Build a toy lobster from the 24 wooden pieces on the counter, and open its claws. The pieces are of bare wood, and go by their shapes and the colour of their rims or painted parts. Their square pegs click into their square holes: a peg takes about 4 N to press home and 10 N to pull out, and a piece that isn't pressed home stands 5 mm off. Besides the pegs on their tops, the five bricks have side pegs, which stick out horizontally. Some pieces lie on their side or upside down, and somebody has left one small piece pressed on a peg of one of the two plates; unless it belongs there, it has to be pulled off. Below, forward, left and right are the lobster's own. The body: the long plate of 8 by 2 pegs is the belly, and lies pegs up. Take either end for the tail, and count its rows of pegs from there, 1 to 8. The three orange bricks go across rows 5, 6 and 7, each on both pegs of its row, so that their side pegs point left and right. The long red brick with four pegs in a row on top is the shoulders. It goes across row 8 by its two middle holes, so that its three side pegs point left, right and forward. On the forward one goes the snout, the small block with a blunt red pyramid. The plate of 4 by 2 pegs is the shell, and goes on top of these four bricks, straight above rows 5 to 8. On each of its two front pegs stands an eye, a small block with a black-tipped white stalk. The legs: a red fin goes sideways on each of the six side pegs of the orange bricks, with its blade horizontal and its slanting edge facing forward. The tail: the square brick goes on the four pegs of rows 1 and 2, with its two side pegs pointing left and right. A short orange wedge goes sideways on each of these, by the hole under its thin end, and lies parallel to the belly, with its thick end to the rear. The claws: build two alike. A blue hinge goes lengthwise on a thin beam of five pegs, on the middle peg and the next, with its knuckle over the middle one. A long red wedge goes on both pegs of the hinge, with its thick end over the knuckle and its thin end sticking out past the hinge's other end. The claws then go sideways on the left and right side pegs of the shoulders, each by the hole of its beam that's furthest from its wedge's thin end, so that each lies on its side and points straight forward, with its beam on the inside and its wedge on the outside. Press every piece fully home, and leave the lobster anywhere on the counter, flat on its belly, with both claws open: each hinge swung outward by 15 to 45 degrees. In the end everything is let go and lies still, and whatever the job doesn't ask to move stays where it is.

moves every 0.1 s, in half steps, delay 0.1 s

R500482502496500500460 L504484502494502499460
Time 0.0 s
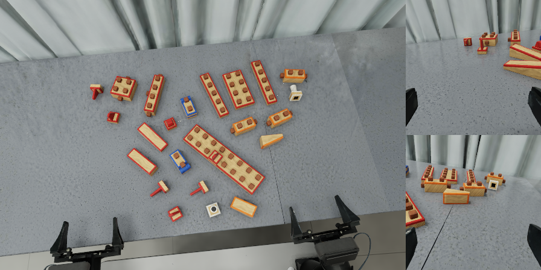C571 R566667265484513598597485518106 L428668253486513598599511512107

R500464502490500499460 L508466503490504499460
R495420508480500498468 L515426509478508496468
R491370511476498498488 L525392516470514495488
R478332522470494497500 L538366529460520493500
R470322527464492497500 L545356538454522494500
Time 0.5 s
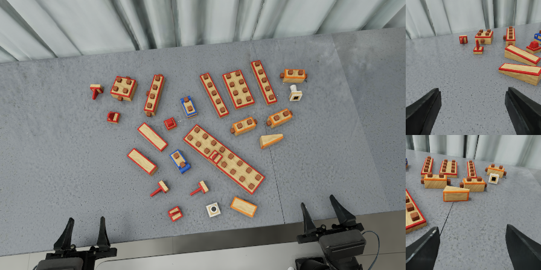C571 R566658266485529595597487520061 L430657254491526596599512506061

R457328536460488497500 L552364549450524496500
R446338540458486494500 L558372553448524498500
R438362539460482493500 L564398552452526500500
R441382537465482491500 L566416546456524500500
R454414526474484494500 L553444533466518499500
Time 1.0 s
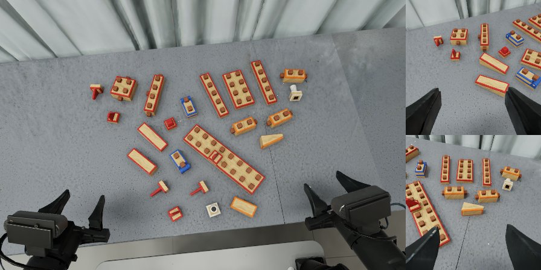C571 R556629273479557580595491531061 L440629265505556583599510487061

R462434517482486496500 L540462520474512500500
R480454504492490497500 L522482506484506499500
R490464497 L513488493492504497500
R497470494506496501500 L505490488
R499470494508498501500 L505490488
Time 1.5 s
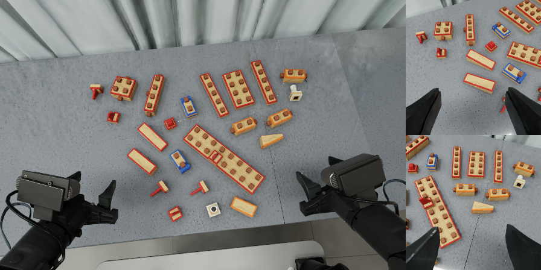C571 R551622277477568570593494537061 L446624270510568572597509479061

R499468494508498501500 L505490488
R499468494508498501500 L503490488
R502474496506500501500 L503492490
R502484498 L503494492
R502492498 L501494494
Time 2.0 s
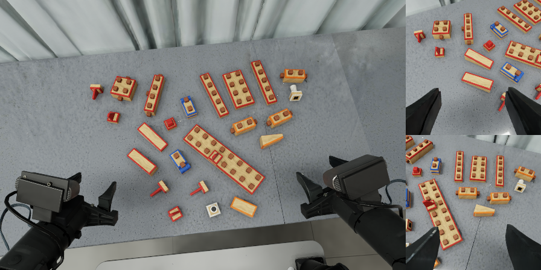C571 R550619276475566571592494538061 L447624270511569572597508478061

L500496496
L500496496
hold
hold
hold
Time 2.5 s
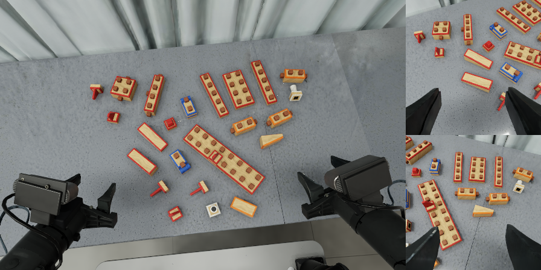C571 R550619276476566571592493538061 L447623269511568572597507478061

hold
R496506504496502506460 L511506511498504500465
R491512507491504509460 L520510522496506500465
R477528516480512520460 L544524544492514501480
R466542523469518531473 L565536564488518501500
R455558530456528542487 L594554578486524503500
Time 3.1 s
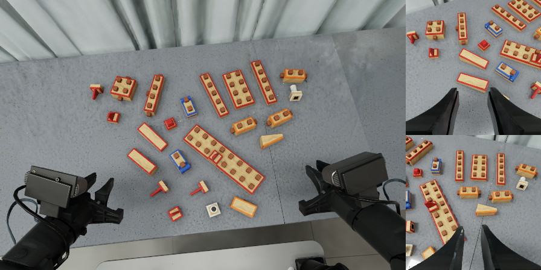C571 R548621277475568569594500534006 L451625272514571569596507473027

R447568534448534548500 L613566584486528503500
R441580535437546553500 L632582578484530503500
R437586535431552556500 L641590570484530503500
R433590528425562558500 L646596553484530503500
R432590524421566557500 L645598539486530503500
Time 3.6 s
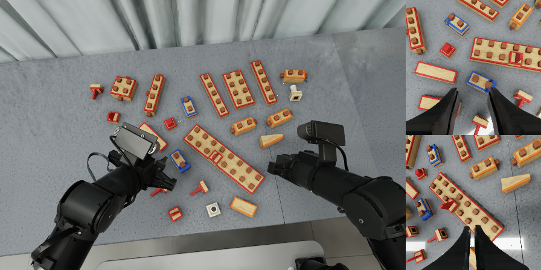C571 R537637286469584545593536498000 L475643288524581554588505452027

R434588518419572553500 L629588519488526501500
R435586514417574551500 L612578508490522501500
R439580509416576545500 L578548499494516499500
R442576503416576541500 L552524496498510498500
R450568498421572535500 L524496496502504496500
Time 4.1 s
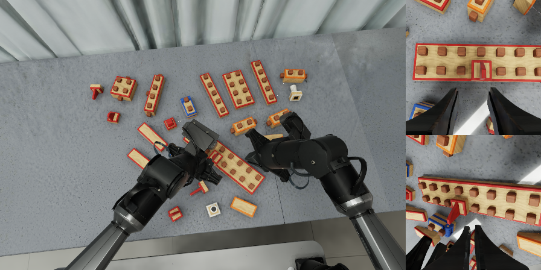C571 R525658293458590515561540432000 L498664292529587540579502438027

R454556494425568530500 L508482497504502496500
R461544489436558525500 L500476496504500496500
R467534483442550521500 L499474494504500496500
R475524482456534518500 L497476494
R482522478467524515500 L497476494
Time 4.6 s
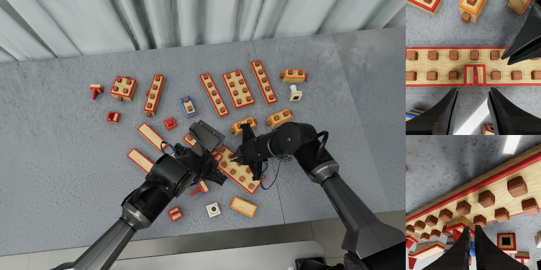C571 R518673296450586498520510402000 L501665292530587539578502437027

R488518475479512512500 L496478496
R494514471485504511500 L496482496
R495504469489500509500 L498490496
R497504468489500507500 L498496498
R497504468489498507500
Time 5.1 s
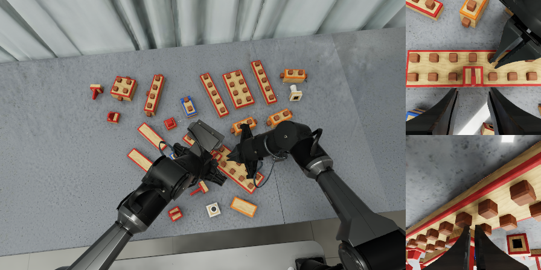C571 R516677298446584497511504401000 L501662292531586541578502437027

R499504466488498505500
R499504466488498505500
R499504466488498505500
R499502466488498505500
R499504466488498505500
R497508466488498505500
R497518466488500503500
R499526464488500503500
R501534462488500503500
R510548457484498501500
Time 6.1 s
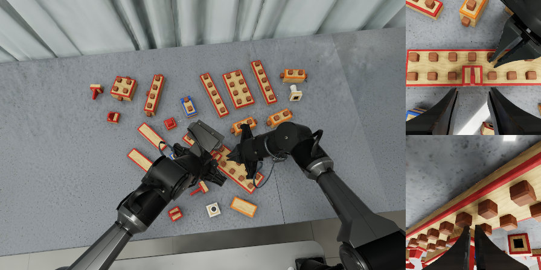C571 R516677298445584499510505401000 L500662292531586541578502437027

R514562451480496496500
R516568449478496494500
R519574445475496492500
R521578444473496492500
R523580440471494489500
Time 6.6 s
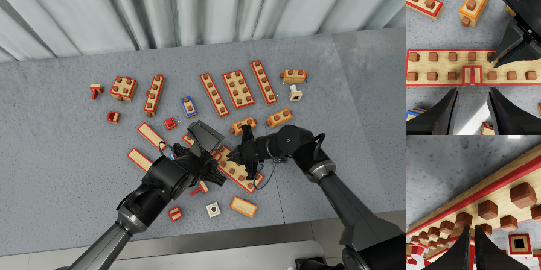C571 R516677298443582502509508401000 L500662292531586541578502437027

R523582438471494489500
R526588434469494487500
R528590434469494487500
R528588436469494487500
R528588436469494487500
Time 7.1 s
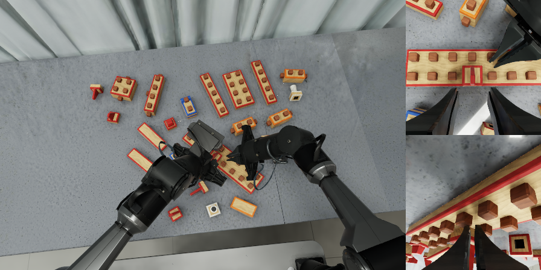C571 R516677298443582502509509401000 L500662292531586541578502437027

R528588436469494485500
R528588436469494485500
R526586436469494485500
R526586436469494485500
R528586436469494485500
R526586436469494485500
R526586436469494485500
R528586436469494485500
R526586436469494485500
R526586436469494485500
R526586436469494485500
R526586436467494485500
R526586436467494485500
R526586436469494485500
R526586436469494485500
R526586436469494485500 L504512504
R526586436469494485500 L505524510
R526586436469494485500 L511536517
R526586436469494485500 L514544519
R526586436469494485500 L514546519
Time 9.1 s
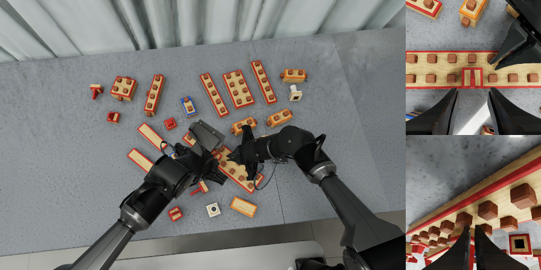C571 R516677298443582502509509401000 L501665293531586540578502437027

R526586436469494485500 L513542517
R526586436469494485500 L511534515
R526586436469494485500 L509528511
R526586436469494485500 L507520509
R526586436467494485500 L506516504
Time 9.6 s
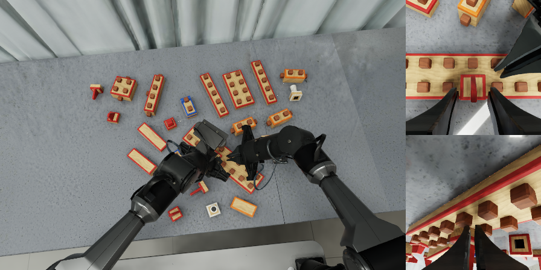C571 R516677298443582502509509401000 L503671295531586540578501438027

R526586436469494485500 L504510504
R526586436469494485500 L502508502
R526586436469494485500 L500506502
R526586436469494485500 L502506502
R526586436467494485500 L502506502502502502474
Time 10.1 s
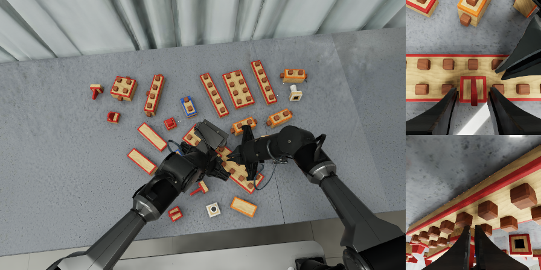C571 R516677298443582502509509401000 L504672296531586540578501438027

R526586436469494485500 L500506500500502502474
R526586436469494485500 L500504500500502502488
R526586436469494485500
R526586436469494485500
R526586436467494485500
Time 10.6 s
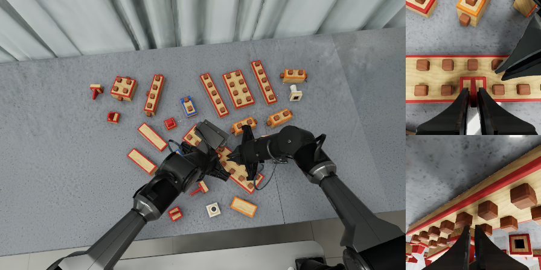C571 R516677298443582502509509401000 L504672296531586540577502437005

R526586436469494485500
R526586436469494485500
R526586436469494485500
R526586436469494485500
R526586436469494485500
R526586436469494485500
R526586436469494485500
R526586436469494485500
R526586436469494485500 L502492502502500498496
R526586436469494485500 L503482506504500496496
R526586436469494485500 L505474506506500495496
R526586436469494485500 L507464509509500493496
R526586436469494485500 L509456511511500491496
R526586436469494485500 L511448513513500489496
R526586436467494485500 L513440515515498487496
R526584436469494485500 L515432517517498485496
R526584436469494485500 L516422519519500484496
R526586436469494485500 L518414522522498482496
R526586436467494485500 L520406524526498480496
R526586436467494485500 L520398526528498478496
R526584436469494485500 L522388528530498476496
R526584436469494485500 L524380528530500474496
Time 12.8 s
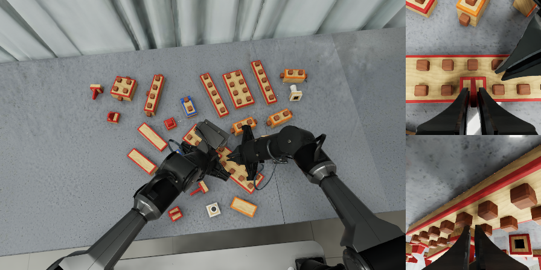C571 R516677298443582502509509401000 L504672296531586540578502437005

R526584436469494485500 L526372530532500473496
R526584436469494485500 L527364534537500471496
R526584436469494485500 L527366532537498471496
R526584436467492485500 L527368532535498471496
R526584436467492485500 L527368530535498471496
R526584436467492487500 L527368530537500471496
R526586434467492485500 L527368530537500471496
R526586432467492485500 L527368530537500471496
R526586434467492485500 L526374530534500473496
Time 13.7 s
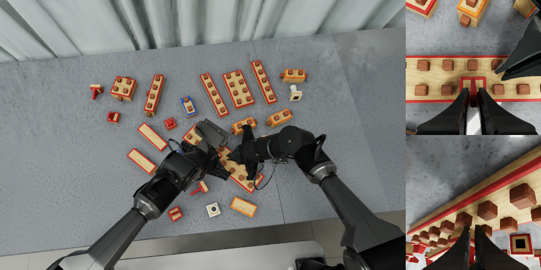C571 R517677298443582503509509401000 L504672296530587540578502437005

R526586434467492485500 L526378528532500473496
R500500500500500500500 L519418514522500480495
R498486502 L501538488490500505495
R500496498 L495596486477500516495
R503498490 L495584488479500514495
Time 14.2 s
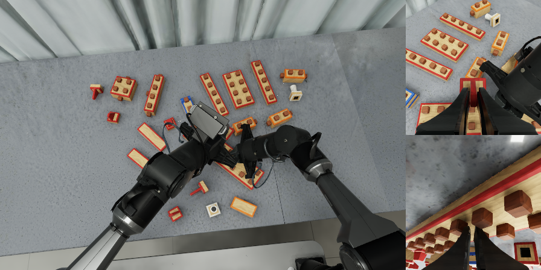C571 R517679300445584504509510401000 L509646303545567559578503438006

R501498484 L493550491487500509495
R502498482494498503500 L496518496494500503495
R501498484494498503500
R501498484494498503500
R502498482494498503500
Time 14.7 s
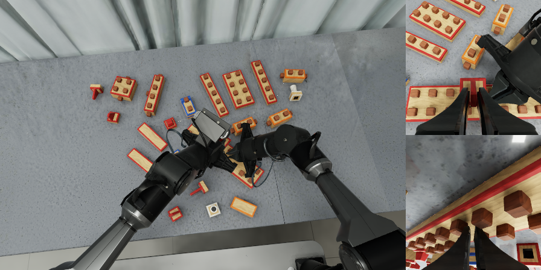C571 R517679300445584504509511401000 L508655301541574554578502437006

R502498480494498503500 L498496502
R502498480494498503500
R502498480494498503500 L498496502
R502498480494498503500 L500496502
R502498480494498503500 L500496502
R504498480494498503500
R502498480494498503500
R502498480494498503500
R502498480494498503500
R497468486497500506500
R491438489499500508500
R485412493501500510500
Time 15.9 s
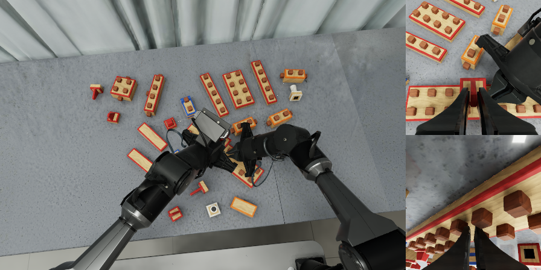C571 R517678301446584505508511401000 L508655301542574553578501437006

R479392490503498514500
R477388482503496514500
R478386476503494514500
R482406472501494514500 L502504498
R483422466501494514500 L504512494
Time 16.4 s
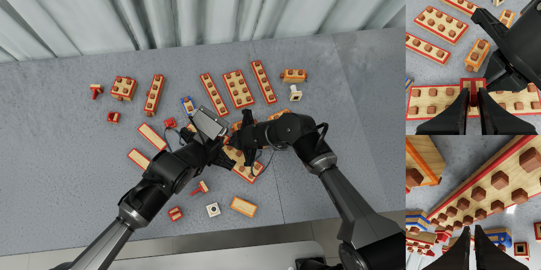C571 R515667307445583510505515401000 L507653302542572555579502438006

R483438464499494514500 L506516495
R481442464501494514500 L507516493
R483442464501494514500 L507516493
R483442464501494514500 L506516495
R481448466501494512500 L506514495
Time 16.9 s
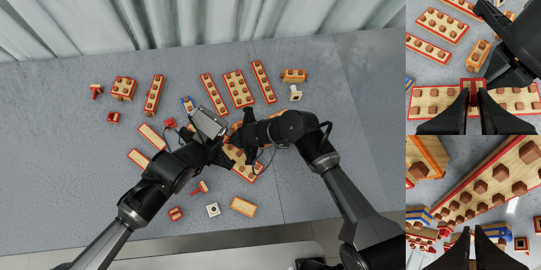C571 R516664306445583510505515401000 L507653302541572555579502438006

R480462474499494512500 L506512495
R487480489499498508500 L504504496
L502492498
R507512509 L496484504
R507512507 L496484504
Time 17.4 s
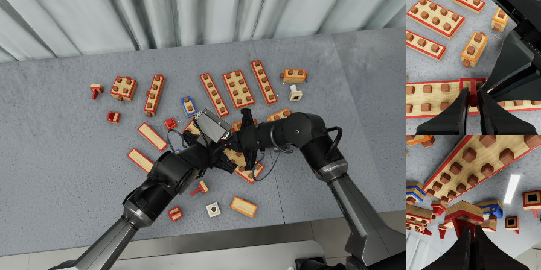C571 R512657302439579508507515401000 L508656301541575553578502437005

R507512507 L496486504
R505510506 L496486504
R504510504 L496486504
R504510504 L496488504
R504510502 L498490504
R504510500 L498494504
R504508500 L498496504
R504508498 L498496504
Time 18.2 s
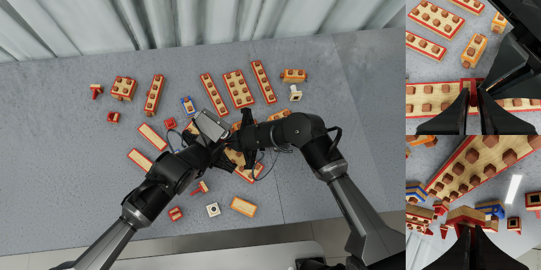C571 R512657302439579509507516402000 L508655301541574553578502437005

R502506498 L498496504
R502506498 L498498502
R502506498
R502506498
R502504498
R502494496
R504482496
R504470494
R505460492
R503454492
R501452492
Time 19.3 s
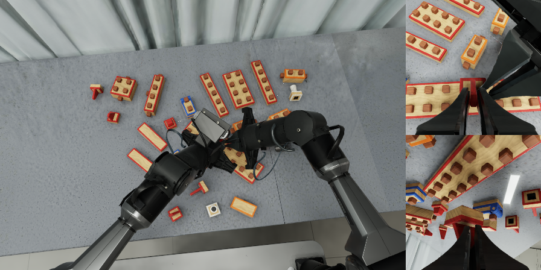C571 R513655302440580507507514401000 L508655300542574553578502437005

R501460494 L500504502
R501468494
R500474496
R500476496
R500474496
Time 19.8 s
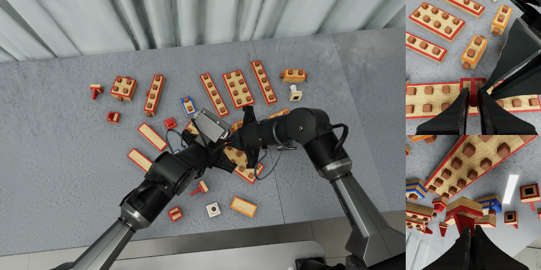C571 R513653301440580507507513401000 L508654301542574553578502437005

R500474496
R500478496
R500484498
R500492498
hold
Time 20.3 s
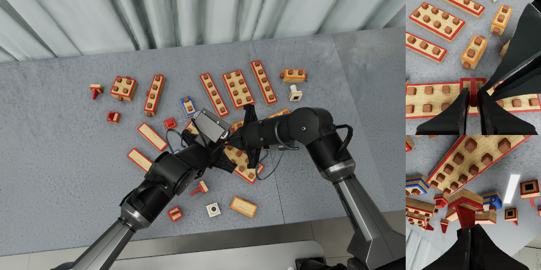C571 R513650301440579508507515401000 L508654301542574553578502437005

hold
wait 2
L500496500
L500494498
L484488505500494500496
L467484509500490500496
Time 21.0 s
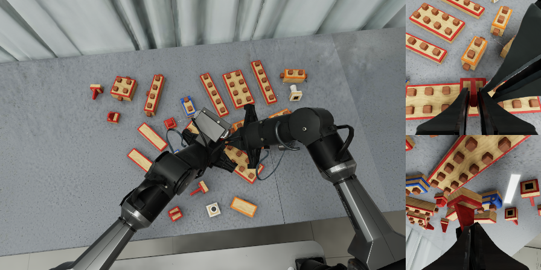C571 R513650301440579508507515401000 L508654301542573554578502437005

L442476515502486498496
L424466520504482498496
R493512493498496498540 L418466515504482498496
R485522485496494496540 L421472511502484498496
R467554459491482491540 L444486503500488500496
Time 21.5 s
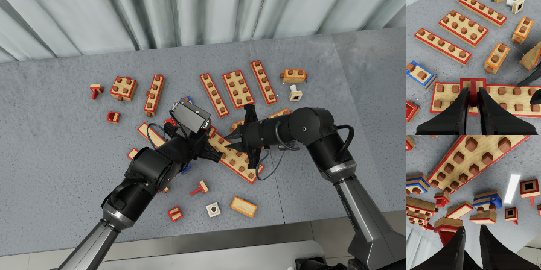C571 R513650301440579508507515401021 L497648306537570561584502446005

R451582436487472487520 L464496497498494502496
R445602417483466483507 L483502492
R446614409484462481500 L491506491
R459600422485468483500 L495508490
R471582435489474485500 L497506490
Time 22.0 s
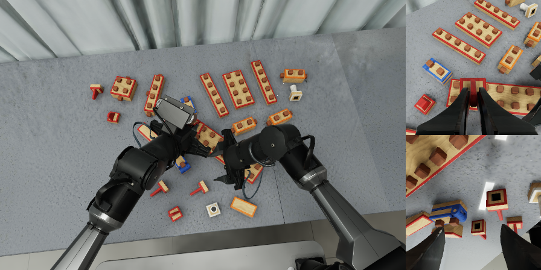C571 R504665286447584490526505404051 L491646307535570563587502450005

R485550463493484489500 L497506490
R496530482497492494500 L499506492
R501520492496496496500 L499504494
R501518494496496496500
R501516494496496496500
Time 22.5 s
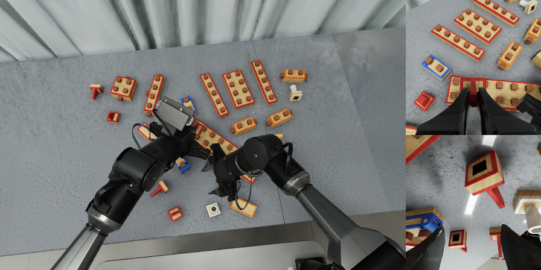C571 R501671280452586484534501406051 L491647306534571562586502449005

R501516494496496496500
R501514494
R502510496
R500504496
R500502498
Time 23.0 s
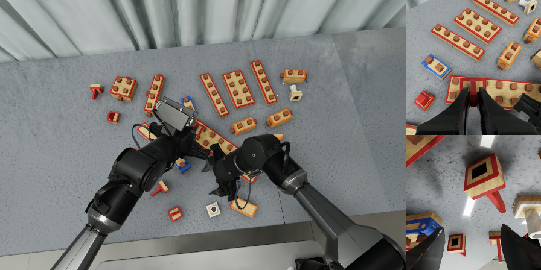C571 R501673280453587482534500406051 L491647306534571562586502449005

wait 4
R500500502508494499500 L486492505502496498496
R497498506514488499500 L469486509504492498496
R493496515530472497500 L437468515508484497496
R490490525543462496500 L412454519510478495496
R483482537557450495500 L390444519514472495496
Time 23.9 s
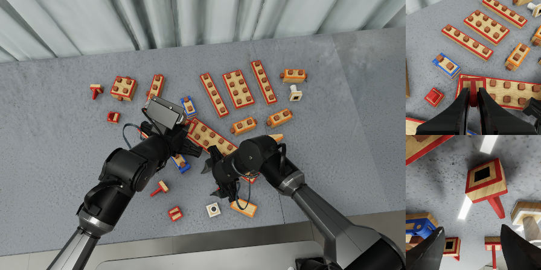C571 R501674280457589484544505410051 L484644307532569565589502455005

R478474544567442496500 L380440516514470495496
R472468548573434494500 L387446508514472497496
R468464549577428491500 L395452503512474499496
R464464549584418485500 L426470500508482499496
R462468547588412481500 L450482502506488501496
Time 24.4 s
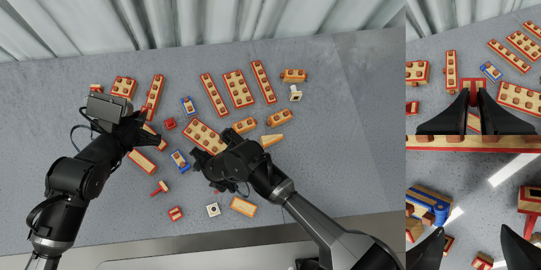C571 R496671284465594503579531447051 L461632309519561577596503474005

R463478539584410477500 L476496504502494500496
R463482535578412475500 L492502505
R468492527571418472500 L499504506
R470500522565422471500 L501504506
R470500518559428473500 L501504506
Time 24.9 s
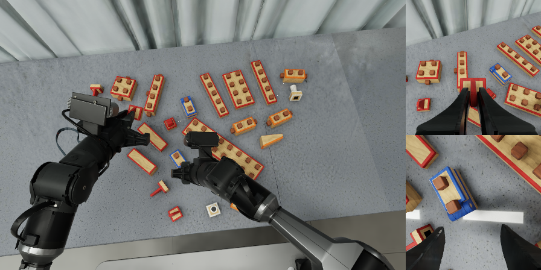C571 R490672286472593525596524517051 L457630308516560578597503477005

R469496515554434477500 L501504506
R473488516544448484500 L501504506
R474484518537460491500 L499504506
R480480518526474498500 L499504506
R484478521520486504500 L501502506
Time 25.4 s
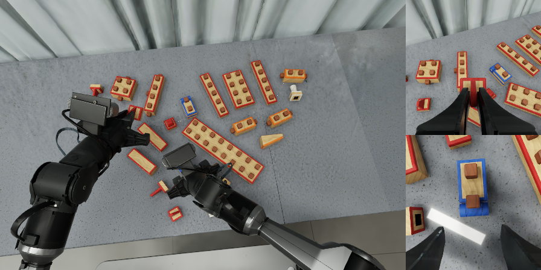C571 R487676284475590535584502554051 L457630308516560578597503477005

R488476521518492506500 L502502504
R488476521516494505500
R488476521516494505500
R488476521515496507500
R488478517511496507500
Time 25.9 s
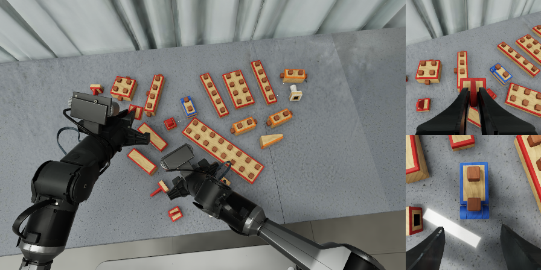C571 R487676285475589537582499557051 L457631308516560578597503477005

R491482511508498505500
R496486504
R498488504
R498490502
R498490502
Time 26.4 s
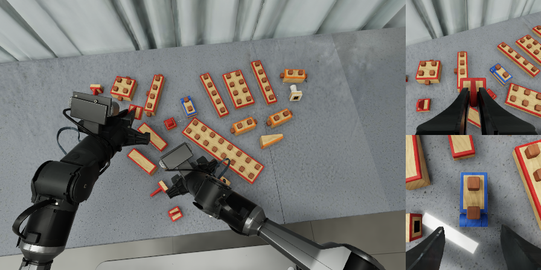C571 R486675286473588540581498559051 L457631308516560578597503477005

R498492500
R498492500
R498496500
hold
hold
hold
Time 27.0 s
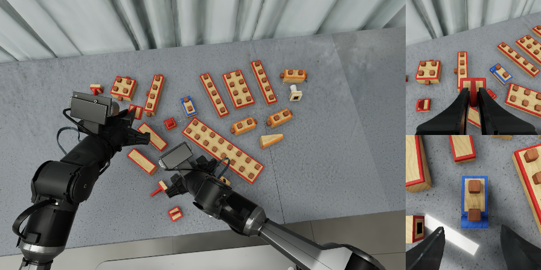C571 R485674286472587541581498559051 L457631308516560578597503477005

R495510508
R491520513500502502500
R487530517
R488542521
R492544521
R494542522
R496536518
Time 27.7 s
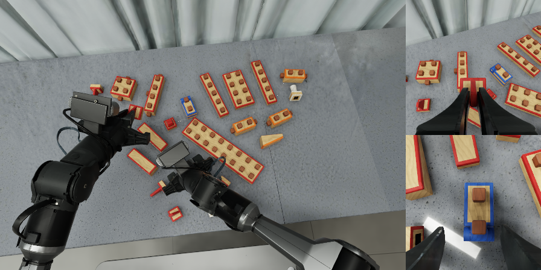C571 R483678288471586541581500559051 L457631308516560578597503477005

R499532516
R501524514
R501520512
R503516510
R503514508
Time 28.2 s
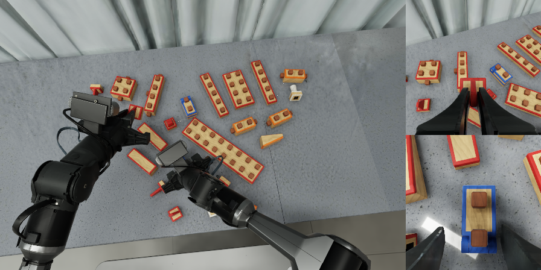C571 R482681290471586541581500559051 L457631308516560578597503477005

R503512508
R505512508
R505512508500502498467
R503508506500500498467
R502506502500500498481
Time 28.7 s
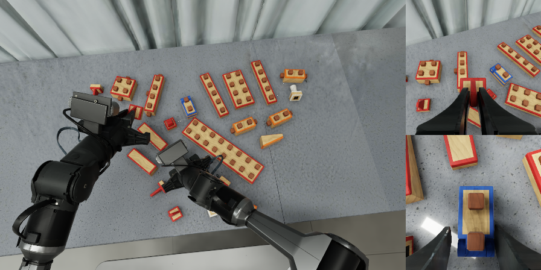C571 R482682291471586541581499558035 L457631308516560578597503477005

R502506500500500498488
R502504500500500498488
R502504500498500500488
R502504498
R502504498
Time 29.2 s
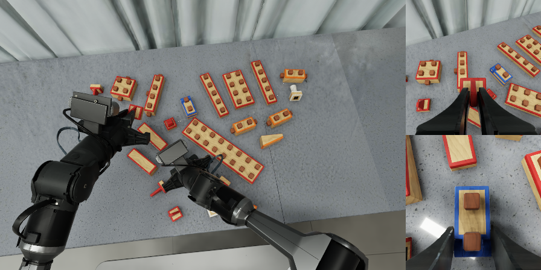C571 R482682291471586542581499558031 L457631308516560578597503477005

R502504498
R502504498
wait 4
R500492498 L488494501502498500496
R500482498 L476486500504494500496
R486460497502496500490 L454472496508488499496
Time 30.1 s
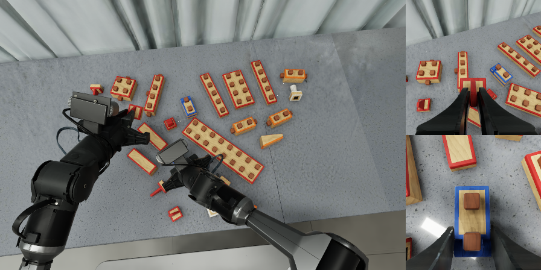C571 R482682291471586541581499558031 L456631309516560578597503478005

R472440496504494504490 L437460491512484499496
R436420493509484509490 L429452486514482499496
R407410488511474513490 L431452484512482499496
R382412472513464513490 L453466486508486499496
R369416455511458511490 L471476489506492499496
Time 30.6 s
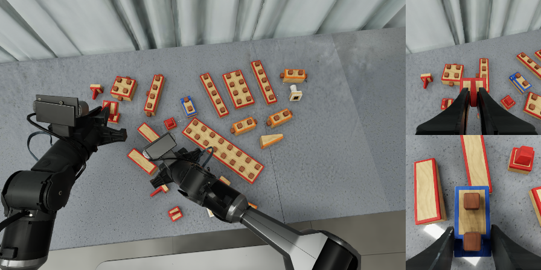C571 R472672293464584542577501564031 L444624307507555583599504489005

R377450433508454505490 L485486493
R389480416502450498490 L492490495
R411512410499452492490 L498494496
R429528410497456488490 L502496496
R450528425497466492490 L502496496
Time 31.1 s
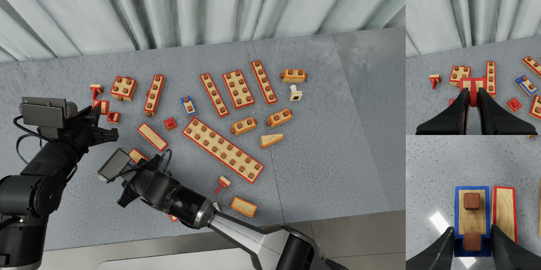C571 R450671281455584529553499585031 L441623307504553584600505492005

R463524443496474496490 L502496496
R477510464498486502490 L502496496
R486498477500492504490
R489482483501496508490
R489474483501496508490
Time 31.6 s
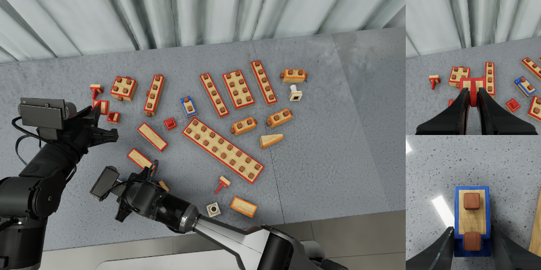C571 R446681274458588522542498591031 L441622306505553585600504492005

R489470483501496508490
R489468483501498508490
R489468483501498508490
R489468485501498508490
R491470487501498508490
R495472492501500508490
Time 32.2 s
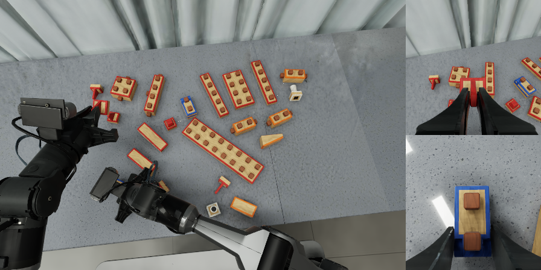C571 R446681273457588521541498591031 L441622306505553585600504492005

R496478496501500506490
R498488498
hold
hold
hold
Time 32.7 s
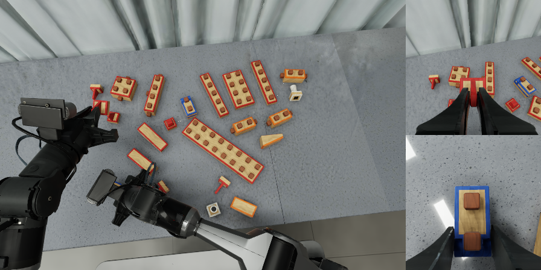C571 R445678272454586522540498591031 L441622306505553585600504492005

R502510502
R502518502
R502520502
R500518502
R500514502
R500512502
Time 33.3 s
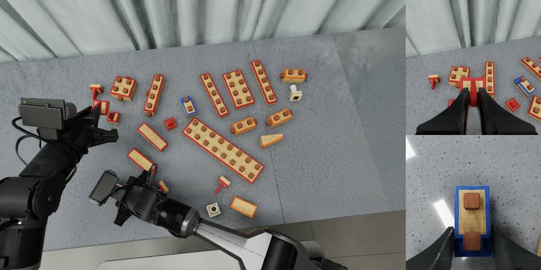C571 R445681272455586522541498591031 L441622306505553585600504492005

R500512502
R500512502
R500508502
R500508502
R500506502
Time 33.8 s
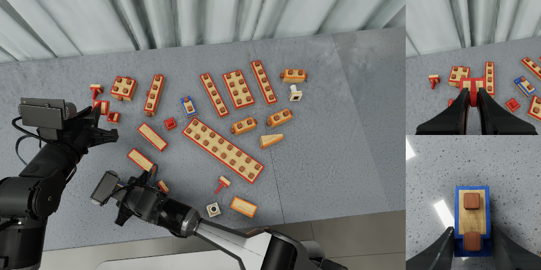C571 R445682272454586522541498591031 L441622306505553585600504492005

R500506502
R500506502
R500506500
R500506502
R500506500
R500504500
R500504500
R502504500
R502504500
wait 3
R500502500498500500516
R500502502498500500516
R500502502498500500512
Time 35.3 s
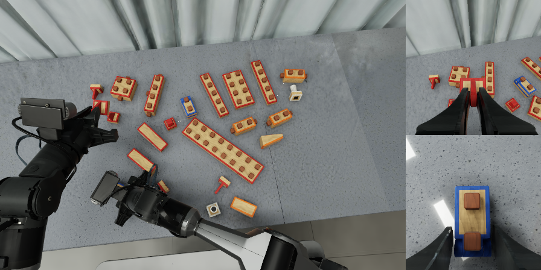C571 R445682272454586522540499591040 L441622306505553585600504492005

hold
hold
hold
hold
R504488496 L490494497502496500496
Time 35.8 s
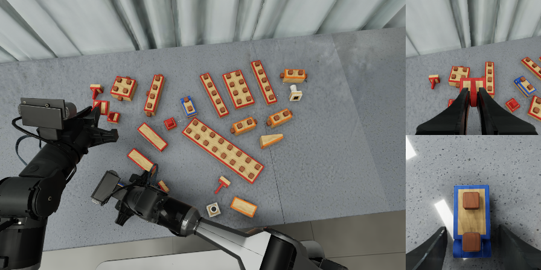C571 R445683272454586521541499591046 L441622306505553585600504492005

R509478493 L478486496504494500496
R519460490 L457472488508488501496
R527444486 L441462485510484501496
R531420515505510508500 L438456479512482501496
R530406545509518515500 L440454479514482501496
R530392593514532523505 L455464482512488501496
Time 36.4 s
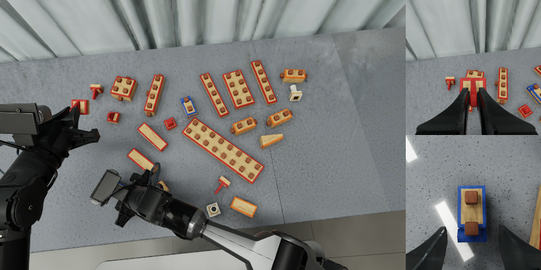C571 R448674272452585523542499591046 L432616303496548587600504502005

R531382629520540530505 L469474489508492501496
R541374654523548536500 L486484497504496500496
R550370665527552540500 L494492501
R571408673523554534500 L498496504
R589444676520556526500 L498496504
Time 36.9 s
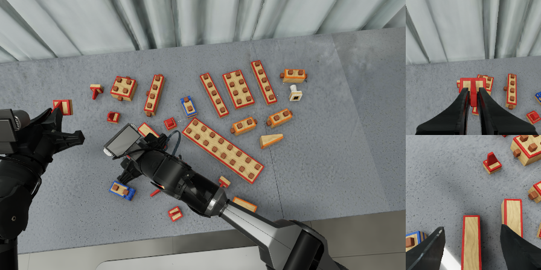C571 R455656299449572546567500574050 L427613301492545589600504506005

R601508659511552513500 L498496504
R604558641506548503500 L498496504
R601596615498540496500 L498498504
R596614597495534492500
R576590569497526492500 L500502504
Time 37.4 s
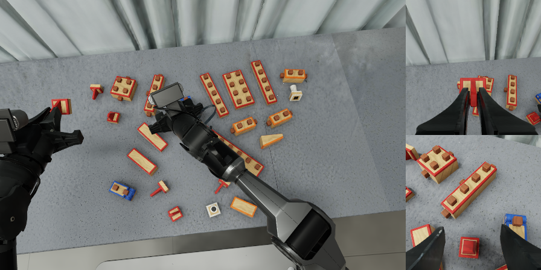C571 R476663328465569563589502546050 L427612301492544589600504507005

R560560549501518494500
R530526527504510496500
R511504515506502499500 L500504502
R501494508
R499494506
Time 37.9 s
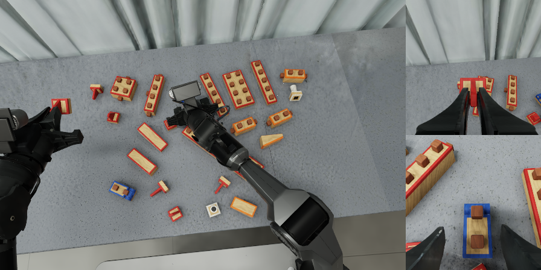C571 R485674335475572564593500536050 L427612301492544589600504507005

R500494504
R502494504
R502496504
R502496502
R500496502
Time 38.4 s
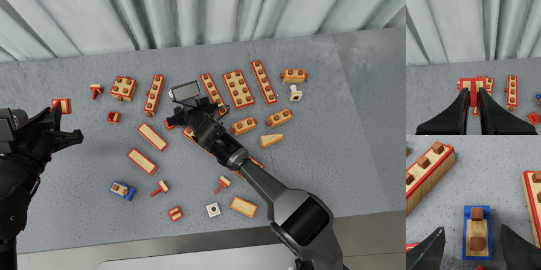C571 R485674336474571565593499537050 L427612301492544589600504507005

hold
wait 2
R497504510
R496512522
R493520530
R489526531
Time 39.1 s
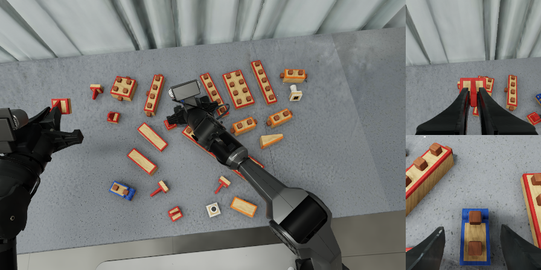C571 R485675337475571566593499537050 L427612301492544589600505507005

R488524527
R486520523
R486514519
R488508517
R491502511
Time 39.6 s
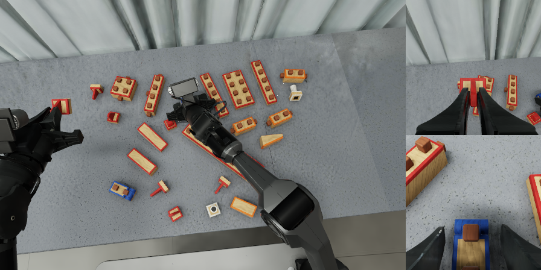C571 R484681342476571566593498537051 L427612301492545589600504507005

R493498507
R494494505
R494492503
R494492503
R494490501
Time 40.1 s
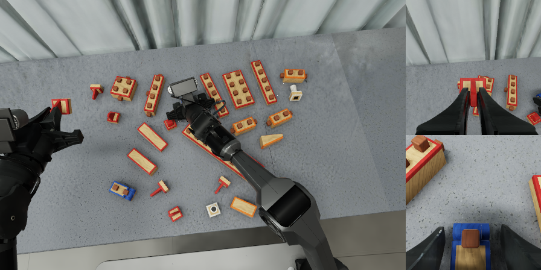C571 R484683343476571566593498537051 L427612301492545589600504507005

R494490501500500502468
R496492502500500502468
R498496500500502502481
R502502498500502500488
R502502498500502500488
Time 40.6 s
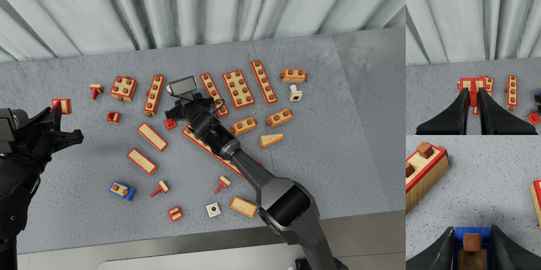C571 R483681344474571566593499537031 L427612301492545589600504507005

R502502498500500500488
hold
hold
hold
hold
R500488498
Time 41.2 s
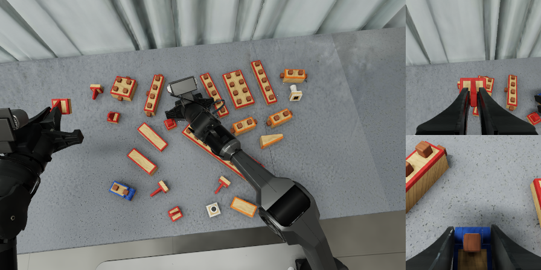C571 R483682344474571566593500537031 L427612301492545589600504507005

R498478498
R504462494
R511444493
R535434487502504502490
R560428483502508502490
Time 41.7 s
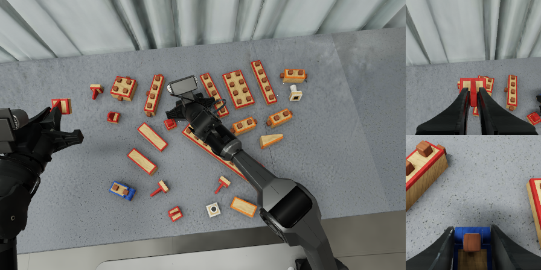C571 R484679343475572565593498537031 L427612301492545589600504507005

R595432470502512502490
R618438460502516502490
R636446441502516502490
R643450428502516502490
R646468408502516500490
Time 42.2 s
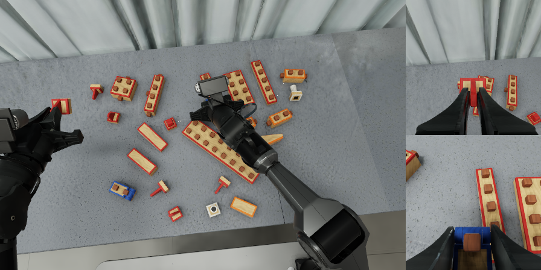C571 R506666333481571568596498528031 L427612301492545589600504507005

R650486394502516500490
R644512384500516500490
R639530379498514500490
R623550382496514500490
R608564385496512500490
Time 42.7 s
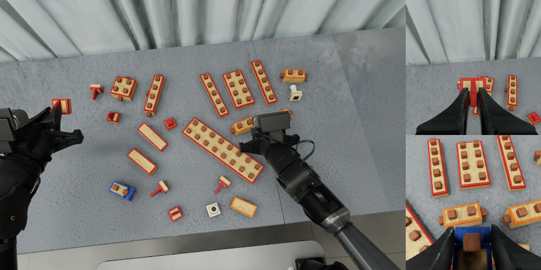C571 R537661309488569571598499518031 L427612301492545589600504507005

R587570401494510499490
R571572416492508497490
R547572444492506497490
R531572467492506497490
R513566487490504497490
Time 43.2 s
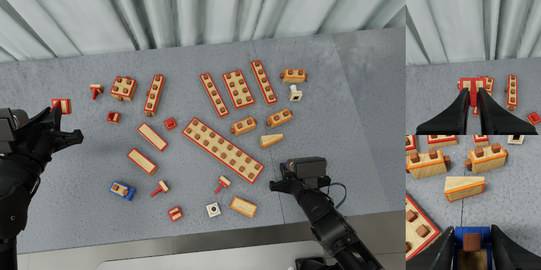C571 R554670288492568573599499511031 L427612301492545589600504507005

R502560498490502497490
R498548504490500497490
R497540506488500497490
R498538504486500495490
R500538504487500493490
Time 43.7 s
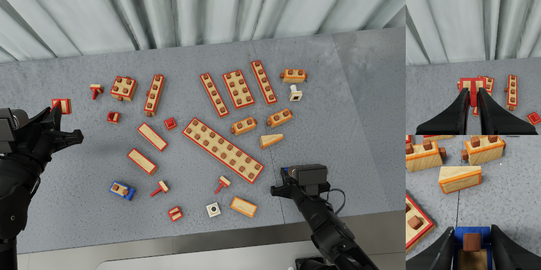C571 R555673287491566575599501511031 L427612301492545589600504507005

R500538504484502495490
R500538504484502495490
R500534504486500495490
R500522502490500495490
R500512502
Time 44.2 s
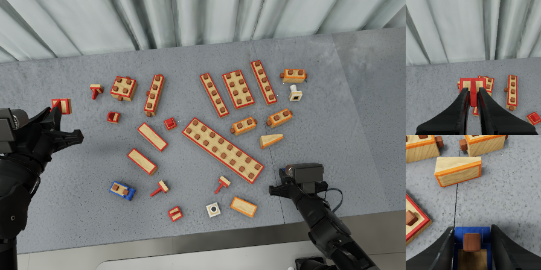C571 R555677287493570571599499511031 L427612301492545589600504507005

hold
hold
hold
hold
hold
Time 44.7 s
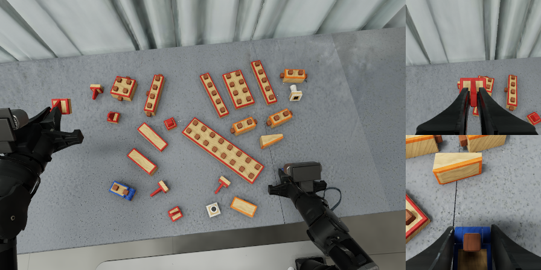C571 R555678287493571570599499511031 L427612301492545589600504507005

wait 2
R502506500
R502510500500502500490
R502516500
R500518498
R498520496
R498520496
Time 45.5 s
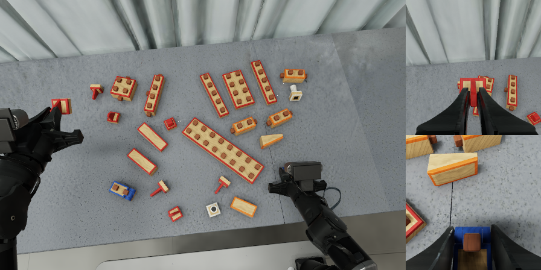C571 R556679288495570571600499508031 L427612301492545589600504507005

R498518496
R499518494
R499516494
R501512492
R501510492
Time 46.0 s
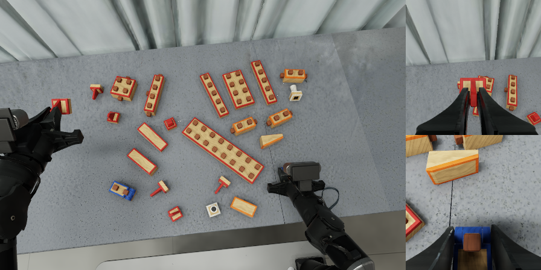C571 R556681289494570571600500508031 L427612301492545589600504507005

R501510492
R501510492
R501508494
R500504496
hold
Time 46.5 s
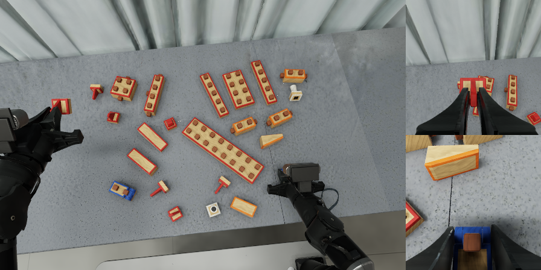C571 R556682288494571571600500509031 L427612301492545589600504507005

hold
R500502498500500500516
R500502498500500500516
R500500500500500500512
hold
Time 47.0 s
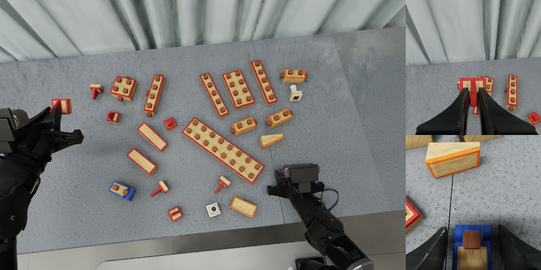C571 R556682287494571570600499510045 L427612301492545589600504507005

hold
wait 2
R502488496502502500500
R505476492504502498500
R508460479504504498500
R513448467502506498500
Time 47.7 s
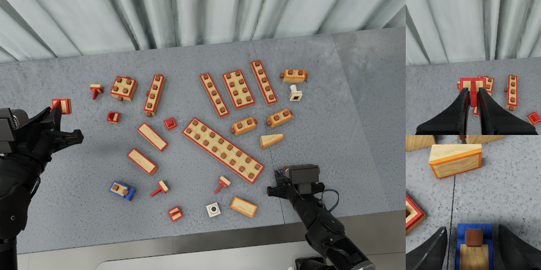C571 R555681286494570571599499510046 L427612301492545589600504507005

R503448462496500496500
R491454461489492493500
R465468481481476488537
R444478501473464484537
R417490529471450481523
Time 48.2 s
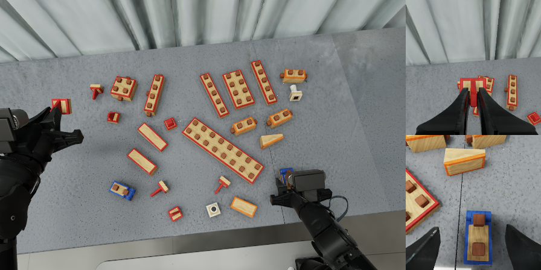C571 R554671281493574567599496516070 L427612301492545589600504507005

R400502548469440481500
R385510558473432486500
R376510564477428492500
R382508562484432501500
R389506559489436507500
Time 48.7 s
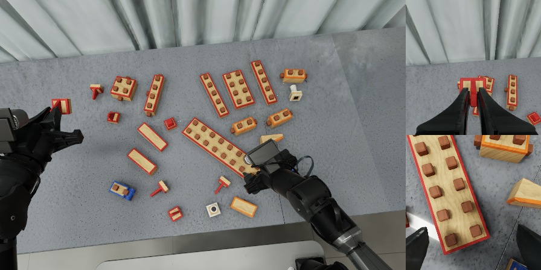C571 R533673290478587544581492558083 L427612301492545589600504507005

R414502545495452512500
R435496533499464512500
R462490517499482512500
R481484506499494510500
R492482499499500508500
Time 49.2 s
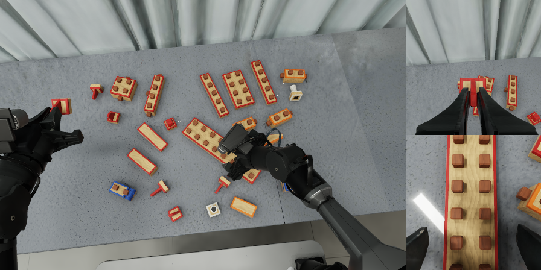C571 R519676298464588531560496580083 L427612301492545589600504507005

R494480497499502508500
R494480497499502508500
R494480497499502508500
R496484498499502508500
R498486500
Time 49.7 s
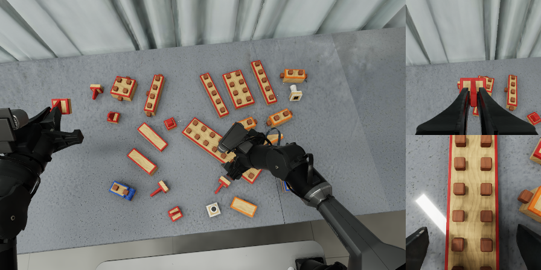C571 R518676298463588530560498580083 L427612301492545589600504507005

R498488500
R500490498
R500494498
hold
hold
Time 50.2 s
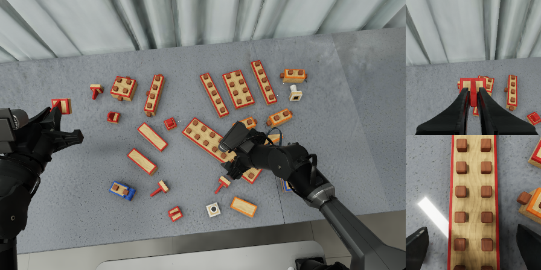C571 R518674298461587531560499580083 L427612301492545589600504507005

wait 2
R496510504
R489522509
R485530513
R481540514
R481542514
R481542512
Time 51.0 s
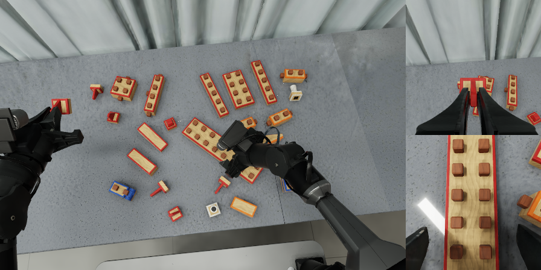C571 R517677300461587531561499579083 L427612301492545589600504507005

R483538509
R485536507
R490528503
R492524501
R494518499
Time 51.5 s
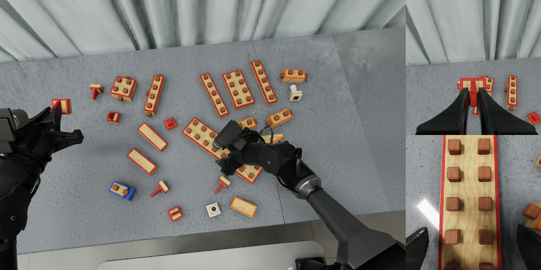C571 R515681302461587531561499579083 L427612301492545589600504507005

R496516498
R496516498
R496516498
R496512498500500498467
R498508498500500500467
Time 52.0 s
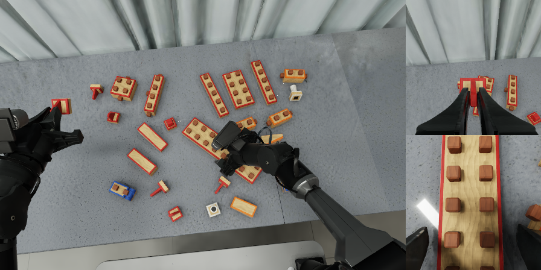C571 R514683302461587531561499579076 L427612301492545589600504507005

R500502500500502500481
R500502500500502500488
R500502500500502500488
R500502500500502500488
hold
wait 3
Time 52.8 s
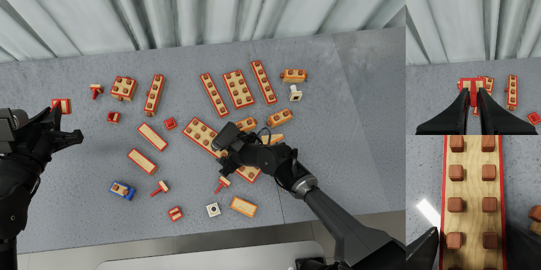C571 R514683302461587531561499579063 L427612301492545589600504507005

hold
R500490500
R500480500
R498458502502498500490
R496438506504498502490
R489420515512498505490
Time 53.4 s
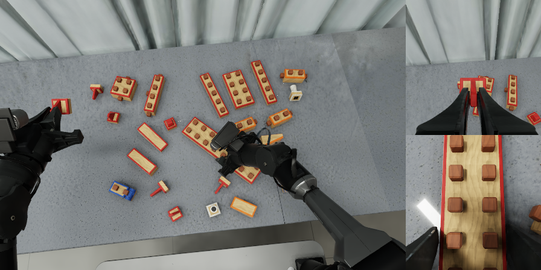C571 R514682302462587531562500579063 L427612301492545589600504507005

R486404525517498510490
R480400528521500512490
R476400524519502512490
R469418513509512509490
R462434501499520506490
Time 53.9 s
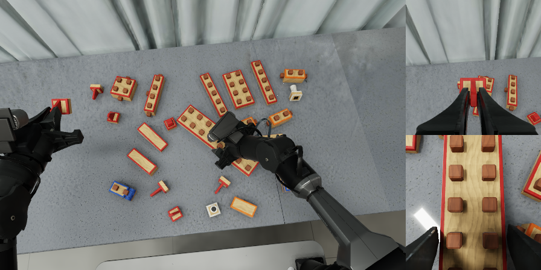C571 R510671306458583537563497578063 L427612301492545589600504507005

R455456490492532503490
R451474486486542501490
R449482486488552501490
R449480488492560501490
R450468494501564506490
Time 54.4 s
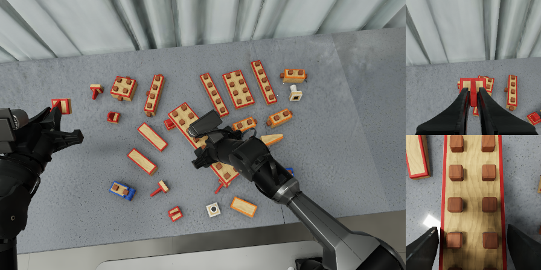C571 R499668302468587538581504559063 L427612301492545589600504507005

R452458498507566509490
R460454501513562513490
R466452503517556513490
R486472503516544505490
R504490502512532497490
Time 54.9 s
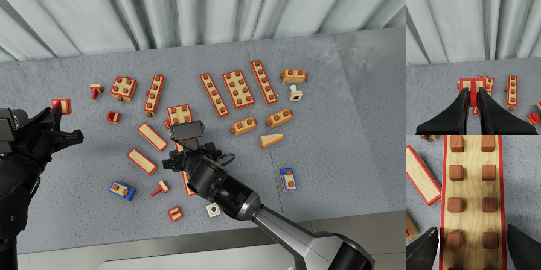C571 R486668297482586548597509521063 L427612301492545589600504507005

R526510504509520489490
R538522503506510482490
R542528506504504480490
R537528509506500482490
R527516514507500487490
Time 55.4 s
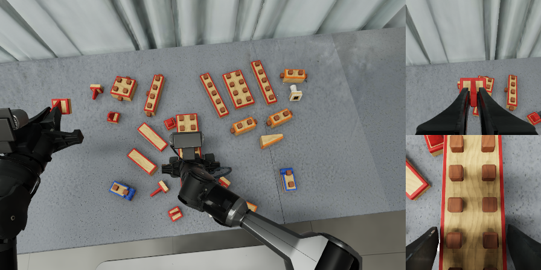C571 R488676294492588547599504510063 L427612301492545589600504507005

R519508518511498493490
R514492521512498495490
R512480521512498495490
R514476519511498493490
R515476517511498493490
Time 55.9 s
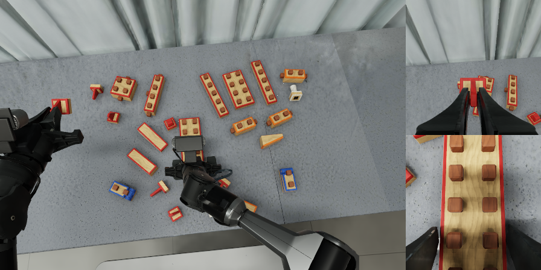C571 R489681294493588546599502510063 L427612301492545589600504507005

R517476517511498493490
R515476517511500493490
R515478515508500495490
R511482511506500497490
R507484509
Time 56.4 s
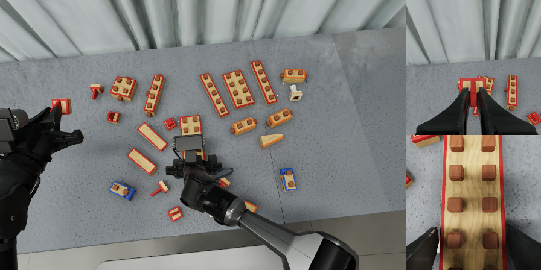C571 R490681295495587548599499511063 L427612301492545589600504507005

R505484506
R504486504
R502488504
R500494502
hold
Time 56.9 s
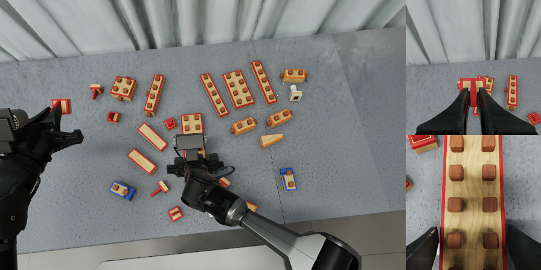C571 R491679296496587550599499510063 L427612301492545589600504507005

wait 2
R500506500
R500512502
R500516502
R500522500
R498524500
R498526498
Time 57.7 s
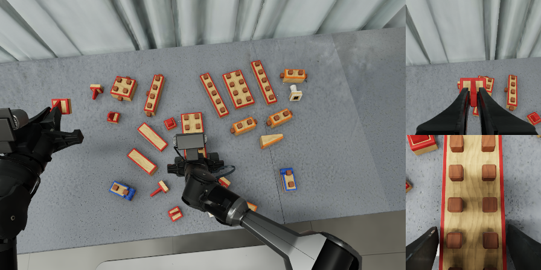C571 R492679297496586550599499511063 L427612301492545589600504507005

R498526498
R498526498
R498524498
R498522498
R498520498
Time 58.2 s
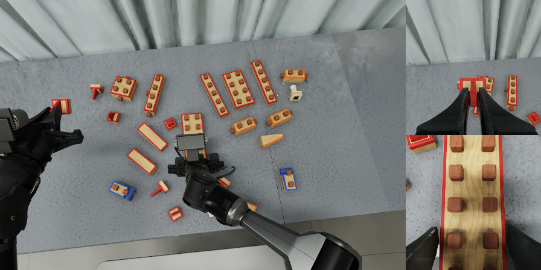C571 R492680297495586551599499511063 L427612301492545589600504507005

R498520498
R498520498
R498518498
R500512498
R500506498
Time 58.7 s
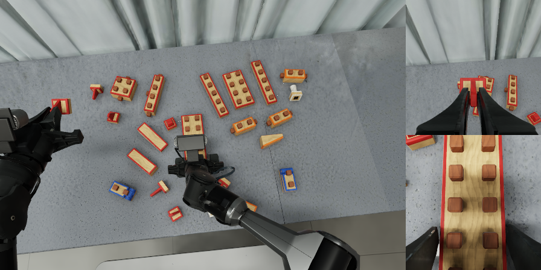C571 R492682296495586550599499511063 L427612301492545589600504507005

hold
hold
R500500500500500500516
R500500500500500500516
R500500500500500498512
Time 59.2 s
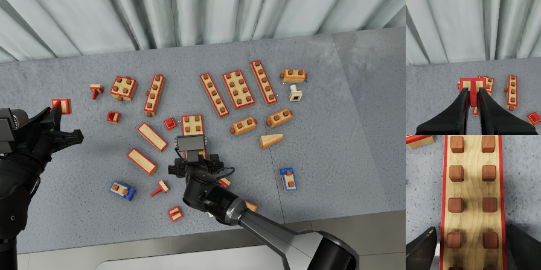C571 R491683296495586550599499511072 L427612301492545589600504507005

hold
hold
hold
hold
hold
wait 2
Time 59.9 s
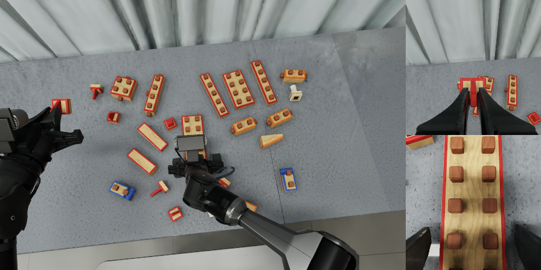C571 R492683297496586550599499511078 L427612301492545589600504507005

hold
R499494494
R499488490
R499478484
R500466478
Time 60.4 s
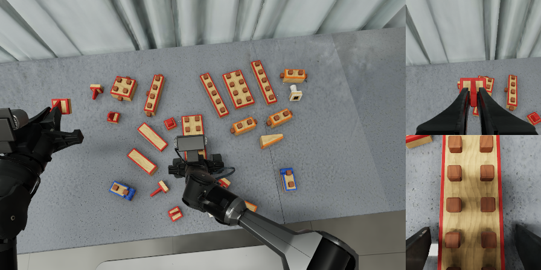C571 R492683296497587550599498510078 L427612301492545589600504507005

R504456496499500506500
R511448515501500510500
R522450552503500512487
R533452583507502513487
R545448608511504513493
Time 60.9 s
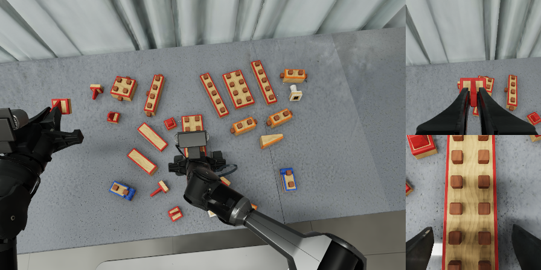C571 R493676299495586550599500510070 L427612301492545589600504507005

R548442623515502515500
R559442632517500515500
R570446639519500516500
R596452643521502512500
R616454646523502510500
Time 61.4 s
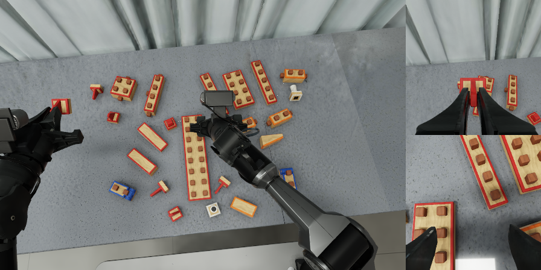C571 R508667323492582557600505506066 L427612301492545589600504507005

R633462636524504506500
R640470624524504502500
R638482604522506502500
R633488590520506500500
R630490575518506500500
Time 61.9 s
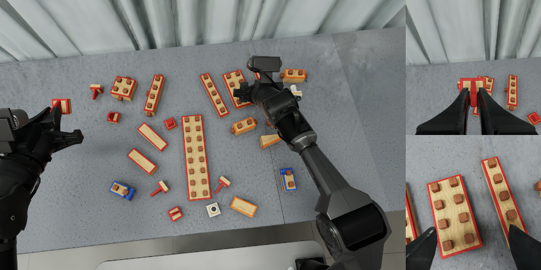C571 R537666347498578563600502501066 L427612301492545589600504507005

R629490567518506500500
R619486558520506500500
R610480552520506502500
R581476539520504502500
R558472531518502504500
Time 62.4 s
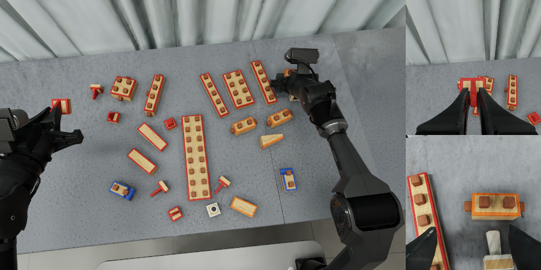C571 R564671356505576564600497496066 L427612301492545589600504507005

R526468526518502506500
R506466521517500508500
R496464520517500508500
R494462520517500508500
R496462520517500508500
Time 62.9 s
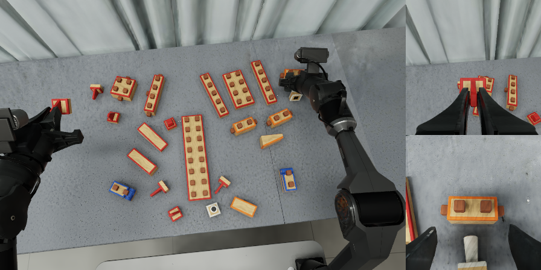C571 R570672357506576564600495496066 L427612301492545589600504507005

R496462520517500508500
R497466516515500507500
R499474510512502505500
R499480506508502503500
R500484502
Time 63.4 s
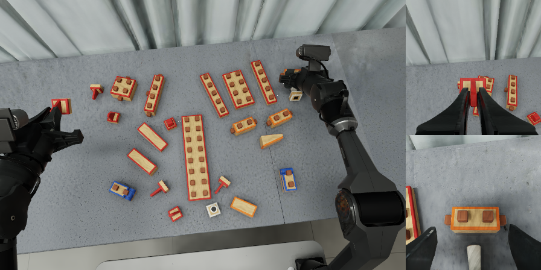C571 R569670360504573569600499495066 L427612301492545589600504507005

R500488500
R500494500
hold
hold
hold
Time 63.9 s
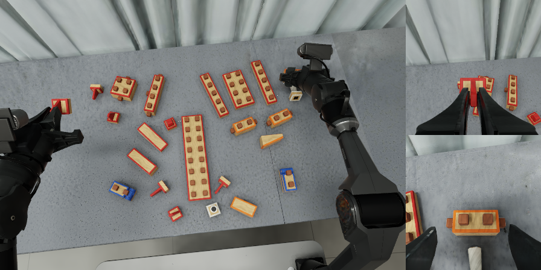C571 R569668360504571570600500495066 L427612301492545589600504507005

hold
R501506510
R504512520
R504524526
R504540528
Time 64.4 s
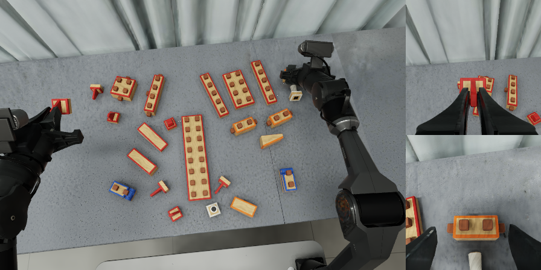C571 R569667362504570571600500494066 L427612301492545589600504507005

R504546526
R504542524
R502534520
R502528518
R501522512
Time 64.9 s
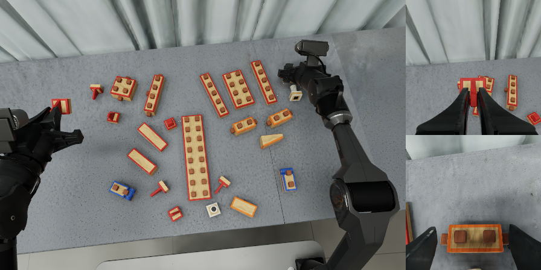C571 R570673366504571571600500494066 L427612301492545589600504507005

R501518508
R502514504
R502512504
R502510502
R502512502
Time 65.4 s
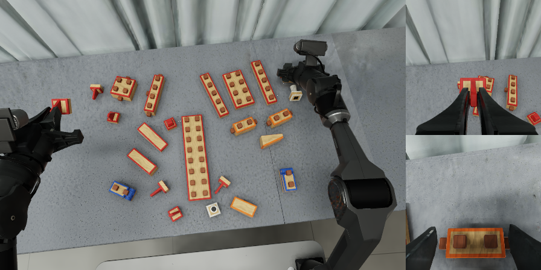C571 R570674367504571571600499494066 L427612301492545589600504507005

R502510500
R500506500
R500502500
hold
hold
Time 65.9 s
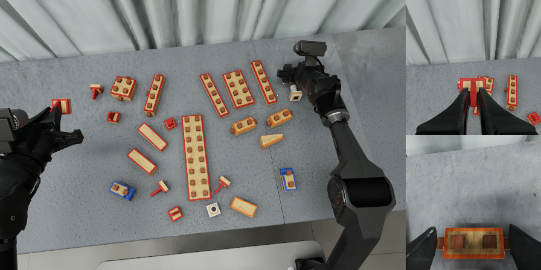C571 R570675368505571570600499495066 L427612301492545589600504507005

R500502500
R500504500
hold
hold
R500504498500500500466
R500504498500500500466
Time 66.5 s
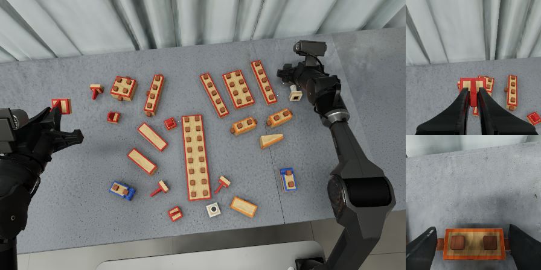C571 R570675368504571570600499495059 L427612301492545589600504507005

R500504498500500500480
R500504496500500500488
R500504496498500500488
R500504496498500500488
R500504496
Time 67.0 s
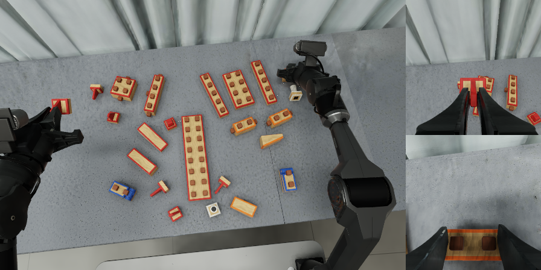C571 R570675368504570571600499495045 L427612301492545589600504507005

R500504496
R500504496
R500504498
R500504498
R500504498
R500504498
R500504498
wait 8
R498492498 L498500502502500504496
R498480498 L498500504503500506496
R490464495500498502490 L493502509505502514496
R482448494502496502490 L493500511508502523496
R461438483506486503490 L493500515509506533496
R440430473508480505490 L494500518513508541496
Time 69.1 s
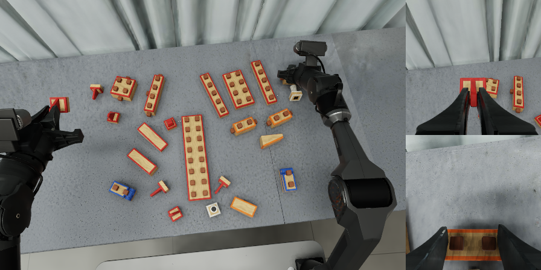C571 R570674366504574567600499496045 L425613303489542590599511507005

R414418452512470505490 L498496520514510549496
R393418437513462507490 L506494523517514554496
R375418413513456509490 L516490523521518560496
R368416398515452511490 L526490522522522566496
R367418384519450514490 L544492520524528570496
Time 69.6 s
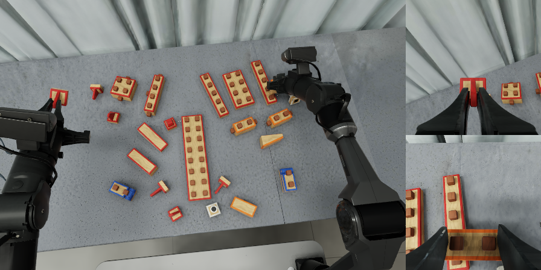C571 R553664351486574566598503517045 L425615308485529594590543501005

R368420372521448514490 L559492517526534572496
R379426365523450516490 L580496509528540575496
R387432362525452518490 L594498502528544575496
R403442363525456518490 L611508491528550573496
R417452366525460518490 L622512480530556571496
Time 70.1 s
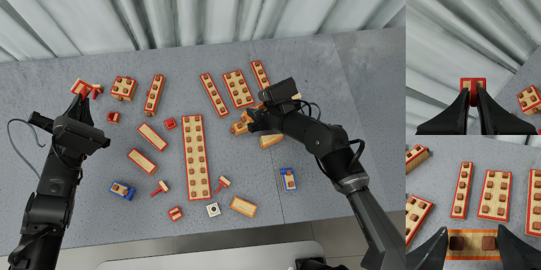C571 R530651320456566561585508553045 L437617312502511599558581490005

R432462380523466518490 L633526465528562567496
R443472391519470518490 L641536452527564565496
R455480412515478517490 L640548436523566556496
R464488427511482515490 L633554423524566552496
R474494456507488513490 L622560410520566544496
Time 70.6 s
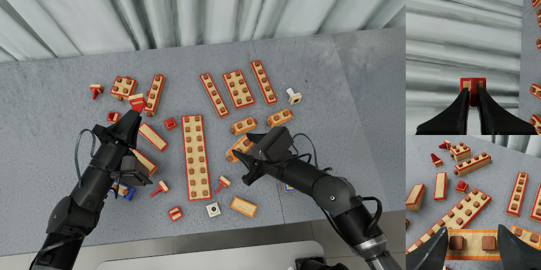C571 R519644294436552557568505573045 L464625305543504590509599491005

R480498476503494510490 L615564403519564540496
R484502497499498508490 L599564400513560533496
R485504507495500508490 L585564399512556527496
R487504513493502507490 L566558405508550521496
R487506513494502505490 L554554410507544517496
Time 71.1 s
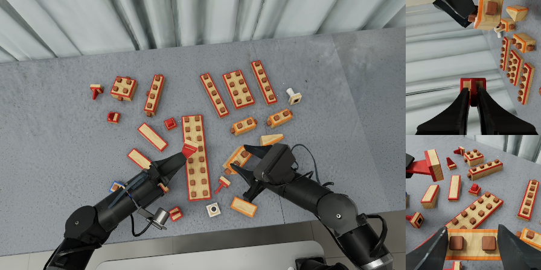C571 R518643287432547556564503576045 L487638285579513559479598507005

R489506513494502505490 L538542427503534512496
R487506513494502505490 L527536442501526508496
R489506511494502505490 L522522476498512504496
R491506509 L524514502496504500496
R495502508 L522508526494496497496
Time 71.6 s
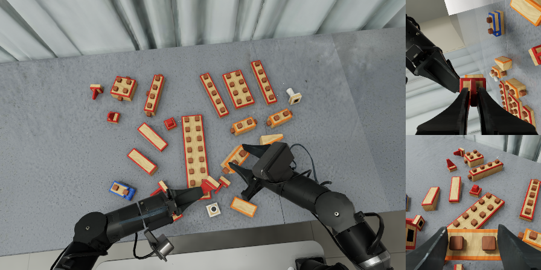C571 R517643288431547556565506576045 L496646270591519536473594519005

R498498504 L519504540494492496496
R498496502 L511498539495488494496
L503496534495486494496
L497496530495484494496
L495496530495484494496
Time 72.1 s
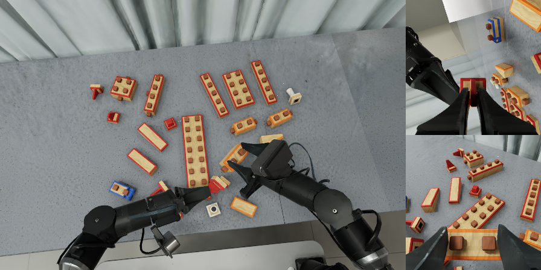C571 R517643289431547556565507575045 L500648271593520532473594520005

L495496530494484496496
L493498530492484495496
L494498524494488496496
L497496516494492496496
L499496508496496498496
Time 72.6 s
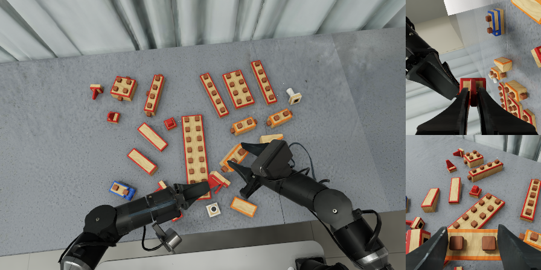C571 R517643289431547556565507575045 L499648274591519537473595517005

L500496504
hold
hold
hold
hold
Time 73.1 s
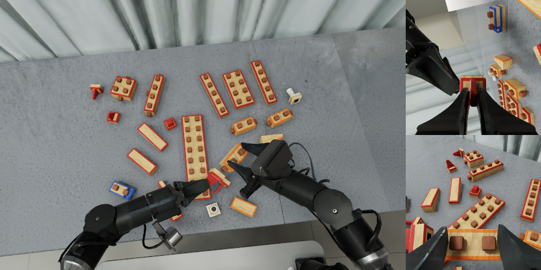C571 R517643289431547556565507575045 L499647275591519538474595515005

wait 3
L504502500498506502496
L508502505496512502496
L509502507496514502496
L508500505494514501496
L502500502496510502496
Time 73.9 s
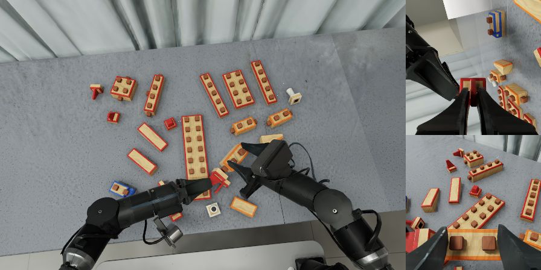C571 R517643289431547556565507575045 L501647275592521532473595515005

hold
hold
hold
hold
hold
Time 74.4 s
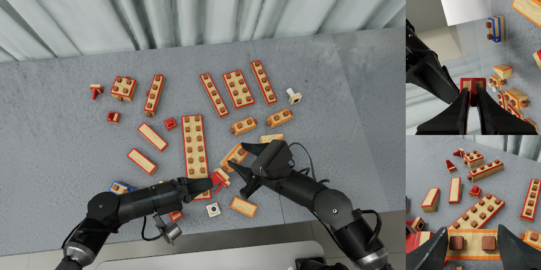C571 R517643289431547556565507575045 L501647275593522528473595515005

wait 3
L500500502
L498500504500498498496
L498500504
hold
hold
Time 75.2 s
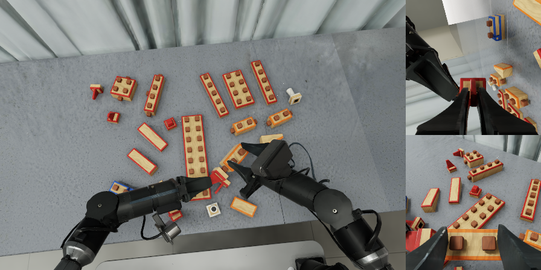C571 R517643289431547556565507575045 L501647276593522529474595514005

hold
hold
hold
hold
hold
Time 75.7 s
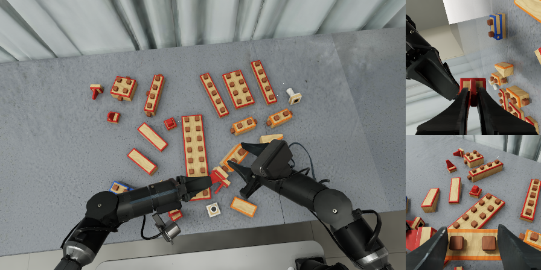C571 R517643289431547556565507575045 L501647276593521529474595515005

R498500498
R496500496
R494500496500498500490
R494500496
R494500496500498500490
R495500494
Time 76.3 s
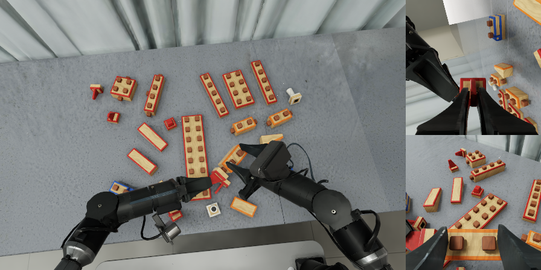C571 R515643288430547555564507576045 L501647276593521529474595514005

hold
hold
hold
hold
R497502494498498500490 L502498504500496500496
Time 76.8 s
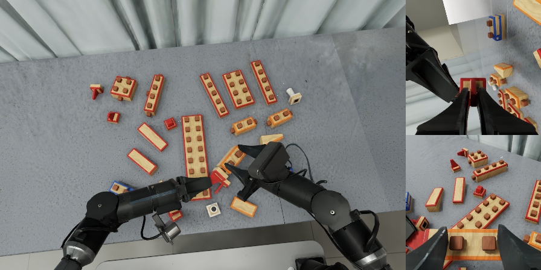C571 R515643288430547554564507577045 L501647276593521529474595514005

R491502487496494502490 L501500506500492500496
R486504479494490501490 L501500514500492500496
R480504472492488503490 L500500518500490500496
R475504466490484503490 L500498520502490502496
R471504459490482505490 L500496526502490502496
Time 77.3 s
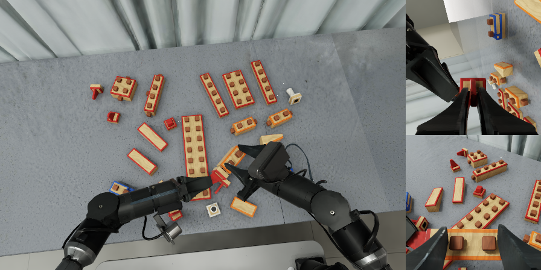C571 R515643288430547554564507577045 L501648276593521531474596514005

R468506451488480505490 L498496528502490500496
R464506447486478505490 L495494530502490500496
R466506447486478505490 L495496530502490500496
R466506447486478505490 L496496528502490500496
R477504464490484503490 L496498520502492502496
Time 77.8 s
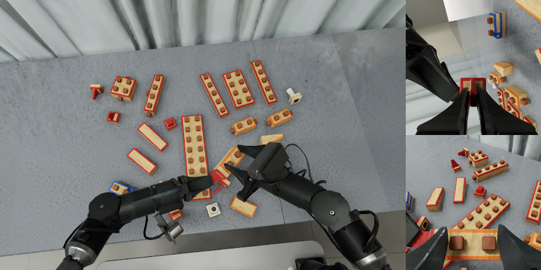C571 R515643288430547554563506577045 L501648277593521531474596514005

R488504481494492501490 L499500510500496502496
R497502494498498502490 L499500506500498502496
R505500506500502500490 L500500502500500502496
R506500504
hold
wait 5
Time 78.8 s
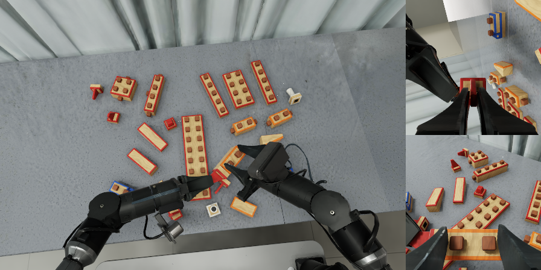C571 R515643288430547554564507577045 L502648277593521531474596514005

hold
hold
L500502502502498500516
L500502502500498500516
L500502502502500500512
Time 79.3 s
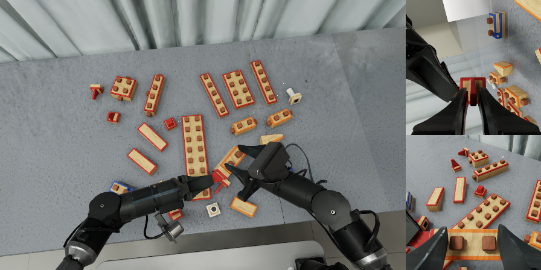C571 R515643287430547553563507577045 L502648277592522531473595513014

hold
L502498496
L503496494
L493494491
L481492488
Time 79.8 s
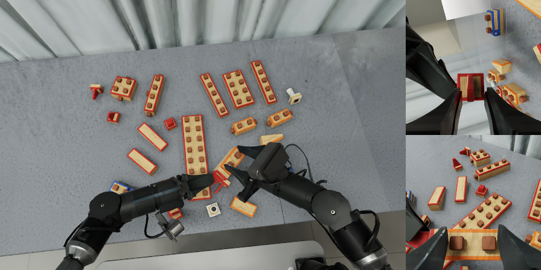C571 R515643287429547553563507578045 L501648278592522532473595514020

L467488489500498498500
L459484488500496498500
L460468519501480494506
L464454551499466490506
L458436589495444484500
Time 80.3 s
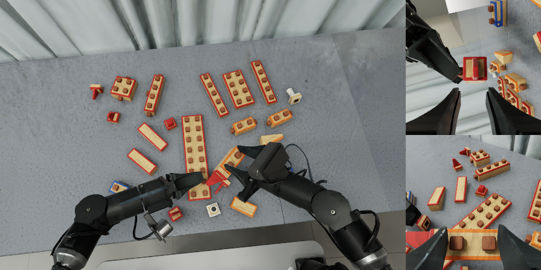C571 R515643287429547553563507578045 L495644279591519538474596514025

L448420618494428477500
L433416621487418469500
L422418612479416464500
L410446589463414459500
L406470568452414456500
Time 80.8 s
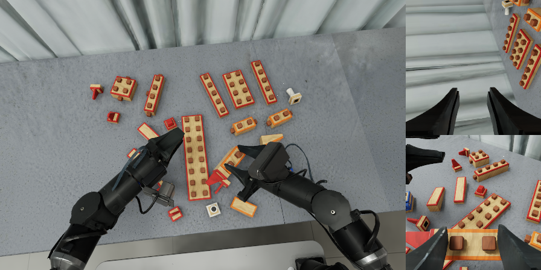C571 R515643287430547553563507577045 L482632301563511577489599494026

L417520527434420456500
L432556494421428457500
L458588454415444467500
L478602430414458473500
L500604402415472481500
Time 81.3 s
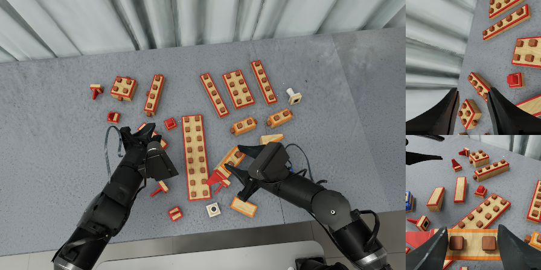C571 R515643287430547553563507577045 L468645302522547585533579448026

L512600385417480487500
L521586367418488491500
L524576358418492493500
L524556360426496498500
L522542365434500500500
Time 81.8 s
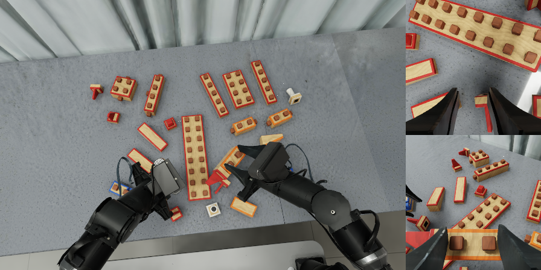C571 R515643287430547553563507577045 L473665275522587543551528419026

L511526397449504504500
L503516424463506507500
L494508457481506508500
L488506479491504509500
L485506493497504510500
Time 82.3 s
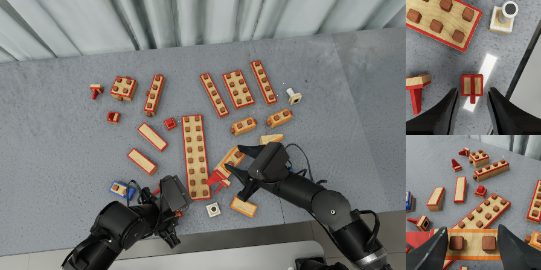C571 R515643287430547553563507577045 L477668258526595516552500414026

L482506496499504512500
L482506496499504512500
L480506496501504512500
L484506499501504510500
L488506501501502508500
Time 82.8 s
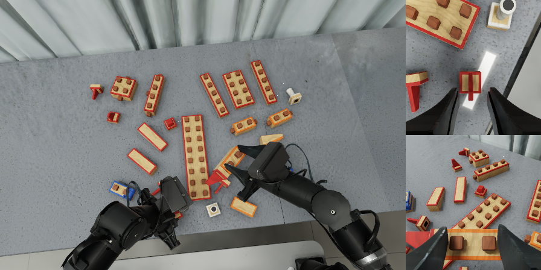C571 R515643287430547553563507577045 L477668257524596515551500414026

L492504499
L496504500
hold
hold
hold
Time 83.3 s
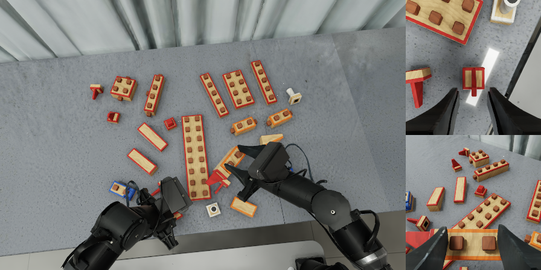C571 R515643287430547553563507577045 L476669257522596515550502414026

L502514500
L504526502
L508538505
L511542509
L511540509
L511536509
L509528507
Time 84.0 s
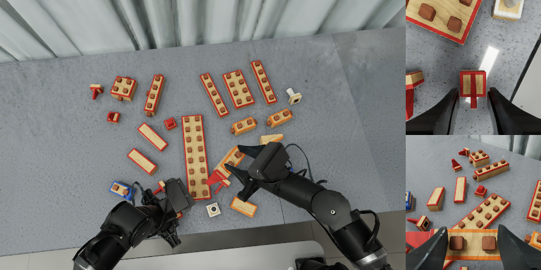C571 R515643287430547553563507577045 L476675258521597514550502414026

L509524507
L508516505
L506512504
L504506502
L504504502
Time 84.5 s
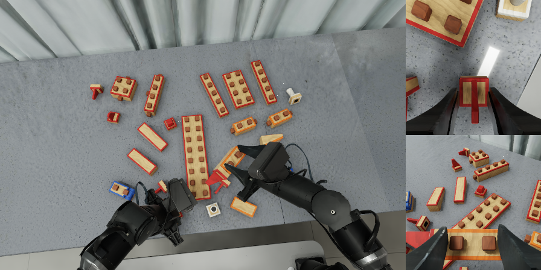C571 R515643287430547553563507577045 L477679258521597515550502414026

L504502502
L504502502
L504502500500502498474
L504500500500502498474
L502500500500502498488
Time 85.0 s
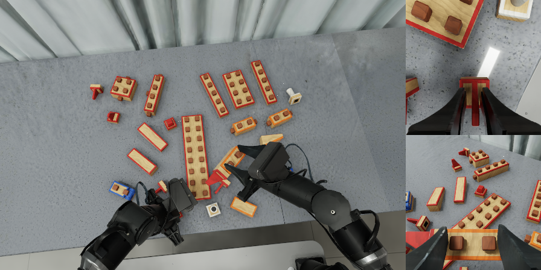C571 R515643287430547553563507577045 L477680259521597515550502414009

hold
hold
hold
hold
hold
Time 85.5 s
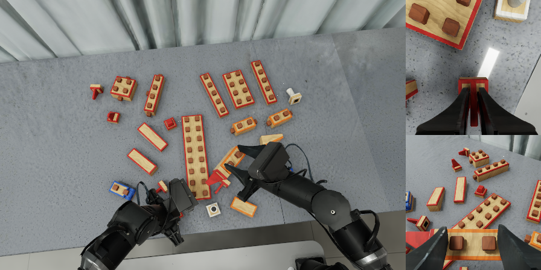C571 R515643287430547553563507577045 L478680258522597515549502413005

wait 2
R509504509507502493490
R517508517513506483490
R539512539529510466490
R556514555542512451490
R566496570559512441490
R570480578572512432490
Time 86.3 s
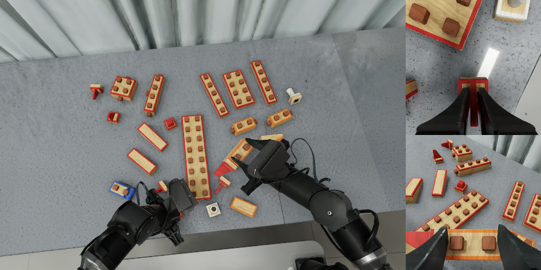C571 R521645293441549564566484574045 L478680258522596515549502413005

R562452578585506427490 L500498500
R552430575593502426490 L500496500
R523414558601490424490 L500484500
R498406544607480423490 L502472498
R465420515605466427490 L511444509506498495496
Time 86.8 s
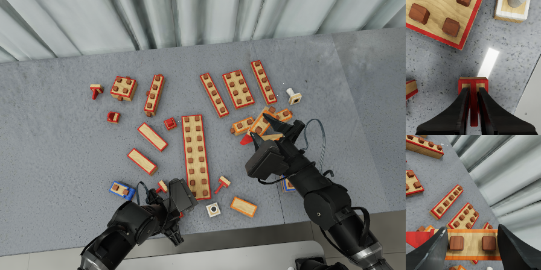C571 R531639308461533586542423548045 L478679258522597514549502413005

R437436491598452430490 L518420522511496491496
R413470462582440439490 L531390541522496482496
R402496443567436446490 L540370554528494474496
R400524421552432452490 L541354556535494469496
R402544407544428456490 L540344554537494467496
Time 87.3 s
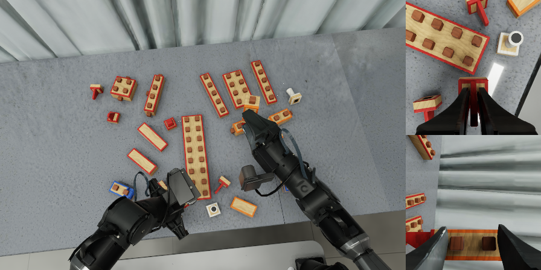C571 R521635307442510581490401505045 L483663265531591526551507414005

R407560390536424457490 L531350539533494467496
R414572378529422460490 L522358526529492466496
R431576374521424466490 L511390511523492470496
R443578373513428469490 L506414501516492473496
R461566390506440476490 L508448505512494479496
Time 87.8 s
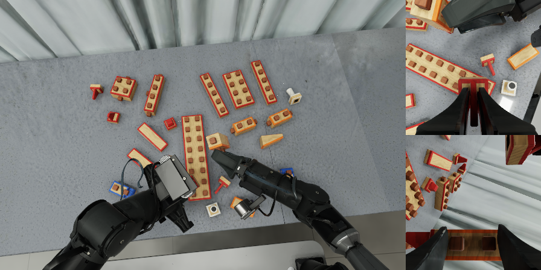C571 R506648289415518549466409475045 L488641271545579542556512418005

R474554405502450482490 L513468513512494483496
R485534437499468492490 L515484517511496487496
R492520457496480498490 L515492517509496491496
R494510475496490500490 L511488515509496491496
R496504482496494502490 L511482513509498491496
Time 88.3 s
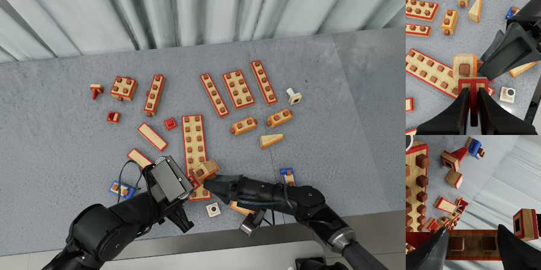C571 R503656277408527528464414463045 L489641272548575544558510419005

R497504484496494502490 L509480511507498493496
R497504486496496502490 L509476511507498493496
R497502486496496502490 L507476511509498493496
R497502488496496502490 L507476511509498493496
R497500490 L507478509506498495496
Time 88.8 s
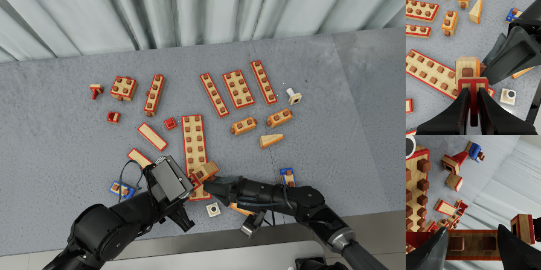C571 R502657276407527526464414463045 L490641272549575545558510420005

R499500494 L505482506504500494496
L504488504
L502494502
hold
hold
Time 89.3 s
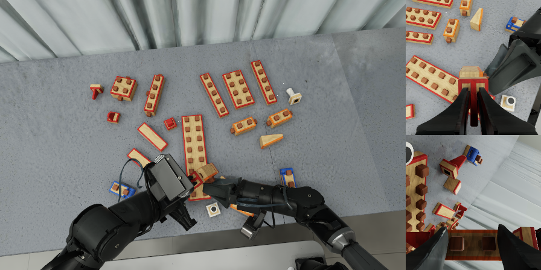C571 R502657275407527525465413464045 L491639273551572547559510420005

hold
hold
L502502502
L506504504502500500496
L507506507
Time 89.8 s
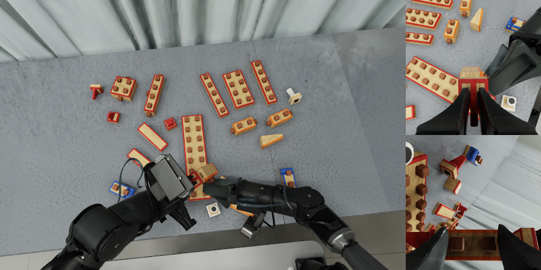C571 R502657275407527525465413464045 L491639273551572547559511420005

L505508508502500500496
L506510504
L504510502
L502512500
L502512498
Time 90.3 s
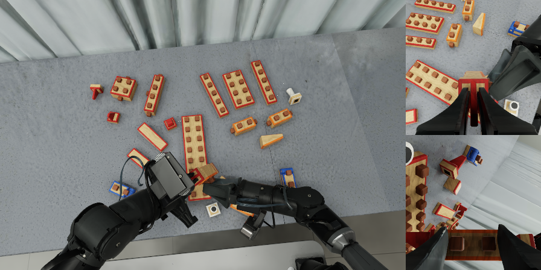C571 R502657275407527525465413464045 L492638275552570549559511420005

L502510498
L502510498
L500508498
L498506498
hold
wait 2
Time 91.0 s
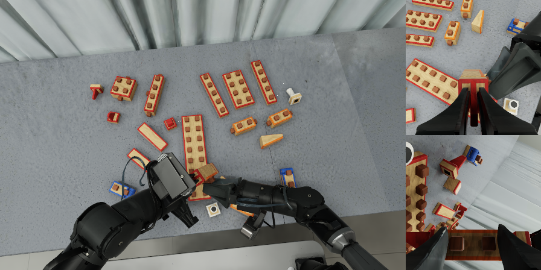C571 R502657275407527525465413464045 L492640274551571548559511420005

hold
L500502500
R502500500 L502506502
L502508502498500502496
L504508504
L504508504
L502508504496500502496
L502506504
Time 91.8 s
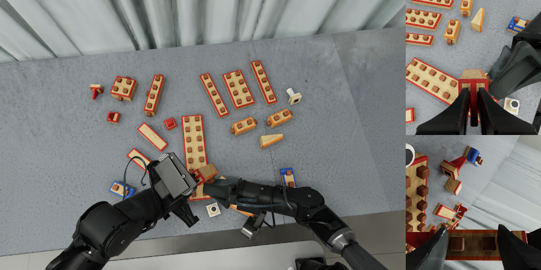C571 R502657275407527525465413465045 L492641275551572547559511420005

L502506502
L502504502
L502504502
L500504502
L500504502
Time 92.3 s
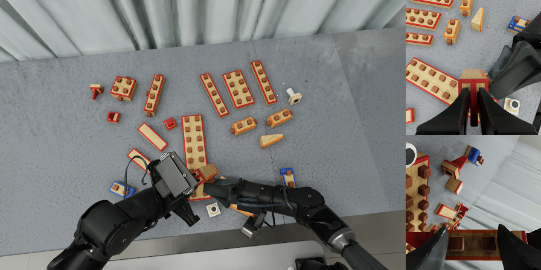C571 R502657275407527525465413465045 L492641275551572547558511420005

hold
hold
L498496498
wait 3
R498494500500498502490 L500504500
R496488496502498504490 L500510500
R493480493503496506490 L500520500
R489470491505494508490 L502528500496500502496
R489462489507492511490 L502536498494500503496
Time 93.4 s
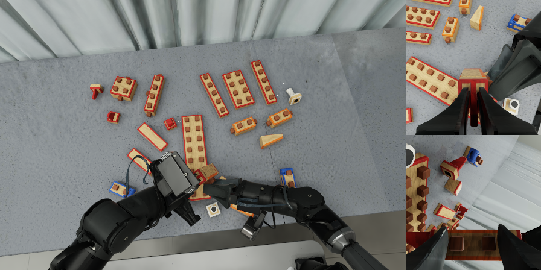C571 R502657275407527524465413465045 L493642275551573546558510419005

R485452487509490513490 L500544498492500505496
R483444485509490515490 L498552498489500507496
R482436480511488517490 L496556496487500509496
R480428478512486521490 L497562494485502511496
R478418474514484523490 L495570492483502513496
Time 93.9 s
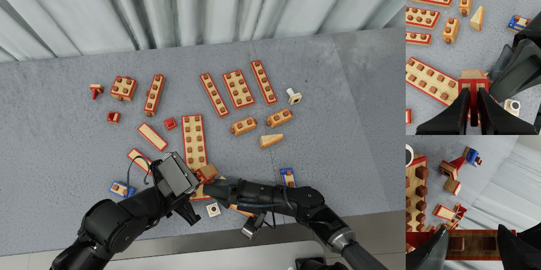C571 R502657275407527524466413465045 L493643275551572547558511419005

R478420474514484523490 L495568492483502513496
R478420474514484521490 L495568492483500513496
R482438480511488517490 L497554494487500509496
R487454487509492513490 L498540496489500507496
R491470491505494508490 L498526498494500505496
R496486496502498504490 L500514500498500502496
R500496500502500502490 L500508500
R504504504500502500490 L500500500500500500496
R502502502
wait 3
L500502500500500500516
L500502500500500500516
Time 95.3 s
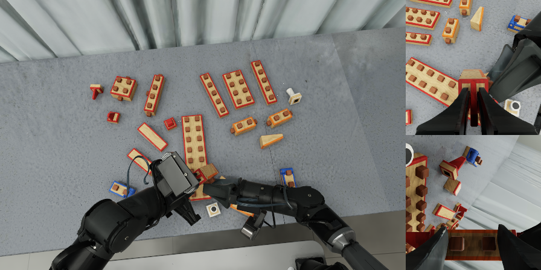C571 R502657275407527524466413464045 L493643275551572547558511419007

L500502500500500500512
R502504502
R502504500
hold
L496498498
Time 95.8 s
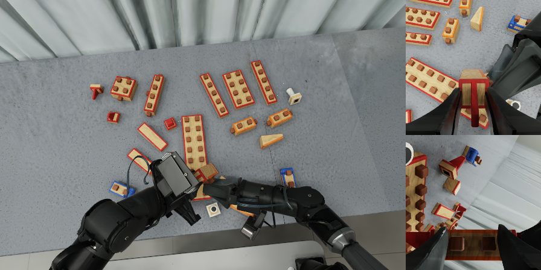C571 R502657275407527524466413464045 L493643275551572547558511419020

L494492496
L487482489
L479470482
L468458479502496498500
L460450480502494498500
L437448491502482498500
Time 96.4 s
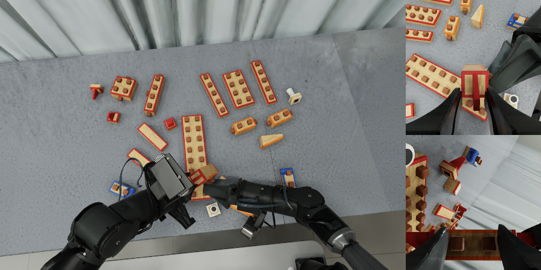C571 R502657275407527524466413464045 L489640273551573547559510420020

L416450501500470498500
R499500506498502500490 L391456511500454498500
R497498508496504500490 L374460515500444498500
R492492523486514501490 L360464512502436496500
R489486539480522502490 L355464506502430496500
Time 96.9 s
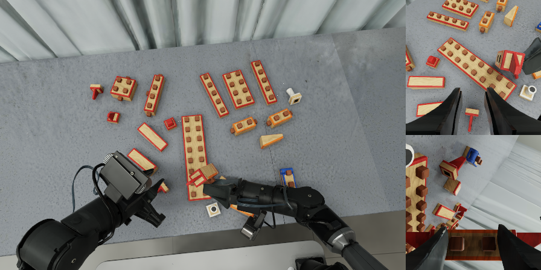C571 R502657275407527525465413465045 L470631274537572559578510438020

R483476559469532507490 L358466496503430494500
R482470571463540511490 L363470488503430494500
R479466581454548516490 L379474484504438496500
R477462584450554520490 L395476479504446496500
R477458582445558527490 L425484486502462498500
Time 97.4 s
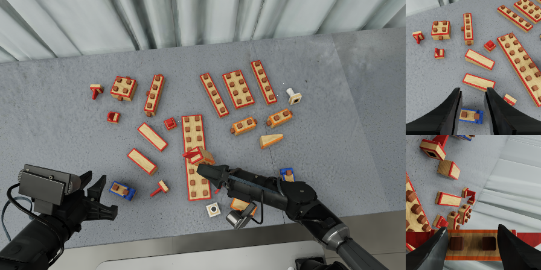C571 R498652285413529539467406495045 L444625272509569572598508480020

R479456579445560531490 L451490492502474500500
R482456573441564537490 L472494500500486502500
R484458569436568541490 L484496503500492502500
R487468559430574548490 L490498505
R490474551427578552490 L492498505
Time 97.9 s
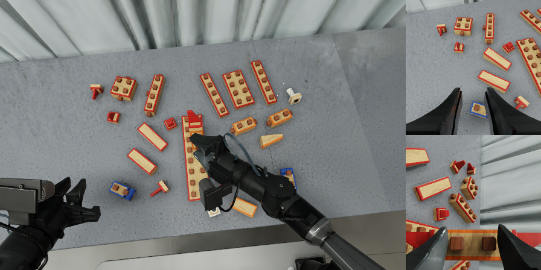C571 R493647298428532561498410544045 L437623269501568573600507493020

R495490538427580554490 L492498505
R500500526429582554490 L492498505
R505510510440578547490 L492498505
R510516501448574540490 L496500506
R515518491457570534490 L498502504
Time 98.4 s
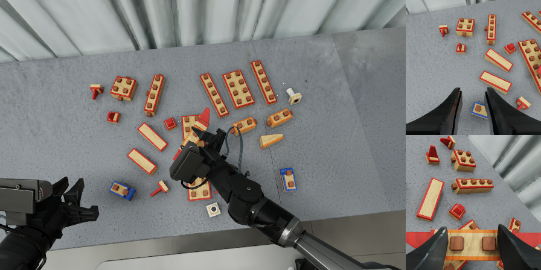C571 R489651301453549574558454567045 L436622269500568574600507494020

R517518487461568531490 L500504504
R522516482468568525490 L500504502
R524512478474566522490
R526506476483562517490
R526500478489558513490
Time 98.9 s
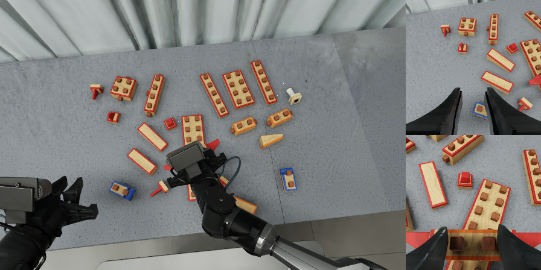C571 R489661294476567570591491540045 L436623270499568573600508495020

R527494486495548508490
R527490494502538502490
R526490504508524497490
R523490514515516493490
R522488522517508491490
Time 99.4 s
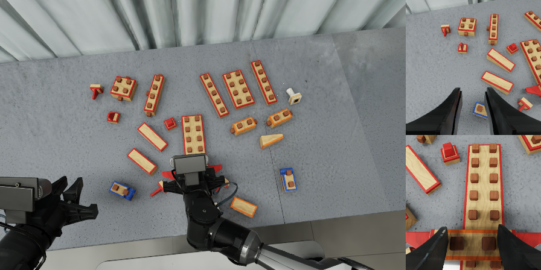C571 R490667287489576564599504513045 L436623270499568573600508495020

R522488524519504490490
R524486524519502486490
R522486524519500486490
R522486524517500485490
R522486524517500485490
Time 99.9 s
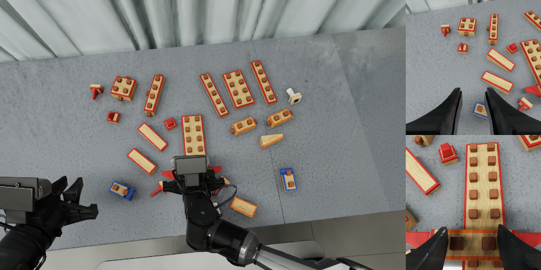C571 R490667287489575565599505510045 L436623270499568573600508495020

R522486524517498485490
R522486524517498485490
R522486524515500485490
R520486522513500487490
R518486520513500489490
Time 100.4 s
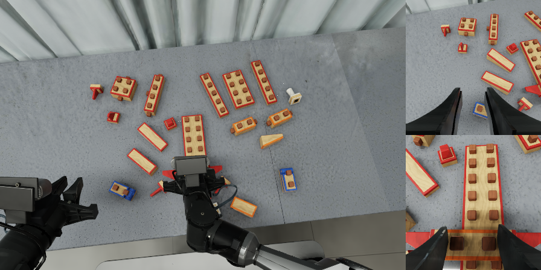C571 R490667287490574567599504511045 L436623270499568573600508495020

R515484517513500491490
R511486515508500495490
R505484508506500499490
R500486504
R498488502
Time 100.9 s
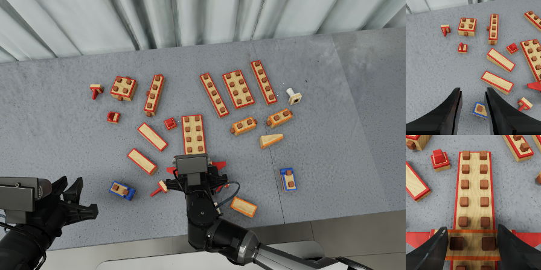C571 R492667289494572570599498511045 L436623270499568573600508495020

R496490500
R496490500
R496492500
R496492500
R498492500
R498494500
R498496498
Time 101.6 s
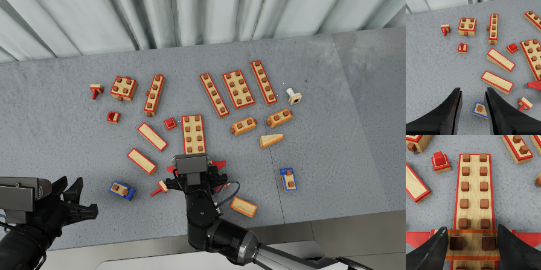C571 R492667289493571570599498511045 L436623270499568573600508495020

R498496500
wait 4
R500504500
R500508500498500498490
R500512500
R500516500498500496490
R500518500
R500522500
R500522500
R500520500
R500522500
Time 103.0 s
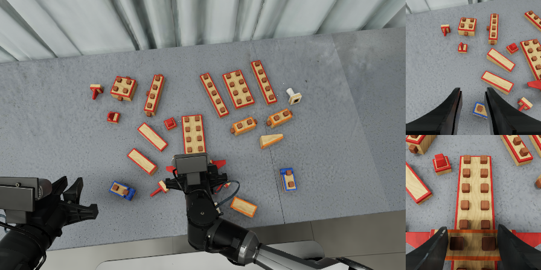C571 R492666290493571570599498511045 L436623270499568573600508495020

R500522500
R500522500
R500522500
R500518498
R502512498
R500506500
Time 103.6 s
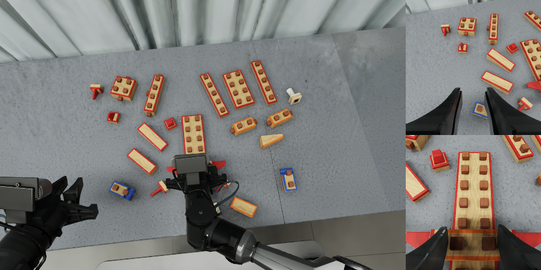C571 R492668290495571570599497511045 L436623270499568573600508495020

hold
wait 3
R502508498498500500490
R504518496496500502490
R506530495494500499490
R511540493492502495490
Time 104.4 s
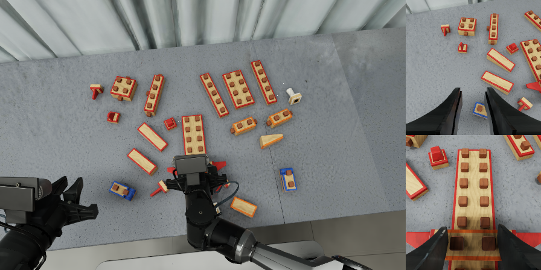C571 R492669290495571570599497511045 L436623270499568573600508495020

R515552489491504493490
R517562487489504491490
R521570486487504489490
R524576482483504485490
R528580480481506482490
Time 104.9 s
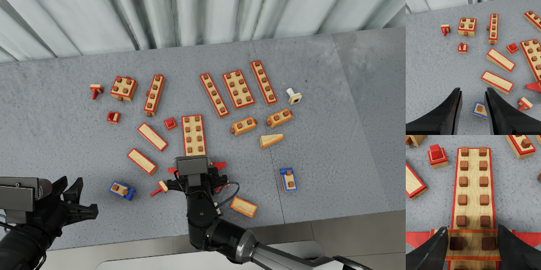C571 R493671289494571570599498511045 L436623270499568573600508495020

R532590479480506480490
R532588479480506480490
R530586478481506482490
R530586478481506482490
R530586478479506482490
R530586478480506480490
R530586478482506480490
R530586478482506480490
R530586478479506482490
R534596475478506480490
R539606471476506476490
R540606473476508476490
R538604473476508476490
R530582478481506482490
R521562486487504487490
R513542491491502491490
R506524495492502495490
R502510498496500498490
R498496502500500500490
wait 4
R498500502498500500516
R498500502498500500516
R500500500500500502511
hold
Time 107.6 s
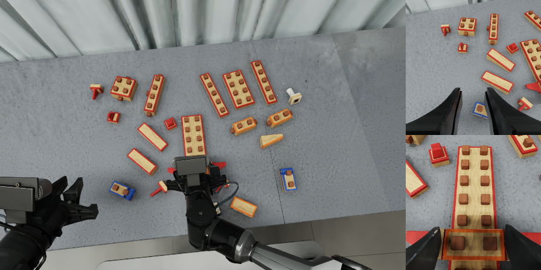C571 R492671289494571570599497512059 L436623270499568573600508495020

hold
hold
R503490492 L510518505496508502506
R503482484 L519536508492518503506
R508470479500500500500 L541576512485540507500
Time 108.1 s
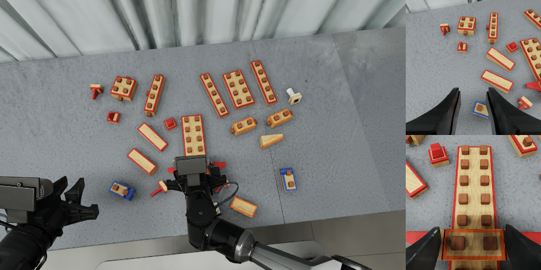C571 R492671289494571570599498511059 L437624270500569572599508493025

R512458473498498498500 L557604515481556506500
R530456505490496495506 L571630512482568502500
R545454538483494492506 L578642509482574496500
R562454576481486492500 L578638499491572489500
R574456597478480494500 L575632492497568484500
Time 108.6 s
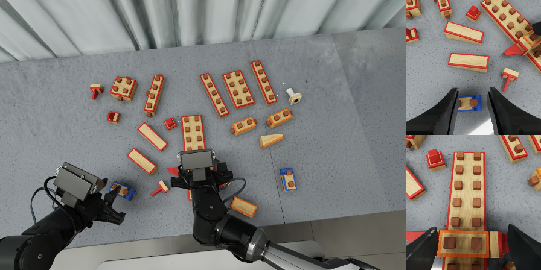C571 R497664291494576565599497513064 L447649271525579556587507451026

R592474600478472496500 L565614488506556480500
R600490599480466498500 L558598483510546479500
R597508583486464503500 L544574484510530479500
R590518570489466507500 L536554483510520481500
R564516550495474510500 L527528486506512482500
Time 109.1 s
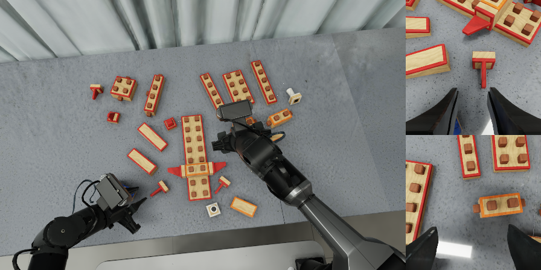C571 R521664311492587549596493528064 L456673269547575546566505425026

R545512536499480512500 L525508488501508484500
R514504523503488512500 L523494490497504484500
R493498515505492512500 L523492488495502484500
R479494510505496512500 L523492488493502483500
R477492508505498512500 L523492486493502483500
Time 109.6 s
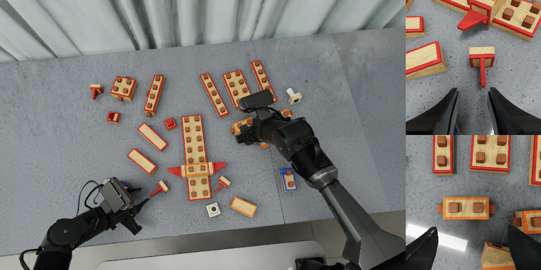C571 R532667316487589544592494538064 L456676270549572548564508423026

R477492508505500512500 L519492488495504486500
R477494508505500512500 L517494487495504490500
R481494506503500510500 L511496489497504494500
R488498503501500508500 L506498495
R494500501 L504500496
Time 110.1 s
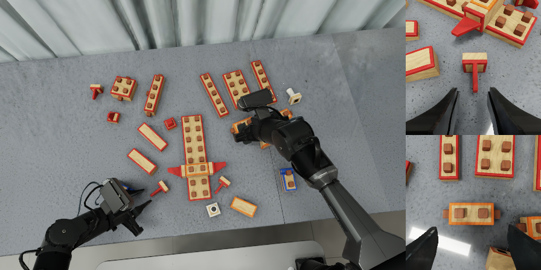C571 R530666316483587546592498538064 L459675268554570546563503423026

hold
hold
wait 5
R496510506 L507508507
R493520511 L515518511
R491530515 L519526518
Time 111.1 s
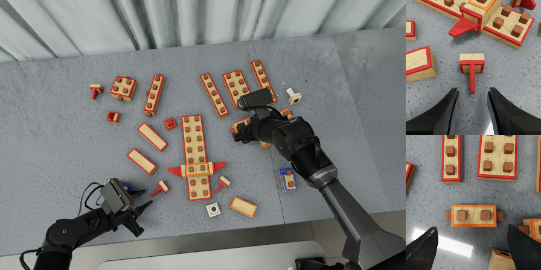C571 R529667317482587546592499538064 L460676268555570546563501423026

R490534517 L520530522
R490532517 L518528522
R490528517 L516526519
R491522513 L513520517
R493518509 L511516513
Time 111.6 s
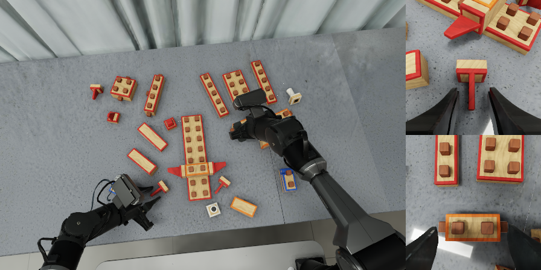C571 R528674321482587545592499538064 L464681271555570546564499424026

R494510505 L507510511
R496504504 L505508506
R496498502 L504504502
R496496500
R496496500
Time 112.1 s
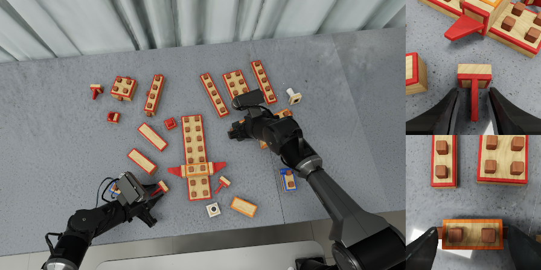C571 R528676322482587545592499538064 L465683273555570546565499424026

R496494500
R496494500
R496496500
R496496500
R498496500
R498496500
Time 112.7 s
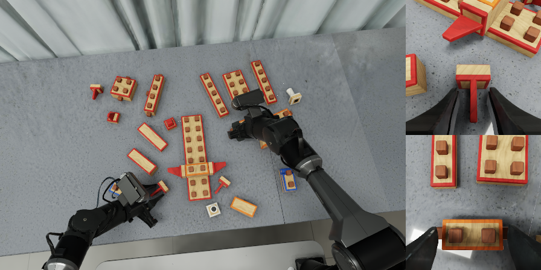C571 R528676322482587545592499538064 L465683273554570546564501423026

R498496500
R498496500
R500496500
hold
hold
R498496500 L500498502500498500474
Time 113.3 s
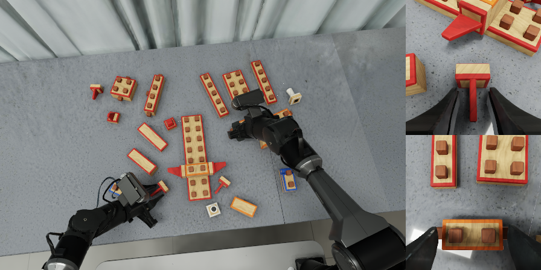C571 R528676322482587545592499538064 L465683273554570546564501423026

R498496500 L500500502500498500474
R498496500 L498500502500500500488
R500496500 L498498500
R500496500502502500468
R500496500502502500468
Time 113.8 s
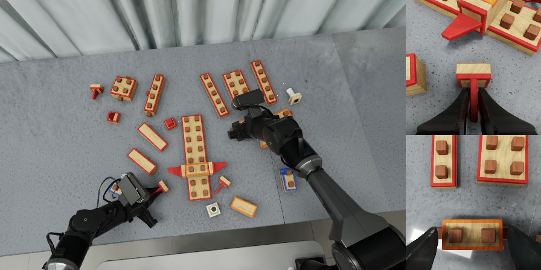C571 R528676322482587545592499538058 L465683273554571546564502423005

R500496500500502500481
R500498498500500500488
R502498498500500500488
R502498500500500498488
R500500500
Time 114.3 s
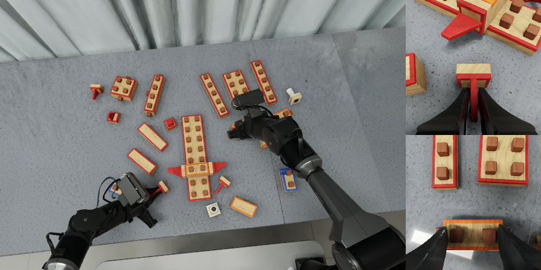C571 R527676322482587546593500537045 L465683273554571546564502423005

hold
hold
hold
hold
R500488500 L502488502
R498478500 L502478502
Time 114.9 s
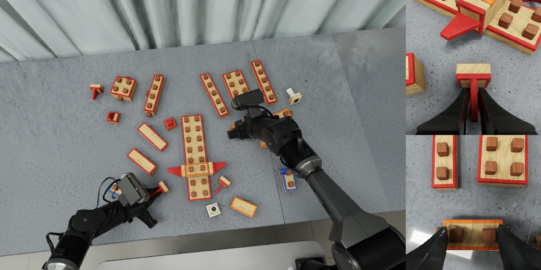C571 R527676322482587546593499537045 L465683273554571546563501423005

R496464500504500502490 L510458501495494492496
R496456500510498503490 L520446498491490483496
R492454499524496504490 L549430488477482460496
R490458499536494503490 L576420480465478441496
R477454490551488508490 L593408474454476426496
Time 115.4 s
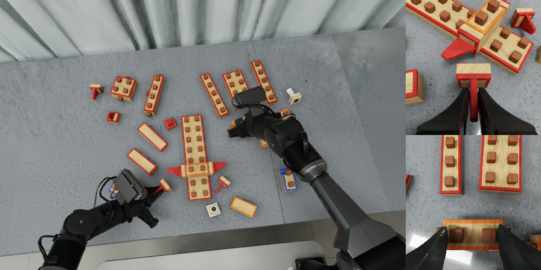C571 R527669321481584551592497538045 L470674272560567544567488427005

R463452483561480511490 L599398472449476419496
R445440457567470520490 L585410487457482434496
R431432438570460526490 L574426502466488449496
R423432409565452534490 L553454517480494470496
R419434389559446537490 L538476523489496483496
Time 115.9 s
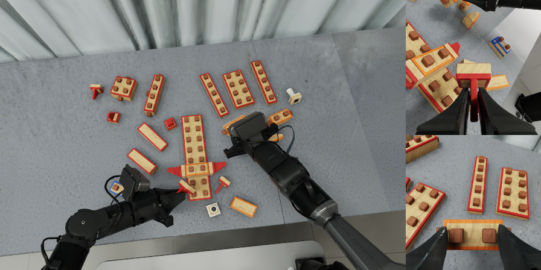C571 R519660312463556574585488551045 L486658268579549538561443445005

R423444373547444540490 L522490520495498492496
R429452367539442537490 L513494515497496494496
R447466391526454530490 L507496513498496496496
R461476416516464525490 L505496510498496496496
R476488454506480519490 L505496510
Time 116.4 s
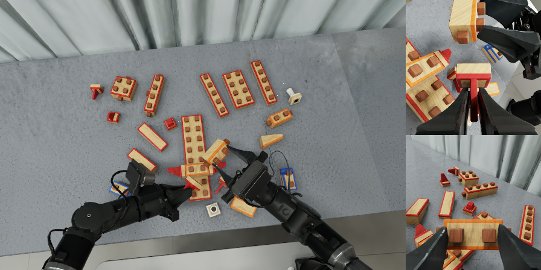C571 R508651288430524567566486574045 L489657270581547536559440446005

R484496479503488512490 L505496508
R488500495499496508490 L503496508
R492502499499498508490 L502496504
R492502501497498506490
R494502503497498506490
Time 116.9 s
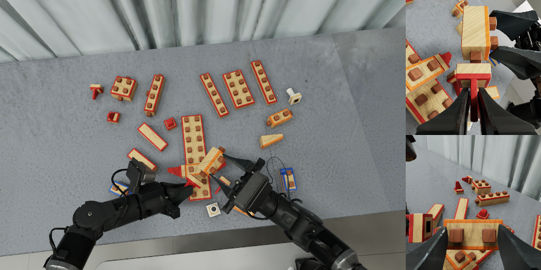C571 R506649284425519563562486578045 L490656271581546537559438448005

R494502503497498506490
R494504503
R496506504
R500506504
R502504502
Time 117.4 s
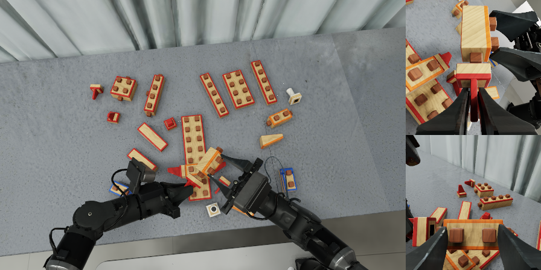C571 R505649284423517562560488579045 L490656271581546537559438448005

hold
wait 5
L504500500
L506500503500502502496
L506500504
L504502504500500504496
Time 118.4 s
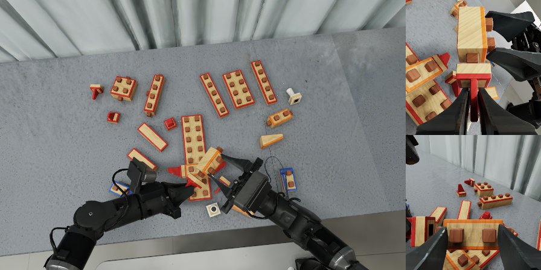C571 R505649284423517562561488579045 L491656271581546537559438448005

L502506502
L500506502
L498506502
L498506502
L498506502
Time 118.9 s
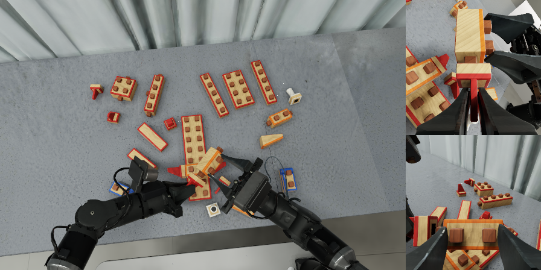C571 R505649284423517562561488579045 L491655272581547536559438448005

L498506502
hold
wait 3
L502502500498502500496
L502502500498502502496
hold
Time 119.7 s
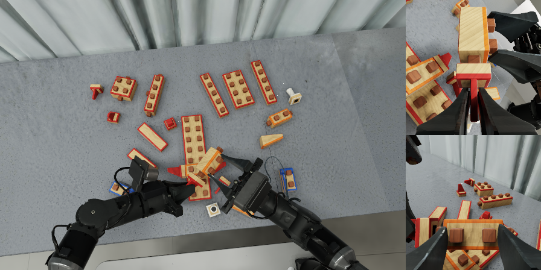C571 R505649284423517562561488579045 L491656272580548536560439448005

hold
hold
hold
hold
L502498496
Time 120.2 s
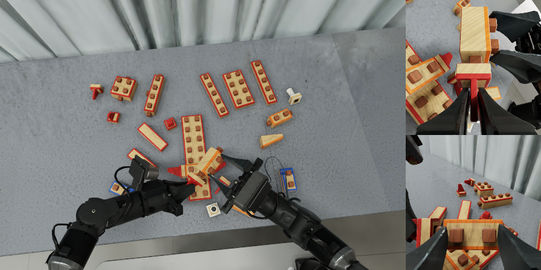C571 R505649284423517562561488579045 L491656272580548536560439448005

L504498496500504498496
L502498496
hold
hold
hold
hold
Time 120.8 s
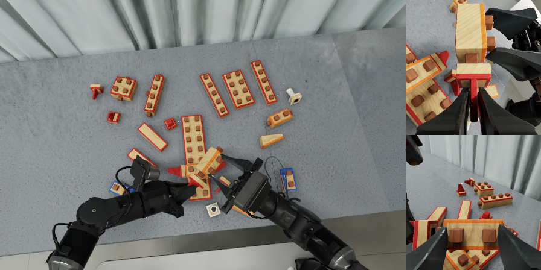C571 R505649284423517562561488579045 L492656271581548534559439447005

R498500498 L500500500
R496500496
R495500494500498500490
R493500491
R493500491500496500490
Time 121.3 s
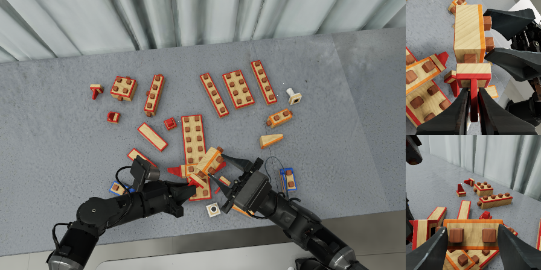C571 R505649284423517562561489578045 L492656271581548534558439447005

R493500489
R495500492
R495500494
R495500494
R495500494
R495498494
R494498496
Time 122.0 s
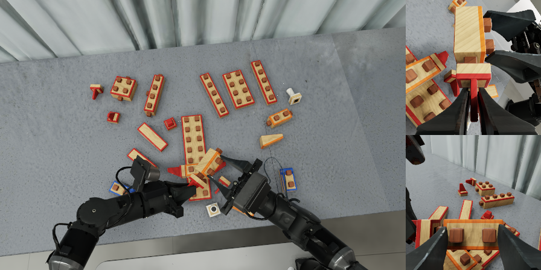C571 R505650283423518561560489579045 L492656271581548534558439447005

R496498496
R496498496
R496496496
R496496496
R496498496
R496496498
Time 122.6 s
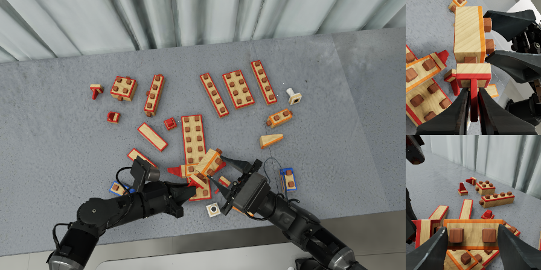C571 R505650283423518561560489579045 L492657271581548534559439447005

R496496498
R498496498
R498496498
R498496498
R498498498
R498498498
R498498498
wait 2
L498502504
L495504508
L495504508
L493506509
L493506509
L495508512
L499504508
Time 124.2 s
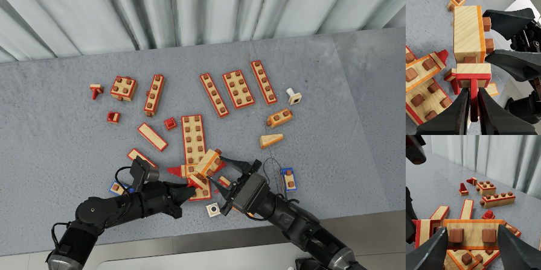C571 R504650283423518561560489579045 L491657271582548533558439445005

L501500506
L501500506
L499502508496494500496
L499502508
L499502508
L499502508
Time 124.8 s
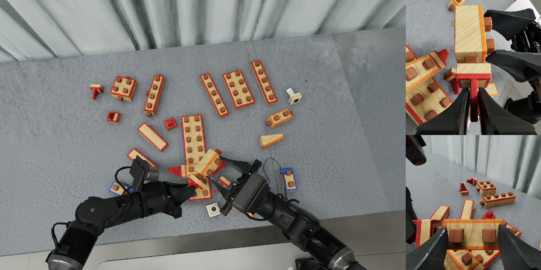C571 R504650283423518561560489579045 L491657271582548533558438447005

L499500508
L499500506
L499500506
L500500504
R505502506 L500504502
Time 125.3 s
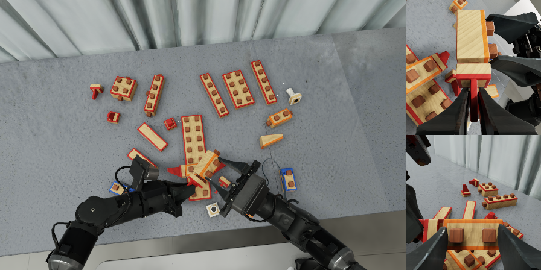C571 R504650282422517560559488580045 L491656271581548534558438447005

R505502506
R505502506
R504502504
R504502504
R504502504
R504502504
R502502502
R498502498500498498490 L500498504500496500496
R495500494 L503496508502490500496
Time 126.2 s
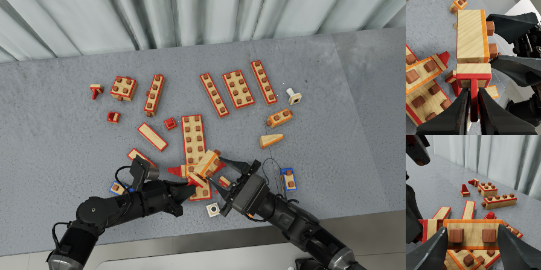C571 R504650282422517560559488580045 L491656272581548534559438447005

R491500489500496500490 L503490512502490500496
R487498485502492500490 L503486516504490498496
R482496478502490502490 L500478520506492497496
R478496474502488502490 L500474524508492497496
R475496468504486502490 L498470528508492497496
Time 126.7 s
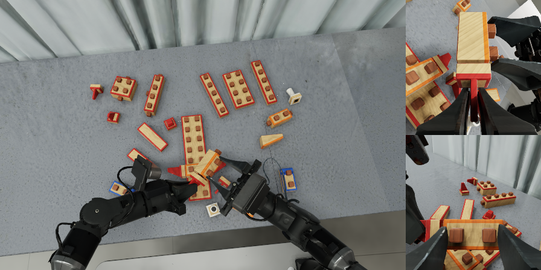C571 R504650283423518561560488580045 L492657272580548536560438450005

R471498463504484502490 L497468530510490495496
R473498466502484500490 L498470528510492495496
R473498466502484500490 L498470526508492497496
R482500476500490502490 L499480516506494497496
R489500487500494500490 L499490506504498498496
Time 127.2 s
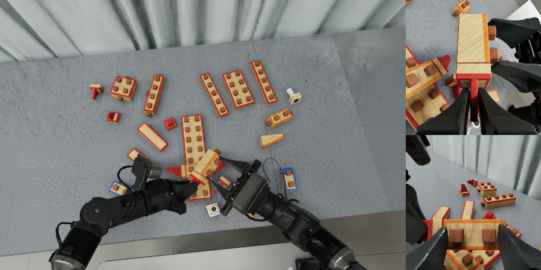C571 R504650283422517561559488580045 L493656273580548537560438449005

R496500496500498500490 L500498500502500500496
R502502502498502500490 L501502494500502502496
L498502496
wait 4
L498502498500500500516
L500500498500500500516
L500500496500502500512
L503498494
L503498494
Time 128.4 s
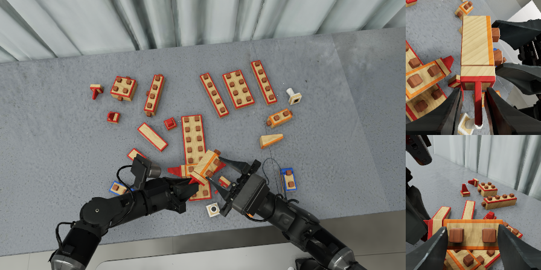C571 R504650282422517560559488580045 L492657273579549538562439450020

L505498492
L495492490
L485484489
L469476483
L458470478502502500500
R502498502 L448480500503496508500
L440494521505490514500
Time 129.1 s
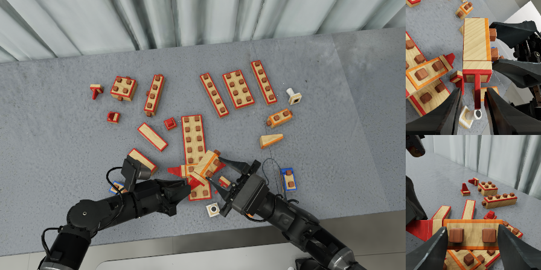C571 R504650282422518560559488580045 L487654272579549537561439450020

R502498500506498497490 L428516564506482525506
R500496498513496493490 L418530595507474531506
R501492492530488480490 L397544624509468539500
R501488488547484468490 L377554642510462545500
R504484482568476454490 L357552648514460549500
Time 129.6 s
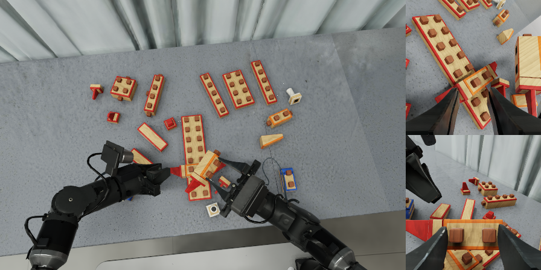C571 R504650282421518559556479580045 L471658286564561548577453457026

R504484480583470445490 L345548647518460552500
R506488478592466438490 L340538637520462552500
R508494477596464434490 L340530629522464552500
R512502477596466434490 L354518608520470546500
R514508479594466434490 L366506593520474542500
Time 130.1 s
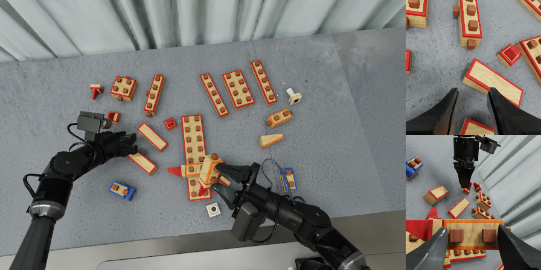C571 R506648278416519550518422560045 L444671311530573562595482475026

R517514483584470439490 L398492568519482534500
R519518490573474446490 L421480551520486528500
R518518498554482458490 L449472534518490520500
R516516503539490469490 L466466525517492515500
R511510509521498484490 L472464520517494515500
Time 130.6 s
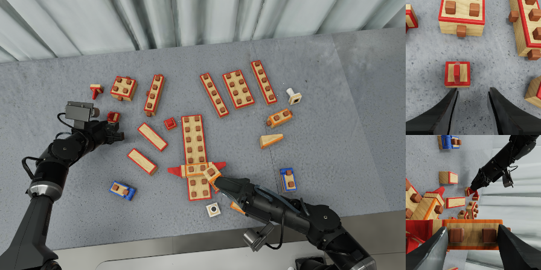C571 R508650273413526541476403511045 L430676320516574565598494482026

R509506515509504493490 L476462518517496513500
R509506517502508496490 L477462516517496513500
R510506519498508498490 L477462516515496513500
R510506519498508498490 L481466514515496511500
R508506519498510498490 L485472511511496509500
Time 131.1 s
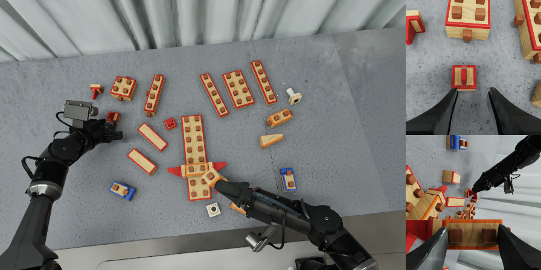C571 R509650273412527540471404502045 L428675321513573567598498483026

R507506517496508500490 L492480505508498505500
R505506514496508500490 L498490502
R503506510496506500490
R503504508
R502504504
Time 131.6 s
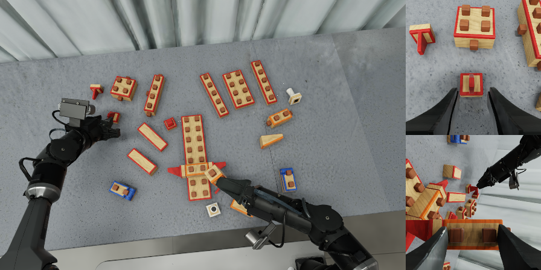C571 R510650274414528542471404503045 L427672322510570570599501484026

R500504502
hold
hold
hold
hold
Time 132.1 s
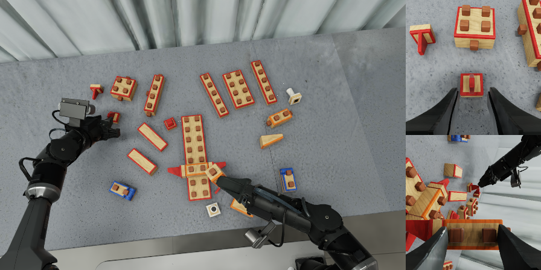C571 R510651275414528543471404505045 L427672322510570570599502484026

hold
L499508510
L500514520
L502524528
L504536528
L508538527
L510534525
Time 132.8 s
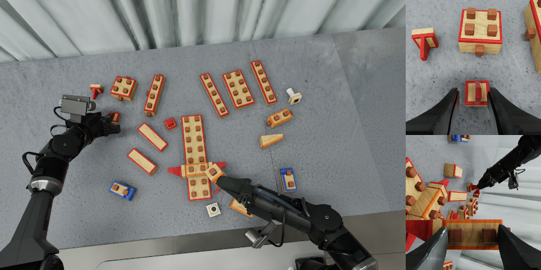C571 R510651275414528543471404505045 L426674326509570571599502485026

L510526521
L510522519
L509518513
L507514509
L508508505
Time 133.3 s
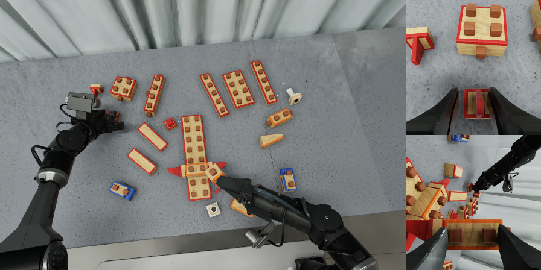C571 R510651275414528543471404505045 L426678330509570571599502485026

L508506503
L508506501
L508506501
L506506501500500498474
L504504498500500498474
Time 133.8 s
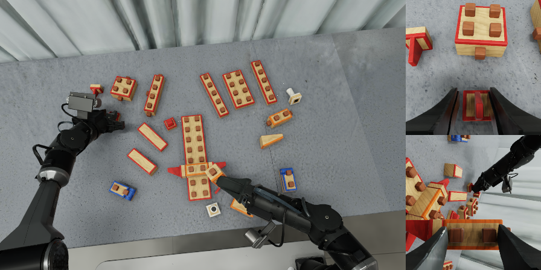C571 R510651275414528543471404505045 L427679331510570571599502485019

L502502498500500500488
L500504496
L500504496
L500504496
L500504498
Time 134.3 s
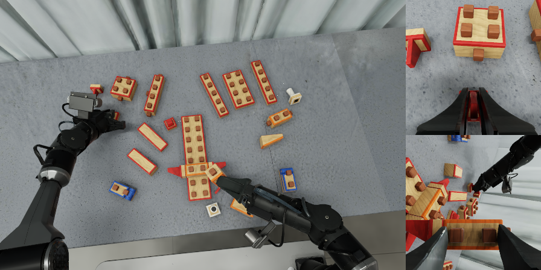C571 R510651275414528543471404505045 L428679331510570571599502484005

hold
hold
hold
L500490498
L500480500
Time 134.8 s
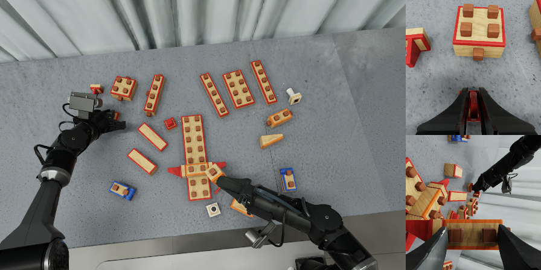C571 R510651275414528543471404505045 L428679331510570571599502485005

L510462499500502498496
L518446498
L549432492504512494496
L575426488507518493496
L609418475507526489496
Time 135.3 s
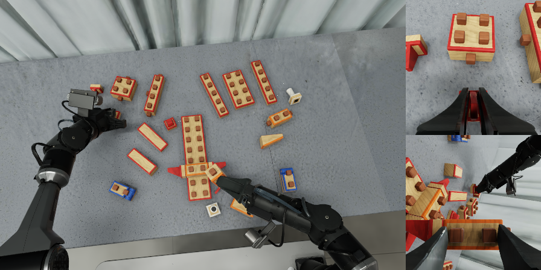C571 R510651275414528543471404505045 L431674330512570570598501482005

L629410465507530485496
L649400447508536481496
L658392435508540479496
L664388416506544478496
L663388400504546476496
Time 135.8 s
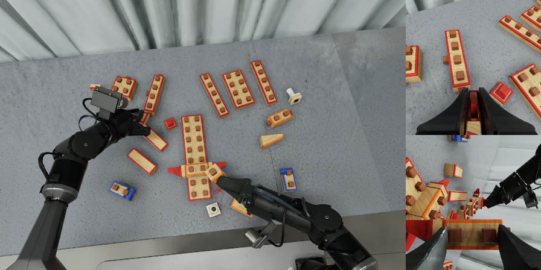C571 R510651275414528543471404505045 L458657321534566567591494460005

L654392385504548476496
L645396376502548476496
L627406374500546478496
L613414375500544480496
L590428387498538482496
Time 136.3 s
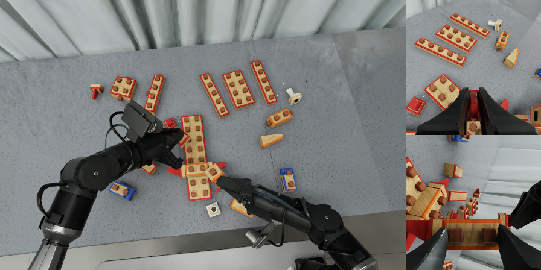C571 R510651275414528543471404505045 L486638298561558554573486433005

L575438400497534484496
L556468429497524486496
L544492452497516488496
L532514475495510492496
L527526492495504494496
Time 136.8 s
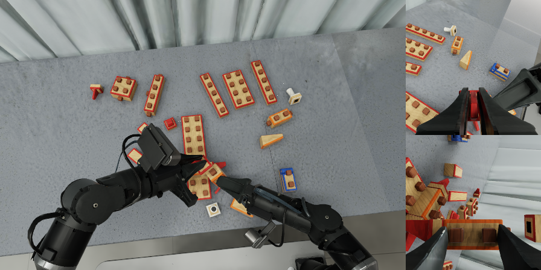C571 R510651275414528543471404505045 L497630281573554542558482421005

L520518502497502494496
L516508505497502494496
L514500505499502494496
L512498505497502494496
L512498505497502494496
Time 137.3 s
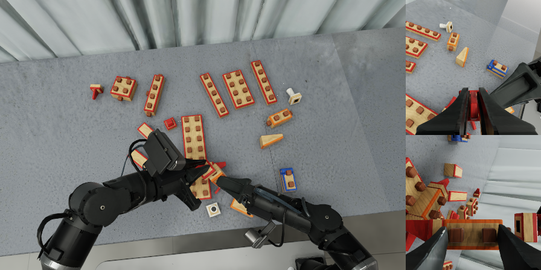C571 R510651275414528543471404505045 L498632280573554541558482420005

L512498505497500494496
L510500505496500496496
L508502505
L506502504
hold
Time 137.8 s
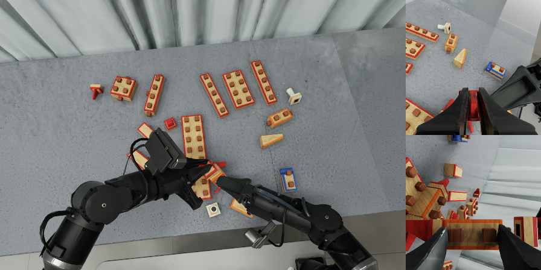C571 R510651275414528543471404505045 L500633280575553540557480420005

hold
hold
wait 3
L502504500500502500496
L504506500
L506508501500504498496
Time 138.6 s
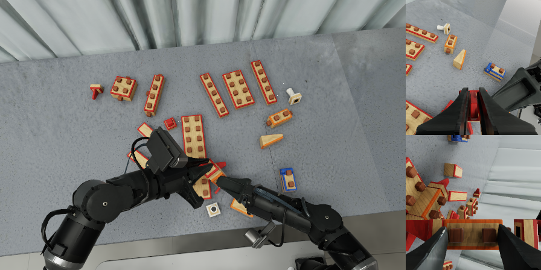C571 R510651275414528543471404505045 L500632281575553540557479420005

L506508501
L504508498
L500510498
L498512498
L498512498
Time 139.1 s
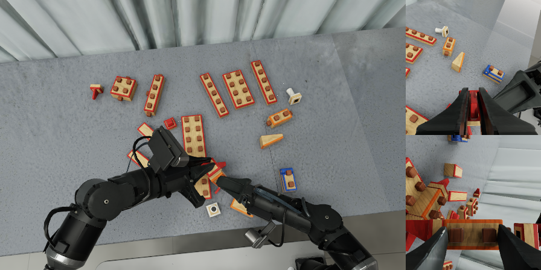C571 R510651275414528543471404505045 L501632281576551539556479419005

L498510498
L498508498
L498504498
hold
hold
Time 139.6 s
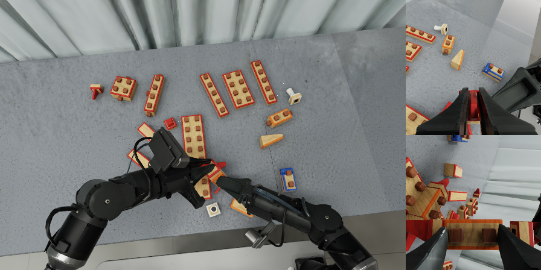C571 R510651275414528543471404505045 L501633281576552539555479419005

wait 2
R500496500
R500494502
R500490502502500500490
R500488504
R500488504504500502490
R500488504
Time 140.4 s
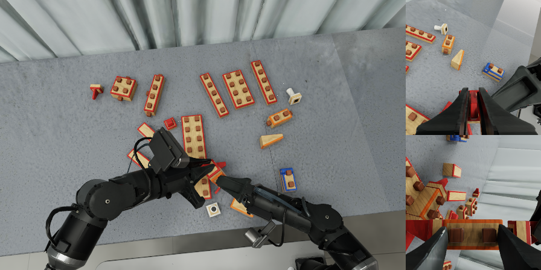C571 R510650275414528543471404504045 L501634281576552539555479419005

R500490504
R500490502
R500490502
R500490502
R500490502
R500492502
R500492502
R500494502
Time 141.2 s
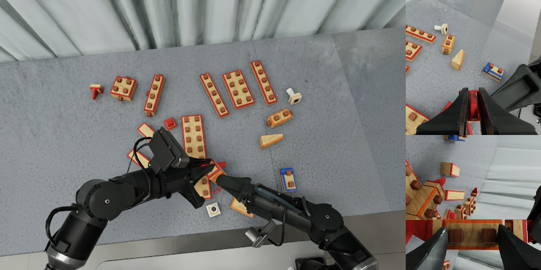C571 R509649275414527543471404503045 L501634281576552539555479419005

hold
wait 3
R500496500 L502506498502500502496
R498492500502500502490 L502510498504502504496
R496484500504500504490 L502520496499502506496
R496474500503500506490 L503530494497502508496
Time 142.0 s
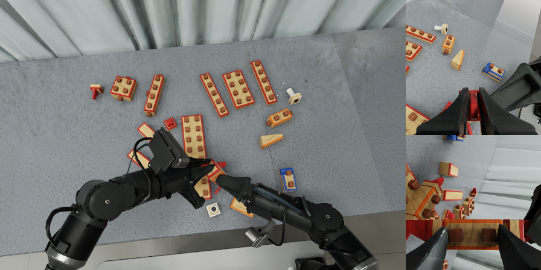C571 R509648275414527543472404503045 L501634281576552539555479419005

R494466499505498508490 L503540492495504510496
R492458499507498511490 L503550490491504509496
R492450499509498513490 L503556488489506511496
R490442497511496513490 L503562486487506513496
R490434497511496515490 L501568484485508515496
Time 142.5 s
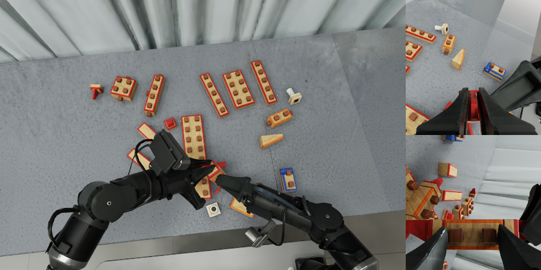C571 R509648275414526543472404503045 L501635281576552539555481419005

R490424495513496517490 L502576482481508514496
R490426495513496517490 L502574482481508514496
R490428495513496517490 L502574480481508514496
R490426495513496517490 L502572482481508514496
R490426495513496517490 L502572482481508514496
R490426495513496517490 L502572482481508514496
R490426495515496517490 L502572482481508514496
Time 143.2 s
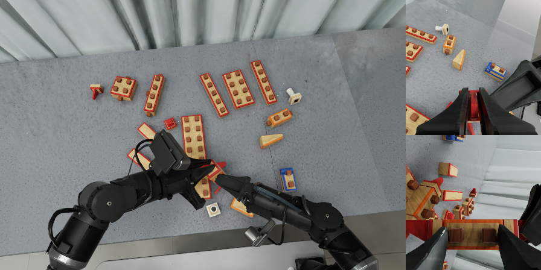C571 R509648276414527543472404503045 L501634281576552540556482419005

R491432493513496515490 L502574482481508514496
R493442493509496515490 L504580482477508516496
R493450491507496515490 L504588480475508516496
R493460489505496512490 L506594478472508518496
R493466487503496510490 L506600478470510518496
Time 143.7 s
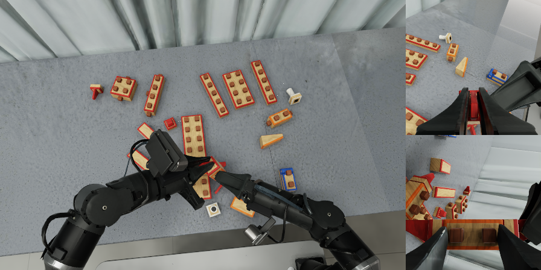C571 R509644277413524544473404498045 L501630281576548544556485419005

R495472490501496508490 L506604478468510517496
R495478492499498508490 L504608480468510519496
R497484492499498506490 L504612480468510519496
R496492496 L504614478466510521496
R498496496 L504618478466510521496
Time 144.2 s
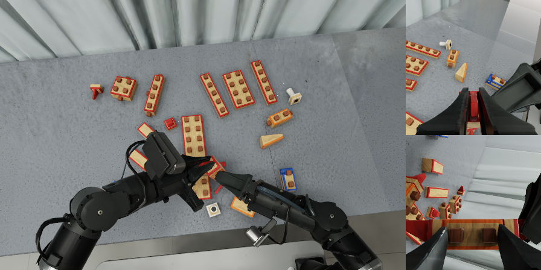C571 R508641276412520544476403497045 L501627281577545545556486418005

R498498498 L504620480466510521496
R498498498 L504620480466510523496
R496488496502498504490 L502630476464510525496
R496478496503498506490 L502638474460512525496
R496480496504498504490 L504638474460512525496
R496484496 L504638474460512525496
R500502498500500500490 L504620480466510523496
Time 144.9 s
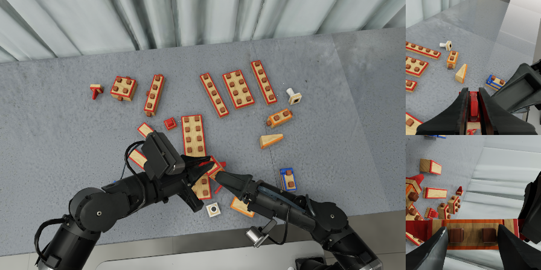C571 R508641276412519544477403497045 L501627281577544545556486418005

R502522500496500496490 L503602486470508520496
R506540503493502491490 L505586490475506516496
R508558503489502487490 L504570494479504512496
R510570503487504483490 L504562496481504510496
R514582503486504481490 L506556503483502511496
R514580503488504481490 L506560503481504510496
R514580503488504481490 L506562503481504510496
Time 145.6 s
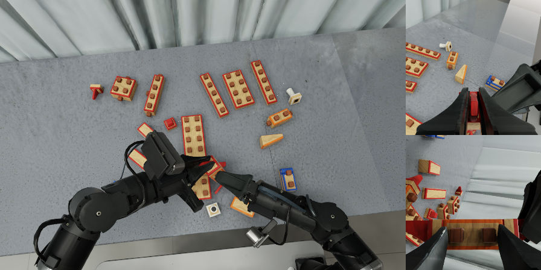C571 R508640276412519544478402498045 L501626281577544545556486418005

R512580503488504481490 L506564503481504510496
R512580503488504481490 L506564503481502510496
R512582503488504481490 L506564503481502510496
R512582503488504479490 L506564503481502510496
R512576503490504481490 L506562503483502511496
R512566505492504481490 L504556502485502511496
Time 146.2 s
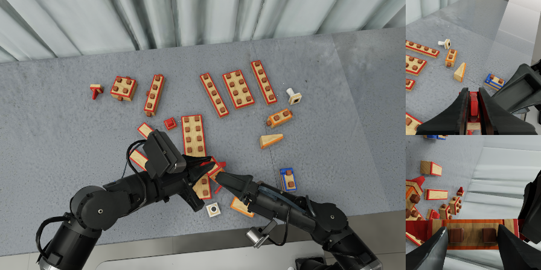C571 R508642276412520544478402500045 L501628281577546544555484418005

R509554507495502484490 L502542502489502507496
R507540509499502486490 L500530502494500505496
R505532508501502488490 L498522502496500506496
R505522506503502490490 L498512502
R505514506503502492490 L500506500
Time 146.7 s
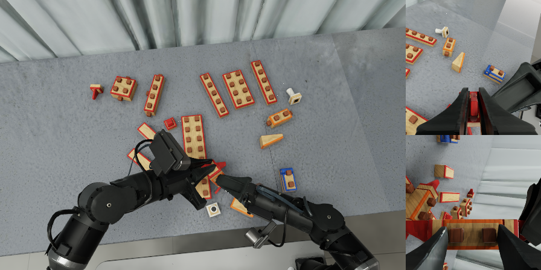C571 R509647275413525543475403505045 L502633281576551541556481419005

R505512506503502492490
R503508506503502494490
R502506504
R502504504
R502504504 L500496500
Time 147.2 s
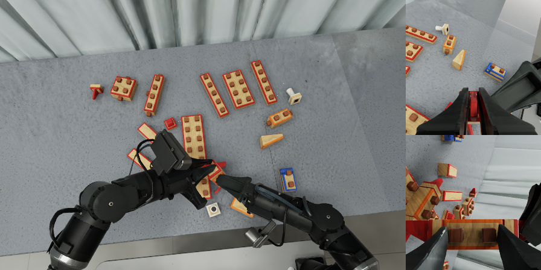C571 R509648275414526543473404504045 L502635281575552540556481419005

R502504504 L500496500
R502502504 L500496500
R502502502 L500496498
L500496500
L500496500
L500496500
L500496500
L500496498500500498516
L500496500500500498516
L500494500502500498511
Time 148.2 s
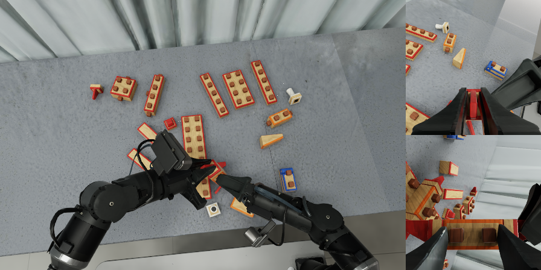C571 R510649276414527544471404502045 L501636280575554539556481419014

R498500496496498506490 L500484504
R496500496494498505490 L500484504504498494500
R496500496496498504490 L500484504503498494500
R498500496496498504490 L492478499
L484472495
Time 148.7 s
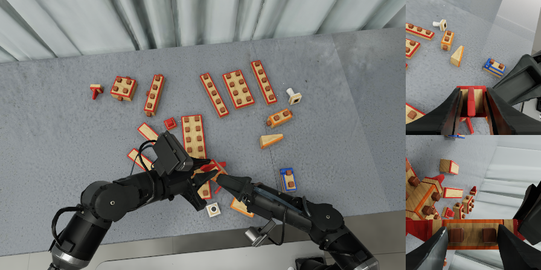C571 R510648276414527544470405501045 L502636280575554538555481418020

L469464485502498498500
L458456476500498500500
L432462476497488508500
L411474480497478516500
R499498510496506502490 L380488490494462524500
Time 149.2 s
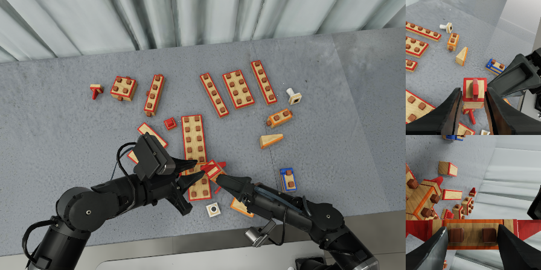C571 R509648276414526543472404502045 L493630278573554542558483421020

R498494518494510503490 L360498498493448530500
R498482546487522511490 L335498500493432532500
R496466572481534514490 L317494498495420532500
R496454598472548524490 L312484490497414530500
R496448612465558531490 L313478484502412526500
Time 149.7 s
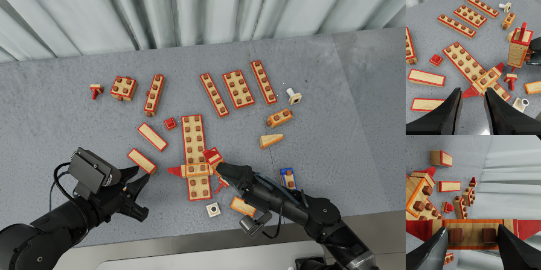C571 R509646283418526551479403515045 L463628274540567562587495450020

R498452620455568538490 L339476482504424520500
R498454622448572544490 L365476484507434517500
R499466610441578551490 L412484496505458512500
R498474598439580555490 L445490507503474510500
R494490572435582555490 L469496513503486508500
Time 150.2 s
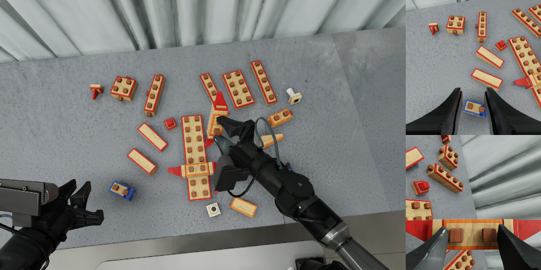C571 R507641307444531577523417550045 L439623268505569572599504490020

R490502551435582555490 L477496516503490508500
R484516521435578551490 L479496516503492508500
R478522500438576549490 L480498518501494508500
R474524474442572541490 L485498517501496506500
R472524457445568535490 L491498515
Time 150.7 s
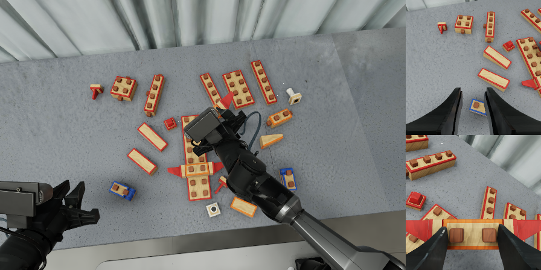C571 R501652315477560576580467551045 L437623268500569573600506494020

R473518443452560524490 L495498512
R475512438458554518490 L497498508
R483500440469542509490
R490492447478534504490
R501492466492522499490
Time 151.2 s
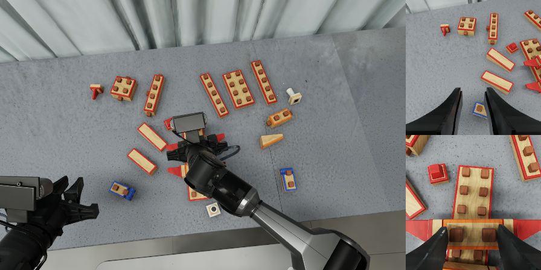C571 R491664302492586551598498519045 L436623270499568573600508495020

R508496483502514498490
R516494499510506495490
R520494506515500493490
R519484508517496493490
R521482508515496491490
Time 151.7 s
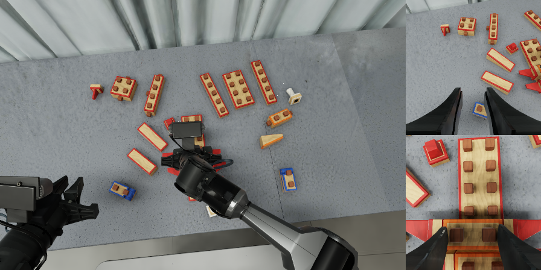C571 R489669297494590544600502509045 L436623270499568573600508495020

R519482510515496491490
R519482510515494489490
R519482510515494489490
R519482510513494489490
R521482510513496489490
R519482510515496489490
R519482510515496491490
R519482510515494489490
R519482510513496491490
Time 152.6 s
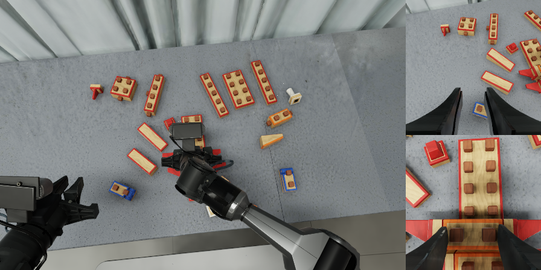C571 R489669297494589545600502509045 L436623270499568573600508495020

R519482510511496491490
R519482510511496491490
R519482510511496491490
R519484510511498493490
R517484510508498495490
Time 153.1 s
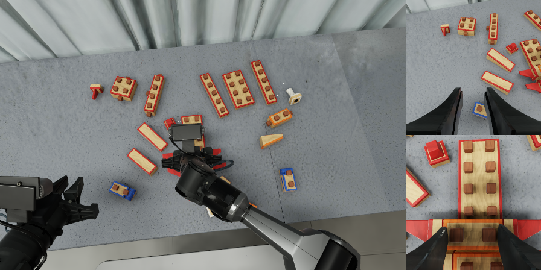C571 R490669297495588547599500510045 L436623270499568573600508495020

R509484507506500497490
R504484504
R502484504
R500486502
R498486502
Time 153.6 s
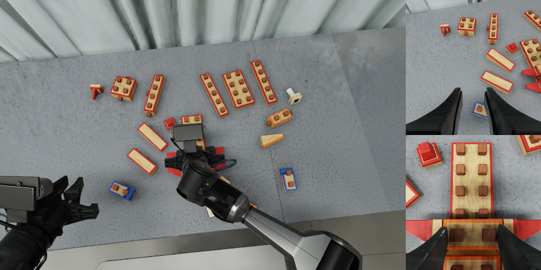C571 R492669298498587549599496511045 L436623270499568573600508495020

R498488502
R498490502
R498494500
hold
hold
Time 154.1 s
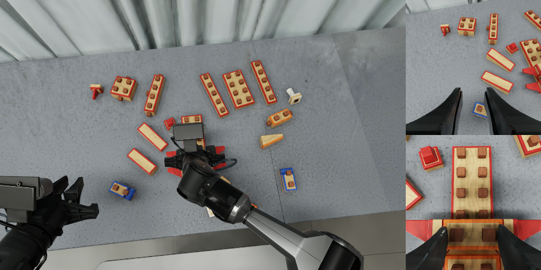C571 R492668298497587549599497510045 L436623270499568573600508495020

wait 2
R499502494
R499502488498498502490
R499504486
R499508484
R497512486
R497512490
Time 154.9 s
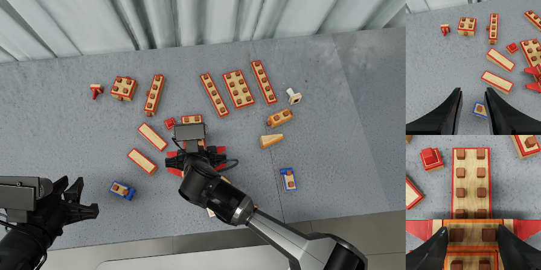C571 R492666297497587550599498511045 L436623270499568573600508495020

R499512494
R499512494
R499512494
R497510494
R496508496
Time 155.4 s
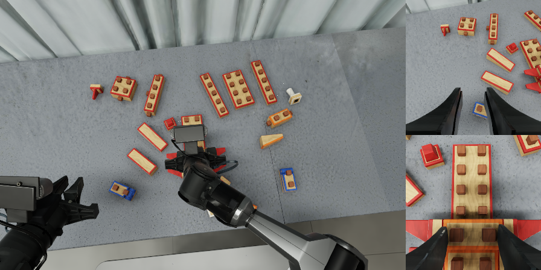C571 R492667296497587550599497511045 L436623270499568573600508495020

R496506498
R496504498
hold
hold
hold
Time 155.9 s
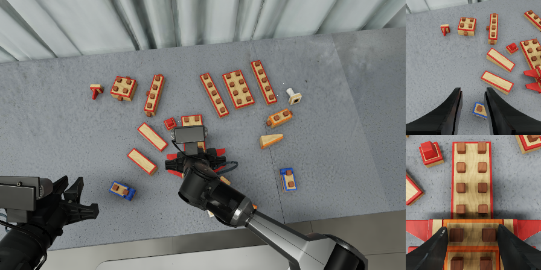C571 R492668296497587549599498511045 L436623270499568573600508495020

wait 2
R498504498
R496508498498498500490
R496508498
R498506498
R500506500
R500506500
R500506500
R500506500
R500506500
R500504500
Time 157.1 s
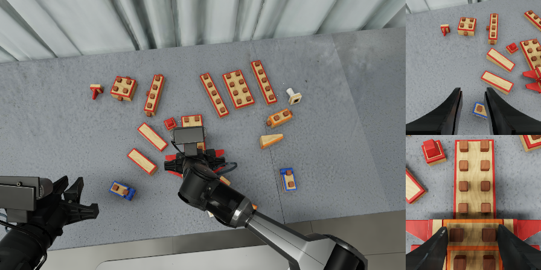C571 R491668296496587548599499511045 L436623270499568573600508495020

R500504500
R500504500
hold
hold
hold
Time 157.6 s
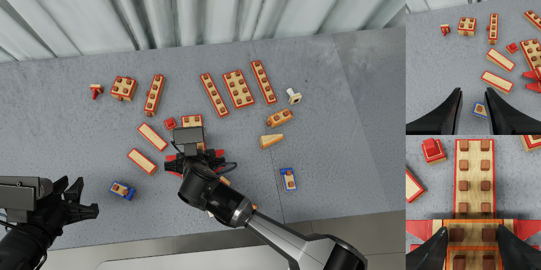C571 R491668296496587548599498512045 L436623270499568573600508495020

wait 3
R500502500
R500506500
R500508500498500498490
R500510500
R500510500
R500512500498502496490
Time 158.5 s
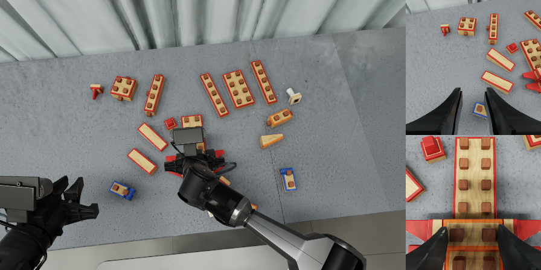C571 R491669296496588548599498512045 L436623270499568573600508495020

R500512500
R500510500
R502510500
R502512500
R504510500
R504510498
R504510498
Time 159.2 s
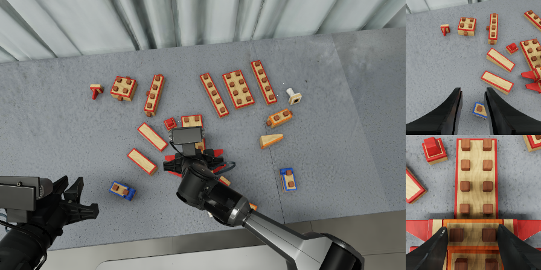C571 R491669296496587548599498512045 L436623270499568573600508495020

R504510498
R504508498
R504508498
R510510497
R517510493
R519510494
R519510492
R519510490
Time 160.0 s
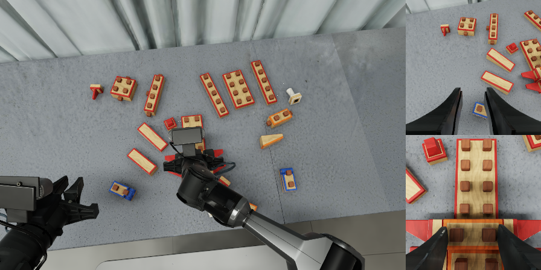C571 R491669296496587549599498512045 L436623270499568573600508495020

R519510492
R513510493
R506510497
R506510497
R506510495
R508510495
R508510497
R508510497
R506510495
R506510497
R506510497
R512510495
R516510495
R521510494
R523510494
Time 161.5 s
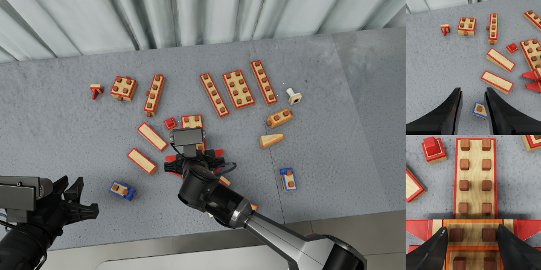C571 R491669295496587549599498512045 L436623270499568573600508495020

R525512494
R525512494
R514510495
R500500500
hold
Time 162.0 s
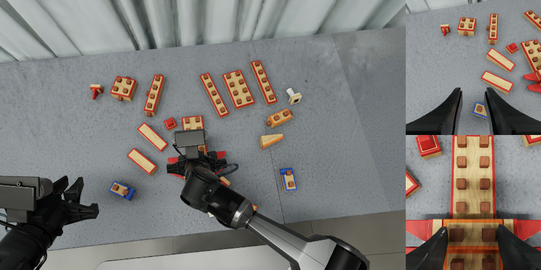C571 R493671295497587548599497513045 L436623270499568573600508495020

hold
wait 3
R502508498
R504516496
R507528493494500497490
R511540489492500495490
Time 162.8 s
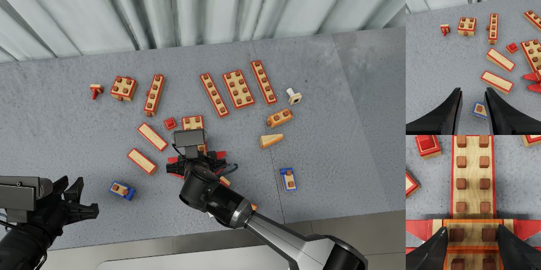C571 R492671295497588548599496512045 L436623270499568573600508495020

R515550485491500493490
R519560484487502491490
R522564480485504487490
R526574476483504483490
R530582473482504480490
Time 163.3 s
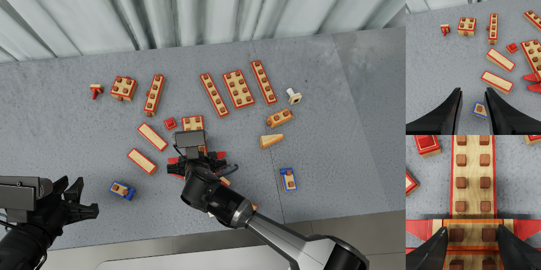C571 R493672295496588548599497512045 L436623270499568573600508495020

R535592471478504478490
R537600467476506476490
R541608463474506474490
R541606463474506474490
R541604465474506474490
R530580474482504480490
R522560482487502487490
R513542489491502491490
R506524495494500496490
R502510498498500498490
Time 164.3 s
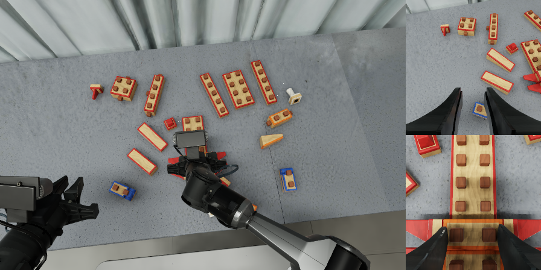C571 R493672295496587548599498512045 L436623270499568573600508495020

R496494504502498502490
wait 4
R500500502500500500516
R500500500500500500516
R500498500500500500512
hold
hold
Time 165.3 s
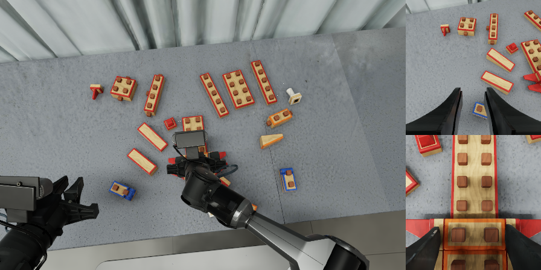C571 R492672295496588548599498513060 L436623270499568573600508495020

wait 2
R502488496 L501502510500500500506
R503480492 L502504520500502500506
R503466484 L502510548500504500500
R502450478 L502516572500506500500
R496446480506498504500 L499526600500510500500
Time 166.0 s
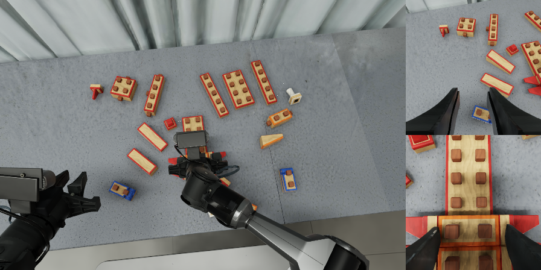C571 R494672294500589546599495511060 L436624274499569572600507494025

R493444483507496507500 L498532616500510498500
R491454489507496509500 L491542632500510498500
R490462495505496508500 L484550637502508496500
R490466499505496506500 L472562640504504496500
R492468499505496506500 L462568639506502497500
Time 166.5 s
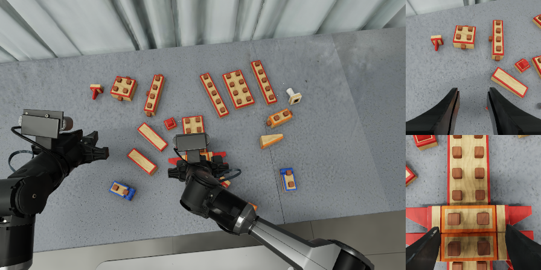C571 R494669291499589546599495511060 L434636300504572569599505489025

R492470499507498507500 L451574630508498497500
R492472499507498507500 L444576620510496495500
R492476499505498506500 L439574603510494497500
R494482503504498504500 L438568591510492497500
R496490504 L442552571510492499500
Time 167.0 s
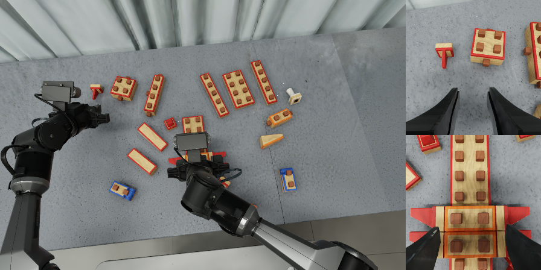C571 R494666291497588547599497511060 L422661327504573568600502492025

R498496502 L447538558512492499500
L463512537512494501500
L474490524512496501500
L491464511512498501500
L500446502514500501500
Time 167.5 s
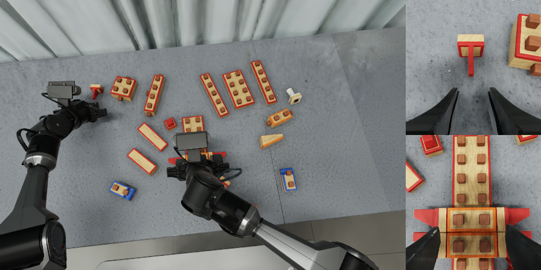C571 R494665291497588548599497511060 L412679337500574567600501498025

L504438498514502501500
L506438497512502499500
L506438495510502499500
L506440495510502499500
L509446493510502501500
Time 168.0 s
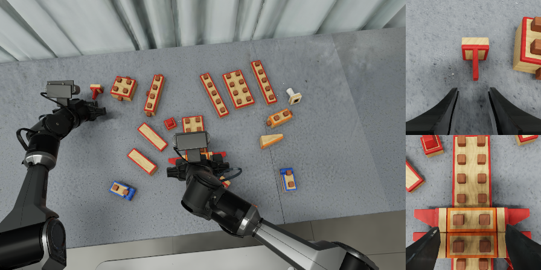C571 R494665291497588548599497512060 L411678338500573568600501498025

L506458495508502501500
L506478495
L504498496
L502506496
L502506498
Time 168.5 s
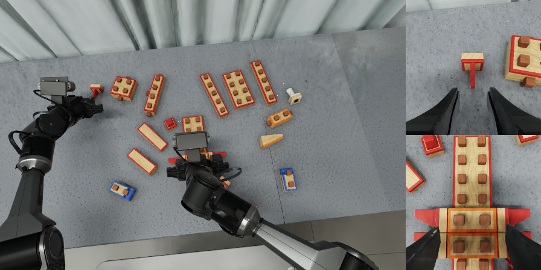C571 R494665291496588548599497512060 L412671338500569572600502498025

L502506498
hold
hold
hold
hold
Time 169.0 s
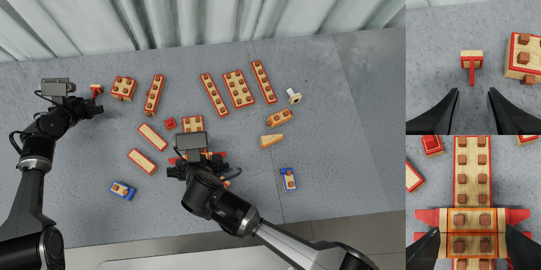C571 R494665291496588548599497512060 L412672337501570571600502498025

hold
L497508510
L496516520
L498524528
L497526534
L499522536
L501518534
L501514530
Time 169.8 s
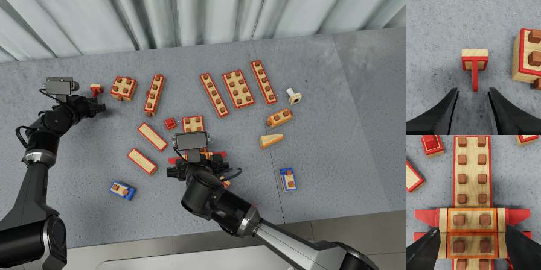C571 R494665291496588548599497512060 L411678341501571570600501498025

L502510526
L502502520
L503498516
L501492514
L501490512
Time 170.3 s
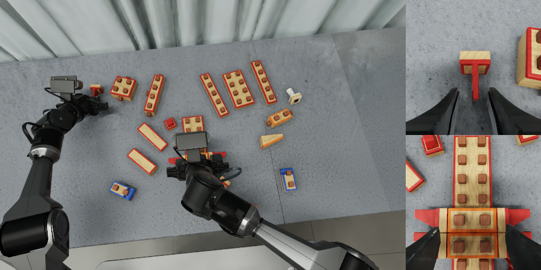C571 R494665291496588548599497512060 L411681344501572570600501498025

L501490510
L501492510
L501492510504502500475
L501492508504502500475
L500494504502500500489
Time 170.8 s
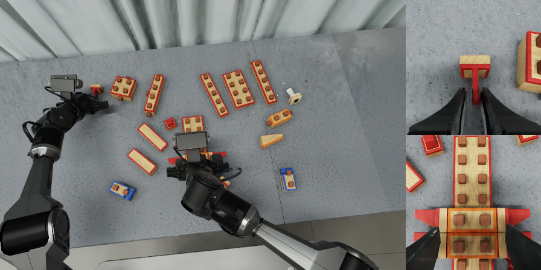C571 R494665291496588548599497512060 L411680345501571571600501498009

hold
hold
hold
hold
hold
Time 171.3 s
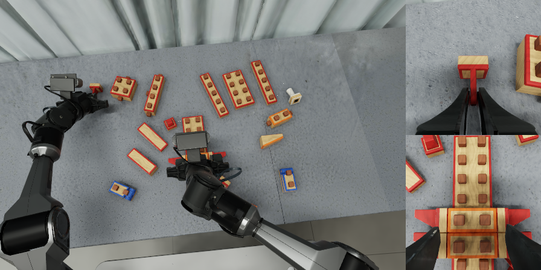C571 R494665291496588548599497512060 L412680345501570571600501497005

hold
hold
R512490505 L500490500
R523480508502500502500 L502478500
R553458517 L508462501502504504496
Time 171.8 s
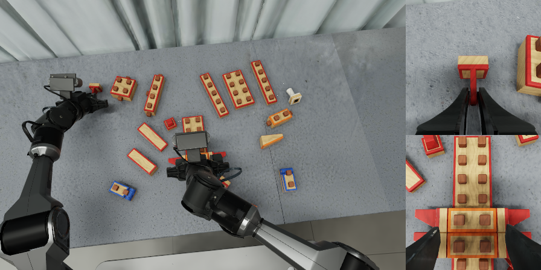C571 R494664291496588548599497513060 L411679346500570571600502498005

R580440527502500504500 L516452499501508506496
R610422530503498506500 L536440503505518516496
R630414523503496506500 L553432509508526525496
R644408508508496505500 L577416513515538539496
R649408497510494505500 L595404512518546550496
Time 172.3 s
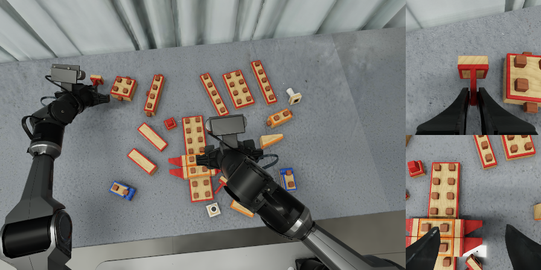C571 R513648296491585552599501515060 L416670348501567574599511489005

R646414478514492503500 L612386510525554560496
R641418468516490503500 L622372506530558567496
R624430456518490500500 L631358497536558571496
R609438449520490498500 L633350489540558574496
R585454449518490498500 L637346476544554576496
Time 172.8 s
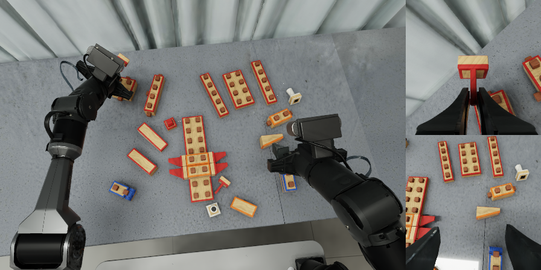C571 R545628290488576564598500519060 L440648351507555584575553459005

R566462451518490496500 L637346466545554578496
R543476464514492497500 L649370451543554582496
R526486476510494499500 L658390439541556586496
R506498497504494502500 L667430428536558591496
R491504511500494504500 L669460420534558595496
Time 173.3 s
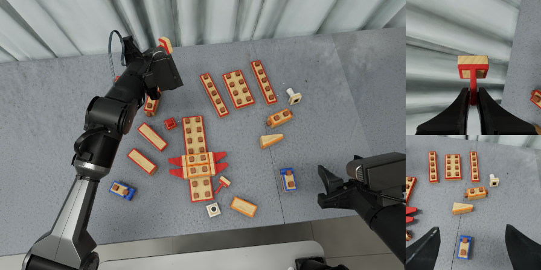C571 R561618277490566574597491521060 L472622344521538590516590459005

R482508521496496506500 L664500416530558597496
R480510524496496506500 L658528411526558597496
R480510526495498508500 L640570412518554594496
R482510527495498508500 L626602412510552591496
R482510527495498508500 L608626411506550589496
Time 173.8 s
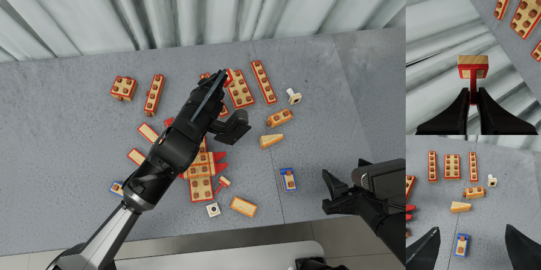C571 R562618276489565575597490522060 L507624325536542583446582483005

R482506523497498506500 L598640410504550589496
R486504521 L582642409507548587496
R491502515 L572638406509548585496
R495500508 L554624408511546579496
L542612413512546575496
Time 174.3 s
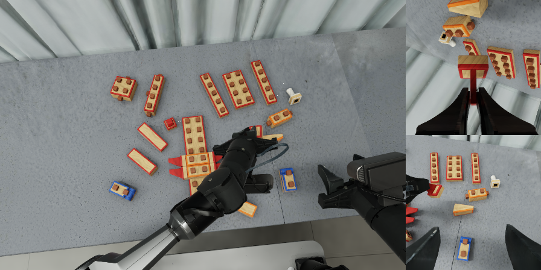C571 R560619278488566574597492523060 L529648304538560570410542513005

L526594428512540565496
L515582439513534559496
L501572460510522547496
L492566477509514537496
L484560495508506527496
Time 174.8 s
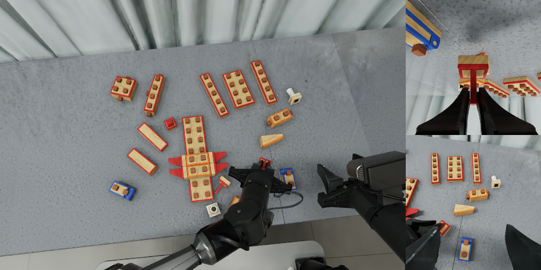C571 R560619278487566574597493523060 L538662289536569563409512539005

L482554504506502521496
L483538509505500514496
L485526509505500512496
L483518509505500512496
L483516509505498512496
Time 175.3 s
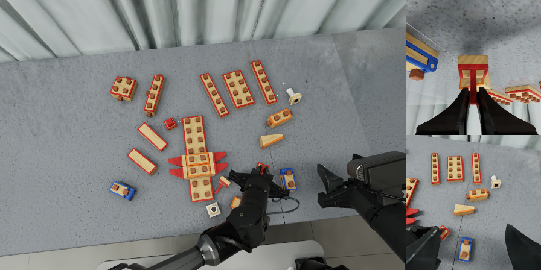C571 R560619278487566574597493523060 L538668288534570563409507541005

L483516509505498512496
L481516508505498512496
L483516507503498512496
L486512505501498508496
L490508503501498506496
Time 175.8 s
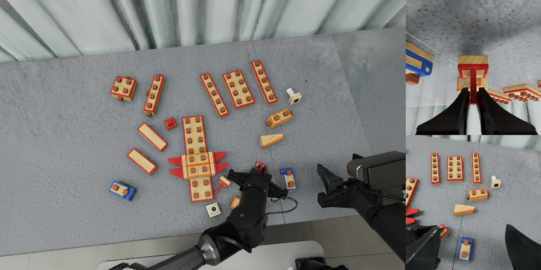C571 R560619278487566574597493523060 L537669288532570564409503542005

L494504501
L496500502
hold
hold
hold
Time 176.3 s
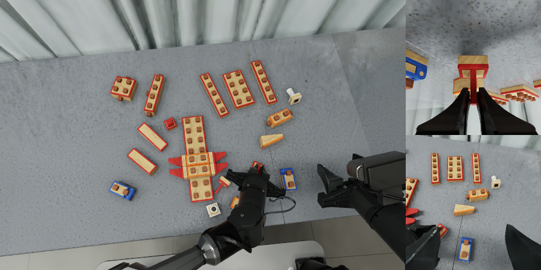C571 R560619278487566574597493523060 L536670289530570565409501541005

hold
L502508500
L504516498500500502496
L504520498
L504518498
L502514498
L504512498
L506510499
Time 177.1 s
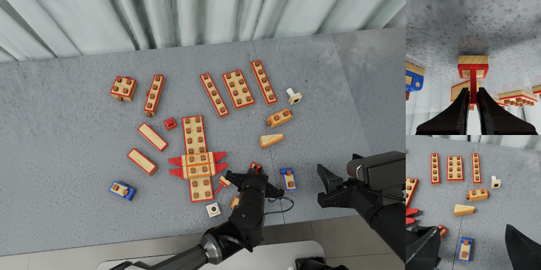C571 R560619278487566574597493523060 L535673289528571565408499540005

L508508499
L508504499
L506504499
L506504499
L506504499
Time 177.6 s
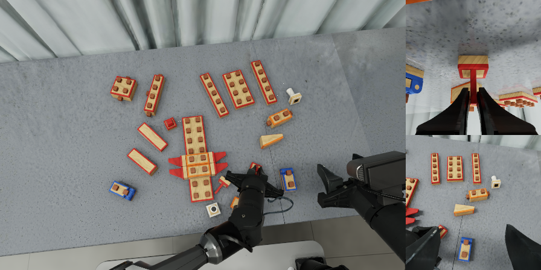C571 R560619278487566574597493523060 L535674289528570565408500540005

L504504498
L504504498
hold
hold
hold
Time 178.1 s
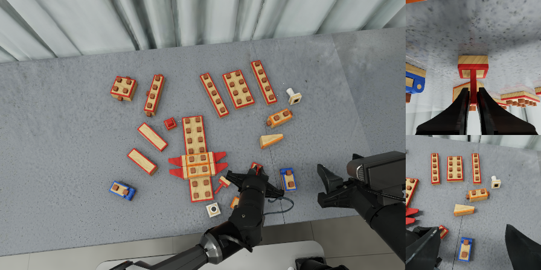C571 R560619278487566574597493523060 L536674289529570565409500541005

L500502498500500500516
L500502498500500500516
L500502500500500500512
L500494502
L500490504
L498490502
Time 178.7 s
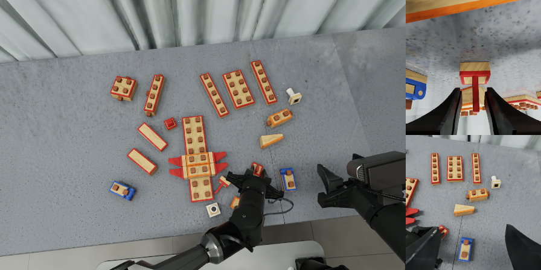C571 R560619278487566574597493523060 L536676288529571564409500541021

R494510518496498500505 L495482494
R491518535492496497505 L489476485
R484544573486490495500 L482468474500496498500
R481564601483488492500 L475464468498492498500
R483594627477484492500 L472474476491482489506
R486612637474484494500 L471484485484474481505
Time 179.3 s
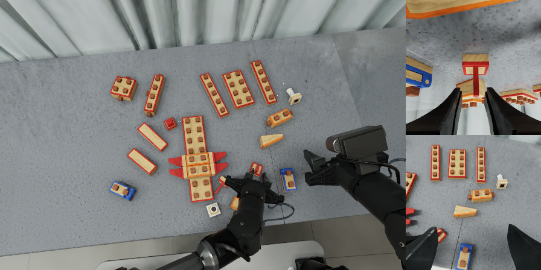C571 R557627291486573567595492530064 L535671285530570565409502540022

R495630634474484496500 L466496493475460468500
R499636626478486500500 L462502497469450459500
R505628603480488502500 L456504498462436449500
R509616583484492503500 L454504498459428442500
R508576551490494503500 L452504494453418436500
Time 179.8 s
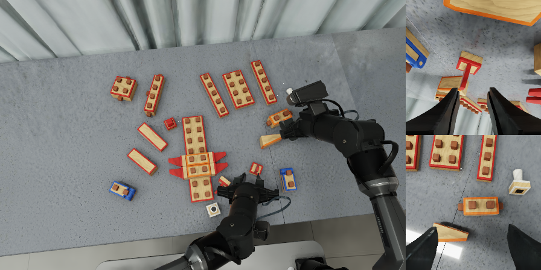C571 R556658318482586548591496541064 L529669283530573562405530510025

R506540527496496506500 L451506492450412431500
R503502506 L449508490448406429500
R500482496 L449508488446402427500
R499474490 L453508484444398427500
R499472486 L455508482444396425500
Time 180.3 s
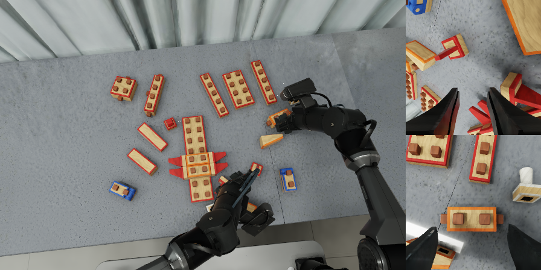C571 R557670325481588544590498544064 L518669281528578557443561445025

R499474486 L460508478444398427500
R499474486 L464510479444398429500
R499476486 L472508478445402435500
R499482486 L476508478449406437500
R499490488 L480508480453414444500
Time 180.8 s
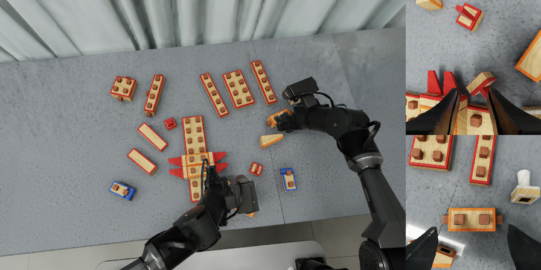C571 R557667325480587545590499543064 L509669277527583550523544413025

R499498492 L482508480454420450500
R500502496 L487508483462434457500
R500504498 L491508485465442463500
R500504498 L495510488474458472500
L501510492480470480500
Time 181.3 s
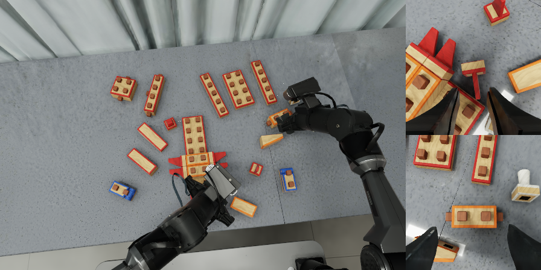C571 R557666323479587545590499543064 L505669272528585544571512431025

L503510494487482487500
L506510499491490491500
L506510499492494495500
L508510499494498496500
L508510499494498496500
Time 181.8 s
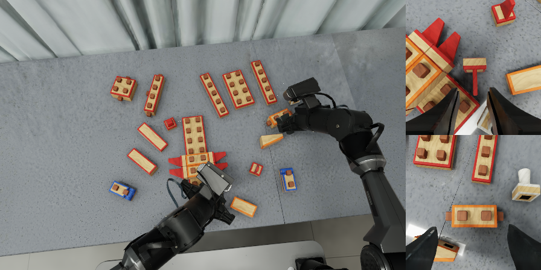C571 R557666323479587545590499543064 L505669272529586543578505438025

L508510499494498496500
L506508501
L506508503
L506506503
L504506502
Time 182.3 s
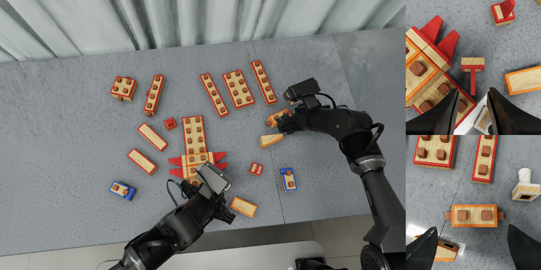C571 R557666323479587545590499543064 L505670271530586541579502439025

hold
hold
hold
hold
R499510506 L504512504
R497520512 L507522511
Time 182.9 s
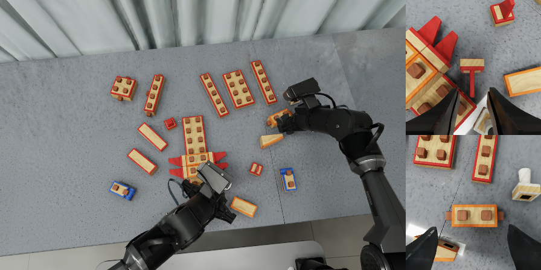C571 R557666323479587545590499543064 L506670272530586541579502438025

R494530520 L511532515
R492538523 L513534517
R490542523 L513532515
R490540519 L511528515
R490534517 L509522513
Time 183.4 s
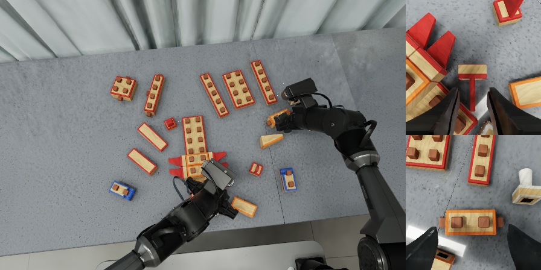C571 R557671326480587545591500542064 L508677274530587540579501439025

R489528515 L507516511
R491520511 L503510506
R491516507 L502504504
R494510505
R494510505
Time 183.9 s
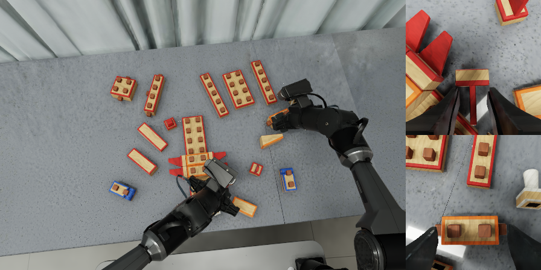C571 R556675328480587545591500542064 L509681276530587540579501439025

R496508504 L500496502
R496508504 L500496500
R496506504 L500496500
R496506504
R496506504
R498504502
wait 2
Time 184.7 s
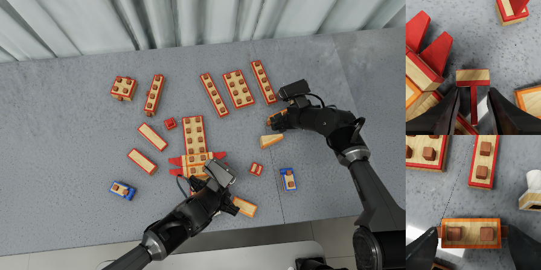C571 R556676328479587545591499543064 L509681276530587540579502438025

hold
R498500500 L500496500500498500500
R494502499 L500496500500494500500
R496502500 L500496502
hold
R500502500500502500468 L502496496500500502475
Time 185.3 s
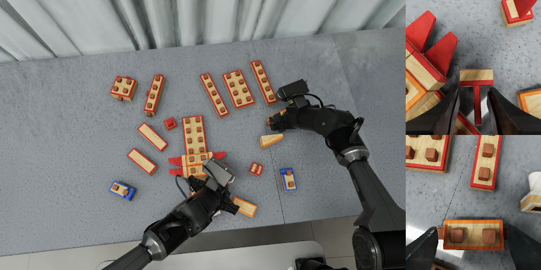C571 R555676328479587545590499543064 L509681277529586541580501441025

R500502500500502500468 L502498496500500502475
R502502500498502500481 L502498498500500500489
R502502500498502500488
R502500500498500500488
R502500500500500500488
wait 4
R500494500 L500492500
R500486500 L500484500
R496470498 L498472498
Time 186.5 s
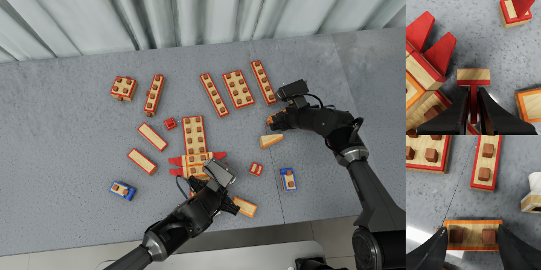C571 R555676328479587545590499543045 L509680276529586541580502441005

R494456496500498502490 L498462496498498498496
R475438482507490507490 L493450485491496487496
R457424468513482511490 L490444473486494479496
R430406446523472516490 L489432461481494466496
R410400426528464522490 L490428455477492460496
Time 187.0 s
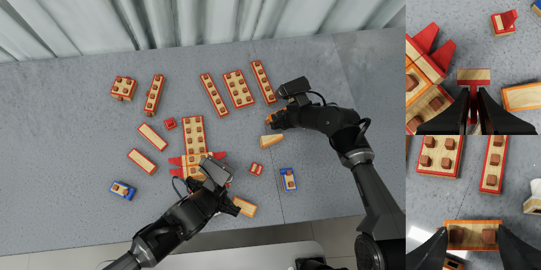C571 R552668326475585546589502546045 L509670274535585539582493443005

R401398411532460525490 L487430437472494453496
R400396407536458527490 L486434425466494449496
R401404389537458531490 L483452412460494448496
R400414373537456535490 L484466406456494448496
R410442354533458537490 L488488411456496454496
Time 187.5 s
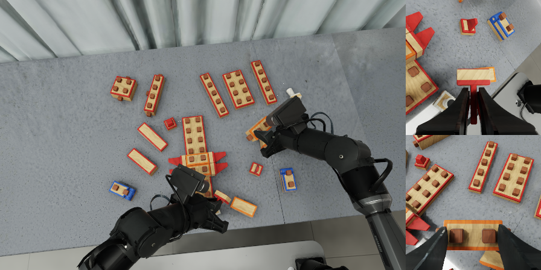C571 R533650306448568551572503569045 L505654260560575527576457452005

R419464345529460537490 L491502417456496456496
R439494350523466536490 L496506433461494463496
R452512359517472534490 L500506448465494465496
R468524383512480529490 L512506477472496476496
R476526402508484527490 L520506500477498482496
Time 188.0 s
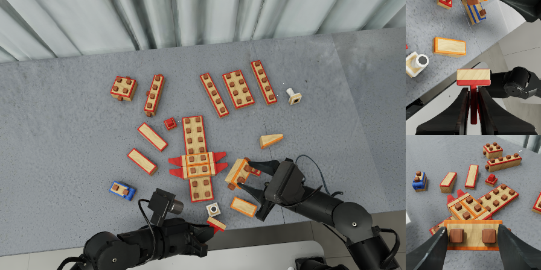C571 R521647275424546546552501585045 L502652247577562517564430467005

R485518439504490520490 L523508512483500490496
R487510465501492516490 L523512516484502495496
R489502485497494510490 L521512510484502495496
R489500491493494507490 L518508504486502495496
R487500491493494507490 L516508497486502495496
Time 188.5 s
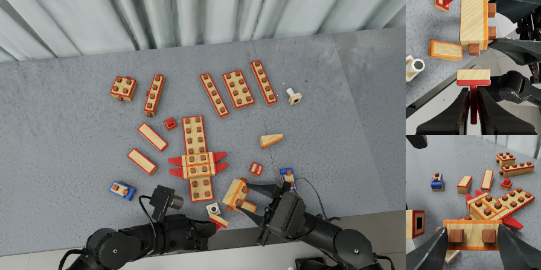C571 R520650266419537546549499587045 L503652249579560517562428469005

R487500493491494507490 L514508497486502495496
R487500493491494507490 L514508497486502495496
R489500493491494507490 L514508499486500495496
R489502493493494507490 L512506497488502495496
R491502493494494505490 L508502497492502495496
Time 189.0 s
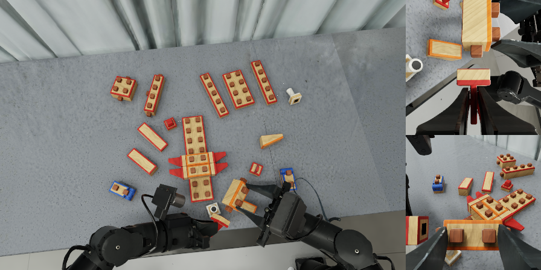C571 R520649265418535546549500587045 L504653249579559515561426471005

R492504495 L504500496
R496504498 L502498496
hold
hold
hold
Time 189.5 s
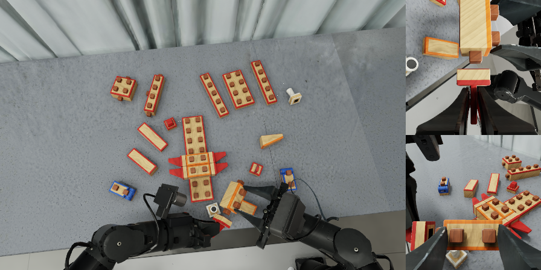C571 R519649264417534543547503588045 L505653249580558513559424473005

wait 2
L502498502
L503496506500498502496
L503496508
L501496508
L501500506
hold
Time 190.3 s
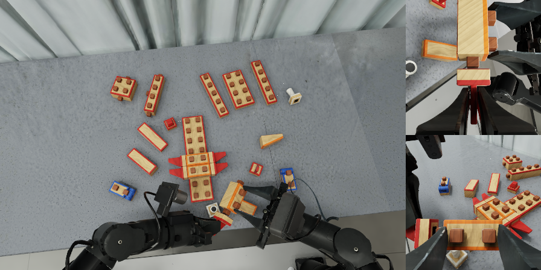C571 R519649264417535543547503588045 L506652250580558513559424473005

hold
hold
hold
R498500498 L498500500
R496500496 L500498500
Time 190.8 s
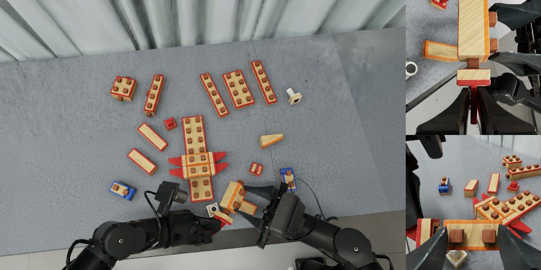C571 R519649264417535543547503588045 L506652251580559513560424474005

R497500494500498500490
R496500496
R496500496500498500490
R495500494
R495500494
R497500494
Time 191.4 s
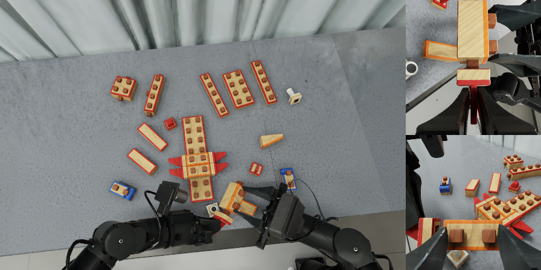C571 R518649264416535542546503589045 L506652250580559513560425474005

R496500496
R496500496
R498500496
hold
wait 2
L500502502
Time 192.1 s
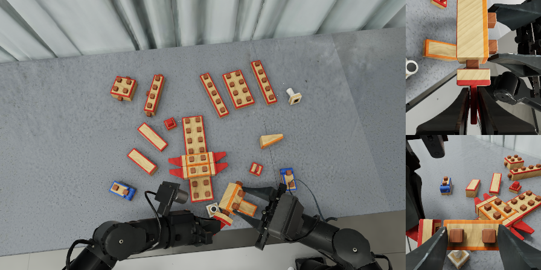C571 R518649264416535542546503589045 L505652250579559513560425473005

L500504502
L500506502
L500508502
L500508502
L500508502
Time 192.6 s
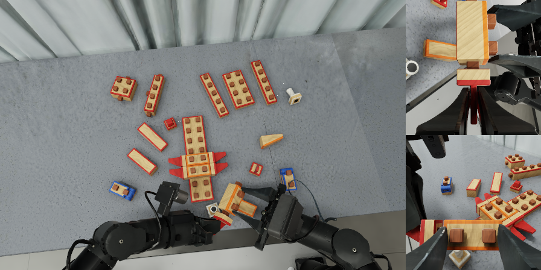C571 R518649263416535542546504589045 L505653250580559513560425473005

L500504502
L500498500
hold
hold
hold
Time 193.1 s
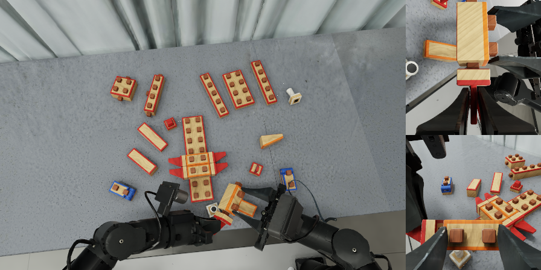C571 R518649263416535542546504589045 L506653250580559513560425474005

hold
R497500494500494500490 L501498508502498500496
R493500487498492500490 L501498516504494500496
R490498481498488502490 L502494526504492500496
R486498475498486502490 L501492536506488499496
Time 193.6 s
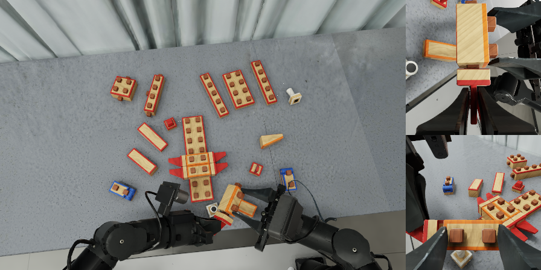C571 R518649263416535541545504589045 L506653250580559513560425474005

R483496466498484504490 L500488544508486497496
R480496458496480504490 L500484550510484497496
R476498452494476503490 L499482556512482495496
R475498446494472505490 L497478562514480495496
R475498446494472505490 L495478558516480495496
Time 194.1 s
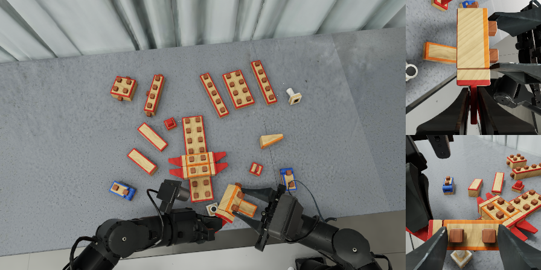C571 R518649263416535541545504589045 L507653252579560513561425475005

R475498444494472505490 L495478556516482495496
R481498460496480504490 L497486538512488497496
R488498477498488502490 L498494522508494499496
R495498492500494500490 L497498510504498498496
R502500504502500498490 L498504498502502500496
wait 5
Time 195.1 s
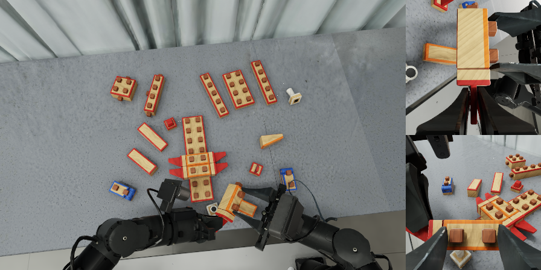C571 R518649263416535541545504589045 L507653252579559514561425474005

hold
hold
hold
hold
hold
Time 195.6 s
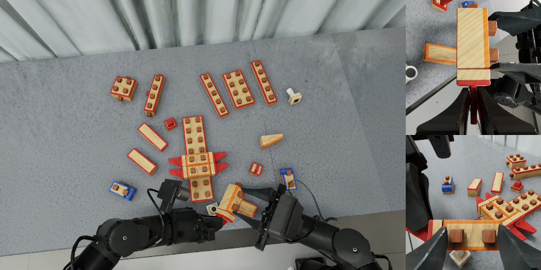C571 R518650263416535541545503589045 L507653252579559513560425474005

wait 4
L500500500500500500516
L500500500500500500516
L500500500498500500512
hold
hold
hold
L494492497
L484486497
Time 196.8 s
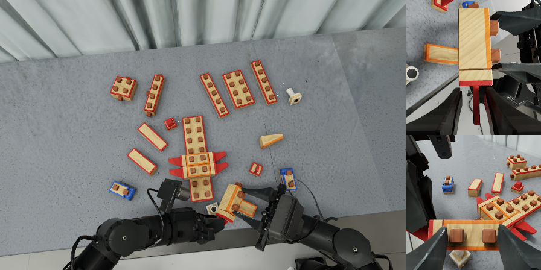C571 R518649263416535541544503590045 L506653252579559514561425473021

L472470496
L465458491502502498500
R502500504 L469438485507502493505
R502500504 L475422486511502487505
R507490513504506500490 L483406488517500485500
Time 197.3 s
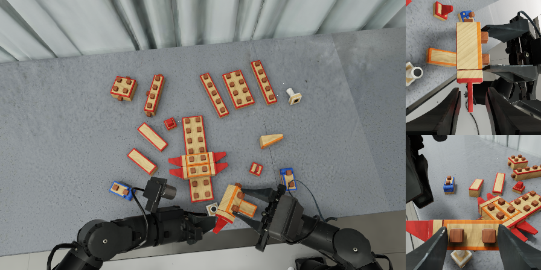C571 R518649263415535540544503590045 L501645253581556517559424473024

R514480521510508499490 L487398487517498483500
R538444545526518496490 L502428500512502497500
R562412570543528492490 L513464515505504512500
R588380578555538487490 L532532545497504540500
R602356571564542481490 L549586566489504561500
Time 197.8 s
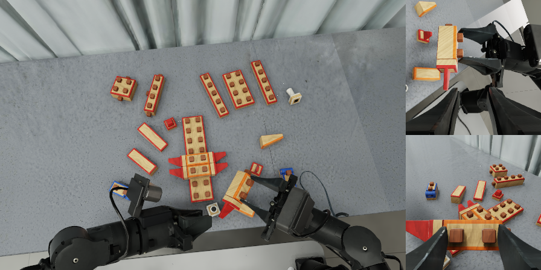C571 R524641271421531553553491585045 L500629254582552524557426464025

R598334553561540487490 L565626588494500576500
R587322540559538493490 L574640599503498583500
R559330519546528506490 L586634598519494578500
R538340507537520515490 L594624596534494573500
R524366498526514520490 L595598582543494560500
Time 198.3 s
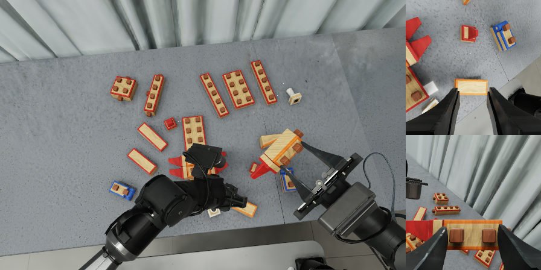C571 R538610281435511576566459563045 L515654271546586521586464464025

R518386498520512524490 L594574572550496548500
R518426502510510519490 L572540552545498532500
R518454506507510515490 L553512539540500522500
R517474508505510510490 L524484528531500511500
R517480508503510508490 L506466523524500504500
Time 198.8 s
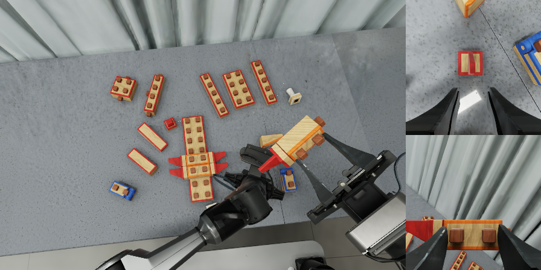C571 R539594278436498577570458557045 L532674280519590538592497461025

R517482510503512508490 L494458518520500502500
R517484510503512506490 L491456515518502500500
R515486509503510506490 L491458515518502502500
R511490507502506504490 L491458513518502502500
R506494503 L491462511516502501500
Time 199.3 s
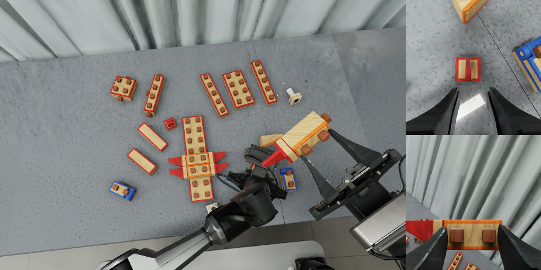C571 R540593280439495579573459554045 L533674281518589542592499461025

R502496500 L493470509512502499500
L493484507506500501500
L496496504
L498504502
L500504502
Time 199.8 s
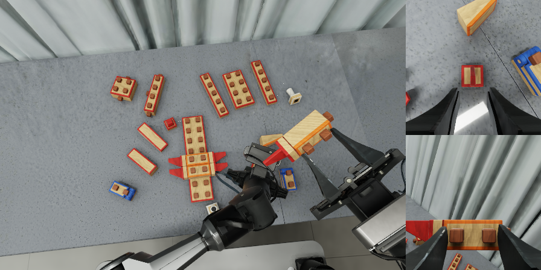C571 R541592280439495579574460554045 L532669283519586547592501461025

L500504500
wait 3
L504514504
L507522511502500500500
L509532515
L512538521
L510538521
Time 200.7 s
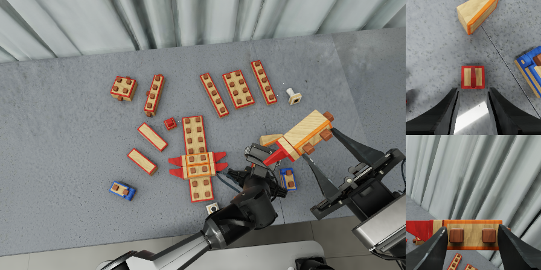C571 R541592280439494579574460554045 L533673283518586547592502461025

L508536523
L506528521
L506522519
L505514514
L503508512
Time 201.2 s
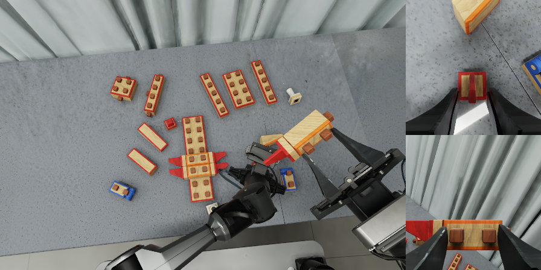C571 R541592280439494579574460554045 L534679286517587547592503461025

L503502508
L501500508
L501498506
L501498506
L501500506500500498475
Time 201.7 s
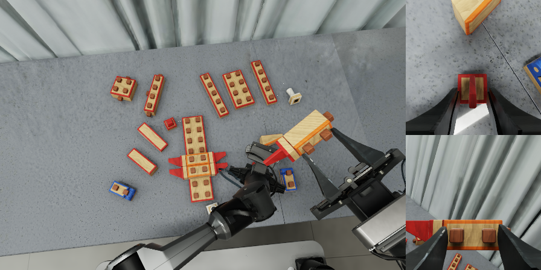C571 R541592280439494579574460554045 L535680287517587547592503461025

L499500506500500498475
L500500504500500498489
hold
hold
hold
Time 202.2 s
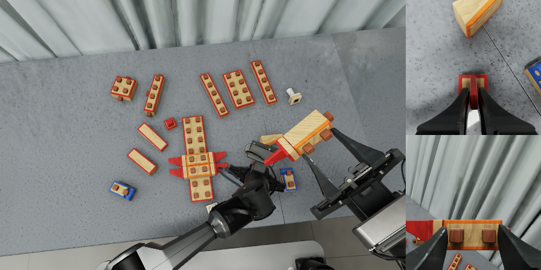C571 R541592280439494579574460554045 L535680288518586547592502461005

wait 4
R509512509499506494490
R519524516497514490490
R541548532496528478490
R562566545495540469490
R588582554498552458490
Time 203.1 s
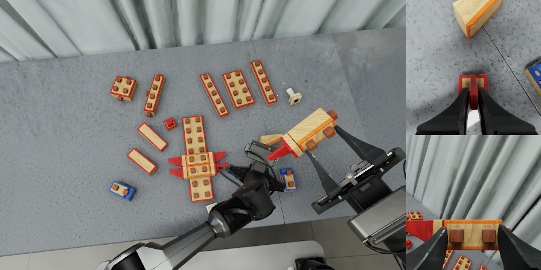C571 R544596283446500584575455548045 L535680288518586547592502461005

R604582553500558448490
R611566542511560439490 L500498498
R614546532520558433490
R600520523530552426490 L500486500
R589500516537544421490 L498474500
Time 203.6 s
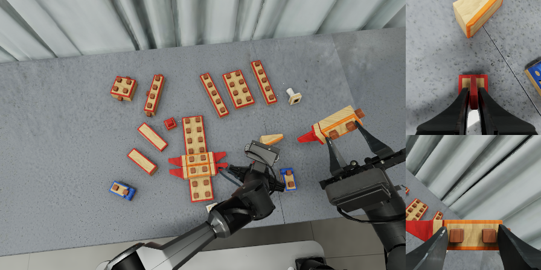C571 R563612292481513597566428522045 L535680288518586547592502461005

R555484509545530418490 L490448503502496496496
R528472504549518416490 L483424507505494492496
R490472501549502418490 L467392511511492485496
R464474501547492422490 L455372514514490479496
R438486499540478433490 L435356510516490475496
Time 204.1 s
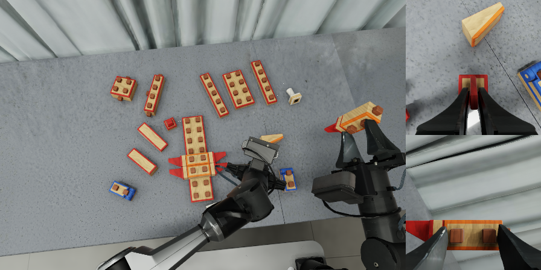C571 R571615295498498600525403499045 L532669288522584550593498463005

R420498501533470443490 L423352505518490475496
R398514495527458448490 L405348482520504478496
R384528490524452450490 L395342463524516478496
R372542477520444454490 L399356439527534484496
R362554466518438455490 L410370426531544491496
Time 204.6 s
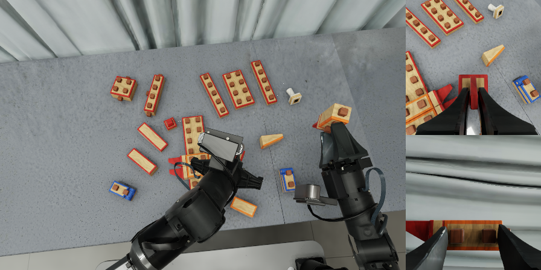C571 R559620296477489597491401486045 L512637285535573560592488462005

R360566450512432459490 L429400418536552497496
R359574436509430461490 L443420413538554499496
R368580420505428466490 L476458430534550503496
R377586411501430470490 L505484446528546506496
R396582405496434476490 L540522479515534511496
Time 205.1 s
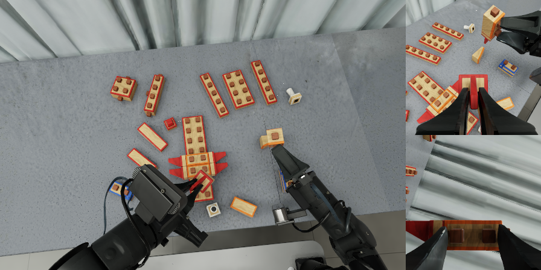C571 R536635289439498579473407477045 L494617266556558559573500431005

R410580404494436477490 L562548501505526514496
R429570412491446483490 L575560514499520512496
R443562417491452487490 L579566519497518512496
R459544436493464491490 L570566522497512508496
R472530451494474496490 L562560523498508504496
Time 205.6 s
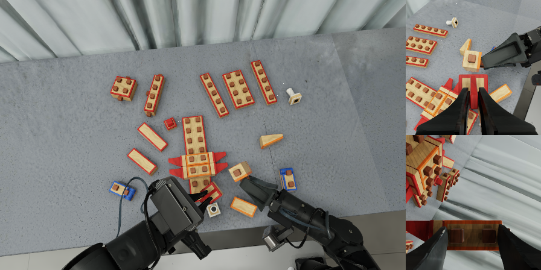C571 R522648275417511554469410471045 L499625264559562552560510421005

R481518466496484500490 L552548525
R486512475496488502490 L544540524
R490510479496490502490 L538526521
R492508481496492502490 L535518517
R492508481496492502490 L531514515
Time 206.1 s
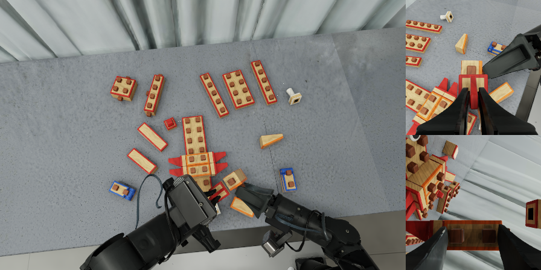C571 R520650272414513549469410470045 L503631265558564551558511420005

R491506483498492502490 L531512515
R493504485498492502490 L531512515
R495504490 L531512515
R497502494 L525508510
L518500504
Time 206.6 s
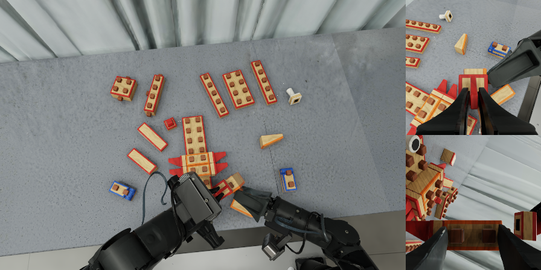C571 R519650270412513546471409469045 L505634267558564550558510419005

L510494501
L504492500
L500494500
hold
hold
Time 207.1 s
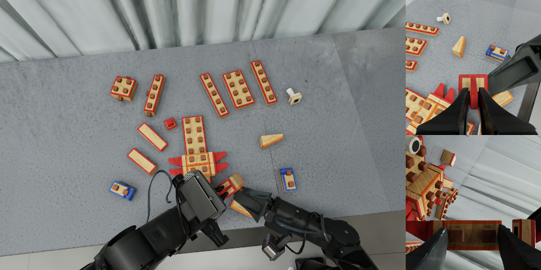C571 R519650270412513546471409470045 L507633267559563550558509419005

hold
L500502500
L504504502
L504504502
L506506503
L504506500
L502504500
hold
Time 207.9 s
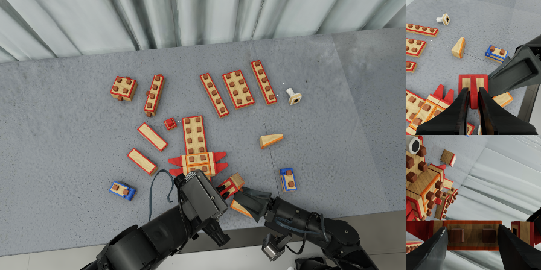C571 R519650270412513546471409470045 L508634267560563550558509419005

L500504500
L500504500
hold
L500504502
L500504502
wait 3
L500504500
L502506500
L502508502498500502496
L504510502
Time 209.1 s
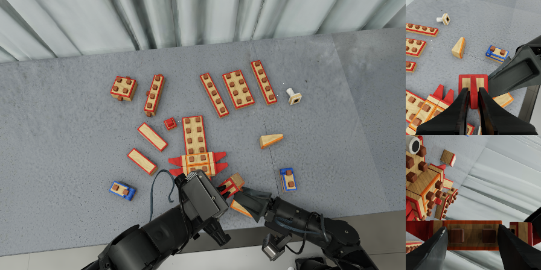C571 R519650270412513546471409470045 L508634268559563550558510419005

L504510502498500504496
L502510502
L502508502
L502506500
L502504500
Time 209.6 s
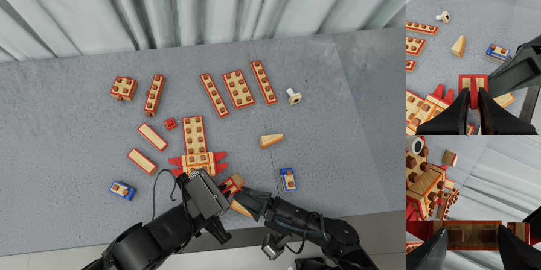C571 R519651270412514546470409470045 L509636268559564550558510419005

L500504500
L500504500
L500504500
L500504500
L500504500
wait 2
L494504497
L490506497
L488508497
L486508497
L488508497
L488508497
L494506497
L500500496
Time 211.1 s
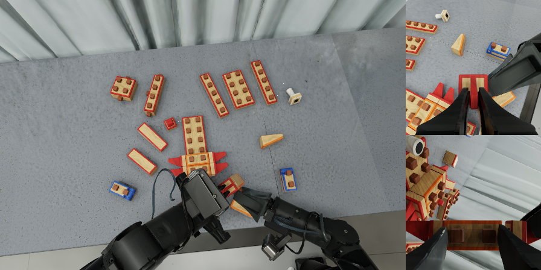C571 R519651270412514545470409470045 L508636268559564549557510419005

hold
hold
hold
hold
R500494500502500502490 L498508500500500496496
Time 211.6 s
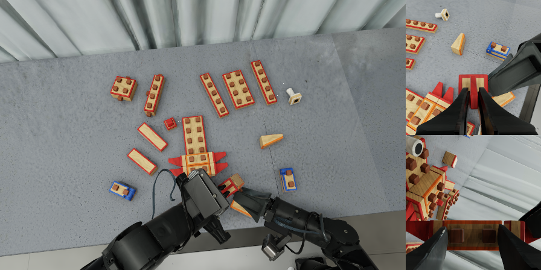C571 R519651269412514545470409470045 L508637268559564549558509419005

R498488498502498504490 L496518498503498490496
R494480496503496506490 L496530498501500494496
R493470493505494508490 L496540498496500502496
R491460491509492511490 L496552498491500509496
R489452489511492513490 L494562496489500511496
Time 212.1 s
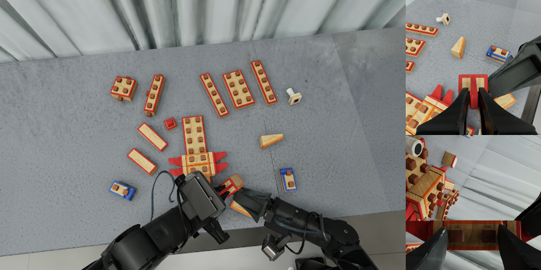C571 R519651269412514545471409470045 L508638268561561551558509419005

R485444485513490513490 L493572493485500515496
R485436483515488515490 L489580491482500519496
R484428481519486518490 L487590489480500522496
R482418478520484520490 L485600487478500524496
R482420478520486520490 L485598487478500524496
R482420476521486518490 L483598487478502524496
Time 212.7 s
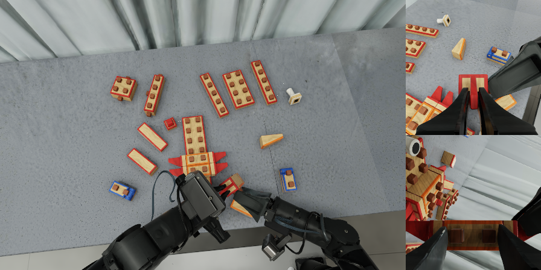C571 R519651270412513545471409471045 L508638269561560552559509420005

R485438483515488515490 L487578489482502521496
R489456487511492511490 L491558491487502515496
R493472491507494507490 L493542493491500511496
R496486496504496504490 L494524496494500505496
R498496498502498500490 L496512496498500504496
R502506500500500498490 L498500498500502500496
R502504500
L498504498
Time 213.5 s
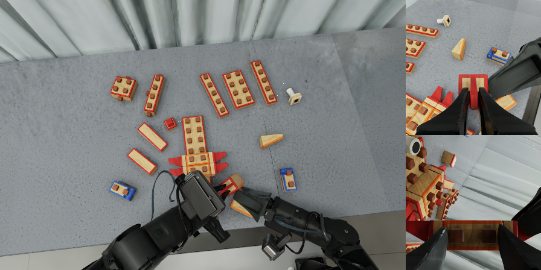C571 R519651270412513545471409471045 L508638269562560551559508420005

L498504498
L498504498
L498504498
L498504498
L498504498
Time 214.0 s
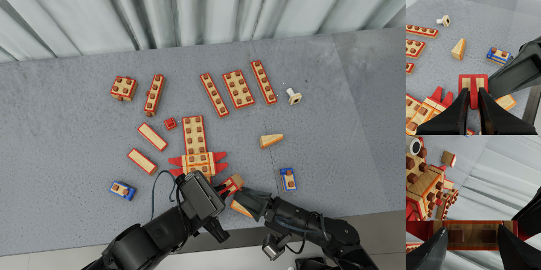C571 R519651270412513545471409471045 L508638269562559551559508419005

L498504498
L498504500
L498504500
L498504498
hold
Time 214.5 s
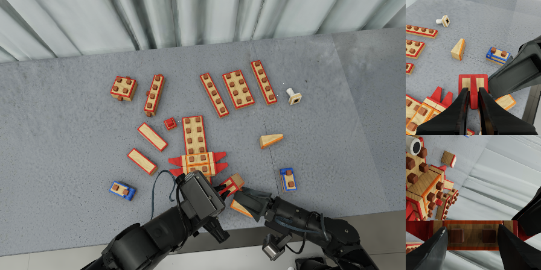C571 R519651270412513545471409471045 L508638269562560551558508419005

L498502500500498502516
L498502500500498502516
L500500500500500500512
L502494502
L502494502
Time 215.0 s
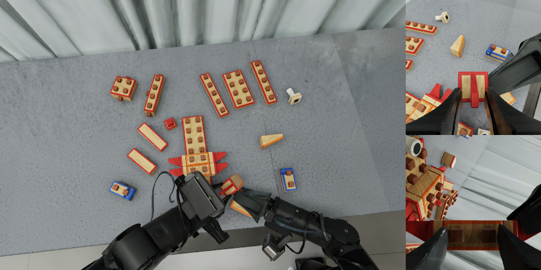C571 R519651269411513544471409469045 L508639268561561550559508419020

L502494502
L496490500
L492484495
L483476487
L476466480
L463458483500496498500
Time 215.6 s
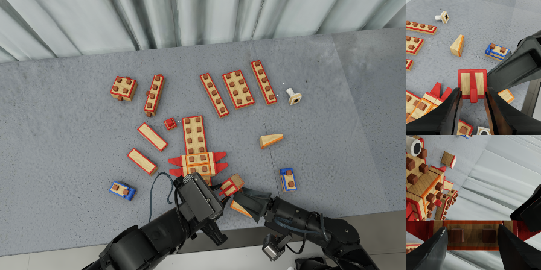C571 R519651269411513544471409469045 L507638267561561550558508419020

L453456488500494498500
L433456508500484500500
L420460523500476500500
R499494510496506502490 L400466538500466500500
R498486520494508503490 L388470547498458502500
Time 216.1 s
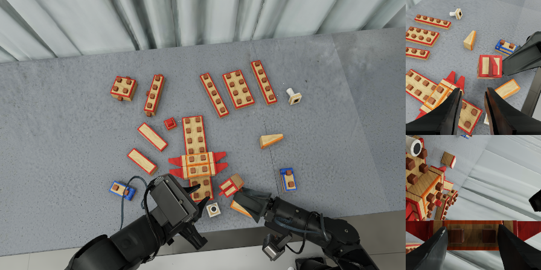C571 R519651270412513545471409470045 L494632267556562555565508425020

R496466546487516511490 L370472547498452502500
R493448564481522516490 L358472542496448502500
R489428583472528524490 L351474527496444502500
R488420593465534529490 L350476517494442503500
R486406597459536539490 L357478504494442501500
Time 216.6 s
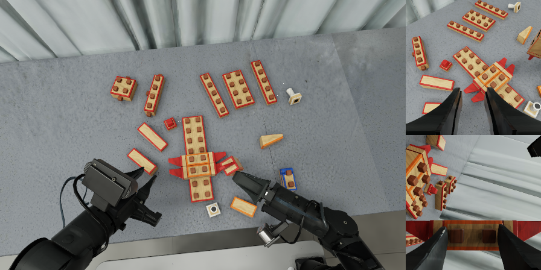C571 R518642280417511555477404484045 L467627274533564569587508452020

R482398595456540546490 L362482494494444501500
R481394587451540554490 L379484486494450501500
R479394579449540558490 L393486481494454501500
R474410566438540563490 L421490483494464501500
R471424558430540568490 L439494487496472502500
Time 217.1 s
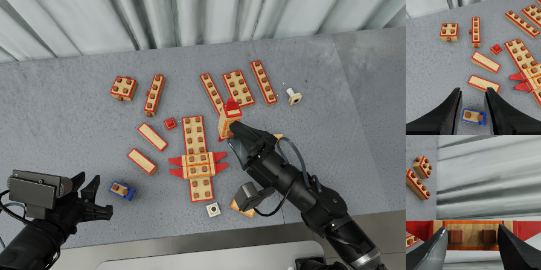C571 R512624298432507573511402519045 L442624271506567574599508485021

R467460539420542571490 L464496495496484500500
R462486527416544571490 L480498500498490500500
R459522505414546563490 L492498503
R461542489415546555490 L497500506
R471564469422546541490 L497500506
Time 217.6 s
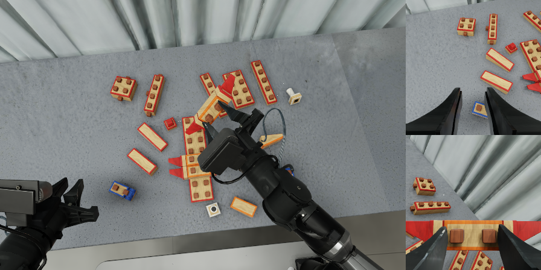C571 R502624305452530583564447556045 L436623269499568574600507495021

R476574458429544530490 L497500508
R485578446438546519490 L497502508
R491576439443548511490 L499502506
R500568432451548506490 L499504506
R506560428456548500490 L500502504
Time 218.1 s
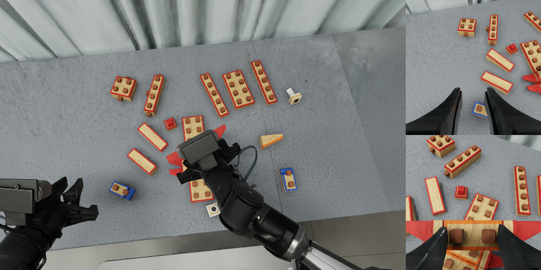C571 R494647293471568567589494545045 L436622269498568574600507495021

R512544433466544495490
R517534437473542492490
R524522454485534489490
R527516468493528487490
R527510490505516490490
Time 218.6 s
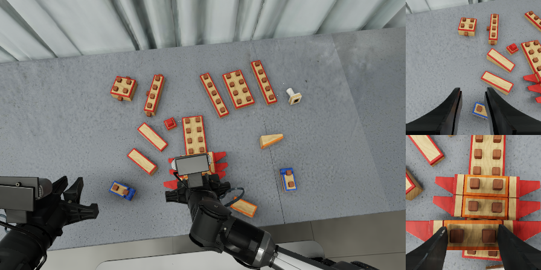C571 R492663277489588547598503518045 L436623270498568573600507495021

R526508506511508491490
R527502516515502491490
R522500520517498491490
R522488522519496492490
R522484522519496492490
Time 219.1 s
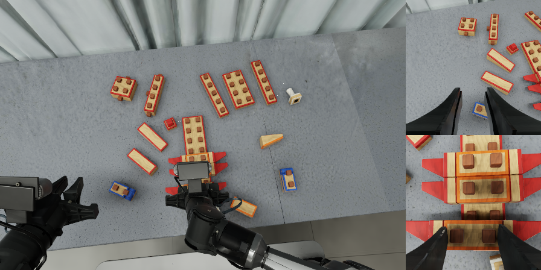C571 R492669274493590543599503511045 L436623270498568573600507495021

R522482522519496492490
R520482522517496491490
R520484522517494491490
R522482522517494489490
R520484522517496491490
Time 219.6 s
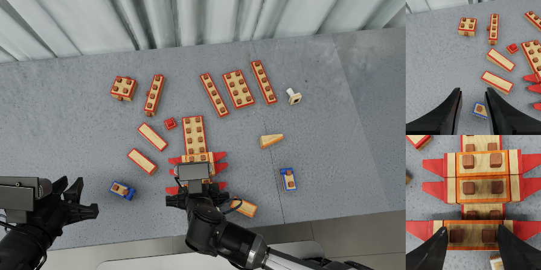C571 R493668274492590544599504511045 L436623270498568573600507495021

R520484522517496491490
R520484522515498491490
R516484519511498493490
R511486515508500495490
R507488509
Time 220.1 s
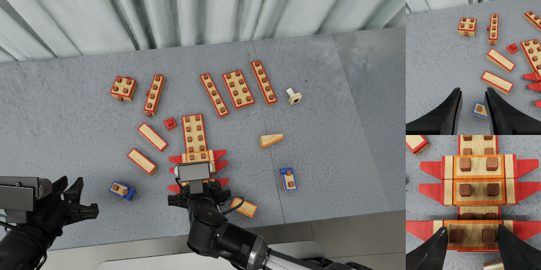C571 R494668276494587548599500513045 L436623270498568573600507495021

R506490503
R502492498
R500492498
R498494498
R496494498
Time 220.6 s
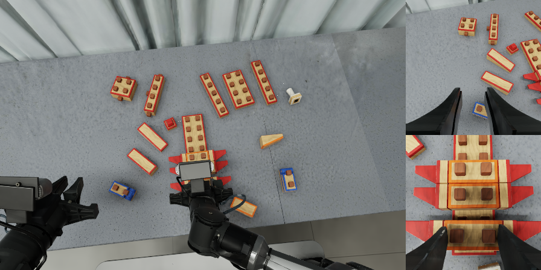C571 R495668277496587550599498512045 L436623270498568573600507495021

R496496500
R496496500
R496498500
R498498498
hold
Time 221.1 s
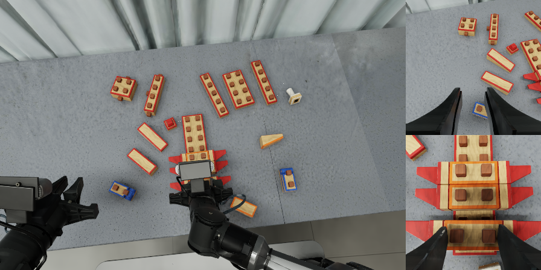C571 R495667277495587550599498512045 L436623270498568573600507495021

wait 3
R499502508
R500502518498498500490
R498502522
R498506526
R496508518
R495512512
R494512505
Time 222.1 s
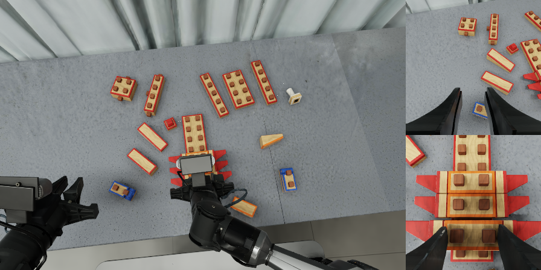C571 R496666280495586550599498513045 L436623270498568573600507495021

R494512505
R494512505
R494510505
R494508505
R496504504
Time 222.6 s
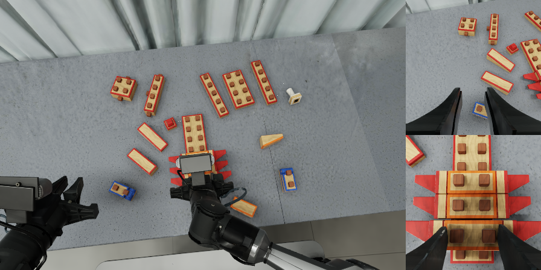C571 R496667280495587549599498513045 L436623270498568573600507495021

R496502502
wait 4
R500504500
R502508500498500498490
R502512500
R502516500498500496490
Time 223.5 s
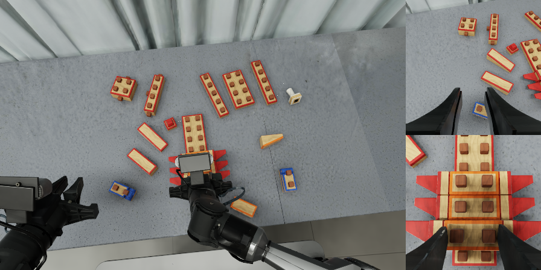C571 R495668280495587549599498514045 L436623270498568573600507495021

R500516500
R502516500499500494490
R502512500
R504510500
R504510498
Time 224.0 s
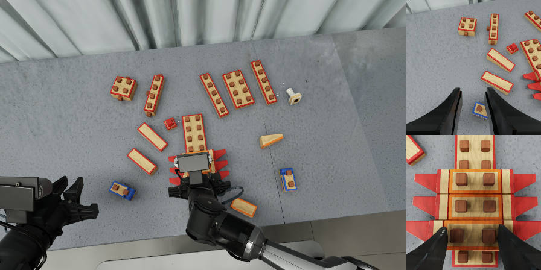C571 R494669281495587549599498514045 L436623270498568573600507495021

R504510498
R504510498
R504510498
R504510498
R504510498
R504510498
R504508498
R508508499
R512510499
R514510497
R516510497
R518510498
R518510498
R512510499
R508510499
R508510499
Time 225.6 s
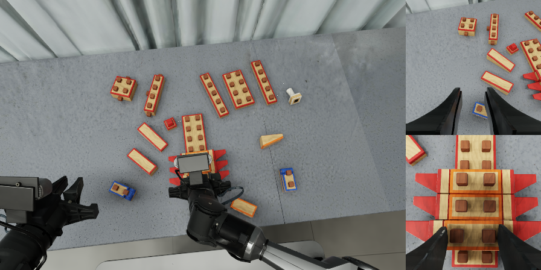C571 R494669281495587549599498514045 L436623270498568573600507495021

R508510499
R508510499
R508510499
R508510499
R508508499
R508508499
R508508499
R514510499
R518510498
R522510498
R524510498
R526510498
R526510498496504496490
R514508499
R500500500
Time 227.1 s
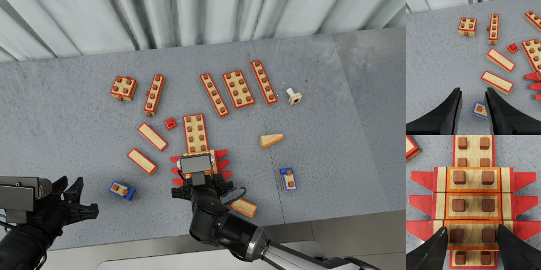C571 R496670281496587549599496515045 L436623270498568573600507495021

hold
hold
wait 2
R504508496
R506518495498500504490
R511530491496502500490
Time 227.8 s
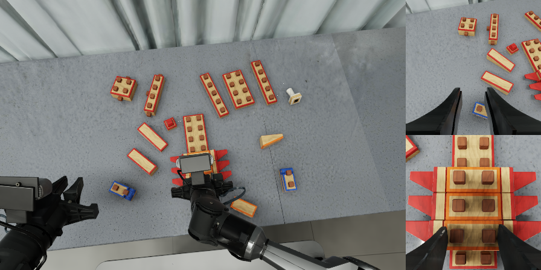C571 R496670281497587549599496514045 L436623270498568573600507495021

R515542487492502495490
R519552484491502491490
R524560482487504487490
R530568478485504485490
R534576475484506481490
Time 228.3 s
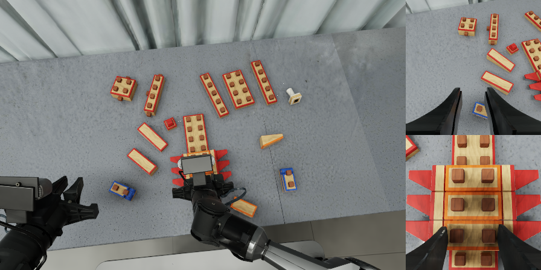C571 R496671281495587549599497514045 L436623270498568573600507495021

R541586471480506478490
R543594468478506474490
R543592468478506474490
R543590470480506476490
R532568477484504481490
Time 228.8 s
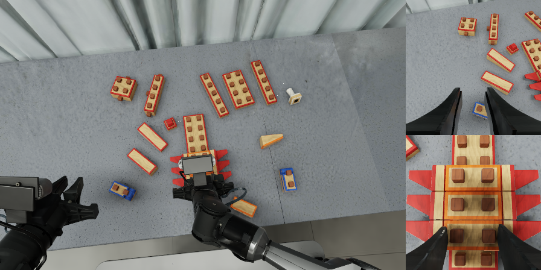C571 R496672280495587549599498514045 L436623270498568573600507495021

R521548484489504487490
R515534489493502491490
R506520495494500496490
R502508498498500498490
R496496502502500502490
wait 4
R500500500500500500516
R500500500500500500516
R500500500500500500512
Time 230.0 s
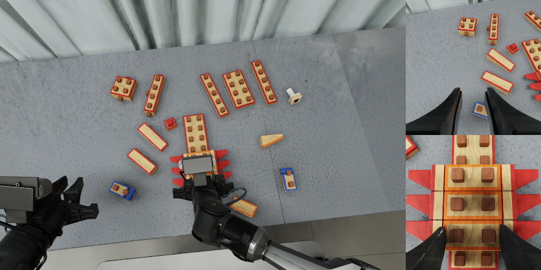C571 R496672280495587549599498514054 L436623270498568573600507495021

R500494500
R500494500
R500496500
R501484494 L509510513496510502531
R501474488 L520518528492518505531
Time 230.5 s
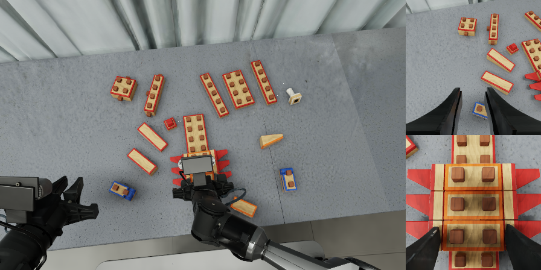C571 R496672280495587549599498514060 L436623270498568573600508495027

R502460480 L541538560485536507517
R500446476 L559554583479550508500
R496446478503496508500 L579576607479568506500
R496456482503496508500 L590590622482578500500
R495470490501496506500 L596604627489582493500
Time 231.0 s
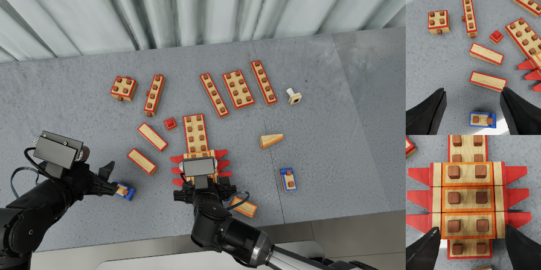C571 R498668278497587549599496512060 L444634285514579560593511464051

R493478491 L598612627493584487500
R493480493502496504500 L592612616502576482500
R492480495502496504500 L585608606508570477500
R492482495502496504500 L573594585512558473500
R492482495502496504500 L564576570515548471500
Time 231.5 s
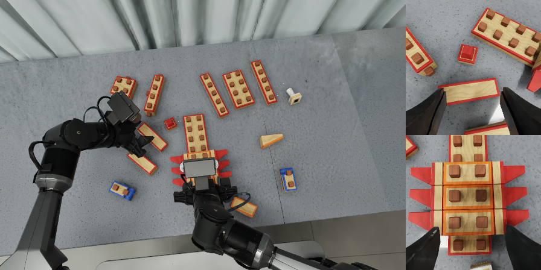C571 R498667277497587549599497512060 L459665312545581537561502421051

R494484496502496504500 L552542545514534473500
R496490498 L544510528514524475500
R498494500 L536474507512514479500
L529454494508508483500
L523450484503506486500
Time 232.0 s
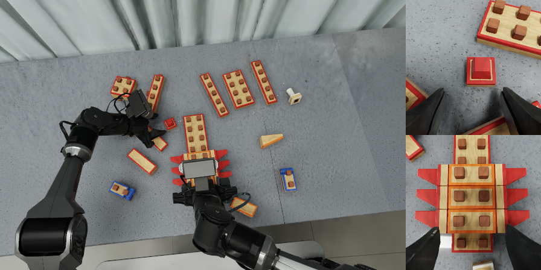C571 R497665277495587549599498514060 L464682323558575532546503411051

L522450482503504486500
L522450482503504486500
L522450480501504486500
L520454482501502488500
L517462483501504490500
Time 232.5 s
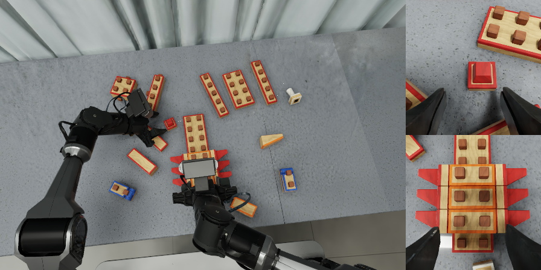C571 R497665277495587549599498514060 L464680324560573533546503411051

L511478487499502494500
L507494491
L502500496
hold
hold
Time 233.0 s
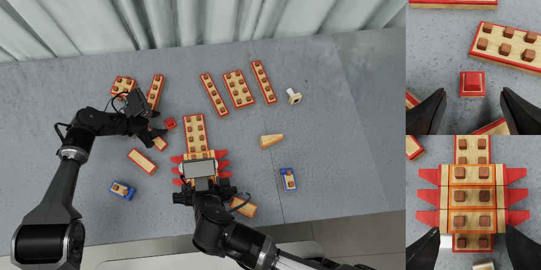C571 R497665277495587549599498514060 L466676322563571533545502411051

hold
hold
L508508505
L515516509500502498500
L521526516
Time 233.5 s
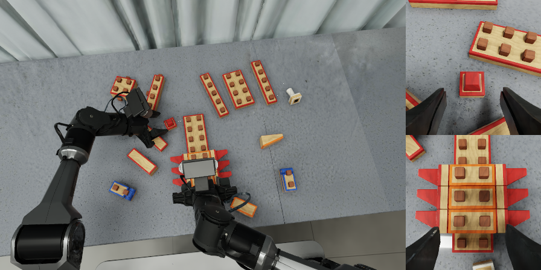C571 R497665277495587549599498514060 L466676322563571533545501411051

L527532518
L526530520
L524526520
L521520518
L519516518
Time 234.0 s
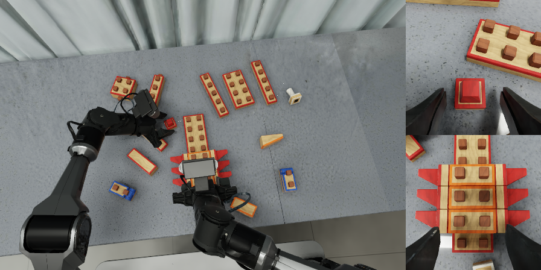C571 R497665277495587549599498514060 L471682323564571531545499411051

L513512515
L509508513
L505504510
L503500510
L503500508
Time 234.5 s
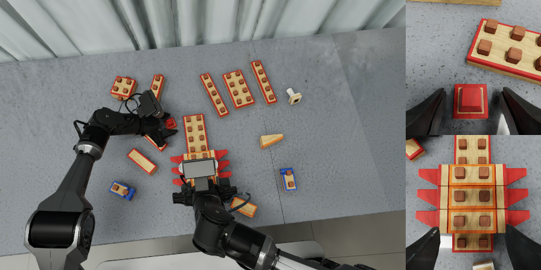C571 R497665277495587549599498514060 L472684324564570531545499411051

L503500508
L501500506504500502468
L502500504502500502468
L500500502502500500481
L500500502500500500489
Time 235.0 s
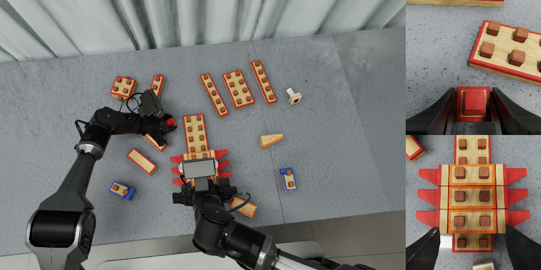C571 R497665277495587549599498514060 L473684325563570532545501411031

L498500500500500500489
L500500500500500500489
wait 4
R508494505 L500492500
R515488509 L500486500
R535474519500500502500 L504472498
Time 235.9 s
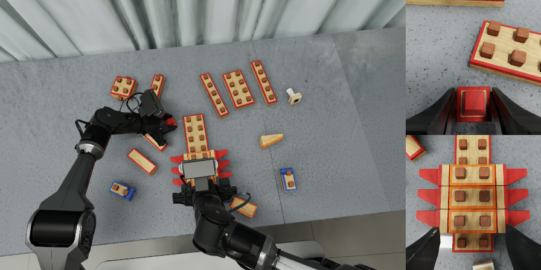C571 R497664277494587549599498514060 L473684326563570533545501411031

R553462533 L508460497
R579448543500502502500 L537450493502506500490
R597442544500500502500 L565442490506510501490
R613434540502498502500 L600438482510516499490
R621434535504498500500 L620436476514518499490
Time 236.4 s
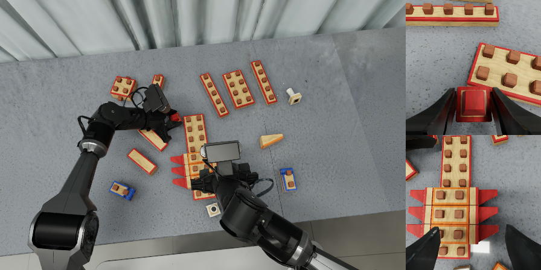C571 R509652284490585551599503515060 L479677326564569533542503410031

R625434521508496501500 L642440462512520497490
R625436513510494501500 L653444453512522497490
R620438500512494499500 L658464435508520497490
R615440494514492499500 L657480421502520498490
R602446485516492497500 L638508411496518500490
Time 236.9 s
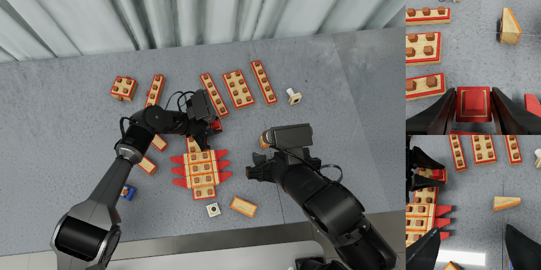C571 R536635288486580559598504518060 L510669316570567523525507404031

R592450478518492496500 L620522410494516503490
R574458476519492494500 L595534420494512505490
R562464475517494493500 L579542426492508505490
R544474482512494495500 L550544452494504505490
R531482487510494497500 L530542474
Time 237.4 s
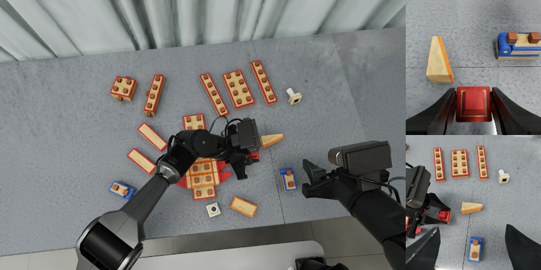C571 R556621280488570571598496521060 L533674297572569509511501401031

R512494499506496499500 L510534497
R499502508 L501526506
R490510517 L499514510
R490514521 L499504508
R486514523496498506500 L499500508
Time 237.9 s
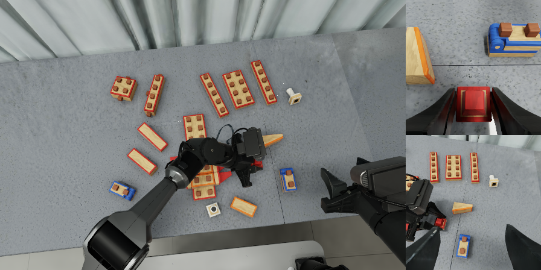C571 R561618276489566575597491522060 L536680294570571508511499401031

R486514523496498506500 L499498508
R484514525496498506500 L499498508
R484514525496498506500 L499498506
R486512523 L499498506
R490506517
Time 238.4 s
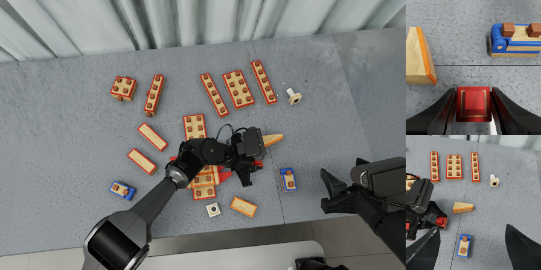C571 R561618276488566574597492523060 L536680294570571509512500401031

R495504516
R497502510
R498500504
hold
hold
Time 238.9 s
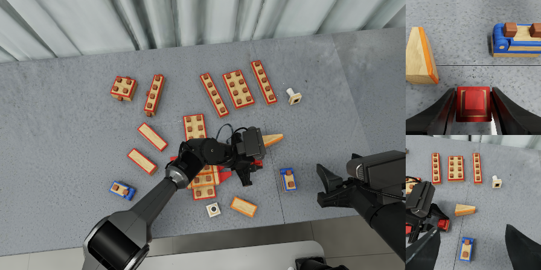C571 R560619279487566574597494523060 L536680295570570509513501401031

hold
L500506500
L502512500
L502516500
L502518500
L502518500
L502520498
L500518498
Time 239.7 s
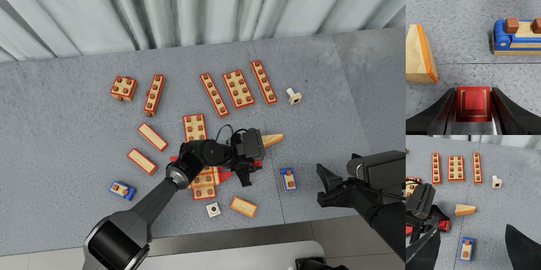C571 R560619279487566574597494523060 L536682295570570510512502401031

L500518498
L502514500
L502512500
L502510500
L502508498
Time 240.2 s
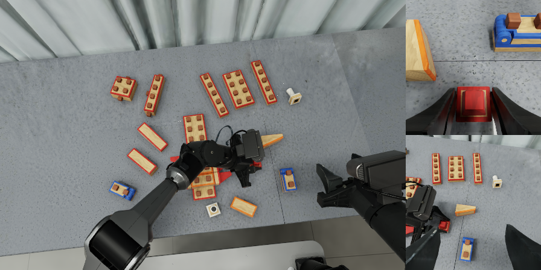C571 R560619279487566574597494523060 L536683295570570510512502401031

L502506498
L500506498
L500506500
L500504500
hold
hold
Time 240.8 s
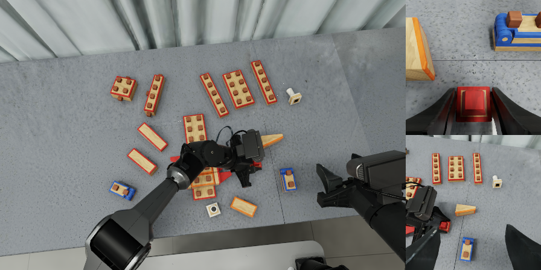C571 R560619279487566574597494523060 L536684295570570510513501401031

hold
L500502500500502500516
L500500500500502500516
L500500500500502500511
hold
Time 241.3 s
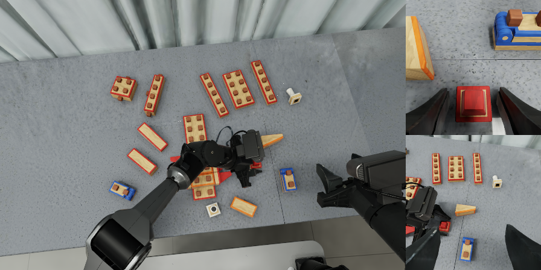C571 R560619279487566574597494523060 L536685295570570510512501401045

hold
hold
R492512499498494498491 L492490499
R484526499496486496491 L486484499
R466554497491472493495 L474474498
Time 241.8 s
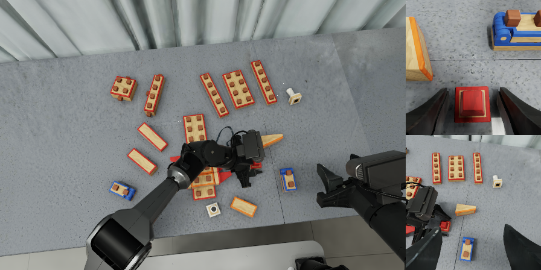C571 R559620278487567573597493524054 L536684294570570509511501401045

R450576494487458493500 L464462497
R435598486487446493500 L455454508502494500500
R425612480486438495500 L448450522504490500500
R422620469488436499500 L446448550506482499538
R421624459490434503500 L444448573508474497538
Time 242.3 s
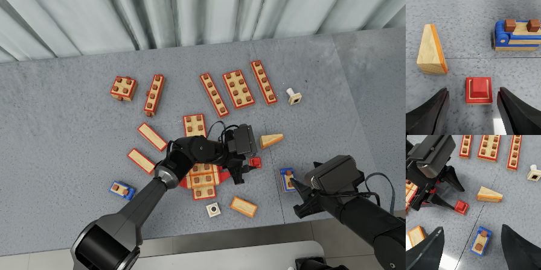C571 R549638276470575559584491554052 L529676297571569512514503401052

R426620451491438509500 L437438599512466495524
R429614444495442514500 L430426616517462493505
R439600443497452516500 L417414627521456490500
R447590441498458518500 L406406632523454488500
R456574446500468518500 L390408633523450490500
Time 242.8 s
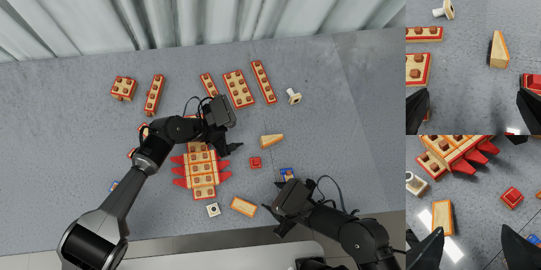C571 R539664267449577539557496582052 L516664316569565532535509407083

R462562449500474518500 L378408632523446490500
R471538459499482516500 L353432628517440491500
R475522466497486514500 L333454624511436491500
R478506472495490514500 L316488611503434494500
R480498476493494513500 L309512598498434496500
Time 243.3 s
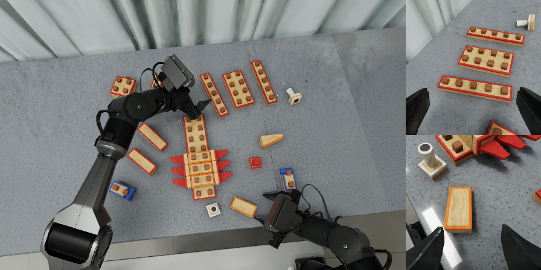C571 R536675261442574535546495588052 L490652339556558559565513425083

R482494478493494511500 L315540574492438497500
R482494478491496511500 L322558557490442497500
R482494478491496511500 L332570540488446499500
R482494476491496511500 L337574528486448499500
R484496479491496511500 L352564519488454501500
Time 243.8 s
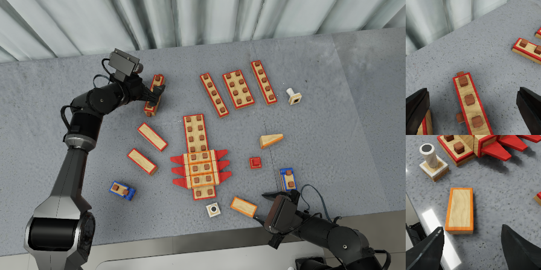C571 R535675261441572535546495589052 L456663348533566568588504453083

R490498481493496507500 L364554512492458501500
R493500487496496504500 L397536509498468502500
R497500494 L421524507500474504500
L449510510504484504500
L469500511505488506500
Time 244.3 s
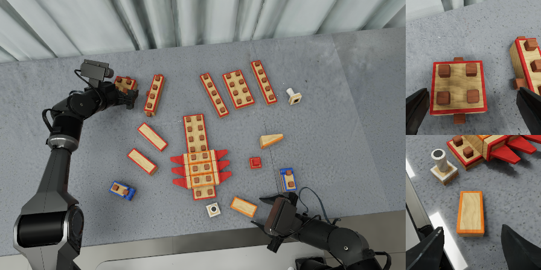C571 R533675259438571532545499589052 L436673348520572566596498473083

L479496512507492507500
L483494513507494507500
L483494513509494507500
L483494513509494507500
L485494509508496505500
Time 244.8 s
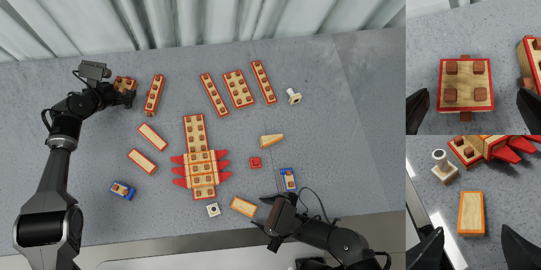C571 R533675259438571532545499589052 L434674348518572567597499476083

L492494505506498504500
L496494502
L498494502
L498494500
L500494500
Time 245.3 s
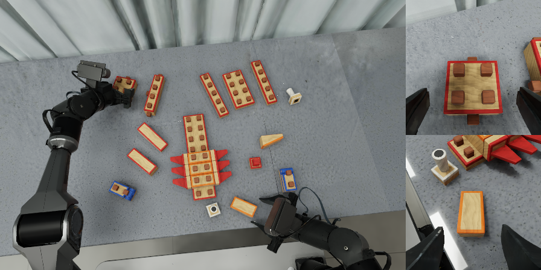C571 R533675259438571532545499589052 L433674349515571569597501477083

L500494500
L500496500
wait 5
R492510501 L503506510
R482518504 L504512522
R475526508 L505520531
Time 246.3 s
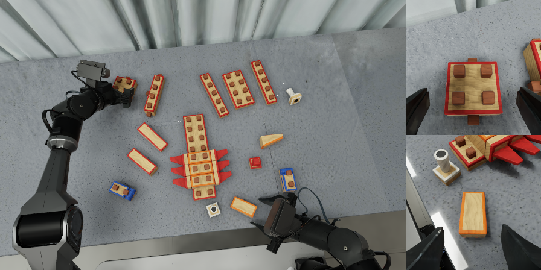C571 R532675258437571531544499590052 L433673350515570570597502477083

R477530516 L507530531
R480530520 L512534527
R482528519 L512530527
R487524517 L510522523
R489520513 L508516521
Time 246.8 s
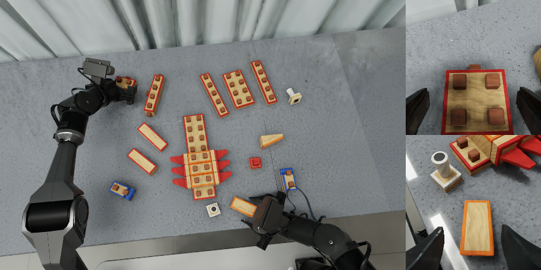C571 R527679260436570531544500590052 L433679355515571569597502477083

R495516510 L507508515
R497512506 L505504512
R502508504 L505500508
R502506502 L505500506
R502504500 L506500504
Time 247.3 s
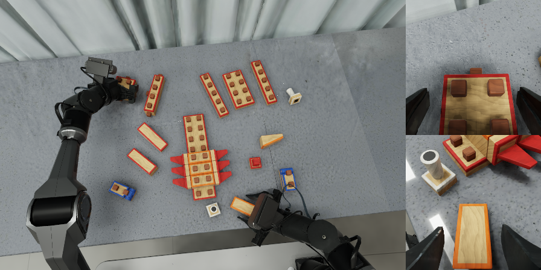C571 R526682262437571532545500589052 L434681356515571569597502477083

R502504500 L506500504
R504504500500500498466 L504500504502500498467
R504504500500502498466 L502498502502500500467
R502504498500500498480 L500498502500500500481
R502504498500500498488 L502500500500500500488
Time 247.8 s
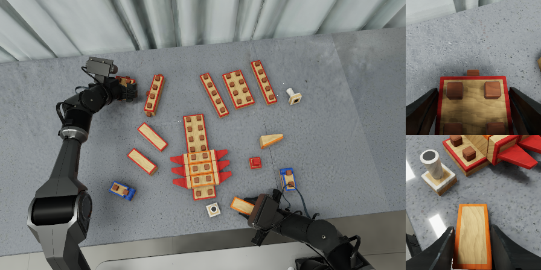C571 R526682262437571532545499589031 L434681357515570570597502477063

R502502498498500498488 L500500500500500500488
R502502498498500498488 L500500498500500500488
hold
hold
hold
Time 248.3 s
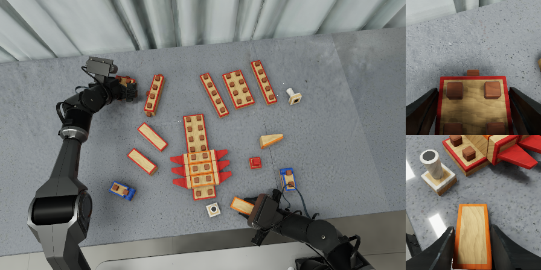C571 R526682262437571532545499589031 L434681357515570570597502477063

hold
hold
R500496498 L500494500
R500490498 L500488500
R500476500 L502474498
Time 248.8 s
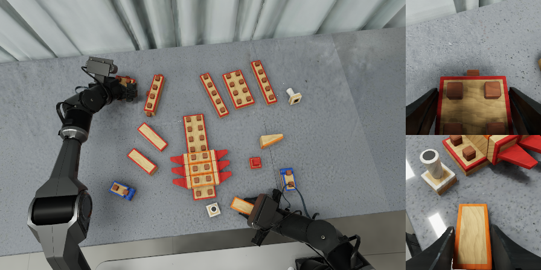C571 R526682262438572532545499589031 L434681357515570570597502477063

R498464504500500502490 L504462498
R487440515499504510490 L519446488500506496490
R478418528500510518490 L534432475503510494490
R464394545498516528490 L558420457505520492490
R457380557497520536490 L575418440505526490490
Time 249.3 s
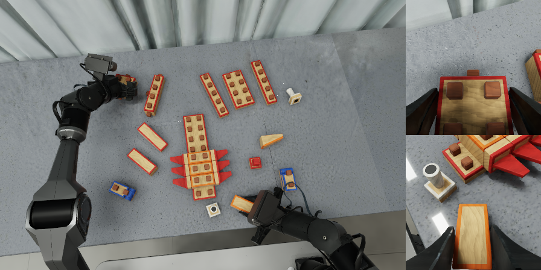C571 R525676263438572531548503588031 L437674355517570569597501475063

R453364562492522543490 L591420423505532488490
R450356566488522547490 L600422412505536486490
R450346564486522551490 L608426393506540482490
R451340560486520551490 L615430377504542478490
R453354552475520552490 L619446354502544476490
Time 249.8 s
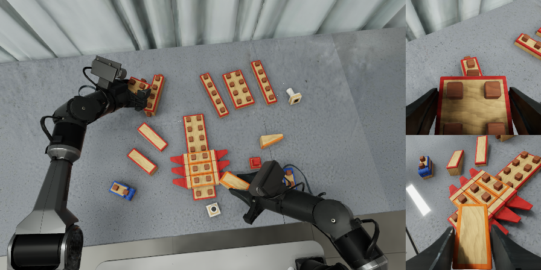C571 R516653275427558536556522579031 L454657339537564567589496455063

R456370546465520553490 L620462338498548474490
R459408539447520552490 L611486335494546471490
R461434535435518551490 L600502338490544471490
R465472529426518546490 L587516347488538471490
R470496524420518543490 L579524352488536471490
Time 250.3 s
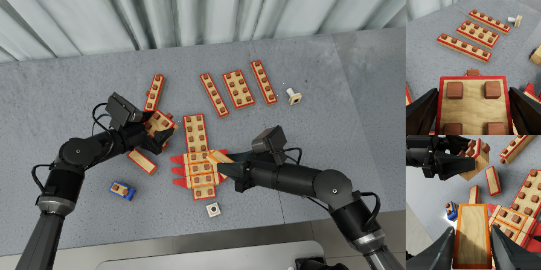C571 R508640284418549530556561555031 L473649308561556556573487433063

R475508516421518537490 L570526367488532473490
R477508512423516536490 L563524377486530473490
R475498506437514533490 L550520404486526475490
R474490500449512530490 L543516425486522477490
R471478489470506526490 L534512455486518481490
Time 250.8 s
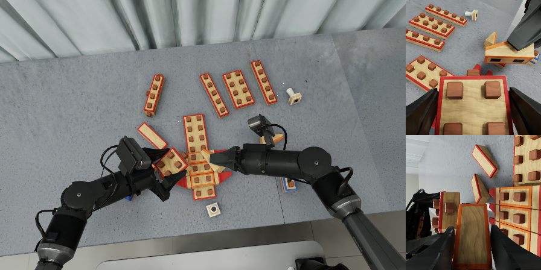C571 R504650289414549516550587504031 L481652286573549548562482424063

R468472477484502521490 L531510471485514483490
R470466475496498518490 L528508480485514485490
R472464478503498514490 L526510482485514487490
R481460486505500514490 L525510486485514487490
R487458491507500515490 L525510486485514487490
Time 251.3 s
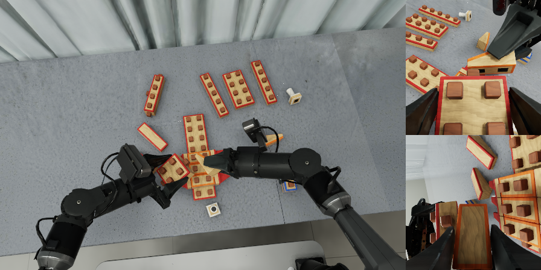C571 R501653287413547513546588491031 L482652283575547547561481423063

R491454493507500515490 L521510486485512489490
R491454493507498515490 L517506487489510491490
R491454493509498513490 L511502489493508493490
R491454491509498513490 L507498493496504496490
R493458491507498511490 L502498496
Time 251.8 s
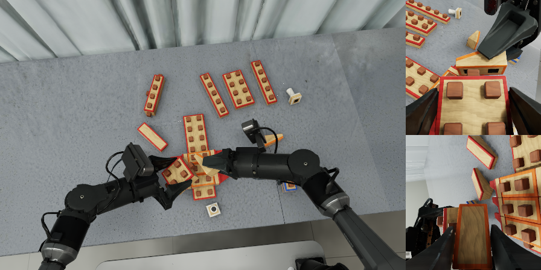C571 R500653287412546514545589490031 L485654281579546541556473422063

R495466494507498509490
R496478496503498506490
R496486496
R498492498
R498496498
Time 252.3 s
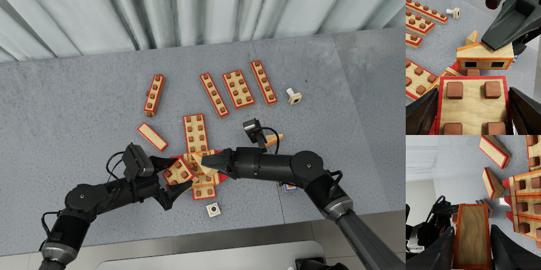C571 R499648286410542515541591493031 L485654281580545540555472421063

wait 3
R496500498
R494500496500498500490
R493500493
R492500495
R494500497
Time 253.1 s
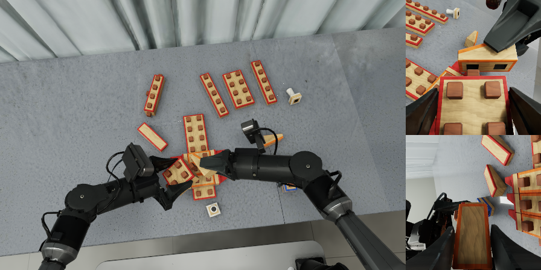C571 R498648285410541513541591494031 L485654281580545540555472421063

hold
R500500504
R501500506
R501500506
R502500504
R502502504
R502502504
hold
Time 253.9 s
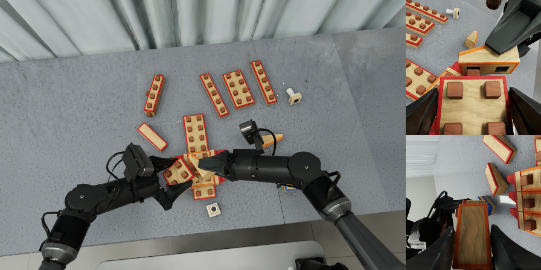C571 R498648285410541513541591494031 L485654281580545540555472421063

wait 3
R498500498
R497500494500498500490
R497500494
R495500492
R495500492500496500490
R495500492
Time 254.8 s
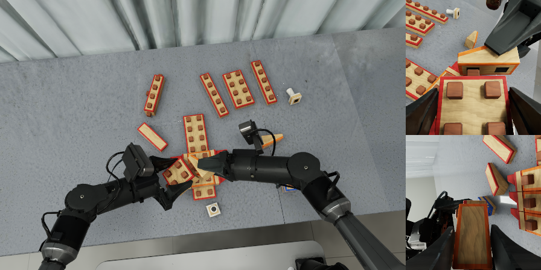C571 R497647284410541513541591494031 L485654281580545540555472421063

R497502492
R497502492
R497502492
R497502492
R497502494
R497502494
R497502494
R497500494
R497502494
R499500494
R499500494
R499500494
R498502496
R498500496
R498500496
R498500496
R498500496
R498500496
R498500496
R498500496
R498500496
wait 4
R500504498
R500508496
R502510496
R502512496
R502512498
R504512498
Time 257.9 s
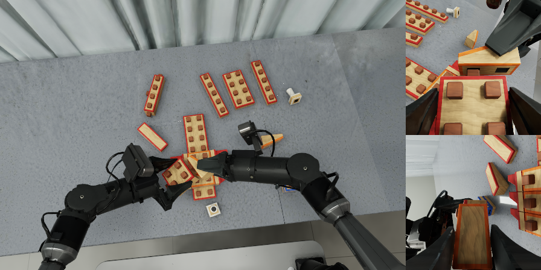C571 R497648284410541513541591496031 L485654281580546540555472421063

R502506498
R500502498
hold
hold
hold
hold
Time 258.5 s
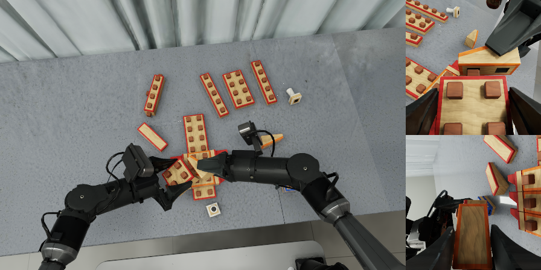C571 R497648284410541513541591495031 L485654281580546540555472421063

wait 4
R500506498
R502512498
R504516498
R504518498
R504518498
R506520499
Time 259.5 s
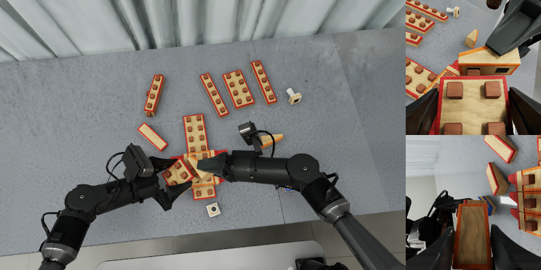C571 R497648284409540513540592496031 L485654281580546540555472421063

R504512498
R500504498
R500504498
R500504498
R500504498
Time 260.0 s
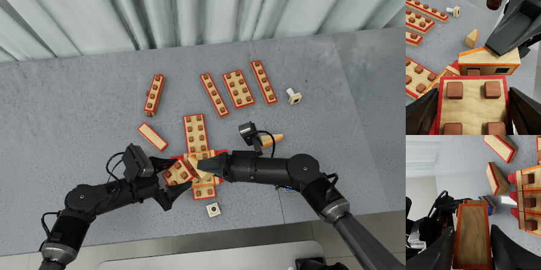C571 R497648284409540513540592495031 L485654281580546540555472422063

R500504498
R500504500
R500504500
hold
R503502506 L496500504
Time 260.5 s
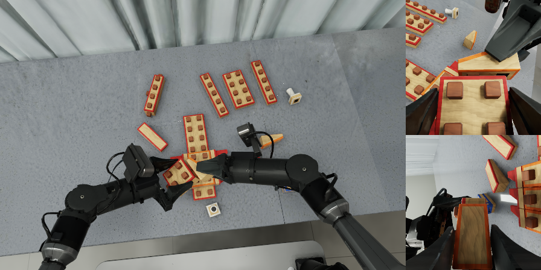C571 R496648283409541512540591494031 L486654280580545539555471421063

R503502506 L496500504
R503502506 L498500502
R503502506 L498500502
R504502504
R504502504
R504502504
R504502504
R502502504
R502504504
R502504502
R502502502
R502502502
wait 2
R495502490498500498490 L500496502
R488504479496498498490 L502492504500498496490
R485506467496494498490 L503482508503498494490
R480508456494488499490 L507474511505498492490
R479510444494484499490 L509468513505496490490
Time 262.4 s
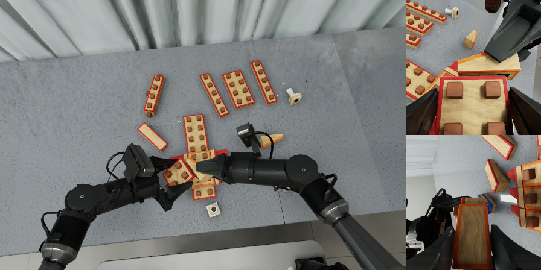C571 R496648283410541512541591493031 L485653281580545539555473421063

R476514432490478499490 L511460517507496489490
R477514436490480499490 L509462517507496491490
R479512438490480499490 L507464517507496491490
R486508457494486499490 L503478512505496492490
R492506475496494500490 L499490506500498496490
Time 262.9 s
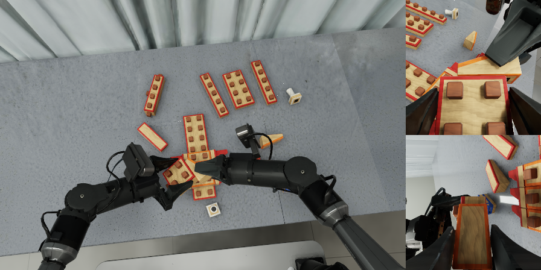C571 R496648282410541513541591494031 L486653281580545539554472421063

R497504490498498500490 L498500502500498498490
R504502504500504500490 L498508498498500500490
R502504502 L498506498
R502504500 L498506498
L498506498
L500504498
L500506498
R502504500 L498504498
L498504498
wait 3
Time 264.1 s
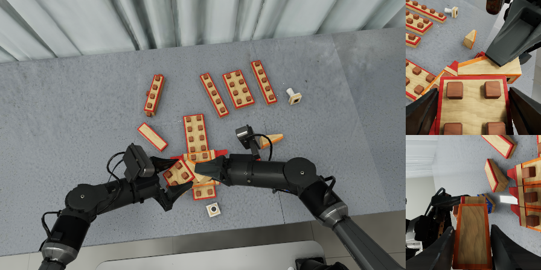C571 R496649282410541513541591494031 L486654280580545539554472421063

R502498504
hold
R500500502500502498516
R500498502500500500516
R500498502500502500511
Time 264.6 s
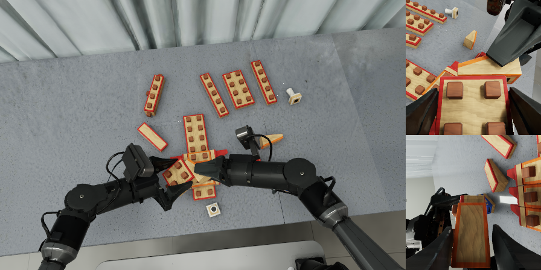C571 R496649282410542513541591493040 L485653281580545540555472421063

R500494504 L506502495
R500494504 L506502495
R500494504 L504502496
R508490503 L504502496
R516486501 L504502496
R534478497 L504502496
R549474494500498502500
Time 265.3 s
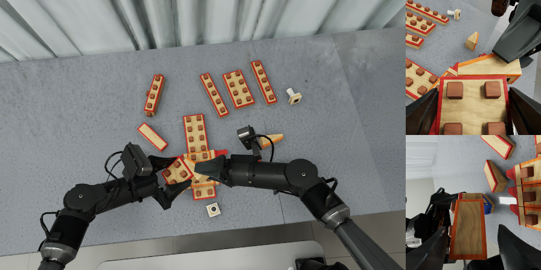C571 R497648282410542515541591493045 L485653281580545540555472422063

R565492490501498490500
R573514490500500478500
R592556506502510450538 L500502500498498500490
R608590523506518430538 L498502500496496500490
R630600553517530413524 L494504501484490497490
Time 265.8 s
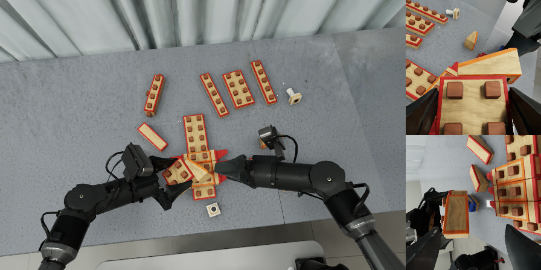C571 R511649281418555517555584495069 L485653281580545540555472422063

R645596583532540404505 L490506503475484492490
R657576608553540402500 L483508507459476486490
R662558618567534401500 L477510508449468484490
R632542604568516413500 L471512510437460481490
R601530589565500425500 L467516509430454478490
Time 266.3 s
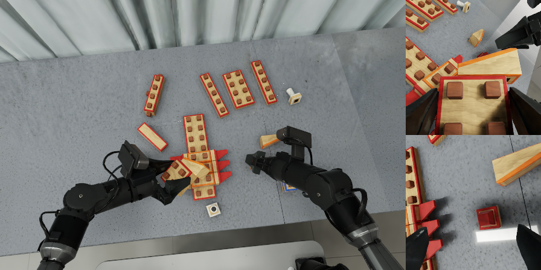C571 R539668293472585544593535492083 L484655281578549540562451439063

R554514569557482443500 L463516511422448473490
R521508558552472454500 L463516511418442471490
R498500546539472469500 L461516511414438469490
R487496537528476482500 L461518511414434469490
R483494529519480490500 L457518510415430467490
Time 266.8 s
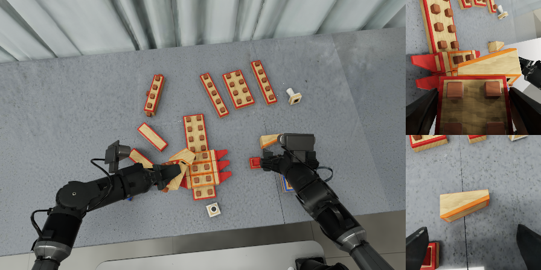C571 R551673301496576565600503502083 L478657282572557540562421500063

R482494523515484493500 L457518510417428467490
R484494521512486495500 L457518510421428467490
R484494521510486495500 L457516512424430469490
R484494521510486495500 L459516511432434472490
R487494517510488495500 L459514511438438473490
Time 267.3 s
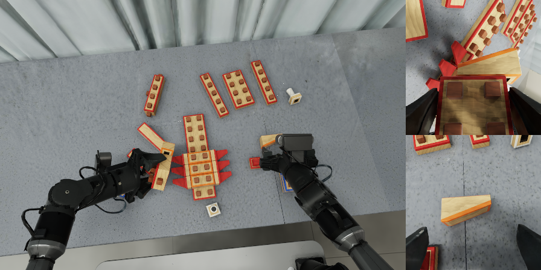C571 R550673302496574567600501505083 L471658284566564540527430566063

R489494513508490497500 L463514509448444477490
R493494507504494498500 L467512507456450480490
R496498502 L473510506467464487490
L477508506477474490490
L484506505488484497490
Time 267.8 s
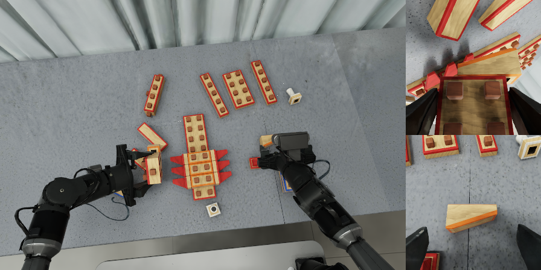C571 R549673304494571570599498511083 L466659286562567540492454589063

L488506503494490499490
L490506503498494502490
L490504503
L490504503
L492506503
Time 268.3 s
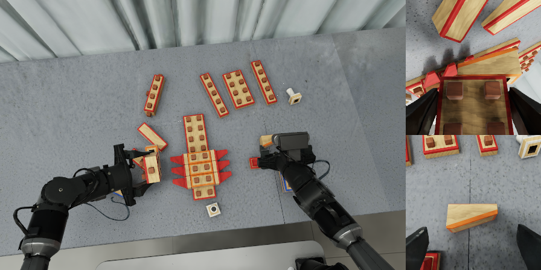C571 R548673303493571570599499511083 L466659286562568540488458590063

L492504503
L494504503
L496502502
L498502502
hold
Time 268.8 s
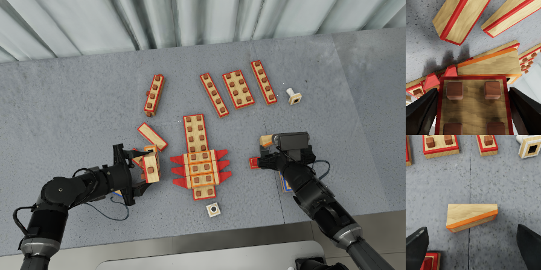C571 R548673303493572570599499511083 L465660286561568540487458590063

hold
hold
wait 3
R499510510
R498518518
R496524526
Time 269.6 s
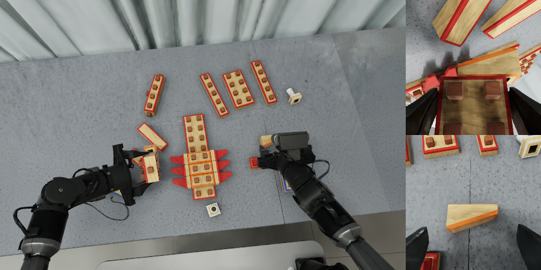C571 R548674304494572569599498511083 L465660286561568541487458590063

R493524532
R495520532
R497520530506500504500
R500514526
R500512522
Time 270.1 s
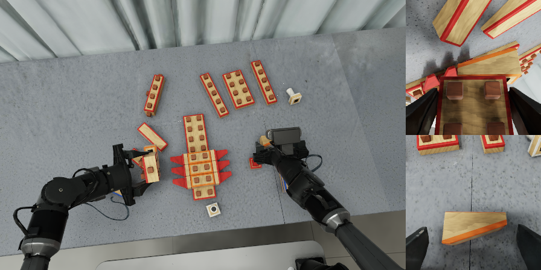C571 R547679309493572569599498512083 L465660286561568541487458590063

R503506514
R503502510
R503498506
R504496504
R506496504
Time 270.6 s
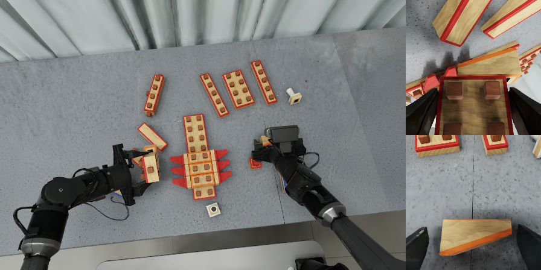C571 R546681311492571570599499512083 L465660286561568541487458590063

R506496503
R504496502500502500467
R502496502500502500467
R502498500500500500480
R502500498500500500488
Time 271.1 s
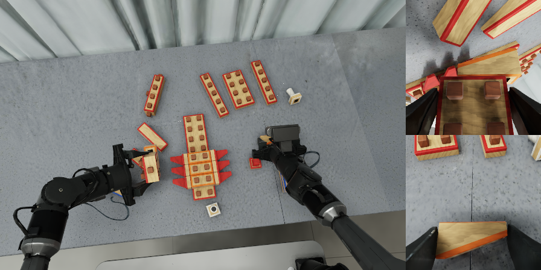C571 R547681311492571570599499511063 L465660286561568541487458590063

R502502498500500500488
R502502498500500500488
hold
hold
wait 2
R500492500
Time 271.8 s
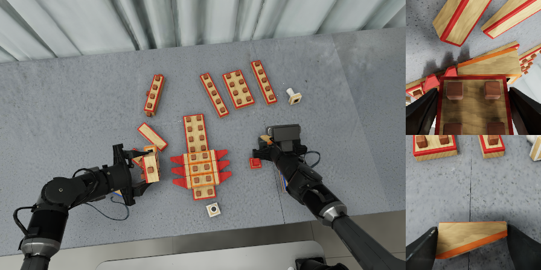C571 R547681312493571570599499511063 L465660286561568541487458590063

R502480500
R497460506502502502490
R493442511503506508490
R474420526506512523490
R453408534509516535490
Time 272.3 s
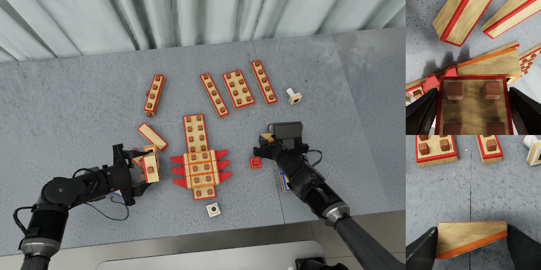C571 R547676312492571570600502509063 L465660286561568541487458590063

R424390540508522551490
R404374540509524563490
R387360532503524577490
R377356526499522584490
R371356509494516588490
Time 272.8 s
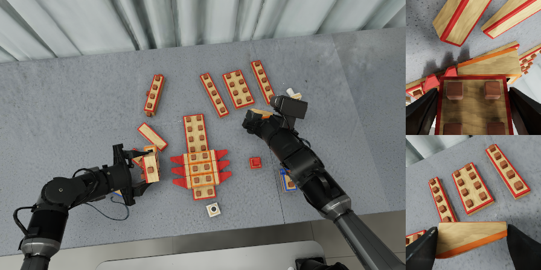C571 R532654321481563575592538492063 L465660286561568541487458590063

R368354497490512589490
R354378467474510592490
R342400444458506597490
R333446411434502593490
R333478389418500589490
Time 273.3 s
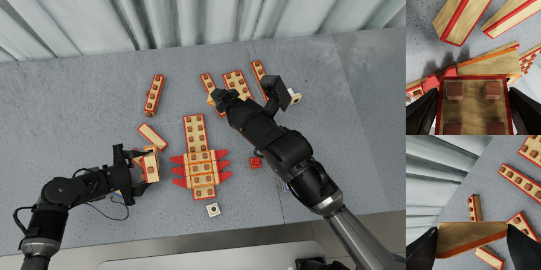C571 R505632318454557569554579470063 L465660286561568541487458590063

R343506370407498574490
R354518359402498564490
R373516361407496550490
R389508366414496543490
R418504405439496533490
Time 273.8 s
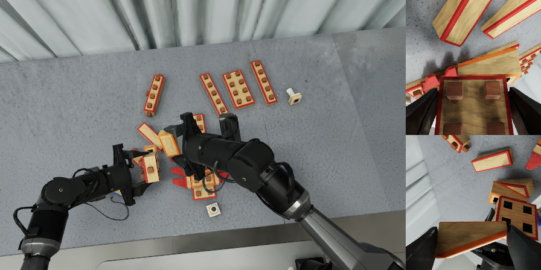C571 R478638294431565531521559422063 L465660286561568541487458590063

R439504437458498524490
R462504471479498516490
R475508488489498513490
R483498492495498512490
R487486493497498512490
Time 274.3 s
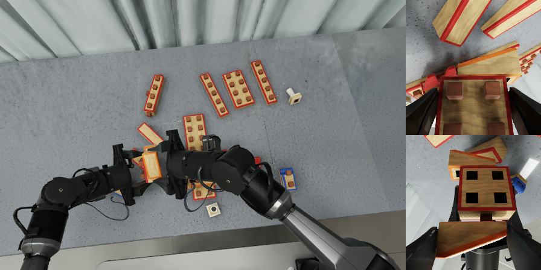C571 R470643285426565516517541411063 L465660286560569541487458590063

R489482493499500510490
R491482493499500510490
R491480493499500510490
R491480493499500510490
R493482493499500508490
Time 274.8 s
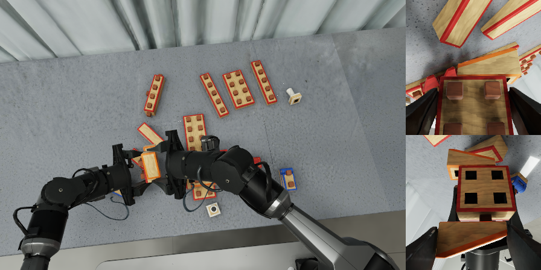C571 R469644285425564516516541410063 L465660287560569541487458590063

R495486494
R497488494
R499490494
R500492496
R500492498
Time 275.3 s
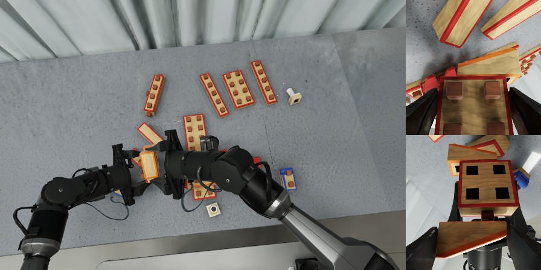C571 R468643285423562516515541410063 L465660287560569541487458590063

R500494498
hold
hold
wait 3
R498502502499496506490
R494506503499490514490
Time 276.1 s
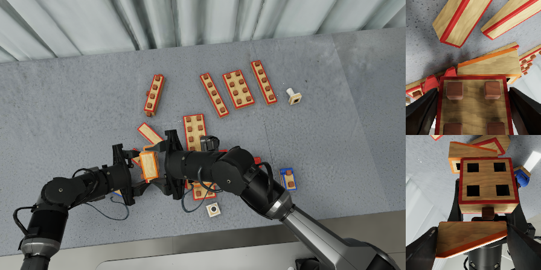C571 R468642285423562515515541410063 L465660287560569541487458590063

R494506501499492512490
R499506506499496508490
R501506508
R503506506
R503506506
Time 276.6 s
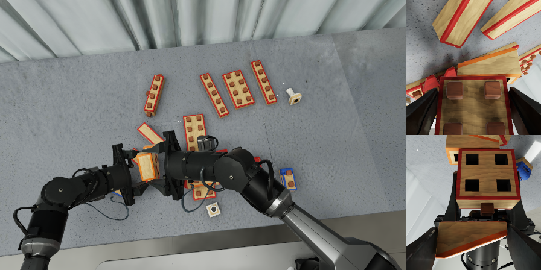C571 R467642284418556512516543411063 L465660287560569541487458590063

R504508504
R504506504
R502506502
R500504500
R500504500
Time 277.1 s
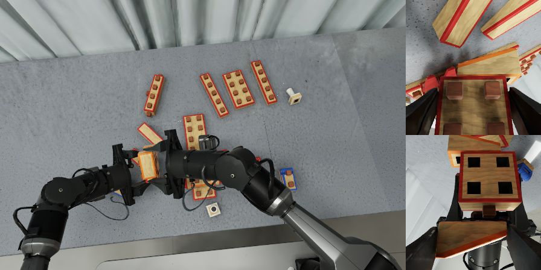C571 R467642285418556512516543411063 L465660287560569541487458590063

R500504498
R500504498
R500504500
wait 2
R500500500 L498496498
L500490498502500500490
L500488498504500500490
L500486496
L500486496506500501490
L500486496
L500490496
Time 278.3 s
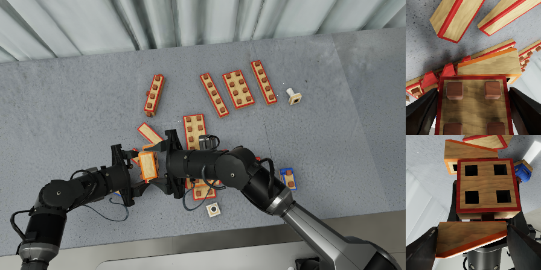C571 R468642285418557512516542411063 L465658286560568543487456589063

L500496498
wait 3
R502506502504502498490 L502498500
R502512504508502497490 L504494498500502498490
R503524508508502495490 L506490499
R505536510507502493490 L506486499502502496490
R507546513505502488490 L510480497504504496490
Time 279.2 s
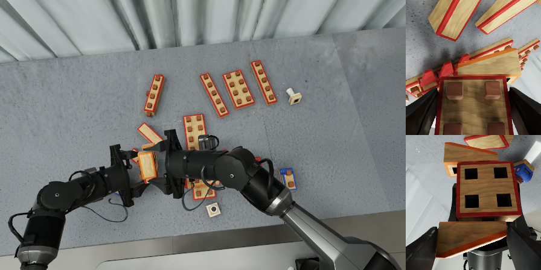C571 R467642285418556513516543411063 L464657286560567544486455588063

R511556515501502486490 L512474497504504494490
R513566515499502484490 L516468497507504493490
R515576515500502482490 L518462496509506493490
R517586517498502480490 L521456494509506493490
R520594520498502478490 L523452494509506491490
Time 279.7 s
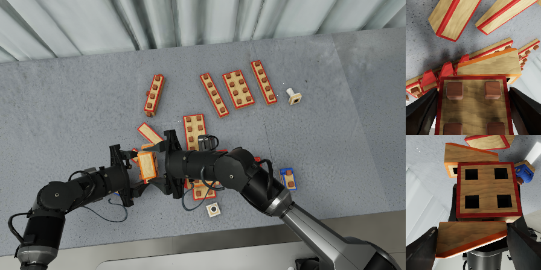C571 R467642285418556513516544412063 L464657286560567544487455588063

R520592520498502478490 L523452494509506491490
R518590520498502478490 L522452496509506491490
R515572515499502484490 L518462496507504493490
R511552513501502488490 L514474497504504494490
R507536509503500492490 L510484499503502494490
R505518506502500496490 L506492499500502496490
R504508504504500498490 L504496498500500498490
R502498502504500500490 L500502500500500500490
R504500502
R504502502
R504502504
R502502504
R502502502
R504502502
R502502502
R502502502
R502502502
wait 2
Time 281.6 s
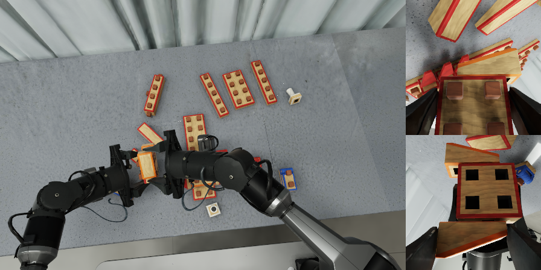C571 R467643285418556514516545412063 L464657286559567544487455588063

hold
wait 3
R502506502 L502496500
R502510504500500496490 L504494498500500498490
R503522506501500494490 L506488499502502496490
R505534508499502492490 L508484499
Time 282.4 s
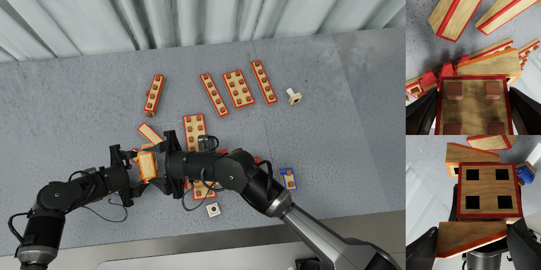C571 R467643285418556514516546413063 L464657286560567544486455588063

R507544511497502490490 L510478497504502496490
R509556515497502488490 L512472497504504494490
R511564515495502486490 L516468497507504493490
R513574517494502481490 L518462496507504493490
R514584519494502479490 L520456496509506491490
R516594519492502477490 L523450494509506491490
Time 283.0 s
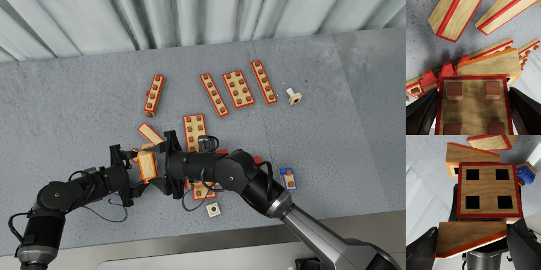C571 R467643285418556515516546413063 L464657286560567544487454588063

R516592519492502477490 L523450494509506491490
R516590519492502479490 L523452494509506491490
R516590519492502479490 L523452494509506491490
R516590519492502477490 L523452494509506491490
R516590519492502477490 L523452494509506491490
R516590519492502479490 L523452494509506491490
R516590519492502479490 L521454494509506491490
R516590519492500479490 L521454494509506491490
R516592519492500477490 L519458494507504491490
R516594519492500477490 L519462494507504491490
R518606520490502475490 L523454492507506491490
R522618522488502473490 L525448490509506489490
R524628522489502469490 L527444490509506489490
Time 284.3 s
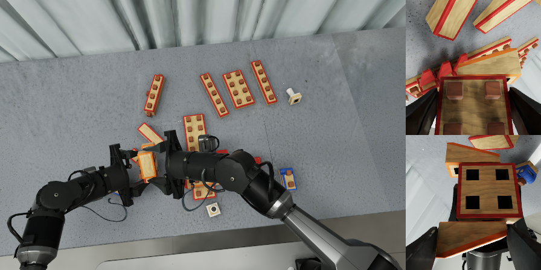C571 R467642285418555515515547413063 L464656286560567544487453588063

R526638524487502467490 L529440488511508487490
R526638524487502467490 L529442488509508487490
R526636522487502469490 L529442488509508487490
R520618520488500473490 L525454490507506489490
R515598517490500477490 L519466492505504492490
R511582515492500481490 L515476493503502494490
R507564513493500485490 L510486495501502494490
R503546508495500490490 L506496495498500496490
R499530506495500494490 L502506496496500498490
R498518504496500496490 L500510496496498500490
R496506502496498500490 L496516498496498502490
R498508502 L496514498
R498510502 L498514498
R498510502 L498514498
R498512502 L498514498
R498512502 L498514498
R498510502 L498514498
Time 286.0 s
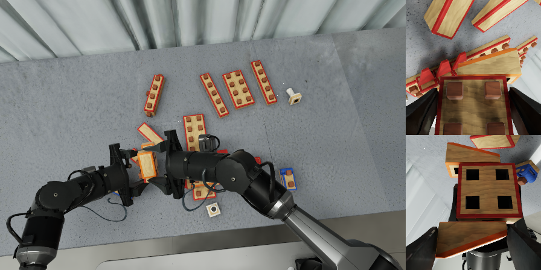C571 R467641285418555515515547413063 L464656286560567544487453587063

R498510502 L498514498
R498508502 L498512498
R498506502 L498508498
R498504502 L498506500
L498504500
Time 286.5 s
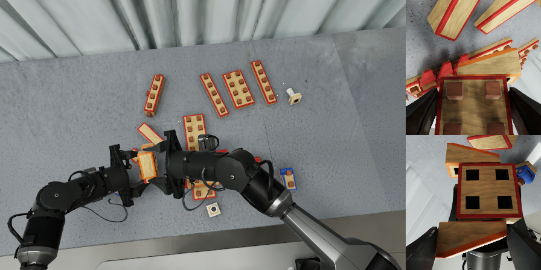C571 R467642285418555514516546413063 L464657286560567544486454588063

hold
R500504502 L502500500
R502506502500500498490 L502498498500502500490
R503518506500500496490 L504492498500502498490
R503530508499500494490 L506488499
R505540510499500492490 L508482497502504496490
R507550513497502490490 L512478497504504494490
R511558513495502486490 L514472495504506494490
R513568515495502484490 L516466495507506493490
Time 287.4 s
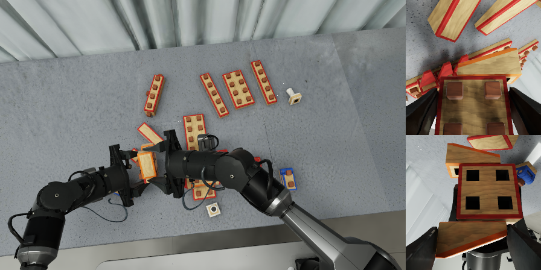C571 R467642285418555514517546413063 L464657286559567544486455588063

R515578515493502483490 L521460494507506493490
R517586517494502481490 L523456494509508491490
R517584517494502481490 L521456494509508491490
R517584517494502481490 L521456494509508493490
R517584517494502481490 L521458494509508491490
R517584517494502481490 L521458494509508491490
R517584515494502479490 L521456494509508491490
R517584517494502479490 L523456494507508491490
R517582515494504481490 L523456494507508491490
R517582515494502481490 L523456494509506491490
R519592518494502477490 L525450492509508491490
R522604520492504475490 L527444490511510489490
R524612520492504473490 L529438490513510489490
R526622522490504471490 L531432489513510487490
R530630523491504469490 L535428489513510485490
R532638525491504467490 L537422487515512485490
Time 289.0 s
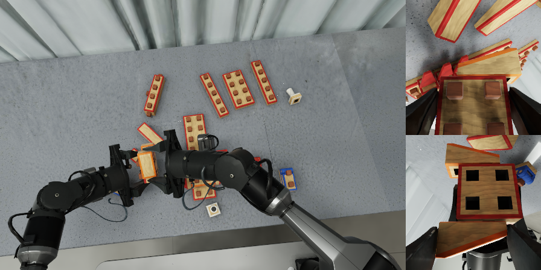C571 R467643286418555513516546413063 L464657286559567544486454588063

R532632523491504469490 L535422487515512485490
R534628523491504469490 L535424487515512485490
R529606519494502473490 L531436489511510487490
R523584516496502480490 L525448492509508491490
R517566513497502484490 L521458494507506491490
R511552511497502488490 L516470495505504492490
R507538509499502490490 L510480495503504494490
R504518504500500496490 L506490497500502496490
R502506502500500498490 L504496498500502498490
R500492500502500502490 L500502498498500500490
R500496500
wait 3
L500500498498502500516
L500500498500502500516
L500500500500500500512
R499484494 L494508505
R499484492 L494508505
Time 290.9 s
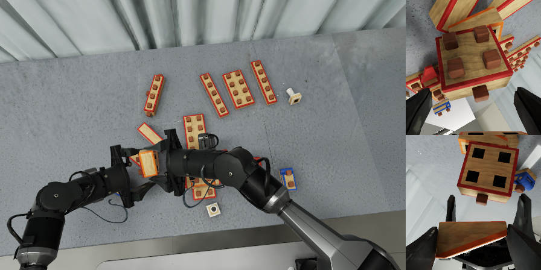C571 R467645287419556514517546413063 L465656285561567543487455588079

R499486492 L494508505
R499486494 L494508503
R499486494 L496506504
R499488494 L496506504
R501488494 L496506502
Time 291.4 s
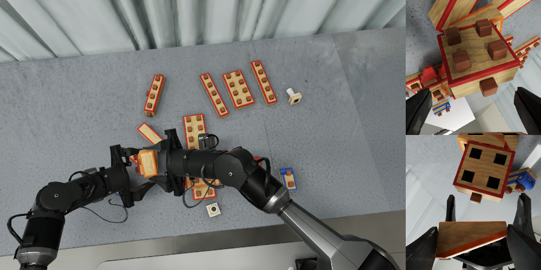C571 R467645287418556514516545412063 L465656285561567544486455588079

R500490496 L498506500
R500494498 L498506500
L498506500
L498504500
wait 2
L490494495
L483486490
L471470481
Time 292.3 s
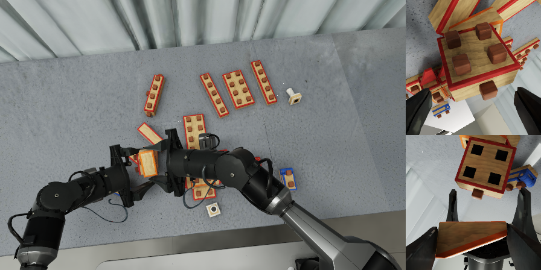C571 R467643286418555514516546413063 L464657286560567544486455588079

L464454473502502500500
L467434481510502503481
L473424490516502505481
R501504510486506505490 L483418507524504506490
R504508518471510510490 L490416517528506506500
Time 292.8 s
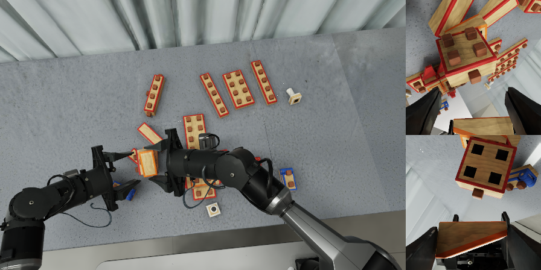C571 R467643286418555514515546412063 L457648284558567547487451586060

R510512543440520523490 L496422526541516514500
R518518570415530535490 L499428530554526521500
R527510589402536546490 L499438534570534530500
R530498593399536552490 L497446540579538535500
R524488572420526545490 L490450545587538542500
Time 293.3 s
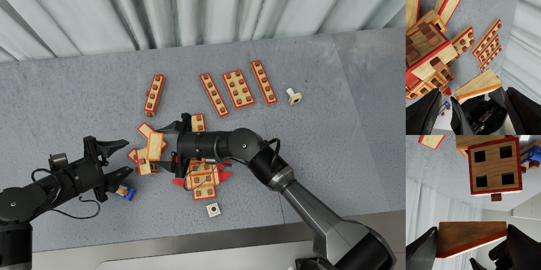C571 R471645299411544511491507401063 L456637288559558556509426567060

R518484550441516537490 L486454547588536546500
R509488517466504523490 L484470543578528545500
R502490498479498516490 L483480537569522540500
R499494488487494511490 L486508523544512526500
R497496486487494509490 L491530511523506514500
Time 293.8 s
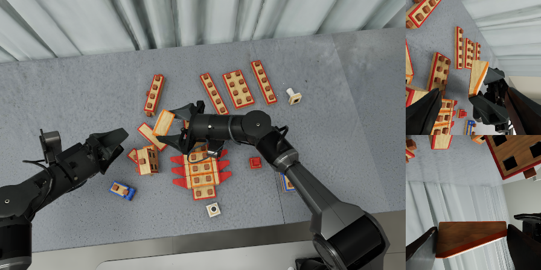C571 R475644309406532514478478405063 L454634295559543568545412517060

R497498486489492507490 L498546502502502502500
R497498486489492507490 L502552496492500495500
R499500488490494505490 L514542505491500493500
R501500494494496503490 L525532518495500492500
L530518525499500494500
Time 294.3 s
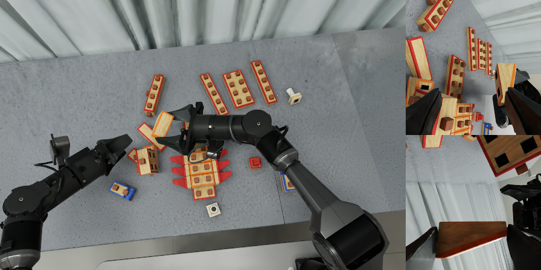C571 R475643308405529511482474405063 L453645296558546567548414517060

L530508525
L521498516
L513490507504502496500
L510486501504502496500
L510484499504504496500
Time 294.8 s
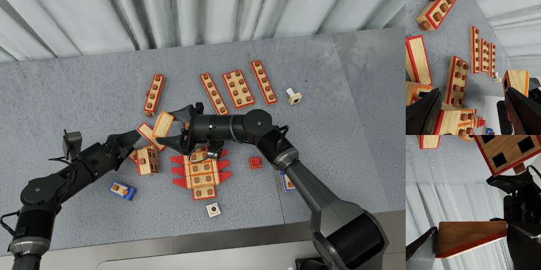C571 R475643308405529510482473405063 L456650299557547567547414519060

L510484499504504496500
L510484497504504496500
L508484497504504496500
L508488497
L506490497
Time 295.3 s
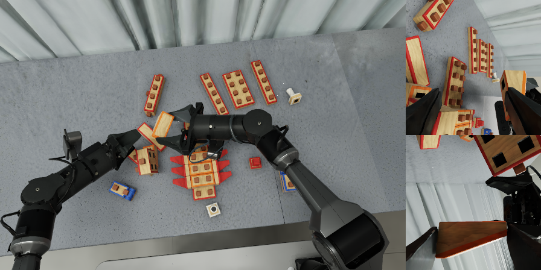C571 R475643308405529510482473405063 L457649299558546568546413518060

L504492496
L502494498
L500494500
L500494500
L500496500
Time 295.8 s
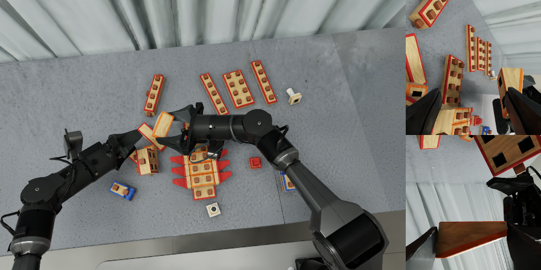C571 R475643308405529510482473405063 L457648299559545567546413517060

hold
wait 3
L505504506500498498500
L513508515503498494500
L518514522
L518522528
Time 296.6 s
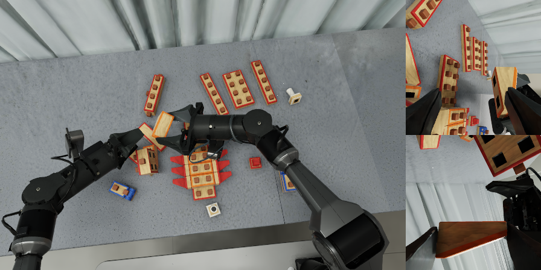C571 R475643308405529510482473405063 L459647300560542568545412515060

L516530527
L514530525
L510524521
L508518519
L505516512
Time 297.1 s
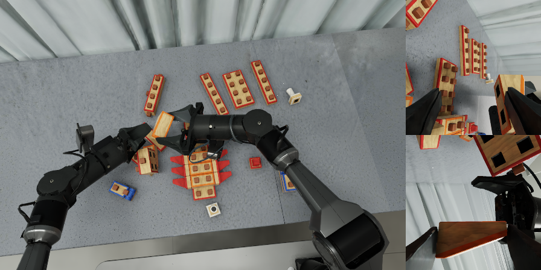C571 R475643308405529510482473405063 L463650304560541568543411515060

L503516510
L501516506
L500516504
L498516504
L498516502
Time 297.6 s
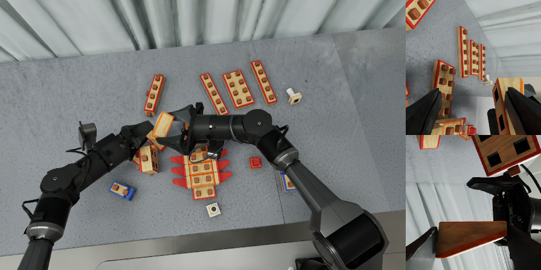C571 R475643308405529510482473405063 L464650306560540569543411515060

L498516502
L498516502
L498514502
L498514500
L498512498
L498512498
L500512498
L500510498496500504500
L500506498494500503500
L500506498494500503500
L500506498
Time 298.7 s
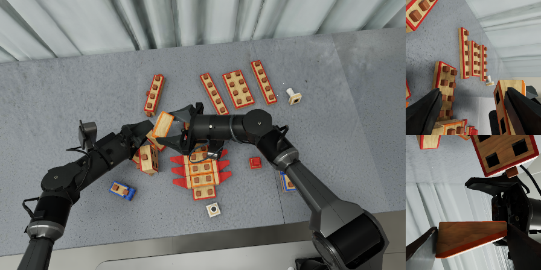C571 R475643308405529510482473405063 L464650306559542569544412516059

L500506498498500502473
L500506498498500502473
L500498498500500500486
L502484498
L502484498
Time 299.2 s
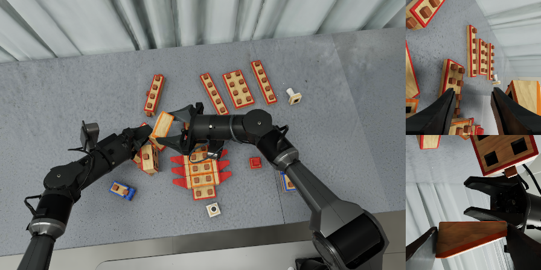C571 R475643308405529510482473405063 L463653306559546567546413519033

L502484498
L502484498
L502486498
L500490500
L500492500
L500494500
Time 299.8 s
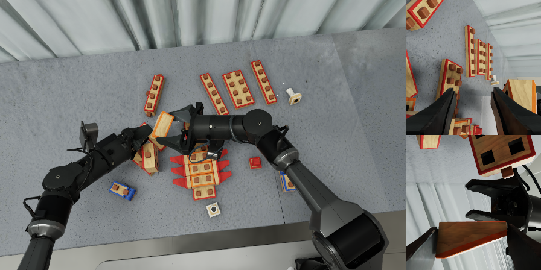C571 R475643308405529510482473405063 L463652306559545567546413518033

L500494500
L500498502
hold
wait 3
L493494493
L485488485
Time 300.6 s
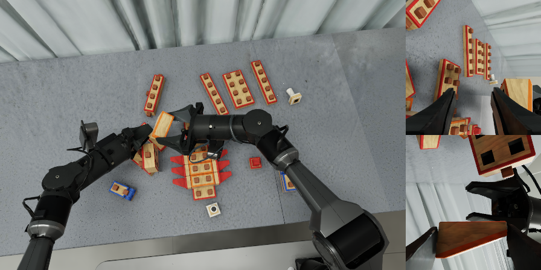C571 R475643308405529510482473405063 L464651306559544567545413517033

L473476470502500500500
L465468459
L468434455514502505530
L474404458523504508530
L486360457539504513517
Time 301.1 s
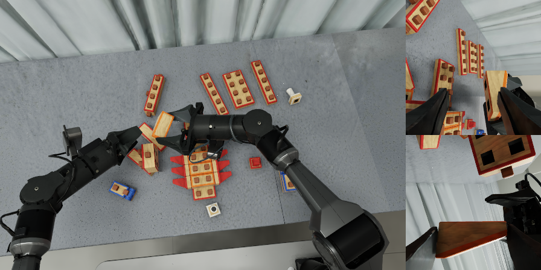C571 R475643308405529510482473405063 L458642300559540570546412512054

L494328457549504518500
L505324446552504523500
L509332437552504527500
L511384439541504534500
L512428449533502539500
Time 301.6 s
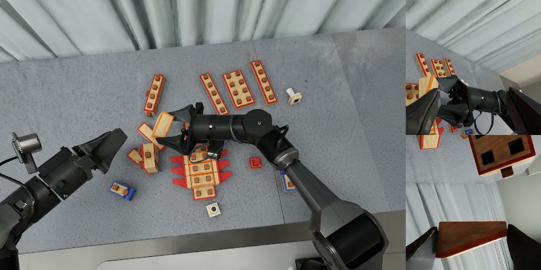C571 R475643308405529510482473405063 L460607287561523576558422476063

L506502476516502544500
L502554500504502549500
L497594512497506558500
L495616516494508566500
L487628513495512576500
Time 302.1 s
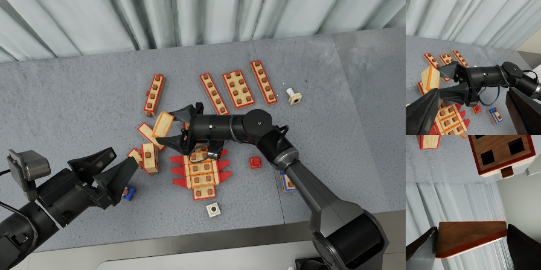C571 R475643308405529510482473405063 L464609277559537572578449463063

L483632511499516582500
L471628508504524591500
L465624507508528595500
L457610512515536602500
L451600514519540606500
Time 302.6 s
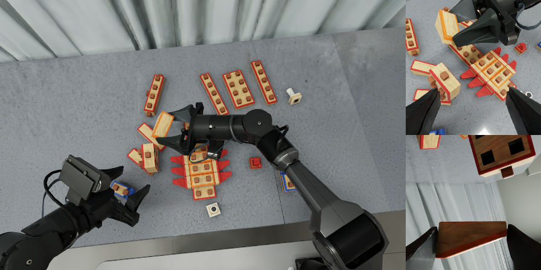C571 R475643308405529510482473405063 L462634272542569558583497444063

L446578523527548611500
L445562531531552611500
L450538544537558612500
L457520553541562610500
L473496562547564608500
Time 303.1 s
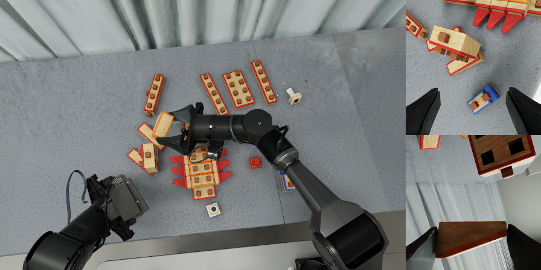C571 R475643308405529510482473405063 L452647269509582556537549421063

L484480567549568607500
L502460568553568603500
L518448568554568599500
L535438561554566593500
L547434556555564587500
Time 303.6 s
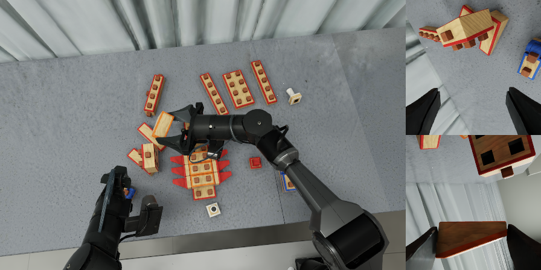C571 R475643308405529510482473405063 L450643276489566574465568435063

L558432549553560581500
L565432542552556575500
L567444534547550566500
L568458528541544562500
L562518527522540568500
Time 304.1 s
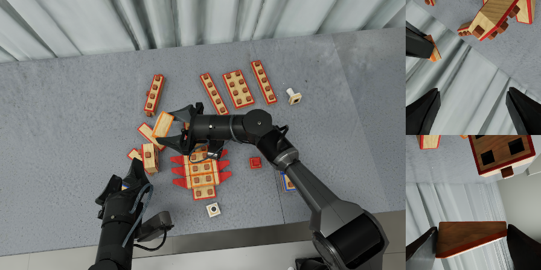C571 R475643308405529510482473405063 L458634280494543590422555469063

L556572529508536575500
L538622523491530580500
L523648516481526579500
L511626511484524569500
L503598508487522557500
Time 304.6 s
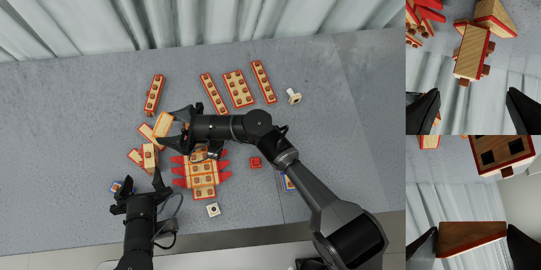C571 R475643308405529510482473405063 L462655281489549586404517478063

L507548513499518540500
L509518517506516527500
L510500519510514519500
L510496519510514519500
L510494519511514517500
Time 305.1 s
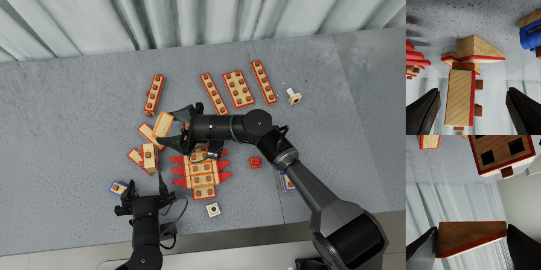C571 R475643308405529510482473405063 L462664280486555583402503481063

L510494519511514517500
L509492517511514515500
L507488515509510511500
L505488510509508507500
L503488508508504505500
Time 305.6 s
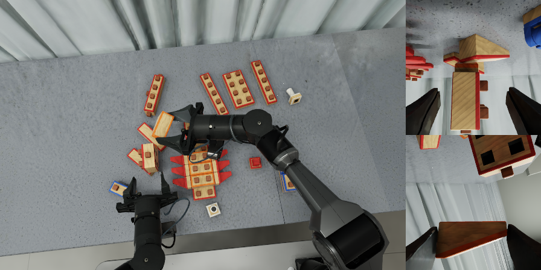C571 R475643308405529510482473405063 L463665281487552584401498486063

L502492504
L500496502
hold
hold
hold
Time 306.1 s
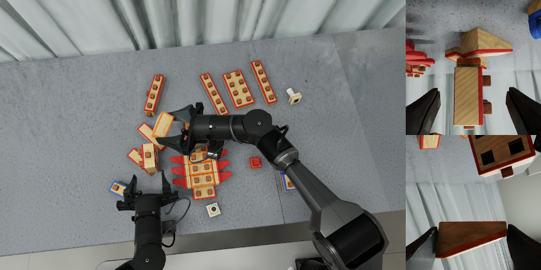C571 R475643308405529510482473405063 L463664282488550586401497488063

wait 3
L497504512
L496510524
L497516532
L501518534
L505516533
L505514533
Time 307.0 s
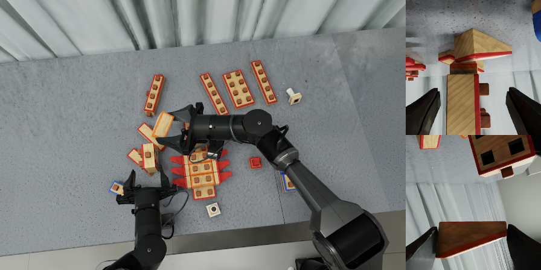C571 R475643308405529510482473405063 L461667287485549586401495486063

L504510526
L504506522
L507500517
L507496513
L507492509
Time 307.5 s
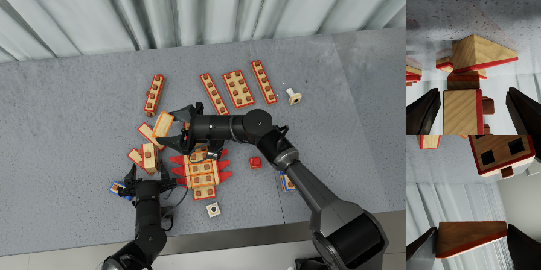C571 R475643308405529510482473405063 L461670291486550585401494487063

L506490504
L506490504
L506490503
L506490503500500496468
L504492502500500496468
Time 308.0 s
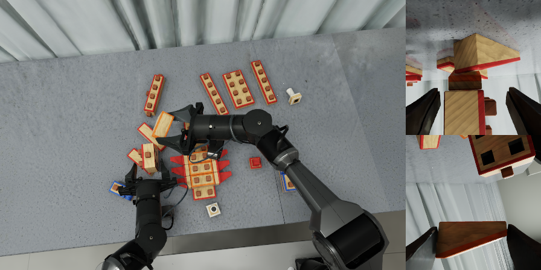C571 R475643308405529510482473405063 L461670291487550586401495488056

L502494500500500498481
L500496500500500498488
L500496500500500498488
L500496500500500500488
hold
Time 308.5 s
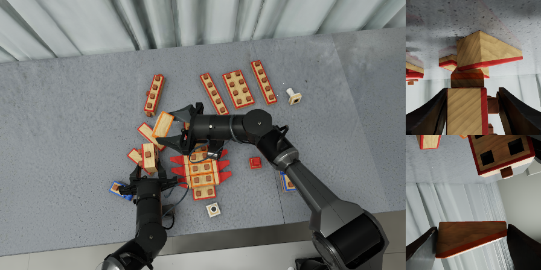C571 R475643308405529510482473405063 L462670292487550585401496488043

hold
hold
hold
R501488494508496499490 L500486500
R503476490514492497490 L498474500
R510456483529486494490 L499456506501506510490
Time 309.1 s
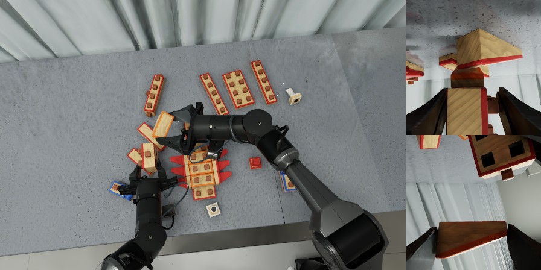C571 R475643307405529509483474405063 L462669292488550585401496488043

R514438477539482491490 L501446510498512522490
R512446479539484493490 L504442520496522542490
R506462482535488495490 L506442527493532558490
R497490490522494496490 L504458522495528554490
R492506495514498497490 L505470516496522542490
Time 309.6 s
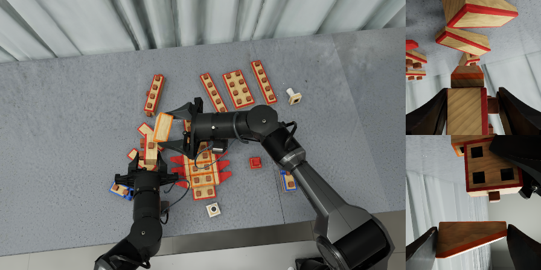C571 R476637304405532505493492401063 L463658295488550586403475501043

R492504497508500499490 L505486508498512522490
R494502499 L506494504499508510490
R494498501 L504498502500504504490
R496498502 L504500502
R496498504 L506500503
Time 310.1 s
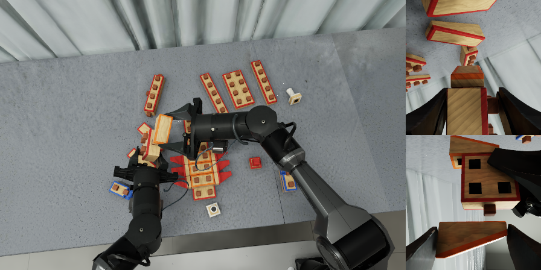C571 R476638304406533504494496400063 L464655296487549586408462508043

R498498504 L506500503
R498496502 L504498502
L504500502
L504500502
L504500502
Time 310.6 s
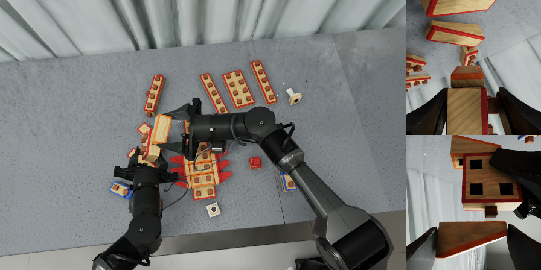C571 R475638304406533505493497400063 L464655296487549586408462508043

L504500502
L504500502
hold
hold
hold
hold
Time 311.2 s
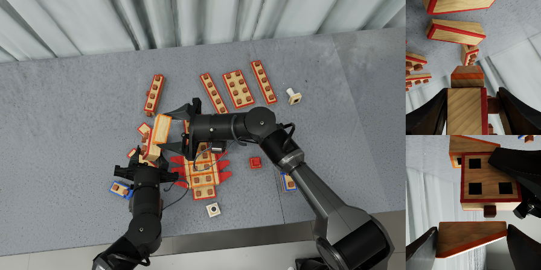C571 R475638304406533505493497400063 L464655297488549586408462509043

hold
R498502500
R494504499
R492504499
R490504499
R494506499
R496504502
R498504502
R498504504
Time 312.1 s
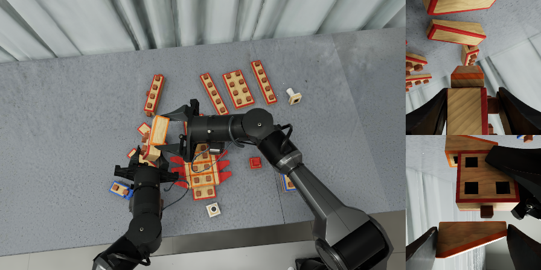C571 R474638303406533505493498400063 L464655297488549586408462509043

R498504504
R498504504
R498504502
R498504502
R500504502
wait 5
R502502502
R502506504
R502506504
hold
hold
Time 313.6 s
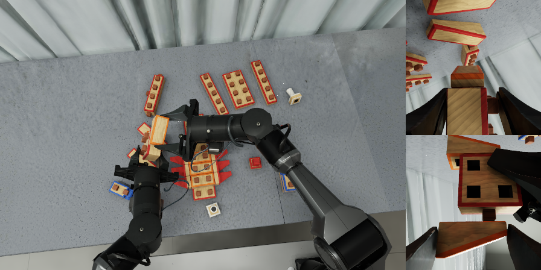C571 R473639304406533505494498400063 L464655297488549586408462509043

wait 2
R504500500498502502490
R506498501
R506498501
R506494503
R504494502
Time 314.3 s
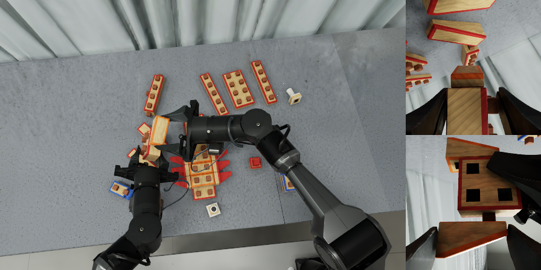C571 R474640304406532505493496400063 L464655297488549586408462509043

R504494500
R504492500
R504494500
R504494500
R502494498
R500494498
R500494498
R500496498
R500496498
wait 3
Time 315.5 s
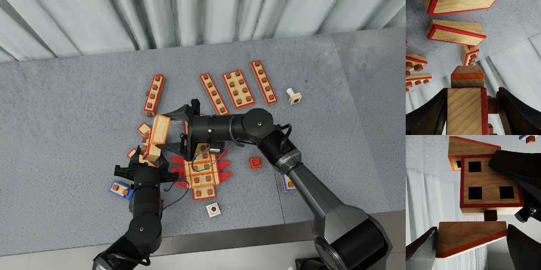C571 R474639304406532506493497400063 L464655297488549586408462509043

hold
R500498498
R500496496502498498490
R500496498
R500496498
R498496498
R498496498
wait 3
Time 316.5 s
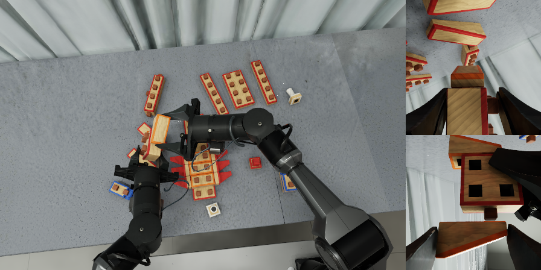C571 R474638304406532506492497400063 L464655297488549586408462509043

hold
hold
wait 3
R500502500 L502496500
R502500500 L502494502
L504490502502500498490
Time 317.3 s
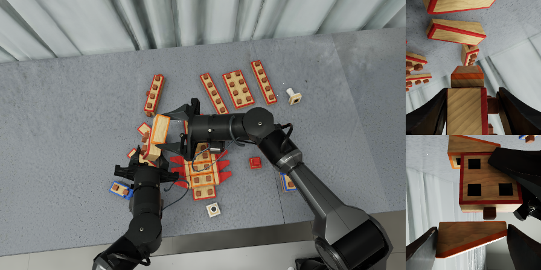C571 R474638304406533506493497400063 L464655297488549586408462509043

L502492502
L502492502502498496490
L502492502
L502494502
L500494502
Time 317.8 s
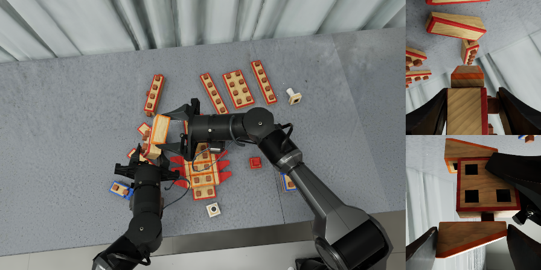C571 R474638304406533505493497400063 L465653297489548587408462509043

hold
hold
hold
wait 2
R498508500500500498490 L502492500502500498490
R498516502502500496490 L502488502504500498490
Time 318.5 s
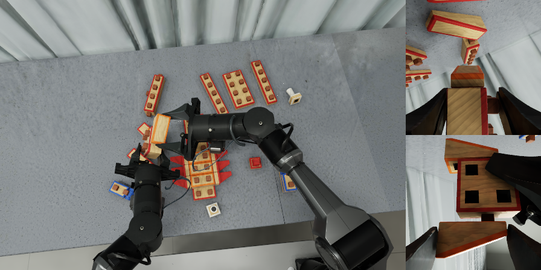C571 R474638304406533506493498400063 L465653298489548587408463509043

R498530502501500494490 L506478504506502497490
R496544502499498492490 L507470507508502495490
R496558500497498490490 L511462507510504495490
R494570497495498488490 L511458507512504495490
R496580498491498485490 L513448509515506493490
R496590498489498483490 L515440509517506491490
R496600496490496481490 L519430510519508490490
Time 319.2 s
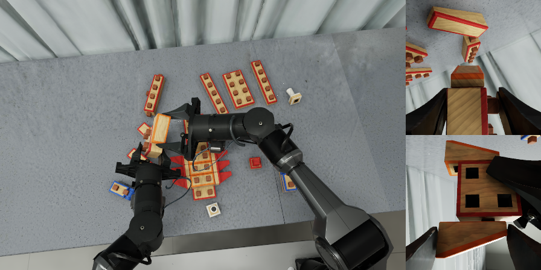C571 R474638304406533506493499400063 L466653298489548587407463509043

R497610494488496479490 L523420512521508488490
R497608494488496479490 L523422510521508488490
R497606494488496479490 L521424510521508488490
R496586496489496483490 L515440507517506489490
R496566498493498487490 L510458505513504491490
R496548500495498492490 L504472502508502495490
R496530502499500494490 L498488502504500496490
R496518502498500496490 L494496497502498496490
R496506502500500500490 L492506495500496498490
R496508502 L494504496
R496510502 L492504495
R496510502 L492504497
R496510502 L492504497
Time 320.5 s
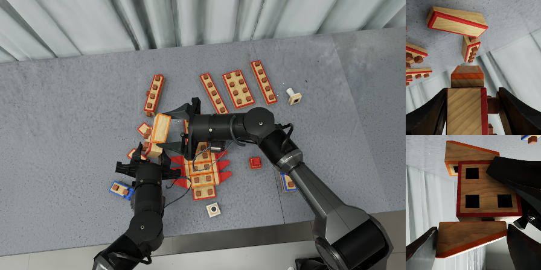C571 R474638304406532506493499400063 L466653298489548587408463509043

R496510502 L492502495
R498510502 L492502495
R498508502 L492502497
R500506502 L494500497
R500504502 L496498500
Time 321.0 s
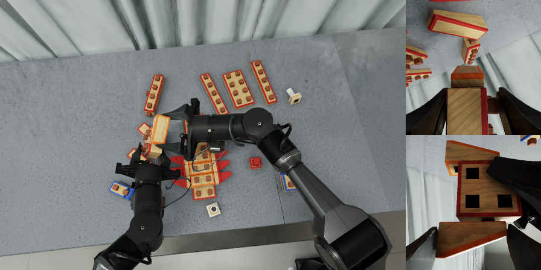C571 R474639304406533506494499400063 L465653298489548587407463508043

L496496500
L496496500
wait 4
R500508500498500496490 L502492500
R500514502497500494490 L506488503502502498490
R500526502497500492490 L508478505506504497490
R500538502495498490490 L509470507508504497490
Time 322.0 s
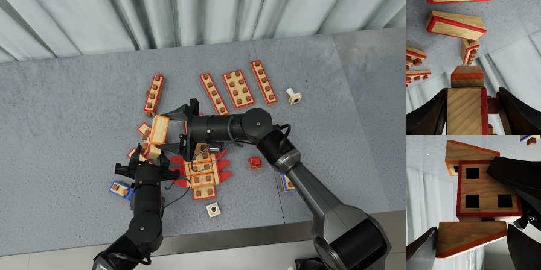C571 R474639304406533506494499400063 L465654297488548587407463508043

R500550502495498488490 L515460509510506495490
R500562500493498485490 L519450510513506493490
R500572500491498483490 L521442512515508491490
R502584500490498481490 L523432512517508491490
R502594498490496479490 L527424514521510490490
R502604496488496477490 L529414515523510488490
R502602496488496477490 L529416515521510488490
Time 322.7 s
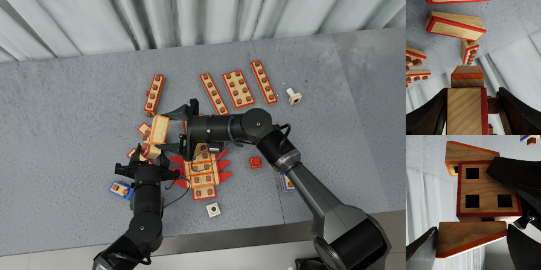C571 R474639304406533506493499400063 L465653297488548587408463508043

R502600496488496479490 L529418515521510488490
R502600496488496479490 L529418515521510488490
R502600496488496479490 L529418515523510488490
R502600496488496479490 L529418515523510488490
R502600496488496477490 L529418515523510488490
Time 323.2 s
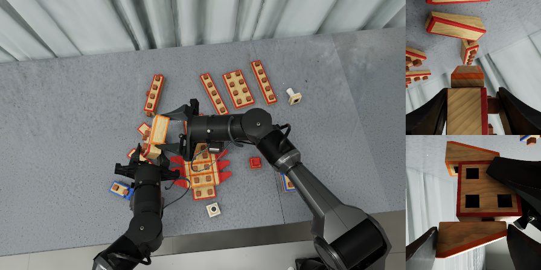C571 R474639304406533506493498400063 L465653298488548587408462508043

R502602496488496477490 L529422513521510488490
R501606494488496477490 L525430510517508487490
R499610494486494477490 L525436508517508487490
R497616494486494475490 L523444508515508487490
R495622492484494475490 L522450506513506485490
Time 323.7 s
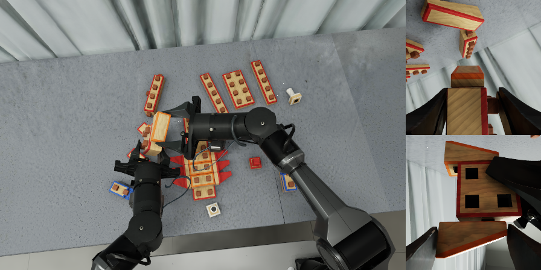C571 R475636305405530507492500400063 L466650299489545588408461509043

R495622492484494475490 L522452506513506485490
R495622492484494475490 L522452506513506485490
R495636490482494470490 L524442506515508485490
R495648488481492468490 L528432506517508483490
R497658486479492466490 L530422507520510482490
R497668484477490464490 L532412507524510482490
R497668484477492464490 L532414507522510482490
R497664484479492464490 L530418507522510482490
R495640486482492470490 L524440504515508483490
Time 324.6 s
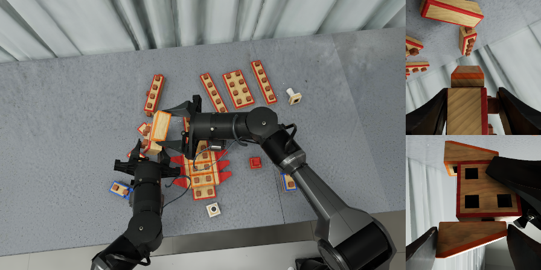C571 R475635305405530508492501400063 L466649299489545589408461509043

R493620487484492475490 L518460504511504485490
R493604489486494477490 L512476501507502489490
R493588493488496481490 L506492501503500490490
R492574497489496483490 L502508498499498492490
R492556499493496487490 L496522496495496494490
R492544499495498490490 L493534491492496495490
R492532499497498494490 L489544489488494497490
R492536501495498492490 L491544489488494497490
R494538501495498492490 L491542491490494497490
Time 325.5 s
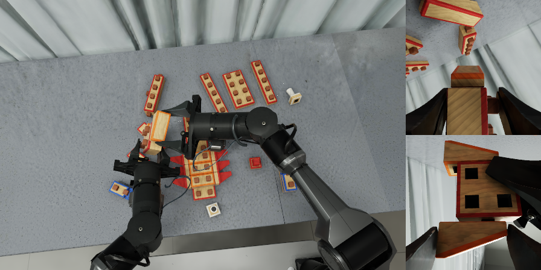C571 R475634304405530508492502400063 L466649299490544589408461508043

R494536501495498492490 L491540491490494497490
R494538501495498492490 L491542491488494497490
R494538501495498492490 L491540491488496497490
R494538501495498492490 L491540491488496497490
R494536503495498492490 L493538493490496497490
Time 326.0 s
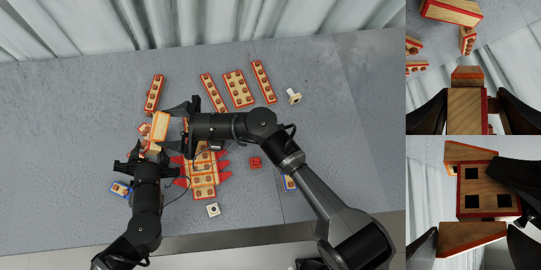C571 R474635304405530507493501400063 L465649298490544589408462508043

R496532504497500494490 L494532496492496499490
R500524504 L496522498494496499490
R502518504 L498516500
R502514504 L498512500
R502510502 L498508500
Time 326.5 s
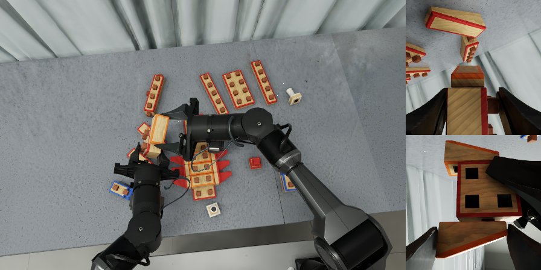C571 R474638304405532506494499400063 L465653298489547587407464508043

R502506502 L498504500
R502504500
hold
hold
L496498500
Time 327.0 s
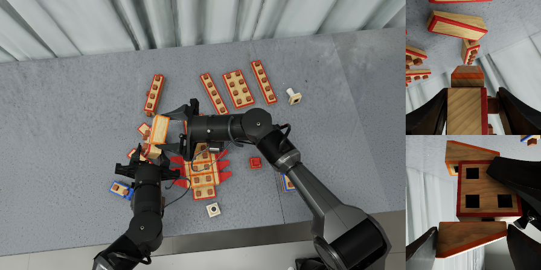C571 R474639304406533506493499400063 L465654298489548587407464508043

L496496500
R500502500500500498490 L498492502
R500504502 L500488502504502500490
R500516502497500494490 L504480504506504501490
R500528502497498492490 L507472507508504499490
R500540500495498492490 L511462507510506499490
R500550500495498490490 L513454509512506497490
R500560500493498487490 L515446509514506495490
R500570498491498485490 L517438512516508495490
R500580498489496483490 L521430512519508494490
R500590496488496481490 L525420512521510494490
R500588496488496481490 L523422512521510494490
R500586496487496483490 L523422512521510494490
R500584496487496483490 L523422512521510494490
R500584496487496483490 L523422512521510494490
R500584496487496483490 L523422512521510494490
R500586496487496483490 L523424512521510494490
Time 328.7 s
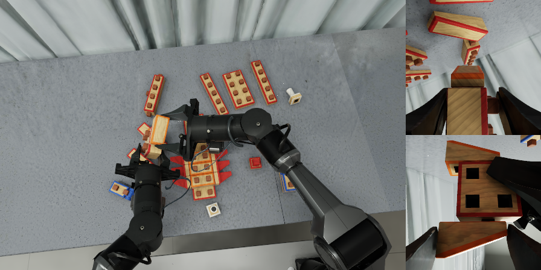C571 R474639304406533506493499400063 L465654298489548587407464508043

R500586496489496483490 L523428512519510492490
R499590494488496481490 L519436510517508491490
R497594494488496481490 L519440508517508491490
R495596494488494479490 L520442506515508491490
R497608492486494477490 L521432508519508490490
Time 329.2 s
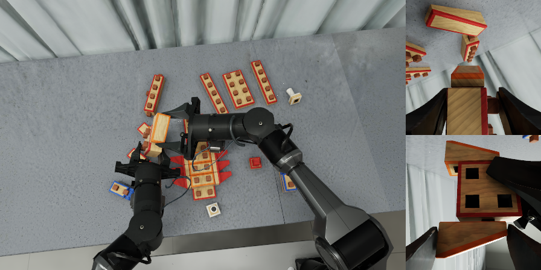C571 R474638305405532507493500400063 L466652298489547588407463508043

R497618490484494475490 L525422508521510488490
R497628488482494472490 L527416508523510486490
R497638486480492470490 L531406509525512486490
R497648484481492468490 L533398509527512484490
R498656480481490466490 L535390509530514482490
R498650478481490468490 L534396507528512482490
R496648480481490468490 L532398507528512482490
R495626484484492473490 L526418506521510486490
R495604486486494477490 L522438504517508487490
R493584489490494481490 L516454503513506491490
R493568491491496485490 L510472501509504493490
R492556495493496487490 L504488498504502494490
R492538497495498492490 L496504496500498498490
R492524497496498496490 L493516493496498498490
R492510497498498498490 L489528491492496499490
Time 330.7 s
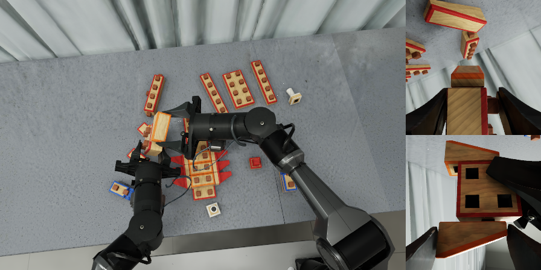C571 R475637305405531507492501400063 L466651299490546588408463508043

R492514497 L491526491494496499490
R494516499 L491524491494496499490
R494516499 L491524491494496499490
R494516499 L491524493494496499490
R494516499 L491524493494496499490
R494516499 L491524493494496499490
R494516499 L493522493494498499490
R496512500 L492518495
R498510502 L494514496
R498508502 L496512498
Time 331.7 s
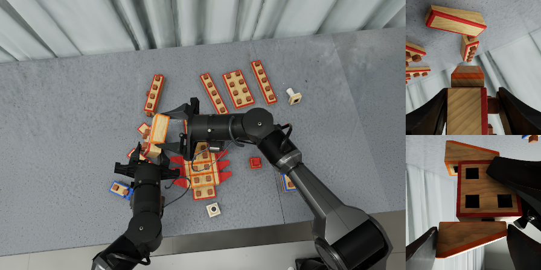C571 R474638304406532506493500400063 L465652298489547588407464508043

R498508502 L498510498
R498506502 L500508498
R500506502 L500506500
R500504502 L500504500
hold
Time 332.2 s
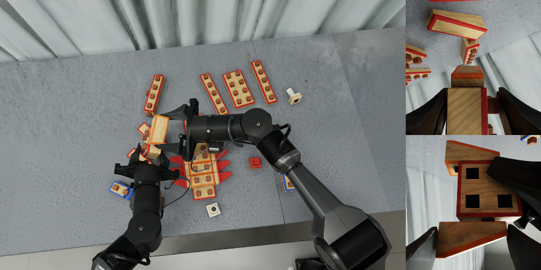C571 R473639304406533506494500400063 L465653298489548587407464508043

hold
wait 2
R500506502 L504498502
R500510502498498496490 L506492503502504502490
R498514502 L508488503504506502490
R498516500499496494490 L512486505504508502490
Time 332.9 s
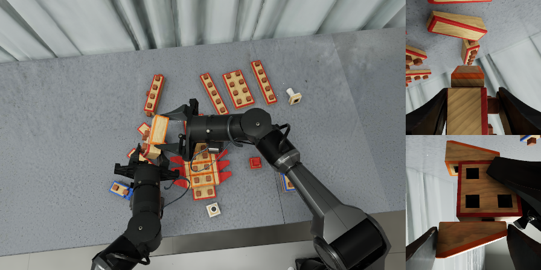C571 R473639304406533506493499400063 L465654298489549587407464508043

R498520500499496494490 L514482505506508501490
R498524500499496494490 L518478506508510501490
R500522500501496494490 L518478506506510501490
R500520500501496494490 L518478504506508501490
R500518500501496494490 L518478504506508501490
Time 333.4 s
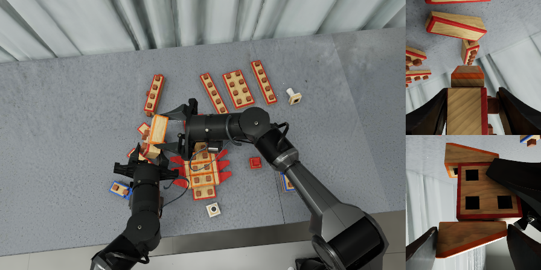C571 R473640304406534505493498400063 L464654298489548587407464509043

R500518498501496494490 L518478504506508501490
R500518498502496496490 L516478503506508501490
R500518498502496496490 L518478504506508501490
R500518498502496496490 L516478503506508501490
R500516498502496496490 L516480503506508501490
R500516498502496496490 L516482503506506499490
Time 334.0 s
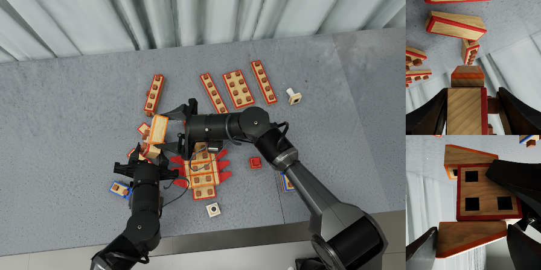C571 R473640304406535505493497400063 L465653298490548587408463509043

R500518498502496496490 L512486501504504498490
R500518498502496496490 L512486501504504496490
R500518498500496496490 L512488501502504496490
R500518498500496496490 L510488501502502496490
R500520498 L510490501
R500522498500496496490 L508494499
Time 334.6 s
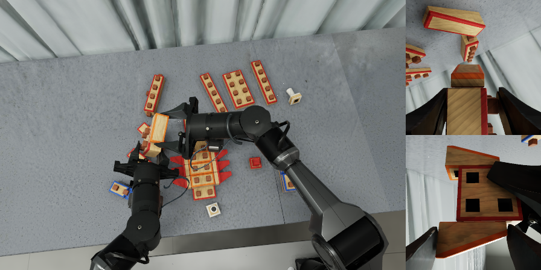C571 R473639305406534506493498400063 L465652298490547588408462510043

R498524498501496494490 L508496499
R496524496501496494490 L506496499
R496524496501496494490 L506496499
R496526496501496494490 L506498499
R497510494502496498490 L500510496496500500490
R497492492506498501490 L495524494492498501490
R497478490508498503490 L489534491490494503490
R497464490510498505490 L483546488485492507490
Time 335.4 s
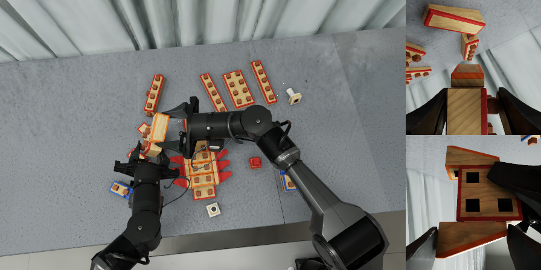C571 R474638305406534505494498400063 L465652298490547588408462510043

R497452488512498505490 L477558486481490508490
R497440488513500509490 L471570483477488510490
R497442488513498509490 L473568484479490510490
R497442488513498509490 L473566484479490510490
R497442490513498509490 L473566486481490510490
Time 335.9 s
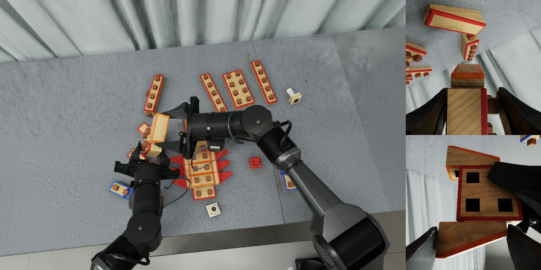C571 R474638305406535505493498400063 L465652298490547588408462510043

R497442490513498509490 L473566486481490510490
R497442490513498511490 L473564486481490510490
R497442490513498511490 L473566486481490510490
R497446490513500511490 L475562486481490508490
R497448492511500509490 L477558488483492509490
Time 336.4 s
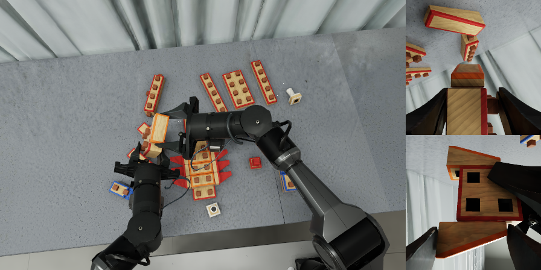C571 R474638305407536505494499400063 L465652298489547587408462509043

R499452492511500509490 L477556488483494509490
R501454492509500509490 L481552490485494509490
R503454494509500509490 L481550490485494509490
R503458494507500509490 L481550490485496509490
R502462496505500508490 L481552490485496511490
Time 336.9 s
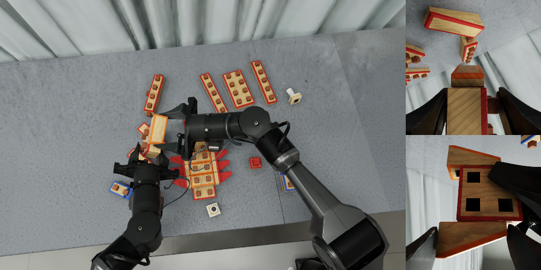C571 R473638304407536506494501400063 L465652298488548587408463508043

R500466496503500506490 L483554490485496511490
R500472496501500506490 L483556490483496511490
R500476496 L483560490483496511490
R500482496 L483562488481496510490
R500484498 L483566488481496510490
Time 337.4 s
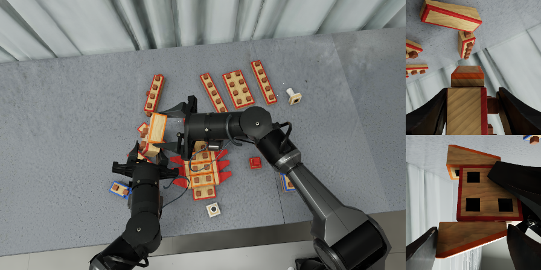C571 R473636304406535507494504400063 L465650298489546588408462508043

R500488498 L483566488481496510490
R500490498 L483568488481494510490
R500490498 L483570488481494510490
R500492498 L483570488481496510490
R500494498 L483572488479496508490
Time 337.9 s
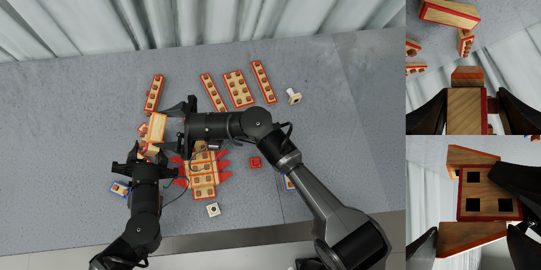C571 R473635304406534507494504400063 L465649298488545588408462507043

R500496498 L483572488479496510490
L485574489479496510490
L485574487479496510490
L485576487479496510490
L487564489481496508490
R500502500 L489552491485496507490
L491542493488498505490
R500508502500500498490 L492536495490498503490
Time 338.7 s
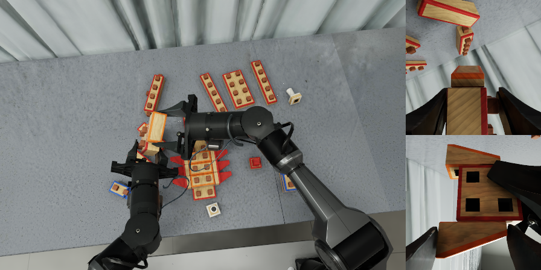C571 R473634304406533507494504400063 L465647298489544589408462507043

R500512502 L496528498492498501490
R500518504 L498524500494500499490
R500522504 L496530498492498501490
R498528504497500494490 L496538498490498501490
R498534504497500492490 L496542498490498503490
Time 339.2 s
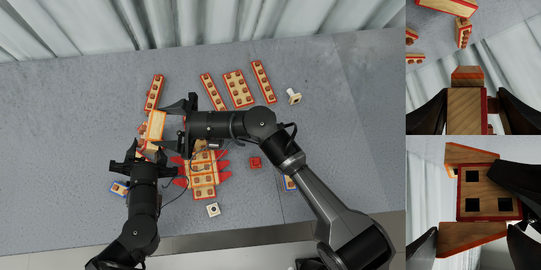C571 R473630303405531508493506400063 L465644298490542590407463507043

R497536506497500492490 L496544498488498503490
R497534506497500492490 L496546498488498503490
R500532504497500494490 L494544497488498503490
R500530504497500494490 L494544497488498503490
R499530506497500494490 L496546498488498503490
R500528504497500494490 L496544498488498503490
R500526504 L494544497490498503490
R500524504 L494544497490498503490
R500520504 L494542497490498503490
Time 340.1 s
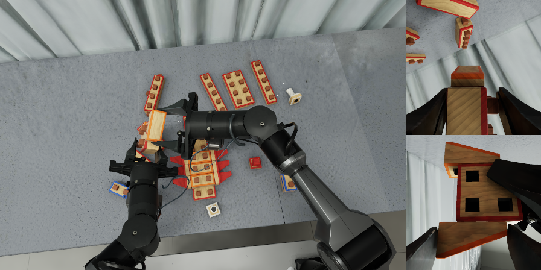C571 R473631303405531508493505400063 L465645298490543590407464507043

R500514504 L494534499492498505490
R500506502 L496528500492498505490
R500504502 L496526500494498505490
L496522500494500503490
L494518499496500504490
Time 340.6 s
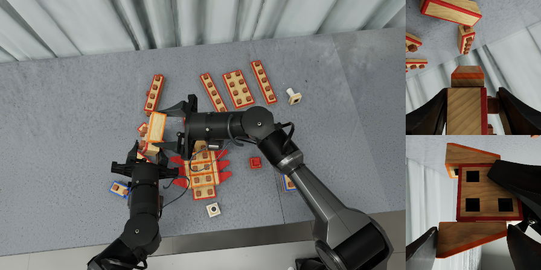C571 R473634304406533507494504400063 L465647298489545589407464507043

L496518500496500504490
L496518500
L498508500498500502490
L500498498500500500490
R500496500502500500516
R500498500502500500516
R500498500502500500512
R502524502 L500482504
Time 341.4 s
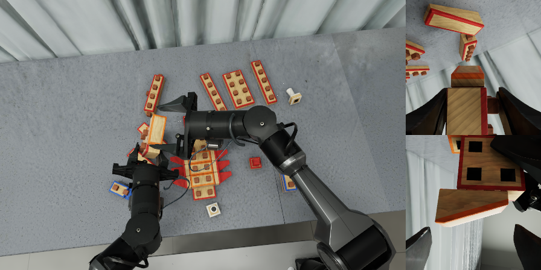C571 R473628303405529508493505400077 L465651297489548587407464508043

R499538506497498492500 L501476506506502499490
R499536506497498492500 L501476506506502499490
R500534504497498492500 L500478504506502499490
R508526505499500494500 L498482504
R516514501 L498488502
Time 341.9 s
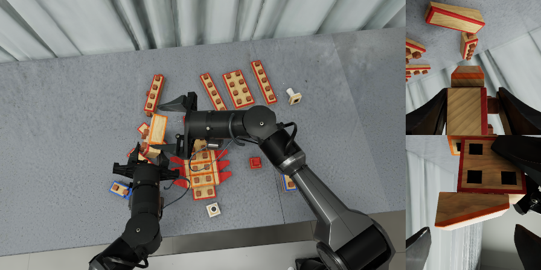C571 R473630303405531508494505400078 L465650297490547588407464508043

R530502501498500498500 L500494502
R544490500498502498500
R551482496
R551478494
R539482493500500498500
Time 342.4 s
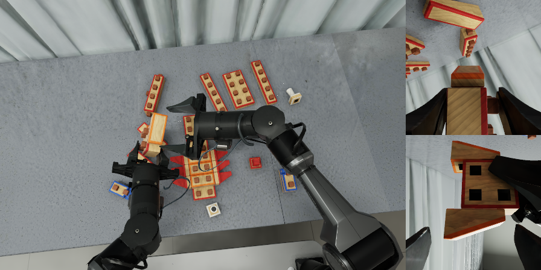C571 R479632303406533508493503400078 L465649297490546588407464508043

R529486494
R516490495 L490502501498494496490
R510492497 L482502504499488492490
R508494499 L461506509495476484490
R506494499 L443510511490464473490
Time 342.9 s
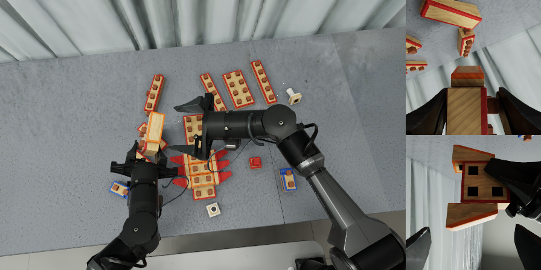C571 R482630303406534508493504400078 L464648298489546588406466506043

R506494501 L421518511487450463490
R504496500 L409524510486442457490
L403532504484436448490
L402534500485432444490
L404534494487428439490
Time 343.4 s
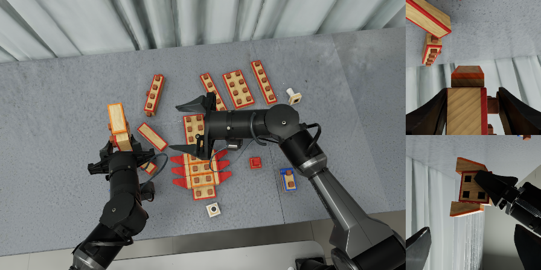C571 R483630303406534508493504400078 L446649301472556578404491472043

L411534490489426437490
L419536487494426433490
L425538486496426431490
L429544480497420423490
L432548474499414418490
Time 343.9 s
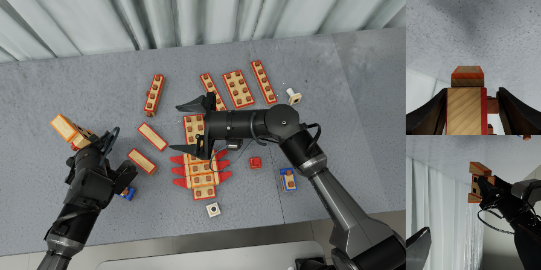C571 R483630303406534508493504400078 L424653298461573556436523427043

L442550473502408412490
L452550474504406408490
L466544479506410408490
L475540484508414410490
L487532493511420415490
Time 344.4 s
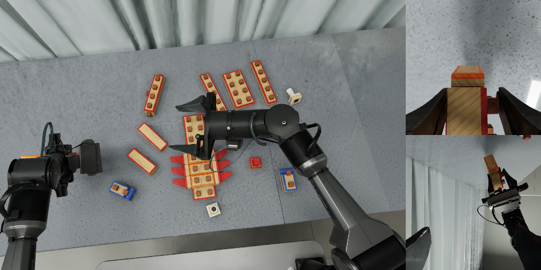C571 R483630303406534508493504400078 L408661289476591534511537408043

L494526499513424419490
L497514508517426421490
L497506514519428423490
L496496520522434428490
L498488524524440432490
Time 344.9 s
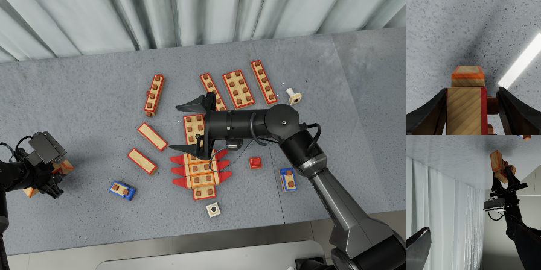C571 R483630303406534508493504400078 L400666284500595532569523431043

L502484528525450442490
L503484530525458448490
L511496531522472460490
L517508532517480467490
L524514530514488475490
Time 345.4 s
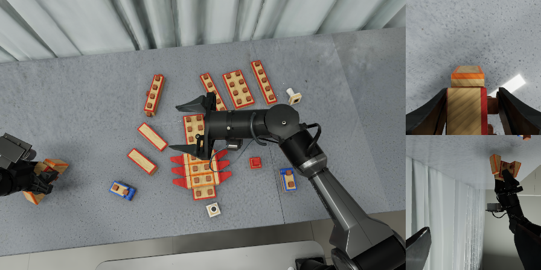C571 R483630303406534508493504400078 L395666284512591540589508455043

L524516530514490479490
L524508530515492483490
L522500530515494483490
L522494530515494483490
L524492530515494483490
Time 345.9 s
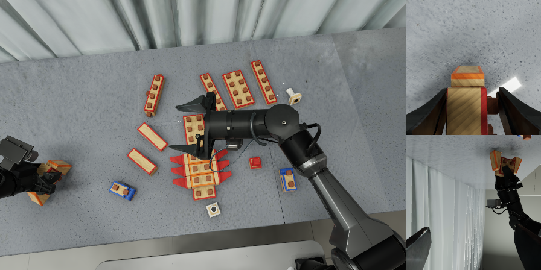C571 R483630303406534508493504400078 L396669284514590541590505457043

L524492530515494483490
L524492530513492483490
L522492526513494485490
L518494522511494487490
L515494515509496491490
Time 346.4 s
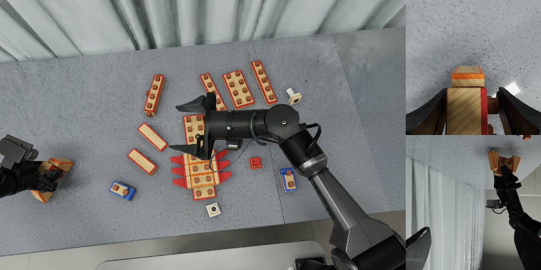C571 R483630303406534508493504400078 L397669286516588544591504459043

L511492511507498493490
L505494506
L504496502
hold
hold
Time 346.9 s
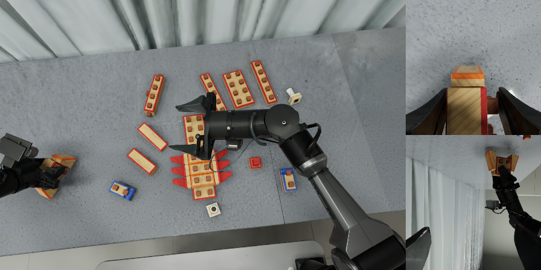C571 R483630303406534508493504400078 L399668288519586547592502460043

hold
L498506500
L498512500
L498516500
L498518502
L496516502
L496514502
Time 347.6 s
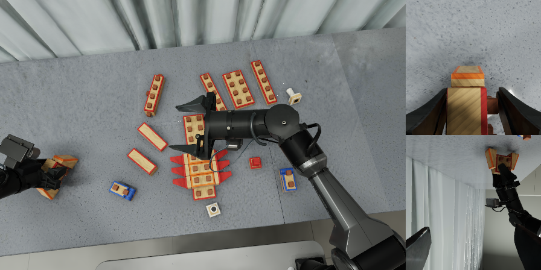C571 R483630303406534508493504400078 L399670288519586547592501460043

L498512500
L498510500
L498508500
L498506500
L498504500
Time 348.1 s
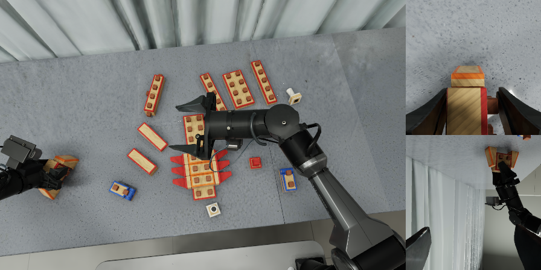C571 R483630303406534508493504400078 L399672288519586547592502460043

L498504500
L498504500
L498504500
L498504500
L498504500
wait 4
L500502498500500500516
L500502498500500500516
L500502500500500500511
hold
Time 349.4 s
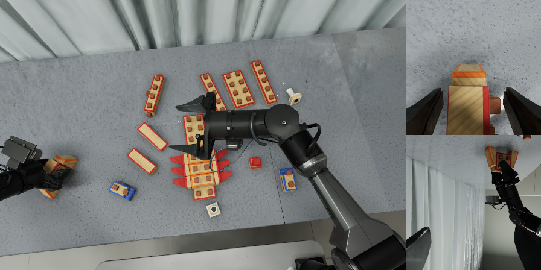C571 R483630303406534508493504400078 L398673288519586547592502460057

L502496498
L502496498
L501486494
L497476490500500502500
L494458481502498502500
L490440473504498504500
L497438462501504512500
L508442453498512520500
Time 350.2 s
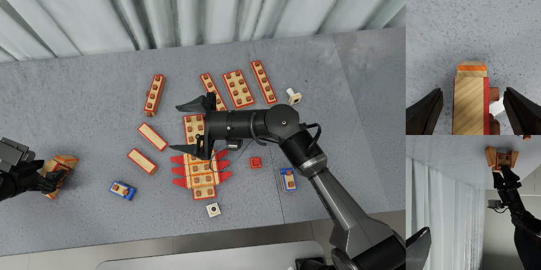C571 R483630303406534508493504400078 L397667285517586549592504461057

L527466442491530533508
L542486437484546543508
L550508428477566556505
L553520422472576564500
L539522417472584572500
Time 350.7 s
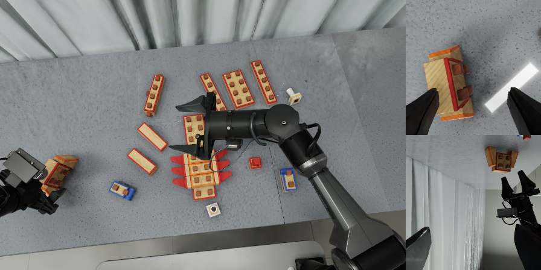C571 R483630303406534508493504400078 L403662274506592540575522437065

L525518418473588578500
L504510426477588580500
L491504437479586581500
L477498466482578575500
L467494487482570571500
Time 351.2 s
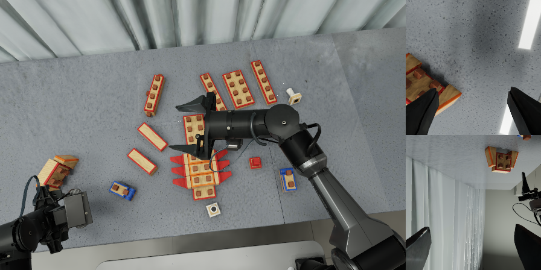C571 R483630303406534508493504400078 L411663259482594529510531405066

L461498533479558560500
L460504569477548554500
L463516601476538546500
L466522620477530538500
L471522606481522533500
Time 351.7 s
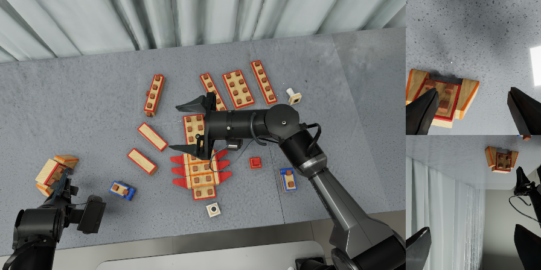C571 R483630303406534508493504400078 L409665267465590525468513406066

L475518586486518527500
L477508552492512521500
L479498530498508518500
L478490518501506516500
L479488514501504516500
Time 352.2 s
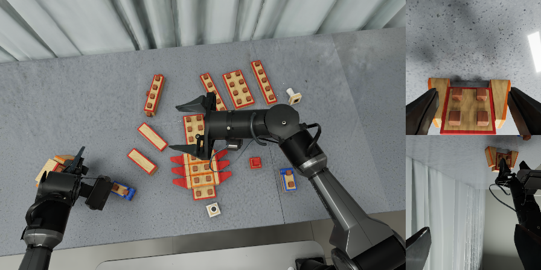C571 R483630303406534508493504400078 L408670278461590520460504408066

L479488512501504516500
L479488512501504516500
L481488508501504514500
L485490507501502510500
L490494503499502506500
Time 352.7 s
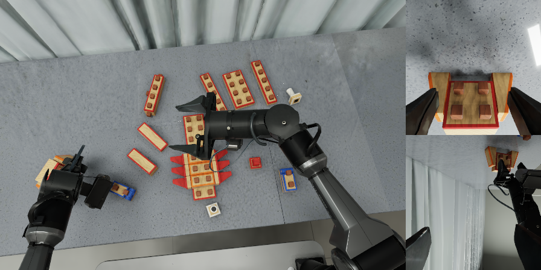C571 R483630303406534508493504400078 L406669279457588521459502409066

L496498502
L498500500
hold
hold
L494510505
L487520511500502500500
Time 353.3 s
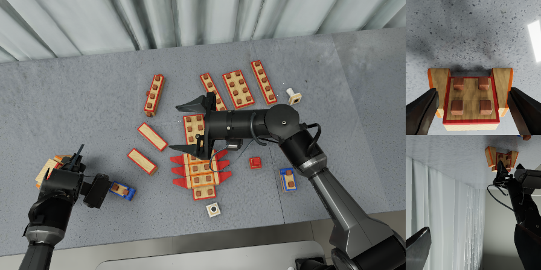C571 R483630303406534508493504400078 L406668280456587521458501409066

L481530512
L479534510
L480538504
L482536500
L484530499
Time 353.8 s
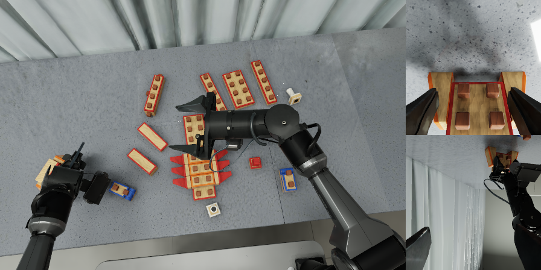C571 R483630303406534508493504400078 L403674283456587523457502410066

L486524497
L490518497
L492512495
L495508494
L497506492
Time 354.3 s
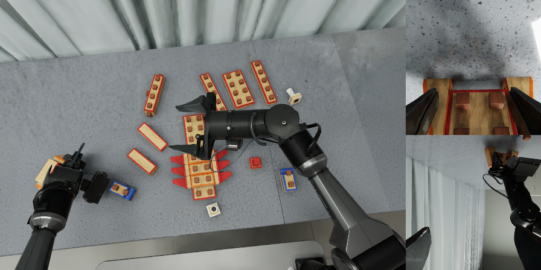C571 R483630303406534508493504400078 L401677284456587523456501410066

L497506492
L497506492
L499504494500498500467
L498502496500500500467
L500500498500500500481
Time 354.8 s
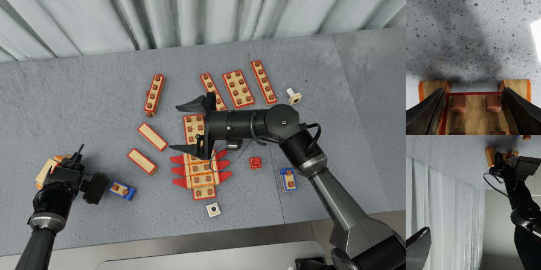C571 R483630303406534508493504400078 L401678283456587522457501410049

L500498498500500500488
L500498498500500500488
L500500498500500500488
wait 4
R519492510502506502500 L500490498
R538482519502512502500 L500480498
R577466535506522504500 L502466502502498500490
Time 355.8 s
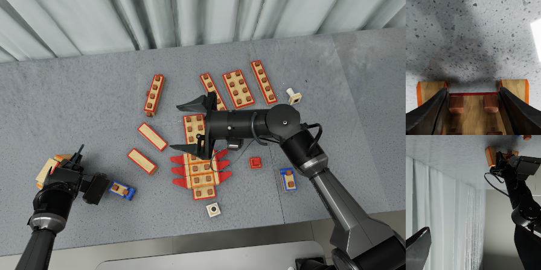C571 R484629303406534509492504400078 L401678283456587522457501410045

R607454545510530505500 L505452508506494501490
R625450545510534505500 L511448533520484498490
R629450539512534505500 L520450552532476497490
R604464527508528503500 L536450575549466490490
R579476519506520503500 L544448592559460489490
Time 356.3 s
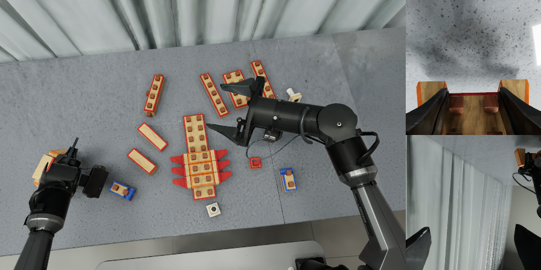C571 R507618311410529531471511405078 L402671286455585526466510406045

R541492512502512502500 L557444603568454482490
R517504508 L566438614576450476490
R503510506 L584432616583450465490
R501510508 L594430616588450459490
R501508508 L619430615593448446490
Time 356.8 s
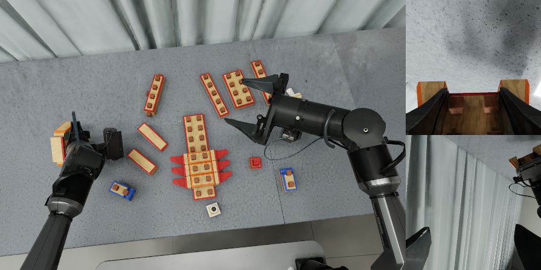C571 R515615312412528537465513407078 L414664304453576545504552415045

R501508508 L635432614596446434490
R501508508 L656438604595448422490
R499506508 L667444593592452414490
R501504508 L666456574580458412490
R501504508 L662462558570464414490
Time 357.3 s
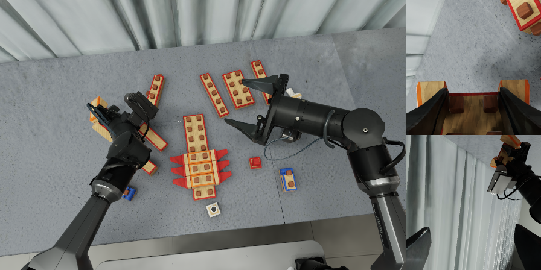C571 R515616312411528537465512407078 L441660322460563567560573467045

R499504506 L655470541559470417490
R499504506 L652476529553476418490
R500504504 L643474520547480424490
L637470514543482425490
L622466508536486433490
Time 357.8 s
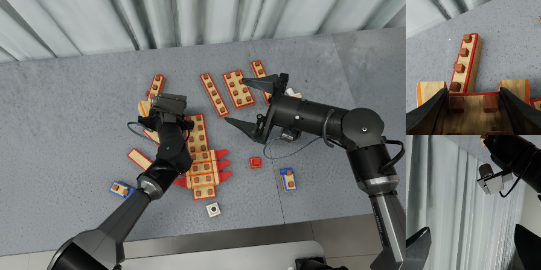C571 R515616312412528538464512407078 L471666328474557578593536505045

L608462503531488440490
L582470503524494456490
L558478503520498472490
L532476505517500485490
L522480504513504493490
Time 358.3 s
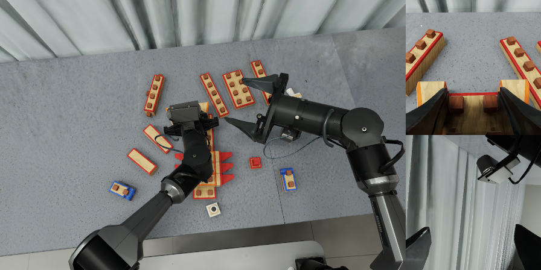C571 R515616313412528538464512407078 L487670328483554583598504518045

L512478501510504497490
L510476499508504499490
L508476499506504501490
L508476499506504501490
L508476499506504503490
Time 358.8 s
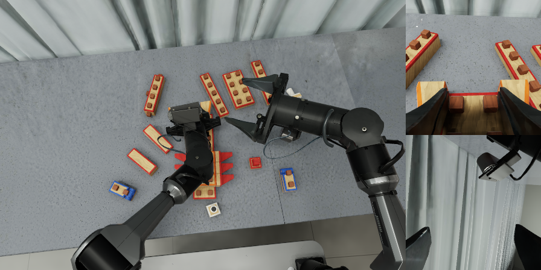C571 R515616313412528538464512407078 L489670329484552584598501518045

L508476499506504503490
L506476499506504501490
L506478499
L506480499
L504482498
L498482500
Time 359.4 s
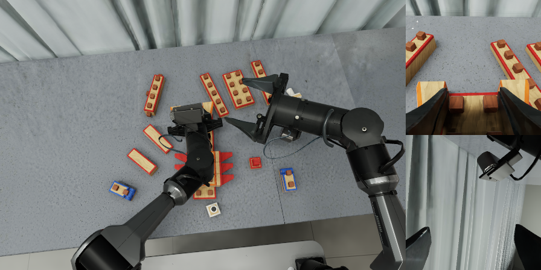C571 R515616313412528538464512407078 L490670328486551585599502515045

L494484503
L492486503
L492492503
L494494503
L494496503
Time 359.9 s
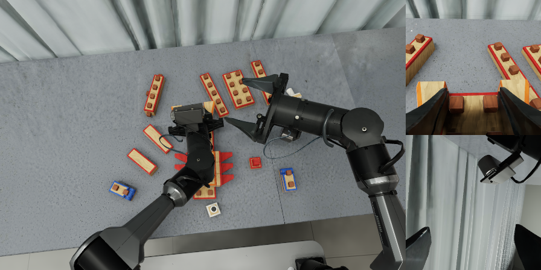C571 R515616313412528538464512407078 L491668328487550585599501515045

L494498501
L496498502
hold
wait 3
L516500503500508502490
L532502505502514504490
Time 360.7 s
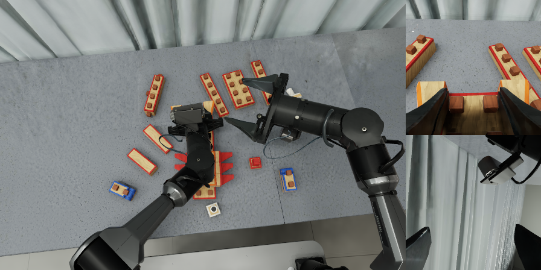C571 R515616313412528538464512407078 L491668328486550586599501515045

L540504503502520504490
L544508504502522504490
L536512501500518504490
L528514500498512504490
L520514498498508504490
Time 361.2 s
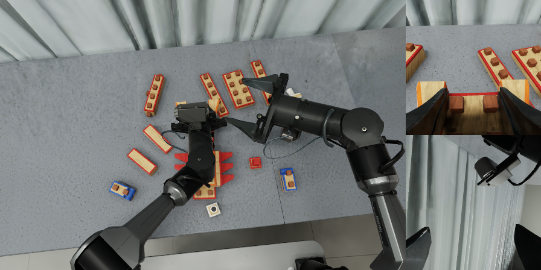C571 R515616313412528538464512407078 L494667330492548587600502508045

L518512498498506502490
L518512496498506502490
L516512495498506502490
L514510497
L510506499
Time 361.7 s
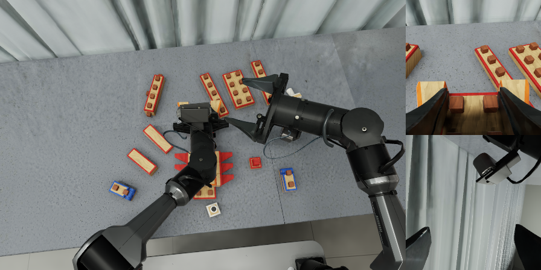C571 R515616313412528538464512407078 L495668329493548587600503506045

L504504498
hold
hold
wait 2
L502504498500502498490
L506508499
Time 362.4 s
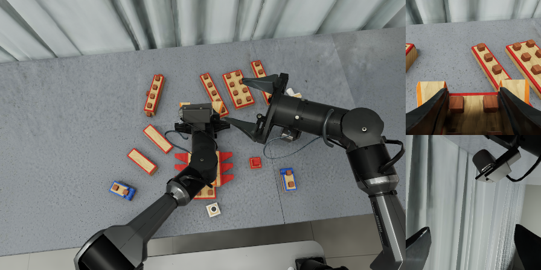C571 R515616313412528538464512407078 L496668329494549587600503505045

L504508498
L502506498
L500506498
L498508498
L498508498
L498508498
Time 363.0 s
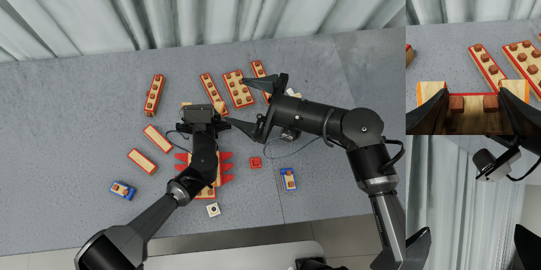C571 R515616313412528538464512407078 L497668329496548588600502504045

L498506500
L498504500
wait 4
L500502500
L500506500
L500508500498500502490
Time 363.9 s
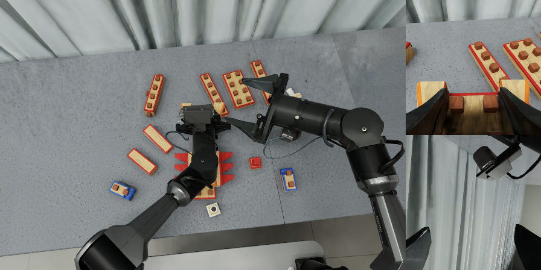C571 R515616313412528538464512407078 L497669329495549587600502504045

L500510500
L502510500
L502510500
L502510500
L500510500
L500510500
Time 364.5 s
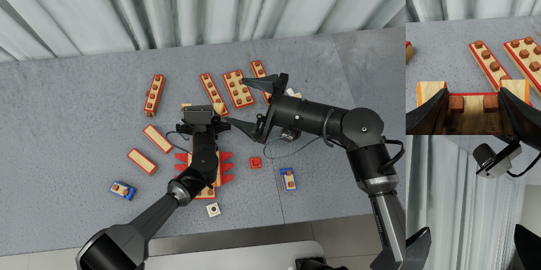C571 R515616313412528538464512407078 L497670329495549587600503504045

L502510500
L502510500
L500510500
L500508500
L502508500
L500508500
L500508500
L500508500
L500506500
L500506500
L500506500
L500506500
L500506500
L498506496
L497506494
L495506492
L495506490
L495506490
L495504490
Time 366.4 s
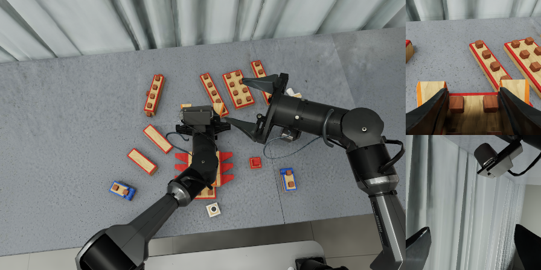C571 R515616313412528538464512407078 L497670329495548587600501505045

L499504494
L500504498
hold
L500502498497502506490
L500504498497502506490
L500504498
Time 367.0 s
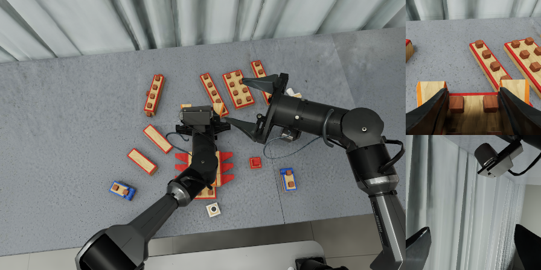C571 R515616313412528538464512407078 L497670329495548587600501505045

L500504498
L500504498
L500504498
L498504498
L498504498
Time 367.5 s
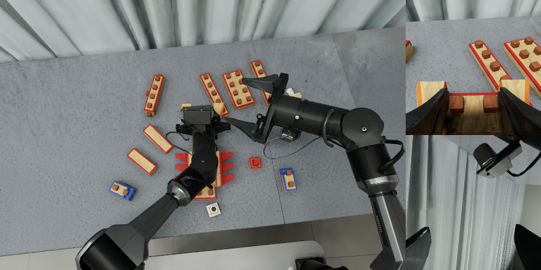C571 R515616313412528538464512407078 L497670329495549587600502504045

L498504498
L498504498
L498504498
L499504494
L499504488
L499504486
L500504482
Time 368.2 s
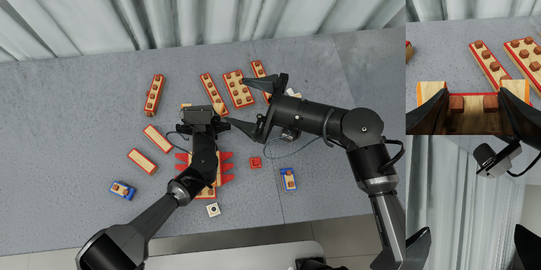C571 R515616313412528538464512407078 L497670329495549587600503504045

L500504482
L499504484
L499504494
L498504504
L498504504
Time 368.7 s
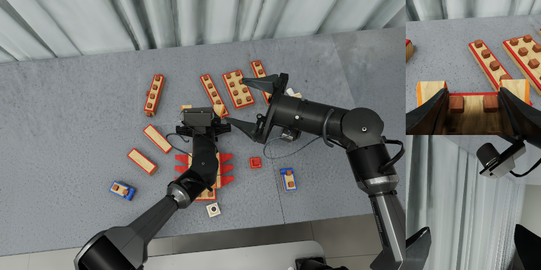C571 R515616313412528538464512407078 L497670328495549587600503504045

L498504504
L498504504
L498504504
L498504504
L498504504
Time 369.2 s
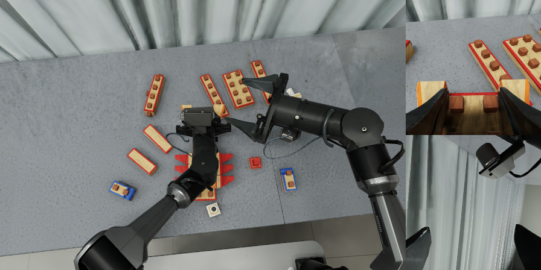C571 R515616313412528538464512407078 L497670328495549587600504503045

L498504504
L498504504
L498504504500498498516
L498504504500498498516
L498500504500498498511
L502494502
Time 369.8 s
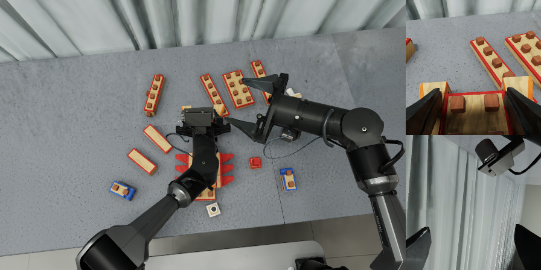C571 R515616313412528538464512407078 L497671328494549587600505504059

L502494502
L502494502
L502496502
L502496502
L502496502
L502496502
L502496502
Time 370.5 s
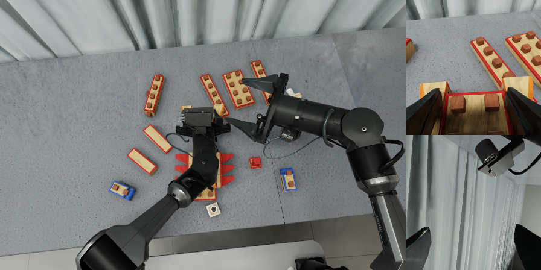C571 R515616313412528538464512407078 L497671328494549587600505504060

L502496502
L500496502
L500496502
L500496502
L498496500
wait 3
L501492492
L499486486
L498474474500498496500
L497464464503496494500
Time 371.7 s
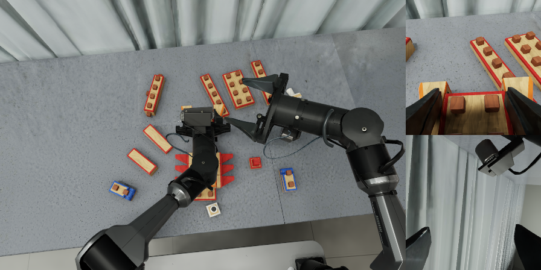C571 R515616313412528538464512407078 L497671328495550587600504504060

L488444475500484480460
L474426494499470466460
L462408519495458443460
L459396535492450427468
L458392541489450417488
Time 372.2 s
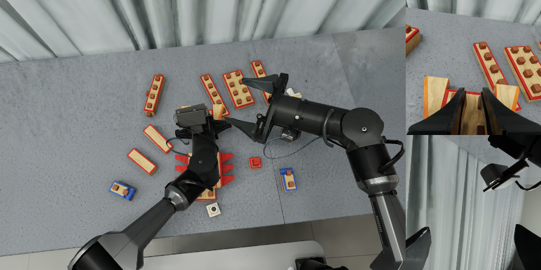C571 R515616313412528538464512407078 L496664326493554584597483519006

L465392539488454411500
L478432524474460405500
L487468511462464402500
L499520488446468405500
L510552473436474406500
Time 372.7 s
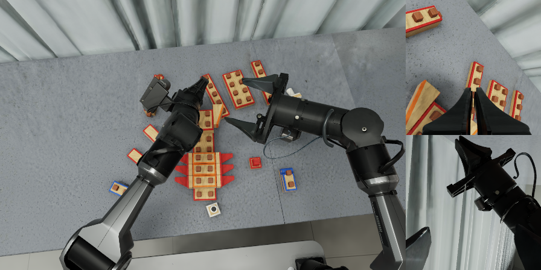C571 R515616313412528538464512407078 L490651332503572570557442558000

R494516503499498492460 L524562460433478412500
R489532509497496484460 L532558455435480414500
R480574518497494466460 L535540461448484429500
R472604526498492452460 L537528467459488438500
R469632533501492438468 L532518481478492458500
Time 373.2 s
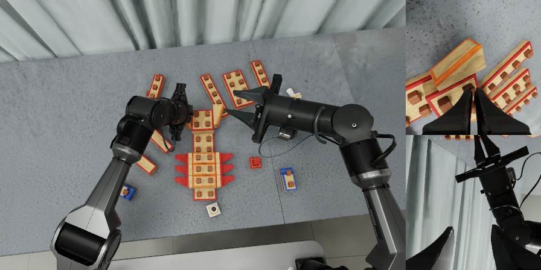C571 R513624314414538534468514406023 L490665325533587536515458589000

R470644544506492428486 L529512490492496473500
R476640548513492423500 L524500500500498482500
R479630552521490423500 L522488504505498484500
R486604551526490432500 L522484504503498484500
R490580551529492440500 L522484502503498484500
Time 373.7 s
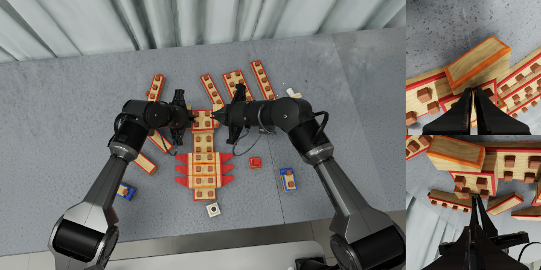C571 R504654320438574526489525404000 L491670323539587530510464593000

R496554544528494456500 L520484502503498486500
R503536538525498470500 L520484502503498486500
R508516529521500484500 L520484502501496486500
R510510525519502492500 L518484502501498488500
R512510521515502491500 L514486499501498490500
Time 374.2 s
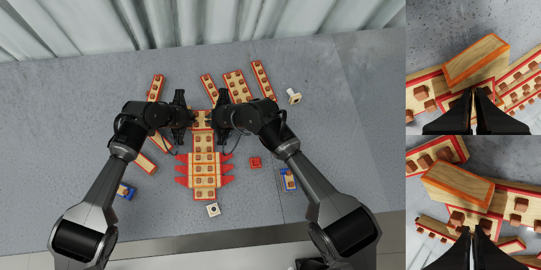C571 R501667324453583529500533406000 L492670323542585531508463592000

R513498517515500493500 L510488501
R511490513513498493500 L506490501
R513492511513498491500 L502490500
R513492511513498491500 L502492500
R513492511513498493500 L500492500
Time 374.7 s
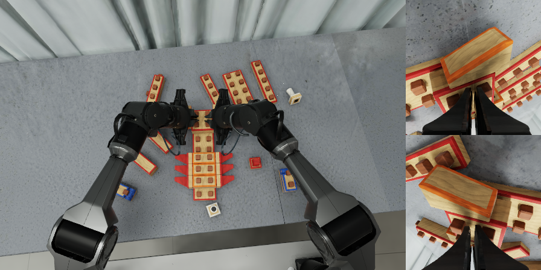C571 R501669324453583530500534406000 L493669323544584531506463593000

R511492511511500493500 L502494500
R509492509508500495500 L502496500
R509492507504500496500
R508492505
R506494504
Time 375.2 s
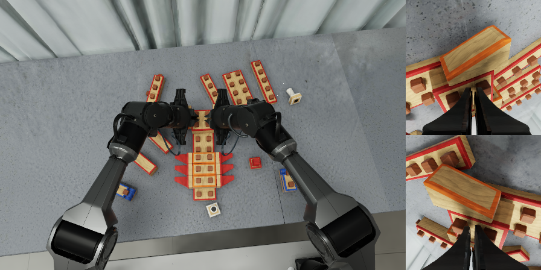C571 R501669325456583533503538407000 L493669323544584531506462592000

R506494504
R504494502
R504494502
R500494500
R500496500
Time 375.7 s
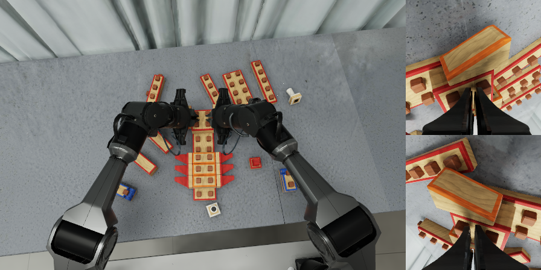C571 R502669325456583533502538408000 L493669323545584531506462592000

R498496500
R498496500
R498496500
R498496500
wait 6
R500506500 L500504500
R500510502 L502506502
R502514502 L502510502
R502516502 L502514500
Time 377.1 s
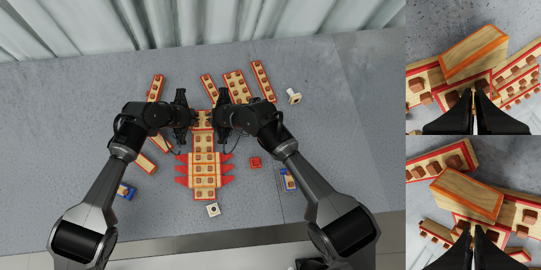C571 R502668326456583533502538408000 L494668324545584532506462592000

R500518502 L500516498
R500516504 L500518498
R502522500 L498522496496500502500
R502528498498500498500 L499530494494500503500
R505540492494498496500 L497542490492502505500
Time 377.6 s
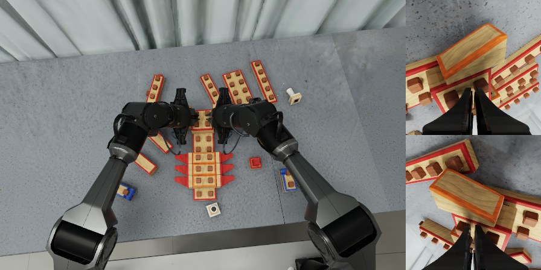C571 R502669326456583534502539408000 L494668324545583533506461592000

R507552489489498493500 L495552486487502507500
R509562485487498491500 L494564481483502509500
R512572481483498488500 L492572479481502508500
R514582477479498486500 L490582475477502510500
R517592471477498486500 L488592471475504512500
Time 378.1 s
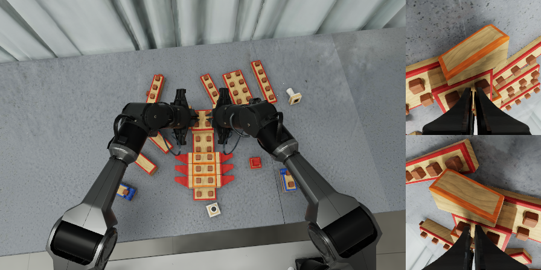C571 R502669326456583534502539408000 L494669323544584532506461592000

R519602467473496484500 L487596469473504514500
R521612464471496481500 L485606465471504516500
R521610464471496481500 L485604465471504514500
R521608464471496481500 L485602465471504514500
R521608464471496481500 L485602465471504514500
R521608464471496481500 L485602465471504514500
R521608464471496481500 L485602465471504514500
R521608464471496481500 L485602465471504514500
R521608464471496481500 L485602465471504514500
R521608464471496481500 L485602465471504514500
R524616460469496481500 L482614458466504517500
R524624456466496479500 L480626452462506519500
R526632452464496479500 L477636444460506521500
R529638448462496477500 L473646437456508522500
R529644446460496476500 L472656433452508522500
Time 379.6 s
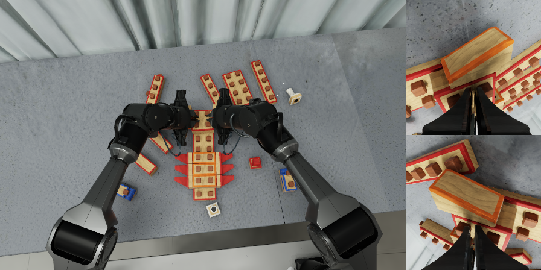C571 R502669326456583535502539408000 L493670323544584532506462592000

R531650442458494474500 L470666425448508524500
R531648442458494474500 L470664425448508524500
R531648442458494474500 L470662427448508524500
R526628452464496479500 L475640440456508520500
R519608462469496481500 L480618452462506517500
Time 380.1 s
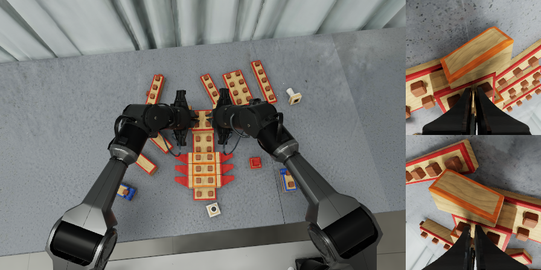C571 R502669326456583535502539408000 L493670323544583533506461592000

R515590471475496486500 L485596463471504514500
R510572479481498488500 L490576473477504510500
R507552487487498493500 L493554483483502509500
R503534492492498495500 L497532492490502505500
R500522498496498498500 L500518496494502501500
R498508504500500500500 L502502502500500500500
R498498502 L502490502
R500488502 L502482502
R500492500 L500486500
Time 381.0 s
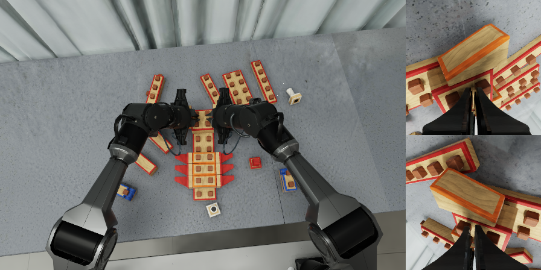C571 R502668326455582535501540408000 L494668324545583533506460591000

L496502496
R500506500 L495514494494500503500
R500506502 L497516494494500503500
R500506502 L496516496494500503500
R500506502 L496516496494500503500
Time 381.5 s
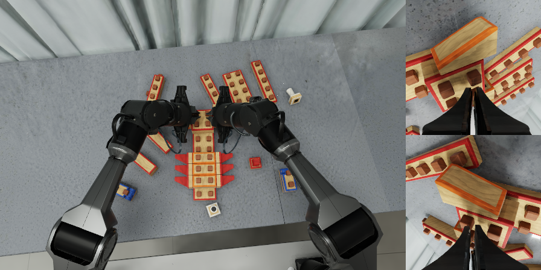C571 R502666326456583535502539408000 L494665324545583534506459591000

R500508500 L496514496
R500506500 L498510498
R500504500 L498504500
hold
hold
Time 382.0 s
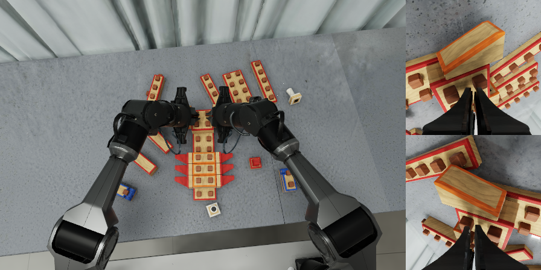C571 R502667326456583534502539408000 L494667324544584532506462592000

hold
hold
R500492500 L500490500
R498482498 L498482498
R498476498 L498476498
R498472498 L498476498502500500500
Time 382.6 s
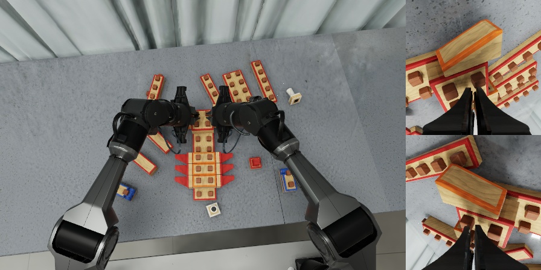C571 R502666326456583534501539408000 L494666324544584531507462592000

R498490498 L500492500
R500508498 L500508500
R500522500 L500518500
R502530500 L502524502
R500520502 L502516502
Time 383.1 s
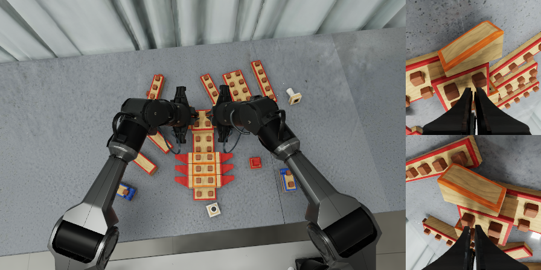C571 R503666326457584534502538408000 L493667323543585531506463593000

R498510502 L504504502
R496502502 L504500500
R496502502 L504498500
L504498500
L504496500
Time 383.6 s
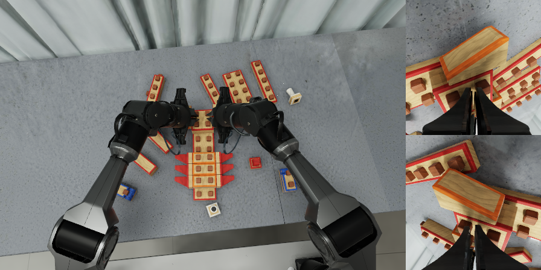C571 R503668326457583534502539408000 L493669324543585531506462592000

L504496500
L502494500
L502494500
L502496500
hold
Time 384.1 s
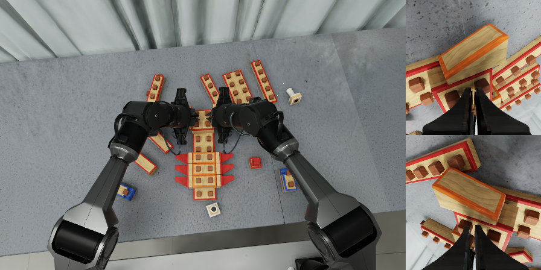C571 R502668326456583534502539408000 L494668324544584532506462592000

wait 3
R500506500 L500504500
R500512500 L500510500
R500514500 L500512500
R498514500 L500514500
R500514498 L500514500
R500516498 L500514500
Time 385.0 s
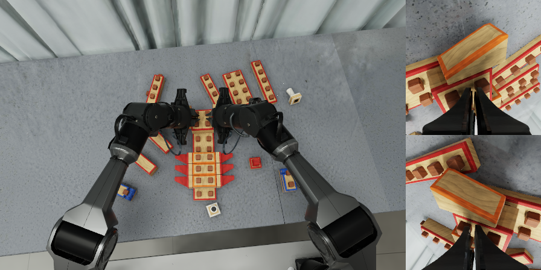C571 R502669326456582535502540408000 L494669324544583533506460592000

R502522496496500498500 L500520498494502501500
R503528494494500496500 L498526496492502501500
R505540490491498493500 L497538492490502503500
R507552487487498491500 L495550488486502505500
R510562483483498490500 L493562483483502507500
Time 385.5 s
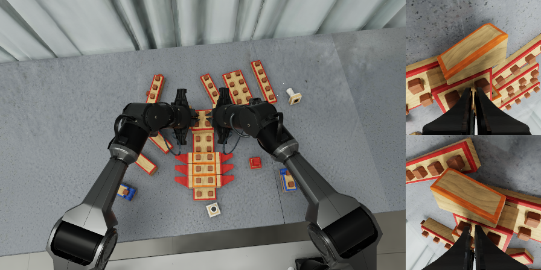C571 R502669326455582535502540408000 L494669324544583533507460591000

R512572479481498488500 L490572479479502508500
R516582473477498486500 L490578477477502510500
R519592469475498484500 L488584473475502512500
R521602466471498481500 L487594469473504512500
R524612460468496479500 L485604465469504513500
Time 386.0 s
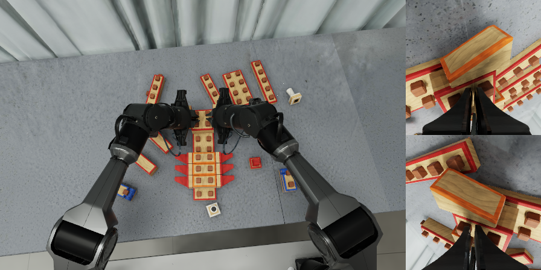C571 R502669326455582535502540408000 L494670323544584532507461592000

R522612460468496479500 L483604464469504513500
R521610462469498481500 L485602465469504513500
R522608460469498481500 L485602465471504514500
R521608462469496481500 L485602465471504514500
R521610462468496479500 L485602465469504513500
R522610460468496479500 L485602465469504513500
R522608460468496479500 L485602465469504513500
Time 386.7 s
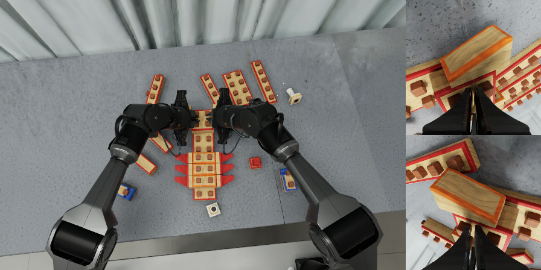C571 R502669326455582536501540408000 L494670323544583533507461592000

R521608462468496479500 L485602467471504514500
R524618456466496479500 L481612460467504515500
R528624452464496477500 L480622456462504517500
R531632448460496474500 L476630450460506519500
R533640443458494472500 L475640446458506520500
R535646439456494472500 L471648441454506522500
R538652435452494470500 L469656437452506524500
R542660429451494468500 L466664433450508524500
R545666424449494467500 L464672427446508525500
R545664426449494467500 L464670427446508525500
R542658427451494468500 L466670427446506525500
R535638439456494472500 L471646439454506522500
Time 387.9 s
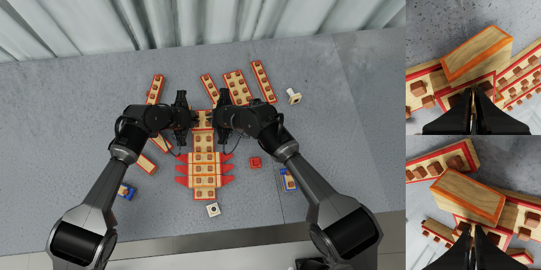C571 R502669326455582536501541409000 L494670323544583533507460592000

R528616452464496477500 L476622454460504519500
R521596462469496481500 L483600464469504515500
R517580469475498484500 L488580475475502512500
R510560479483498488500 L491556483481502508500
R505538488489498493500 L495534494490502505500
R503524494492500495500 L498516498494500501500
R498508500496500498500 L502500504498500500500
R500498500 L502490504
R500488500 L500480502
R500490498 L498486500
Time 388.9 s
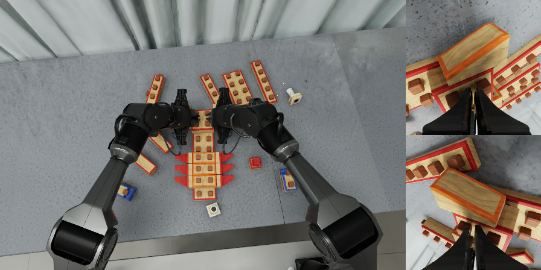C571 R502668326455582535501540408000 L494668324545583533507460592000

R502492498 L496496500
R502494498 L496506498
R502496498 L496508498
R502496498 L496508500
R502496498 L496508500
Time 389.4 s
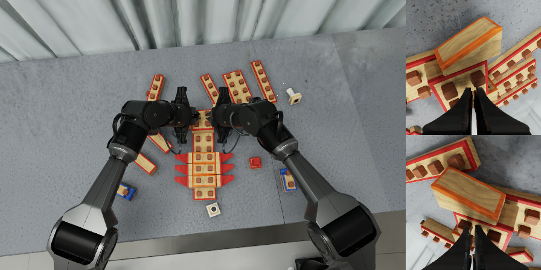C571 R502668326455583534502539408000 L494666324545583533507460592000

R500496498 L496508500
L498508500
L498506500
hold
hold
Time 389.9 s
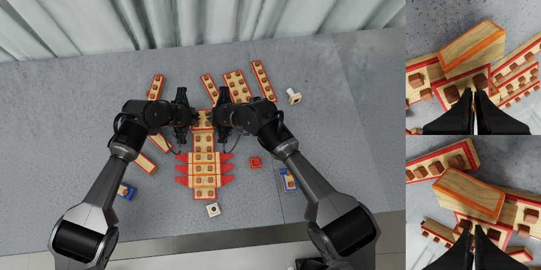C571 R502668326456583534501538408000 L494667324544584532507462592000

hold
R498490500 L498490500
R496480500 L498482500
R496474498502500500500 L498476500
R498476498 L496476500
R500494498 L498494500
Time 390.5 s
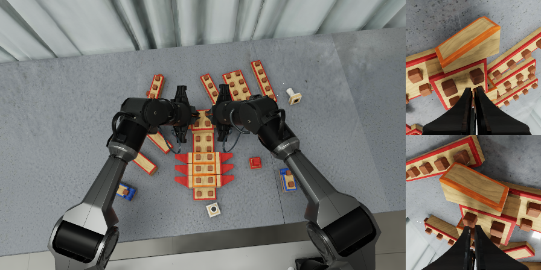C571 R502665326456583534501538408000 L494665324544584531507462592000

R502508500 L498512502
R502520500 L498524502
R502530500 L498530502
R500522502 L500522504
R498512502 L502510504
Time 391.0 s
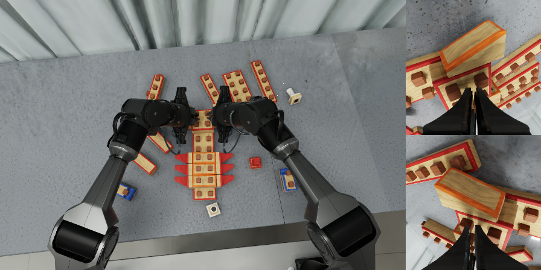C571 R503667326457584534502538408000 L494667323544585531507463593000

R498504502 L502502504
hold
R496502500
R496502500
hold
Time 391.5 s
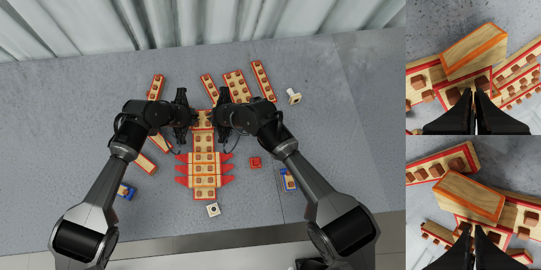C571 R503668326457584534502539408000 L494668323544584531507462592000

hold
hold
hold
hold
R498504500 L500506500
R498508498 L500512502
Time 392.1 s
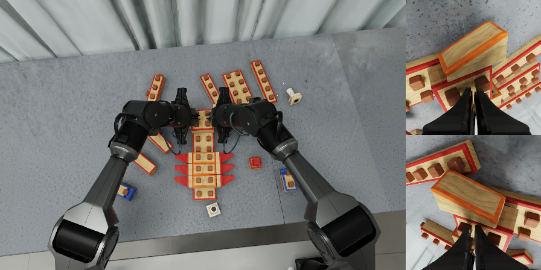C571 R503669326457583534502539408000 L494668324544584531507462592000

R498512498 L500514502
R498514500 L500512502
R498516500 L500512500
R500516498 L500510500
R500522496496498498500 L498514498
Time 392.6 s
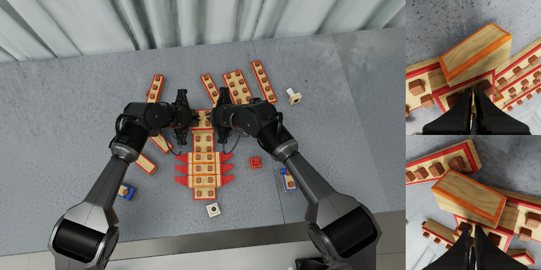C571 R502668326456582536501540408000 L494670324545584532507461592000

R503530494492498497500 L498522496496500502500
R505540490488498495500 L497532492492500503500
R507552487487498493500 L493544487487502507500
R508564481483498490500 L491554485485502509500
R512574477481498488500 L490566481481502508500
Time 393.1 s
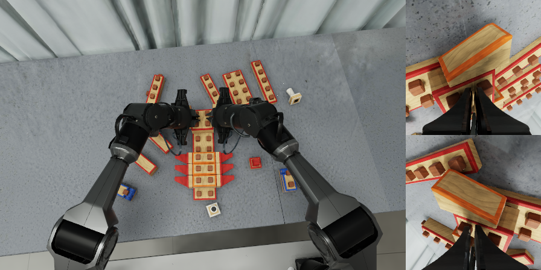C571 R502669326455582536502541409000 L494670324545583532507461592000

R514584473477498486500 L488576477479502510500
R517594469473498484500 L486586471475504512500
R519604465469498481500 L485598467473504514500
R524614460468498479500 L483608462469504515500
R522612460467498481500 L483606462469504515500
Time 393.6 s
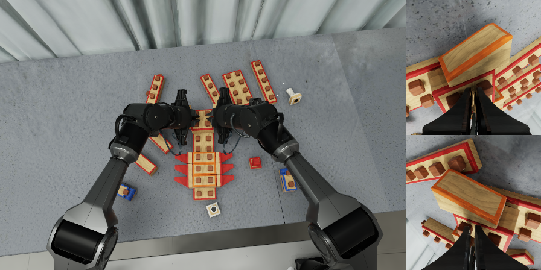C571 R502669326455582536502541409000 L494670324545583532507461592000

R522612460467498481500 L483604462469504515500
R522612460467498481500 L481604462471504516500
R522610460467498481500 L481604464471504516500
R522610460467498481500 L481604464471504516500
R522610460467498481500 L481604462469504515500
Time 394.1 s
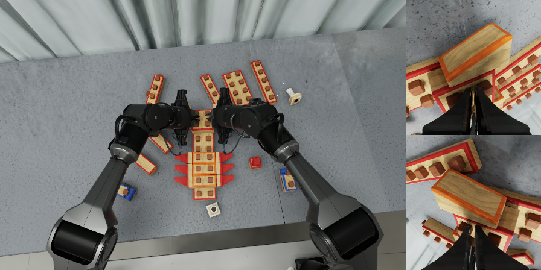C571 R502669326455582536501541409000 L494670324545583533506460592000

R522610460467498481500 L483604462469504515500
R522610460465496481500 L483604462469504515500
R524622454464496479500 L480614458466506517500
R529632448460496474500 L478624452462506519500
R533642445456496472500 L477634446458506520500
R535650439454496472500 L475642442456506520500
R540658433450496470500 L473650437454508522500
R542668427447494467500 L470658431450508524500
R547676422445494465500 L468666425446508525500
R550682414441494463500 L467674419443508527500
R549678418443494465500 L467672419444508525500
R549676418443494465500 L467670421444508525500
R540652431450494470500 L473646435452508522500
R531628444458496474500 L478622448460506519500
R524608458466496479500 L482602458467504515500
R519590465471498483500 L486582471475504512500
R512566477479498488500 L490560481481502510500
R505544486485498493500 L495536490489502507500
R503526494490500495500 L496518498494500503500
R498508500496500498500 L498502502498500502500
R498498500 L498492502
R500488500494500497500 L498482502
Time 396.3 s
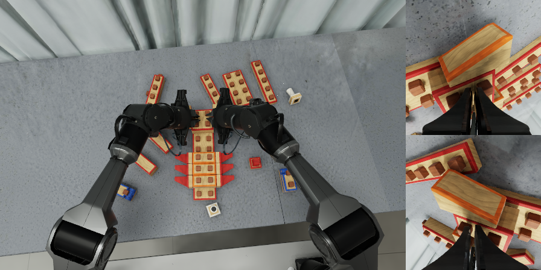C571 R502668326455582536501541409000 L494670324545583533506460592000

R500492498494500497500 L498484500
R502496498 L498486500
L498492500
L496496500
L496498500
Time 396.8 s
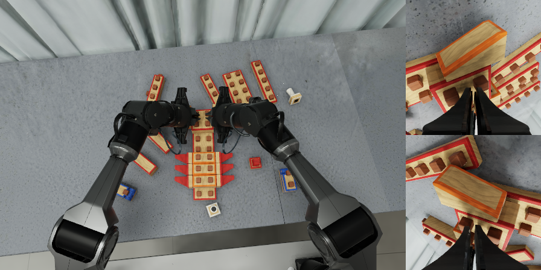C571 R502667326455582535501540408000 L494668324545583532507461592000

L496498500
hold
hold
hold
hold
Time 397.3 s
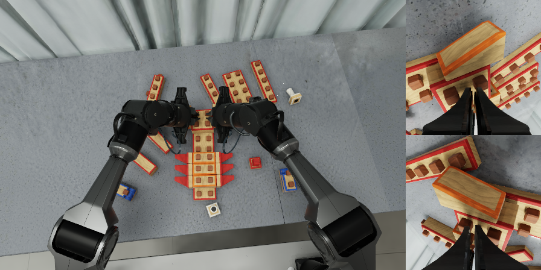C571 R502667326456583534502539408000 L494667324545584532507462592000

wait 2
R498490500 L500492500
R498480500 L500482498
R498476498 L498476498
R500474498 L498474498
R500494498 L500492500
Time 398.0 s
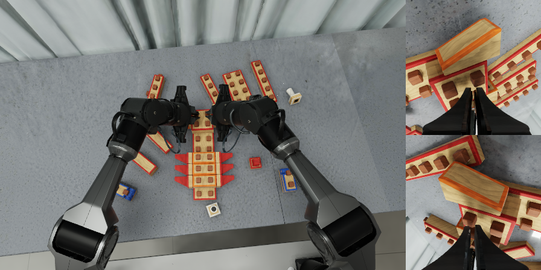C571 R502665326456583534501539408000 L494665324544584531507462592000

R502510498 L500510500
R502524500 L500524500
R502530500 L500532502
R500522502 L502522502
R498512502 L504510502
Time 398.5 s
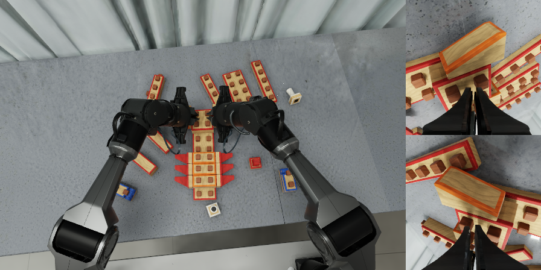C571 R503667326457584533502538407000 L493667323544585531507463593000

R496506502 L504504502
R496504500 L504502502
R496504500 L504502502
R498504500
hold
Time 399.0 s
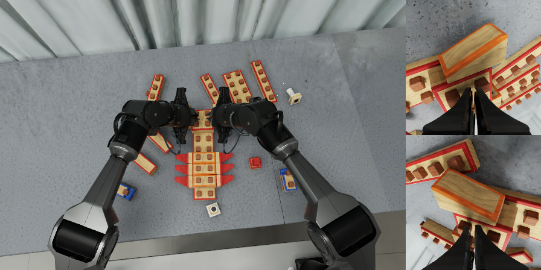C571 R502668326456583534502538408000 L494668324544584531507462592000

hold
hold
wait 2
R500504500 L498506500
R498508500 L500510500
R498512500 L500512500
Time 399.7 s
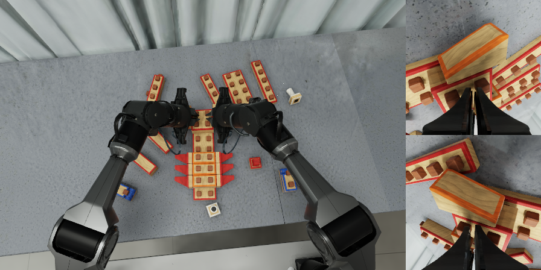C571 R502669326456583534502539408000 L494669324544584532507462592000

R500514498 L500514500
R500516498 L500514500
R500516498 L500516500
R500522496496498498500 L498522498
R503528494494498496500 L498528496496500504500
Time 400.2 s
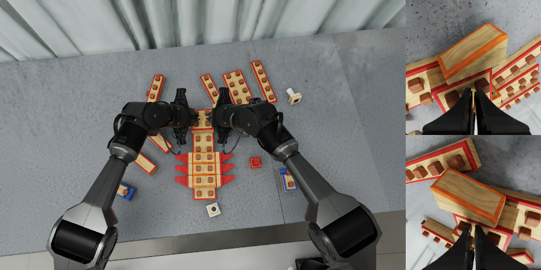C571 R502669326455582535501540408000 L494669324545583532506461592000

R505540490491498493500 L497540492492500505500
R507552487487500491500 L495552488485502507500
R510562483483500490500 L493562483483502509500
R512574479481500488500 L490572479481502510500
R514584475477498486500 L490580477479504512500
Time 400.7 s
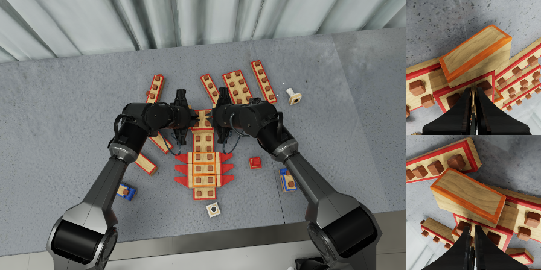C571 R502669326455582535502540408000 L494670324545583532506461592000

R517594469475498484500 L488586473477504512500
R521604466471498481500 L485596469473504514500
R523614462468498479500 L483606462471504516500
R523612462468498479500 L483606462471504516500
R521610462467498481500 L483604464471504516500
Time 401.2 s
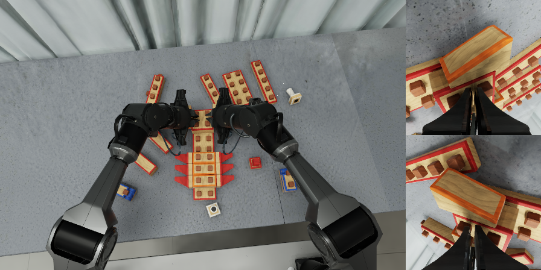C571 R502669326455582535502540409000 L494670324545583532506461592000

R521610462467498481500 L483604464471504516500
R521610462467498481500 L483604464471506516500
R521610462467498481500 L483604464471506516500
R521610462467498481500 L483604464469504515500
R521610462467498481500 L483604464469504515500
R521610462467498481500 L483604464469504515500
R526622454464496477500 L482616458466506517500
R531636448460496474500 L478628450462506519500
R535648441456496472500 L475640444458506522500
R540656435452496470500 L473650437454508524500
R542666429449496467500 L470662431450508526500
R547678424445494465500 L468672423446508525500
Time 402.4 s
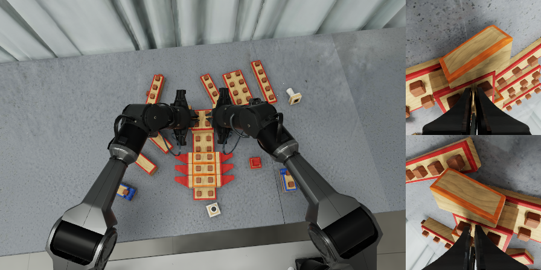C571 R502669326455582536502541409000 L494670324545583533506461592000

R551686416443494465500 L465682415441510527500
R556692410439494463500 L462690408437510531500
R554688410439494463500 L462686410439510529500
R554680410441494463500 L462684410439510529500
R547660424447494467500 L468664423446508525500
R540640435454496472500 L473644435454508522500
R533620447460496474500 L479626446460506521500
R524606456466496479500 L482610456464506517500
R521596464469498481500 L487592467471504514500
R514578473475498486500 L490572475477504512500
R510558483481498490500 L493552483483502509500
R505538490487500493500 L497530494492502505500
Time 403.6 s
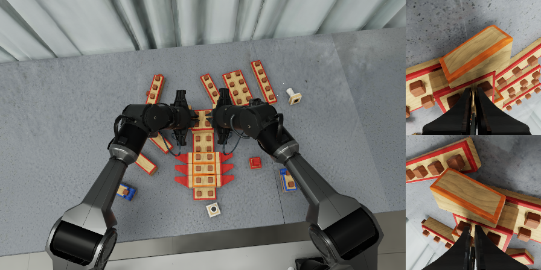C571 R502669326455582536501541409000 L494670324545583533506461592000

R502524496492500495500 L498516498496502504500
R498510500496500498500 L502502502500500502500
R500498500 L502492502
R500488500 L500480502
R500492498 L500484500
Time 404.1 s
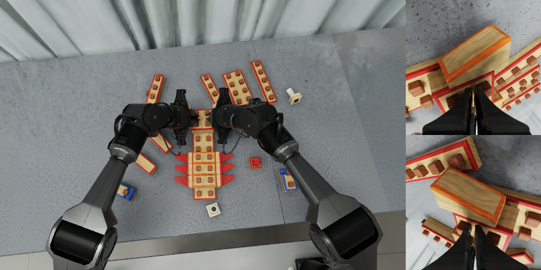C571 R502668326455582535502540409000 L494669324545583533506461592000

R502494498 L500486498
R502496500 L500492498
L500496498
L500496498
L500496498
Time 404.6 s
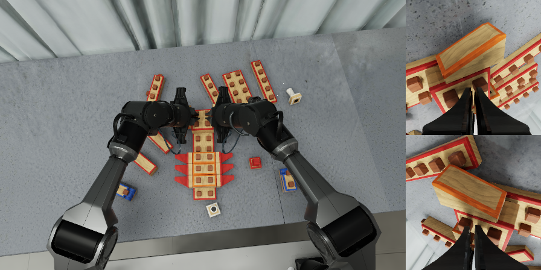C571 R502667326455583534502539408000 L494668324545583533506461592000

hold
hold
hold
hold
hold
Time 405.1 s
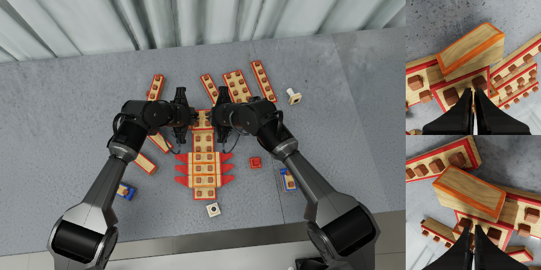C571 R502667326456583534502539408000 L494667324544584532506461592000

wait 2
R500494500 L500494500
R498488498 L500488498
R498478500504498500500 L496480498
R498472504506496499500 L490474497498498500500
R498468518519484492540 L472472500500494500500
R499468532531472485540 L454472502500490500500
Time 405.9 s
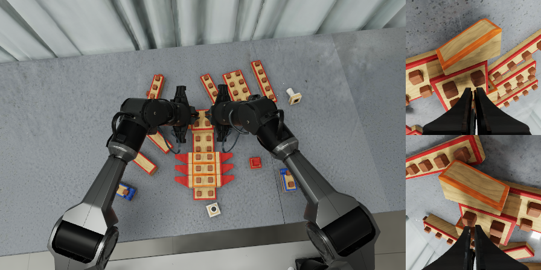C571 R501664327456583535503540409005 L494665324544584531507462592000

R500470548547456472540 L435472504502486500500
R501470560557448465520 L421474503502484500500
R502466570566442459507 L420478501500482500500
R499460576572440456500 L422480497500484500500
R501468580577432444500 L438486497500488500500
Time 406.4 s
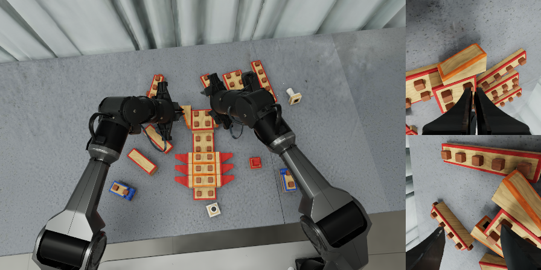C571 R500660335458579545540560431051 L482660325541584536498461592000

R505476583580428435500 L452490496500490500500
R509496577577426426500 L472494496
R514512569571428422500 L484498497
R517524560563432425500 L492500497
R518530552556436429500 L492502497
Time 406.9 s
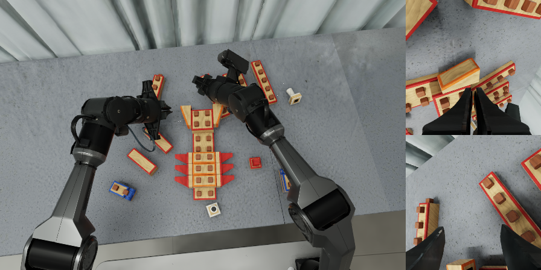C571 R500665346465575556588547492051 L475658325539584538493461592000

R518530546548444436500 L494502497
R519530540543448441500 L494502497
R517520532534460455500 L496502498
R514508525529470466500
R512490521522484482500
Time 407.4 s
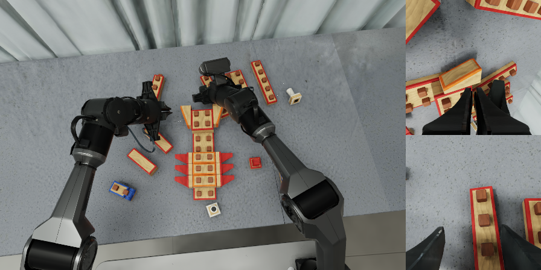C571 R502676351471574560593507536051 L475658324539584538493461592000

R511480517517492493500
R507474515512498499500
R507474515512500501500
R507474515512500503500
R507472515512500503500
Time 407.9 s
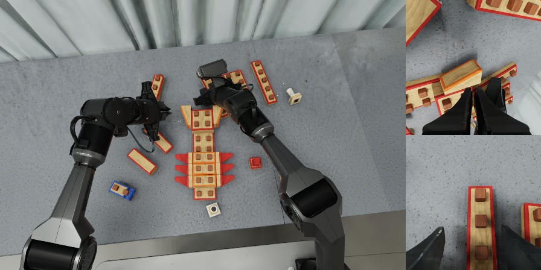C571 R503678352472574561591500541051 L475658324539584538493462592000

R507474511510500503500
R505478506506500501500
R502482502
R500486500
R500488500
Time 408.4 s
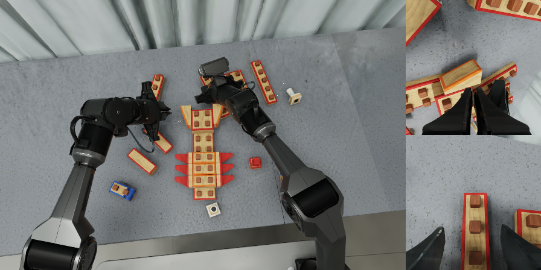C571 R503676353472572563591499541051 L475658324539584538493462592000

R500492500
hold
hold
hold
R497506510
R494514520
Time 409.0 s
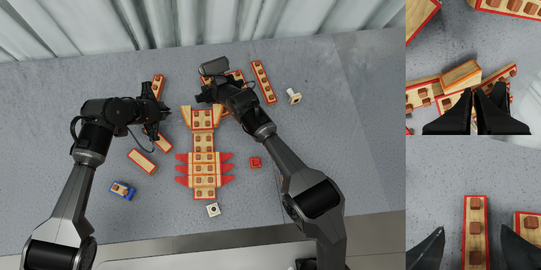C571 R503675353471571564591499541051 L475658324539584538493461592000

R492524527
R490540527
R492548523
R492546519
R493536515
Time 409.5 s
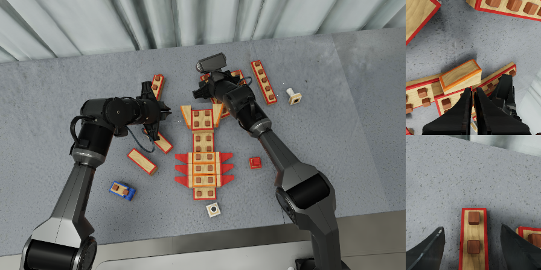C571 R501678359471570566591499542051 L475658324539584538493461592000

R495530514
R495522508
R498518504
R500514500
R500512500
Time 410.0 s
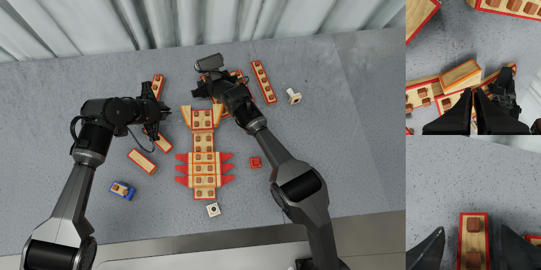C571 R500681361471570565591499542051 L475658324539584538493461592000

R500512498
R500512498
R500510498498502500467
R500508498498500500467
R500504500500500502481
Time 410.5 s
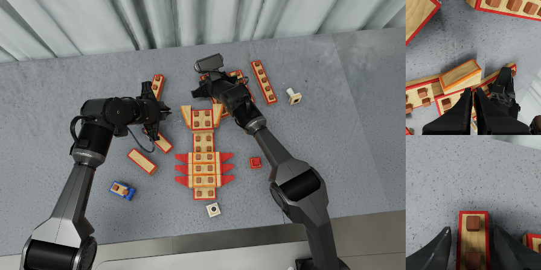C571 R500682361472571565591499542035 L475658324539584538493461592000

R500502500500500502488
R500504500500500500488
R500502500500500500488
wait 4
R503500506
R505498512
R506496519
R510496523
R512496521
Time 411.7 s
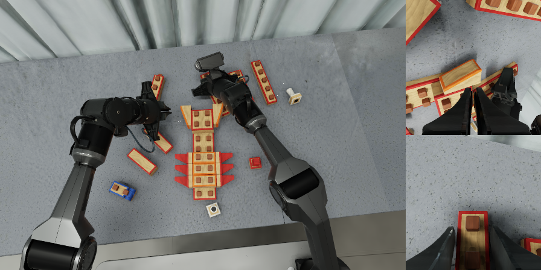C571 R501682363471571565591499541031 L475658324539584538493461592000

R512496521
R511494517
R509492513
R506484504
R502474500
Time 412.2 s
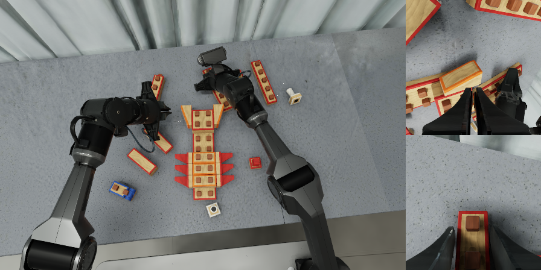C571 R503682367471571565591499541031 L475658324539584538493461592000

R500462498
R500448496
R500440496
R500438496
R500454496
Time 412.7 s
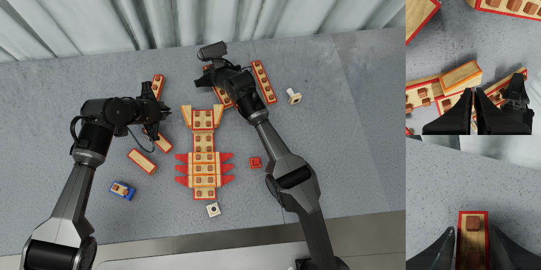C571 R503676367472571564591499542031 L475658324539584538493461592000

R503472494
R503484494
R502486496
R502484498
R500484498
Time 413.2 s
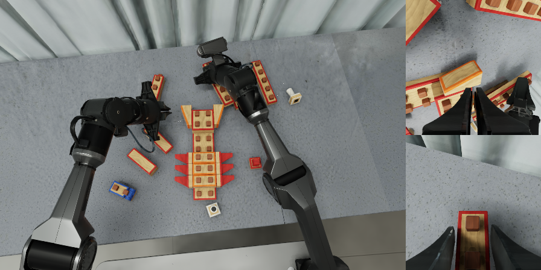C571 R503674367472572564591499542031 L475658324539584538493461592000

R500484498
R500490498
R500496498
hold
R500496500
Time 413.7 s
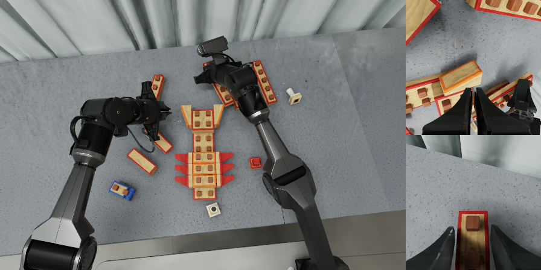C571 R503673367472572563591499542031 L475658324539584538493461592000

R498488502
R498486502
R498486502
R498490502
R500496500
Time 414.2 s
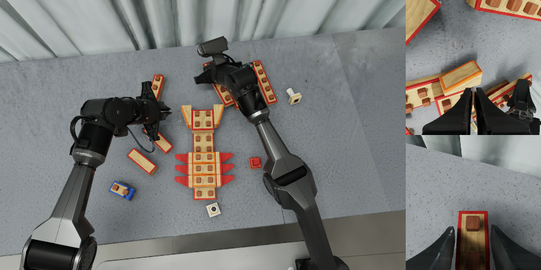C571 R503673367472572564591499541031 L475658324539584538493461592000

R500498500
hold
R500504500
R500508500
R500508500
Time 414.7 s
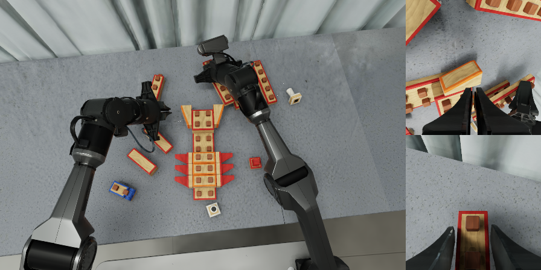C571 R503671367471570565591499541031 L475658324539584538493461592000

R500510498
R500514498
R500512498
R500508498
hold
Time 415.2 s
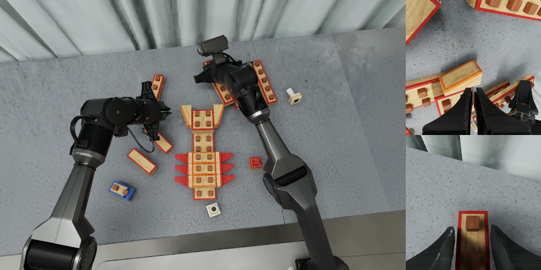C571 R503672367471571564591499541031 L475658324539584538493461592000

hold
hold
R511494493498492496490
R523488484497482492490
R543472466497466488490
R560454451499454488490
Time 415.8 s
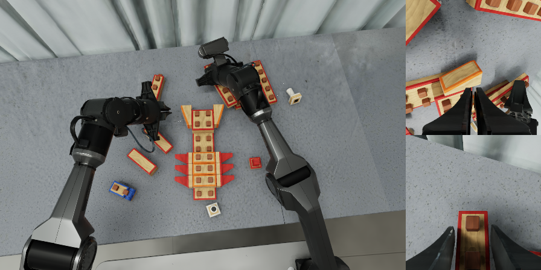C571 R505673364470575560588497547031 L475658324539584538493461592000

R573454424501440490490
R575464400501432494490
R571498380500432502490
R562526367499436508490
R549546370499448516490
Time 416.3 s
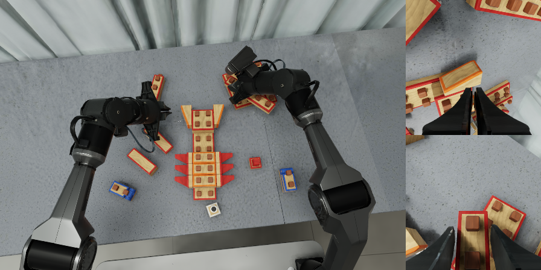C571 R522666346453577543562494578031 L475658324539584538493461592000

R539552377498456520490
R520552407498470520490
R508552430496478518490
R494550457495488516490
R486546473491492513490
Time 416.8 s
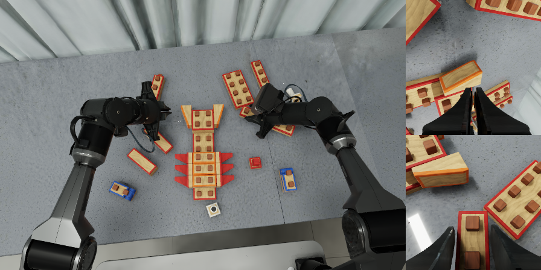C571 R532673327440573534543493590031 L475658324539584538493461592000

R484534481487496513490
R483526483485496513490
R484524481485496513490
R482524480485496513490
R482524480483496513490
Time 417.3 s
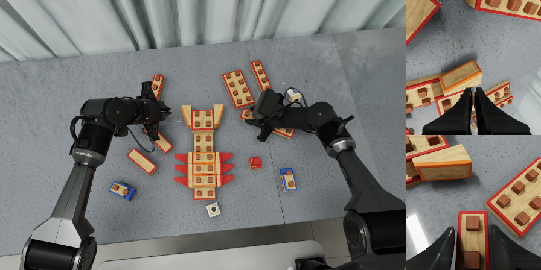C571 R532675327440572535542491590031 L475658324539584538493461592000

R482522480483496513490
R485522483485496509490
R489520483487496507490
R493512487492496503490
R495506492
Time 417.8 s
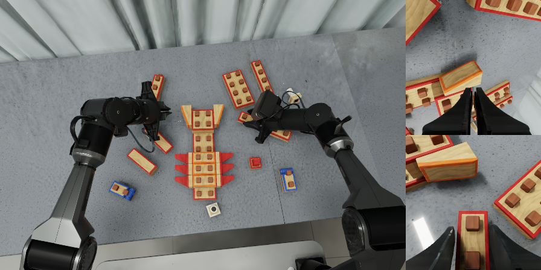C571 R531677325437571531542497591031 L475658324539584538493461592000

R498500498
hold
hold
hold
hold
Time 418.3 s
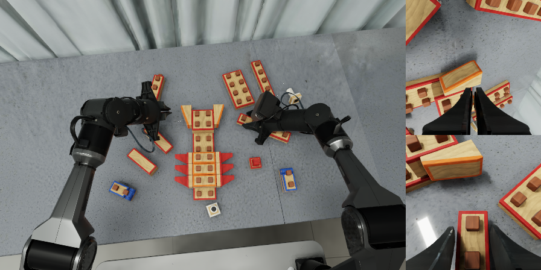C571 R530678325436571529541499591031 L475658324539584538493461592000

R500506500
R502514500
R502518500
R502520500
R502520500
R504518502
R504516504
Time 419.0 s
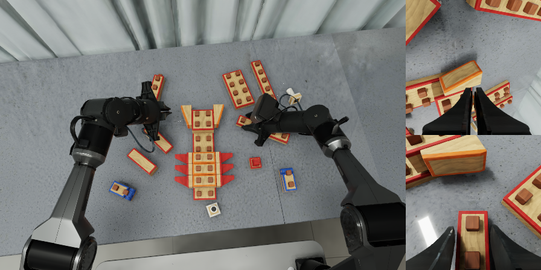C571 R530680324435571528540500592031 L475658324539584538493461592000

R504514504
R504510502
R504508502
R504506502
R504504502
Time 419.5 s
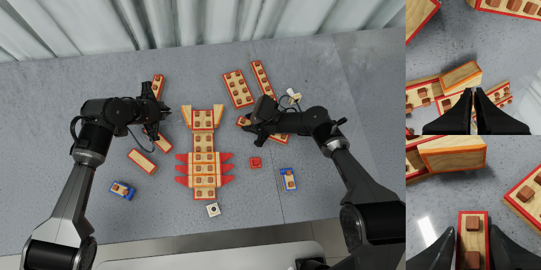C571 R530682324435571529540499592031 L475658324539584538493461592000

R504504502
R502504502
hold
hold
hold
hold
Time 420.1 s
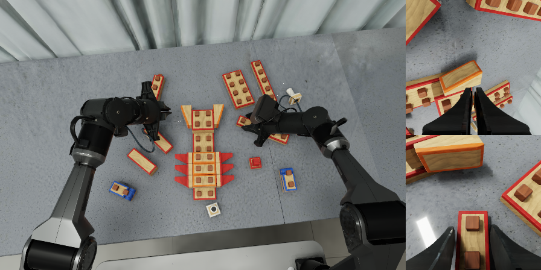C571 R530682324436571530541499591031 L475658324539584538493461592000

R500502498500500502516
R500502498500500502516
R500502500500500500512
hold
hold
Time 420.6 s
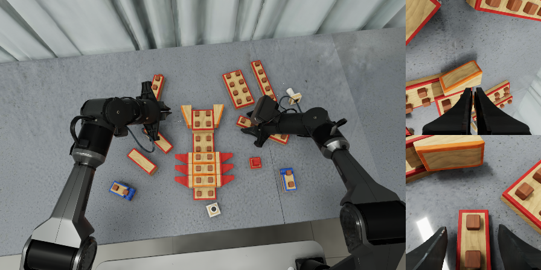C571 R530683324436570530541499591046 L475658324539584538493461592000

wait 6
R506490497 L514502499500504500500
R515482493 L528506500500506500500
R513466491498494500500 L556514503500512500500
R507448487500490500500 L580520503500518500500
R455430492500480498460 L592526502500520500500
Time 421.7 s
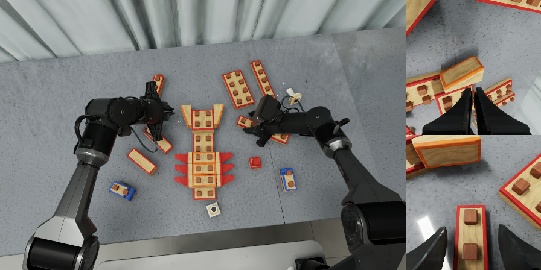C571 R532681324436571529541500591046 L479659324540584537496461592000

R408420500502472498460 L592526500500520500500
R366422497501466494468 L568532500500514500500
R347436485497464492488 L546536500500510500500
R375468479495472492500 L522530502
R409490480497482494500 L512526501
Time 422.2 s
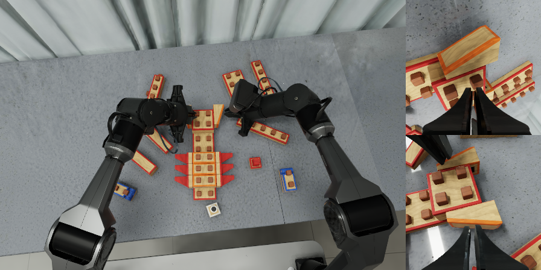C571 R512667325433573516522498597000 L492665324544584532505462592000

R451510488498492496500 L508518499
R480516498 L508510499
R494508501 L508506499
R498500504 L508506497
R498496504506500503500 L508506497
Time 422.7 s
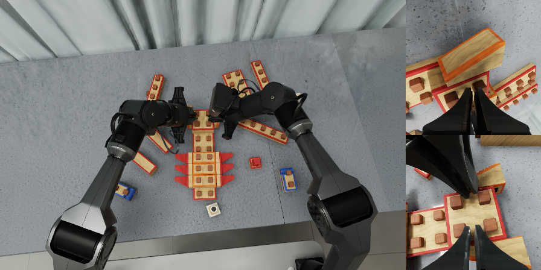C571 R504670322435575509515502599000 L492667324544584532506462592000

R497494506506500503500 L508506499
R497494506506502503500 L506504499
R497494506506502503500 L504502498
R498494504
R496492502
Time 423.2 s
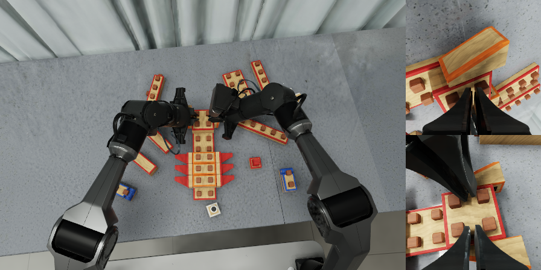C571 R504671323435575510515501599000 L493668324544584531506462592000

R496490500
R498490500
R498492498
R498494498
R498496498
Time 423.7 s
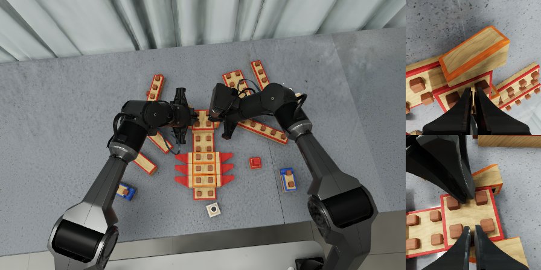C571 R504670323434575511516500599000 L493668324544584531506462592000

hold
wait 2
R500500502504500498500 L502500500
R500500502508500497500 L504500500498500504500
R500504502506500497500 L504504500
R500508500 L502508500
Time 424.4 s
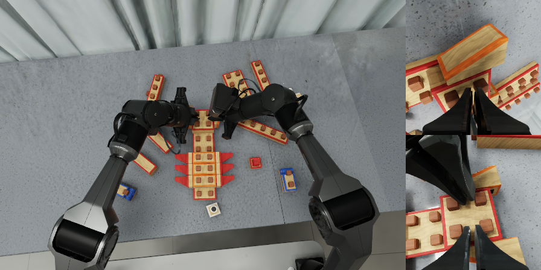C571 R504669323434574513516498599000 L494668324544584532507462592000

R502510500 L498514498
R504510500 L496514498
R504514500 L494518497
R506518499498500496500 L492524495494500503500
R506526497497498494500 L491534491492500505500
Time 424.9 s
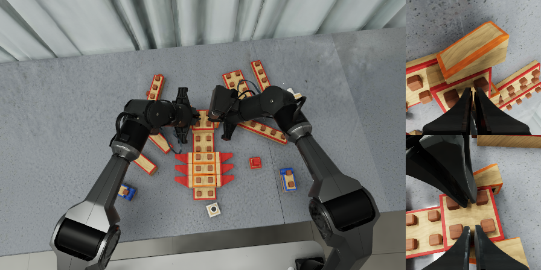C571 R504671323435575513516497599000 L494668324544584531507462592000

R508534495495498492500 L491542489489500507500
R511544491491498491500 L489550487487500509500
R513554489489498489500 L487558483485502509500
R515564485487496487500 L486568479481502510500
R518574481483496485500 L482578474479502512500
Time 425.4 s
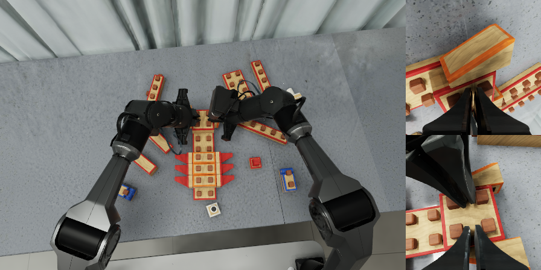C571 R504671323435575513516496599000 L494670324544585530507463593000

R520584480481496484500 L480588470475502514500
R522594476477496482500 L479598466471502516500
R522592476479496482500 L479596466473502516500
R522588476479496482500 L479592466473502516500
R522586478479496482500 L481592468473502516500
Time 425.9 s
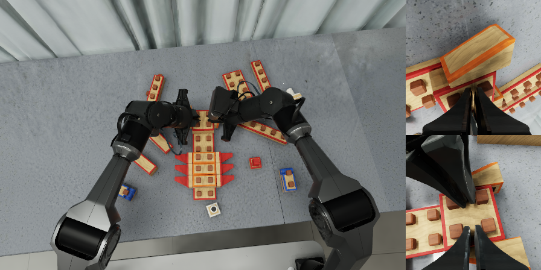C571 R504672323435575513517497599000 L494671323543585530508464593000

R520582478481494482500 L481588468475502514500
R520580480481494484500 L478584470475502514500
R520580480481494484500 L478586470475502514500
R520580480481494484500 L479586468475502514500
R520580478481494484500 L478586470475502514500
R522588476479494482500 L477596466471504516500
R524596472478494480500 L475606462468504517500
R525602470476494480500 L474614458466504519500
R529610468474492478500 L472624453462504519500
R531616465472492478500 L470632449460504521500
R533622463470492475500 L467640445458504522500
R534628459468492475500 L465648441456504524500
R536634455466492473500 L463658437452506524500
R536632457466492473500 L463656437452506524500
R536632457466492473500 L465654437452506524500
R529610464472492478500 L470630449460504521500
R522588474477494482500 L475606460468504517500
R518570479483496487500 L480586470475502514500
R511550487487496489500 L484564481481502510500
R507532493493496493500 L487540489487500507500
R502512498496498496500 L492518495494500505500
R500498502500498498500 L494502499498500502500
R496484504504498502500 L496484506504500500500
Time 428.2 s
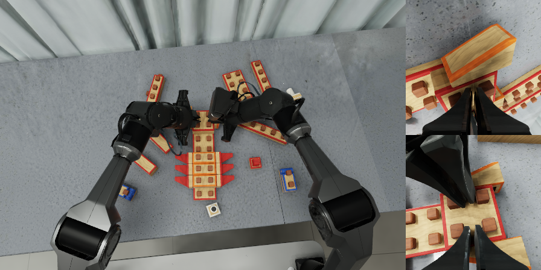C571 R504673323436575513517497599000 L494671323543585530508464593000

R498472504 L496474506
R498464502 L496464504
R498470500 L494474499
R500480498 L492488497
R502492498 L492498497
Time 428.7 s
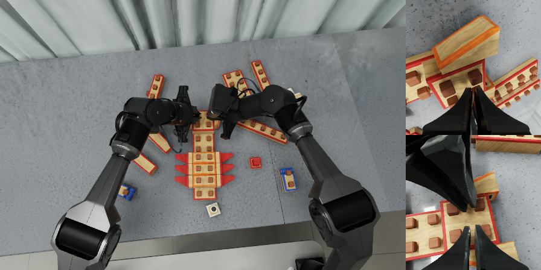C571 R503669323434574514516495599000 L495666324544584531508462592000

R504496498 L492498499
R504496498 L492500499
R504498498 L492500499
L492500499
L494500499
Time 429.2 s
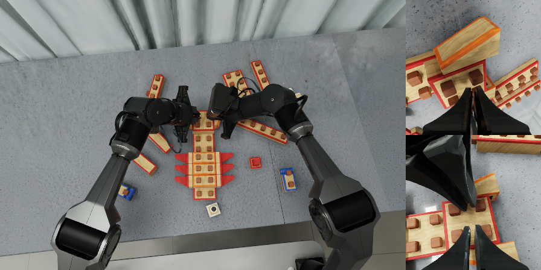C571 R503668323435574514516495599000 L495666324543585531508462592000

L496498500
hold
hold
R500490502 L498488500
R498480500498502498500 L498478498500498498500
R485466485494508496540 L484470499500494498500
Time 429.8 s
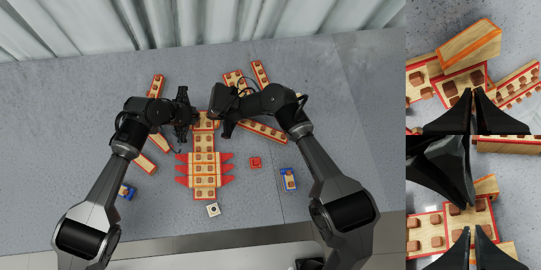C571 R503667323435575514515495599000 L494666324543585530508463593000

R473458470489514493540 L468466501500490498500
R447442439483528490540 L437466505502486500500
R427426415481538490520 L417470505502482500500
R421422389477554492507 L411476502500482502500
R424424375474564494500 L414486499498482502500
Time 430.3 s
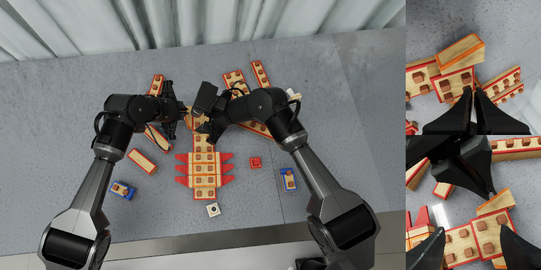C571 R495656313442580516531504595050 L485658324541584535500461592000

R454470358471576489500 L442498497498488502500
R483518346465582483500 L464504497498492500500
R527578352468580473500 L484510499
R554614366473574466500 L496510500
R578624388485566463500 L500510500
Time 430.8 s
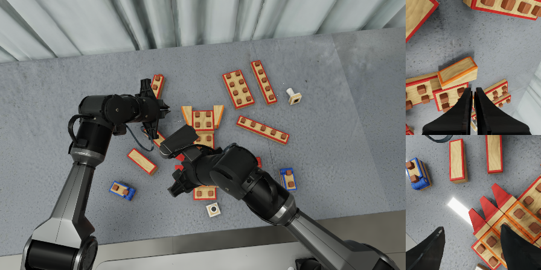C571 R488653278463591518574517566051 L474656324538584538493461592000

R588618405495558463500 L502510500
R576592438507544470500 L502510502
R561570465512532477500 L502510502
R533544495513516485500 L502508502
R515530511513504489500 L502508502
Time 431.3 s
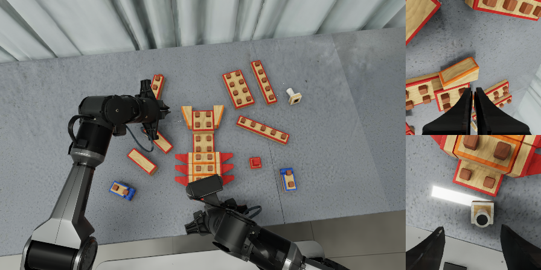C571 R503669257489598519594504534051 L474656324538585538493462592000

R506522521511498491500 L502504504
R504522522511494491500 L502504504
R504522522511494491500 L502504502
R504522520511494491500
R502520518509496491500
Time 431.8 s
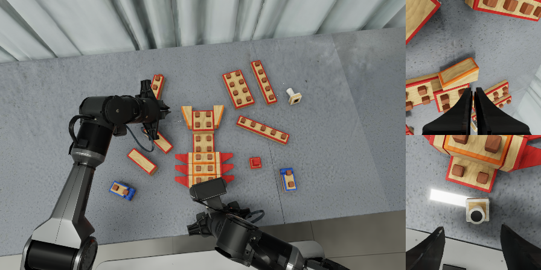C571 R504670258490597521595503532051 L475656324538584538493462592000

R501516514507496493500
R501512508503498494500
R500506504
hold
hold
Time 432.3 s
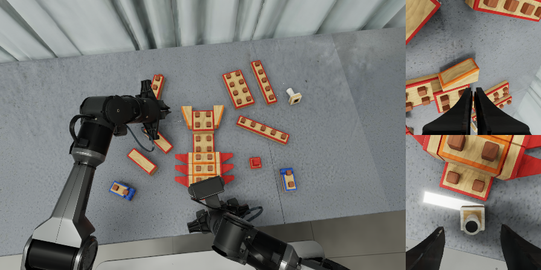C571 R505672260493597524594499533051 L475657324538585538493462592000

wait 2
R498510502
R496524504500498500500
R493534507
R495542510
R495538510
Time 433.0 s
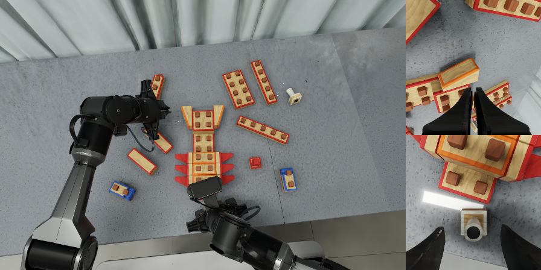C571 R504676260493597524594499534051 L475657324538585538493462592000

R497536510
R499528510
R501524510
R501516508
R501510506
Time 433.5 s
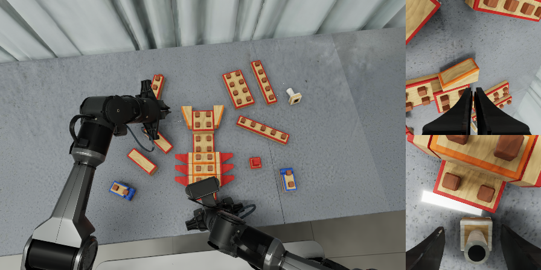C571 R503682261493597524594499535051 L475657324538585538493462592000

R504506504
R504504504
R506502504
R504502504
R504502504500502500467
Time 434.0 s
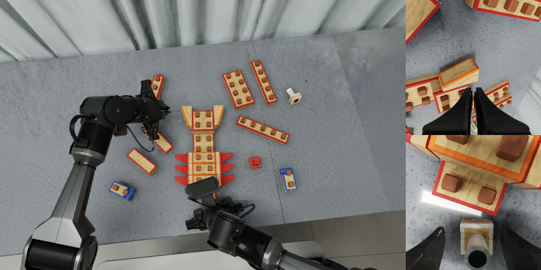C571 R503683261492597524593499535051 L475657324538585538493462592000

R504500502500502500467
R502500502500500500481
R502500500500500500488
R502500500500500500488
R502500500500500500488
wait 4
R500490500
R500478500
R499450512503502506490
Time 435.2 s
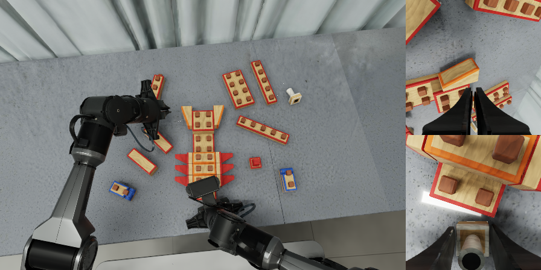C571 R503683262493597524594499535031 L475657324538585538493462592000

R496422524505502510490
R495380560514508525490
R499354586521510534490
R531354603525516532490
R559366605526518528490
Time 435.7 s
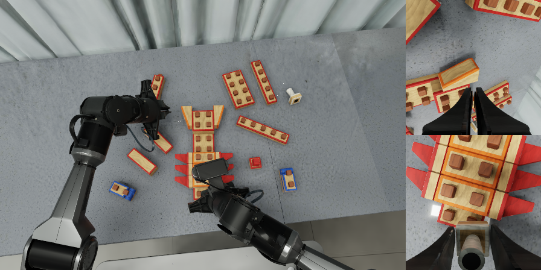C571 R504667273484593532595506530031 L475657324538585538493462592000

R600440575511518509490
R625506545499518494490
R634566501483516483490
R637600476472514478490
R603594467475510482490
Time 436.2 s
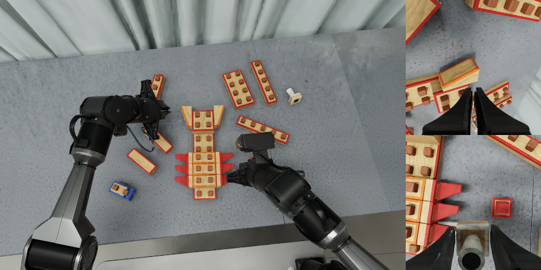C571 R529665285491593535599504515031 L475657324538585538493462592000

R571580470481506488490
R530554482490502497490
R504534496
R490514503
R486504503
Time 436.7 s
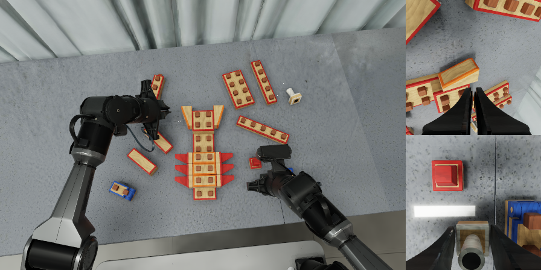C571 R543679280501597525599497511031 L475657324538585538493462592000

R486502503
R488502501
R488500501
R488500501
R490500501
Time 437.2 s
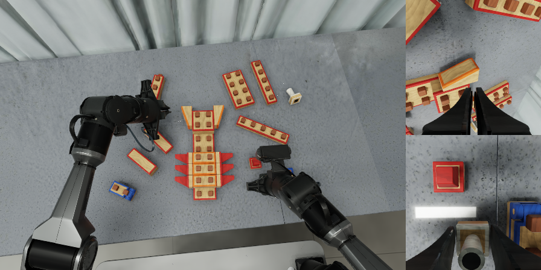C571 R542679280500597525599497511031 L475657324538585538493462592000

R492500501
R494500501
R494500501
R496498502
R498498504
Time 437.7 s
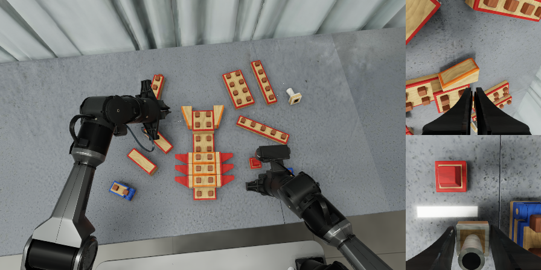C571 R542679280499597525599498511031 L475657324538585538493462592000

R498498502
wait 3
R498504502
R496510502502500502490
R496514500
R500518498
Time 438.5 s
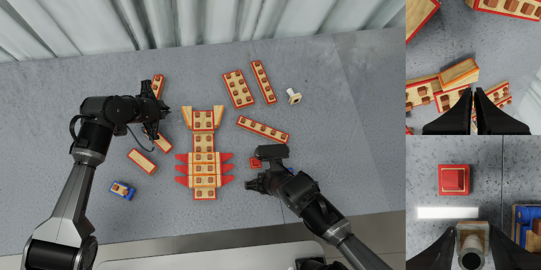C571 R541679281498596526599499511031 L475657324538585538493462592000

R503522494
R504520494
R504518494
R504516494
R505514492
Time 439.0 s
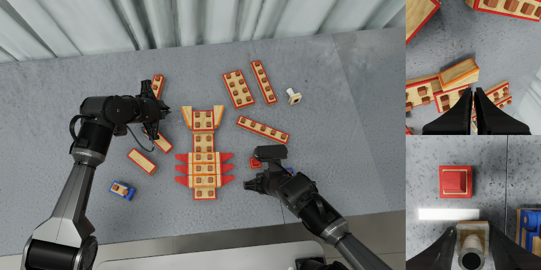C571 R540682281497596527599500512031 L475657324538585538493462592000

R505512492
R505510492
R504510494
R506508495
R504506494
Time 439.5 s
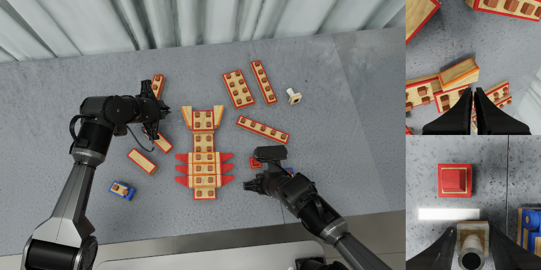C571 R540683281497596527599500511031 L475657324538585538493462592000

R504504496
hold
hold
hold
R502500500500500500516
R500500500500500500516
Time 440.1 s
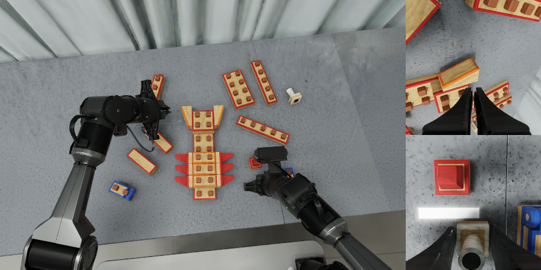C571 R541683280498597526599500511032 L475657324538585538493462592000

R500500500500500500512
hold
hold
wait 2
R500488498 L498502502504506504540
R498478496 L494504503509512509540
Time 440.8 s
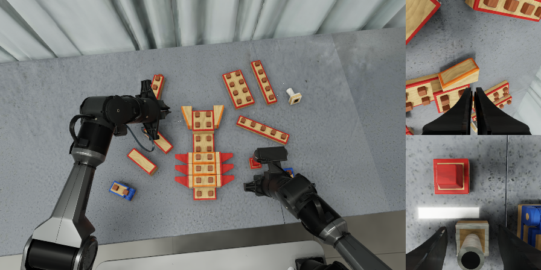C571 R541683280498597526599500511046 L475657324538585538493462592006

R497460492 L487512509518524520540
R497440490502500502500 L481516512528534528520
R490428501508500505505 L473516516539548541506
R485426511513500509505 L464516517548558552500
R480426524517500512500 L456516516553568563500
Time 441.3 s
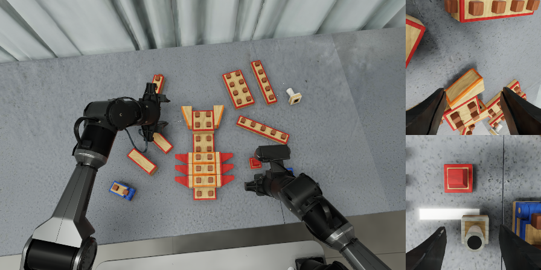C571 R540676280497596528599500511049 L472662325534584541520451585051

R477424534519500512500 L452518516556572569500
R472426548515500511500 L450516516558576577500
R469430558513500509500 L451514514557578581500
R469454560506500503500 L453510512555576583500
R473478560500500498500 L453508510553574583500
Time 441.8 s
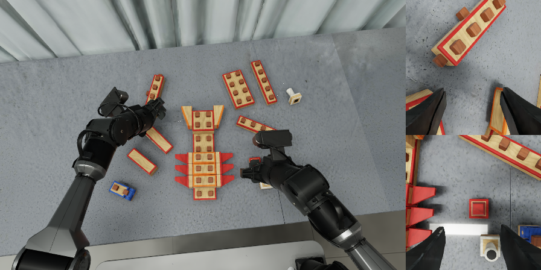C571 R534663289490592538599506512050 L464670325522581554578451540051

R486506541492500495500 L459504511547568578500
R498526524489500493500 L463500509542562574500
R512540499485500491500 L469494509535550561500
R518546481483500490500 L475490508532540551500
R520540476485498491500 L481486510523524534500
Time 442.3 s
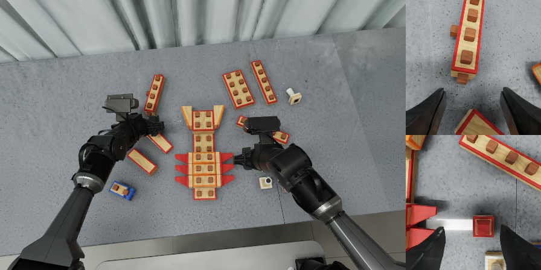C571 R532667295494595532599502511050 L457675324515575565599488491051

R520534474487500493500 L487482511518514522500
R513518483490500495500 L491480513513506513500
R509508491494500497500 L493480513511504509500
R506500495 L493482511511502507500
R506500495 L495482512510502505500
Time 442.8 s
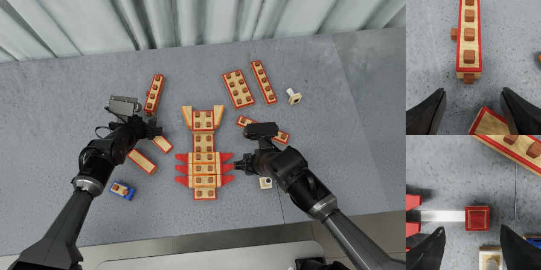C571 R534672292498596527599499511050 L455675324513573567598499482051

R506498495 L497484510508502505500
R506498495 L497490506506502503500
R504498494 L499492506
R504498496 L500494504
hold
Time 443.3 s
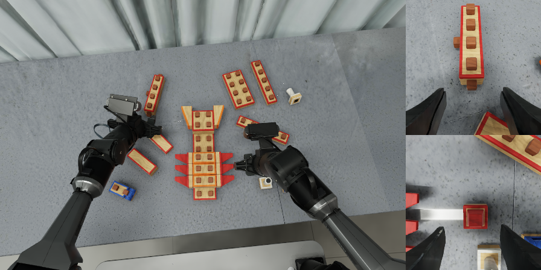C571 R534673292498597525599499511050 L454673325512570570598502480051

hold
hold
hold
R502510502 L501506510
R503524506 L500514520
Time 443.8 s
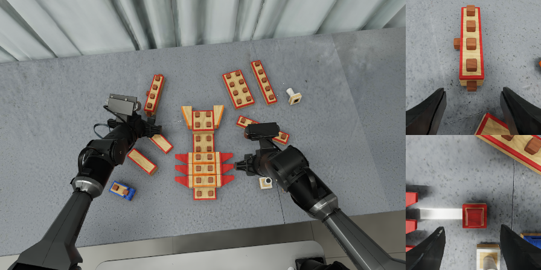C571 R535673291498597525599499511050 L454673326513570570598502481051

R501534512 L502522528
R497538516 L503532532
R494540518 L505534531
R494540518 L506530529
R495534516 L506524523
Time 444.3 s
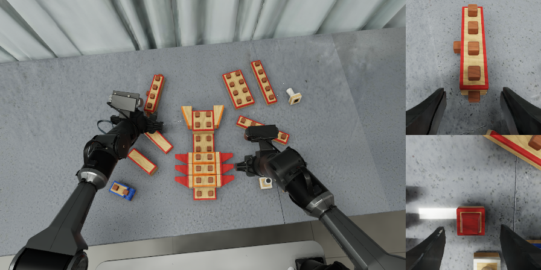C571 R535679292498597524599499511050 L455677330513570570598501481051

R495528514 L506518519
R495520512 L505512514
R495514510 L505508510
R495510510 L503504506
R495508508 L504502504
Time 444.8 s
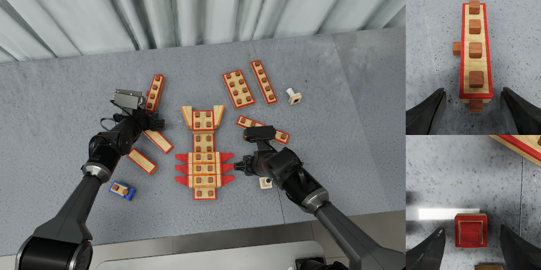C571 R535682293498597524599499511050 L455680333512570570598501481051

R497506508 L504502504
R497504506 L504502504
R497504506502502500468 L502502504500500500468
R497504506502502500468 L502500502500500500468
R498504504502502500481 L502500502500500500481
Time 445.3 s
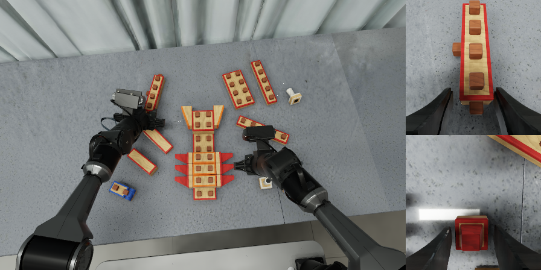C571 R535683294498597525599499511034 L455681333512570570598501481035

R500502502502500500488 L500500500500500500488
R500502502502500500489 L500500500500500500488
R498502502500500500489 L500500500500500500488
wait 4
L500490500
L500480500
L500464500502500502490
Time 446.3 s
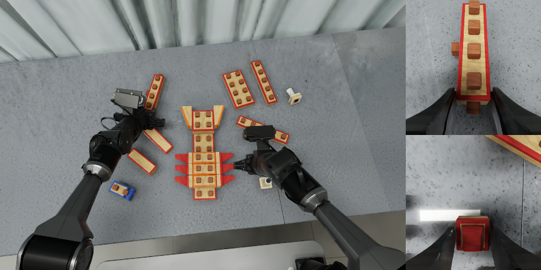C571 R535683294498597525600500510031 L455680334512570570598501481031

L498452498504502504490
L490448495509508513490
L488448495512514521490
R500496500 L480448494519522534490
R498490500 L475448492522528546490
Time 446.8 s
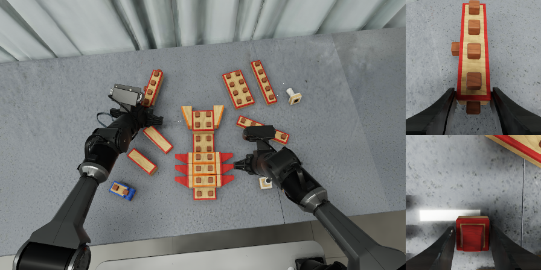C571 R535683294498597525600500510031 L454674334511568572597509477031

R494474503504500500490 L471442487527534557490
R491458507506500503490 L469436487533538565490
R469440539523504514490 L469428485536542573490
R448428564540508526490 L473424484537546579490
R416404591558508545490 L478418480541548588490
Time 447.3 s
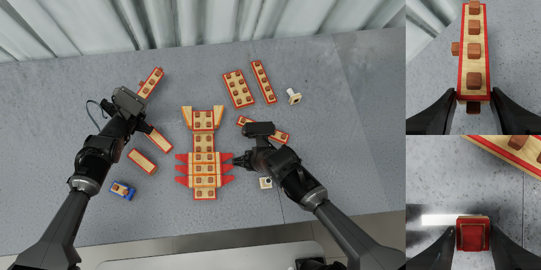C571 R532680298495595531600502509031 L448664332506558581575550458031

R392384609573508560490 L482418476540550594490
R371356601578502577490 L491418469542552598490
R356338588579496587490 L497420466542554600490
R343340547570484598490 L508424458541554602490
R335348510563474608490 L514430455539554604490
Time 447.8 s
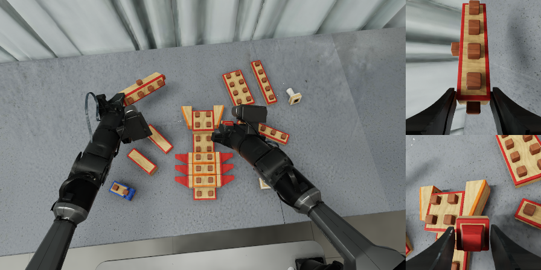C571 R510662316463564567591538513031 L445647326507540592510591460031

R349376463545462608490 L520440452537552602490
R361394430529452605490 L525448448537550602490
R389408416518450590490 L529462446534548597490
R409412416513454577490 L531474444532544593490
R432418446511470555490 L529488446529540587490
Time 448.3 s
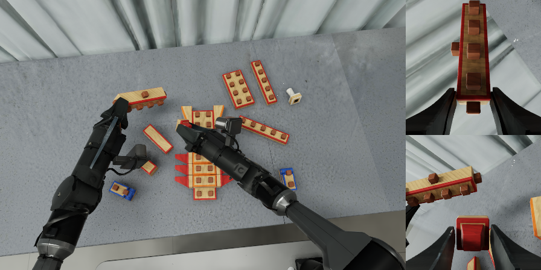C571 R483652309423516562548578540031 L450633316521523595437577495031

R450426476511484537490 L527498448525536582490
R470430493512494525490 L522508452522530574490
R484426501512500521490 L520514458518526568490
R494422501512502521490 L511520467515520556490
R500420502514502521490 L506524474512514547490
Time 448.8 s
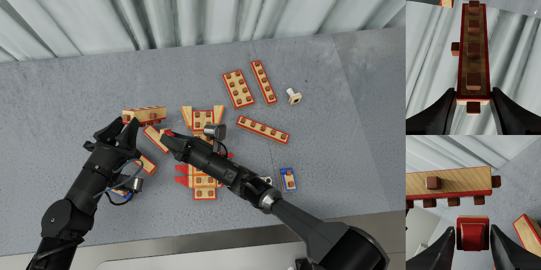C571 R474653304416508553535583543031 L458628304537518591410531530031

R502422502514502519490 L499526486505508533490
R502420500514502519490 L495526494500502522490
R502420500514502519490 L490526503495496510490
R504430498513500517490 L485526509494492503490
R504446496509500513490 L483524515492490499490
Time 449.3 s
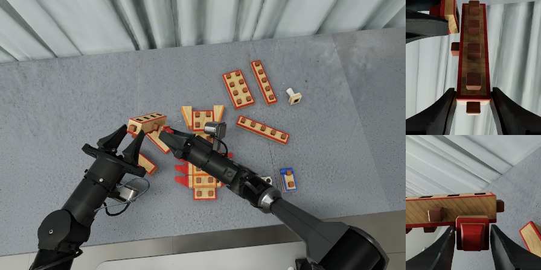C571 R474648305416503554531584544031 L461628299543519588410509542031

R502468496505500506490 L481524514492490499490
R500484498 L481526516492490497490
R500488498 L483528517490490497490
R500490498 L483526517490490497490
R500492498 L485526515490490499490
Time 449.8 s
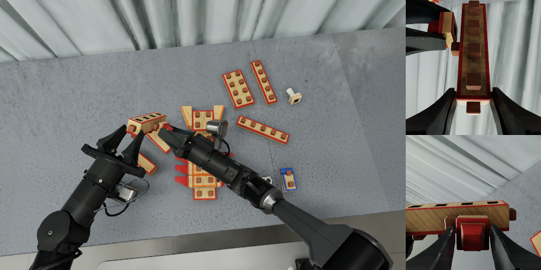C571 R474645305416499555529584546031 L461628299543518589410509542031

R500490498 L487524513492492501490
R498488496 L489520509494494501490
R498492496 L494512503
R498516502 L504488496
R500526504495500494490 L506482495506504501490
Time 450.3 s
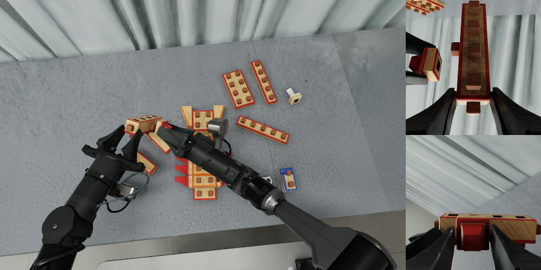C571 R474640304416494554526583549031 L458633302538524590407512536031

R500524504494500496490 L506482495506504501490
R500524504494500496490 L506484495506504501490
R500522504494500496490 L506484495
R500520502 L504488496
R500516502 L502492498
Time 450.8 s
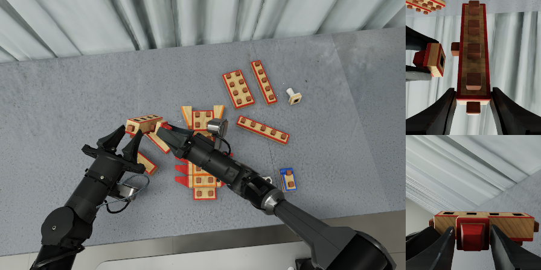C571 R474641304416495554526583549031 L459632301539523589408510537031

R500512502 L502494500
R500508500 L500496502
R502504500
hold
hold
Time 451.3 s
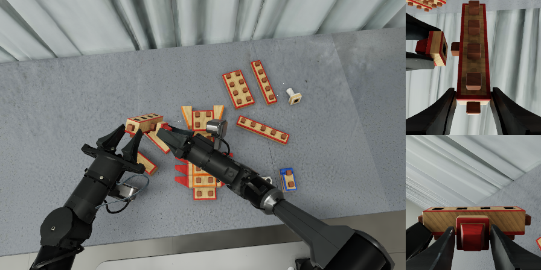C571 R473643304416497554527584547031 L459631301539521589408510538031

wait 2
R498498502502502502490
R496498504
R494498505
R494496505
R494494505
R496488504504502504490
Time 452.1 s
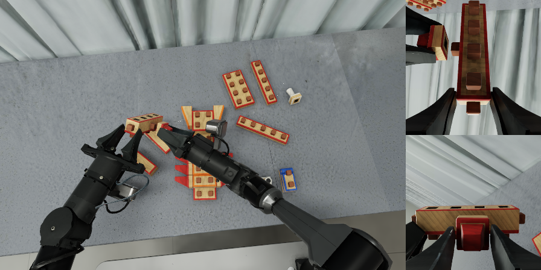C571 R473645305416498554528584546031 L459631301539521590408510538031

R496486504506502504490
R496484502506502504490
R498484502504500504490
R498484500504500504490
R498486500
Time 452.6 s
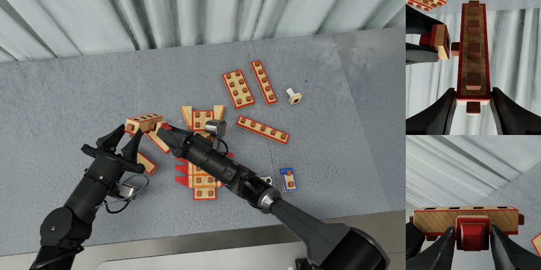C571 R473645306417498555528584547031 L459631301539521590408510538031

R498492498
R500496500
hold
hold
hold
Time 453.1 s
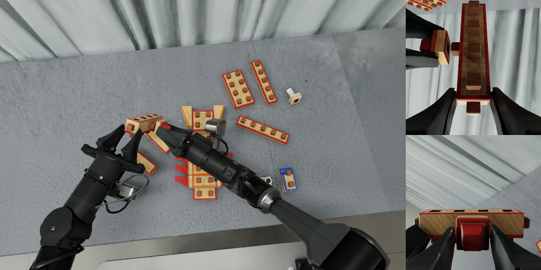C571 R473643306417496555527584548031 L459631301539521590408510538031

R498498498
R494494496
R494496497
R498498500
hold
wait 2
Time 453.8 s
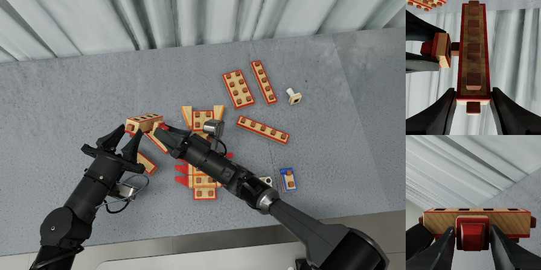C571 R472642305416495554526584548031 L459631301539521590408510538031

hold
R502504502
R504506504
R504504504
R504504504
R504504504
R504504504
R504504504
R504504504
R504504504
R502504502
hold
hold
hold
hold
R500504500
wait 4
L502500498
R500500500 L504500498
L504500498500502500490
L506500499
L508500497
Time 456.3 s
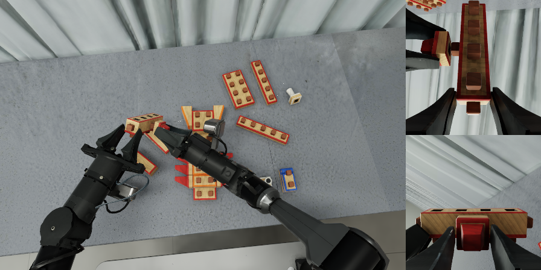C571 R472643305416496555527584548031 L459631301539521590408510538031

L508500497500502500490
L506500497
L504500498
L504500498
L504500498
L504500498
hold
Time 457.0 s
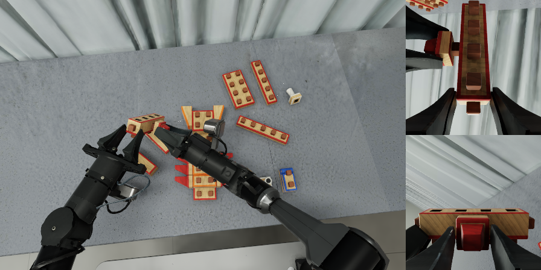C571 R472643305416496555527584548031 L460631301540521589408510539031

hold
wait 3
R498500500500502500490 L504498496500502498490
R494500501500504500490 L512496495500506498490
R490502499 L521494492500510496490
R488502499 L529492488503514494490
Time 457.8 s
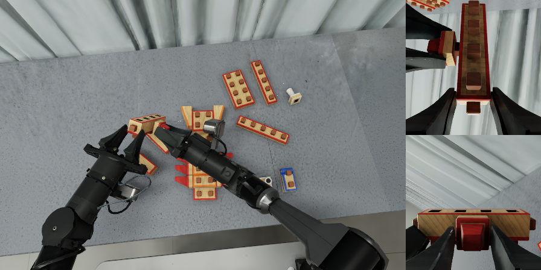C571 R472643305417496555527584548031 L460631301540521589409510539031

R484502499500500498490 L535490485503516494490
R482504498 L544488482503520492490
R482506498 L552486478503524490490
R484506497500498498490 L561484473503526488490
R482508494 L567482470503530488490
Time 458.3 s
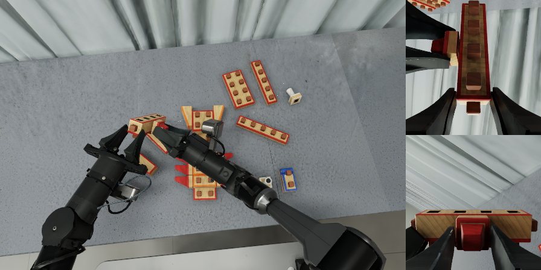C571 R471643306417495556528583548031 L461631301541521589409510540031

R483508492 L571482468503532486490
R483508492 L571482468503532486490
R483508492 L569482468503530486490
R486506495 L556486475501524488490
R490504497 L542490482501518490490
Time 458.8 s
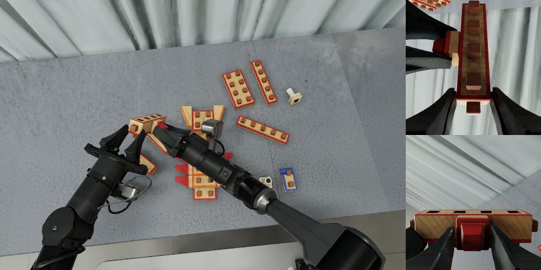C571 R471643306418495556528583548031 L461631301541521589409510540031

R494504499 L527494486501512492490
R496502502498500500490 L515496493498508496490
R496500502 L502500496498502498490
R498500502 L492502501498496498490
L494502501
L494500499
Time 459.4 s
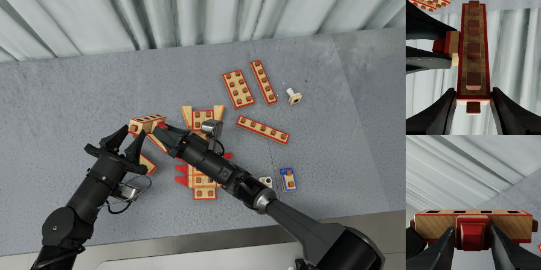C571 R471643306418495556528583548031 L461631301541521589409510540031

L494502499
L496502500
L496502500
L496502500
L496502500
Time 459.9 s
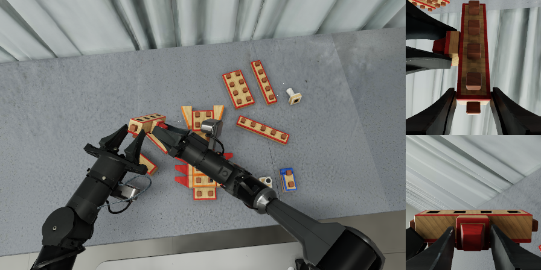C571 R471643306417496556528583548031 L461631301541521589409510540031

hold
hold
hold
R500498500500502500516
R500500500500502500516
R500498500500500500511
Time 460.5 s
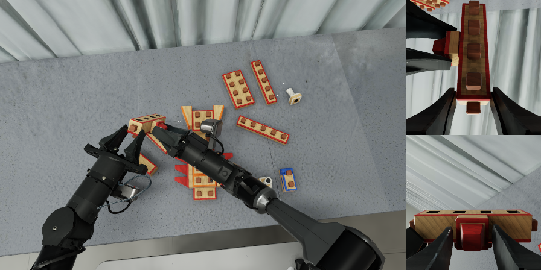C571 R471643306417496556528584547039 L460631301540521589409510539031

R498496498
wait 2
R507500491
R517502483
R536490473504500502500
R551472462505500506500
R572416460515502515508
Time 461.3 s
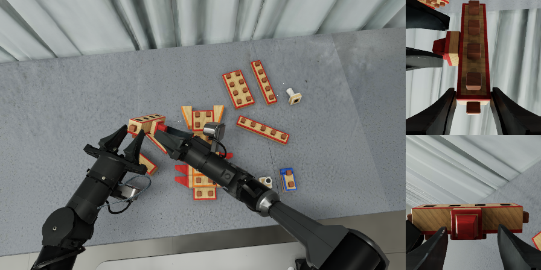C571 R473645304417498556529584546045 L460631301540521589408511539031

R584374461520506522508
R596344454526508524500
R601338446528508524500
R587374449529508511500
R568416456526510498500
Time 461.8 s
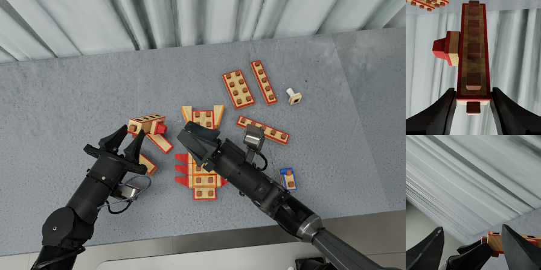C571 R490615295422475558519579559052 L460631301540521589408511539031

R530482476524512474500
R501530494524516458500
R483562507527518442500
R475572510532518432500
R473576506539518423500
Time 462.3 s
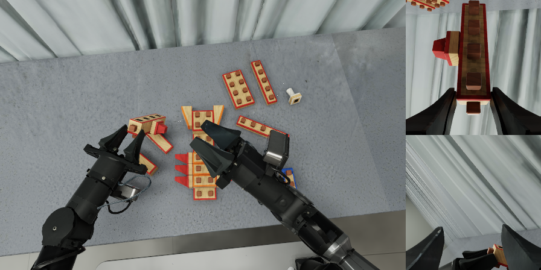C571 R496609290423476559537559572052 L460631301540521589409511539031

R474576502545516418500
R478574502554514412500
R484572503558512407500
R490572503563508401500
R494574503565506397500
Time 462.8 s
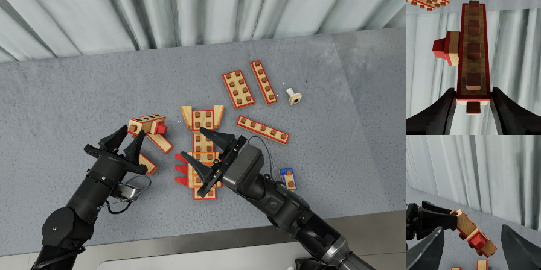C571 R492623290421501562562500579052 L460631301540521589409511539031

R501574506569502394500 L499478492506502503490
R507572507570498390500 L495456484514502501490
R517568510570496388500 L491404459530502505490
R523566510568492385500 L487360439544500506490
R533562513566490387500 L487334417554500505490
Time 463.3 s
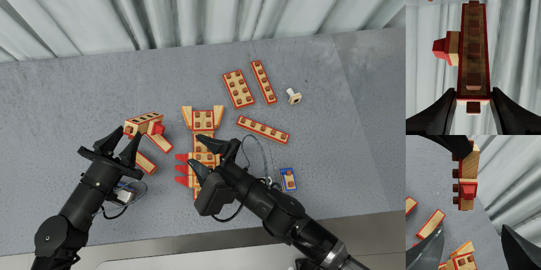C571 R494635290430525566530426560052 L460623296541513590409506541031

R539556515564488387500 L488328405556500503490
R545550516558488389500 L500370428539506489490
R549544516554488390500 L510408457518510473490
R553536517549488394500 L527482518484518452490
R555532519545488395500 L536536567455522434490
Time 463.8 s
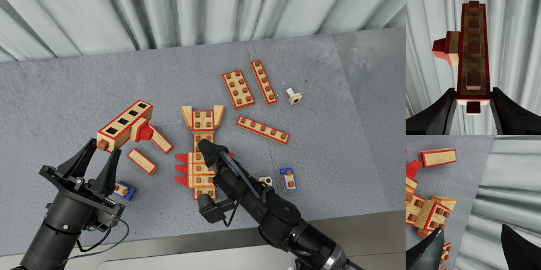C571 R501642292445541573461410521052 L460595280545485588411499546031

R557526519541490401500 L556586601433526420490
R557520517536490407500 L568616618419526413490
R555516517531492414500 L577636613413522412490
R553512517529494422500 L580640601411518412490
R547512518522498434500 L581636581417512419490
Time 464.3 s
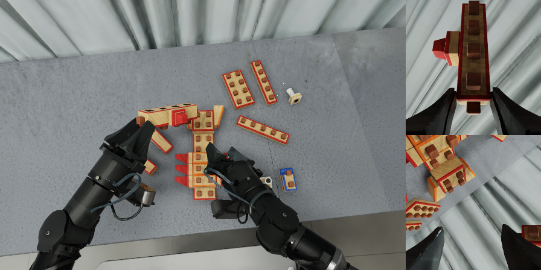C571 R509643294461548579417444494052 L471616299554500584434563542031

R542512520519500443500 L581630565420508425490
R531518531514504457500 L570604544435504438490
R522528542511506467500 L562582531448502447490
R514534547506506474500 L543540516469500463490
R512540549504508478500 L530508507486500475490
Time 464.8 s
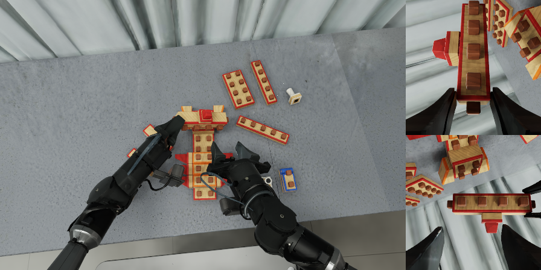C571 R512643296468548582408465485052 L483645311557520580467595499031

R513532539504506482500 L520482500497502484490
R514526527503506484500 L516474499503504486490
R516520519503508486500 L514472497505504488490
R519520518501508486500 L514472497507504491490
R519520518501508486500 L514470495507506491490
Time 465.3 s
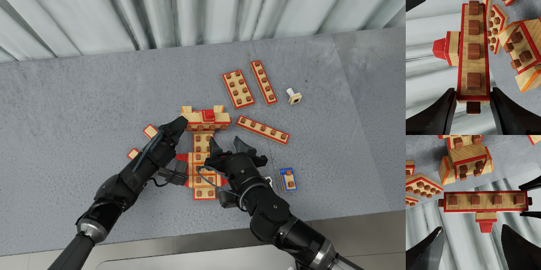C571 R511645300469548582407467484052 L484648312557522579473596493031

R519520518501508486500 L514470495507506493490
R519518514501508488500 L514474495507506493490
R517512510501508492500 L510480495506504495490
R514506505501506494500 L506486497504504498490
R508506503 L502492498
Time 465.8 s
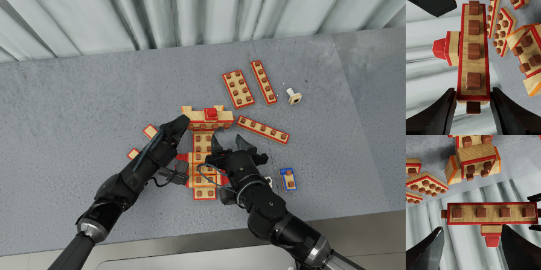C571 R513647301473549583405472486052 L486646312559519579476597495031

R504504500 L500496500
hold
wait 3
R497506508
R496510520
R494514528
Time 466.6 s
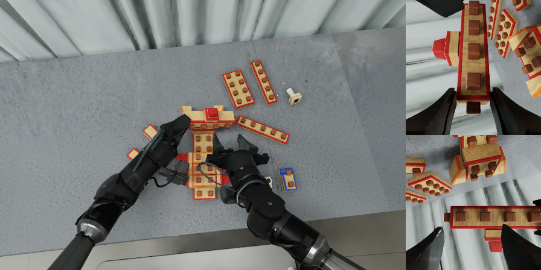C571 R514648302475550583404474487052 L486645312559518578476597496031

R487514531
R483508531
R483506529501496506500
R484502523501496506500
R486498519501498506500
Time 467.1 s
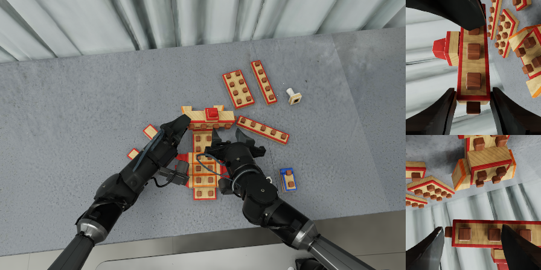C571 R513653308476551583404475488052 L486645312559518579476597496031

R489494513
R493494511 L506498497
R497494508 L508498495
R497492508 L508496495
R497492508 L508498495
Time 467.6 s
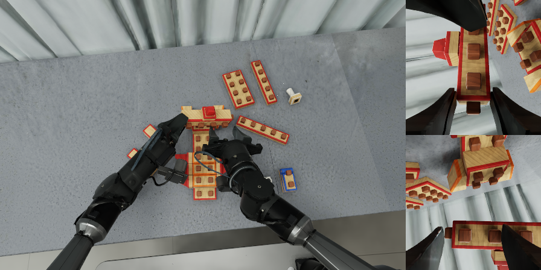C571 R511653309475551583404475487052 L484646313558519580475597495031

R499492506 L508498495
R499492506 L508498495
R499492506 L508498495
R499492506 L508498495
R499492506 L508498495
R491492511502498504500 L508498495
R487492517501496506500 L508498495
R487492517501496506500 L508498495
R491492513501498506500 L513496491
R495492510502500504480 L517496489502506496490
R497490508502500504480 L519496490502506496490
R501492508500502502489 L517496489502506498490
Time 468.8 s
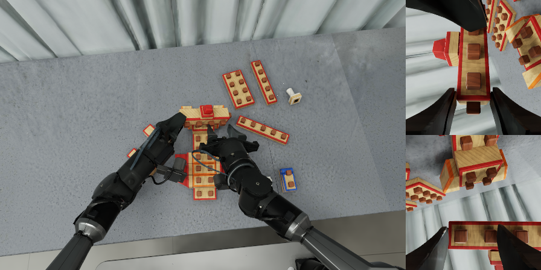C571 R509653311472550582405473484039 L483646313556519580475597494031

R507496509 L515496489502506498490
R509496509 L515498489502506498490
R509496509 L515498489502506498490
R511496509 L515498489502506498490
R511496509 L515498489502506498490
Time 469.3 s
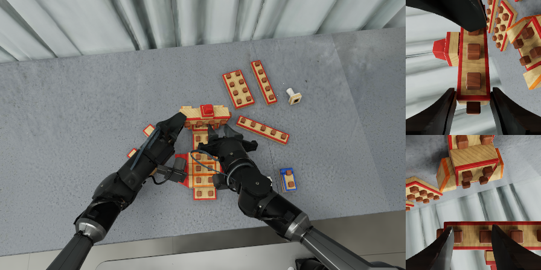C571 R508653311471550582405472483033 L483646313556519580476597494031

R511496509 L515498489502506498490
R511498509 L517498489502506498490
R509498509 L517498489502506500490
R509498507 L515498489502506500490
R511498507 L515498489502506498490
R511498507 L515498489502506498490
R510492503500502502520 L515498489502506500490
R512488499500500500520 L515498489502506500490
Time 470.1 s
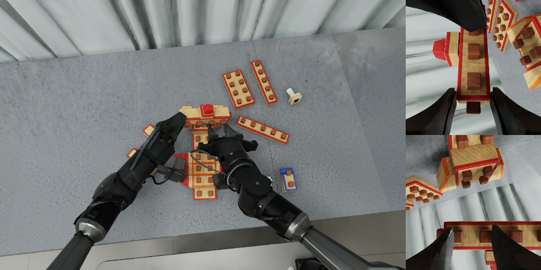C571 R509653311472550582405473484037 L483645314556519581476597494031

R506484497500498500511 L517498489502508500490
R501480492500494502500 L519498488502508498490
R499480492500496504500 L519498488502508498490
R497480494501496506500 L517498489502506498490
R494480496501498506500 L513498491
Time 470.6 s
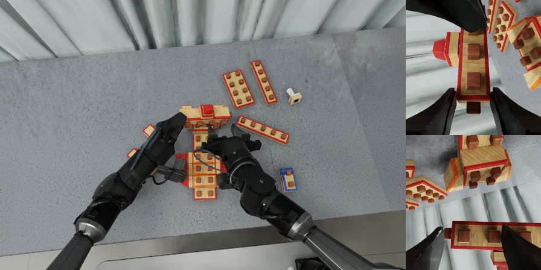C571 R511653311473552581404475484052 L484645313557519580476597494031

R494482496501498506500 L513498491
R494482496501498506500 L513500491
R494482496501496506500 L513500491
R492482495501496506500 L511500491
R492482495501496506500 L511500491
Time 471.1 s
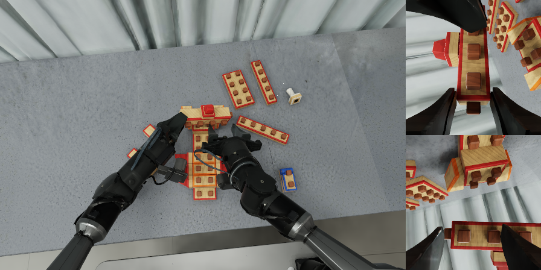C571 R511653311473552581404475484052 L484645313557519580476597495031

R492482497503498506500 L511500493
R492482497503498506500 L511500493
R492478495503498508500 L511498493
R493474493505496510500 L511500493
R493472491505496510500 L511500493
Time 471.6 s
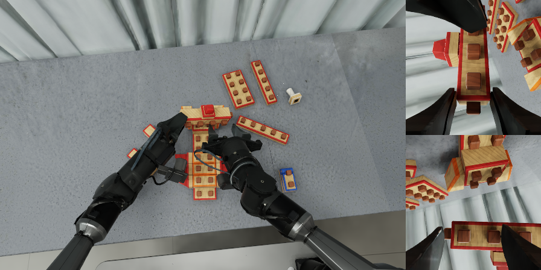C571 R511653311473552581404476484052 L484645313557519580476597495031

R491470491505496510500 L511500493
R491472491505496510500 L509500493
R489474493503496510500 L507502493
R489476493503496510500 L506504495
R489476493503496508500 L506504495
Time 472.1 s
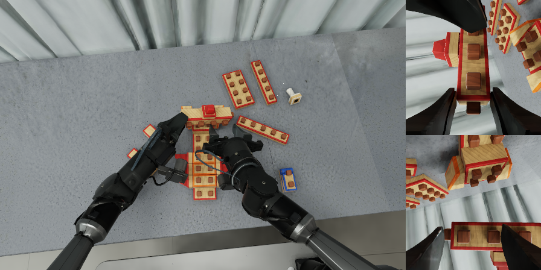C571 R511652310473551582404475484052 L484645313557518580476597495031

R489476493503496508500 L506504495
R489476493503496510500 L506504495
R488480495503496508500 L506506495
R488480495503496508500 L506508497
R488482495503496508500 L506508497
R488482495503496508500 L506508497
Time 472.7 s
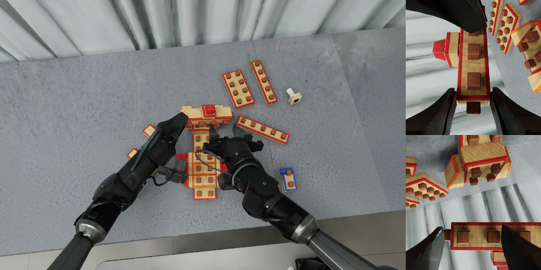C571 R511652310473551582405474484052 L485644313558517580477597496031

R491478493503496506500 L506508497
R491474491506496504500 L506508497
R491472491506496504500 L506508497
R491472489506496504500 L504508496
R491476491504496504500 L485512507498496504490
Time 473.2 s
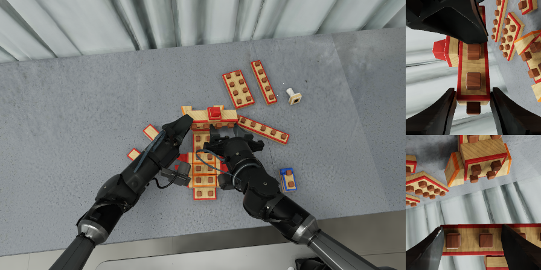C571 R512651310473550582405474485052 L488643311561516578478597498031

R491478491504496504500 L483512509496494504490
R491478491504496504500 L483512509496494504490
R491478491504496504500 L483512509498494504490
R491478491504496504500 L485510509498494504490
R491482493504496502500 L487510507
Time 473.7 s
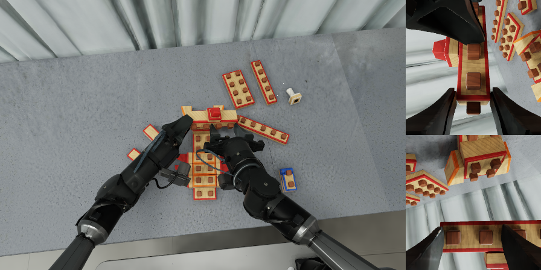C571 R512650310473549583405473485052 L487644311561516578477597498031

R493488493 L490508505
R492494495 L494506505
R494496497 L496504504
R502504500
R504508502 L502496502
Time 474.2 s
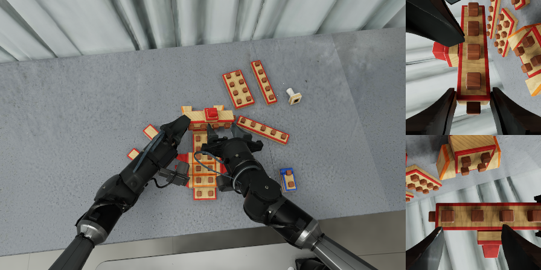C571 R510647309470547583406472482053 L486645312559518579475597496031

R504508502 L502496502
R504508502 L502496500
R504506500 L502496500
R502506500 L502496500
R502506500 L502496500
R502506500 L502496500
R502506500 L502496500
R502506500 L502496500
R502506500 L500496500
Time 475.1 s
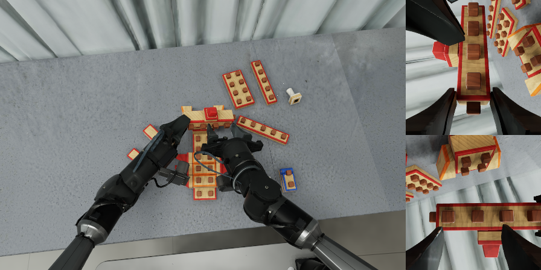C571 R510647309470547583406472482053 L486645312558518579476597495031

hold
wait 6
R504506498498502500500
R508514497
R510518497496502500500
R512516497
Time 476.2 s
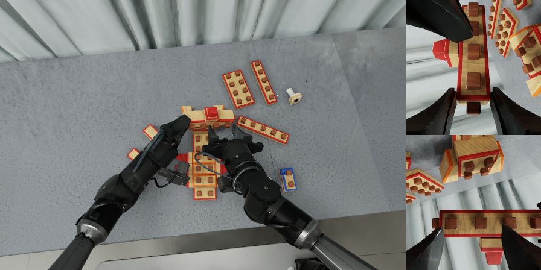C571 R511649308471549582405473482053 L486645312559518579476597496031

R508506499
R504500498
R502494500
R502492500
R502492500
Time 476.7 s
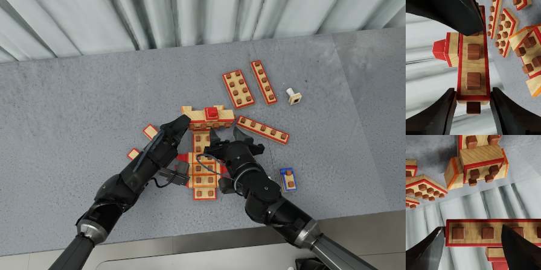C571 R512651308472550582405473483053 L486645312559518579476597496031

R502492500
R502492500
R502494500
R502496500
hold
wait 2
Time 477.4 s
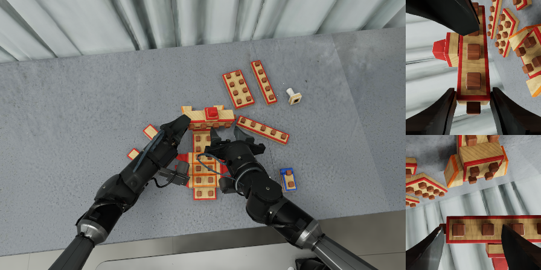C571 R512651308471549582405473483053 L486645312559518579476597496031

hold
R500500504500502498500
R499500508502504498500
R497500510
R497502514
R497506514
R497510514
R497508514
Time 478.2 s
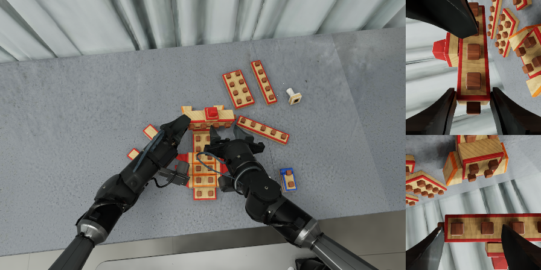C571 R512650309472548583405473484053 L486645312559518579476597496031

R497508512
R497506510
R497504510
R495504508
R495504508
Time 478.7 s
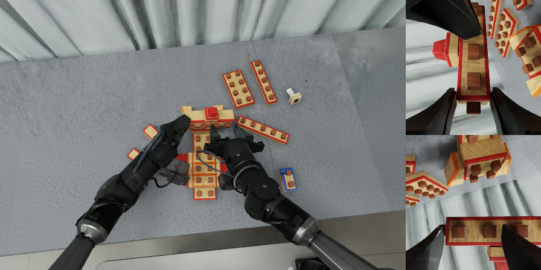C571 R512651310473549583405473484053 L486645312559518579476597496031

R496502506
R498502504
hold
hold
hold
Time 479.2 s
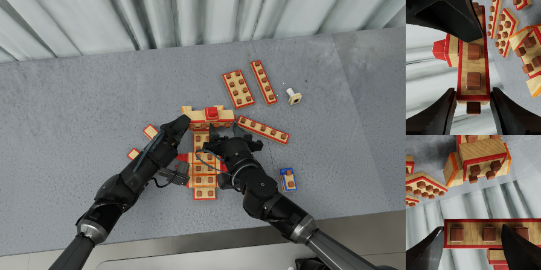C571 R511651311473549583405473484053 L486645312559518579476597496031

hold
R500500500
R500502502
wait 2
R500500500500500500479
R500500500500500500479
R500500500500500500488
R500500500500500500488
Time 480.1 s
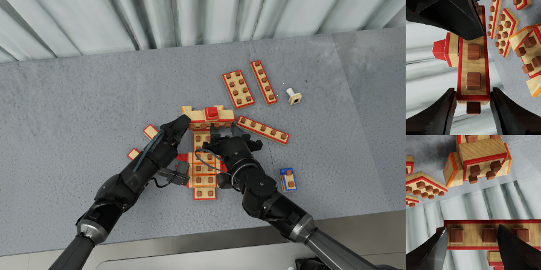C571 R511652311473549583405473485045 L486645312559518579476597496031

R500500500500500500488
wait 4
L500500500500500500516
L500500500500500500516
L500500500500500500511
L500504500
L498504500
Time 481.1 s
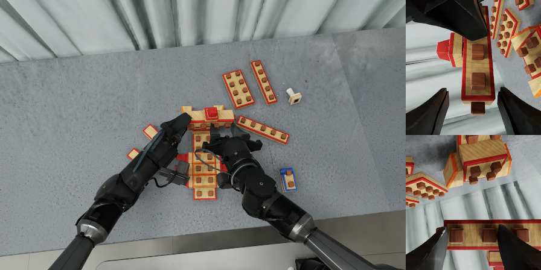C571 R511652311473549583405474485045 L486644312559517579476597497046

L498504500
L493502489
L486500481
L470498471496496500500
L459496466494492499500
L437484487489478491500
L419478509481462482500
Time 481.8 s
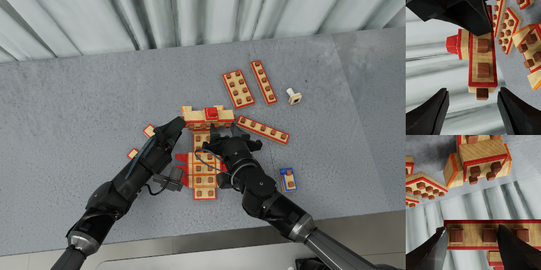C571 R511652311473549583405474485045 L482641308558516580479598496046

R498484502502500502490 L387470526471444469500
R494470503506500504490 L367460531465432459500
R489444507509498511490 L348452515461420442500
R487424509513498515490 L342452498458416432500
R485414507512502523490 L348464467455416420500
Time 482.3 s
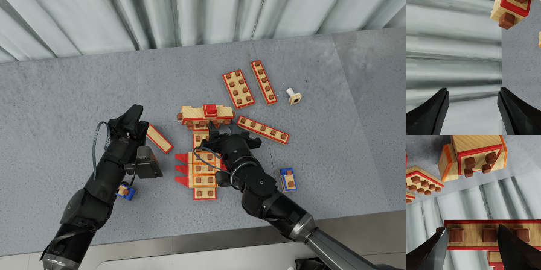C571 R510648312472546584406472484045 L459631310526520595511597477046

R486412505510506529490 L360476442451420412500
R486434497499512540490 L391488416452428410500
R485458491490518549490 L414496400452434410500
R481478484479526560490 L447504391453444414500
R478486480472530568490 L470510387455450420500
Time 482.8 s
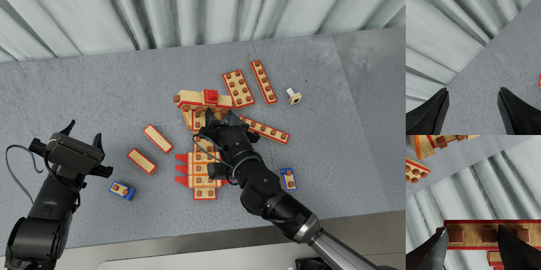C571 R508637314470539587412453491045 L435623294494543590578558478046

R472492476465536579490 L491514393460460432500
R468502471461540585490 L502516402461468440500
R463508467456546593490 L504518426468478457500
R461510463454550596490 L507520444473486470500
R460514456451556600490 L502522474479492486500
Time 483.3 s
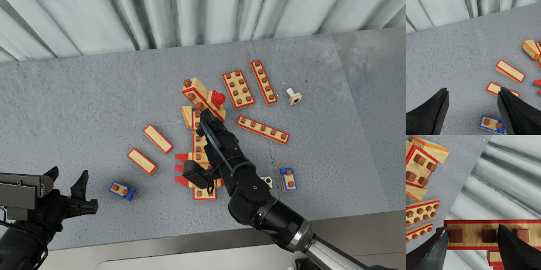C571 R503637308474544586452417528045 L436620272498562578599512493046

R458516452449558600490 L499524494484496497500
R458518446447562600490 L493526507488498503500
R459520442445564600490 L493526511488500505500
R459522438446568596490 L491526511487500507500
R459522434446568592490 L493526511487500507500
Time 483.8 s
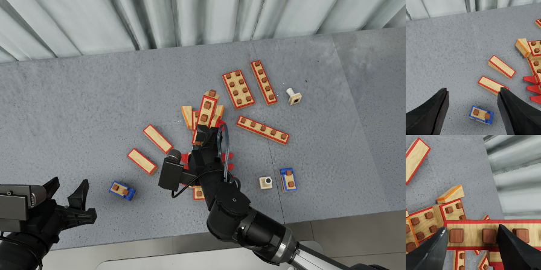C571 R495640298479557579530427561045 L437620268501564576600505495046

R462522430449568584490 L493524511489500507500
R464522429449568578490 L493518509494500505500
R468522431452566570490 L495512508496500504500
R470522431454564564490 L498506502
R473520435461560555490 L498504500
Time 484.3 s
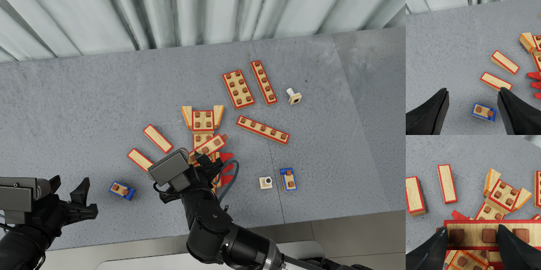C571 R488644284482572567587480546045 L436622270499568574600507495046

R475518438464554547490
R481518446471546536490
R486518453474538528490
R499534462479528512490
R511550469484520501490
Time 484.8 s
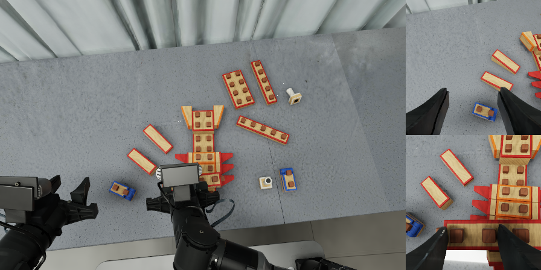C571 R484647273483581556599512512045 L436623270499568573600507495046

R524564478489510487490
R534574483490504479490
R529576488492502477490
R523576492494502479490
R514566495495502484490
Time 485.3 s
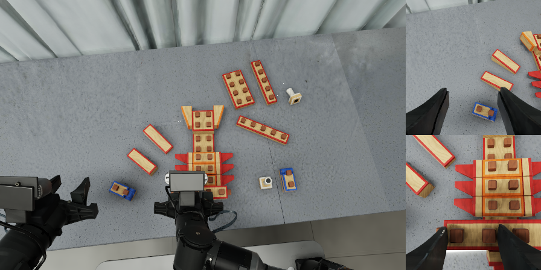C571 R489658270493586551600506503045 L436623270499568573600507495046

R506558497497502486490
R502536498499500492490
R500522498
R502514498
R502512498
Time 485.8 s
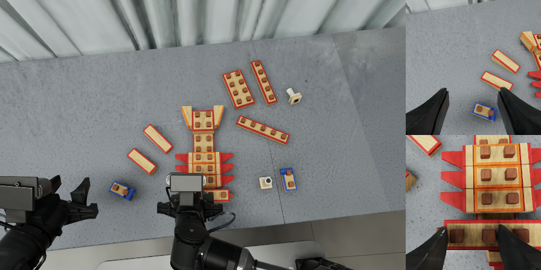C571 R490665270499587549600501501045 L436623270499568573600507495046

R502512498
R504512498
R504510498
R502506500
hold
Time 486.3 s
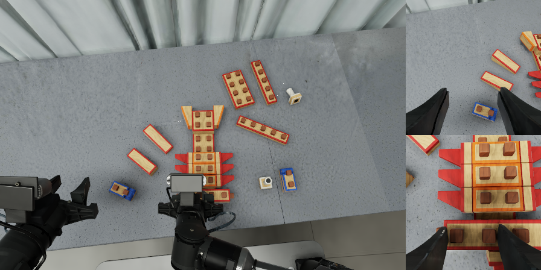C571 R490667269500587549600500501045 L436623270499568573600507495046

hold
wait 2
R500502504
R497504510
R497504514500498500490
R495504514
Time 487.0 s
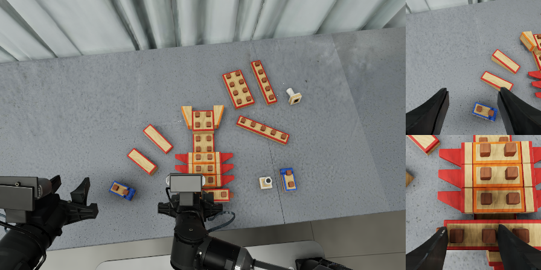C571 R490667270500587549600499502045 L436623270499568573600507495046

R497500512
R499498510
R501496508
R501494508
R501494508
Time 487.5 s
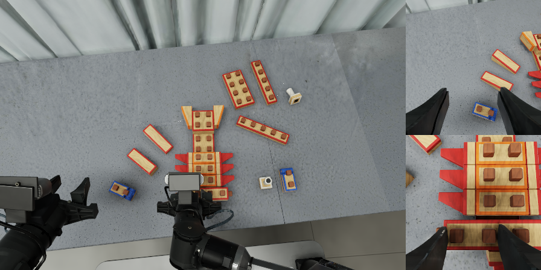C571 R489668271500587549600499503045 L436623270499568573600507495046

R499496506
R500496502
R498496500
R498496500
R498496500
hold
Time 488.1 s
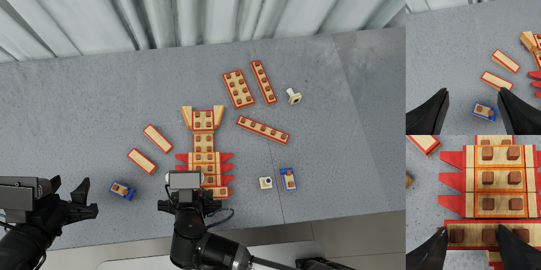C571 R489668271500587549600499503045 L436623270499568573600507495046

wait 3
R502502502
R504504502
R502504502
R502504500
R502504500
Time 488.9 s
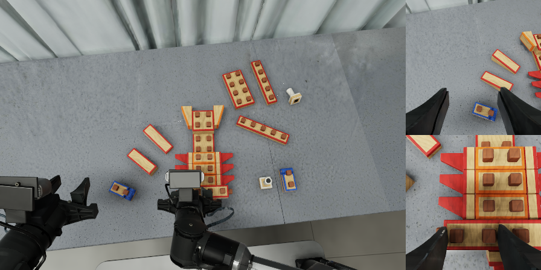C571 R489668272499587549600499503045 L436623270499568573600507495046

R502504500
R502504500
R502504500
R502504500
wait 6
R502500500
R502500498
R502500500
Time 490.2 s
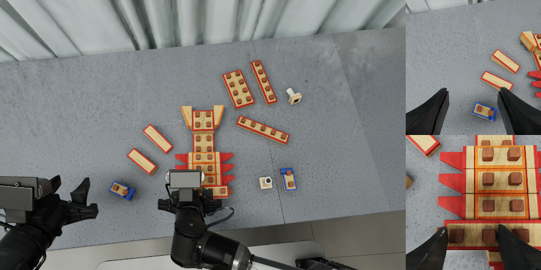C571 R490669272499587549600499503045 L436623270499568573600507495046

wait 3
R500502500
R500504500500500498490
R500506500
R498508500
R498510500498500496490
R498512500
R500510500
R500510500
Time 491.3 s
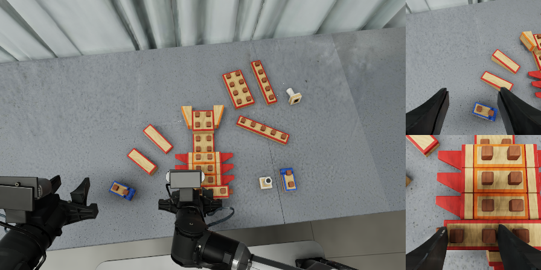C571 R490669272500587549600499503045 L436623270499568573600507495046

R498508500
R498508500
R500508500
R498508500
R498506500
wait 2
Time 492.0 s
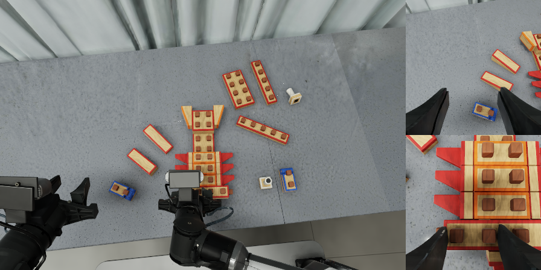C571 R490671272501587548600497503045 L436623270499568573600507495046

hold
R502508496500502500490
R505518492498502502490
R507532491496504500490
R511546487492504495490
R516558481489504491490
R520570480487506489490
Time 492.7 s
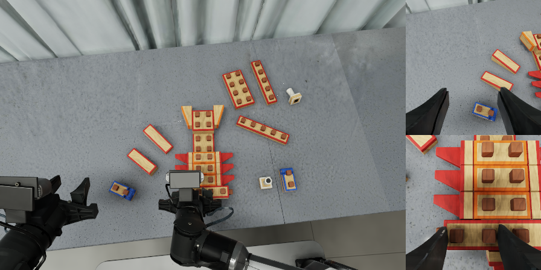C571 R490671272501587549600497503045 L436623270499568573600507495046

R524578476485506487490
R528586472483506485490
R526580472483506483490
R526578472483506483490
R518554481489504489490
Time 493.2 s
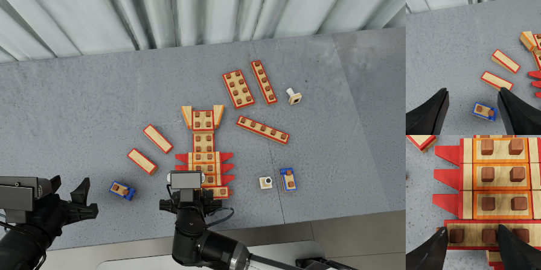C571 R490672272500587549600498503045 L436623270499568573600507495046

R509530491495502494490
R502512496498502498490
R498494502504500502490
R498496500
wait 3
R500500500502502502514
R500500500502500502509
R500500502500500500506
hold
hold
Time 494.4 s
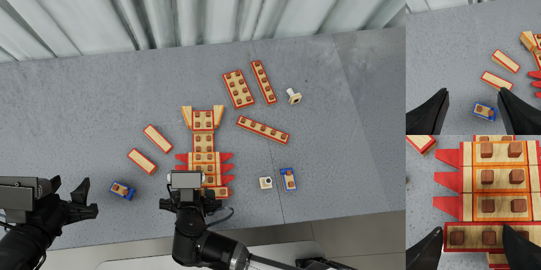C571 R490672272500587550600499502054 L436623270499568573600507495046

hold
R499494492
R499486486
R498474480500498502500
R496462478
R492460501497494506529
R485460529495490508529
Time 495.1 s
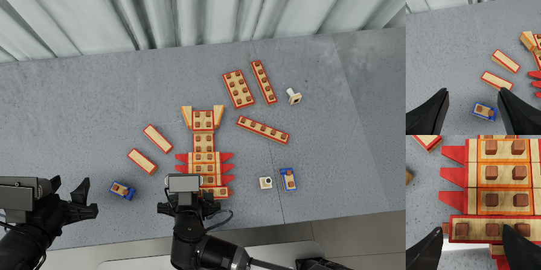C571 R489669270499587550600499504061 L436623270499568573600507495046

R482466573495486512516
R478470611499484514500
R480474643505480516500
R481474657510476519500
R499474677516476519500
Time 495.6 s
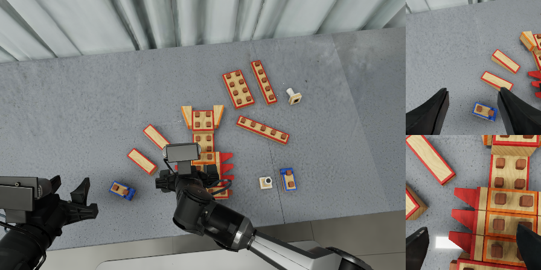C571 R486664288489587548599505514082 L436623270499568573600507495046

R516474690522476520500
R538482688525480516500
R553488677527484512500
R567496656525488510500
R572500643525490508500
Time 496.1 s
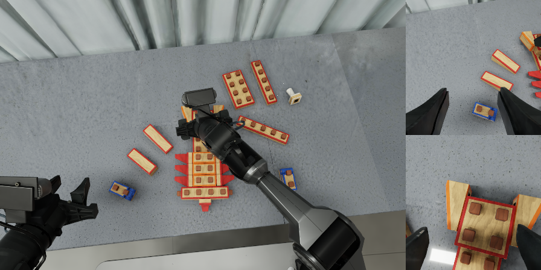C571 R496668323480582553596506527082 L436623270499568573600507495046

R581498631525492508500
R590496626528496506500
R597500615526500504500
R589490604528502506500
R565478580525502508500
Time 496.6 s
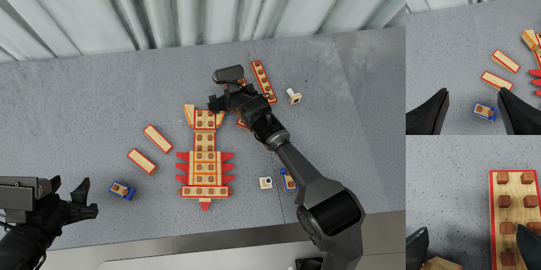C571 R516677346481578560595499532083 L436623270499568573600507495046

R555478561519504508500
R527470538515504511500
R504460526515502515500
R492454519515502515500
R488450519517502515500
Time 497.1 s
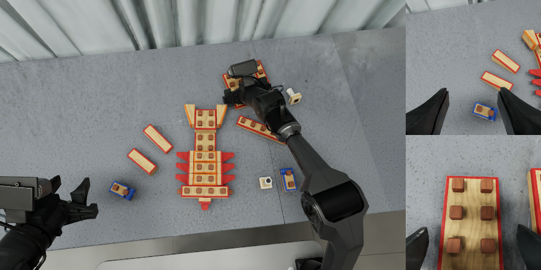C571 R526681353483577562594495533083 L436623270499568573600507495046

R490450519517504515500
R490450519515504515500
R493456515513504513500
R497462510509502511500
R499466508507502507500
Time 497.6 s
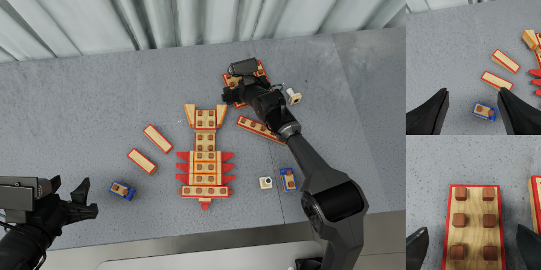C571 R525679355480574565595497532083 L436623270499568573600507495046

R499476506506502504500
R500486502
R500496500
hold
hold
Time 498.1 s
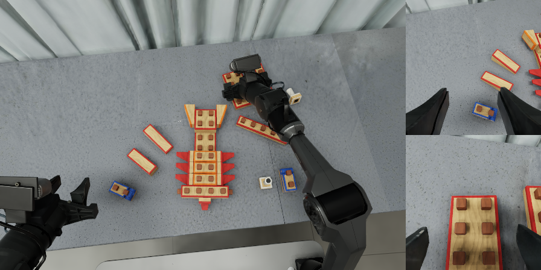C571 R524675356479571567595499531083 L436623270499568573600507495046

hold
hold
R497508510
R496514518
R494524526
R494538528
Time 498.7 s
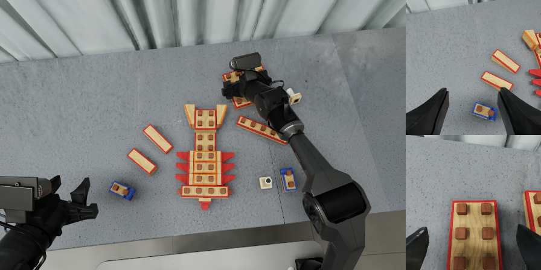C571 R524674357478570568595500530083 L436623270499568573600507495046

R494544528
R494542526
R496534522
R496528518
R499520512
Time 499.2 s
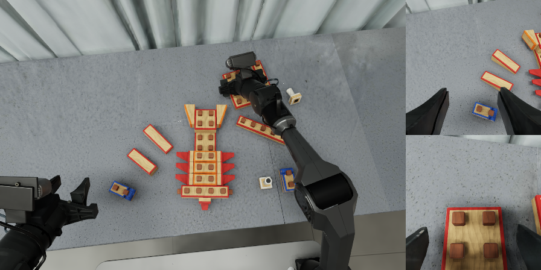C571 R522680362479571568595500530083 L436623270499568573600507495046

R499514510
R499510506
R502508504
R502508502
R502510500
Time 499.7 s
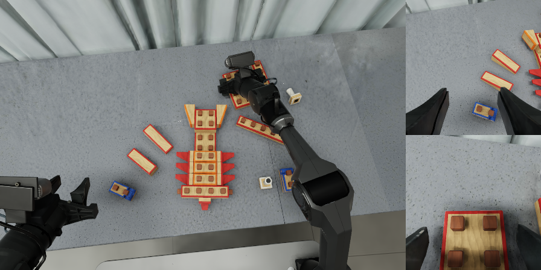C571 R522681363479570568595500530083 L436623270499568573600507495046

R502510500498500498468
R502508500500500498468
R502506500500500500481
R502504500500500500488
R502504500500500500488
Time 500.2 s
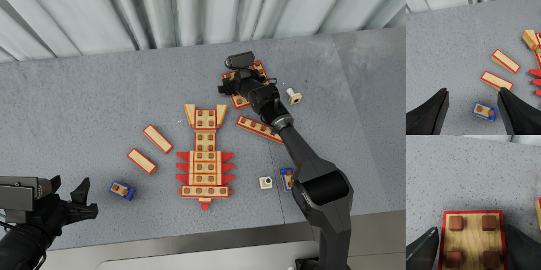C571 R522682363479571568595500530063 L436623270499568573600507495046

R502504500500500500488
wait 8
R500492500
R498482500
R496462500502498500490
R492440501
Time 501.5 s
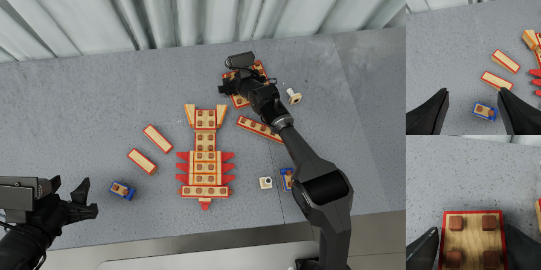C571 R522682364479570568595499530063 L436623270499568573600507495046

R489420507510498505490
R487404513515500507490
R481398508517500510490
R476388504519500510490
R456396476511502511490
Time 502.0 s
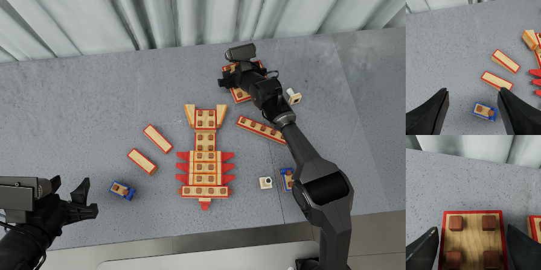C571 R521673366478567571595499531063 L436623270499568573600507495046

R436408450505502512490
R413428412495504510490
R397448387489506507490
R399462363484510505490
R407470349482514502490
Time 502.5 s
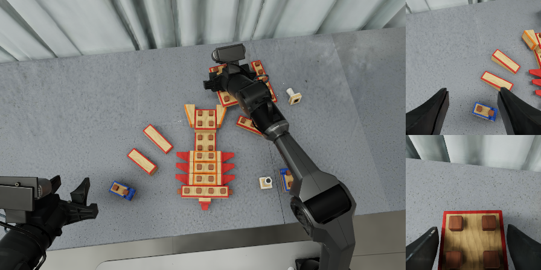C571 R509663354477568570596504528063 L436623270499568573600507495046

R425466341486518503490
R442462338490522501490
R461458344498526502490
R477456351502528500490
R495456369508528503490
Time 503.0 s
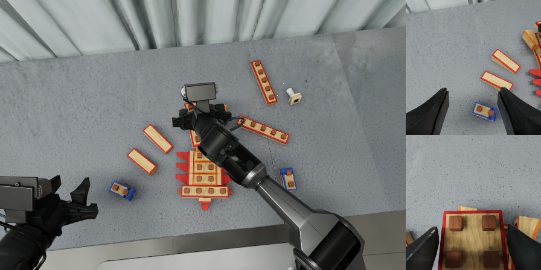C571 R492657322482573566598509517063 L436623270499568573600507495046

R508456384512528503490
R518462407514528501490
R525470424514526499490
R533496447511522491490
R539522461508518483490
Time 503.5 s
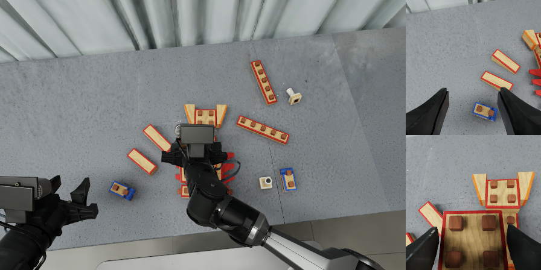C571 R490650299486569571599515505063 L436623270499568573600507495046

R544544480504514474490
R547554490501512470490
R542554498501510470490
R538550501502508474490
R532544505506508478490
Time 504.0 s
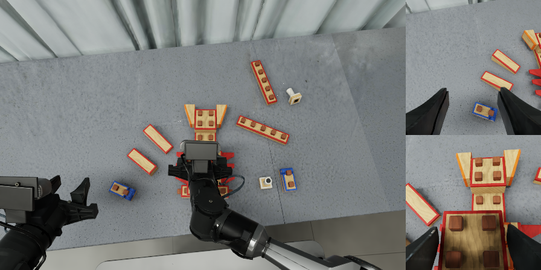C571 R495659294494572569600508501063 L436623270499568573600507495046

R524538506508508483490
R517522510507506485490
R515512509507506485490
R515508509508506483490
R515508509508506483490
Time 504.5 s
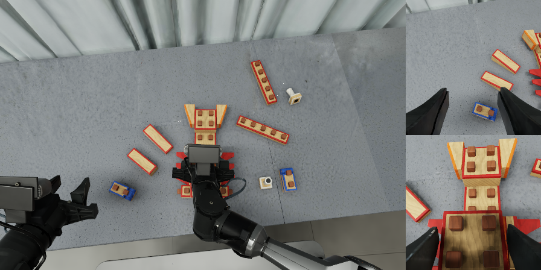C571 R496664293495573569600507500063 L436623270499568573600507495046

R515506509508506483490
R517506510508506483490
R517504508507506485490
R516500505505506488490
R512498503503504494490
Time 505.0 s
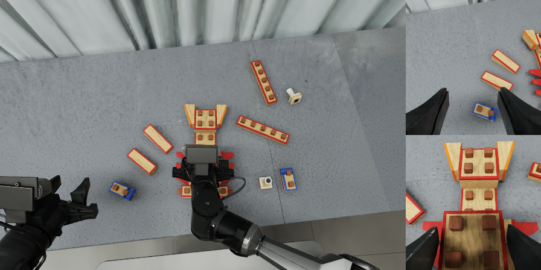C571 R497665294499571571600501500063 L436623270499568573600507495046

R508496503
R502496500
hold
hold
hold
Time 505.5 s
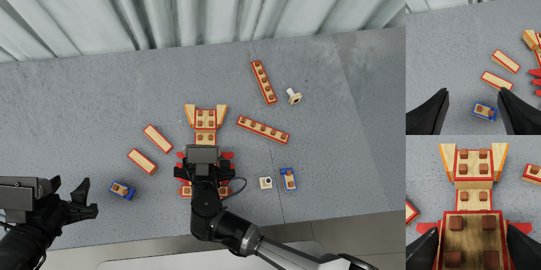C571 R498665294502570571600499498063 L436623270499568573600507495046

hold
R500504500
R500510500498500498490
R498514500
R498518500498500496490
R498520500496500496490
R498520500
R500514500
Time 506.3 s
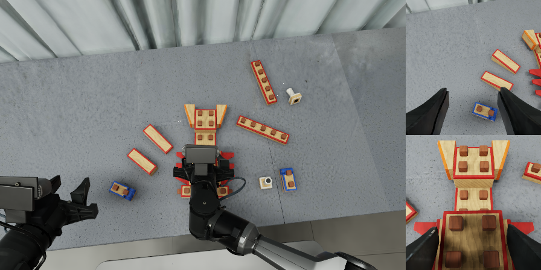C571 R498667295503571571600498498063 L436623270499568573600507495046

R500510500
R500512500
R498512500
R498510498
R498510498
R498510498
R498510498
R500508500
R500508500
R500508498
R500508498
R502508496
R505508492
R507508491
R509508491
R509508491
R511508491
R508508495
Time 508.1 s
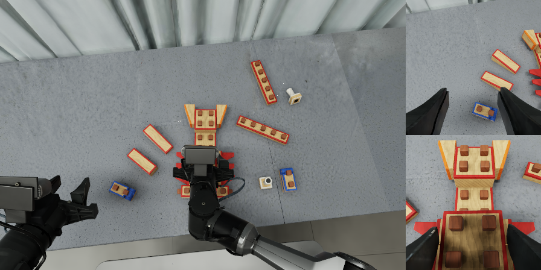C571 R498667295503570571600498498063 L436623270499568573600507495046

R504508500
R504508500
R504508498
R502508496
R502508496
R502508496
R502508496
R502508496
R502506496
R506508495
R509508491
R511508489
R513508487
R515508485
R515508487
R506498497
R500498502
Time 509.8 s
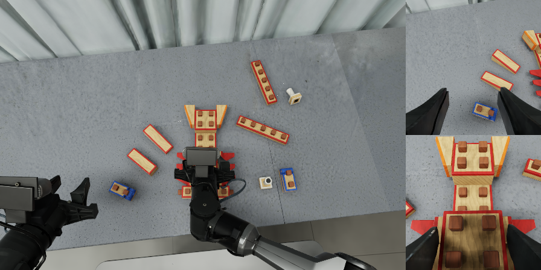C571 R498669294503571571600498498063 L436623270499568573600507495046

hold
hold
hold
hold
hold
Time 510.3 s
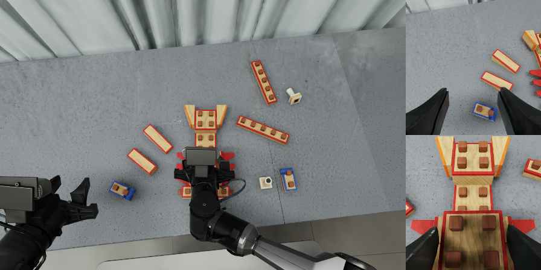C571 R498669294503571570600497499063 L436623270499568573600507495046

R498498498500500498516
R500498500500500498516
R500498500500500500511
R502488502
R502484502
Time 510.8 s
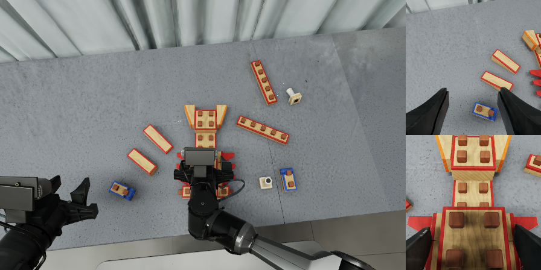C571 R498671294504572569600495499077 L436623270499568573600507495046

R502486502
R502486502
R502488502
R500490502
R500494502
R500496502
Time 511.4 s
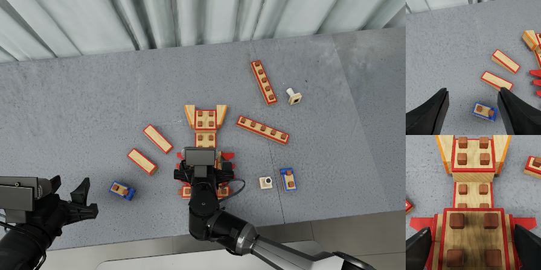C571 R498669294504572570600496499077 L436623270499568573600507495046

hold
hold
R501494494 L509504507498502498460
R499490488 L519510512496504496460
R498480478 L540522524493508489469
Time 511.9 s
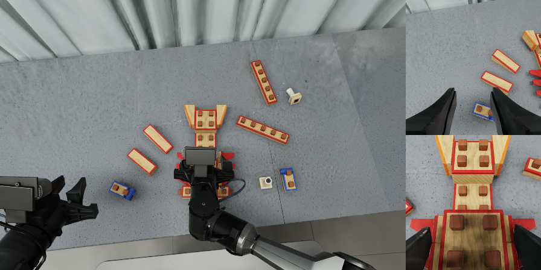C571 R498669294504571570600496498077 L436623270499568573600507495021

R497476470 L559534535489512483489
R500476472491508511500 L585548543486514477500
R506480478482516523500 L605556545484516471500
R509486493471530540460 L623564537479518468500
R511492509461540553460 L636570530477518468500
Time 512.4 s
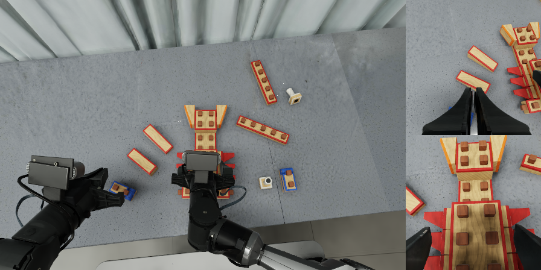C571 R498663289501574567600504494070 L450631276513574566599495485000

R506488519456546565460 L643574514473516468500
R498484520454548572460 L646576503471516469500
R492484517447552580469 L642574486470512471500
R487486517442556589487 L637572476470512475500
R487492515440556587500 L619562466474508480500
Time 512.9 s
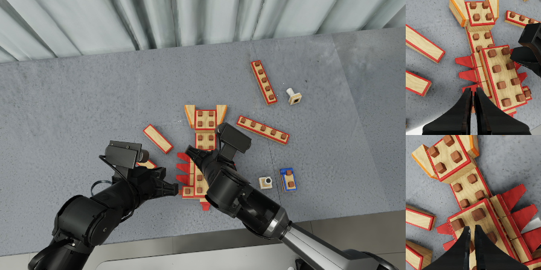C571 R502659293488589544581534453000 L477647278533581549594475477000

R483496515442554585500 L606554463475506482500
R481494516451550578500 L579546467481504486500
R480492520458548573500 L559542471485502489500
R478502518469536556500 L534534479489502491500
R477510516480526542500 L519528484493500493500
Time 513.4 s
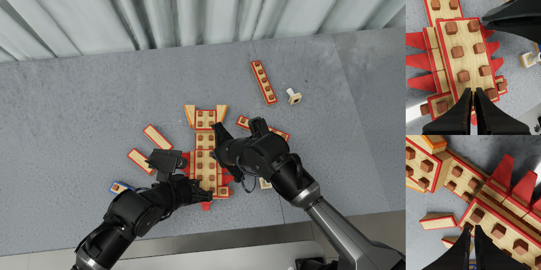C571 R505659296460589522540539417000 L494659274541584536591465477000

R475514512491516529500 L509516487497500494500
R475514510496510522500 L507506489
R477506510498506520500 L505498488
R477498510498506518500 L505494488
R477496510498506518500 L505492488
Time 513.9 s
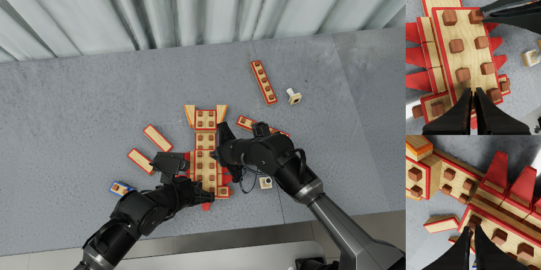C571 R505662297455587520531537412000 L495663274542584535591464479000

R479494510500506518500 L505492488
R479496510499506516500 L505492488
R479494510499506516500 L503492488
R481494508499506514500 L503492492
R484498505499504512500 L501494494
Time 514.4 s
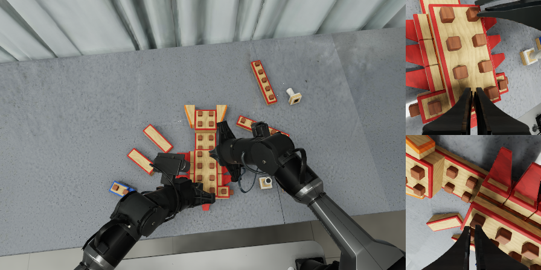C571 R504662298452585521529538412000 L496663273543584534590462479000

R490502503497502508500 L500496496
R494502499
hold
hold
hold
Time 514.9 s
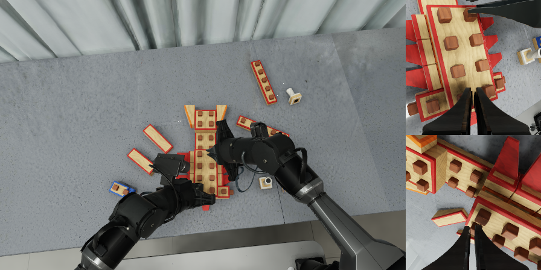C571 R502661298448583522526539412000 L496663272544583534590462478000

hold
hold
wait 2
R500506500 L500502498502500502500
R500510502 L502502498502500504500
R500514502 L500506498
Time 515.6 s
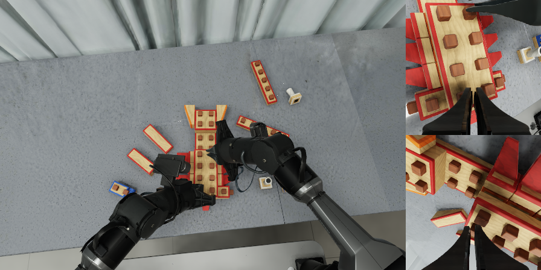C571 R502662298449583521526539411000 L496663272543583534590462478000

R502516502 L498510502
R502512500 L498510504
R502512500 L498510504
R506518497498500496500 L496512504500498504500
R508524495497500494500 L494518499497498506500
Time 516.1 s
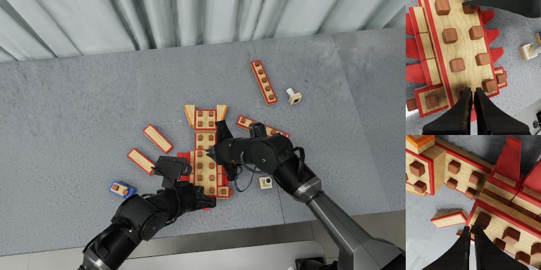C571 R501662298448583522525539412000 L496664271542584533590464477000

R511536489493500491500 L490528495495498508500
R513546485489498489500 L489538491491500509500
R518556481487498487500 L485548487487500511500
R522568478483498485500 L481558482485500515500
R524578472479498482500 L476568476480500518500
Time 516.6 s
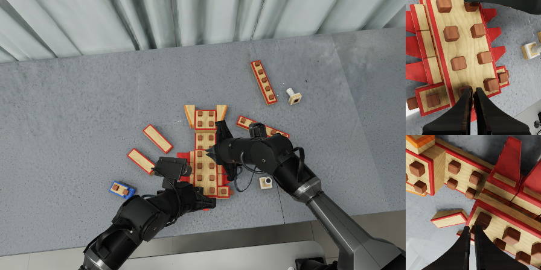C571 R501663298448582522525539412000 L496664270542585533591464478000

R527586468478496478500 L472578472478502520500
R531596463474496476500 L467586465474502524500
R534606457470494473500 L463596459472502528500
R534604457470494473500 L463596461472502526500
R534600459472494476500 L463594461472502526500
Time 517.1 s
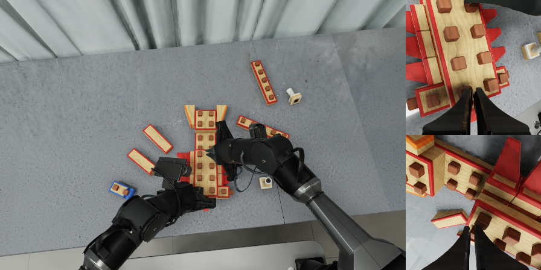C571 R502663298448582522525539411000 L496665270542584534591464478000

R534600459472496476500 L465592461472502526500
R532600459472494476500 L463592461472502526500
R532598459472494476500 L463592461472502528500
R532596459472494476500 L463594461472502528500
R532596459472494476500 L463594461470502527500
R532596459472494476500 L465592461470502526500
R536606455468494473500 L460602454467504529500
R538614451466494471500 L454614448463504533500
R543622445465492469500 L449622443461504535500
R545630442461492467500 L445630437457504538500
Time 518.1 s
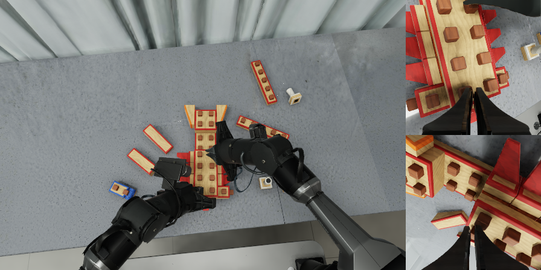C571 R502663299448582522524539411000 L496665271542584534590464478000

R547636438459492464500 L442636431454504540500
R552640434457492462500 L436640424452504542500
R556642431455490462500 L433640420450506544500
R558642427455490462500 L429644414448506546500
R561648423453490460500 L426652407444506547500
R565656417449490458500 L420660401441506551500
R565654417449490458500 L420658401441506551500
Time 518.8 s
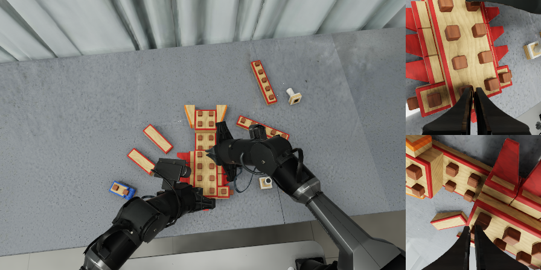C571 R502664298448582522524539411000 L496666270542584534591464478000

R565654419451490458500 L420658403441506551500
R556634429457490462500 L431640416448506544500
R547616440463492467500 L444620431455504538500
R540600449468492471500 L453602444463504533500
R534584459474494476500 L462584455470504527500
R527570466478494480500 L471568465474502522500
R522558474481496482500 L478550476481502516500
R515542483487496487500 L487534489487502513500
R509524489493498491500 L494516497493500507500
R506510495496498496500 L499498506500500502500
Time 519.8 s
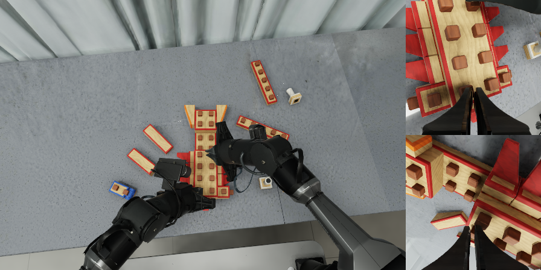C571 R502664298448582522524540411000 L495666270541585533591464478000

R502496498500498498500 L505482514504500498500
R502486498 L505470514
R504476498 L503462514
R504478498 L499476510
R504486498 L497488508
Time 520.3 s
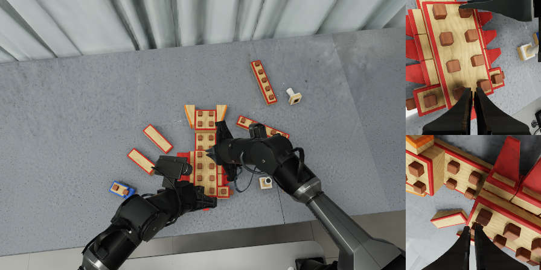C571 R501662298448583522525539411000 L496662271542584533590464477000

R504494498 L495496508
R504494500 L497496510
R504494500 L497496510
R504494500 L497496510
R504496500 L497500508
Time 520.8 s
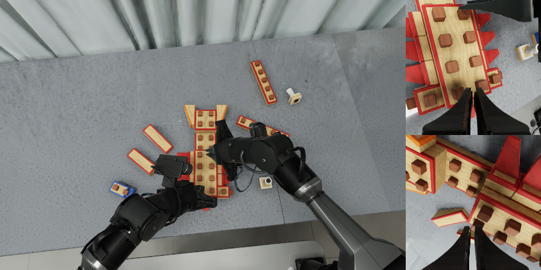C571 R502661298448583521525539411000 L496661271542584533590464477000

R502496500 L497502506
L498502504
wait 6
R500492500 L500494500
R500486500 L500486500
R499476506504498498500 L500478498
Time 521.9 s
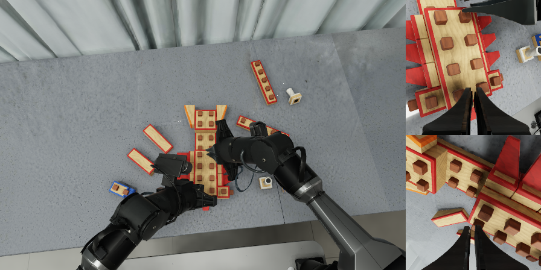C571 R502661298449583521526538411000 L496660272542584534591464477000

R501468514508496499500 L498474498
R510468549527484492540 L498480498
R517474582541474487540 L498488498
R532478619560462475540 L498494498
R540480642573456468520 L500496498
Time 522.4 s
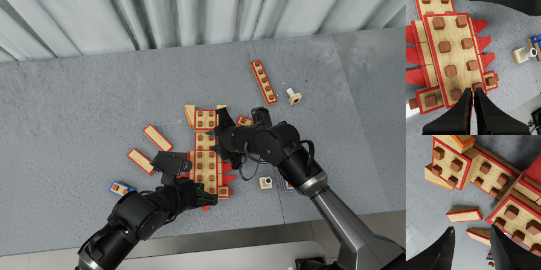C571 R503654306449581529535550421037 L496657272542584534591464477000

R556482663584450457507
R569482675591448448500
R591504676590444431500
R610520674587442419500
R616544650573444416500
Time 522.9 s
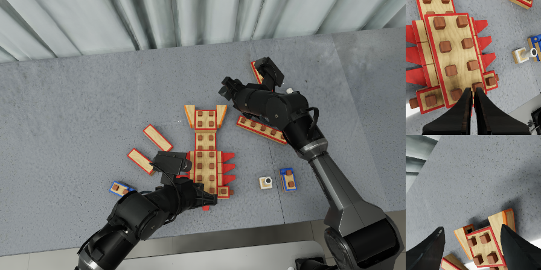C571 R516655337460576552575560471051 L496657272541585534591464478000

R617556629561448417500
R610556604551454422500
R603550589544458428500
R580530569535466443500
R564512554530474454500
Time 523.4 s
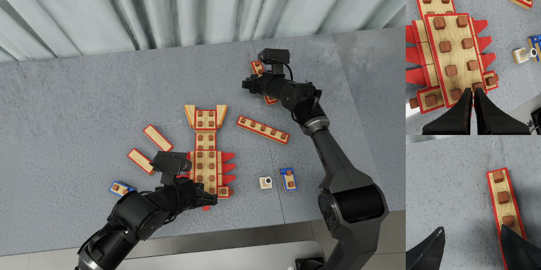C571 R539674357477575562597516517051 L496657272541584534591464478000

R535488535524484474500
R516470523521492488500
R505462516516498495500
R501462514514500499500
R501464514514500499500
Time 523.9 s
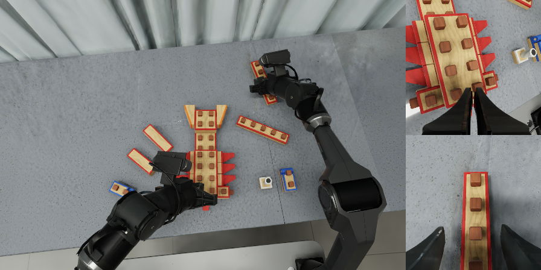C571 R545679361481575563596501528051 L496657272541584534591464478000

R499464512514502501500
R501468510512500499500
R499472508510500499500
R500480504506500501500
R498484502
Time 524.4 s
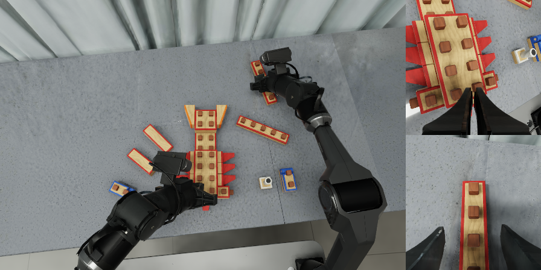C571 R545677362482572567596500527051 L496657272541584534591464478000

R498490500
R498494500
hold
hold
hold
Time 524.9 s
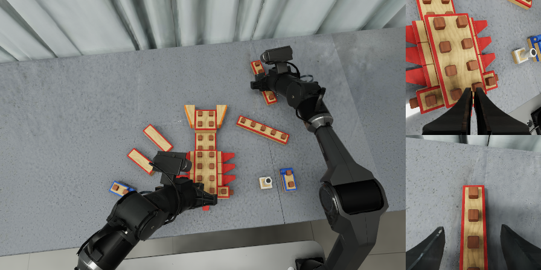C571 R545675362482571568596499527051 L496657272541584534591464478000

R497506510
R496512520
R494524526
R494544526
R492552521
R492548521
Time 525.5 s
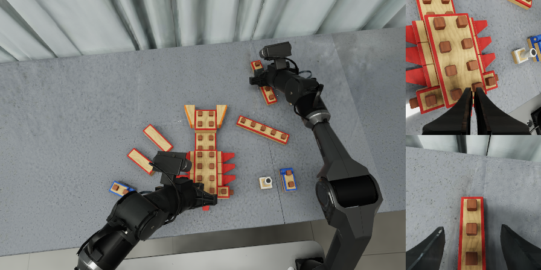C571 R545676367481570569596499527051 L496657272541584534591464478000

R492540517
R495534516
R495526510
R496522506
R496518500
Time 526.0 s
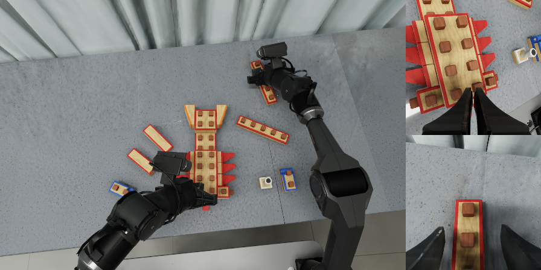C571 R544680371482570569596499527051 L496657272541584534591464478000

R496516498
R496514498
R498514498
R498514498496500502467
R498514496498500500467
R498510496498500500481
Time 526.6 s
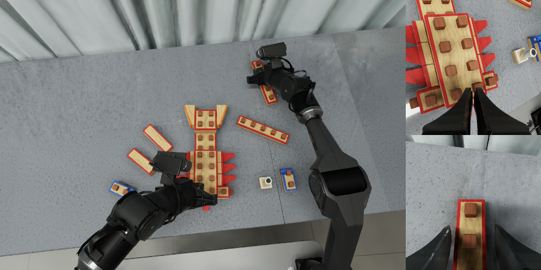C571 R544681371482570569596499527034 L496657272541584534591464478000

R500508498498500500488
R498508498498500500488
R498508498498500500488
R500506498
R500506498
R498506498
R498506498
R500506498
R498504498
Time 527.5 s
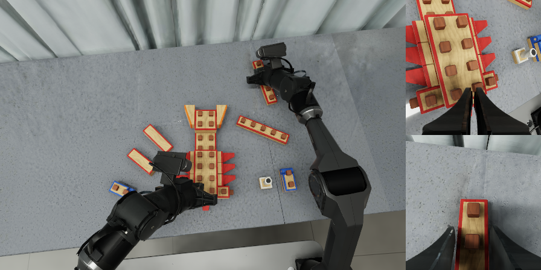C571 R544681371482570569596499526031 L496657272541584534591464478000

R498504498
R500504498
R500504498
R500504498
R500504498
R500504498
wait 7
R500496500 L496500504506502503540
R498490500 L491498509511506507540
R494476497500500502490 L480494520523514516534
R492462497 L473492530532520523514
R471448491497502516490 L466486541545530534500
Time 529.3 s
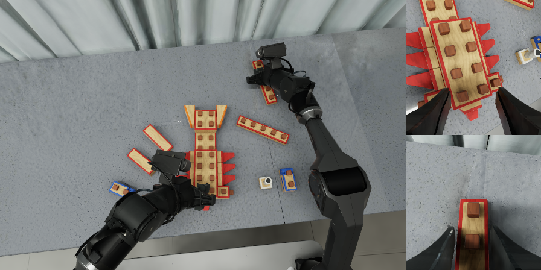C571 R544681371482570569596499526031 L494656273539584538591470472044

R449432486496506528490 L462480549553536541500
R420416477494510548490 L457472555558540549500
R398400469493514562490 L455466556562544553500
R383384462490516571490 L455458556563546558500
R375370457488516575490 L457450557565546562500
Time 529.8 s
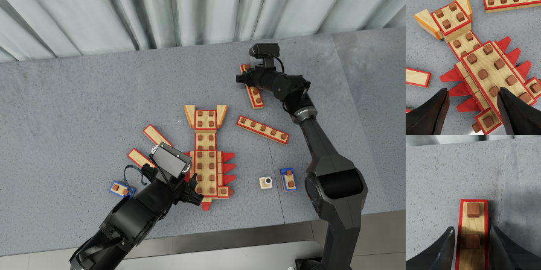C571 R531677365470573562595522520031 L485651282527578557583510446045

R363374438475516582490 L462448551563544564500
R354378421464514589490 L466446549561540563500
R348396399448512590490 L472448542553536559500
R349412383436510589490 L477450536548534554500
R366436376427508580490 L487464535538528545500
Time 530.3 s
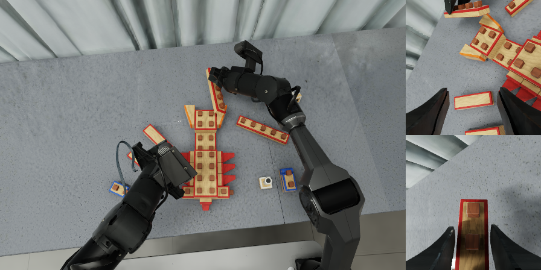C571 R503663351442565549573568496031 L477641292519562576552560439045

R380450375424506572490 L493476538531522537500
R402454383426506562490 L501494540522514524500
R415452392431504554490 L506510543513508515500
R439448416448502542490 L511520537507506509500
R455448438461500533490 L509520533505504506500
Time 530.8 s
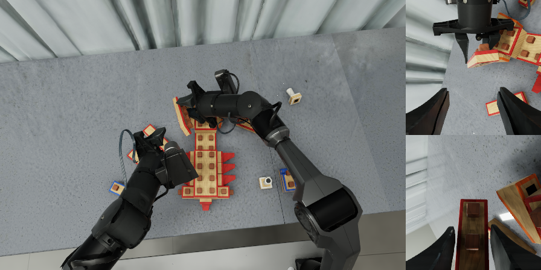C571 R482661329422557525542578453031 L476638298517554582534575444045

R473450462478498524490 L508510523506504504500
R486452477488496519490 L507504515506504504500
R491456483495496516490 L505500510506504503500
R493456485497496514490 L503500508506504503500
R493456487497494512490 L503500508504504502500
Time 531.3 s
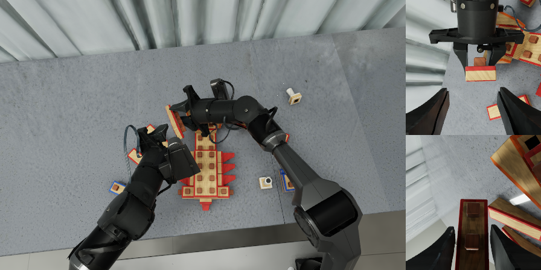C571 R478660324418554520535574443031 L477640300517554583533576444045

R493456487499494512490 L503502506504502504500
R495460492499496510490 L503502506
R498470496501498508490 L504502504
R500482502
R502494504
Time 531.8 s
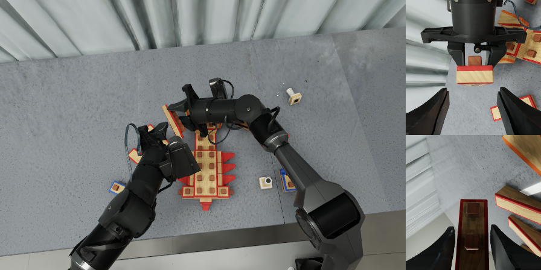C571 R477655322415550518533575443031 L477640301517552583531577445045

hold
hold
hold
hold
hold
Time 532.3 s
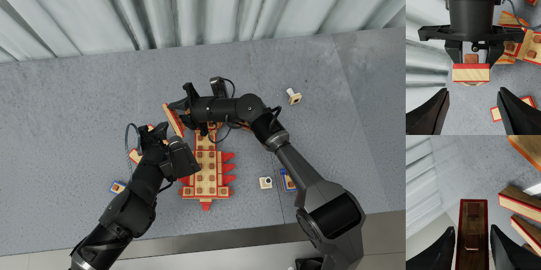C571 R477654323415549518532576443031 L477640301517552584532577445045

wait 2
L499504510498502500500
L498508522
L501512530
L503508532
L505504531
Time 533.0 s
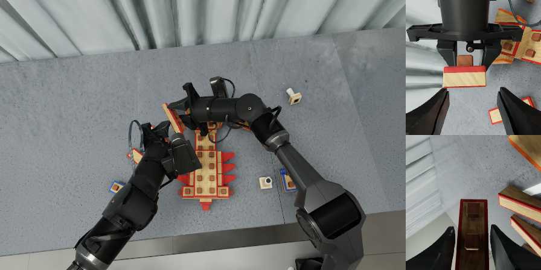C571 R477654323415549518532576444031 L477643304517554582530577443045

L506502529
L504500524
L502498520
L501492514
L501490510
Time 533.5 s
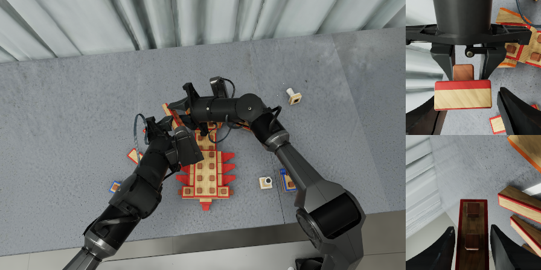C571 R477654323415549518532576444031 L478646308518555582530576443045

L499488508
L497486506
L497486506
L498486504
L498486504502500496473
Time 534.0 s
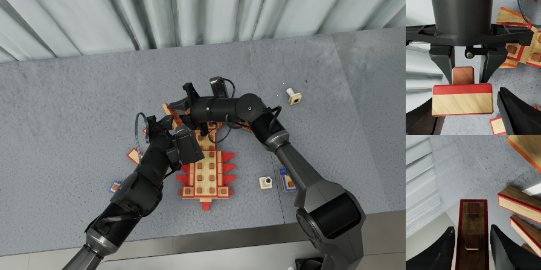C571 R477654323415549518532576444031 L478647309518555582530576443045

L498488504502500496473
L500492500500500496486
L500496498500500498488
L502496498500500498488
L500496498500500498488
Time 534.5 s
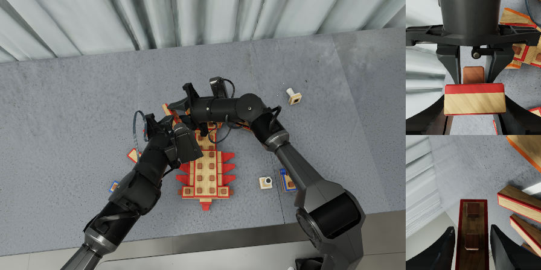C571 R477654323415549518532576443031 L478646310518554582530577444031

hold
hold
hold
hold
R500498500500500500516
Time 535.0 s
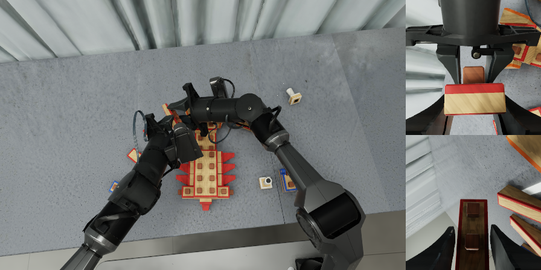C571 R477654323415549518532576443031 L478646310518554582530577443031

R500500500500500500516
R500498500500500500511
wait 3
R508496499
R518490496
R537476489504500496500
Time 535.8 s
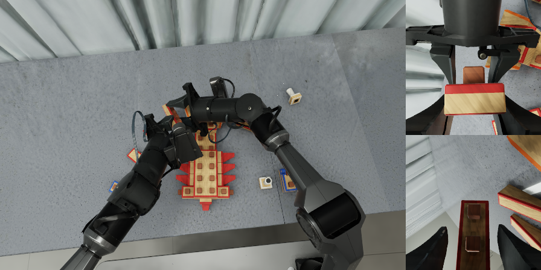C571 R477654323415549518532576443045 L478645310519554582532576443031

R556466483511498491500
R581446469532496473506
R602436461554492456506
R624424454573492440500 L501496506506504501490
R640420456584496431500 L505492512512508501490
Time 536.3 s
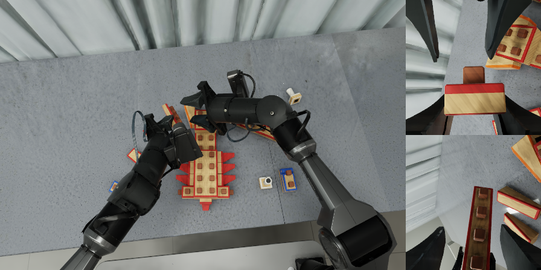C571 R490641318421555527542581460050 L478645310519553583531576444031

R653456453577498422500 L517484517530524505490
R659490453565502419500 L526478522543538508490
R646554456543502423500 L546480500552560506490
R632600459522502428500 L564484475552576504490
R627634453510498429500 L578500432544588502490
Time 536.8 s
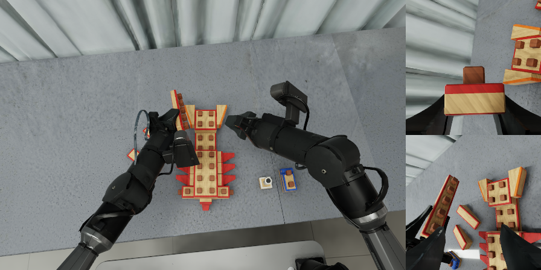C571 R518633302448568551578563496050 L482643313537534586516589458031

R629648449506496428500 L583514399534592499490
R631646443506492428500 L568522383519582494490
R632642441504490428500 L552524384509572491490
R621628444504486434500 L529514424503544490490
R613616449503484438500 L511504461497520490490
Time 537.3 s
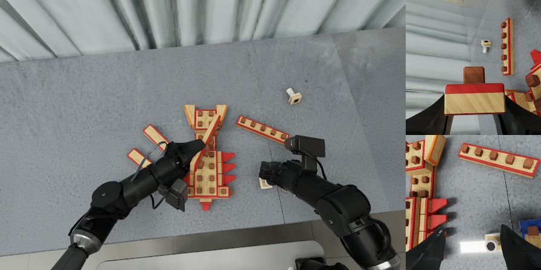C571 R542658284477584549597526501050 L497647294582520554493596474031

R585592467502486450500 L501498494495502490490
R566572482502488458500 L495494510495494490490
R542548502501490470500 L493496515493490489490
R525532512502492478500 L493496515493490489490
R517526517502494482500 L495496516493490489490
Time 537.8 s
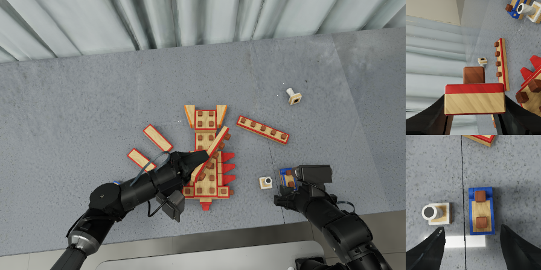C571 R555670274492587549600506506050 L498647289586520546491597476031

R514524519499496484500 L495498516493490489490
R514526519499496484500 L495496516493490491490
R512526519499496484500 L495498514495492494490
R511524515497496486500 L497500512496494496490
R507518511497498490500 L497502508
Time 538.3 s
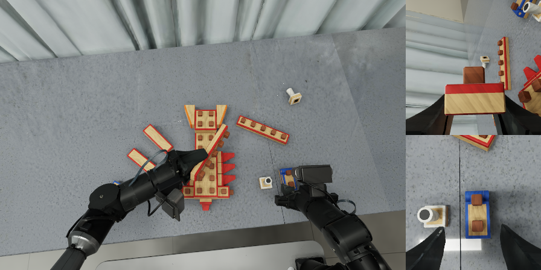C571 R556670276494586551600502508050 L498646290586517548495597475031

R506510504499498494500 L497504506
R502504502 L500504502
hold
hold
hold
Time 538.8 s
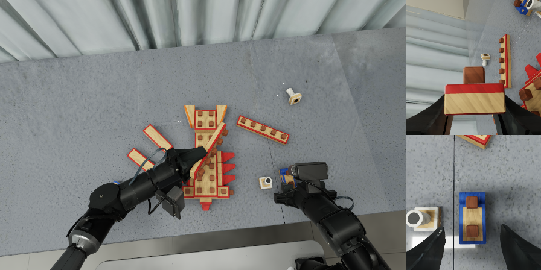C571 R557673277497587549600499509050 L497646291585517550496596473031

hold
R499510506
R499522512
R496530518
R498534520
R500530520
R500528520
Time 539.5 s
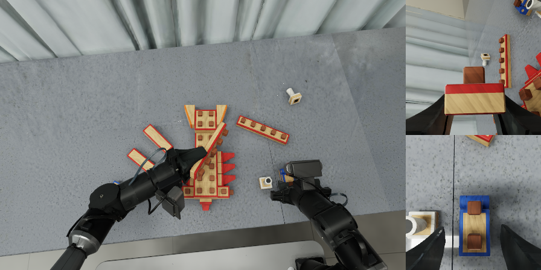C571 R556678279497587549599498510050 L497646291585517550496596473031

R501522516
R501518514
R501510510
R501506506
R502502502
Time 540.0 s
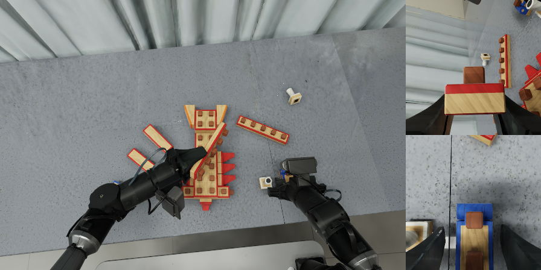C571 R556682282497587549599498510050 L497646291585517550496596473031

hold
hold
R504498500
R502498500502500500468
R502498500502500500468
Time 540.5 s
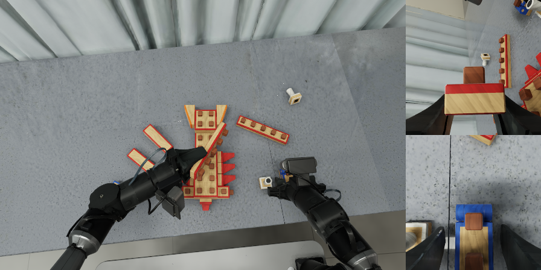C571 R556683282497587549600498510044 L497646291585517550496596473031

R502496500500500500481
R500496502500500500488
R500496502500500500488
R500496500500498500488
hold
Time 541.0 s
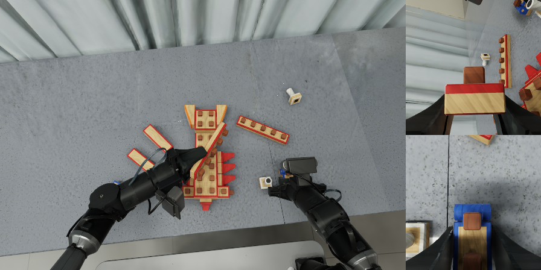C571 R556683282497587549600498510031 L497646291585517550496596473031

hold
hold
hold
R498486500
R498476502
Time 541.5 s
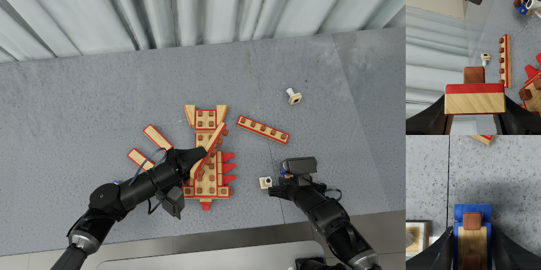C571 R556683282497587549599498510031 L497647291585517550496596473031

R496456506504500502490
R493442509508500503490
R490430519514500505490
R488426527517500508490
R471420532523498514490
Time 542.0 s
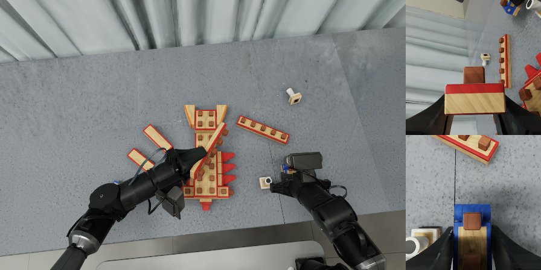C571 R555673284496585552600499510031 L497647291585517550496596473031

R459416535526498522490
R423418528526498542490
R392420523527500561490
R360412512525502584490
R347404505521506602490
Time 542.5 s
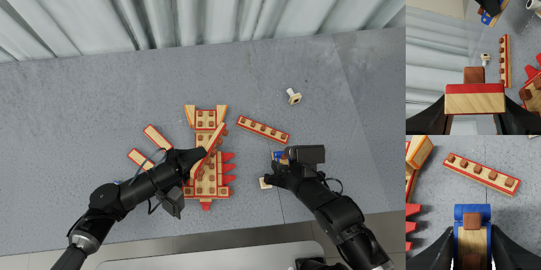C571 R544661289478575563597520511031 L497647291585517550496596473031

R350388495516512618490
R361378488509516625490
R391378485499522628490
R417376485491528628490
R453390488486532621490
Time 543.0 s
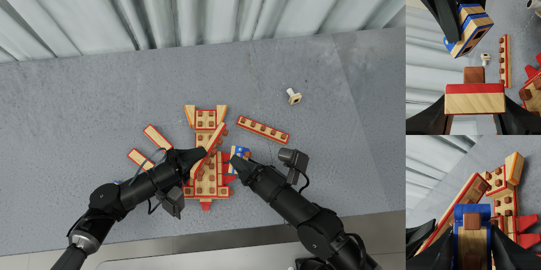C571 R515642287440540569559581503031 L497647291585517550496596473031

R479400490482532613490
R503430494480532593490
R514452497479530577490
R520498502482526547490
R520534502484522525490
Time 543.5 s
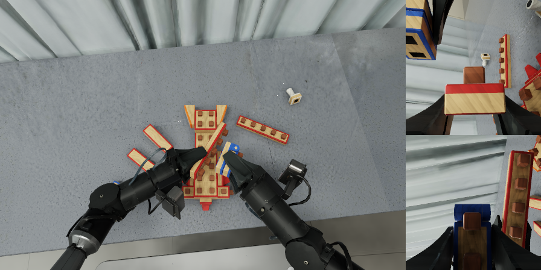C571 R510630285439513578496598481031 L497647291585517550496596473031

R518562502488514501490
R514578501491508489490
R497566506495504486490
R483548511499502488490
R473520516505500490490
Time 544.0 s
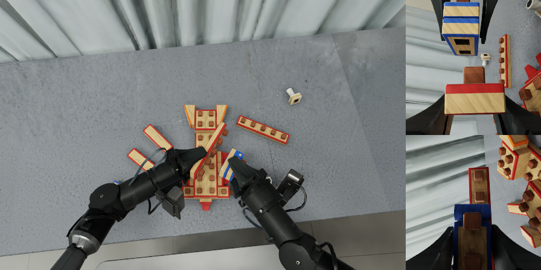C571 R513643285446522581492595469031 L497647291585517550496596473031

R470504518506500495490
R479488512510500497490
R487480507512500499490
R494478503512500501490
R494478503512500501490
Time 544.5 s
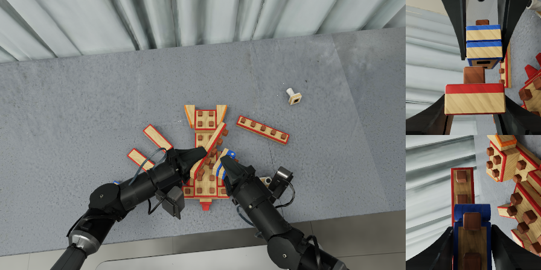C571 R510648287447526581495594466031 L497647291585517550496596473031

R494478503512500501490
R496478504512498499490
R496480502510498499490
R498488502506500501490
R500492502
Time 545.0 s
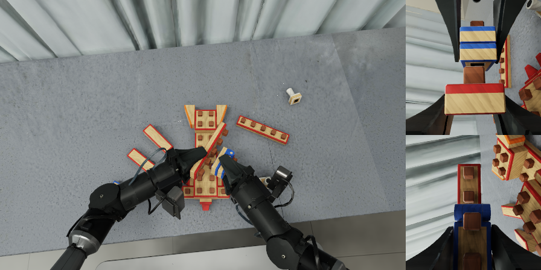C571 R509646287446523581496595470031 L497647291585517550496596473031

R502496500
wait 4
R496500500
R492498501500496500490
R490498501
R490500501
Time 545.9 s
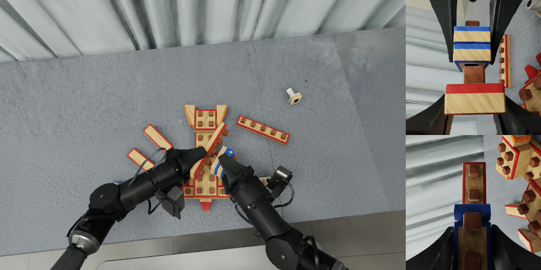C571 R508645287446521582495596472031 L497647291585517550496596473031

R492504499
R494504499
R496504500
R496504500
R496506500
R496506498
R498504498
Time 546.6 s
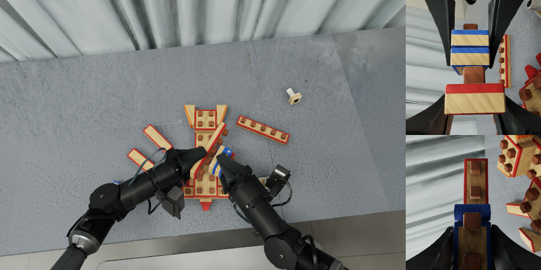C571 R507644288445521581495596472031 L497647291585517550496596473031

hold
hold
hold
hold
R500500502498498500490
R502502502
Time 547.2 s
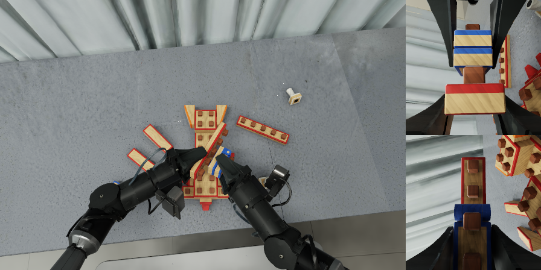C571 R507645287445522580496596471031 L497647291585517550496596473031

R502502504
R504500504
R504500502
R504500502
R504500502
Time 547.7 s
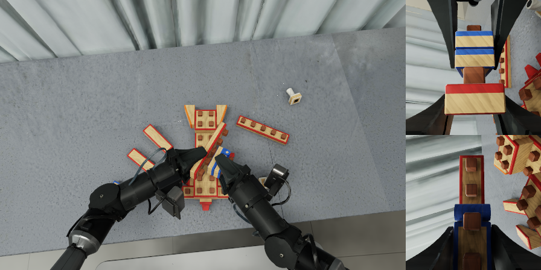C571 R507645288444523580496595470031 L497647291585517550496596473031

R504500502
R504500502
R504500502
hold
hold
hold
R504500502
R504498502502504502490
R504498502
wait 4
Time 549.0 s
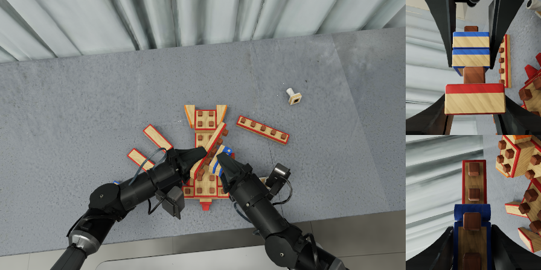C571 R507645288445522581495596471031 L497647291585517550496596473031

hold
hold
R498504498
R498504498
R500504500
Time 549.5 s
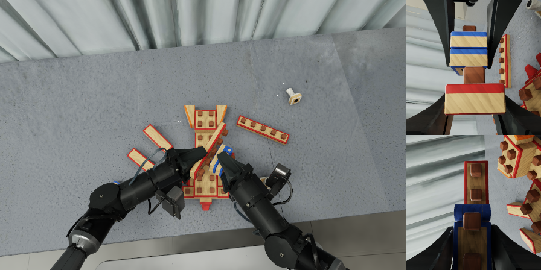C571 R508644288446521581495596472031 L497647291585517550496596473031

R500504500
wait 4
R500500500
R498502498
hold
hold
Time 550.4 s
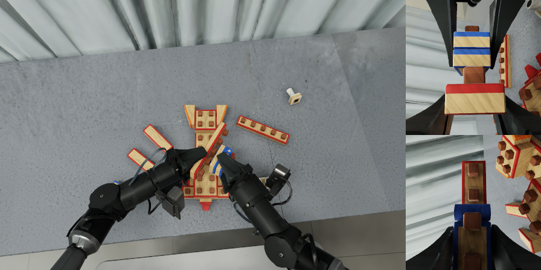C571 R508645288446522581495596471031 L497647291585517550496596473031

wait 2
L502500498
R502500500 L504500496
R502500500 L506500495500502500490
L507500493
L509500493
L509500491500504500490
L507500493
L506500495
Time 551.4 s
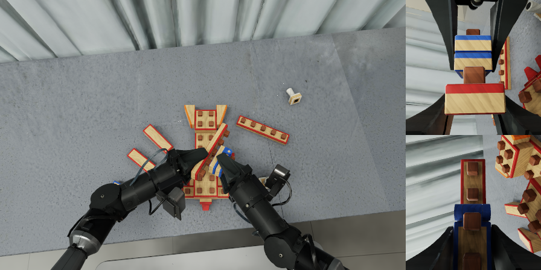C571 R507645288446522581495596471031 L498647291585517549496596473031

L506500495
L506500495
L506500495
L506500495
L504500494
L504498494
L504498496
L504498496
L504498496
L502498496
L502498496
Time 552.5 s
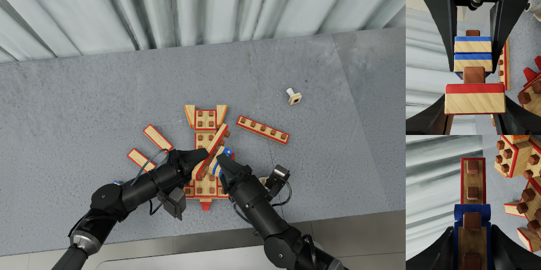C571 R507646288445522581495596471031 L499647290586518549495596473031

L496498502
L498498502
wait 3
R496498500 L504496494500502498490
R494500499 L511492487500506496490
R488500499 L518490479500510496490
R484498499 L525488470503514494490
R482498500500498498490 L529486462503518494490
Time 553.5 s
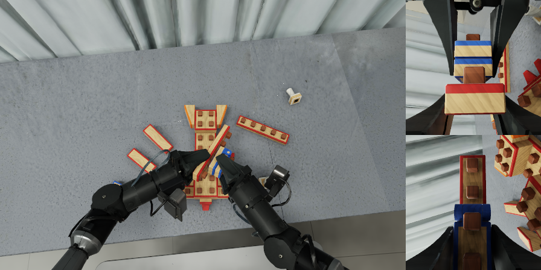C571 R507645287445522581495595471031 L499647290586518548495596473031

R476498502 L536482455503522492490
R474498500500494498490 L543480447503526490490
R472498498500494498490 L547478438505530490490
R470498495500492498490 L554474428505534488490
R468498495500492498490 L559472421505538488490
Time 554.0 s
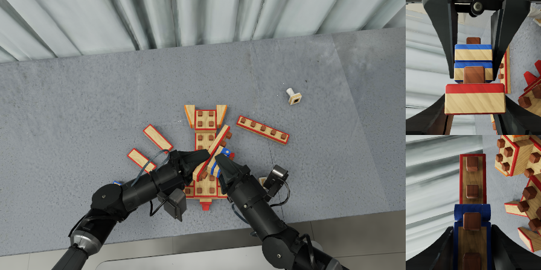C571 R506645288446522581495596471031 L499646290586517548496596473031

R468500495500492498490 L559474423505536488490
R470500495500492498490 L557474423505536488490
R478500496498494500490 L545478440503528490490
R484500499498496500490 L534484457503520492490
R490500501500498500490 L525488470503514494490
R496502502500500500490 L513494485502508498490
R498502502 L502498496500502500490
R498502502500502502490 L493502507500496502490
L494502505
L496502506
L496500506
L496500506
L496500504
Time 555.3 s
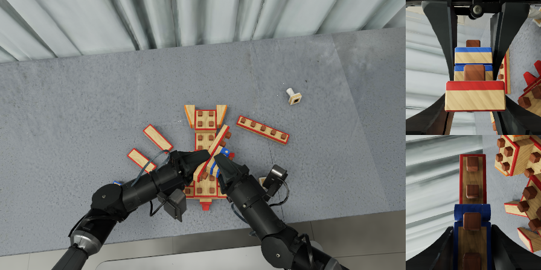C571 R506645288446522581495596471031 L499647289587517547495596473031

L497500506
L498500504
L498500504
L498500504
hold
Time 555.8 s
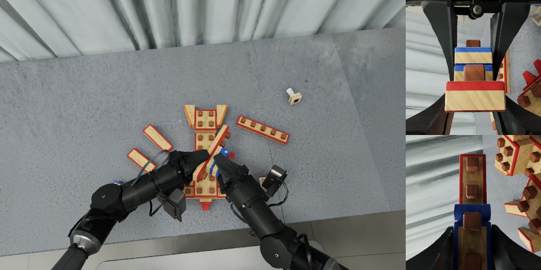C571 R506646288446522581495596471031 L499647290586517547495596473031

hold
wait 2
R500498500500500500516
R500498500500500500516
R500498500500500498512
hold
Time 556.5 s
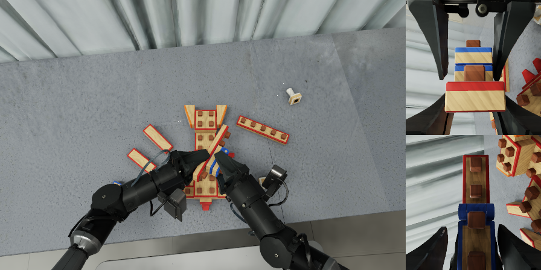C571 R506645288447521582494596471045 L499647290586518548494596473031

hold
R498504498
R498504498
R503500486
R508496475
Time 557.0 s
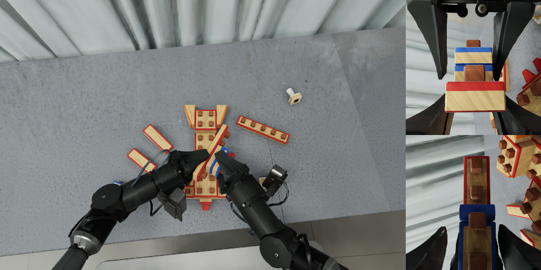C571 R506645289447521582494596472046 L499647290586518548495596473031

R522492460
R531494446
R534498453498498500500
R531504463
R520506478 L493490509500494498490
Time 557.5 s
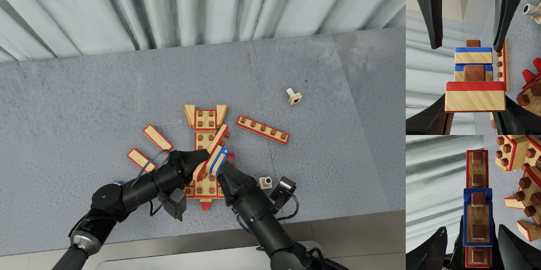C571 R510643281446521581494596471046 L499647290586518548495596473031

R511510489 L486484521500486496490
R504510494 L466466545501470494490
R502510496 L448452566499456492490
R502510496 L421434582495442488490
R502510496 L400424588491432483490
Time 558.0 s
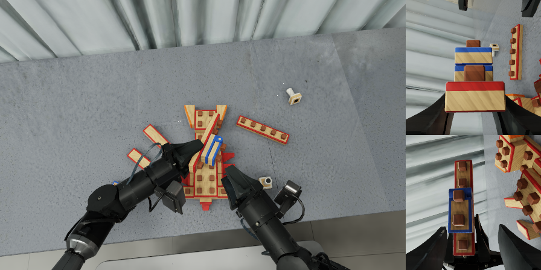C571 R511642279446521582494596471046 L494641296578514561503596473031

R500510496 L375418580486422475490
R498506498 L359416570482416470490
L348426545473416462490
L341434523468416457490
L350452489462422451490
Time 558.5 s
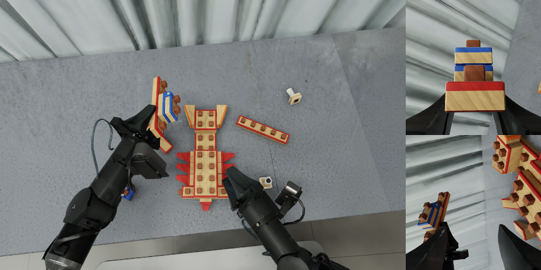C571 R512643279446522581495596471046 L469625309538511592539588473031

L360466468458428448490
L389488440452442448490
L410500424450450450490
L442510409452464454490
L462514402452470456490
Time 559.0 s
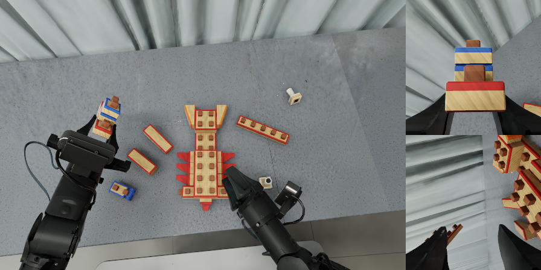C571 R512643279446521581495596471046 L446621297503536593583551478031

L482514402455480462490
L496516403457486466490
L503514416464492475490
L504514426467496481490
L500512452477496490490
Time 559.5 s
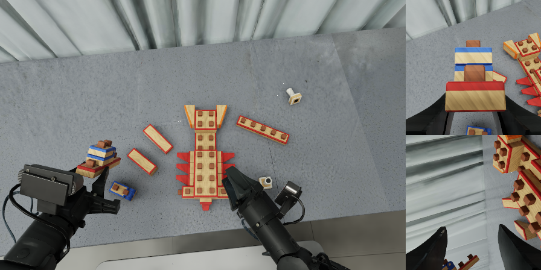C571 R512643279446521581495596471046 L447622274510561578597513477031

L497512470482498498490
L491512493490496505490
L485510507493496509490
L483510517497496512490
L482510519499498512490
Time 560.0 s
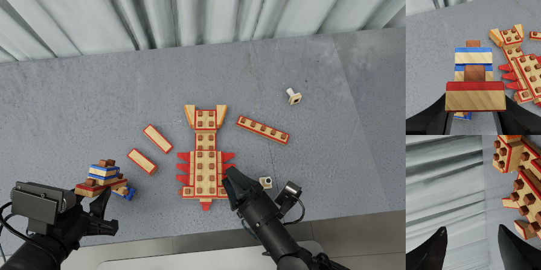C571 R512643279446522581495596471046 L449622266515567573597502477031

L482510519499498514490
L482510519499498514490
L484510519499498514490
L487508515499498510490
L493504511499500506490
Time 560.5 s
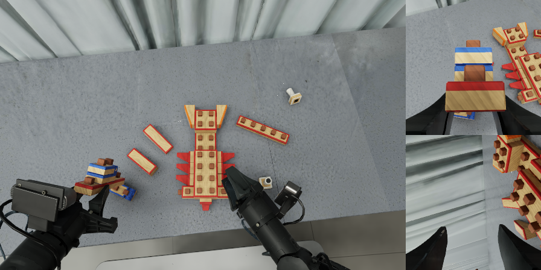C571 R512643279446522581495596471046 L448622267513568572597505478031

L497500506
hold
hold
R494490499504496496514
R486480499506490495514
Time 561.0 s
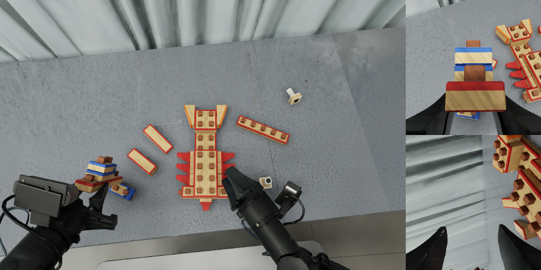C571 R512643279446522581495596471049 L447623268511568572597508477031

R472458496517476485507
R464434495526468480500
R464414493539458467500
R471400489548454460500
R489402487555454444500
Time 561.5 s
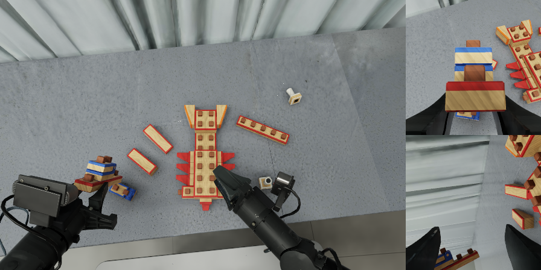C571 R505636277433521571514598484059 L447623269511568572597508477031

R507408487562456435500
R539424493563464421500
R562434497564470413500
R598450506556480406500
R620460510550488404500
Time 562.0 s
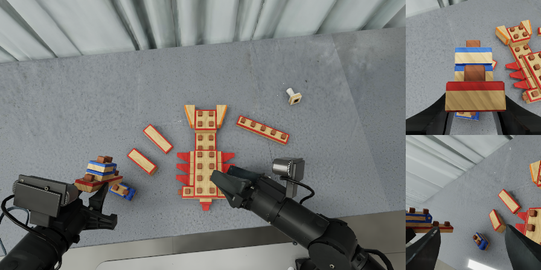C571 R509625276428537559562572532059 L447623268512568572597507477031

R640466508536498409500
R648468503527504414500
R643470494518510427500
R631472489511512437500
R596474486508510457500
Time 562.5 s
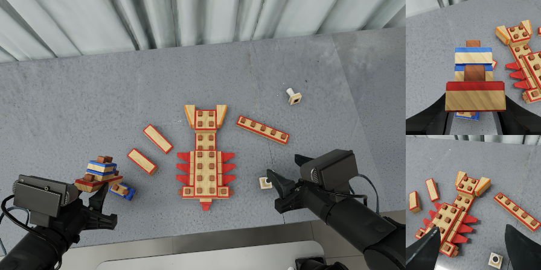C571 R539623278462564567590509542059 L447623268512568572597507477031

R565476488504508472500
R529480492503504490500
R504482496
R492484499503498508500
R486484501505496510500
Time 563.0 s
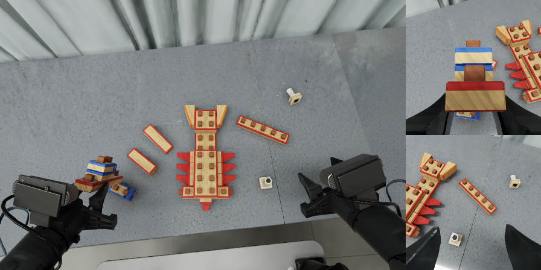C571 R552622276480569569592490537059 L447623268512568572597507477031

R486484501505496510500
R482484498505496512500
R484484501503496510500
R488486503503498508500
R494490503
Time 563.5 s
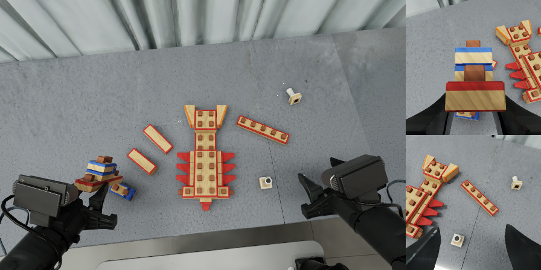C571 R551620276477568570592492538059 L447623268512568572597507477031

R496496504
hold
hold
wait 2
R493502507500500500492
R489504515500498500492
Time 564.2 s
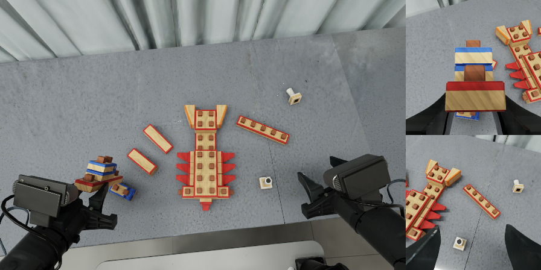C571 R550619276476567570592493538058 L447623268512568572597507477031

R473506532500496500495
R460506545498492500500
R438514563496490500500
R426520572496488502500
R409528579498486502500
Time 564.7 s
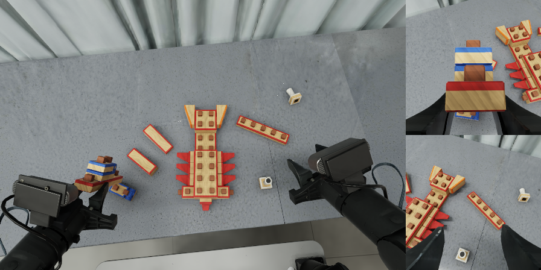C571 R543620284473567569591493542052 L447623268512568572597507477031

R396538585498484502500
R381542580500484504500
R369550577500482504500
R360562566500482504500
R356566560500482504500
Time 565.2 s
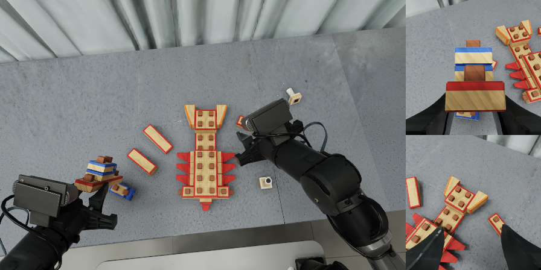C571 R520632302465570562585495553052 L447623268512568572597507477031

R354572546500480504500
R354574536502480504500
R360576520503482506500
R365572508503482506500
R378564498503484508500
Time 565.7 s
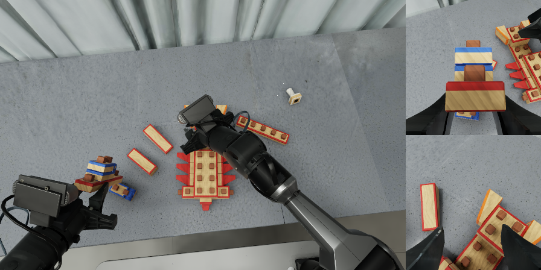C571 R490656312458573554577498564052 L447623268512568572597507477031

R390554491505484506500
R409538486505488508500
R423522483507490509500
R445498483507492509500
R463478487507494509500
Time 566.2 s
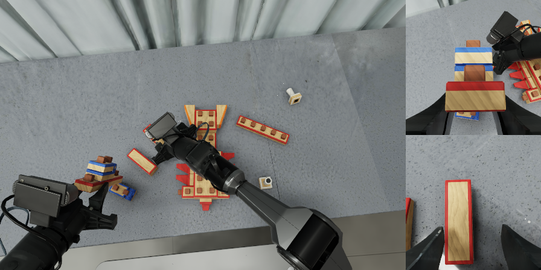C571 R469678311453575547571499571052 L447623268512568572597507477031

R481456490509496509500
R491442493509498509500
R495436494509498509500
R499436494507498509500
R499438492507498507500
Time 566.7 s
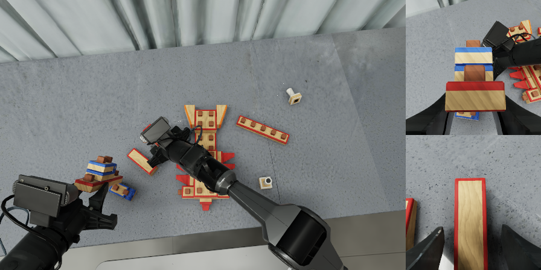C571 R466682310452574547569500572052 L447623268512568572597507477031

R499438492507498507500
R501442492507498507500
R503452494506500504500
R502472496
R502494496
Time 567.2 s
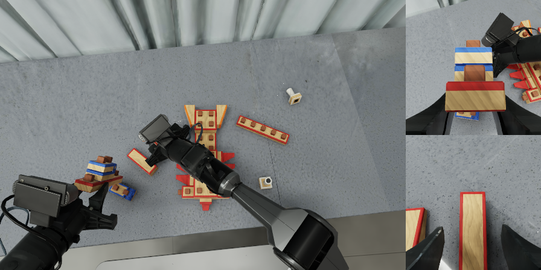C571 R465675310449571549569499572052 L447623268512568572597507477031

R502504498
R502504500
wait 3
R493508507
R487516513
R480524518
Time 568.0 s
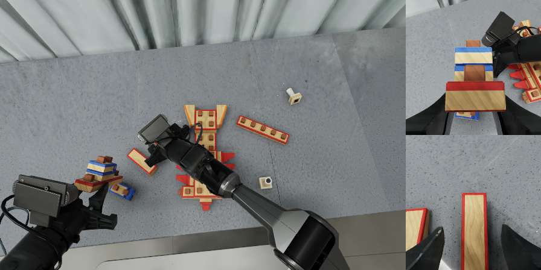C571 R465674310449571549569499572052 L447623268512568572597507477031

R480538522
R480540520
R480536520
R482528519
R487522517
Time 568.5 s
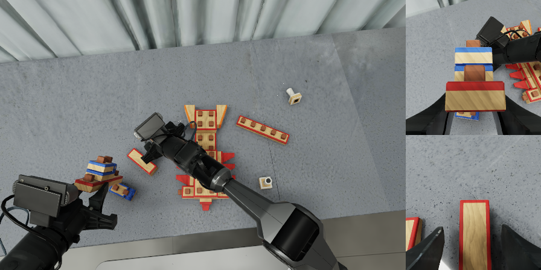C571 R461679313450572549569499572052 L447623268512568572597507477031

R491516511
R493510509
R495506508
R495502508
R497502506
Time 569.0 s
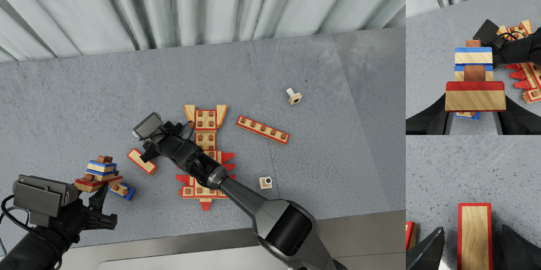C571 R460682314450572548569499572052 L447623268512568572597507477031

R497502506
R497504506502498502467
R497502506502498502467
R498500504502500502480
R500500504500500500488
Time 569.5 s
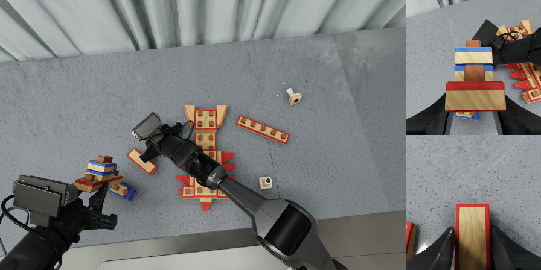C571 R460682314450571549568498573031 L447623268512568572597507477031

R502500504500502500488
R502502502500500500488
hold
hold
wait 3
R500494500 L494496520506498504490
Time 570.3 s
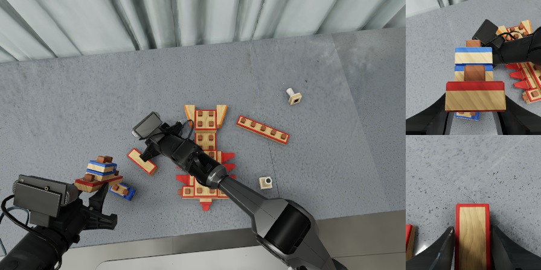C571 R460682315450571549568498573031 L447623268512568572597507477031

R500486498 L489492539511498509490
R500472498498502504490 L479482579526498522490
R500456498496504506490 L471474608537500533490
R511434509484514519490 L469466630546504544490
R523414516475526532490 L474464638550508552490
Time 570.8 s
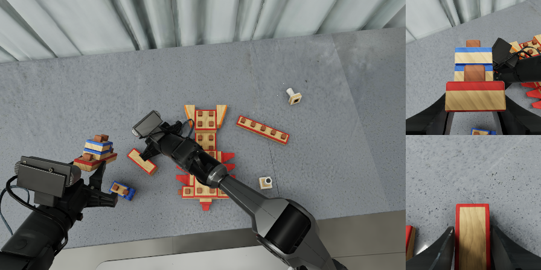C571 R460681315450572548569500572031 L445620281505558581596520479031

R536394527464538549490 L490478640551516561490
R541380532455546560490 L504490639552524567490
R550378528442550571490 L528524619545534566490
R556380523433552577490 L546548596539540566490
R563398513423552580490 L561574561529544557490
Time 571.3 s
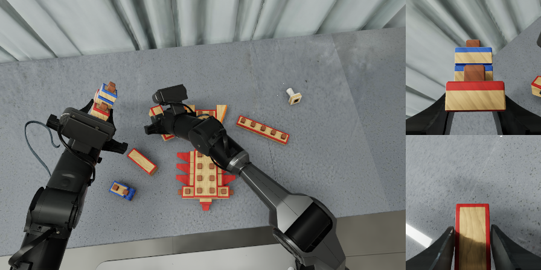C571 R468663323440566546580542543031 L444623311502534594575561477031

R566416506417550579490 L569586538522548550490
R563446495417544573490 L575590512517550542490
R557470487420538565490 L577588497513552535490
R542482482429530556490 L568568484510546523490
R528484478435524551490 L556548477509538515490
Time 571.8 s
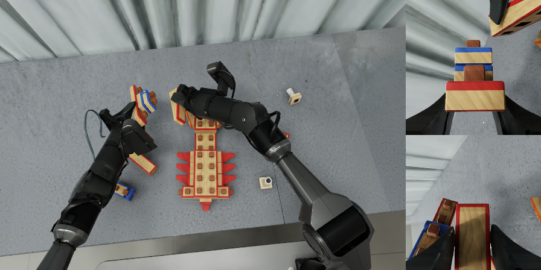C571 R482649329428555543553583483031 L457647319524530592541583462031

R500486472455512538490 L534514479508522505490
R479492468470504526490 L515492483506510501490
R465494465481496514490 L503478488506502497490
R463496467487494511490 L499476490504500496490
R467496469489492507490 L499476490504498494490
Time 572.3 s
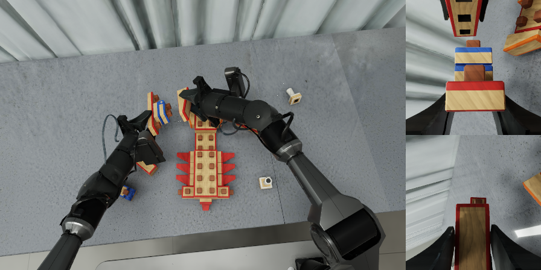C571 R485648329424550541534585460031 L463654318535531588530586458031

R474496474492492505490 L497476492504498494490
R480496476492494505490 L497476492504498494490
R482496478494494505490 L499480494
R482496478494492505490 L498486496
R482498478494492505490 L498494498
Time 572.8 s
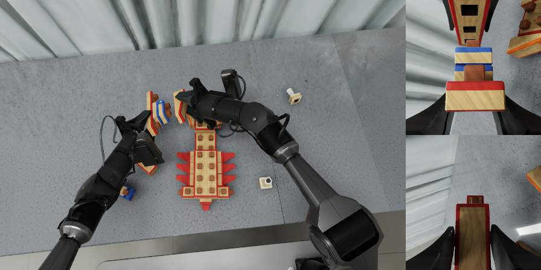C571 R483648327423550541533585459031 L463652317535529589531586460031

R486498481494492503490
R489498483496494502490
R491500487498494502490
R495498494
hold
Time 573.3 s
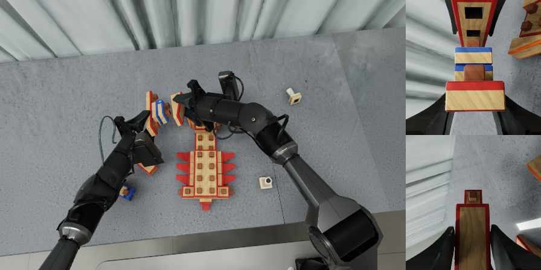C571 R482648325422549538533584458031 L463651316535528589532586460031

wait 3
R498500500
R496502500
R494502501500502498490
R494502501
R496500504
R499500506
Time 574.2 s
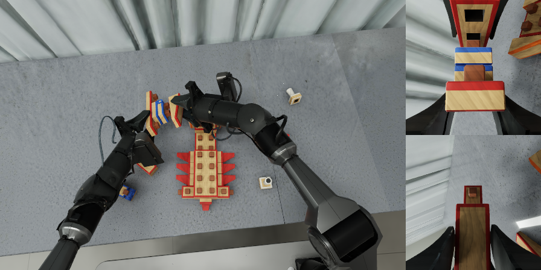C571 R480648324421549537533584458031 L463651316535528589532586460031

R501500508
R501500508
R501500508
R501500508
R501502508
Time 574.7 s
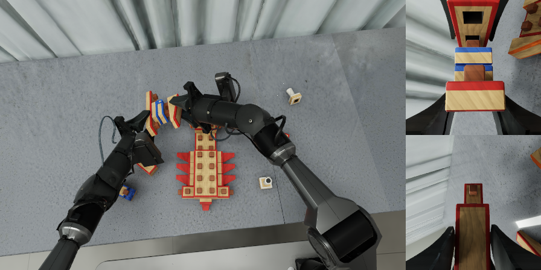C571 R480647324421550537533584458031 L463651316535528589532586460031

R501502506
R500504504
hold
hold
hold
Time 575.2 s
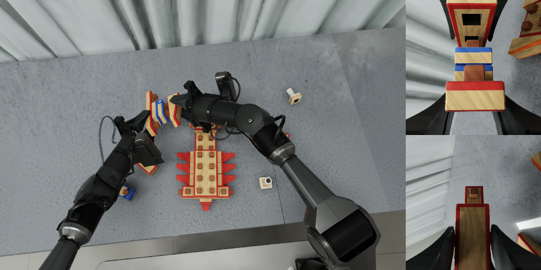C571 R480647325422549538533584458031 L463651316535528589532586460031

hold
hold
R500500502
R502502504502500500490
R502502504
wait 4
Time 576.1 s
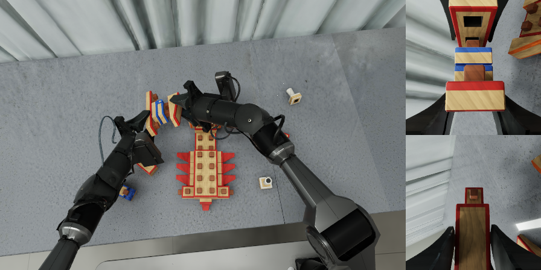C571 R480648325422549538533585459031 L463651316535528589532586460031

hold
hold
hold
R498502498
R496502496
R495502494500498500490
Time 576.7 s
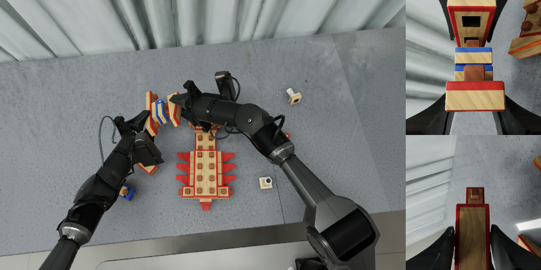C571 R480647325421549538533585459031 L463651316535528589532586460031

R493502489
R489502487
R489502487
R491500489
R493500489
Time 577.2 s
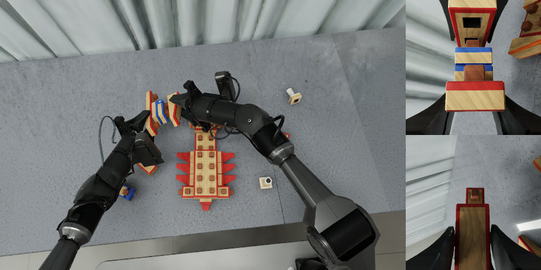C571 R480648325422549538533585459031 L463651316535528589532586460031

R495500492
R495500492
R495500492
R497498494
R497498494
R497498494
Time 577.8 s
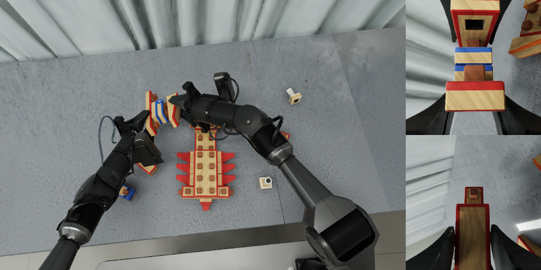C571 R479648325422549538533585459031 L463651317535528589532586460031

R498498496
R498498496
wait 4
R491502491498496500490 L506494499502502498490
R481504484 L512488499504504498490
R472508476494494499490 L520482498506506497490
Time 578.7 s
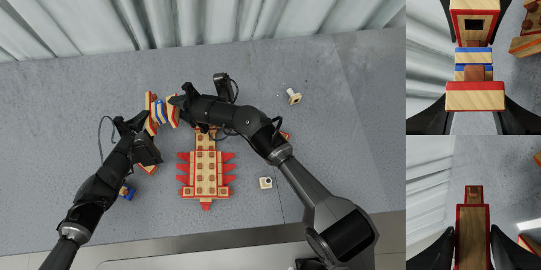C571 R479648324421549538533585458031 L463651316535528589532586460031

R467510469494490499490 L524478496508508495490
R459512460492488499490 L532470497510512495490
R450514452492484499490 L541462495513514493490
R445516443490482499490 L549456494515516493490
R439518437490478499490 L557448493517520491490
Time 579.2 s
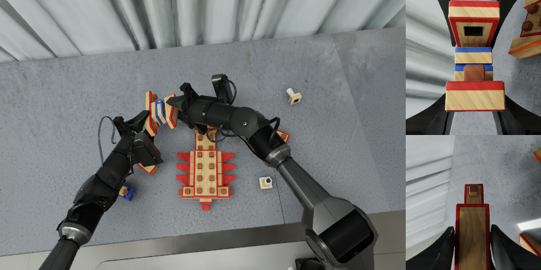C571 R478648324422549539532585457031 L463651316535528589533586460031

R436520428488476499490 L565440492519522490490
R431524420486472499490 L573434490521524490490
R425528413484470499490 L579428487525528490490
R422530405482468498490 L586422485527530488490
R422530405482468498490 L586422485525530488490
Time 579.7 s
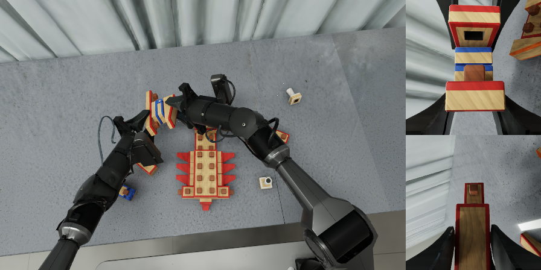C571 R477648324422549539532585458031 L463651317535528589533586461031

R424530407482470500490 L584424485525528486490
R436526426484476501490 L565442490519522488490
R451520444488482499490 L549458492513516491490
R463516461492486499490 L535472495509512493490
R476510478494492499490 L518486498504506496490
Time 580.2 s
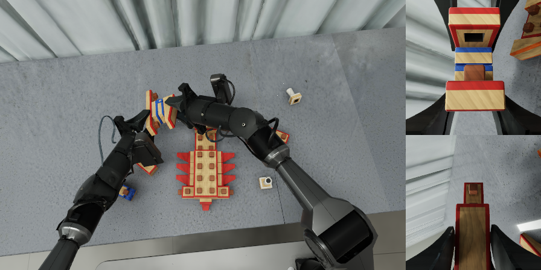C571 R477648324422549539533585459031 L463650317535527589532586461031

R489506491498496500490 L506496499500502498490
R499504506500500500490 L492508499496496500490
R498506502 L494506499
R496506502 L496506500
R496506500 L496506500
R496506500 L496504500
R496506500 L496504500
R496506500 L496504500
R496506502 L496504500
R496504500 L496504500
R496504502 L496504500
hold
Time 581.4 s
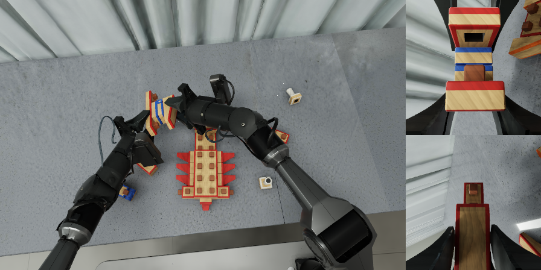C571 R477648324422549538533585458031 L463651316535528589532586460031

hold
hold
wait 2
R502500500500498502490 L500500502502502498490
R502500500498494502490 L498500502502506496490
R502502502496488504490 L498502502504512494490
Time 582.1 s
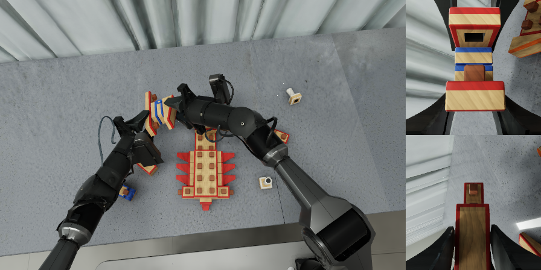C571 R476649324421549537533585458031 L462651316534529589532586460031

R504502502493482507490 L500504504507518491490
R506502501491478509490 L502504504509524489490
R508502501489474511490 L502506504509526487490
R506502501489474511490 L502506504509526487490
R508502499489476511490 L502506502509526489490
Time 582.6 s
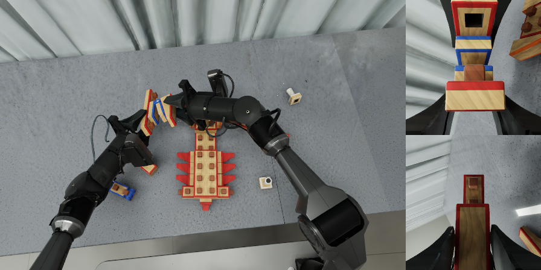C571 R476649325415546526533585459031 L460652318545523586533586461031

R508500499491480509490 L504504502509522491490
R506496497493484507490 L504500500507518493490
R508494497496490506490 L506496501506512495490
R508492497498494504490 L506494501504508496490
R508494499 L508496501504506498490
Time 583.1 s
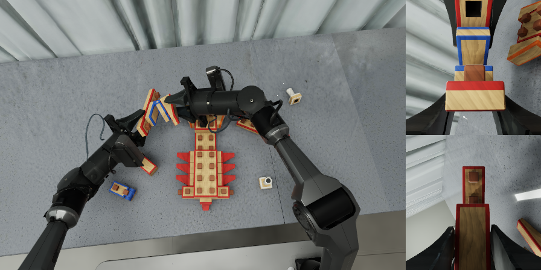C571 R476650325411543516534584458031 L459654318554518582534585460031

R508494499 L506494501
R508494499 L506496501
R506496499 L506496501
R504496498 L504496500
hold
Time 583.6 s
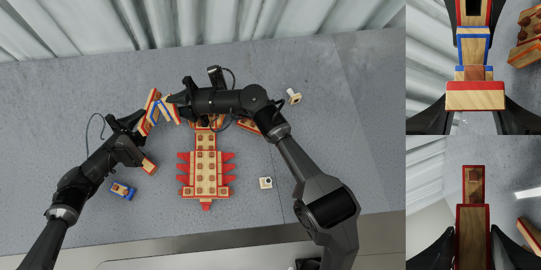C571 R477649325411543515534585459031 L460653318556516581534585460031

hold
hold
hold
R500498498498500500516
R500500498498500500516
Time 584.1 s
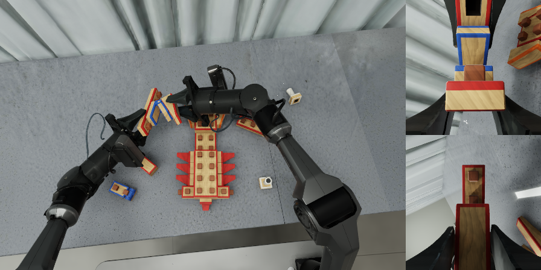C571 R477649325411542514534585459033 L460653318556516581533585460031

R500500498498502500512
hold
hold
hold
hold
hold
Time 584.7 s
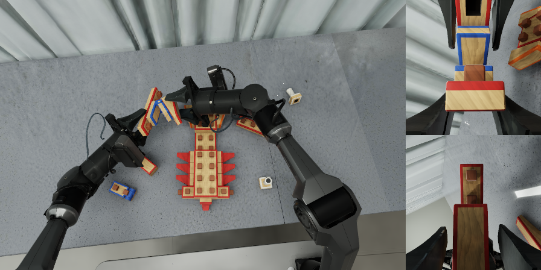C571 R477649325411543514534584458046 L460653318557516581533586460031

hold
hold
hold
hold
hold
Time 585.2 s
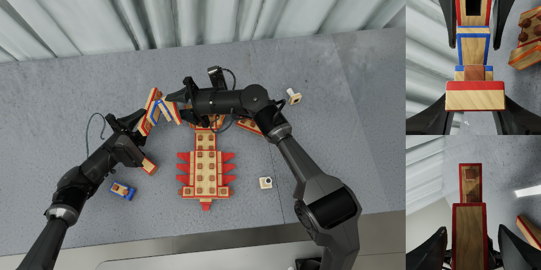C571 R477649325411543514534584458046 L460653318557516581533586460031

R508494501
R518490498
R537482495502498500500
R555478493
R557478495518492496475
R551482494533486493475
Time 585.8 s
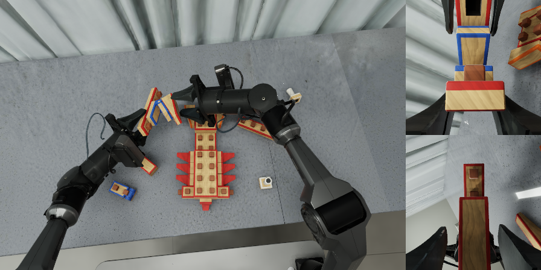C571 R482646324411543516533585459040 L460653318556516581533586460031

R534492499555476487487 L504500498505502508490
R526500502570470482500 L508498495512506519490
R522504506586462475500 L517492487530516545490
R519504508597458472500 L526486482545524566490
R521502510605454469500 L532480477559532585490
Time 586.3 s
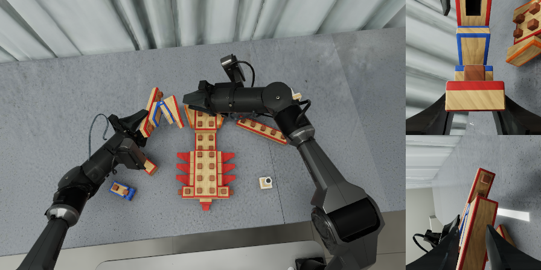C571 R488643324412544519545589504022 L462653318558517580519592466031

R521496510611452469500 L534476473568536592490
R521494510611452467500 L530480474567534588490
R521490510611452467500 L526484478561530580490
R519494510603454469500 L517488485543520556490
R517496510597456470500 L507492493529512537490
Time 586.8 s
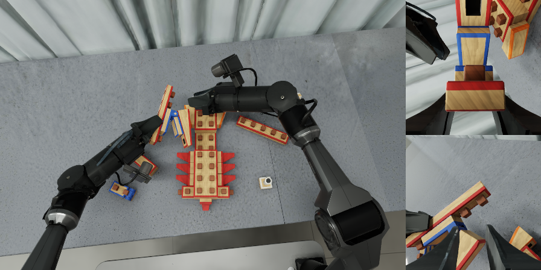C571 R492643325415547523547548574022 L469648313567521571461592509031

R513498511580462475500 L498494498515504517490
R509500511568468478500 L496496502507500509490
R495506514545478486500 L496496504
R478514518529486490500 L496496504
R470518520514494495500 L496496504
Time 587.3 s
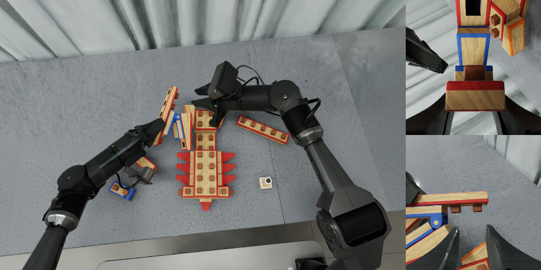C571 R493643326416547526529499596022 L470648312568522570452586519031

R466528521 L496496504
R477526516 L496498502
R487520515 L496498502
R495512514
R499510514
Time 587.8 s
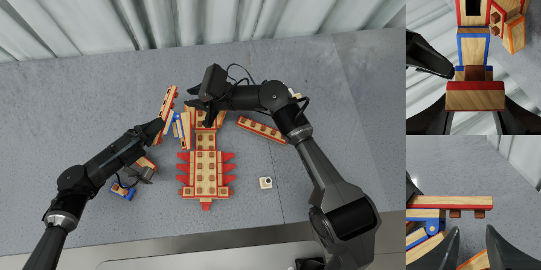C571 R489645326416548525526495596022 L470647312568522570451585519031

R499510514
R499510514
R499510510
R499506506
hold
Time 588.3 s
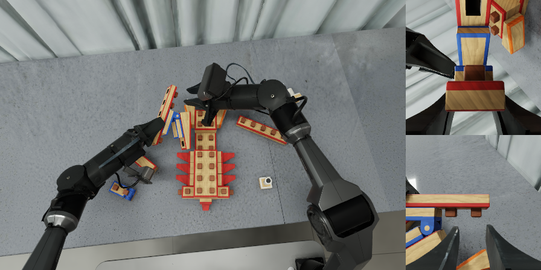C571 R488646328416548526527495596022 L469647312567523570451585519031

hold
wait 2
R490504505
R479510510
R473514512500502500500
R473516510
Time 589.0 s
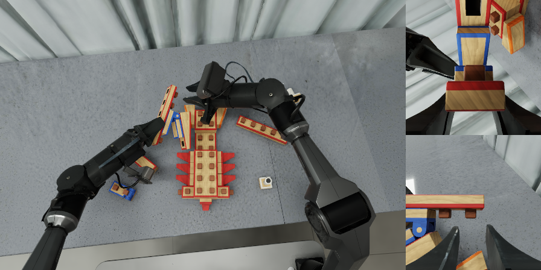C571 R487647330416548527527494596022 L469647312567523570451585519031

R480510502
R490504499
R496498498
R498496498
hold
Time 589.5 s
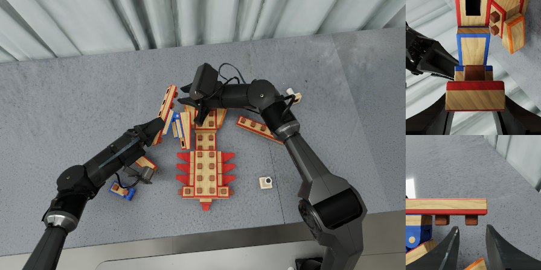C571 R484650330416548527527494596022 L469647312567523570451585519031

hold
hold
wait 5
R498496498
R498496498502500502500
R498496498
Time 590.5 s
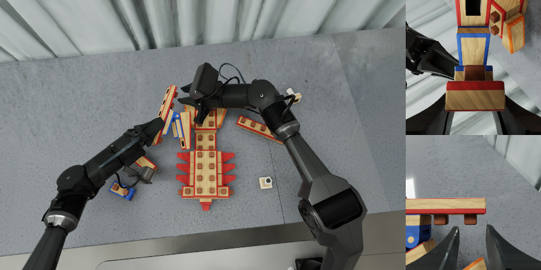C571 R484650330417548527528494596022 L469647312567523570451585519031

R498496496
R499498494
R499498494
R498500496
hold
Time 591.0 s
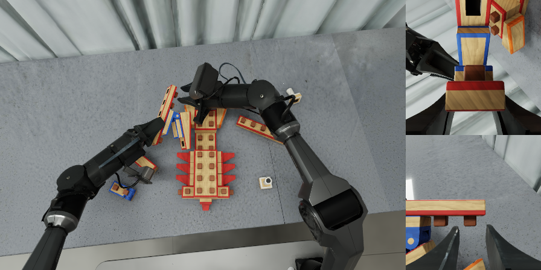C571 R484649330417548528528494596022 L469647312567523570451585519031

hold
hold
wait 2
R496500502
R492502501
R488504503
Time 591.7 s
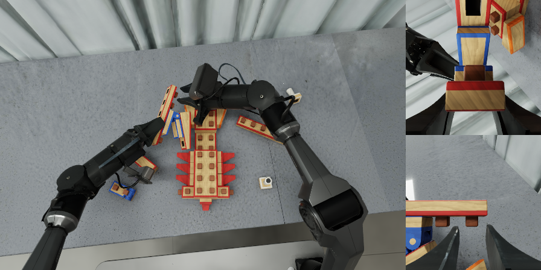C571 R484649330416547528528494596022 L469647312567523570451585519031

R485506507
R485508509
R487512511
R489516511
R491514511
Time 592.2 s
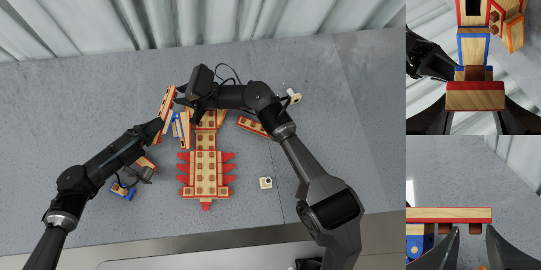C571 R481649330416547527528493596022 L469647313567523571451585519031

R493512509
R493508507
R495508508
R496508506
R496508506
R497508506
R497506506
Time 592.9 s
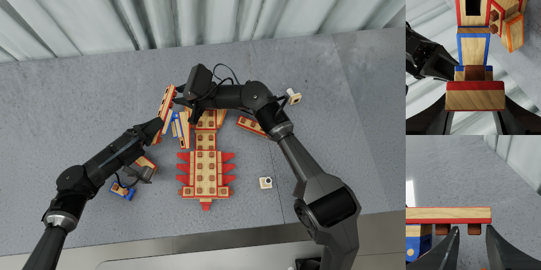C571 R480650331416547527528494596022 L469647313567523571451585519031

R500504504
hold
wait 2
R498500502502500502500
R496502504
R496502504
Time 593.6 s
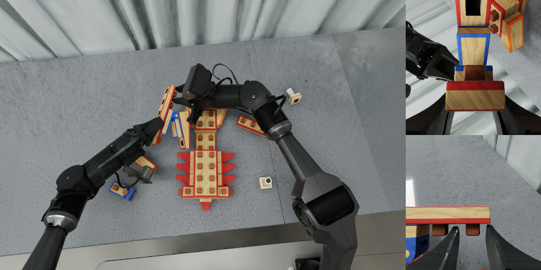C571 R480651331416547528528494596022 L469647313567523571451585519031

R496500502
R496498500502498502478
R496496498502498502478
R498494500502500502487
R500496500502500502488
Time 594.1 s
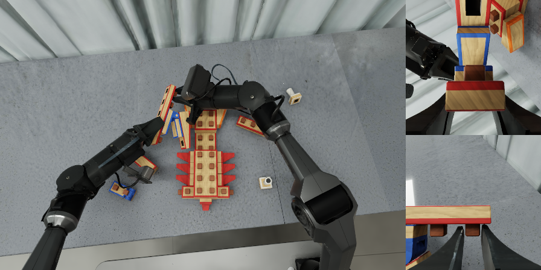C571 R479652331416547528528494596013 L469647313567523571451585519031

R500496500502500502488
hold
hold
hold
hold
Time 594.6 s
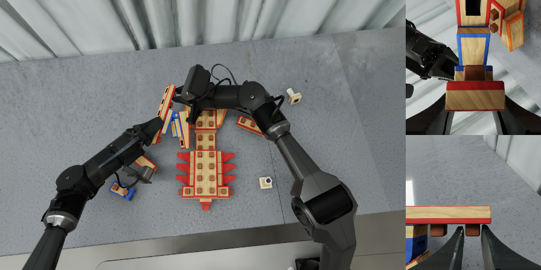C571 R479652331416546528528493596013 L469647313567523571451585520031

L502502498498500498515
L502502498498500498515
L500502500498500500511
L492504505
L492504505
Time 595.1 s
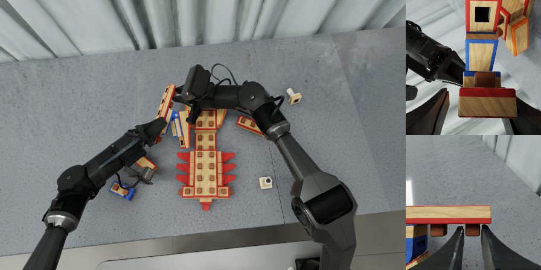C571 R479652332416546528528492596013 L470647312568522570453586520045

L492504505
L492504505
L492504505
L494502503
L494500503
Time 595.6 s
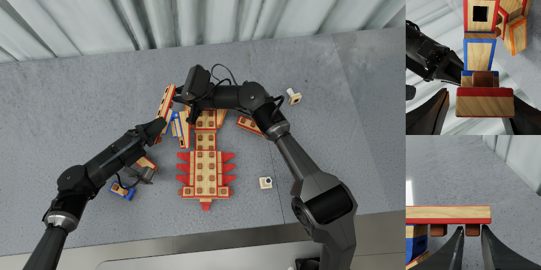C571 R479652332416546528528493596013 L470647312568522570452586519045

L496500502
hold
hold
L491496493
L481494484
L470492471
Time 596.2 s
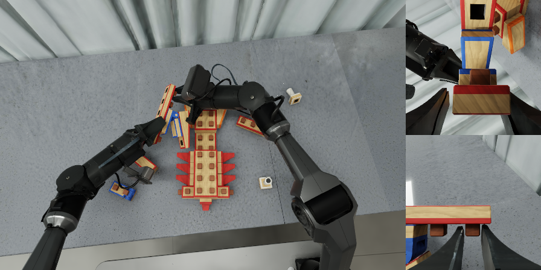C571 R479652332416546528528493596013 L469647312567523571451585519045

L465494459498500498500
L469496465495496494460
L472494478491492489460
R509484493506498497490 L478492502486484479470
R519466486511496493490 L480490518484478473490
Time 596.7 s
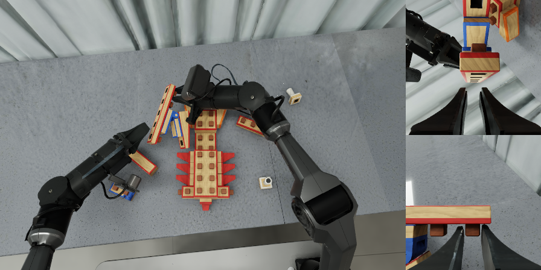C571 R479651331416546528528493596013 L462643307564521574451585518005

R545430466523496488490 L477490536479470462500
R566402451534494483490 L472484548478462454500
R590402439538496475490 L471480552473458445500
R604416435537496471490 L469482556469454437500
R598480434521498468490 L465490555466452429500
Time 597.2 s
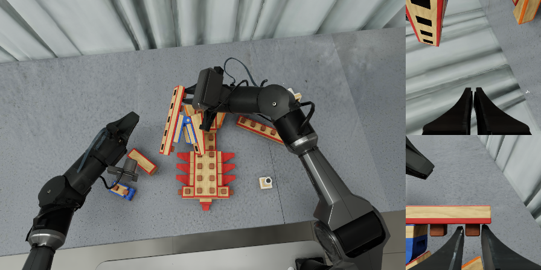C571 R489634321419548532521474594013 L456638314550516585473596498000

R590538439505498466490 L465498553462450423500
R579596441487498465490 L466506547459450416500
R577630440475500464490 L470512542457448412500
R581648427469498463490 L479522530456448406500
R584654415467496461490 L488530523454448402500
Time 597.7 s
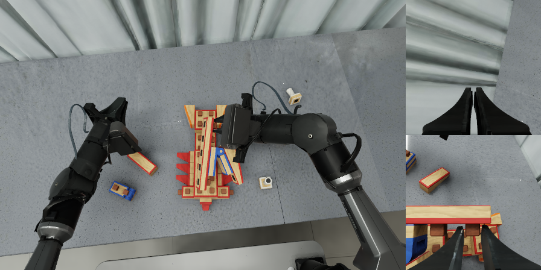C571 R507639302429565528511472595013 L448639323523519595532591474000

R585652403465494463490 L501542510452450400500
R583648397465494465490 L512548503450450399500
R577634402467494469490 L529554488448452399500
R570622408468492471490 L544558480448452401500
R550612434474492478490 L561558467446454405500
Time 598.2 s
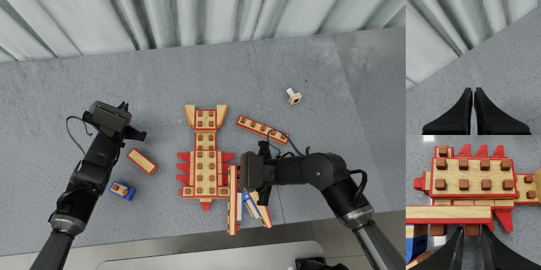C571 R522661279443582512504489599013 L448649322505544590592534478000

R532606457479494482490 L572558458444456409500
R516596479483496487490 L585554447439458414500
R508586495489498489490 L594552438437460418500
R504566502491498491490 L600544428436462426500
R502554500489496493490 L603538421434466432500
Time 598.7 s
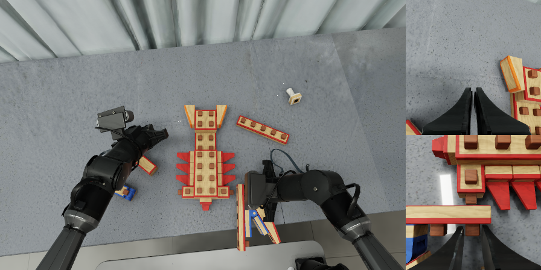C571 R527673272448585507502494600013 L465660309516574566593467514000

R502548500487496493490 L602528416433470442500
R504546498485496493490 L600520412432474448500
R504546498485498493490 L594512412435478456500
R504546498485498493490 L588508409437482462500
R504540496489498493490 L578504414442488469500
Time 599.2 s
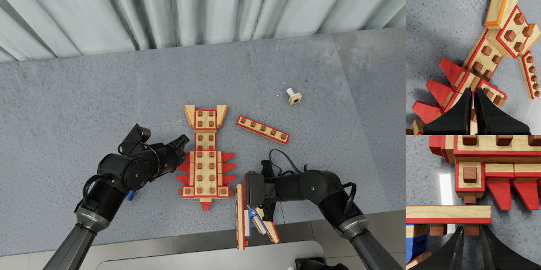C571 R527675272449586506502495600013 L487662292540585534566448554000

R504528498492498495490 L567502419446492475500
R502516498494498497490 L554502430453494482500
R502506498 L545502438459496486500
L530516454471500491500
L519530465478502496500
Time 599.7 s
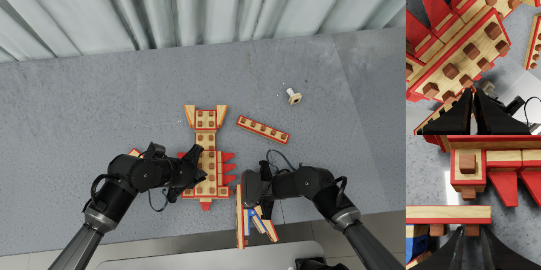C571 R527679272451587502501498600013 L499658279554583513551456574000

L510542477486504501500
L504550480490504505500
L501542486494504505500
L501532490494504503500
L501524490496506504500
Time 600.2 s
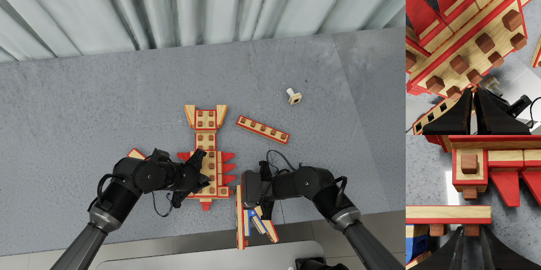C571 R527679272451587501501499600013 L501661277555583508549459577000

L499522490496506504500
L497522490496506506500
L497522490496504506500
L499520490496504504500
L499514492
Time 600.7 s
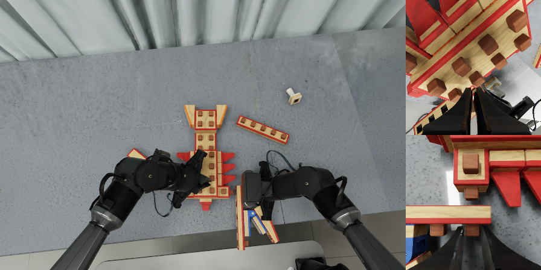C571 R527679272451587501501499600013 L501663277555583507550460577000

L498508496
hold
hold
hold
L500506496
L499518494
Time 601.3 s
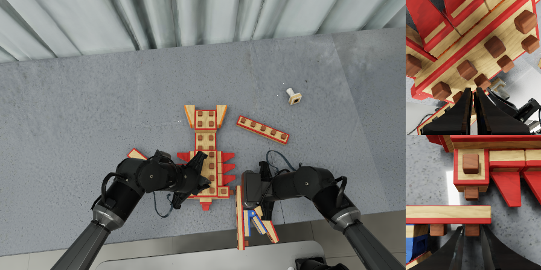C571 R527679272451587501501499600013 L501664276555584506551461577000

L499526494
L498526496
L494530496498500502500
L489540491494500505500
L487548487491500507500
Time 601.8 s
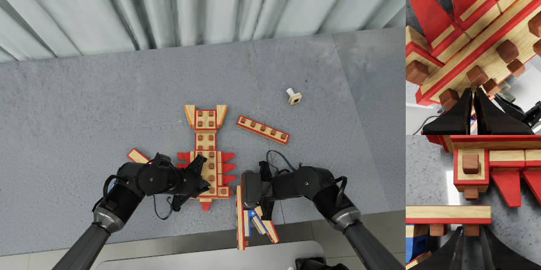C571 R527679272451587501501499600013 L501667275555583506552461576000

L483556485489502509500
L482562480487502511500
L480568478485502513500
L478574476483502515500
L476580474481502516500
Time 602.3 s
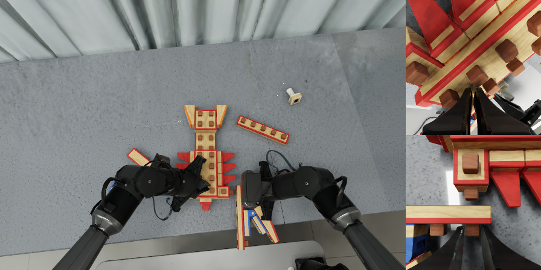C571 R527679272451587501501499600013 L501667275556582508551458575000

L474586470478502518500
L474586470478504518500
L474586470478504520500
L473586470478504520500
L473586470476504520500
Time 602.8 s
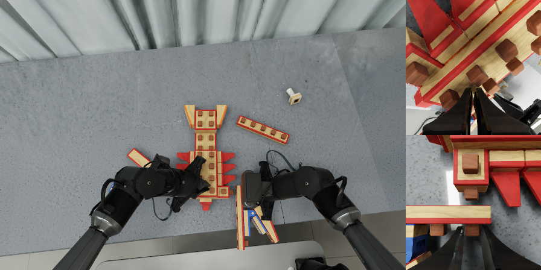C571 R527679272451587501501499600013 L501667275557582509550457575000

L474586470476504520500
L474586470476504520500
L474586472478504520500
L474586472478504520500
L474586470476504518500
L474586470476504518500
L473586470476504520500
L473586470476504520500
L473586470476504520500
L472586472478504520500
L472586472478504520500
L473588470478504520500
L473588470476504520500
R498502500 L473588470476504520500
R494502499 L473588470476504520500
R494504499502500502490 L473588470476504520500
R494504499 L473588470478504520500
R496504500 L473588470478504520500
R496504500 L473588470476504520500
R498504502 L473588470476504520500
R498504502 L473588470476504520500
R498504500 L473588470476504520500
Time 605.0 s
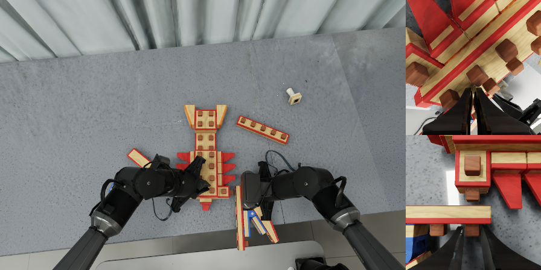C571 R527679272451587501500499600013 L501667275557582509550457575000

L473588470476504520500
L473590470476504520500
L473590470476504520500
L473590470476504520500
L473590468476504520500
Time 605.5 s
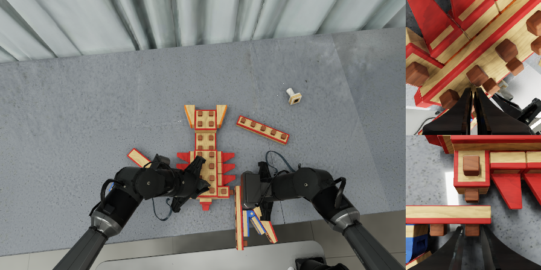C571 R527680272450587502501498600013 L501667275557582509550457575000

R498500500 L473590468476504520500
R496500500 L473590470476504520500
L473590470476504520500
L473590468476504520500
L473590468476504520500
L473590470476504520500
L473590468476504520500
L473590468476504520500
L473590470476504520500
L473590470476504520500
R498498500498500502490 L473590468476504520500
R496496500500502504490 L473590470476504520500
R492494499497502506490 L473590468476504520500
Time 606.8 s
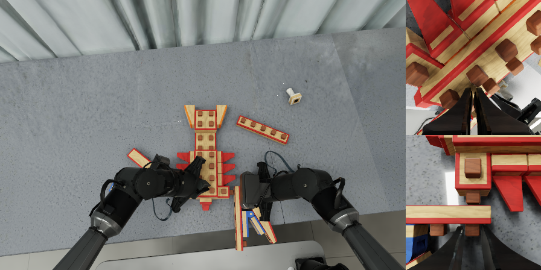C571 R526680271450586502501498600013 L501667275557581509550456575000

R492494499497504506490 L473590468476504520500
R492494499497502506490 L473590470476504520500
R492494499497504506490 L473590470476504520500
R492494499 L473590468476504520500
R492494499 L473588468476504520500
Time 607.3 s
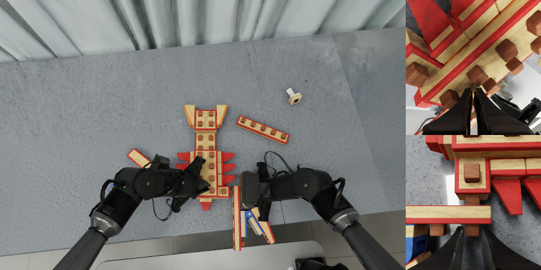C571 R525679271448585502502499600013 L501667275557581509550456575000

R494494499 L473590470476504520500
R494492499 L473590470476504520500
R496494500 L473590468476504520500
R496494500 L473590468476504520500
R496494500 L473590470476504520500
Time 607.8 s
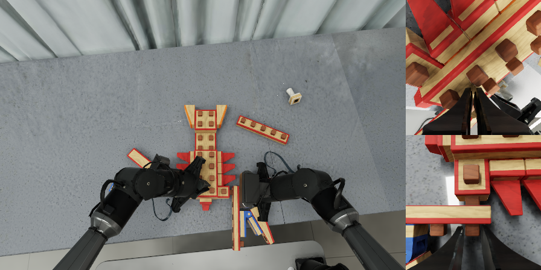C571 R525679271448585502503500600013 L501667275557581509550456575000

R496494500 L473590470476504520500
R496494500 L473590470474504520500
R494496499500496498490 L473590468476504520500
R490498501503494494490 L473588468476504520500
R482494500502494498490 L473588470476502520500
R478490500 L473590468476504520500
R472486500502496504490 L473590470476504520500
R466484501503496506490 L473590470476504522500
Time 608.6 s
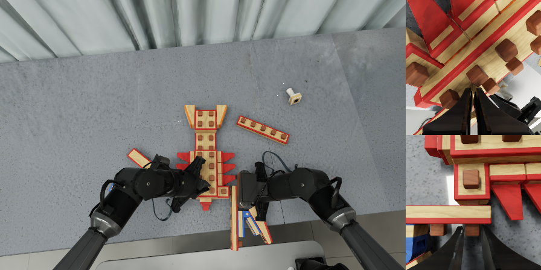C571 R524679271448586501503500600013 L501667275557581509550456574000

R470484501503496506490 L473590468476504520500
R472484502503496506490 L473588468476504520500
R484490501502496502490 L473588468476504520500
R492496501502496498490 L473590468474504520500
R498500502502496496490 L473590468474504520500
R506504503503496494490 L473590468476504520500
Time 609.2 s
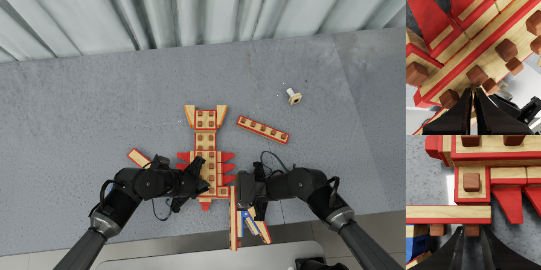C571 R523679271449586501502500600013 L501667275557581510550456574000

R504504502502496496490 L473590470476504520500
R504502502502496496490 L473590470476504520500
R504502502 L473590468476504520500
R502502502 L473588468476504520500
R502502502 L473590468476504520500
R504502502 L473590468474504520500
R502502502 L473590468474504520500
L473590468476504520500
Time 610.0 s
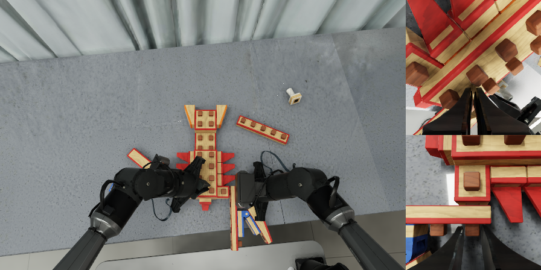C571 R523679271450586501501499600013 L501667275557581510550456574000

L473588470476504520500
L473590470476504520500
L473590468476504520500
R492498499500500502490 L473588470476504520500
R486494499499502506490 L473590468476504520500
R478488498499502508490 L473590468474504520500
R470482497501502510490 L473590468476504520500
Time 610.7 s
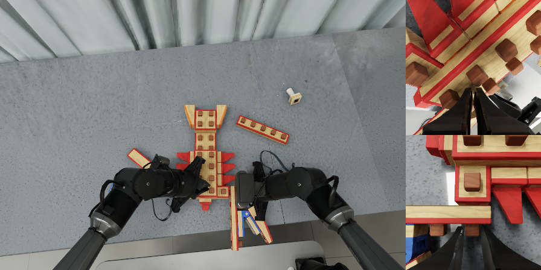C571 R523679271450587501500499600013 L501667275557581510550456574000

R464476499501502514490 L473590468476504520500
R458472498501500516490 L473590468476504520500
R460472499501500514490 L473590468474504520500
R462472499501500514490 L473590468474504520500
R476482498501500510490 L475590468476504520500
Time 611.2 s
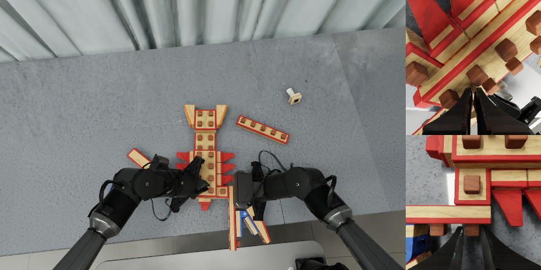C571 R522679271450587501501500600013 L500667275557581510550456574000

R490492499502500504490 L477586468476504520500
R500498500502500500490 L477586468476504520500
R510504501502500498490 L477588466476504520500
R508502501 L477588466476504520500
R506502501 L477588466476504520500
R506502501 L475588466476504520500
R506502501 L475588466476504520500
R506502501 L477590466474504520500
R506502501 L477590466474504520500
R506502501 L475590466476504520500
R506502501 L475588466476504520500
R504502498 L475588466476504520500
L475590466476504520500
L475590466476504520500
L477590466474504520500
L477590466474504520500
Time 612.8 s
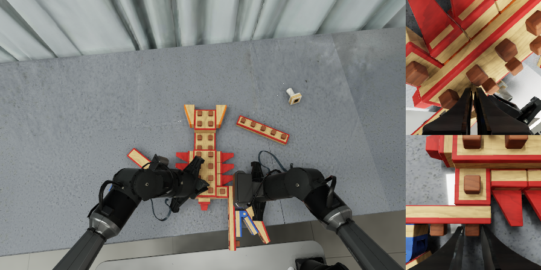C571 R522679271450586501501499600013 L500667275557581510550456574000

L475588466476504520500
L482562472478504518500
L488538479481504514500
L495516488483502513500
L501496494487502509500
L504478500492502505500
L507460507498500502500
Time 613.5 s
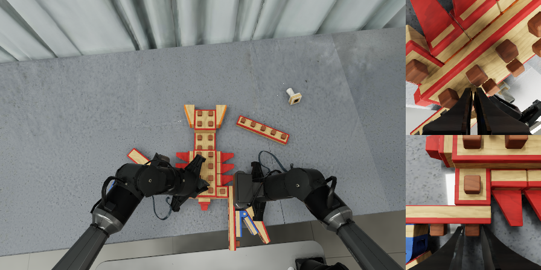C571 R522679271450586502501499600013 L500667275555584506551461576000

L507464507
L504476504
L500488500
L500492500
L500492502
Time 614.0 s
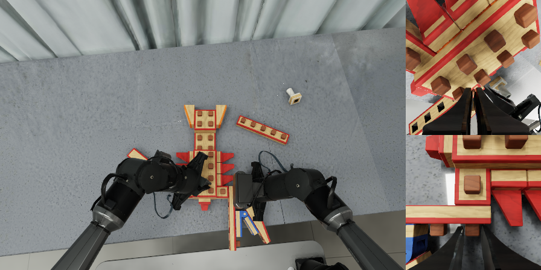C571 R522679271450586502501499600013 L501663275554584505552462577000

L500492502
L500492502
L500496500
hold
R500500500500500500514
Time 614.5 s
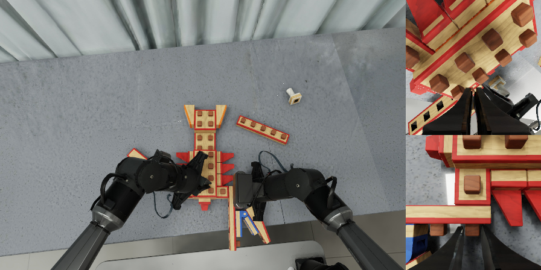C571 R522679271450586502501499600013 L501663276554584505552462577000

R500500500500500500509
R500500500500500500506
hold
R500500504
R500500504
R506490504
R510480505
R517462513
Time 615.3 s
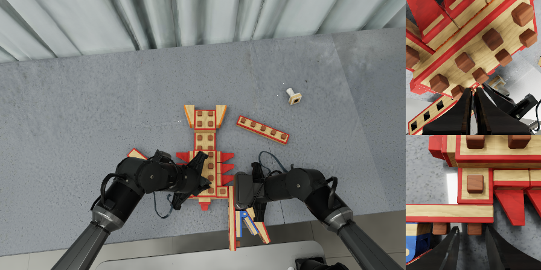C571 R523679271450586501500499600022 L501663276554584505552462577000

R520448522502504500500
R517438562507510509530
R510434595513518515530
R513438632518524522517
R515446652518528526500
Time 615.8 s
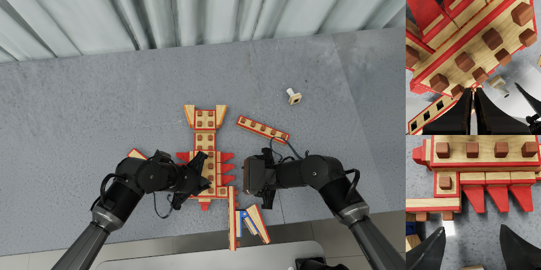C571 R526668281447584509506493600050 L501662275554584505552462577000

R532474659512532527500
R546498661506534527500
R558530638498534524500
R562548618494534522500
R551542585494528518500
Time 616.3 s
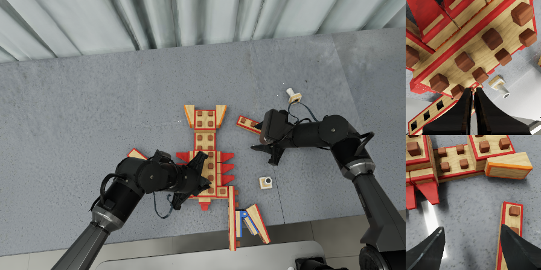C571 R535669309438576522527494596051 L501662275554584505552462577000

R541530566497522516500
R521506540501514512500
R508492525503508508500
R499482516506504504500
R495480512506502504500
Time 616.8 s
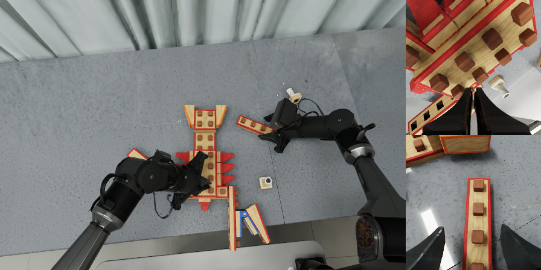C571 R542677318437573526538500592051 L501662275554584505552462577000

R495482512506502504500
R495482510504502504500
R497484508
R498490504
R498494502
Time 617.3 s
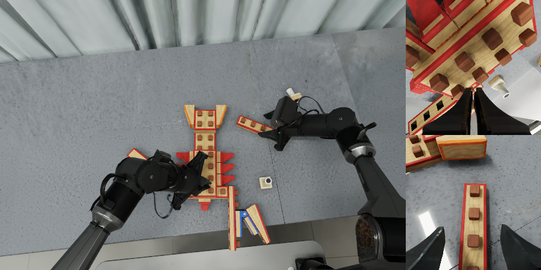C571 R542676319436572528539499592051 L501662275554584505552462577000

hold
hold
hold
hold
R492508503500502502500
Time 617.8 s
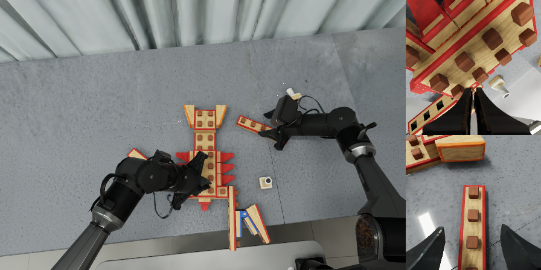C571 R542675320436571528539499592051 L501662275554584505552462577000

R483516509500504502500
R475524512
R471534512
R469536507
R473536506
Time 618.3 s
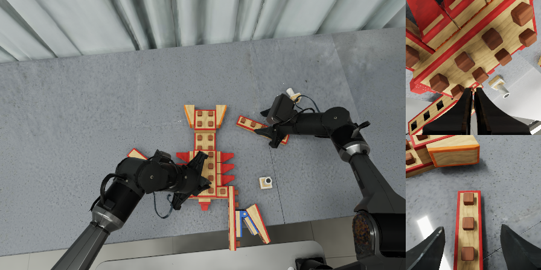C571 R539677322436570530542499591051 L501662275554584505552462577000

R478532502
R482528500
R486522499
R490518497
R492514495
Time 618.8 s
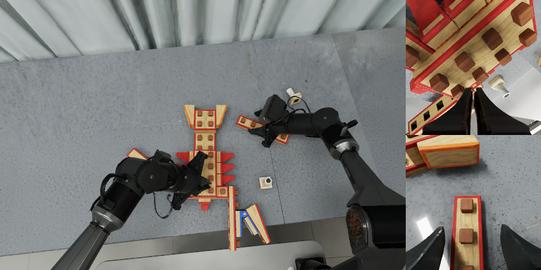C571 R536681324436570530542500591051 L501662275554584505552462577000

R495510494
R495508494
R495508494
R497508494500498498468
R498506496500500498468
R500504498500500498481
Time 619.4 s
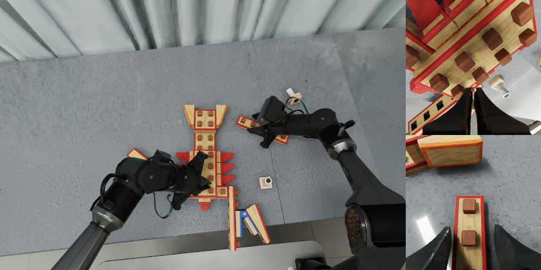C571 R535682323436571530542499591035 L501662275554584505552462577000

R500502498500500500488
R500502498500500500488
R500502498500500500488
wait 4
R500490500 L498480524514504495540
R498480500 L496460546529510492540
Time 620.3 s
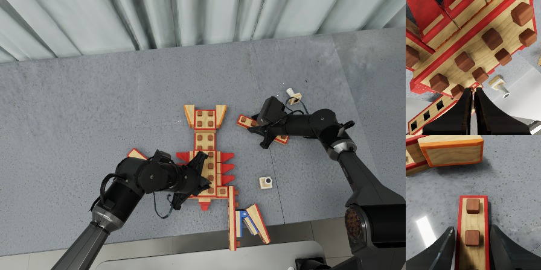C571 R535682323436571530542499591031 L501662276554584505552462576006

R483452492495504508490 L485420587557516489530
R467428485493508515490 L476386620580518485509
R429390464483518537490 L467370630591516488500
R398364447475526554490 L461366627593514492500
R382350428462532571490 L479408601571508496500
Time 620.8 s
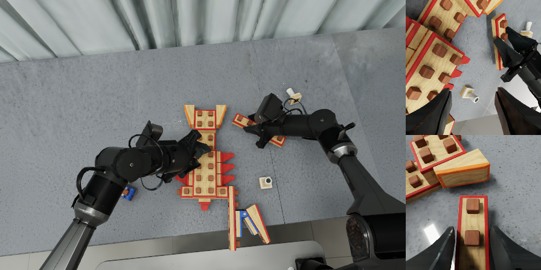C571 R528674320432567531548509587031 L497648292561573530556433548041

R381348415453532578490 L499446578548504498500
R408372428456524566490 L513480553526500498500
R433396442463518553490 L519498540514498497500
R465434469479510532490 L514496527510496497500
R485460489490506519490 L508488521508496497500
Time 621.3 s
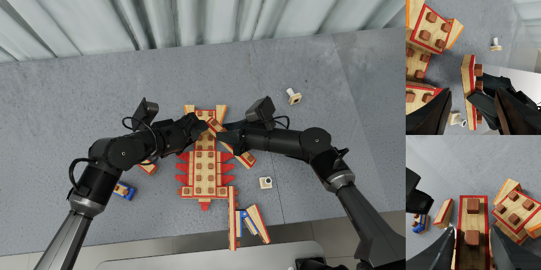C571 R508651306415544531551551570031 L497643303563565543558424529041

R496474500497504510490 L505482516508496497500
R498478502499502506490 L503482516508496497500
R498478502499500506490 L501482516508496497500
R498478502501500506490 L501482516508496497500
R496480502 L501486512506498497500
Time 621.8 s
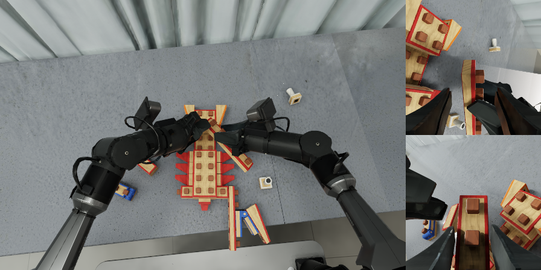C571 R507650305415541532551555566031 L498643304563564545558423528041

R496482502 L501490508
R496486500 L500494504
R498492498 L500496502
R498496498
hold
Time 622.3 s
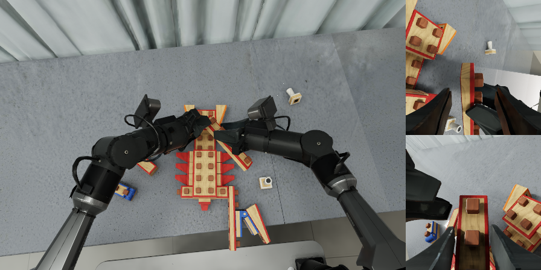C571 R507648305414539532550555566031 L498641306563562546557422527041

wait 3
L505506506
L513512513
L519518518
L525524516
L527522512
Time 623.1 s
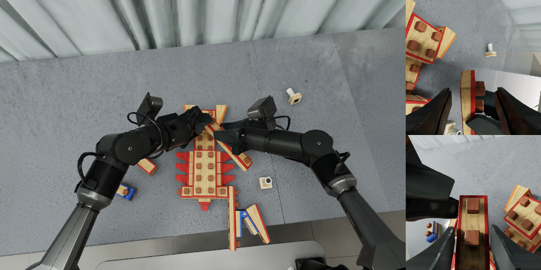C571 R507647305414539532550555567031 L499643308563562547556422527041

L525518512
L521512508
L518508506
L514504501
L510500501
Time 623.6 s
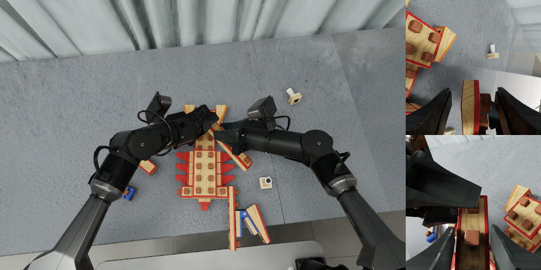C571 R507647305414539532550555567031 L503648311563562546557422528041

L508498499
L506496497
L504494494
L504494494
L504494494
L504494496
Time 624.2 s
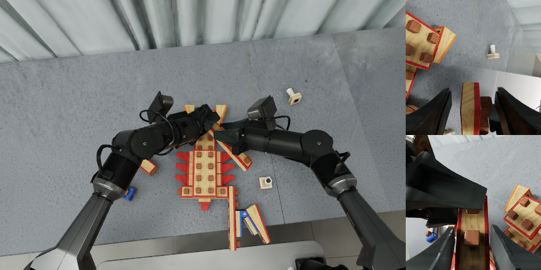C571 R507647305414539532550555567031 L504648311563562546557422528041

L502494496
L500496498
hold
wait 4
L498498498
hold
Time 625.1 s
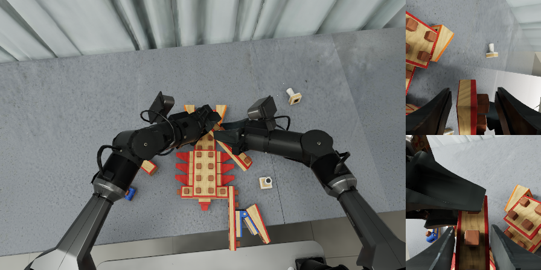C571 R507647305414539532550555567031 L504648311563562546556422527041

hold
L500502500500500500474
L500502500500500500474
L500504500500500500486
L500502500500500500488
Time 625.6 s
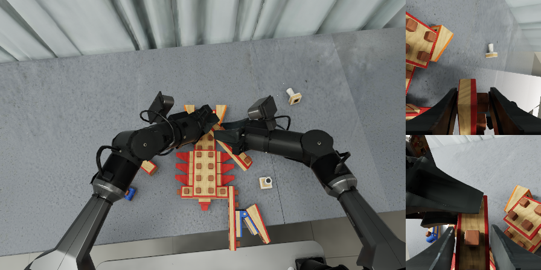C571 R507647305414539532550555567031 L504647311563562547557422527027

L500502500500500500488
L500502498500500500488
hold
hold
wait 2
R500502500498500500516
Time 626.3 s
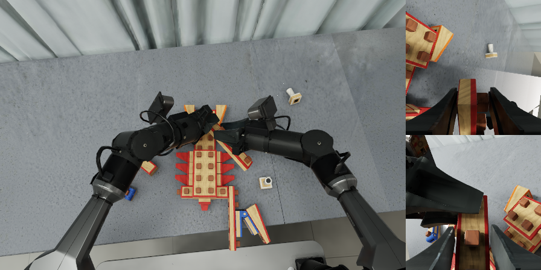C571 R507647305414539532550555567031 L504647311563562547556422527027

R500502500498500500516
R500500500498500500512
hold
hold
hold
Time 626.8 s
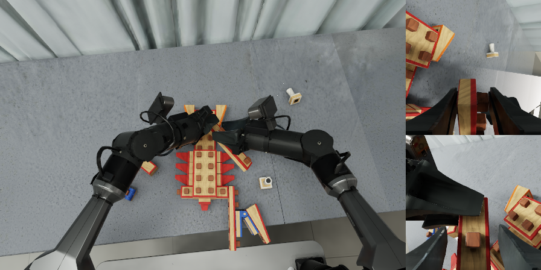C571 R507647305414539532550556566046 L504648310563562547557422526027

hold
R510498497
R521494494
R537480495504500498500
R551466496510502499500
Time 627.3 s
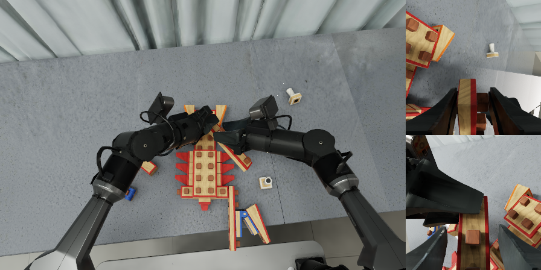C571 R508647305413539531549556567046 L504648310563562547557422526027

R557430519528508496505
R561398543547516494505
R565362562565522492500 L492494501502500502490
R572338570575528488500 L484492503504500502490
R563346564569528486500 L454482502509500509490
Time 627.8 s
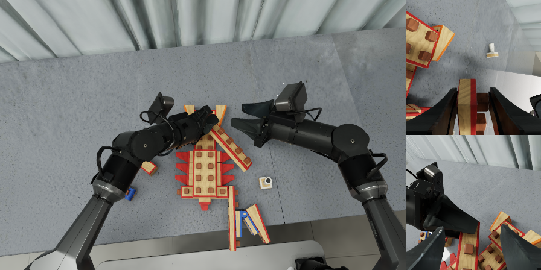C571 R519629311416532545554537576050 L504648310563562547557422526027

R550362554561526485500 L428472502515498517490
R507422537535514485500 L392464499520496528490
R474472526515506483500 L370464495523496534490
R433530514492496481500 L347466485524494542490
R405568510475490482500 L331466477524492548490
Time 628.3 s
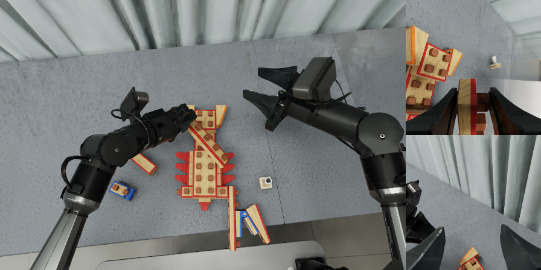C571 R520610315420525555558506581050 L487639310555563556565426519027

R385594502470488477500 L318468464521490556490
R376602491468486473500 L313472454519488560490
R368608475471486469500 L313478438515484563490
R365608462473488466500 L313482428510480565490
R366608452479492464500 L320488416504478565490
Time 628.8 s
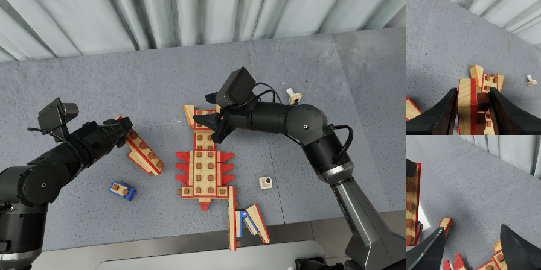C571 R494630309421552532546517587050 L452628300527566570586450514027

R368604445485494463500 L329492409501476564490
R377598439493496463500 L346500404495476562490
R381590436499496466500 L358504405489474559490
R391578434507500470500 L377508411486474551490
R397568433512500473500 L391512418484476545490
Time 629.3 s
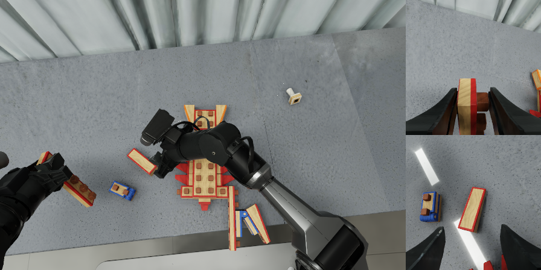C571 R468655292438578512541518590050 L423621277490567574595485527027

R409554438518502479500 L411516436483480537490
R417544443521502484500 L424518451483482531490
R430528454525502492500 L442522479484486521490
R439514465526502496500 L454524496487490513490
R453496484524502502500 L463524511487494509490
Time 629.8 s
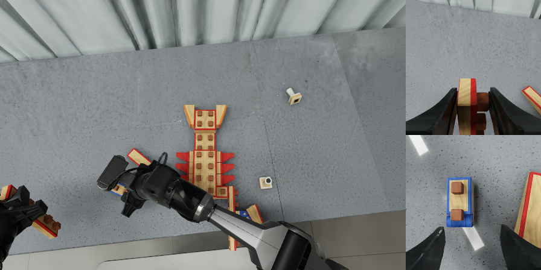C571 R451673273456589511540508591050 L413619263470565570593503537027

R462484497524502506500 L467524515487494507490
R475472512521502510500 L468524517490496505490
R482464521519502512500 L468524517490494505490
R486460525519502514500 L472522518490496505490
R486460527519502514500 L481514514494498503490
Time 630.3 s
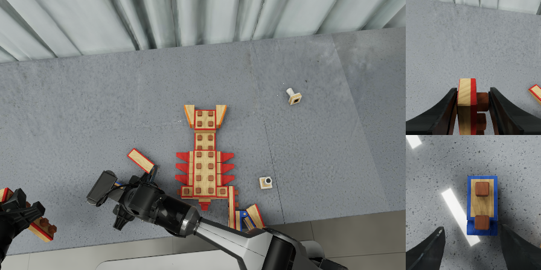C571 R448677268460591514540504591050 L410620262467566568592507538027

R486460527519502514500 L491506511
R486460525519500514500 L497502508
R486462521517500513500
R487466515513500513500
R489474509507500511500
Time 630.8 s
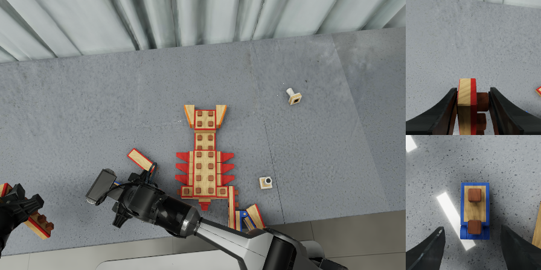C571 R447675270458589519541500591050 L408622265466568565592508539027

R496488504503500506500
hold
hold
hold
hold
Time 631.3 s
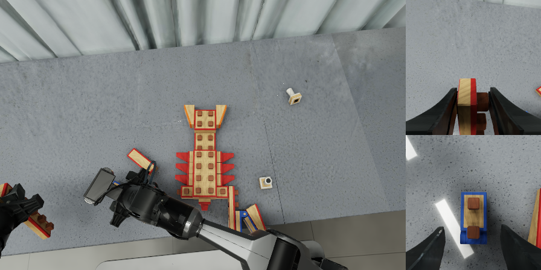C571 R446673271455587521541499591050 L408622265466568565592508539027

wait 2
R494510501
R490520503500502500500
R485532507
R481544508
R479550508
R479546508
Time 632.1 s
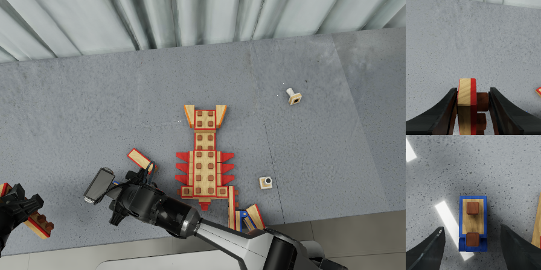C571 R444676272454586522541499591050 L408622265466568565592508539027

R481534506
R483524507
R486514505
R488510503
R492508501
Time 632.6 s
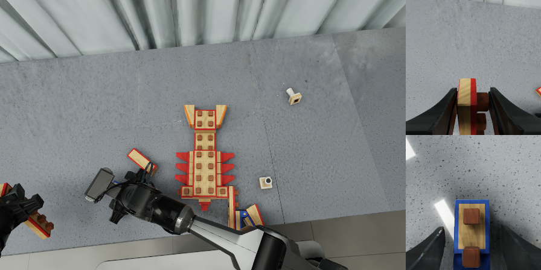C571 R442682273455587521541499591050 L408622265466568565592508539027

R494506501
R494504501
R496506502
R496506500500500500468
R496504500500500500468
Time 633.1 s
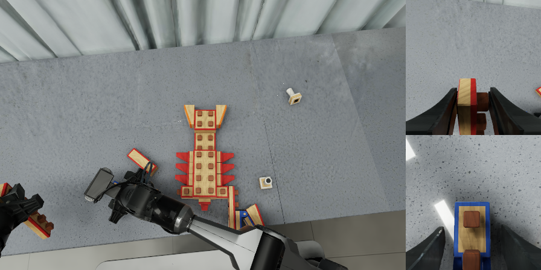C571 R442682273455587521541499591044 L408622265466568565592508539027

R496502500500500500481
R498500500500500500488
R500500500500500500488
R500500500500500500488
hold
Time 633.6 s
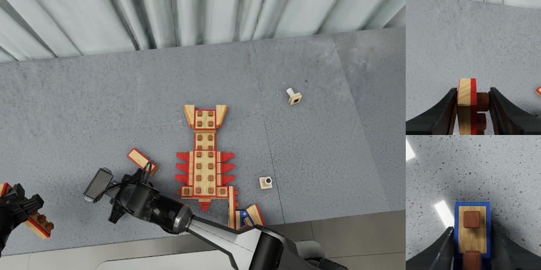C571 R441682273455586522541499591031 L408622265466568565592508539027

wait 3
R500490498
R500482498
R502462496
R505446492498500500490
R515424489502500504490
R523406486503500508490
R534384483505500514490 L504500502502502498490
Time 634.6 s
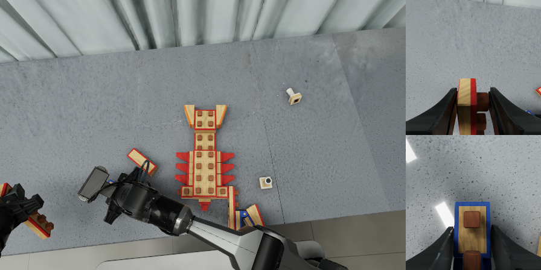C571 R441674273453586522541499591031 L408622265466568565592508539027

R542370480507500517490 L507500507
R560364477506508519490 L534498529505516492490
R572362474504516520490 L556494549507526487490
R585370473500526522490 L590486574510542477490
R591380474498532524490 L615484592513552471490
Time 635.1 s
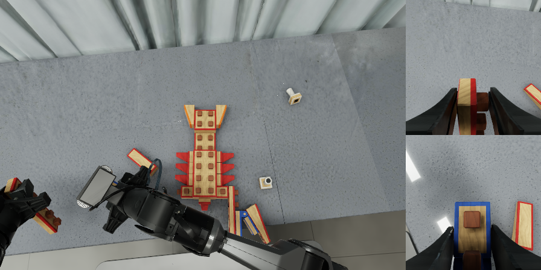C571 R450647269444578528546501589031 L414621268475567570595504530027

R605390473494540528490 L642476595513560465490
R613396474491544529490 L661470590516562459490
R623400472489546535490 L682472576512564453490
R631406475491548539490 L697478563509566447490
R634422479488546541490 L712498536497568440490
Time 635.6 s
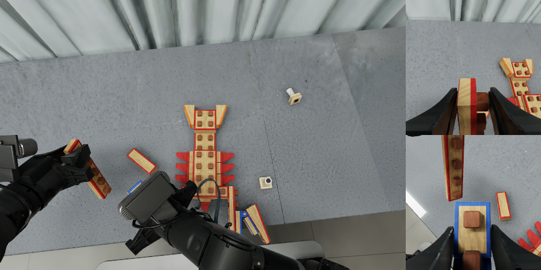C571 R473621262438566542568518572031 L443618286522563575597479489027

R632436483488544541490 L722516515490568435490
R619458490489538539490 L708540486476560434490
R607474495491534535490 L692560464465552435490
R584524499492528519490 L663576444455540442490
R566564504492522505490 L645582430450534448490
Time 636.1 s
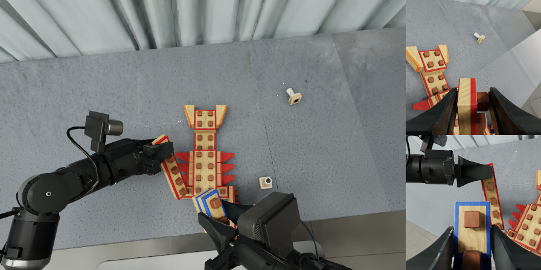C571 R502606256434550555575546547031 L482627288570553548571443459027

R543618508494514481490 L623582420446526453490
R529650509493508465490 L612578413446522455490
R521662510496504457490 L592566412447518461490
R519660510496502455490 L580554412451516466490
R505632512499500466490 L559532425460512471490
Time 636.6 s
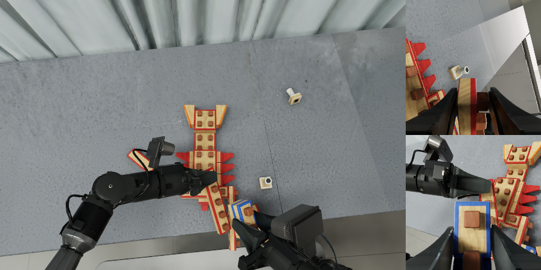C571 R516628254444561556583543536031 L504648276585548523552418475027

R493606513502500474490 L546516434468510473490
R481576516504498482490 L529494448478510476490
R478560518505498484490 L520480458484510479490
R479542516505498486490 L515472463490510481490
R483534517505500484490 L515470465489510483490
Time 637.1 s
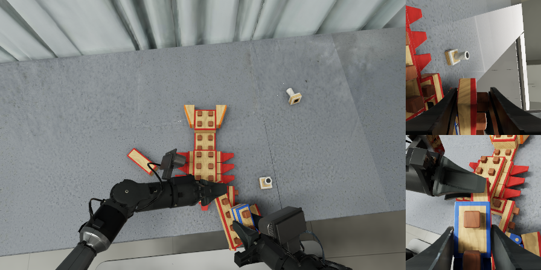C571 R517642253448566554585538536031 L509656271587545518548413486027

R487532517505500484490 L513470465489510483490
R487532517505500484490 L513470463489512483490
R487532515505500484490 L513472465489512483490
R487532515505500484490 L511476467493512487490
R489526513503500486490 L506480474497510492490
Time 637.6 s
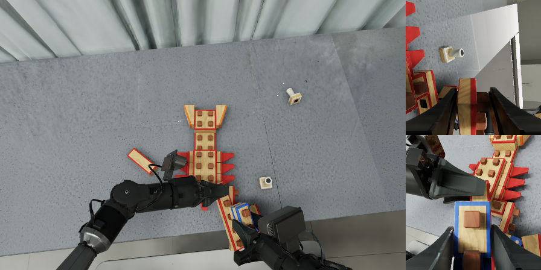C571 R517642254449565556586537536031 L510654269589542516544411488027

R491520507501500490490 L504488482499506494490
R496512504501500494490 L503494490
R498506502 L502500496
hold
hold
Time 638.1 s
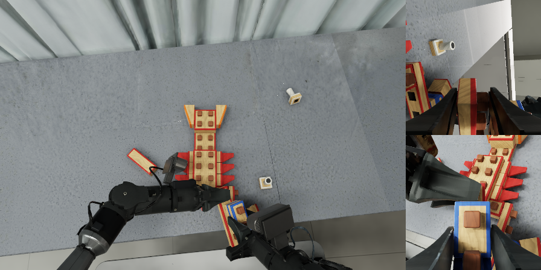C571 R515646255452568556588531536031 L511652267591539513540409488027

hold
hold
R500502502
R498504502
R496506504
R496506504
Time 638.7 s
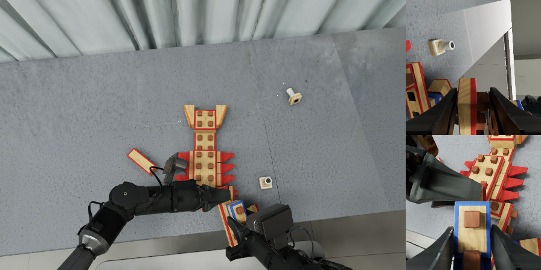C571 R515646255452568556588531537031 L511652267591539512540409488027

R498504504
hold
hold
hold
hold
hold
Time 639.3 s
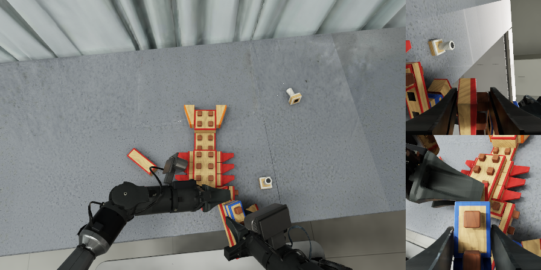C571 R515647255452568556587531537031 L511652267591539512540409488027

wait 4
R500502498
R502504498498502498490
hold
hold
hold
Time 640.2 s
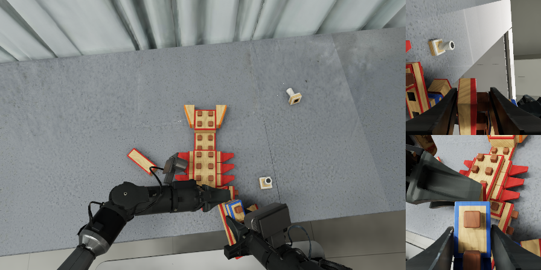C571 R515647256453568556588531536031 L511652267591539512540409488027

hold
R500502500 L500500500
R500504502 L498498500
R498504502500500498490
R498506502500498496490
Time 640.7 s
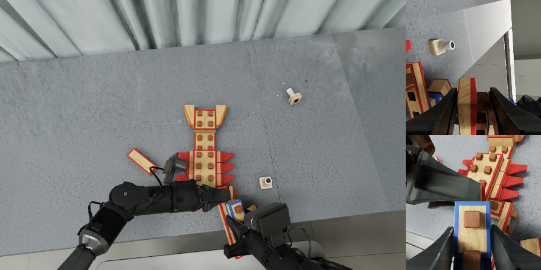C571 R515648256453569556588531535031 L511652267591539512540409488027

R496508502
R496508500
R496506500
R496506500
R496506500
R498504500
R498504500
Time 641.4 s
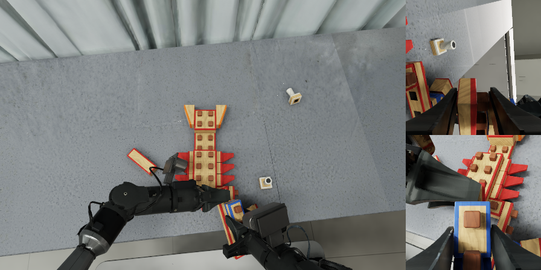C571 R514648256454569556588531536031 L511653267591540512541410488027

R498504500 L502496500
R498504500
L502496500
L502496498
hold
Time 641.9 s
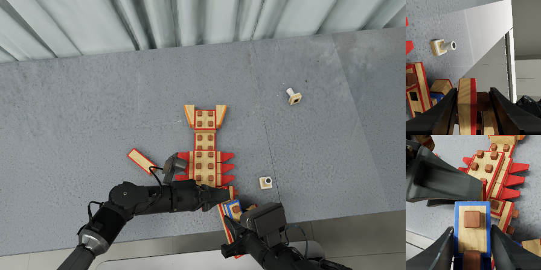C571 R514649256454569555588530536031 L510652267591539513541410488027

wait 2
R502504498 L502492498500502498490
R500512498500502502490 L504486498501502494490
R502522496498502500490 L508474497501502492490
R504530496496502498490 L510464495501502488490
R506538497495502494490 L513454493499502486490
R506546495493504491490 L515444489500504482490
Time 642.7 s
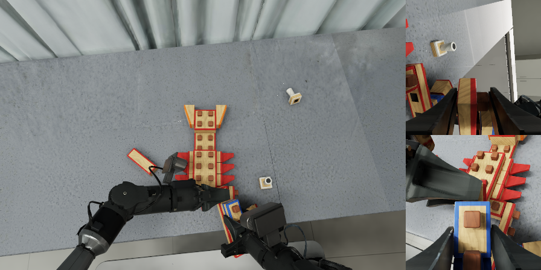C571 R514650256453568556588530537031 L510652267591540513541410487027

R511552493491504489490 L517432487500504480490
R515556491489504487490 L519422486500506476490
R517560489487504483490 L521412484500506474490
R519566488486504481490 L522404480504508472490
R519566488485504483490 L522404480504508472490
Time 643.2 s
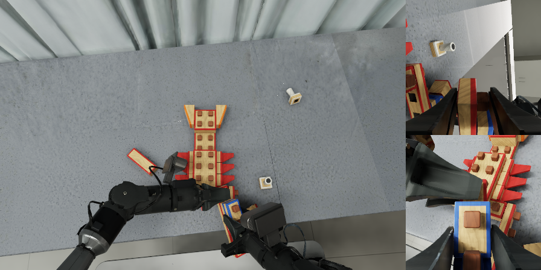C571 R513650257452567557588531537031 L511652267591539513541409488027

R519564488485504483490 L522406480504508472490
R519564486485504483490 L522406480504508472490
R519564486485506483490 L522406478504510472490
R519564486485506483490 L522408478504510472490
R519564486485506483490 L522406478504510472490
R517566485485506483490 L520414478502508474490
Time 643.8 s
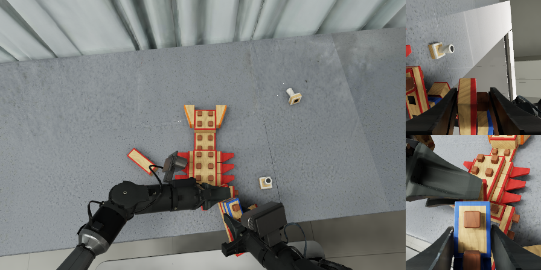C571 R514649257452566558588530538031 L511651268591539514541410486027

R516570481481506482490 L518424475498508476490
R516574481481506482490 L516426473496508476490
R516574481481506482490 L516426473496508476490
R518582479480506478490 L519416471498510472490
R520590478478506476490 L521404470499510470490
R520590478478506476490 L521404470499510470490
R520590478478506478490 L519406469499510470490
R516572481481506482490 L516430473496508478490
R512556483483504487490 L512454479495506484490
R507540485487504491490 L508476483493504489490
R503524488488504495490 L501498486492504495490
R501514490490502499490 L499512488492502499490
R499504490492502501490 L495528490492502505490
R499508492492502501490 L495526490494502505490
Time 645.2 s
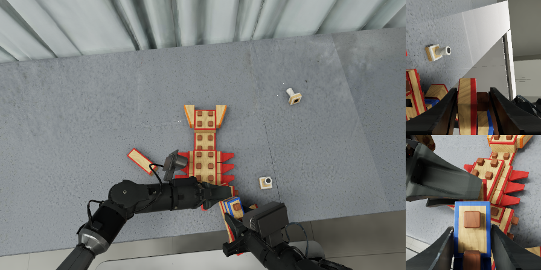C571 R514648257452565559587530538031 L511650268591538514540410485027

R499510492492502501490 L495524490494502503490
R499510492492502501490 L495524492494502503490
R497512492492502499490 L495524492494502503490
R497512492492502499490 L495524492494502503490
R497512492492502501490 L495524492494502503490
R499510492494502501490 L495522492496500504490
R499510494494502499490 L497520494
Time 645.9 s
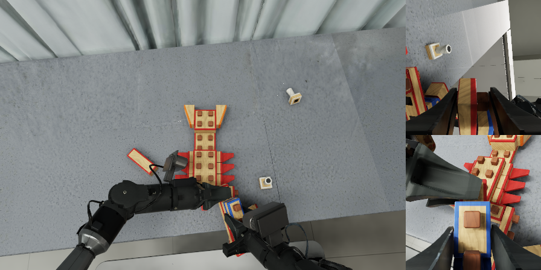C571 R514649257452566558587531537031 L511650268592538513540409486027

R498508496 L496516496
R500504498 L498514500
L498510500
L498508502
L498508502
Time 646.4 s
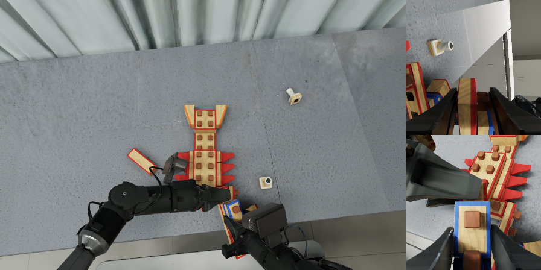C571 R514650256452567556588531537031 L511652267591538513540409488027

L498506502
L500506502
L500504502
L500504502
L500504502
L500504502
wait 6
R500498502500500502516
R500498502500500502516
R500500500502500500512
L496500506
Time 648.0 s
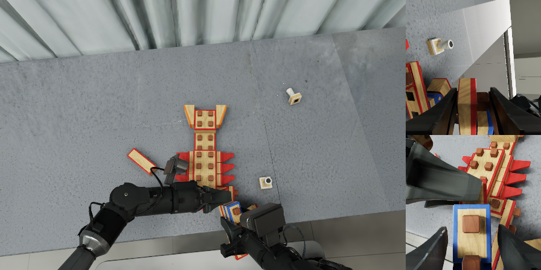C571 R513651256453569556588532535046 L511652266591539512540409486027

L496500506
L496500506
L496500506
R505490492 L498500504
R509482485
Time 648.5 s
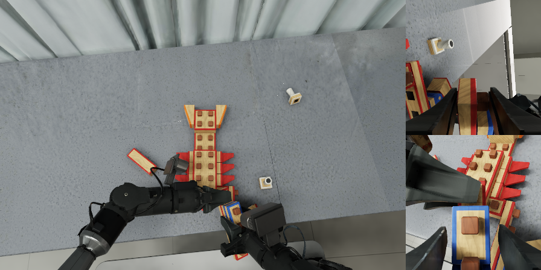C571 R513651256453568556588531535046 L511652266591539512540409487027

R522464474
R533448469
R542428478501504510505
R547422490501510516505
R546420504498514520500 L499484516506498499490
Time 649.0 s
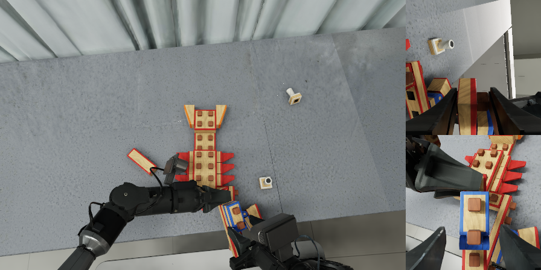C571 R518644251452568556588532536050 L511652266591539512540409487027

R543422512498516520500 L497470530512494497490
R517432513499510514500 L493432558525486492490
R497442516500504504500 L487404579535478487490
R456462518503494490500 L475364600548470482490
R426480520504486480500 L467338610554464481490
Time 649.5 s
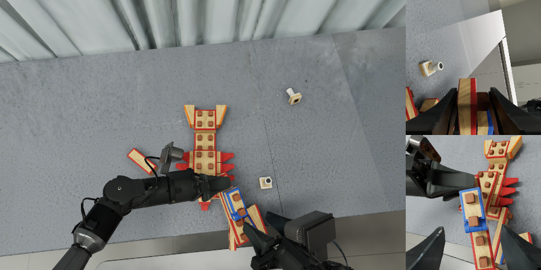C571 R522629253449562560586541531051 L510642275592532523537410478027

R391502527503478470500 L453316602558460479490
R373512533501472468500 L444306594560458479490
R358524546501468468500 L437312575556458479490
R347536555501464470500 L434322563552460480490
R348548567500462474500 L440356543539466485490
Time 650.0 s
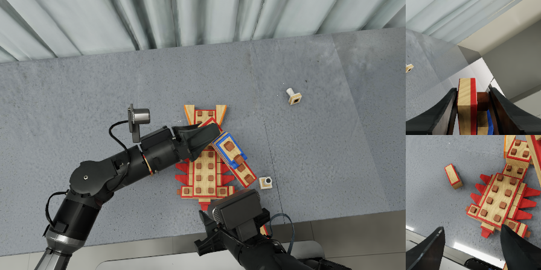C571 R500634260458574552588518544051 L502607294586506551533419452027

R349558573500462478500 L449384532531472489490
R361572578500462482500 L464430519519480492490
R371576581499462486500 L477462516512484495490
R389576579499466492500 L485482513506488497490
R403570576498468496500 L487488513504488498490
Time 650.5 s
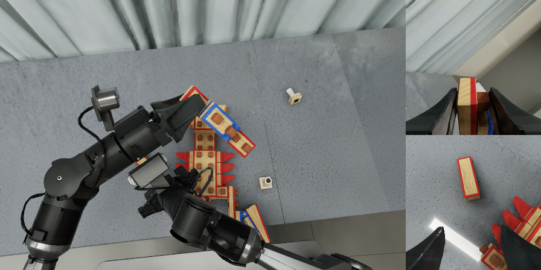C571 R471656277466585540576500565051 L497591298580491559534425443027

R422554566500474502500 L487490513502490498490
R437538557499476506500 L487490513502490500490
R454508540501484512500 L489490507502492500490
R466482527501488514500 L494492503
R477454510500494518500 L498496502
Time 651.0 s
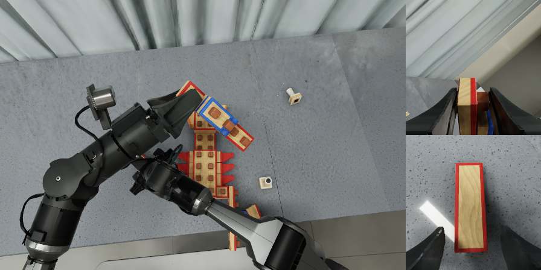C571 R459680290470590532564494577051 L495589299578490562535425444027

R482436500502498520500
R486426495502500520500
R488424495502500520500
R488426495502500520500
R490426495502500520500
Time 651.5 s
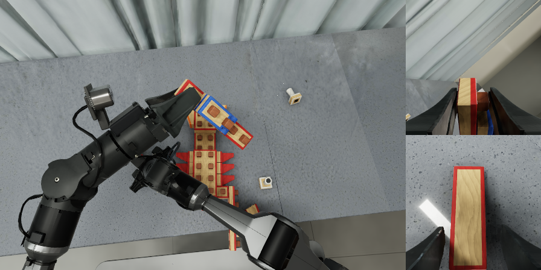C571 R458682292469590531562494578051 L495589299577490563536426444027

R492430497502500518500
R494444497503500514500
R498468500501500508500
R498490500
hold
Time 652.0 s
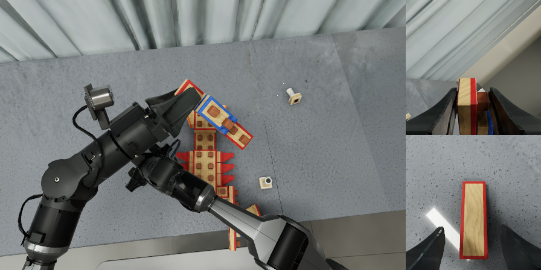C571 R457674291462587532562499578051 L495589299577490563536426444027

hold
hold
R494510505
R489518511
R485532513
R485546515
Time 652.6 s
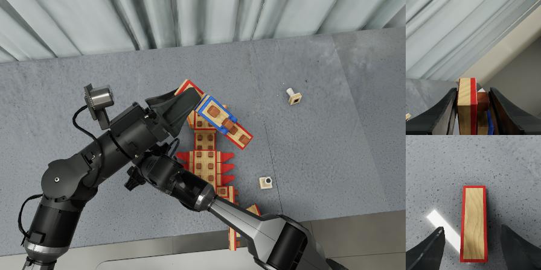C571 R456673292461586532562499578051 L495589299577490563536426444027

R485550513
R485546513
R487536511
R489530509
R494522505
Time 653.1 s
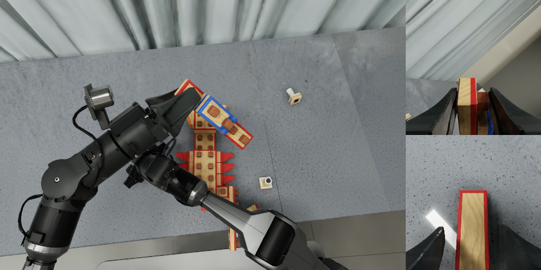C571 R453680294461587532562499578051 L495589299577490563536426444027

R496518504
R498514502
R500510500
R500508500
R500510500
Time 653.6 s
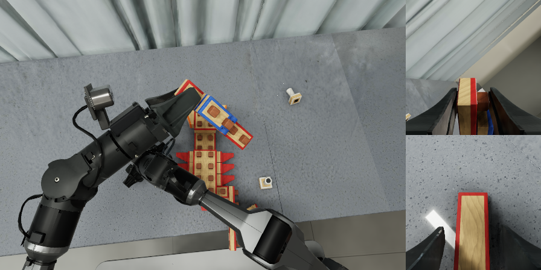C571 R452682295461586532562499578051 L495589299577490563536426444027

R500510500498502498467
R500508500498502498467
R500506500500502498481
R502504498498502498488
R502504498498502498488
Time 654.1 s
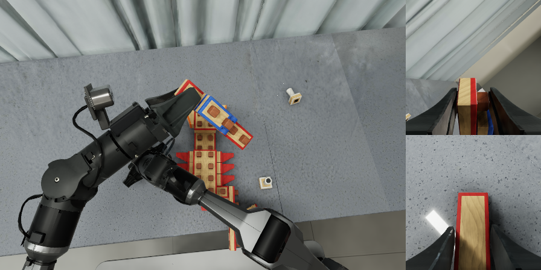C571 R452682295461586532562499578031 L495589299577490563536426444027

R502504498500502498488
R502504498
R502504498
R502504496
R500504496
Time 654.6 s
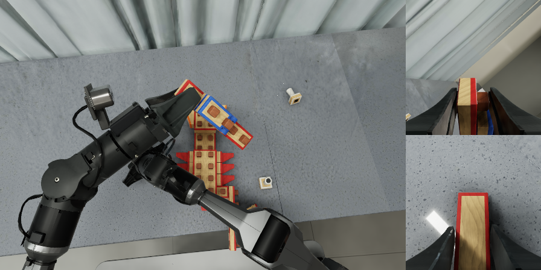C571 R452682295461586532564500577031 L495589299577490563536426444027

R502504496
R502504498
R500504498
R502504498
R500504498
R502504498
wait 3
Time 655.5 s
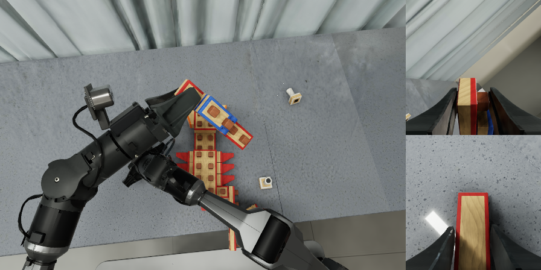C571 R452682295461586533563499577031 L495589299577490563536426444027

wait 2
R500492498 L500470498508500497490
R498480496 L500438498518500496490
R504456496500498500490 L497380490533500491490
R508432497502500504490 L496340482545500488490
R526398500507500509490 L490342477549498492490
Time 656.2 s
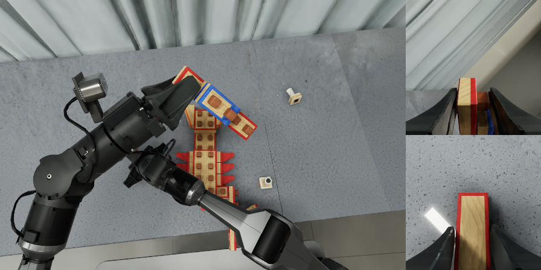C571 R454682294464588531563498577031 L495577299577481561534432435027

R544362502513502515490 L484362479546496498490
R572330502519506518490 L479440508531490517490
R596320504523508518490 L474510540516482529490
R615324498525510518490 L463580575498474544490
R625330491525512518490 L452618596488468551490
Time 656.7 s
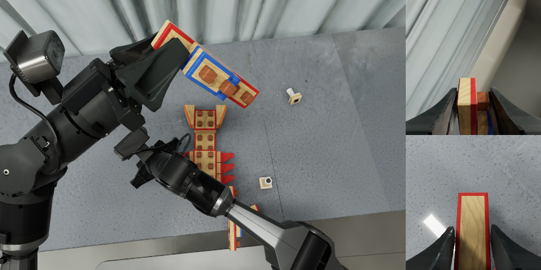C571 R465657292460583538565497576031 L492558299577471557541454421027

R621344496528516528490 L429640602481464557490
R612356506533520539490 L413650601477462558490
R588372526537524557490 L394652593475462556490
R565378540542524572490 L384650584473462554490
R532388549541520586490 L380640568472464548490
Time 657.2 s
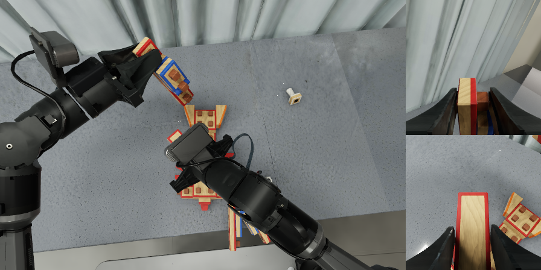C571 R490630290450565557574499567031 L476587316568511573572468438027

R512396551542514594490 L383630554472466544490
R503400538540504600490 L401642530465472533490
R502400524539496604490 L419660511460478525490
R512402503536488599490 L449674486455484510490
R518404481532480597490 L473672466454488502490
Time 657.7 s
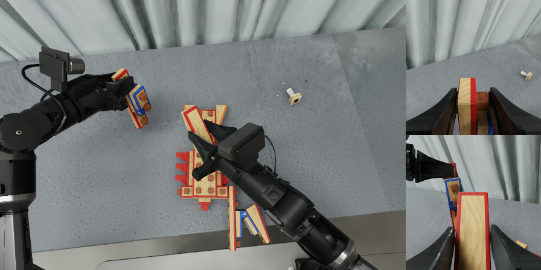C571 R495618296432515572573529562031 L457620321549549572587475457027

R496442480526474574490 L488638457462492499490
R475478490519474558490 L492606457472492498490
R438538517507478531490 L492554473486492499490
R410590540499482510490 L493518489498494500490
R395624549495486494490 L494494501506494501490
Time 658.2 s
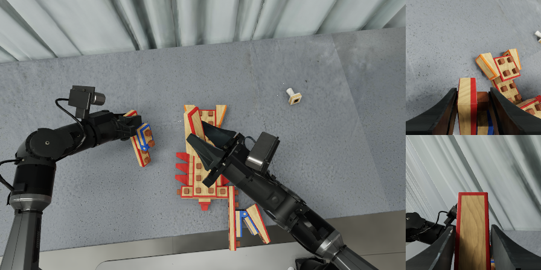C571 R492616294424482562549546574031 L456646312549567556587464467027

R392632545495486488490 L494490503506494501490
R405592536501490492490 L494492503506494501490
R417554531506492501490 L494492503506494501490
R438510523509496509490 L494494503506494501490
R454484522511498515490 L496496504
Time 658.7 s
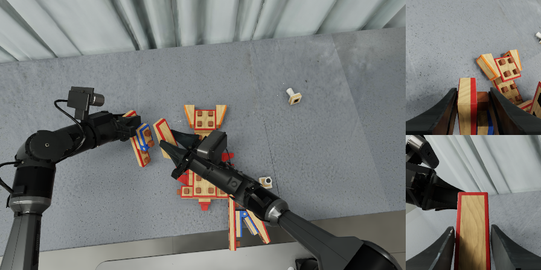C571 R474646300418500557550546573031 L455645312547566558588465468027

R472466518511500517490 L498498502
R485458515511502517490
R491456513511502517490
R493456511511502517490
R495458512511502517490
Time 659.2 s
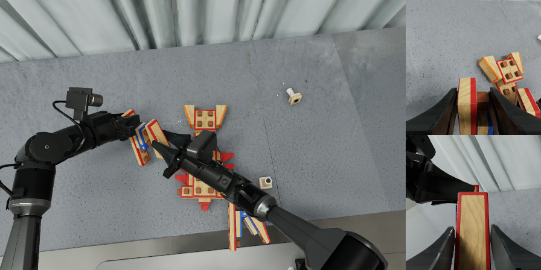C571 R470648301417500556550545574031 L455645312546565560589465469027

R495458512511502517490
R495464508509500515490
R498476504505500508490
R500488502
R500496502
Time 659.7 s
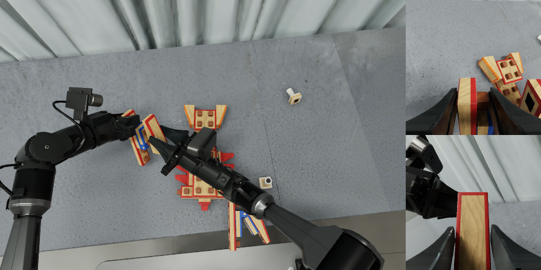C571 R469643302417492556547545576031 L455645312546565560589465469027

hold
hold
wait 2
R500502502500502502490
R498504504
R496504504502502502490
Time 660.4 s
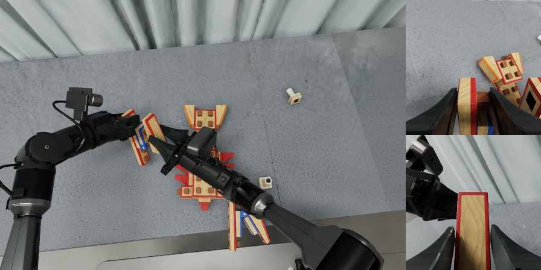C571 R469643302418492556547545576031 L455645312546565560589465469027

R494502503
R496500500
hold
R498496498
hold
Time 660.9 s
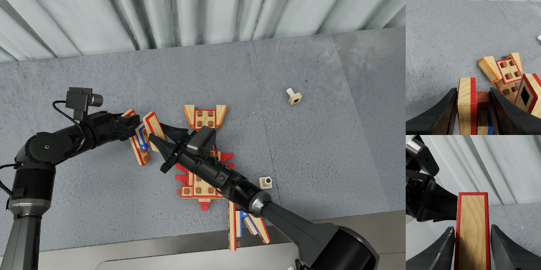C571 R469643304419491557548545575031 L455645312546565560589465469027

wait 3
R498500496504500500490
R497500494
R496500496
hold
R500504500
hold
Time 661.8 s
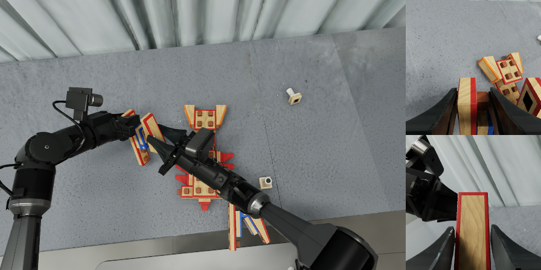C571 R468643302418489557547544577031 L455645312546565560589465469027

hold
hold
R502504502
R504506504498500498490
R504506502
R502504502
R502504502
R502504502
R502504502
R504504502
R504504502
R502504502
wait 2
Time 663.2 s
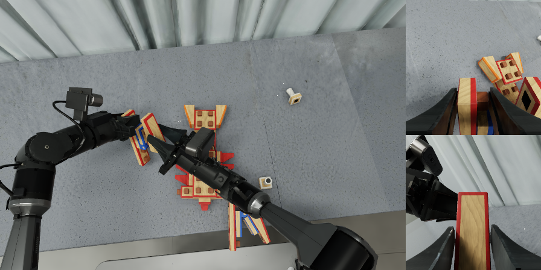C571 R468643303418490557547544576031 L455645312546565560589465469027

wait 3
L502500500
R502498500 L506498501500502500490
L508498499
L510498499
L512498499500504500490
L514498497
L510500499
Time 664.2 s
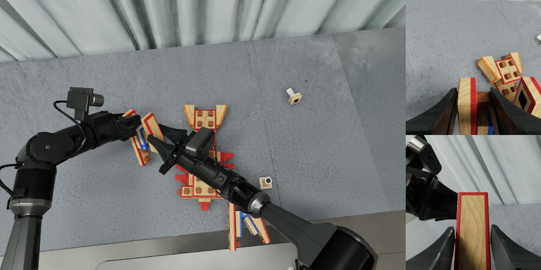C571 R468644303418490557548544576031 L455645312547565560588465469027

L510500499
L508500499
L506500499
L506500499
L506500499
L506500499
L504500498
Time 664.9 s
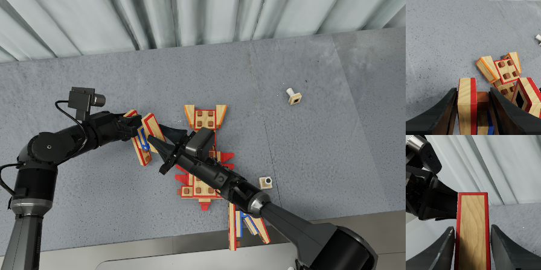C571 R468644303418491557548544576031 L456645312547565559588465468027

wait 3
R496502502 L508496497498502498490
R494506501500502500490 L515494493498504496490
R490512501498502498490 L523492490497506494490
R484520501 L527492486497506492490
R480528500499500494490 L536488483495508488490
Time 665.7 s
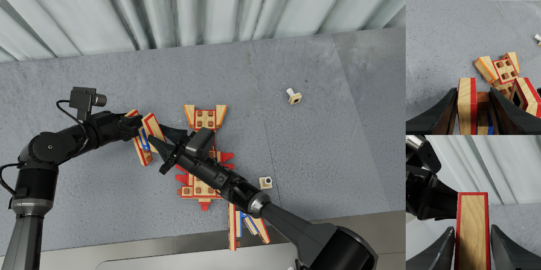C571 R468644303419491557548544576031 L457645312548565559588465468027

R476534500497498494490 L544486480495510486490
R476540500495498492490 L550482474493512485490
R474546498493496489490 L557480471493514483490
R474552496493496489490 L565476465492514479490
R470558493491496487490 L572472462490516477490
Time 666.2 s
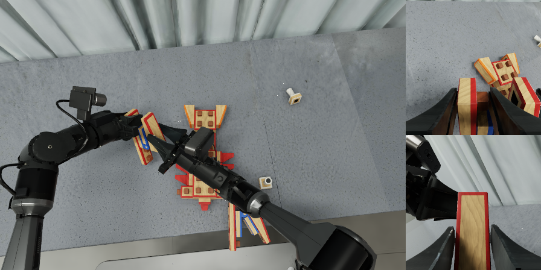C571 R468644303419490558549544576031 L457644312548564560588465467027

R470564493491496485490 L576470456490518477490
R469568489489494485490 L582466453490520475490
R469568489489494485490 L580466453490520475490
R469566489489494485490 L580468453490520475490
R474552494491496489490 L563476463490516481490
R480540496493498491490 L547486472491512485490
R484528499494498496490 L530492480493508491490
R488518501496500498490 L515500489494504496490
R492510501498500500490 L503504494496502500490
R494502501500500502490 L490506499498498504490
R494504501 L492508497
R492504501 L494506497
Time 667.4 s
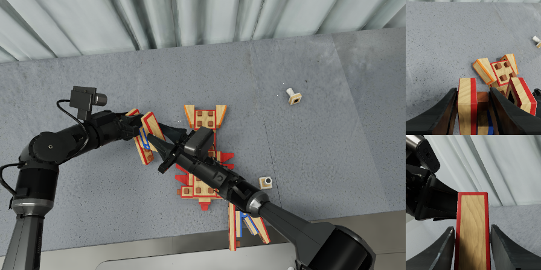C571 R468644304419490558549544576031 L457644312548564560588465467027

R490504499 L494504497
R490504499 L494504497
R490504499 L494504497
R490504499 L496504498
R492504499 L496504498
R496502500 L498502498
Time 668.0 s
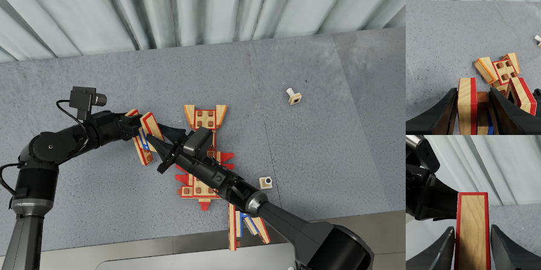C571 R467644304419490558549544575031 L457645312547565560588465468027

hold
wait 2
L498502500497498494490
L494504501495496490490
L488510503488490479490
L486518503480484470490
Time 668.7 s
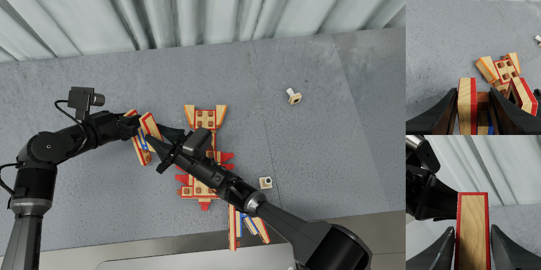C571 R467644304419490558548545575031 L456645312548565559588464469027

L482526500475478462490
L480532498472476455490
L480532496472476455490
L482532494474478458490
L488526495477482464490
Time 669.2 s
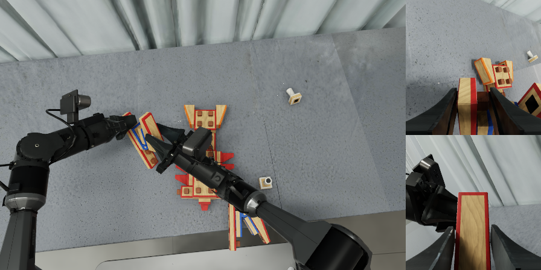C571 R467644304419489558548544576031 L452649312554561557580441488027

L492520495482486470490
L496514498488490481490
L498510498491494487490
L500508498493496491490
L500506498495496492490
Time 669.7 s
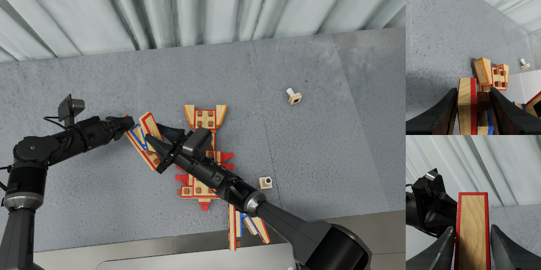C571 R467644304419490558548544576031 L451651312557559557573432497027

L500506498495496492490
L500506498495496492490
L502506498495498494490
L502504498496498496490
L502502498
hold
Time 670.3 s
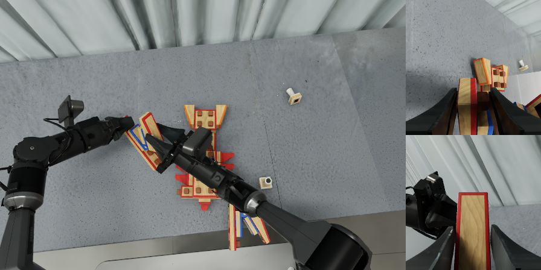C571 R467644304419490558548544575031 L451652312558559557571430500027

hold
hold
L502500500500500500515
L500500500500500500515
L500500500500502500511
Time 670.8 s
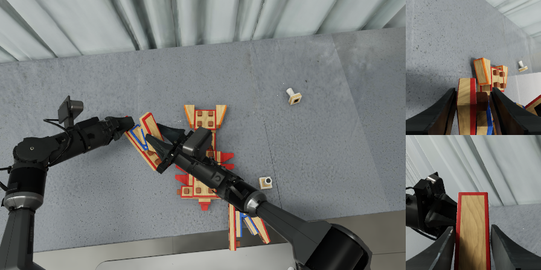C571 R467645304419490558548544575031 L451652312558558557570429502035

hold
hold
hold
hold
hold
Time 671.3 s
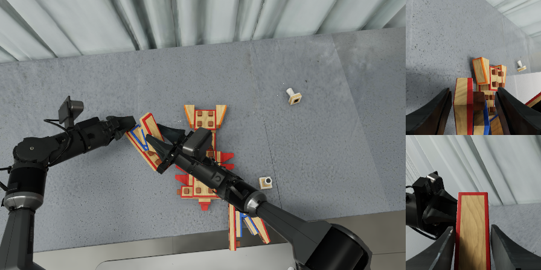C571 R467645304419490558549544575031 L451652311559558556570428501041

hold
hold
L493492493
L485484489
L474472478500498500500
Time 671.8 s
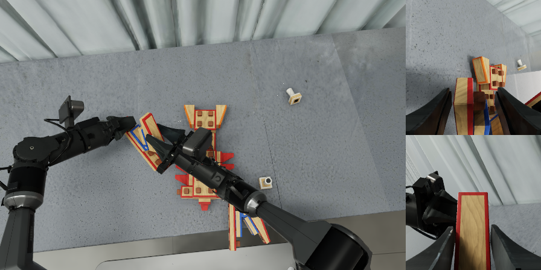C571 R467645304419490558549544575031 L451652311559558556570428501041

L466458471
L481430488497484494481
L499408508491472487481
R510492519500508502490 L529384533486458473490
R521488536500514504490 L552368547485448463500
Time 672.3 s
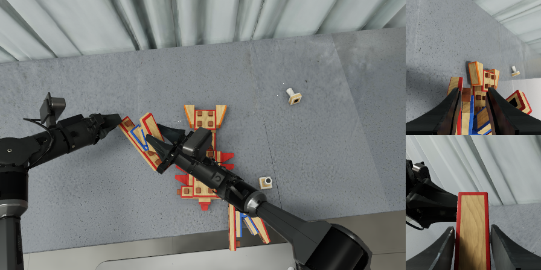C571 R467645304419490558549544575031 L447641310556558559567426509022

R552480577497532506490 L579398541471438443500
R579476613495546510490 L589430536458430430500
R600478627493554509490 L585512511438428428500
R606482625493554509490 L577572495426428431500
R582490591494540505490 L562610479427434444500
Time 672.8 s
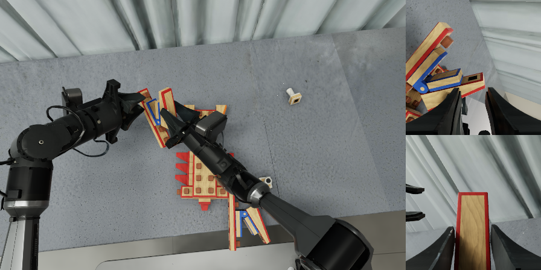C571 R478640321436487576562549561031 L466629314554558561525420554022

R557494559496528502490 L555622471430438454500
R528498526498514500490 L541594487454452472500
R509498511 L531568509473464484500
L520540526495478494500
L511530533502486498500
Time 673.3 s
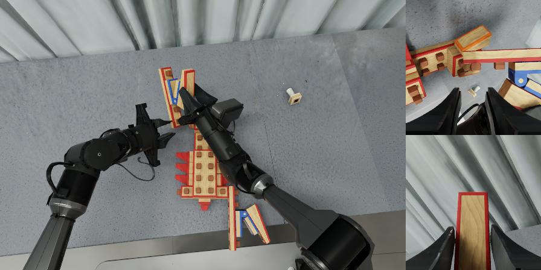C571 R488639331450488586570553548031 L479650309552569550486449585022

L502518528506490503500
L496506522508490503500
L492496517508492501500
L493494515508492501500
L491496513508492503500
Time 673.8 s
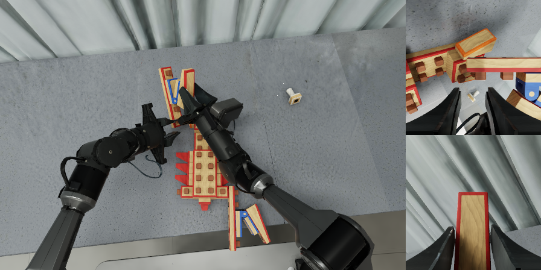C571 R488639331450488586570552549031 L481653311552570550484451585022

L491496513508492503500
L491496511506494503500
L493496507
L496496504
L498496502
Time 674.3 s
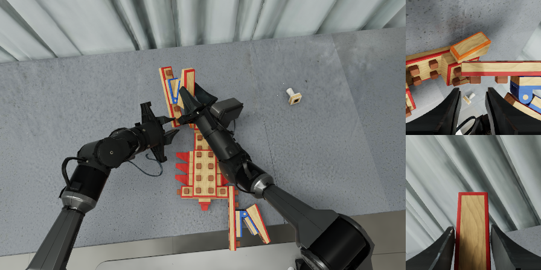C571 R488639331450488586570552549031 L480653312550569553482449584022

hold
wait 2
L507504507
L515510513
L517514517
L516518519498498502500
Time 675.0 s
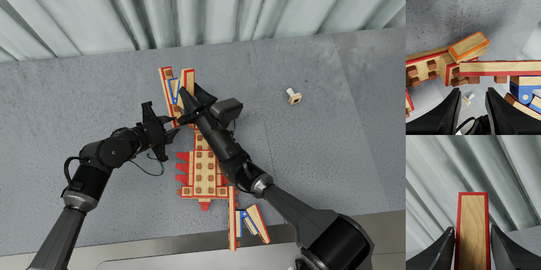C571 R488639331450488586570552549031 L481654313549569554482448583022

L511512517
L507504511
L501500508
L499498506
L499498506
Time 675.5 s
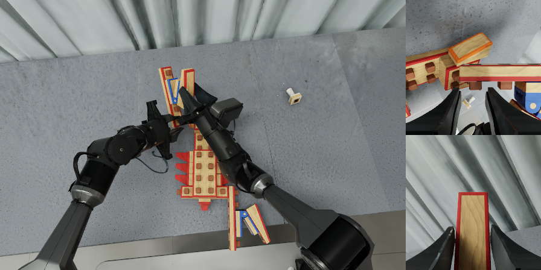C571 R488639331450488586570552549031 L483656315548570553481449584022

L501498506
L500500504
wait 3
L502504504
L505506506
L507508509
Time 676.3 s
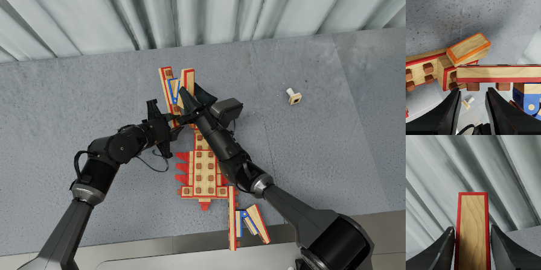C571 R488639331450488586570552549031 L483656316548570553481449584022

L509508509
L509508507
L509508507
L507506507
L508506505
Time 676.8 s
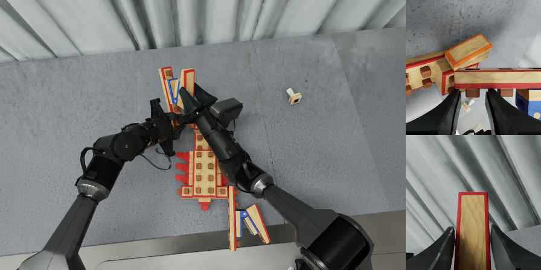C571 R487639331449488586570552549031 L484658317548570553481449584022

L506502503
L504502502
hold
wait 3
L502502500502502496500
L502504500503504494500
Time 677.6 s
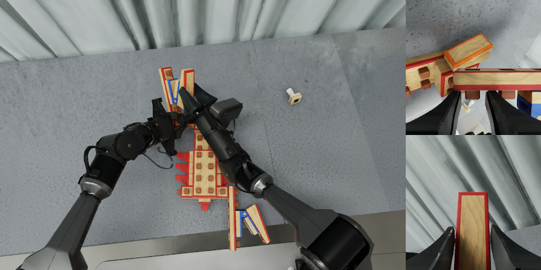C571 R487640331449489586571552549031 L485659318548569553481449584022

L500504498502504496500
L498506498
L494506497500500500478
L494506497498500500478
L494504497498500500488
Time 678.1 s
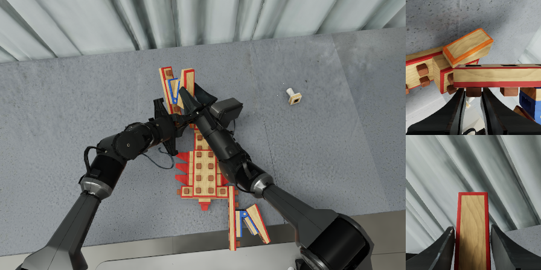C571 R488639331450488586571552549031 L486659318551567554482447583013

L494504497498500500488
L494504497498500500488
L494504497
L496504498
L496504498
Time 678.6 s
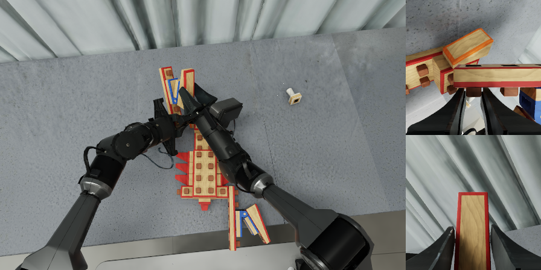C571 R487640331449489586571551549031 L486659318551567554483447583013

L496502498
L496502498
hold
hold
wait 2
R502498500500500500516
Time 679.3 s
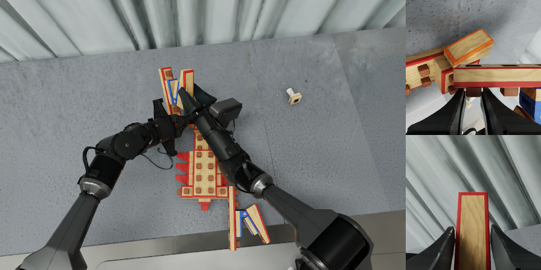C571 R487640331449489585570552549031 L486659318551567553483447583013

R502498500500500500516
R502500500500500500512
R498506500 L510490501
R496510500 L512488501
R496510500 L512488501
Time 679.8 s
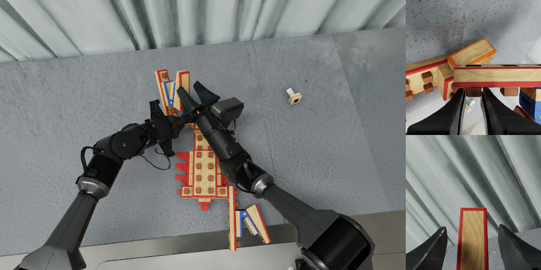C571 R488638331450487585570552549046 L483661318550569552481450584013

R496510500 L512488501
R496510500 L508488503
R496508500 L504490504
R498508500 L500494504
R498508500
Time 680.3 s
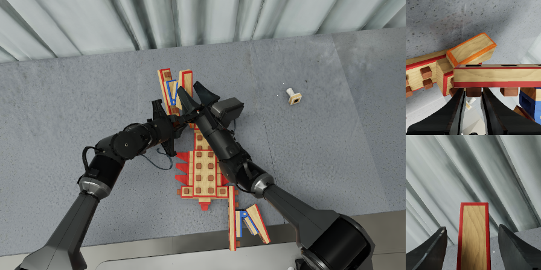C571 R488638331450487585570552549046 L485660318551568553482449584013

R498504500
hold
hold
R505506488
R508506479
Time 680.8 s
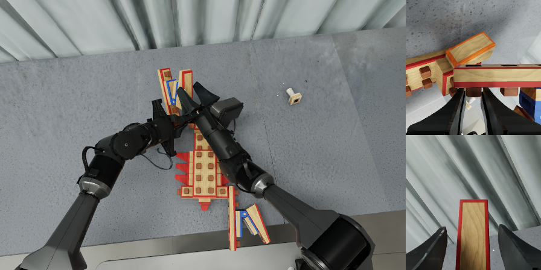C571 R488639331449488585570552549046 L485660318551568553482449584013

R517508461502500498500
R527500448
R529450446513502507500
R526404450521502516500
R524350460530502525460 L496480502506498499490
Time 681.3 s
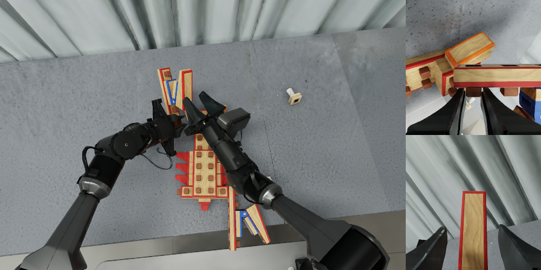C571 R492637324449487585570551550046 L485660318551568553482448584013

R525322466533502531460 L492460503510496499490
R523344484516500529468 L481410506522492496490
R522374498496498528488 L471366506533490493490
R508462519458490518500 L458322498543486490490
R497536536429484512500 L449300492549484488490
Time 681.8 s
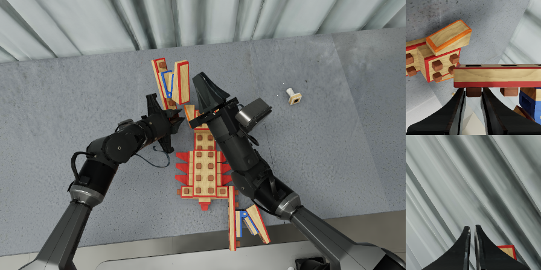C571 R495606319453467582560557557000 L483647318551560562480439576013

R487594531401476510500 L446300479553486494490
R481616514387472508500 L446308469554490501490
R474612474379466512500 L455346466551498516490
R471602439376462513500 L461380467548502530490
R471580399380460514500 L474434476540510550490
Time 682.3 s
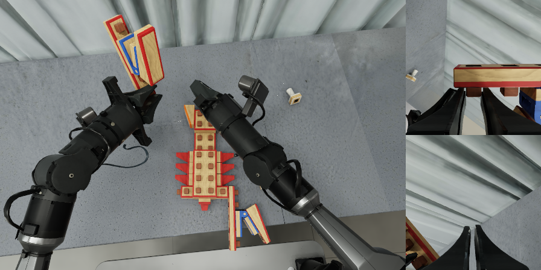C571 R493621321440521577549586515000 L475609313548534581477416549013

R473562373385458512500 L483476485535516561490
R478542358395458509500 L489502491534520575490
R486530354403458506500 L489512493535524583490
R498558363410466498500 L487510493538528594490
R507588374414472491500 L485508491540532598490
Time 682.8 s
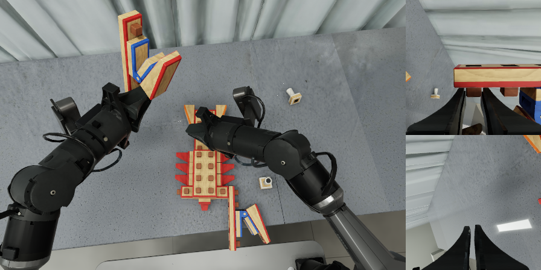C571 R491630298425558532548581466000 L472606307546536581525407527013

R517626395423484485500 L481508488543534604490
R524652408429490480500 L479510488543538606490
R525648422439494483500 L475510488543540608490
R522630428447496485500 L473512488543544610490
R511598445460496495500 L471514487541546610490
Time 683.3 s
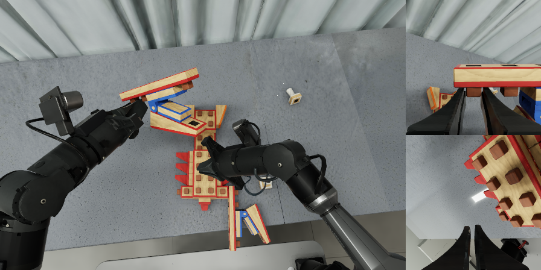C571 R497653283433574504559556442000 L469608302542545579583446486013

R499572460470496499500 L469514487539546608490
R492546471478496504500 L469514489537548604490
R490532473478496504500 L467514491533548601490
R490526473478496504500 L469514491530546595490
R490524473478496504500 L468514493526546591490
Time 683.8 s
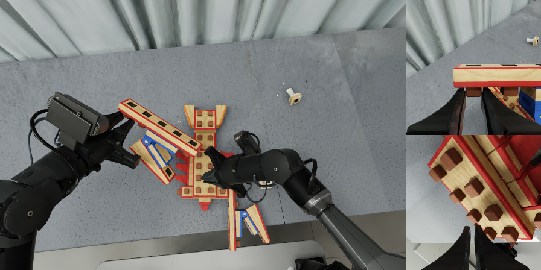C571 R498661281435576500561552440000 L462610297536553576582521447013

R490524471478496504500 L468514493523542582490
R490524471476496504500 L470514495520540576490
R490522471476496502500 L482542498507538563490
R492518473480496502500 L492570503493538556490
R496512480486496501500 L510620501474536542490
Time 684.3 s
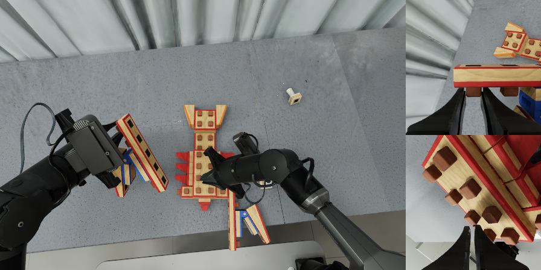C571 R498663280434575497560550437000 L457611293531560573538563432013

R497506486490496501500 L522662498459532535490
R499502492 L535702487442528523490
L542718474432522516490
L542714451427516512490
L540706431427514512490
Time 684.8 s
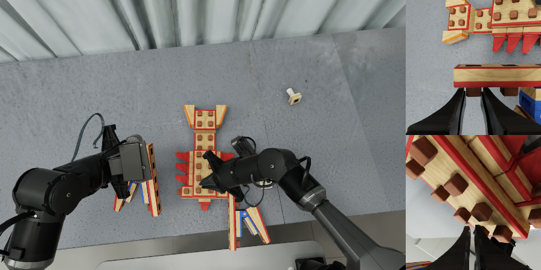C571 R497664277434575492561546436000 L462640289531583547509546412013

L533680423431510510490
L525658416437508509490
L518630433447504508490
L515614447457502506490
L511590465467500505490
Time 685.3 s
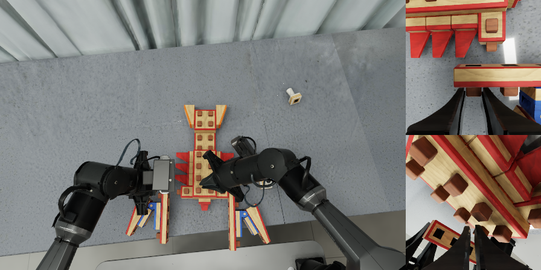C571 R497664277434575491561546436000 L467668277528595514499515401013

L508576473474500504490
L504554474478500504490
L502542474480500502490
L500534472480500502490
L498532472480500502490
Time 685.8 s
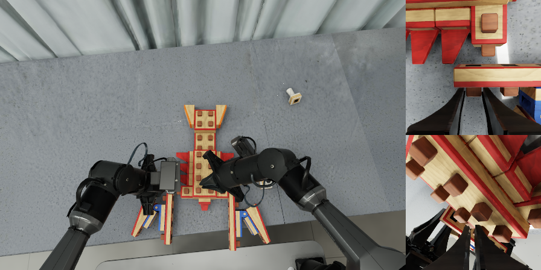C571 R497664277434575491561546436000 L469675277527596510499511401013

L498532472480500504490
L496530472480500504490
L496524474484500503490
L498514480488500501490
L499506486492498501490
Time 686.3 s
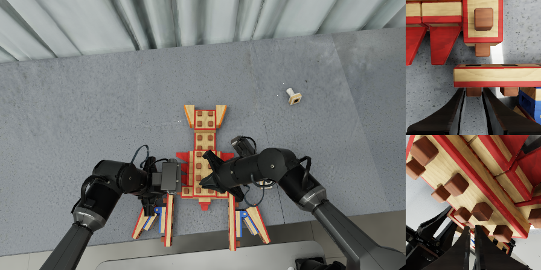C571 R497664277434575492561546436000 L469679275526596505499505400013

L499502492
hold
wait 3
R500504500
R502512498
R502520496
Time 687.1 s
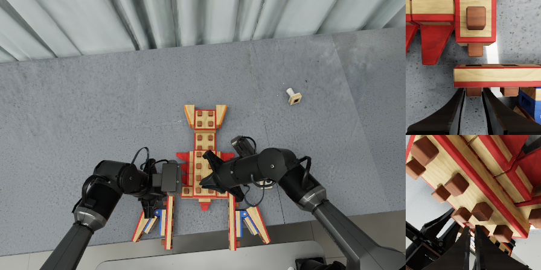C571 R497664277434575492561547436000 L469679274526596502500502400013

R504526496
R511538493496500496500
R512544495497502494500
R514542495497502494500
R517552491495502492500
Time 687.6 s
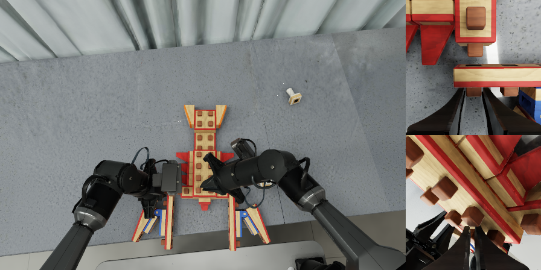C571 R498666276434574490562547437000 L469679274526596502500502400013

R521560490495502488500
R523566488493500485500
R525574486491500483500
R528580482490500481500
R530586482490500479500
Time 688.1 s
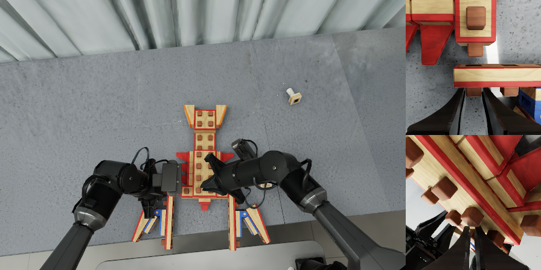C571 R498666276432573491560549437000 L469679274526596502500502400013

R530586480490500479500
R530586480488498479500
R530586480488498479500
R530586480488498479500
R530586480488498479500
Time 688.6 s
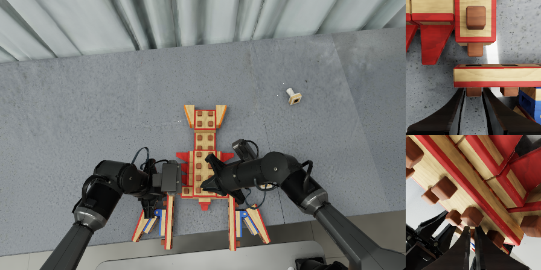C571 R498666276431572492559550437000 L469679274526597502500502400013

R530588480488498479500
R530588480488498477500
R532588481488498477500
R532590481488498477500
R532590481488498477500
R532590479488498477500
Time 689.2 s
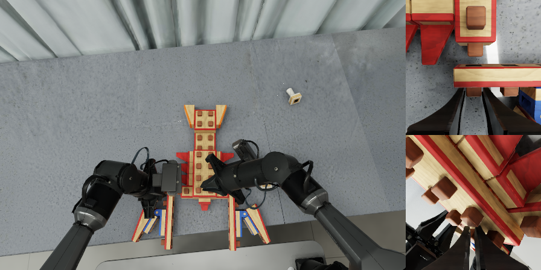C571 R498666276430571492559550437000 L469679274526597502500502400013

R532592479488498477500
R532592479486498477500
R532592479486498477500
R532592479486498475500
R532594479486498475500
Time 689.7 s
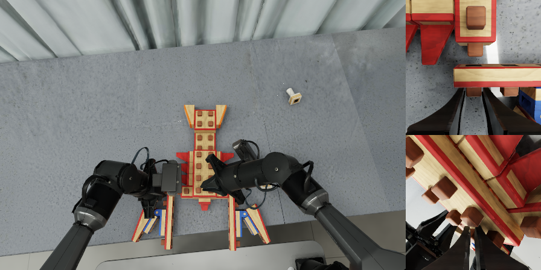C571 R498666276430571492559551437000 L469679274526597502500502400013

R532594479486498475500 L502502500
R532594479486498475500 L502504498500500504490
R534594479486498475500 L502504498
R534594479486498477500 L502504500
R534594479486498477500
R534596479486498475500
R532596479486498475500
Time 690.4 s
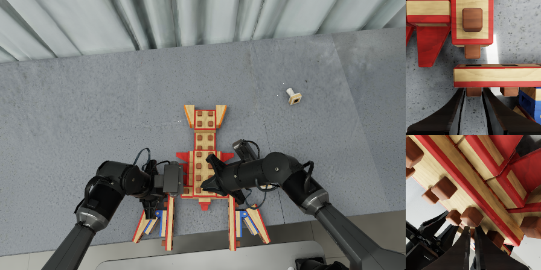C571 R498666276430571492558551437000 L469679273525597502499502400013

R534596479486498475500
R534596477486498475500
R534596477486498475500
R534596479486498475500
R534596479486498475500
R534598477486498475500
R534596477486498475500 L504500502500500502490
R534596479486498475500 L506500504
R534598477486498475500 L506498504
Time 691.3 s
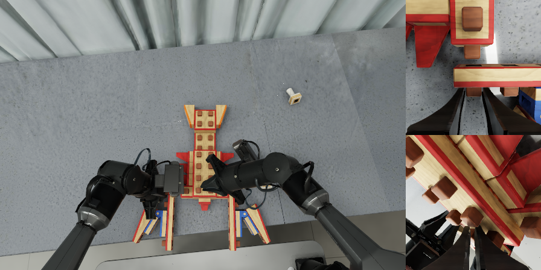C571 R498666276429571492558551437000 L469680273524597501499501400013

R534598477486498475500 L504496504
R534596477486498475500 L502496502
R534596477486498475500 L502496502
R534598477486498475500 L502496502
R534598477484498475500 L502496502
R534598477484498473500
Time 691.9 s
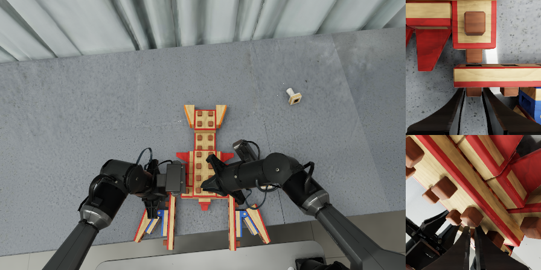C571 R498666276429570493558552437000 L470680273523597501499501400013

R534596477486498475500
R534596477486498475500
R534596477486498475500
R534596477486498475500 L502498498
R534596477486498475500 L504498498498500498490
R534598477484498473500 L508498497498498496490
R534598477484498473500 L508498497499498494490
R534596477486498475500 L510498495497498494490
R536596477486498475500 L510498495497498494490
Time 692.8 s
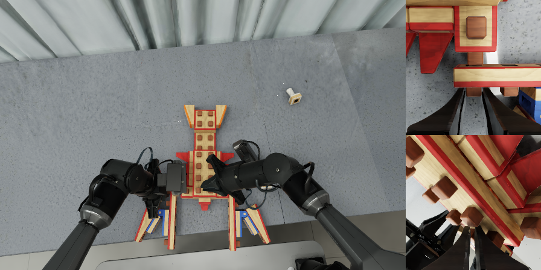C571 R498666276429570493558552437000 L471680274524597501500502400013

R536596477486498475500 L510498497499498494490
R536596477486498475500 L508498499
R534598477484498473500 L506498499
R536598477484498473500 L506498499
R536596477484498475500 L506498499
R536596477486498475500 L506498499
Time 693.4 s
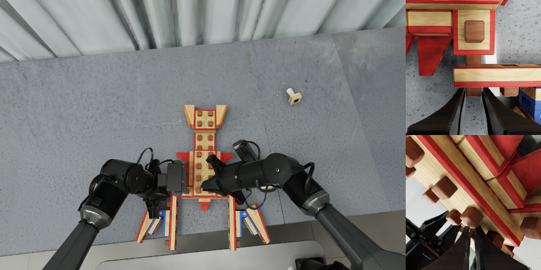C571 R498666276429570493558552438000 L471680273525597501500501400013

R536596475486498475500 L504498500
R536596475486498473500
R536598475484498473500
R536598477484498473500
R536598477484498473500
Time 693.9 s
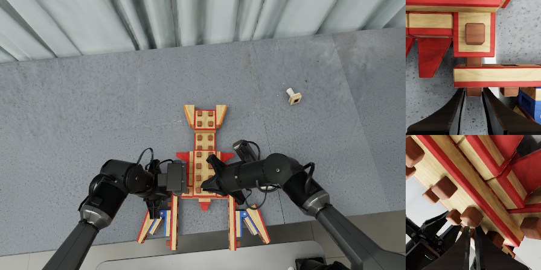C571 R498666276429570493558553438000 L472680273526596501501500400013

R536598475484498473500 L510496501502502500490
R536596475486498473500 L518494500504504502490
R536596475486498475500 L528492500504504498490
R536598475484498473500 L536490499503502494490
R536600475484498473500 L546486500503502490490
R536598475484498473500 L554482499503502488490
R536598475484498473500 L548484498503502488490
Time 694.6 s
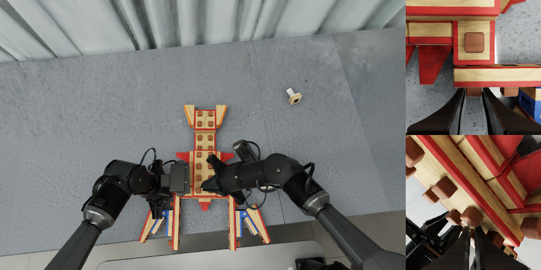C571 R498666276429570493558553438000 L473680273525597501500502400013

R536598475484498473500 L544484500503502490490
R536598475484498475500 L530490499501502494490
R536598475484498475500 L516494497500502498490
R536598475486498473500 L506498499500502502490
R536598475486498473500 L496500500500502504490
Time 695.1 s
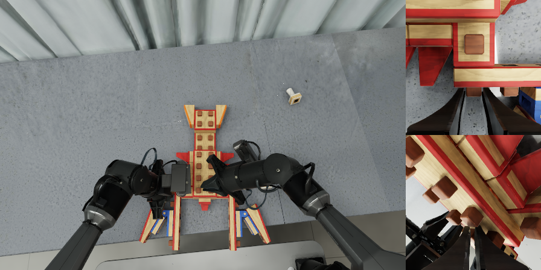C571 R498666276429570493558553438000 L474679273525597502500502400013

R536600475484498473500
R536600475484498473500
R536600475486498473500
R536600475486498473500
R538600475486498473500
R538600475486498473500
R538600475484498473500
R536600475484498473500
R536600475484498473500
R536600475484498473500
R530576478486498477500
R523552484488500479500
R519532488490500481500
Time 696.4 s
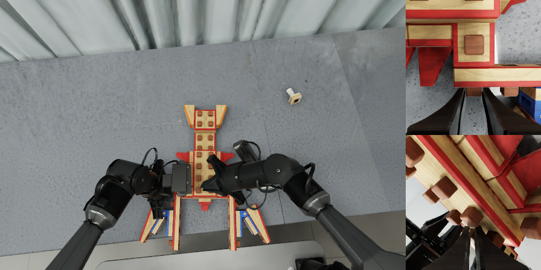C571 R498666276429570494557553437000 L474679273524597501499502400013

R513516493491500483500
R508500499495498488500
R502482500497500492500
R500486500
R498490498
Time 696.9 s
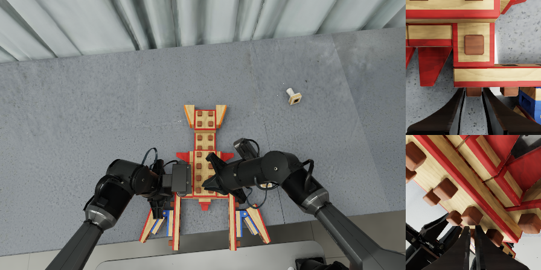C571 R499665277433574492560548436000 L474679273524597501499502400013

R498500496
R501502494
R501502494
R501502494
R500502496
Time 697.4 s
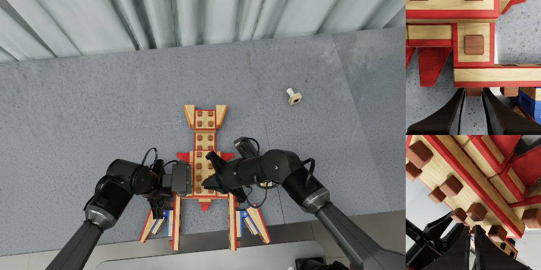C571 R499664277434574492560547435000 L474679273524597501499502400013

hold
hold
L500500500500500500514
L500500500500500500509
L500500500500500500507
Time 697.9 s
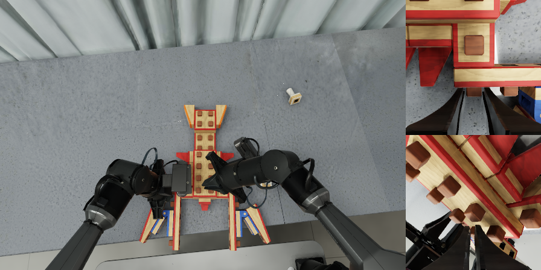C571 R499665277434575492560546435000 L474679273524597502499502400019

L498504496
L498506496
L498506496
R496490504504500502540 L496494496500498500500
R493478509508500505540 L494482496
R488458517513500509540 L484466497504496498500
R486446521515498509520 L476452498506492499500
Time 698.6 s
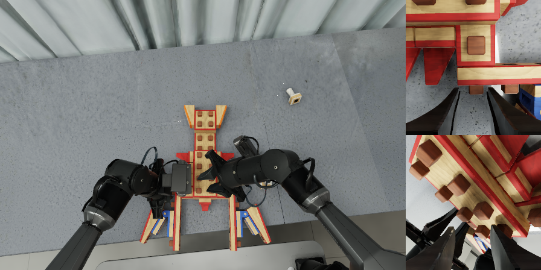C571 R498663278433574494559549436037 L474677273525597503499503400022

R495442534525496508507 L461448507510486497500
R502438550534496507500 L447452513512480497500
R522458572544494500500 L438462517512476497500
R544476594551492494500 L439470515512476499500
R568494620560490483500 L453484510508482501500
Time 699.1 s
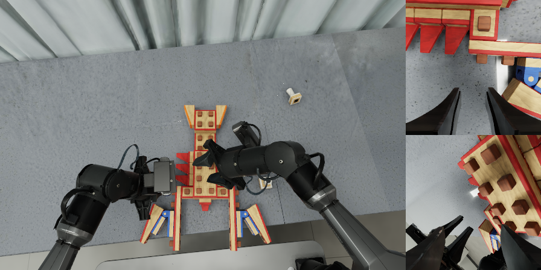C571 R498654285431572503561561449051 L466667274527596513508511401022

R584506642566488476500 L467494505504488500500
R605510658571486466500 L480502504500492502500
R622508665576484460500 L488504503
R640504665578482453500 L492506503
R655500662579480447500 L492506503
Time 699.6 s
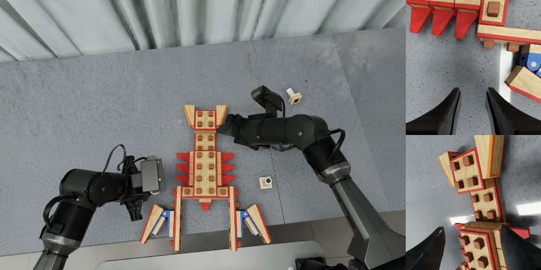C571 R516656310443578525577562483051 L462665274526595517514513402022

R666496653573480440500 L492506503
R672492643570480438500 L492506505
R672486623562480437500 L494506503
R669482611556482437500 L496504504
R653482589545484442500 L498504502
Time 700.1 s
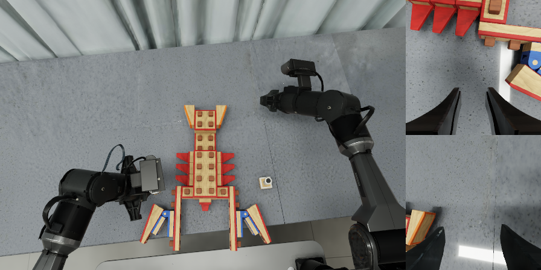C571 R547660335466581547594529519051 L461665275526595517515513402022

R638484574539486445500 L498504502
R606502547526490458500
R582516527515494469500
R551530508506498480500
R533542495499502488500
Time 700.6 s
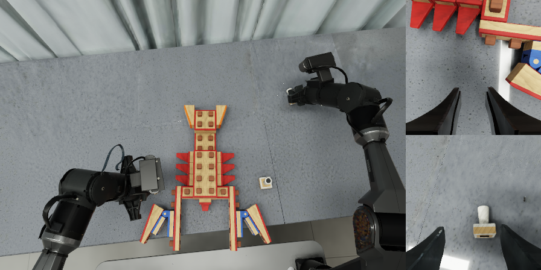C571 R567666342481583553595502532051 L461666275525595517515513402022

R523538492499502492500
R520526496501504494500
R520506504506504495500
R519492512510504495500
R519484514513504493500
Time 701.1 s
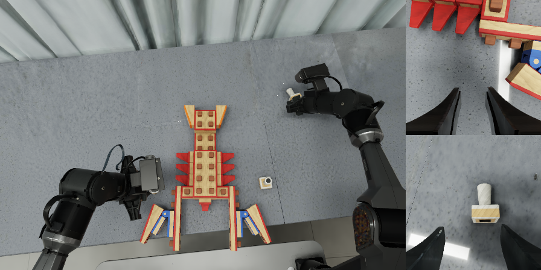C571 R568674339481587546594503533051 L461666275525595516515513402022

R519484516513504493500
R519482516512504495500
R519482516512504495500
R517484512510502495500
R511488507508502497500
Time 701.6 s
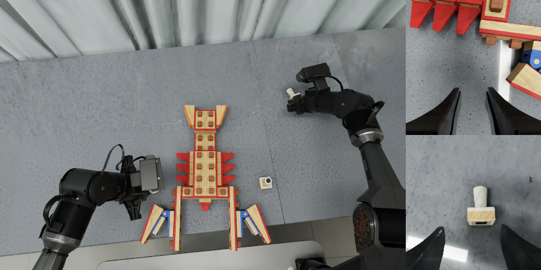C571 R569674340483586548595502532051 L461666275525595517515513402022

R506490503506500497500
R504490502
R502490500
R500494500
hold
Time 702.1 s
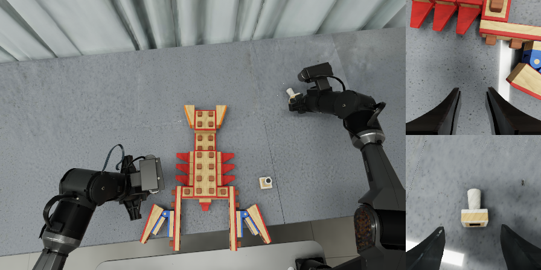C571 R570673340484585550595499531051 L461666275525595517515513402022

hold
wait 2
R497510508500498502500
R497522514502494502500
R494532520
R492540523
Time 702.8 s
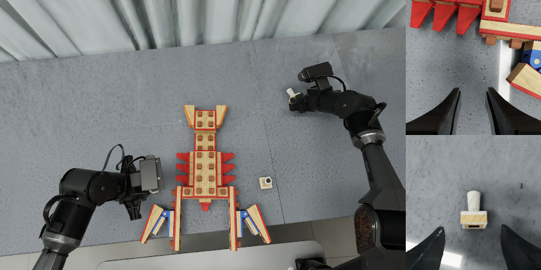C571 R570673341484584552594498533051 L461666275525595517515513402022

R490544521
R488542519
R487534517
R487526515
R487518511
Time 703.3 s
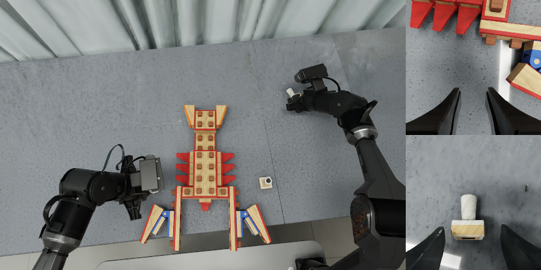C571 R570680344484584551594498533051 L461666275525595517515513402022

R487514509
R487508507
R487506507
R488506505
R488504505
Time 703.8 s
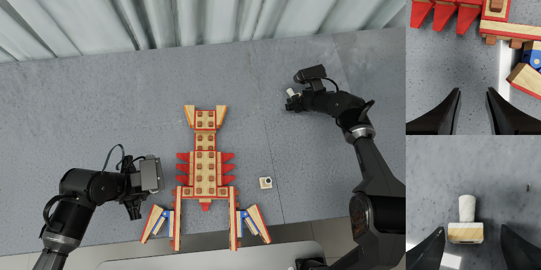C571 R570682345484584551594498533051 L461666275525595517515513402022

R490502505500500502468
R494500503500500500468
R498500502500500500481
R500500502500500500488
R500500500500502500488
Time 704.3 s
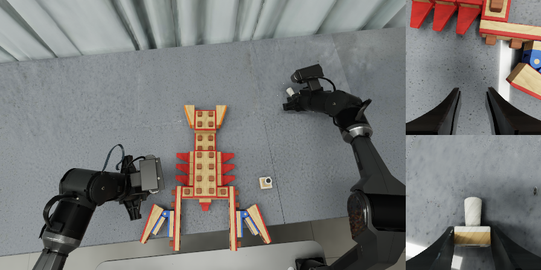C571 R569682346483584551594499534031 L461666275525595517515513402022

R500500500500502500488
hold
hold
hold
hold
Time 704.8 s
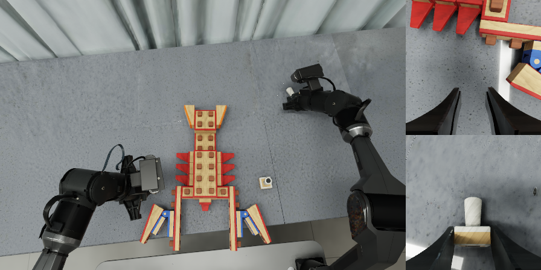C571 R569682346483584551594499533031 L461666275525595517515513402022

R500492498 L504500502498496496510
R500486498 L508500503499492492510
R496472500500498500490 L517498508494482481505
R490460499500496502490 L527494510490474473500
R462454499502486504490 L535490517487462463500
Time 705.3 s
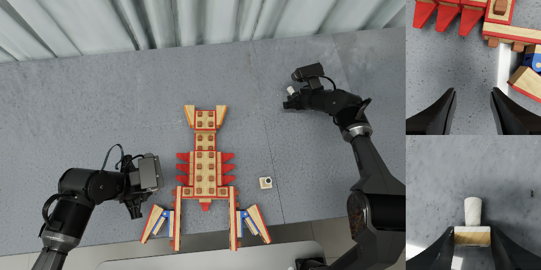C571 R569681346483584552594499533031 L461666275528594516520511403032

R438452499505478508490 L538484523484454456500
R402446498511468511490 L541476534480446448500
R376440495515460515490 L543470540477442442500
R354430492520452520490 L540460550475438436500
R345422487522448522490 L537450557474434432500
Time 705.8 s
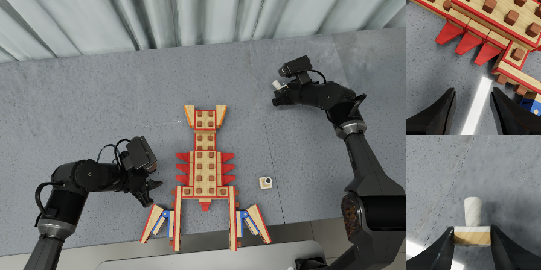C571 R554673348470580552588502548031 L467665281549585519552489415032

R336418474524444524490 L529442565474432430500
R330414465526442526490 L522434570472432427500
R318420444526438530490 L510428573474434426500
R308424427525434534490 L502424574474436426500
R313438414521434536490 L492422572478442428500
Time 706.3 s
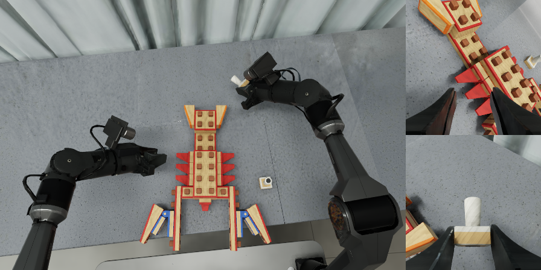C571 R522661343440565548564502577031 L470658294568565534572450452032

R324446405519436538490 L484424567480446430500
R344460402513444537490 L481426559483454436500
R360470402509448537490 L479430552487460441500
R385478410505456535490 L488440543490470451500
R403478417505462533490 L499448538494478457500
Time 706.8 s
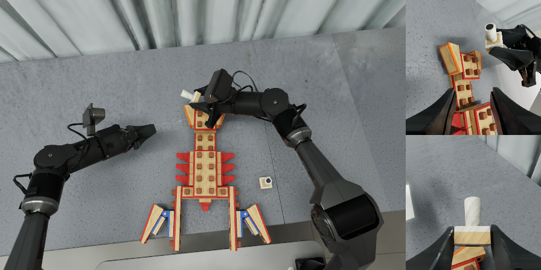C571 R490654329416545530532498595031 L465650308571545554560421487032

R433478436502472526490 L518458530499488470500
R456478450498478522490 L532464525504496478500
R477482464495484516490 L539464517507502485500
R486484471493486513490 L541460512509504487500
R490486471491488513490 L534456503509506489500
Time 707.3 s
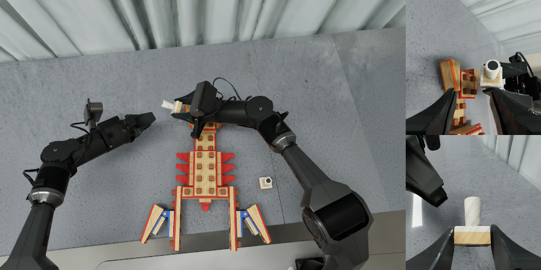C571 R480653323410536523523495597031 L465652315569541559552414498032

R490486471491488513490 L526452496509506489500
R490484471491488511490 L523452494509506489500
R490484471493488511490 L521452492509506489500
R492486475493488509490 L521452492509508489500
R494488479495490508490 L521450490509508489500
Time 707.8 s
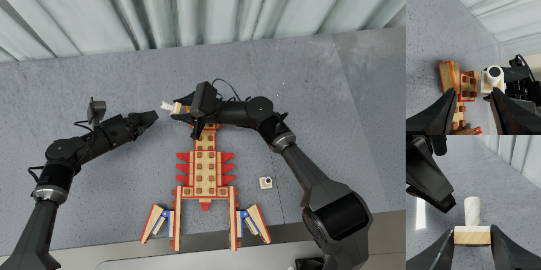C571 R479652321408534521521498598031 L466652316569540560552414498032

R497492486498494504490 L519456490509508491500
R501496494 L515468489507506493500
L511480491504504496500
L504490494
L502496498
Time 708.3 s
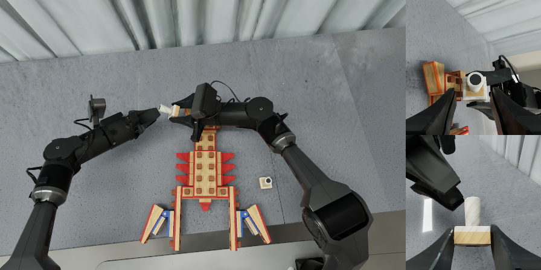C571 R479652319407532517518500598031 L469647315573535559547412494032

hold
hold
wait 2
L507504507
L517506512502498500500
L523510518
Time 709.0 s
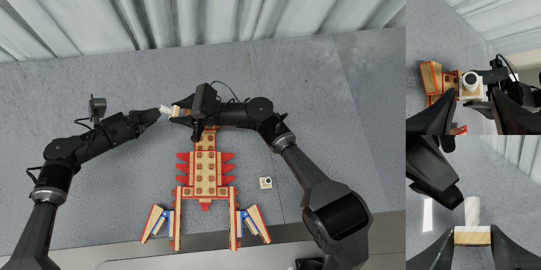C571 R479652319407532517518500598031 L470646315573534559547412493032

L522516526
L518520528498494502500
L516522527496494502500
R494498496 L512520523
R494500496 L508516521
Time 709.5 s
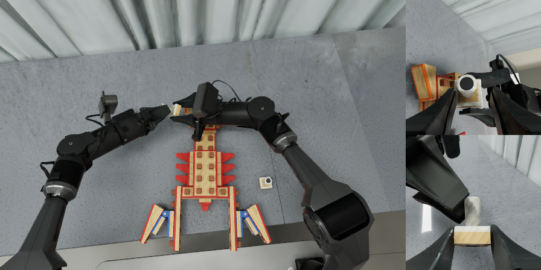C571 R479651320407532518519500598031 L475647318573534559548413492032

R496500498 L503512516
L501510514
L499510512
L497508510
L495508508
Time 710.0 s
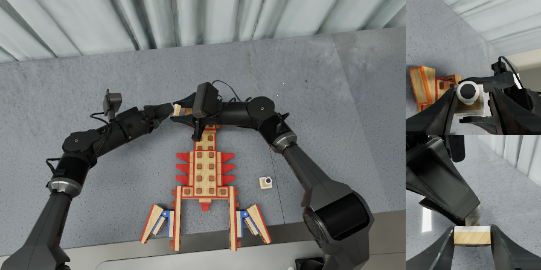C571 R479651319407532518519500598031 L477648319573535559548413492032

L495508508
L495508508498496500476
L496506506498496500476
L498504504498498500488
L498502502500498500491
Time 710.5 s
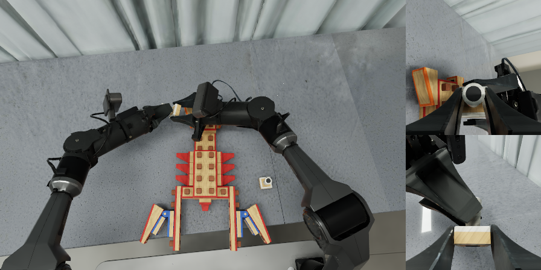C571 R479651320407532518519500598031 L476649320572535560548413493017

L498502502500500500491
L498502502500500500491
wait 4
R498500500500500500516
R498500500500500500516
R500500500500500500512
L500496498
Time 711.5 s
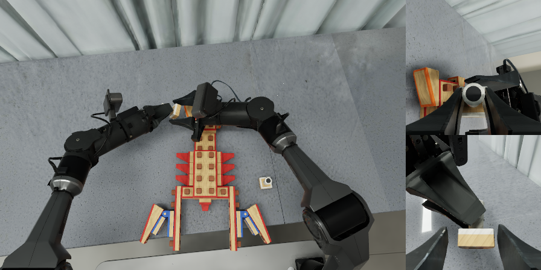C571 R479651319407532517518500598045 L476650321572535560548412494017

L500494498
L502494498
L502494496
R512496501 L502496496
R522494498 L500498498
R543488494 L500496498
R561482491498500498500 L500498498
R568476480497500492500
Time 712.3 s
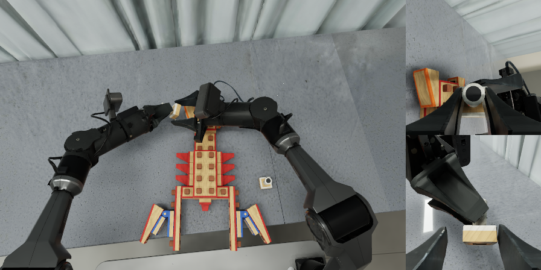C571 R482650318407532517518500598046 L476650321572535560548412494017

R571472468493502487500
R570472454488508479500 L515498489498504502490
R571472446482512472500 L528498480496510506490
R585474441479522466500 L562500453491522513490
R600476438477532460500 L593502428486532521490
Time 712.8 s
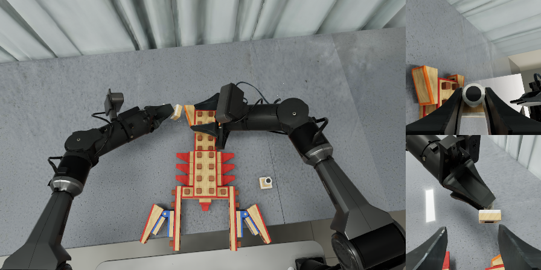C571 R495640309411542517520502598046 L478649319573537558550413493017

R621480442478546458500 L609504403483538533490
R635482447480558458500 L610506391480540540490
R650484455483574462500 L591502393484530549490
R662484462489584465500 L573500402490520551490
R667484470494592473500 L548506414497506556490
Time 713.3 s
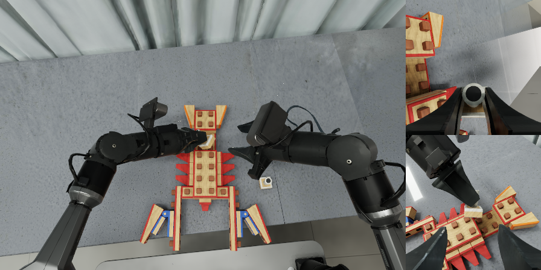C571 R518629292433566534549505587046 L499648298573560531567427485017

R671482477502594480500 L531514424501496558490
R662482486507592487500 L500536432508480569490
R653480491513588491500 L477556436515470578490
R628484501515576493500 L456558454534462575490
R612486510516566495500 L444558471546462570490
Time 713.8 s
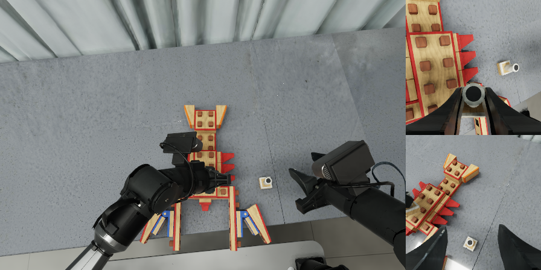C571 R547621277467571563588498548046 L502652276537588530593465488017

R578494527514546495500 L452528496562468553490
R553500541511530493500 L465500513573476542490
R532504551509518491500 L486490525568488526490
R525506556507514489500 L499492530559496517490
R521506556507512489500 L505506531541502512490
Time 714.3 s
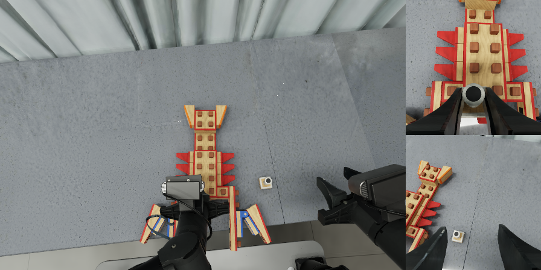C571 R557618272480568571596499528046 L494657269500581559600498503017

R519506556507510489500 L509516531529506509490
R517506556507508491500 L514510529521510508490
R515504558507508491500 L516504529519512508490
R514500551509506491500 L516498527519512508490
R510496543509504493500 L516498527519512508490
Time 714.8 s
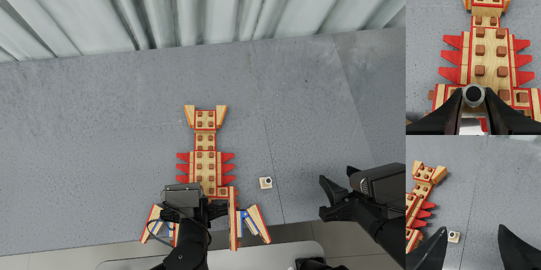C571 R559619274483568571597497525046 L493660269497576565600498506017

R505494531508502497500 L514498527519512510490
R502494518506502499500 L514496527519512510490
R499494508 L512496525517510510490
R500496502 L508496521513508507490
L503496516509504507490
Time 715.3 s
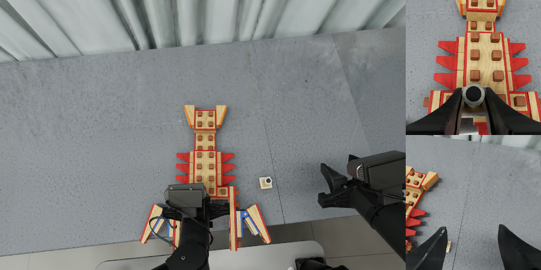C571 R560619278487566574597493523046 L494660271499573568600499502017

R496498500 L499494512508502505490
L497494508
L498496504
hold
hold
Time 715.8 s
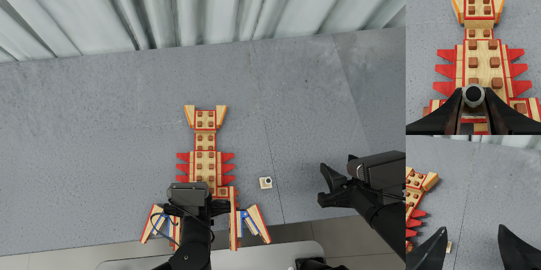C571 R560619278487566574597494523046 L495659273499570571600502500017

hold
L500502496
L501504494
L501504492
L501506494502500502490
L500504496
hold
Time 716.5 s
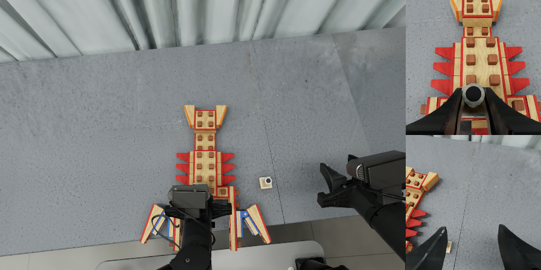C571 R560619278487566574597494523046 L495660272499570571600501500017

hold
L496500500
L496500500
hold
L496502500
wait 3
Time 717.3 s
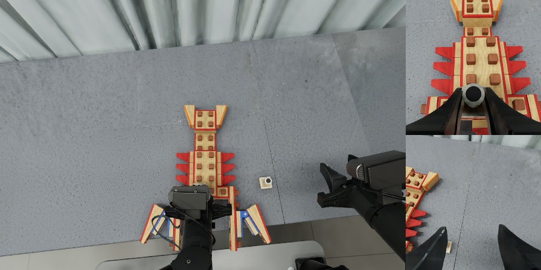C571 R560619278487566574597494523046 L495660271499570572600502500017

hold
hold
L498500500
L496500500502498500490
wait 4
L500502500
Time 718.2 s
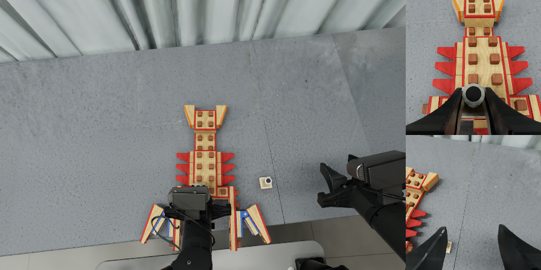C571 R560619278487566574597494523046 L495660271498569572600502501017

L500504500500500502490
L502508500
L502508500
L502510500498500504490
L502508500
L502506502
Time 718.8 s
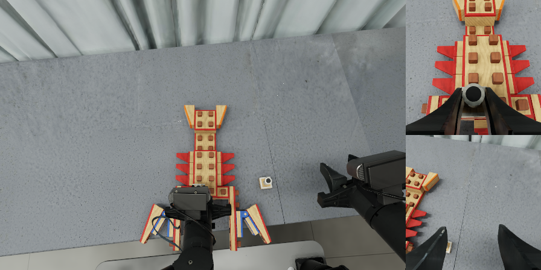C571 R560619278487566574597494523046 L495662271497569572600503501017

hold
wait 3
L498510498
L497518494498500498490
L493530491496498500490
L491542487492498503490
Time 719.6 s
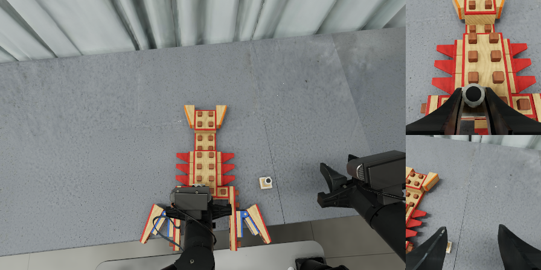C571 R560619278487566574597494523046 L495663272497569572600504501017

L487552485490498505490
L484560481487496509490
L480566478485496511490
L476574474481494512490
L476574474481494512490
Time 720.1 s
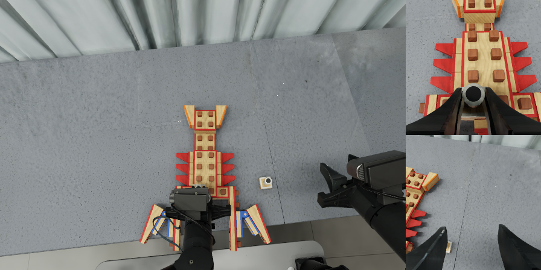C571 R560619278487566574597494523046 L495664271497569572600504500017

L476572476483494513490
L483548485487496507490
L493526491494498503490
L496510496498498500490
L502496502502500496490
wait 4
L500500500500498498516
L500500500500500498516
L500500500500500498511
hold
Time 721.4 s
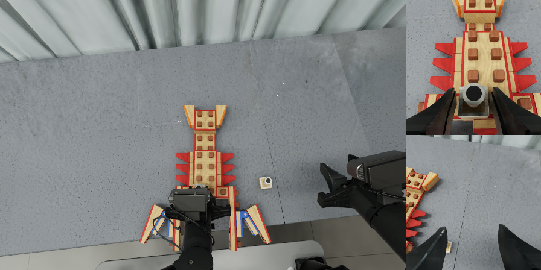C571 R560619278487566574597494523046 L495664271498569572600502501032

L500496500
L500496500
R498518504496504502491 L501488492
R496536506492508503492 L499480486
R489576511486516505495 L500470472
R485612517482524504500 L501460460500500504500
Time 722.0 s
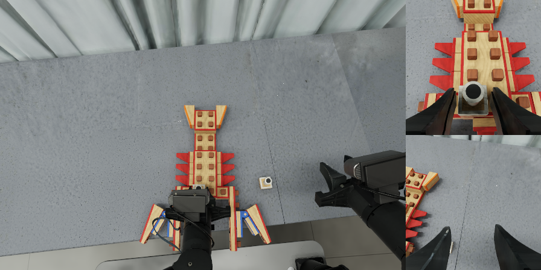C571 R559621279487567573598495521038 L495663270498568573600502501032

R473638512482526502500 L500460458
R465650505486526501500 L495464459
R457648492496520500500 L496478474
R453642484502514498500 L497490484
R454626476508504497500 L499496492
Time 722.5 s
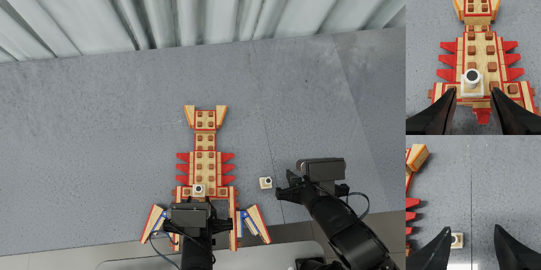C571 R550649280495575566600500508038 L495656264498568573600502501032

R458610470510498497500 L501498494
R474580474510494497500 L501498494
R490560479508496495500 L501498494
R507532491507498493500 L500498496
R520516498505502488500
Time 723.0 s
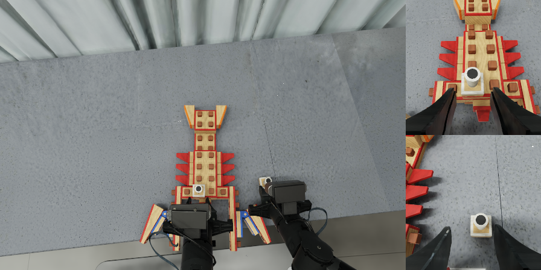C571 R539668274489572568599504511038 L495656264498568573600503501032

R526508502505504486500
R528506504503504486500
R530506505503504486500
R532508505503504484500
R528506502503504486500
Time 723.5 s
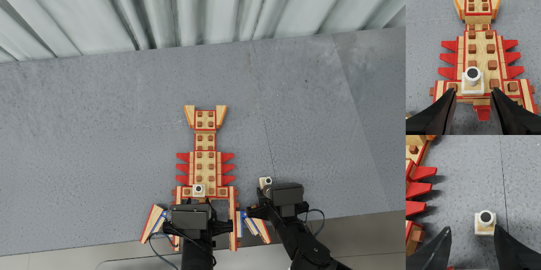C571 R538669273488571569599504512038 L495656263497568573600503501032

R522502502503504488500
R514500501501504494500
R508500501
hold
hold
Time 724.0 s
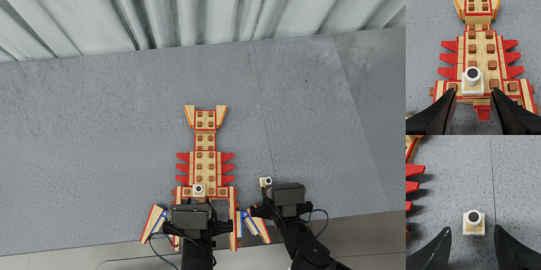C571 R541670274493571570599499511038 L495656263497568573600503501032

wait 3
R499508510
R498516520
R494524526
R491530529
R489530529
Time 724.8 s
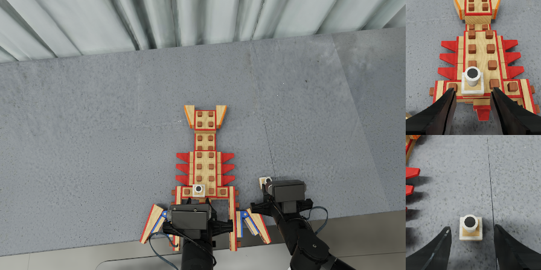C571 R542672276494571570600498509038 L495656263497568573600503501032

R490528527
R490520521
R492518517
R495514512
R495510508
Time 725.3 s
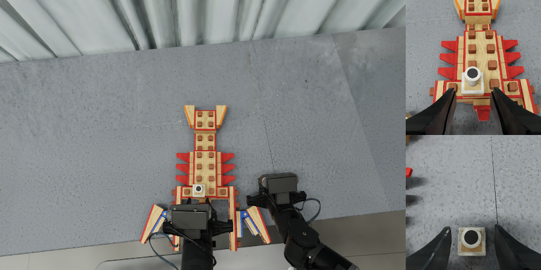C571 R541677281494571570599498510038 L495656263497568573600503501032

R498506504
R498504502
hold
hold
R498502500500502502469
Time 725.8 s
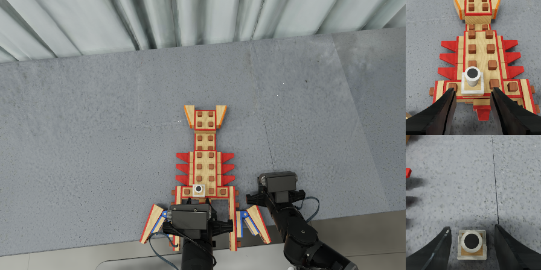C571 R541677281494571570599498511038 L495656263497568573600503501032

R498502500500502502469
R498500500500502502483
R498500500500500500491
R498500500500500500491
R498500500500500500491
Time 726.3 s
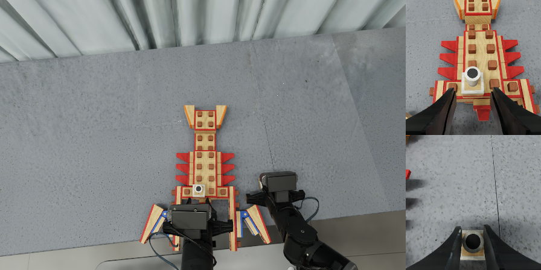C571 R541677282494571570600499510017 L495656263497568573600503501032

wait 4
R500490500 L481492510500494496500
R498480500 L464482523503488492500
R496466500500496498490 L428464540505476486500
R496452502498494496490 L399450552508468483500
R494450503493490491490 L381446550510464481500
R490452503489484487490 L378448544510464483500
R482456502483474485490 L405462528507472487500
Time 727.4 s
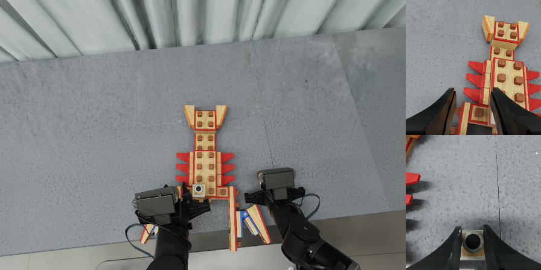C571 R539673282495574567599495514017 L480647272491566575598492519032

R472458502479464482490 L432476516507480493500
R454458496475448484490 L465492507502492496500
R439458489473436488490 L484500505
R418456477474416498490 L496504504
R400456467475402506490 L500504502
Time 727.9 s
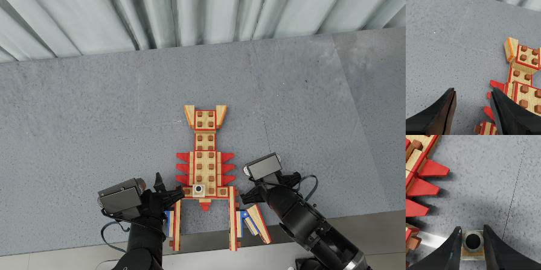C571 R533666281488586550589487544017 L469643274485564575594487530032

R393454461482394519490 L502504502
R391452459488394527490 L500504502
R397446461499400538490
R399436463504408547490 L504502502
R408430470512422551490 L504500502
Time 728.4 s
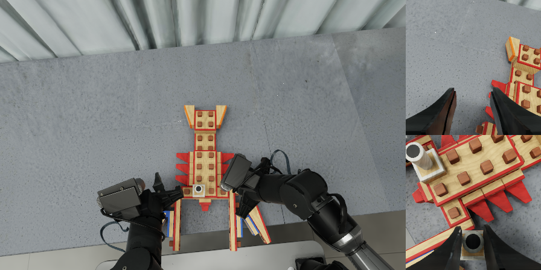C571 R517661274458589517539501592017 L469643274485565575595488530032

R416424477513432555490
R433446484512454547490
R447468489509470539490
R461484491503488530490
R471494491500498524490
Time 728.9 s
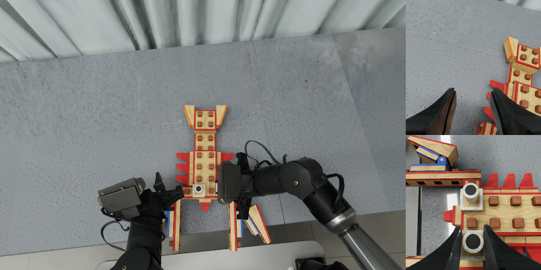C571 R508658272438578501500498600017 L469643275486564575595487529032

R476486496498504522490
R478474496498504520490
R478468496496504520490
R478466494496504520490
R478466494496504520490
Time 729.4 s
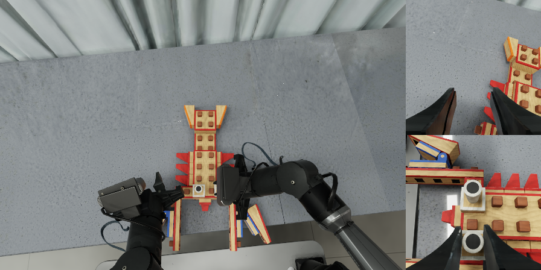C571 R507661272437578501498498600017 L469643275486564575595487529032

R478464494496504520490
R480468494496506518490
R483470492497504516490
R485474493499502514490
R488480495499502510490
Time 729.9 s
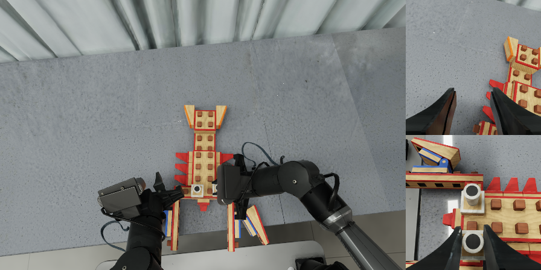C571 R506659272433575501500499600017 L469643275486564575595487529032

R492488497499502506490
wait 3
R502504500
hold
hold
R492502499
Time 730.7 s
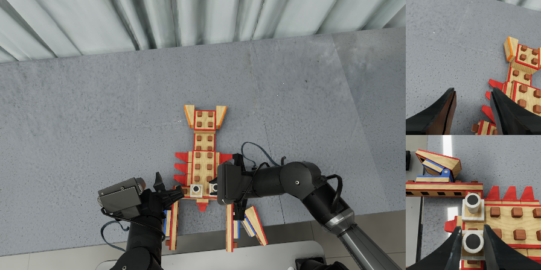C571 R504657271430572501501499600017 L469643275486564575595487529032

R482502498500502500490
R476502498
R476502500500504500490
R484504503
R490504505
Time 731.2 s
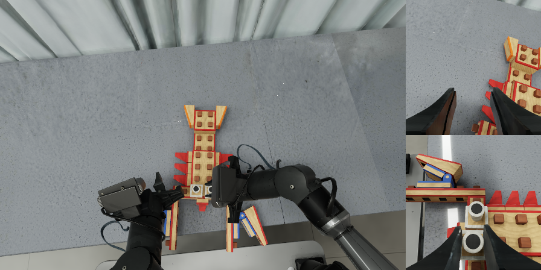C571 R501657270430571502502499600017 L469643275486564575595487529032

R495504508
R497504508
R497504508
R497504508
R497502506
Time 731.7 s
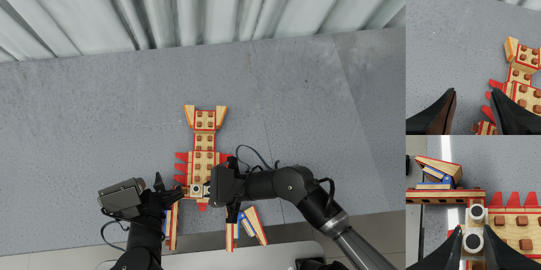C571 R501657270430572502503500600017 L469643275486564575595487529032

R498500504
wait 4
R500504500
R500508500498500498490
R500512502
R500514502496500498490
R500512502
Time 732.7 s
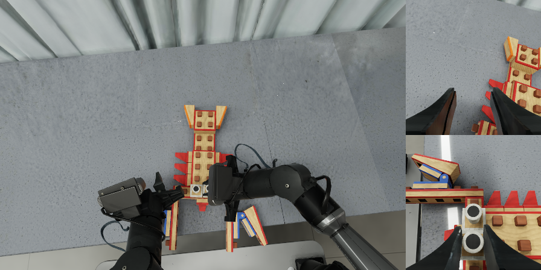C571 R500658271431572502503500600017 L469643275486564575595487529032

R500512502496500498490
R500510500
R500506498
hold
hold
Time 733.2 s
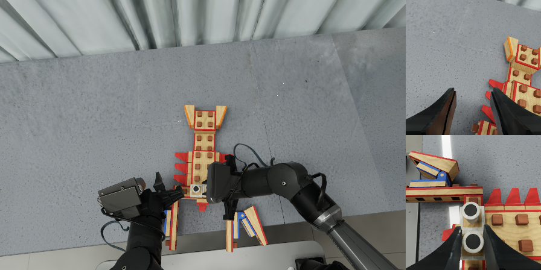C571 R500660272432573501504502600017 L469643275486564575595487529032

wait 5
R504508494502498500490
R507514493506498503490
R509526491504498498490
R511536489500498496490
R513544487495498492490
R517552485493498489490
R520560482489496487490
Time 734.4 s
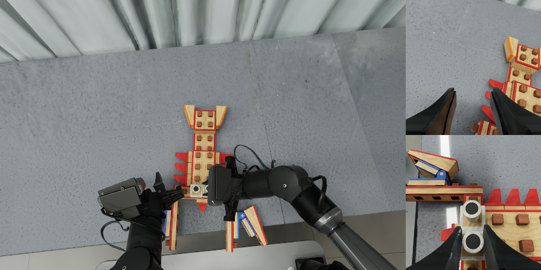C571 R500661271431572503503499600017 L469643275486564575595487529032

R524568478489496485490
R526574474485496483490
R528582472484494479490
R528580474484496479490
R528578474484496481490
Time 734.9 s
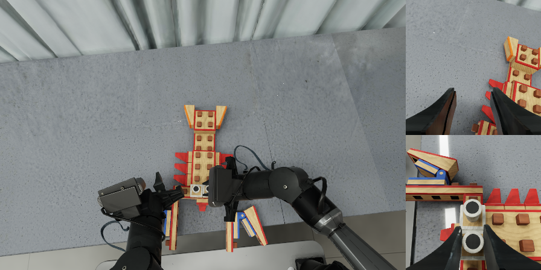C571 R500661271430571504503498600017 L469643275486564575595487529032

R522560482487498485490
R515546487491498489490
R511532491493500491490
R506518495496500496490
R502508496498500498490
R500498498500500502490
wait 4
R500502496
hold
hold
hold
R500502498498500500516
R500502498498500500516
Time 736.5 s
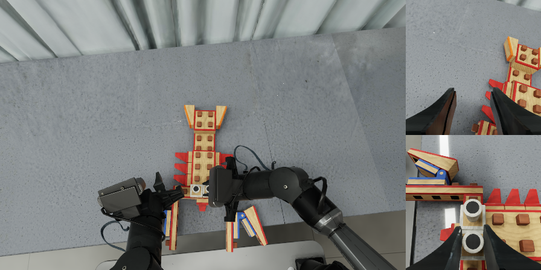C571 R500661271430571504503498600018 L469643275486564575595487529032

R500500500498502500512
hold
hold
hold
R508488501 L487502493491498493540
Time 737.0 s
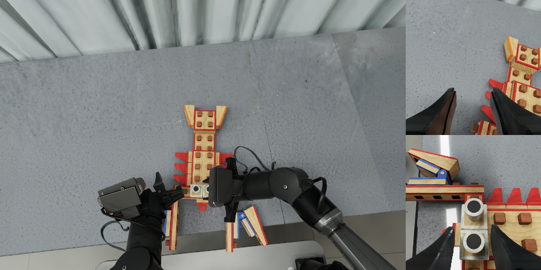C571 R500662271430571503503499600031 L469643275486564575595487529032

R518480502 L471506485481498486540
R534464501 L462496471471502469540
R548450500 L463482459466508453540
R561442493500514496540 L482458454477516444528
R567440486497526492540 L504440454491522441510
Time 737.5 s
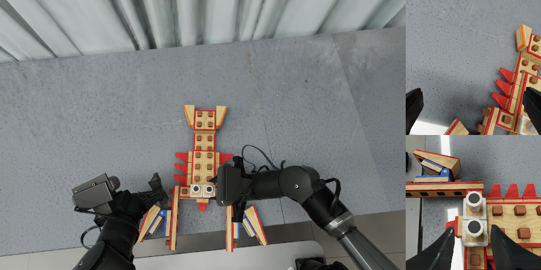C571 R505657270430571503504500600039 L460643270495578563591478535101

R576442478491548489540 L519444469502520454500
R582446475487564491540 L527456486507516468500
R595446474486584497528 L528470500506510478500
R604450477486596503511 L530476507505506484500
R610452479487602513500 L527478508507506487500
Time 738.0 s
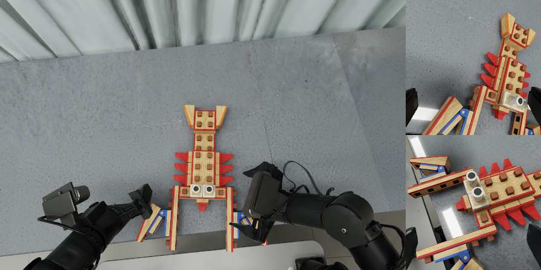C571 R520644263438575523541506591105 L458637263515579559588462529106

R612452483490602521500 L527480508507504487500
R605456489496594528500 L527482508505504486500
R597460496499588532500 L527482510505504486500
R576470508504568526500 L523486508505504488500
R559476517506554521500 L518492506503502492500
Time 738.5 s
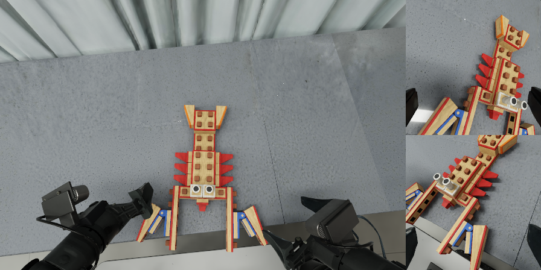C571 R540634254449568553584524549105 L460635264518577561587458528106

R536484527507532509500 L510498505
R519490532508520501500 L504500502
R509492535508510497500
R507492537508508497500
R507490537510506495500
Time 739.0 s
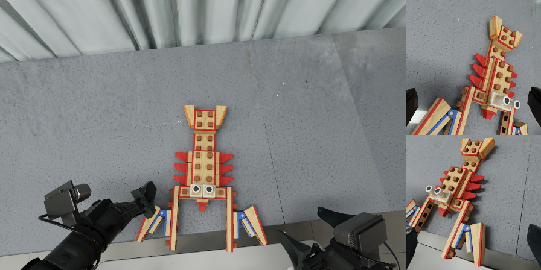C571 R545632252453565560588532534105 L462635265520576561586456526106

R505492535510506495500
R501492530508504497500
R500492526508504497500
R498494518
R499496510
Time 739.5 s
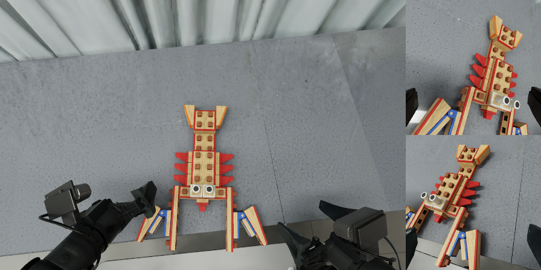C571 R545632256456564563590529534105 L462635265520576561586456526106

R502496504
hold
hold
hold
hold
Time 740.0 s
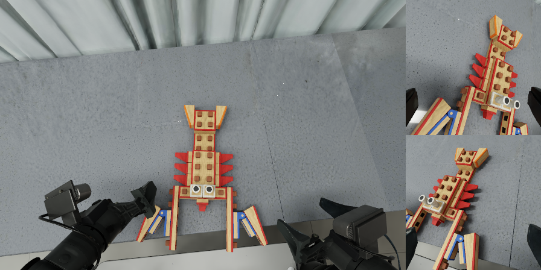C571 R545632257457563564590528534105 L462635265520576561586456526106

hold
hold
hold
hold
hold
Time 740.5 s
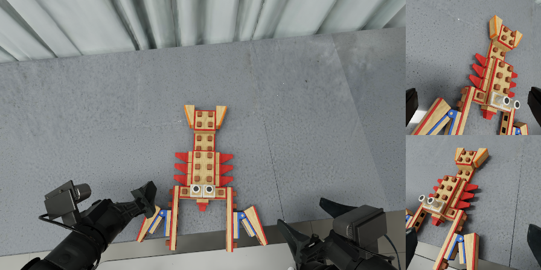C571 R545632257457563564590528534105 L462635265520576561586456526106

hold
hold
hold
hold
hold
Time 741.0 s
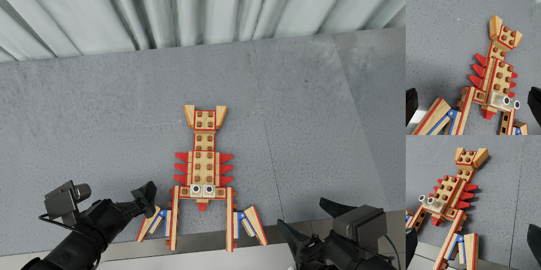C571 R545632257457563564590528534105 L462635265520576561586456526106

done
